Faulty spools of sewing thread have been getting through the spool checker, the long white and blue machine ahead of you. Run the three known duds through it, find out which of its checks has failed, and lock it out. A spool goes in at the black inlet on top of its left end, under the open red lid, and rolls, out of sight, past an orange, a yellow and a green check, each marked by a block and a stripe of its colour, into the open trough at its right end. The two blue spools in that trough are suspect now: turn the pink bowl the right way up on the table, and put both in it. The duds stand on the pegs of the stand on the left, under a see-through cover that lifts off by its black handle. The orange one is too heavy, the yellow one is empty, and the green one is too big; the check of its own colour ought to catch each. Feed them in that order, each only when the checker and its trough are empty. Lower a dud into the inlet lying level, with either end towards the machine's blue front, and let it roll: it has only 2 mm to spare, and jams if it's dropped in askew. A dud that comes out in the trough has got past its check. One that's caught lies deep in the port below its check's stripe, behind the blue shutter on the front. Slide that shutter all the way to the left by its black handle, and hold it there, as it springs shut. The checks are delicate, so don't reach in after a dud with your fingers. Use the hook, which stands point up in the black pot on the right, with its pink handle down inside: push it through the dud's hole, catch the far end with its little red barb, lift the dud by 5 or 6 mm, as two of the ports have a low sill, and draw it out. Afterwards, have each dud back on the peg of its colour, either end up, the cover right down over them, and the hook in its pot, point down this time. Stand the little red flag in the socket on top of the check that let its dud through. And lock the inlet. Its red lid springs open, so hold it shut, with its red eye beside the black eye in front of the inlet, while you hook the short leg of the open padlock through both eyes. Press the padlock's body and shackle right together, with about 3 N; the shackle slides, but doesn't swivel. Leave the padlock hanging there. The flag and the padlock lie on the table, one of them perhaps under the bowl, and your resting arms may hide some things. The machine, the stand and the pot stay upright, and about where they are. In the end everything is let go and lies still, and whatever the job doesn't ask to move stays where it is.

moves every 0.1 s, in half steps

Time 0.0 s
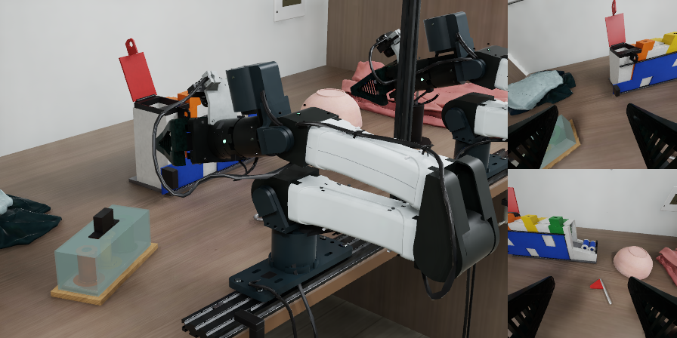C521 R549602627421529554556497583091 L468602544432529567573517566092

R503486517489502492460 L508488527495510509460
R506474534476504482460 L517478555486522517460
R505460530481502488463 L514482546488518516460
R492438531486498492481 L514478544485516522460
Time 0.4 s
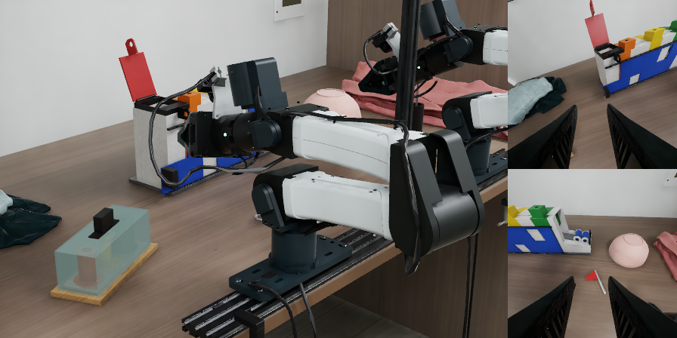C521 R551603632429545553561503579038 L472602551440530574580524556031

R491436538483498489491 L517458555489518529460
R491444536487498490500 L514464546489514523479
R488444547490500490500 L514466546489514526500
R486446555487502488500 L517460558492518528500
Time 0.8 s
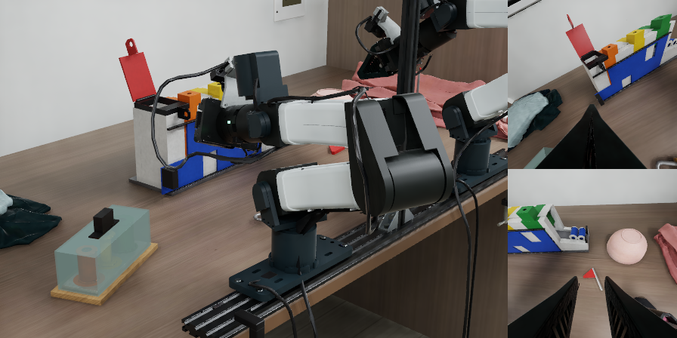C521 R551599638435560547563508577034 L476600560446529579583536544000

R485446553491502492500 L517462549493516524500
R483452561491504489500 L519468552492516526500
R483456570488506486500 L524464559495520528500
R483452572494508489500 L521468556496518524500
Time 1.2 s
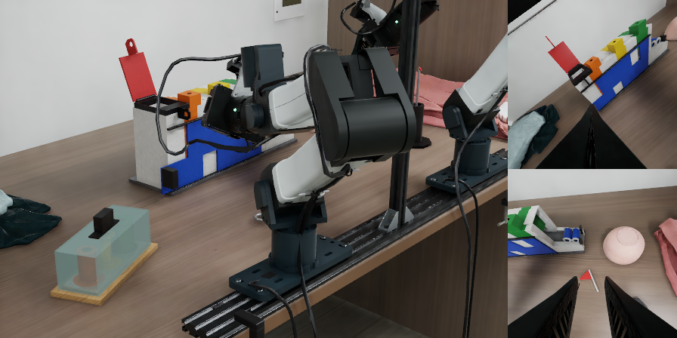C521 R548596647442572540566511575034 L480599569453528584583547531000

R485468577493510485500 L524474556495518526500
R482468582494512483500 L528474563496520527500
R479470585494514483500 L528472563496520524500
R480478587493516485500 L528478563495520526500
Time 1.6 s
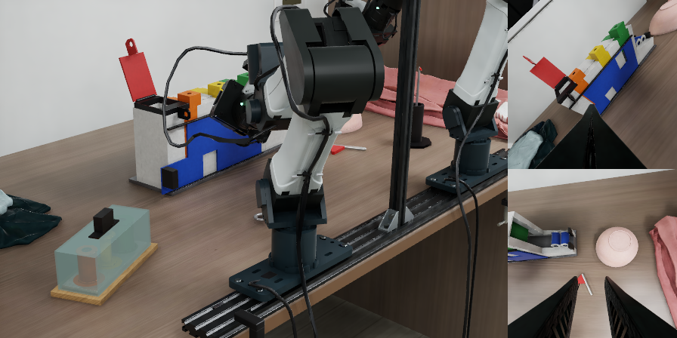C521 R545596657452580535569511571034 L485601577459529587581556519000

R479484588493518485500 L530476564498522526500
R476488591493520485500 L532480567498522526500
R478496592493520485500 L535484567496522524500
R478500592493522485500 L538486570496524524500
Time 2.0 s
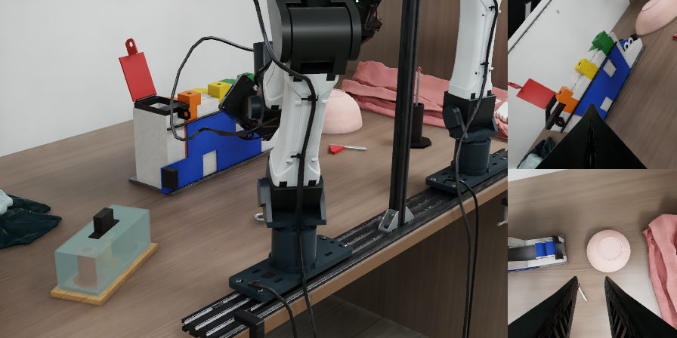C521 R540598671465589529576509564034 L490602588467529590575566506000

R475506592493522485500 L540486571496524524500
R484498565498518490500 L528482552500518517500
R486506564497518492500 L531486552502520518500
R487512568496520490500 L535488562502522518500
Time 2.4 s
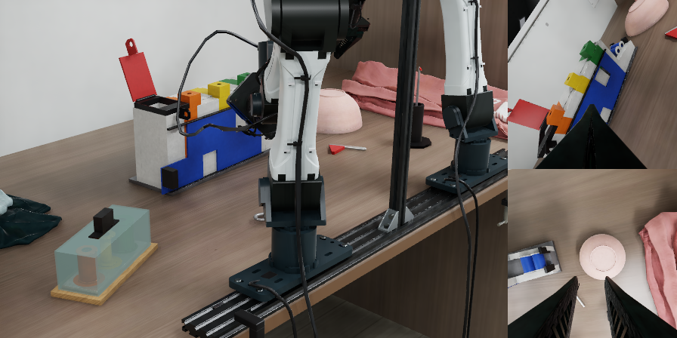C521 R538601681474593525582507557034 L494604596473530592568573497000

R479524585494522489500 L544494573499526521500
R488520561496518490500 L534490555500520517500
R493524560497520492500 L534490555500522517500
R493526562497522492500 L539492563499524518500
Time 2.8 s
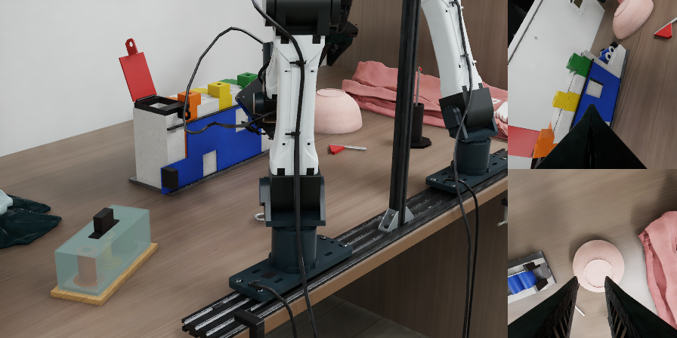C521 R535608688481596521586506551034 L498607602478531592562578488000

R489540575494524489500 L547498575499526521500
R495532554494520492500 L536492554502520516500
R500538552496520493500 L535496553502520516500
R503538555496522493500 L538498561500522517500
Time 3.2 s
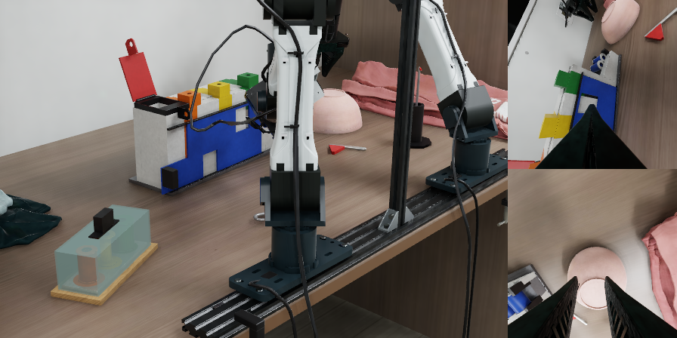C521 R533616696489598515590503543034 L504610611485534593553582479000

R500552566494524492500 L547504575499528521500
R505542549496520493500 L536498554502522516500
R506520534501514496500 L538502556500522517500
R506492523507510498500 L542508566499526518500
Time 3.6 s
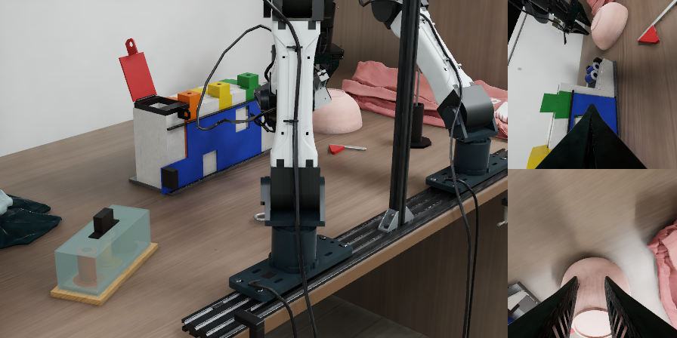C521 R532624700494599510593502537034 L508613620492535593543586471000

R503480523510506501500 L547512573498526520500
R505484518507506501500 L548522571495528523500
R505486518507504501500 L550526573493530524500
R503486517507504501500 L547524573495528523500
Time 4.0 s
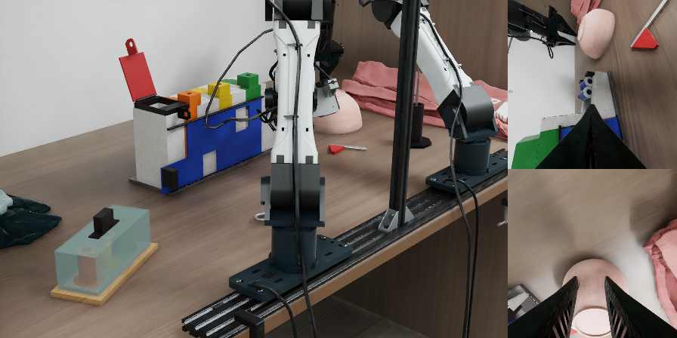C521 R532623702494599511593501536034 L513618629498539592531588463000

R504492513 L547524573495530523500
R502496507 L547526573495530523500
R499496504 L544526570495528520500
L544532570493530521500
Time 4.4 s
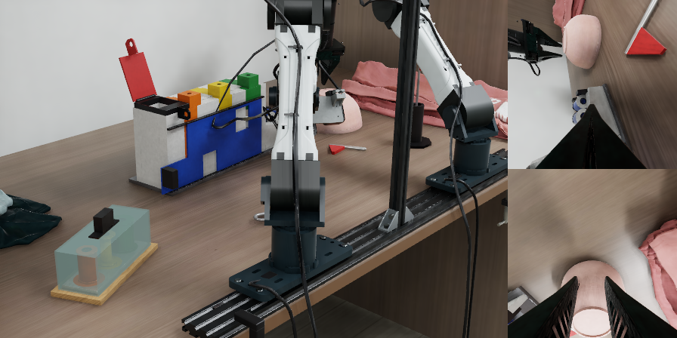C521 R533623703495599513594501534034 L519626641506546589515587454000

L542534571493530521500
L541530567495528520500
L532518547500522514500
L529512539500520511500
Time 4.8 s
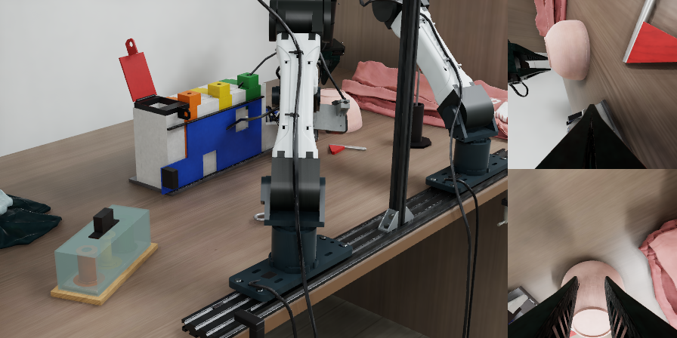C521 R533623703495599513594501534034 L522632649510551585501586449000

L525514538499518510500
L525514538497518509500
L523514533499516507500
L522510529500514506500
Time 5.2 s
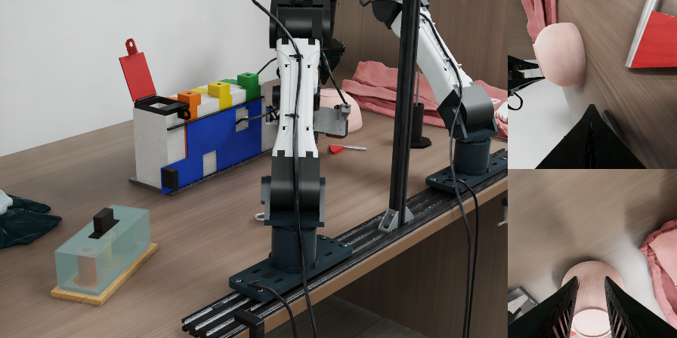C521 R533623703495599513594501534034 L524635654513554583494584446000

L520508525500512506500
L520508522499512504500
L520508522500510503500
L520508522500510503500
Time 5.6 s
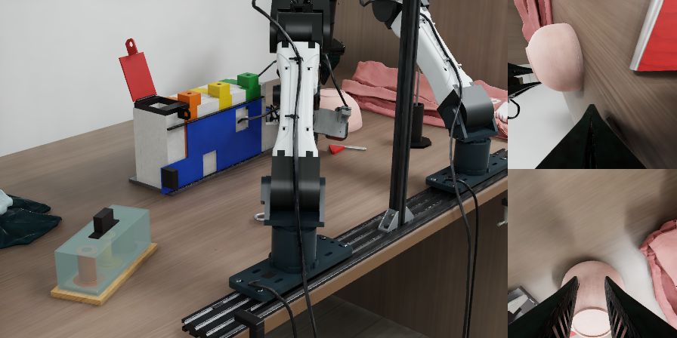C521 R533623703495599513594501534034 L524637656514556582490583445000

L520508519499510501500
L519504515500508500500
L516500512503508500500
L516498510501506499500
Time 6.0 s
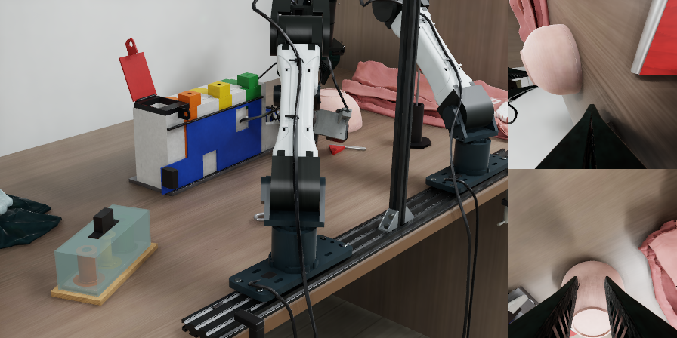C521 R533623703495599513594501534034 L525638657514557581488582445000

L516498510501506499500
L516498510501506499500
L514498508501506499500
L511500505
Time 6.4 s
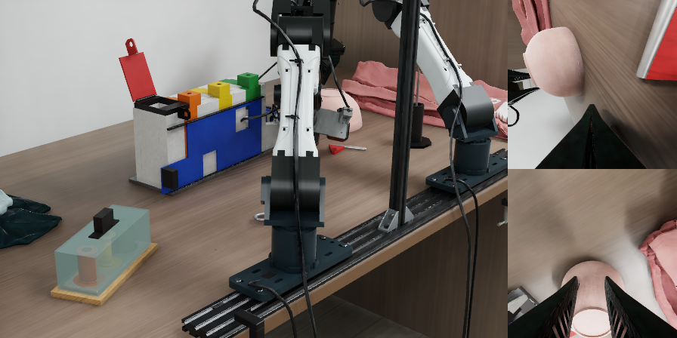C521 R533623703495599513594501534034 L526637658516556581487583446000

L509502503
L504502501
hold
hold
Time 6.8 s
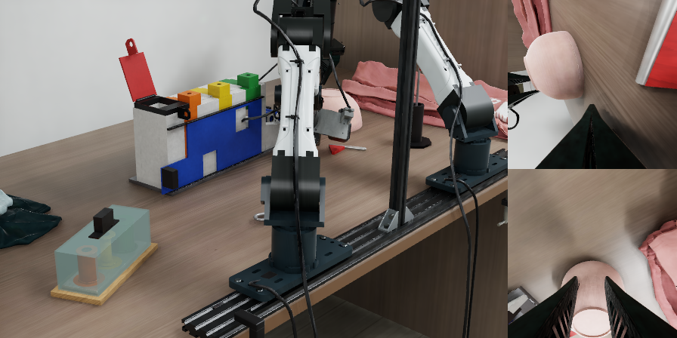C521 R533623703495599513594501534034 L527638658517556581487583446000

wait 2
R503520503500502500500
R504542507499506499500
R510560501494508497500
R517576491490508496500
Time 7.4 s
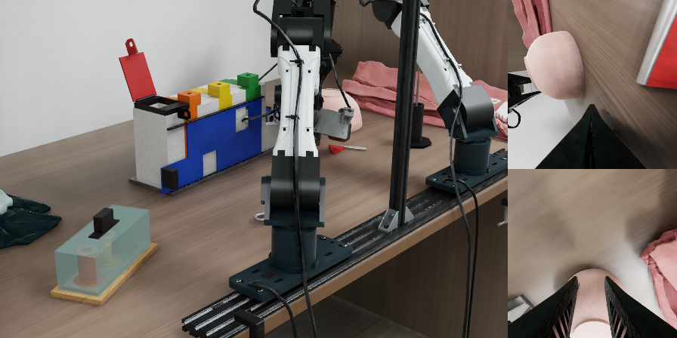C521 R531624706492598518594502533034 L527638658517556581487583446000

R518574478489506495500
R521566464487504493500
R520546459489502495500
R518522459493502496500
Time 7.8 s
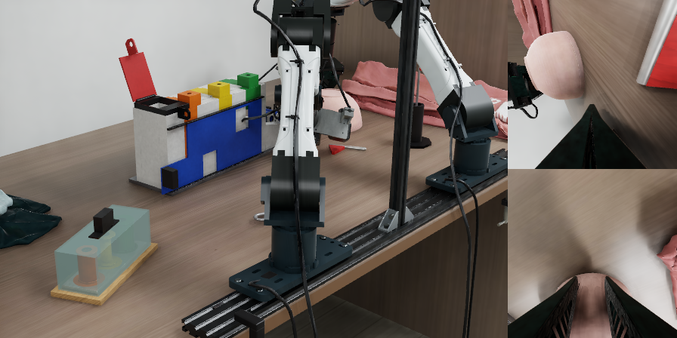C521 R534634703494599514595501532034 L527638658517556581487583446000

R515500462
R512494462
R513498457
R513504454
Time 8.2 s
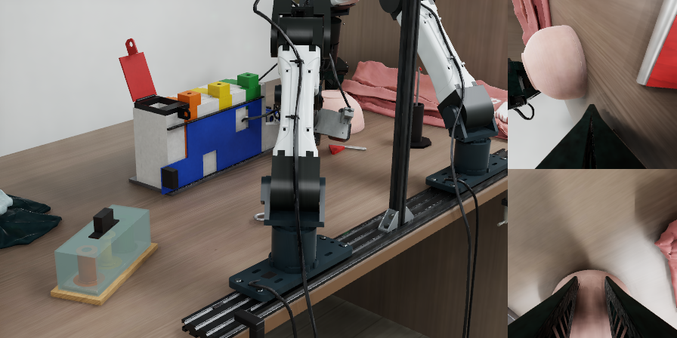C521 R535633700494599515595501531034 L527638658517556581487583446000

R513508454
R510508455
R505500469494496500500
R500492483493492504500
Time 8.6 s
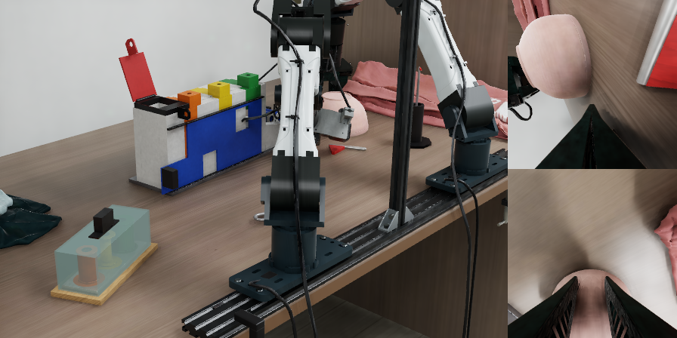C521 R537633697494599515595502530034 L527638658517556581487583446000

R513492490489484517500
R528490497484476529500
R548490502481472540500
R555492500480470544500
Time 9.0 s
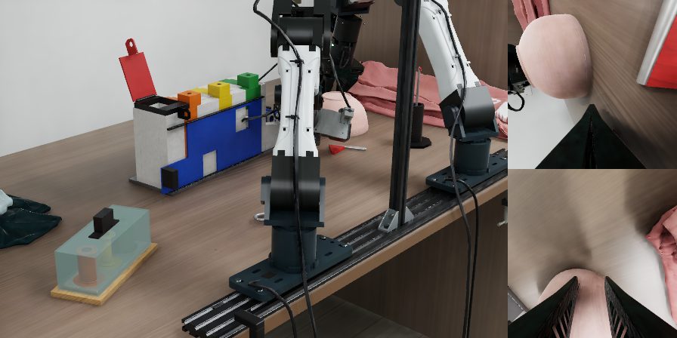C521 R543631700480598510592515536034 L527638658517556581487583446000

R549496486478466546500
R538500475478462549500
R529504470481460551500
R521510470484462551500
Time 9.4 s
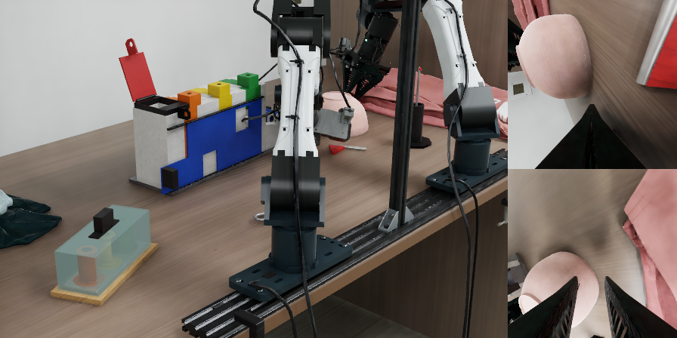C521 R554629699460591498581537545034 L527638658517556581487583446000

R508518472487468540500
R502526472484476531500
R501528470482482524500
R504526476483488520500
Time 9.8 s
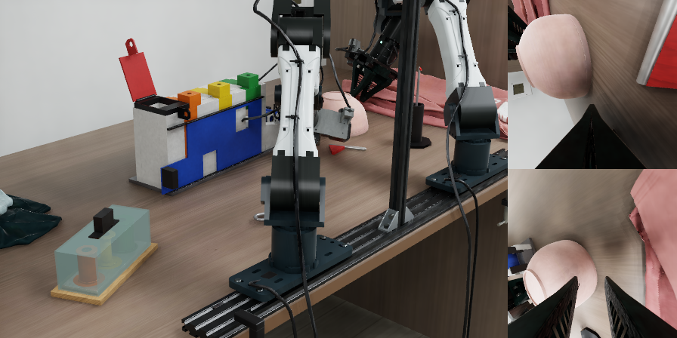C521 R557629697449585489571549550034 L527638658517556581487583446000

R507526479486492517500
R507526479485494516500
R507526476483494514500
R507528476482494513500
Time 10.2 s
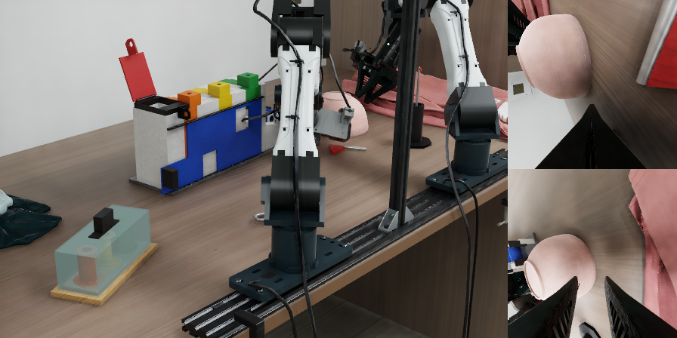C521 R559630696446583485568553550034 L527638658517556581487583446000

R505528480485494513500
R501526484487496510500
R495524485489498509500
R494522483489498509500
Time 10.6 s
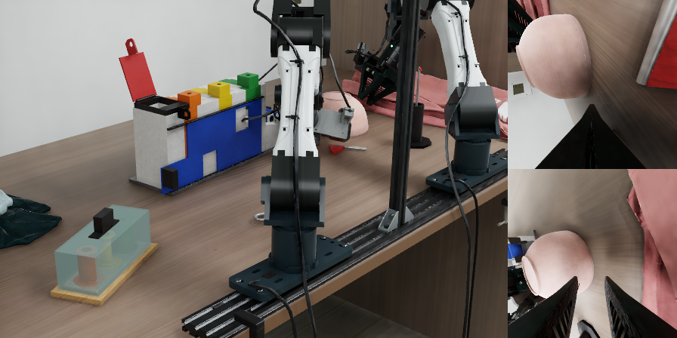C521 R561631695445582483567556550034 L527638658517556581487583446000

R494520483489498509500
R494520483489498509500
R495522485487498507500
R496520487489500506500
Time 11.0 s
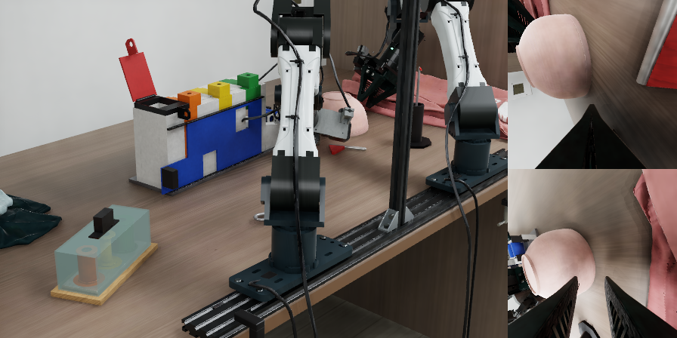C521 R560632694443580480565559548034 L527638658517556581487583446000

R497512494494500503500
R499502499
hold
hold
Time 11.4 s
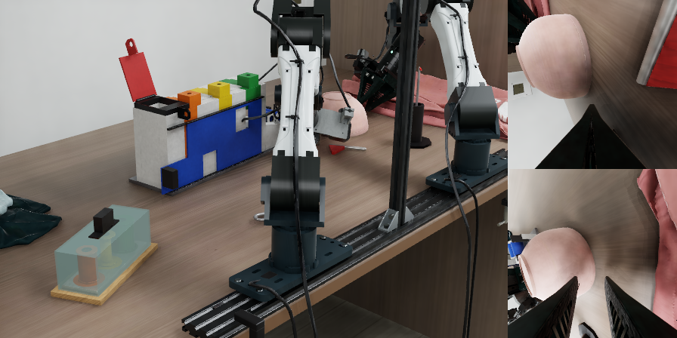C521 R560633693442579478564560547034 L527638658517556581487583446000

hold
R493506510500502500500 L498504520504494501500
R483512520497504500500 L494506538509488503500
R482520513 L502514538507490501500
R483528498 L512516528506494500500
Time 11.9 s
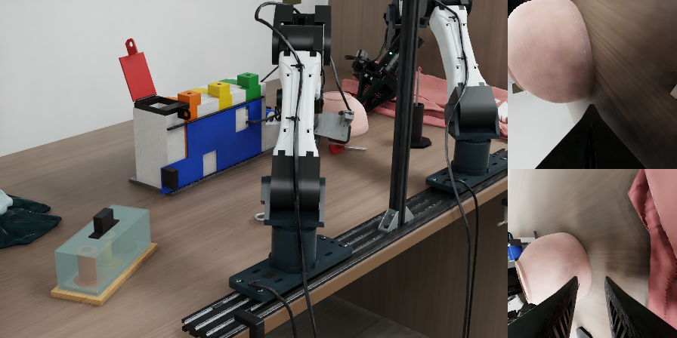C521 R559635696441578480564561547034 L527640663514554583486584447000

R481524485 L513508521
R480522472 L512502517
R475516465 L510502513
R472506465 L507502510
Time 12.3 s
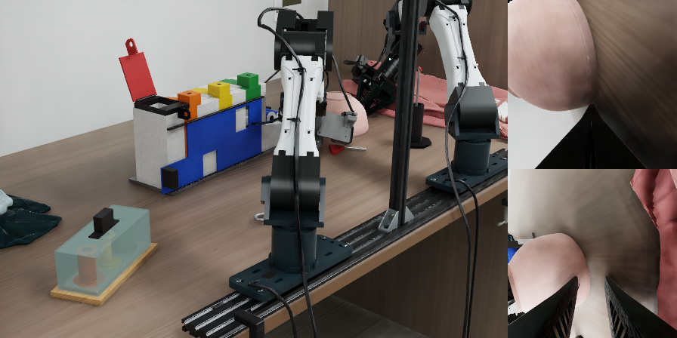C521 R558637695439577481564562546034 L528641666512553584486585448000

R478504468497500497500 L507502507
R480502469494500500500 L509502505
R477494469489502506500 L510502504
R474488467485504510500 L509502503
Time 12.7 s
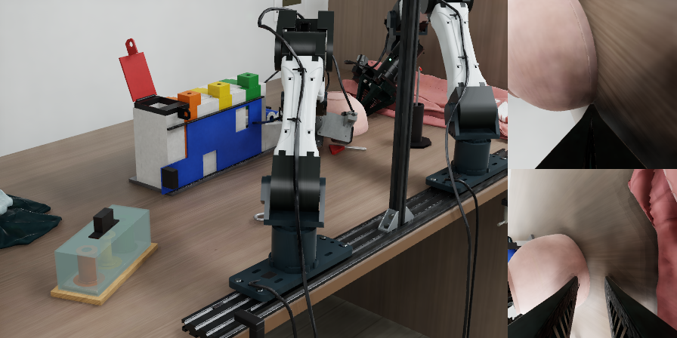C521 R558637695439577483565561546033 L528641666511553584486584448000

R471478464478512517500 L510502504
R465468461471520525500 L509502503
R461456457465524530500 L509502503
R455446454464526535500 L509502503
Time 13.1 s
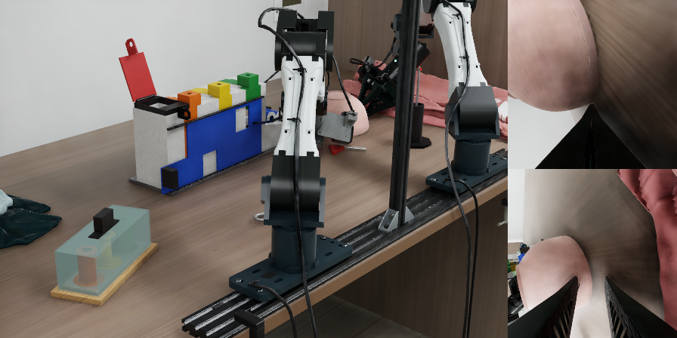C521 R559636693431570483563570533033 L528641666511553584487584448000

R448438453461526538500 L509502503
R444434452460526539500 L509502503
R438434449460522542500 L509502503
R437434445461520543500 L509502503
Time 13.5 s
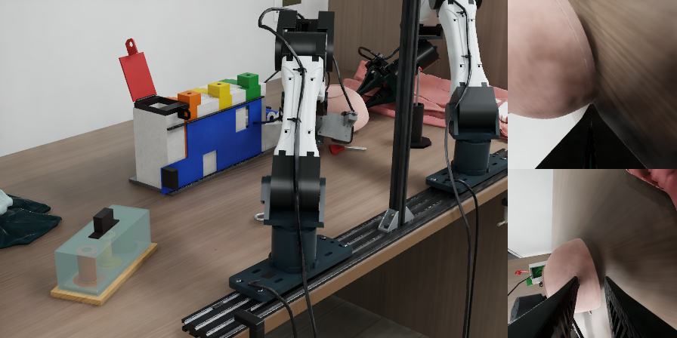C521 R556629691417554486553584512033 L528641666511553584487584448000

R437440442460518542500 L509502503
R438448440458516540500 L509502503
R438458435455514535500 L510502501
R439468433454512531500 L510502501
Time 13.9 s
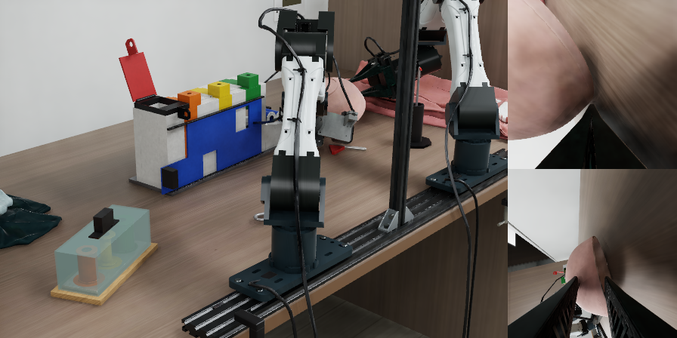C521 R552621687406533491534594495033 L528641666511553584487584448000

R448480439462504519500 L508502500
R451486442468498505500 L508502500
R458494446474496495500 L508502500
R464498448477494489500 L508502500
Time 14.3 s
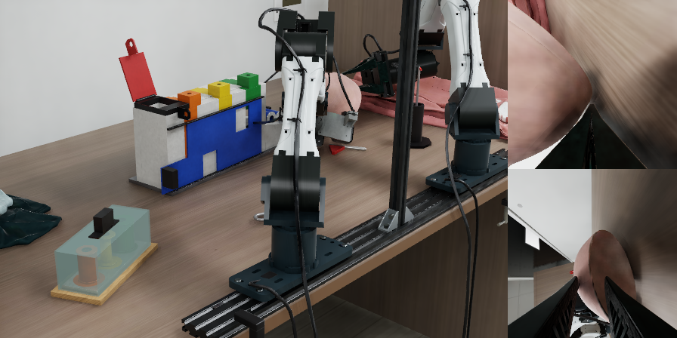C521 R547615682402519493520596482034 L528641666511553584487585448000

R471506452478494485500 L508502500
R475512459487494485500 L508502500
R475512462494492486500 L507502498
R472510460498492484500 L507502498
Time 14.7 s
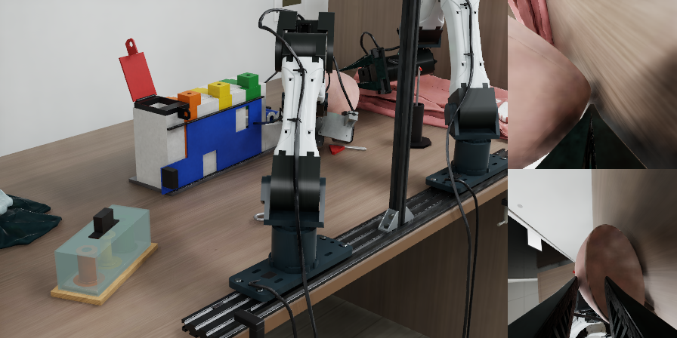C521 R545613680402518492519595477034 L528641667511553584488585449000

R471510461503492486500 L504502499
R472510460501492484500 L504502499
R478516465497494486500 L504502499
R484520468495494485500
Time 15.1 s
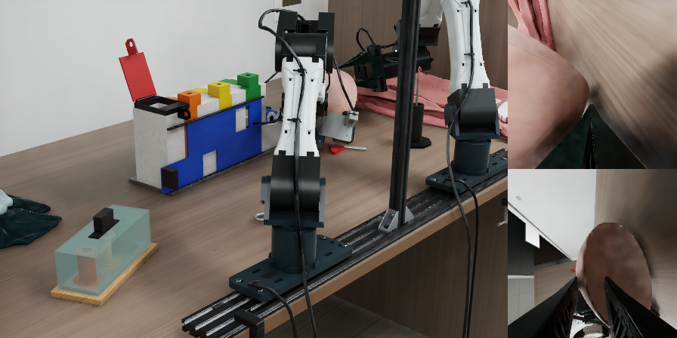C521 R542611678402518491519597482034 L529641667512552584488585449000

R488522472493494485500
R488522472495494485500
R488522475498494484500
R487524476498494484500
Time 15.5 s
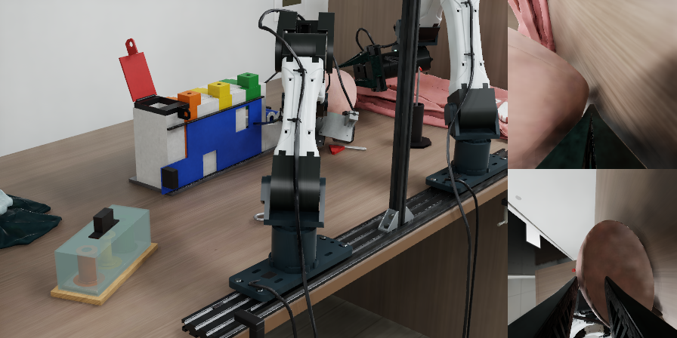C521 R542611677402517490519596481034 L529641667513552584488585449000

R488522478498496484500
R494526483497498486500
R498528487494500486500
R503530491494500486500
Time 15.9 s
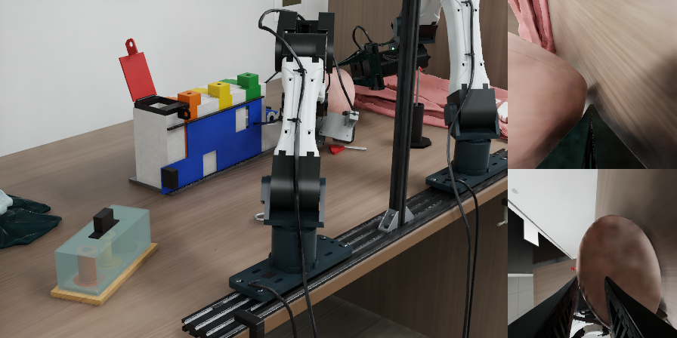C521 R540610676402518489520597483034 L529641667513552584488585449000

R503530494494500486500
R503530494496500487500
R503530494496500487500
R503530494496500487500
R503530494496500487500
R503530494496500487500
R503530494496500487500
R501510496496500487492 L498494490
R503490497497500486492 L495488482
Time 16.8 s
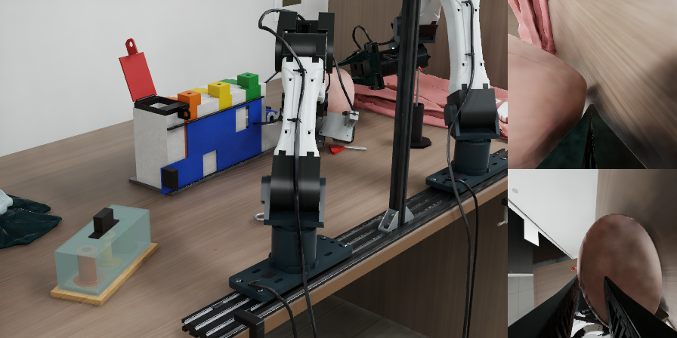C521 R540609675402518489520596482030 L529641667513552584488585449000

R503478497497500486484 L492484473
R504474507501500490484 L488478466497498500500
R507480513505502491486 L485478472
R509476517507504496489 L484472476
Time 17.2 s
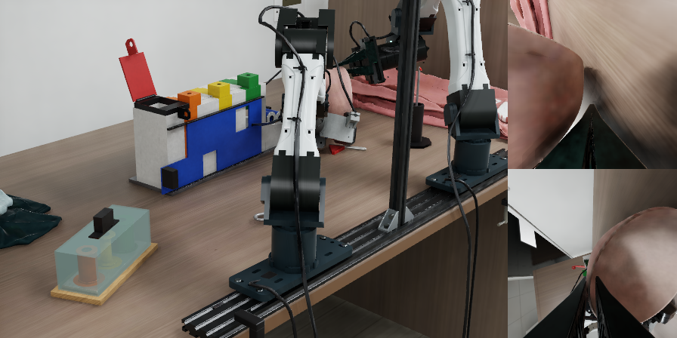C521 R539607673404522486525594478009 L530641663515553583488585448000

R507470518507504496492 L483470478
R509460520507504501495 L481466479
R507456521509504503495 L480464481500494503500
R506446523509504505495 L480458478503494503500
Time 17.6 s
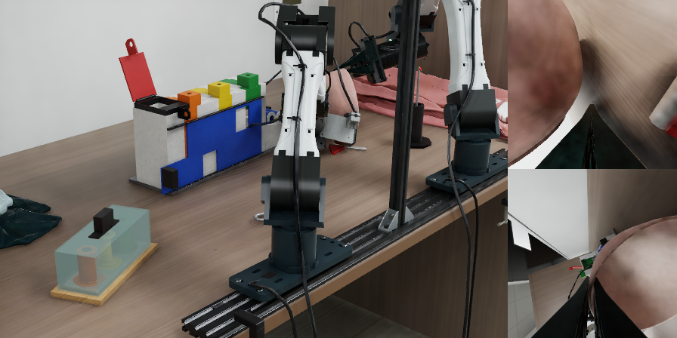C521 R540607672405527486530593477006 L530641661515555582488584447000

R506434523510504507495 L478450474503494503500
R505434524512504511495 L480452481504494504500
R502434527514504514495 L480452492506494503500
R501436525514504517495 L480452498507494501500
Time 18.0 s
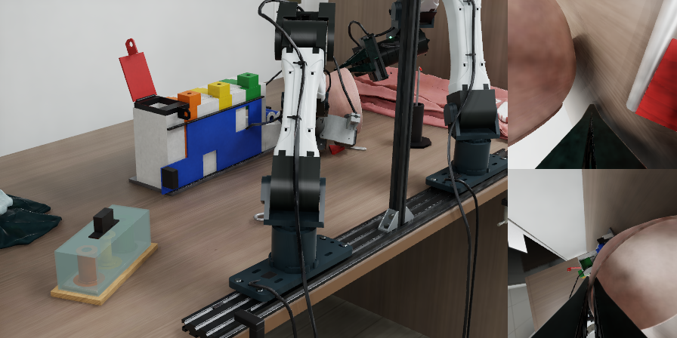C521 R541607672406531485534591476006 L529641658515556582488583445000

R501438525513504518495 L480452498509494503500
R501436525513504518495 L480452498509494503500
R501436525513504518495 L480452498507494501500
R499442521510504518495 L482452505509494503500
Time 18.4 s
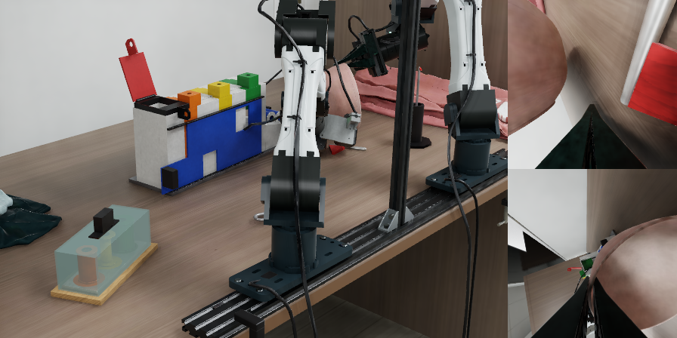C521 R540605673406531486533592479006 L529640657515556581488583445000

R499456513505502515495 L485456507509496503500
R502476507499502513495 L489470506506496503500
R503488506500502508495 L492490503
R504498504 L492504500
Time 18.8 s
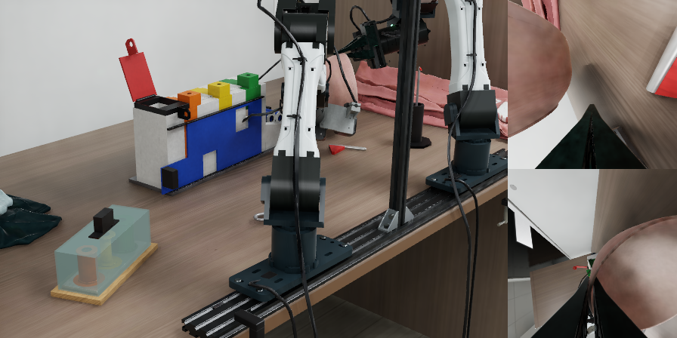C521 R540599674404525488527594481006 L529634658513553584488585448000

L494506500
R501504501 L496506499
R500506500 L496506499
R500506500 L496506499
R500506500 L497504500
R501506499 L497504500
R501506499 L497504500
R501506499 L497504500
R501506499 L497504500
R501506499
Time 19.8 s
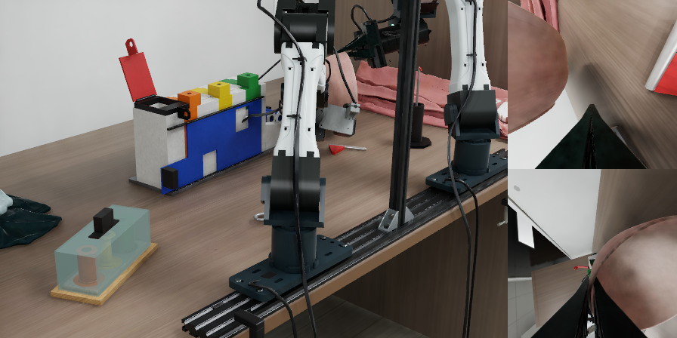C521 R540598675404524488526595481006 L528634658513553584488585448000

R500506497
R499504499
R500506497
R500506497
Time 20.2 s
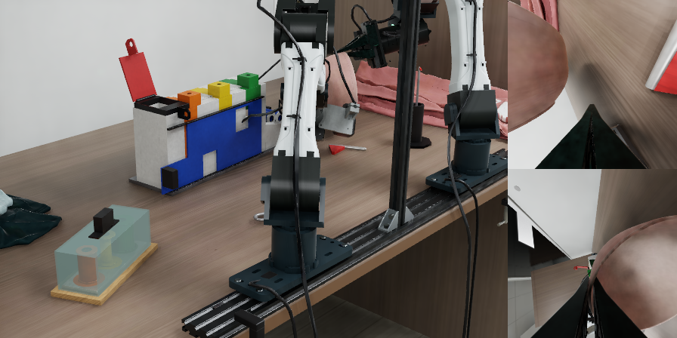C521 R540599675404524488526595482006 L528634658513553584488585448000

R500504497
hold
hold
R499506499507492490495 L491496472498488493540
R497508500517484483495 L481488445497476486540
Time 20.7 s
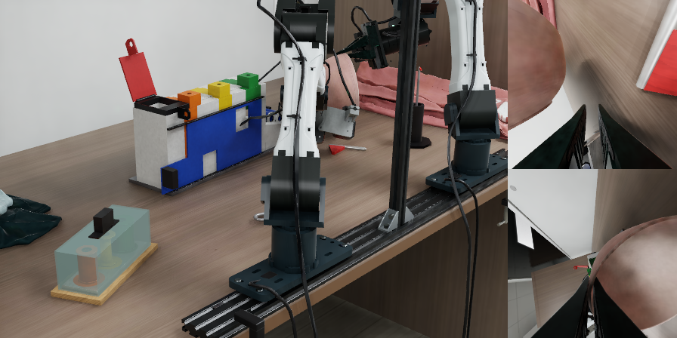C521 R541599673404526486529594479006 L527636655512554583489584447028

R495506509524482484496 L479480447498474484540
R493508516536478482496 L473460447500468480521
R490512510536476479496 L469460443501464479511
R489512509532476481496 L473464447500466480500
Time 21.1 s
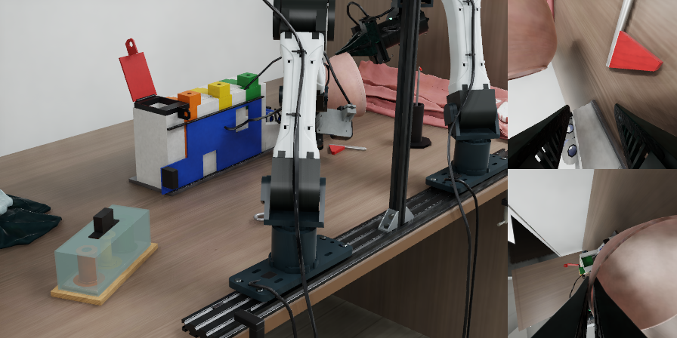C521 R541599674409537483538592493006 L523634644504557582502582443059

R489514506531474480496 L468458450504464479500
R490516507531474480496 L464452446505460477500
R490514507529476481496 L465456450505464480500
R492514506529474478496 L462454447507462479500
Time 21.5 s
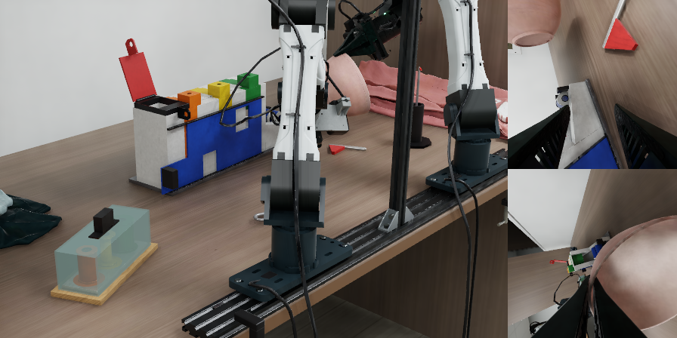C521 R541600675415547478547588508006 L518631635495558581518581444059

R493514507529472475496 L458456440505460477500
R493514507528476477496 L462462447504464479500
R493516507529476478496 L459460447505462477500
R494514506528474477496 L456464439504460476500
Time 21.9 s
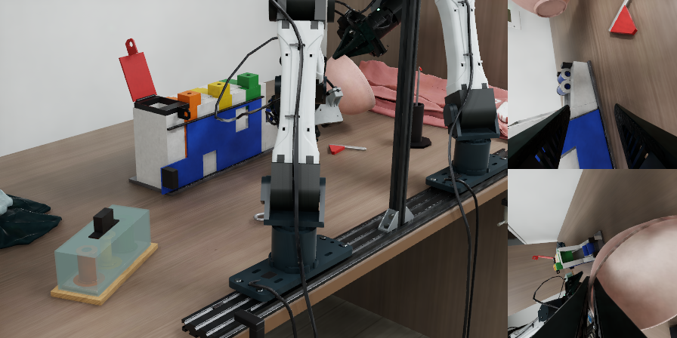C521 R540601675423559476554581524006 L513626625487559580534578448059

R493508507525476480496 L462472441501464479500
R492508509526476478496 L459468441504462479500
R492512506525474477496 L458468437504460479500
R493512504524476478496 L459472441502464480500
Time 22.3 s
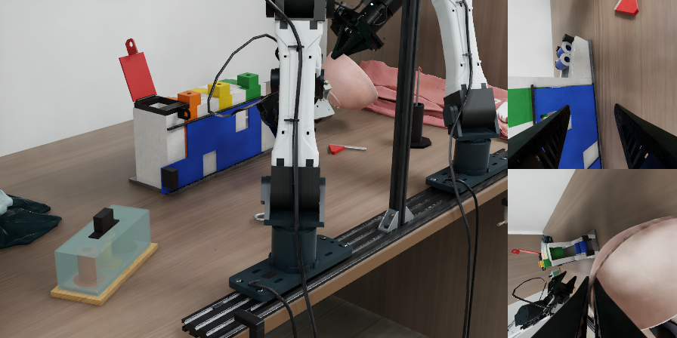C521 R540601675431569476558571539006 L507623614479562575549573453059

R492512506525476477496 L458470443504462479500
R493512507526476475496 L456470436505460477500
R493506507524478478496 L462476441504464479500
R493506507525476477496 L459472441507462479500
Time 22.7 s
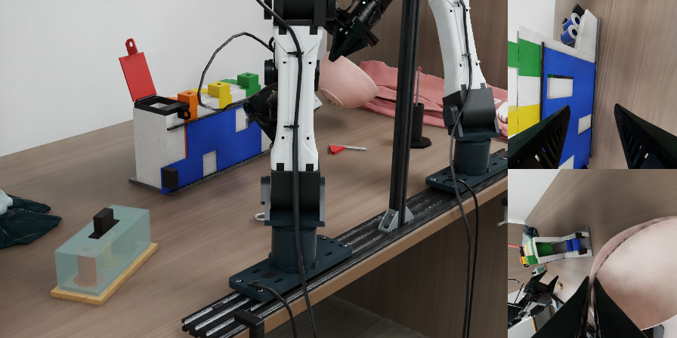C521 R539602676441578478560561552006 L501620604472565571563568462059

R493506507526476475496 L458474437505460477500
R493506507526478478496 L462478441504462479500
R490506504526476478496 L461476443507462479500
R489502506529476475496 L458478437505460477500
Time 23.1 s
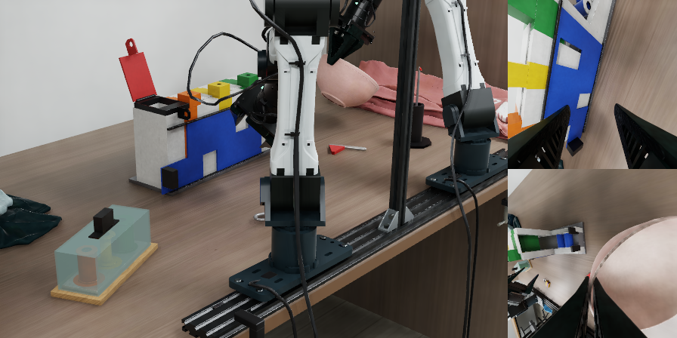C521 R538604675452585479561550562006 L494617594467569564575561474059

R487498507529478478496 L462482444504464482500
R479496510532478478496 L462478444507464479500
R472496512535476478496 L461482437505462477500
R475492512531478480496 L468486447505466480500
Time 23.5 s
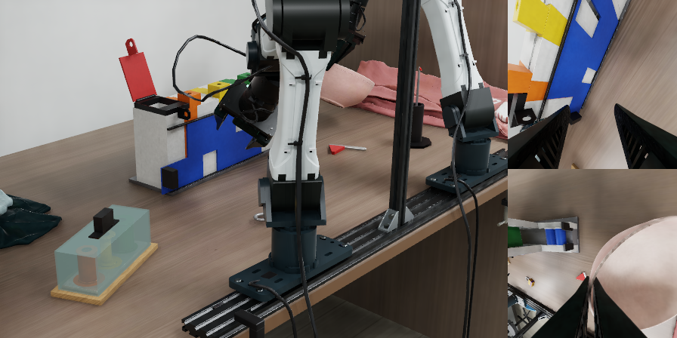C521 R535607674463591484558536573006 L487614584461572557584554489059

R464496515532476478496 L471484450505468477500
R452504521535476478496 L466490440502466474500
R457508519529478481496 L471488452504470479500
R449522521526478478496 L472486454507470479500
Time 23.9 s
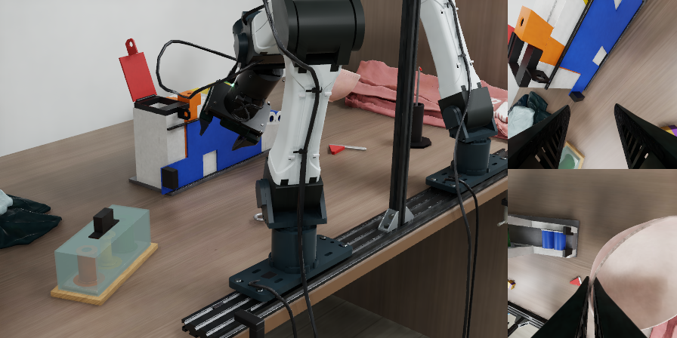C521 R528607674472596492551522583006 L481612574459577549589545503059

R444532527528476474496 L471490444502470477500
R451528528525478477496 L474488455504474482500
R445528528526476475496 L472484457507472481500
R443526534531474474496 L469486451504470479500
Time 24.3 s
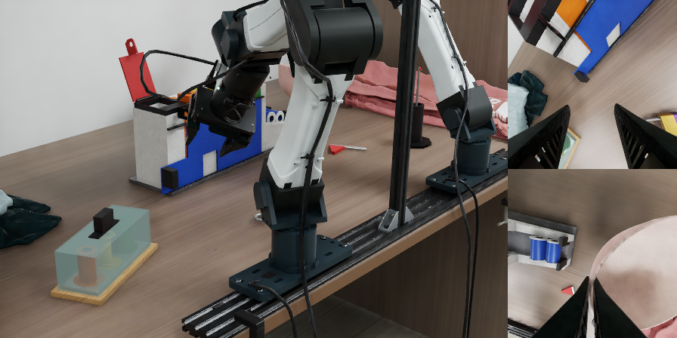C521 R519612676481598499542509590006 L475612563460582540591537517059

R455522529526478478496 L474482461504474482500
R452528521526476475496 L470476465507474484500
R447528524526474473496 L464472463508470483500
R455522524525478477496 L470472471508474486500
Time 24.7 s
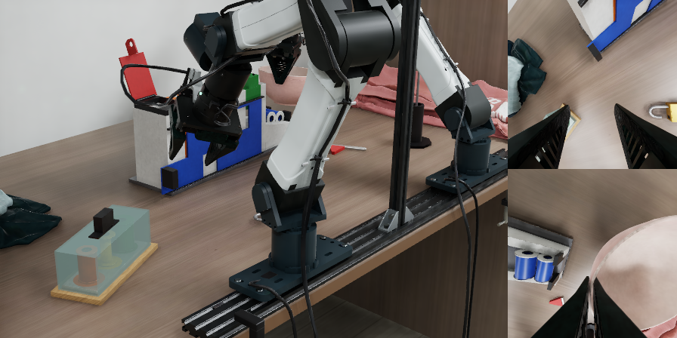C521 R510616678490599507531497595006 L470613553462587531591529531059

R465530516519480480496 L470472474508474486500
R476530513515486484496 L471474472507476487500
R479528516514488486496 L468476470505474489500
R485522510512490487496 L480478486507484493500
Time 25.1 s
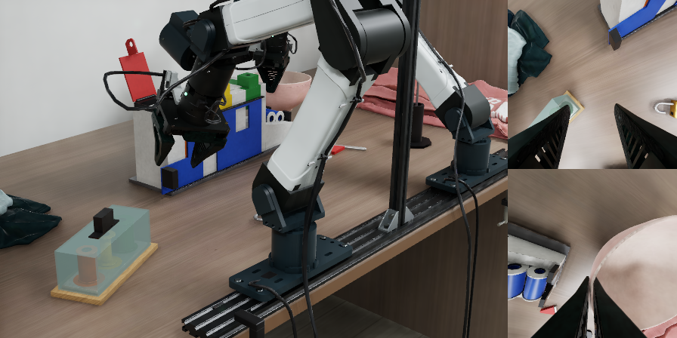C521 R506621679495599510525492596006 L465612546464590525587523544059

R486522509511492491496 L483480492506486494500
R489520509510494493496 L484484490504486493500
R492524509508496494496 L480484489504486493500
R496528504507496493496 L483486492504488493500
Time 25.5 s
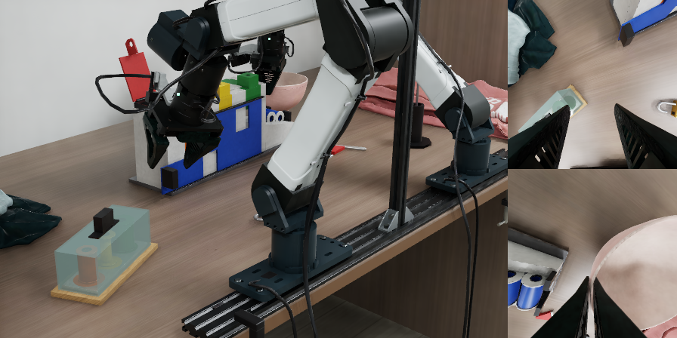C521 R504622680494599512524489596006 L463611542465591522584520551059

R499532501505496491496 L484488496503490494500
R500530500504496490496 L486488497503490494500
R499526501504496493496 L486486497501490496500
R497526500504496493496 L486486495501490496500
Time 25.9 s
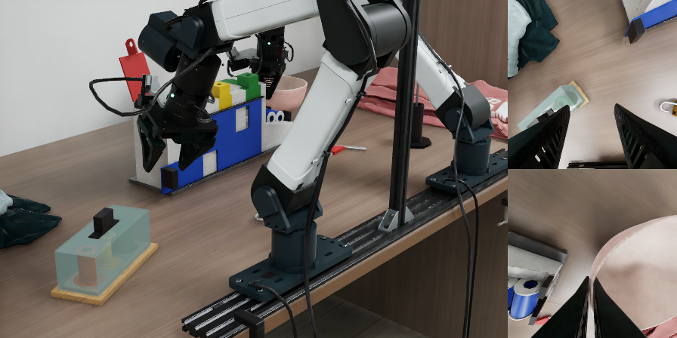C521 R504625680494599512524489597006 L462611540467592520582518554059

R499526499504496493496 L487486499503492497500
R499520499504496493496 L490488504503494497500
R499516499504496493496 L493488507
R497512500504496493496 L493486510
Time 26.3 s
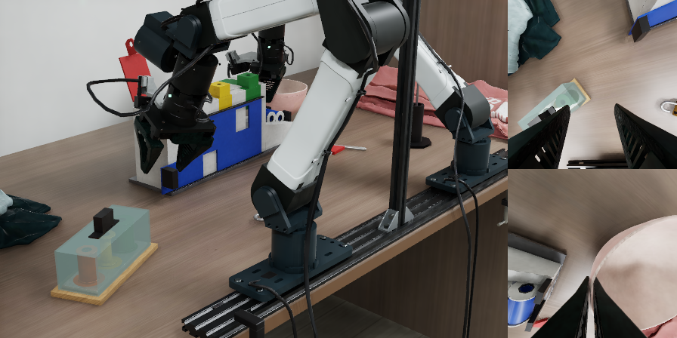C521 R504626680494599512524490597006 L461611539467593519581517556059

R497512500504496493496 L493486510
R497512500504496493496 L493486510
R497510500506496494496 L496490507
R499508501504498496496 L499494504
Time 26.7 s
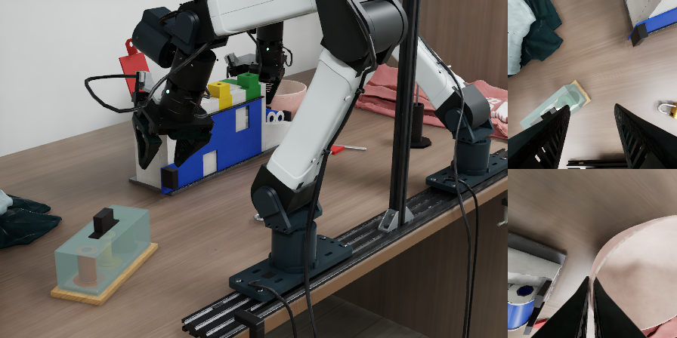C521 R504627680496599513522488597006 L460610540467592520581516557059

R500506503
R503506503
R503504503
hold
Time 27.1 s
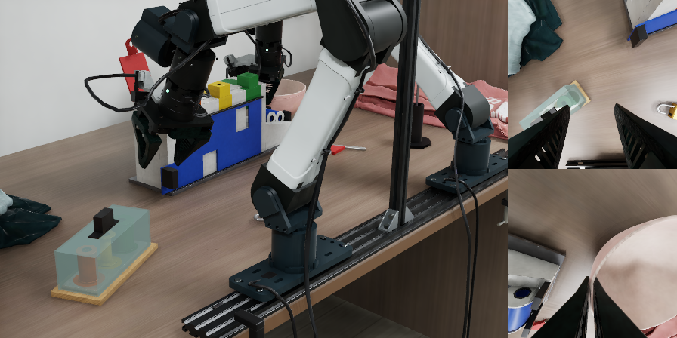C521 R504627680497599514522487597006 L460609540467592520580516557059

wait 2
R500502500500500500540
R500502500500500500540
R501502499500500500540
R501502499497500500519
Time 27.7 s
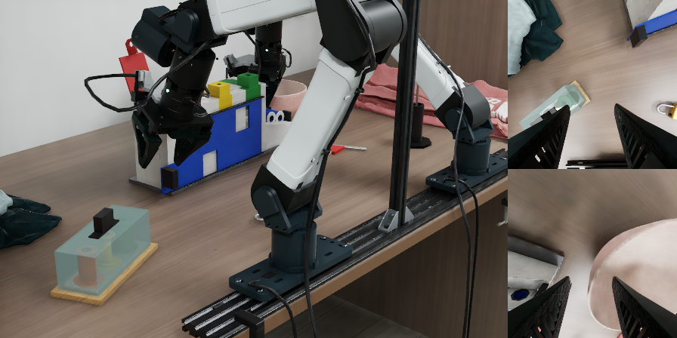C521 R504627681497599515522486597057 L460609540467592520580516557059

R503502497497500500510
hold
R500498497
R500496497
R500496497
R500466494500502500500
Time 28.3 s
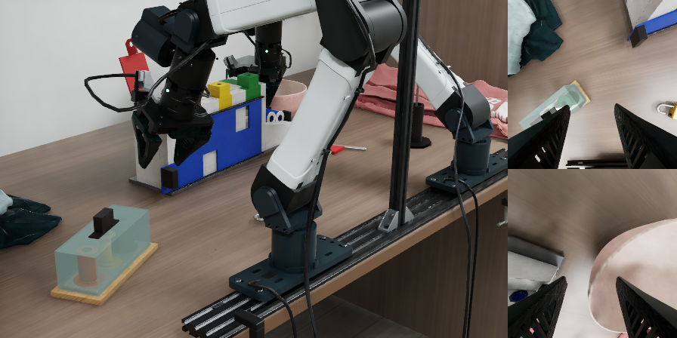C521 R505628680498599514522487597062 L460609540467592520580516557059

R497436492500504503500
R490438502504506507500
R483444486504518513500
R491450458500532511500
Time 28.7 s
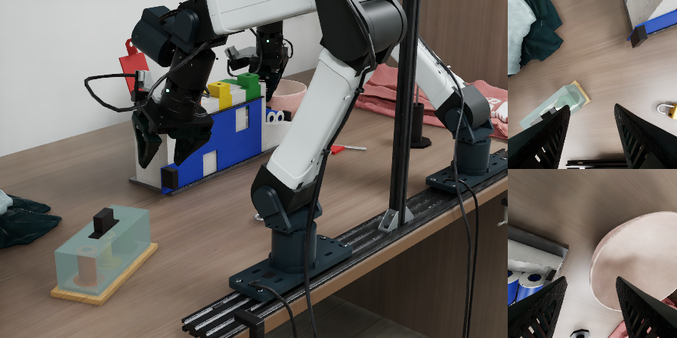C521 R505623679499599513525488596062 L460609540467592520580516557059

R492446448497544514500
R492436451500552520500
R491432463500558523500
R491440472500558523500
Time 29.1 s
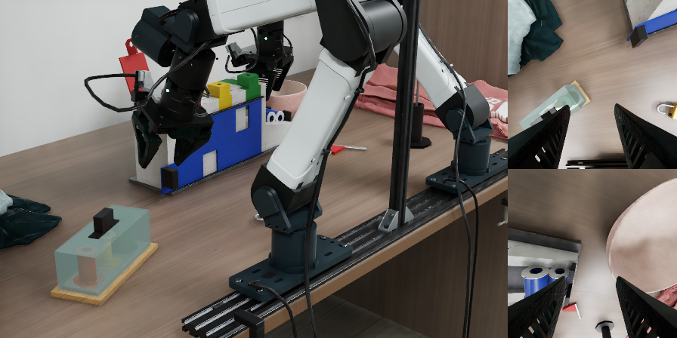C521 R506620672500599511543490590062 L460609540467592520580516557059

R490448482500560523500
R491452483499560521500
R488452486499560521500
R488452486499560521500
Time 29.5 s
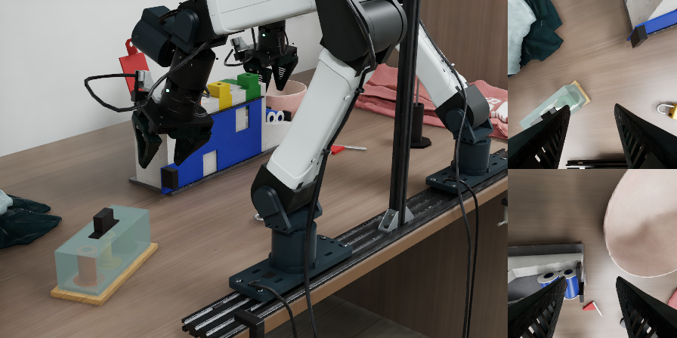C521 R506618669498600509569495572062 L460609540467592520580516557059

R491454486498560520500
R494456489498562520500
R494458486496560518500
R494458486496560518500
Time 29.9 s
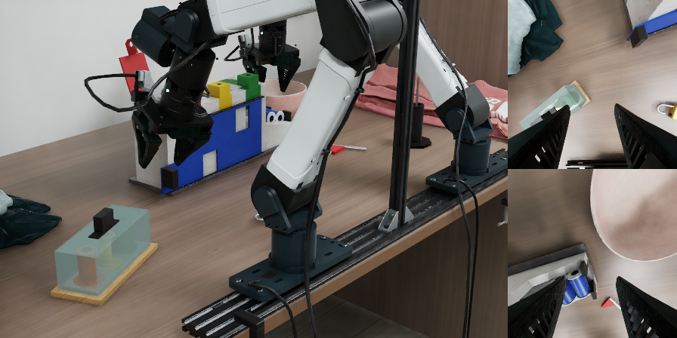C521 R506618668497600507586499551062 L460609540467592520580516557059

R493458487496560518500
R493460487495562517500
R493462487493562516500
R494464486493562516500
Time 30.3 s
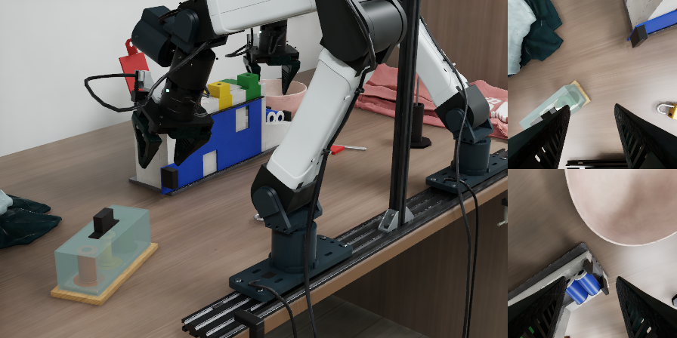C521 R505618666495600504597504525062 L460609540467592520580516557059

R494466480492560514500
R494468477492560511500
R493468479490560510500 L485504478498486493500
R492470476490558510500 L471506455500472486500
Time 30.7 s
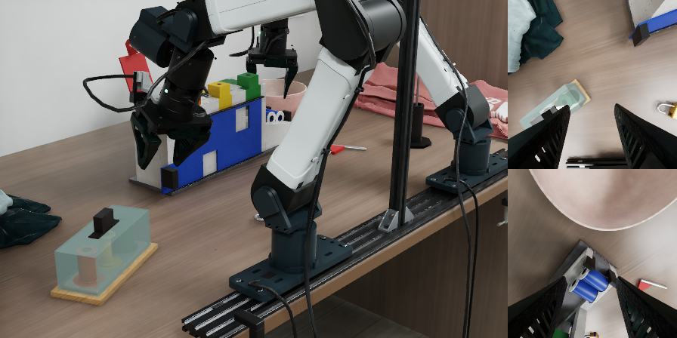C521 R505619664494600500600506501062 L460610539468593519580516558059

R491472475489558509500 L461508440498460482500
R494476472487558507500 L461508440500458480500
R492478470487558507500 L461506440501458479500
R494482469486558506500 L461506440501456479500
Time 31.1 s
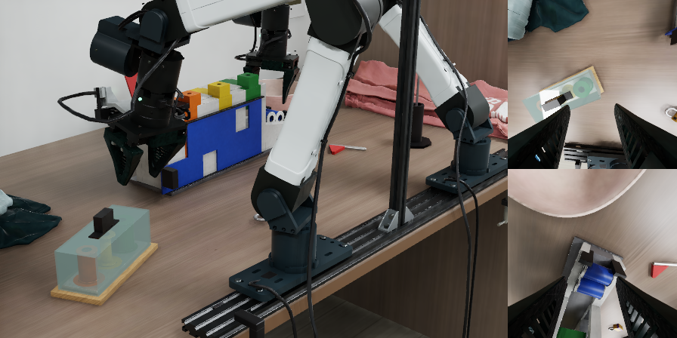C521 R505621660494600494595504470062 L452611527477597508564509576059

R492474476492544506500 L475504462503470486500
R491470478492540506500 L477504467503472489500
R493472479493538504500 L478504465504472487500
R493474479493536504500 L475506462503468486500
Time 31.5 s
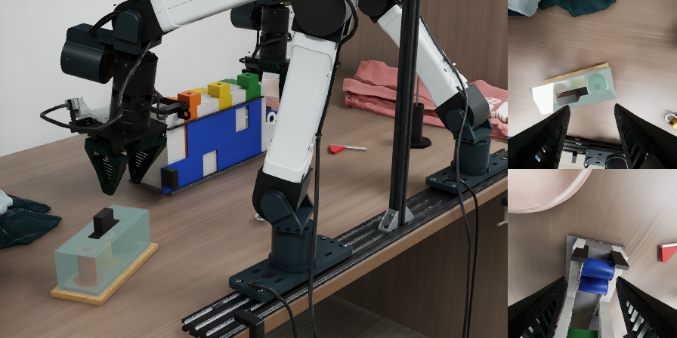C521 R504622658493599490588501453062 L447611521483598505552505585059

R495476482496528504500 L484506476503478491500
R495474485497522506500 L488504480503482494500
R494472486499518504500 L490502482503482494500
R493470487500516506500 L487504479501482493500
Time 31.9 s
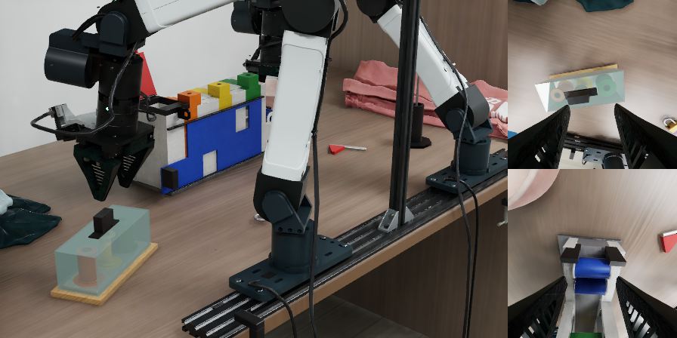C521 R504623656494599487583498444062 L444612517486599503544503590059

R491470489502514507500 L490504482501482493500
R494470489502512507500 L493504482501484493500
R493468490502512507500 L493504482501484493500
R490466493503512508500 L490504482501484493500
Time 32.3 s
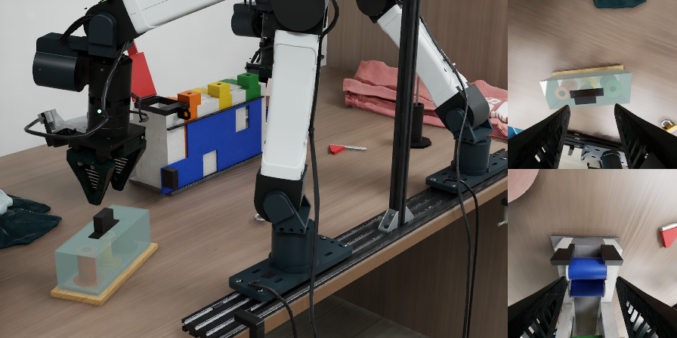C521 R505624655495599485580495440062 L443612515490599502539502592059

R489464495503510508500 L493504485501486496500
R490464496504508510500 L496504490503490497500
R490464496504506510500 L500502494501492499500
R491464497506504508500 L500502497501494499500
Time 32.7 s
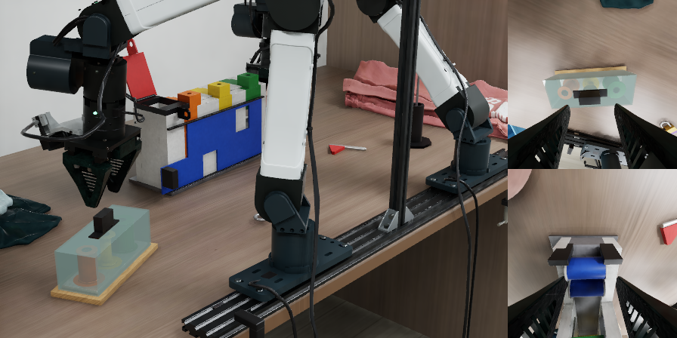C521 R505624655495599484579494438062 L442612514491600502536502593059

R490462499506504508500 L500502497501494499500
R490468499506504508500 L500502497
R494480500503502506500 L500502497
R499494499
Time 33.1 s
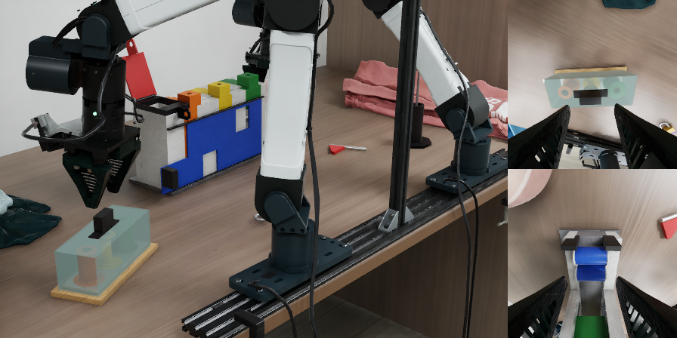C521 R503619655490599487578500437062 L442612513491600502534501594059

R501504499
R501506499
R501506499
R501506499
R501506499
R501506499
R501504499
R501504499
R500504500
R501516499 L503516497
R503526497 L504528496500500497500
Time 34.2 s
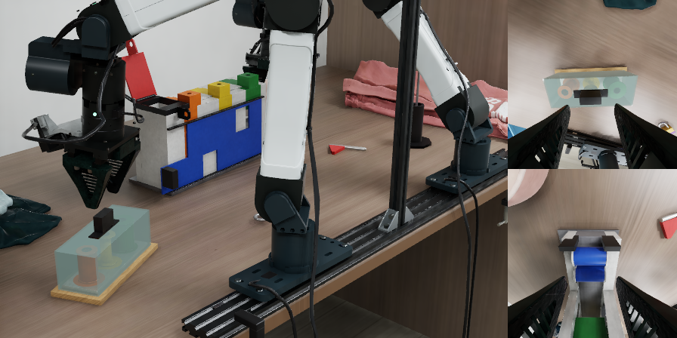C521 R504620654490599487577499437062 L442613513491600502533501594059

R503530497500500497500 L511538494
R500518497 L517538497498500493500
R496514501 L517536497498500493500
R496516504 L511534497
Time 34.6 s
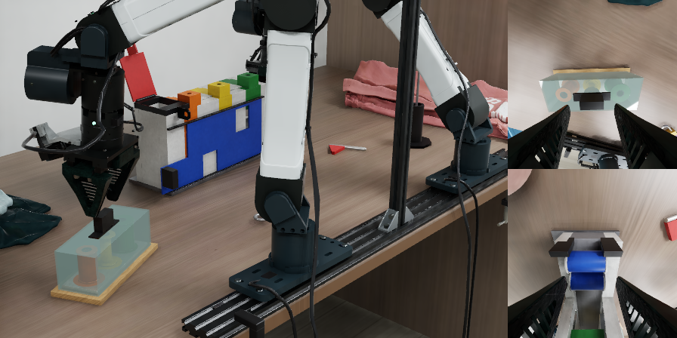C521 R504623653491599486578499437062 L442616513492600502533501594059

R496520504 L511536497500500497500
R497522503501502501500 L513536498
R497526503 L513534498
R499524501 L513534498
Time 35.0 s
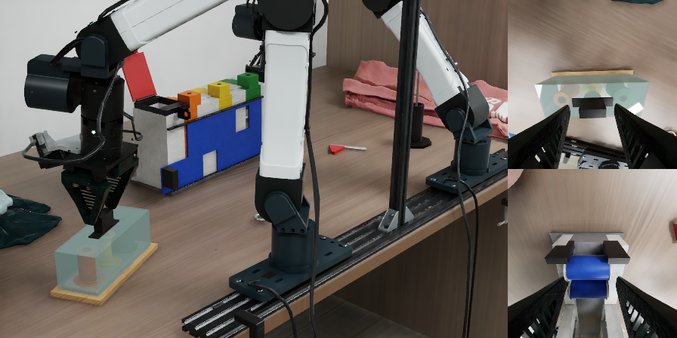C521 R503626654490599487578500437062 L441618513491600502533501595059

R497512503 L514528497
R497510503 L516522498
R499510501 L514518497
R499510501 L513518498
R499510501 L513518498
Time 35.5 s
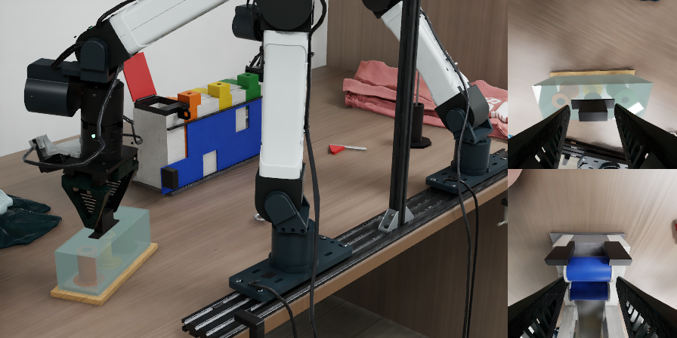C521 R503626654490599487577500437062 L441620512491600502532501595059

R499508501 L514518500
R499508501 L513514498
R500508500 L506508500
R500508500
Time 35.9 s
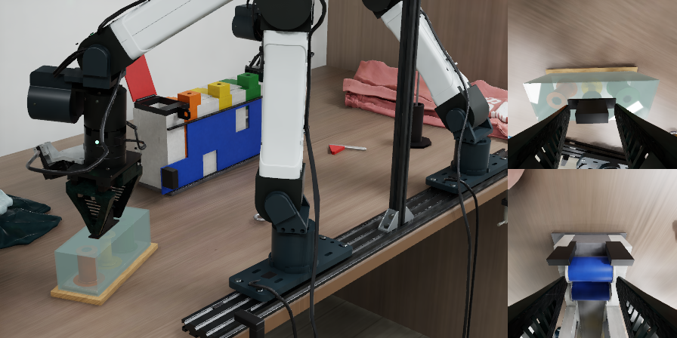C521 R503626654489599488577501436062 L443622512493600502532500595059

R500508500
R503508500
R501506501
hold
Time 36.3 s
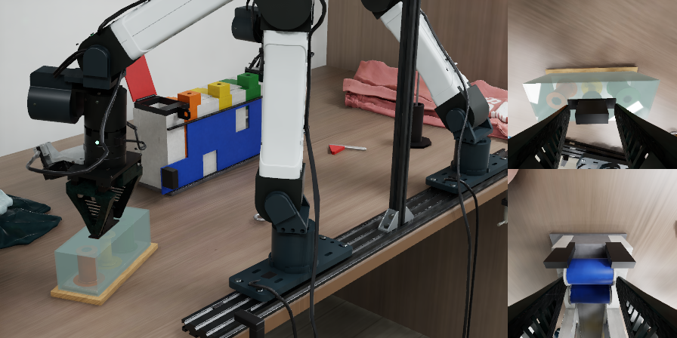C521 R503627654490599487577500436062 L443622512493600502532500595059

hold
hold
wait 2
R500498500500500500494 L500500500499500501494
R500498500500500500494 L500500500499500501494
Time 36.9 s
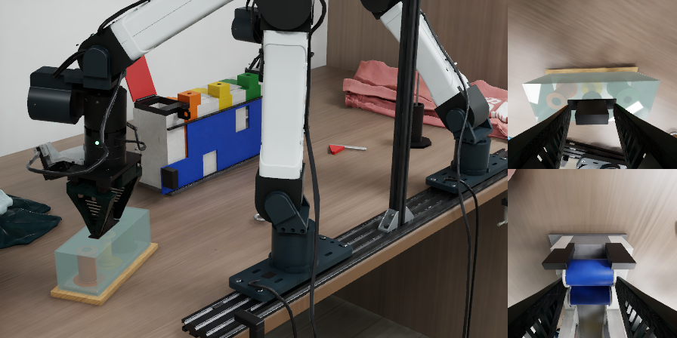C521 R503627654490599487577500436058 L443622512493600502532500595055

R499498501500500500488 L501498501499500501488
R499498501500500500488 L500498500499500501488
R499498501500500500488 L500496500499500501488
R499498501501500501488 L500496500499500501488
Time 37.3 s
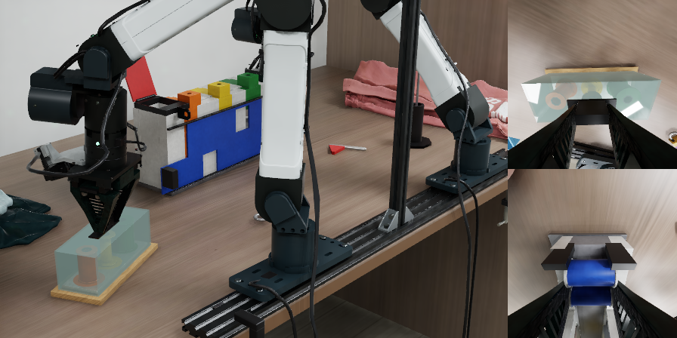C521 R503628654490599487577499436046 L443622512493600502532500595037

R499498501501500501488 L499496499499500501488
R500498500500500500494 L500496497499498501488
R500498500500500500494 L499496499499498501488
R499498501501500501494 L500498500500500500494
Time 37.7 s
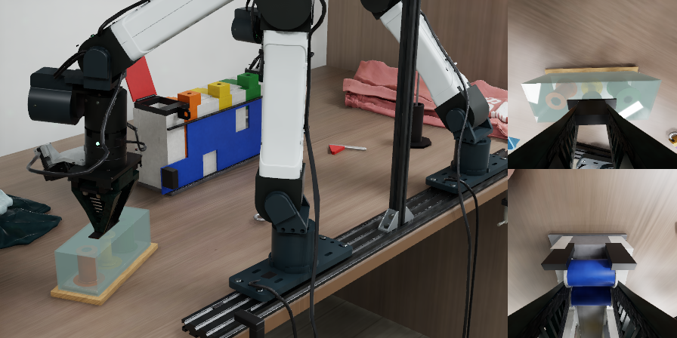C521 R503628654490599487577499436046 L443622512493600502532500595034

R499498501501500501504 L500498500500498500494
L497486500500498503494
L494474500500498503504
L492454500
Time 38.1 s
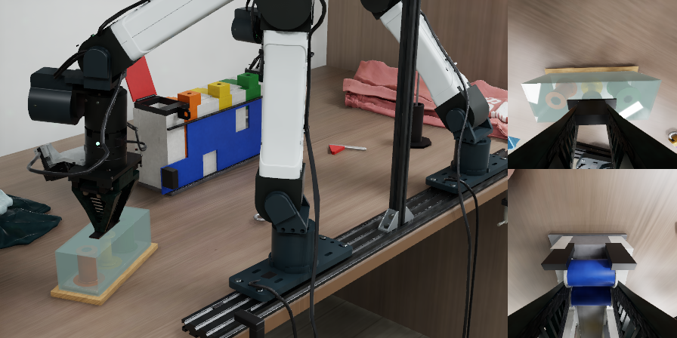C521 R503628654490599487577499436046 L443622512494600502532500595034

L487432502502500507500
R497472503 L484416502502500510500
R494448506503500503500 L477408503502500513500
R496428513506500503500 L475402503502500513500
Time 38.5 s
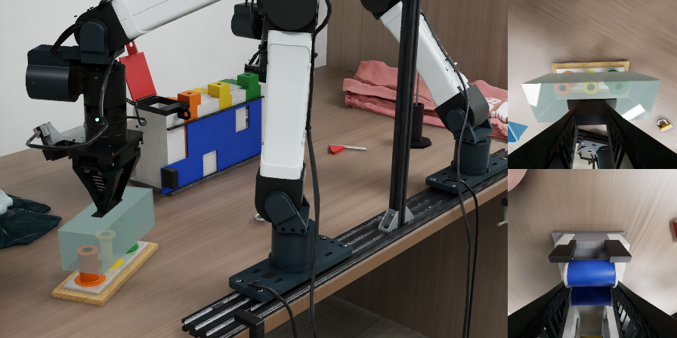C521 R503624654490599487577499436046 L444612512496600502532500595034

R500422517506500503500 L477404503502500513500
R507440545514498503500 L507426504502502513500
R510460573521498504500 L535448504502502513500
R520478589524498501500 L554462505502502510500
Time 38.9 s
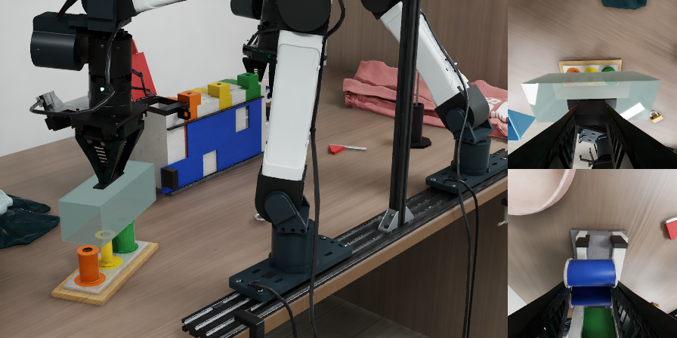C521 R502615659487599492577505437046 L447603512492600502532500595034

R527492601524500498500 L567480503
R528500604524500498500 L571492504
R523502606525498499500 L572496503
R519500582521498498500 L551494502
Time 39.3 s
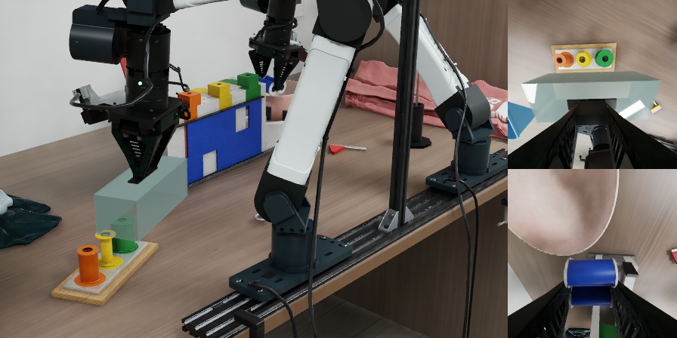C521 R504615671486599501576512437046 L458602512492600502533500595034

R519498582523498500500 L552496500
R516496587524498501500 L561500500
R519496601526500502500 L574500501
R521498582520500500500 L552498500
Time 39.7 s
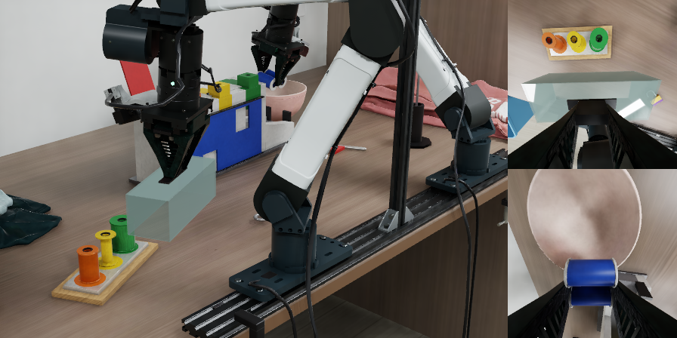C521 R505615683483598512576520438046 L468602512492600503533500594034

R520512577516502498500 L548516499500500500500
R514524578516502498500 L554536499499500496500
R511522563513500498500 L542530499
R516536544507500496500 L523542500499500499500
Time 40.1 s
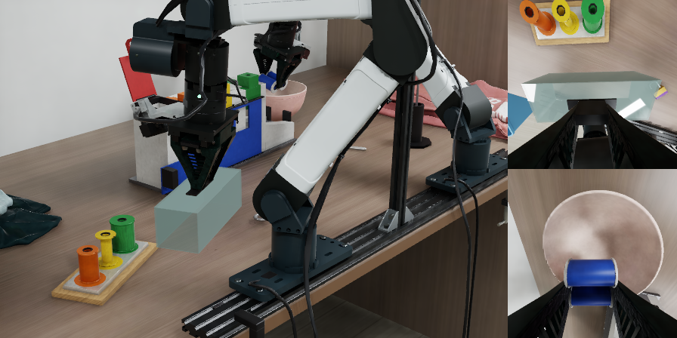C521 R506620693483597518575525438046 L478607512494600502534500594034

R510540529503500494500 L508554500
R507546521501500493500 L507562498
R512542517498500493500 L504536499
R510534518 L500528500
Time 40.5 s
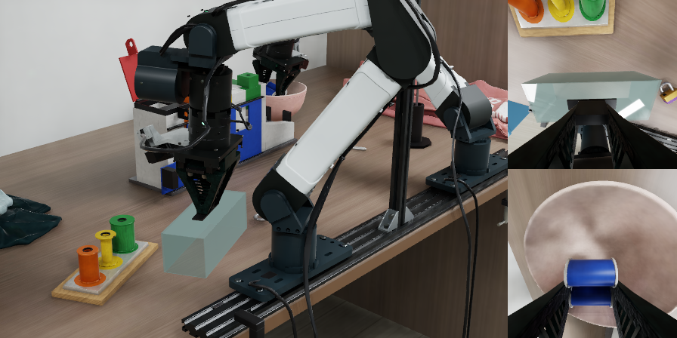C521 R506626695484597517575523438046 L479616512495600502533500594034

R510526518 L493526502
R512526517501500496500 L494528503500502503500
R516534510498500493500 L496524501
R516536510497500492500 L496520501
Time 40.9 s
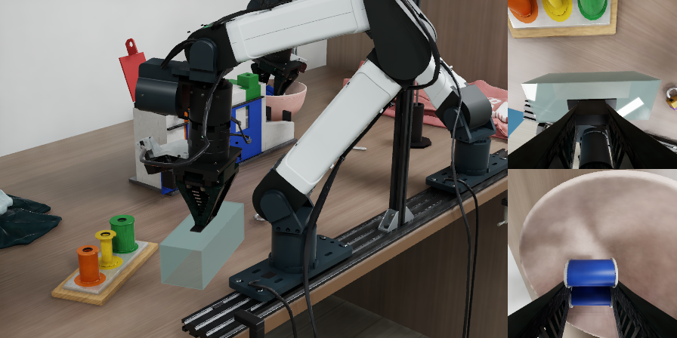C521 R505628696483597518575524439046 L479620512494600502533500594034

R517530511498502493500 L496518501
R513524512500500494500 L496518501
R513518515 L497518500500502500500
R513518515 L497518500
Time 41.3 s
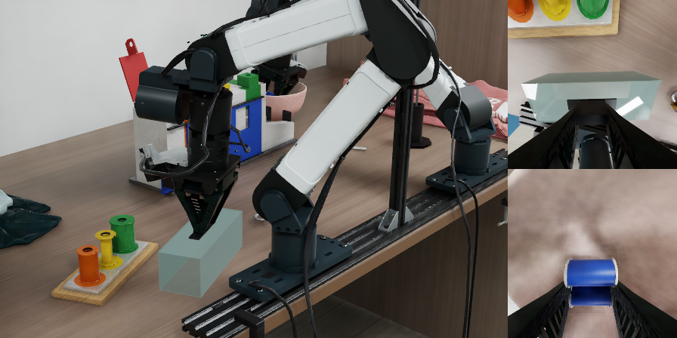C521 R505632696484597516575522438046 L478623512493600502533500594034

R513516515 L499512501
R514516511 L499506501
R517516511500502494500
R516516510500500494500
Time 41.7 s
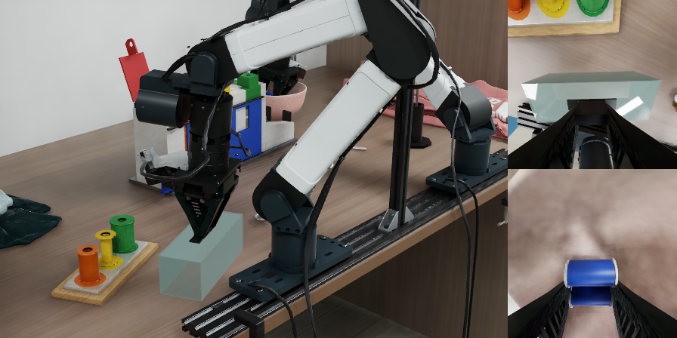C521 R505632696484597517575523438046 L478624512493600502533500594034

R516514510500500494500
R516510510
R514506511
R511502508
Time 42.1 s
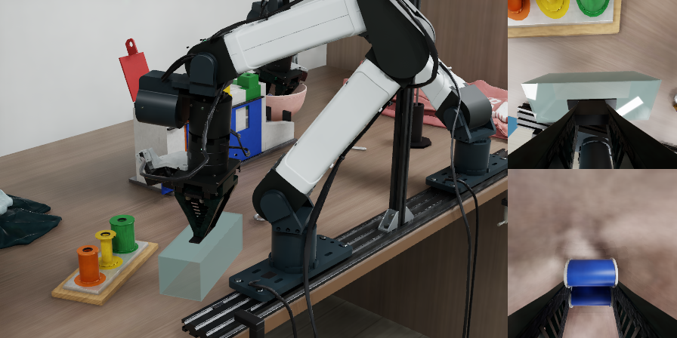C521 R506634697485598516576522438046 L478624512493600502533500594034

R506500506
R501496501
hold
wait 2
R497496500
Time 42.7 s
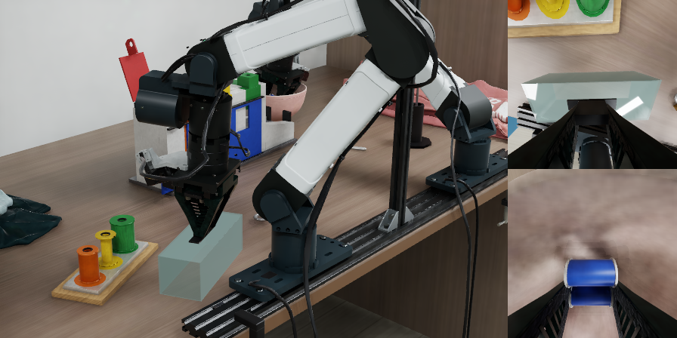C521 R507634697487598517576521438046 L478624512493600502534500594034

hold
hold
hold
hold
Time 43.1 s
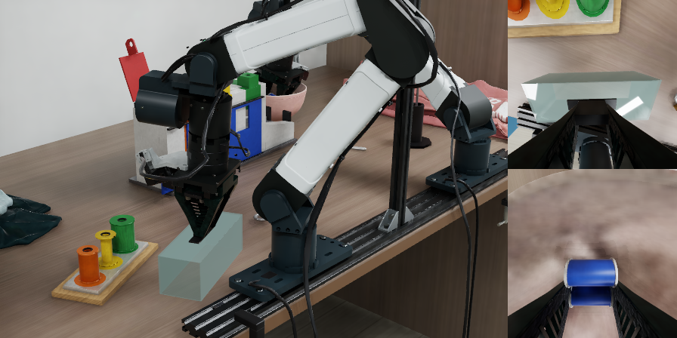C521 R507634697486598517576521438046 L478624512493600502534500594034

R499500499500500500514 L499498501501500501514
R499500499500500500513 L497498500501500501513
R500502500500500500508 L501500499500500500507
hold
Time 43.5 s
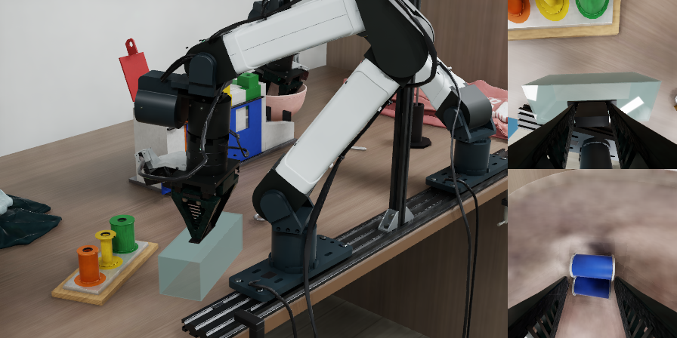C521 R507634697486598517576521438058 L478625512492600502534500594046

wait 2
R500472497503500503500
R500440497506500506500
R501432496507500504500
R503402497510498507500
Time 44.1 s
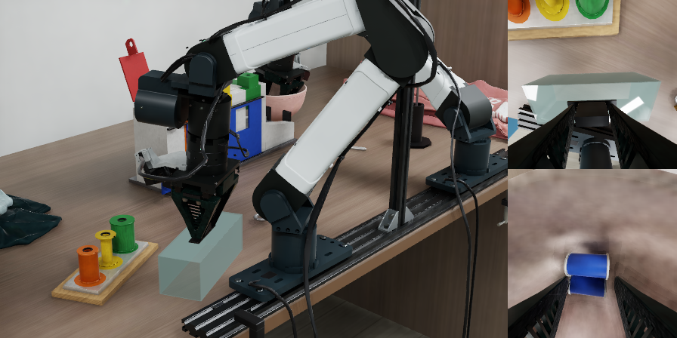C521 R508633696488598515576519438058 L478625512492600502534500594046

R501374499516498510500
R499372504519496512500
R507370493524486507500
R521378478527476501500
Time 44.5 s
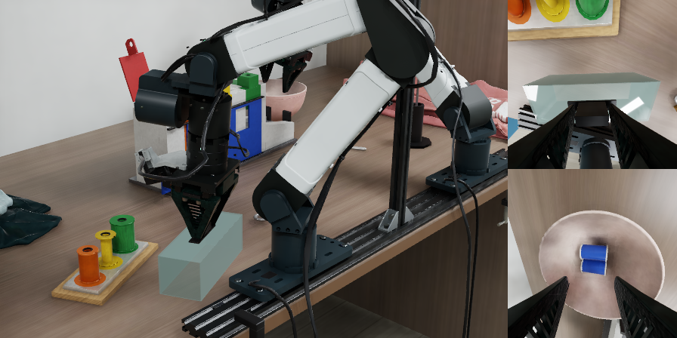C521 R509620695485597520577524441058 L477624512492600502534500594046

R526402473523476497500
R532412470524472495500
R537420461525468494500
R536430460521470493500
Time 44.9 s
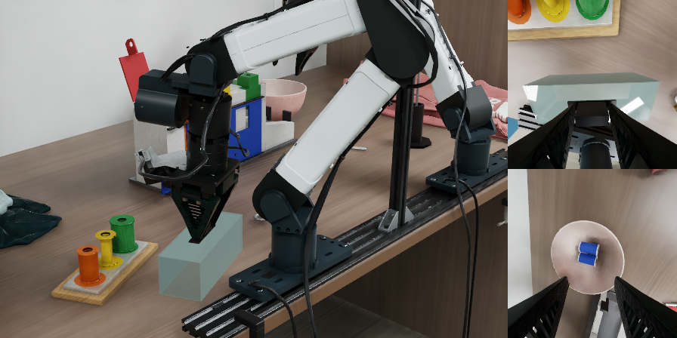C521 R516610691485595528585527454058 L477624512492600503534500594046

R540422458524468495500
R546422458525466497500
R550430457523468494500
R554430458524468495500
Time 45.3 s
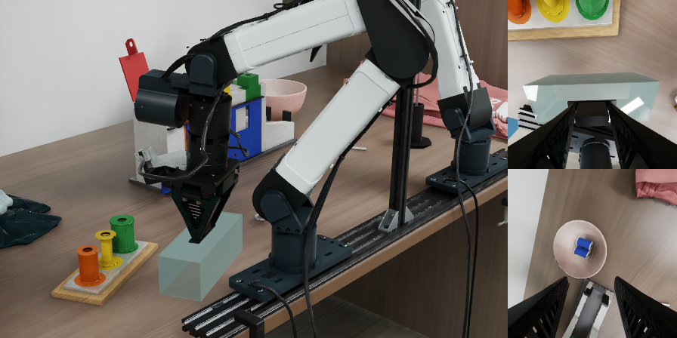C521 R521602686483593534591528468058 L477624512492600503534500594046

R557438455524466495500
R564444453521468495500
R570446456523468497500
R573450456524468498500
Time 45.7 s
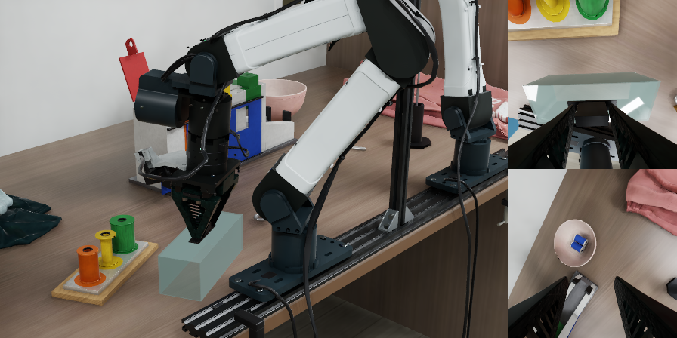C521 R530594679479589540595529486058 L477624512492600503534500594046

R573456450521466498500
R573462448520464500500
R570468448521464501500
R567474445520462502500
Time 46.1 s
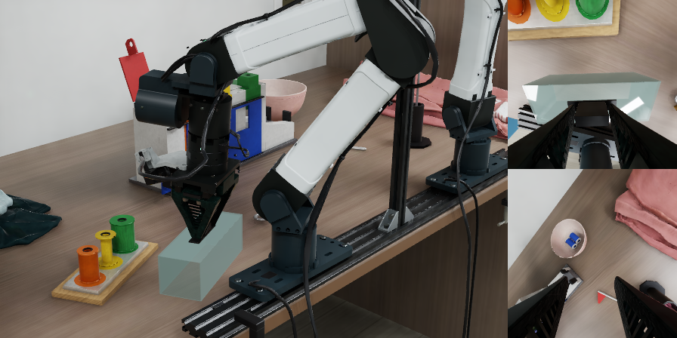C521 R543588672475585547596528502058 L478624512492600502534500594046

R567482445521462504500
R565486444523462505500
R563492444523464505500
R560498446524464507500 L497476500500502500500
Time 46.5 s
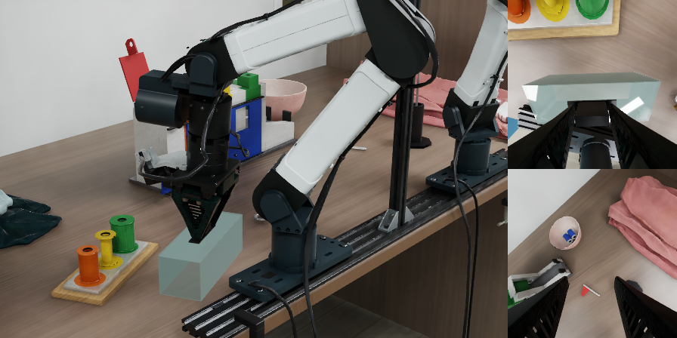C521 R557585665468579552595527518058 L478624512492600502534500594046

R558504448527462507500 L494454500499504501500
R549510450524464507500 L484438502500504506500
R543516450528460505500 L450436497496512504500
R541520448534456508500 L436444486491520495500
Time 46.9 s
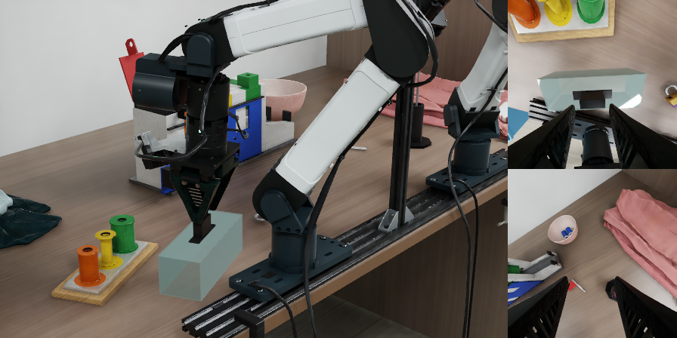C521 R572587658460570559591525532058 L477617512495600501537501593046

R526518456530460506500 L440460484489520492500
R515522459534458508500 L435474479484526485500
R516528460540456508500 L423474476483528481500
R508524463531462508500 L432480479486522486500
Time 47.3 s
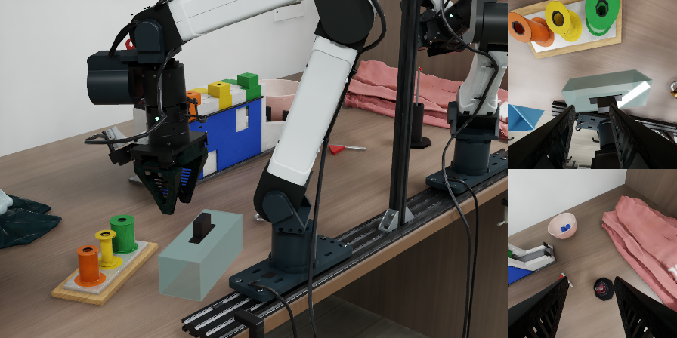C521 R581593654453562563587521545058 L467614509507600493547502588046

R498522468537460508500 L429488479484524485500
R498528470543460508500 L422492477483526481500
R495526473537468508500 L426496482486522486500
R488522475541466506500 L429506476486522483500
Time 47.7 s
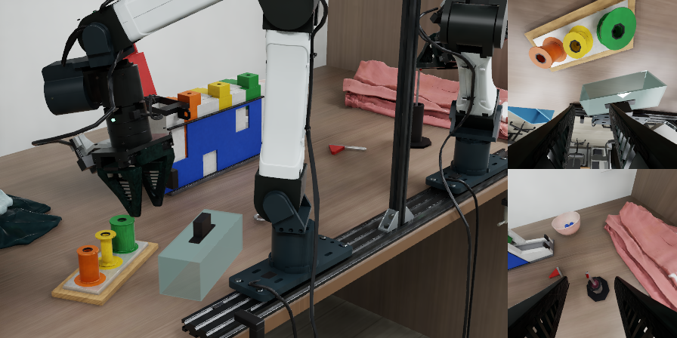C521 R585599651445552566581515556058 L458614507518597485557503582046

R487520479544466506500 L427508472486522483500
R487526479541470506500 L422514472486522483500
R484522482537474508500 L434518473487518485500
R484518485530480509500 L446516476491514489500
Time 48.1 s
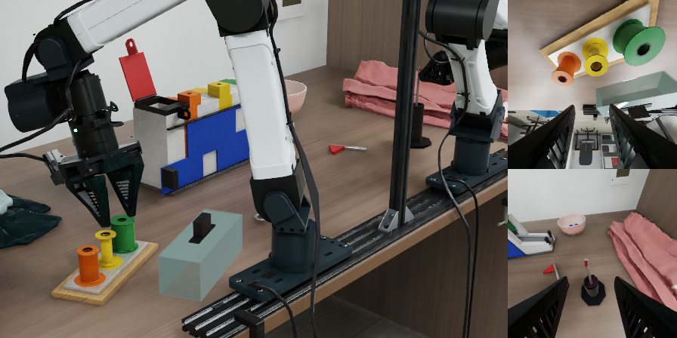C521 R586604649439543567576507565058 L449617505525594477564501576046

R487514488526484508500 L453516477491510492500
R487510488520488508500 L461512480493506493500
R486508489517490508500 L464510482494506494500
R487506490514492508500 L469508484496504496500
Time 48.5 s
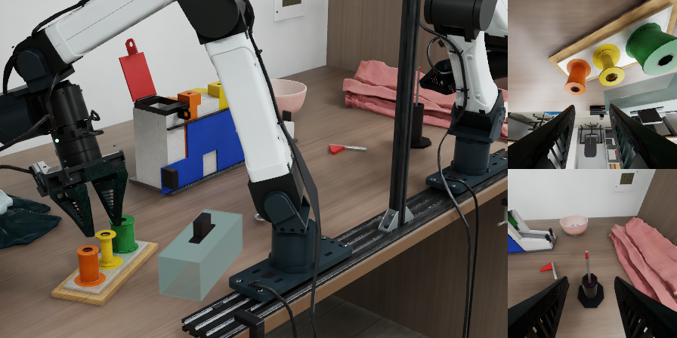C521 R587607649436538567573502568058 L444620503528592473568501574046

R488506489511492508500 L470508485497504494500
R488506489510494510500 L471508486497502494500
R488506489511494508500 L471510486496502496500
R488506489510494510500 L476510488
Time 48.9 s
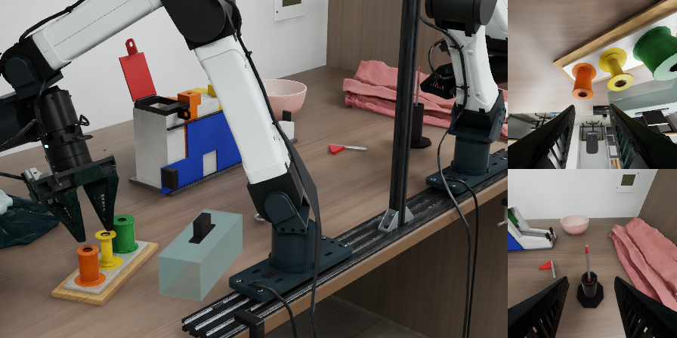C521 R587609649435536567572501570058 L441621501531591472569499573046

R489502492510496510500 L480506489
R487498490510496510500 L483502489
R487496490507496510500 L483502492
R487494490507496510500 L484502493
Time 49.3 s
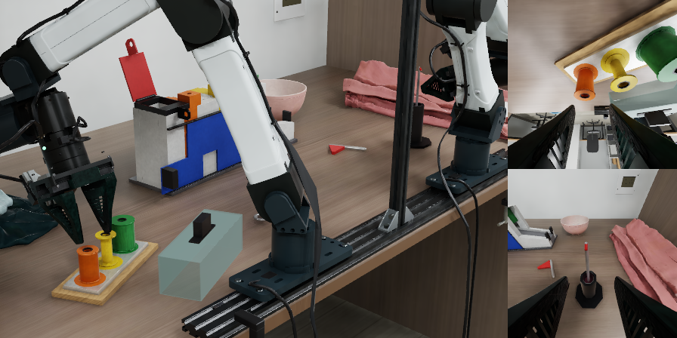C521 R587609649434535567571500570058 L441622501531591471569500572046

R487496490506496508500 L484502493
R487494490506498508500 L486502492
R489496492506498508500 L490502493
R491494495503498506500 L496502496
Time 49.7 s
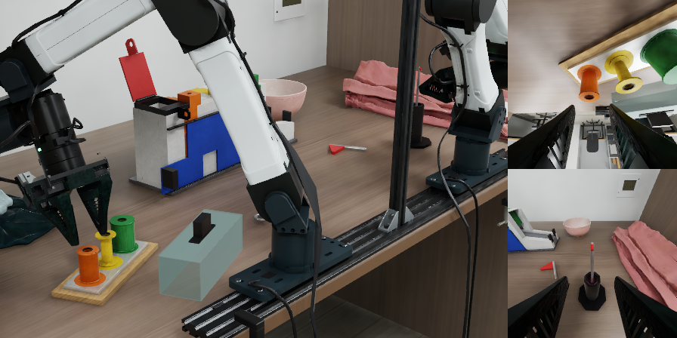C521 R586609648433531567571500571058 L439622500531591471569500573046

R496496499
hold
hold
hold
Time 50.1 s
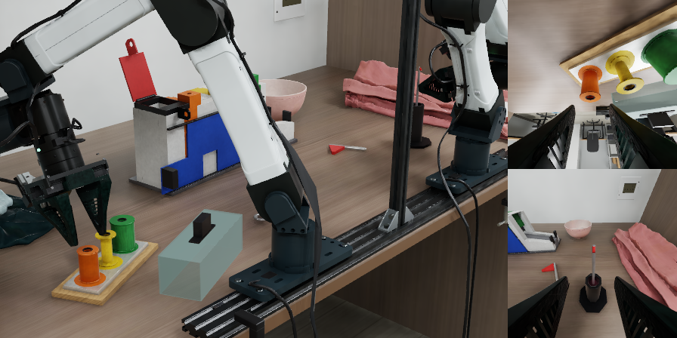C521 R585609648432530567570501571058 L439622500531590470569500572046

hold
R494514503496496504494 L500510500
R490522507490494507494 L499518499
R485530507486492512488 L499522499500500497500
R484522502487494510488 L503518500
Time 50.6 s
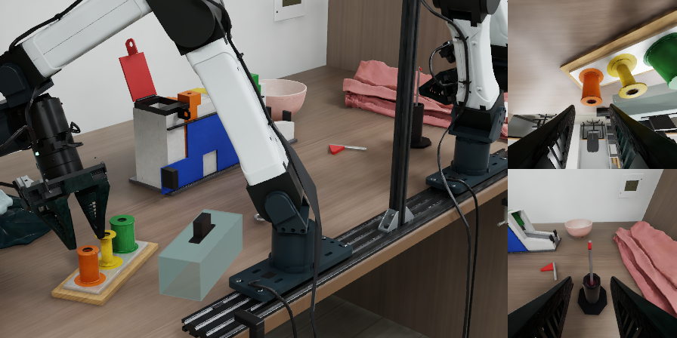C521 R585611649430530565569503573045 L439624500531590470569500572046

R485516505493496504488 L503518500
R485512507499496501488 L500518500500500503500
R483512509499498501488 L500520500
R485514507496500501491 L507522498
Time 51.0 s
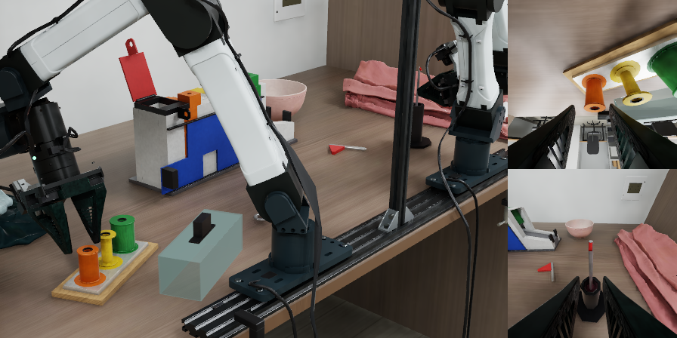C521 R583612651429528564567499574028 L437625500529591471569501572046

R485514507494500500495 L511522497
R489514509494500500500 L513524498
R493514504493502499500 L513520498
R496514501490502502500 L514514497
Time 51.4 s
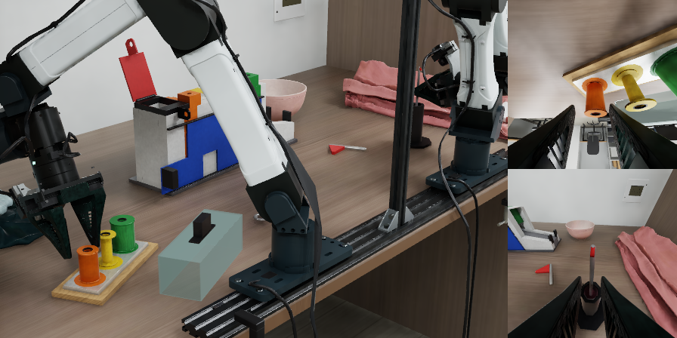C521 R582613652428527564566498575025 L437627500529591471569501572046

R497514500492502500500 L514512497
R499510501493502499500 L513512498
R499512501493502499500 L514512500
R499512501493502499500 L514512500
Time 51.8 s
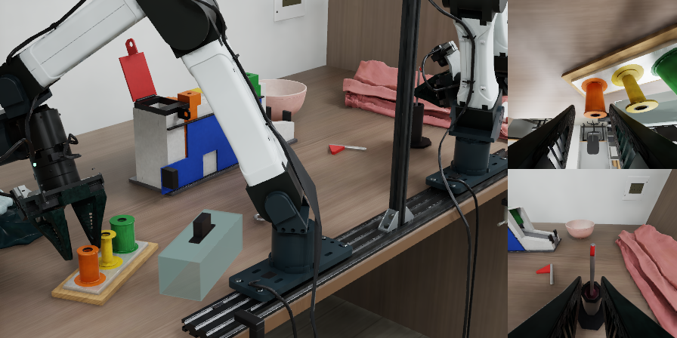C521 R582613652428528564566499575025 L437628500529591471569501572046

R500510500 L511508500
R500506500 L506504500
hold
hold
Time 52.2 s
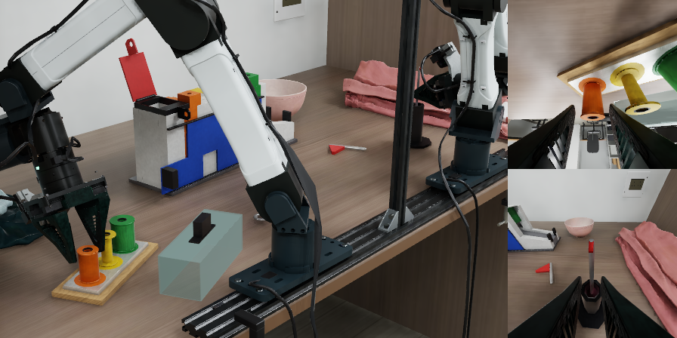C521 R582614652429529564567500574025 L438629500531590470569500572046

hold
hold
R500500500500500500492 L500500500501500501492
R500500500500500500492 L500500500501500501492
R499500499500500500487 L500498500500500500484
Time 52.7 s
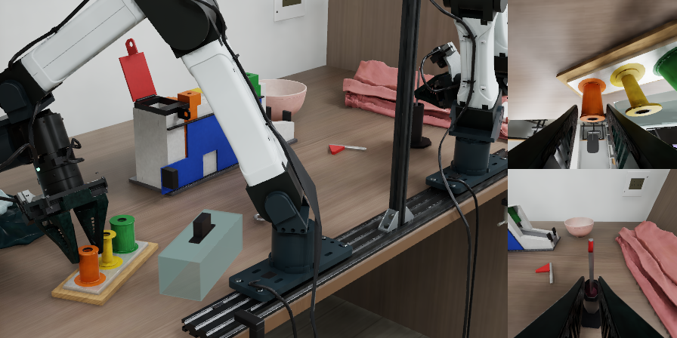C521 R582614652429530564567500574014 L439629500531590470569500572035

R499500499500500500488 L499496501500500500484
R500500500500500500492 L499496501501500501484
L499496501500500503484
L499496501501500501492
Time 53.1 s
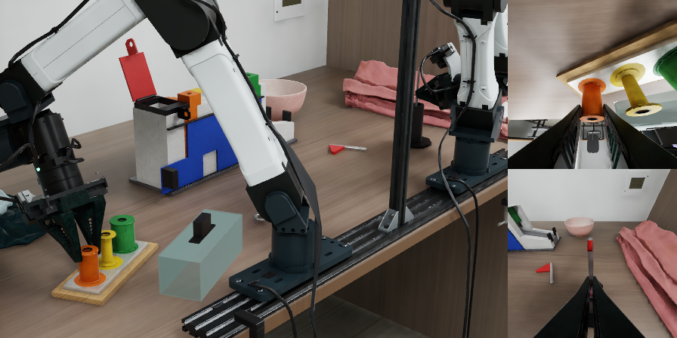C521 R581614652429530564567501574004 L439629500531590470569500572030

L499496501500500500492
R501488501503500500497 L499496501500500500492
R501476504
R501462504
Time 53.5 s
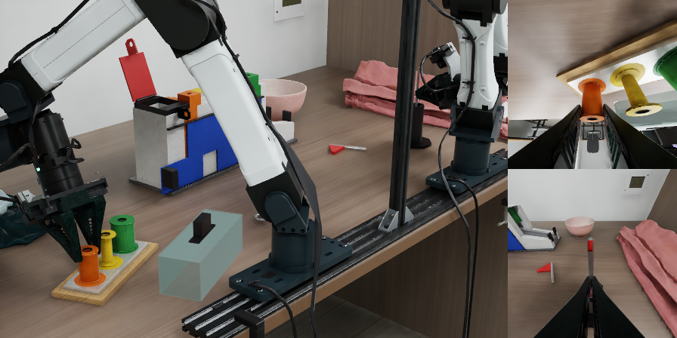C521 R581614651429531564567502574004 L439629500531590470569500572030

R502448507507498498497
R504434513510498498497
R506426514511498497497
R504424513511498497497 L496480501500500503490
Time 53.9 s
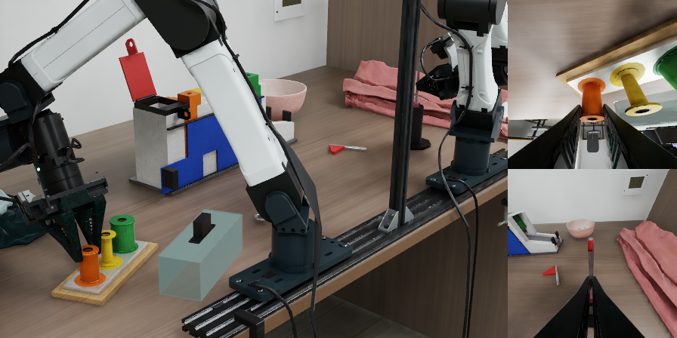C521 R581610651429532563568504573004 L439629500531590470569500572030

R504424513514498497497 L493464502
R504426513513498498497 L490450502
R503424511511498497497 L490442502502502507490
R503422511511496497497 L493438504503500508490
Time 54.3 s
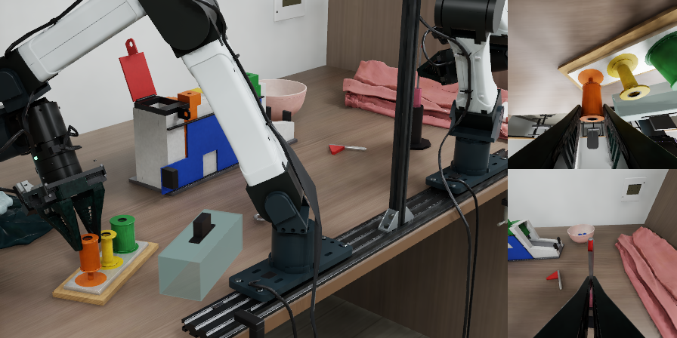C521 R581601651429532563568504573004 L439624500534589470569498572030

R503420511511496497497 L496432504503500508490
R503418511514498497497 L502438530516498518490
R502414510514498497497 L505448555529496531490
R503412508510500496497 L513454573536496537490
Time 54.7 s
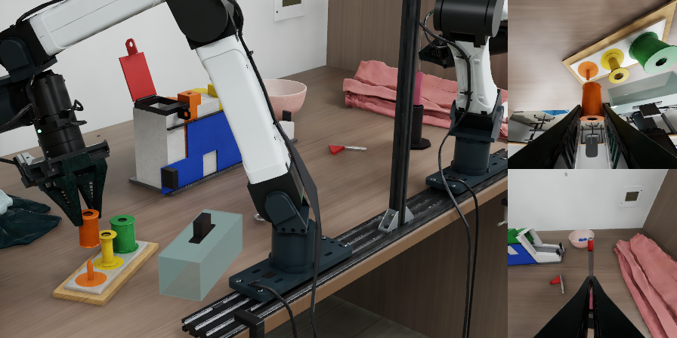C521 R582593652429532563568504573004 L439615503526594476568500573030

R507410510504504496497 L521462579539496537490
R490452499491506489497 L523468586539494535490
R471490486480508483497 L520470586540492533490
R463522478467514479497 L519468590540490533490
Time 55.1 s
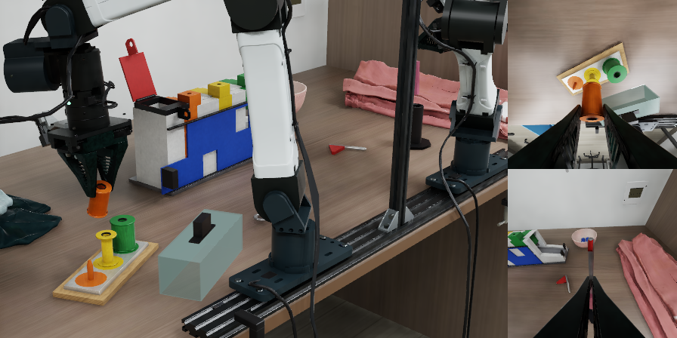C521 R577588650431540560567506574004 L442609514506600494568500573030

R467536479461522477497 L520466592540490533490
R473546482457528478497 L522466596540490533490
R477552483456534477497 L520464597539490532490
R496538493466532484497 L518476568529492519490
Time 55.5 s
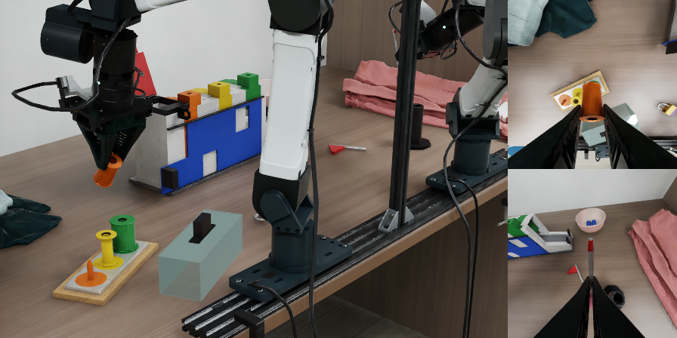C521 R568595645439560552571512570004 L444604528486598512567501574030

R497536494470530485497 L515478568527492518490
R486532492473526485497 L513478576527494521490
R480528489476518488497 L514476572524496521490
R481526490476520488497 L516472573526494519490
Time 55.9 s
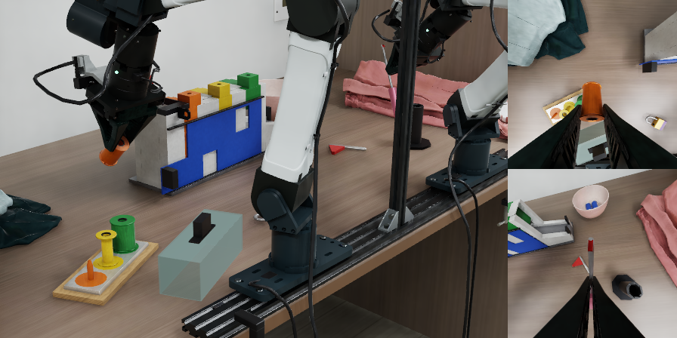C521 R563600641447572545576516563004 L445601538474594522567501575030

R480526492477520486497 L514474578527492521490
R476522491479516488497 L514478578526492519490
R474518492479518488497 L516478576524490521490
R472512492479516488497 L513478576523488522490
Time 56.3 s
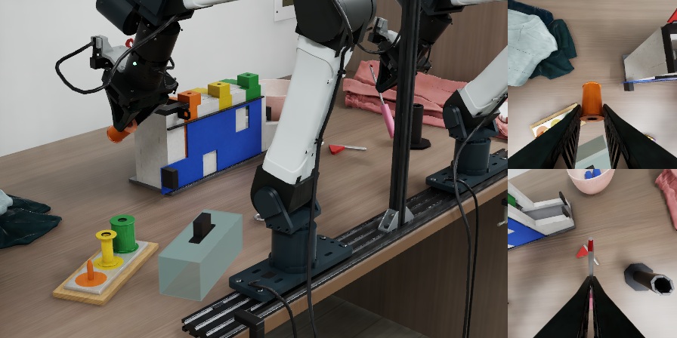C521 R559608637454582535578519559004 L446597551464587533567499574030

R469506495481516490497 L513480573523488522490
R463504498481516490497 L511480572525488524490
R457506495479514491497 L511482572526486525490
R462504497481514490497 L511484558522488521490
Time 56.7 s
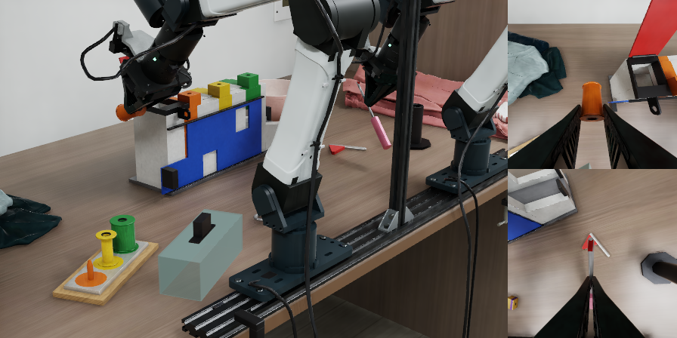C521 R552615632463591519582522553004 L448594567452575545567499574030

R456508494479514491497 L514486555523488525490
R449512490474514489497 L514484561526488531490
R459504497481512493497 L513486538520488522490
R456508494480512492497 L513490532520486522490
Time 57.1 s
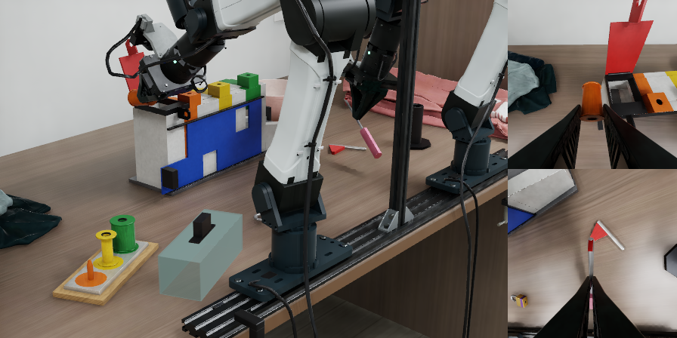C521 R547620628472596507586522546004 L451593578442562553567499574030

R446512487476510491497 L514486541526488528490
R435524481467510488497 L519490546528488535490
R434528476463512487497 L521506536522486532490
R447512485474510495497 L509520514509484520490
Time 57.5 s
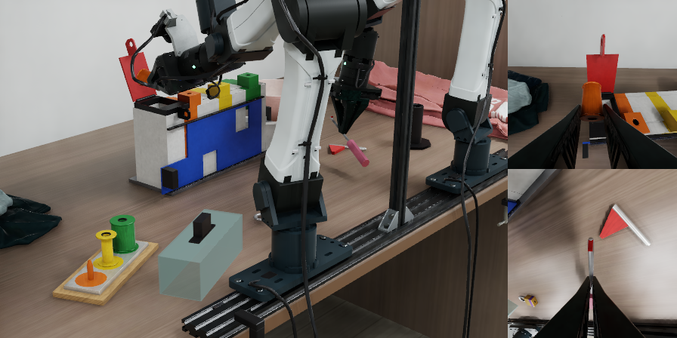C521 R539627624483598491590519539004 L455590588432540561566498575030

R450508485476508496497 L506524508505486515490
R453506485476508496497 L504512513510490515490
R452510484476506496497 L510508518512494514490
R462504488482506499497 L509516511504496510490
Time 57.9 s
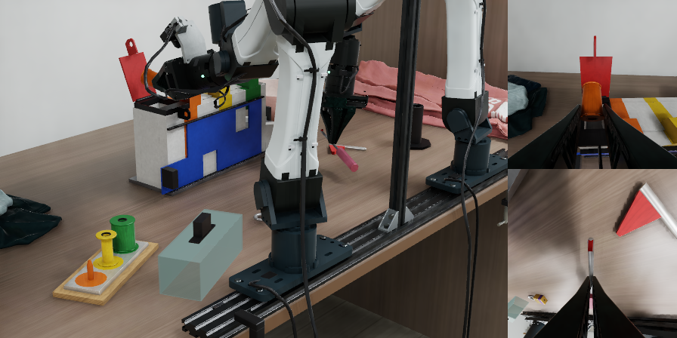C521 R535630621488597480592518535004 L456590591427531561564498577030

R464500491484504499497 L504522504500496506490
R467500494487504499497 L503524500
R467502494487502499497 L503524500496498501490
R472500495487502499497 L504524501
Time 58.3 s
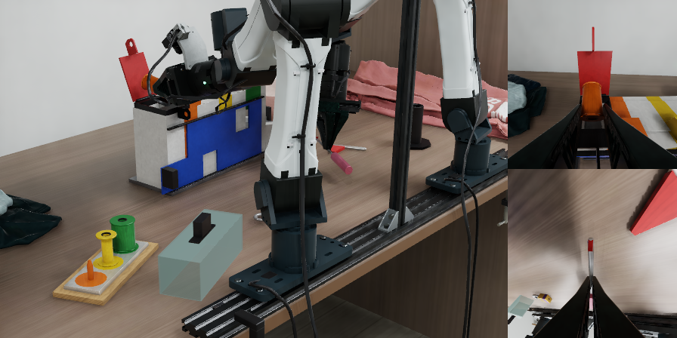C521 R532632619492596473593517532004 L456593592426530560563498578030

R472500495489502497497 L504520501496500501490
R470500496490502499497 L506520503
R472502495490502499497 L506520503496500501490
R477498498492502500497 L504518501
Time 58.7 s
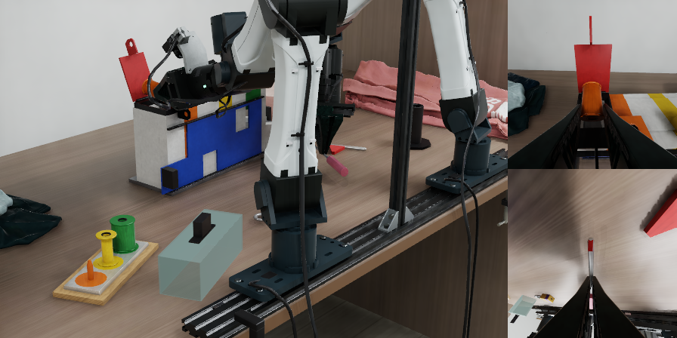C521 R530635618496595468594515530004 L456596593426531560563500578030

R480494500494500503497 L504512499
R482490502 L504506499
R483490503 L504506499
R483490503 L504506499
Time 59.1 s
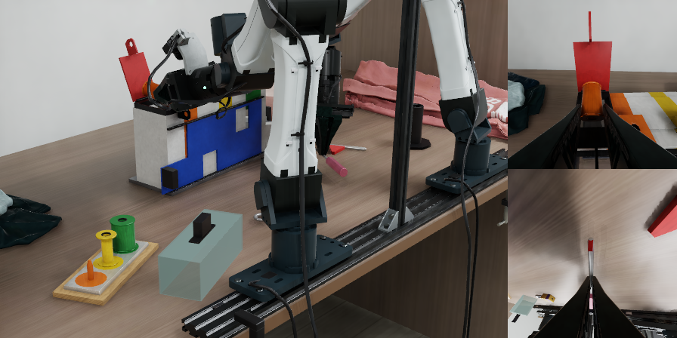C521 R530635618496594467594515530004 L456596593426531560563500578030

R483490503 L504506499
R486492503 L504506499
R492496500 L501504499
hold
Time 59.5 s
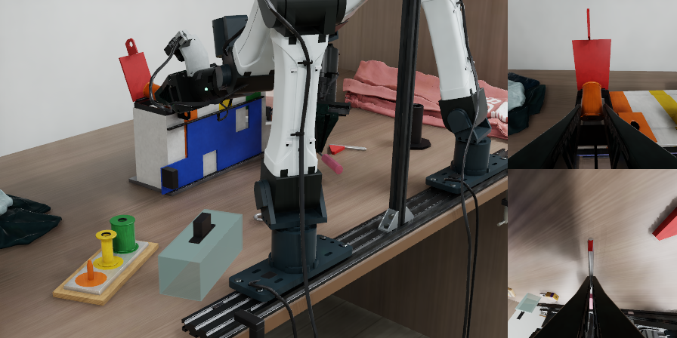C521 R528634618494594466594517529004 L456597593426531560563501578030

hold
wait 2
L499502499500500497490
L497504494497500494490
L500504494
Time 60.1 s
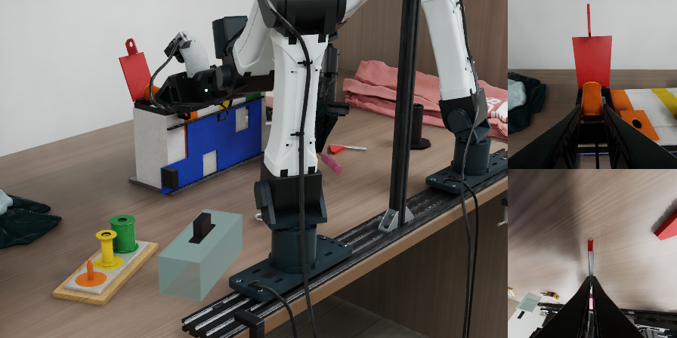C521 R528634618494594466594517529004 L457598592426533559563502578030

L506500497
L506492500
L504492499504502496490
L503494500503500491490
L500494500500500489490
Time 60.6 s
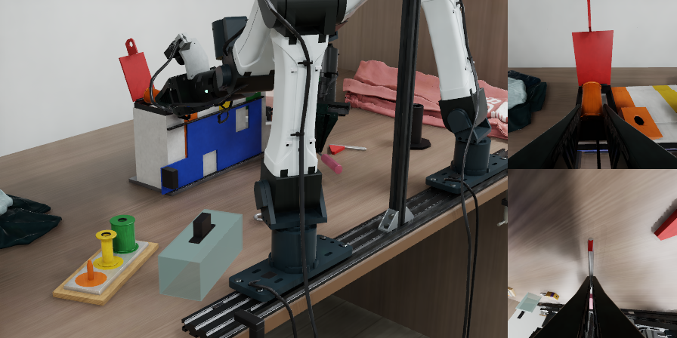C521 R528634618494594466594517529004 L457599592426535558563503578030

L499496501497500486490
L499496504497502483490
R501508501 L501496504497502483490
R501516501499500501497 L500498503500502486490
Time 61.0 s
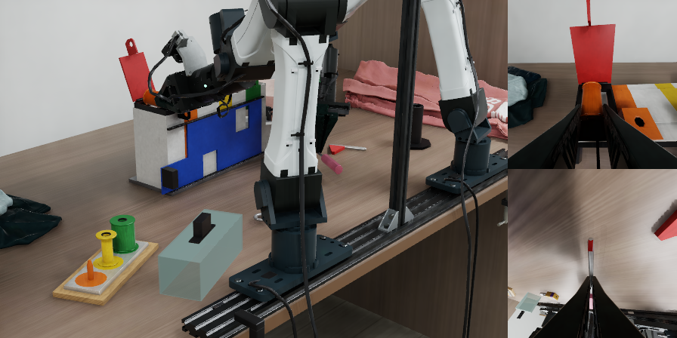C521 R528634618494594466594517530004 L456599592428541555562503578030

R501520501 L500498503500502489490
R504522501499502504497 L501500501500502489490
R506524500 L500500500498502490490
R513526496 L500502500498504490490
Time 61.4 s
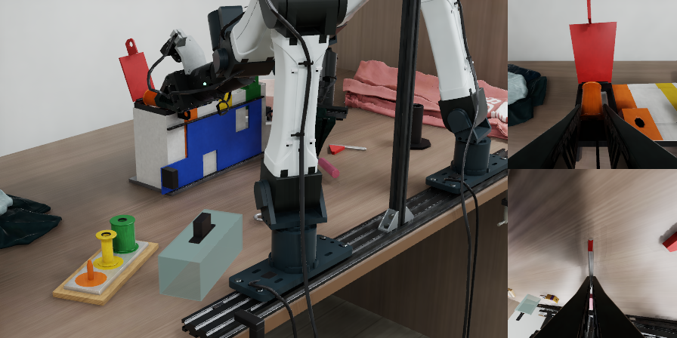C521 R526636619492594466593519530004 L456599592428543555562503579030

R514526494496502499497 L500502500498504490490
R515520495 L500502500498502490490
R515514495 L500502500500502492490
R514512497 L500502500500502492490
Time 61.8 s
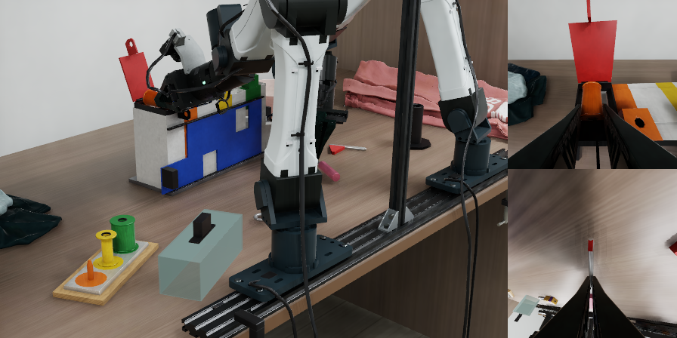C521 R527637619492594466593519531004 L456599592429545554562503578030

R514512497 L500502500500502492490
R514512497 L500500500500502494490
R513508498
R507504501
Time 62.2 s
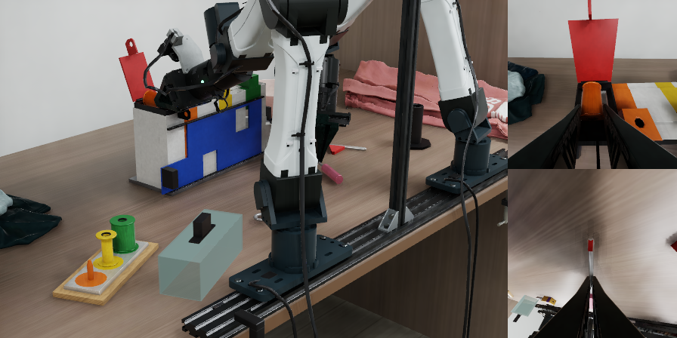C521 R528639618493593465594519530004 L456599592431547555563501578030

hold
hold
hold
hold
R500500500500500500533
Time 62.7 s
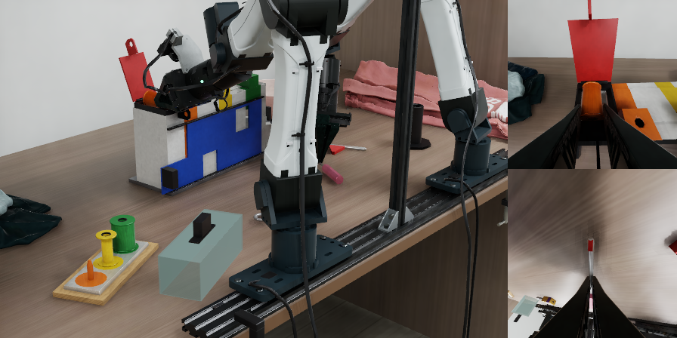C521 R528639618492593465594519529010 L456599592431547555563501578030

R500500500500500500533
R500500500500500500520
hold
hold
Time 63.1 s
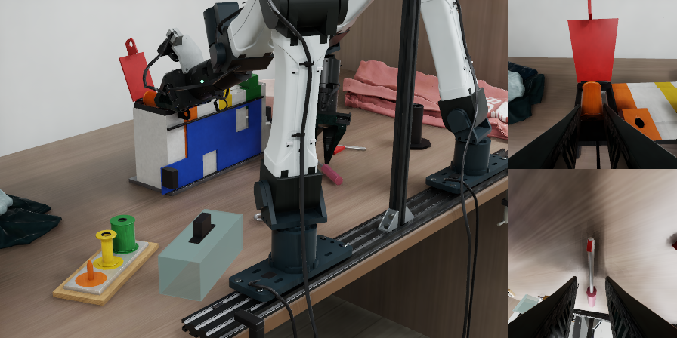C521 R528639618492593464594519529035 L456599592431547555563501578030

hold
R504476501507500498500
R507450501511502497500
R513444493528506499500
R508446489545508505500
R511460480554508507500
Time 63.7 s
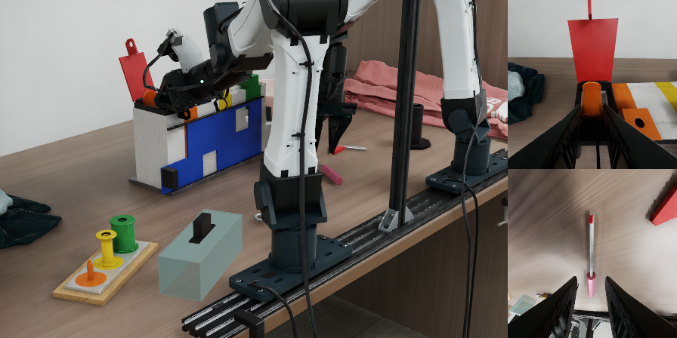C521 R530632615489596476593518531035 L456599592431547555563501578030

R511470483557510507500
R513476493558514506500
R510476501558516506500
R507478507560518507500
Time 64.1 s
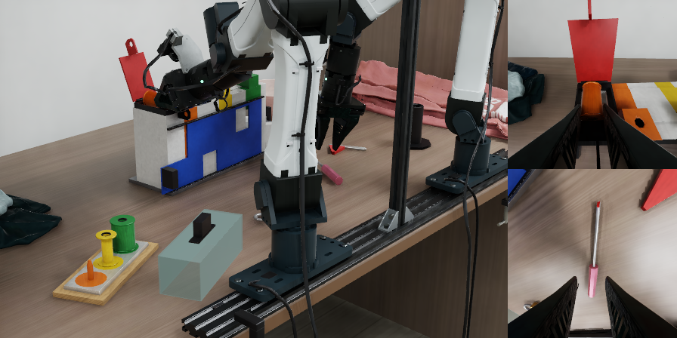C521 R531629610484599501592515535035 L456599592431547555563501578030

R506478511560518507500
R505480515561518509500
R502480518561520512500
R502482518562520513500
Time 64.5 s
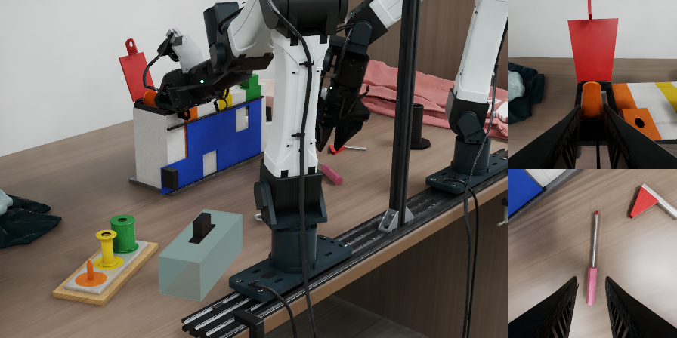C521 R531629609481594527593508536035 L456599592431547555563501578030

R502482518563520516500
R499484516564520520500
R499486513563520521500
R500494508563522521500
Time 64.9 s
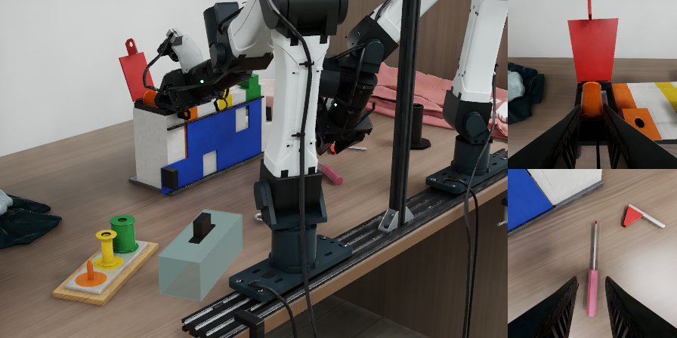C521 R531630607477584549593505535035 L456599592431547555563501578030

R500496503561522526500
R501496501553518523500
R501492501540512519500
R500488503531508516500
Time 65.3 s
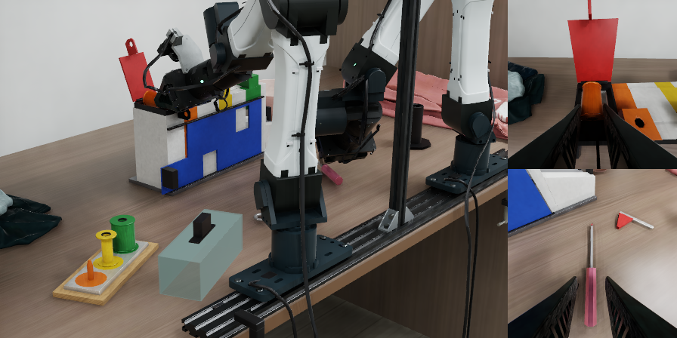C521 R532633605477569569595501531035 L456599592431547555563501578030

R499488499526504511500
R500492497524502507500
R497492494521500507500
R491490492520500508500
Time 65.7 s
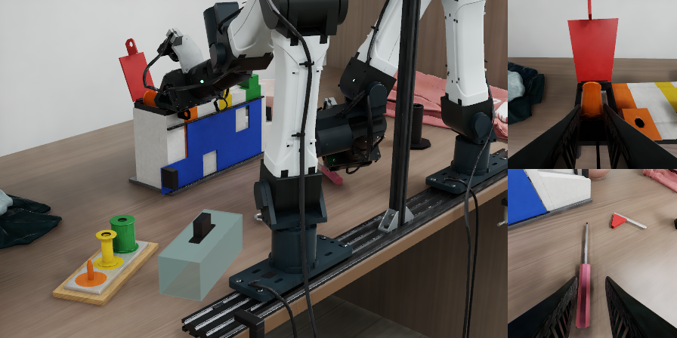C521 R534635605479564574595496530035 L456599592431547555563501578030

R486484492517498511500
R481482493513498512500
R479478496510498513500
R479480496509498511500
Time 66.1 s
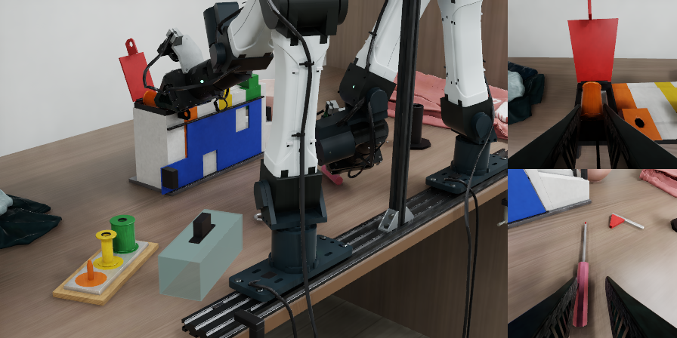C521 R535636604480561576595495530035 L456599592431547555563501578030

R479480496509498511500
R480480495509498511500
R484484496509498508500
R492488500506500506500
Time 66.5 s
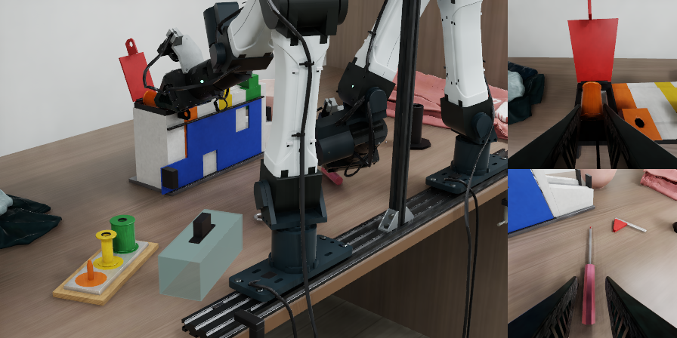C521 R533634604477558578595498530035 L456599592431547555563501578030

R496494501
hold
hold
hold
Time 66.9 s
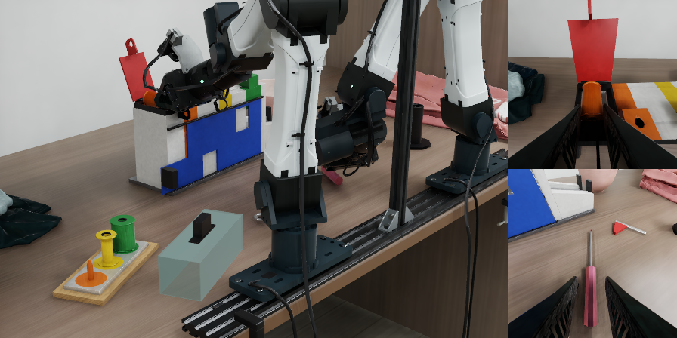C521 R533633604476557579595499530035 L456599592431547555563501578030

hold
R501510499500500497511
R501518499500498497511
R501522499500498497505
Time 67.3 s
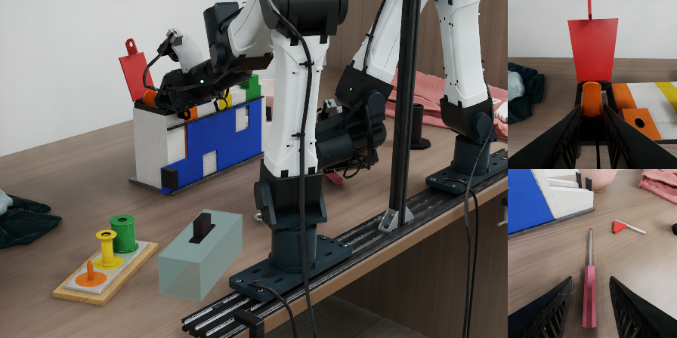C521 R533634604477557579595497530046 L456599592431547555563501578030

R501522499
R504520501
R504520501
R504520501
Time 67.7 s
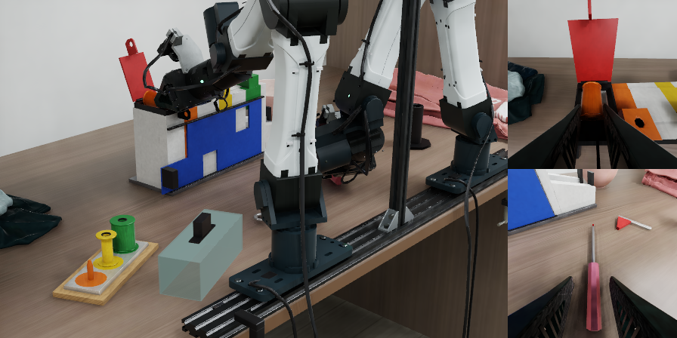C521 R532637603476557579595498530046 L456599592431547555563501578030

R507522501
R509516503
R509510503
R509508503
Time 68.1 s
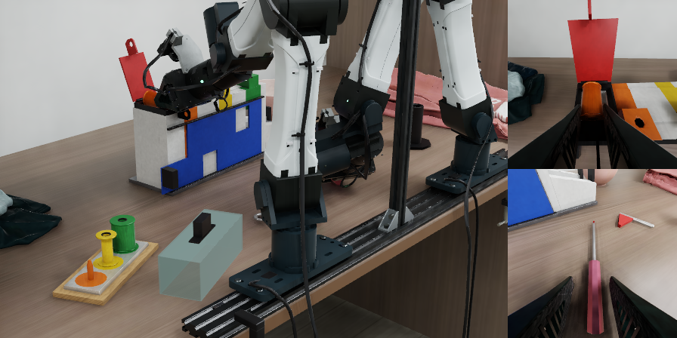C521 R532639603476557579595498530046 L456599592431547555563501578030

R509508503
R509508503
R509508503
R510506504
R509504503
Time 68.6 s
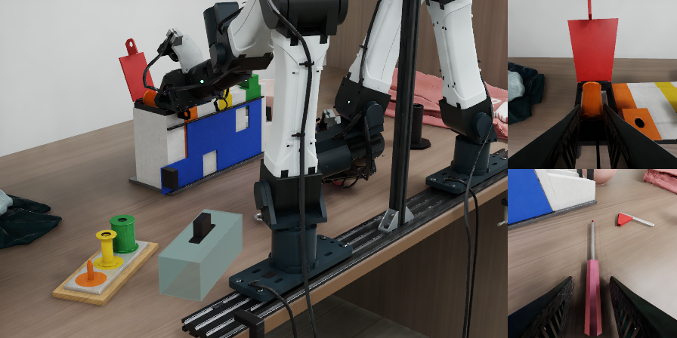C521 R532639604476557579595498530046 L456599592431547555563501578030

R504504501
hold
hold
hold
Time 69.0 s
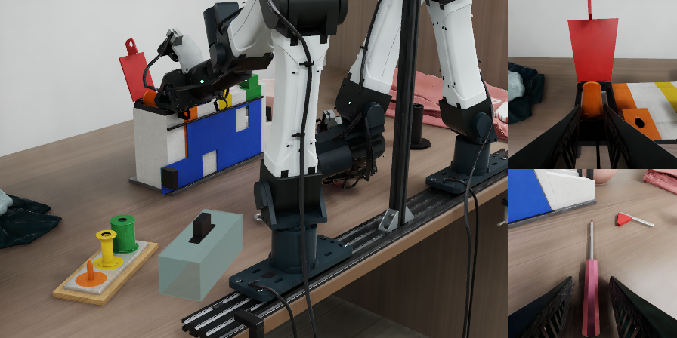C521 R533639604476557579595497531046 L456599592431547555563501578030

hold
R500500500499500501460
R500500500499500501460
R500500500499500501478
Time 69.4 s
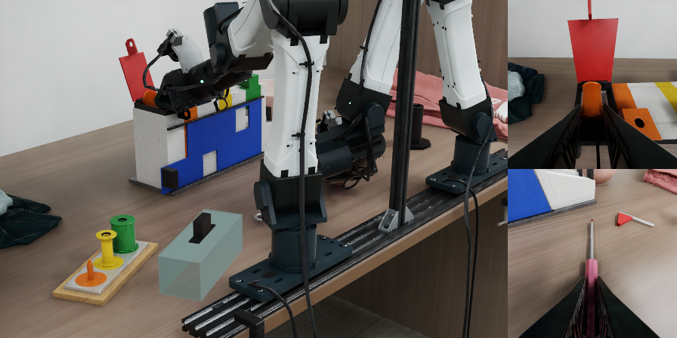C521 R533640604476557579595497531015 L456599592431547555563501578030

R500500500499500501487
R500500500499500501487
R501500499499500501487
R499480499
R497460497497502503490
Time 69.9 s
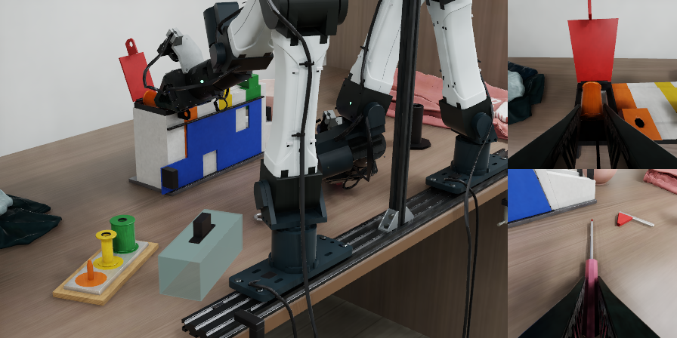C521 R533639604477557579595496531015 L456599592431547555563501578030

R496442499
R489428500499502507490
R483444498499502510490
R477462495500500511490
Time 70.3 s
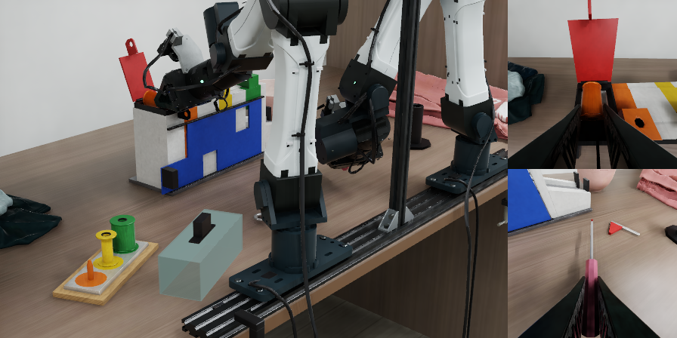C521 R535633604478558578595494531015 L456599592431547555563501578030

R479476496500500508490
R480478498500500508490
R480478498500500508490
R482478496500500508490
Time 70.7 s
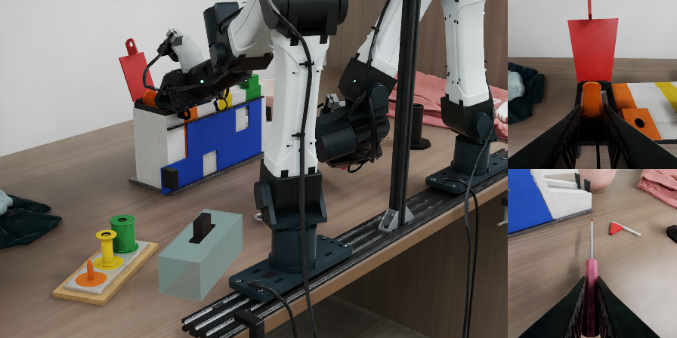C521 R534632604477558578595496531015 L456599592431547555563501578030

R483480498502500507490
R489486500
R494490503
R497492503
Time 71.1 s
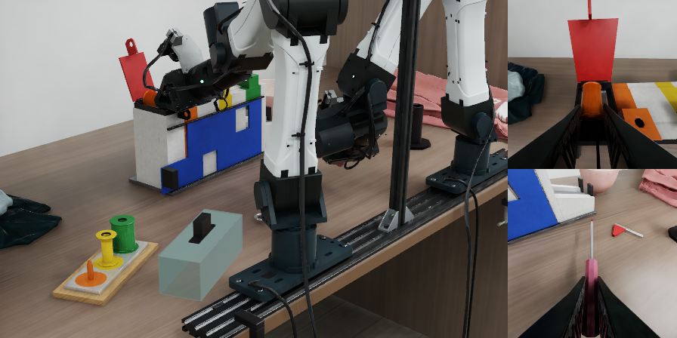C521 R533630603476558578595498531015 L456599592431547555563501578030

R497494503
R499498501
hold
hold
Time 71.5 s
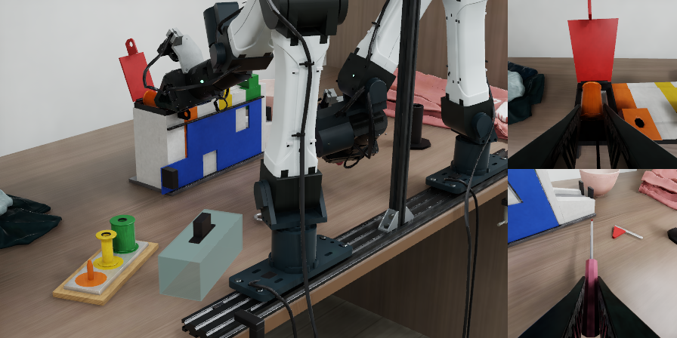C521 R532630603476557578595498531015 L456599592431547555563501578030

hold
L500500500500500500517
L500500500500500500517
L499502501500500500511
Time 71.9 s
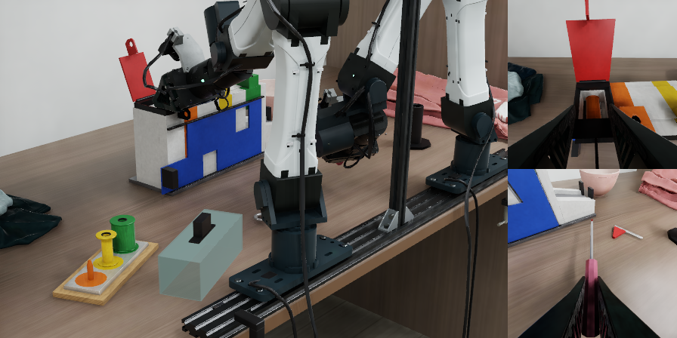C521 R532630604476557579595498531015 L457599592432547556564501577045

L494504500
L496504501
L496504501
L496504501
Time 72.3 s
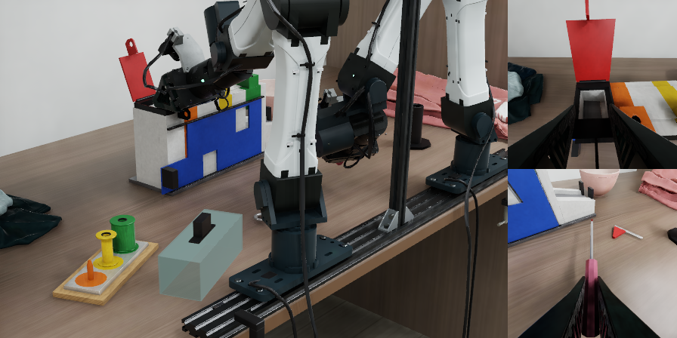C521 R532630604476557579595498531015 L457599592432547556564501577045

L496504501
L497504500
L497504500
L497504500
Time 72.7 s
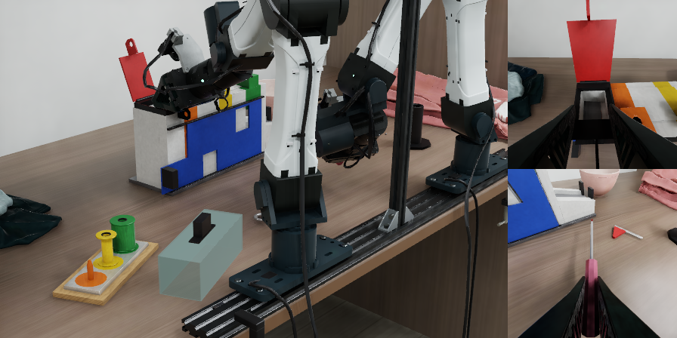C521 R532630604476557579595498531015 L457599592431547556563501577045

L499504499
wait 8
R477502481500490500490 L511494488
R454506461500480500490 L521482478501500499500
R432508446500472500490 L532472470
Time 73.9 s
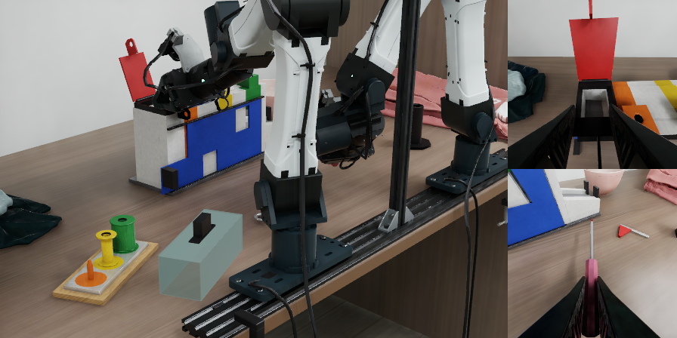C521 R530630602473557577595500532015 L457599591431548555563502578045

R444506452501472496490 L532470472
R447506452505470491490 L529472467507500504500
R442508447505468491490 L525476457507500504500
R429510438506464494490 L526482447
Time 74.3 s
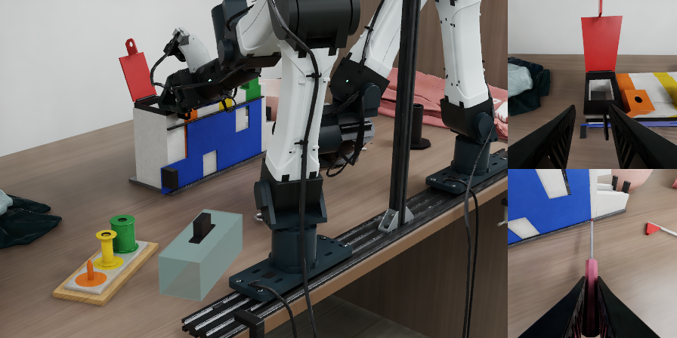C521 R518631593460558571589504546015 L460598584431549554562502578045

R445506450505468491490 L520480459506502503500
R447508452508468489490 L522482460507504501500
R442510445508466489490 L526488458506506500500
R432512435507462490490 L530490454504508499500
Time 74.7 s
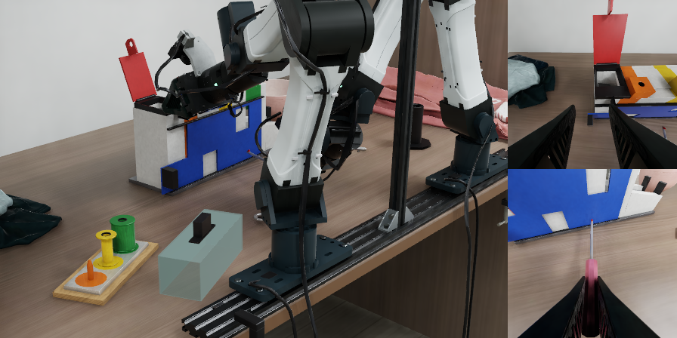C521 R510631587452557567582504557015 L463597578431549554562501578045

R449510446507466490490 L525488468506508500500
R449512446507466487490 L522490483506516494500
R444516440505464489490 L522494488504522487500
R432518429504460490490 L524496490505526483500
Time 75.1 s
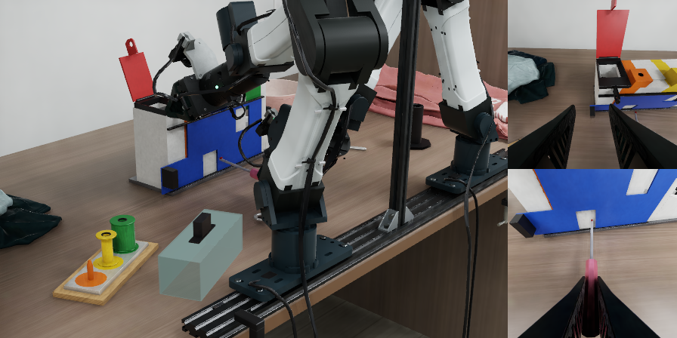C521 R499632579441555559572504569015 L465597573436551557565497576045

R451516442505466489490 L524492498507526487500
R474514461507474487490 L512502511508530480500
R491512475504484490490 L498516520508534472500
R493510479501488493490 L496542527509536467500
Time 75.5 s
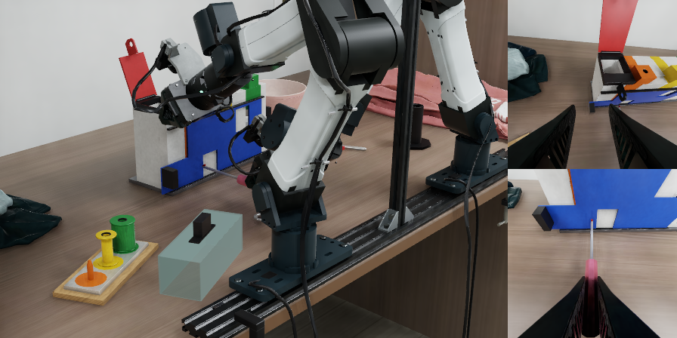C521 R495633575438556555566499575015 L462601571447558562569487571045

R493510479500490494490 L506554539515540467500
R493510479499492496490 L516540538516536474500
R494508480499492496490 L529560525511534474500
R497506483497494497490 L533566523511534477500
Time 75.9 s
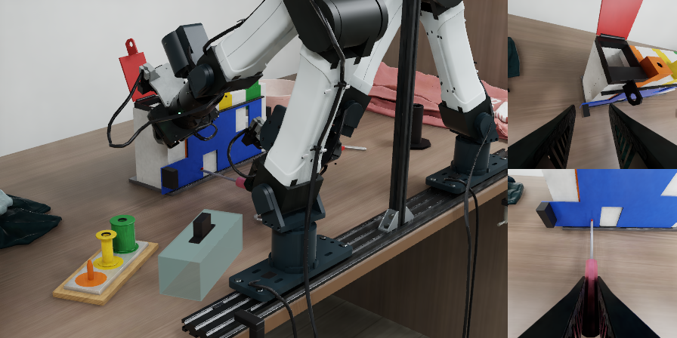C521 R494634574437557554564498577015 L460608575462560570573473563045

R497504489 L531572519509532479500
R497502494 L529578516507528479500
L524576515507526481500
L520568514507522484500
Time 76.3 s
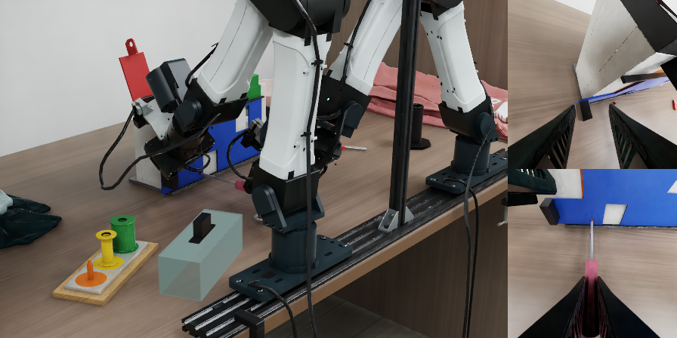C521 R494634573437558552563498578015 L461622578476561576575462554045

L510568513504518493500
L499568513506512500500
L502546507503510503500
L504520493501510501500
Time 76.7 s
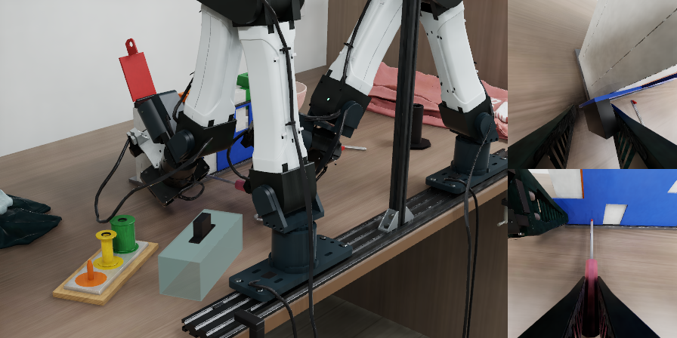C521 R494634573437558552563498578015 L460635579481561577575459551045

L498488493507512507500
L483482481507512510500
L472484468506510511500
L472488465504508510500
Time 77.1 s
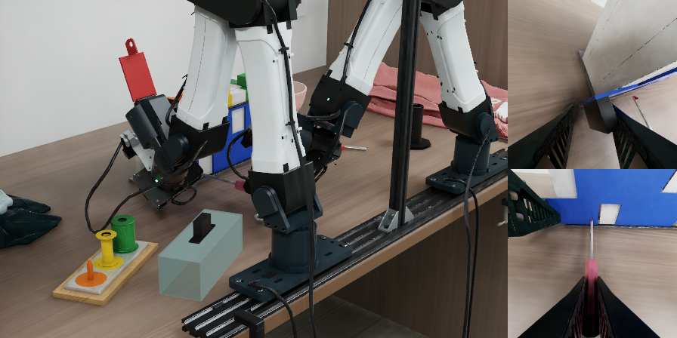C521 R494634573437558552563498578015 L458634576483558580577458547045

L475490471502506507500
L480492475500504506500
L478492479499502507500
L476490482500500508500
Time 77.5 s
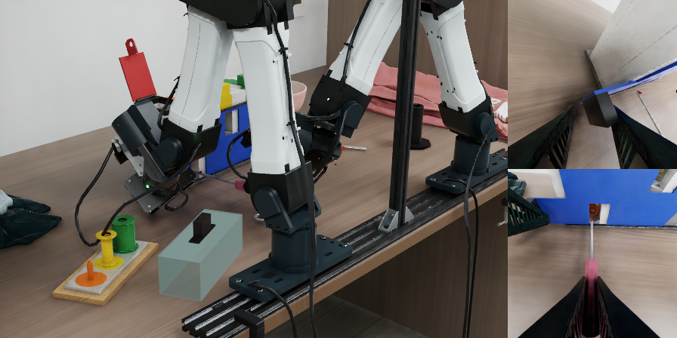C521 R494634572437558552563498578015 L455634571485558580578456546046

L476490485497498509500
L476492485499498507500
L474492484497496509500
L473492482497496509500
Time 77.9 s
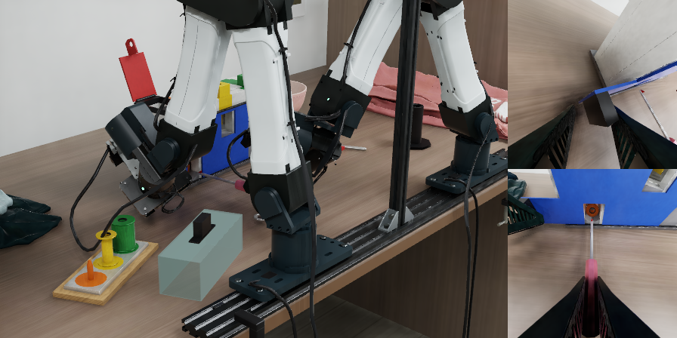C521 R494634572437558552563498578015 L453634569485558580577456546046

L476492488497496509500
L480492492497498509500
L481492493497496509500
L481492493497496509500
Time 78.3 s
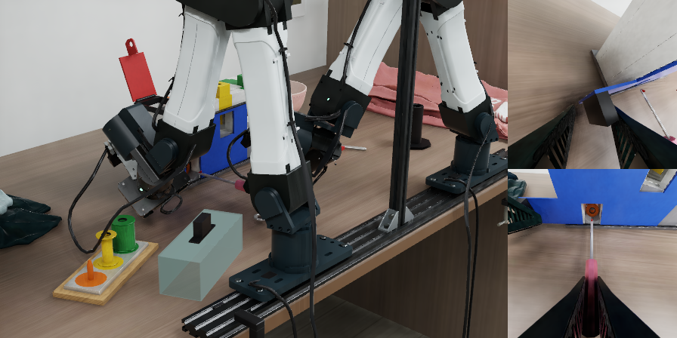C521 R494634572437558552563498578015 L453635569485558580577456546046

L481492493497496509500
L481492493497496509500
L481492493499496507500
L483492495497496506500
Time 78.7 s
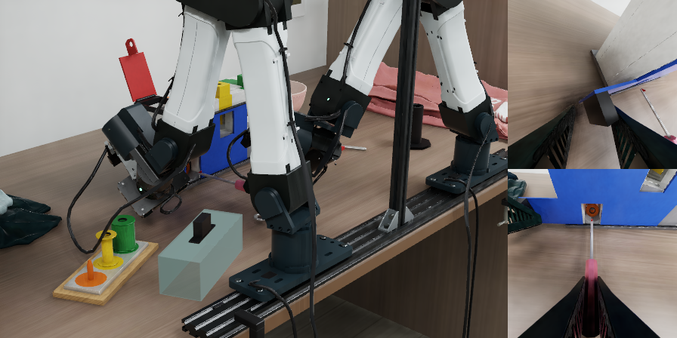C521 R494634572437558552563498578015 L453634569485558580578457545046

L483492495499494504500
L483492495500494506500
L483492495500494506500
L483492495499494504500
L483492495500494506500
L483492495500494506500
L483492495500494506500
L483492495500494506500
L483494495500494506500
R490500510501500499490 L484494496500494506500
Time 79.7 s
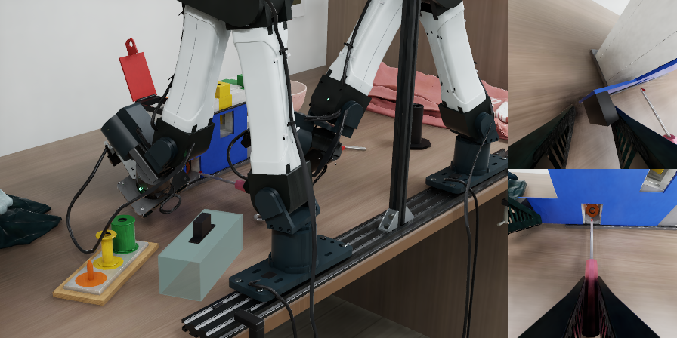C521 R494634572437558552563499578015 L453634569486558580578457545046

R482502516 L483494495499494504500
R478502520503500497490 L483494495499494504500
R485506524504500496490 L484492496500494506500
R488508524503500494490 L484492496500494506500
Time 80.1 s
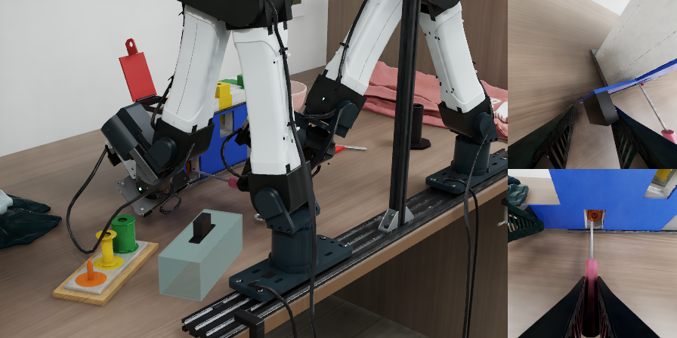C521 R491633573436557552562499578015 L453634569486558580578457545046

R488508521 L484494496499494504500
R486508520501502496490 L484494496499494504500
R483508520 L484492496500494506500
R483506520499502499490 L484492496500494506500
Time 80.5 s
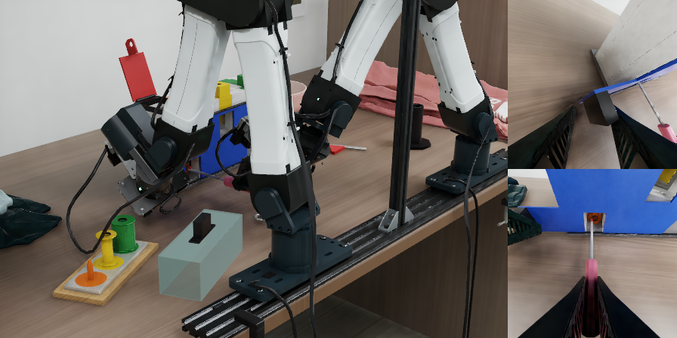C521 R489633575436556553563499578015 L453634569486558580578457545046

R486506520 L484494496499494504500
R493506516 L484494496499494504500
R497508511 L484494496499494504500
R499508510 L484492496499494504500
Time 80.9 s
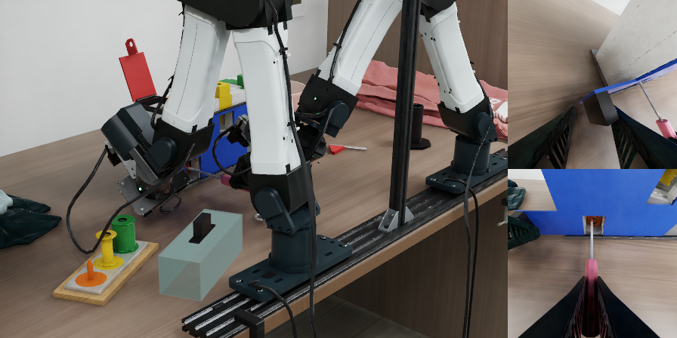C521 R488633576436556553563499578015 L453634569486558580578457545046

R499508510 L484492496499494504500
R499508510 L484494496499494504500
R497506509 L484494496500494506500
R499504504 L484494496500494506500
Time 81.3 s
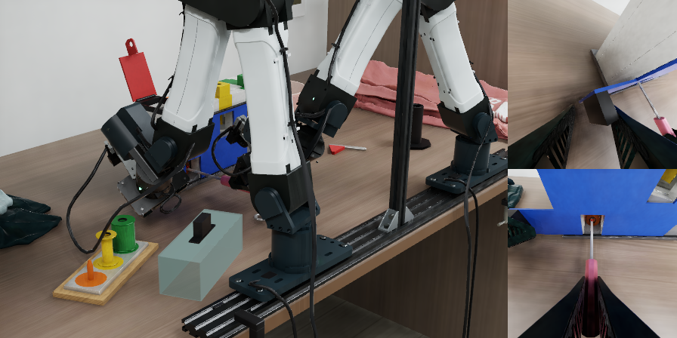C521 R488634577437557553563498577015 L453634569486558580578457545046

L484494496499494504500
L484494496499494504500
L484494496500494506500
L484494496500494506500
L484494496499494504500
L484494496499494504500
R500502506 L484494496500494506500
R499504510 L484494496500494506500
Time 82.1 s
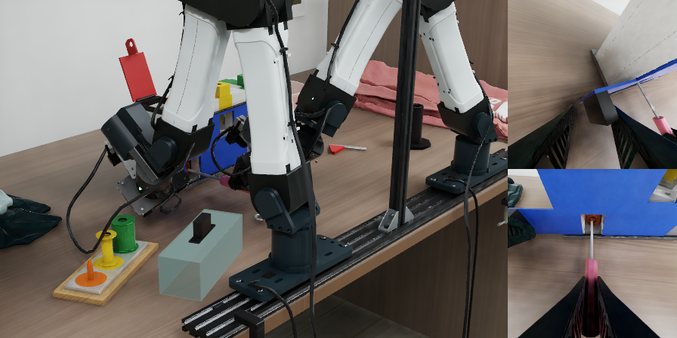C521 R487634577437557552563499577015 L453634569486558580578457545046

R496504510 L484494496499494504500
R497506509 L484494496499494504500
R497506506 L484494496500494506500
R496504504 L484494496499494504500
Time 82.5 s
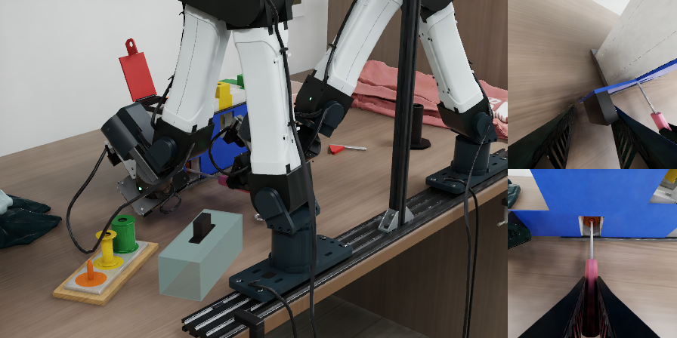C521 R486634579437557553563498577015 L453634569486558580578457545046

R493504507 L484494496499494504500
R487502507 L484494496500494506500
R489502506 L484494496500494506500
R493502504 L484494496499494504500
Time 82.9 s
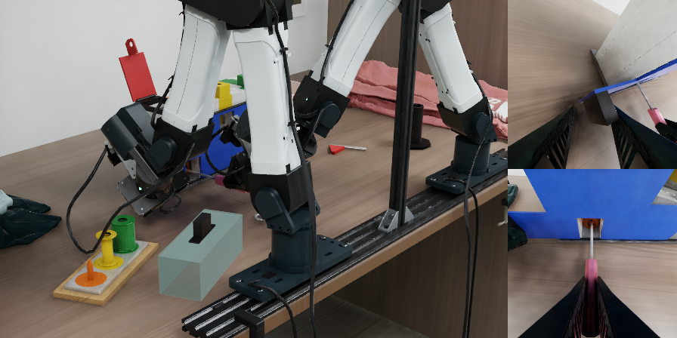C521 R485635580437557553564498577015 L453634569486558580578457545046

L484494496499494504500
L484494496499494504500
L484494496500494506500
L484494496500494506500
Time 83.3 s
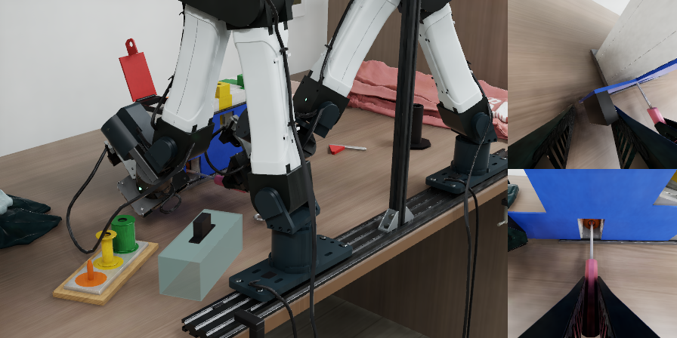C521 R485635580437557553563498577015 L453634569486558580578457545046

L484494496499494504500
L484494496499494504500
L484494496499494504500
L484494496499494504500
L484494496500494506500
L484494496500494506500
L484494496499494504500
L484494496499494504500
R494502506 L484494496499494504500
R487502510501498499490 L484494496499494504500
R478502517 L484494496499494504500
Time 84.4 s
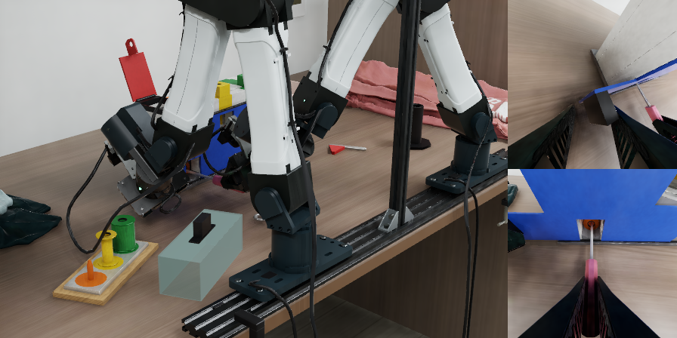C521 R484635581437557553563498577015 L453634569486558580578457545046

R471498519 L484494496500494506500
R466498520 L484494496500494506500
R466498520 L484494496499494504500
R471498519 L484494496499494504500
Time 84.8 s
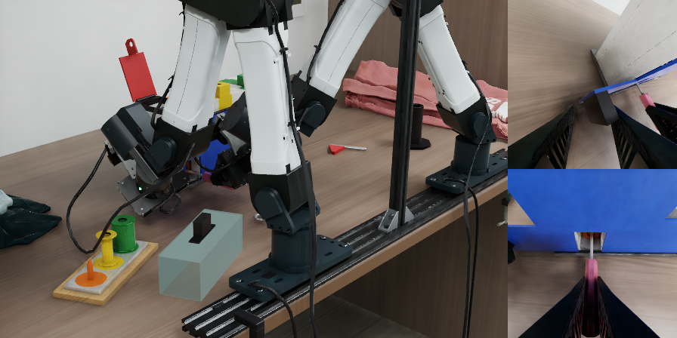C521 R479635585437557553563498577015 L453634569486558580578457545046

R473498516 L484494496499494504500
R478498512 L484494496499494504500
R480498509500500500490 L484494496500494506500
R487494504 L484494496500494506500
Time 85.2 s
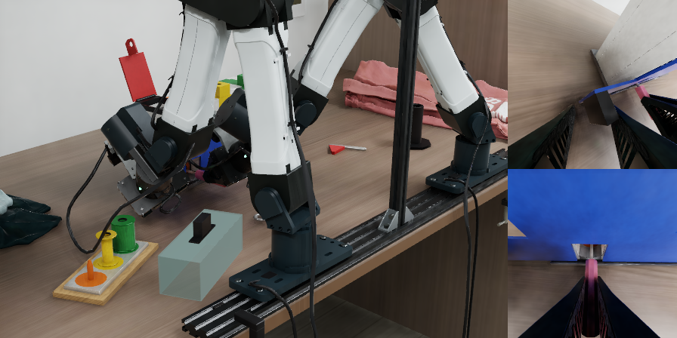C521 R475635588437557553563498577015 L453634569486558580578457545046

R492490500 L484494496499494504500
R493482496 L484494496499494504500
R496474493 L484494496499494504500
R497474492 L484494496499494504500
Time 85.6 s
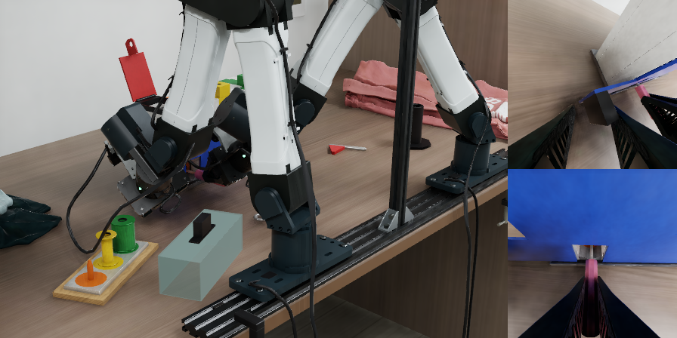C521 R475635588438558553563496577015 L453634569486558580578457545046

R498476493 L484494496499494504500
R503476489497500506490 L484494496499494504500
R505476486497500506490 L484494496499494504500
R511478483 L484494496499494504500
R514478483 L484494496499494504500
R518478481 L484494496499494504500
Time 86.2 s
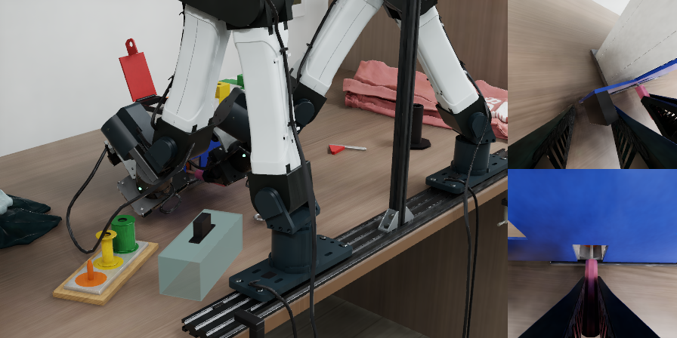C521 R475635588438558553563497577015 L453634569486558580578457545046

R521478478 L484494496500494506500
R519478483 L484494496499494504500
R518478487 L484494496499494504500
R517478488 L484494496499494504500
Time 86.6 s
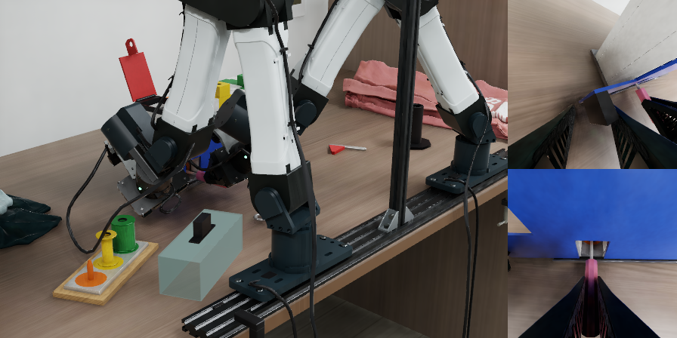C521 R476635587438558553563497577015 L453634569486558580578457545046

R515478490 L484494496499494504500
R515478490 L484494496499494504500
R515478490 L484494496500494506500
R508480491 L484494496500494506500
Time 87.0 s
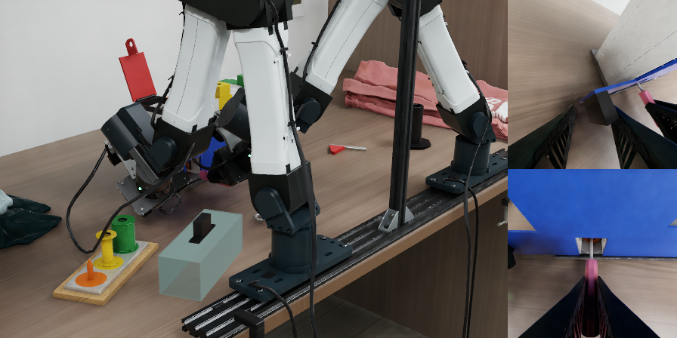C521 R478635586438558553563497578015 L453634569486558580578457545046

R503484497 L484494496499494504500
R501490501 L484494496499494504500
R500490503 L484494496499494504500
R499490501 L484494496499494504500
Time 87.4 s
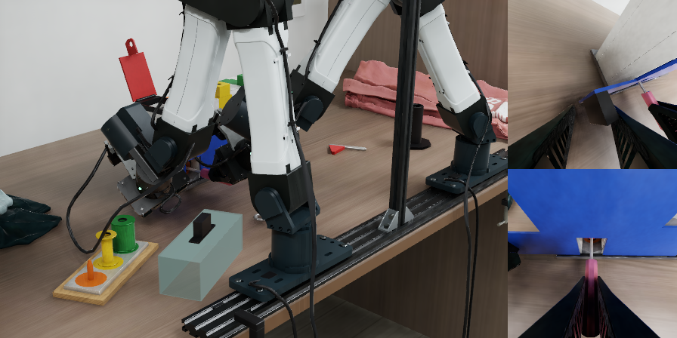C521 R478633585437558552563498577015 L453634569486558580578457545046

R499492501 L484494496499494504500
R499496501 L484494496499494504500
L484494496499494504500
L484494496499494504500
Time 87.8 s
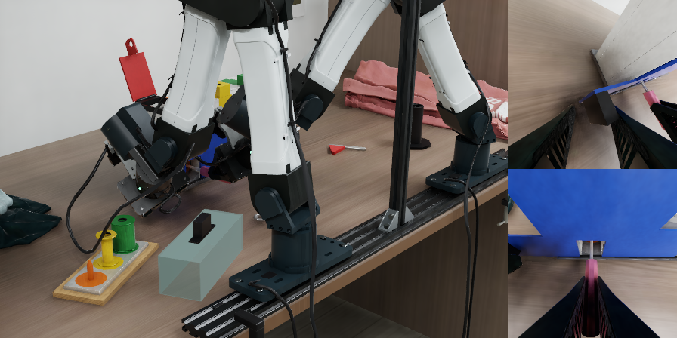C521 R478633585437557553564498577015 L453634569486558580578457545046

L484494496499494504500
L484494496500494506500
R507500493 L484494496499494504500
R515498487 L484494496499494504500
R521500481 L484494496499494504500
R524498481 L484494496499494504500
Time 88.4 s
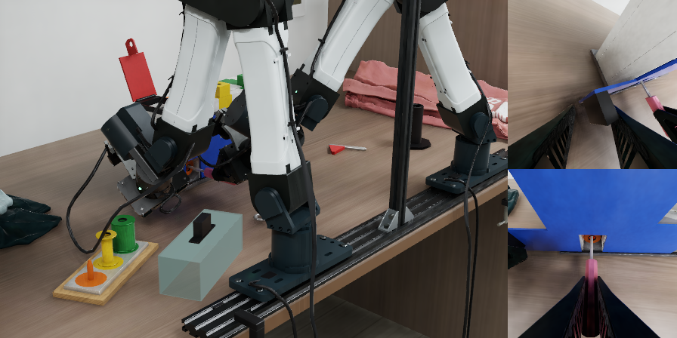C521 R480633583437557553563498578015 L453634569486558580578457545046

R524500484 L484494496500494506500
R522500485 L484494496499494504500
R517500491 L484494496499494504500
R514502494 L484494496499494504500
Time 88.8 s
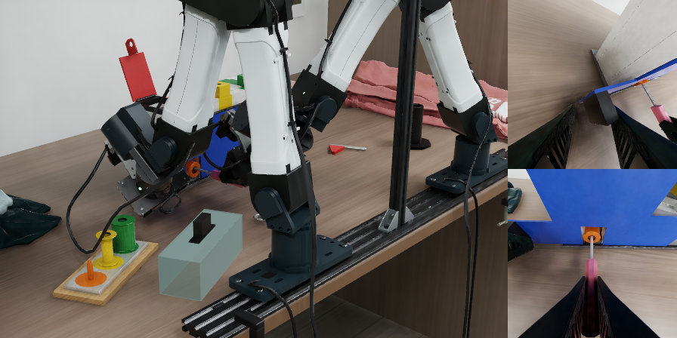C521 R483632580437557553563498578015 L453634569486558580578457545046

R513502496 L484494496499494504500
R514502494 L484494496499494504500
R514502494 L484494496499494504500
R514502494 L484494496499494504500
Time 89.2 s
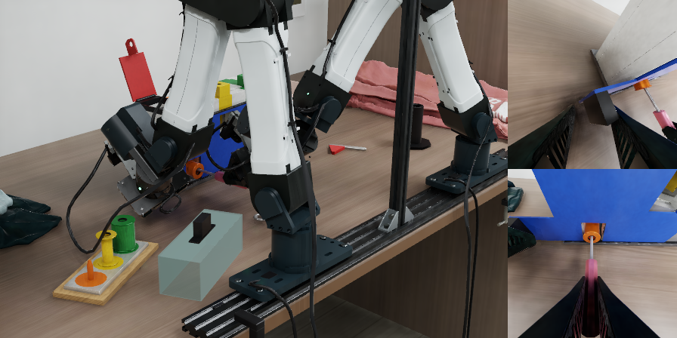C521 R485632579437557552563498578015 L453634569486558580578457545046

R514502494 L484494496499494504500
R511502497 L484494496499494504500
R506502500 L484494496499494504500
R503500503 L484494496499494504500
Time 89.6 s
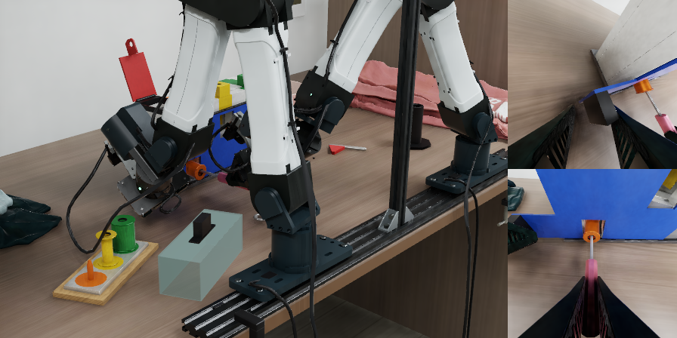C521 R486633578437557552563499578015 L453634569486558580578457545046

R503500503 L484494496499494504500
R503500503 L484494496499494504500
R503500503 L484494496499494504500
R503500503 L484494496499494504500
L484494496499494504500
L484494496499494504500
L484494496499494504500
L484494496499494504500
L484494496499494504500
L484494496499494504500
R510500493 L484494496499494504500
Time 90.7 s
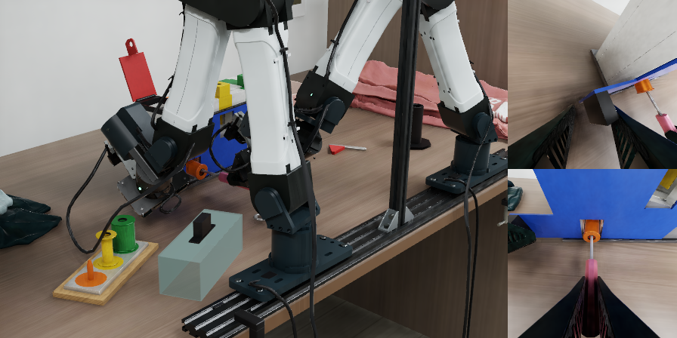C521 R487633578437557553564498577015 L453634569486558580578457545046

R519500483499502501490 L484494496499494504500
R526500475 L484494496499494504500
R528500474 L484494496499494504500
R531504474499498499490 L484494496499494504500
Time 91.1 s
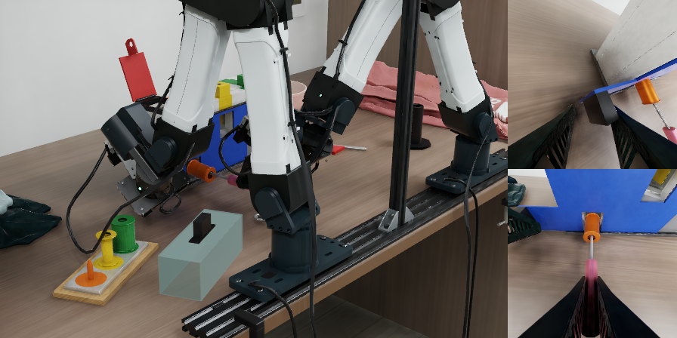C521 R492633574437557553563498578015 L453634569486558580578457545046

R532508475501494496490 L484494496499494504500
R538494501503486491490 L483494495499492504500
R544476529503478489490 L483496495499490501500
R542466540501474487490 L481498493499490501500
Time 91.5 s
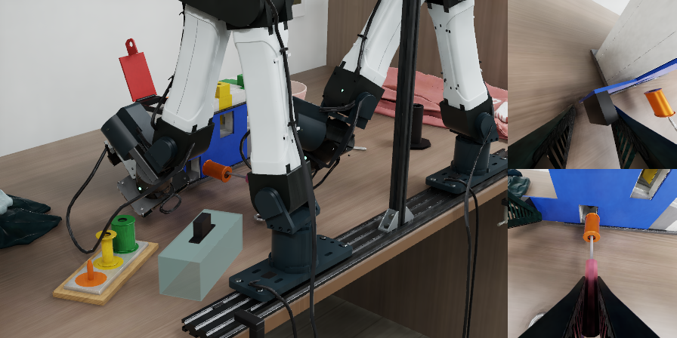C521 R500630574435558549557495582015 L453634569486558580578457545046

R536460546503468486490 L495498509499488501500
R539466546502464483490 L508500524497488500500
R539474540502462480490 L516500535496486499500
R536470535504460482490 L532500545499492499500
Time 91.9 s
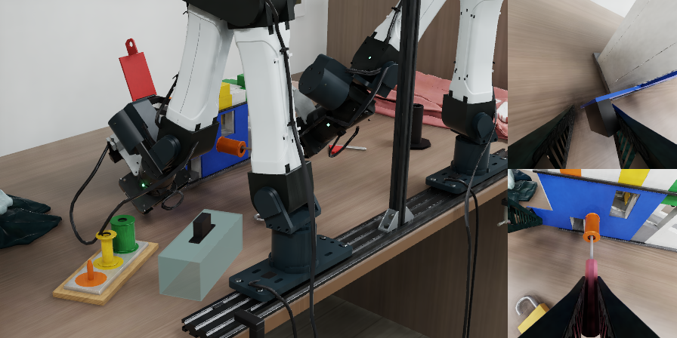C521 R507621584431560541547494588015 L452634571479559578577461550046

R535468533504456482490 L546496553503500497500
R539468535504456482490 L558496555504506496500
R542454540504450482490 L553466531507508496500
R545440543502444483490 L545436505510510496500
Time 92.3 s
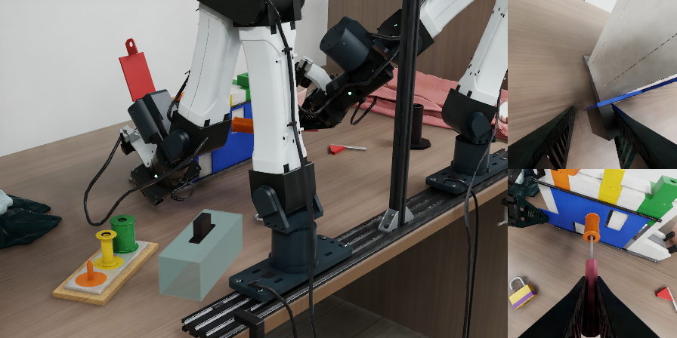C521 R516611595430564532533489594015 L456632576477559577577462552046

R540424542503438489490 L566416500515514481500
R532414533504432493490 L588416507518520467500
R513410515504432499490 L604436516519522457500
R494398503502432510490 L602442526522524457500
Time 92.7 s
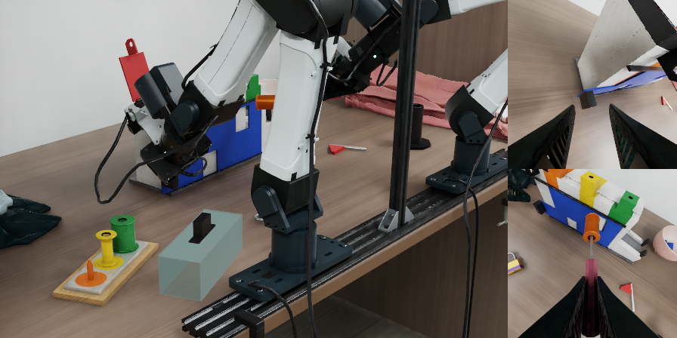C521 R527601607431569522516484597015 L462621573482559579572453551046

R487394496500434514490 L602446532522526457500
R484422485499446513490 L588460529518524464500
R481418485500448517490 L591460532518526464500
R486412495499450518490 L597458532516526463500
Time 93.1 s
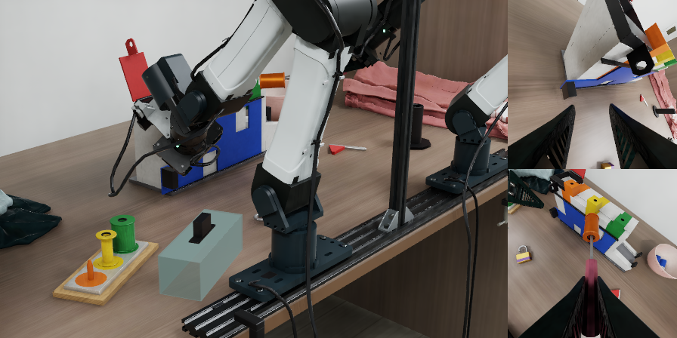C521 R529591611428568512500483599015 L469617573492558581565441548046

R489396509500452523490 L605454535518528459500
R480410498499456521490 L588458532518524467500
R480414495499452524490 L593462531516524463500
R486412500499452527490 L604466530515526459500
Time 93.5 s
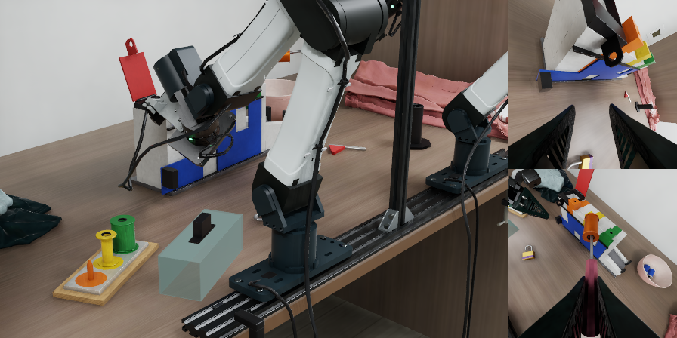C521 R531582616424565506492481598015 L476613575500555584560433544046

R487404507501452531490 L611468529513528457500
R496438499498450531490 L621474527512530450500
R508478489494446530490 L632478527510532443500
R502492480492454526490 L612486519508528452500
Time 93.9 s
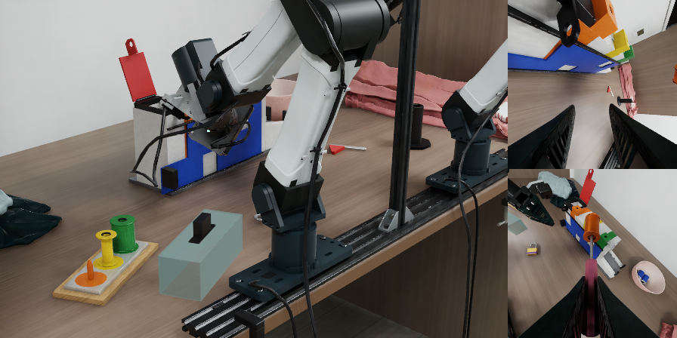C521 R535576622420560498482480596015 L487608581515548587550421535046

R499512472492454523490 L603496511503528453500
R503534462489454520490 L599498509502528455500
R513558463486456514490 L606500511500532453500
R502534472489462517490 L593510504498530459500
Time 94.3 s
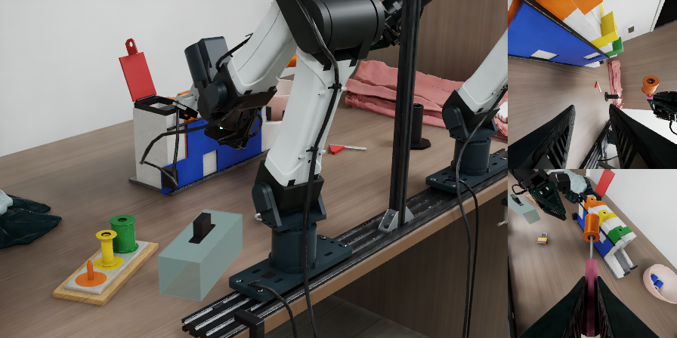C521 R539584619422561487470482594015 L494605584523542588541414530046

R501528473490464519490 L591514501495530459500
R505532472488466519490 L592514502496532458500
R512552470483468517490 L596512504496534455500
R504534476486472520490 L588516495492532459500
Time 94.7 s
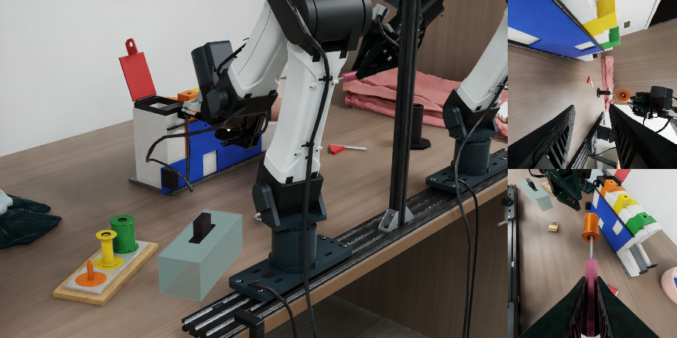C521 R545596616428565475457486589015 L499606587534536587530408527046

R504530476482476519490 L586516494492532459500
R507528473475480517490 L585510495494532461500
R508536472471484516490 L586512494492534459500
R502528477475486517490 L582514490491532461500
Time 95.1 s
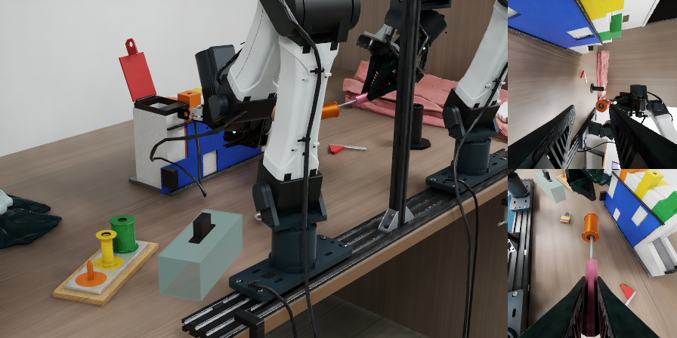C521 R550606613434567465448495586015 L503605589541531586520405525046

R493508485481492520490 L575514486491530466500
R484490490481498520490 L578514489489534459500
R479480493476506519490 L582512493489538454500
R477478495476508519490 L580514489486538456500
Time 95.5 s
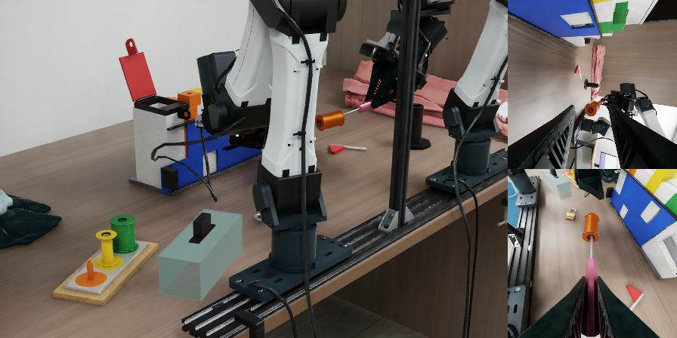C521 R551608611436567462445496584015 L506606591548526584511403524046

R479478496476508519490 L579510487485538452500
R479478496476508519490 L573500493488538452500
R479478496478506520490 L571504490485538455500
R479478496478506520490 L566500492489538462500
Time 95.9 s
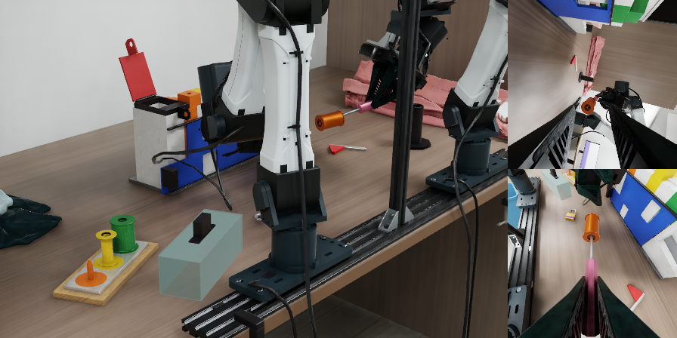C521 R551608611436567461446497584015 L509608592556520580495404527046

R476478496478506520490 L561490495498536470500
R476476496482506522490 L558490497499536475500
R476474496488504521490 L557496496498534476500
R479474496489504520490 L555500492497532480500
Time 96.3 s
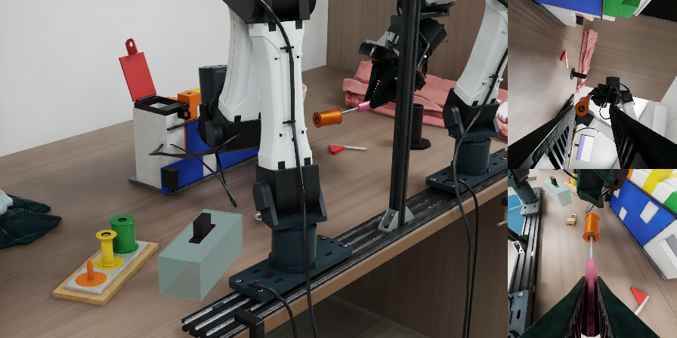C521 R550608611434563459447501585015 L510605595561510578489403521046

R483478498492502517490 L555506486491530483500
R487484499495502514490 L555506483491528489500
R490488499497502509490 L552504483494528492500
R494492500 L552504483496528493500
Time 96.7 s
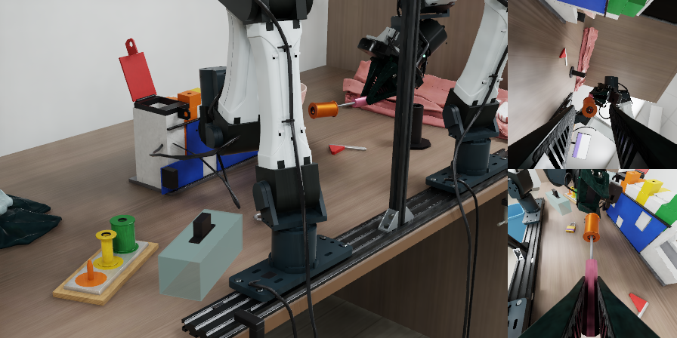C521 R548606611430557457449501586015 L511605595563509577485404523046

R497496500 L551504485496528493500
L541504484497522494500
L527504487499516496500
L515502490499510499500
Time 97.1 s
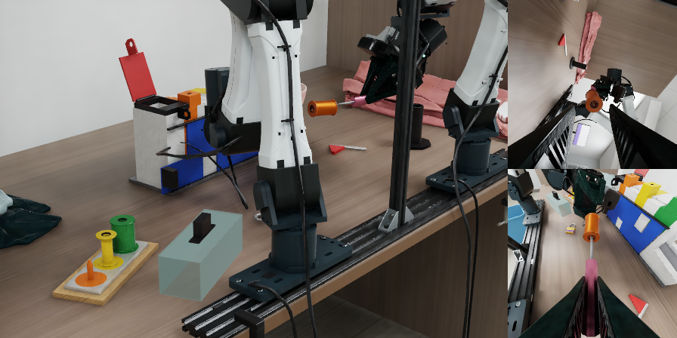C521 R548605611429556457449501586015 L516605594570508571485405526046

L508502494499506499500
L504500499
hold
hold
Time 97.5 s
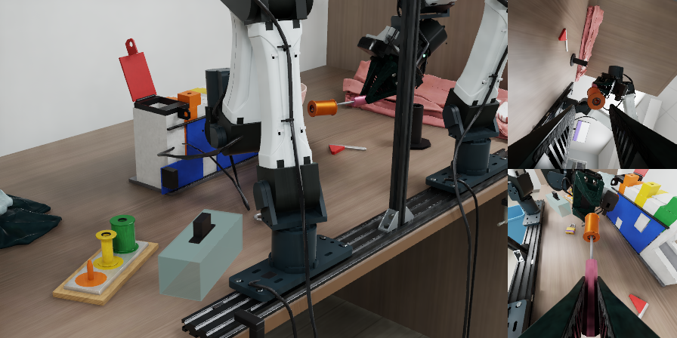C521 R548605611429556457449501586015 L517606593572508569485405527046

hold
hold
hold
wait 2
L506492511500498503511
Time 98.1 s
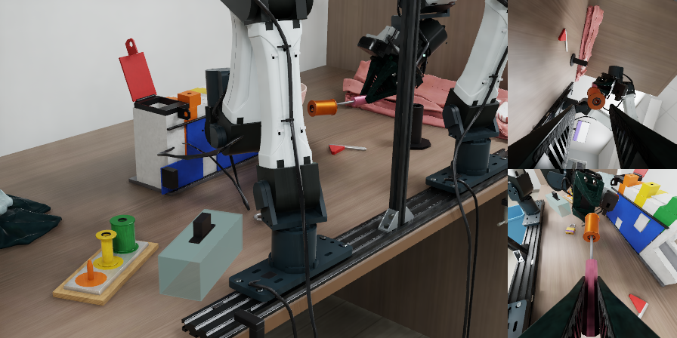C521 R548605611429556458449501586015 L517606593572508569485405527049

L513488518500496506511
L512484520502496507506
L510478515506496508500
L509478514509496508500
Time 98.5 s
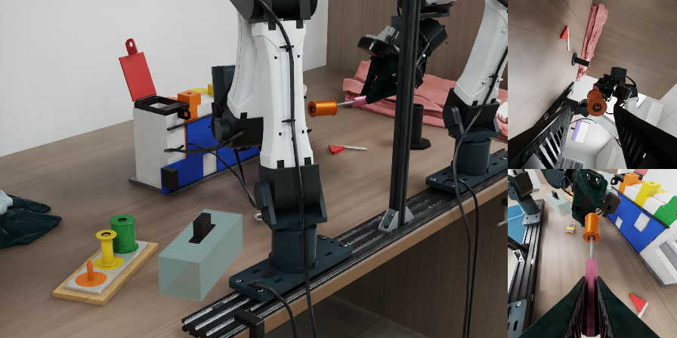C521 R548605611429557458449501586015 L520606595572511568485406531057

L512484511509498505500
L513486510507498504500
L512486511506498503500
L513490510
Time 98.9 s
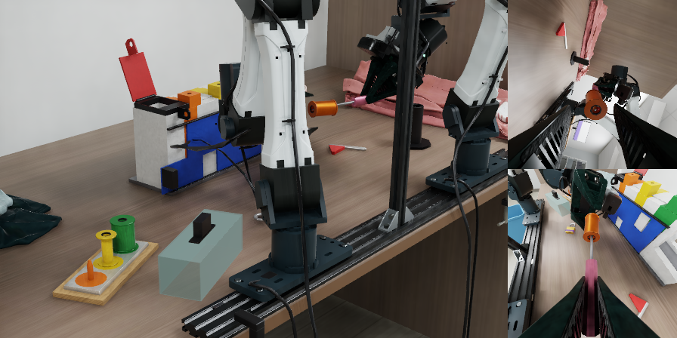C521 R548605611429557458449501586015 L523605596573511568487406530057

L506490508
L500492506
L496494504
L496492504
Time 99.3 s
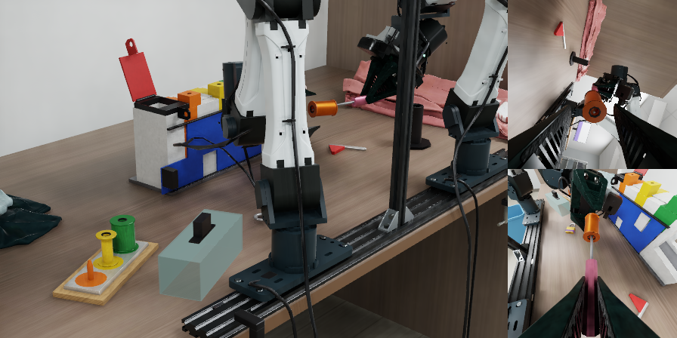C521 R548605611429557458449501586015 L524605597572511568487405529057

L497494503
L499494501
L500494500
L500494500
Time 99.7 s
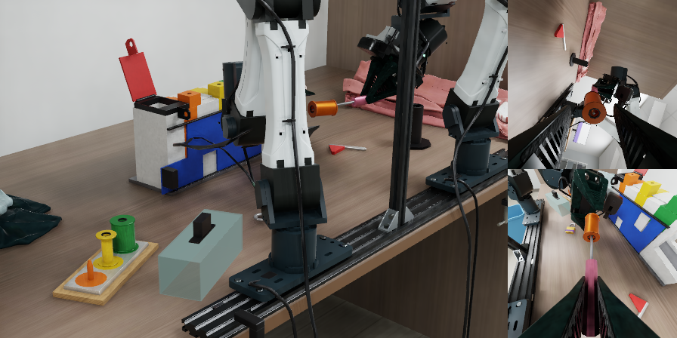C521 R548605611429557458449501586015 L523605597572511569487405529057

L500494500
L500494500
L500494500
hold
hold
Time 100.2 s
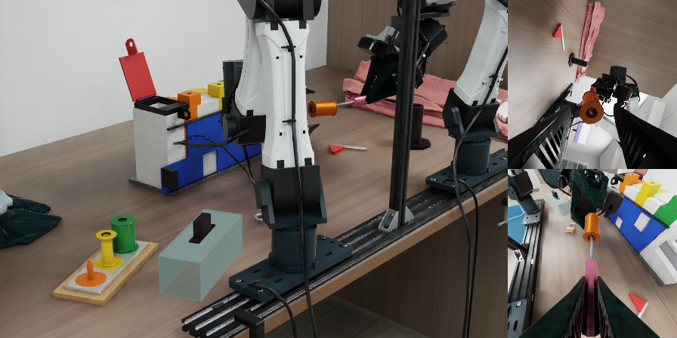C521 R548605611429557458449501586015 L523604598572511569487405528057

hold
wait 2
L501502499500502500494
L501502499500500500494
L501502499500500500488
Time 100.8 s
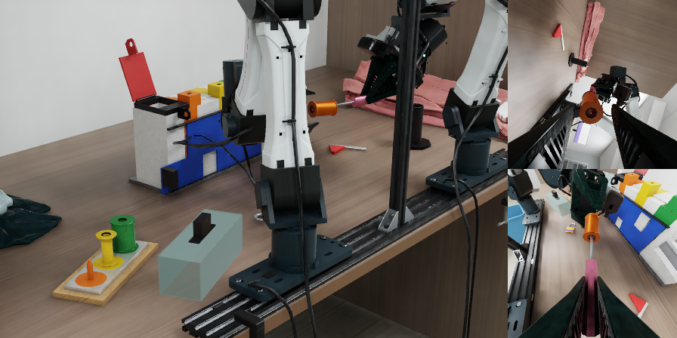C521 R548605611429557458449501586015 L523604598572510569487405528049

L501502499500500500488
L501502499500500500488
L501502499500500500488
L501502499500500500488
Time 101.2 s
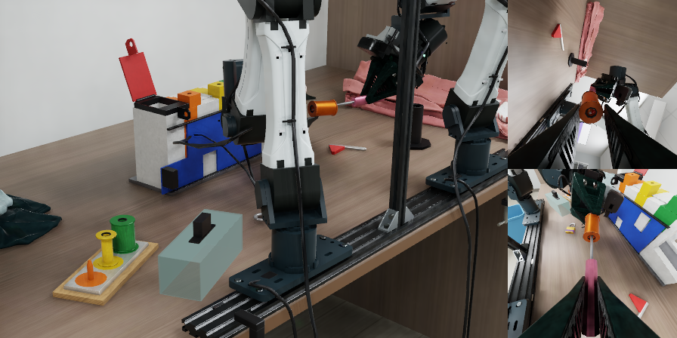C521 R548605611429557458449501586015 L523604598572510569487405528031

L501504499499500499488
L501504499499500499488
L500504500497500500494
L501506499497500500494
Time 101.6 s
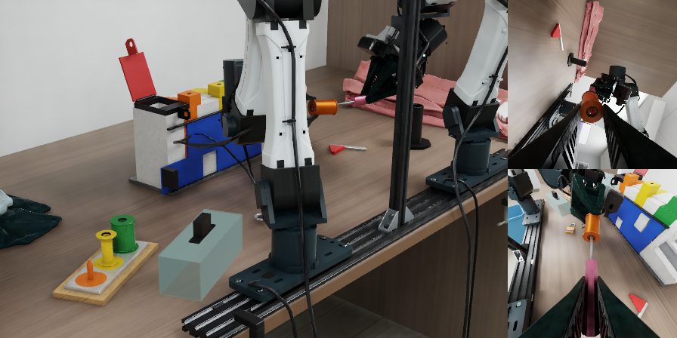C521 R548605611429557458449501586015 L523604598572510569487405527030

L500498500500500500494
L500488500504500501504
L500486500
L500482500506500503500
L500484500506500503500
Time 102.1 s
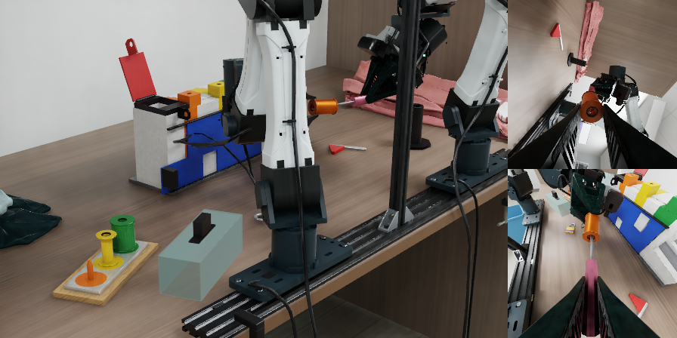C521 R548605611429556458449501586015 L523603598572510569487405527030

L500486500
L494488497
L490488496504498501500
L491488497
L496490496
L496490496
L496490496
L496490496
L496490496
L496490496
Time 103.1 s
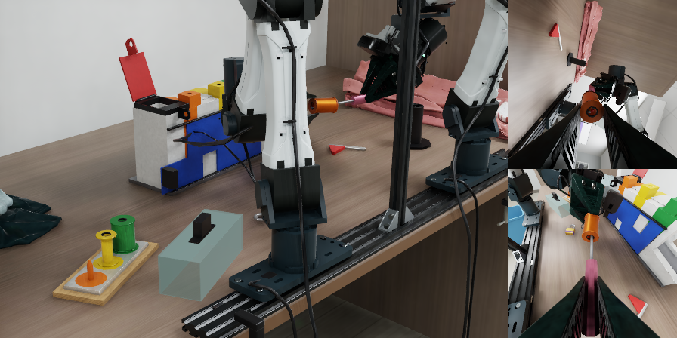C521 R548605611429556458449501586015 L523603597572510569487405527030

R503504500 L494492497
R504506499 L496494499
R504506499 L497498497
R504506499
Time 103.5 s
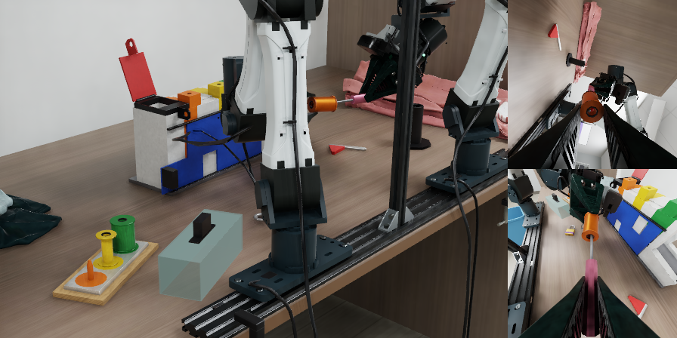C521 R548605611428555458449500586015 L523602597571509569487404526030

R504506499
R504506499
R504506499
R504506499 L493500493
R503506500 L486504486501504501500
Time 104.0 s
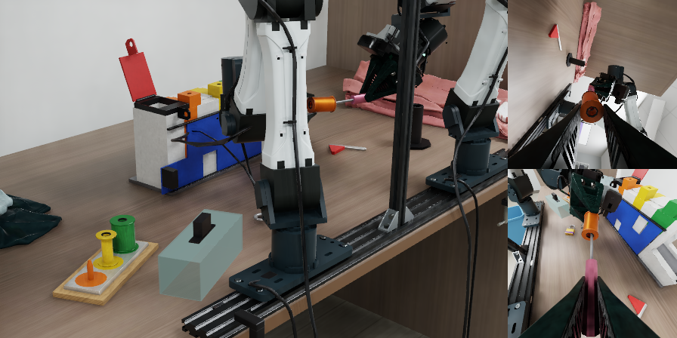C521 R548605611428556458449500586015 L522602596571509569487404526030

R503506500 L476502479
R503504500 L471502475503506503500
R501504499 L466500472504504504500
L464500468504506504500
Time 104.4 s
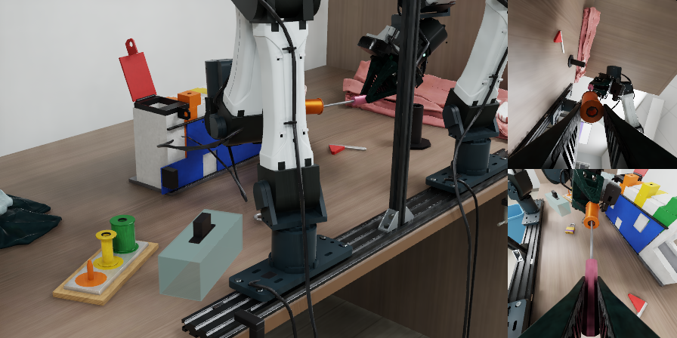C521 R548605611429557458449500586015 L516602593571509570487404525030

L458500471507502507500
L456498474509500508500
R497496497 L453468485506488514500
R493492496495500509490 L453440497503476520500
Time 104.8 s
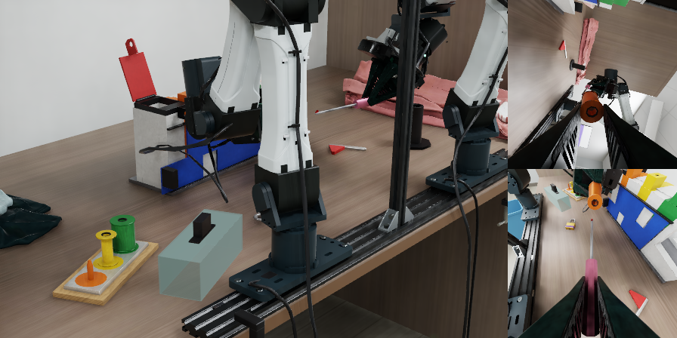C521 R549607611432560458449501586015 L508599589567511573488404525030

R491490497495500509490 L446402507512468534500
R491490497495500509490 L434388520516460544500
R493492499497500509490 L423394517515458545500
R496494499499500507490 L415402513511456546500
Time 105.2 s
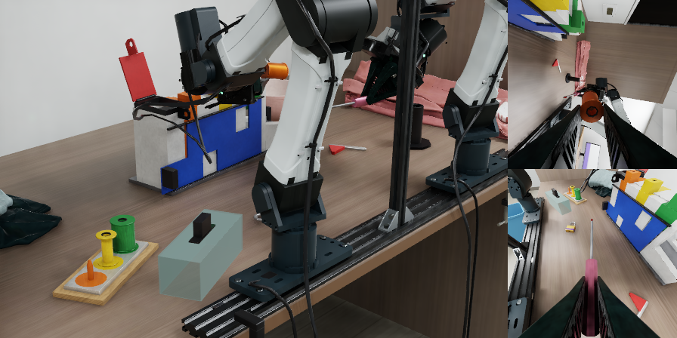C521 R548606611430558458449501586015 L501584588554516583498402521030

R497496497 L408410503507456545500
L405412495504458545500
L402420484500460547500
L400426474495464548500
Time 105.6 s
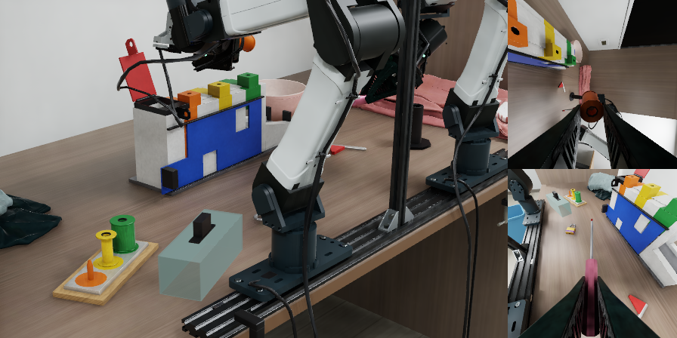C521 R548605611429556457448500586015 L486568584528526592513404523030

L405442467492470545500
L412452462491474544500
L423464462488480538500
L427476458484484534500
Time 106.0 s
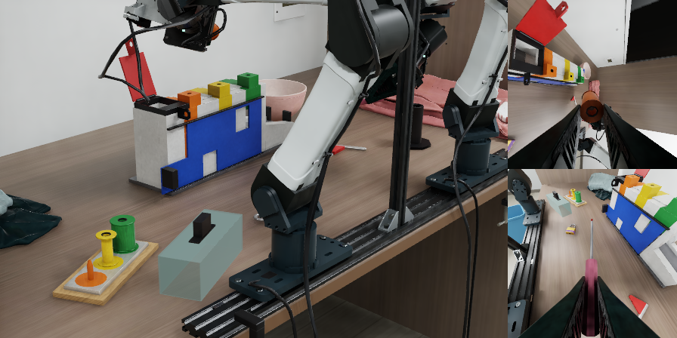C521 R548605611429556457448500586015 L474561576509535593524408532030

L428484453481486531500
L425494451478486529500
L443502470482492522500
L446510467481496520500
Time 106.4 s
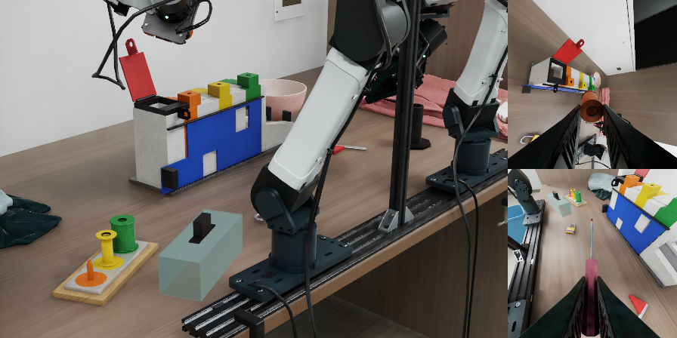C521 R548605611429556457448500586015 L465559567496544590530415543030

L445516456475496517500
L434520442471492519500
L445514459476496519500
L450522457475500517500
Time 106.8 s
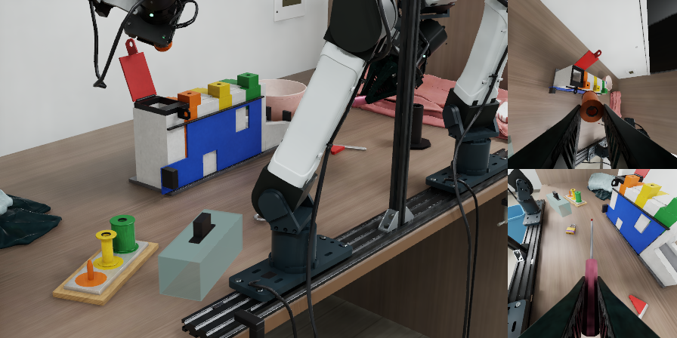C521 R548605611429556457448500586015 L459561559489553584532422553030

L451530447471500513500
L444538435466498512500
L454530450473500510500
L458534448472504509500
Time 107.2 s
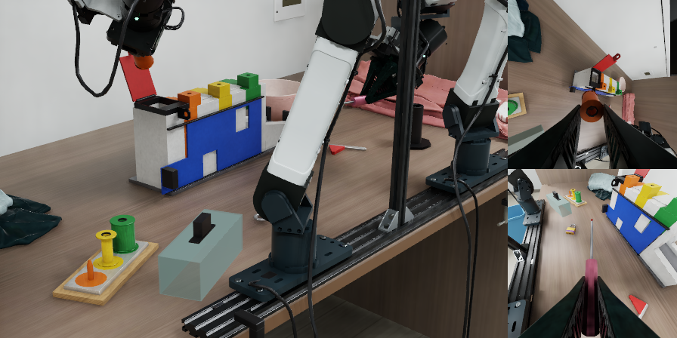C521 R548605611429556457448500586015 L453565549483563576533431564030

L462538441469504506500
L458546432465502505500
L465540447470504505500
L469542445469504503500
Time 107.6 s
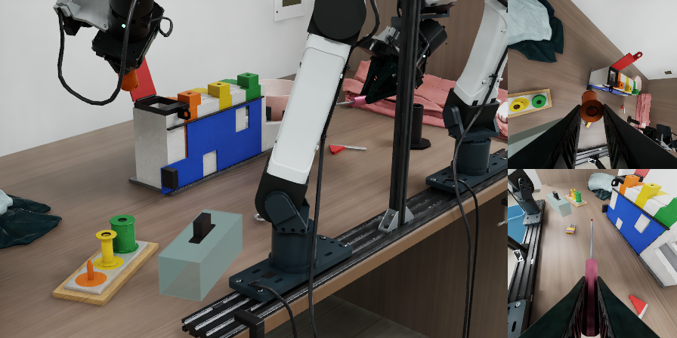C521 R548605611429556457448500586015 L448570539480573565534443574030

L472548440469504501500
L469556428465502499500
L476546447472504498500
L481552445469504495500
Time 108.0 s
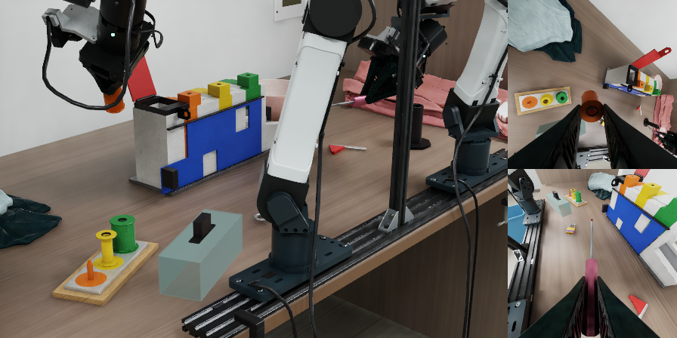C521 R548605611429556457448500586015 L445575530476580555536455582030

L485562441467504494500
L484574427463502489500
L490568444470504488500
L489574442470504488500
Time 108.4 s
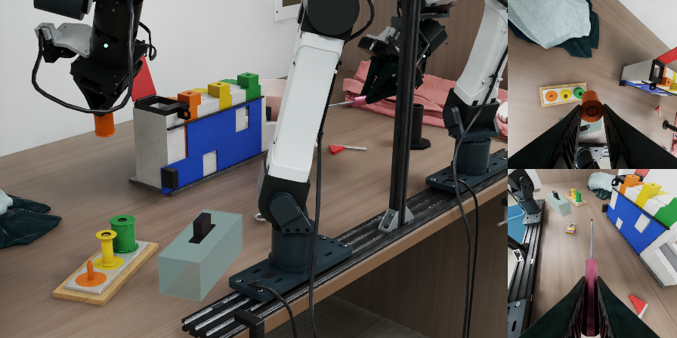C521 R548605611429556457448500586015 L443581521475587543535466587030

L489580439467502488500
L492590431464500485500
L498574448471500484500
L500576448471500484500
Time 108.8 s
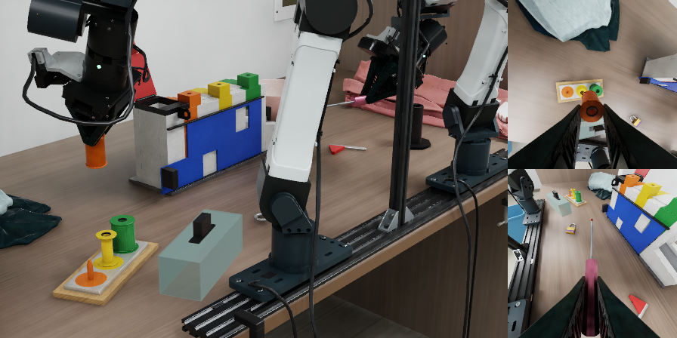C521 R548605611429556457448500586015 L441590513474592530535480592030

L499582443469500486500
L500594434467498485500
L506574450474498484500
L508576457477498483500
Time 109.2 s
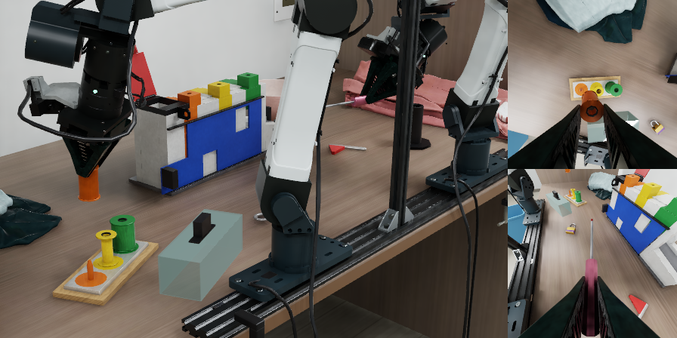C521 R548605611429556457448500586015 L439599505473595518533492594030

L505578463477498486500
L508582463478498485500
L512574464480498483500
L509566476486498486500
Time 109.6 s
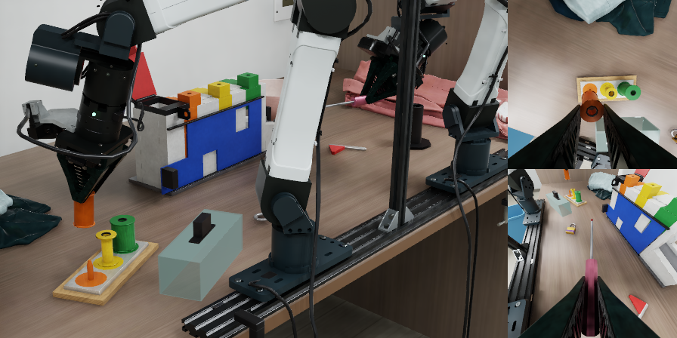C521 R548605611429556457448500586015 L438606501472596510532499595030

L511560486491500489500
L510556493494500489500
L513550496497500489500
L511546497496500490500
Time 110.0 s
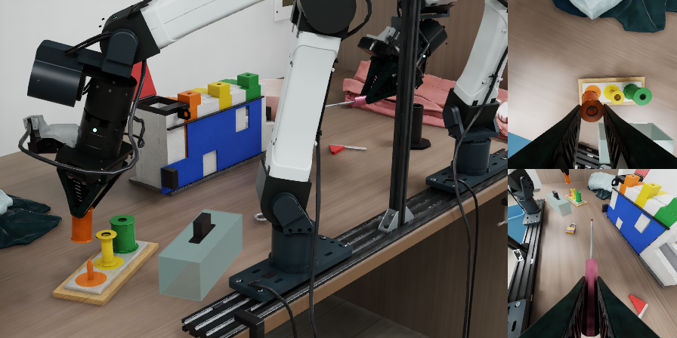C521 R548605611429556457448500586015 L437612500470595508532502595030

L511544497497500489500
L513542498498502490500
L510540498497502492500
L513536498497502489500
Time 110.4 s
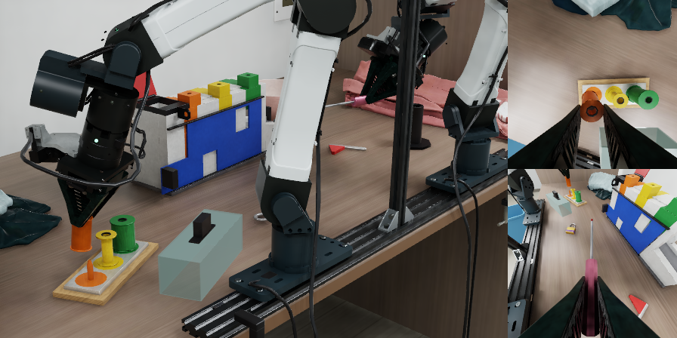C521 R548605611429556457448500586015 L437615500469595508532503595030

L514530500497500489500
L511526500497500489500
L511524500497500489500
L511522500497502489500
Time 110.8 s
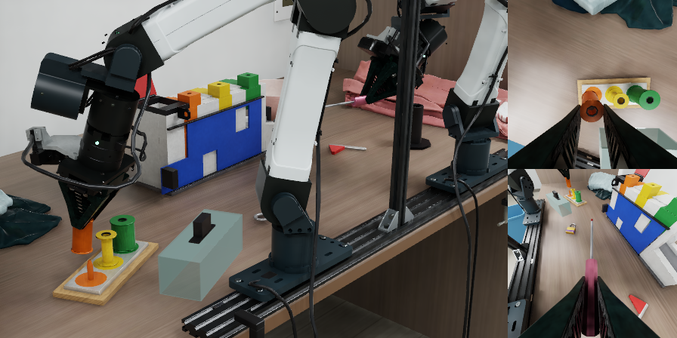C521 R548605611429556457448500586015 L437616500469595508532503595030

L511522500497502489500
L511522500497502489500
L510518498498500490500
L508512500498500493500
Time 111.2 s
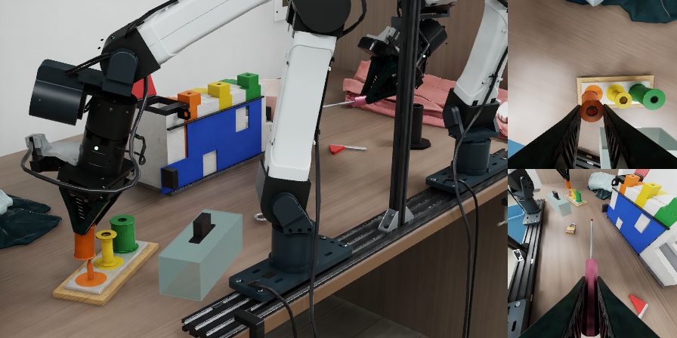C521 R548605611429556457448500586015 L438618500472596507532502595030

L506506500
L504502501
hold
hold
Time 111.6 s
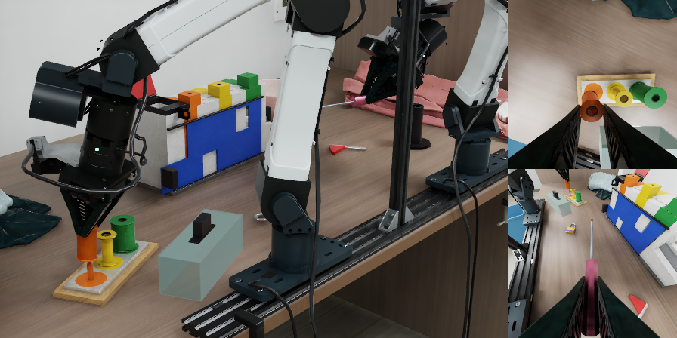C521 R548605611429556457448500586015 L439618500473596506532503595030

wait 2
L500500500513500496500
L499500499524498490500
L492496500523500494500
L483488500516500504500
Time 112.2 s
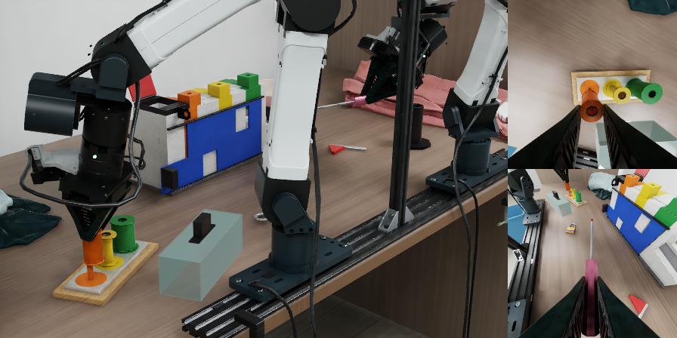C521 R548605611429556457448500586015 L440620500479597513531494595030

L484488502509502505500
L487490502507500504500
L486488500506500506500
L487488502506500506500
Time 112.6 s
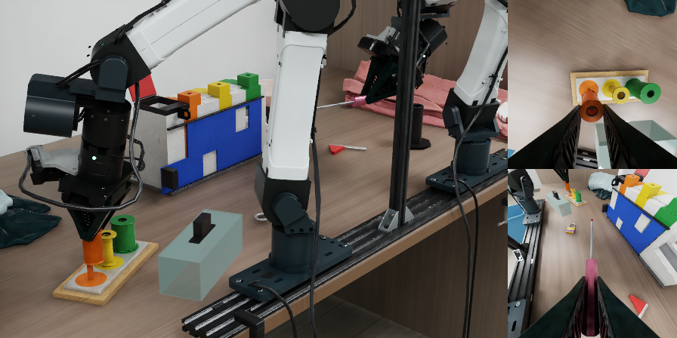C521 R548605611429556457448500586015 L440620500479597515532492595030

L487490502504500504500
L489490500
L490490496
L494492497
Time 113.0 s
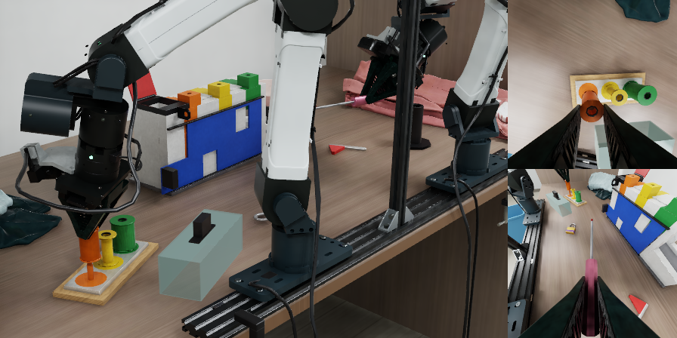C521 R548605611429556457448500586015 L439619500478596517532491594030

L497494497
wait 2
L499500499
L499504499
L497510497500500497500
L497516497501500493500
L497516497501500493500
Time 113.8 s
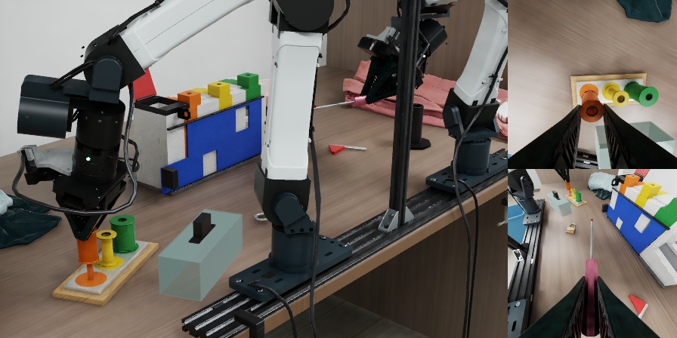C521 R548605611429556457448500586015 L438619500479596517532490594030

L499512499
L500504500
hold
hold
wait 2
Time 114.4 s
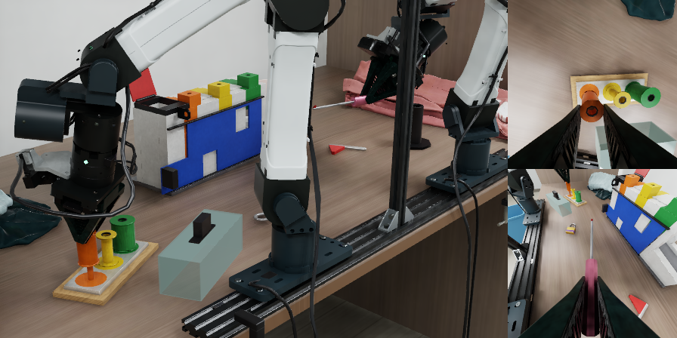C521 R548605611429556457448500586015 L438620500480597517531490594030

hold
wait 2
L500510500499500501500
L500516500
L503522500500500503500
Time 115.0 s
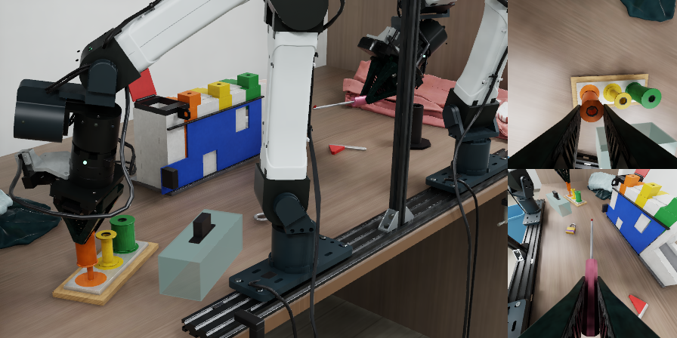C521 R548605611429556457448500586015 L438620500480596517532490594030

L507530501
L507532501500500503500
L508532500
L508530500
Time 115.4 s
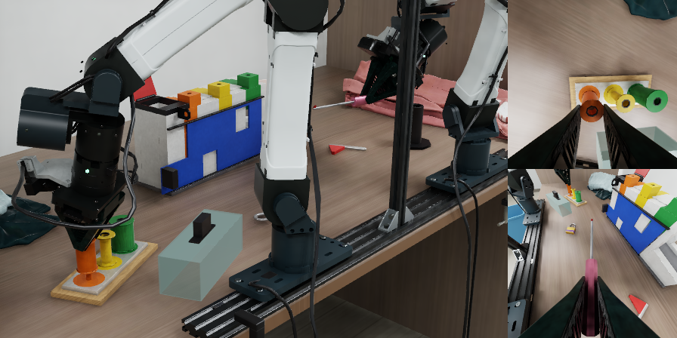C521 R548605611429556457448500586015 L437623500478596518532490594030

L510524498
L510520498
L510516498
L510516498
L508516500
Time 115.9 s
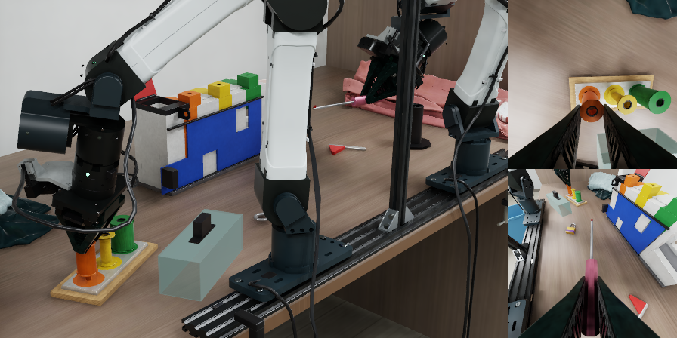C521 R548605611429556457448500586015 L437624500478596518532490594030

L508516500
L508512500
L508508500
L508506500
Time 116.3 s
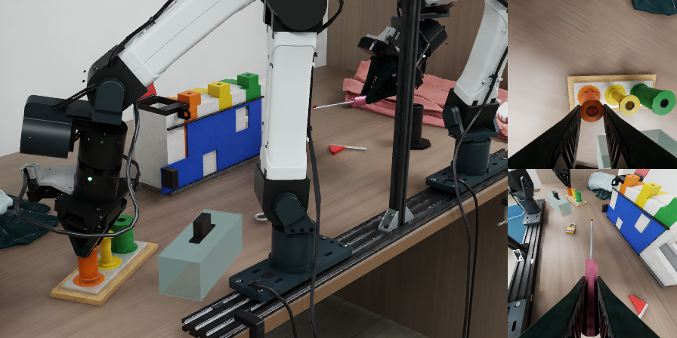C521 R548605611429556457448500586015 L438626500478596518532490594030

L504502499
L504502499
L504502499
L504502499
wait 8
L500498500499500501521
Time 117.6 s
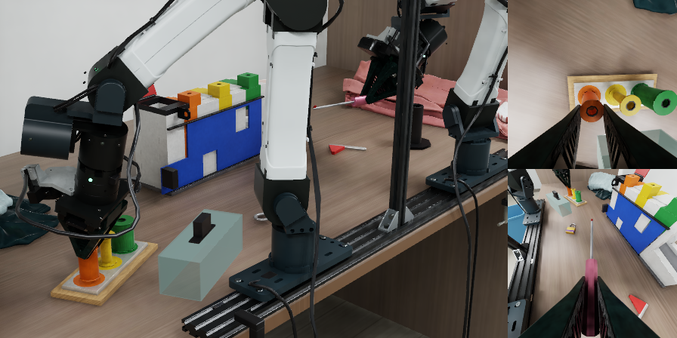C521 R548605611429556457448500586015 L438626500478596518532490594030

L500500500499500501521
L497496500499500501512
L494492503
L493492502
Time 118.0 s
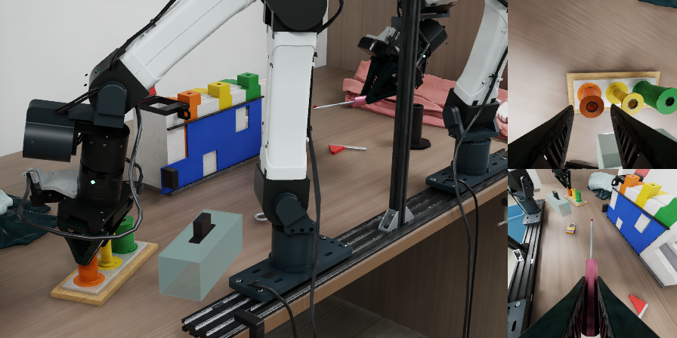C521 R548605611429556457448500586015 L439627500479596517532490594049

L493492502
L490470502499502504500
L489448500497506506500
L483448500487518504500
L479458499480530503500
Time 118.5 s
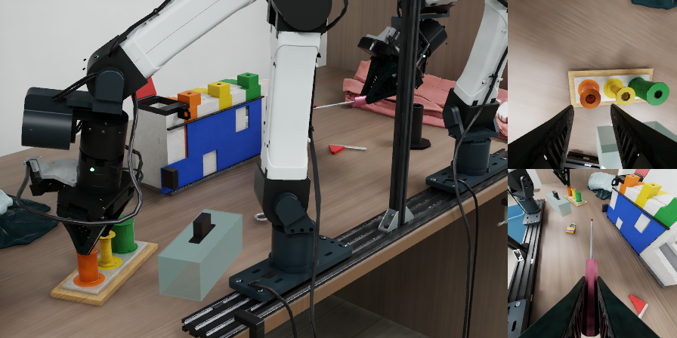C521 R548605611429556457448500586015 L440622499481597515534492594049

L486476500474538495500
L489486503473542491500
L489494503471542489500
L493500502471542486500
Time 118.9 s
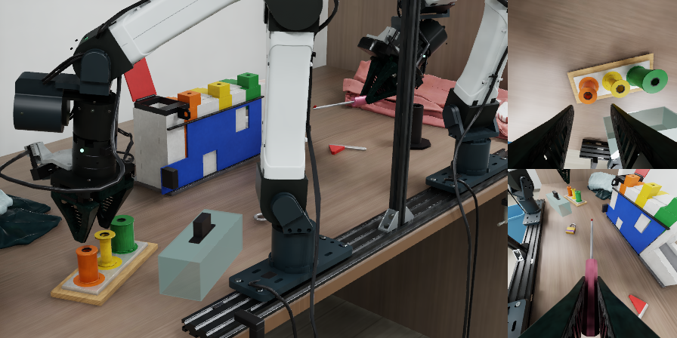C521 R548605611429556457448500586015 L440620500488599507550500587049

L496498501470542485500
L493496502470542485500
L493496504469540484500
L493498504470540482500
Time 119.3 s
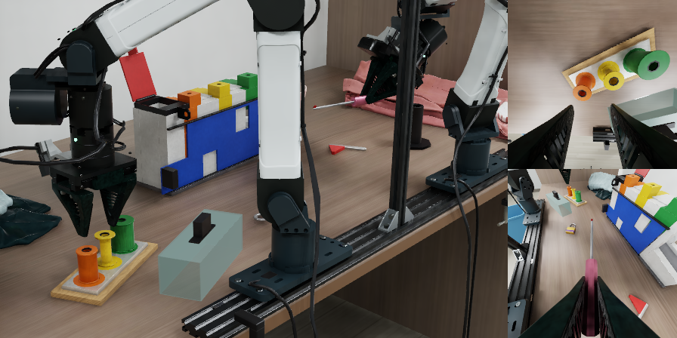C521 R548605611429556457448500586015 L442619502500600494569505572049

L496500507470540482500
L495500509470540482500
L493502513471540484500
L489502517473540482500
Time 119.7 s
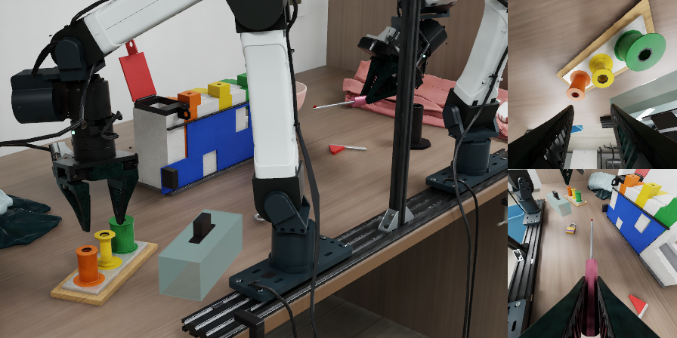C521 R548605611429556457448500586015 L444619505508598479583505556049

L491506521474540484500
L486508523476536485500
L488508519480530489500
L488506516484522490500
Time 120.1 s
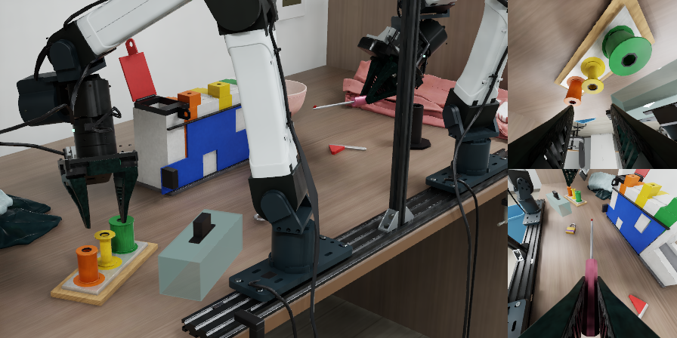C521 R548605611429556457448500586015 L444620508511594467592503540049

L489504514489518492500
L490506516490518493500
L490508519490518493500
L493508519490516490500
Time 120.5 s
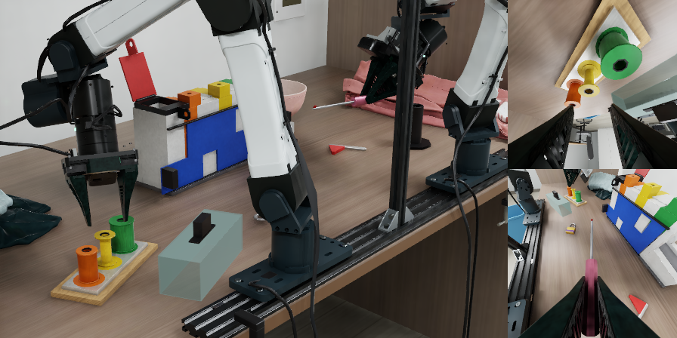C521 R548605611429556457448500586015 L445621511512592462595501532050

L490508516493514493500
L490506510494508497500
L490504507496506499500
L490504504496504499500
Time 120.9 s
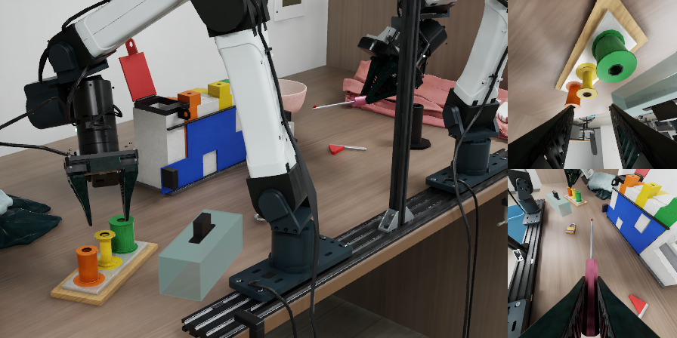C521 R548605611429556457448500586015 L445621511512591460596500530050

L490504504
L492504506
L492504506
L493504504
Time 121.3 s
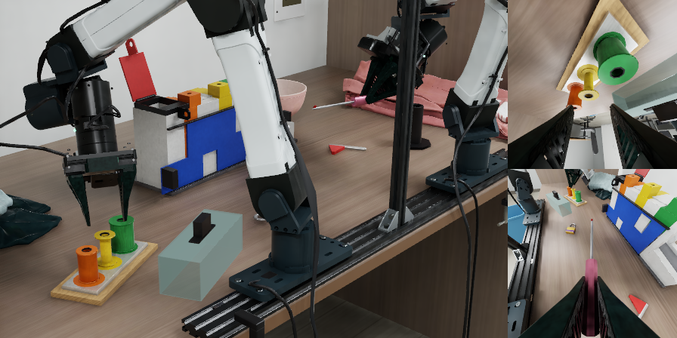C521 R548605611429556457448500586015 L444621512513591460596500529050

L496502501
hold
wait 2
L500512500
L500520497500500497500
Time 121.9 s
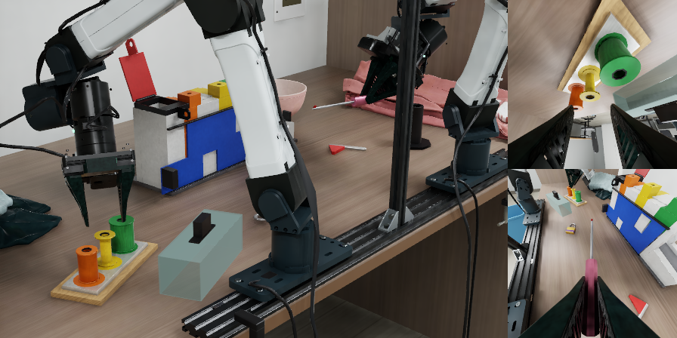C521 R548605611429556457448500586015 L443622512513590459596499528050

L501526496
L501526496
L503526494
L506528494
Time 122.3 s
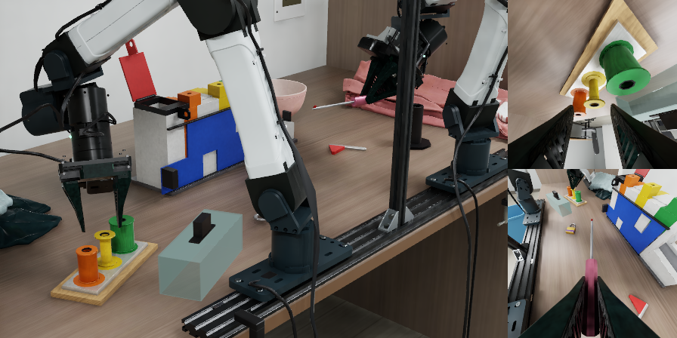C521 R548605611429556457448500586015 L442625513512591459596500528050

L508530494
L510528493
L511522491
L513516493
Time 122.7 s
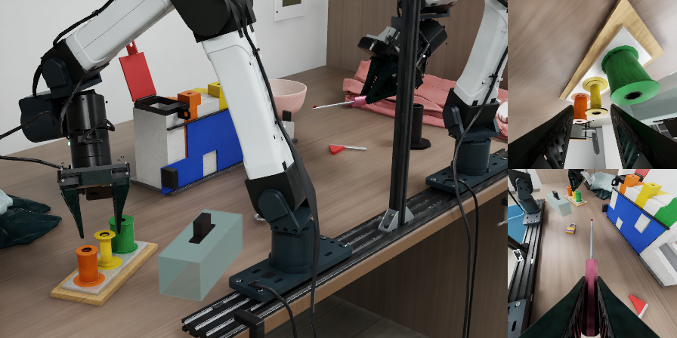C521 R548605611429556457448500586015 L441627513512590459596500528050

L513514493
L513514493
L513514493
L513512493
L510508493
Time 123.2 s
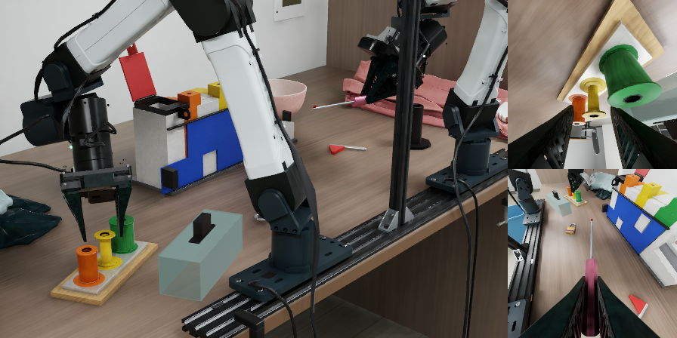C521 R548605611429556457448500586015 L442628512513590459596499527050

L506504497
L503502497
hold
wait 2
L499500499501500501494
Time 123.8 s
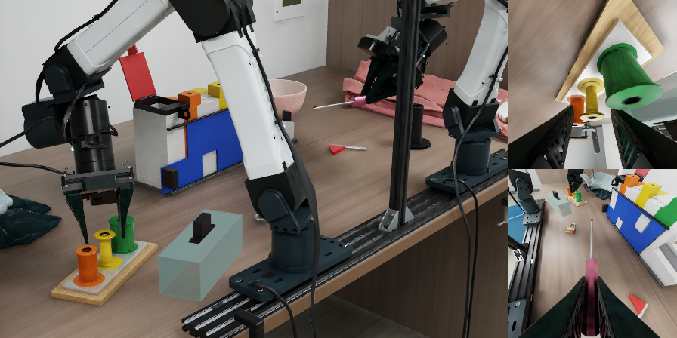C521 R548605611429556457448500586015 L443629512513590458596498527048

L499500499501500501494
L501500499501500501488
L500498500501498501488
L500496500501498501488
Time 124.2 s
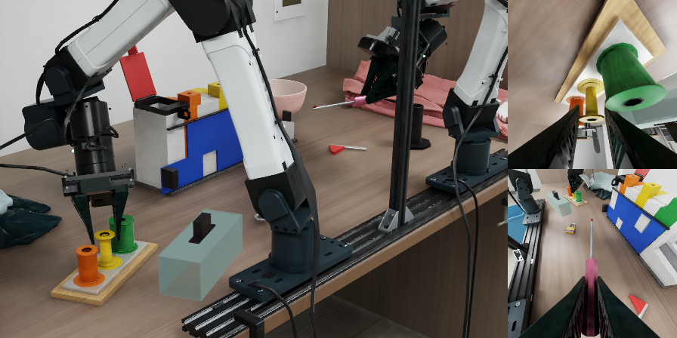C521 R548605611429556457448500586015 L443629512513590458596498527034

L497496500501498501488
L499496501501500501488
L499496501501500501488
L499496501501500501494
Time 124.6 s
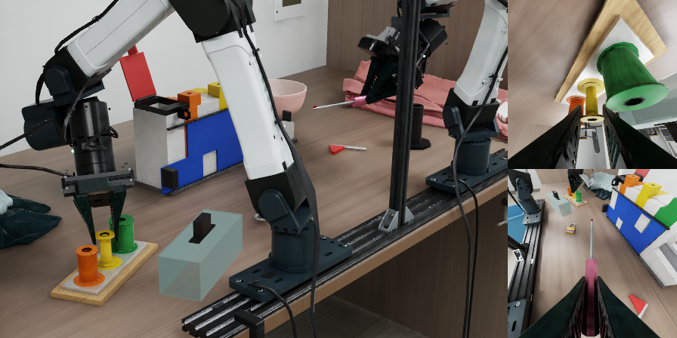C521 R548605611429556457448500586015 L443629512513590458596498527029

L499496501501500501494
L497480503501500501494
L494462503503500503504
L493446504
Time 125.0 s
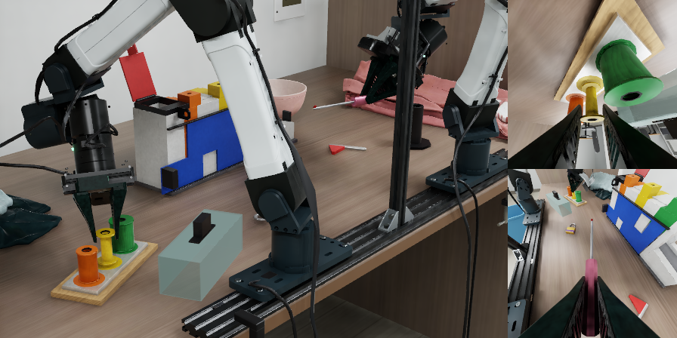C521 R548605611429556457448500586015 L443627512514590458596497527029

L490436504
L493436507
L495440509504498504500
L498446534520494511500
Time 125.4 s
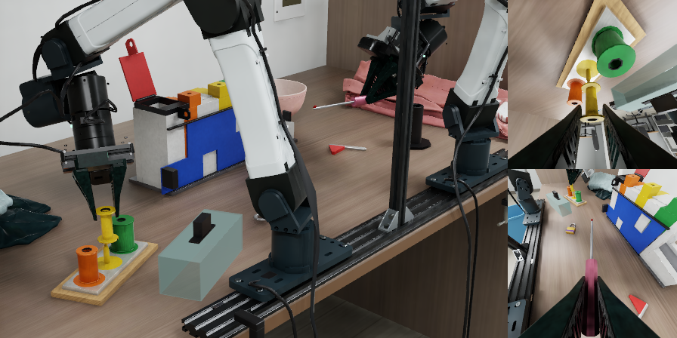C521 R548605611429556457448500586015 L444619511515589458596496528029

L501450559533492518500
L503450575541490523500
L503450583544486526500
L500454592544486529500
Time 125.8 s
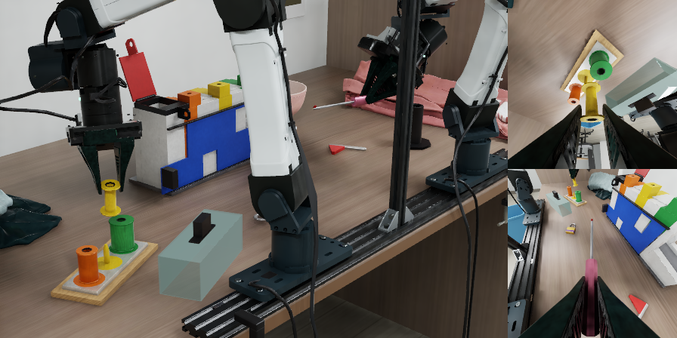C521 R548605611429556457448500586015 L444611520506597477595502532029

L503456595546486527500
L509458595546486525500
L517462592544484523500
L522464593541484520500
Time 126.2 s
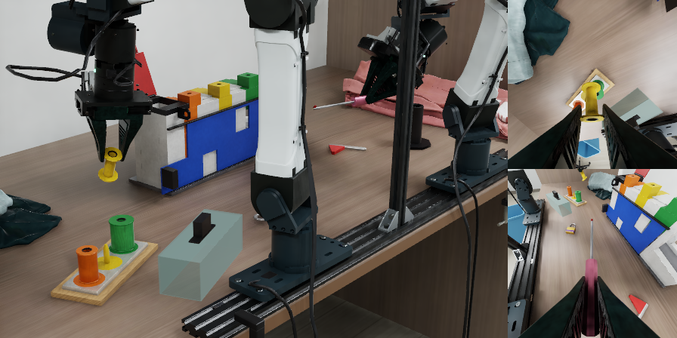C521 R548605611429556457448500586015 L444604533488599499592511538029

L526464594541484518500
L524466593541484518500
L526468591539482518500
L524480565527486509500
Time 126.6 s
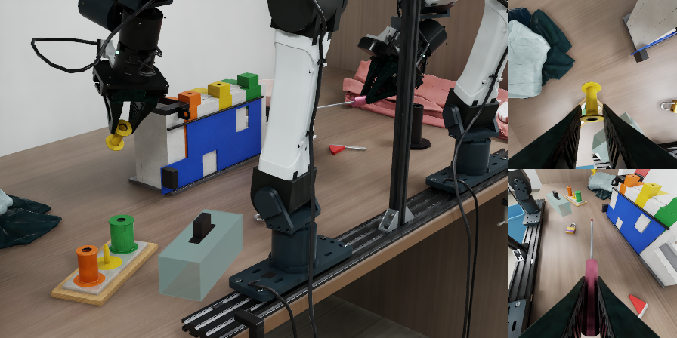C521 R548605611429556457448500586015 L445598546475595517588515544029

L522482563527486509500
L518480570529488514500
L520482560523490511500
L521482559526488511500
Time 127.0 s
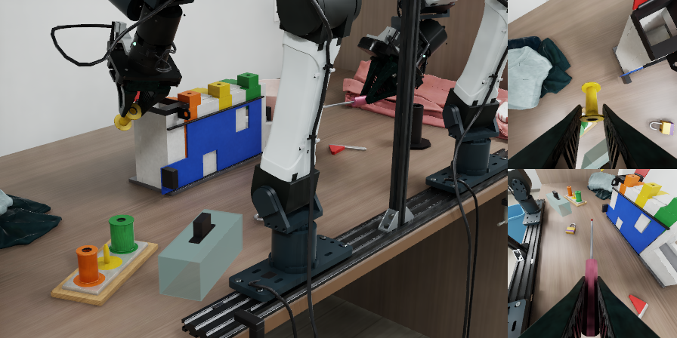C521 R548605611429556457448500586015 L447594558465589531585516550029

L518482568529486516500
L518488551523488511500
L518490548523484511500
L514490555529482516500
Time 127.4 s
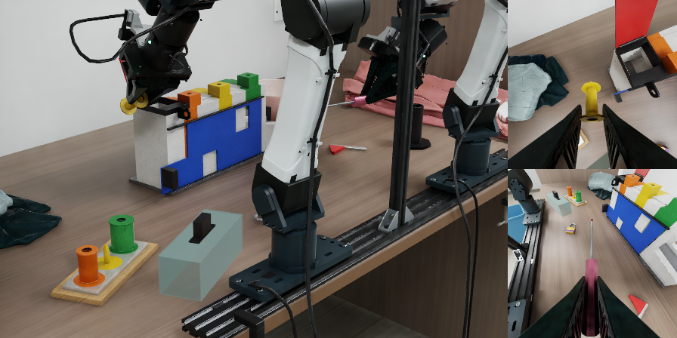C521 R548605611429556457448500586015 L449591569456579543582516555029

L520490563534482519500
L521494556536480518500
L518498548534476516500
L518502542536476515500
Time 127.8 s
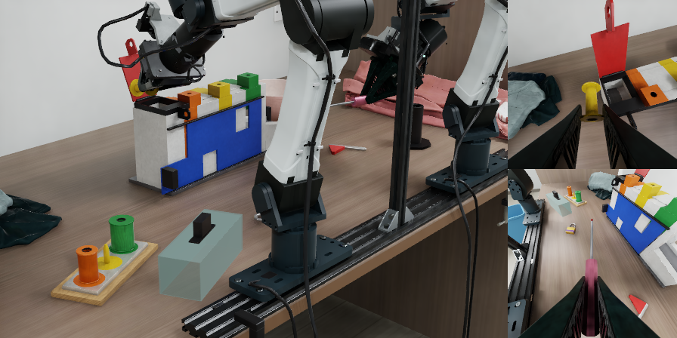C521 R548605611429556457448500586015 L452589581444561556577513562029

L516504535536474515500
L515506528536474515500
L512508522536472515500
L510514518534472513500
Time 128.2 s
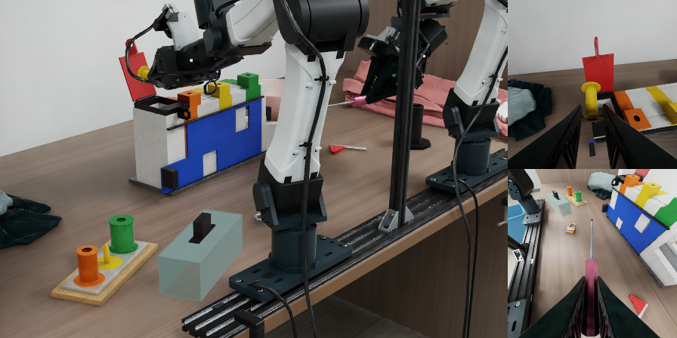C521 R548605611429556457448500586015 L455587588433539563570505571029

L509526517527476509500
L509540517520480505500
L506538508510486501500
L504540504500490497500
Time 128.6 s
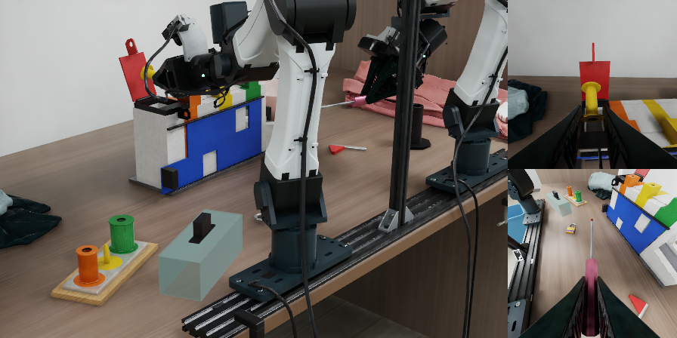C521 R548605611429556457448500586015 L456589591426527562564499577029

L503536503496494496500
L506536506494496497500
L507536507494498497500
L507536507494498497500
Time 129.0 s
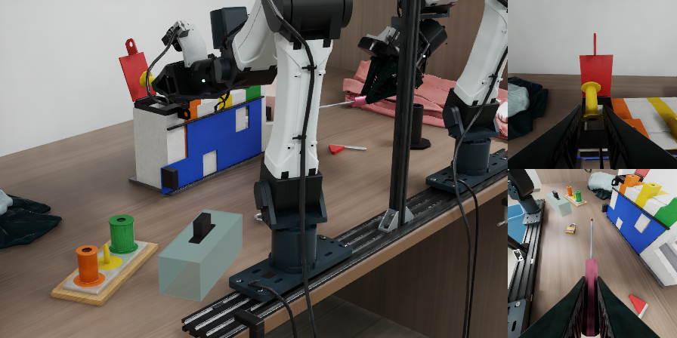C521 R548605611429556457448500586015 L455592592426528561563500578029

L507538507493500496500
L507532507496500496500
L507526504
L507522504
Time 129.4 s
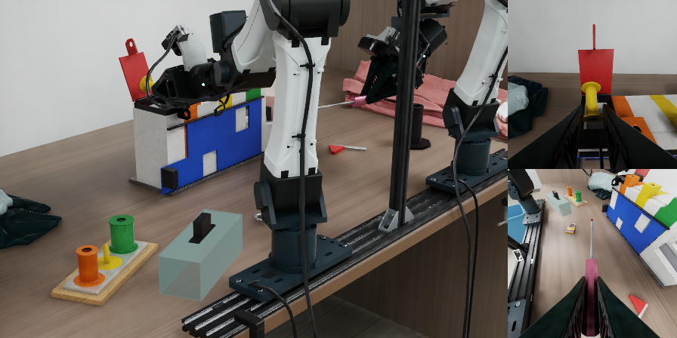C521 R548605611429556457448500586015 L455594592426529560563501578029

L507520504
L507520504
L507520504
L509518503
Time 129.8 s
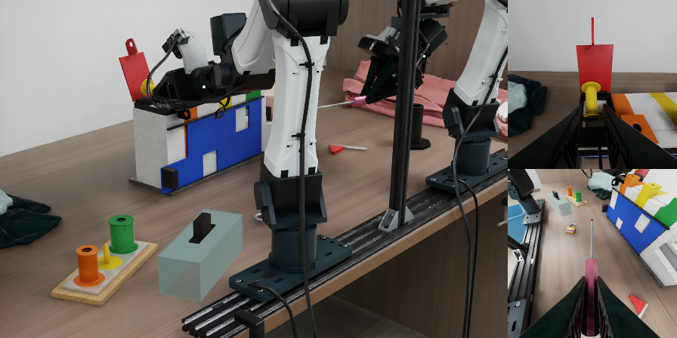C521 R548605611429556457448500586015 L456596592426531560563501577029

L506510503
hold
hold
hold
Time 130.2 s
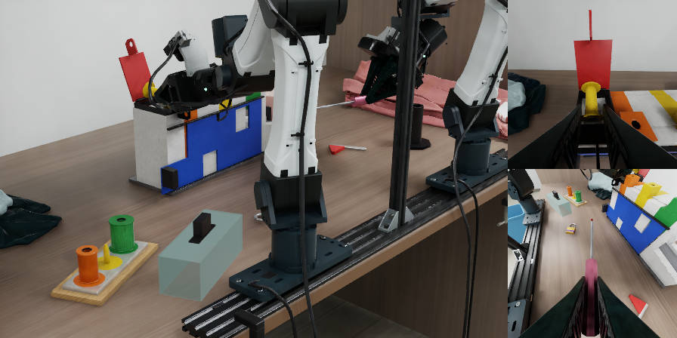C521 R548605611429556457448500586015 L456596592426531560563500578029

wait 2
L500500500497502500500
L500502497499504499500
L503502497
L506502497
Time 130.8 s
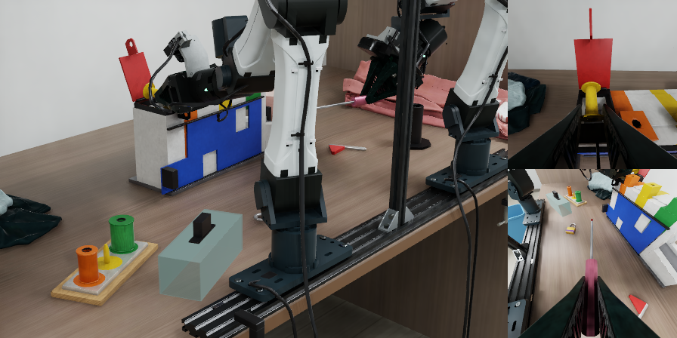C521 R548605611429556457448500586015 L456597592426531560563500578029

L507500498
L507496498
L503498500498504493500
L501500501496504490500
L500498503494504486500
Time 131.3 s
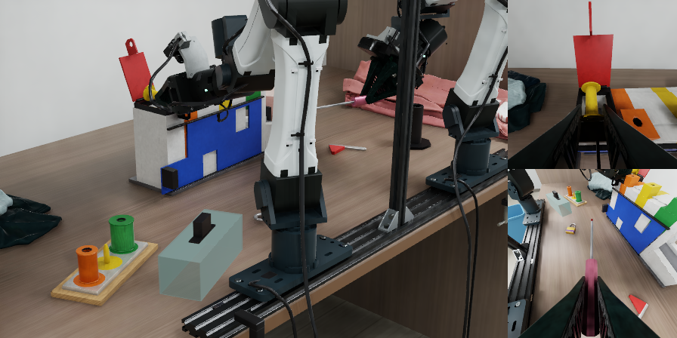C521 R548605611429556457448500586015 L456598592427534559563501578029

L501496504493504485500
L500498503491504483500
L499500501491504483500
L501496501497504489500
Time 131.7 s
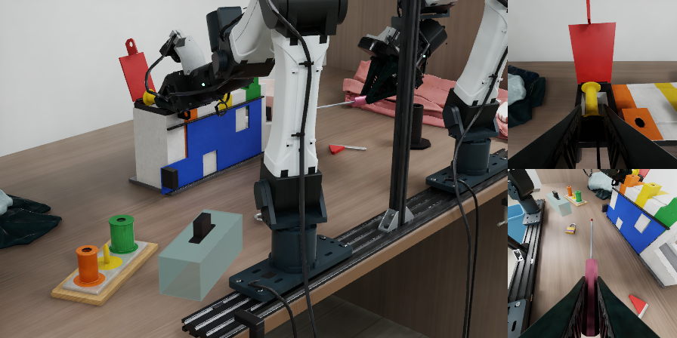C521 R548605611429556457448500586015 L456599592429543556563502578029

L501494501500504492500
L500496500500504494500
L500494500500504494500
L501496499
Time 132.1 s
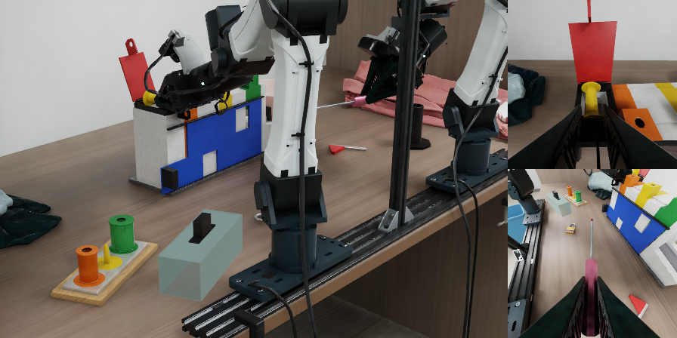C521 R548605611429556457448500586015 L456599592430544556563502578029

L500496500
L501494501
L500494500
L500496500
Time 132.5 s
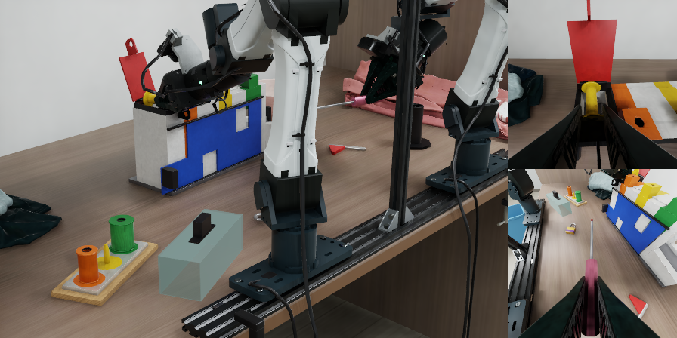C521 R548605611429556457448500586015 L456599592432546557564501577029

L500496500
L501496499
L501496499
L500496500
L500494500501500501518
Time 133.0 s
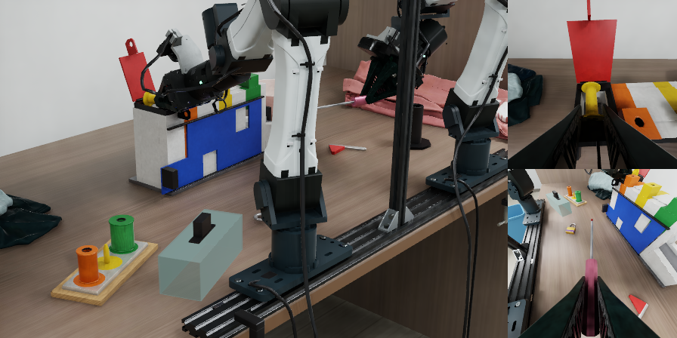C521 R548605611429556457448500586015 L456599592432546557565501576032

L500496500501500501518
L500498500501498501511
L496500499
L496502499
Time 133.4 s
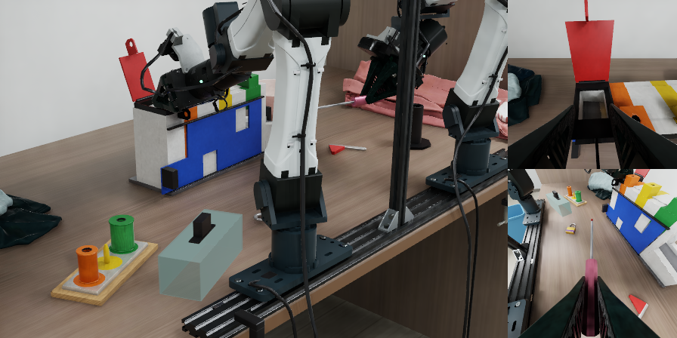C521 R548605611429556457448500586015 L457599592433547558565500576046

hold
hold
hold
L499504501
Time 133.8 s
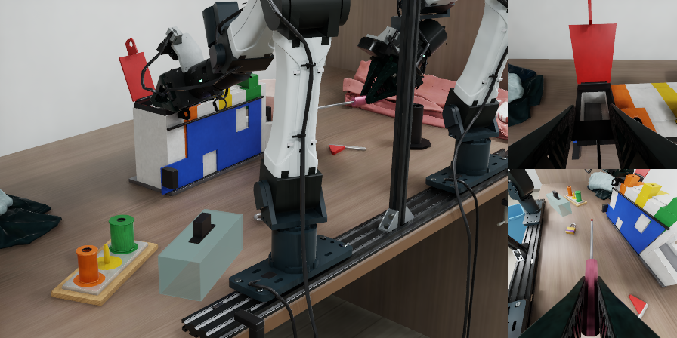C521 R548605611429556457448500586015 L456598592432546557564500577046

L500506500
L500506500
L500506500
L500506500
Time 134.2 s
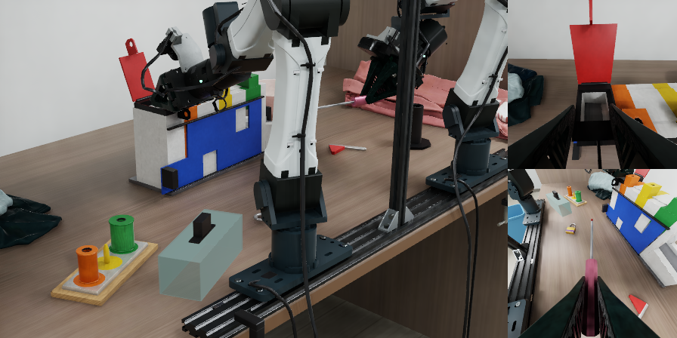C521 R548605611429556457448500586015 L456598592431546557564500577046

L501506501
L501504501
hold
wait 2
R480504495501516499490 L518484481
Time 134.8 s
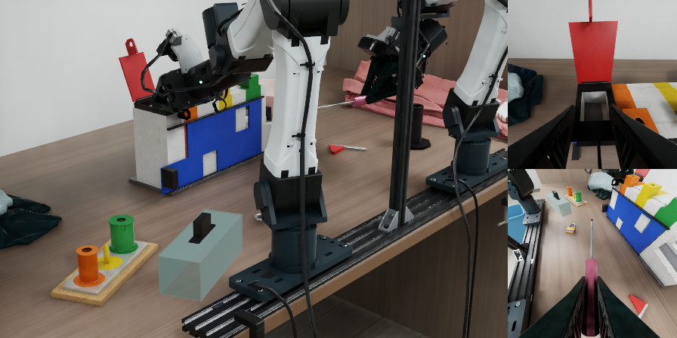C521 R548606611429557459449498586015 L456599592431546556564501577046

R460510487503530500490 L537468464501500501500
R471506478491528497490 L533468465
R474510467473538491490 L526470453506500503500
R464518474476546491490 L520484433
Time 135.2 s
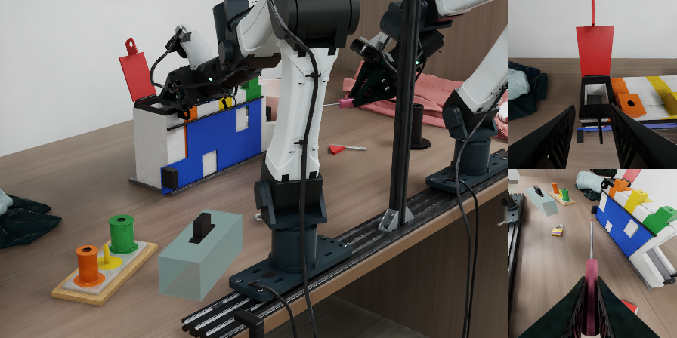C521 R541606609421555472459487590015 L461597586432546556564501577046

R475514476477540489490 L517488444
R477520481470548485490 L519484446504502499500
R466528487474554486490 L524492437503506497500
R459530482479562488490 L527512446505516486500
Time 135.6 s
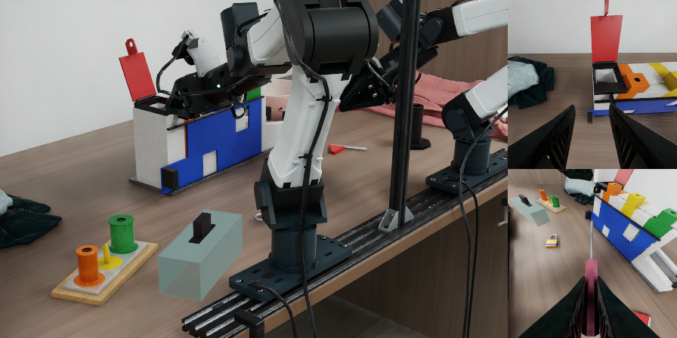C521 R535607603418553479470490595015 L464597577432548556565501576046

R459532491480570486490 L521518470511524477500
R459534505483578486490 L517542497509532467500
R458532518488584489490 L524556515508542463500
R457528525493586493490 L525564529511546463500
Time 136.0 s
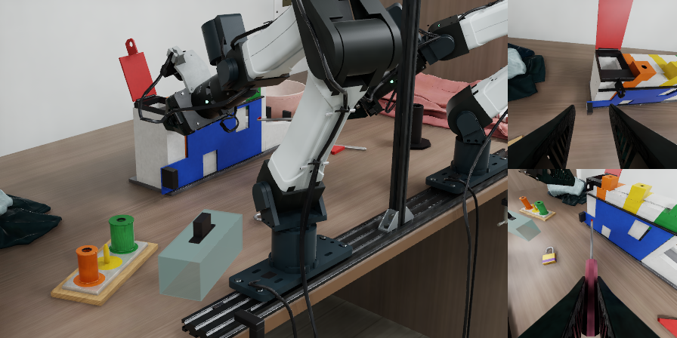C521 R527609594417555492488498599015 L464602572443553563569488571046

R457528528496586496490 L526574536511548463500
R457520531499584499490 L522584532509546462500
R454504531503582506490 L520586528506544462500
R458478532504568513490 L522560521506536470500
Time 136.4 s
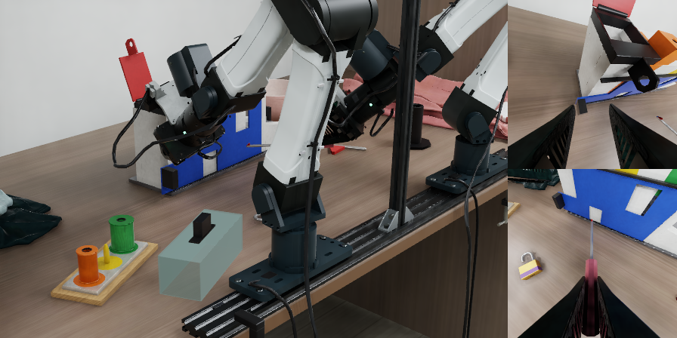C521 R521620591426565517521499598015 L463617576468559574575469558046

R452462526505564521490 L516556518507530476500
R448462519505564521490 L503556517510524481500
R451466514503556520490 L500554511504520484500
R449468509505558521490 L497560509501514490500
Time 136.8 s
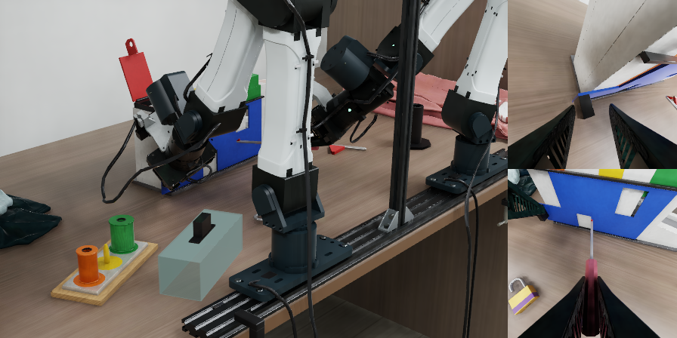C521 R515620590431564534542498591015 L462628578480560577576460552046

R449472507505562521490 L488556513504510501500
R458472506505550521490 L490544507503508503500
R472468512505534521490 L494524492501508501500
R486468514507520515490 L491494489506510506500
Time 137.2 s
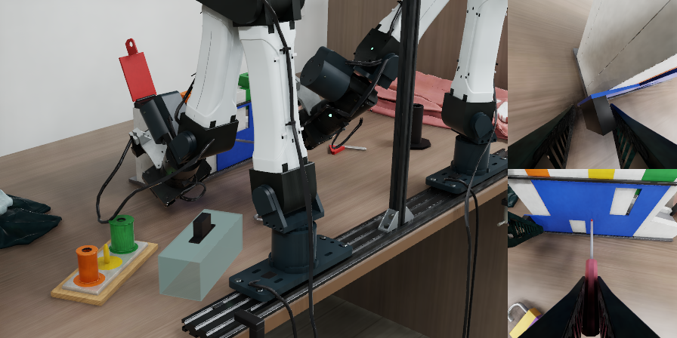C521 R510621589437563545558500582015 L460635579480559578576459550046

R489472512512512511490 L478486476506512506500
R487474510510510510490 L477490467503512506500
R487474510510510510490 L472490465503510506500
R487474510510510510490 L471490469502506507500
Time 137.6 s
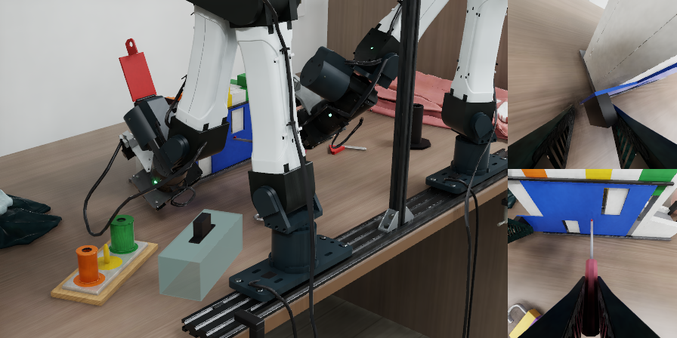C521 R510621589437563545558500581015 L457634574484558580578457546046

R487474510510510510490 L471492472500502506500
R487474510510510510490 L470492477499500507500
R489476509510508510490 L470490479499498507500
R495484509509506505490 L469492481499498507500
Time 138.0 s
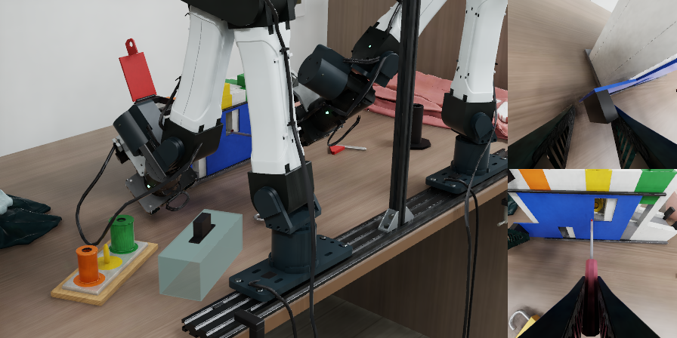C521 R509618590436560548560500580015 L455634571485557580578457545046

R497490509507504504490 L469492481499496507500
R499494504 L467492479499496507500
L467492479497496506500
L471492484497496506500
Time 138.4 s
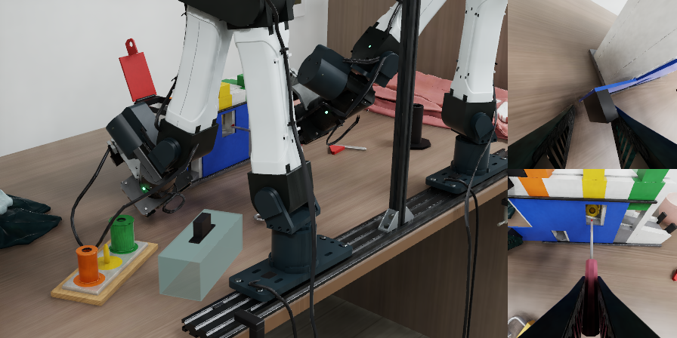C521 R509617591436558551562498579015 L454634569485558580577456546046

L474492489499496507500
L476492491497496509500
L476492491499496507500
L476492491499496507500
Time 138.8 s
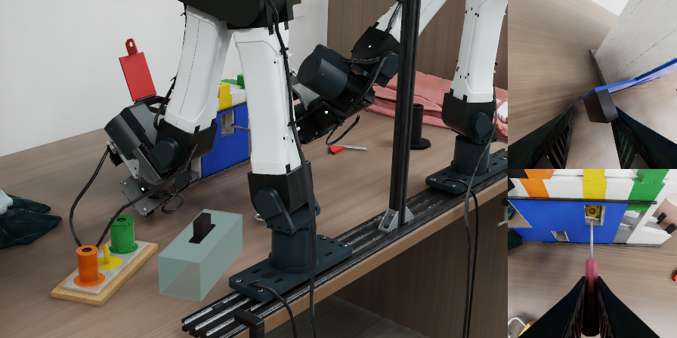C521 R509617591436558551562499579015 L454634569485558580577456546046

L477492492499496507500
L480492495497496506500
L480492498497496506500
L482492499499496507500
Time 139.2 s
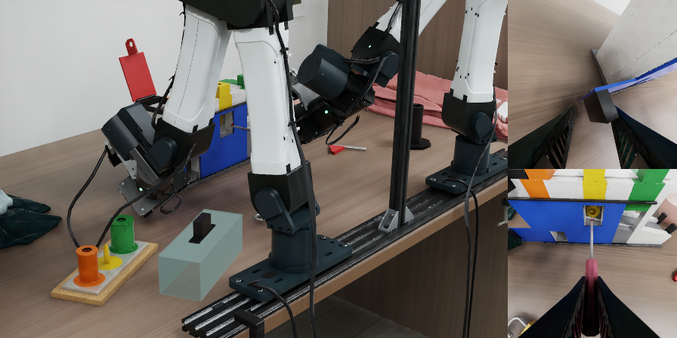C521 R509617591436557551562499579015 L453634568486558580578457545047

L483492498499494507500
L483494498500494506500
L483494498500494506500
L484494499499494504500
L484494499499494504500
L486494497499496504500
L486494497499496504500
L484494499500494506500
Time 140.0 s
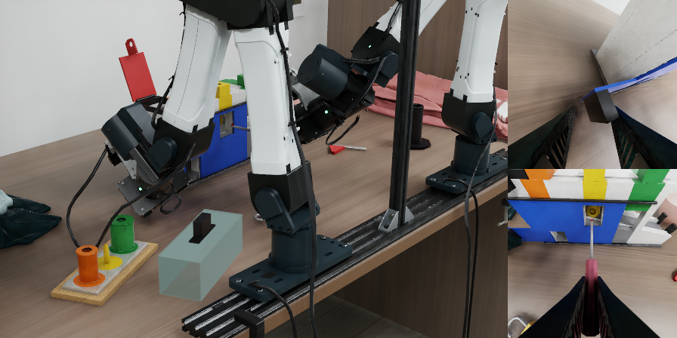C521 R509617591436557551562499579015 L453634568485558580578457545047

L484494499499494504500
L486494497500494503500
L486494497500494503500
L484494499500494503500
R493502510 L486494497500494503500
R486504517503500497490 L486494497500494503500
R483506520504500496490 L486494497500494503500
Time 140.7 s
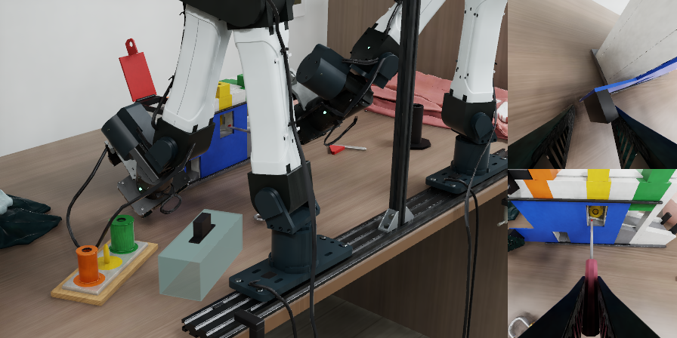C521 R507617590435557550561500579015 L453634568485558580578458545047

R488504521504502496490 L486494497500494503500
R485496519 L486494497500494503500
R482490519503504503490 L486494497500494503500
R479488519501504504490 L486494497500494503500
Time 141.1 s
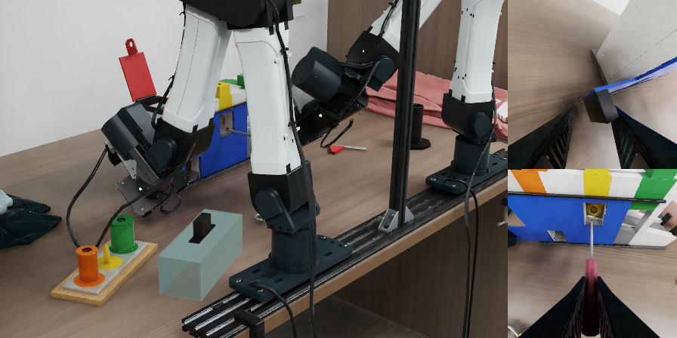C521 R506619592436558551561497579015 L453634568485558580578458545047

R476486519500506506490 L486494497500494503500
R475486520500506506490 L486494497500494503500
R479486516500504506490 L486494497500494503500
R486488514 L486494497500494503500
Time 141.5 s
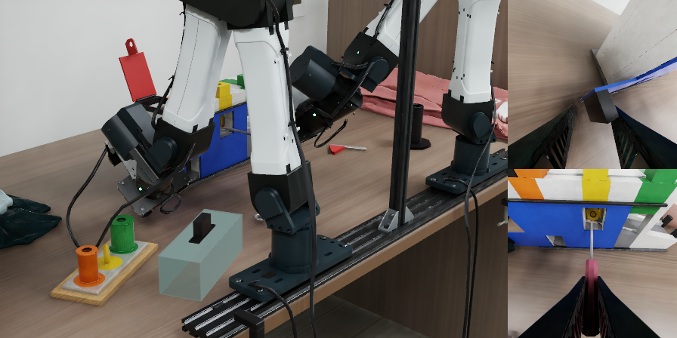C521 R504619594436557552562498578015 L453634568485558580578458545047

R490488510 L486494497500494503500
R492490511 L486494497500494503500
R492490511 L486494497500494503500
R490490510 L486494497500494503500
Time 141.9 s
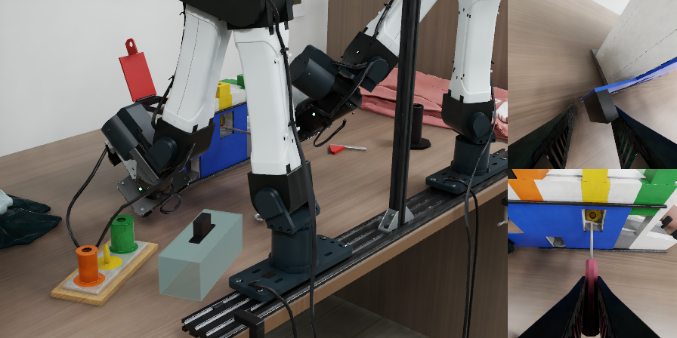C521 R504619594436557552562498578015 L453634568485558580578458545047

R492490506 L486494497500494503500
R494492503 L484494499500494503500
R497496503 L486494497500494503500
L486494497500494503500
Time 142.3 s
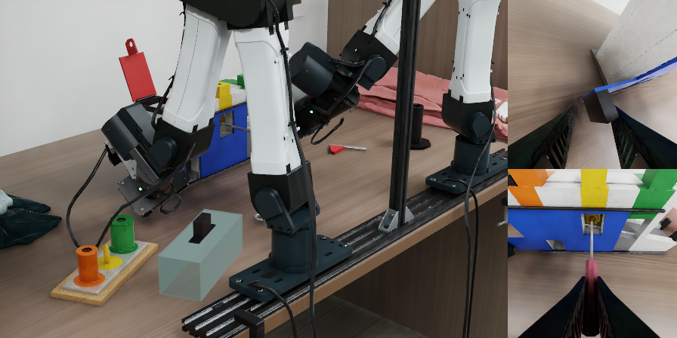C521 R503618595436556553563499578015 L453634568485558580578458545047

L486494497500494503500
L486494497500494503500
L486494497500494503500
L486494497500494503500
R499500501 L486494497500494503500
R494500503 L486494497500494503500
R493500504 L486494497500494503500
R492502506 L486494497500494503500
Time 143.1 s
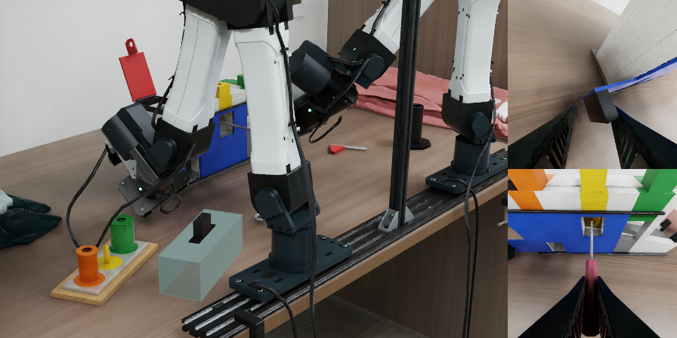C521 R502617596436556553563499578015 L453634568485558580578458545047

R494504506 L486494497500494503500
R494504506501500496490 L486494497500494503500
R492504506 L486494497500494503500
R487506507 L486494497500494503500
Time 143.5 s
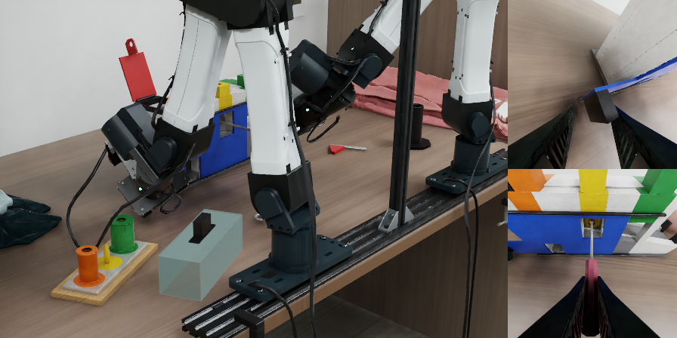C521 R501617597436556553563499578015 L453634568485558580578458545047

R486506509500500500490 L486494497500494503500
R487506507 L486494497500494503500
R497504503 L486494497500494503500
L486494497500494503500
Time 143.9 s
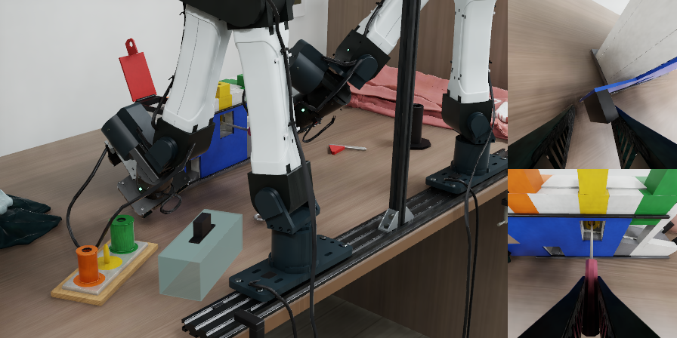C521 R500618598436556553563499577015 L453634568485558580578458545047

L486494497500494503500
L486494497500494503500
L486494497500494503500
L486494497500494503500
L486494497500494503500
L486494497500494503500
L484494499500494503500
L486494497500494503500
L486494497500494503500
L486494497500494503500
R494502506500498497490 L486494497500494503500
R487502510 L486494497500494503500
R476502516 L486494497500494503500
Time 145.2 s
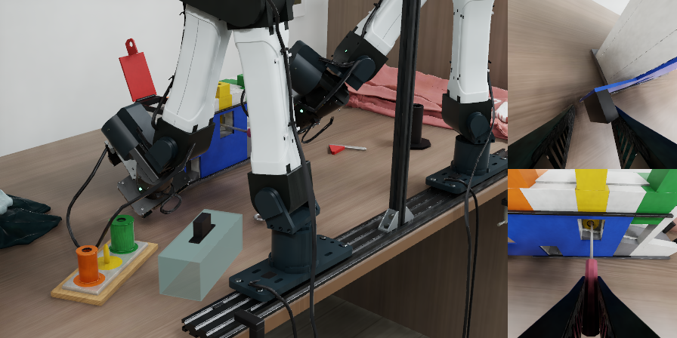C521 R499619599437557553563498577015 L453634568485558580578458545047

R468496516 L486494497500494503500
R465492519 L486494497500494503500
R465492519 L486494497500494503500
R466492518 L486494497500494503500
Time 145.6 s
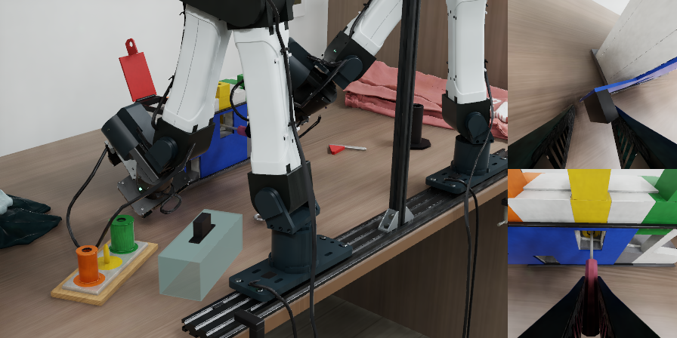C521 R494619603437557553564498577015 L453634568485558580578458545047

R469492515 L486494497500494503500
R473492510 L486494497500494503500
R477492506500498503490 L486494497500494503500
R483490503 L486494497500494503500
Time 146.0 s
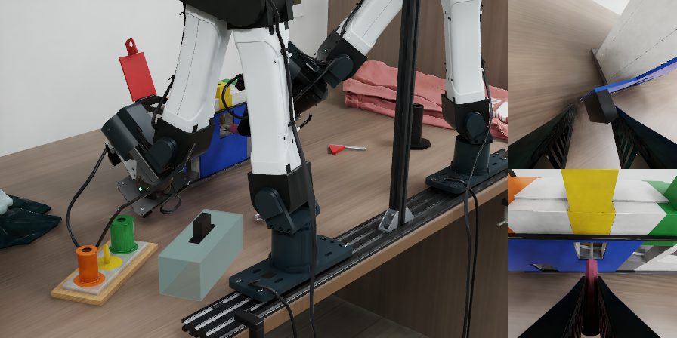C521 R491619606437557553563498577015 L453634568485558580578458545047

R489486500 L486494497500494503500
R493480499 L486494497500494503500
R496476499 L486494497500494503500
R500480494 L486494497500494503500
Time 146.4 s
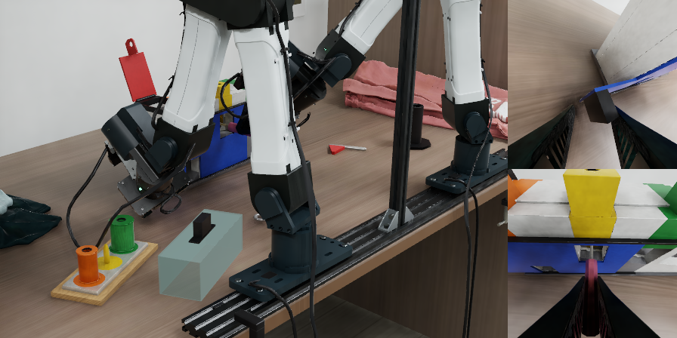C521 R490618606437557553563498577015 L453634568485558580578458545047

R501480493 L486494497500494503500
R503478489 L484494499500494503500
R505478486 L486494497500494503500
R510476484 L486494497500494503500
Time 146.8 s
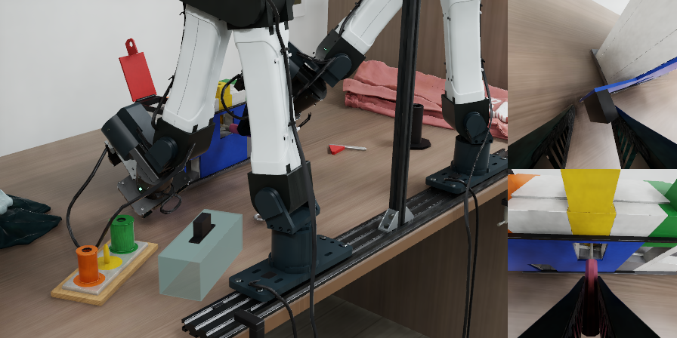C521 R491619606438557553563497577015 L453634568485558580578458545047

R512476484499500507490 L486494497500494503500
R514476480499500507490 L486494497500494503500
R519482480 L486494497500494503500
R520486485 L486494497500494503500
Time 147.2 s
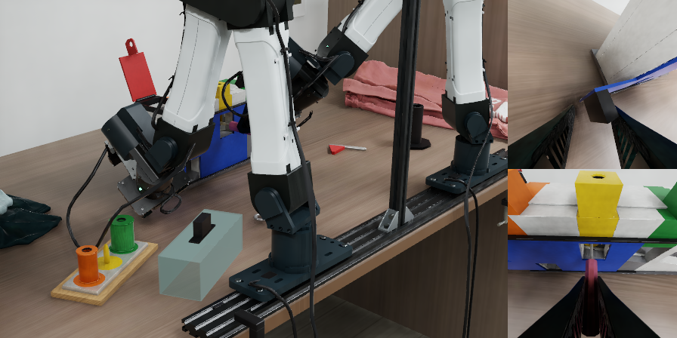C521 R491617604436557552562498578015 L453634568485558580578458545047

R520490491 L486494497500494503500
R518490493 L486494497500494503500
R518492493 L486494497500494503500
R517490494 L486494497500494503500
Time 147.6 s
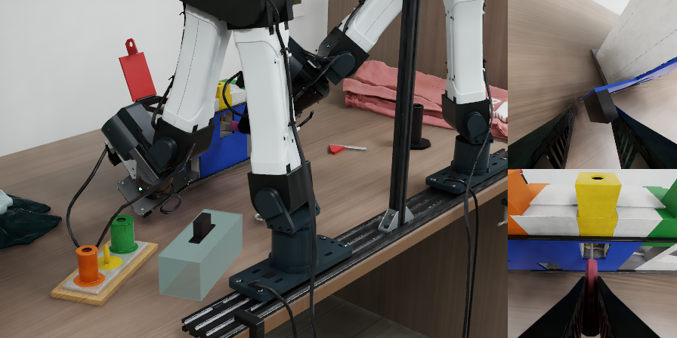C521 R491617604436556553563499578015 L453634568485558580578458545047

R517492494 L486494497500494503500
R514494491 L486494497500494503500
R507496496 L486494497500494503500
R504498501 L486494497500494503500
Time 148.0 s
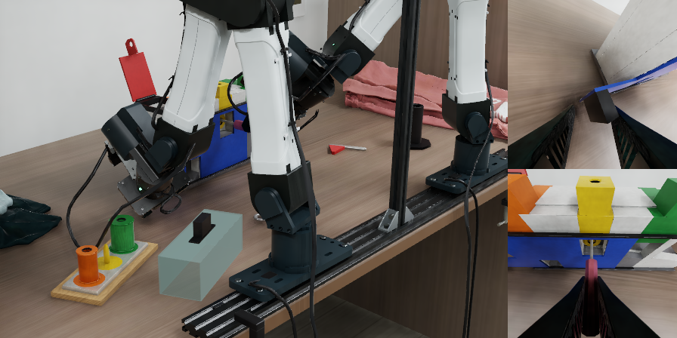C521 R493616603436556553563499578015 L453634568485558580578458545047

L486494497500494503500
L486494497500494503500
L486494497500494503500
L486494497500494503500
L486494497500494503500
R507500496 L486494497500494503500
R515500490 L486494497500494503500
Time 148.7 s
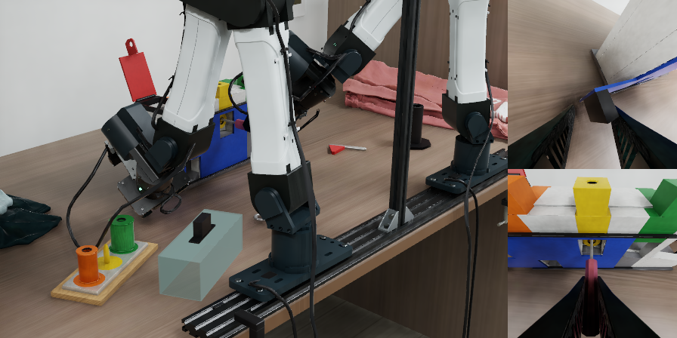C521 R494616603436556553563499577015 L453634568485558580578458545047

R522500483 L486494497500494503500
R522498480 L486494497500494503500
R521498481 L486494497500494503500
R518500484 L486494497500494503500
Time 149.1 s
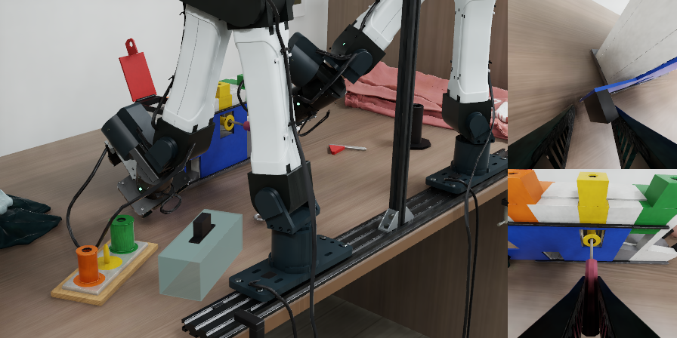C521 R498616600436556553563498578015 L453634568485558580578458545047

R512500487 L486494497500494503500
R510500490 L486494497500494503500
R511500491 L486494497500494503500
R511500491 L486494497500494503500
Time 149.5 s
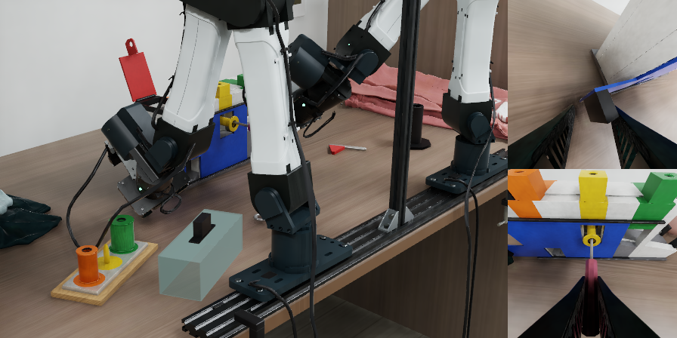C521 R500616598436556553563499578015 L453634568485558580578458545047

R511502491 L486494497500494503500
R510502490 L486494497500494503500
R510504490 L486494497500494503500
R507502493 L486494497500494503500
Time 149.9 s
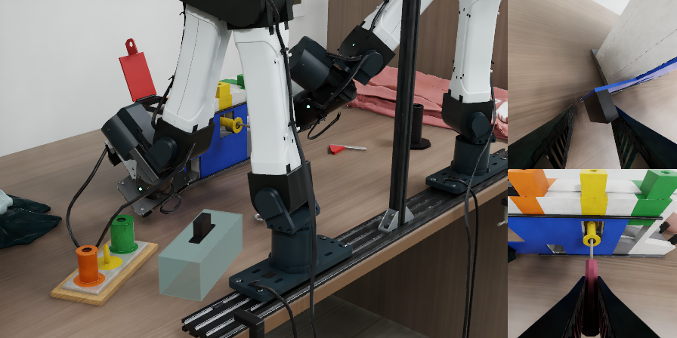C521 R501616596436556553563499578015 L453634568485558580578458545047

R504502499 L486494497500494503500
L486494497500494503500
L486494497500494503500
L486494497500494503500
L486494497500494503500
L486494497500494503500
L486494497500494503500
L486494497500494503500
L484494499500494503500
L486494497500494503500
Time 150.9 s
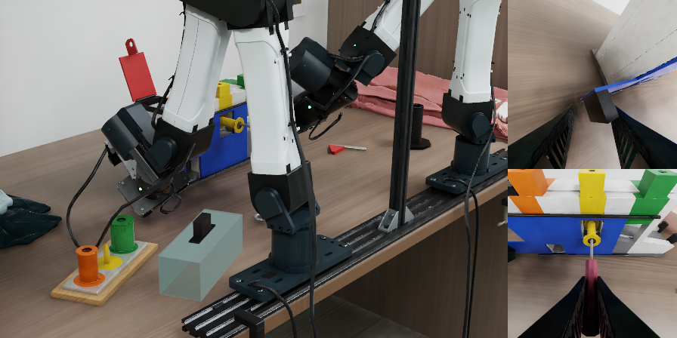C521 R502616596436556553563499577015 L453634568485558580578458545047

L486494497500494503500
L486494497500494503500
R510500490 L486494497500494503500
R519498483499502501490 L486494497500494503500
R528498477 L486494497500494503500
R529494478497504506490 L486494497500494503500
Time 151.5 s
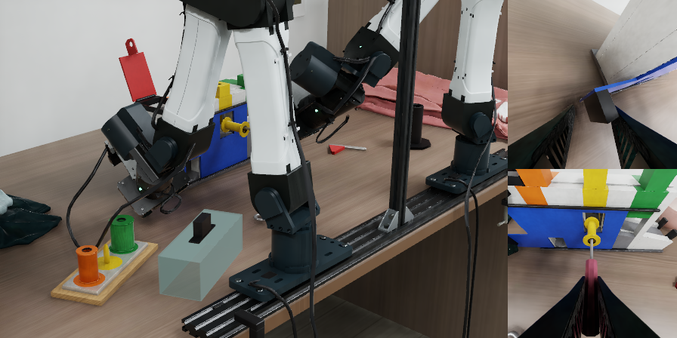C521 R505617593436556553563498578015 L453634568485558580578458545047

R529498475499500501490 L486494497500494503500
R531502474501494496490 L486494497500494503500
R538486501503482491490 L484496496499492501500
R544468529503472491490 L483498495499490501500
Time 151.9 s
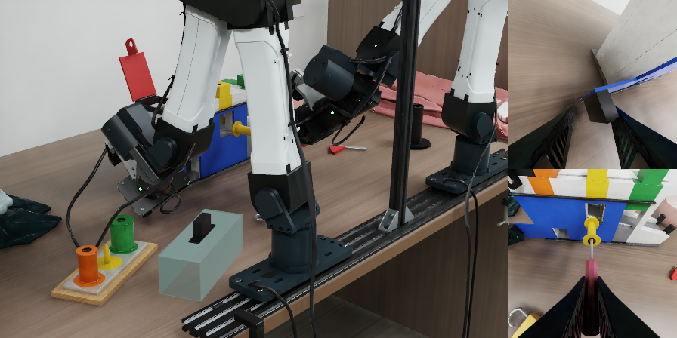C521 R512616590434557549559497581015 L453634568485558580578458545047

R537466533504472490490 L483498495499490501500
R537466536507464487490 L497498514497488500500
R542474532508456480490 L512500531497488500500
R537478528507458481490 L518502534497488497500
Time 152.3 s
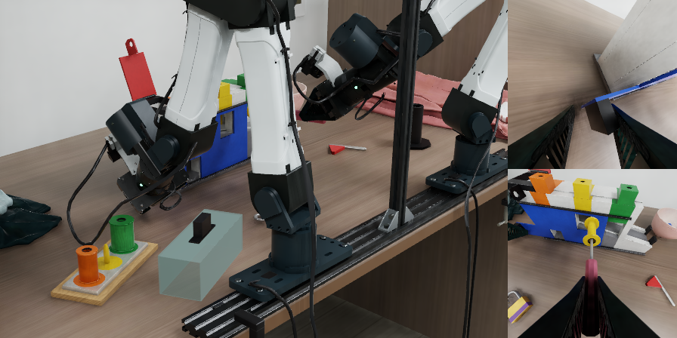C521 R520608598430558542548495587015 L451634570479559578578461550047

R533470521505456483490 L540504542500496494500
R539470520505456483490 L558502550503504491500
R541464520504456484490 L562500554506506494500
R550440520504448484490 L554468527507508493500
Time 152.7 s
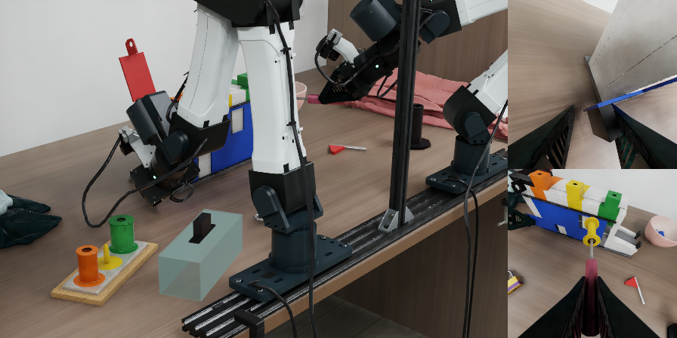C521 R528603605430562535537490592015 L455633576477559577578463551047

R557418519504440484490 L548440502511510491500
R550376509507432496490 L566418497515516478500
R539352491509422505490 L592422502518522464500
R531366471510422510490 L609444513519526454500
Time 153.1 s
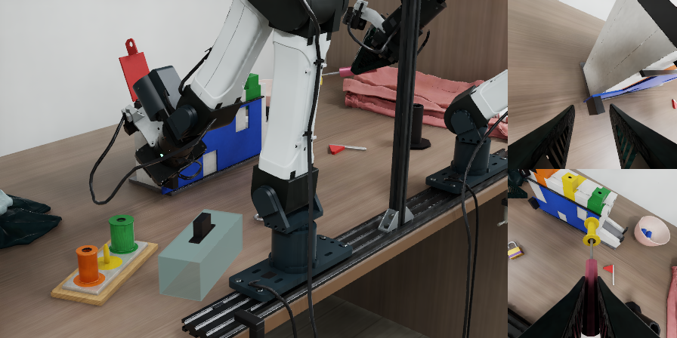C521 R544590614435572523518485597015 L459622573477559578574458553047

R520380459510426515490 L609448525522528454500
R518392456509430520490 L611456529520528453500
R505414463507444521490 L598466528518528459500
R494452466502446524490 L608464532518530456500
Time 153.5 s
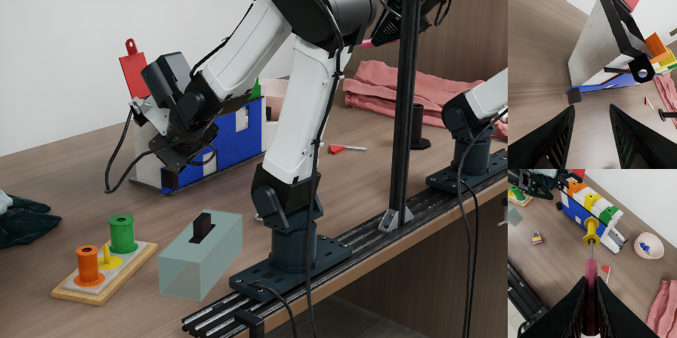C521 R551578612430571511498483598015 L466616573487557581567445550047

R495490462493446524490 L624462533517532450500
R494498466492454523490 L618466530517532453500
R481520473492450526490 L619468529516530452500
R477542481489450526490 L628476526513532446500
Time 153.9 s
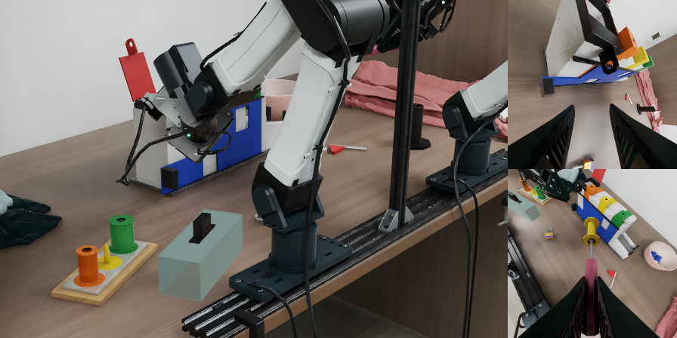C521 R553582610427569496482486597015 L476611577498553585561433543047

R478546485486456523490 L623480522510532449500
R476546488488456524490 L623488519507532446500
R473546491491456527490 L628494517506532445500
R474540495491460527490 L623496516506532448500
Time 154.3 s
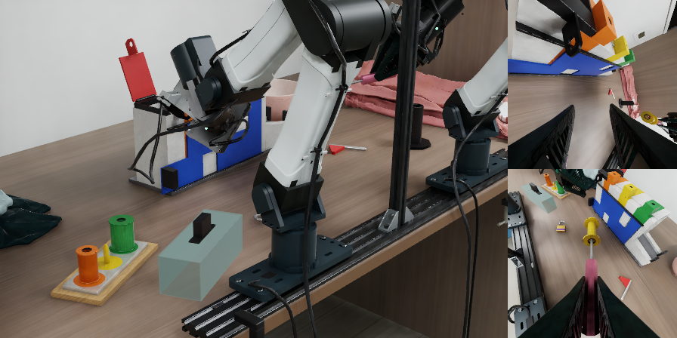C521 R552596609430567477464495593015 L485607581511548587551422536047

R475542501488464527490 L623502510505534446500
R473546505485466527490 L625512506500536442500
R473542505484470526490 L620518502496536443500
R477518503486484523490 L622528500492540439500
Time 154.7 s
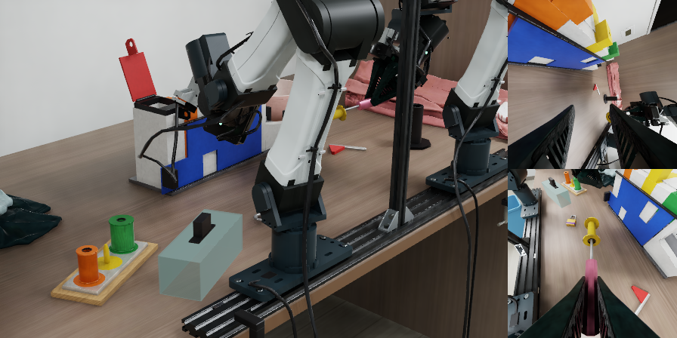C521 R550607610435564459449503586015 L494603585523539589540413528047

R480492503491496521490 L624530500490542435500
R482480502493502521490 L626532499487544432500
R482480502492504520490 L623532493484546430500
R482480502490504519490 L604532481483540442500
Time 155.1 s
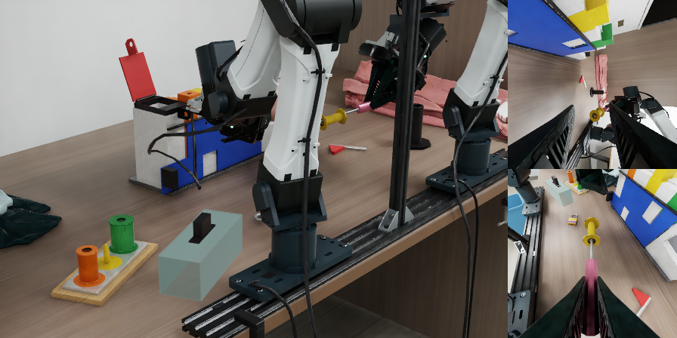C521 R550608610435564458447502585015 L502603591538530587523405522047

R483480500490504519490 L599532478479542441500
R483478500490504519490 L597526480480544442500
R484480502492504517490 L590526478482542449500
R486484500492504514490 L587522478481544448500
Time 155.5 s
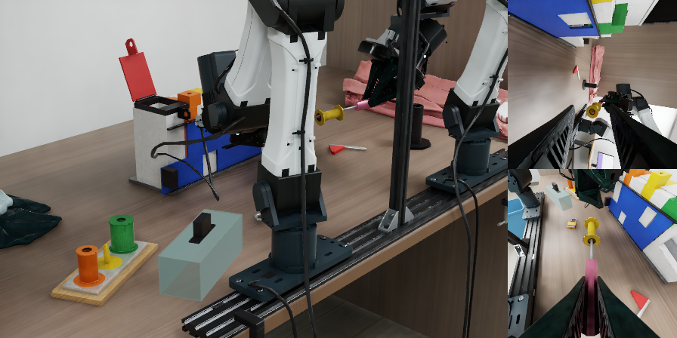C521 R549607610432560458448501585015 L506605593549524584507403523047

R490488499495502511490 L583514480482544447500
R493490499496502507490 L579516479481542451500
R497496500 L573510482485542458500
L569504483494540466500
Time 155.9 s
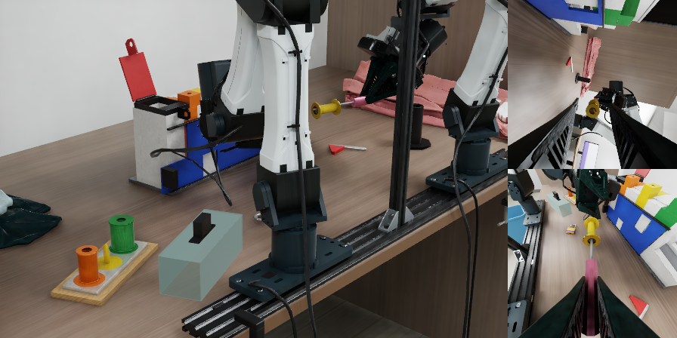C521 R548605610429556457448500586015 L508605594556517581494403524047

L566504486495540470500
L566510483492540473500
L563514478490538476500
L562518473487534482500
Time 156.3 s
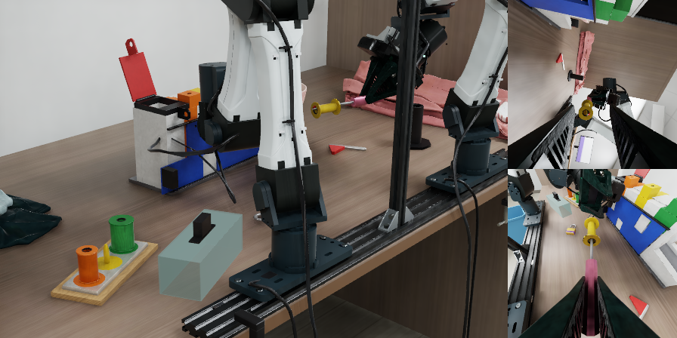C521 R548605610429556457449501586015 L509603596560508579488403519047

L560520472486532486500
L559518471488532489500
L559518471490532490500
L557516472490532490500
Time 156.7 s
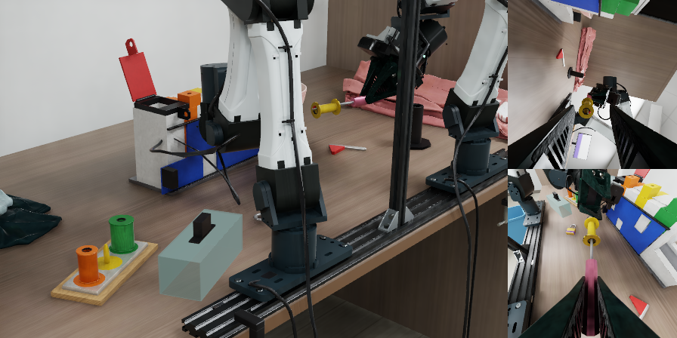C521 R548605610429556457449501586015 L511604596564508577486403522047

L548516474491528492500
L533512477494520494500
L522506483496514496500
L515504487497510497500
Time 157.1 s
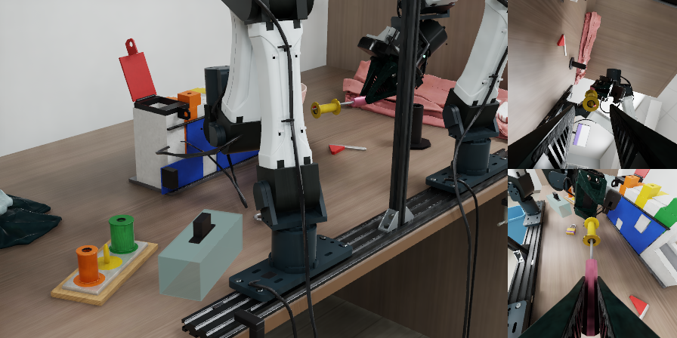C521 R548605610429556457449501586015 L516605594570508571485404526047

L510504490499506499500
L504504493
L501504496
L500504497
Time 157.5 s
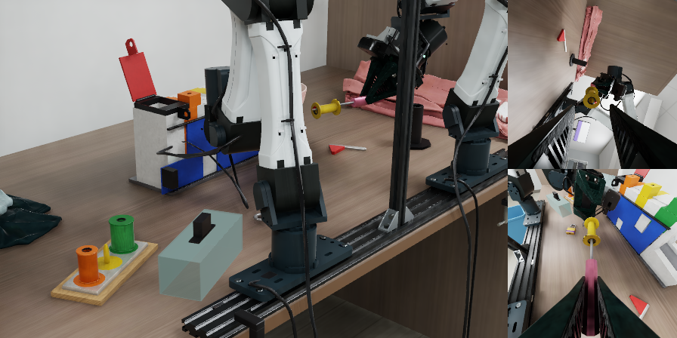C521 R548605610429556457449501586015 L517605593572508569485405526047

L499504499
hold
hold
hold
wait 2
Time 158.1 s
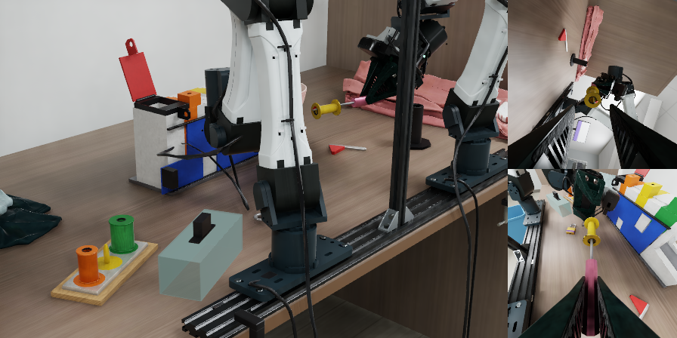C521 R548605610429556457449501586015 L517605593572508569485405527047

L510500510500496500511
L522500518499492499511
L519502518497492497505
L516502518496494499500
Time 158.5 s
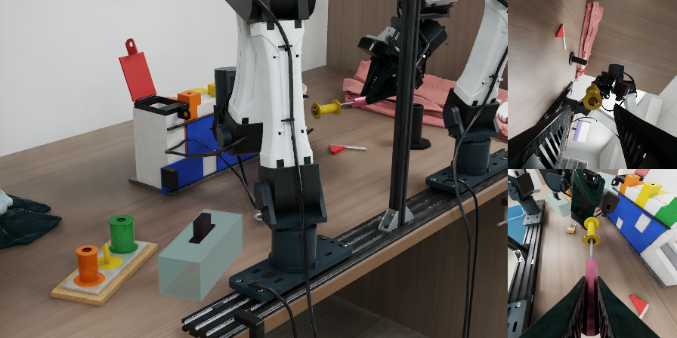C521 R548605610429556457449501586015 L520605594572508569485405526057

L512502517497494500500
L516500515
L514496517500498500500
L512496517
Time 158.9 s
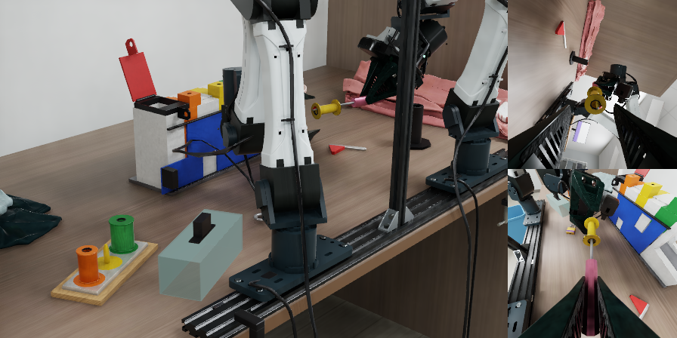C521 R548605610429556457449501586015 L523606595572509569485405527057

L512496517
L510492518503498500500
L507490518
L500490517
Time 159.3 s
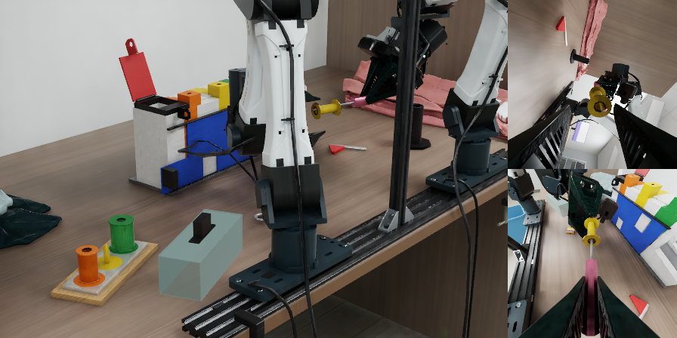C521 R548605610429556457449501586015 L526607595573509568485405529057

L498488517
L496486516
L496486516
L497486514
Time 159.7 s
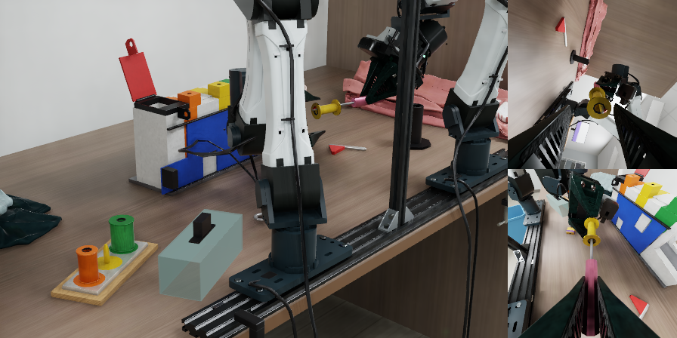C521 R548605610429556457449501586015 L526607596572509569485405529057

L499488513
L499492507
L499496504
L499496501
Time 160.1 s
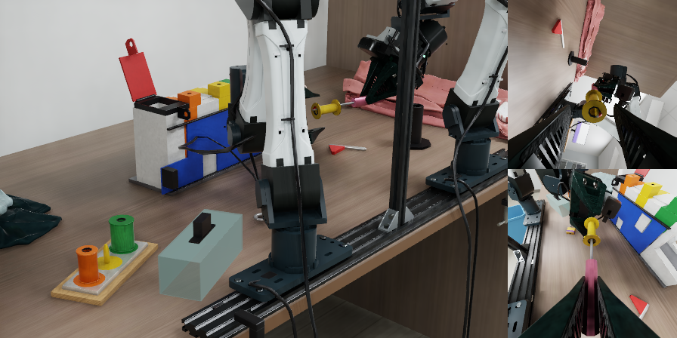C521 R548605610429556457449501586015 L526606597572508569485405527057

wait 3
L500498500501500501494
L500498500501500501494
L500498500500500500488
L500498500500500500488
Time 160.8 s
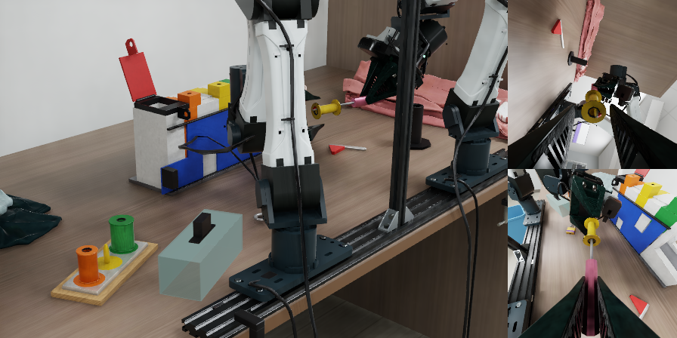C521 R548605610429556457449501586015 L526606597572508569485405527044

L500498500500500500488
L500500500500500500488
L500500500500500500488
L500500500500500500488
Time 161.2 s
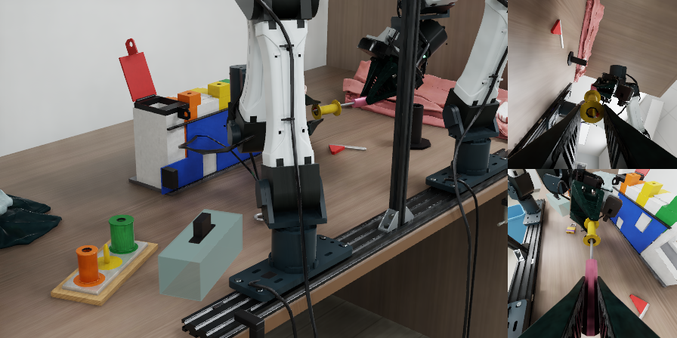C521 R548606610429556457449501586015 L526605597572508569485405527029

L500500500500500500488
L500500500500500500488
L500500500500500500494
L500500500500500500494
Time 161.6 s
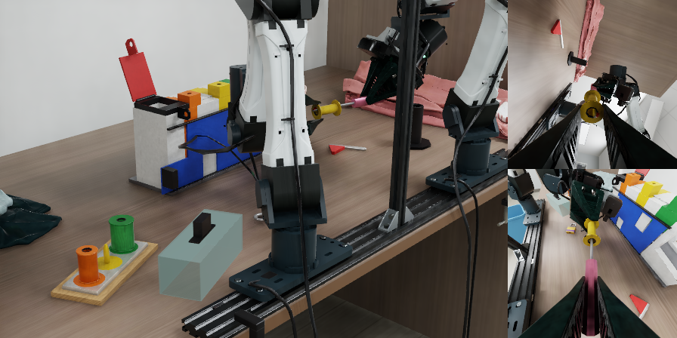C521 R548606610429556457449501586015 L526605597572508569485405527029

L504490501503502500494
L509480505507504501504
L507478504507504501500
L506478503507502501500
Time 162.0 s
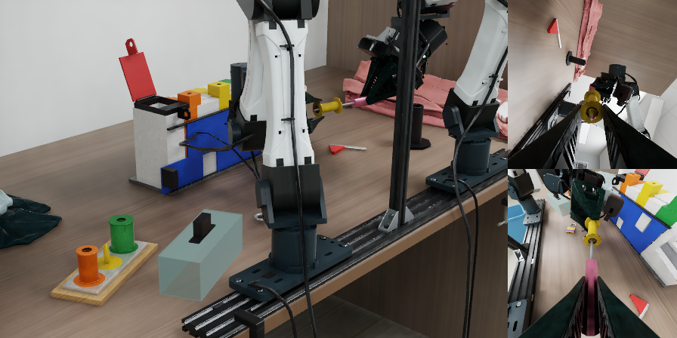C521 R548606610429556457449501586015 L526604598572507569485404525029

L503482500
L503484500
L497488497503498500500
L490488496
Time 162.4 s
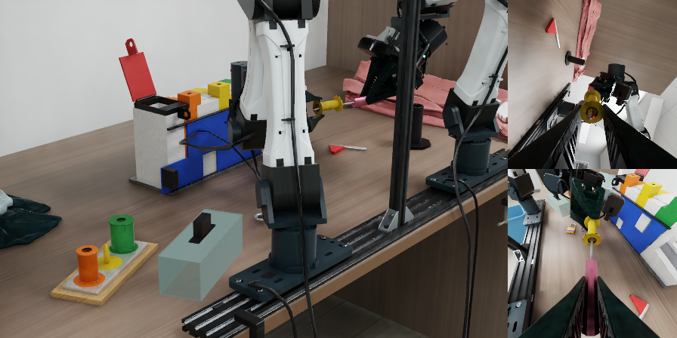C521 R548605610429556457449501586015 L526604598572507569486404525029

L486488492501496501500
L489490492
L484490490503494500500
L481494488503492500500
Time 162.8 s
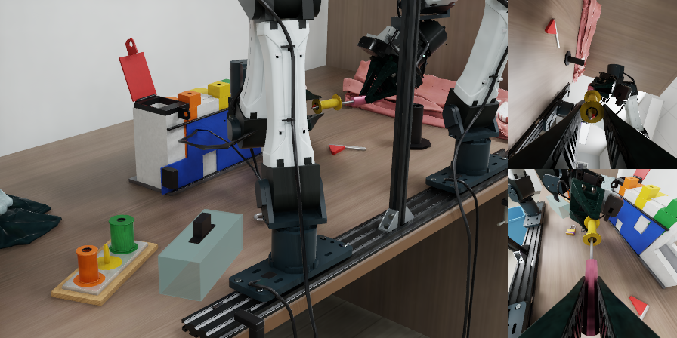C521 R548605610428555457449501586015 L526603598572507569485404525029

L478496485501492501500
L483496486501494501500
R503504500 L488496489
R503504500 L490496490
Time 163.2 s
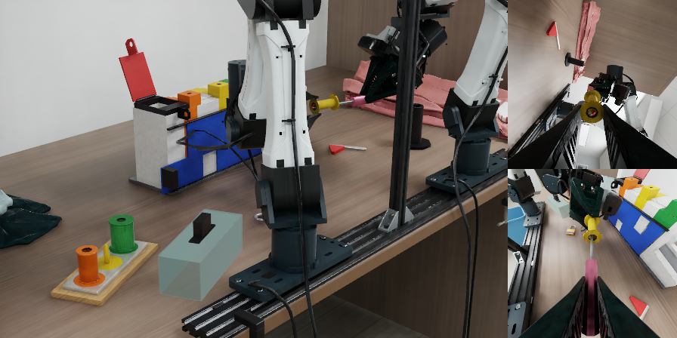C521 R548605610428555457449501586015 L524603597571507570485404525029

L490496490
L490496490
L490496490
L493496493
L497496497
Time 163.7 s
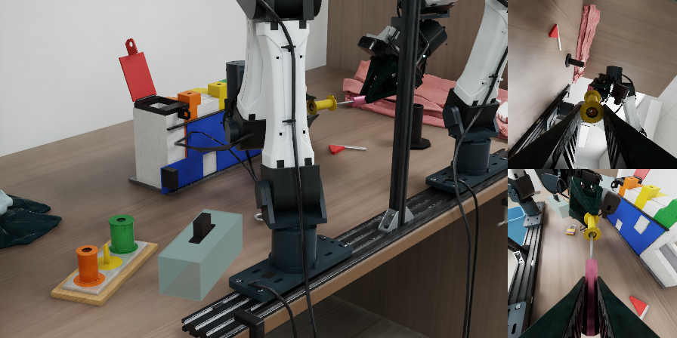C521 R548605610428555457449501586015 L523603596570507571484404525029

L499496499
L500496500
L500496500
L500496500
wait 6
L493500493
L486504486500504500500
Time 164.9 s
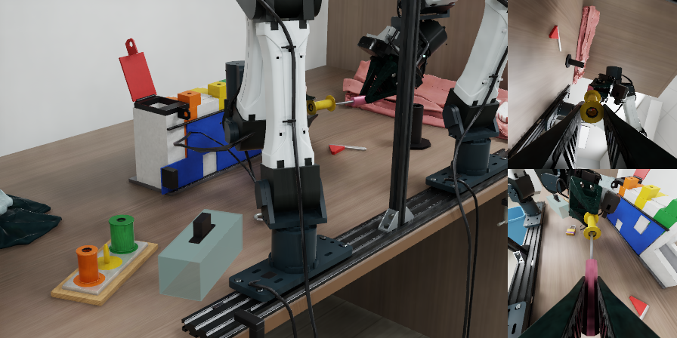C521 R548605610428555457449501586015 L522603596569507572485404524029

L476504479
L470504474501506501500
L465504470501506501500
L463504467501506501500
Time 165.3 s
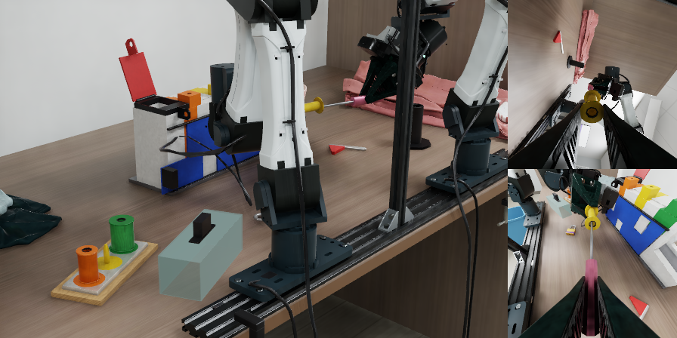C521 R548605610428555457449501586015 L516603592569507572485404523029

L456504471503502503500
L450502474504498504500
L454476484502484507500
R490486499497502509490 L467456491496474510500
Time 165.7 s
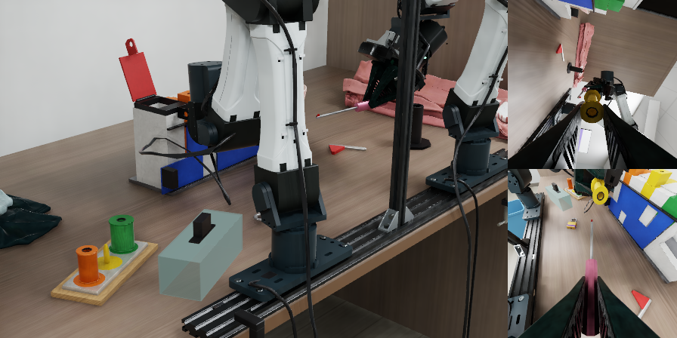C521 R550608611432560457448502585015 L507599589564507576486403521029

R487482499497502511490 L469434495500464517500
R487482499497502511490 L459430502503456523500
R489484497496502510490 L446440504500452523500
R490488499497502509490 L438442507498450523500
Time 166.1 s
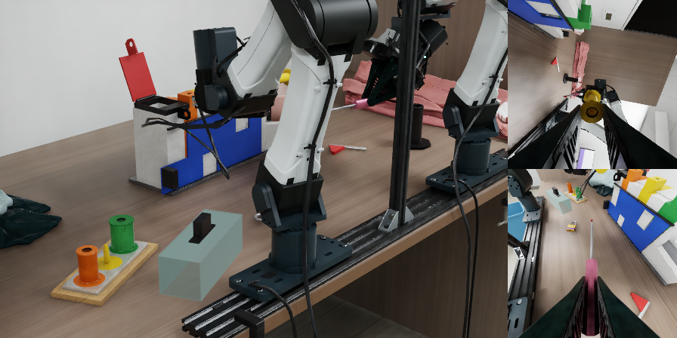C521 R549606610430558457448501586015 L503587586547513587491402519029

R494492500 L427434507496450527500
R497496500 L422432503495450531500
L418438496492452534500
L413444489489454537500
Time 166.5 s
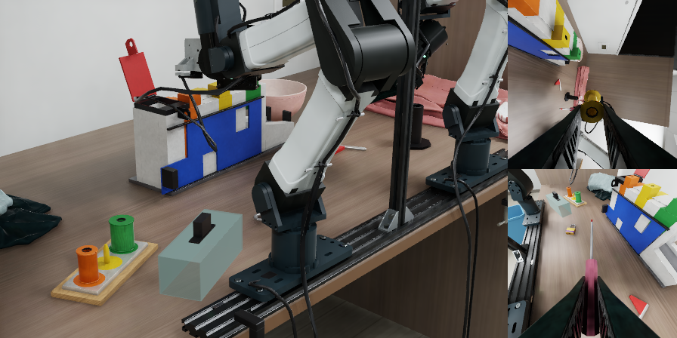C521 R548605610429556458449500586015 L494576584522521595500402522029

L412462476479460533500
L414476468471466530500
L420490459467474529500
L421498455465482530500
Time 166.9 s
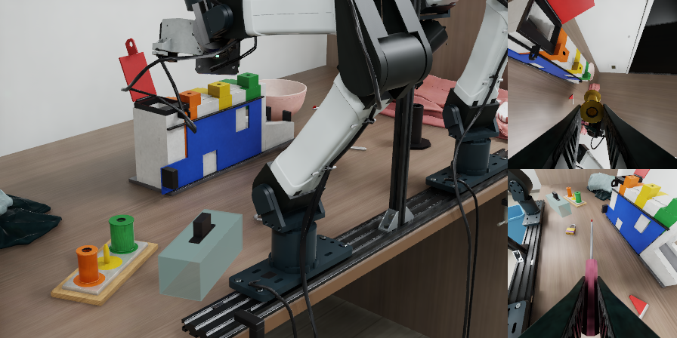C521 R548605610429556458449500586015 L483572577502536593504407536029

L441500469474490525500
L447512469471498522500
L447528460464500518500
L448528464466500515500
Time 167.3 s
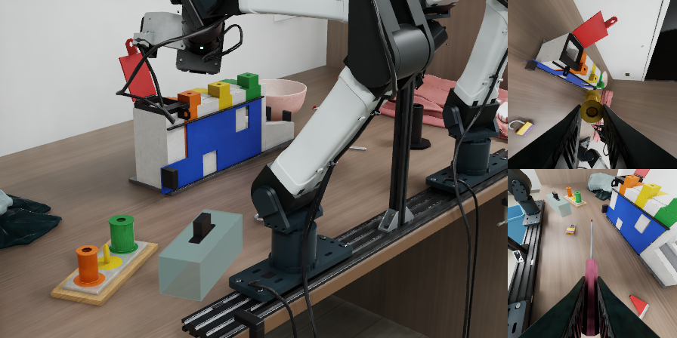C521 R548605610429556458449500586015 L474573568492551586510415551029

L451528461466504518500
L451534453464506515500
L454536456465508513500
L454540453463510512500
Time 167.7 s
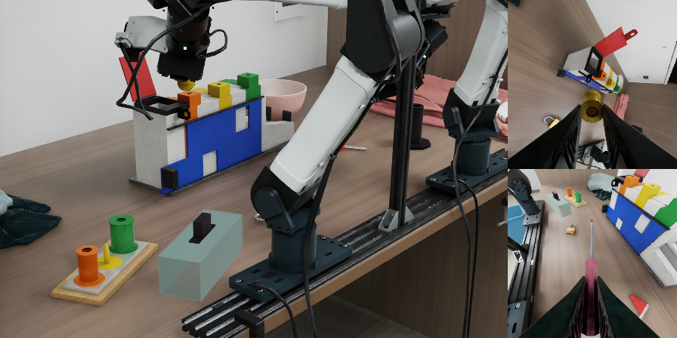C521 R548605610429556458449500586015 L468577560487564576514426565029

L457544447461512512500
L457542450463512509500
L458544446463514509500
L459548441459514508500
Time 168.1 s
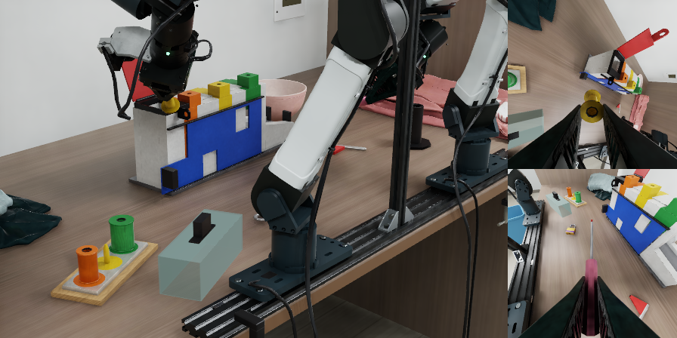C521 R548605610429556458449500586015 L462583551486576564519439577029

L464546443462514508500
L463550440461514506500
L463552434460512504500
L466550437462512502500
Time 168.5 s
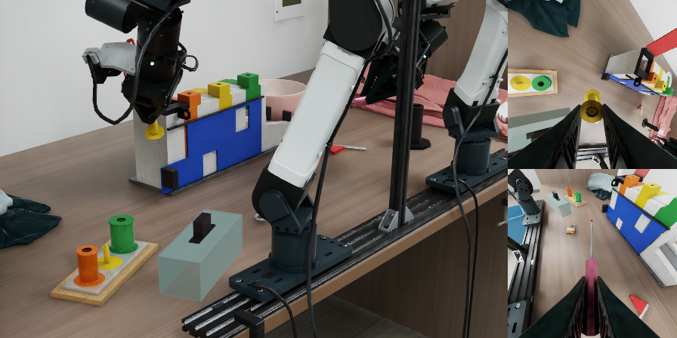C521 R548605610429556458449500586015 L456590539483586548526457587029

L469552434460512501500
L470554430459512499500
L473556430460510498500
L473562427459508497500
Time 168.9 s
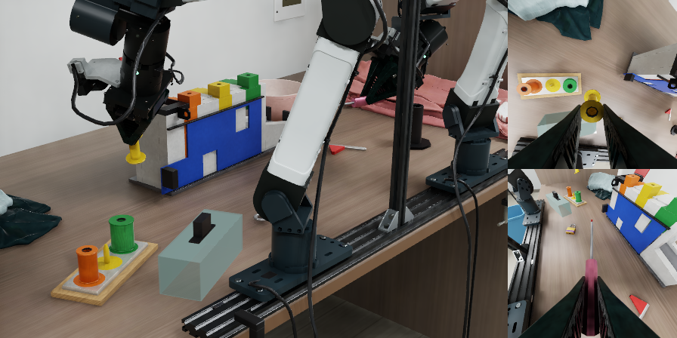C521 R548605610429556458449500586015 L451595529479592533530475592029

L474566423457508495500
L476574421457506492500
L479578424462502491500
L485576432467500491500
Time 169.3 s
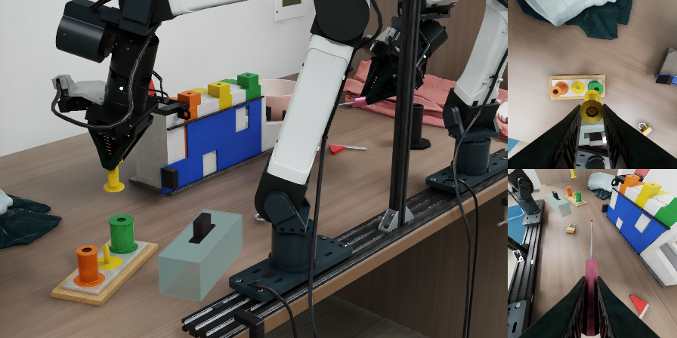C521 R548605610429556458449500586015 L445602518474595516532493595029

L492570442471498489500
L498562456477498486500
L504560473484500488500
L507560487491500489500
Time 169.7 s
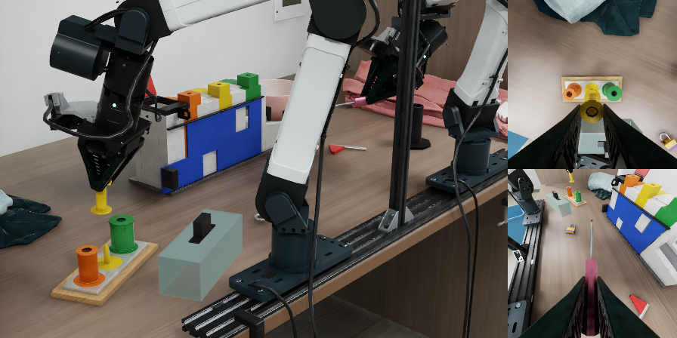C521 R548605610429556458449500586015 L442608513471595508531502595029

L511560494496500487500
L514554497497500489500
L513548498497500489500
L514546500500500489500
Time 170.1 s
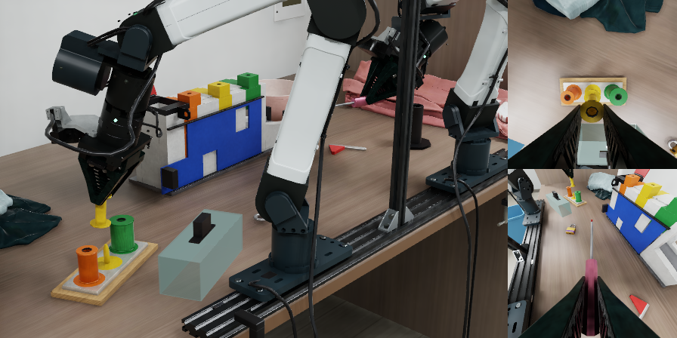C521 R548605610429556458449500586015 L442612512470595508531502595029

L513544501498500490500
L516544501498500490500
L516536501500500489500
L516528501498500487500
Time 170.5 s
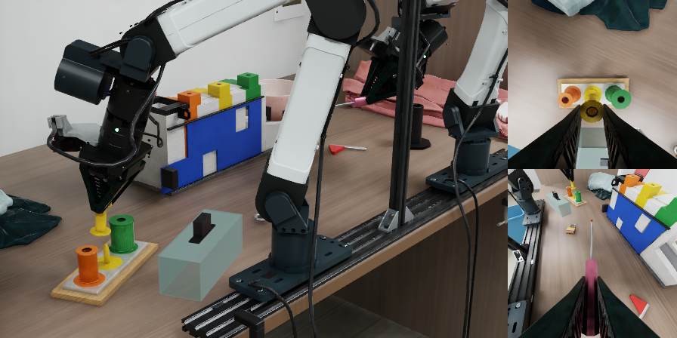C521 R548605610429556458449500586015 L441615512469595508531503595029

L513524501500500489500
L513524501498500490500
L513524501498500487500
L514524500498500487500
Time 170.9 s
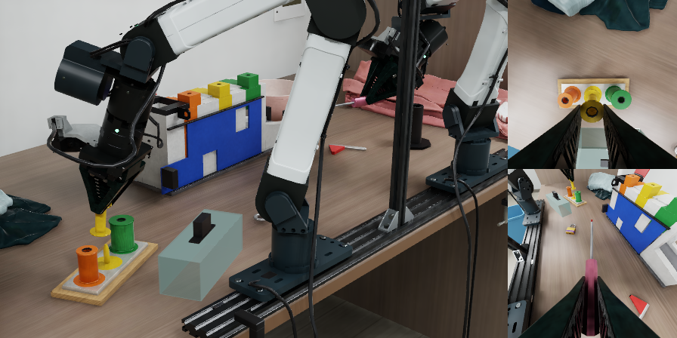C521 R548605610429556458449500586015 L441616512469595508531503595029

L513522501498500487500
L511518500498500490500
L508514500498500493500
L506508500
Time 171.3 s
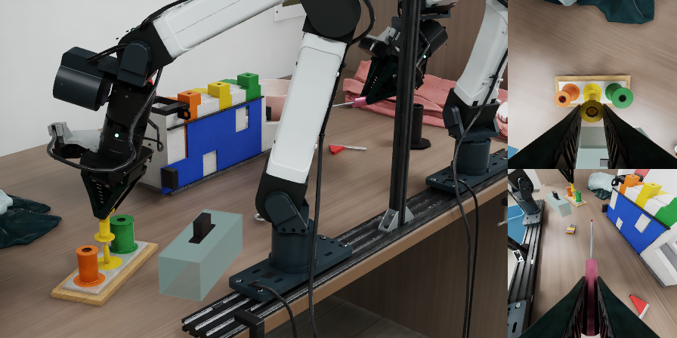C521 R548605610429556458449500586015 L442618512472596507531502595029

L504504501
hold
hold
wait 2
L497506497500498497500
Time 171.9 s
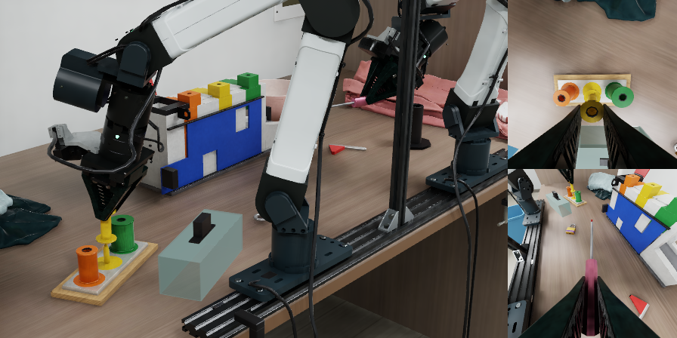C521 R548605610429556458449500586015 L443618512473596507531502595029

L496510496500498494500
L494514497500498494500
L492510500500498494500
L489510500500498494500
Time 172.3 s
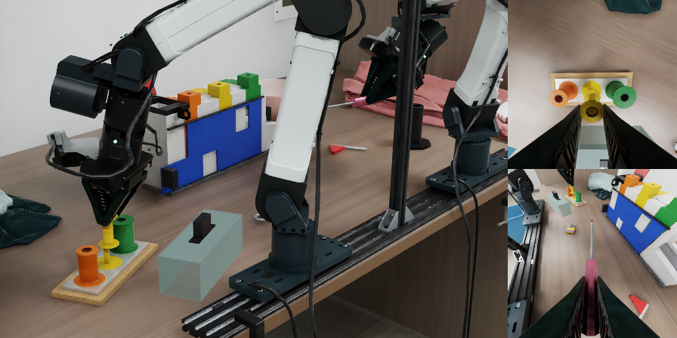C521 R548605610429556458449500586015 L443620512477597507531501595029

L489510500
L492508500
L493496499
L492494500
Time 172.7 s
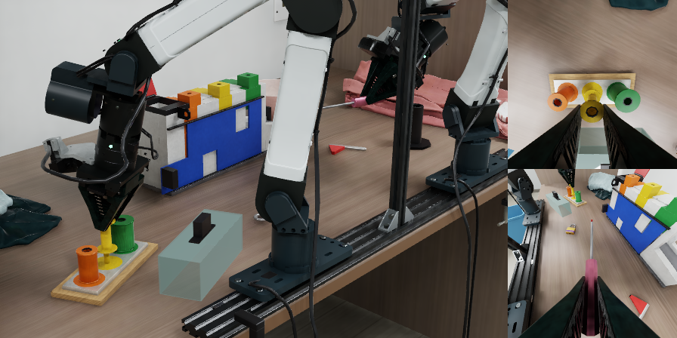C521 R548605610429556458449500586015 L442622512479597506531501595029

L492494500
L492494500
L493492499
L494492500
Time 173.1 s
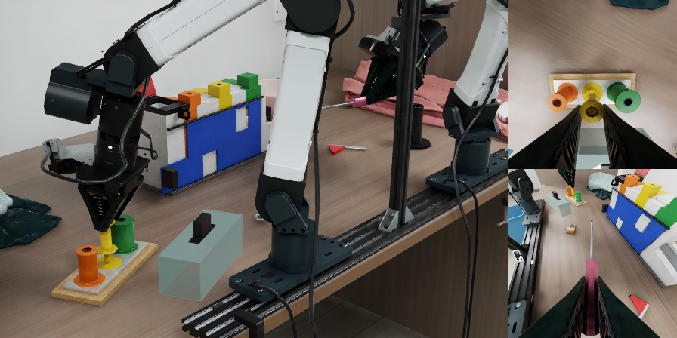C521 R548605610429556458449500586015 L442622512479598506530501595029

L494492500
L494494500
L494494500
L497496500
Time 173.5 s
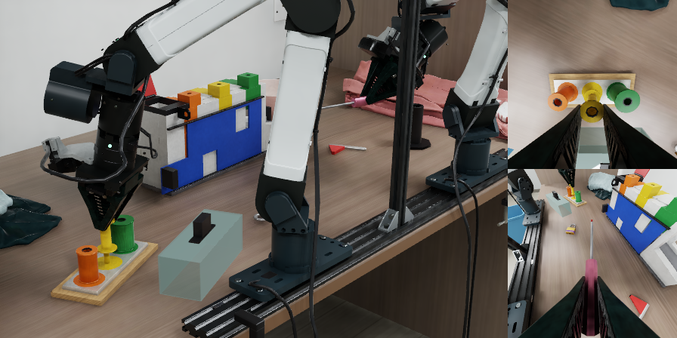C521 R548605610429556458449500586015 L442622512479598506530500595029

L497496500
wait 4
L500508500
L500514500
L501520501
L504526501499500499500
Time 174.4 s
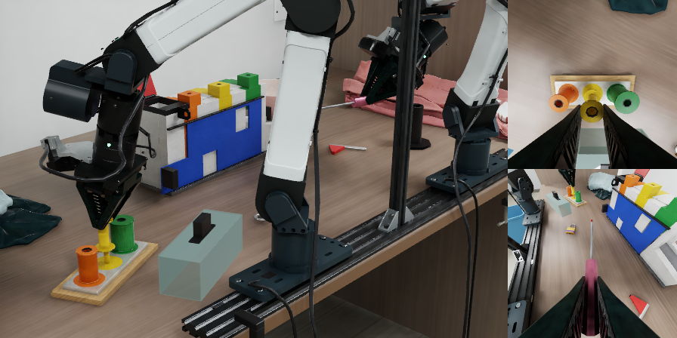C521 R548605610429556458449500586015 L442622512478597506530501595029

L506532503
L504536504
L504534504497502497500
L504526501
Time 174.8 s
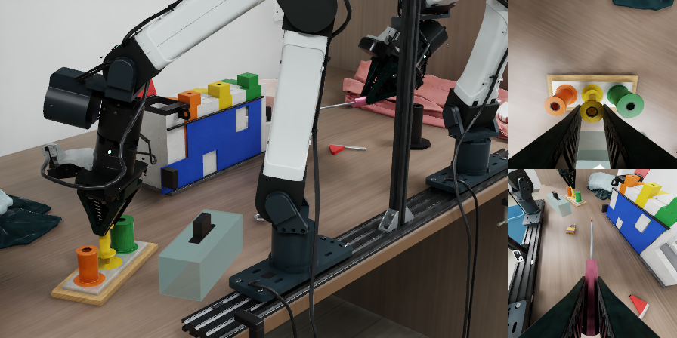C521 R548605610429556458449500586015 L442624512479598506529500596029

L504520501
L504520501
L504520501
L504520501
L504514501
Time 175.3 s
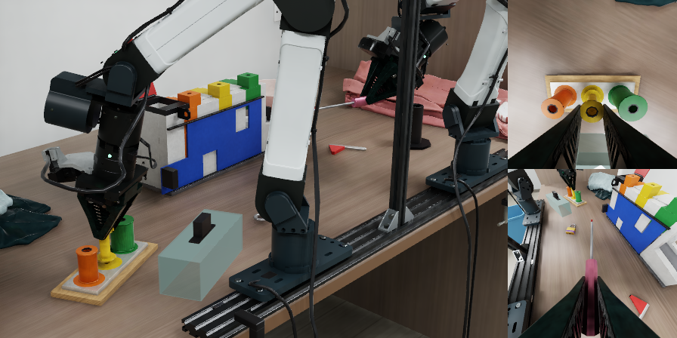C521 R548605610429556458449500586015 L442626512479598505530501596029

L504508501
L504506501
L504504501
L504502501
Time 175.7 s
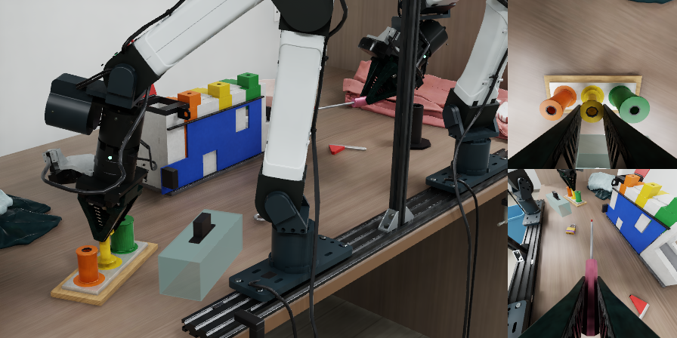C521 R548605610429556458449500586015 L442626512478598505530502595029

L504502501
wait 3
L503500500500500500522
L503500500500500500522
L501500501500500500512
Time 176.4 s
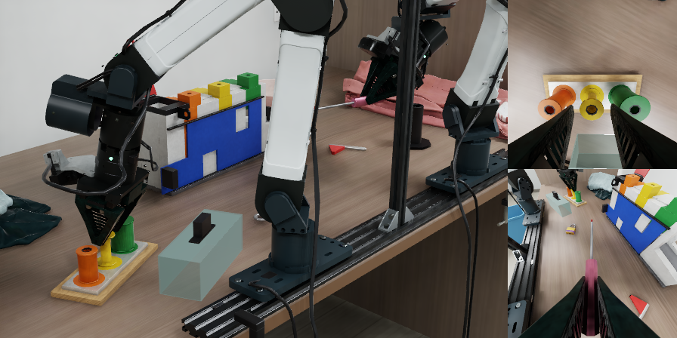C521 R548605610429556458449500586015 L442627512479598505530502595049

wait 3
L496476499500502503500
L493454499500504503500
L490450502494516497500
L477448503490526499500
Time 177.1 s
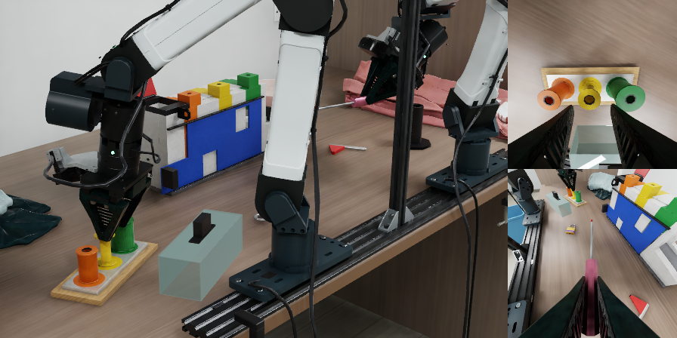C521 R548606610429556458449500586015 L445625512485599504531501595049

L476460505486536495500
L485476505483540486500
L490484504480542481500
L489484503480542483500
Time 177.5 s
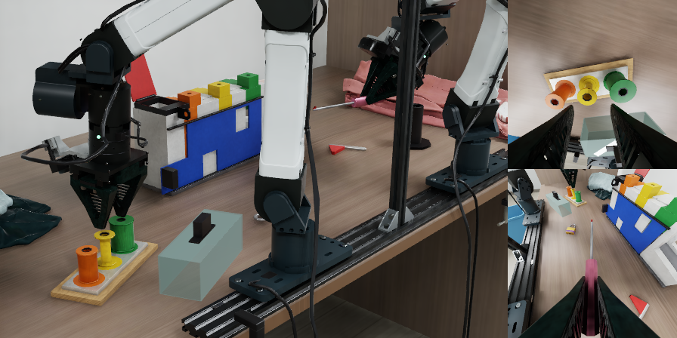C521 R548606610429556458449500586015 L444621513494600499546504589049

L489482503478544485500
L492482503478544485500
L493484507477542483500
L493486510477542483500
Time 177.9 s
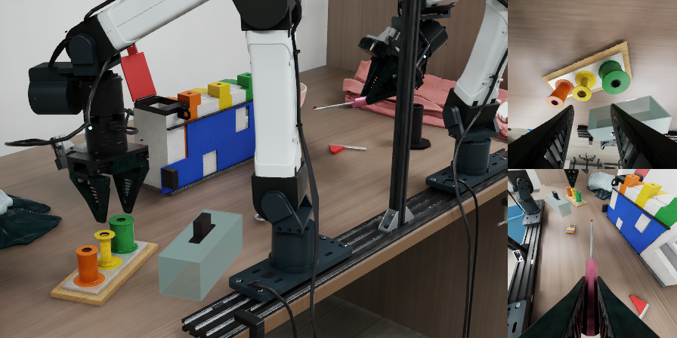C521 R548606610429556458449500586015 L446620515506599487566506575049

L492490514477540483500
L490492516478540482500
L491496521480538483500
L488498524481534485500
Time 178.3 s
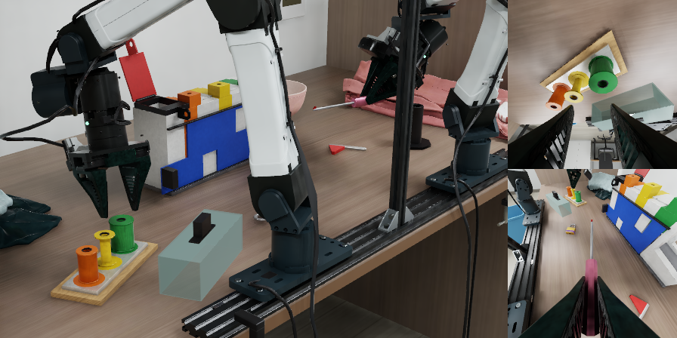C521 R548606610429556458449500586015 L448621519514596474580505560049

L488498521486528489500
L489498517490522490500
L490498513491518492500
L492498514491516492500
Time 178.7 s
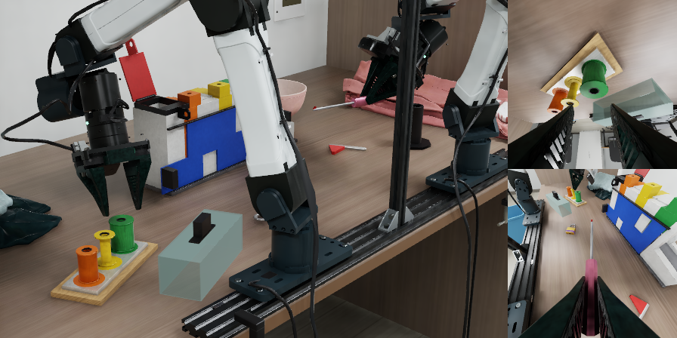C521 R548606610429556458449500586015 L448622522517593467586503552049

L490498516493514490500
L492498517494514492500
L490498516496514493500
L492496511497510494500
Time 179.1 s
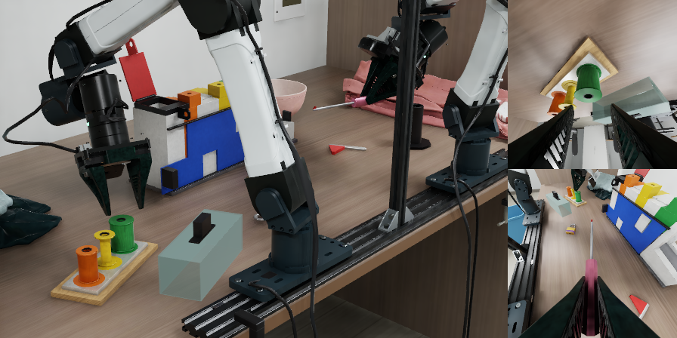C521 R548606610429556458449500586015 L449622524520591463588500547049

L490496504497508497500
L490494502499506499500
L490494502
L490494502
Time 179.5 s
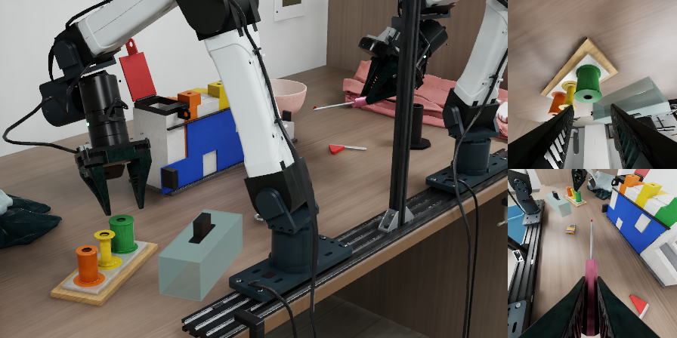C521 R548606610429556458449500586015 L448622524520590462589500546049

L490494502
L492496503
L496498501
hold
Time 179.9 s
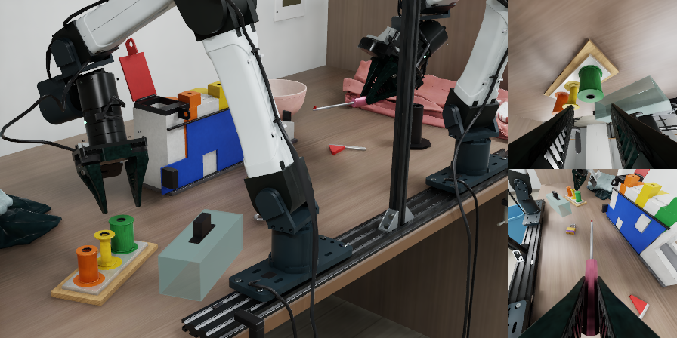C521 R548606610429556458449500586015 L447622524520590462589500545049

hold
hold
L501512499
L501522496
L503526494499502499500
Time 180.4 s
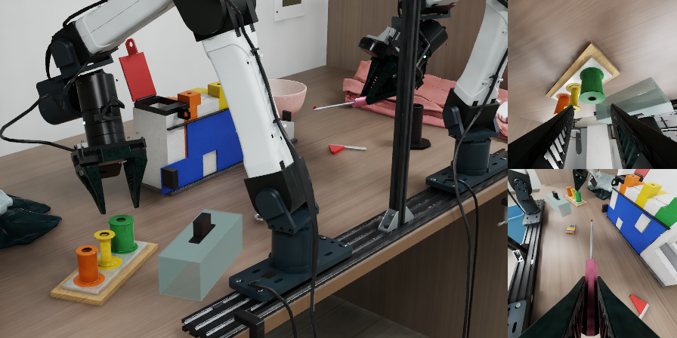C521 R548606610429556458449500586015 L446623525518591462590500544049

L507528493
L510530490
L508530491
L510528490499498499500
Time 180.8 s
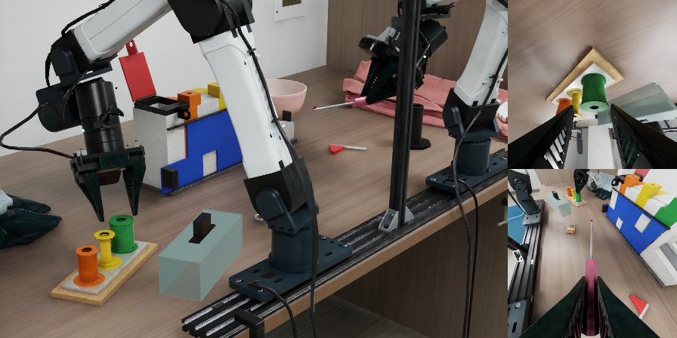C521 R548606610429556458449500586015 L446626525518591462590500543049

L510528490
L510522490
L511518491
L511514491
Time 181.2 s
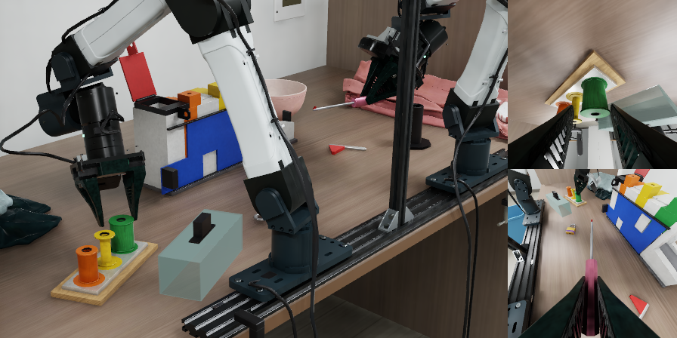C521 R548606610429556458449500586015 L446627525518591462590501543049

L511512491
L511512491
L511512491
L508508494
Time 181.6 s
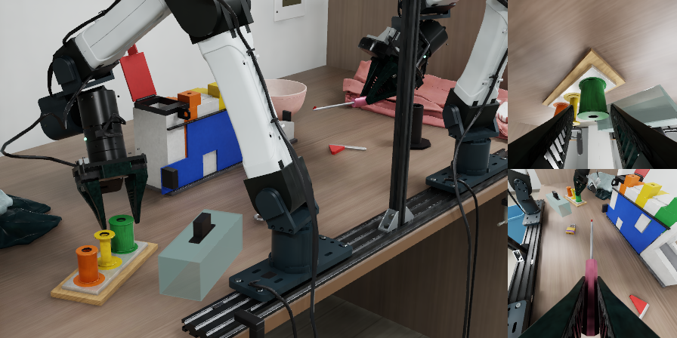C521 R548606610429556458449500586015 L447629524519590461590500543049

L504504496
L501502499
hold
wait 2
L500500500500500500494
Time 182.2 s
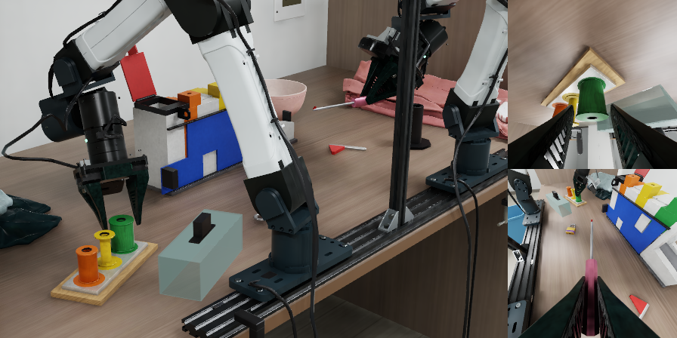C521 R548606610429556458449500586015 L447629524519590461590500543048

L500500500500500500494
L500500500500500500488
L500500500500500500488
L500500500500500500488
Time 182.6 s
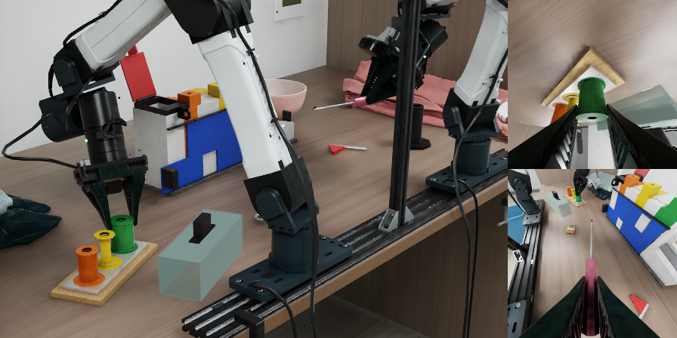C521 R548606610429556458449500586015 L447629524519590461590500543038

L500500500500500500488
L500500500500500500494
L500500500500500500494
L500484500501500501494
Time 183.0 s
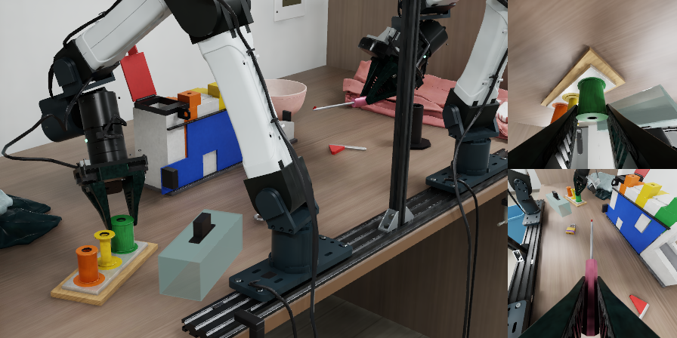C521 R548606610429556458449500586015 L447629524519590461590500543037

L497468500501500501504
L496452501
L492436503
L493428504503500506500
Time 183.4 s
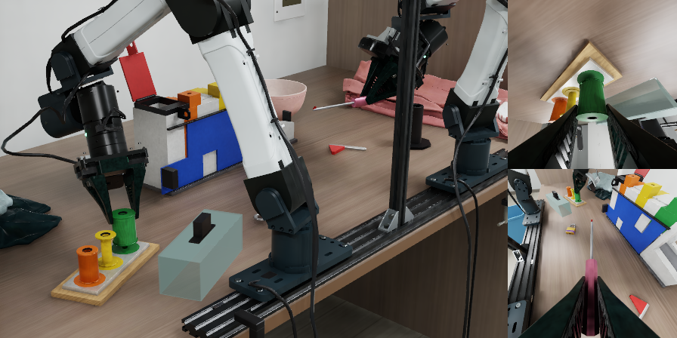C521 R548606610429556458449500586015 L448626523521589460590498543037

L494424506504498507500
L498426528519494518500
L500434552532492528500
L500438566543488536500
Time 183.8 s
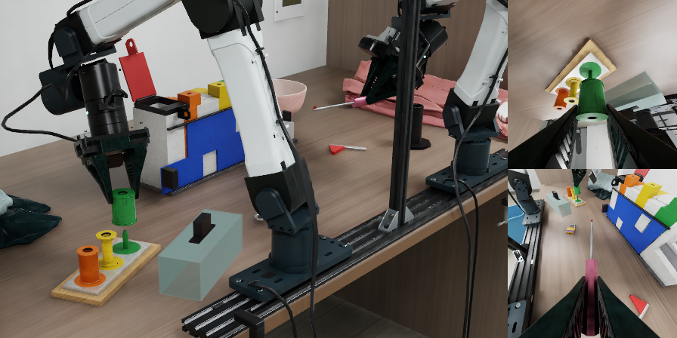C521 R548606610429556458449500586015 L448617526516592465590501544037

L503444572546488536500
L508450569546488533500
L508454569547488532500
L507452571547488532500
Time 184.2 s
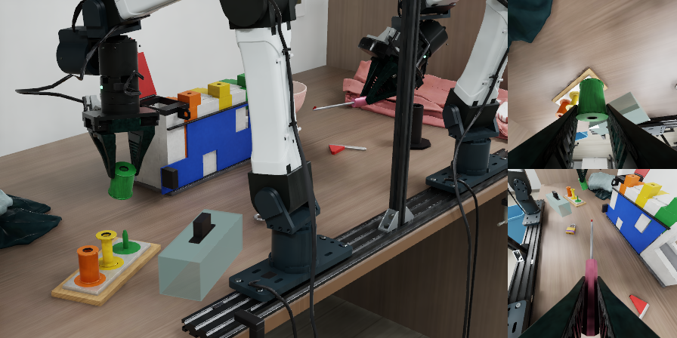C521 R548606610429556458449500586015 L447612536498599487587508549037

L508450569544490532500
L510448568544490532500
L511448563546492530500
L513448562546490527500
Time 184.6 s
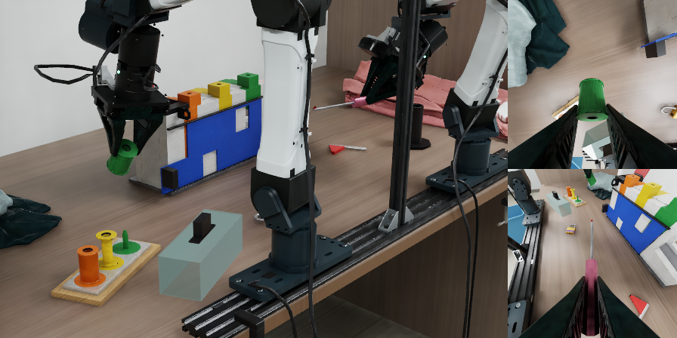C521 R548606610429556458449500586015 L446606546479597508583514554037

L513450562546490527500
L514452563544490526500
L515452559544490526500
L517450560544492526500
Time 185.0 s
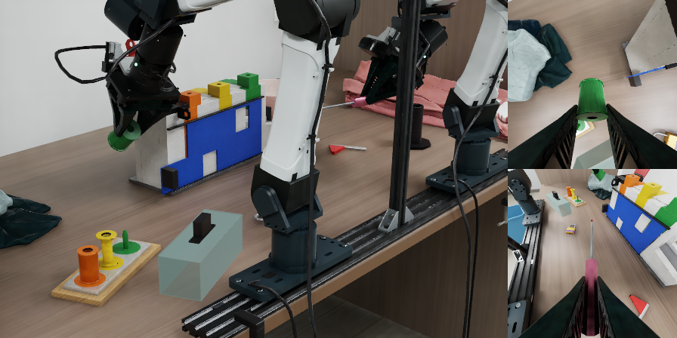C521 R548606610429556458449500586015 L446601557462588528579515560037

L517450560546492527500
L517452560544490526500
L518456556544488523500
L518460553544484523500
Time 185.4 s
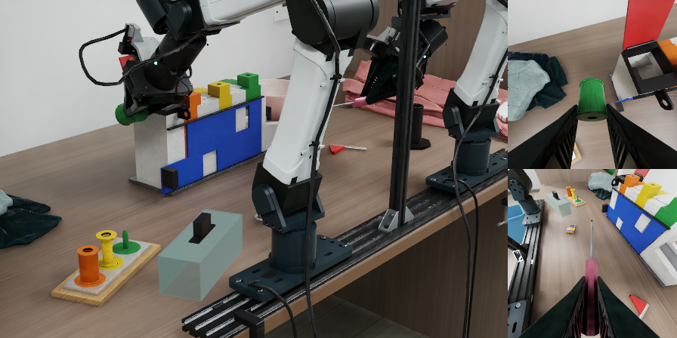C521 R548606610429556458449500586015 L448597569449572547576512564037

L519462549543482525500
L519464549541480523500
L519464549543480522500
L518468545541476523500
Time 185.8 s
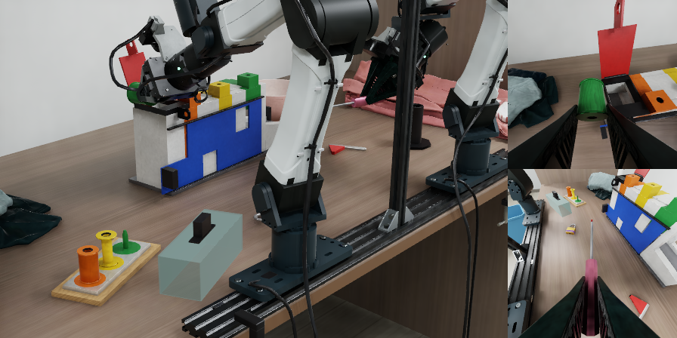C521 R548606610429556458449500586015 L452592581437550560571507570037

L516478541539472520500
L513492535530474515500
L508502527523478511500
L505498521519484510500
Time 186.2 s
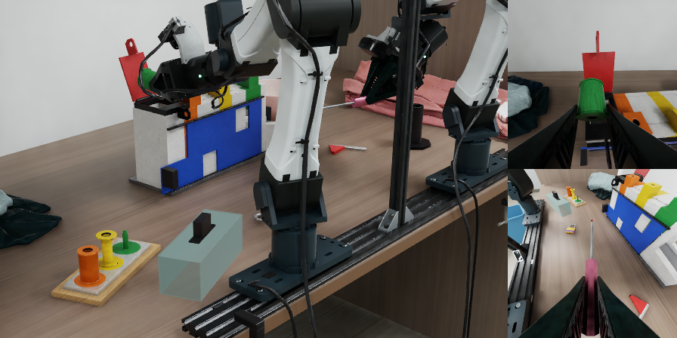C521 R548606610429556458449500586015 L456591589429534562566501575037

L504494513513488507500
L502502507506492503500
L500506503
L500510503500498500500
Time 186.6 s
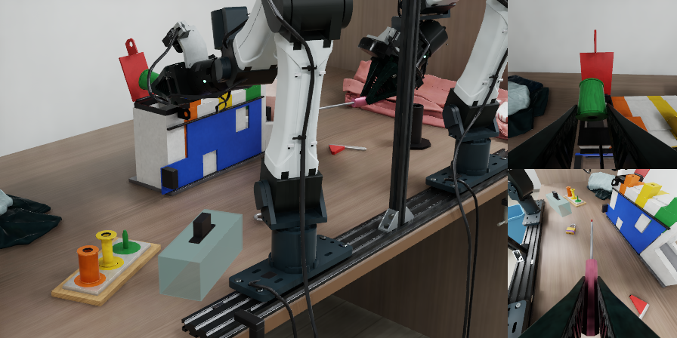C521 R548606610429556458449500586015 L456593591425530560563500578037

L503510506
L503506508500500500500
L503508508
L503504506500500500500
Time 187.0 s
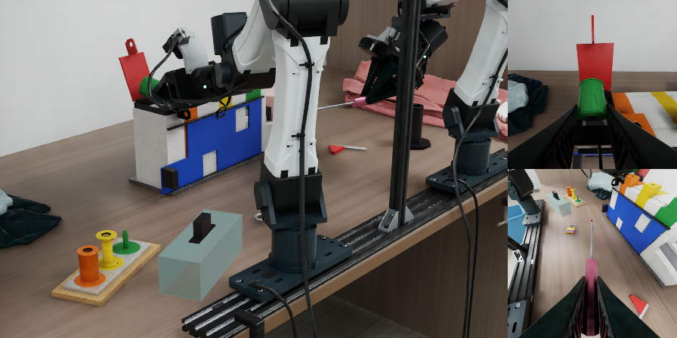C521 R548606610429556458449500586015 L456596592426531559563501578037

L504498504
L503494503
L503492503
L503492503
L503492503
L501492501
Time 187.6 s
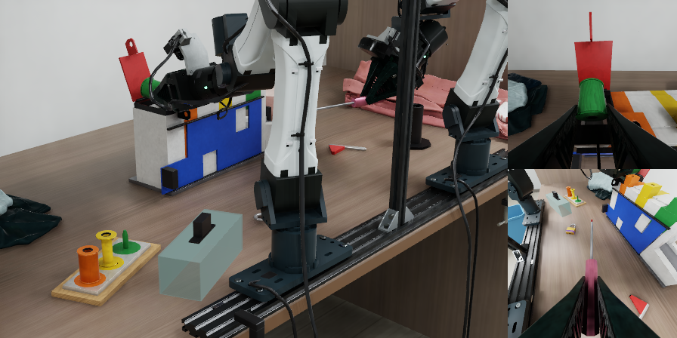C521 R548606610429556458449500586015 L456596592426531559563502578037

L500492500
L500492500
L501492501
L501492501
L499492501
L499492501
L499492501
L497494500501500499500
L497496497501500496500
L501494499
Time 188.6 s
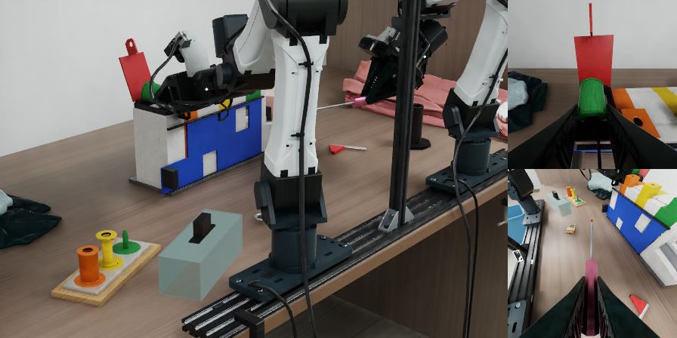C521 R548606610429556458449500586015 L457597592426533558562502578037

L508490500503502497500
L509488503
L506488500
L504494501501502493500
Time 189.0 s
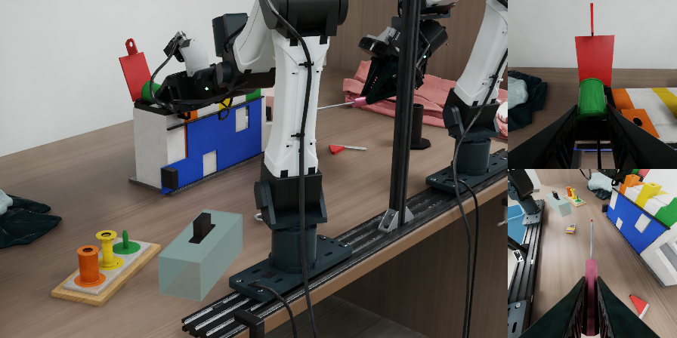C521 R548606610429556458449500586015 L457597592426534558562501578037

L501498501498502490500
L501502501496504487500
L501504504495504485500
L501508504493504485500
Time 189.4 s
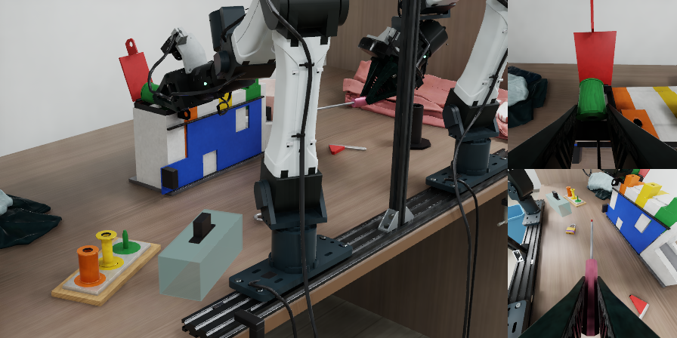C521 R548606610429556458449500586015 L456597592428541556562502579037

L501512501490504485500
L501512501494504489500
L501510501497504492500
L501510501498502493500
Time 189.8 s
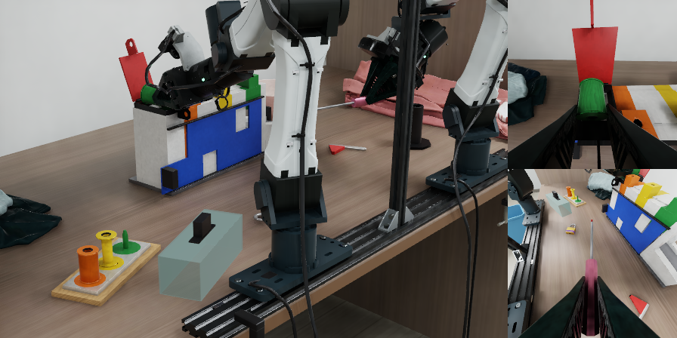C521 R548606610429556458449500586015 L456598592429545555562502579037

L501510501499502496500
L501510501
L503510500
L503510500
L501510501
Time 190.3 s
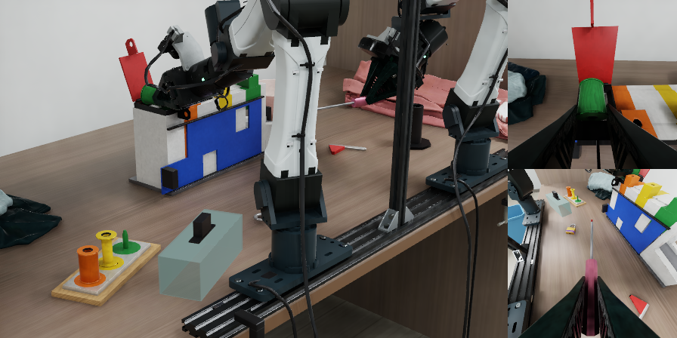C521 R548606610429556458449500586015 L456598592430545555562501578037

L503508500
L501508499
L501508499
L501506499
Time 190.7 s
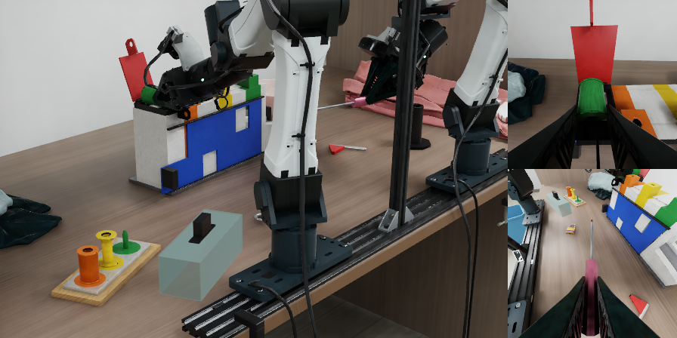C521 R548606610429556458449500586015 L456598592430546555562501578037

L501506499
L501506499
L501506499
L500506500
L501506499
L501506499
L500506500
L500506500
L500506500
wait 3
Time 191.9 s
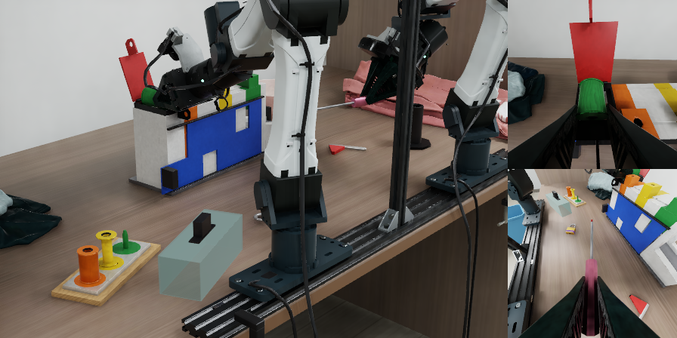C521 R548606610429556458449500586015 L456599592431546555562501578037

hold
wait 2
L500500497500500500514
L500500497500500500509
hold
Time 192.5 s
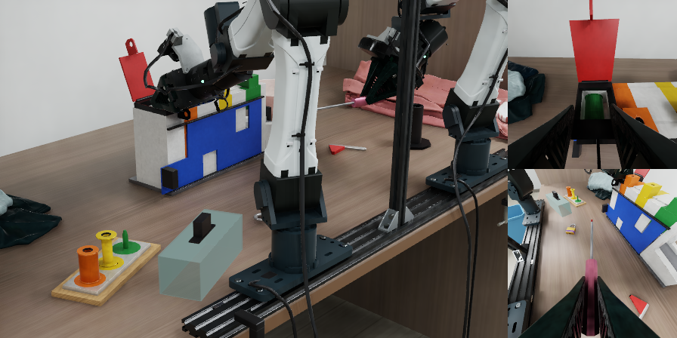C521 R548606610429556458449500586015 L456599592431547555562501578047

hold
hold
hold
hold
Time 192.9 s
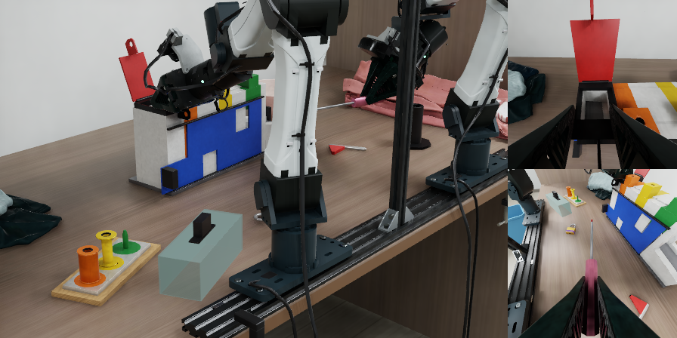C521 R548606610429556458449500586015 L456599592430547554562501578046

hold
hold
hold
hold
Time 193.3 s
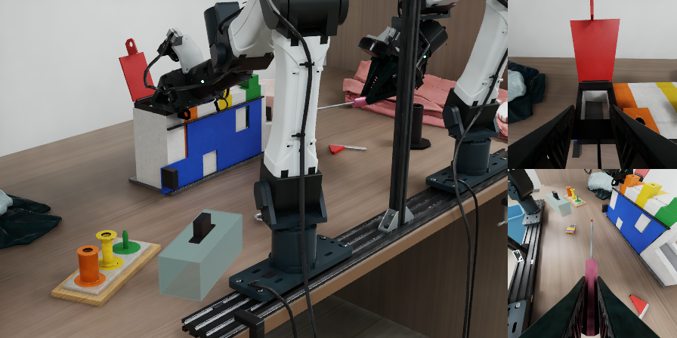C521 R548606610429556458449500586015 L456599592430547554562501578046

hold
hold
hold
hold
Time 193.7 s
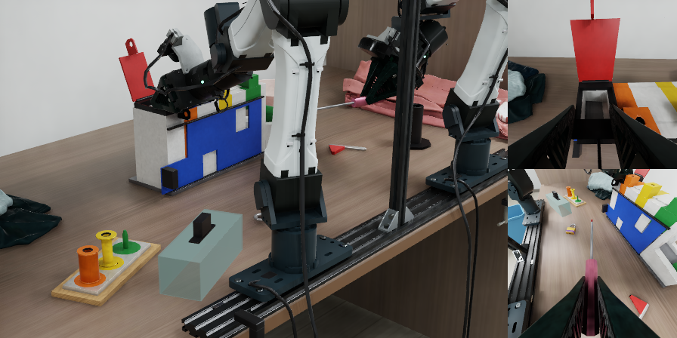C521 R548606610429556458449500586015 L456599592430547555562501578046

hold
hold
hold
R492504511500514500490 L518480484501500499518
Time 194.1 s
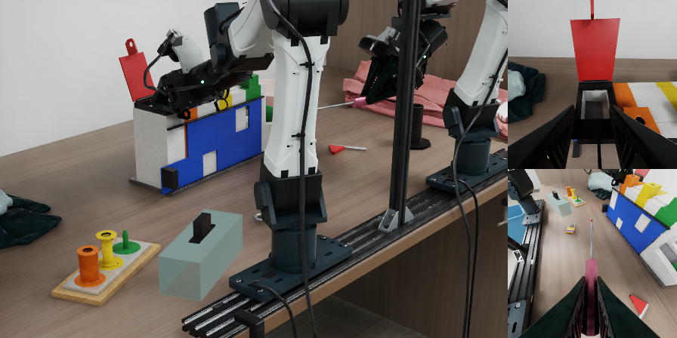C521 R548606611428556459449499586015 L457599591431547555562501578051

R485510522501530501490 L538464467503500500518
R490508513496528499490 L531464471504500501509
R492508506484534496490 L523470461507498504500
R486514514486540497490 L513484440503496503500
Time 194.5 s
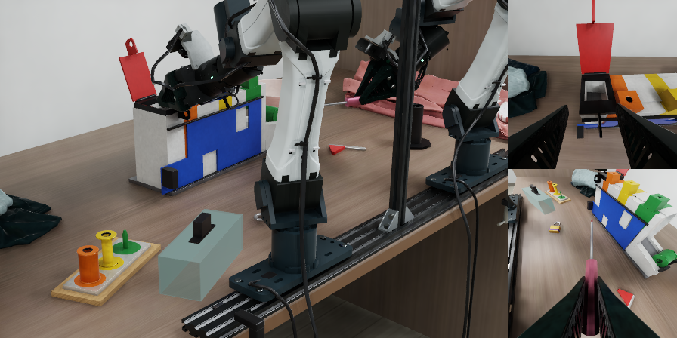C521 R546607615423557471460492591015 L462596586433548557564500576064

R490510507484534496490 L509488447501494504500
R494514506479538493490 L509480450506496503500
R492520514480544495490 L513486440507496501500
R489524520483552495490 L530494451507502490500
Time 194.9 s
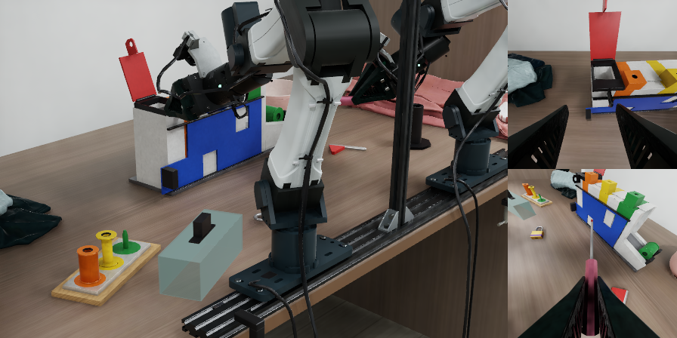C521 R543608618417554486477490597015 L466597576434549557566500576064

R491526521479556493490 L541494478511508480500
R491530524477560492490 L550500509511514469500
R494534530477564492490 L557506522511516460500
R495534537479566493490 L560504530513518457500
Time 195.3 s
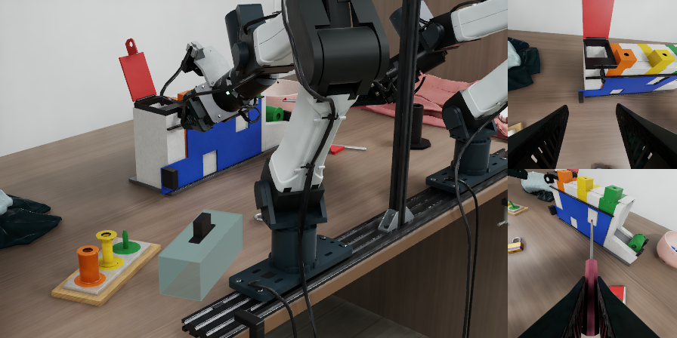C521 R540610620415553503499492600015 L473601572447559561569490571064

R498534542480568492490 L560490538518516456500
R497532547484570493490 L556482540520516456500
R498530551489572495490 L553478540523514456500
R503528555491574495490 L550478540522514454500
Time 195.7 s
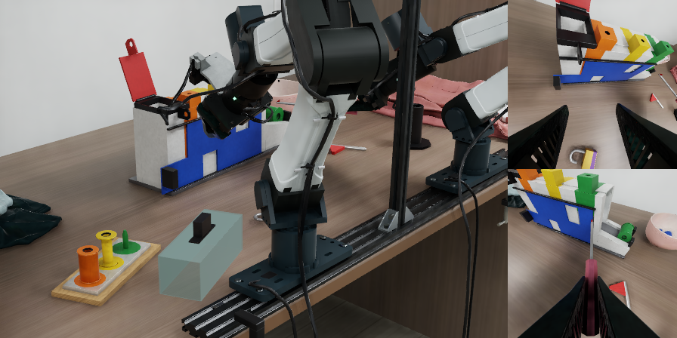C521 R536613623419554523527498596015 L484604575471566569570466562064

R505530558493576496490 L550482537520514456500
R512538559494572494490 L542482535519512457500
R520540558496566493490 L533482532519510460500
R524536553497558492490 L523486525515508467500
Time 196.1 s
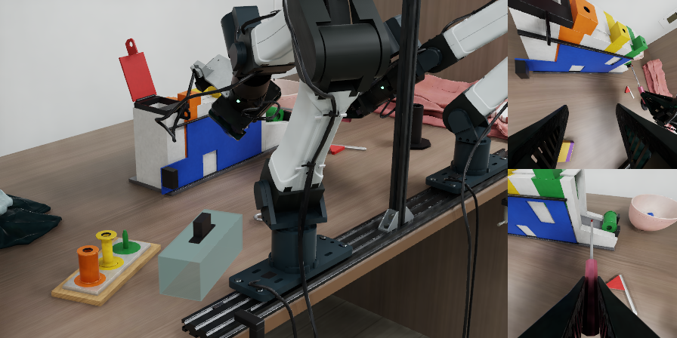C521 R534619628429558541550501586015 L492604579491564576565446553064

R518528542501542496490 L515490520512504476500
R511520532504528499490 L506496514508502483500
R509520525506518500490 L499500510505498489500
R507520518504512499490 L495500509504498490500
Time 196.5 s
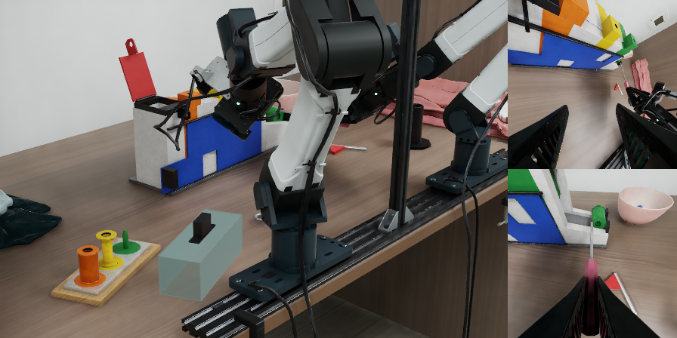C521 R534622631433558547559501581015 L494603580501561579561437548064

R505520515504510499490 L493498510504498493500
R505520515504510499490 L493500510504496493500
R506516514504508499490 L492500509503496494500
R510512513504510496490 L489500506
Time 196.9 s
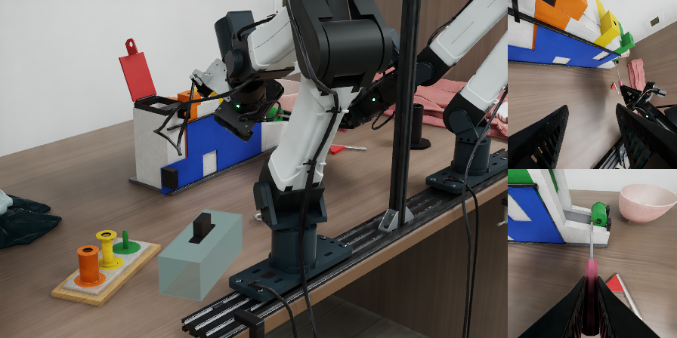C521 R533624631433557547559501581015 L495604581504560580558433546064

R510506513503510497490 L486498506
R509502514504510499490 L485498507
R507502513504508499490 L485498507500494503500
R507502513504508499490 L486498506
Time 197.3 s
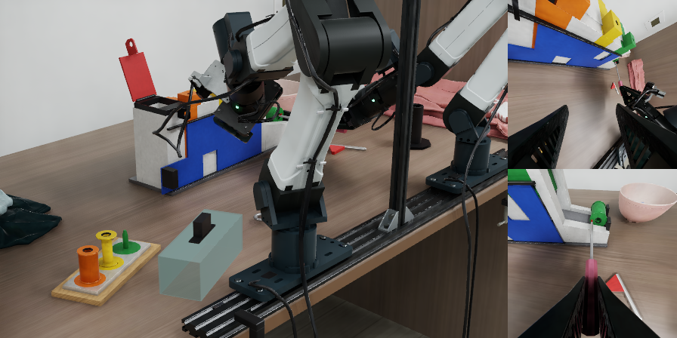C521 R533625632434557548559501581015 L495604581505560580557433547064

R509502511504508499490 L487494504
R507502510504506499490 L490492504
R506500506 L493490504
L493490504
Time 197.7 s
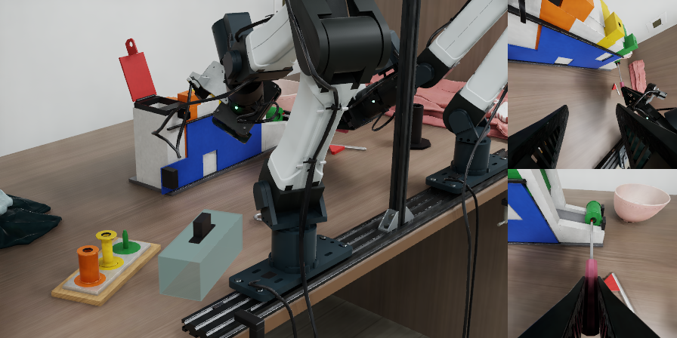C521 R534625633435557551562499579015 L494605581503560580557433548064

L496490504
L499490504
L499490504
L499492504
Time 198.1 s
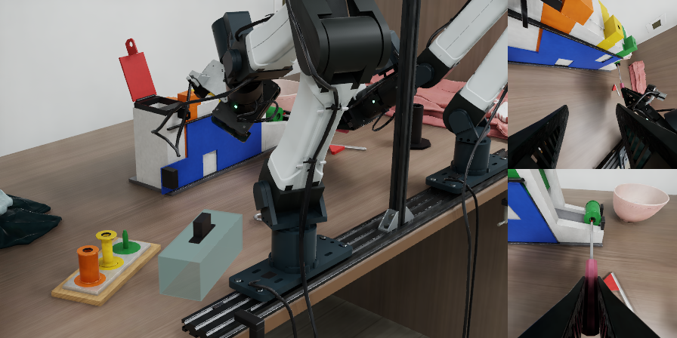C521 R535625633436557551562499579015 L494604581503560580557433548064

L500494503
hold
hold
hold
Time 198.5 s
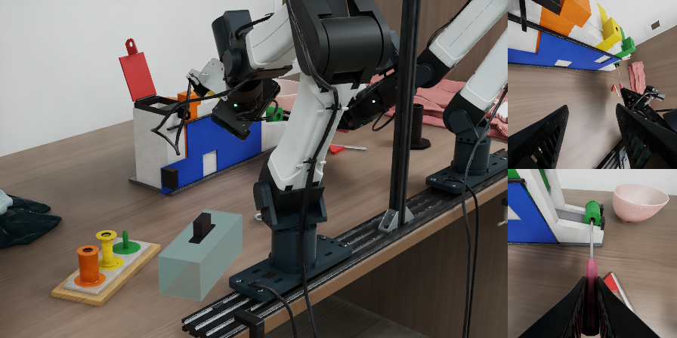C521 R535625633436557551562499579015 L494603582502559580557433548064

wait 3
R497506500
R494508500499502499490
R492510500
R489510503500502500490
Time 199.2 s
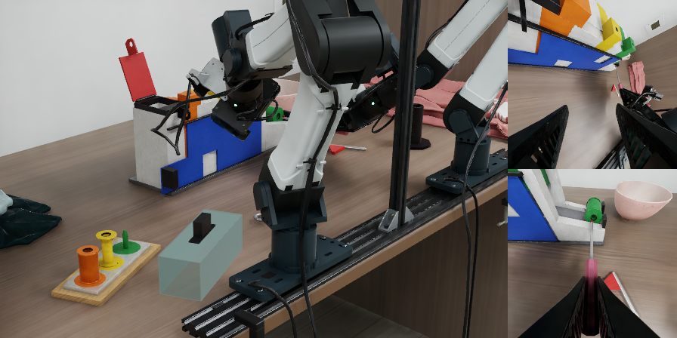C521 R534626633436558551561499579015 L494603582502559580557433548064

R489502509
R490502510
R493502510
R489498512
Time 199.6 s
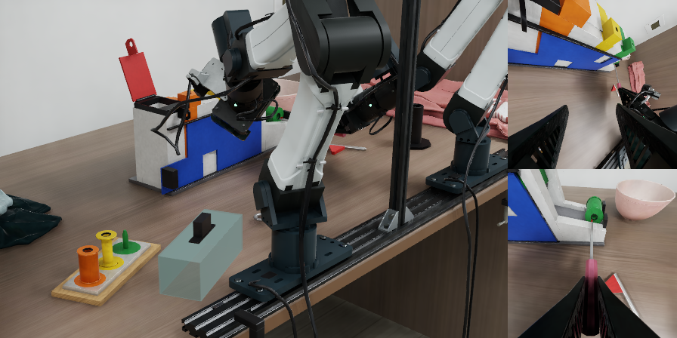C521 R533627633436557551562499579015 L494603582502559580557433548064

R485494513
R481494517501502504490
R479490519
R482488516
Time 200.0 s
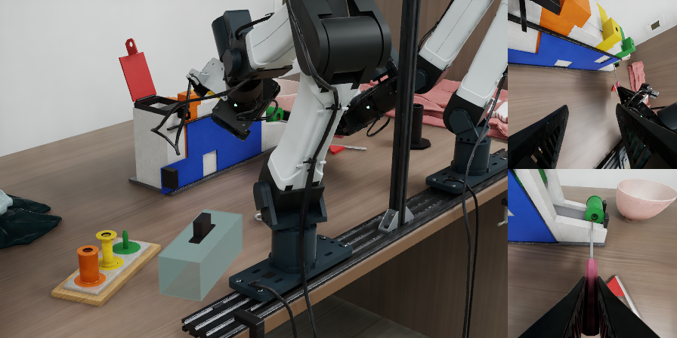C521 R532628634436557551562499579015 L494603582502559580557433548064

R486488514
R488488513
R488488513
R488488513
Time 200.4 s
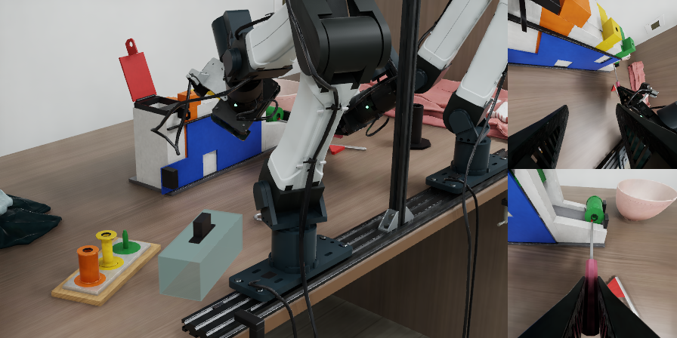C521 R532628634436557551562499579015 L494603582502559580557433548064

R490488510
R490488510
R490488510
R490488510
R490488510
R490488510
R490488510
R490488510
R490488510
R490488510
R494486506
R497482503
R500482500
R503482497
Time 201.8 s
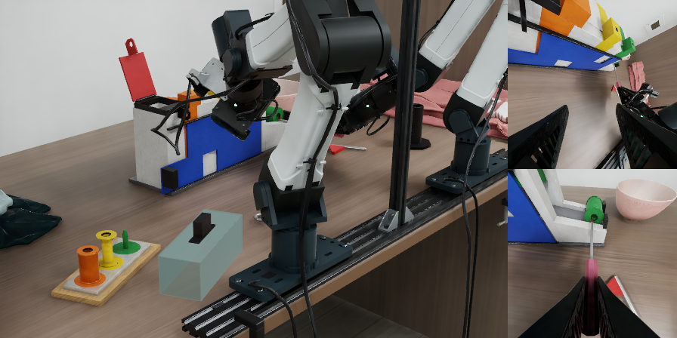C521 R532627634436557551562499579015 L494603582502559580557433548064

R506484494
R510488490
R508494491
R508502494
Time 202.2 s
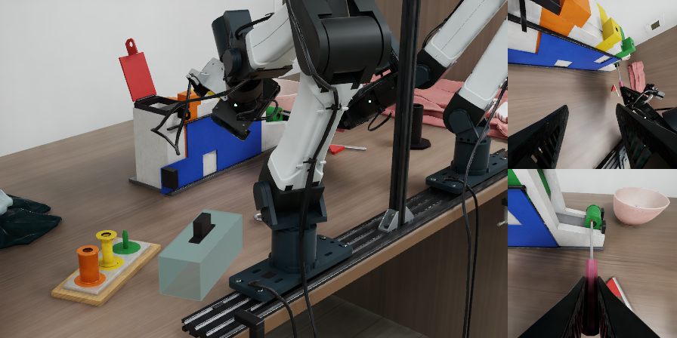C521 R533625634435555552562499578015 L494603582502559580557433548064

R508508494
R508510494
R508510494
R507510493
R507508493
R504504496
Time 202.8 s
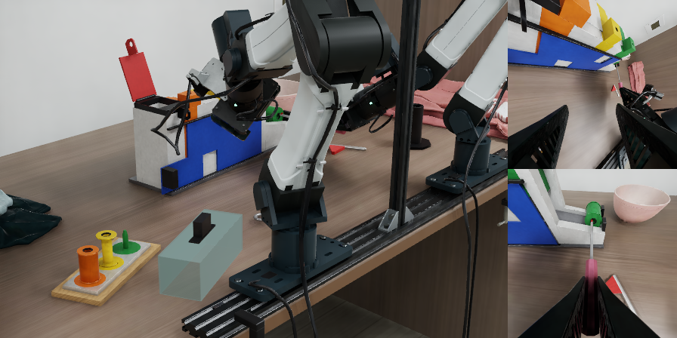C521 R533625633435556552562499578015 L494603582502559580557433548064

hold
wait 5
R500502503
R500504508
R497504509
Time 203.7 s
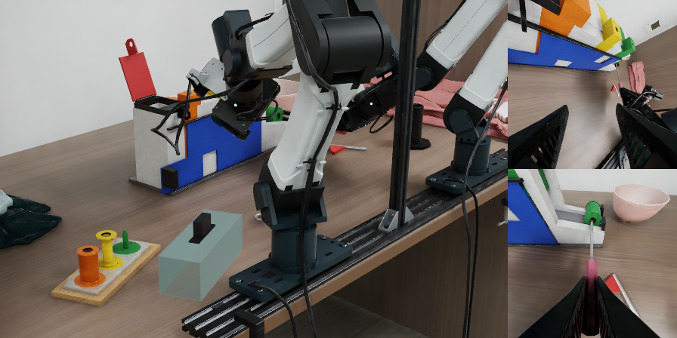C521 R534626633436556552563499578015 L494603582502559580557433548064

R495504509
R493502510499500499490
R492500511
R486498514
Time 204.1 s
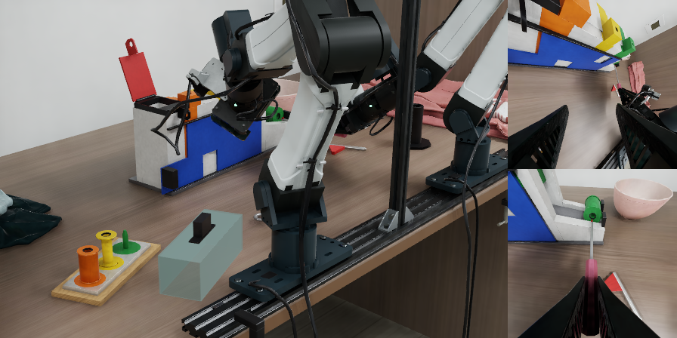C521 R534628633437558552563499578015 L494603582502559580557433548064

R479496519
R478492520
R481490517
R485490513
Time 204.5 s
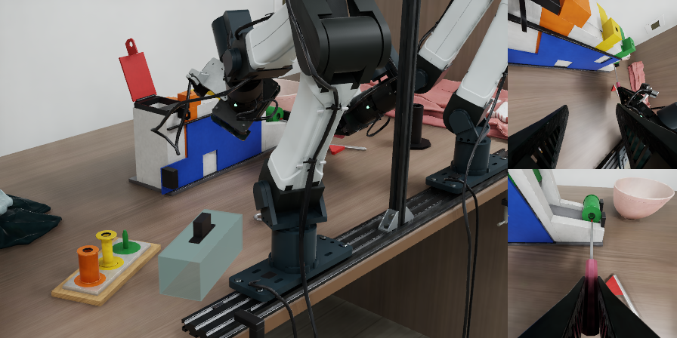C521 R533628634437557552563499577015 L494603582502559580557433548064

R486488512
R486488512
R486488512
R486488509
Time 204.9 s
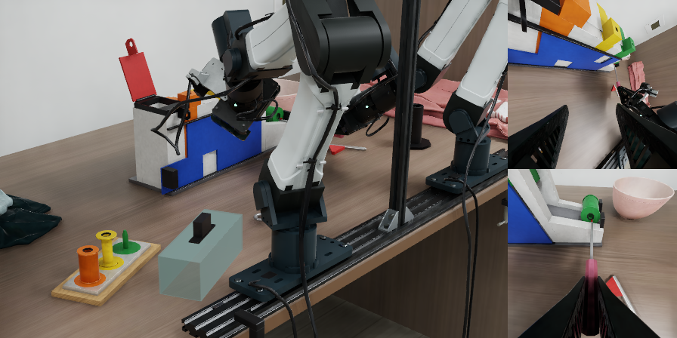C521 R533628635437558553564499577015 L494603582502559580557433548064

R487488507
R489488506
R487488507
R489488506
R487488507
R489488506
R489488506
R489488506
R489488506
R493484502
R499480496503498506490
R501478493503498506490
R505482489
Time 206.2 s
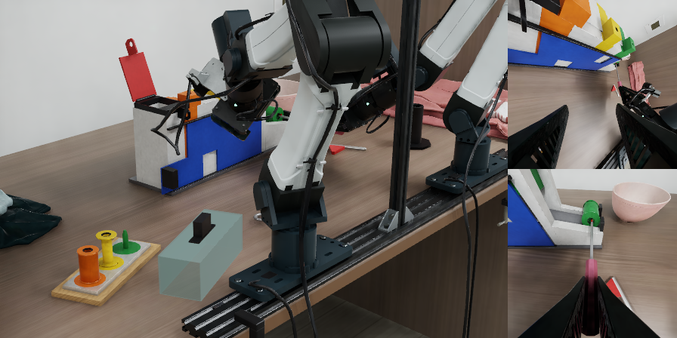C521 R533626635436556553564499577015 L494603582502559580557433548064

R511490486
R511498486
R510504487
R508510489
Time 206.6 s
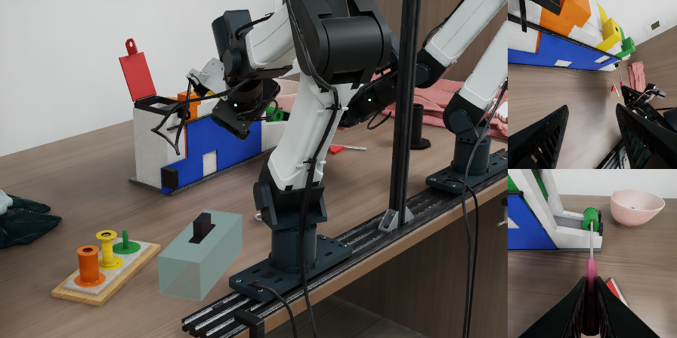C521 R533624635435554553564500577015 L494603582502559580557433548064

R510514487
R510514487
R510514487
R508512489
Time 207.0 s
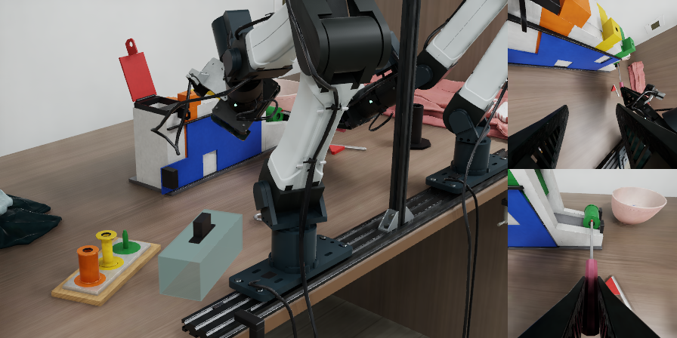C521 R534625634435555553563500578015 L494603582502559580557433548064

R504506493
R503502497
hold
hold
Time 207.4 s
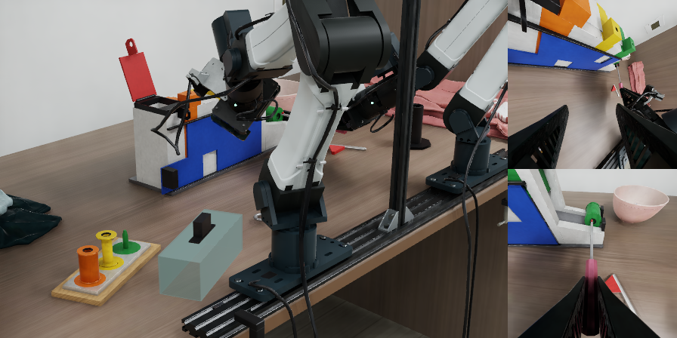C521 R534625633435555552563500578015 L494603582502559580557433548064

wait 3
R499500507
R497502511500502497490
R495502511
R490498513
R488492516
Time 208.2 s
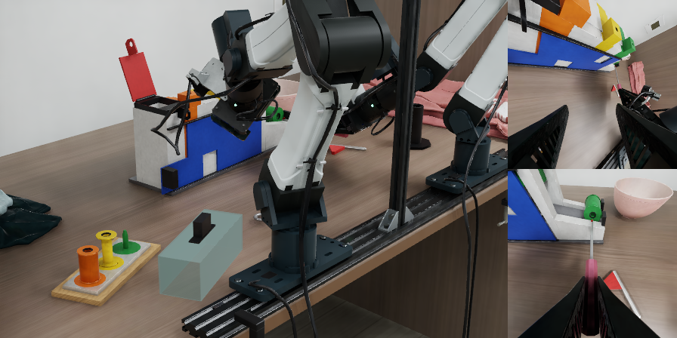C521 R534627633437558551563499578015 L494603582502559580557433548064

R483486517
R481484520
R481488520
R479488522
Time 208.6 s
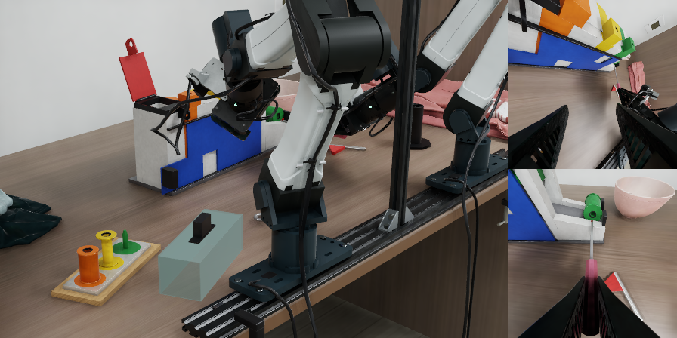C521 R534628633437558552563499578015 L494603582502559580557433548064

R479490522
R481490520
R485488516
R486488514
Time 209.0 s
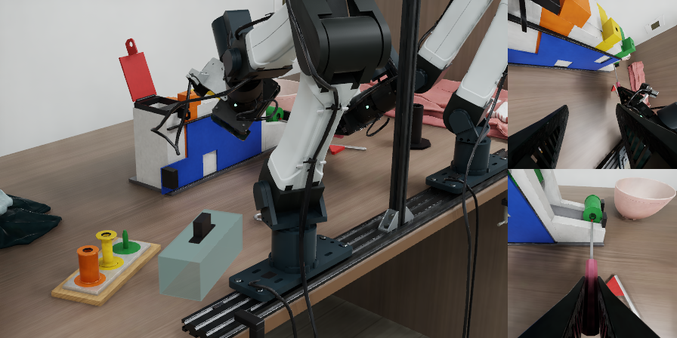C521 R532628634437558552563499578015 L494603582502559580557433548064

R488488513
R489488514
R489488514
R489488512
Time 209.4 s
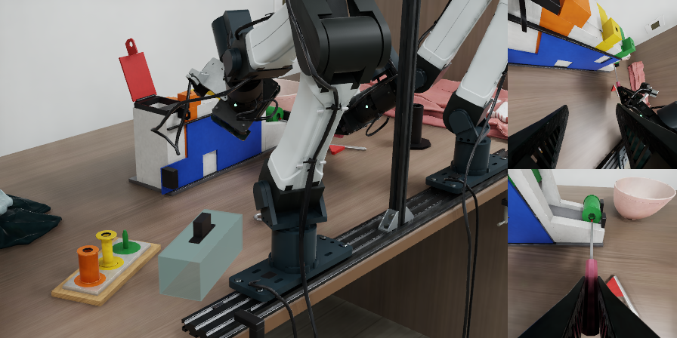C521 R532628635437558552563499577015 L494603582502559580557433548064

R489488509
R489488509
R489488509
R489488509
R489488509
R489488509
R489488509
R489488509
R489488509
R493482504503498506490
R499476499503498506490
R503476494503498506490
R504476493503498506490
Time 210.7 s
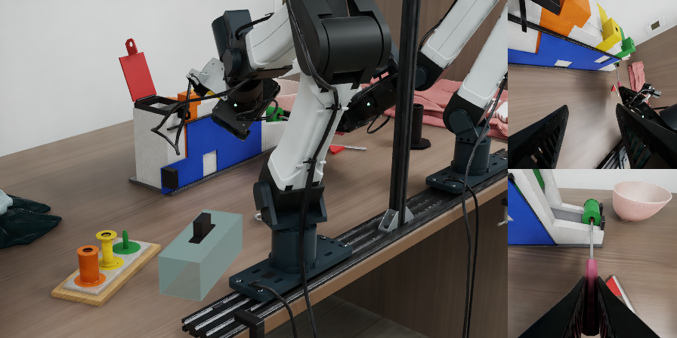C521 R533626634436557552563499577015 L494603582502559580557433548064

R507484490
R507492490
R503496491
R504502493
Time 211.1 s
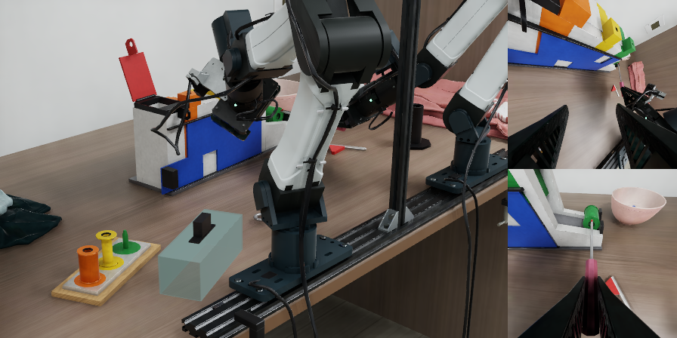C521 R533624634436555553563500577015 L494603582502559580557433548064

R504504493
R504504493
R503504494
R503504494
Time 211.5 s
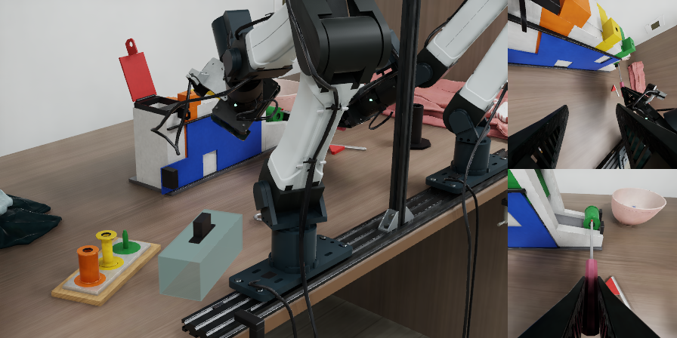C521 R533624634435555553563500578015 L494603582502559580557433548064

R504506496
R504504496
R503504497
hold
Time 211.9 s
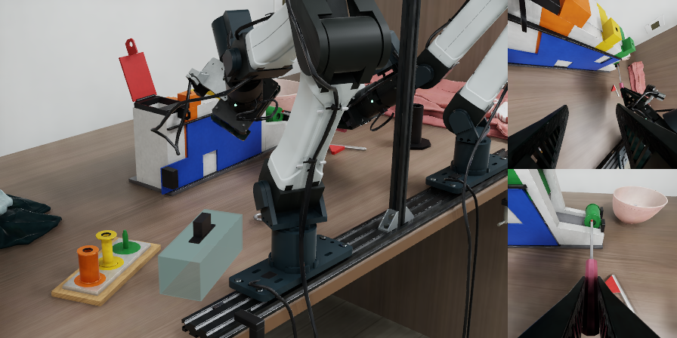C521 R534624633435555552563500578015 L494603582502559580557433548064

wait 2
R500502506
R499504510500502497490
R496504510
R492500511
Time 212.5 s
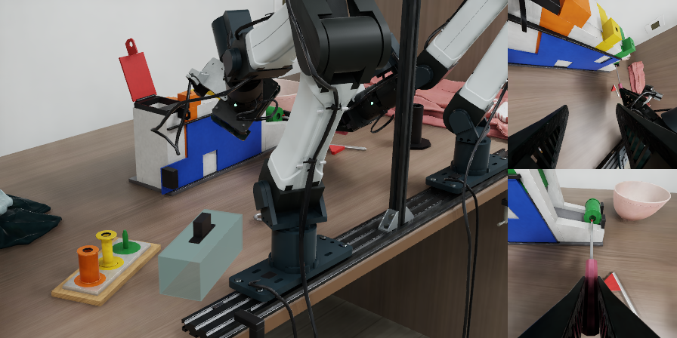C521 R534626633436558552563499578015 L494603582502559580557433548064

R488492513
R485488516
R483488517
R482490519
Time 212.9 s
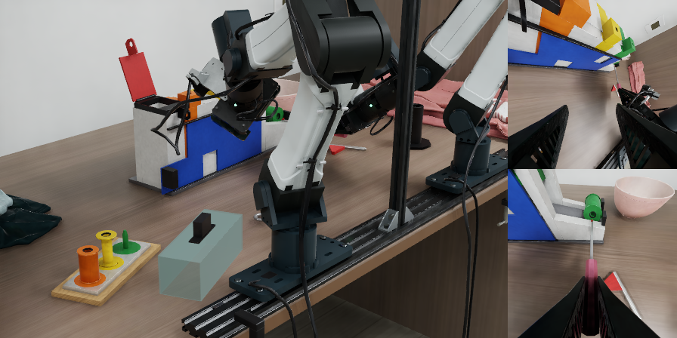C521 R534628633437558551563499578015 L494603582502559580557433548064

R481492520
R479492522
R482490519
R486488517
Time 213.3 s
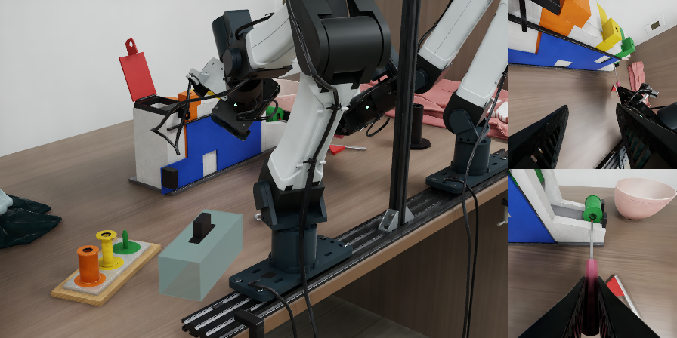C521 R532628634437557552563499578015 L494603582502559580557433548064

R489488514
R489488514
R489488514
R489488514
R490488510
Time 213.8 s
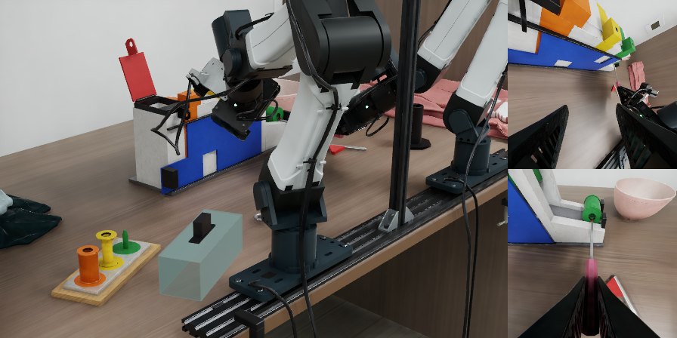C521 R532628635437558552563499578015 L494603582502559580557433548064

R490488510
R490488510
R490488510
R489488509
R489488509
R490488510
R490488510
R489488509
R489488509
R493480504503500506490
R499472499503500506490
R501472496503500506490
R503472494503500506490
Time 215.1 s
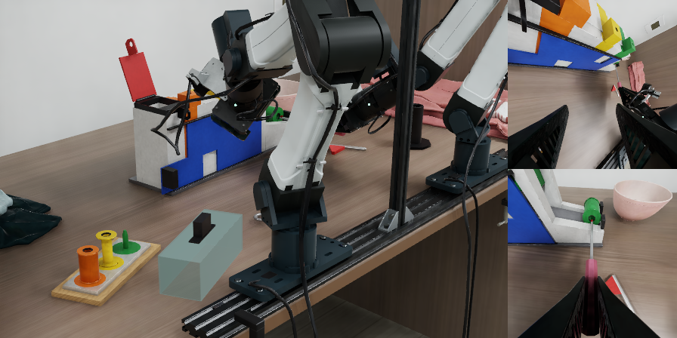C521 R533627634437557552563499578015 L494603582502559580557433548064

R504478493
R504484493
R500486497
R500492497
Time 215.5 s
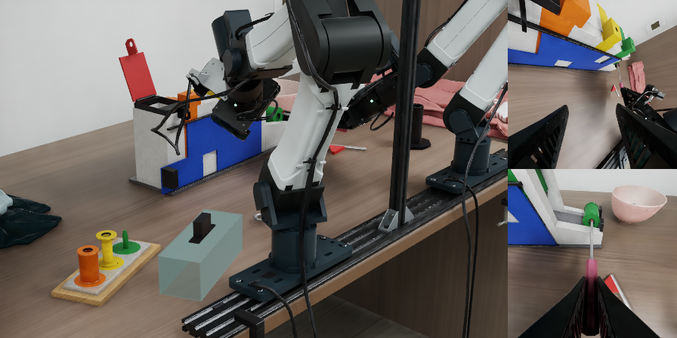C521 R534625634436556553563499578015 L494603582502559580557433548064

R499496496
R500496497
R500496497
R500496497
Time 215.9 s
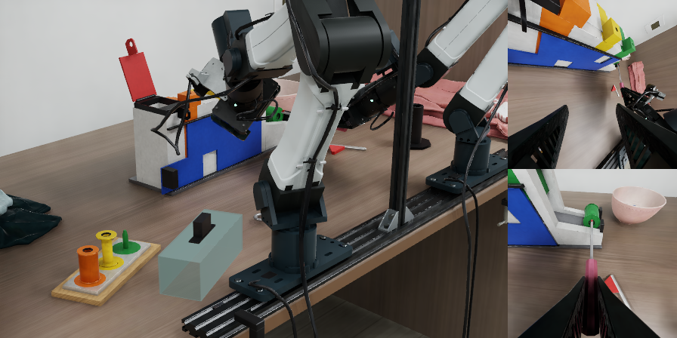C521 R534624634436556553563499578015 L494603582502559580557433548064

hold
hold
hold
hold
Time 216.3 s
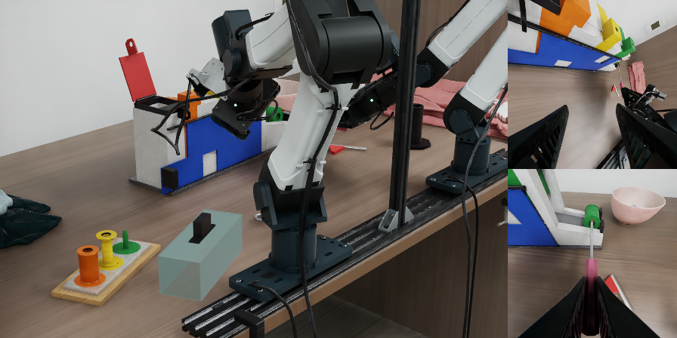C521 R534624634436556553563499578015 L494603582502559580557433548064

R500502503
R497504506
R495504509
R492504509
R492500509
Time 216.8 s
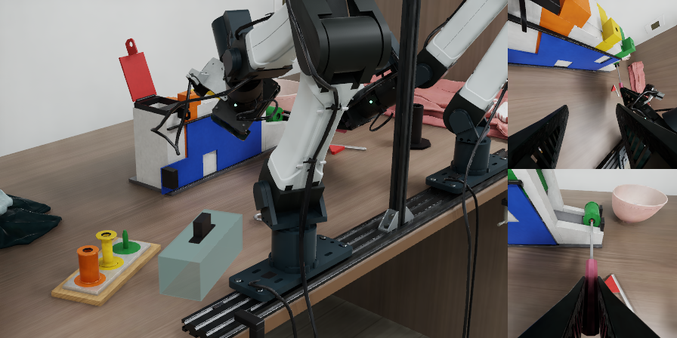C521 R534625634437557553563499578015 L494603582502559580557433548064

R489496509
R486498512
R485504513499498501490
R489502512
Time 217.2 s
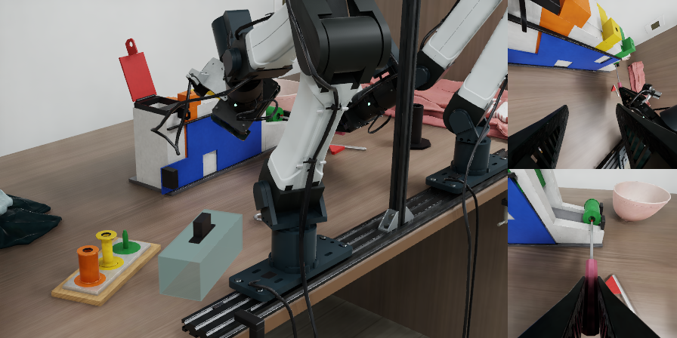C521 R533626634437557553563499577015 L494603582502559580557433548064

R486500512
R480494515503498506490
R482494513
R487494510
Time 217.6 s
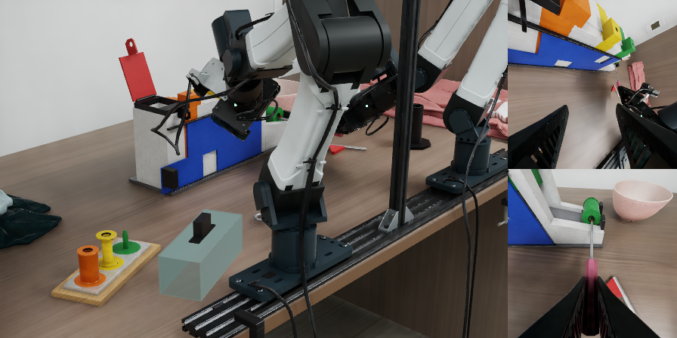C521 R532628635437557553564499577015 L494603582502559580557433548064

R489494509
R489494509
R493494507
R496494504
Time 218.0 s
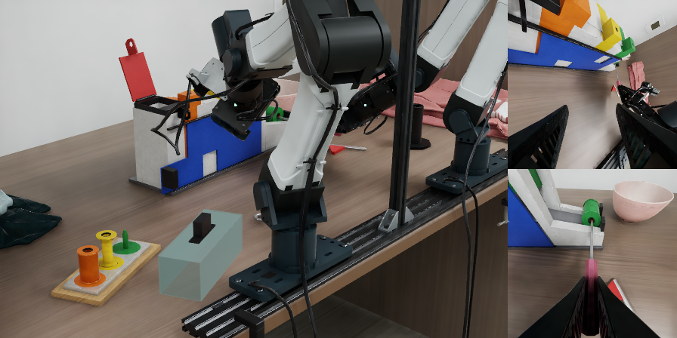C521 R532627636436556553564499577015 L494603582502559580557433548064

R496494501
R496496501
R499498501
R499500501
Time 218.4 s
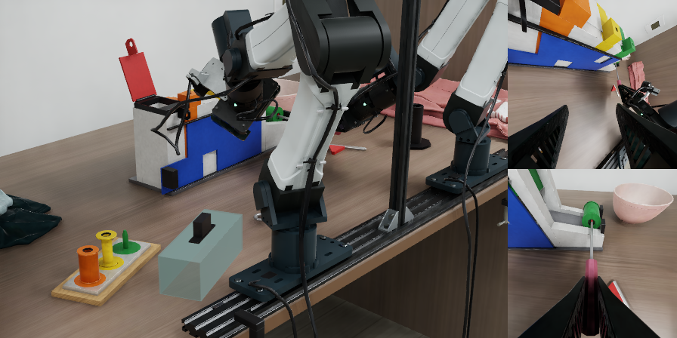C521 R531627636436556553563499578015 L494603582502559580557433548064

hold
hold
hold
hold
R493500504
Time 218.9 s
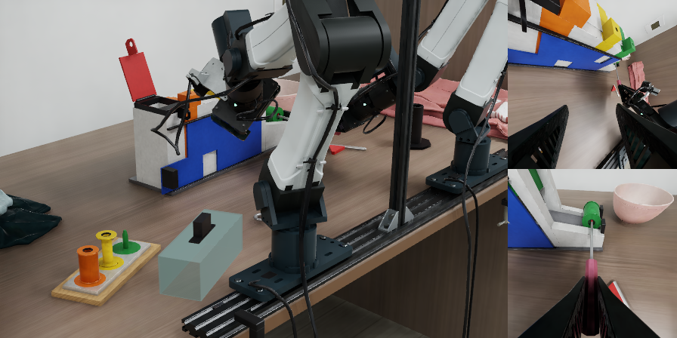C521 R531627636436556553563499578015 L494603582502559580557433548064

R486500512
R478500517
R474500522
R472498523
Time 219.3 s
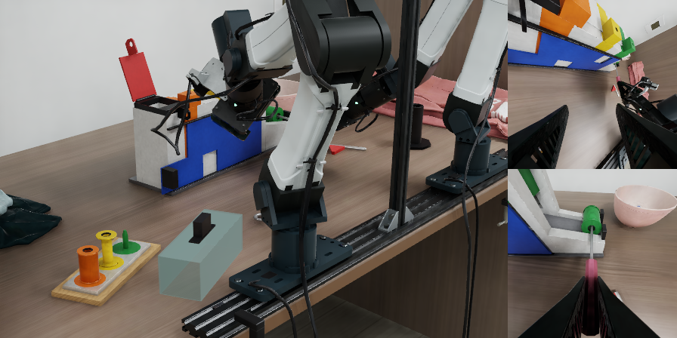C521 R527627639436556553563499577015 L494603582502559580557433548064

R472498523
R480500515
R485500513
R485500513
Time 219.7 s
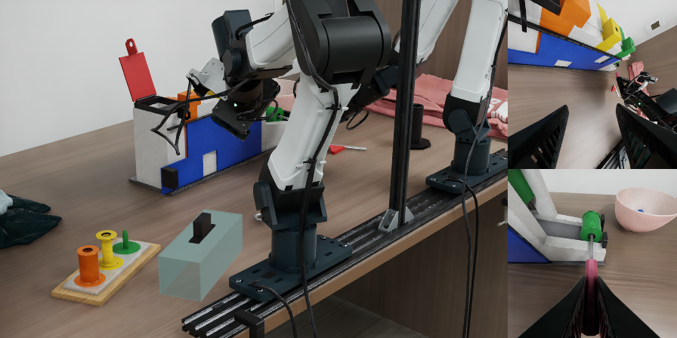C521 R523627642436556553563499578015 L494603582502559580557433548064

R487498510
R489498509
R490500507
R494498506
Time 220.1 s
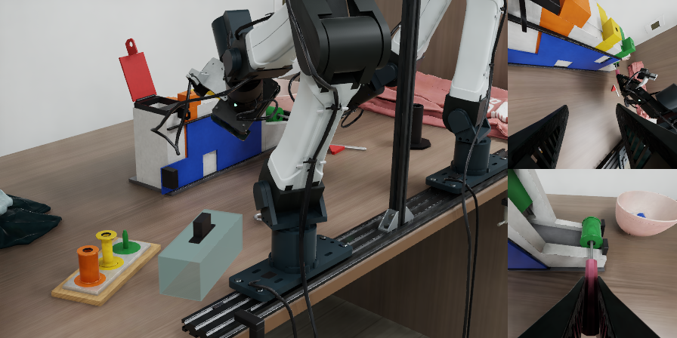C521 R521626644436556553563499578015 L494603582502559580557433548064

R497496503
R500492497
R500488492
R500488492
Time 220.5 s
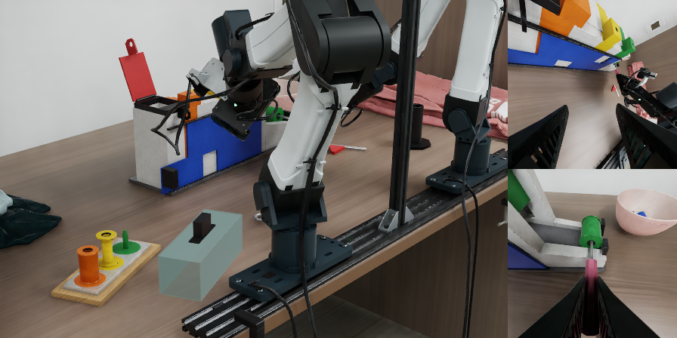C521 R521626644437557552563499578015 L494603582502559580557433548064

R497484494
R497488494
R498490493
R498490493
R498490493
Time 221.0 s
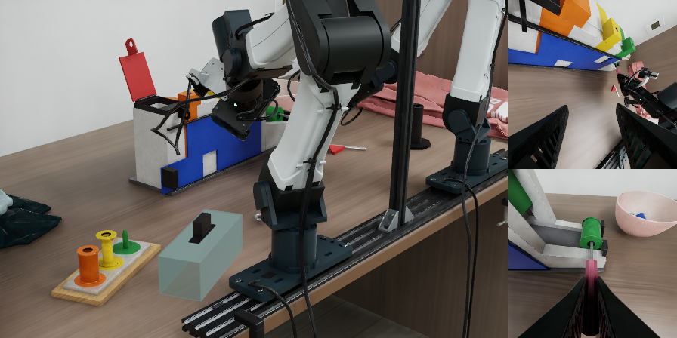C521 R521625644436556552563499578015 L494603582502559580557433548064

R497492494
R500496497
hold
hold
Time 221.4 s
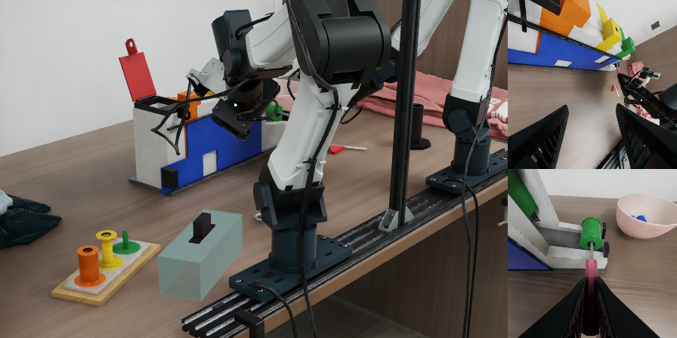C521 R521625644436556552563499578015 L494603582502559580557433548064

hold
hold
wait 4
R499472499501500501490 L514502505503506486500
R497444497501498504490 L527504512504514470500
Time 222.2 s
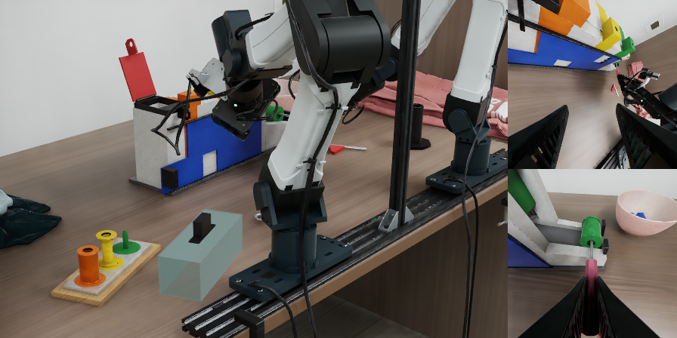C521 R522625643437558552563499578015 L494603582503559580557433547064

R491422497504494507490 L538504515506518456500
R487416496506488508490 L547502515507522449500
R504440487504472504490 L555496514507524446500
R518460481504456499490 L557500510505526443500
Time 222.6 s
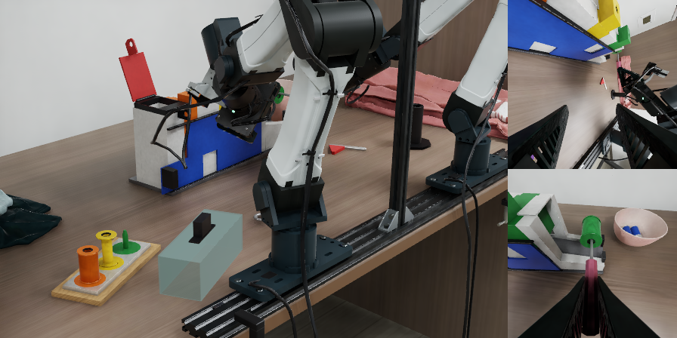C521 R524613642434556549559499581015 L499604585524553581544420540064

R529472481507446498490 L558500509504524441500
R531478477510438498490 L555500506504524441500
R532484472511432500490 L558504503500524439500
R533490468510430498490 L559514496493524438500
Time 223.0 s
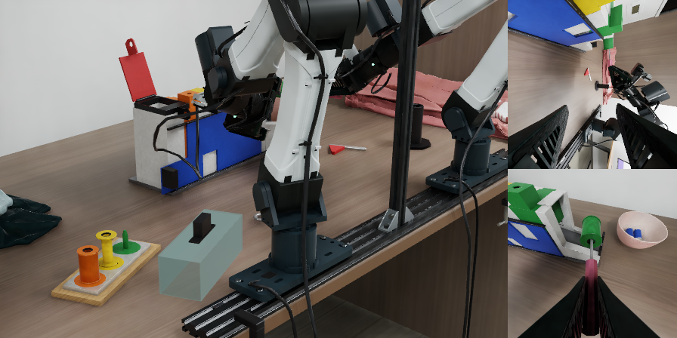C521 R533611641427559535541497591015 L505603590543540581526409531064

R526486467513426501490 L556518493492524437500
R518474467519424507490 L558518492490524438500
R514468469521424512490 L559522490486524437500
R513478466519428512490 L558524489483524434500
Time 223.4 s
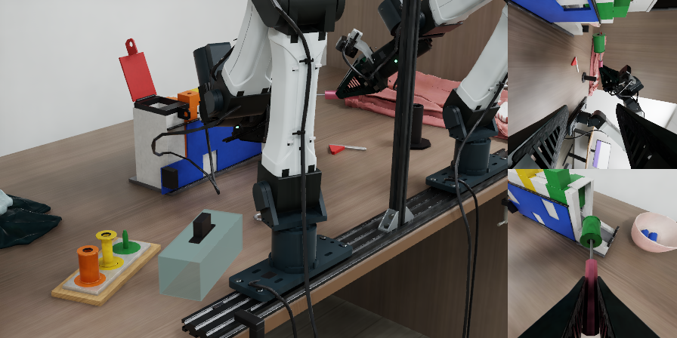C521 R539611639423561517518495598015 L509604592557526578508404527064

R512484459513430512490 L558522492483526437500
R509482456513432515490 L556524490483528440500
R506476450512434520490 L544518486486522459500
R505474446512438522490 L532520481484514476500
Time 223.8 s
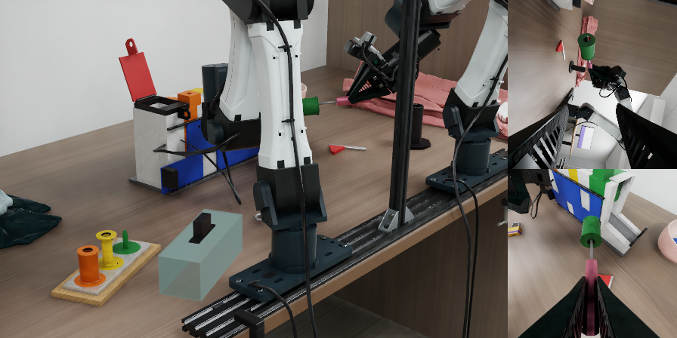C521 R544611630423563490485498599015 L514604595569508572488403523064

R503472436509440522490 L521512481488510489500
R503472436509446522490 L518508484494508494500
R499474449507458521490 L517508486494508494500
R496476458503468520490 L515508484496506496500
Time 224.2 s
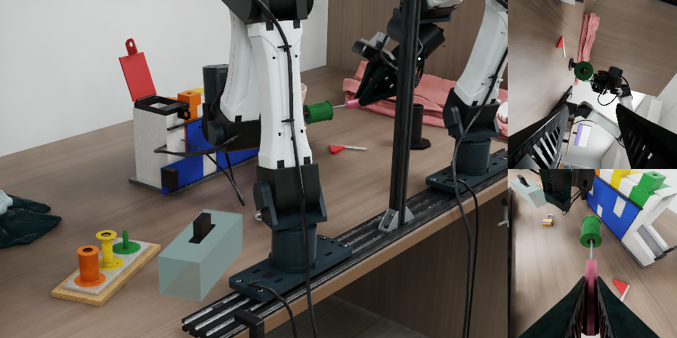C521 R547609620427562472462496592015 L515604595569508571486404524064

R495476462495476517490 L514510486496506496500
R495478465492482514490 L514510486496506496500
R492478470492486514490 L514510488496506496500
R491480475489488514490 L510508493496504499500
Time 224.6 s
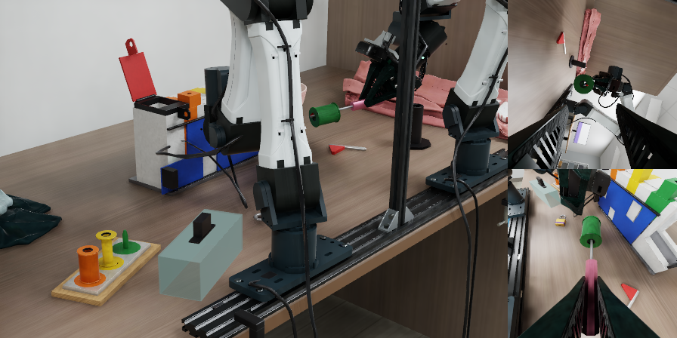C521 R549608615430562465454498589015 L516605593571508570485404525064

R491480478490490513490 L504504496
R490480479490492513490
R490480479490492513490
R491480478489492512490
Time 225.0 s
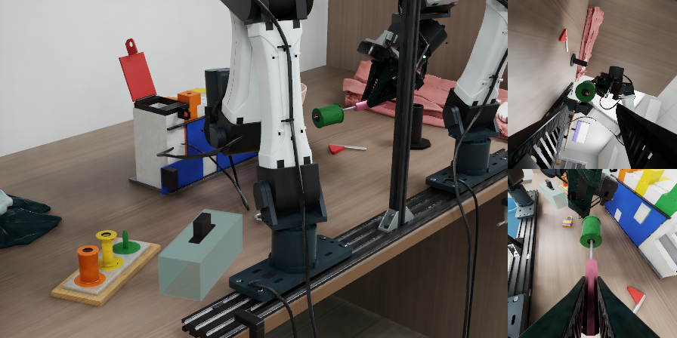C521 R549608612432562460450501587015 L517606593572508569485405527064

R491480483490494513490
R488482489492496514490
R487484493493498513490 L500496500
R487484496492500514490 L500496500
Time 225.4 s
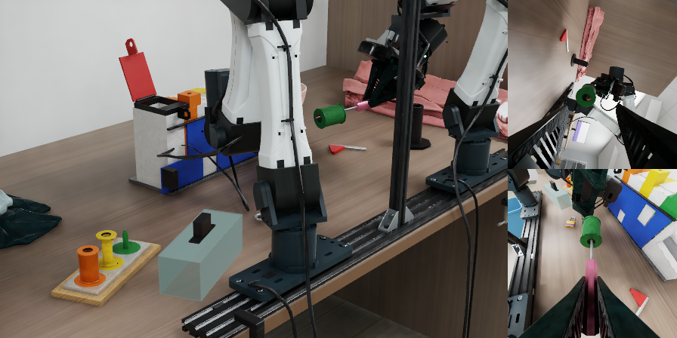C521 R550607611433561459449501586015 L517606593572509569485405528064

R487484496492500514490 L500494500
R487484496492500514490 L499494501
R487486496492500511490 L499496501
R491490497495502509490
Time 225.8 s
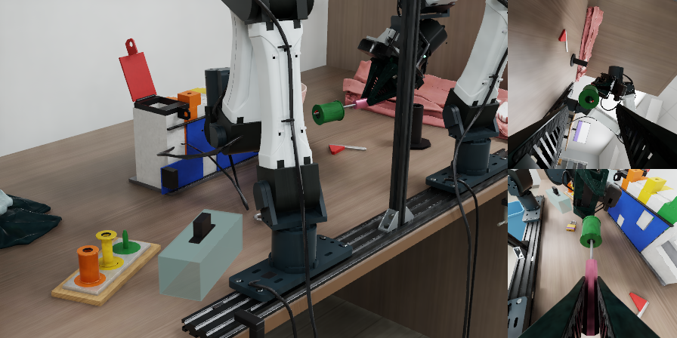C521 R549606611430558457448500585015 L517606593572508569485405527064

R494492500494502506490
R497496500
hold
hold
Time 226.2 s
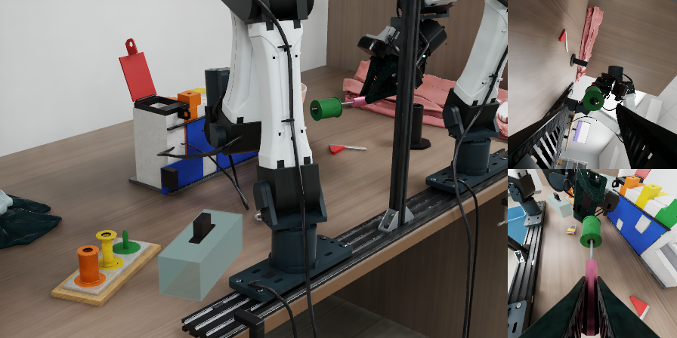C521 R548605610429555456448501586015 L517606593572508569485405527064

hold
hold
L511498508499498499500
L523496517499496499500
L522496518
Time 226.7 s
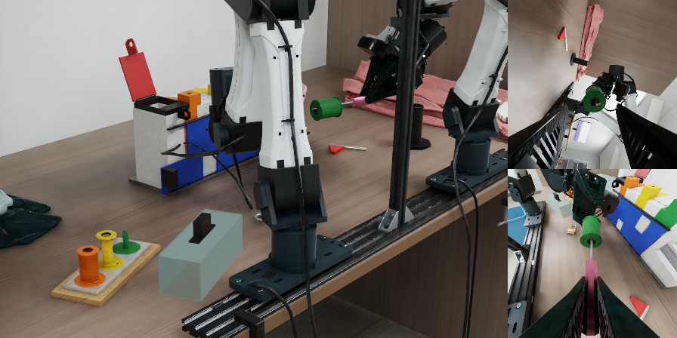C521 R548605610429555456448501586015 L519606594572509569486405527064

L517494517
L514494517
L517494517
L516494515501498499500
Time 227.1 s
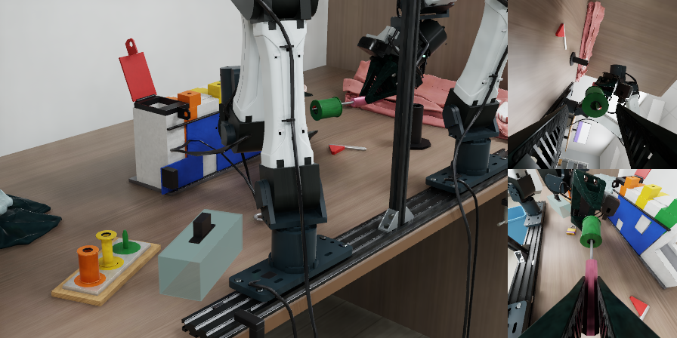C521 R548605610429555456448501586015 L522606595572509569486405527064

L514494514
L513496515
L513496515499500499500
L510496515
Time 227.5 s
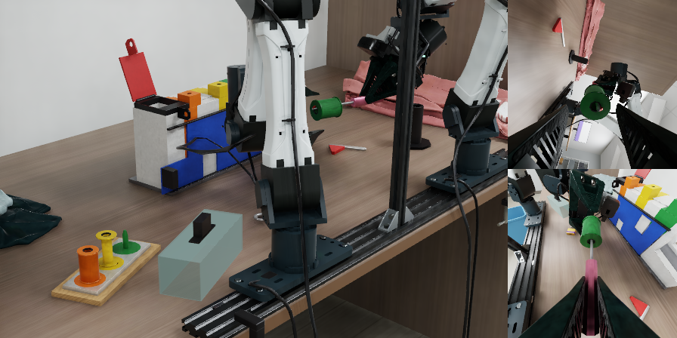C521 R548605610429555456448501586015 L525605595573509568487405527064

L505496515
L500494514
L497494514
L497494514
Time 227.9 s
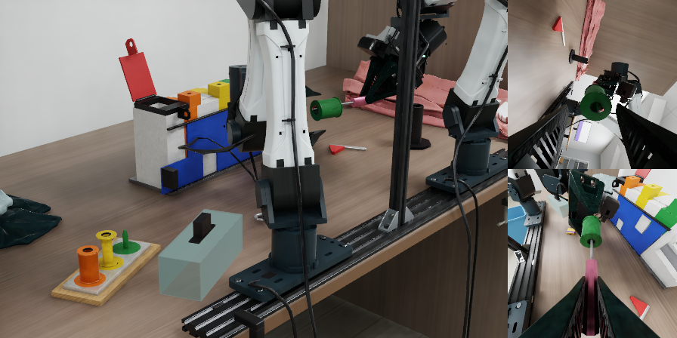C521 R548605610429555456448501586015 L526605596573509568487405527064

L499494513
L499496510
L500500506
L500502503
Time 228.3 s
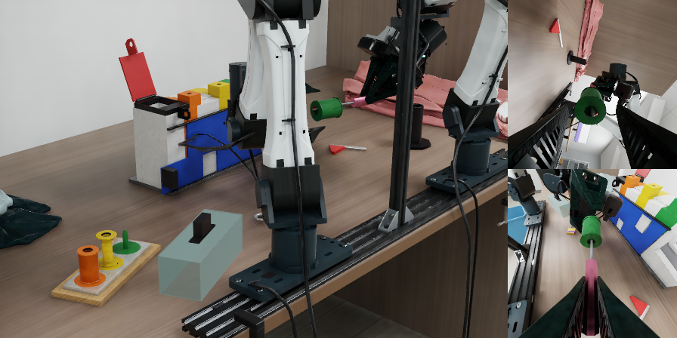C521 R548605610429556456448501586015 L526604597572509569486404526064

hold
hold
hold
hold
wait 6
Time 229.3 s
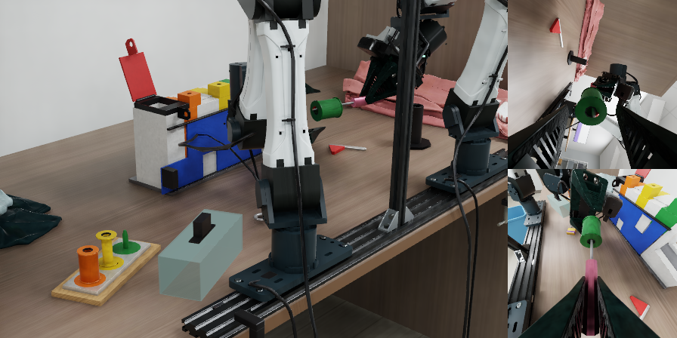C521 R548605610429556456448501586015 L526605597572509569486405527064

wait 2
L500500500500500500494
L500500500500500500494
L500500500500500500488
L500500500500500500488
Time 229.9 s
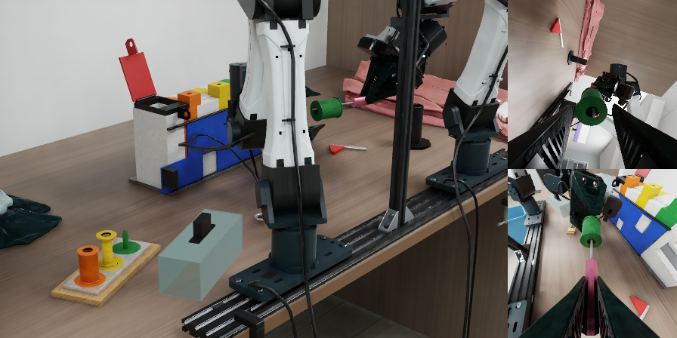C521 R548605610429556456448501586015 L526605597572509569486405527051

L500500500500500500488
L500500500500500500488
L500500500500500500488
L500500500500500500488
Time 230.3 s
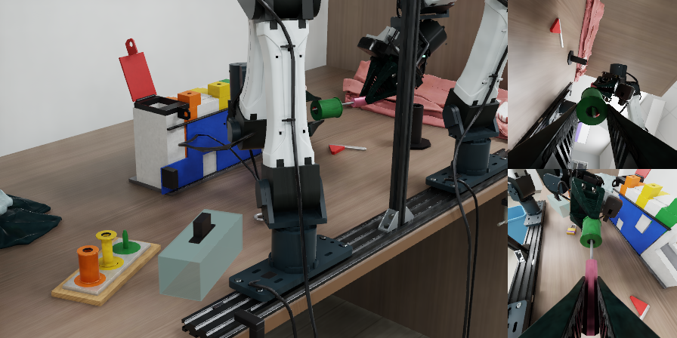C521 R548605610429556456448501586015 L526605597572509569486405527038

L500500500500500500488
L500500500501500499494
L500500500500500500494
L504494501503502500494
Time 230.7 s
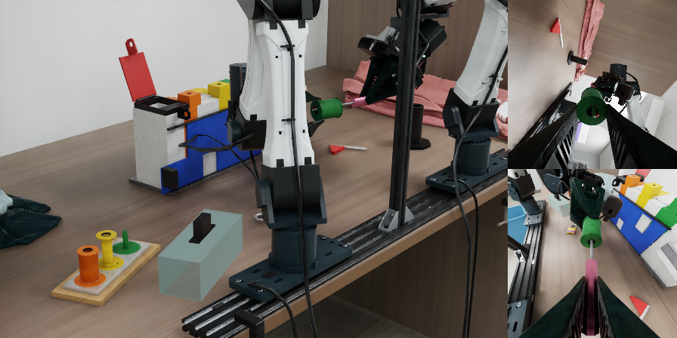C521 R548605610429556456448501585015 L526605597572509569486405527037

L510484504507504501504
L507482504507502501500
L504480504507502501500
L501484501506500503500
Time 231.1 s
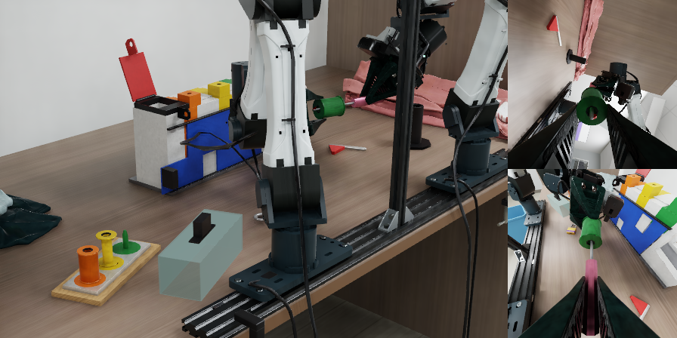C521 R548605610429556457448501585015 L527604598573508568486404526037

L500484500506500503500
L494484497504498501500
L489482495507496501500
L483482492507494501500
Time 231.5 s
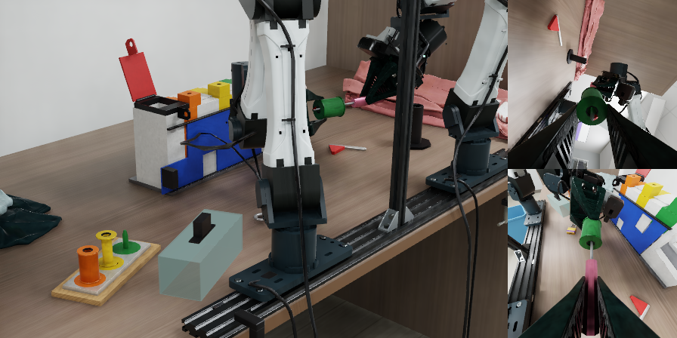C521 R548605610429556457448501585015 L527604598573508568486405527037

L481482488506494503500
L477484486504492501500
L477486483504492501500
L483490483503494500500
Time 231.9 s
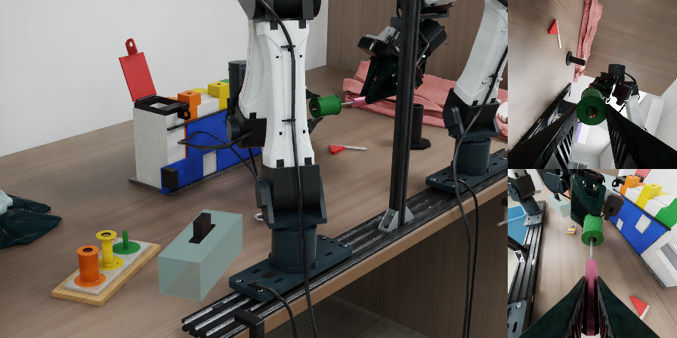C521 R548605610429556456448501586015 L525604598572508569486404526037

L487490485504494501500
L488490489504494501500
L488488489504496501500
L490488487
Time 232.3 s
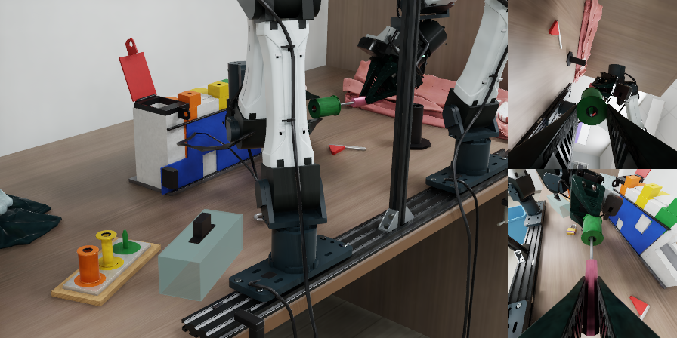C521 R548605610429556457448501586015 L525604597572508569486404526037

L491488489504496501500
L494490492
L496494496
L497496497
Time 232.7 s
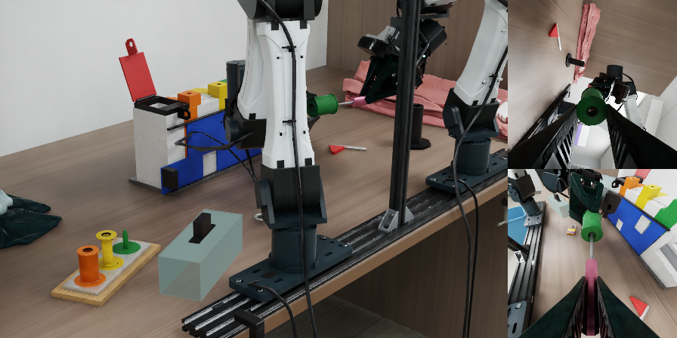C521 R548605610429555456448501586015 L524603596570508571486404525037

hold
hold
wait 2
L494500492
L487504485501504501500
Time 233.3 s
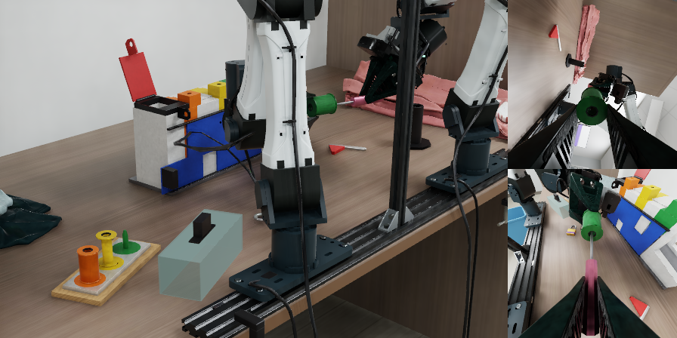C521 R548605610429555456448501586015 L523603595569508572485404524037

L477506478501506501500
L473506474501508501500
L467506468503508503500
L465504467503508503500
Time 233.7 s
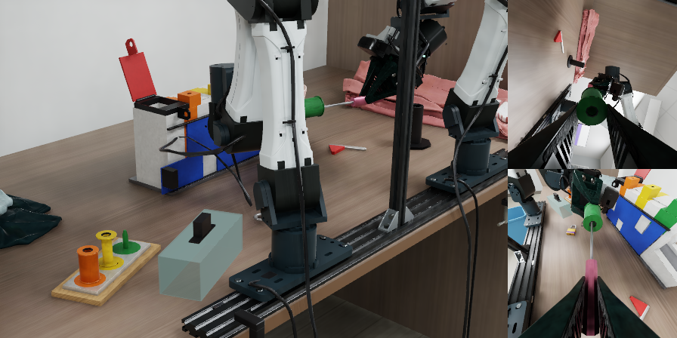C521 R548605610429555457448501586015 L516603592570507571485404524037

L460502470507504507500
L456502474510500510500
L468512475500490517500
L485524475489480520500
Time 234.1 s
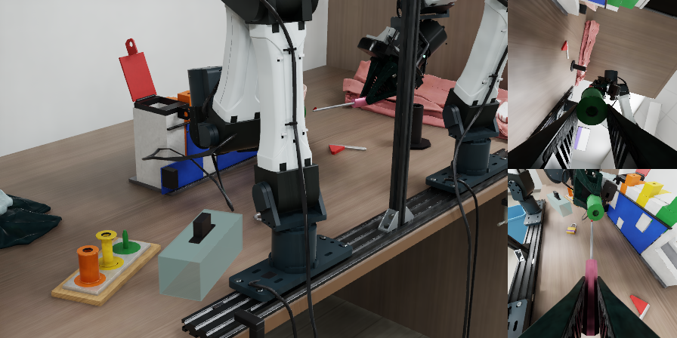C521 R548606610430556457448501586015 L509604589567509574485404525037

L491516478495474534500
L480514486499466541500
R500502500501500499490 L471520489495464545500
R501504501503498497490 L467522491492464545500
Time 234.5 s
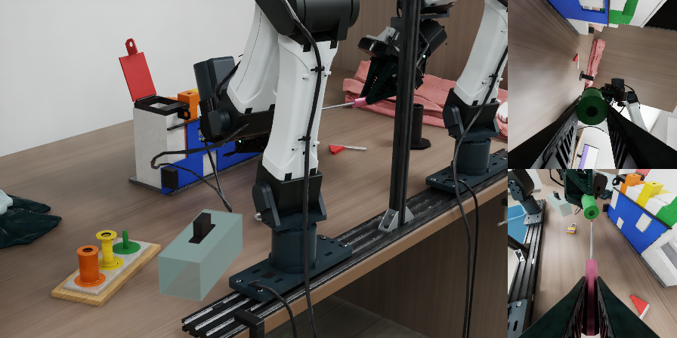C521 R548606610430556457448501586015 L507605583550524583496405530037

R516500515514498486490 L460518489490466548500
R530494529525498474490 L457516487488468550500
R539486540536498465490 L453510483485472550500
R545486543542498462490 L449504481484476548500
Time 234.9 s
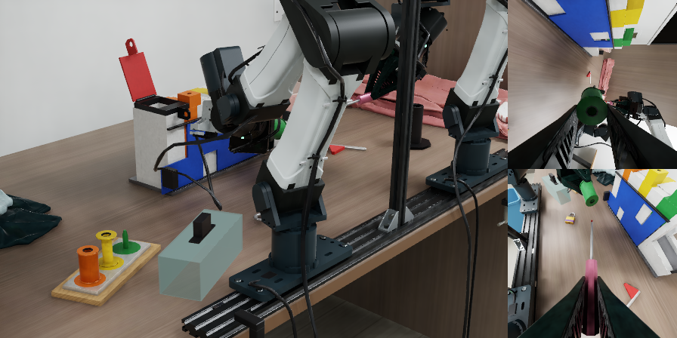C521 R552604614437568463447498585015 L502607578529541587509409540037

R548486543540498461490 L440492481481482548500
R549488544537500458490 L432474484481486551500
R549486547539500457490 L420464479480490553500
R549484547540500458490 L416464475477494553500
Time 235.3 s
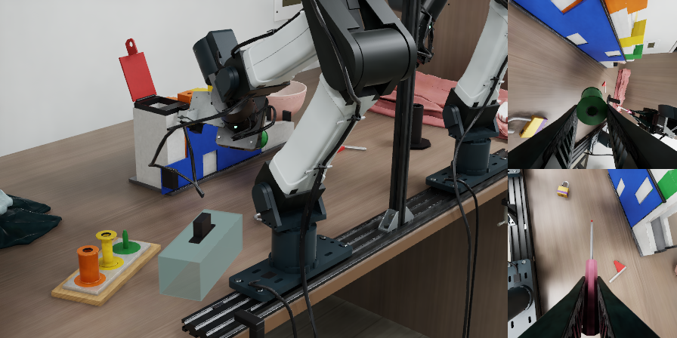C521 R558600621452585477445491583015 L493607572512558580521419555037

R549482544540500458490 L414466468474500550500
R548482543539500460490 L416466463471504547500
R537486533530500468490 L437474476478508537500
R537486530529500470490 L439482474475510534500
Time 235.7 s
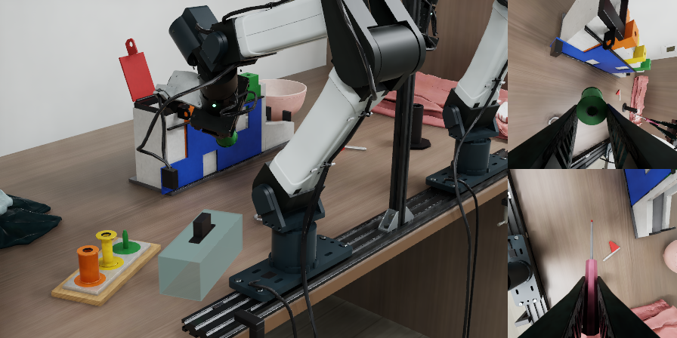C521 R563598627467594491442487581015 L482602566499570572533433566037

R539482532530500468490 L437488462467510529500
R535480530529500473490 L441488466471508525500
R536478532531502471490 L437486464472510526500
R539478532530502468490 L437490453467510523500
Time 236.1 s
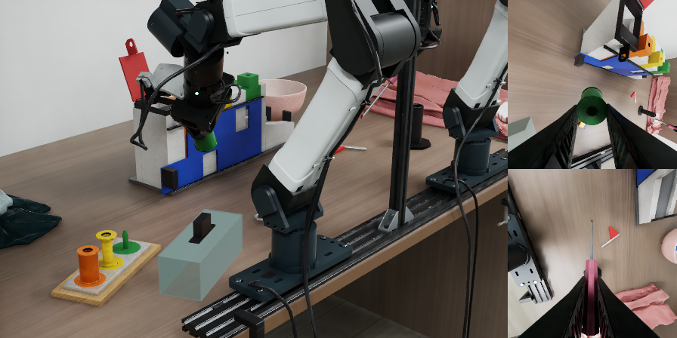C521 R567596630477597501440486579015 L475601559493579562539445574037

R535478530529502473490 L443492456468508519500
R537476533531502471490 L441496452466508520500
R540474536532500470490 L439500445464508518500
R537474533531500471490 L442502445464506515500
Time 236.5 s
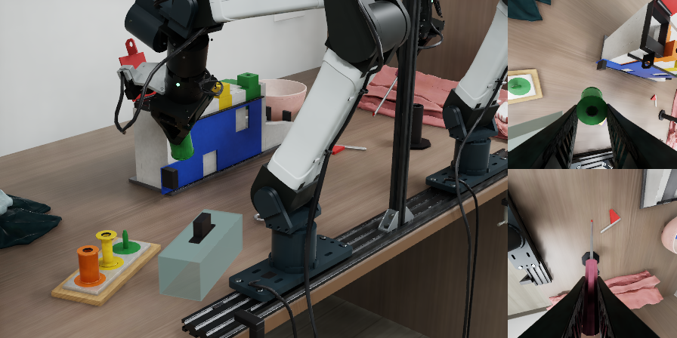C521 R571594634491599513437484576015 L466601549486588546542464583037

R539474535532500470490 L442506442465506513500
R539472535533500468490 L444510435462504511500
R539470535533500471490 L446512437463502509500
R540468536535502470490 L448516436462500508500
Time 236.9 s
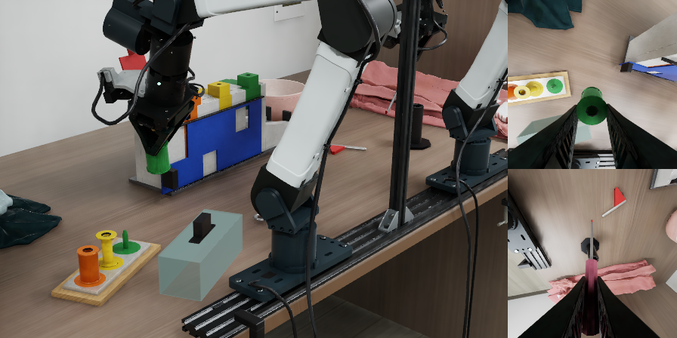C521 R574592637502598522434485574015 L459602540481593532542478588037

R540464539536500468490 L448522430462496505500
R538464539535500470490 L452524432465494502500
R539462540538500470490 L459530436468494502500
R536462540539500471490 L464532446472494501500
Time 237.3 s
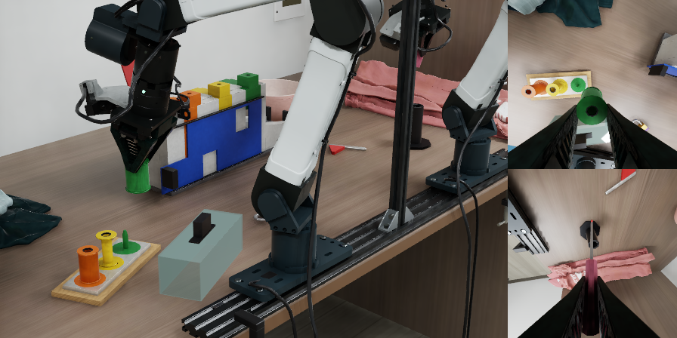C521 R579589641515593534432485571015 L452606530477596516537494593037

R535464536535498472490 L469536454476494499500
R530472529528498474490 L482538464480496495500
R526478525524498478490 L495544476486500495500
R523482522522498480490 L500546489491502495500
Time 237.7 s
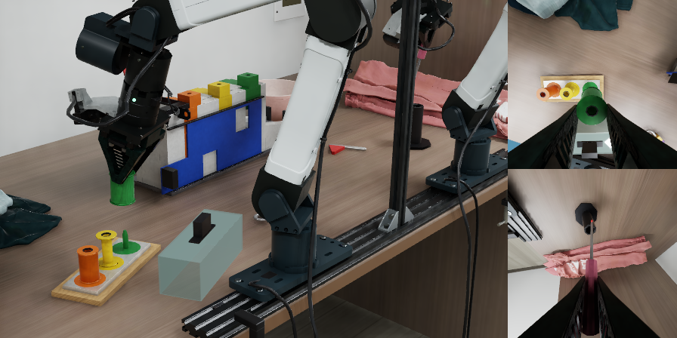C521 R581586644521588543430483569015 L448609525473596509534500594037

R522486518519498483490 L504544493494502494500
R520490514517498483490 L506540494496502496500
R519492512515498481490 L506536494496502496500
R517492514514498483490 L506534497496502496500
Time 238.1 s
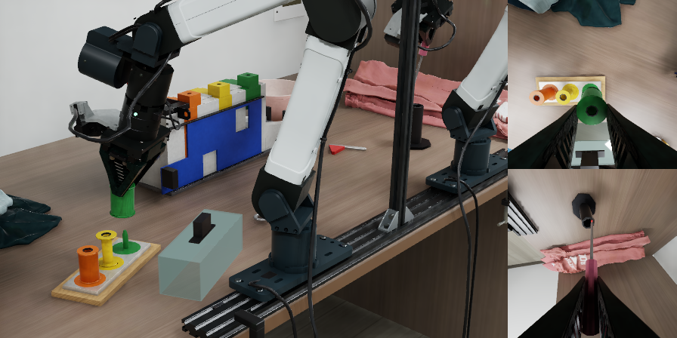C521 R582585646524585548429482568015 L447614525472595510534501594037

R517492514515498484490 L504530499
R517492514515500484490 L506528497497504497500
R517492508512500484490 L507524498496504496500
R516492507510500487490 L508518497497504494500
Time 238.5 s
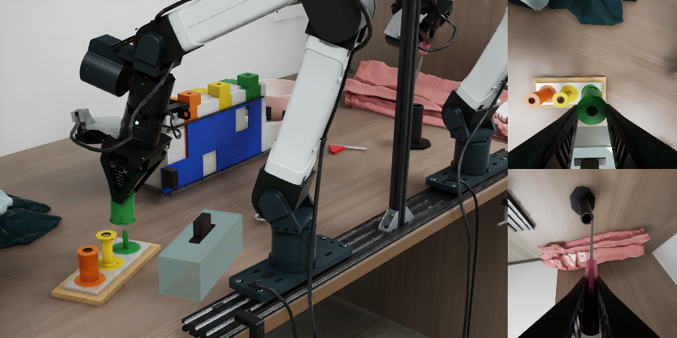C521 R583584647525583550428481567015 L447617525471595510534501594037

R516494507510500490490 L506512497497502494500
R514494505510500490490 L504510499497502494500
R514496505510500490490 L504510499496502496500
R511496505507500490490 L504510499496502496500
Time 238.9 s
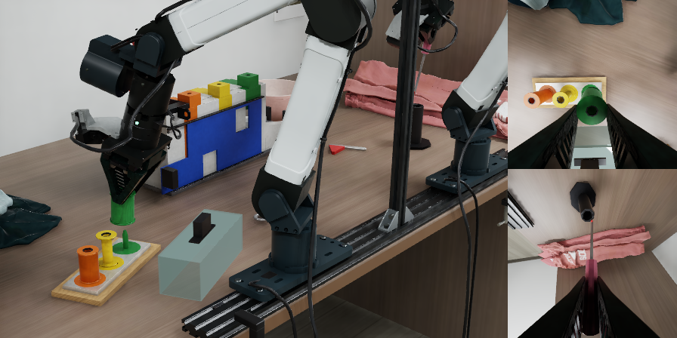C521 R584584647527581552428481567015 L448617525471595510534501594037

R507496504505500491490 L504510499497502494500
R504496504 L504510499497502494500
L504510499
L503506500
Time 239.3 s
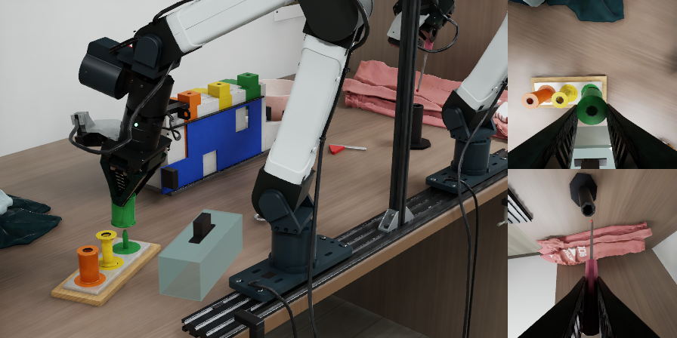C521 R585583648530579554427482566015 L448618525472596509535501594037

hold
hold
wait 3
L499502496
L497506492499496499500
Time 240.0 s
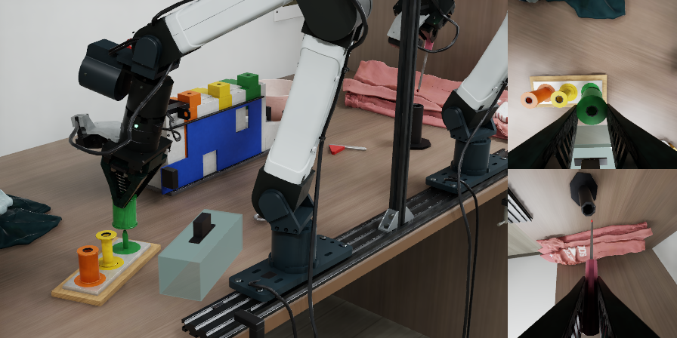C521 R585583648530579554427482566015 L448618525474596509535501594037

R494508503494500497490 L497508492
R490514504490500496490 L496508493499496496500
R487518507487500493490 L496506493
R490512504490500496490 L496502496
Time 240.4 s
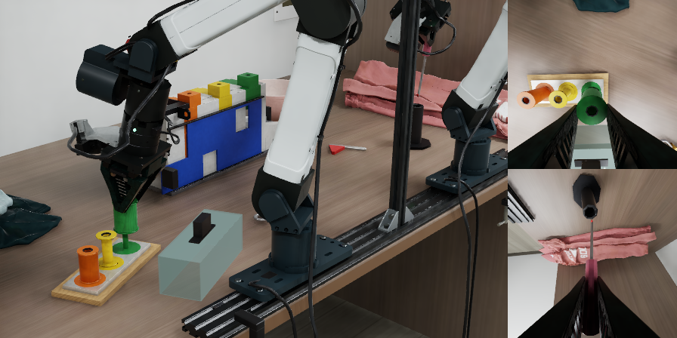C521 R584586649533580550426488567015 L448620524476597507534501594037

R489508503491500497490 L494500497
R489506503490500496490 L494502497499498499500
R487508504489500495490 L493506496
R487504504490500496490 L491504497500498497500
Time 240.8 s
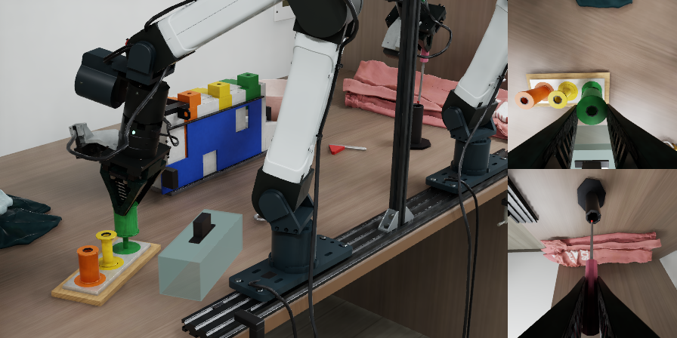C521 R583589649536581546426495567015 L448621524478597506534502594037

R489494503 L493500499
R492490503 L492498500
R492488503 L493496499
R492488503 L493496499
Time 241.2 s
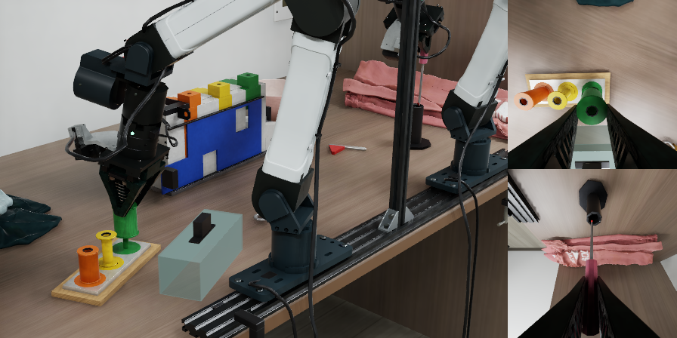C521 R583590650537581545425497566015 L448622524478597506534502594037

R492488503 L493496499
R493488502 L494496500
R493492502 L494494500
R496496499 L496494501
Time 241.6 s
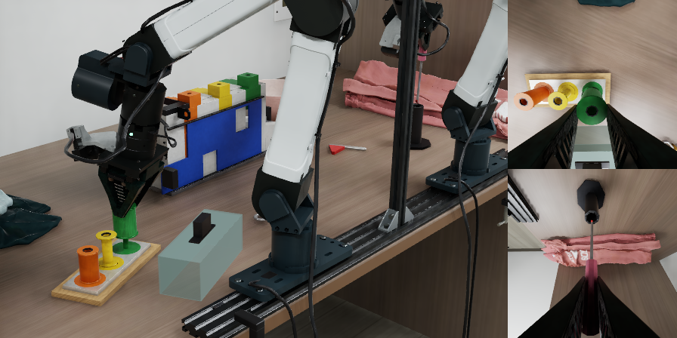C521 R582588650536582545425496567015 L448622524479597506534501594037

L496494501
L496496501
L496496501
L499498501
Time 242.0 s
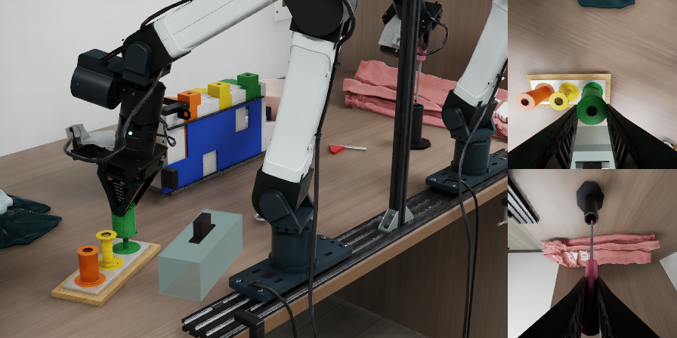C521 R581588650536582545426496567015 L447621524478597507534501594037

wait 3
R500502500499500499490
R501506499
R499510501496500496490 L499508501
R499514504494500494490 L499514501
R497516506493500493490 L501520501501500499500
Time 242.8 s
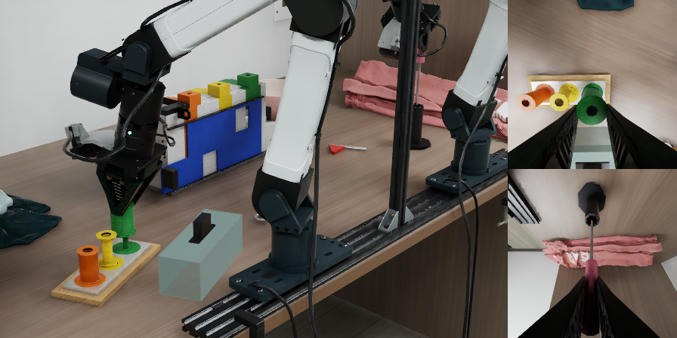C521 R581589650537582543426498567015 L447621524478597507534501594037

R497514506493500493490 L503528500
R497512506494500494490 L503532500501500496500
R497512506494500494490 L506534497
R499510504496500496490 L506532497
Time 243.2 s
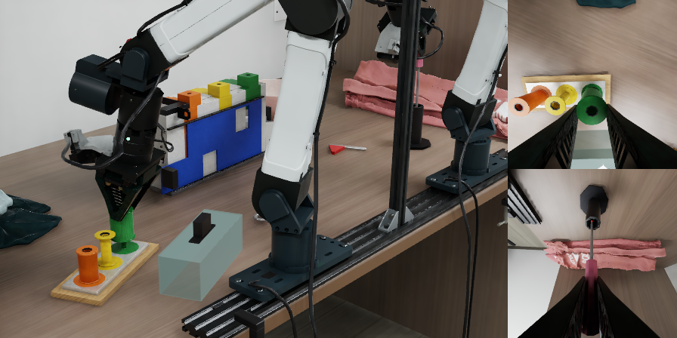C521 R580592651540583540426504567015 L447623524478597507534500594037

R499506504 L507526496
L508520497
L508518497
L508516497
L510516496
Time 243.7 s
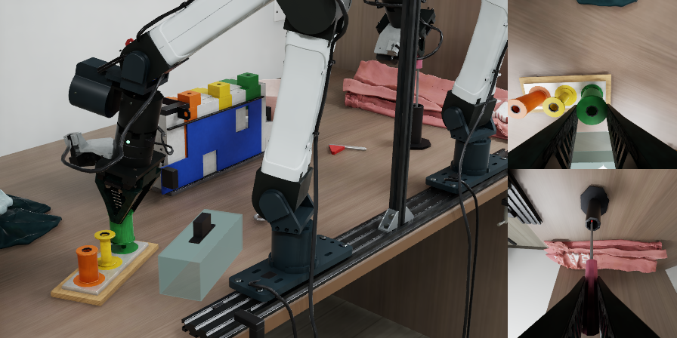C521 R580593651541583539426505567015 L446625524478597507534500594037

L510516496
L508514497
L507510496
L506506497
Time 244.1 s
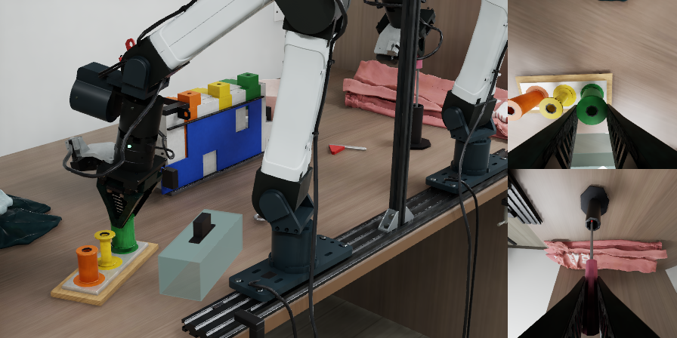C521 R580593651541583539426505567015 L447626524478597507534500594037

L504502499
L504502499
L504502499
L504502499
L504502499
L504502499
L504502499
L504502499
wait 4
L500500500501500499514
L500500500501500499513
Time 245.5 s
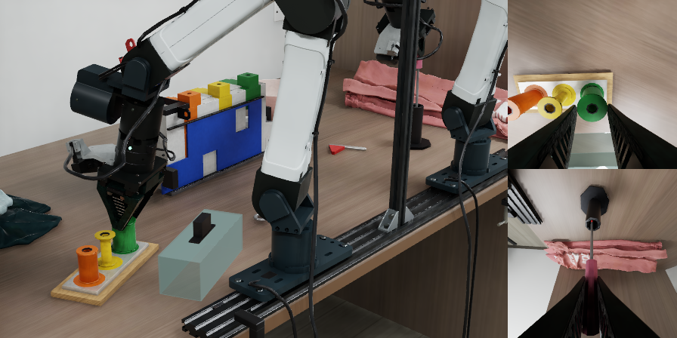C521 R580593651541583539426505567015 L448627524480598507533500594046

L496498501501500501508
L493496504
L494496503
L496496504
R500512503497502497490 L496496504
R499524504491502495490 L494496503
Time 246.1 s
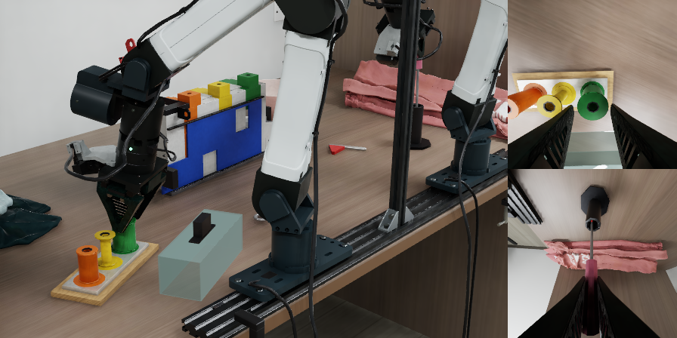C521 R580593651541583538426506567015 L448627524480598507533500594049

R500534503493502496490 L492472506
R503540503496502501490 L489448506503502506500
R507542498 L510438496503502506500
R513544490493500502490 L532436487504502507500
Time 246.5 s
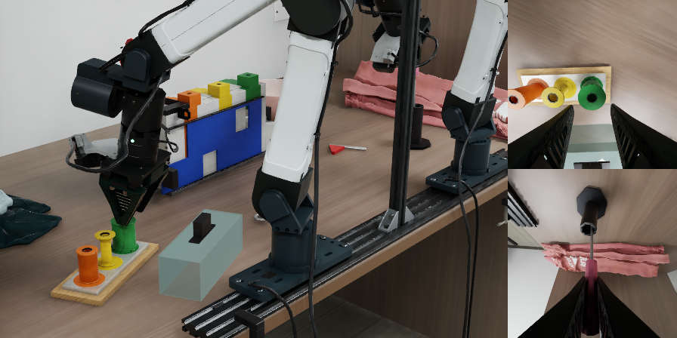C521 R579598653542583537426507567015 L451623523482598507534499594049

R512540487494500503490 L543444481503502506500
R512538487 L552456481500500503500
R512536487 L566468477497500497500
R511532488497500506490 L572476475494498497500
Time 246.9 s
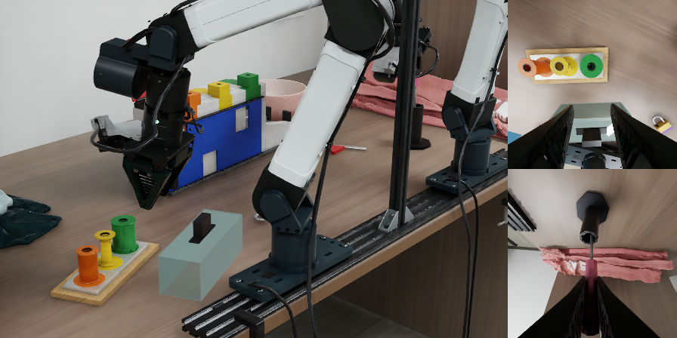C521 R580603653541584537426507567015 L461615519483598507534499594049

R511526488 L548484482
R511522488 L542494482494500497500
R510520490499502504490 L543504481494500492500
R508520491 L545506479494500492500
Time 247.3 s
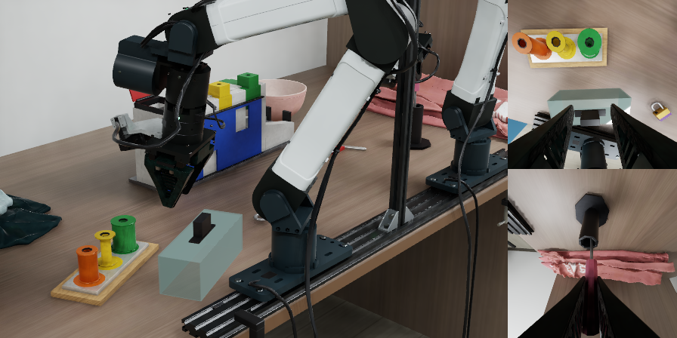C521 R580605653540584537426506567015 L468614517486599507534499594049

R508518491 L535504481494500494500
R510518490499502504490 L531502482494500497500
R510518490 L527504484494500497500
R510516490 L522502485494500497500
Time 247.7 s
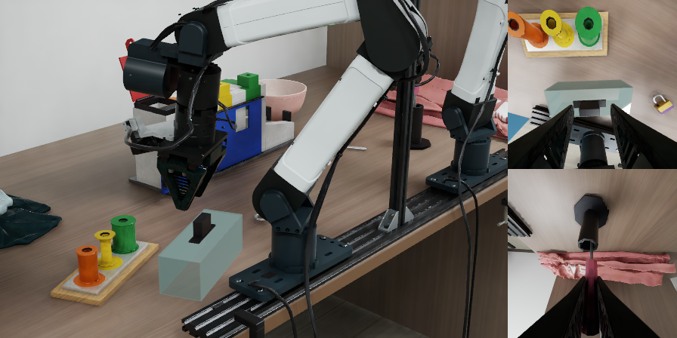C521 R580607653539584537426505567015 L473615515489599506534498594049

R508514491 L521502484494500497500
R508514491499500504490 L521504484494500497500
R510514490 L521504484494500497500
R510512490 L517502486494500497500
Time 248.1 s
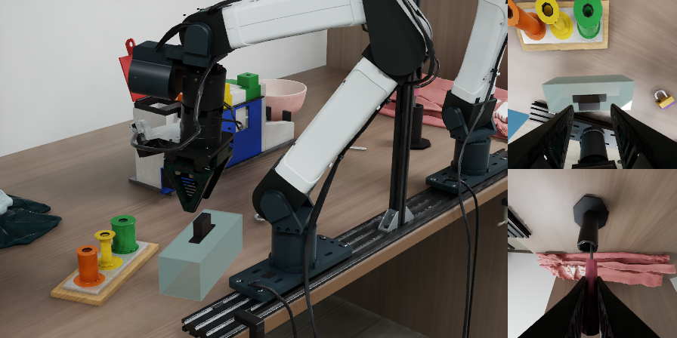C521 R580608653539584537426505567015 L475615514491599505534498594049

R508510491 L511502488
R507510490 L507502490
R507510490 L507502490
R507510490 L507502490
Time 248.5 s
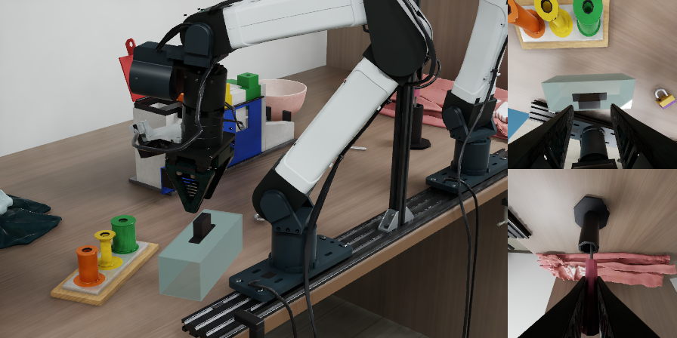C521 R581608653539585537426504567015 L476615514492600505534499594049

R507508493 L507502490
R503504497 L504500493
L503500494
hold
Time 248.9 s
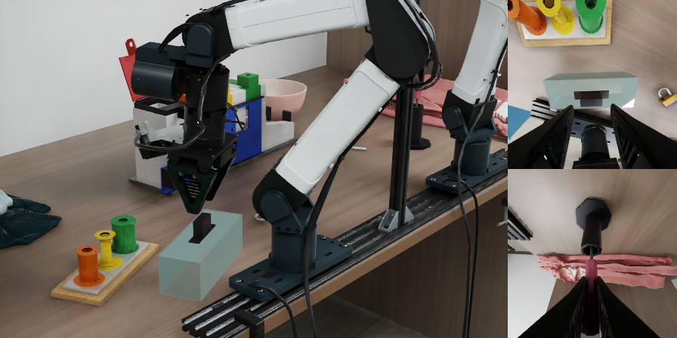C521 R581609652538585536426504567015 L477615513491600503534500594049

hold
hold
hold
R500500500501500501540 L500500500500500500510
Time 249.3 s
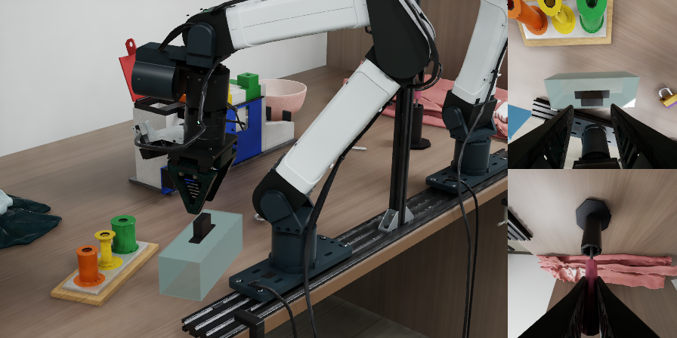C521 R581609652538585537426504567021 L477615513491600503534501594052

R500500500501500501540 L500500500500500500510
R501500499500500500540 L500500500500500500505
R501504499499500499523
R501504499499500499515
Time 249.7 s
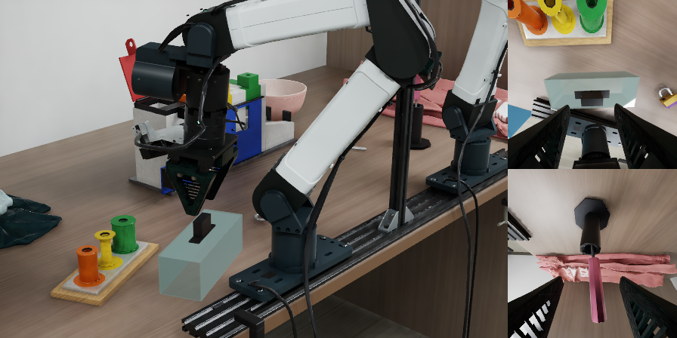C521 R581609652537585537426503567073 L477615513491600503534501594059

R501504499
hold
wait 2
R489480495501502501500
R476460491504504504500
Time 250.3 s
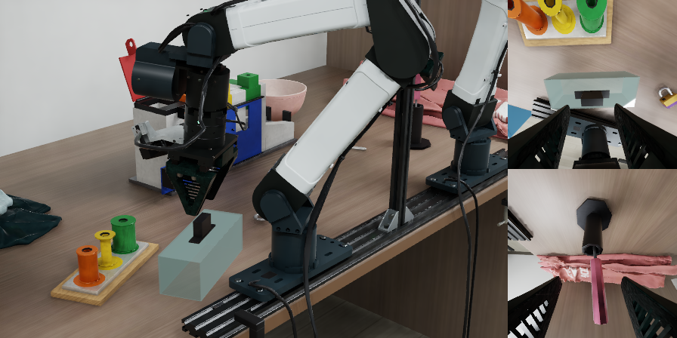C521 R582608651538585536426505567075 L477615513491600503534501594059

R467432485506506506500
R456414485510508510500
R463428489510508510500
R460456489509520511500
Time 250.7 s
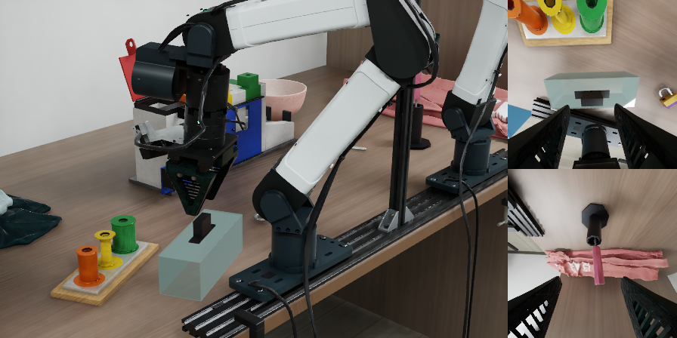C521 R578598647538585535427504568075 L477615513491600503534501594059

R460478484503530511500
R453506485503540514500
R447528488503548520500
R447542488502552521500
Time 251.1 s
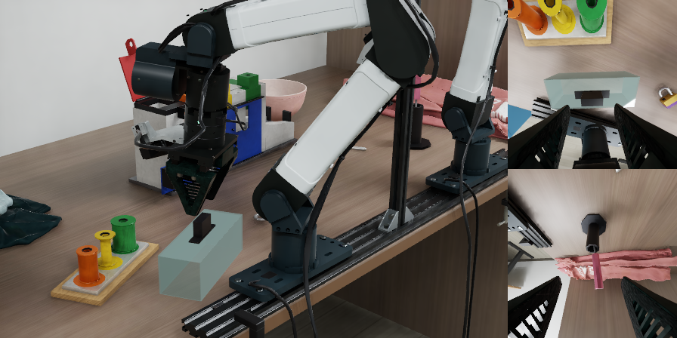C521 R573601645542587527440504580075 L477615513491600503534501594059

R445544488502554521500
R440544493503556523500
R438546493503556523500
R435546493503556523500
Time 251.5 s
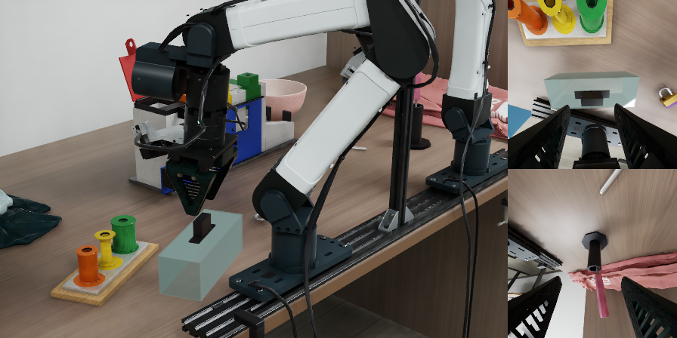C521 R569608644543589516460503591075 L477615513491600503534501594059

R436546491502554524500
R433546491502554524500
R435548490500554523500
R435548490500556520500
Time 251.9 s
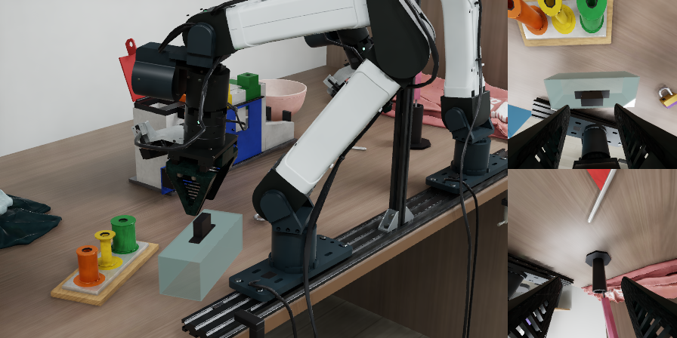C521 R561618643539592505487500599075 L477615513491600503534501594059

R435548490500556520500
R446530493500540517500
R449526493499538516500 L503514500
R450526494500536514500 L504526499500498497500
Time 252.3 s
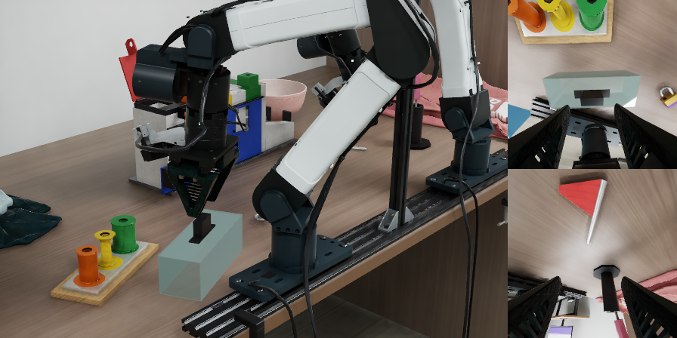C521 R557625642535594497508500600075 L478616512493600502534500594059

R450530497500536514500 L506532497
R460518495500526511500 L497520500
R463514498500522511500 L497516500
R463512501500518511500 L494514503
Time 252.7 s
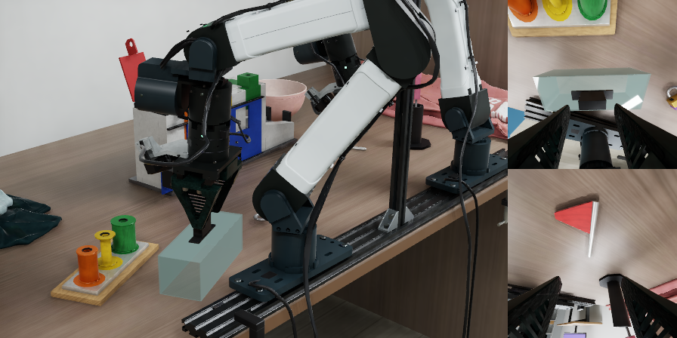C521 R553629642531595494520500598075 L479620512494600502533500594059

R465516502500516508500 L494516503
R466514501499514507500 L494514503
R468512502500514508500 L494514503
R466512503500514508500 L493514502
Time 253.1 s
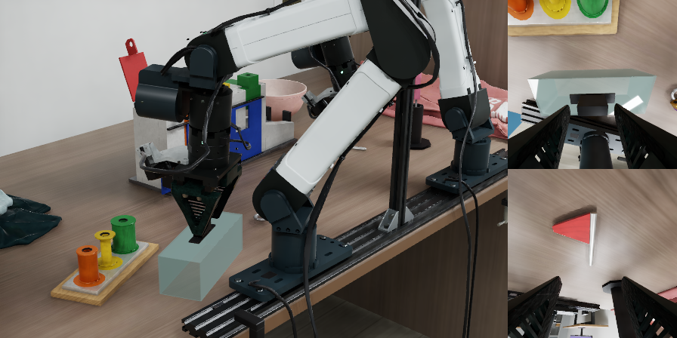C521 R552631642529595492525501597075 L479622512494600502533500594059

R466512503500512508500 L493514502
R470508502500510508500 L496510501
R473502502502508507500 L497506503
R476498502500506506500 L494504503
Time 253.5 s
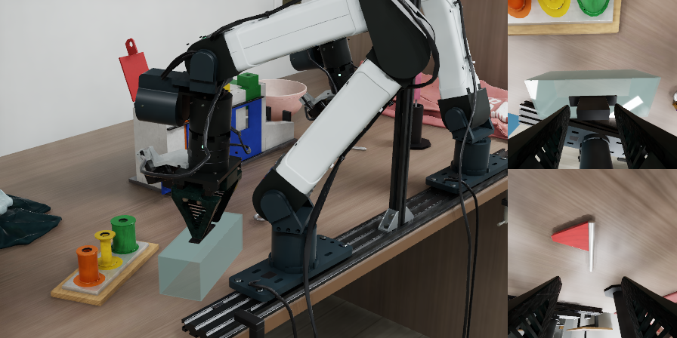C521 R550633642527596491528501596075 L478623512494600502533500594059

R477498500500504506500 L494502503
R477498500500504506500 L494502503
R477498500500504506500 L494502503
R482498502 L497502503
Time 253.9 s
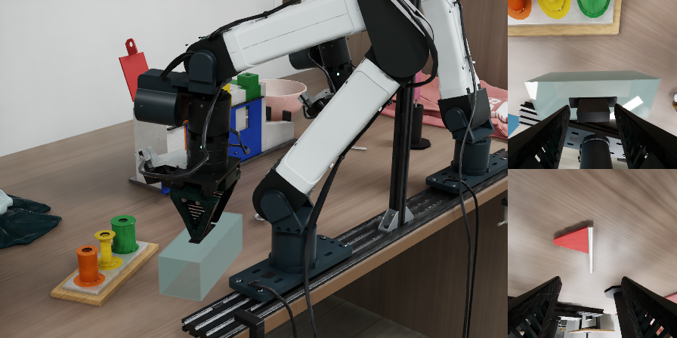C521 R549633642526596491530501595075 L478624512493600502533500594059

R487500499
R491500497
R496500499
hold
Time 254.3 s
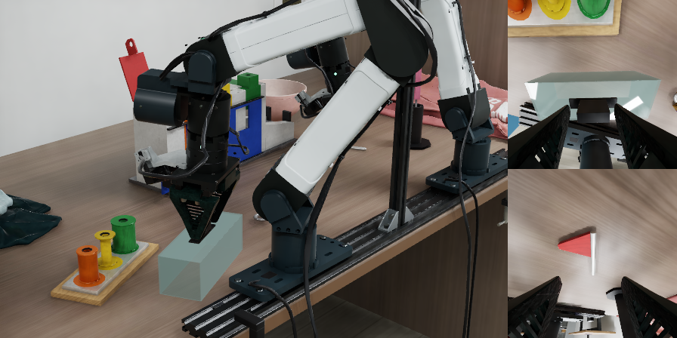C521 R548633642525596491531501595075 L478624512493600502533500594059

hold
hold
R494500503500498500460
R489498506500496500460
R490502504500496500472
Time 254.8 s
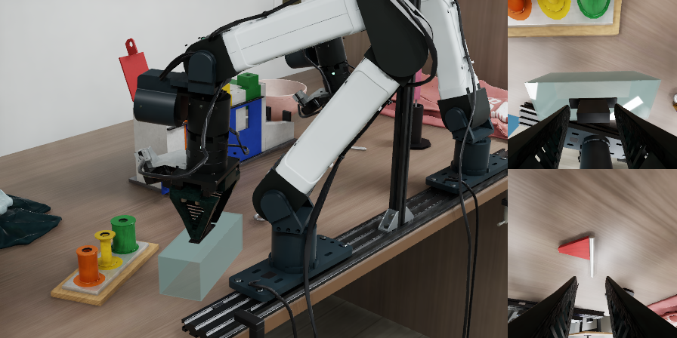C521 R547633643524597491530501595036 L478624512493600502533500594059

R496506501499496499491
R504512499
R507516501499500499500
R508518500
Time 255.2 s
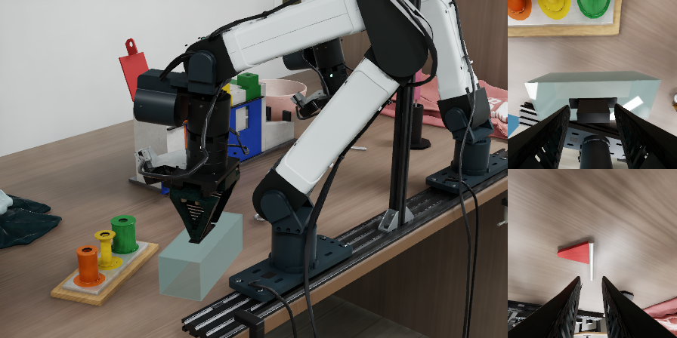C521 R545634643524597492530501595027 L478624512493600502533500594059

R511522497
R515522493
R520526488497498494500
R520526488497498494500
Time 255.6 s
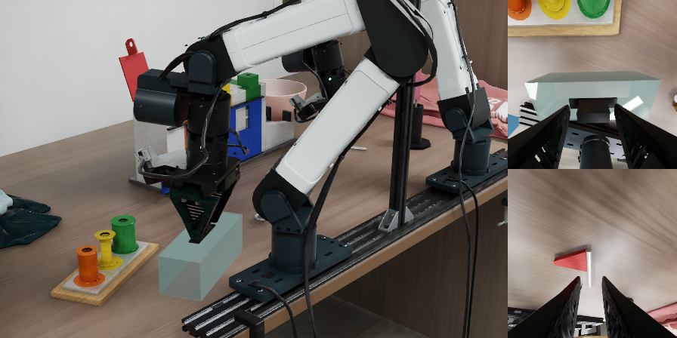C521 R545636644523597493530500595027 L478624512493600502533500594059

R521528490497498494500
R521522490496500493500
R522516488496500493500
R521510490497500494500
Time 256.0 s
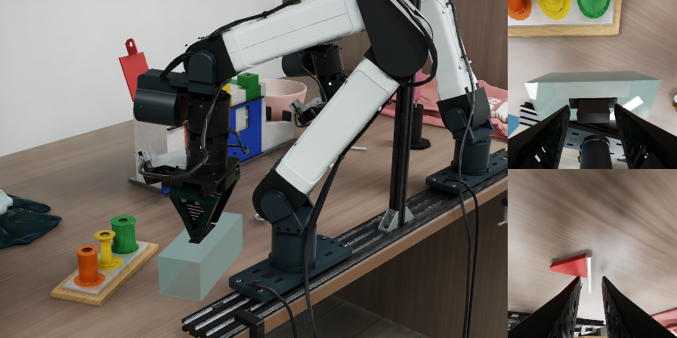C521 R545638644523597493530500595027 L478624512493600502533500594059

R521508490496498496500
R520508491496498496500
R520508491497498494500
R518508490497498494500
R518508490496498496500
R517508488496498496500
R517508488496498496500
R518508490497498494500
R518508490497498494500
R518508490496498496500
R518508490496498496500
R520498488497500494500
R521490490
R520490491
R518490490
R517492491
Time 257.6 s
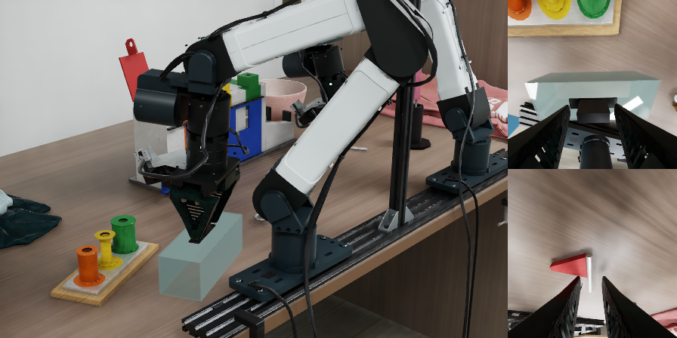C521 R545638643524597492530501595027 L478624512493600502533500594059

R515490493
R515496493
R514502494
R507506498
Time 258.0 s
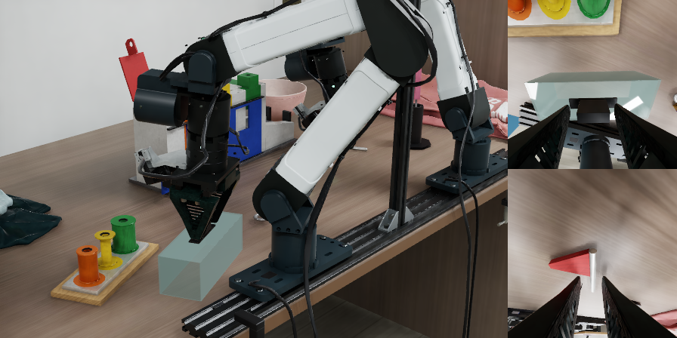C521 R547639642525596490530502595027 L478624512493600502533500594059

R500506506
R500504506
R500502506
R501502504
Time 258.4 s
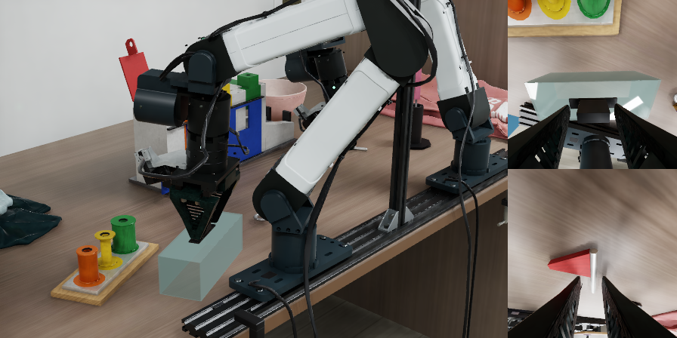C521 R547640642525596490530502595027 L478624512493600502533500594059

R500502506
R500502506
R500500506
R500500503
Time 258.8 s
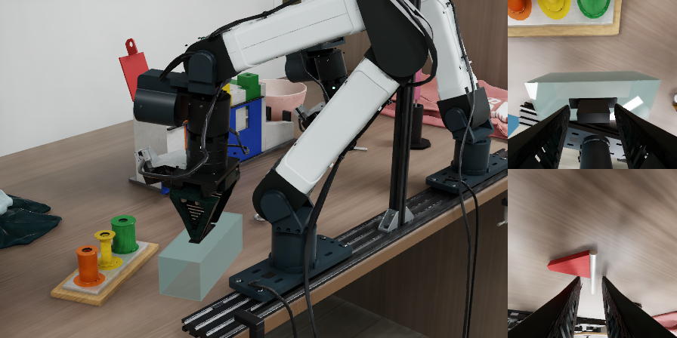C521 R547640642525596491530501595027 L478624512493600502533500594059

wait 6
R500500503500500500492 L500500500501500501492
R500500503500500500492 L500500500501500501492
R500500503500500500486 L500500500501500501484
R499500501500500500487 L497498500501500501484
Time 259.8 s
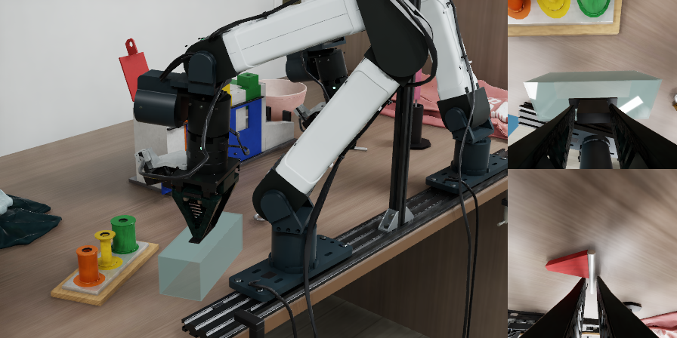C521 R547640642525596491530501595010 L478624512494600502533500594042

R499500501500500500490 L497498500501500501484
R499500501500500500494 L497498500501500501484
R499500501500500500495 L499498499501500501484
L500500500500500503492
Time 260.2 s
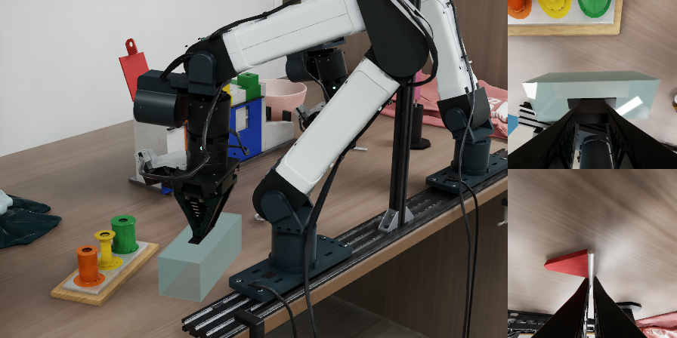C521 R547640642525596491530501595006 L478624512493600502533500595034

L499498501501500501492
R497476500 L499500501500500500492
R496454501500500503496
R476432499506502514496
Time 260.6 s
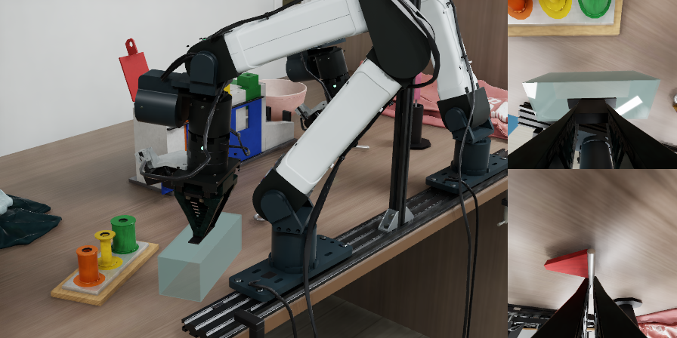C521 R548638641527596489530502595006 L478624512493600502532500595034

R455418498513502527496
R435410496521504539496
R423412490522504546496
R420418485519504552496
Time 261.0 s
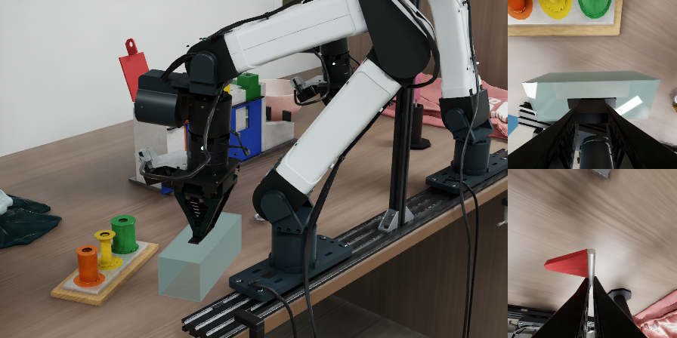C521 R541626643509600500530497595006 L478624512493600502532500595034

R425424483517504552496
R436432477512504548496 L494462503500502503490
R441438471508502547496 L489426503500502506490
R448444470507500545496 L486400503502502507490
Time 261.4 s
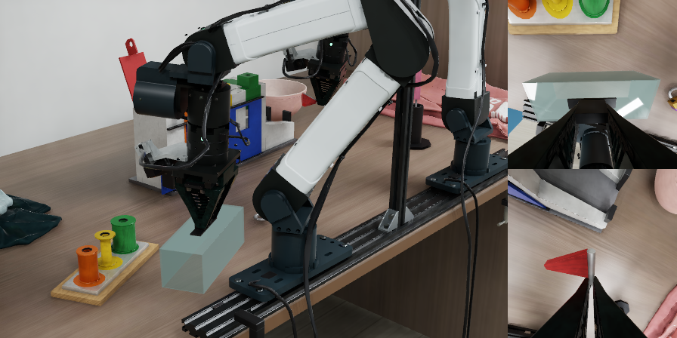C521 R530616643483598512532494594006 L478619512494600502532500595034

R453446471505500544496 L482394505502502510490
R463458472502500535496 L489418503502502507490
R461458474502498535496 L483428500
R457454475505498541496 L477430498500504500490
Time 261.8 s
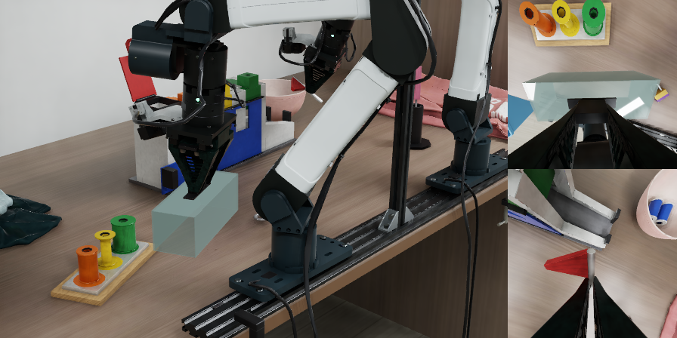C521 R525610643467593517533494594006 L477607512493600502533500594034

R453446474507496545496 L449444495
R454444473505496547496 L425464497500506503490
R467462471501496534496 L442482497
R471468469498496531496 L436484500501506504490
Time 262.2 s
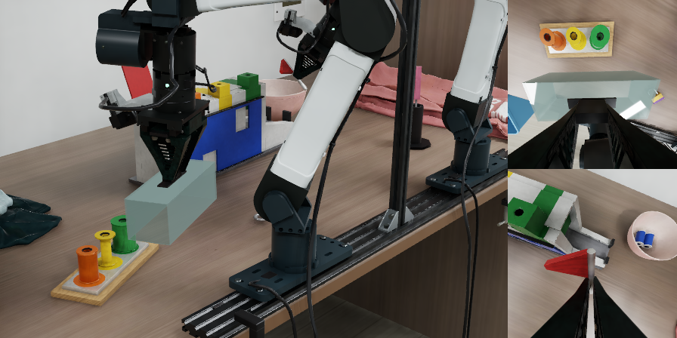C521 R518602643446580525534494594006 L467602512496600501534500594034

R468466470499496533496 L428482497502504507490
R470466471499496533496 L429482499503502508490
R468462470501496534496 L428482497503502506490
R466462472501494537495 L422482497503504506490
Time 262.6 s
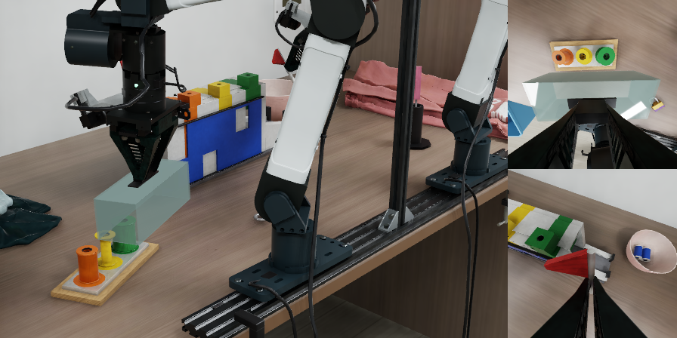C521 R513598643433568528534495594006 L456602511496600501534500594034

R470466471499494533495 L426482499502504507490
R468466467499494535495 L438488498503502506490
R461460463501494540495 L443492498
R457456458502494544495 L456504497
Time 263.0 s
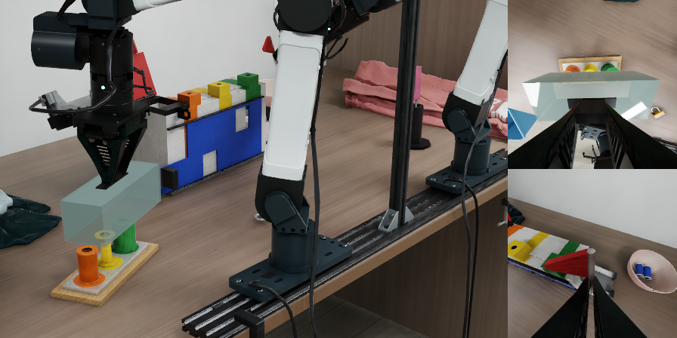C521 R506592642420551531534496594006 L446603511495600502535500594034

R454456456504494545495 L477516498
R454468450502496541495 L497528500
R459482450499500533495 L510542498501500501490
R467496457496504524495 L518542498
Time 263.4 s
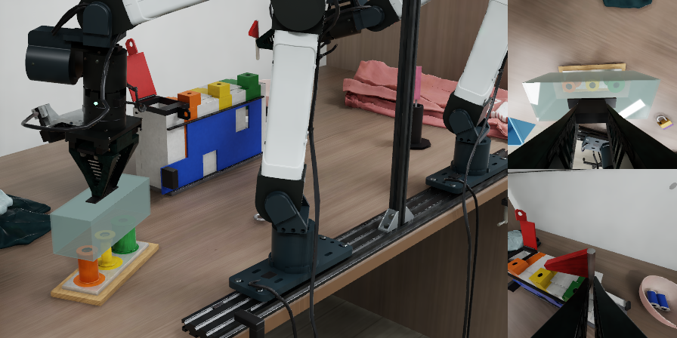C521 R497584636409527531531497595006 L444609511492600502535501594034

R478514471495504511495 L514532500500500503490
R487524479494504503495 L508524500500502506490
R490522482494502500495 L506516500502502507490
R491516480 L506508500502502507490
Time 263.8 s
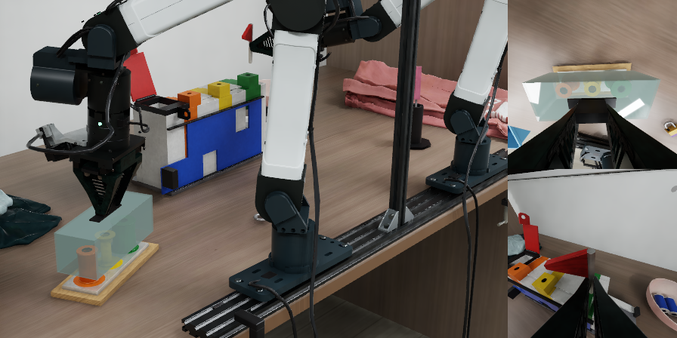C521 R495586634408524532533498595006 L444616511492600502535501594034

R491516480496498501495 L506504500502500507490
R491514480 L504504501502502507490
R491516480 L504504501502502510490
R491516480 L504504501502502510490
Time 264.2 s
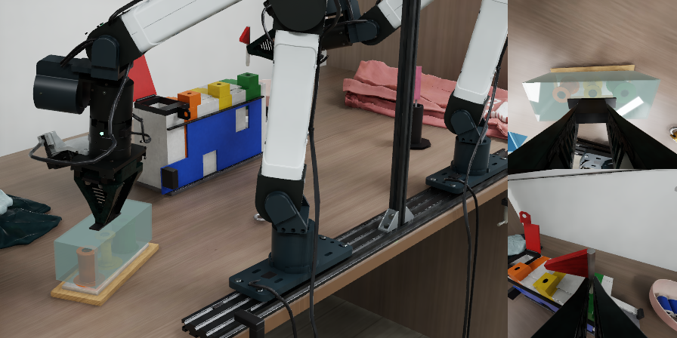C521 R494586633408524532532498595006 L444619511490599502535501594034

R494512483 L507496501502500507490
R495510485 L504490501
R497508486 L504486501
R497508486 L503486503
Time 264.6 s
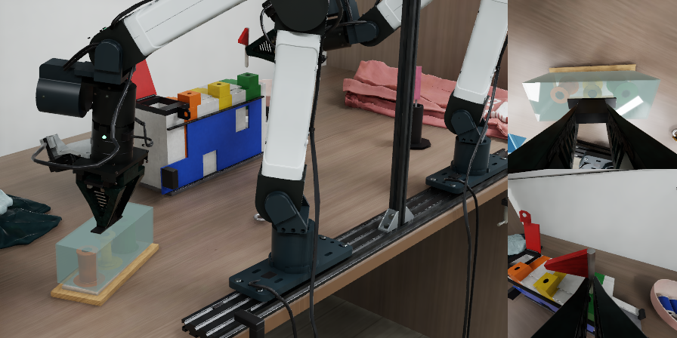C521 R493587632408524532532497595006 L444620511489599502535502594034

R498508487 L503486503
R498508487 L503486500
R498508490 L503490500
R498504493 L503496500
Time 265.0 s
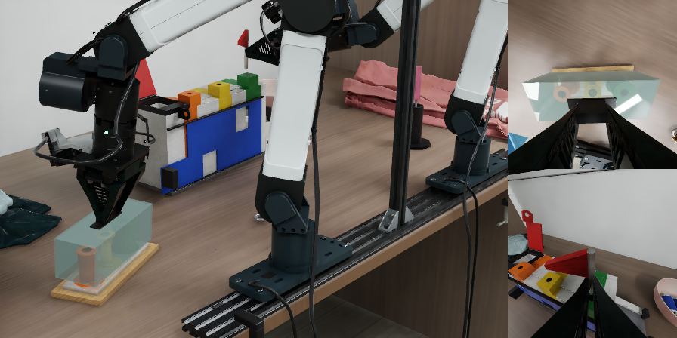C521 R493588631408524531532499595006 L444618511486599503535502594034

hold
hold
hold
hold
R504506504
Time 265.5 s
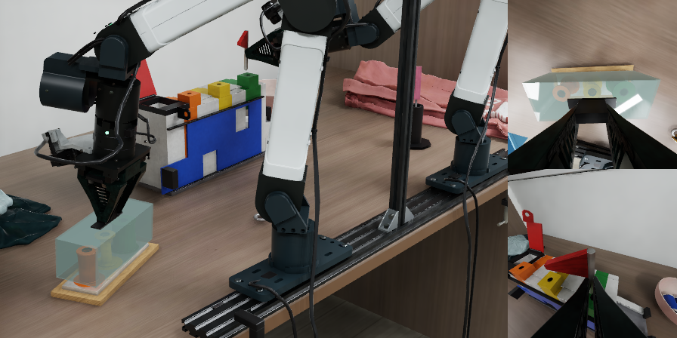C521 R493588630408524531532500595006 L444618511486599503535502594034

R507512507499502499495
R506514506 L499502501500498497490
R503512506 L497506503499496496490
R500510506500500497495 L497512503498496493490
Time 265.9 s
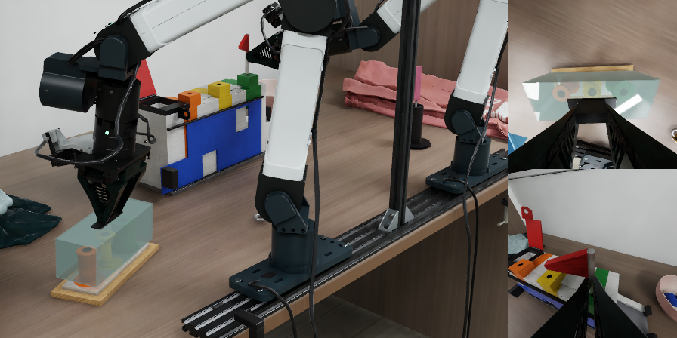C521 R493590630408525531532500595006 L444618511486599503535502594034

R500510506 L494518500498496490490
R501510504 L492522500498498487490
R501508504500500497495 L490522502498498487490
R501508504 L487510502498498493490
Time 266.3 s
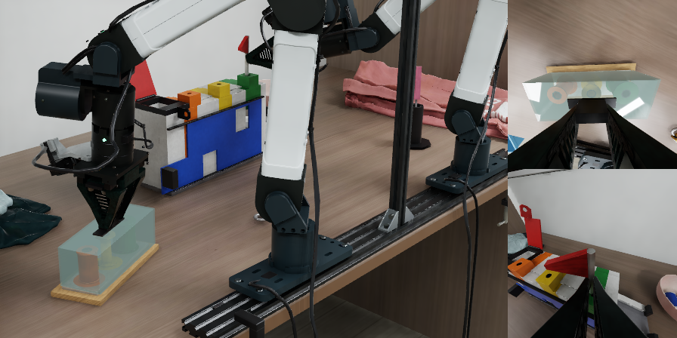C521 R493590630408525531532500595006 L445621511491600503535501594034

R501508504 L487506502
R501508504 L489506500
R501508504 L489506500
R501508504 L490506499
R501508504 L490506499
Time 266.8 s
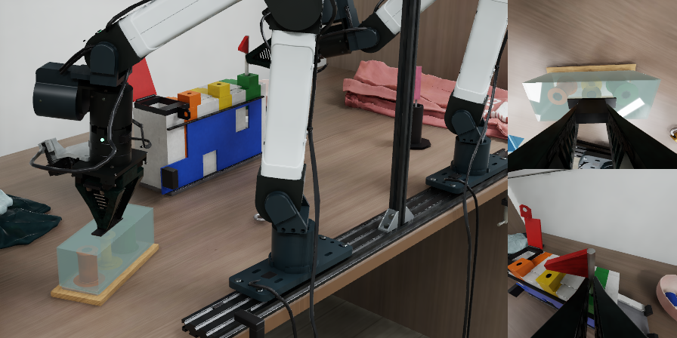C521 R493590630408525531532500595006 L444621512492600503535500594034

R501508504 L493506499
R501506504 L496502499
R501506504
R501506504 L496498499
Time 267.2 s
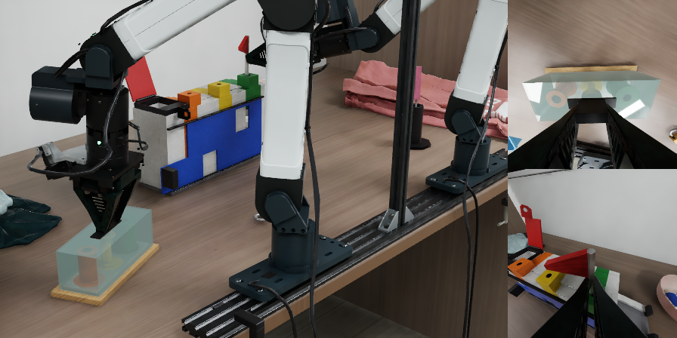C521 R493590630408525530532500595006 L444622512493600503534500594034

R500506503 L496498499
R500506503 L497498500
R500506503
R500506503
R501506501
R501506501
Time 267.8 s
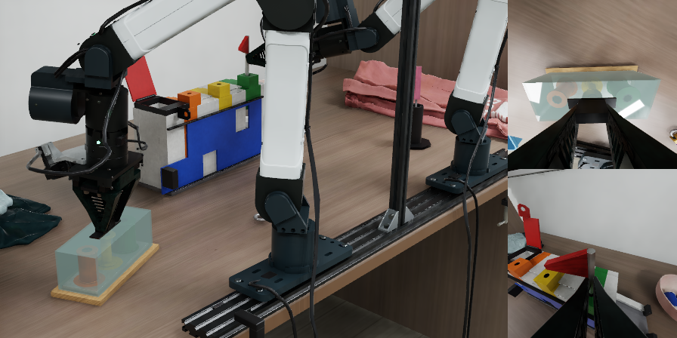C521 R493591631408525531532500595006 L443622512493600502534500594034

R500504497
hold
R500504497
R500504497
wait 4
R500494497
R501486499500500503495
R500482500
R500484500
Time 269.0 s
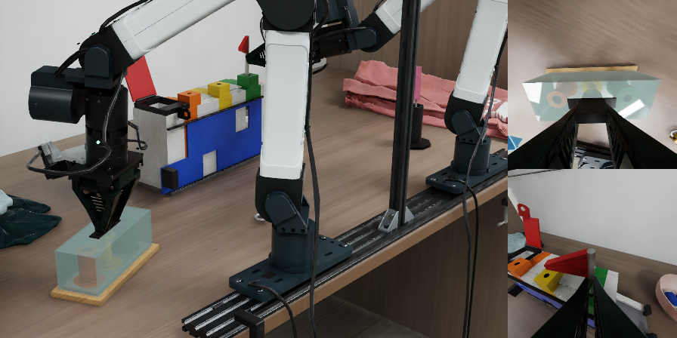C521 R493591631408526531532500595006 L443622512493600502534500594034

R500484500
R500484500
R500484497
R500484497
R500484500
R497476500503500508495
R497476500503500508495
R497476500503500508495
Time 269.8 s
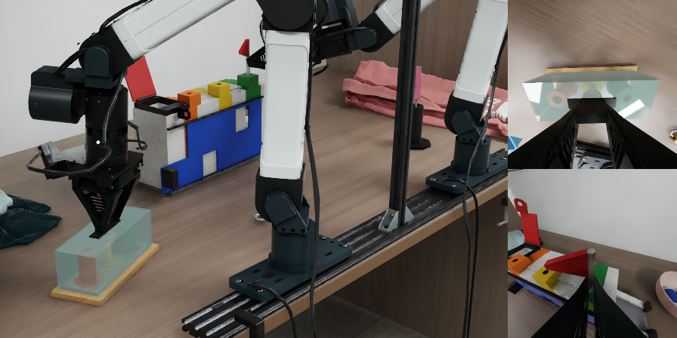C521 R494592631409528531532500595006 L443622512493600502534500594034

R499478501502500507495
R499480499503500506495
R499480499503500506495
R500482500
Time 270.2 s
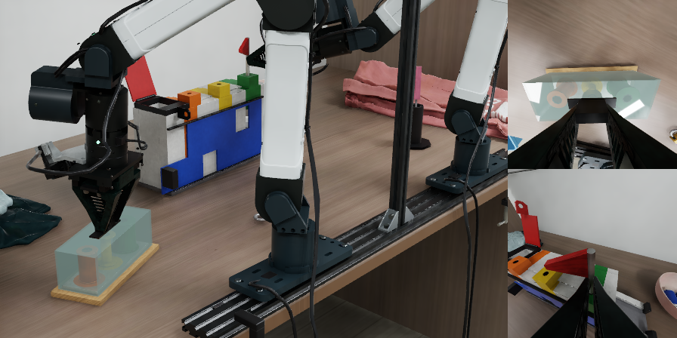C521 R494591631409526531532500595006 L443622512493600502534500594034

R500484500
R500492500
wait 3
R497502494
R497502492499496499495
R497504492
R497506492
R496510493
R496516493499496496495
R496516493
R496518493499496496495
R496516493
R496518493497496494495
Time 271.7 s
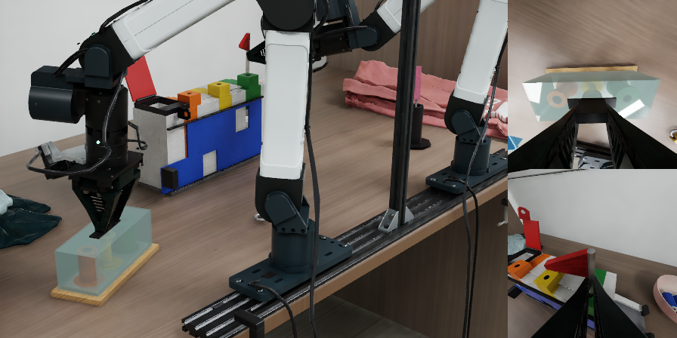C521 R494590631409525532533500594006 L443622512493600502534500594034

R496518493497496494495
R496516493
R497516494
R497514494
R497510494
R499504496
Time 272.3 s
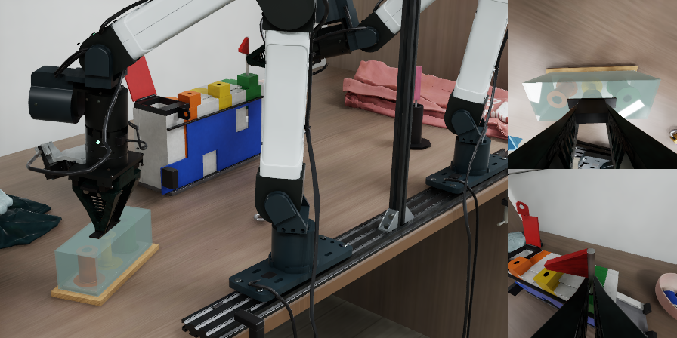C521 R493591631409527531532500595006 L443622512493600502534500594034

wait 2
R499506499
R499512499
R499518499
R499522499
R499522499
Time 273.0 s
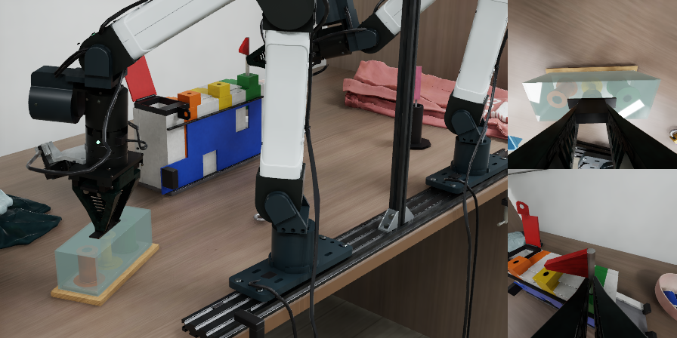C521 R494591631409526531532500595006 L443622512493600502534500594034

R499522499
R497522497
R499522499
R499522499
R499522499
R497522497
R499522499
R499522499
R499522499
R499522499
R499522499
R499522499
R500514497
R500506497499500499495
R500502497
R501498496
R501500496
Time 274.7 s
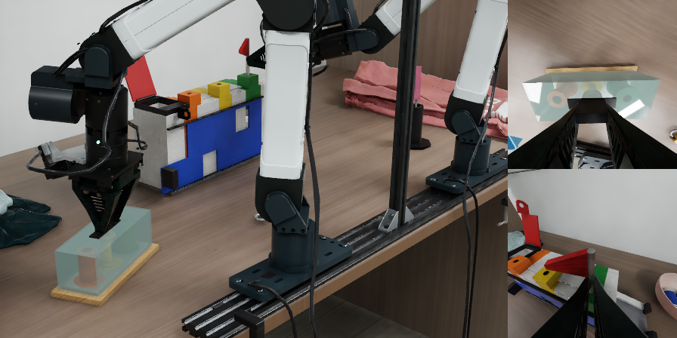C521 R494592631409526531532500595006 L443622512493600502534500594034

R503500497
R503502497
R503506497
R503510497
R501514499
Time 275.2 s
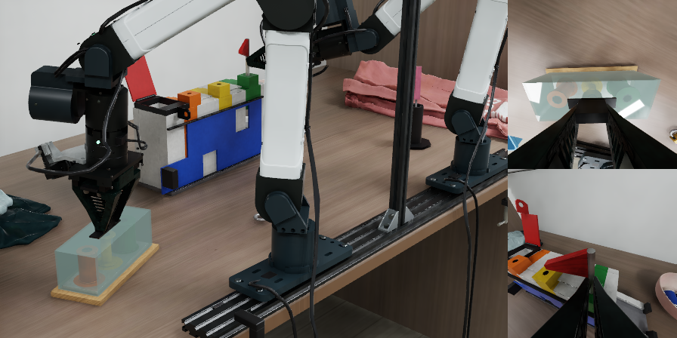C521 R494592631409526531532500595006 L443622512493600502534500594034

R503516497
R503518497
R503516497
R501516496
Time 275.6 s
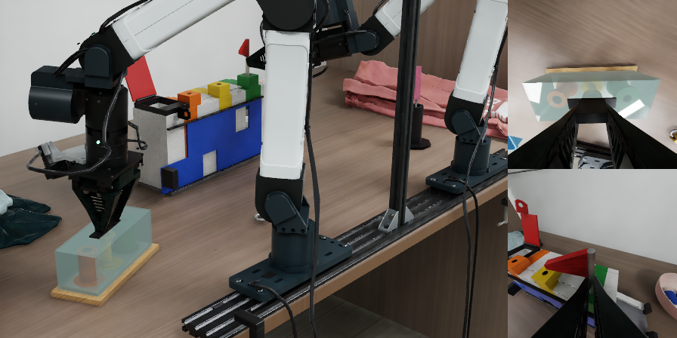C521 R494592631409526532533499595006 L443622512493600502534500594034

R501516496
R503514497
R501516496
R501516496
R503514497
R501510496
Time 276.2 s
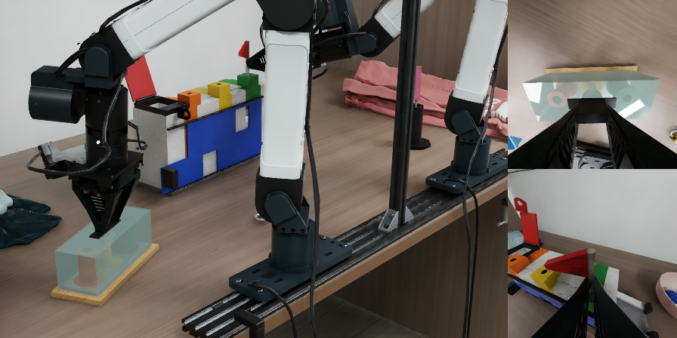C521 R494593631409526532533499595006 L443622512493600502534500594034

R503508497
R503504497
hold
hold
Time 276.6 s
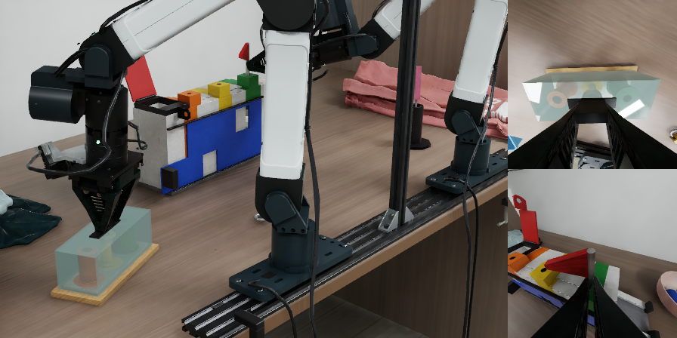C521 R494594631409526531532499595006 L443622512493600502534500594034

hold
hold
R501500499500500500517 L500500500500500500522
R501500499500500500517 L500500500500500500522
R501498499500500500512 L501500499500500500514
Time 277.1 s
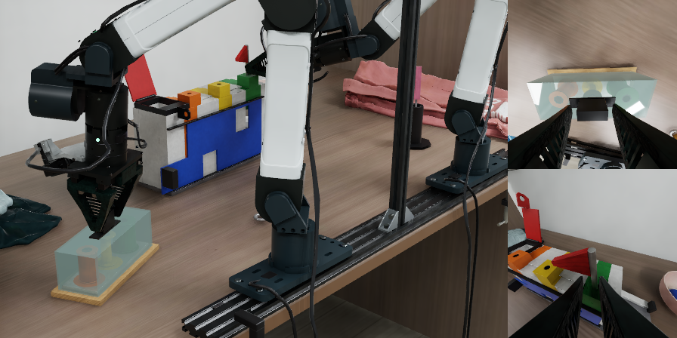C521 R494595629409527530531500595021 L443621512492600502534500594054

R502494507 L504506499
R503494508 L506506500
R502494507 L506506500
R518486504 L506506500
R537478499501504504500 L504506499
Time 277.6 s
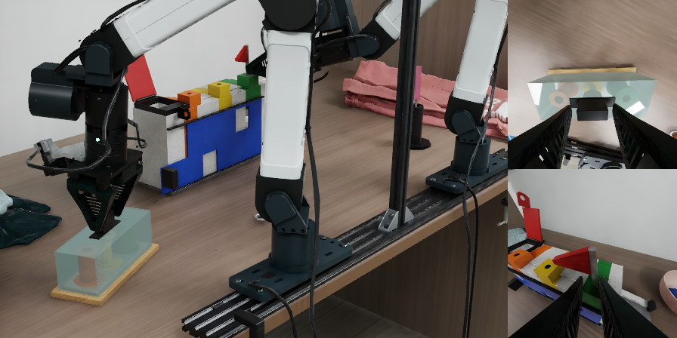C521 R494595629409528530531500595021 L443621512492600502534500594055

R543484481503500497500 L504506499
R540498467503496489500 L504506499
R526520450502490474500 L504506499
R513532435505484466500 L504506499
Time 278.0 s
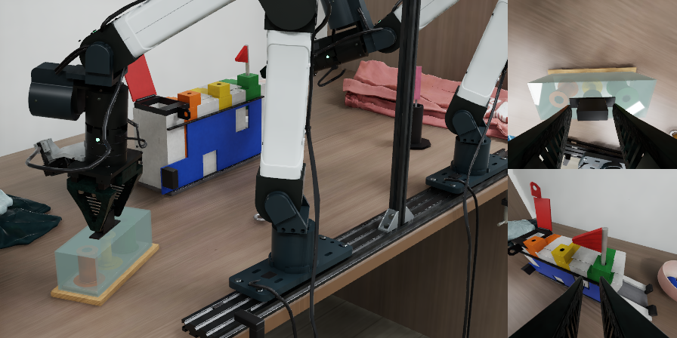C521 R502598622411539525526499596021 L443621512492600502534500594055

R503516456507488479500 L504506499
R495498462511490483500 L504506499
R495496456509488479500 L504506499
R492488465510490484500 L504506499
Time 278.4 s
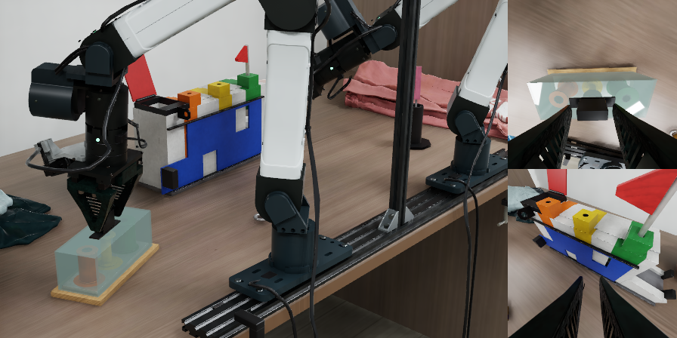C521 R504605613418554517518496598021 L443621512492600502534500594055

R488488463511490486500 L503504500
R491498455509488479500 L503504500
R491498463508490483500
R488504463508490480500
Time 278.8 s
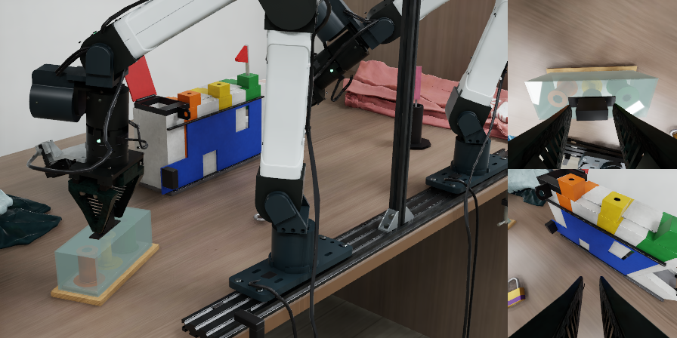C521 R505608604424564511509493599021 L443621512492600502534500594055

R489514454508488474500
R487508462508490480500
R486508459508490480500
R491514452508488474500
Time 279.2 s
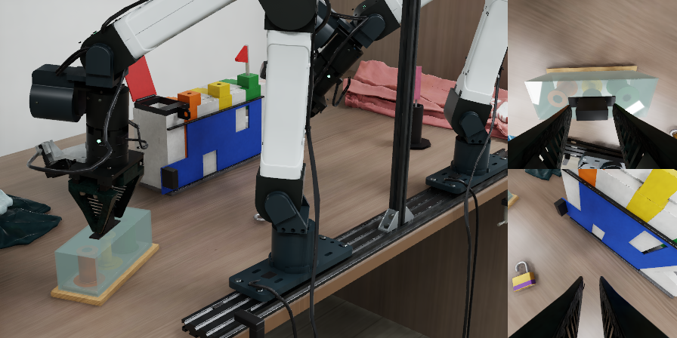C521 R506613596435576507500491600021 L443621512492600502534500594055

R488508461507490481500
R488512458505492480500
R489516451505490474500
R486510459504492482500
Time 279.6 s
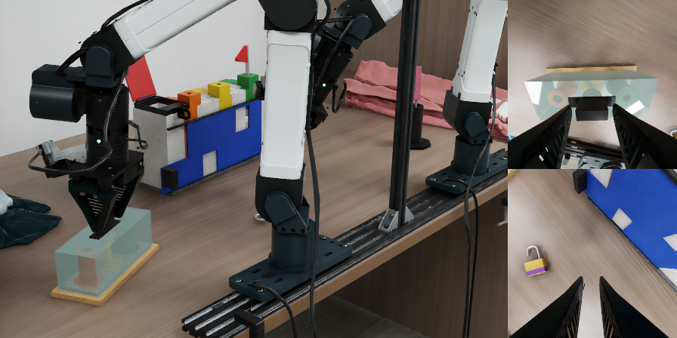C521 R508618586450587502488490599021 L443621512492600502534500594055

R485514455502492480500
R489518445502490474500
R485514452501490482500
R488518449500490480500
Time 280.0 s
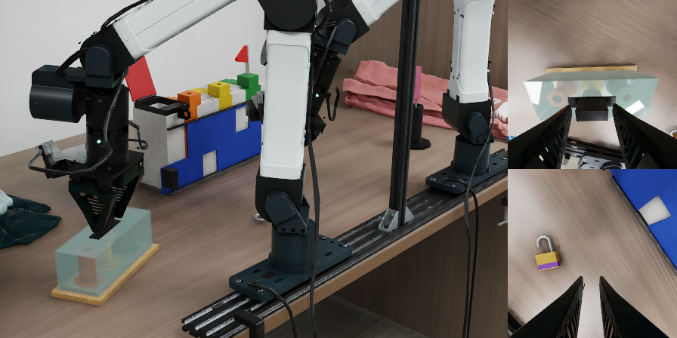C521 R508623578464593501480491598021 L443621512493600502534500594055

R492522442501488473500
R489516448500490480500
R489520445498488479500
R490518446497488477500
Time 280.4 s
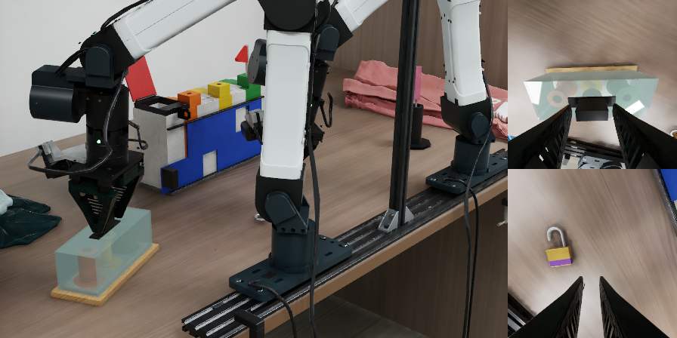C521 R509627571479598500472494596021 L443622512493600502534500594055

R488520441498488479500
R493520449498490482500 L500486500
R495514459498492484500 L500474500
R494510469498494487500 L496466499
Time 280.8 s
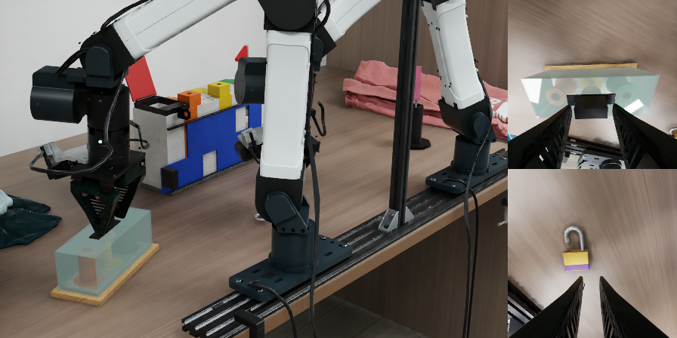C521 R509630564489599499466497594021 L444622512494600502534500594055

R492508473498496490500 L486458500500500506500
R492508476498496490500 L480454500502500510500
R494506477500496492500 L482456502502500510500
R494508477500496492500 L484456502502500510500
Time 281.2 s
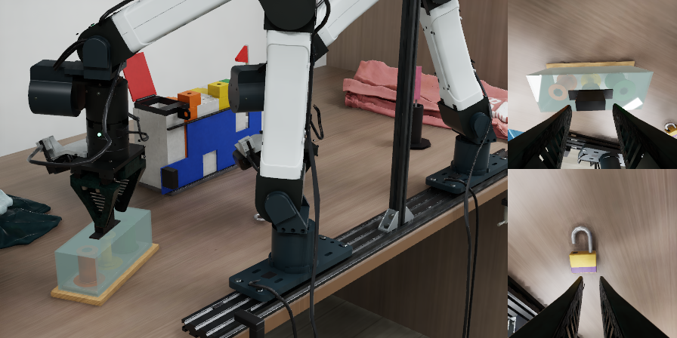C521 R510632561495600500464499593021 L445619512496600502534499594055

R495508479498496493500 L484454502502500510500
R494508480498496493500 L484454502502500510500
R494504486 L483458500500500511500
R493502487 L483464500502500513500
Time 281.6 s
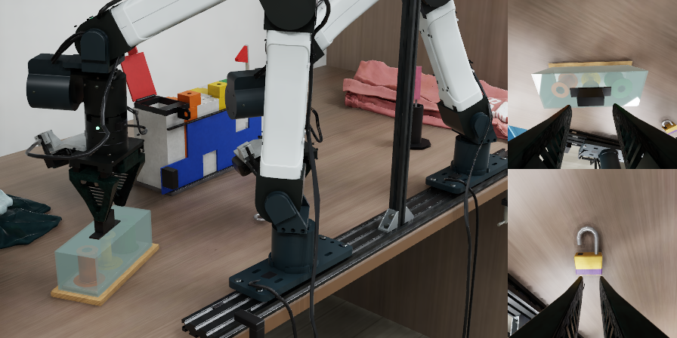C521 R510633560499600500463500593021 L445617512497600502534499594055

R493500490 L484468502500500511500
R493500490 L486468500500500511500
R491500492 L486468500500500511500
R491500492 L486468500503500511500
R496500493 L487472502502500510500
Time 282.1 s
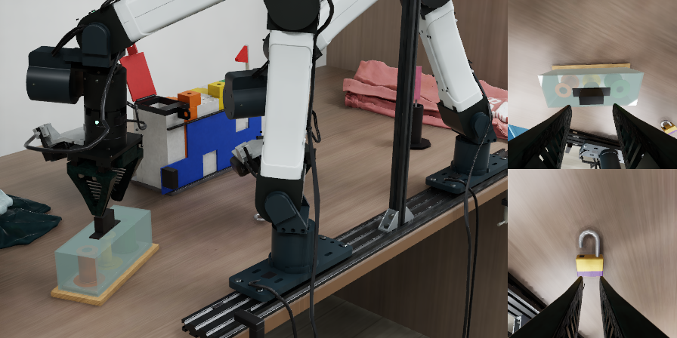C521 R509633559499600499463500593021 L444615512494600502534500594055

R499500496 L493484502
L497494500
hold
hold
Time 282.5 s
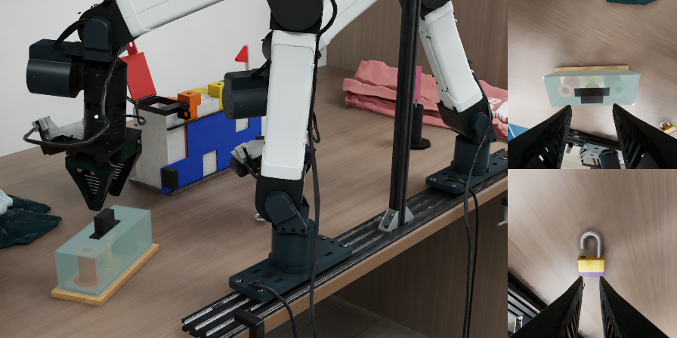C521 R509633559499600499462501593021 L443613512492600502534500594055

hold
L495494528504512501492
L490488557507524504492
L487488571507530504484
L487488582511534503484
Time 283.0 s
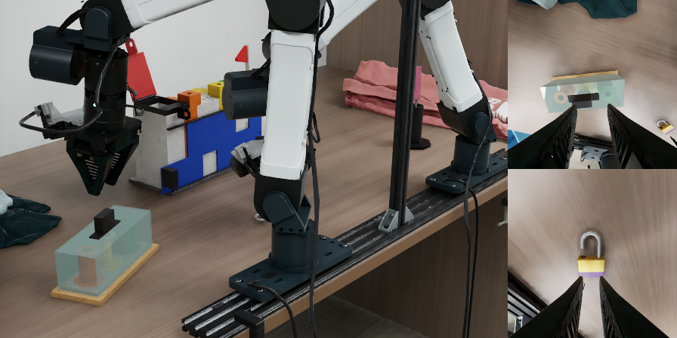C521 R509633559499600499462501593021 L441609519488599505543501590037

L488492585511536500484
L488496585511536497484
L489500587511536497484
L489498589511536497486
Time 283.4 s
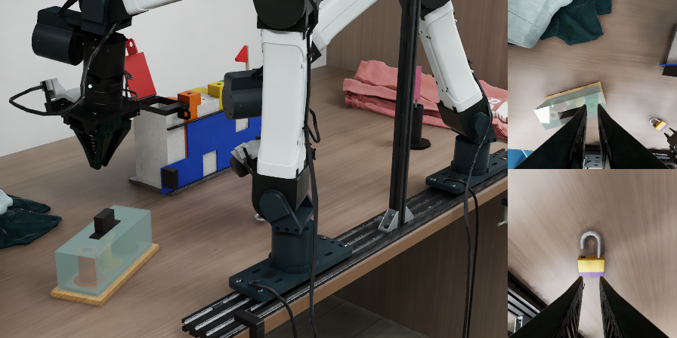C521 R509633559499600499462501593021 L438606532486598512558498581012

L489496592511536497489
L488496594511536497493
L489498592511536497500
L489498592510536498500
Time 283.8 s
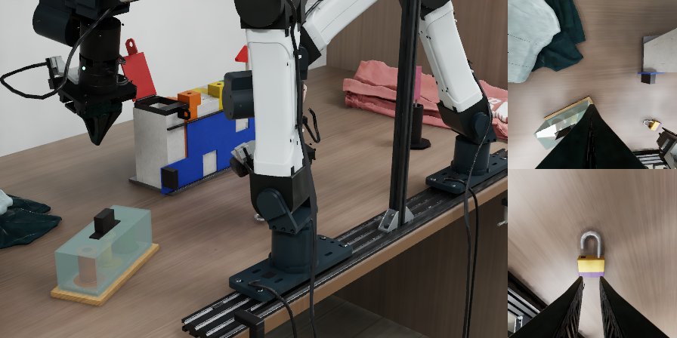C521 R509633559499600499462501593021 L435602546485597520571496570000

L497506567507526496500
L497506567507528496500
L494504575507530496500
L490500591508536497500
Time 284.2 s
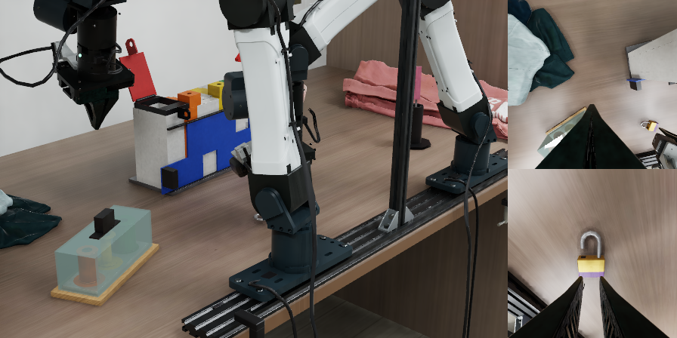C521 R509633559499600499462501593021 L433599555487596525579495561000

L499508568506528497500
L499508568506528497500
L497506575507530498500
L493502591510536498500
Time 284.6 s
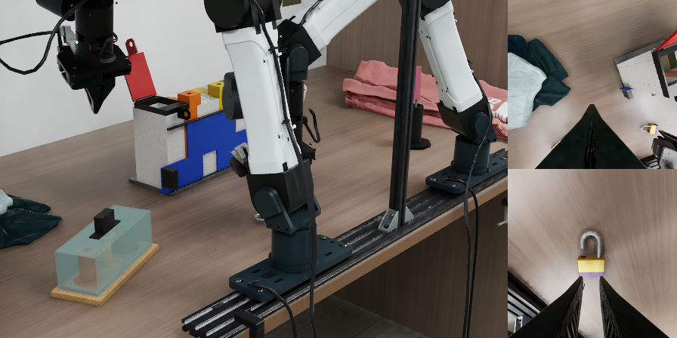C521 R509633559499600499462501593021 L431596566487595530586496550000

L499504593510540498500
L500506595510542498500
L502508588507540498500
L506508589508542500500
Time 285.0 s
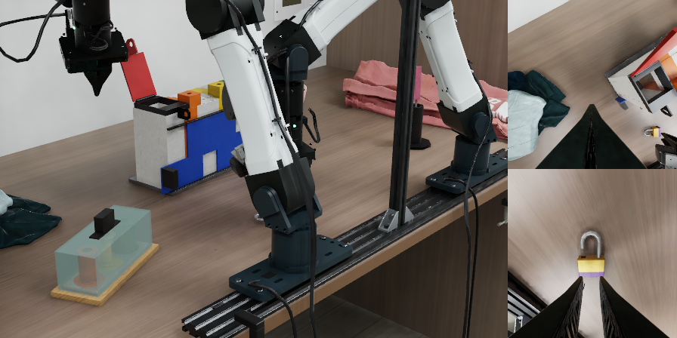C521 R509633559499600499462501593021 L430592581491592537595497531000

L506508592510544501500
L510512579508538500500
L513516573507538498500
L514518566506538497500
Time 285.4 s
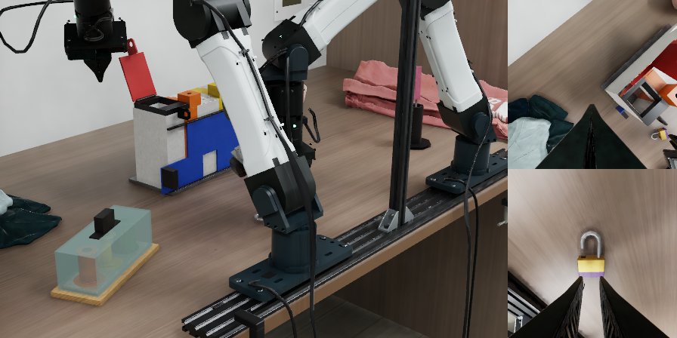C521 R509633559499600499462501593021 L430589592495590543599499514000

L513520565507536498500
L514524552506530497500
L515526545504528496500
L515526539504526496500
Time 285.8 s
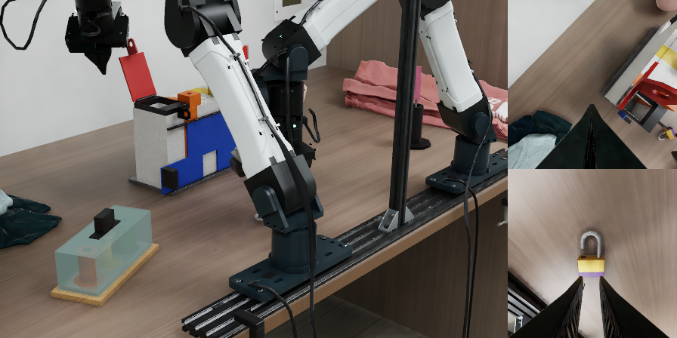C521 R509633559499600499462501593021 L431587598498589546600501502000

L515528539504524496500
L516530535503522494500
L515530534503520494500
L513532532501520493500
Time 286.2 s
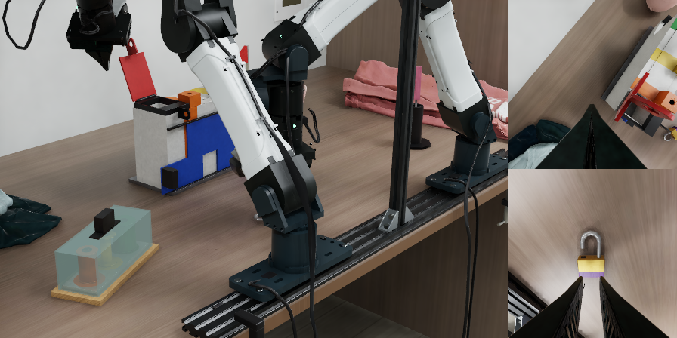C521 R509633559499600499462501593021 L432587602500588548600503494000

L516532532500520494500
L513532529500518494500
L513534524500514494500
L509534520501510493500
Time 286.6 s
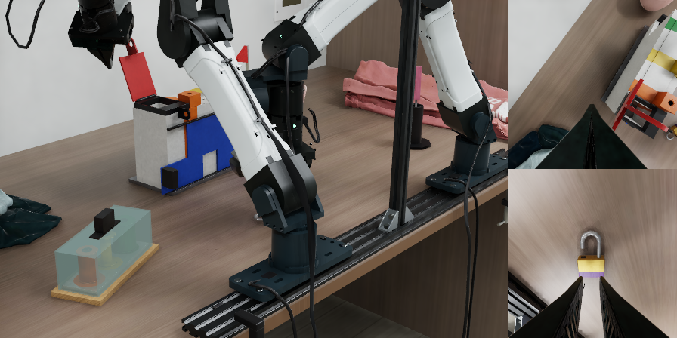C521 R509633559499600499462501593021 L433586604502587549599504489000

L507534515500508492500
L509534514500508492500
L509534514498506493500
L507532513498506493500
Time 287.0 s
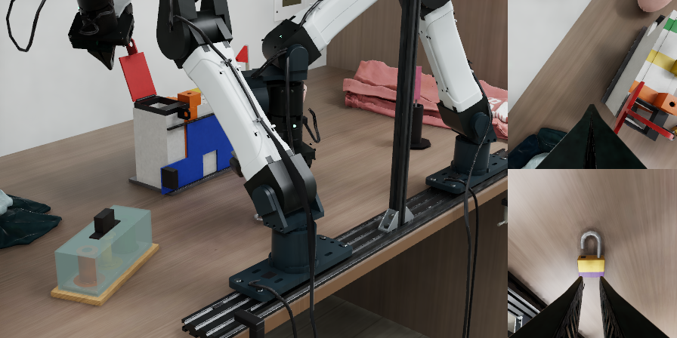C521 R509633559499600499462501593021 L433588605504587549599503487000

L507528507497504494500
L504522504497502494500
L501510501
hold
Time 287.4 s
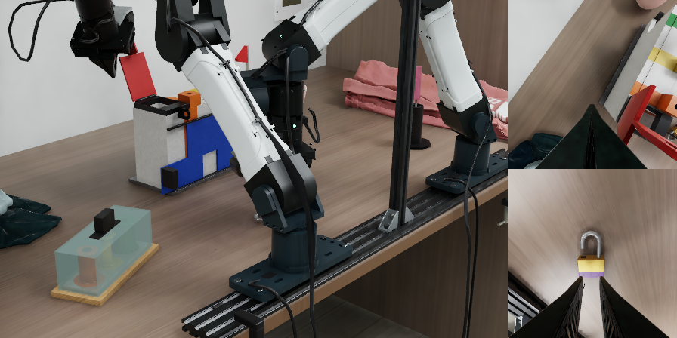C521 R509633559499600499462501593021 L434591606507587548599500485000

hold
L500494500
L500494500
L500494500
L500494500
L500494500
L499494499
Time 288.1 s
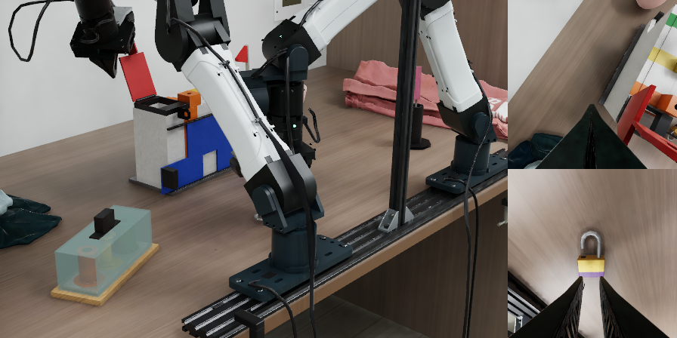C521 R509633559499600499462501593021 L434591606508587548599500485000

L499496499
L499496499
R500506500500498500535 L499496499
R501510499501498499535 L499496499
R503516500501498499516
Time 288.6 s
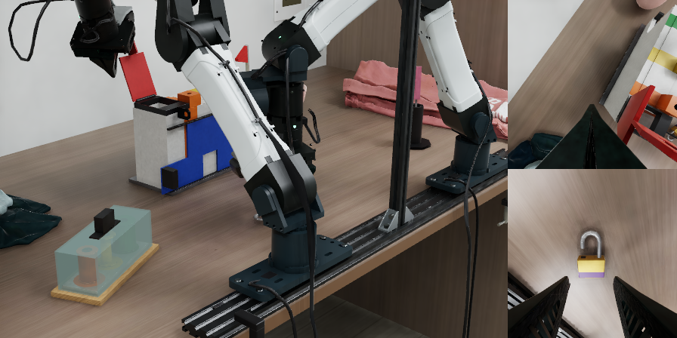C521 R509633559500600499462501592055 L434591606507587548599500485000

R504518499
R503522500
R504524499
R510528501
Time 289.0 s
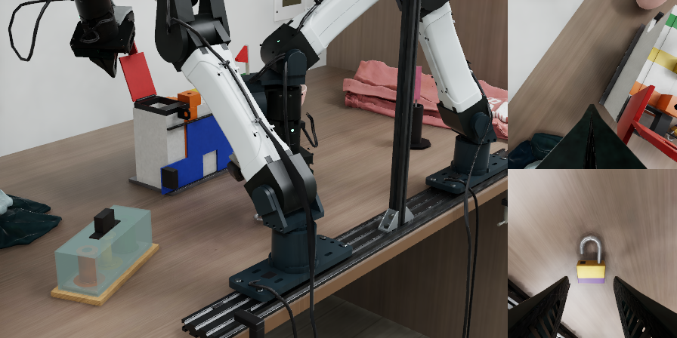C521 R508635558498600499462501592056 L434591606507587548599500485000

R513532504
R513534504
R513534504
R514528503
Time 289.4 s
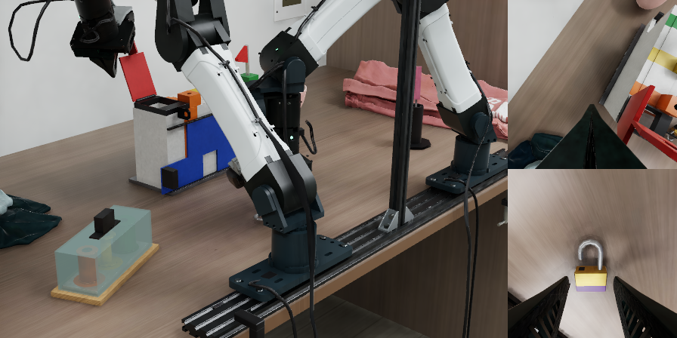C521 R508638558498600499462501592056 L434591606507587548599500485000

R516522504
R514516503
R514514503
R513514504
R513514504
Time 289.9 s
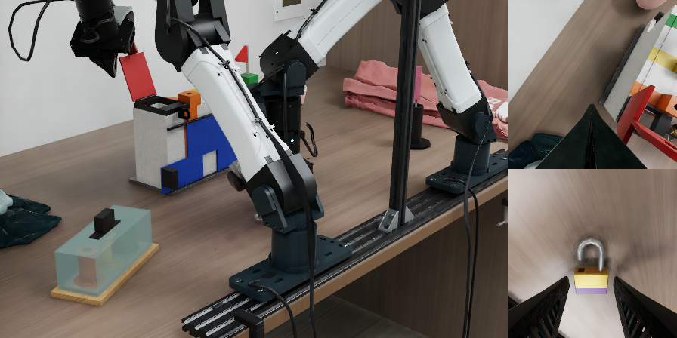C521 R508639558499600499462501592056 L434591606507587548599500485000

R511512503
R507506501
R503504500
hold
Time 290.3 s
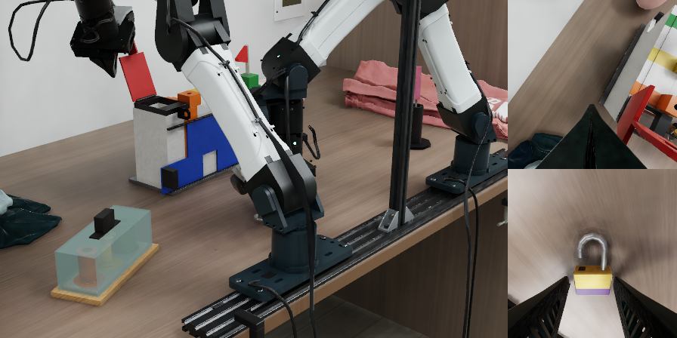C521 R510640558500600499461501592056 L434591606507587548599500485000

hold
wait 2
R500500500500498500460
R500500500500498500460
R500500500500498500464
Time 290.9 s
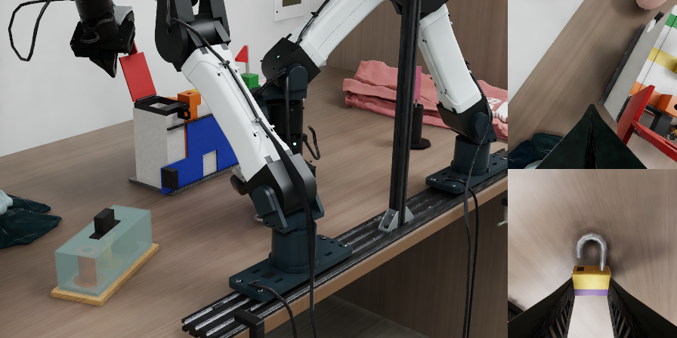C521 R510640558500600500461500592037 L434591606507587548599500485000

R500500500499500501464
R500500500500500500464
R499476501499502501490 L515492490500502500500
R497454503499504501490 L529484478500504500500
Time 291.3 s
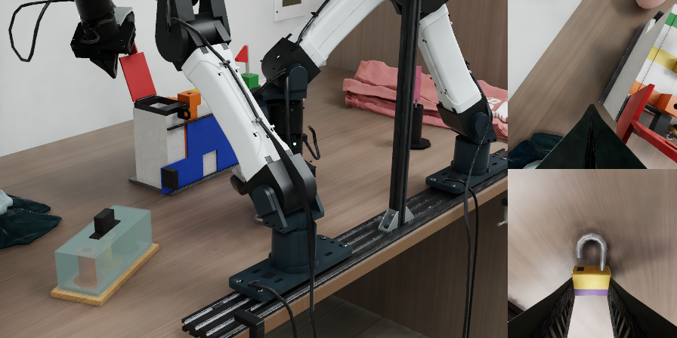C521 R510640558500600500461500592037 L434591606508588548599499485000

R492446506494514506490 L540476469503510503500
R480438503489522514490 L543462469507516507500
R465436502482534527490 L546464467509522508500
R463440506478542532490 L546472467509528505500
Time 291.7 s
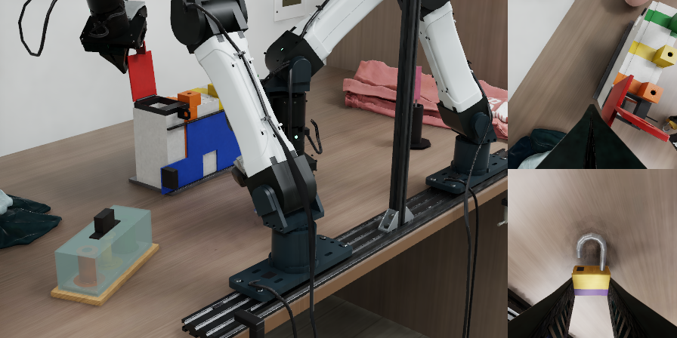C521 R509637559496600497467502594037 L440587600509587548598502479000

R465450513477548530490 L547488465509530505500
R469456515478550526490 L552498466509532503500
R469458515478550526490 L552504466511534503500
R466456515476550527490 L549508467511534503500
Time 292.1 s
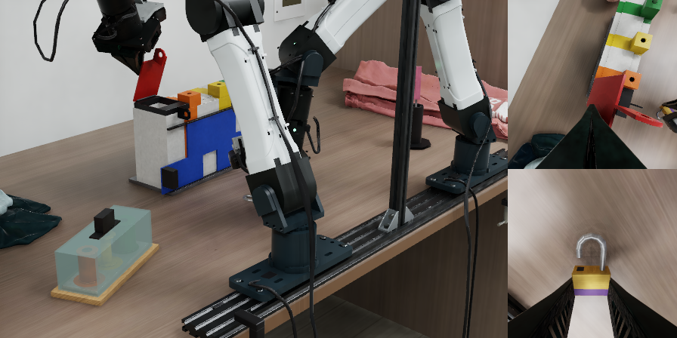C521 R505635560481598491487507599037 L448587594514586548593505464000

R466454515475550529490 L545518468511534503500
R466454518475550529490 L540526469511534503500
R466454518475550529490 L535536472511534503500
R465454519475550529490 L531542474511534503500
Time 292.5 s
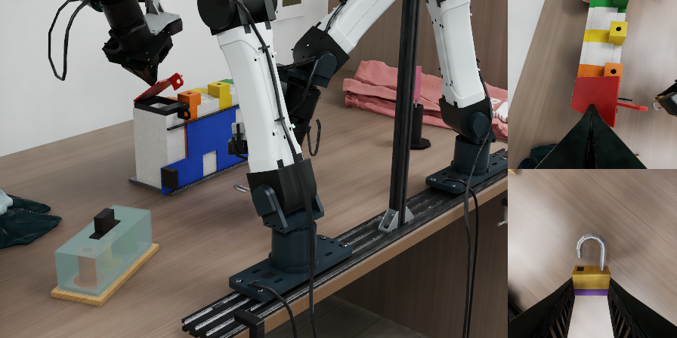C521 R500634561464592486506517598037 L454592590521585549586508449000

R466454520478550529490 L522548477511532503500
R467454523478550529490 L517552480510530501500
R465454525479552530490 L510536484507520501500
R464454526478552532490 L505522489504510499500
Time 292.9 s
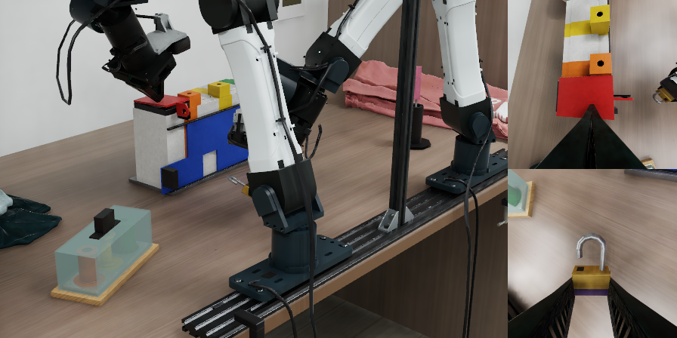C521 R496632561449585486522529593037 L456598588526583549578511439000

R465454528478552532490 L503512491
R465454528479552530490 L501510493
R465452528479552530490 L500510492
R462450528478552532490 L500512492
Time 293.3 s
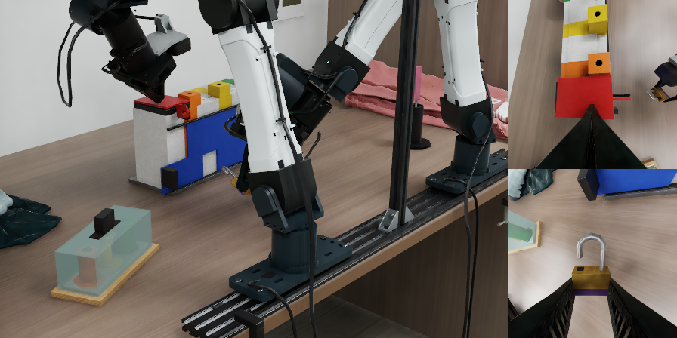C521 R491631564435576491537542583037 L456598588527582550578512438000

R465450528478552532490 L501508493
R468454525478550532490 L500504494
R469458523478550532490 L501504496
R469462526478550532490 L501504496
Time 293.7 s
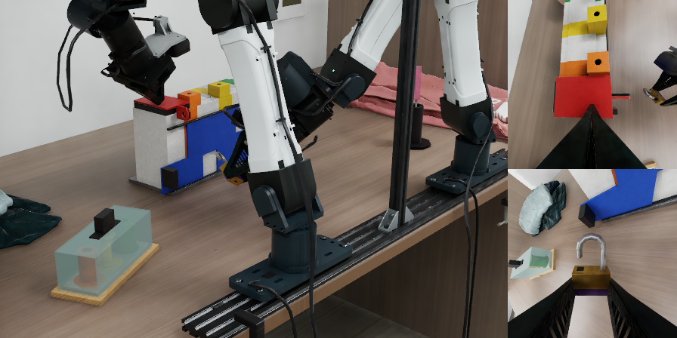C521 R486626566422563498545557569037 L456599588528581551578512438000

R471470527479552530490 L500504497
R474480530481552526490 L500504497
R475482529481552526490 L500504497
R474476530478552529490 L500504497
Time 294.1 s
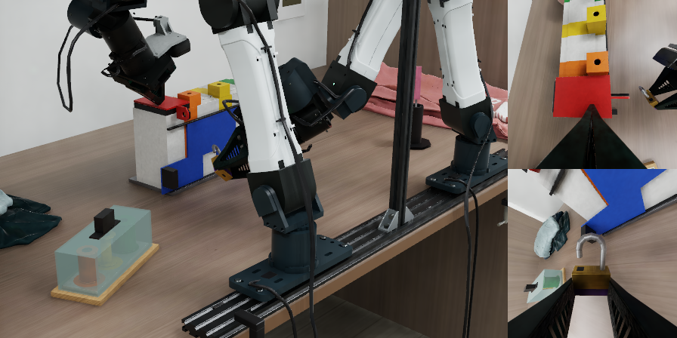C521 R482624567415553510549569553037 L457599588528581551578512438000

R472472529478550532490 L499504499
R471468530478550532490 L499504499
R469466529478550532490 L499504499
R464458526477552536490 L499504499
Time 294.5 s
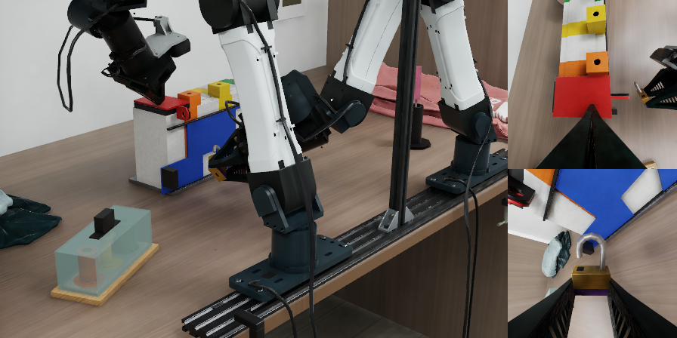C521 R479625570413544524550579536037 L457599587528581551578512438000

R459448522475552540490 L499504499
R462448522475552540490 L499504499
R464450523474552539490 L499504499
R465450525474550542490 L499504499
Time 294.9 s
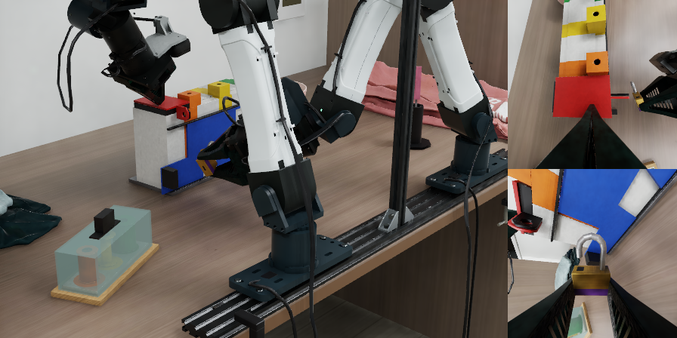C521 R475623571414536537545587520037 L457599587528581551578512438000

R465450522474550542490 L499504499
R468454522475550540490
R468454522477546536490
R469458523481542531490
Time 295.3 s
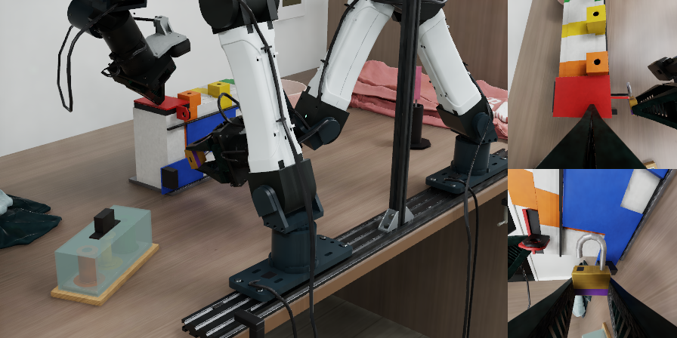C521 R469619573419527552532595501037 L457599587528581551578512438000

R476462522485532527490
R479464522491524521490
R481468523493518516490
R476468519495514514490
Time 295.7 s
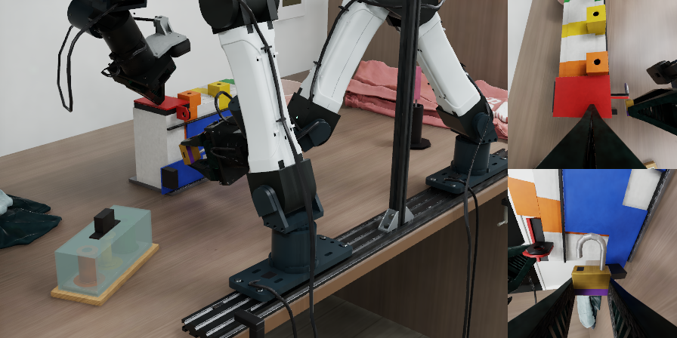C521 R467618574422524557525597495037 L457599587528581551578512438000

R475468520496514513490
R475470526496514510490
R475470529496514510490
R479470527496512510490
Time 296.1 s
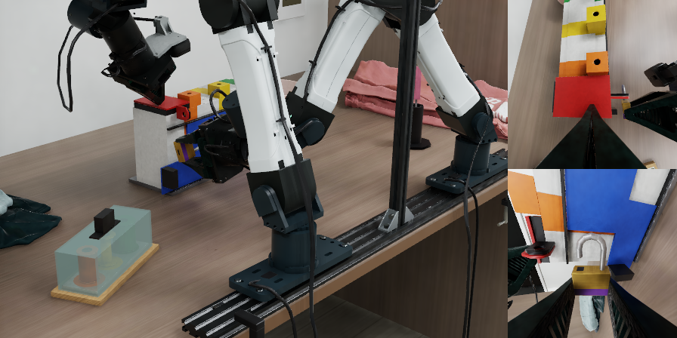C521 R465617575422523558524597494037 L457599587528582551578512438000

R485474522497510509490
R488476519497510509490
R488476519497510509490
R488476519497510509490
R488474519497510509490
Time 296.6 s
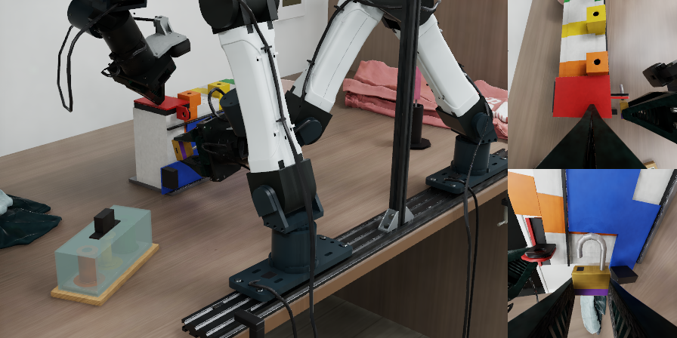C521 R464617575422523559523597493037 L457599587528581551578512438000

R490478516499508507490
R496486510499506504490
R500494506
R500496503
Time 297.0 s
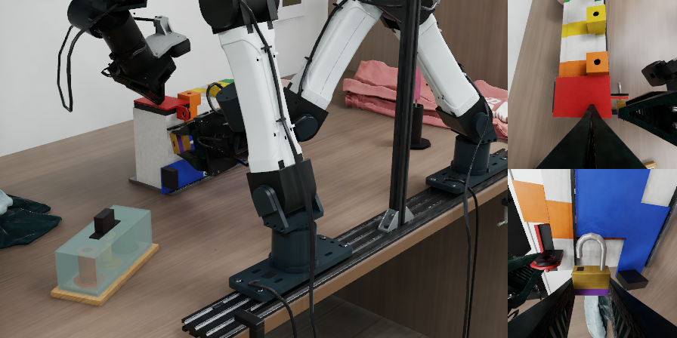C521 R463614577424521562520598492037 L457599587528582551578512438000

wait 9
R501496499
R503494500
R501488501
R501480501500500503490
R500468500499500507490
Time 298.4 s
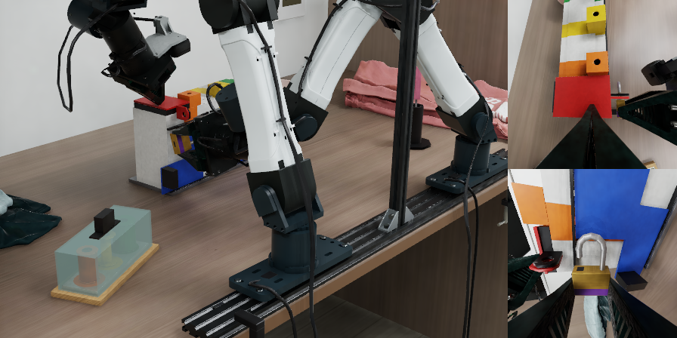C521 R463614578424521562520598492038 L457599587528582551578512438000

R500456497496500510490
R496446501496500513490
R489438506495502514490
R490446504496502513490
R493456502496500510490
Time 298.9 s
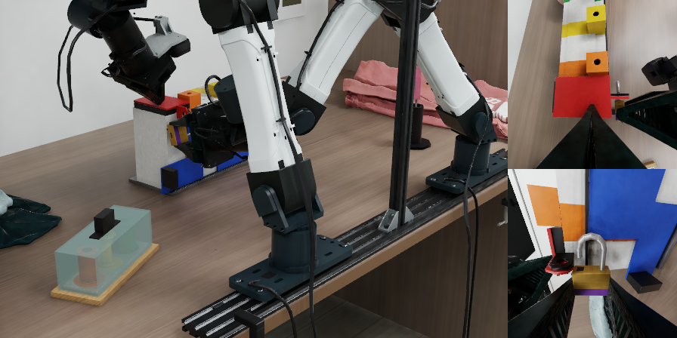C521 R461611579424519562517598490038 L457599587528582551578512438000

R500466500497500509490
R499468499499500507490
R500468500499500507490
R499468499499500507490
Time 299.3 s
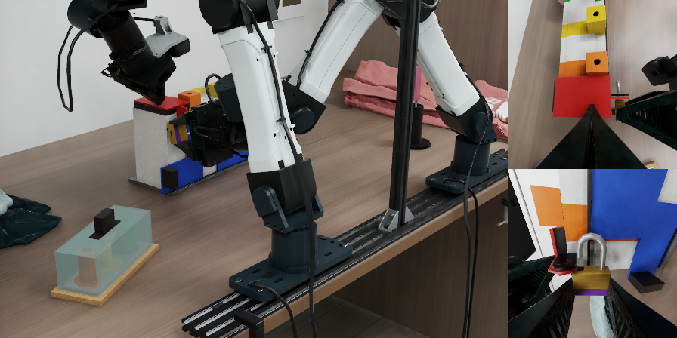C521 R461610579424519562516598490038 L457599587528582551578512438000

R500472500497500506490
R500480500
R500492500
hold
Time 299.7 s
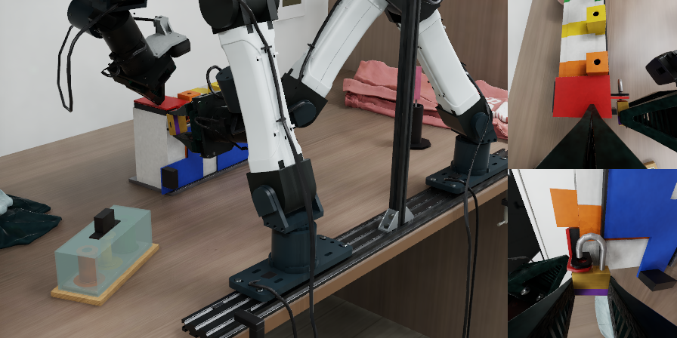C521 R461606579424518562514598489038 L457599587528582551578512438000

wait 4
R500504500
R499506499
R496506493
R494506489500498500490
R496508487
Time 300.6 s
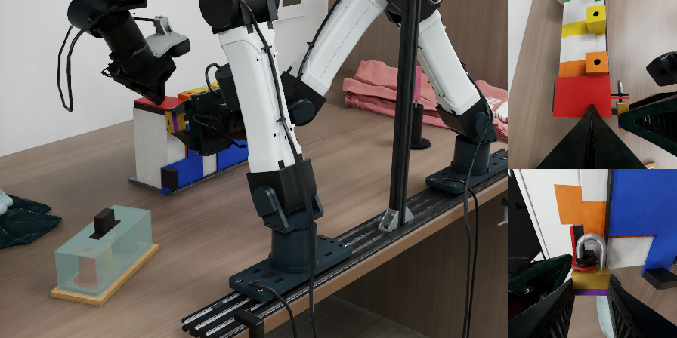C521 R460605578424517562513599488038 L457599587528581551578512438000

R496514487
R495516485
R495518485
R495518485
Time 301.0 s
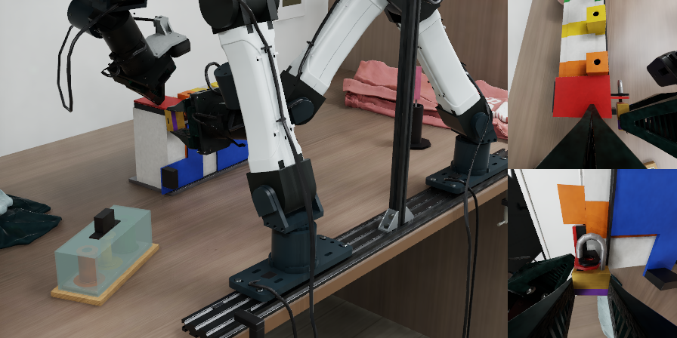C521 R460604578424517563512599488038 L457599587528581551578512438000

R495518485
R495518485
R495518485
R495518485
R497518489
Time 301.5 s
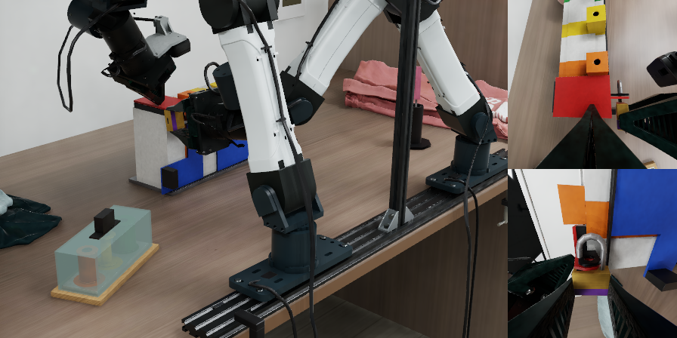C521 R460604579425516564512599489038 L457599587528581551578512438000

R497518489
R498518487500494497490
R498516487500494497490
R500514489500494497490
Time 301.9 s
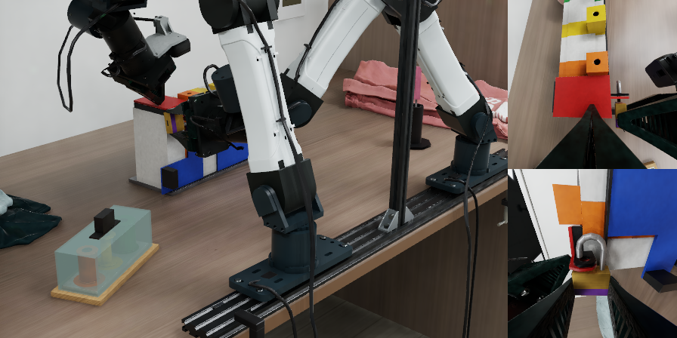C521 R460606579425517564512599489038 L457599587528581551578512438000

R500508489
R498508490
R500506492
R500506492
R500508492
R500506492
R500508492
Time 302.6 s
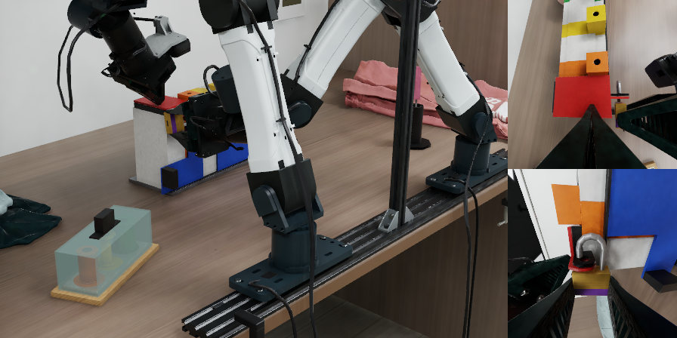C521 R460606579425516564512599489038 L457599587528581551578512438000

R500506492
R500506492
R500506492
R500506492
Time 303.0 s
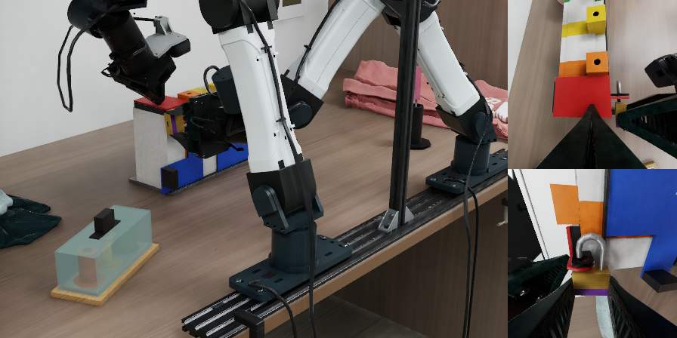C521 R460606579425517564512599489038 L457599587528581551578512438000

R498504493
R498502493
hold
R503496517501508501490
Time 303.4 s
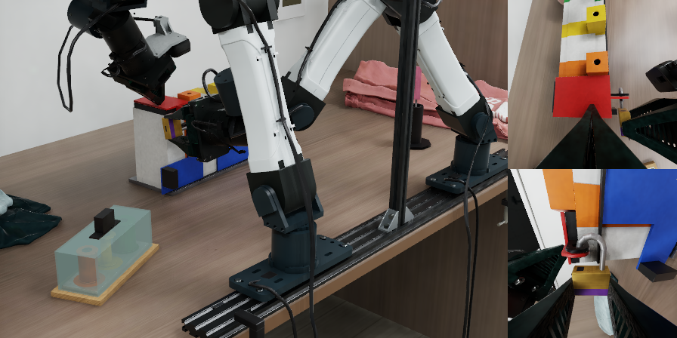C521 R459607575422518560514598489038 L457599587528581551578512438000

R503496517500508503490
R503496517500508503490
R500496511501506501490
R496496507504506501490
R499502507517504491490
R500508506529502481490
R501512504539500474490
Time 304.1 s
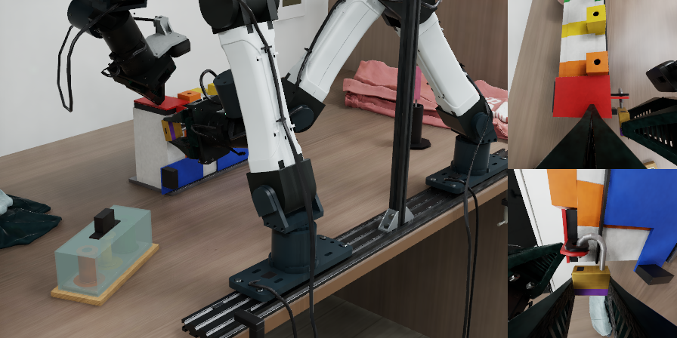C521 R459608575422518560518598495038 L457599587528581551578512438000

R501514504545498471490
R504514507546498469490
R506514508547496468490
R507514510547496468490
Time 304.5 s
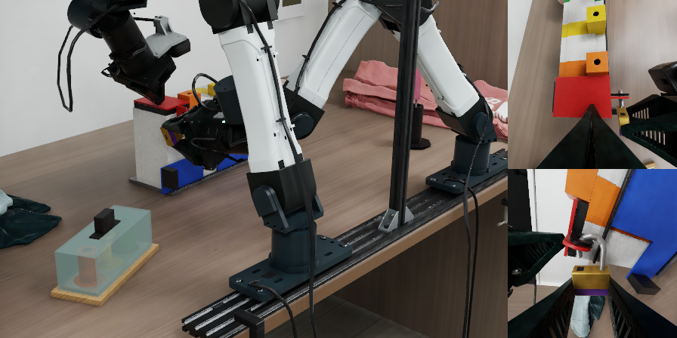C521 R459610575422516560533593517038 L457599587528581551578512438000

R510518513549498467490
R512518517549498467490
R513518521549498467490
R513518521549498467490
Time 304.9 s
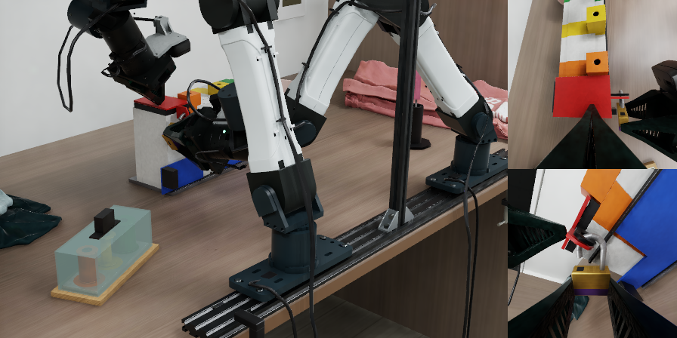C521 R461612576422514561544582537038 L457599587528581551578512438000

R512516522550498465490
R513516524549500464490
R512514525549500464490
R512512525549500467490
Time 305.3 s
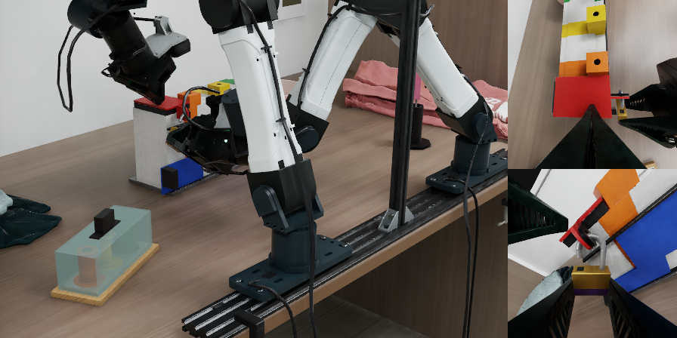C521 R462615577422514561553566553038 L457599587528581551578512438000

R512512525549498467490
R513512527550498465490
R515510525549500464490
R513510527549500464490
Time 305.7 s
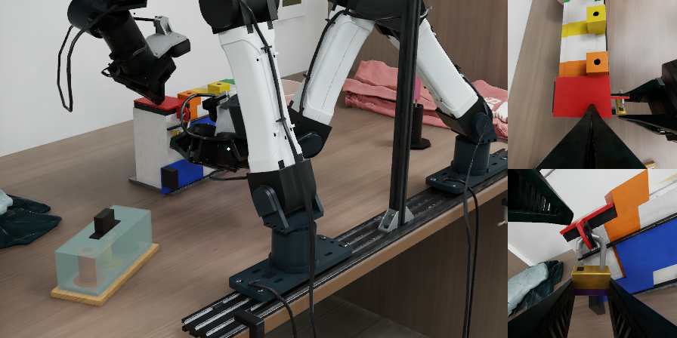C521 R464616579422512562560542568038 L457599587528581551578512438000

R513508527547500465490
R513506527549500467490
R513506527549500467490
R513504527546500467490
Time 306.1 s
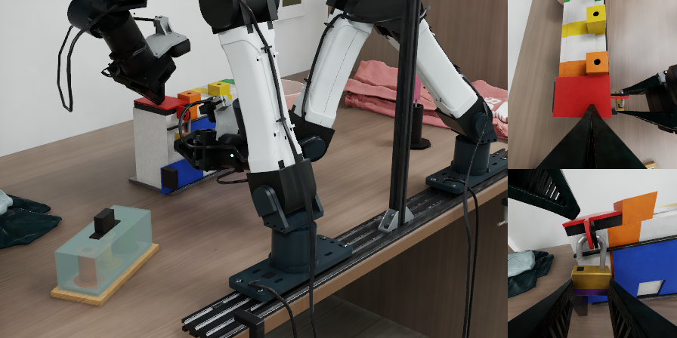C521 R465617581422510562563517576038 L457599587528581551578512438000

R513504527545500468490
R509494522531502480490
R505484518517502488490
R503478514507502496490
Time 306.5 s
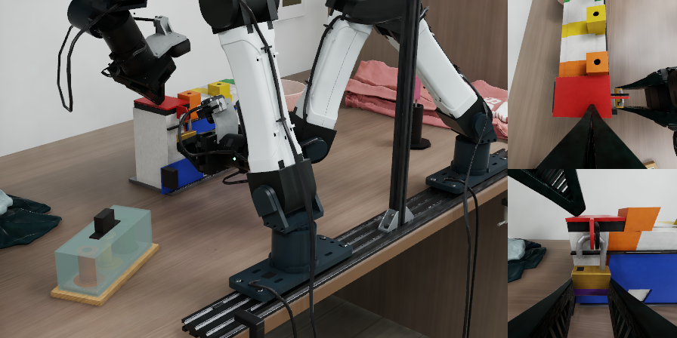C521 R466617583423510562563502578038 L457599587528581551578512438000

R503470514
R503464514
R502458516
R500456514
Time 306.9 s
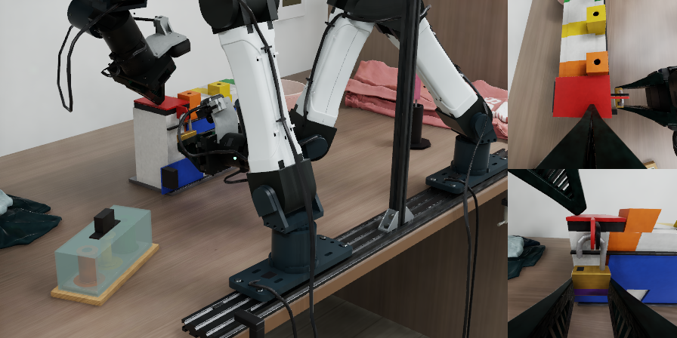C521 R466617583423511562563499578038 L457599587528581551578512438000

R500458514
R500458514501504504490
R500458514501504504490
R500458514500504506490
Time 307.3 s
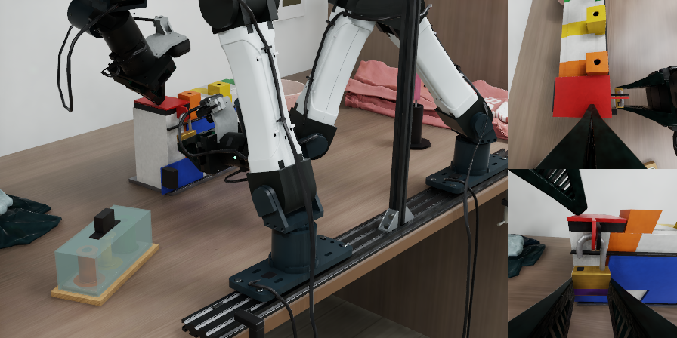C521 R467617583423512562563497578038 L457599587528581551578512438000

R500458514500504506490
R500460511499504507490
R499460510499504510490
R499466507499504510490
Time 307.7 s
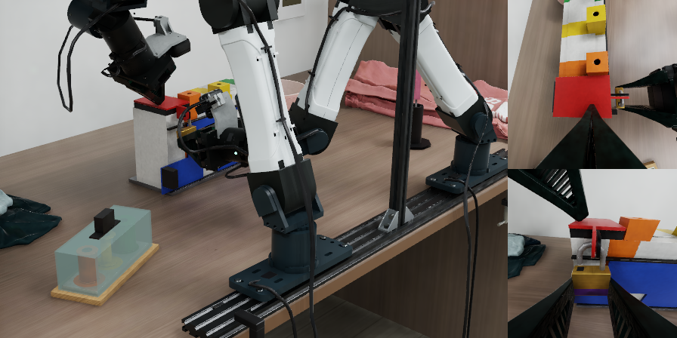C521 R466615583422511561561496579038 L457599587528581551578512438000

R500476506497504509490
R502486507497504506490
R503490506497506506490
R503494506499506504490
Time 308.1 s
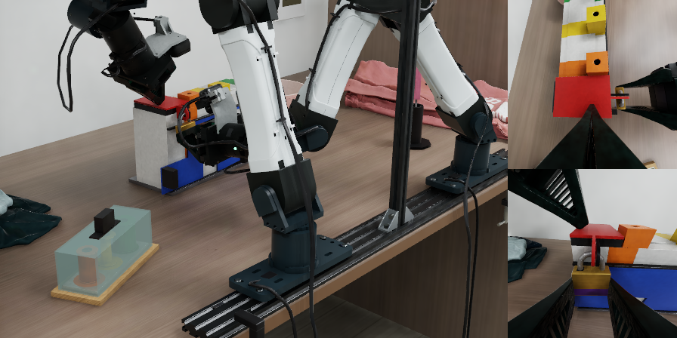C521 R466613583422511561561497579038 L457599587528581551578512438000

R503494506499504504490
R501494504499504504490
R503496506
R503498506
R503498506
R503498506
R503498506
R503498506
R503498506
R503498506
R503498506
R503498506499504501522
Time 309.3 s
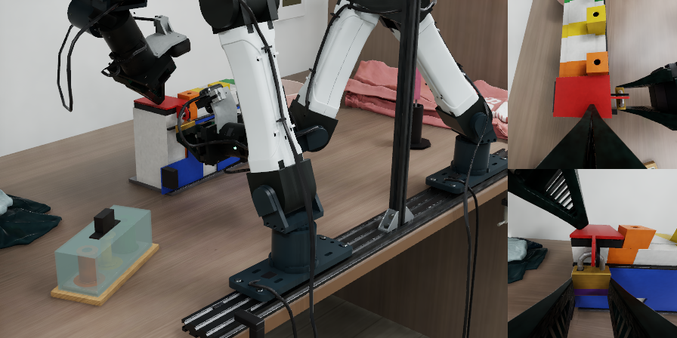C521 R466613583421510561561498579038 L457598587528581551578512438000

R501498504499504501522
R501500504500504500518
R494526492503494489500
R490538487504490484500
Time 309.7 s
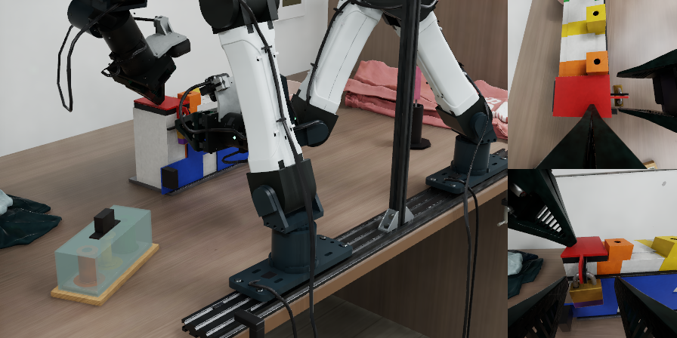C521 R467608586425506566567504574058 L457599587528582551578512438000

R490534487504488487500
R507526473503490491500 L499500501
R525522463501492493500 L497500503501500501500
R543518461501496493500 L497478503
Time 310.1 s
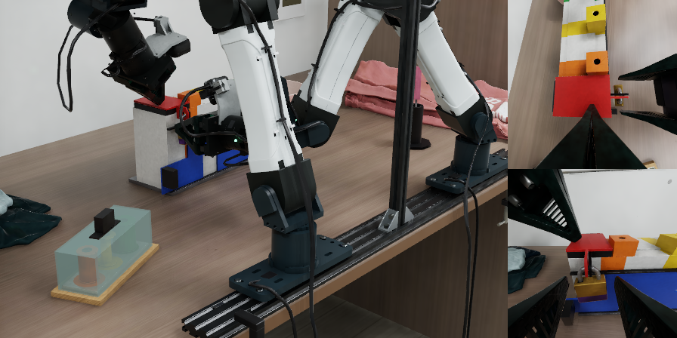C521 R467609584424507565565502576058 L457599587528582551578512438000

R559514459501496493500 L496454504
R572496477 L490436499503502506500
R579480493 L486420500511504508500
R579478501 L474416486520506508500
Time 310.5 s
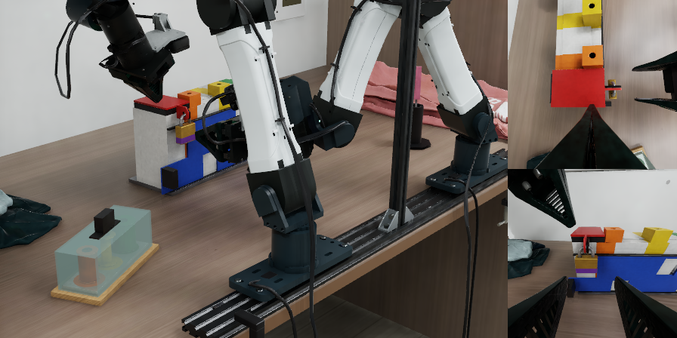C521 R478610579422509562563500578058 L456596584527586544578507438000

R571484501 L467424474521506507500
R561490500 L468434470521506507500
R542498502 L477438481523506505500
R528502502 L486442489521506504500
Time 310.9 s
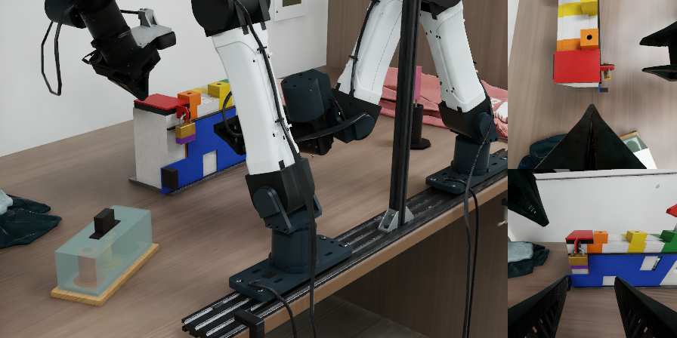C521 R484607578423509563563502578058 L451593575527586543578506438000

R518506501 L487442496521504504500
R517506500504500496500 L489444500521502504500
R517506500504500496500 L490446504523502502500
R511504500 L492446506521500501500
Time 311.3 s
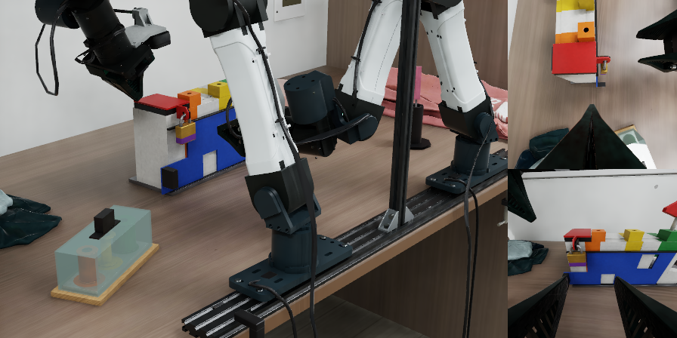C521 R486608578423509563563500577058 L449592571527586543578506438000

R506500500 L493446507521500501500
L493448507521500501500
L492450509521500501500
L493450516521500504500
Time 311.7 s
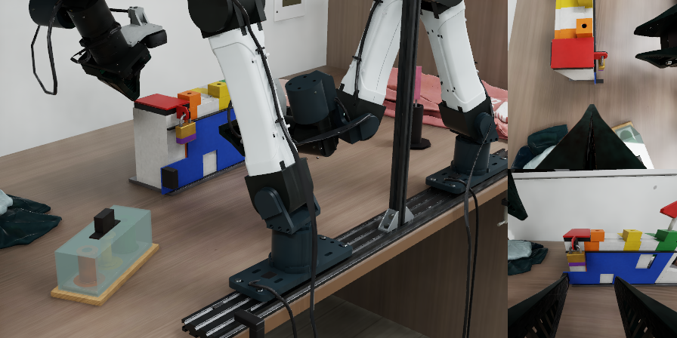C521 R486608578423509563564500577058 L448591568528586542579505438000

L496452521521502504500
L498452523521502504500
L498452523521502504500
L498452523521500501500
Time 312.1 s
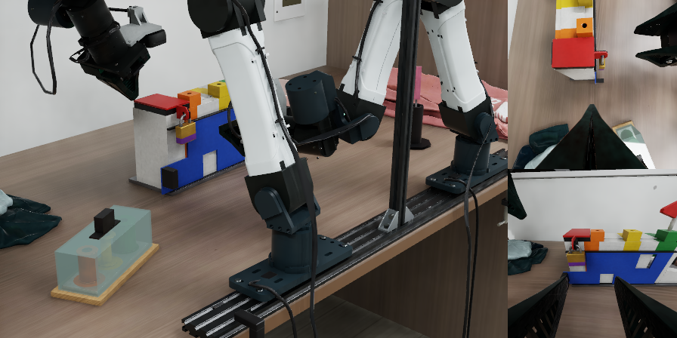C521 R486608578423509563564500577058 L448591568527586543578506438000

L499454521521500501500
L500460520520500500500
L505472515516500498500
L506478511511500500500
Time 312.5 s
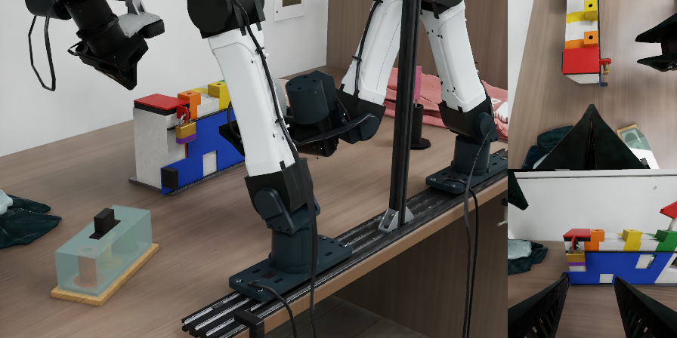C521 R486608578423509563564500577058 L447587571527583548578510438000

L506486506506500500500
L503490503
L501492501
L501492499
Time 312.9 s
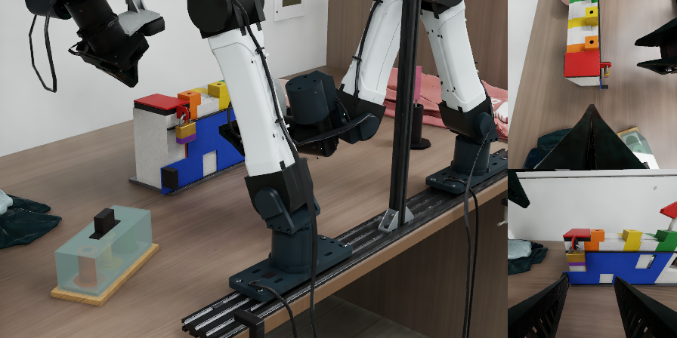C521 R487608578423509563564500577058 L448586571528582550578511439000

L501494499
L501494499
L501494499
L501494499
L501496499
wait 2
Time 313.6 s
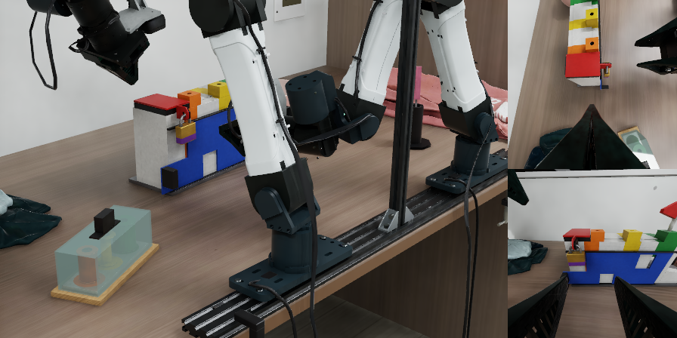C521 R487608578423509563564500577058 L448585571527582550578512439000

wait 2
L500502500500500500540
L500502500500500500540
L500502500500500500539
L500502500500500500519
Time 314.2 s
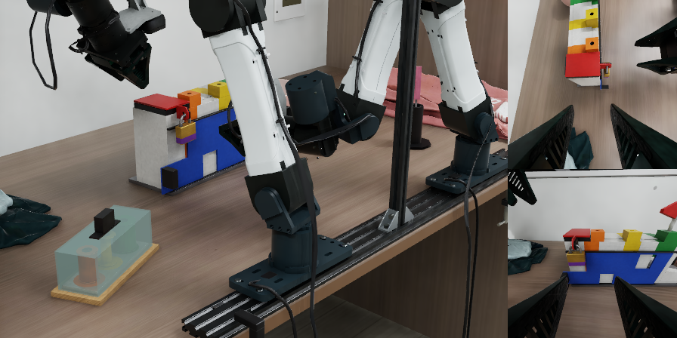C521 R487608578423509563564500577058 L448585571527582550578512439053

L500502500500500500509
hold
hold
hold
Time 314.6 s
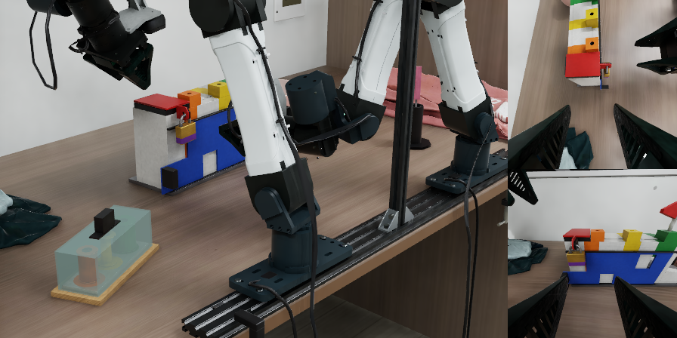C521 R487608578423509563564500577058 L448585571527582550578512439058

hold
hold
hold
hold
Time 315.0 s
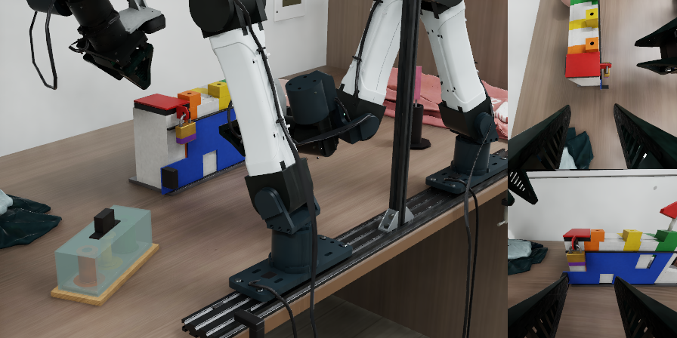C521 R487608578423509563564500577058 L448585571527582550578512439058

hold
hold
hold
hold
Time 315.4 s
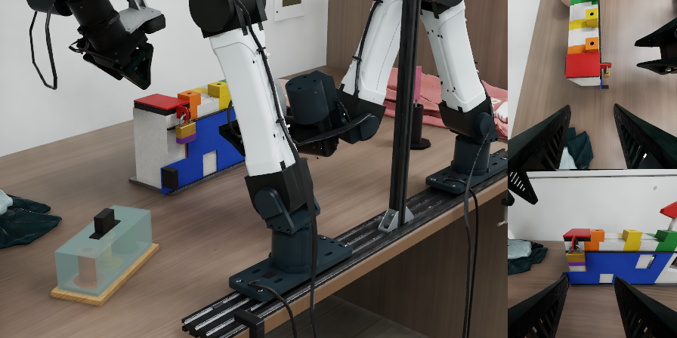C521 R487608578423509563564500577058 L448585571527582550578512439058

hold
hold
hold
hold
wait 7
done
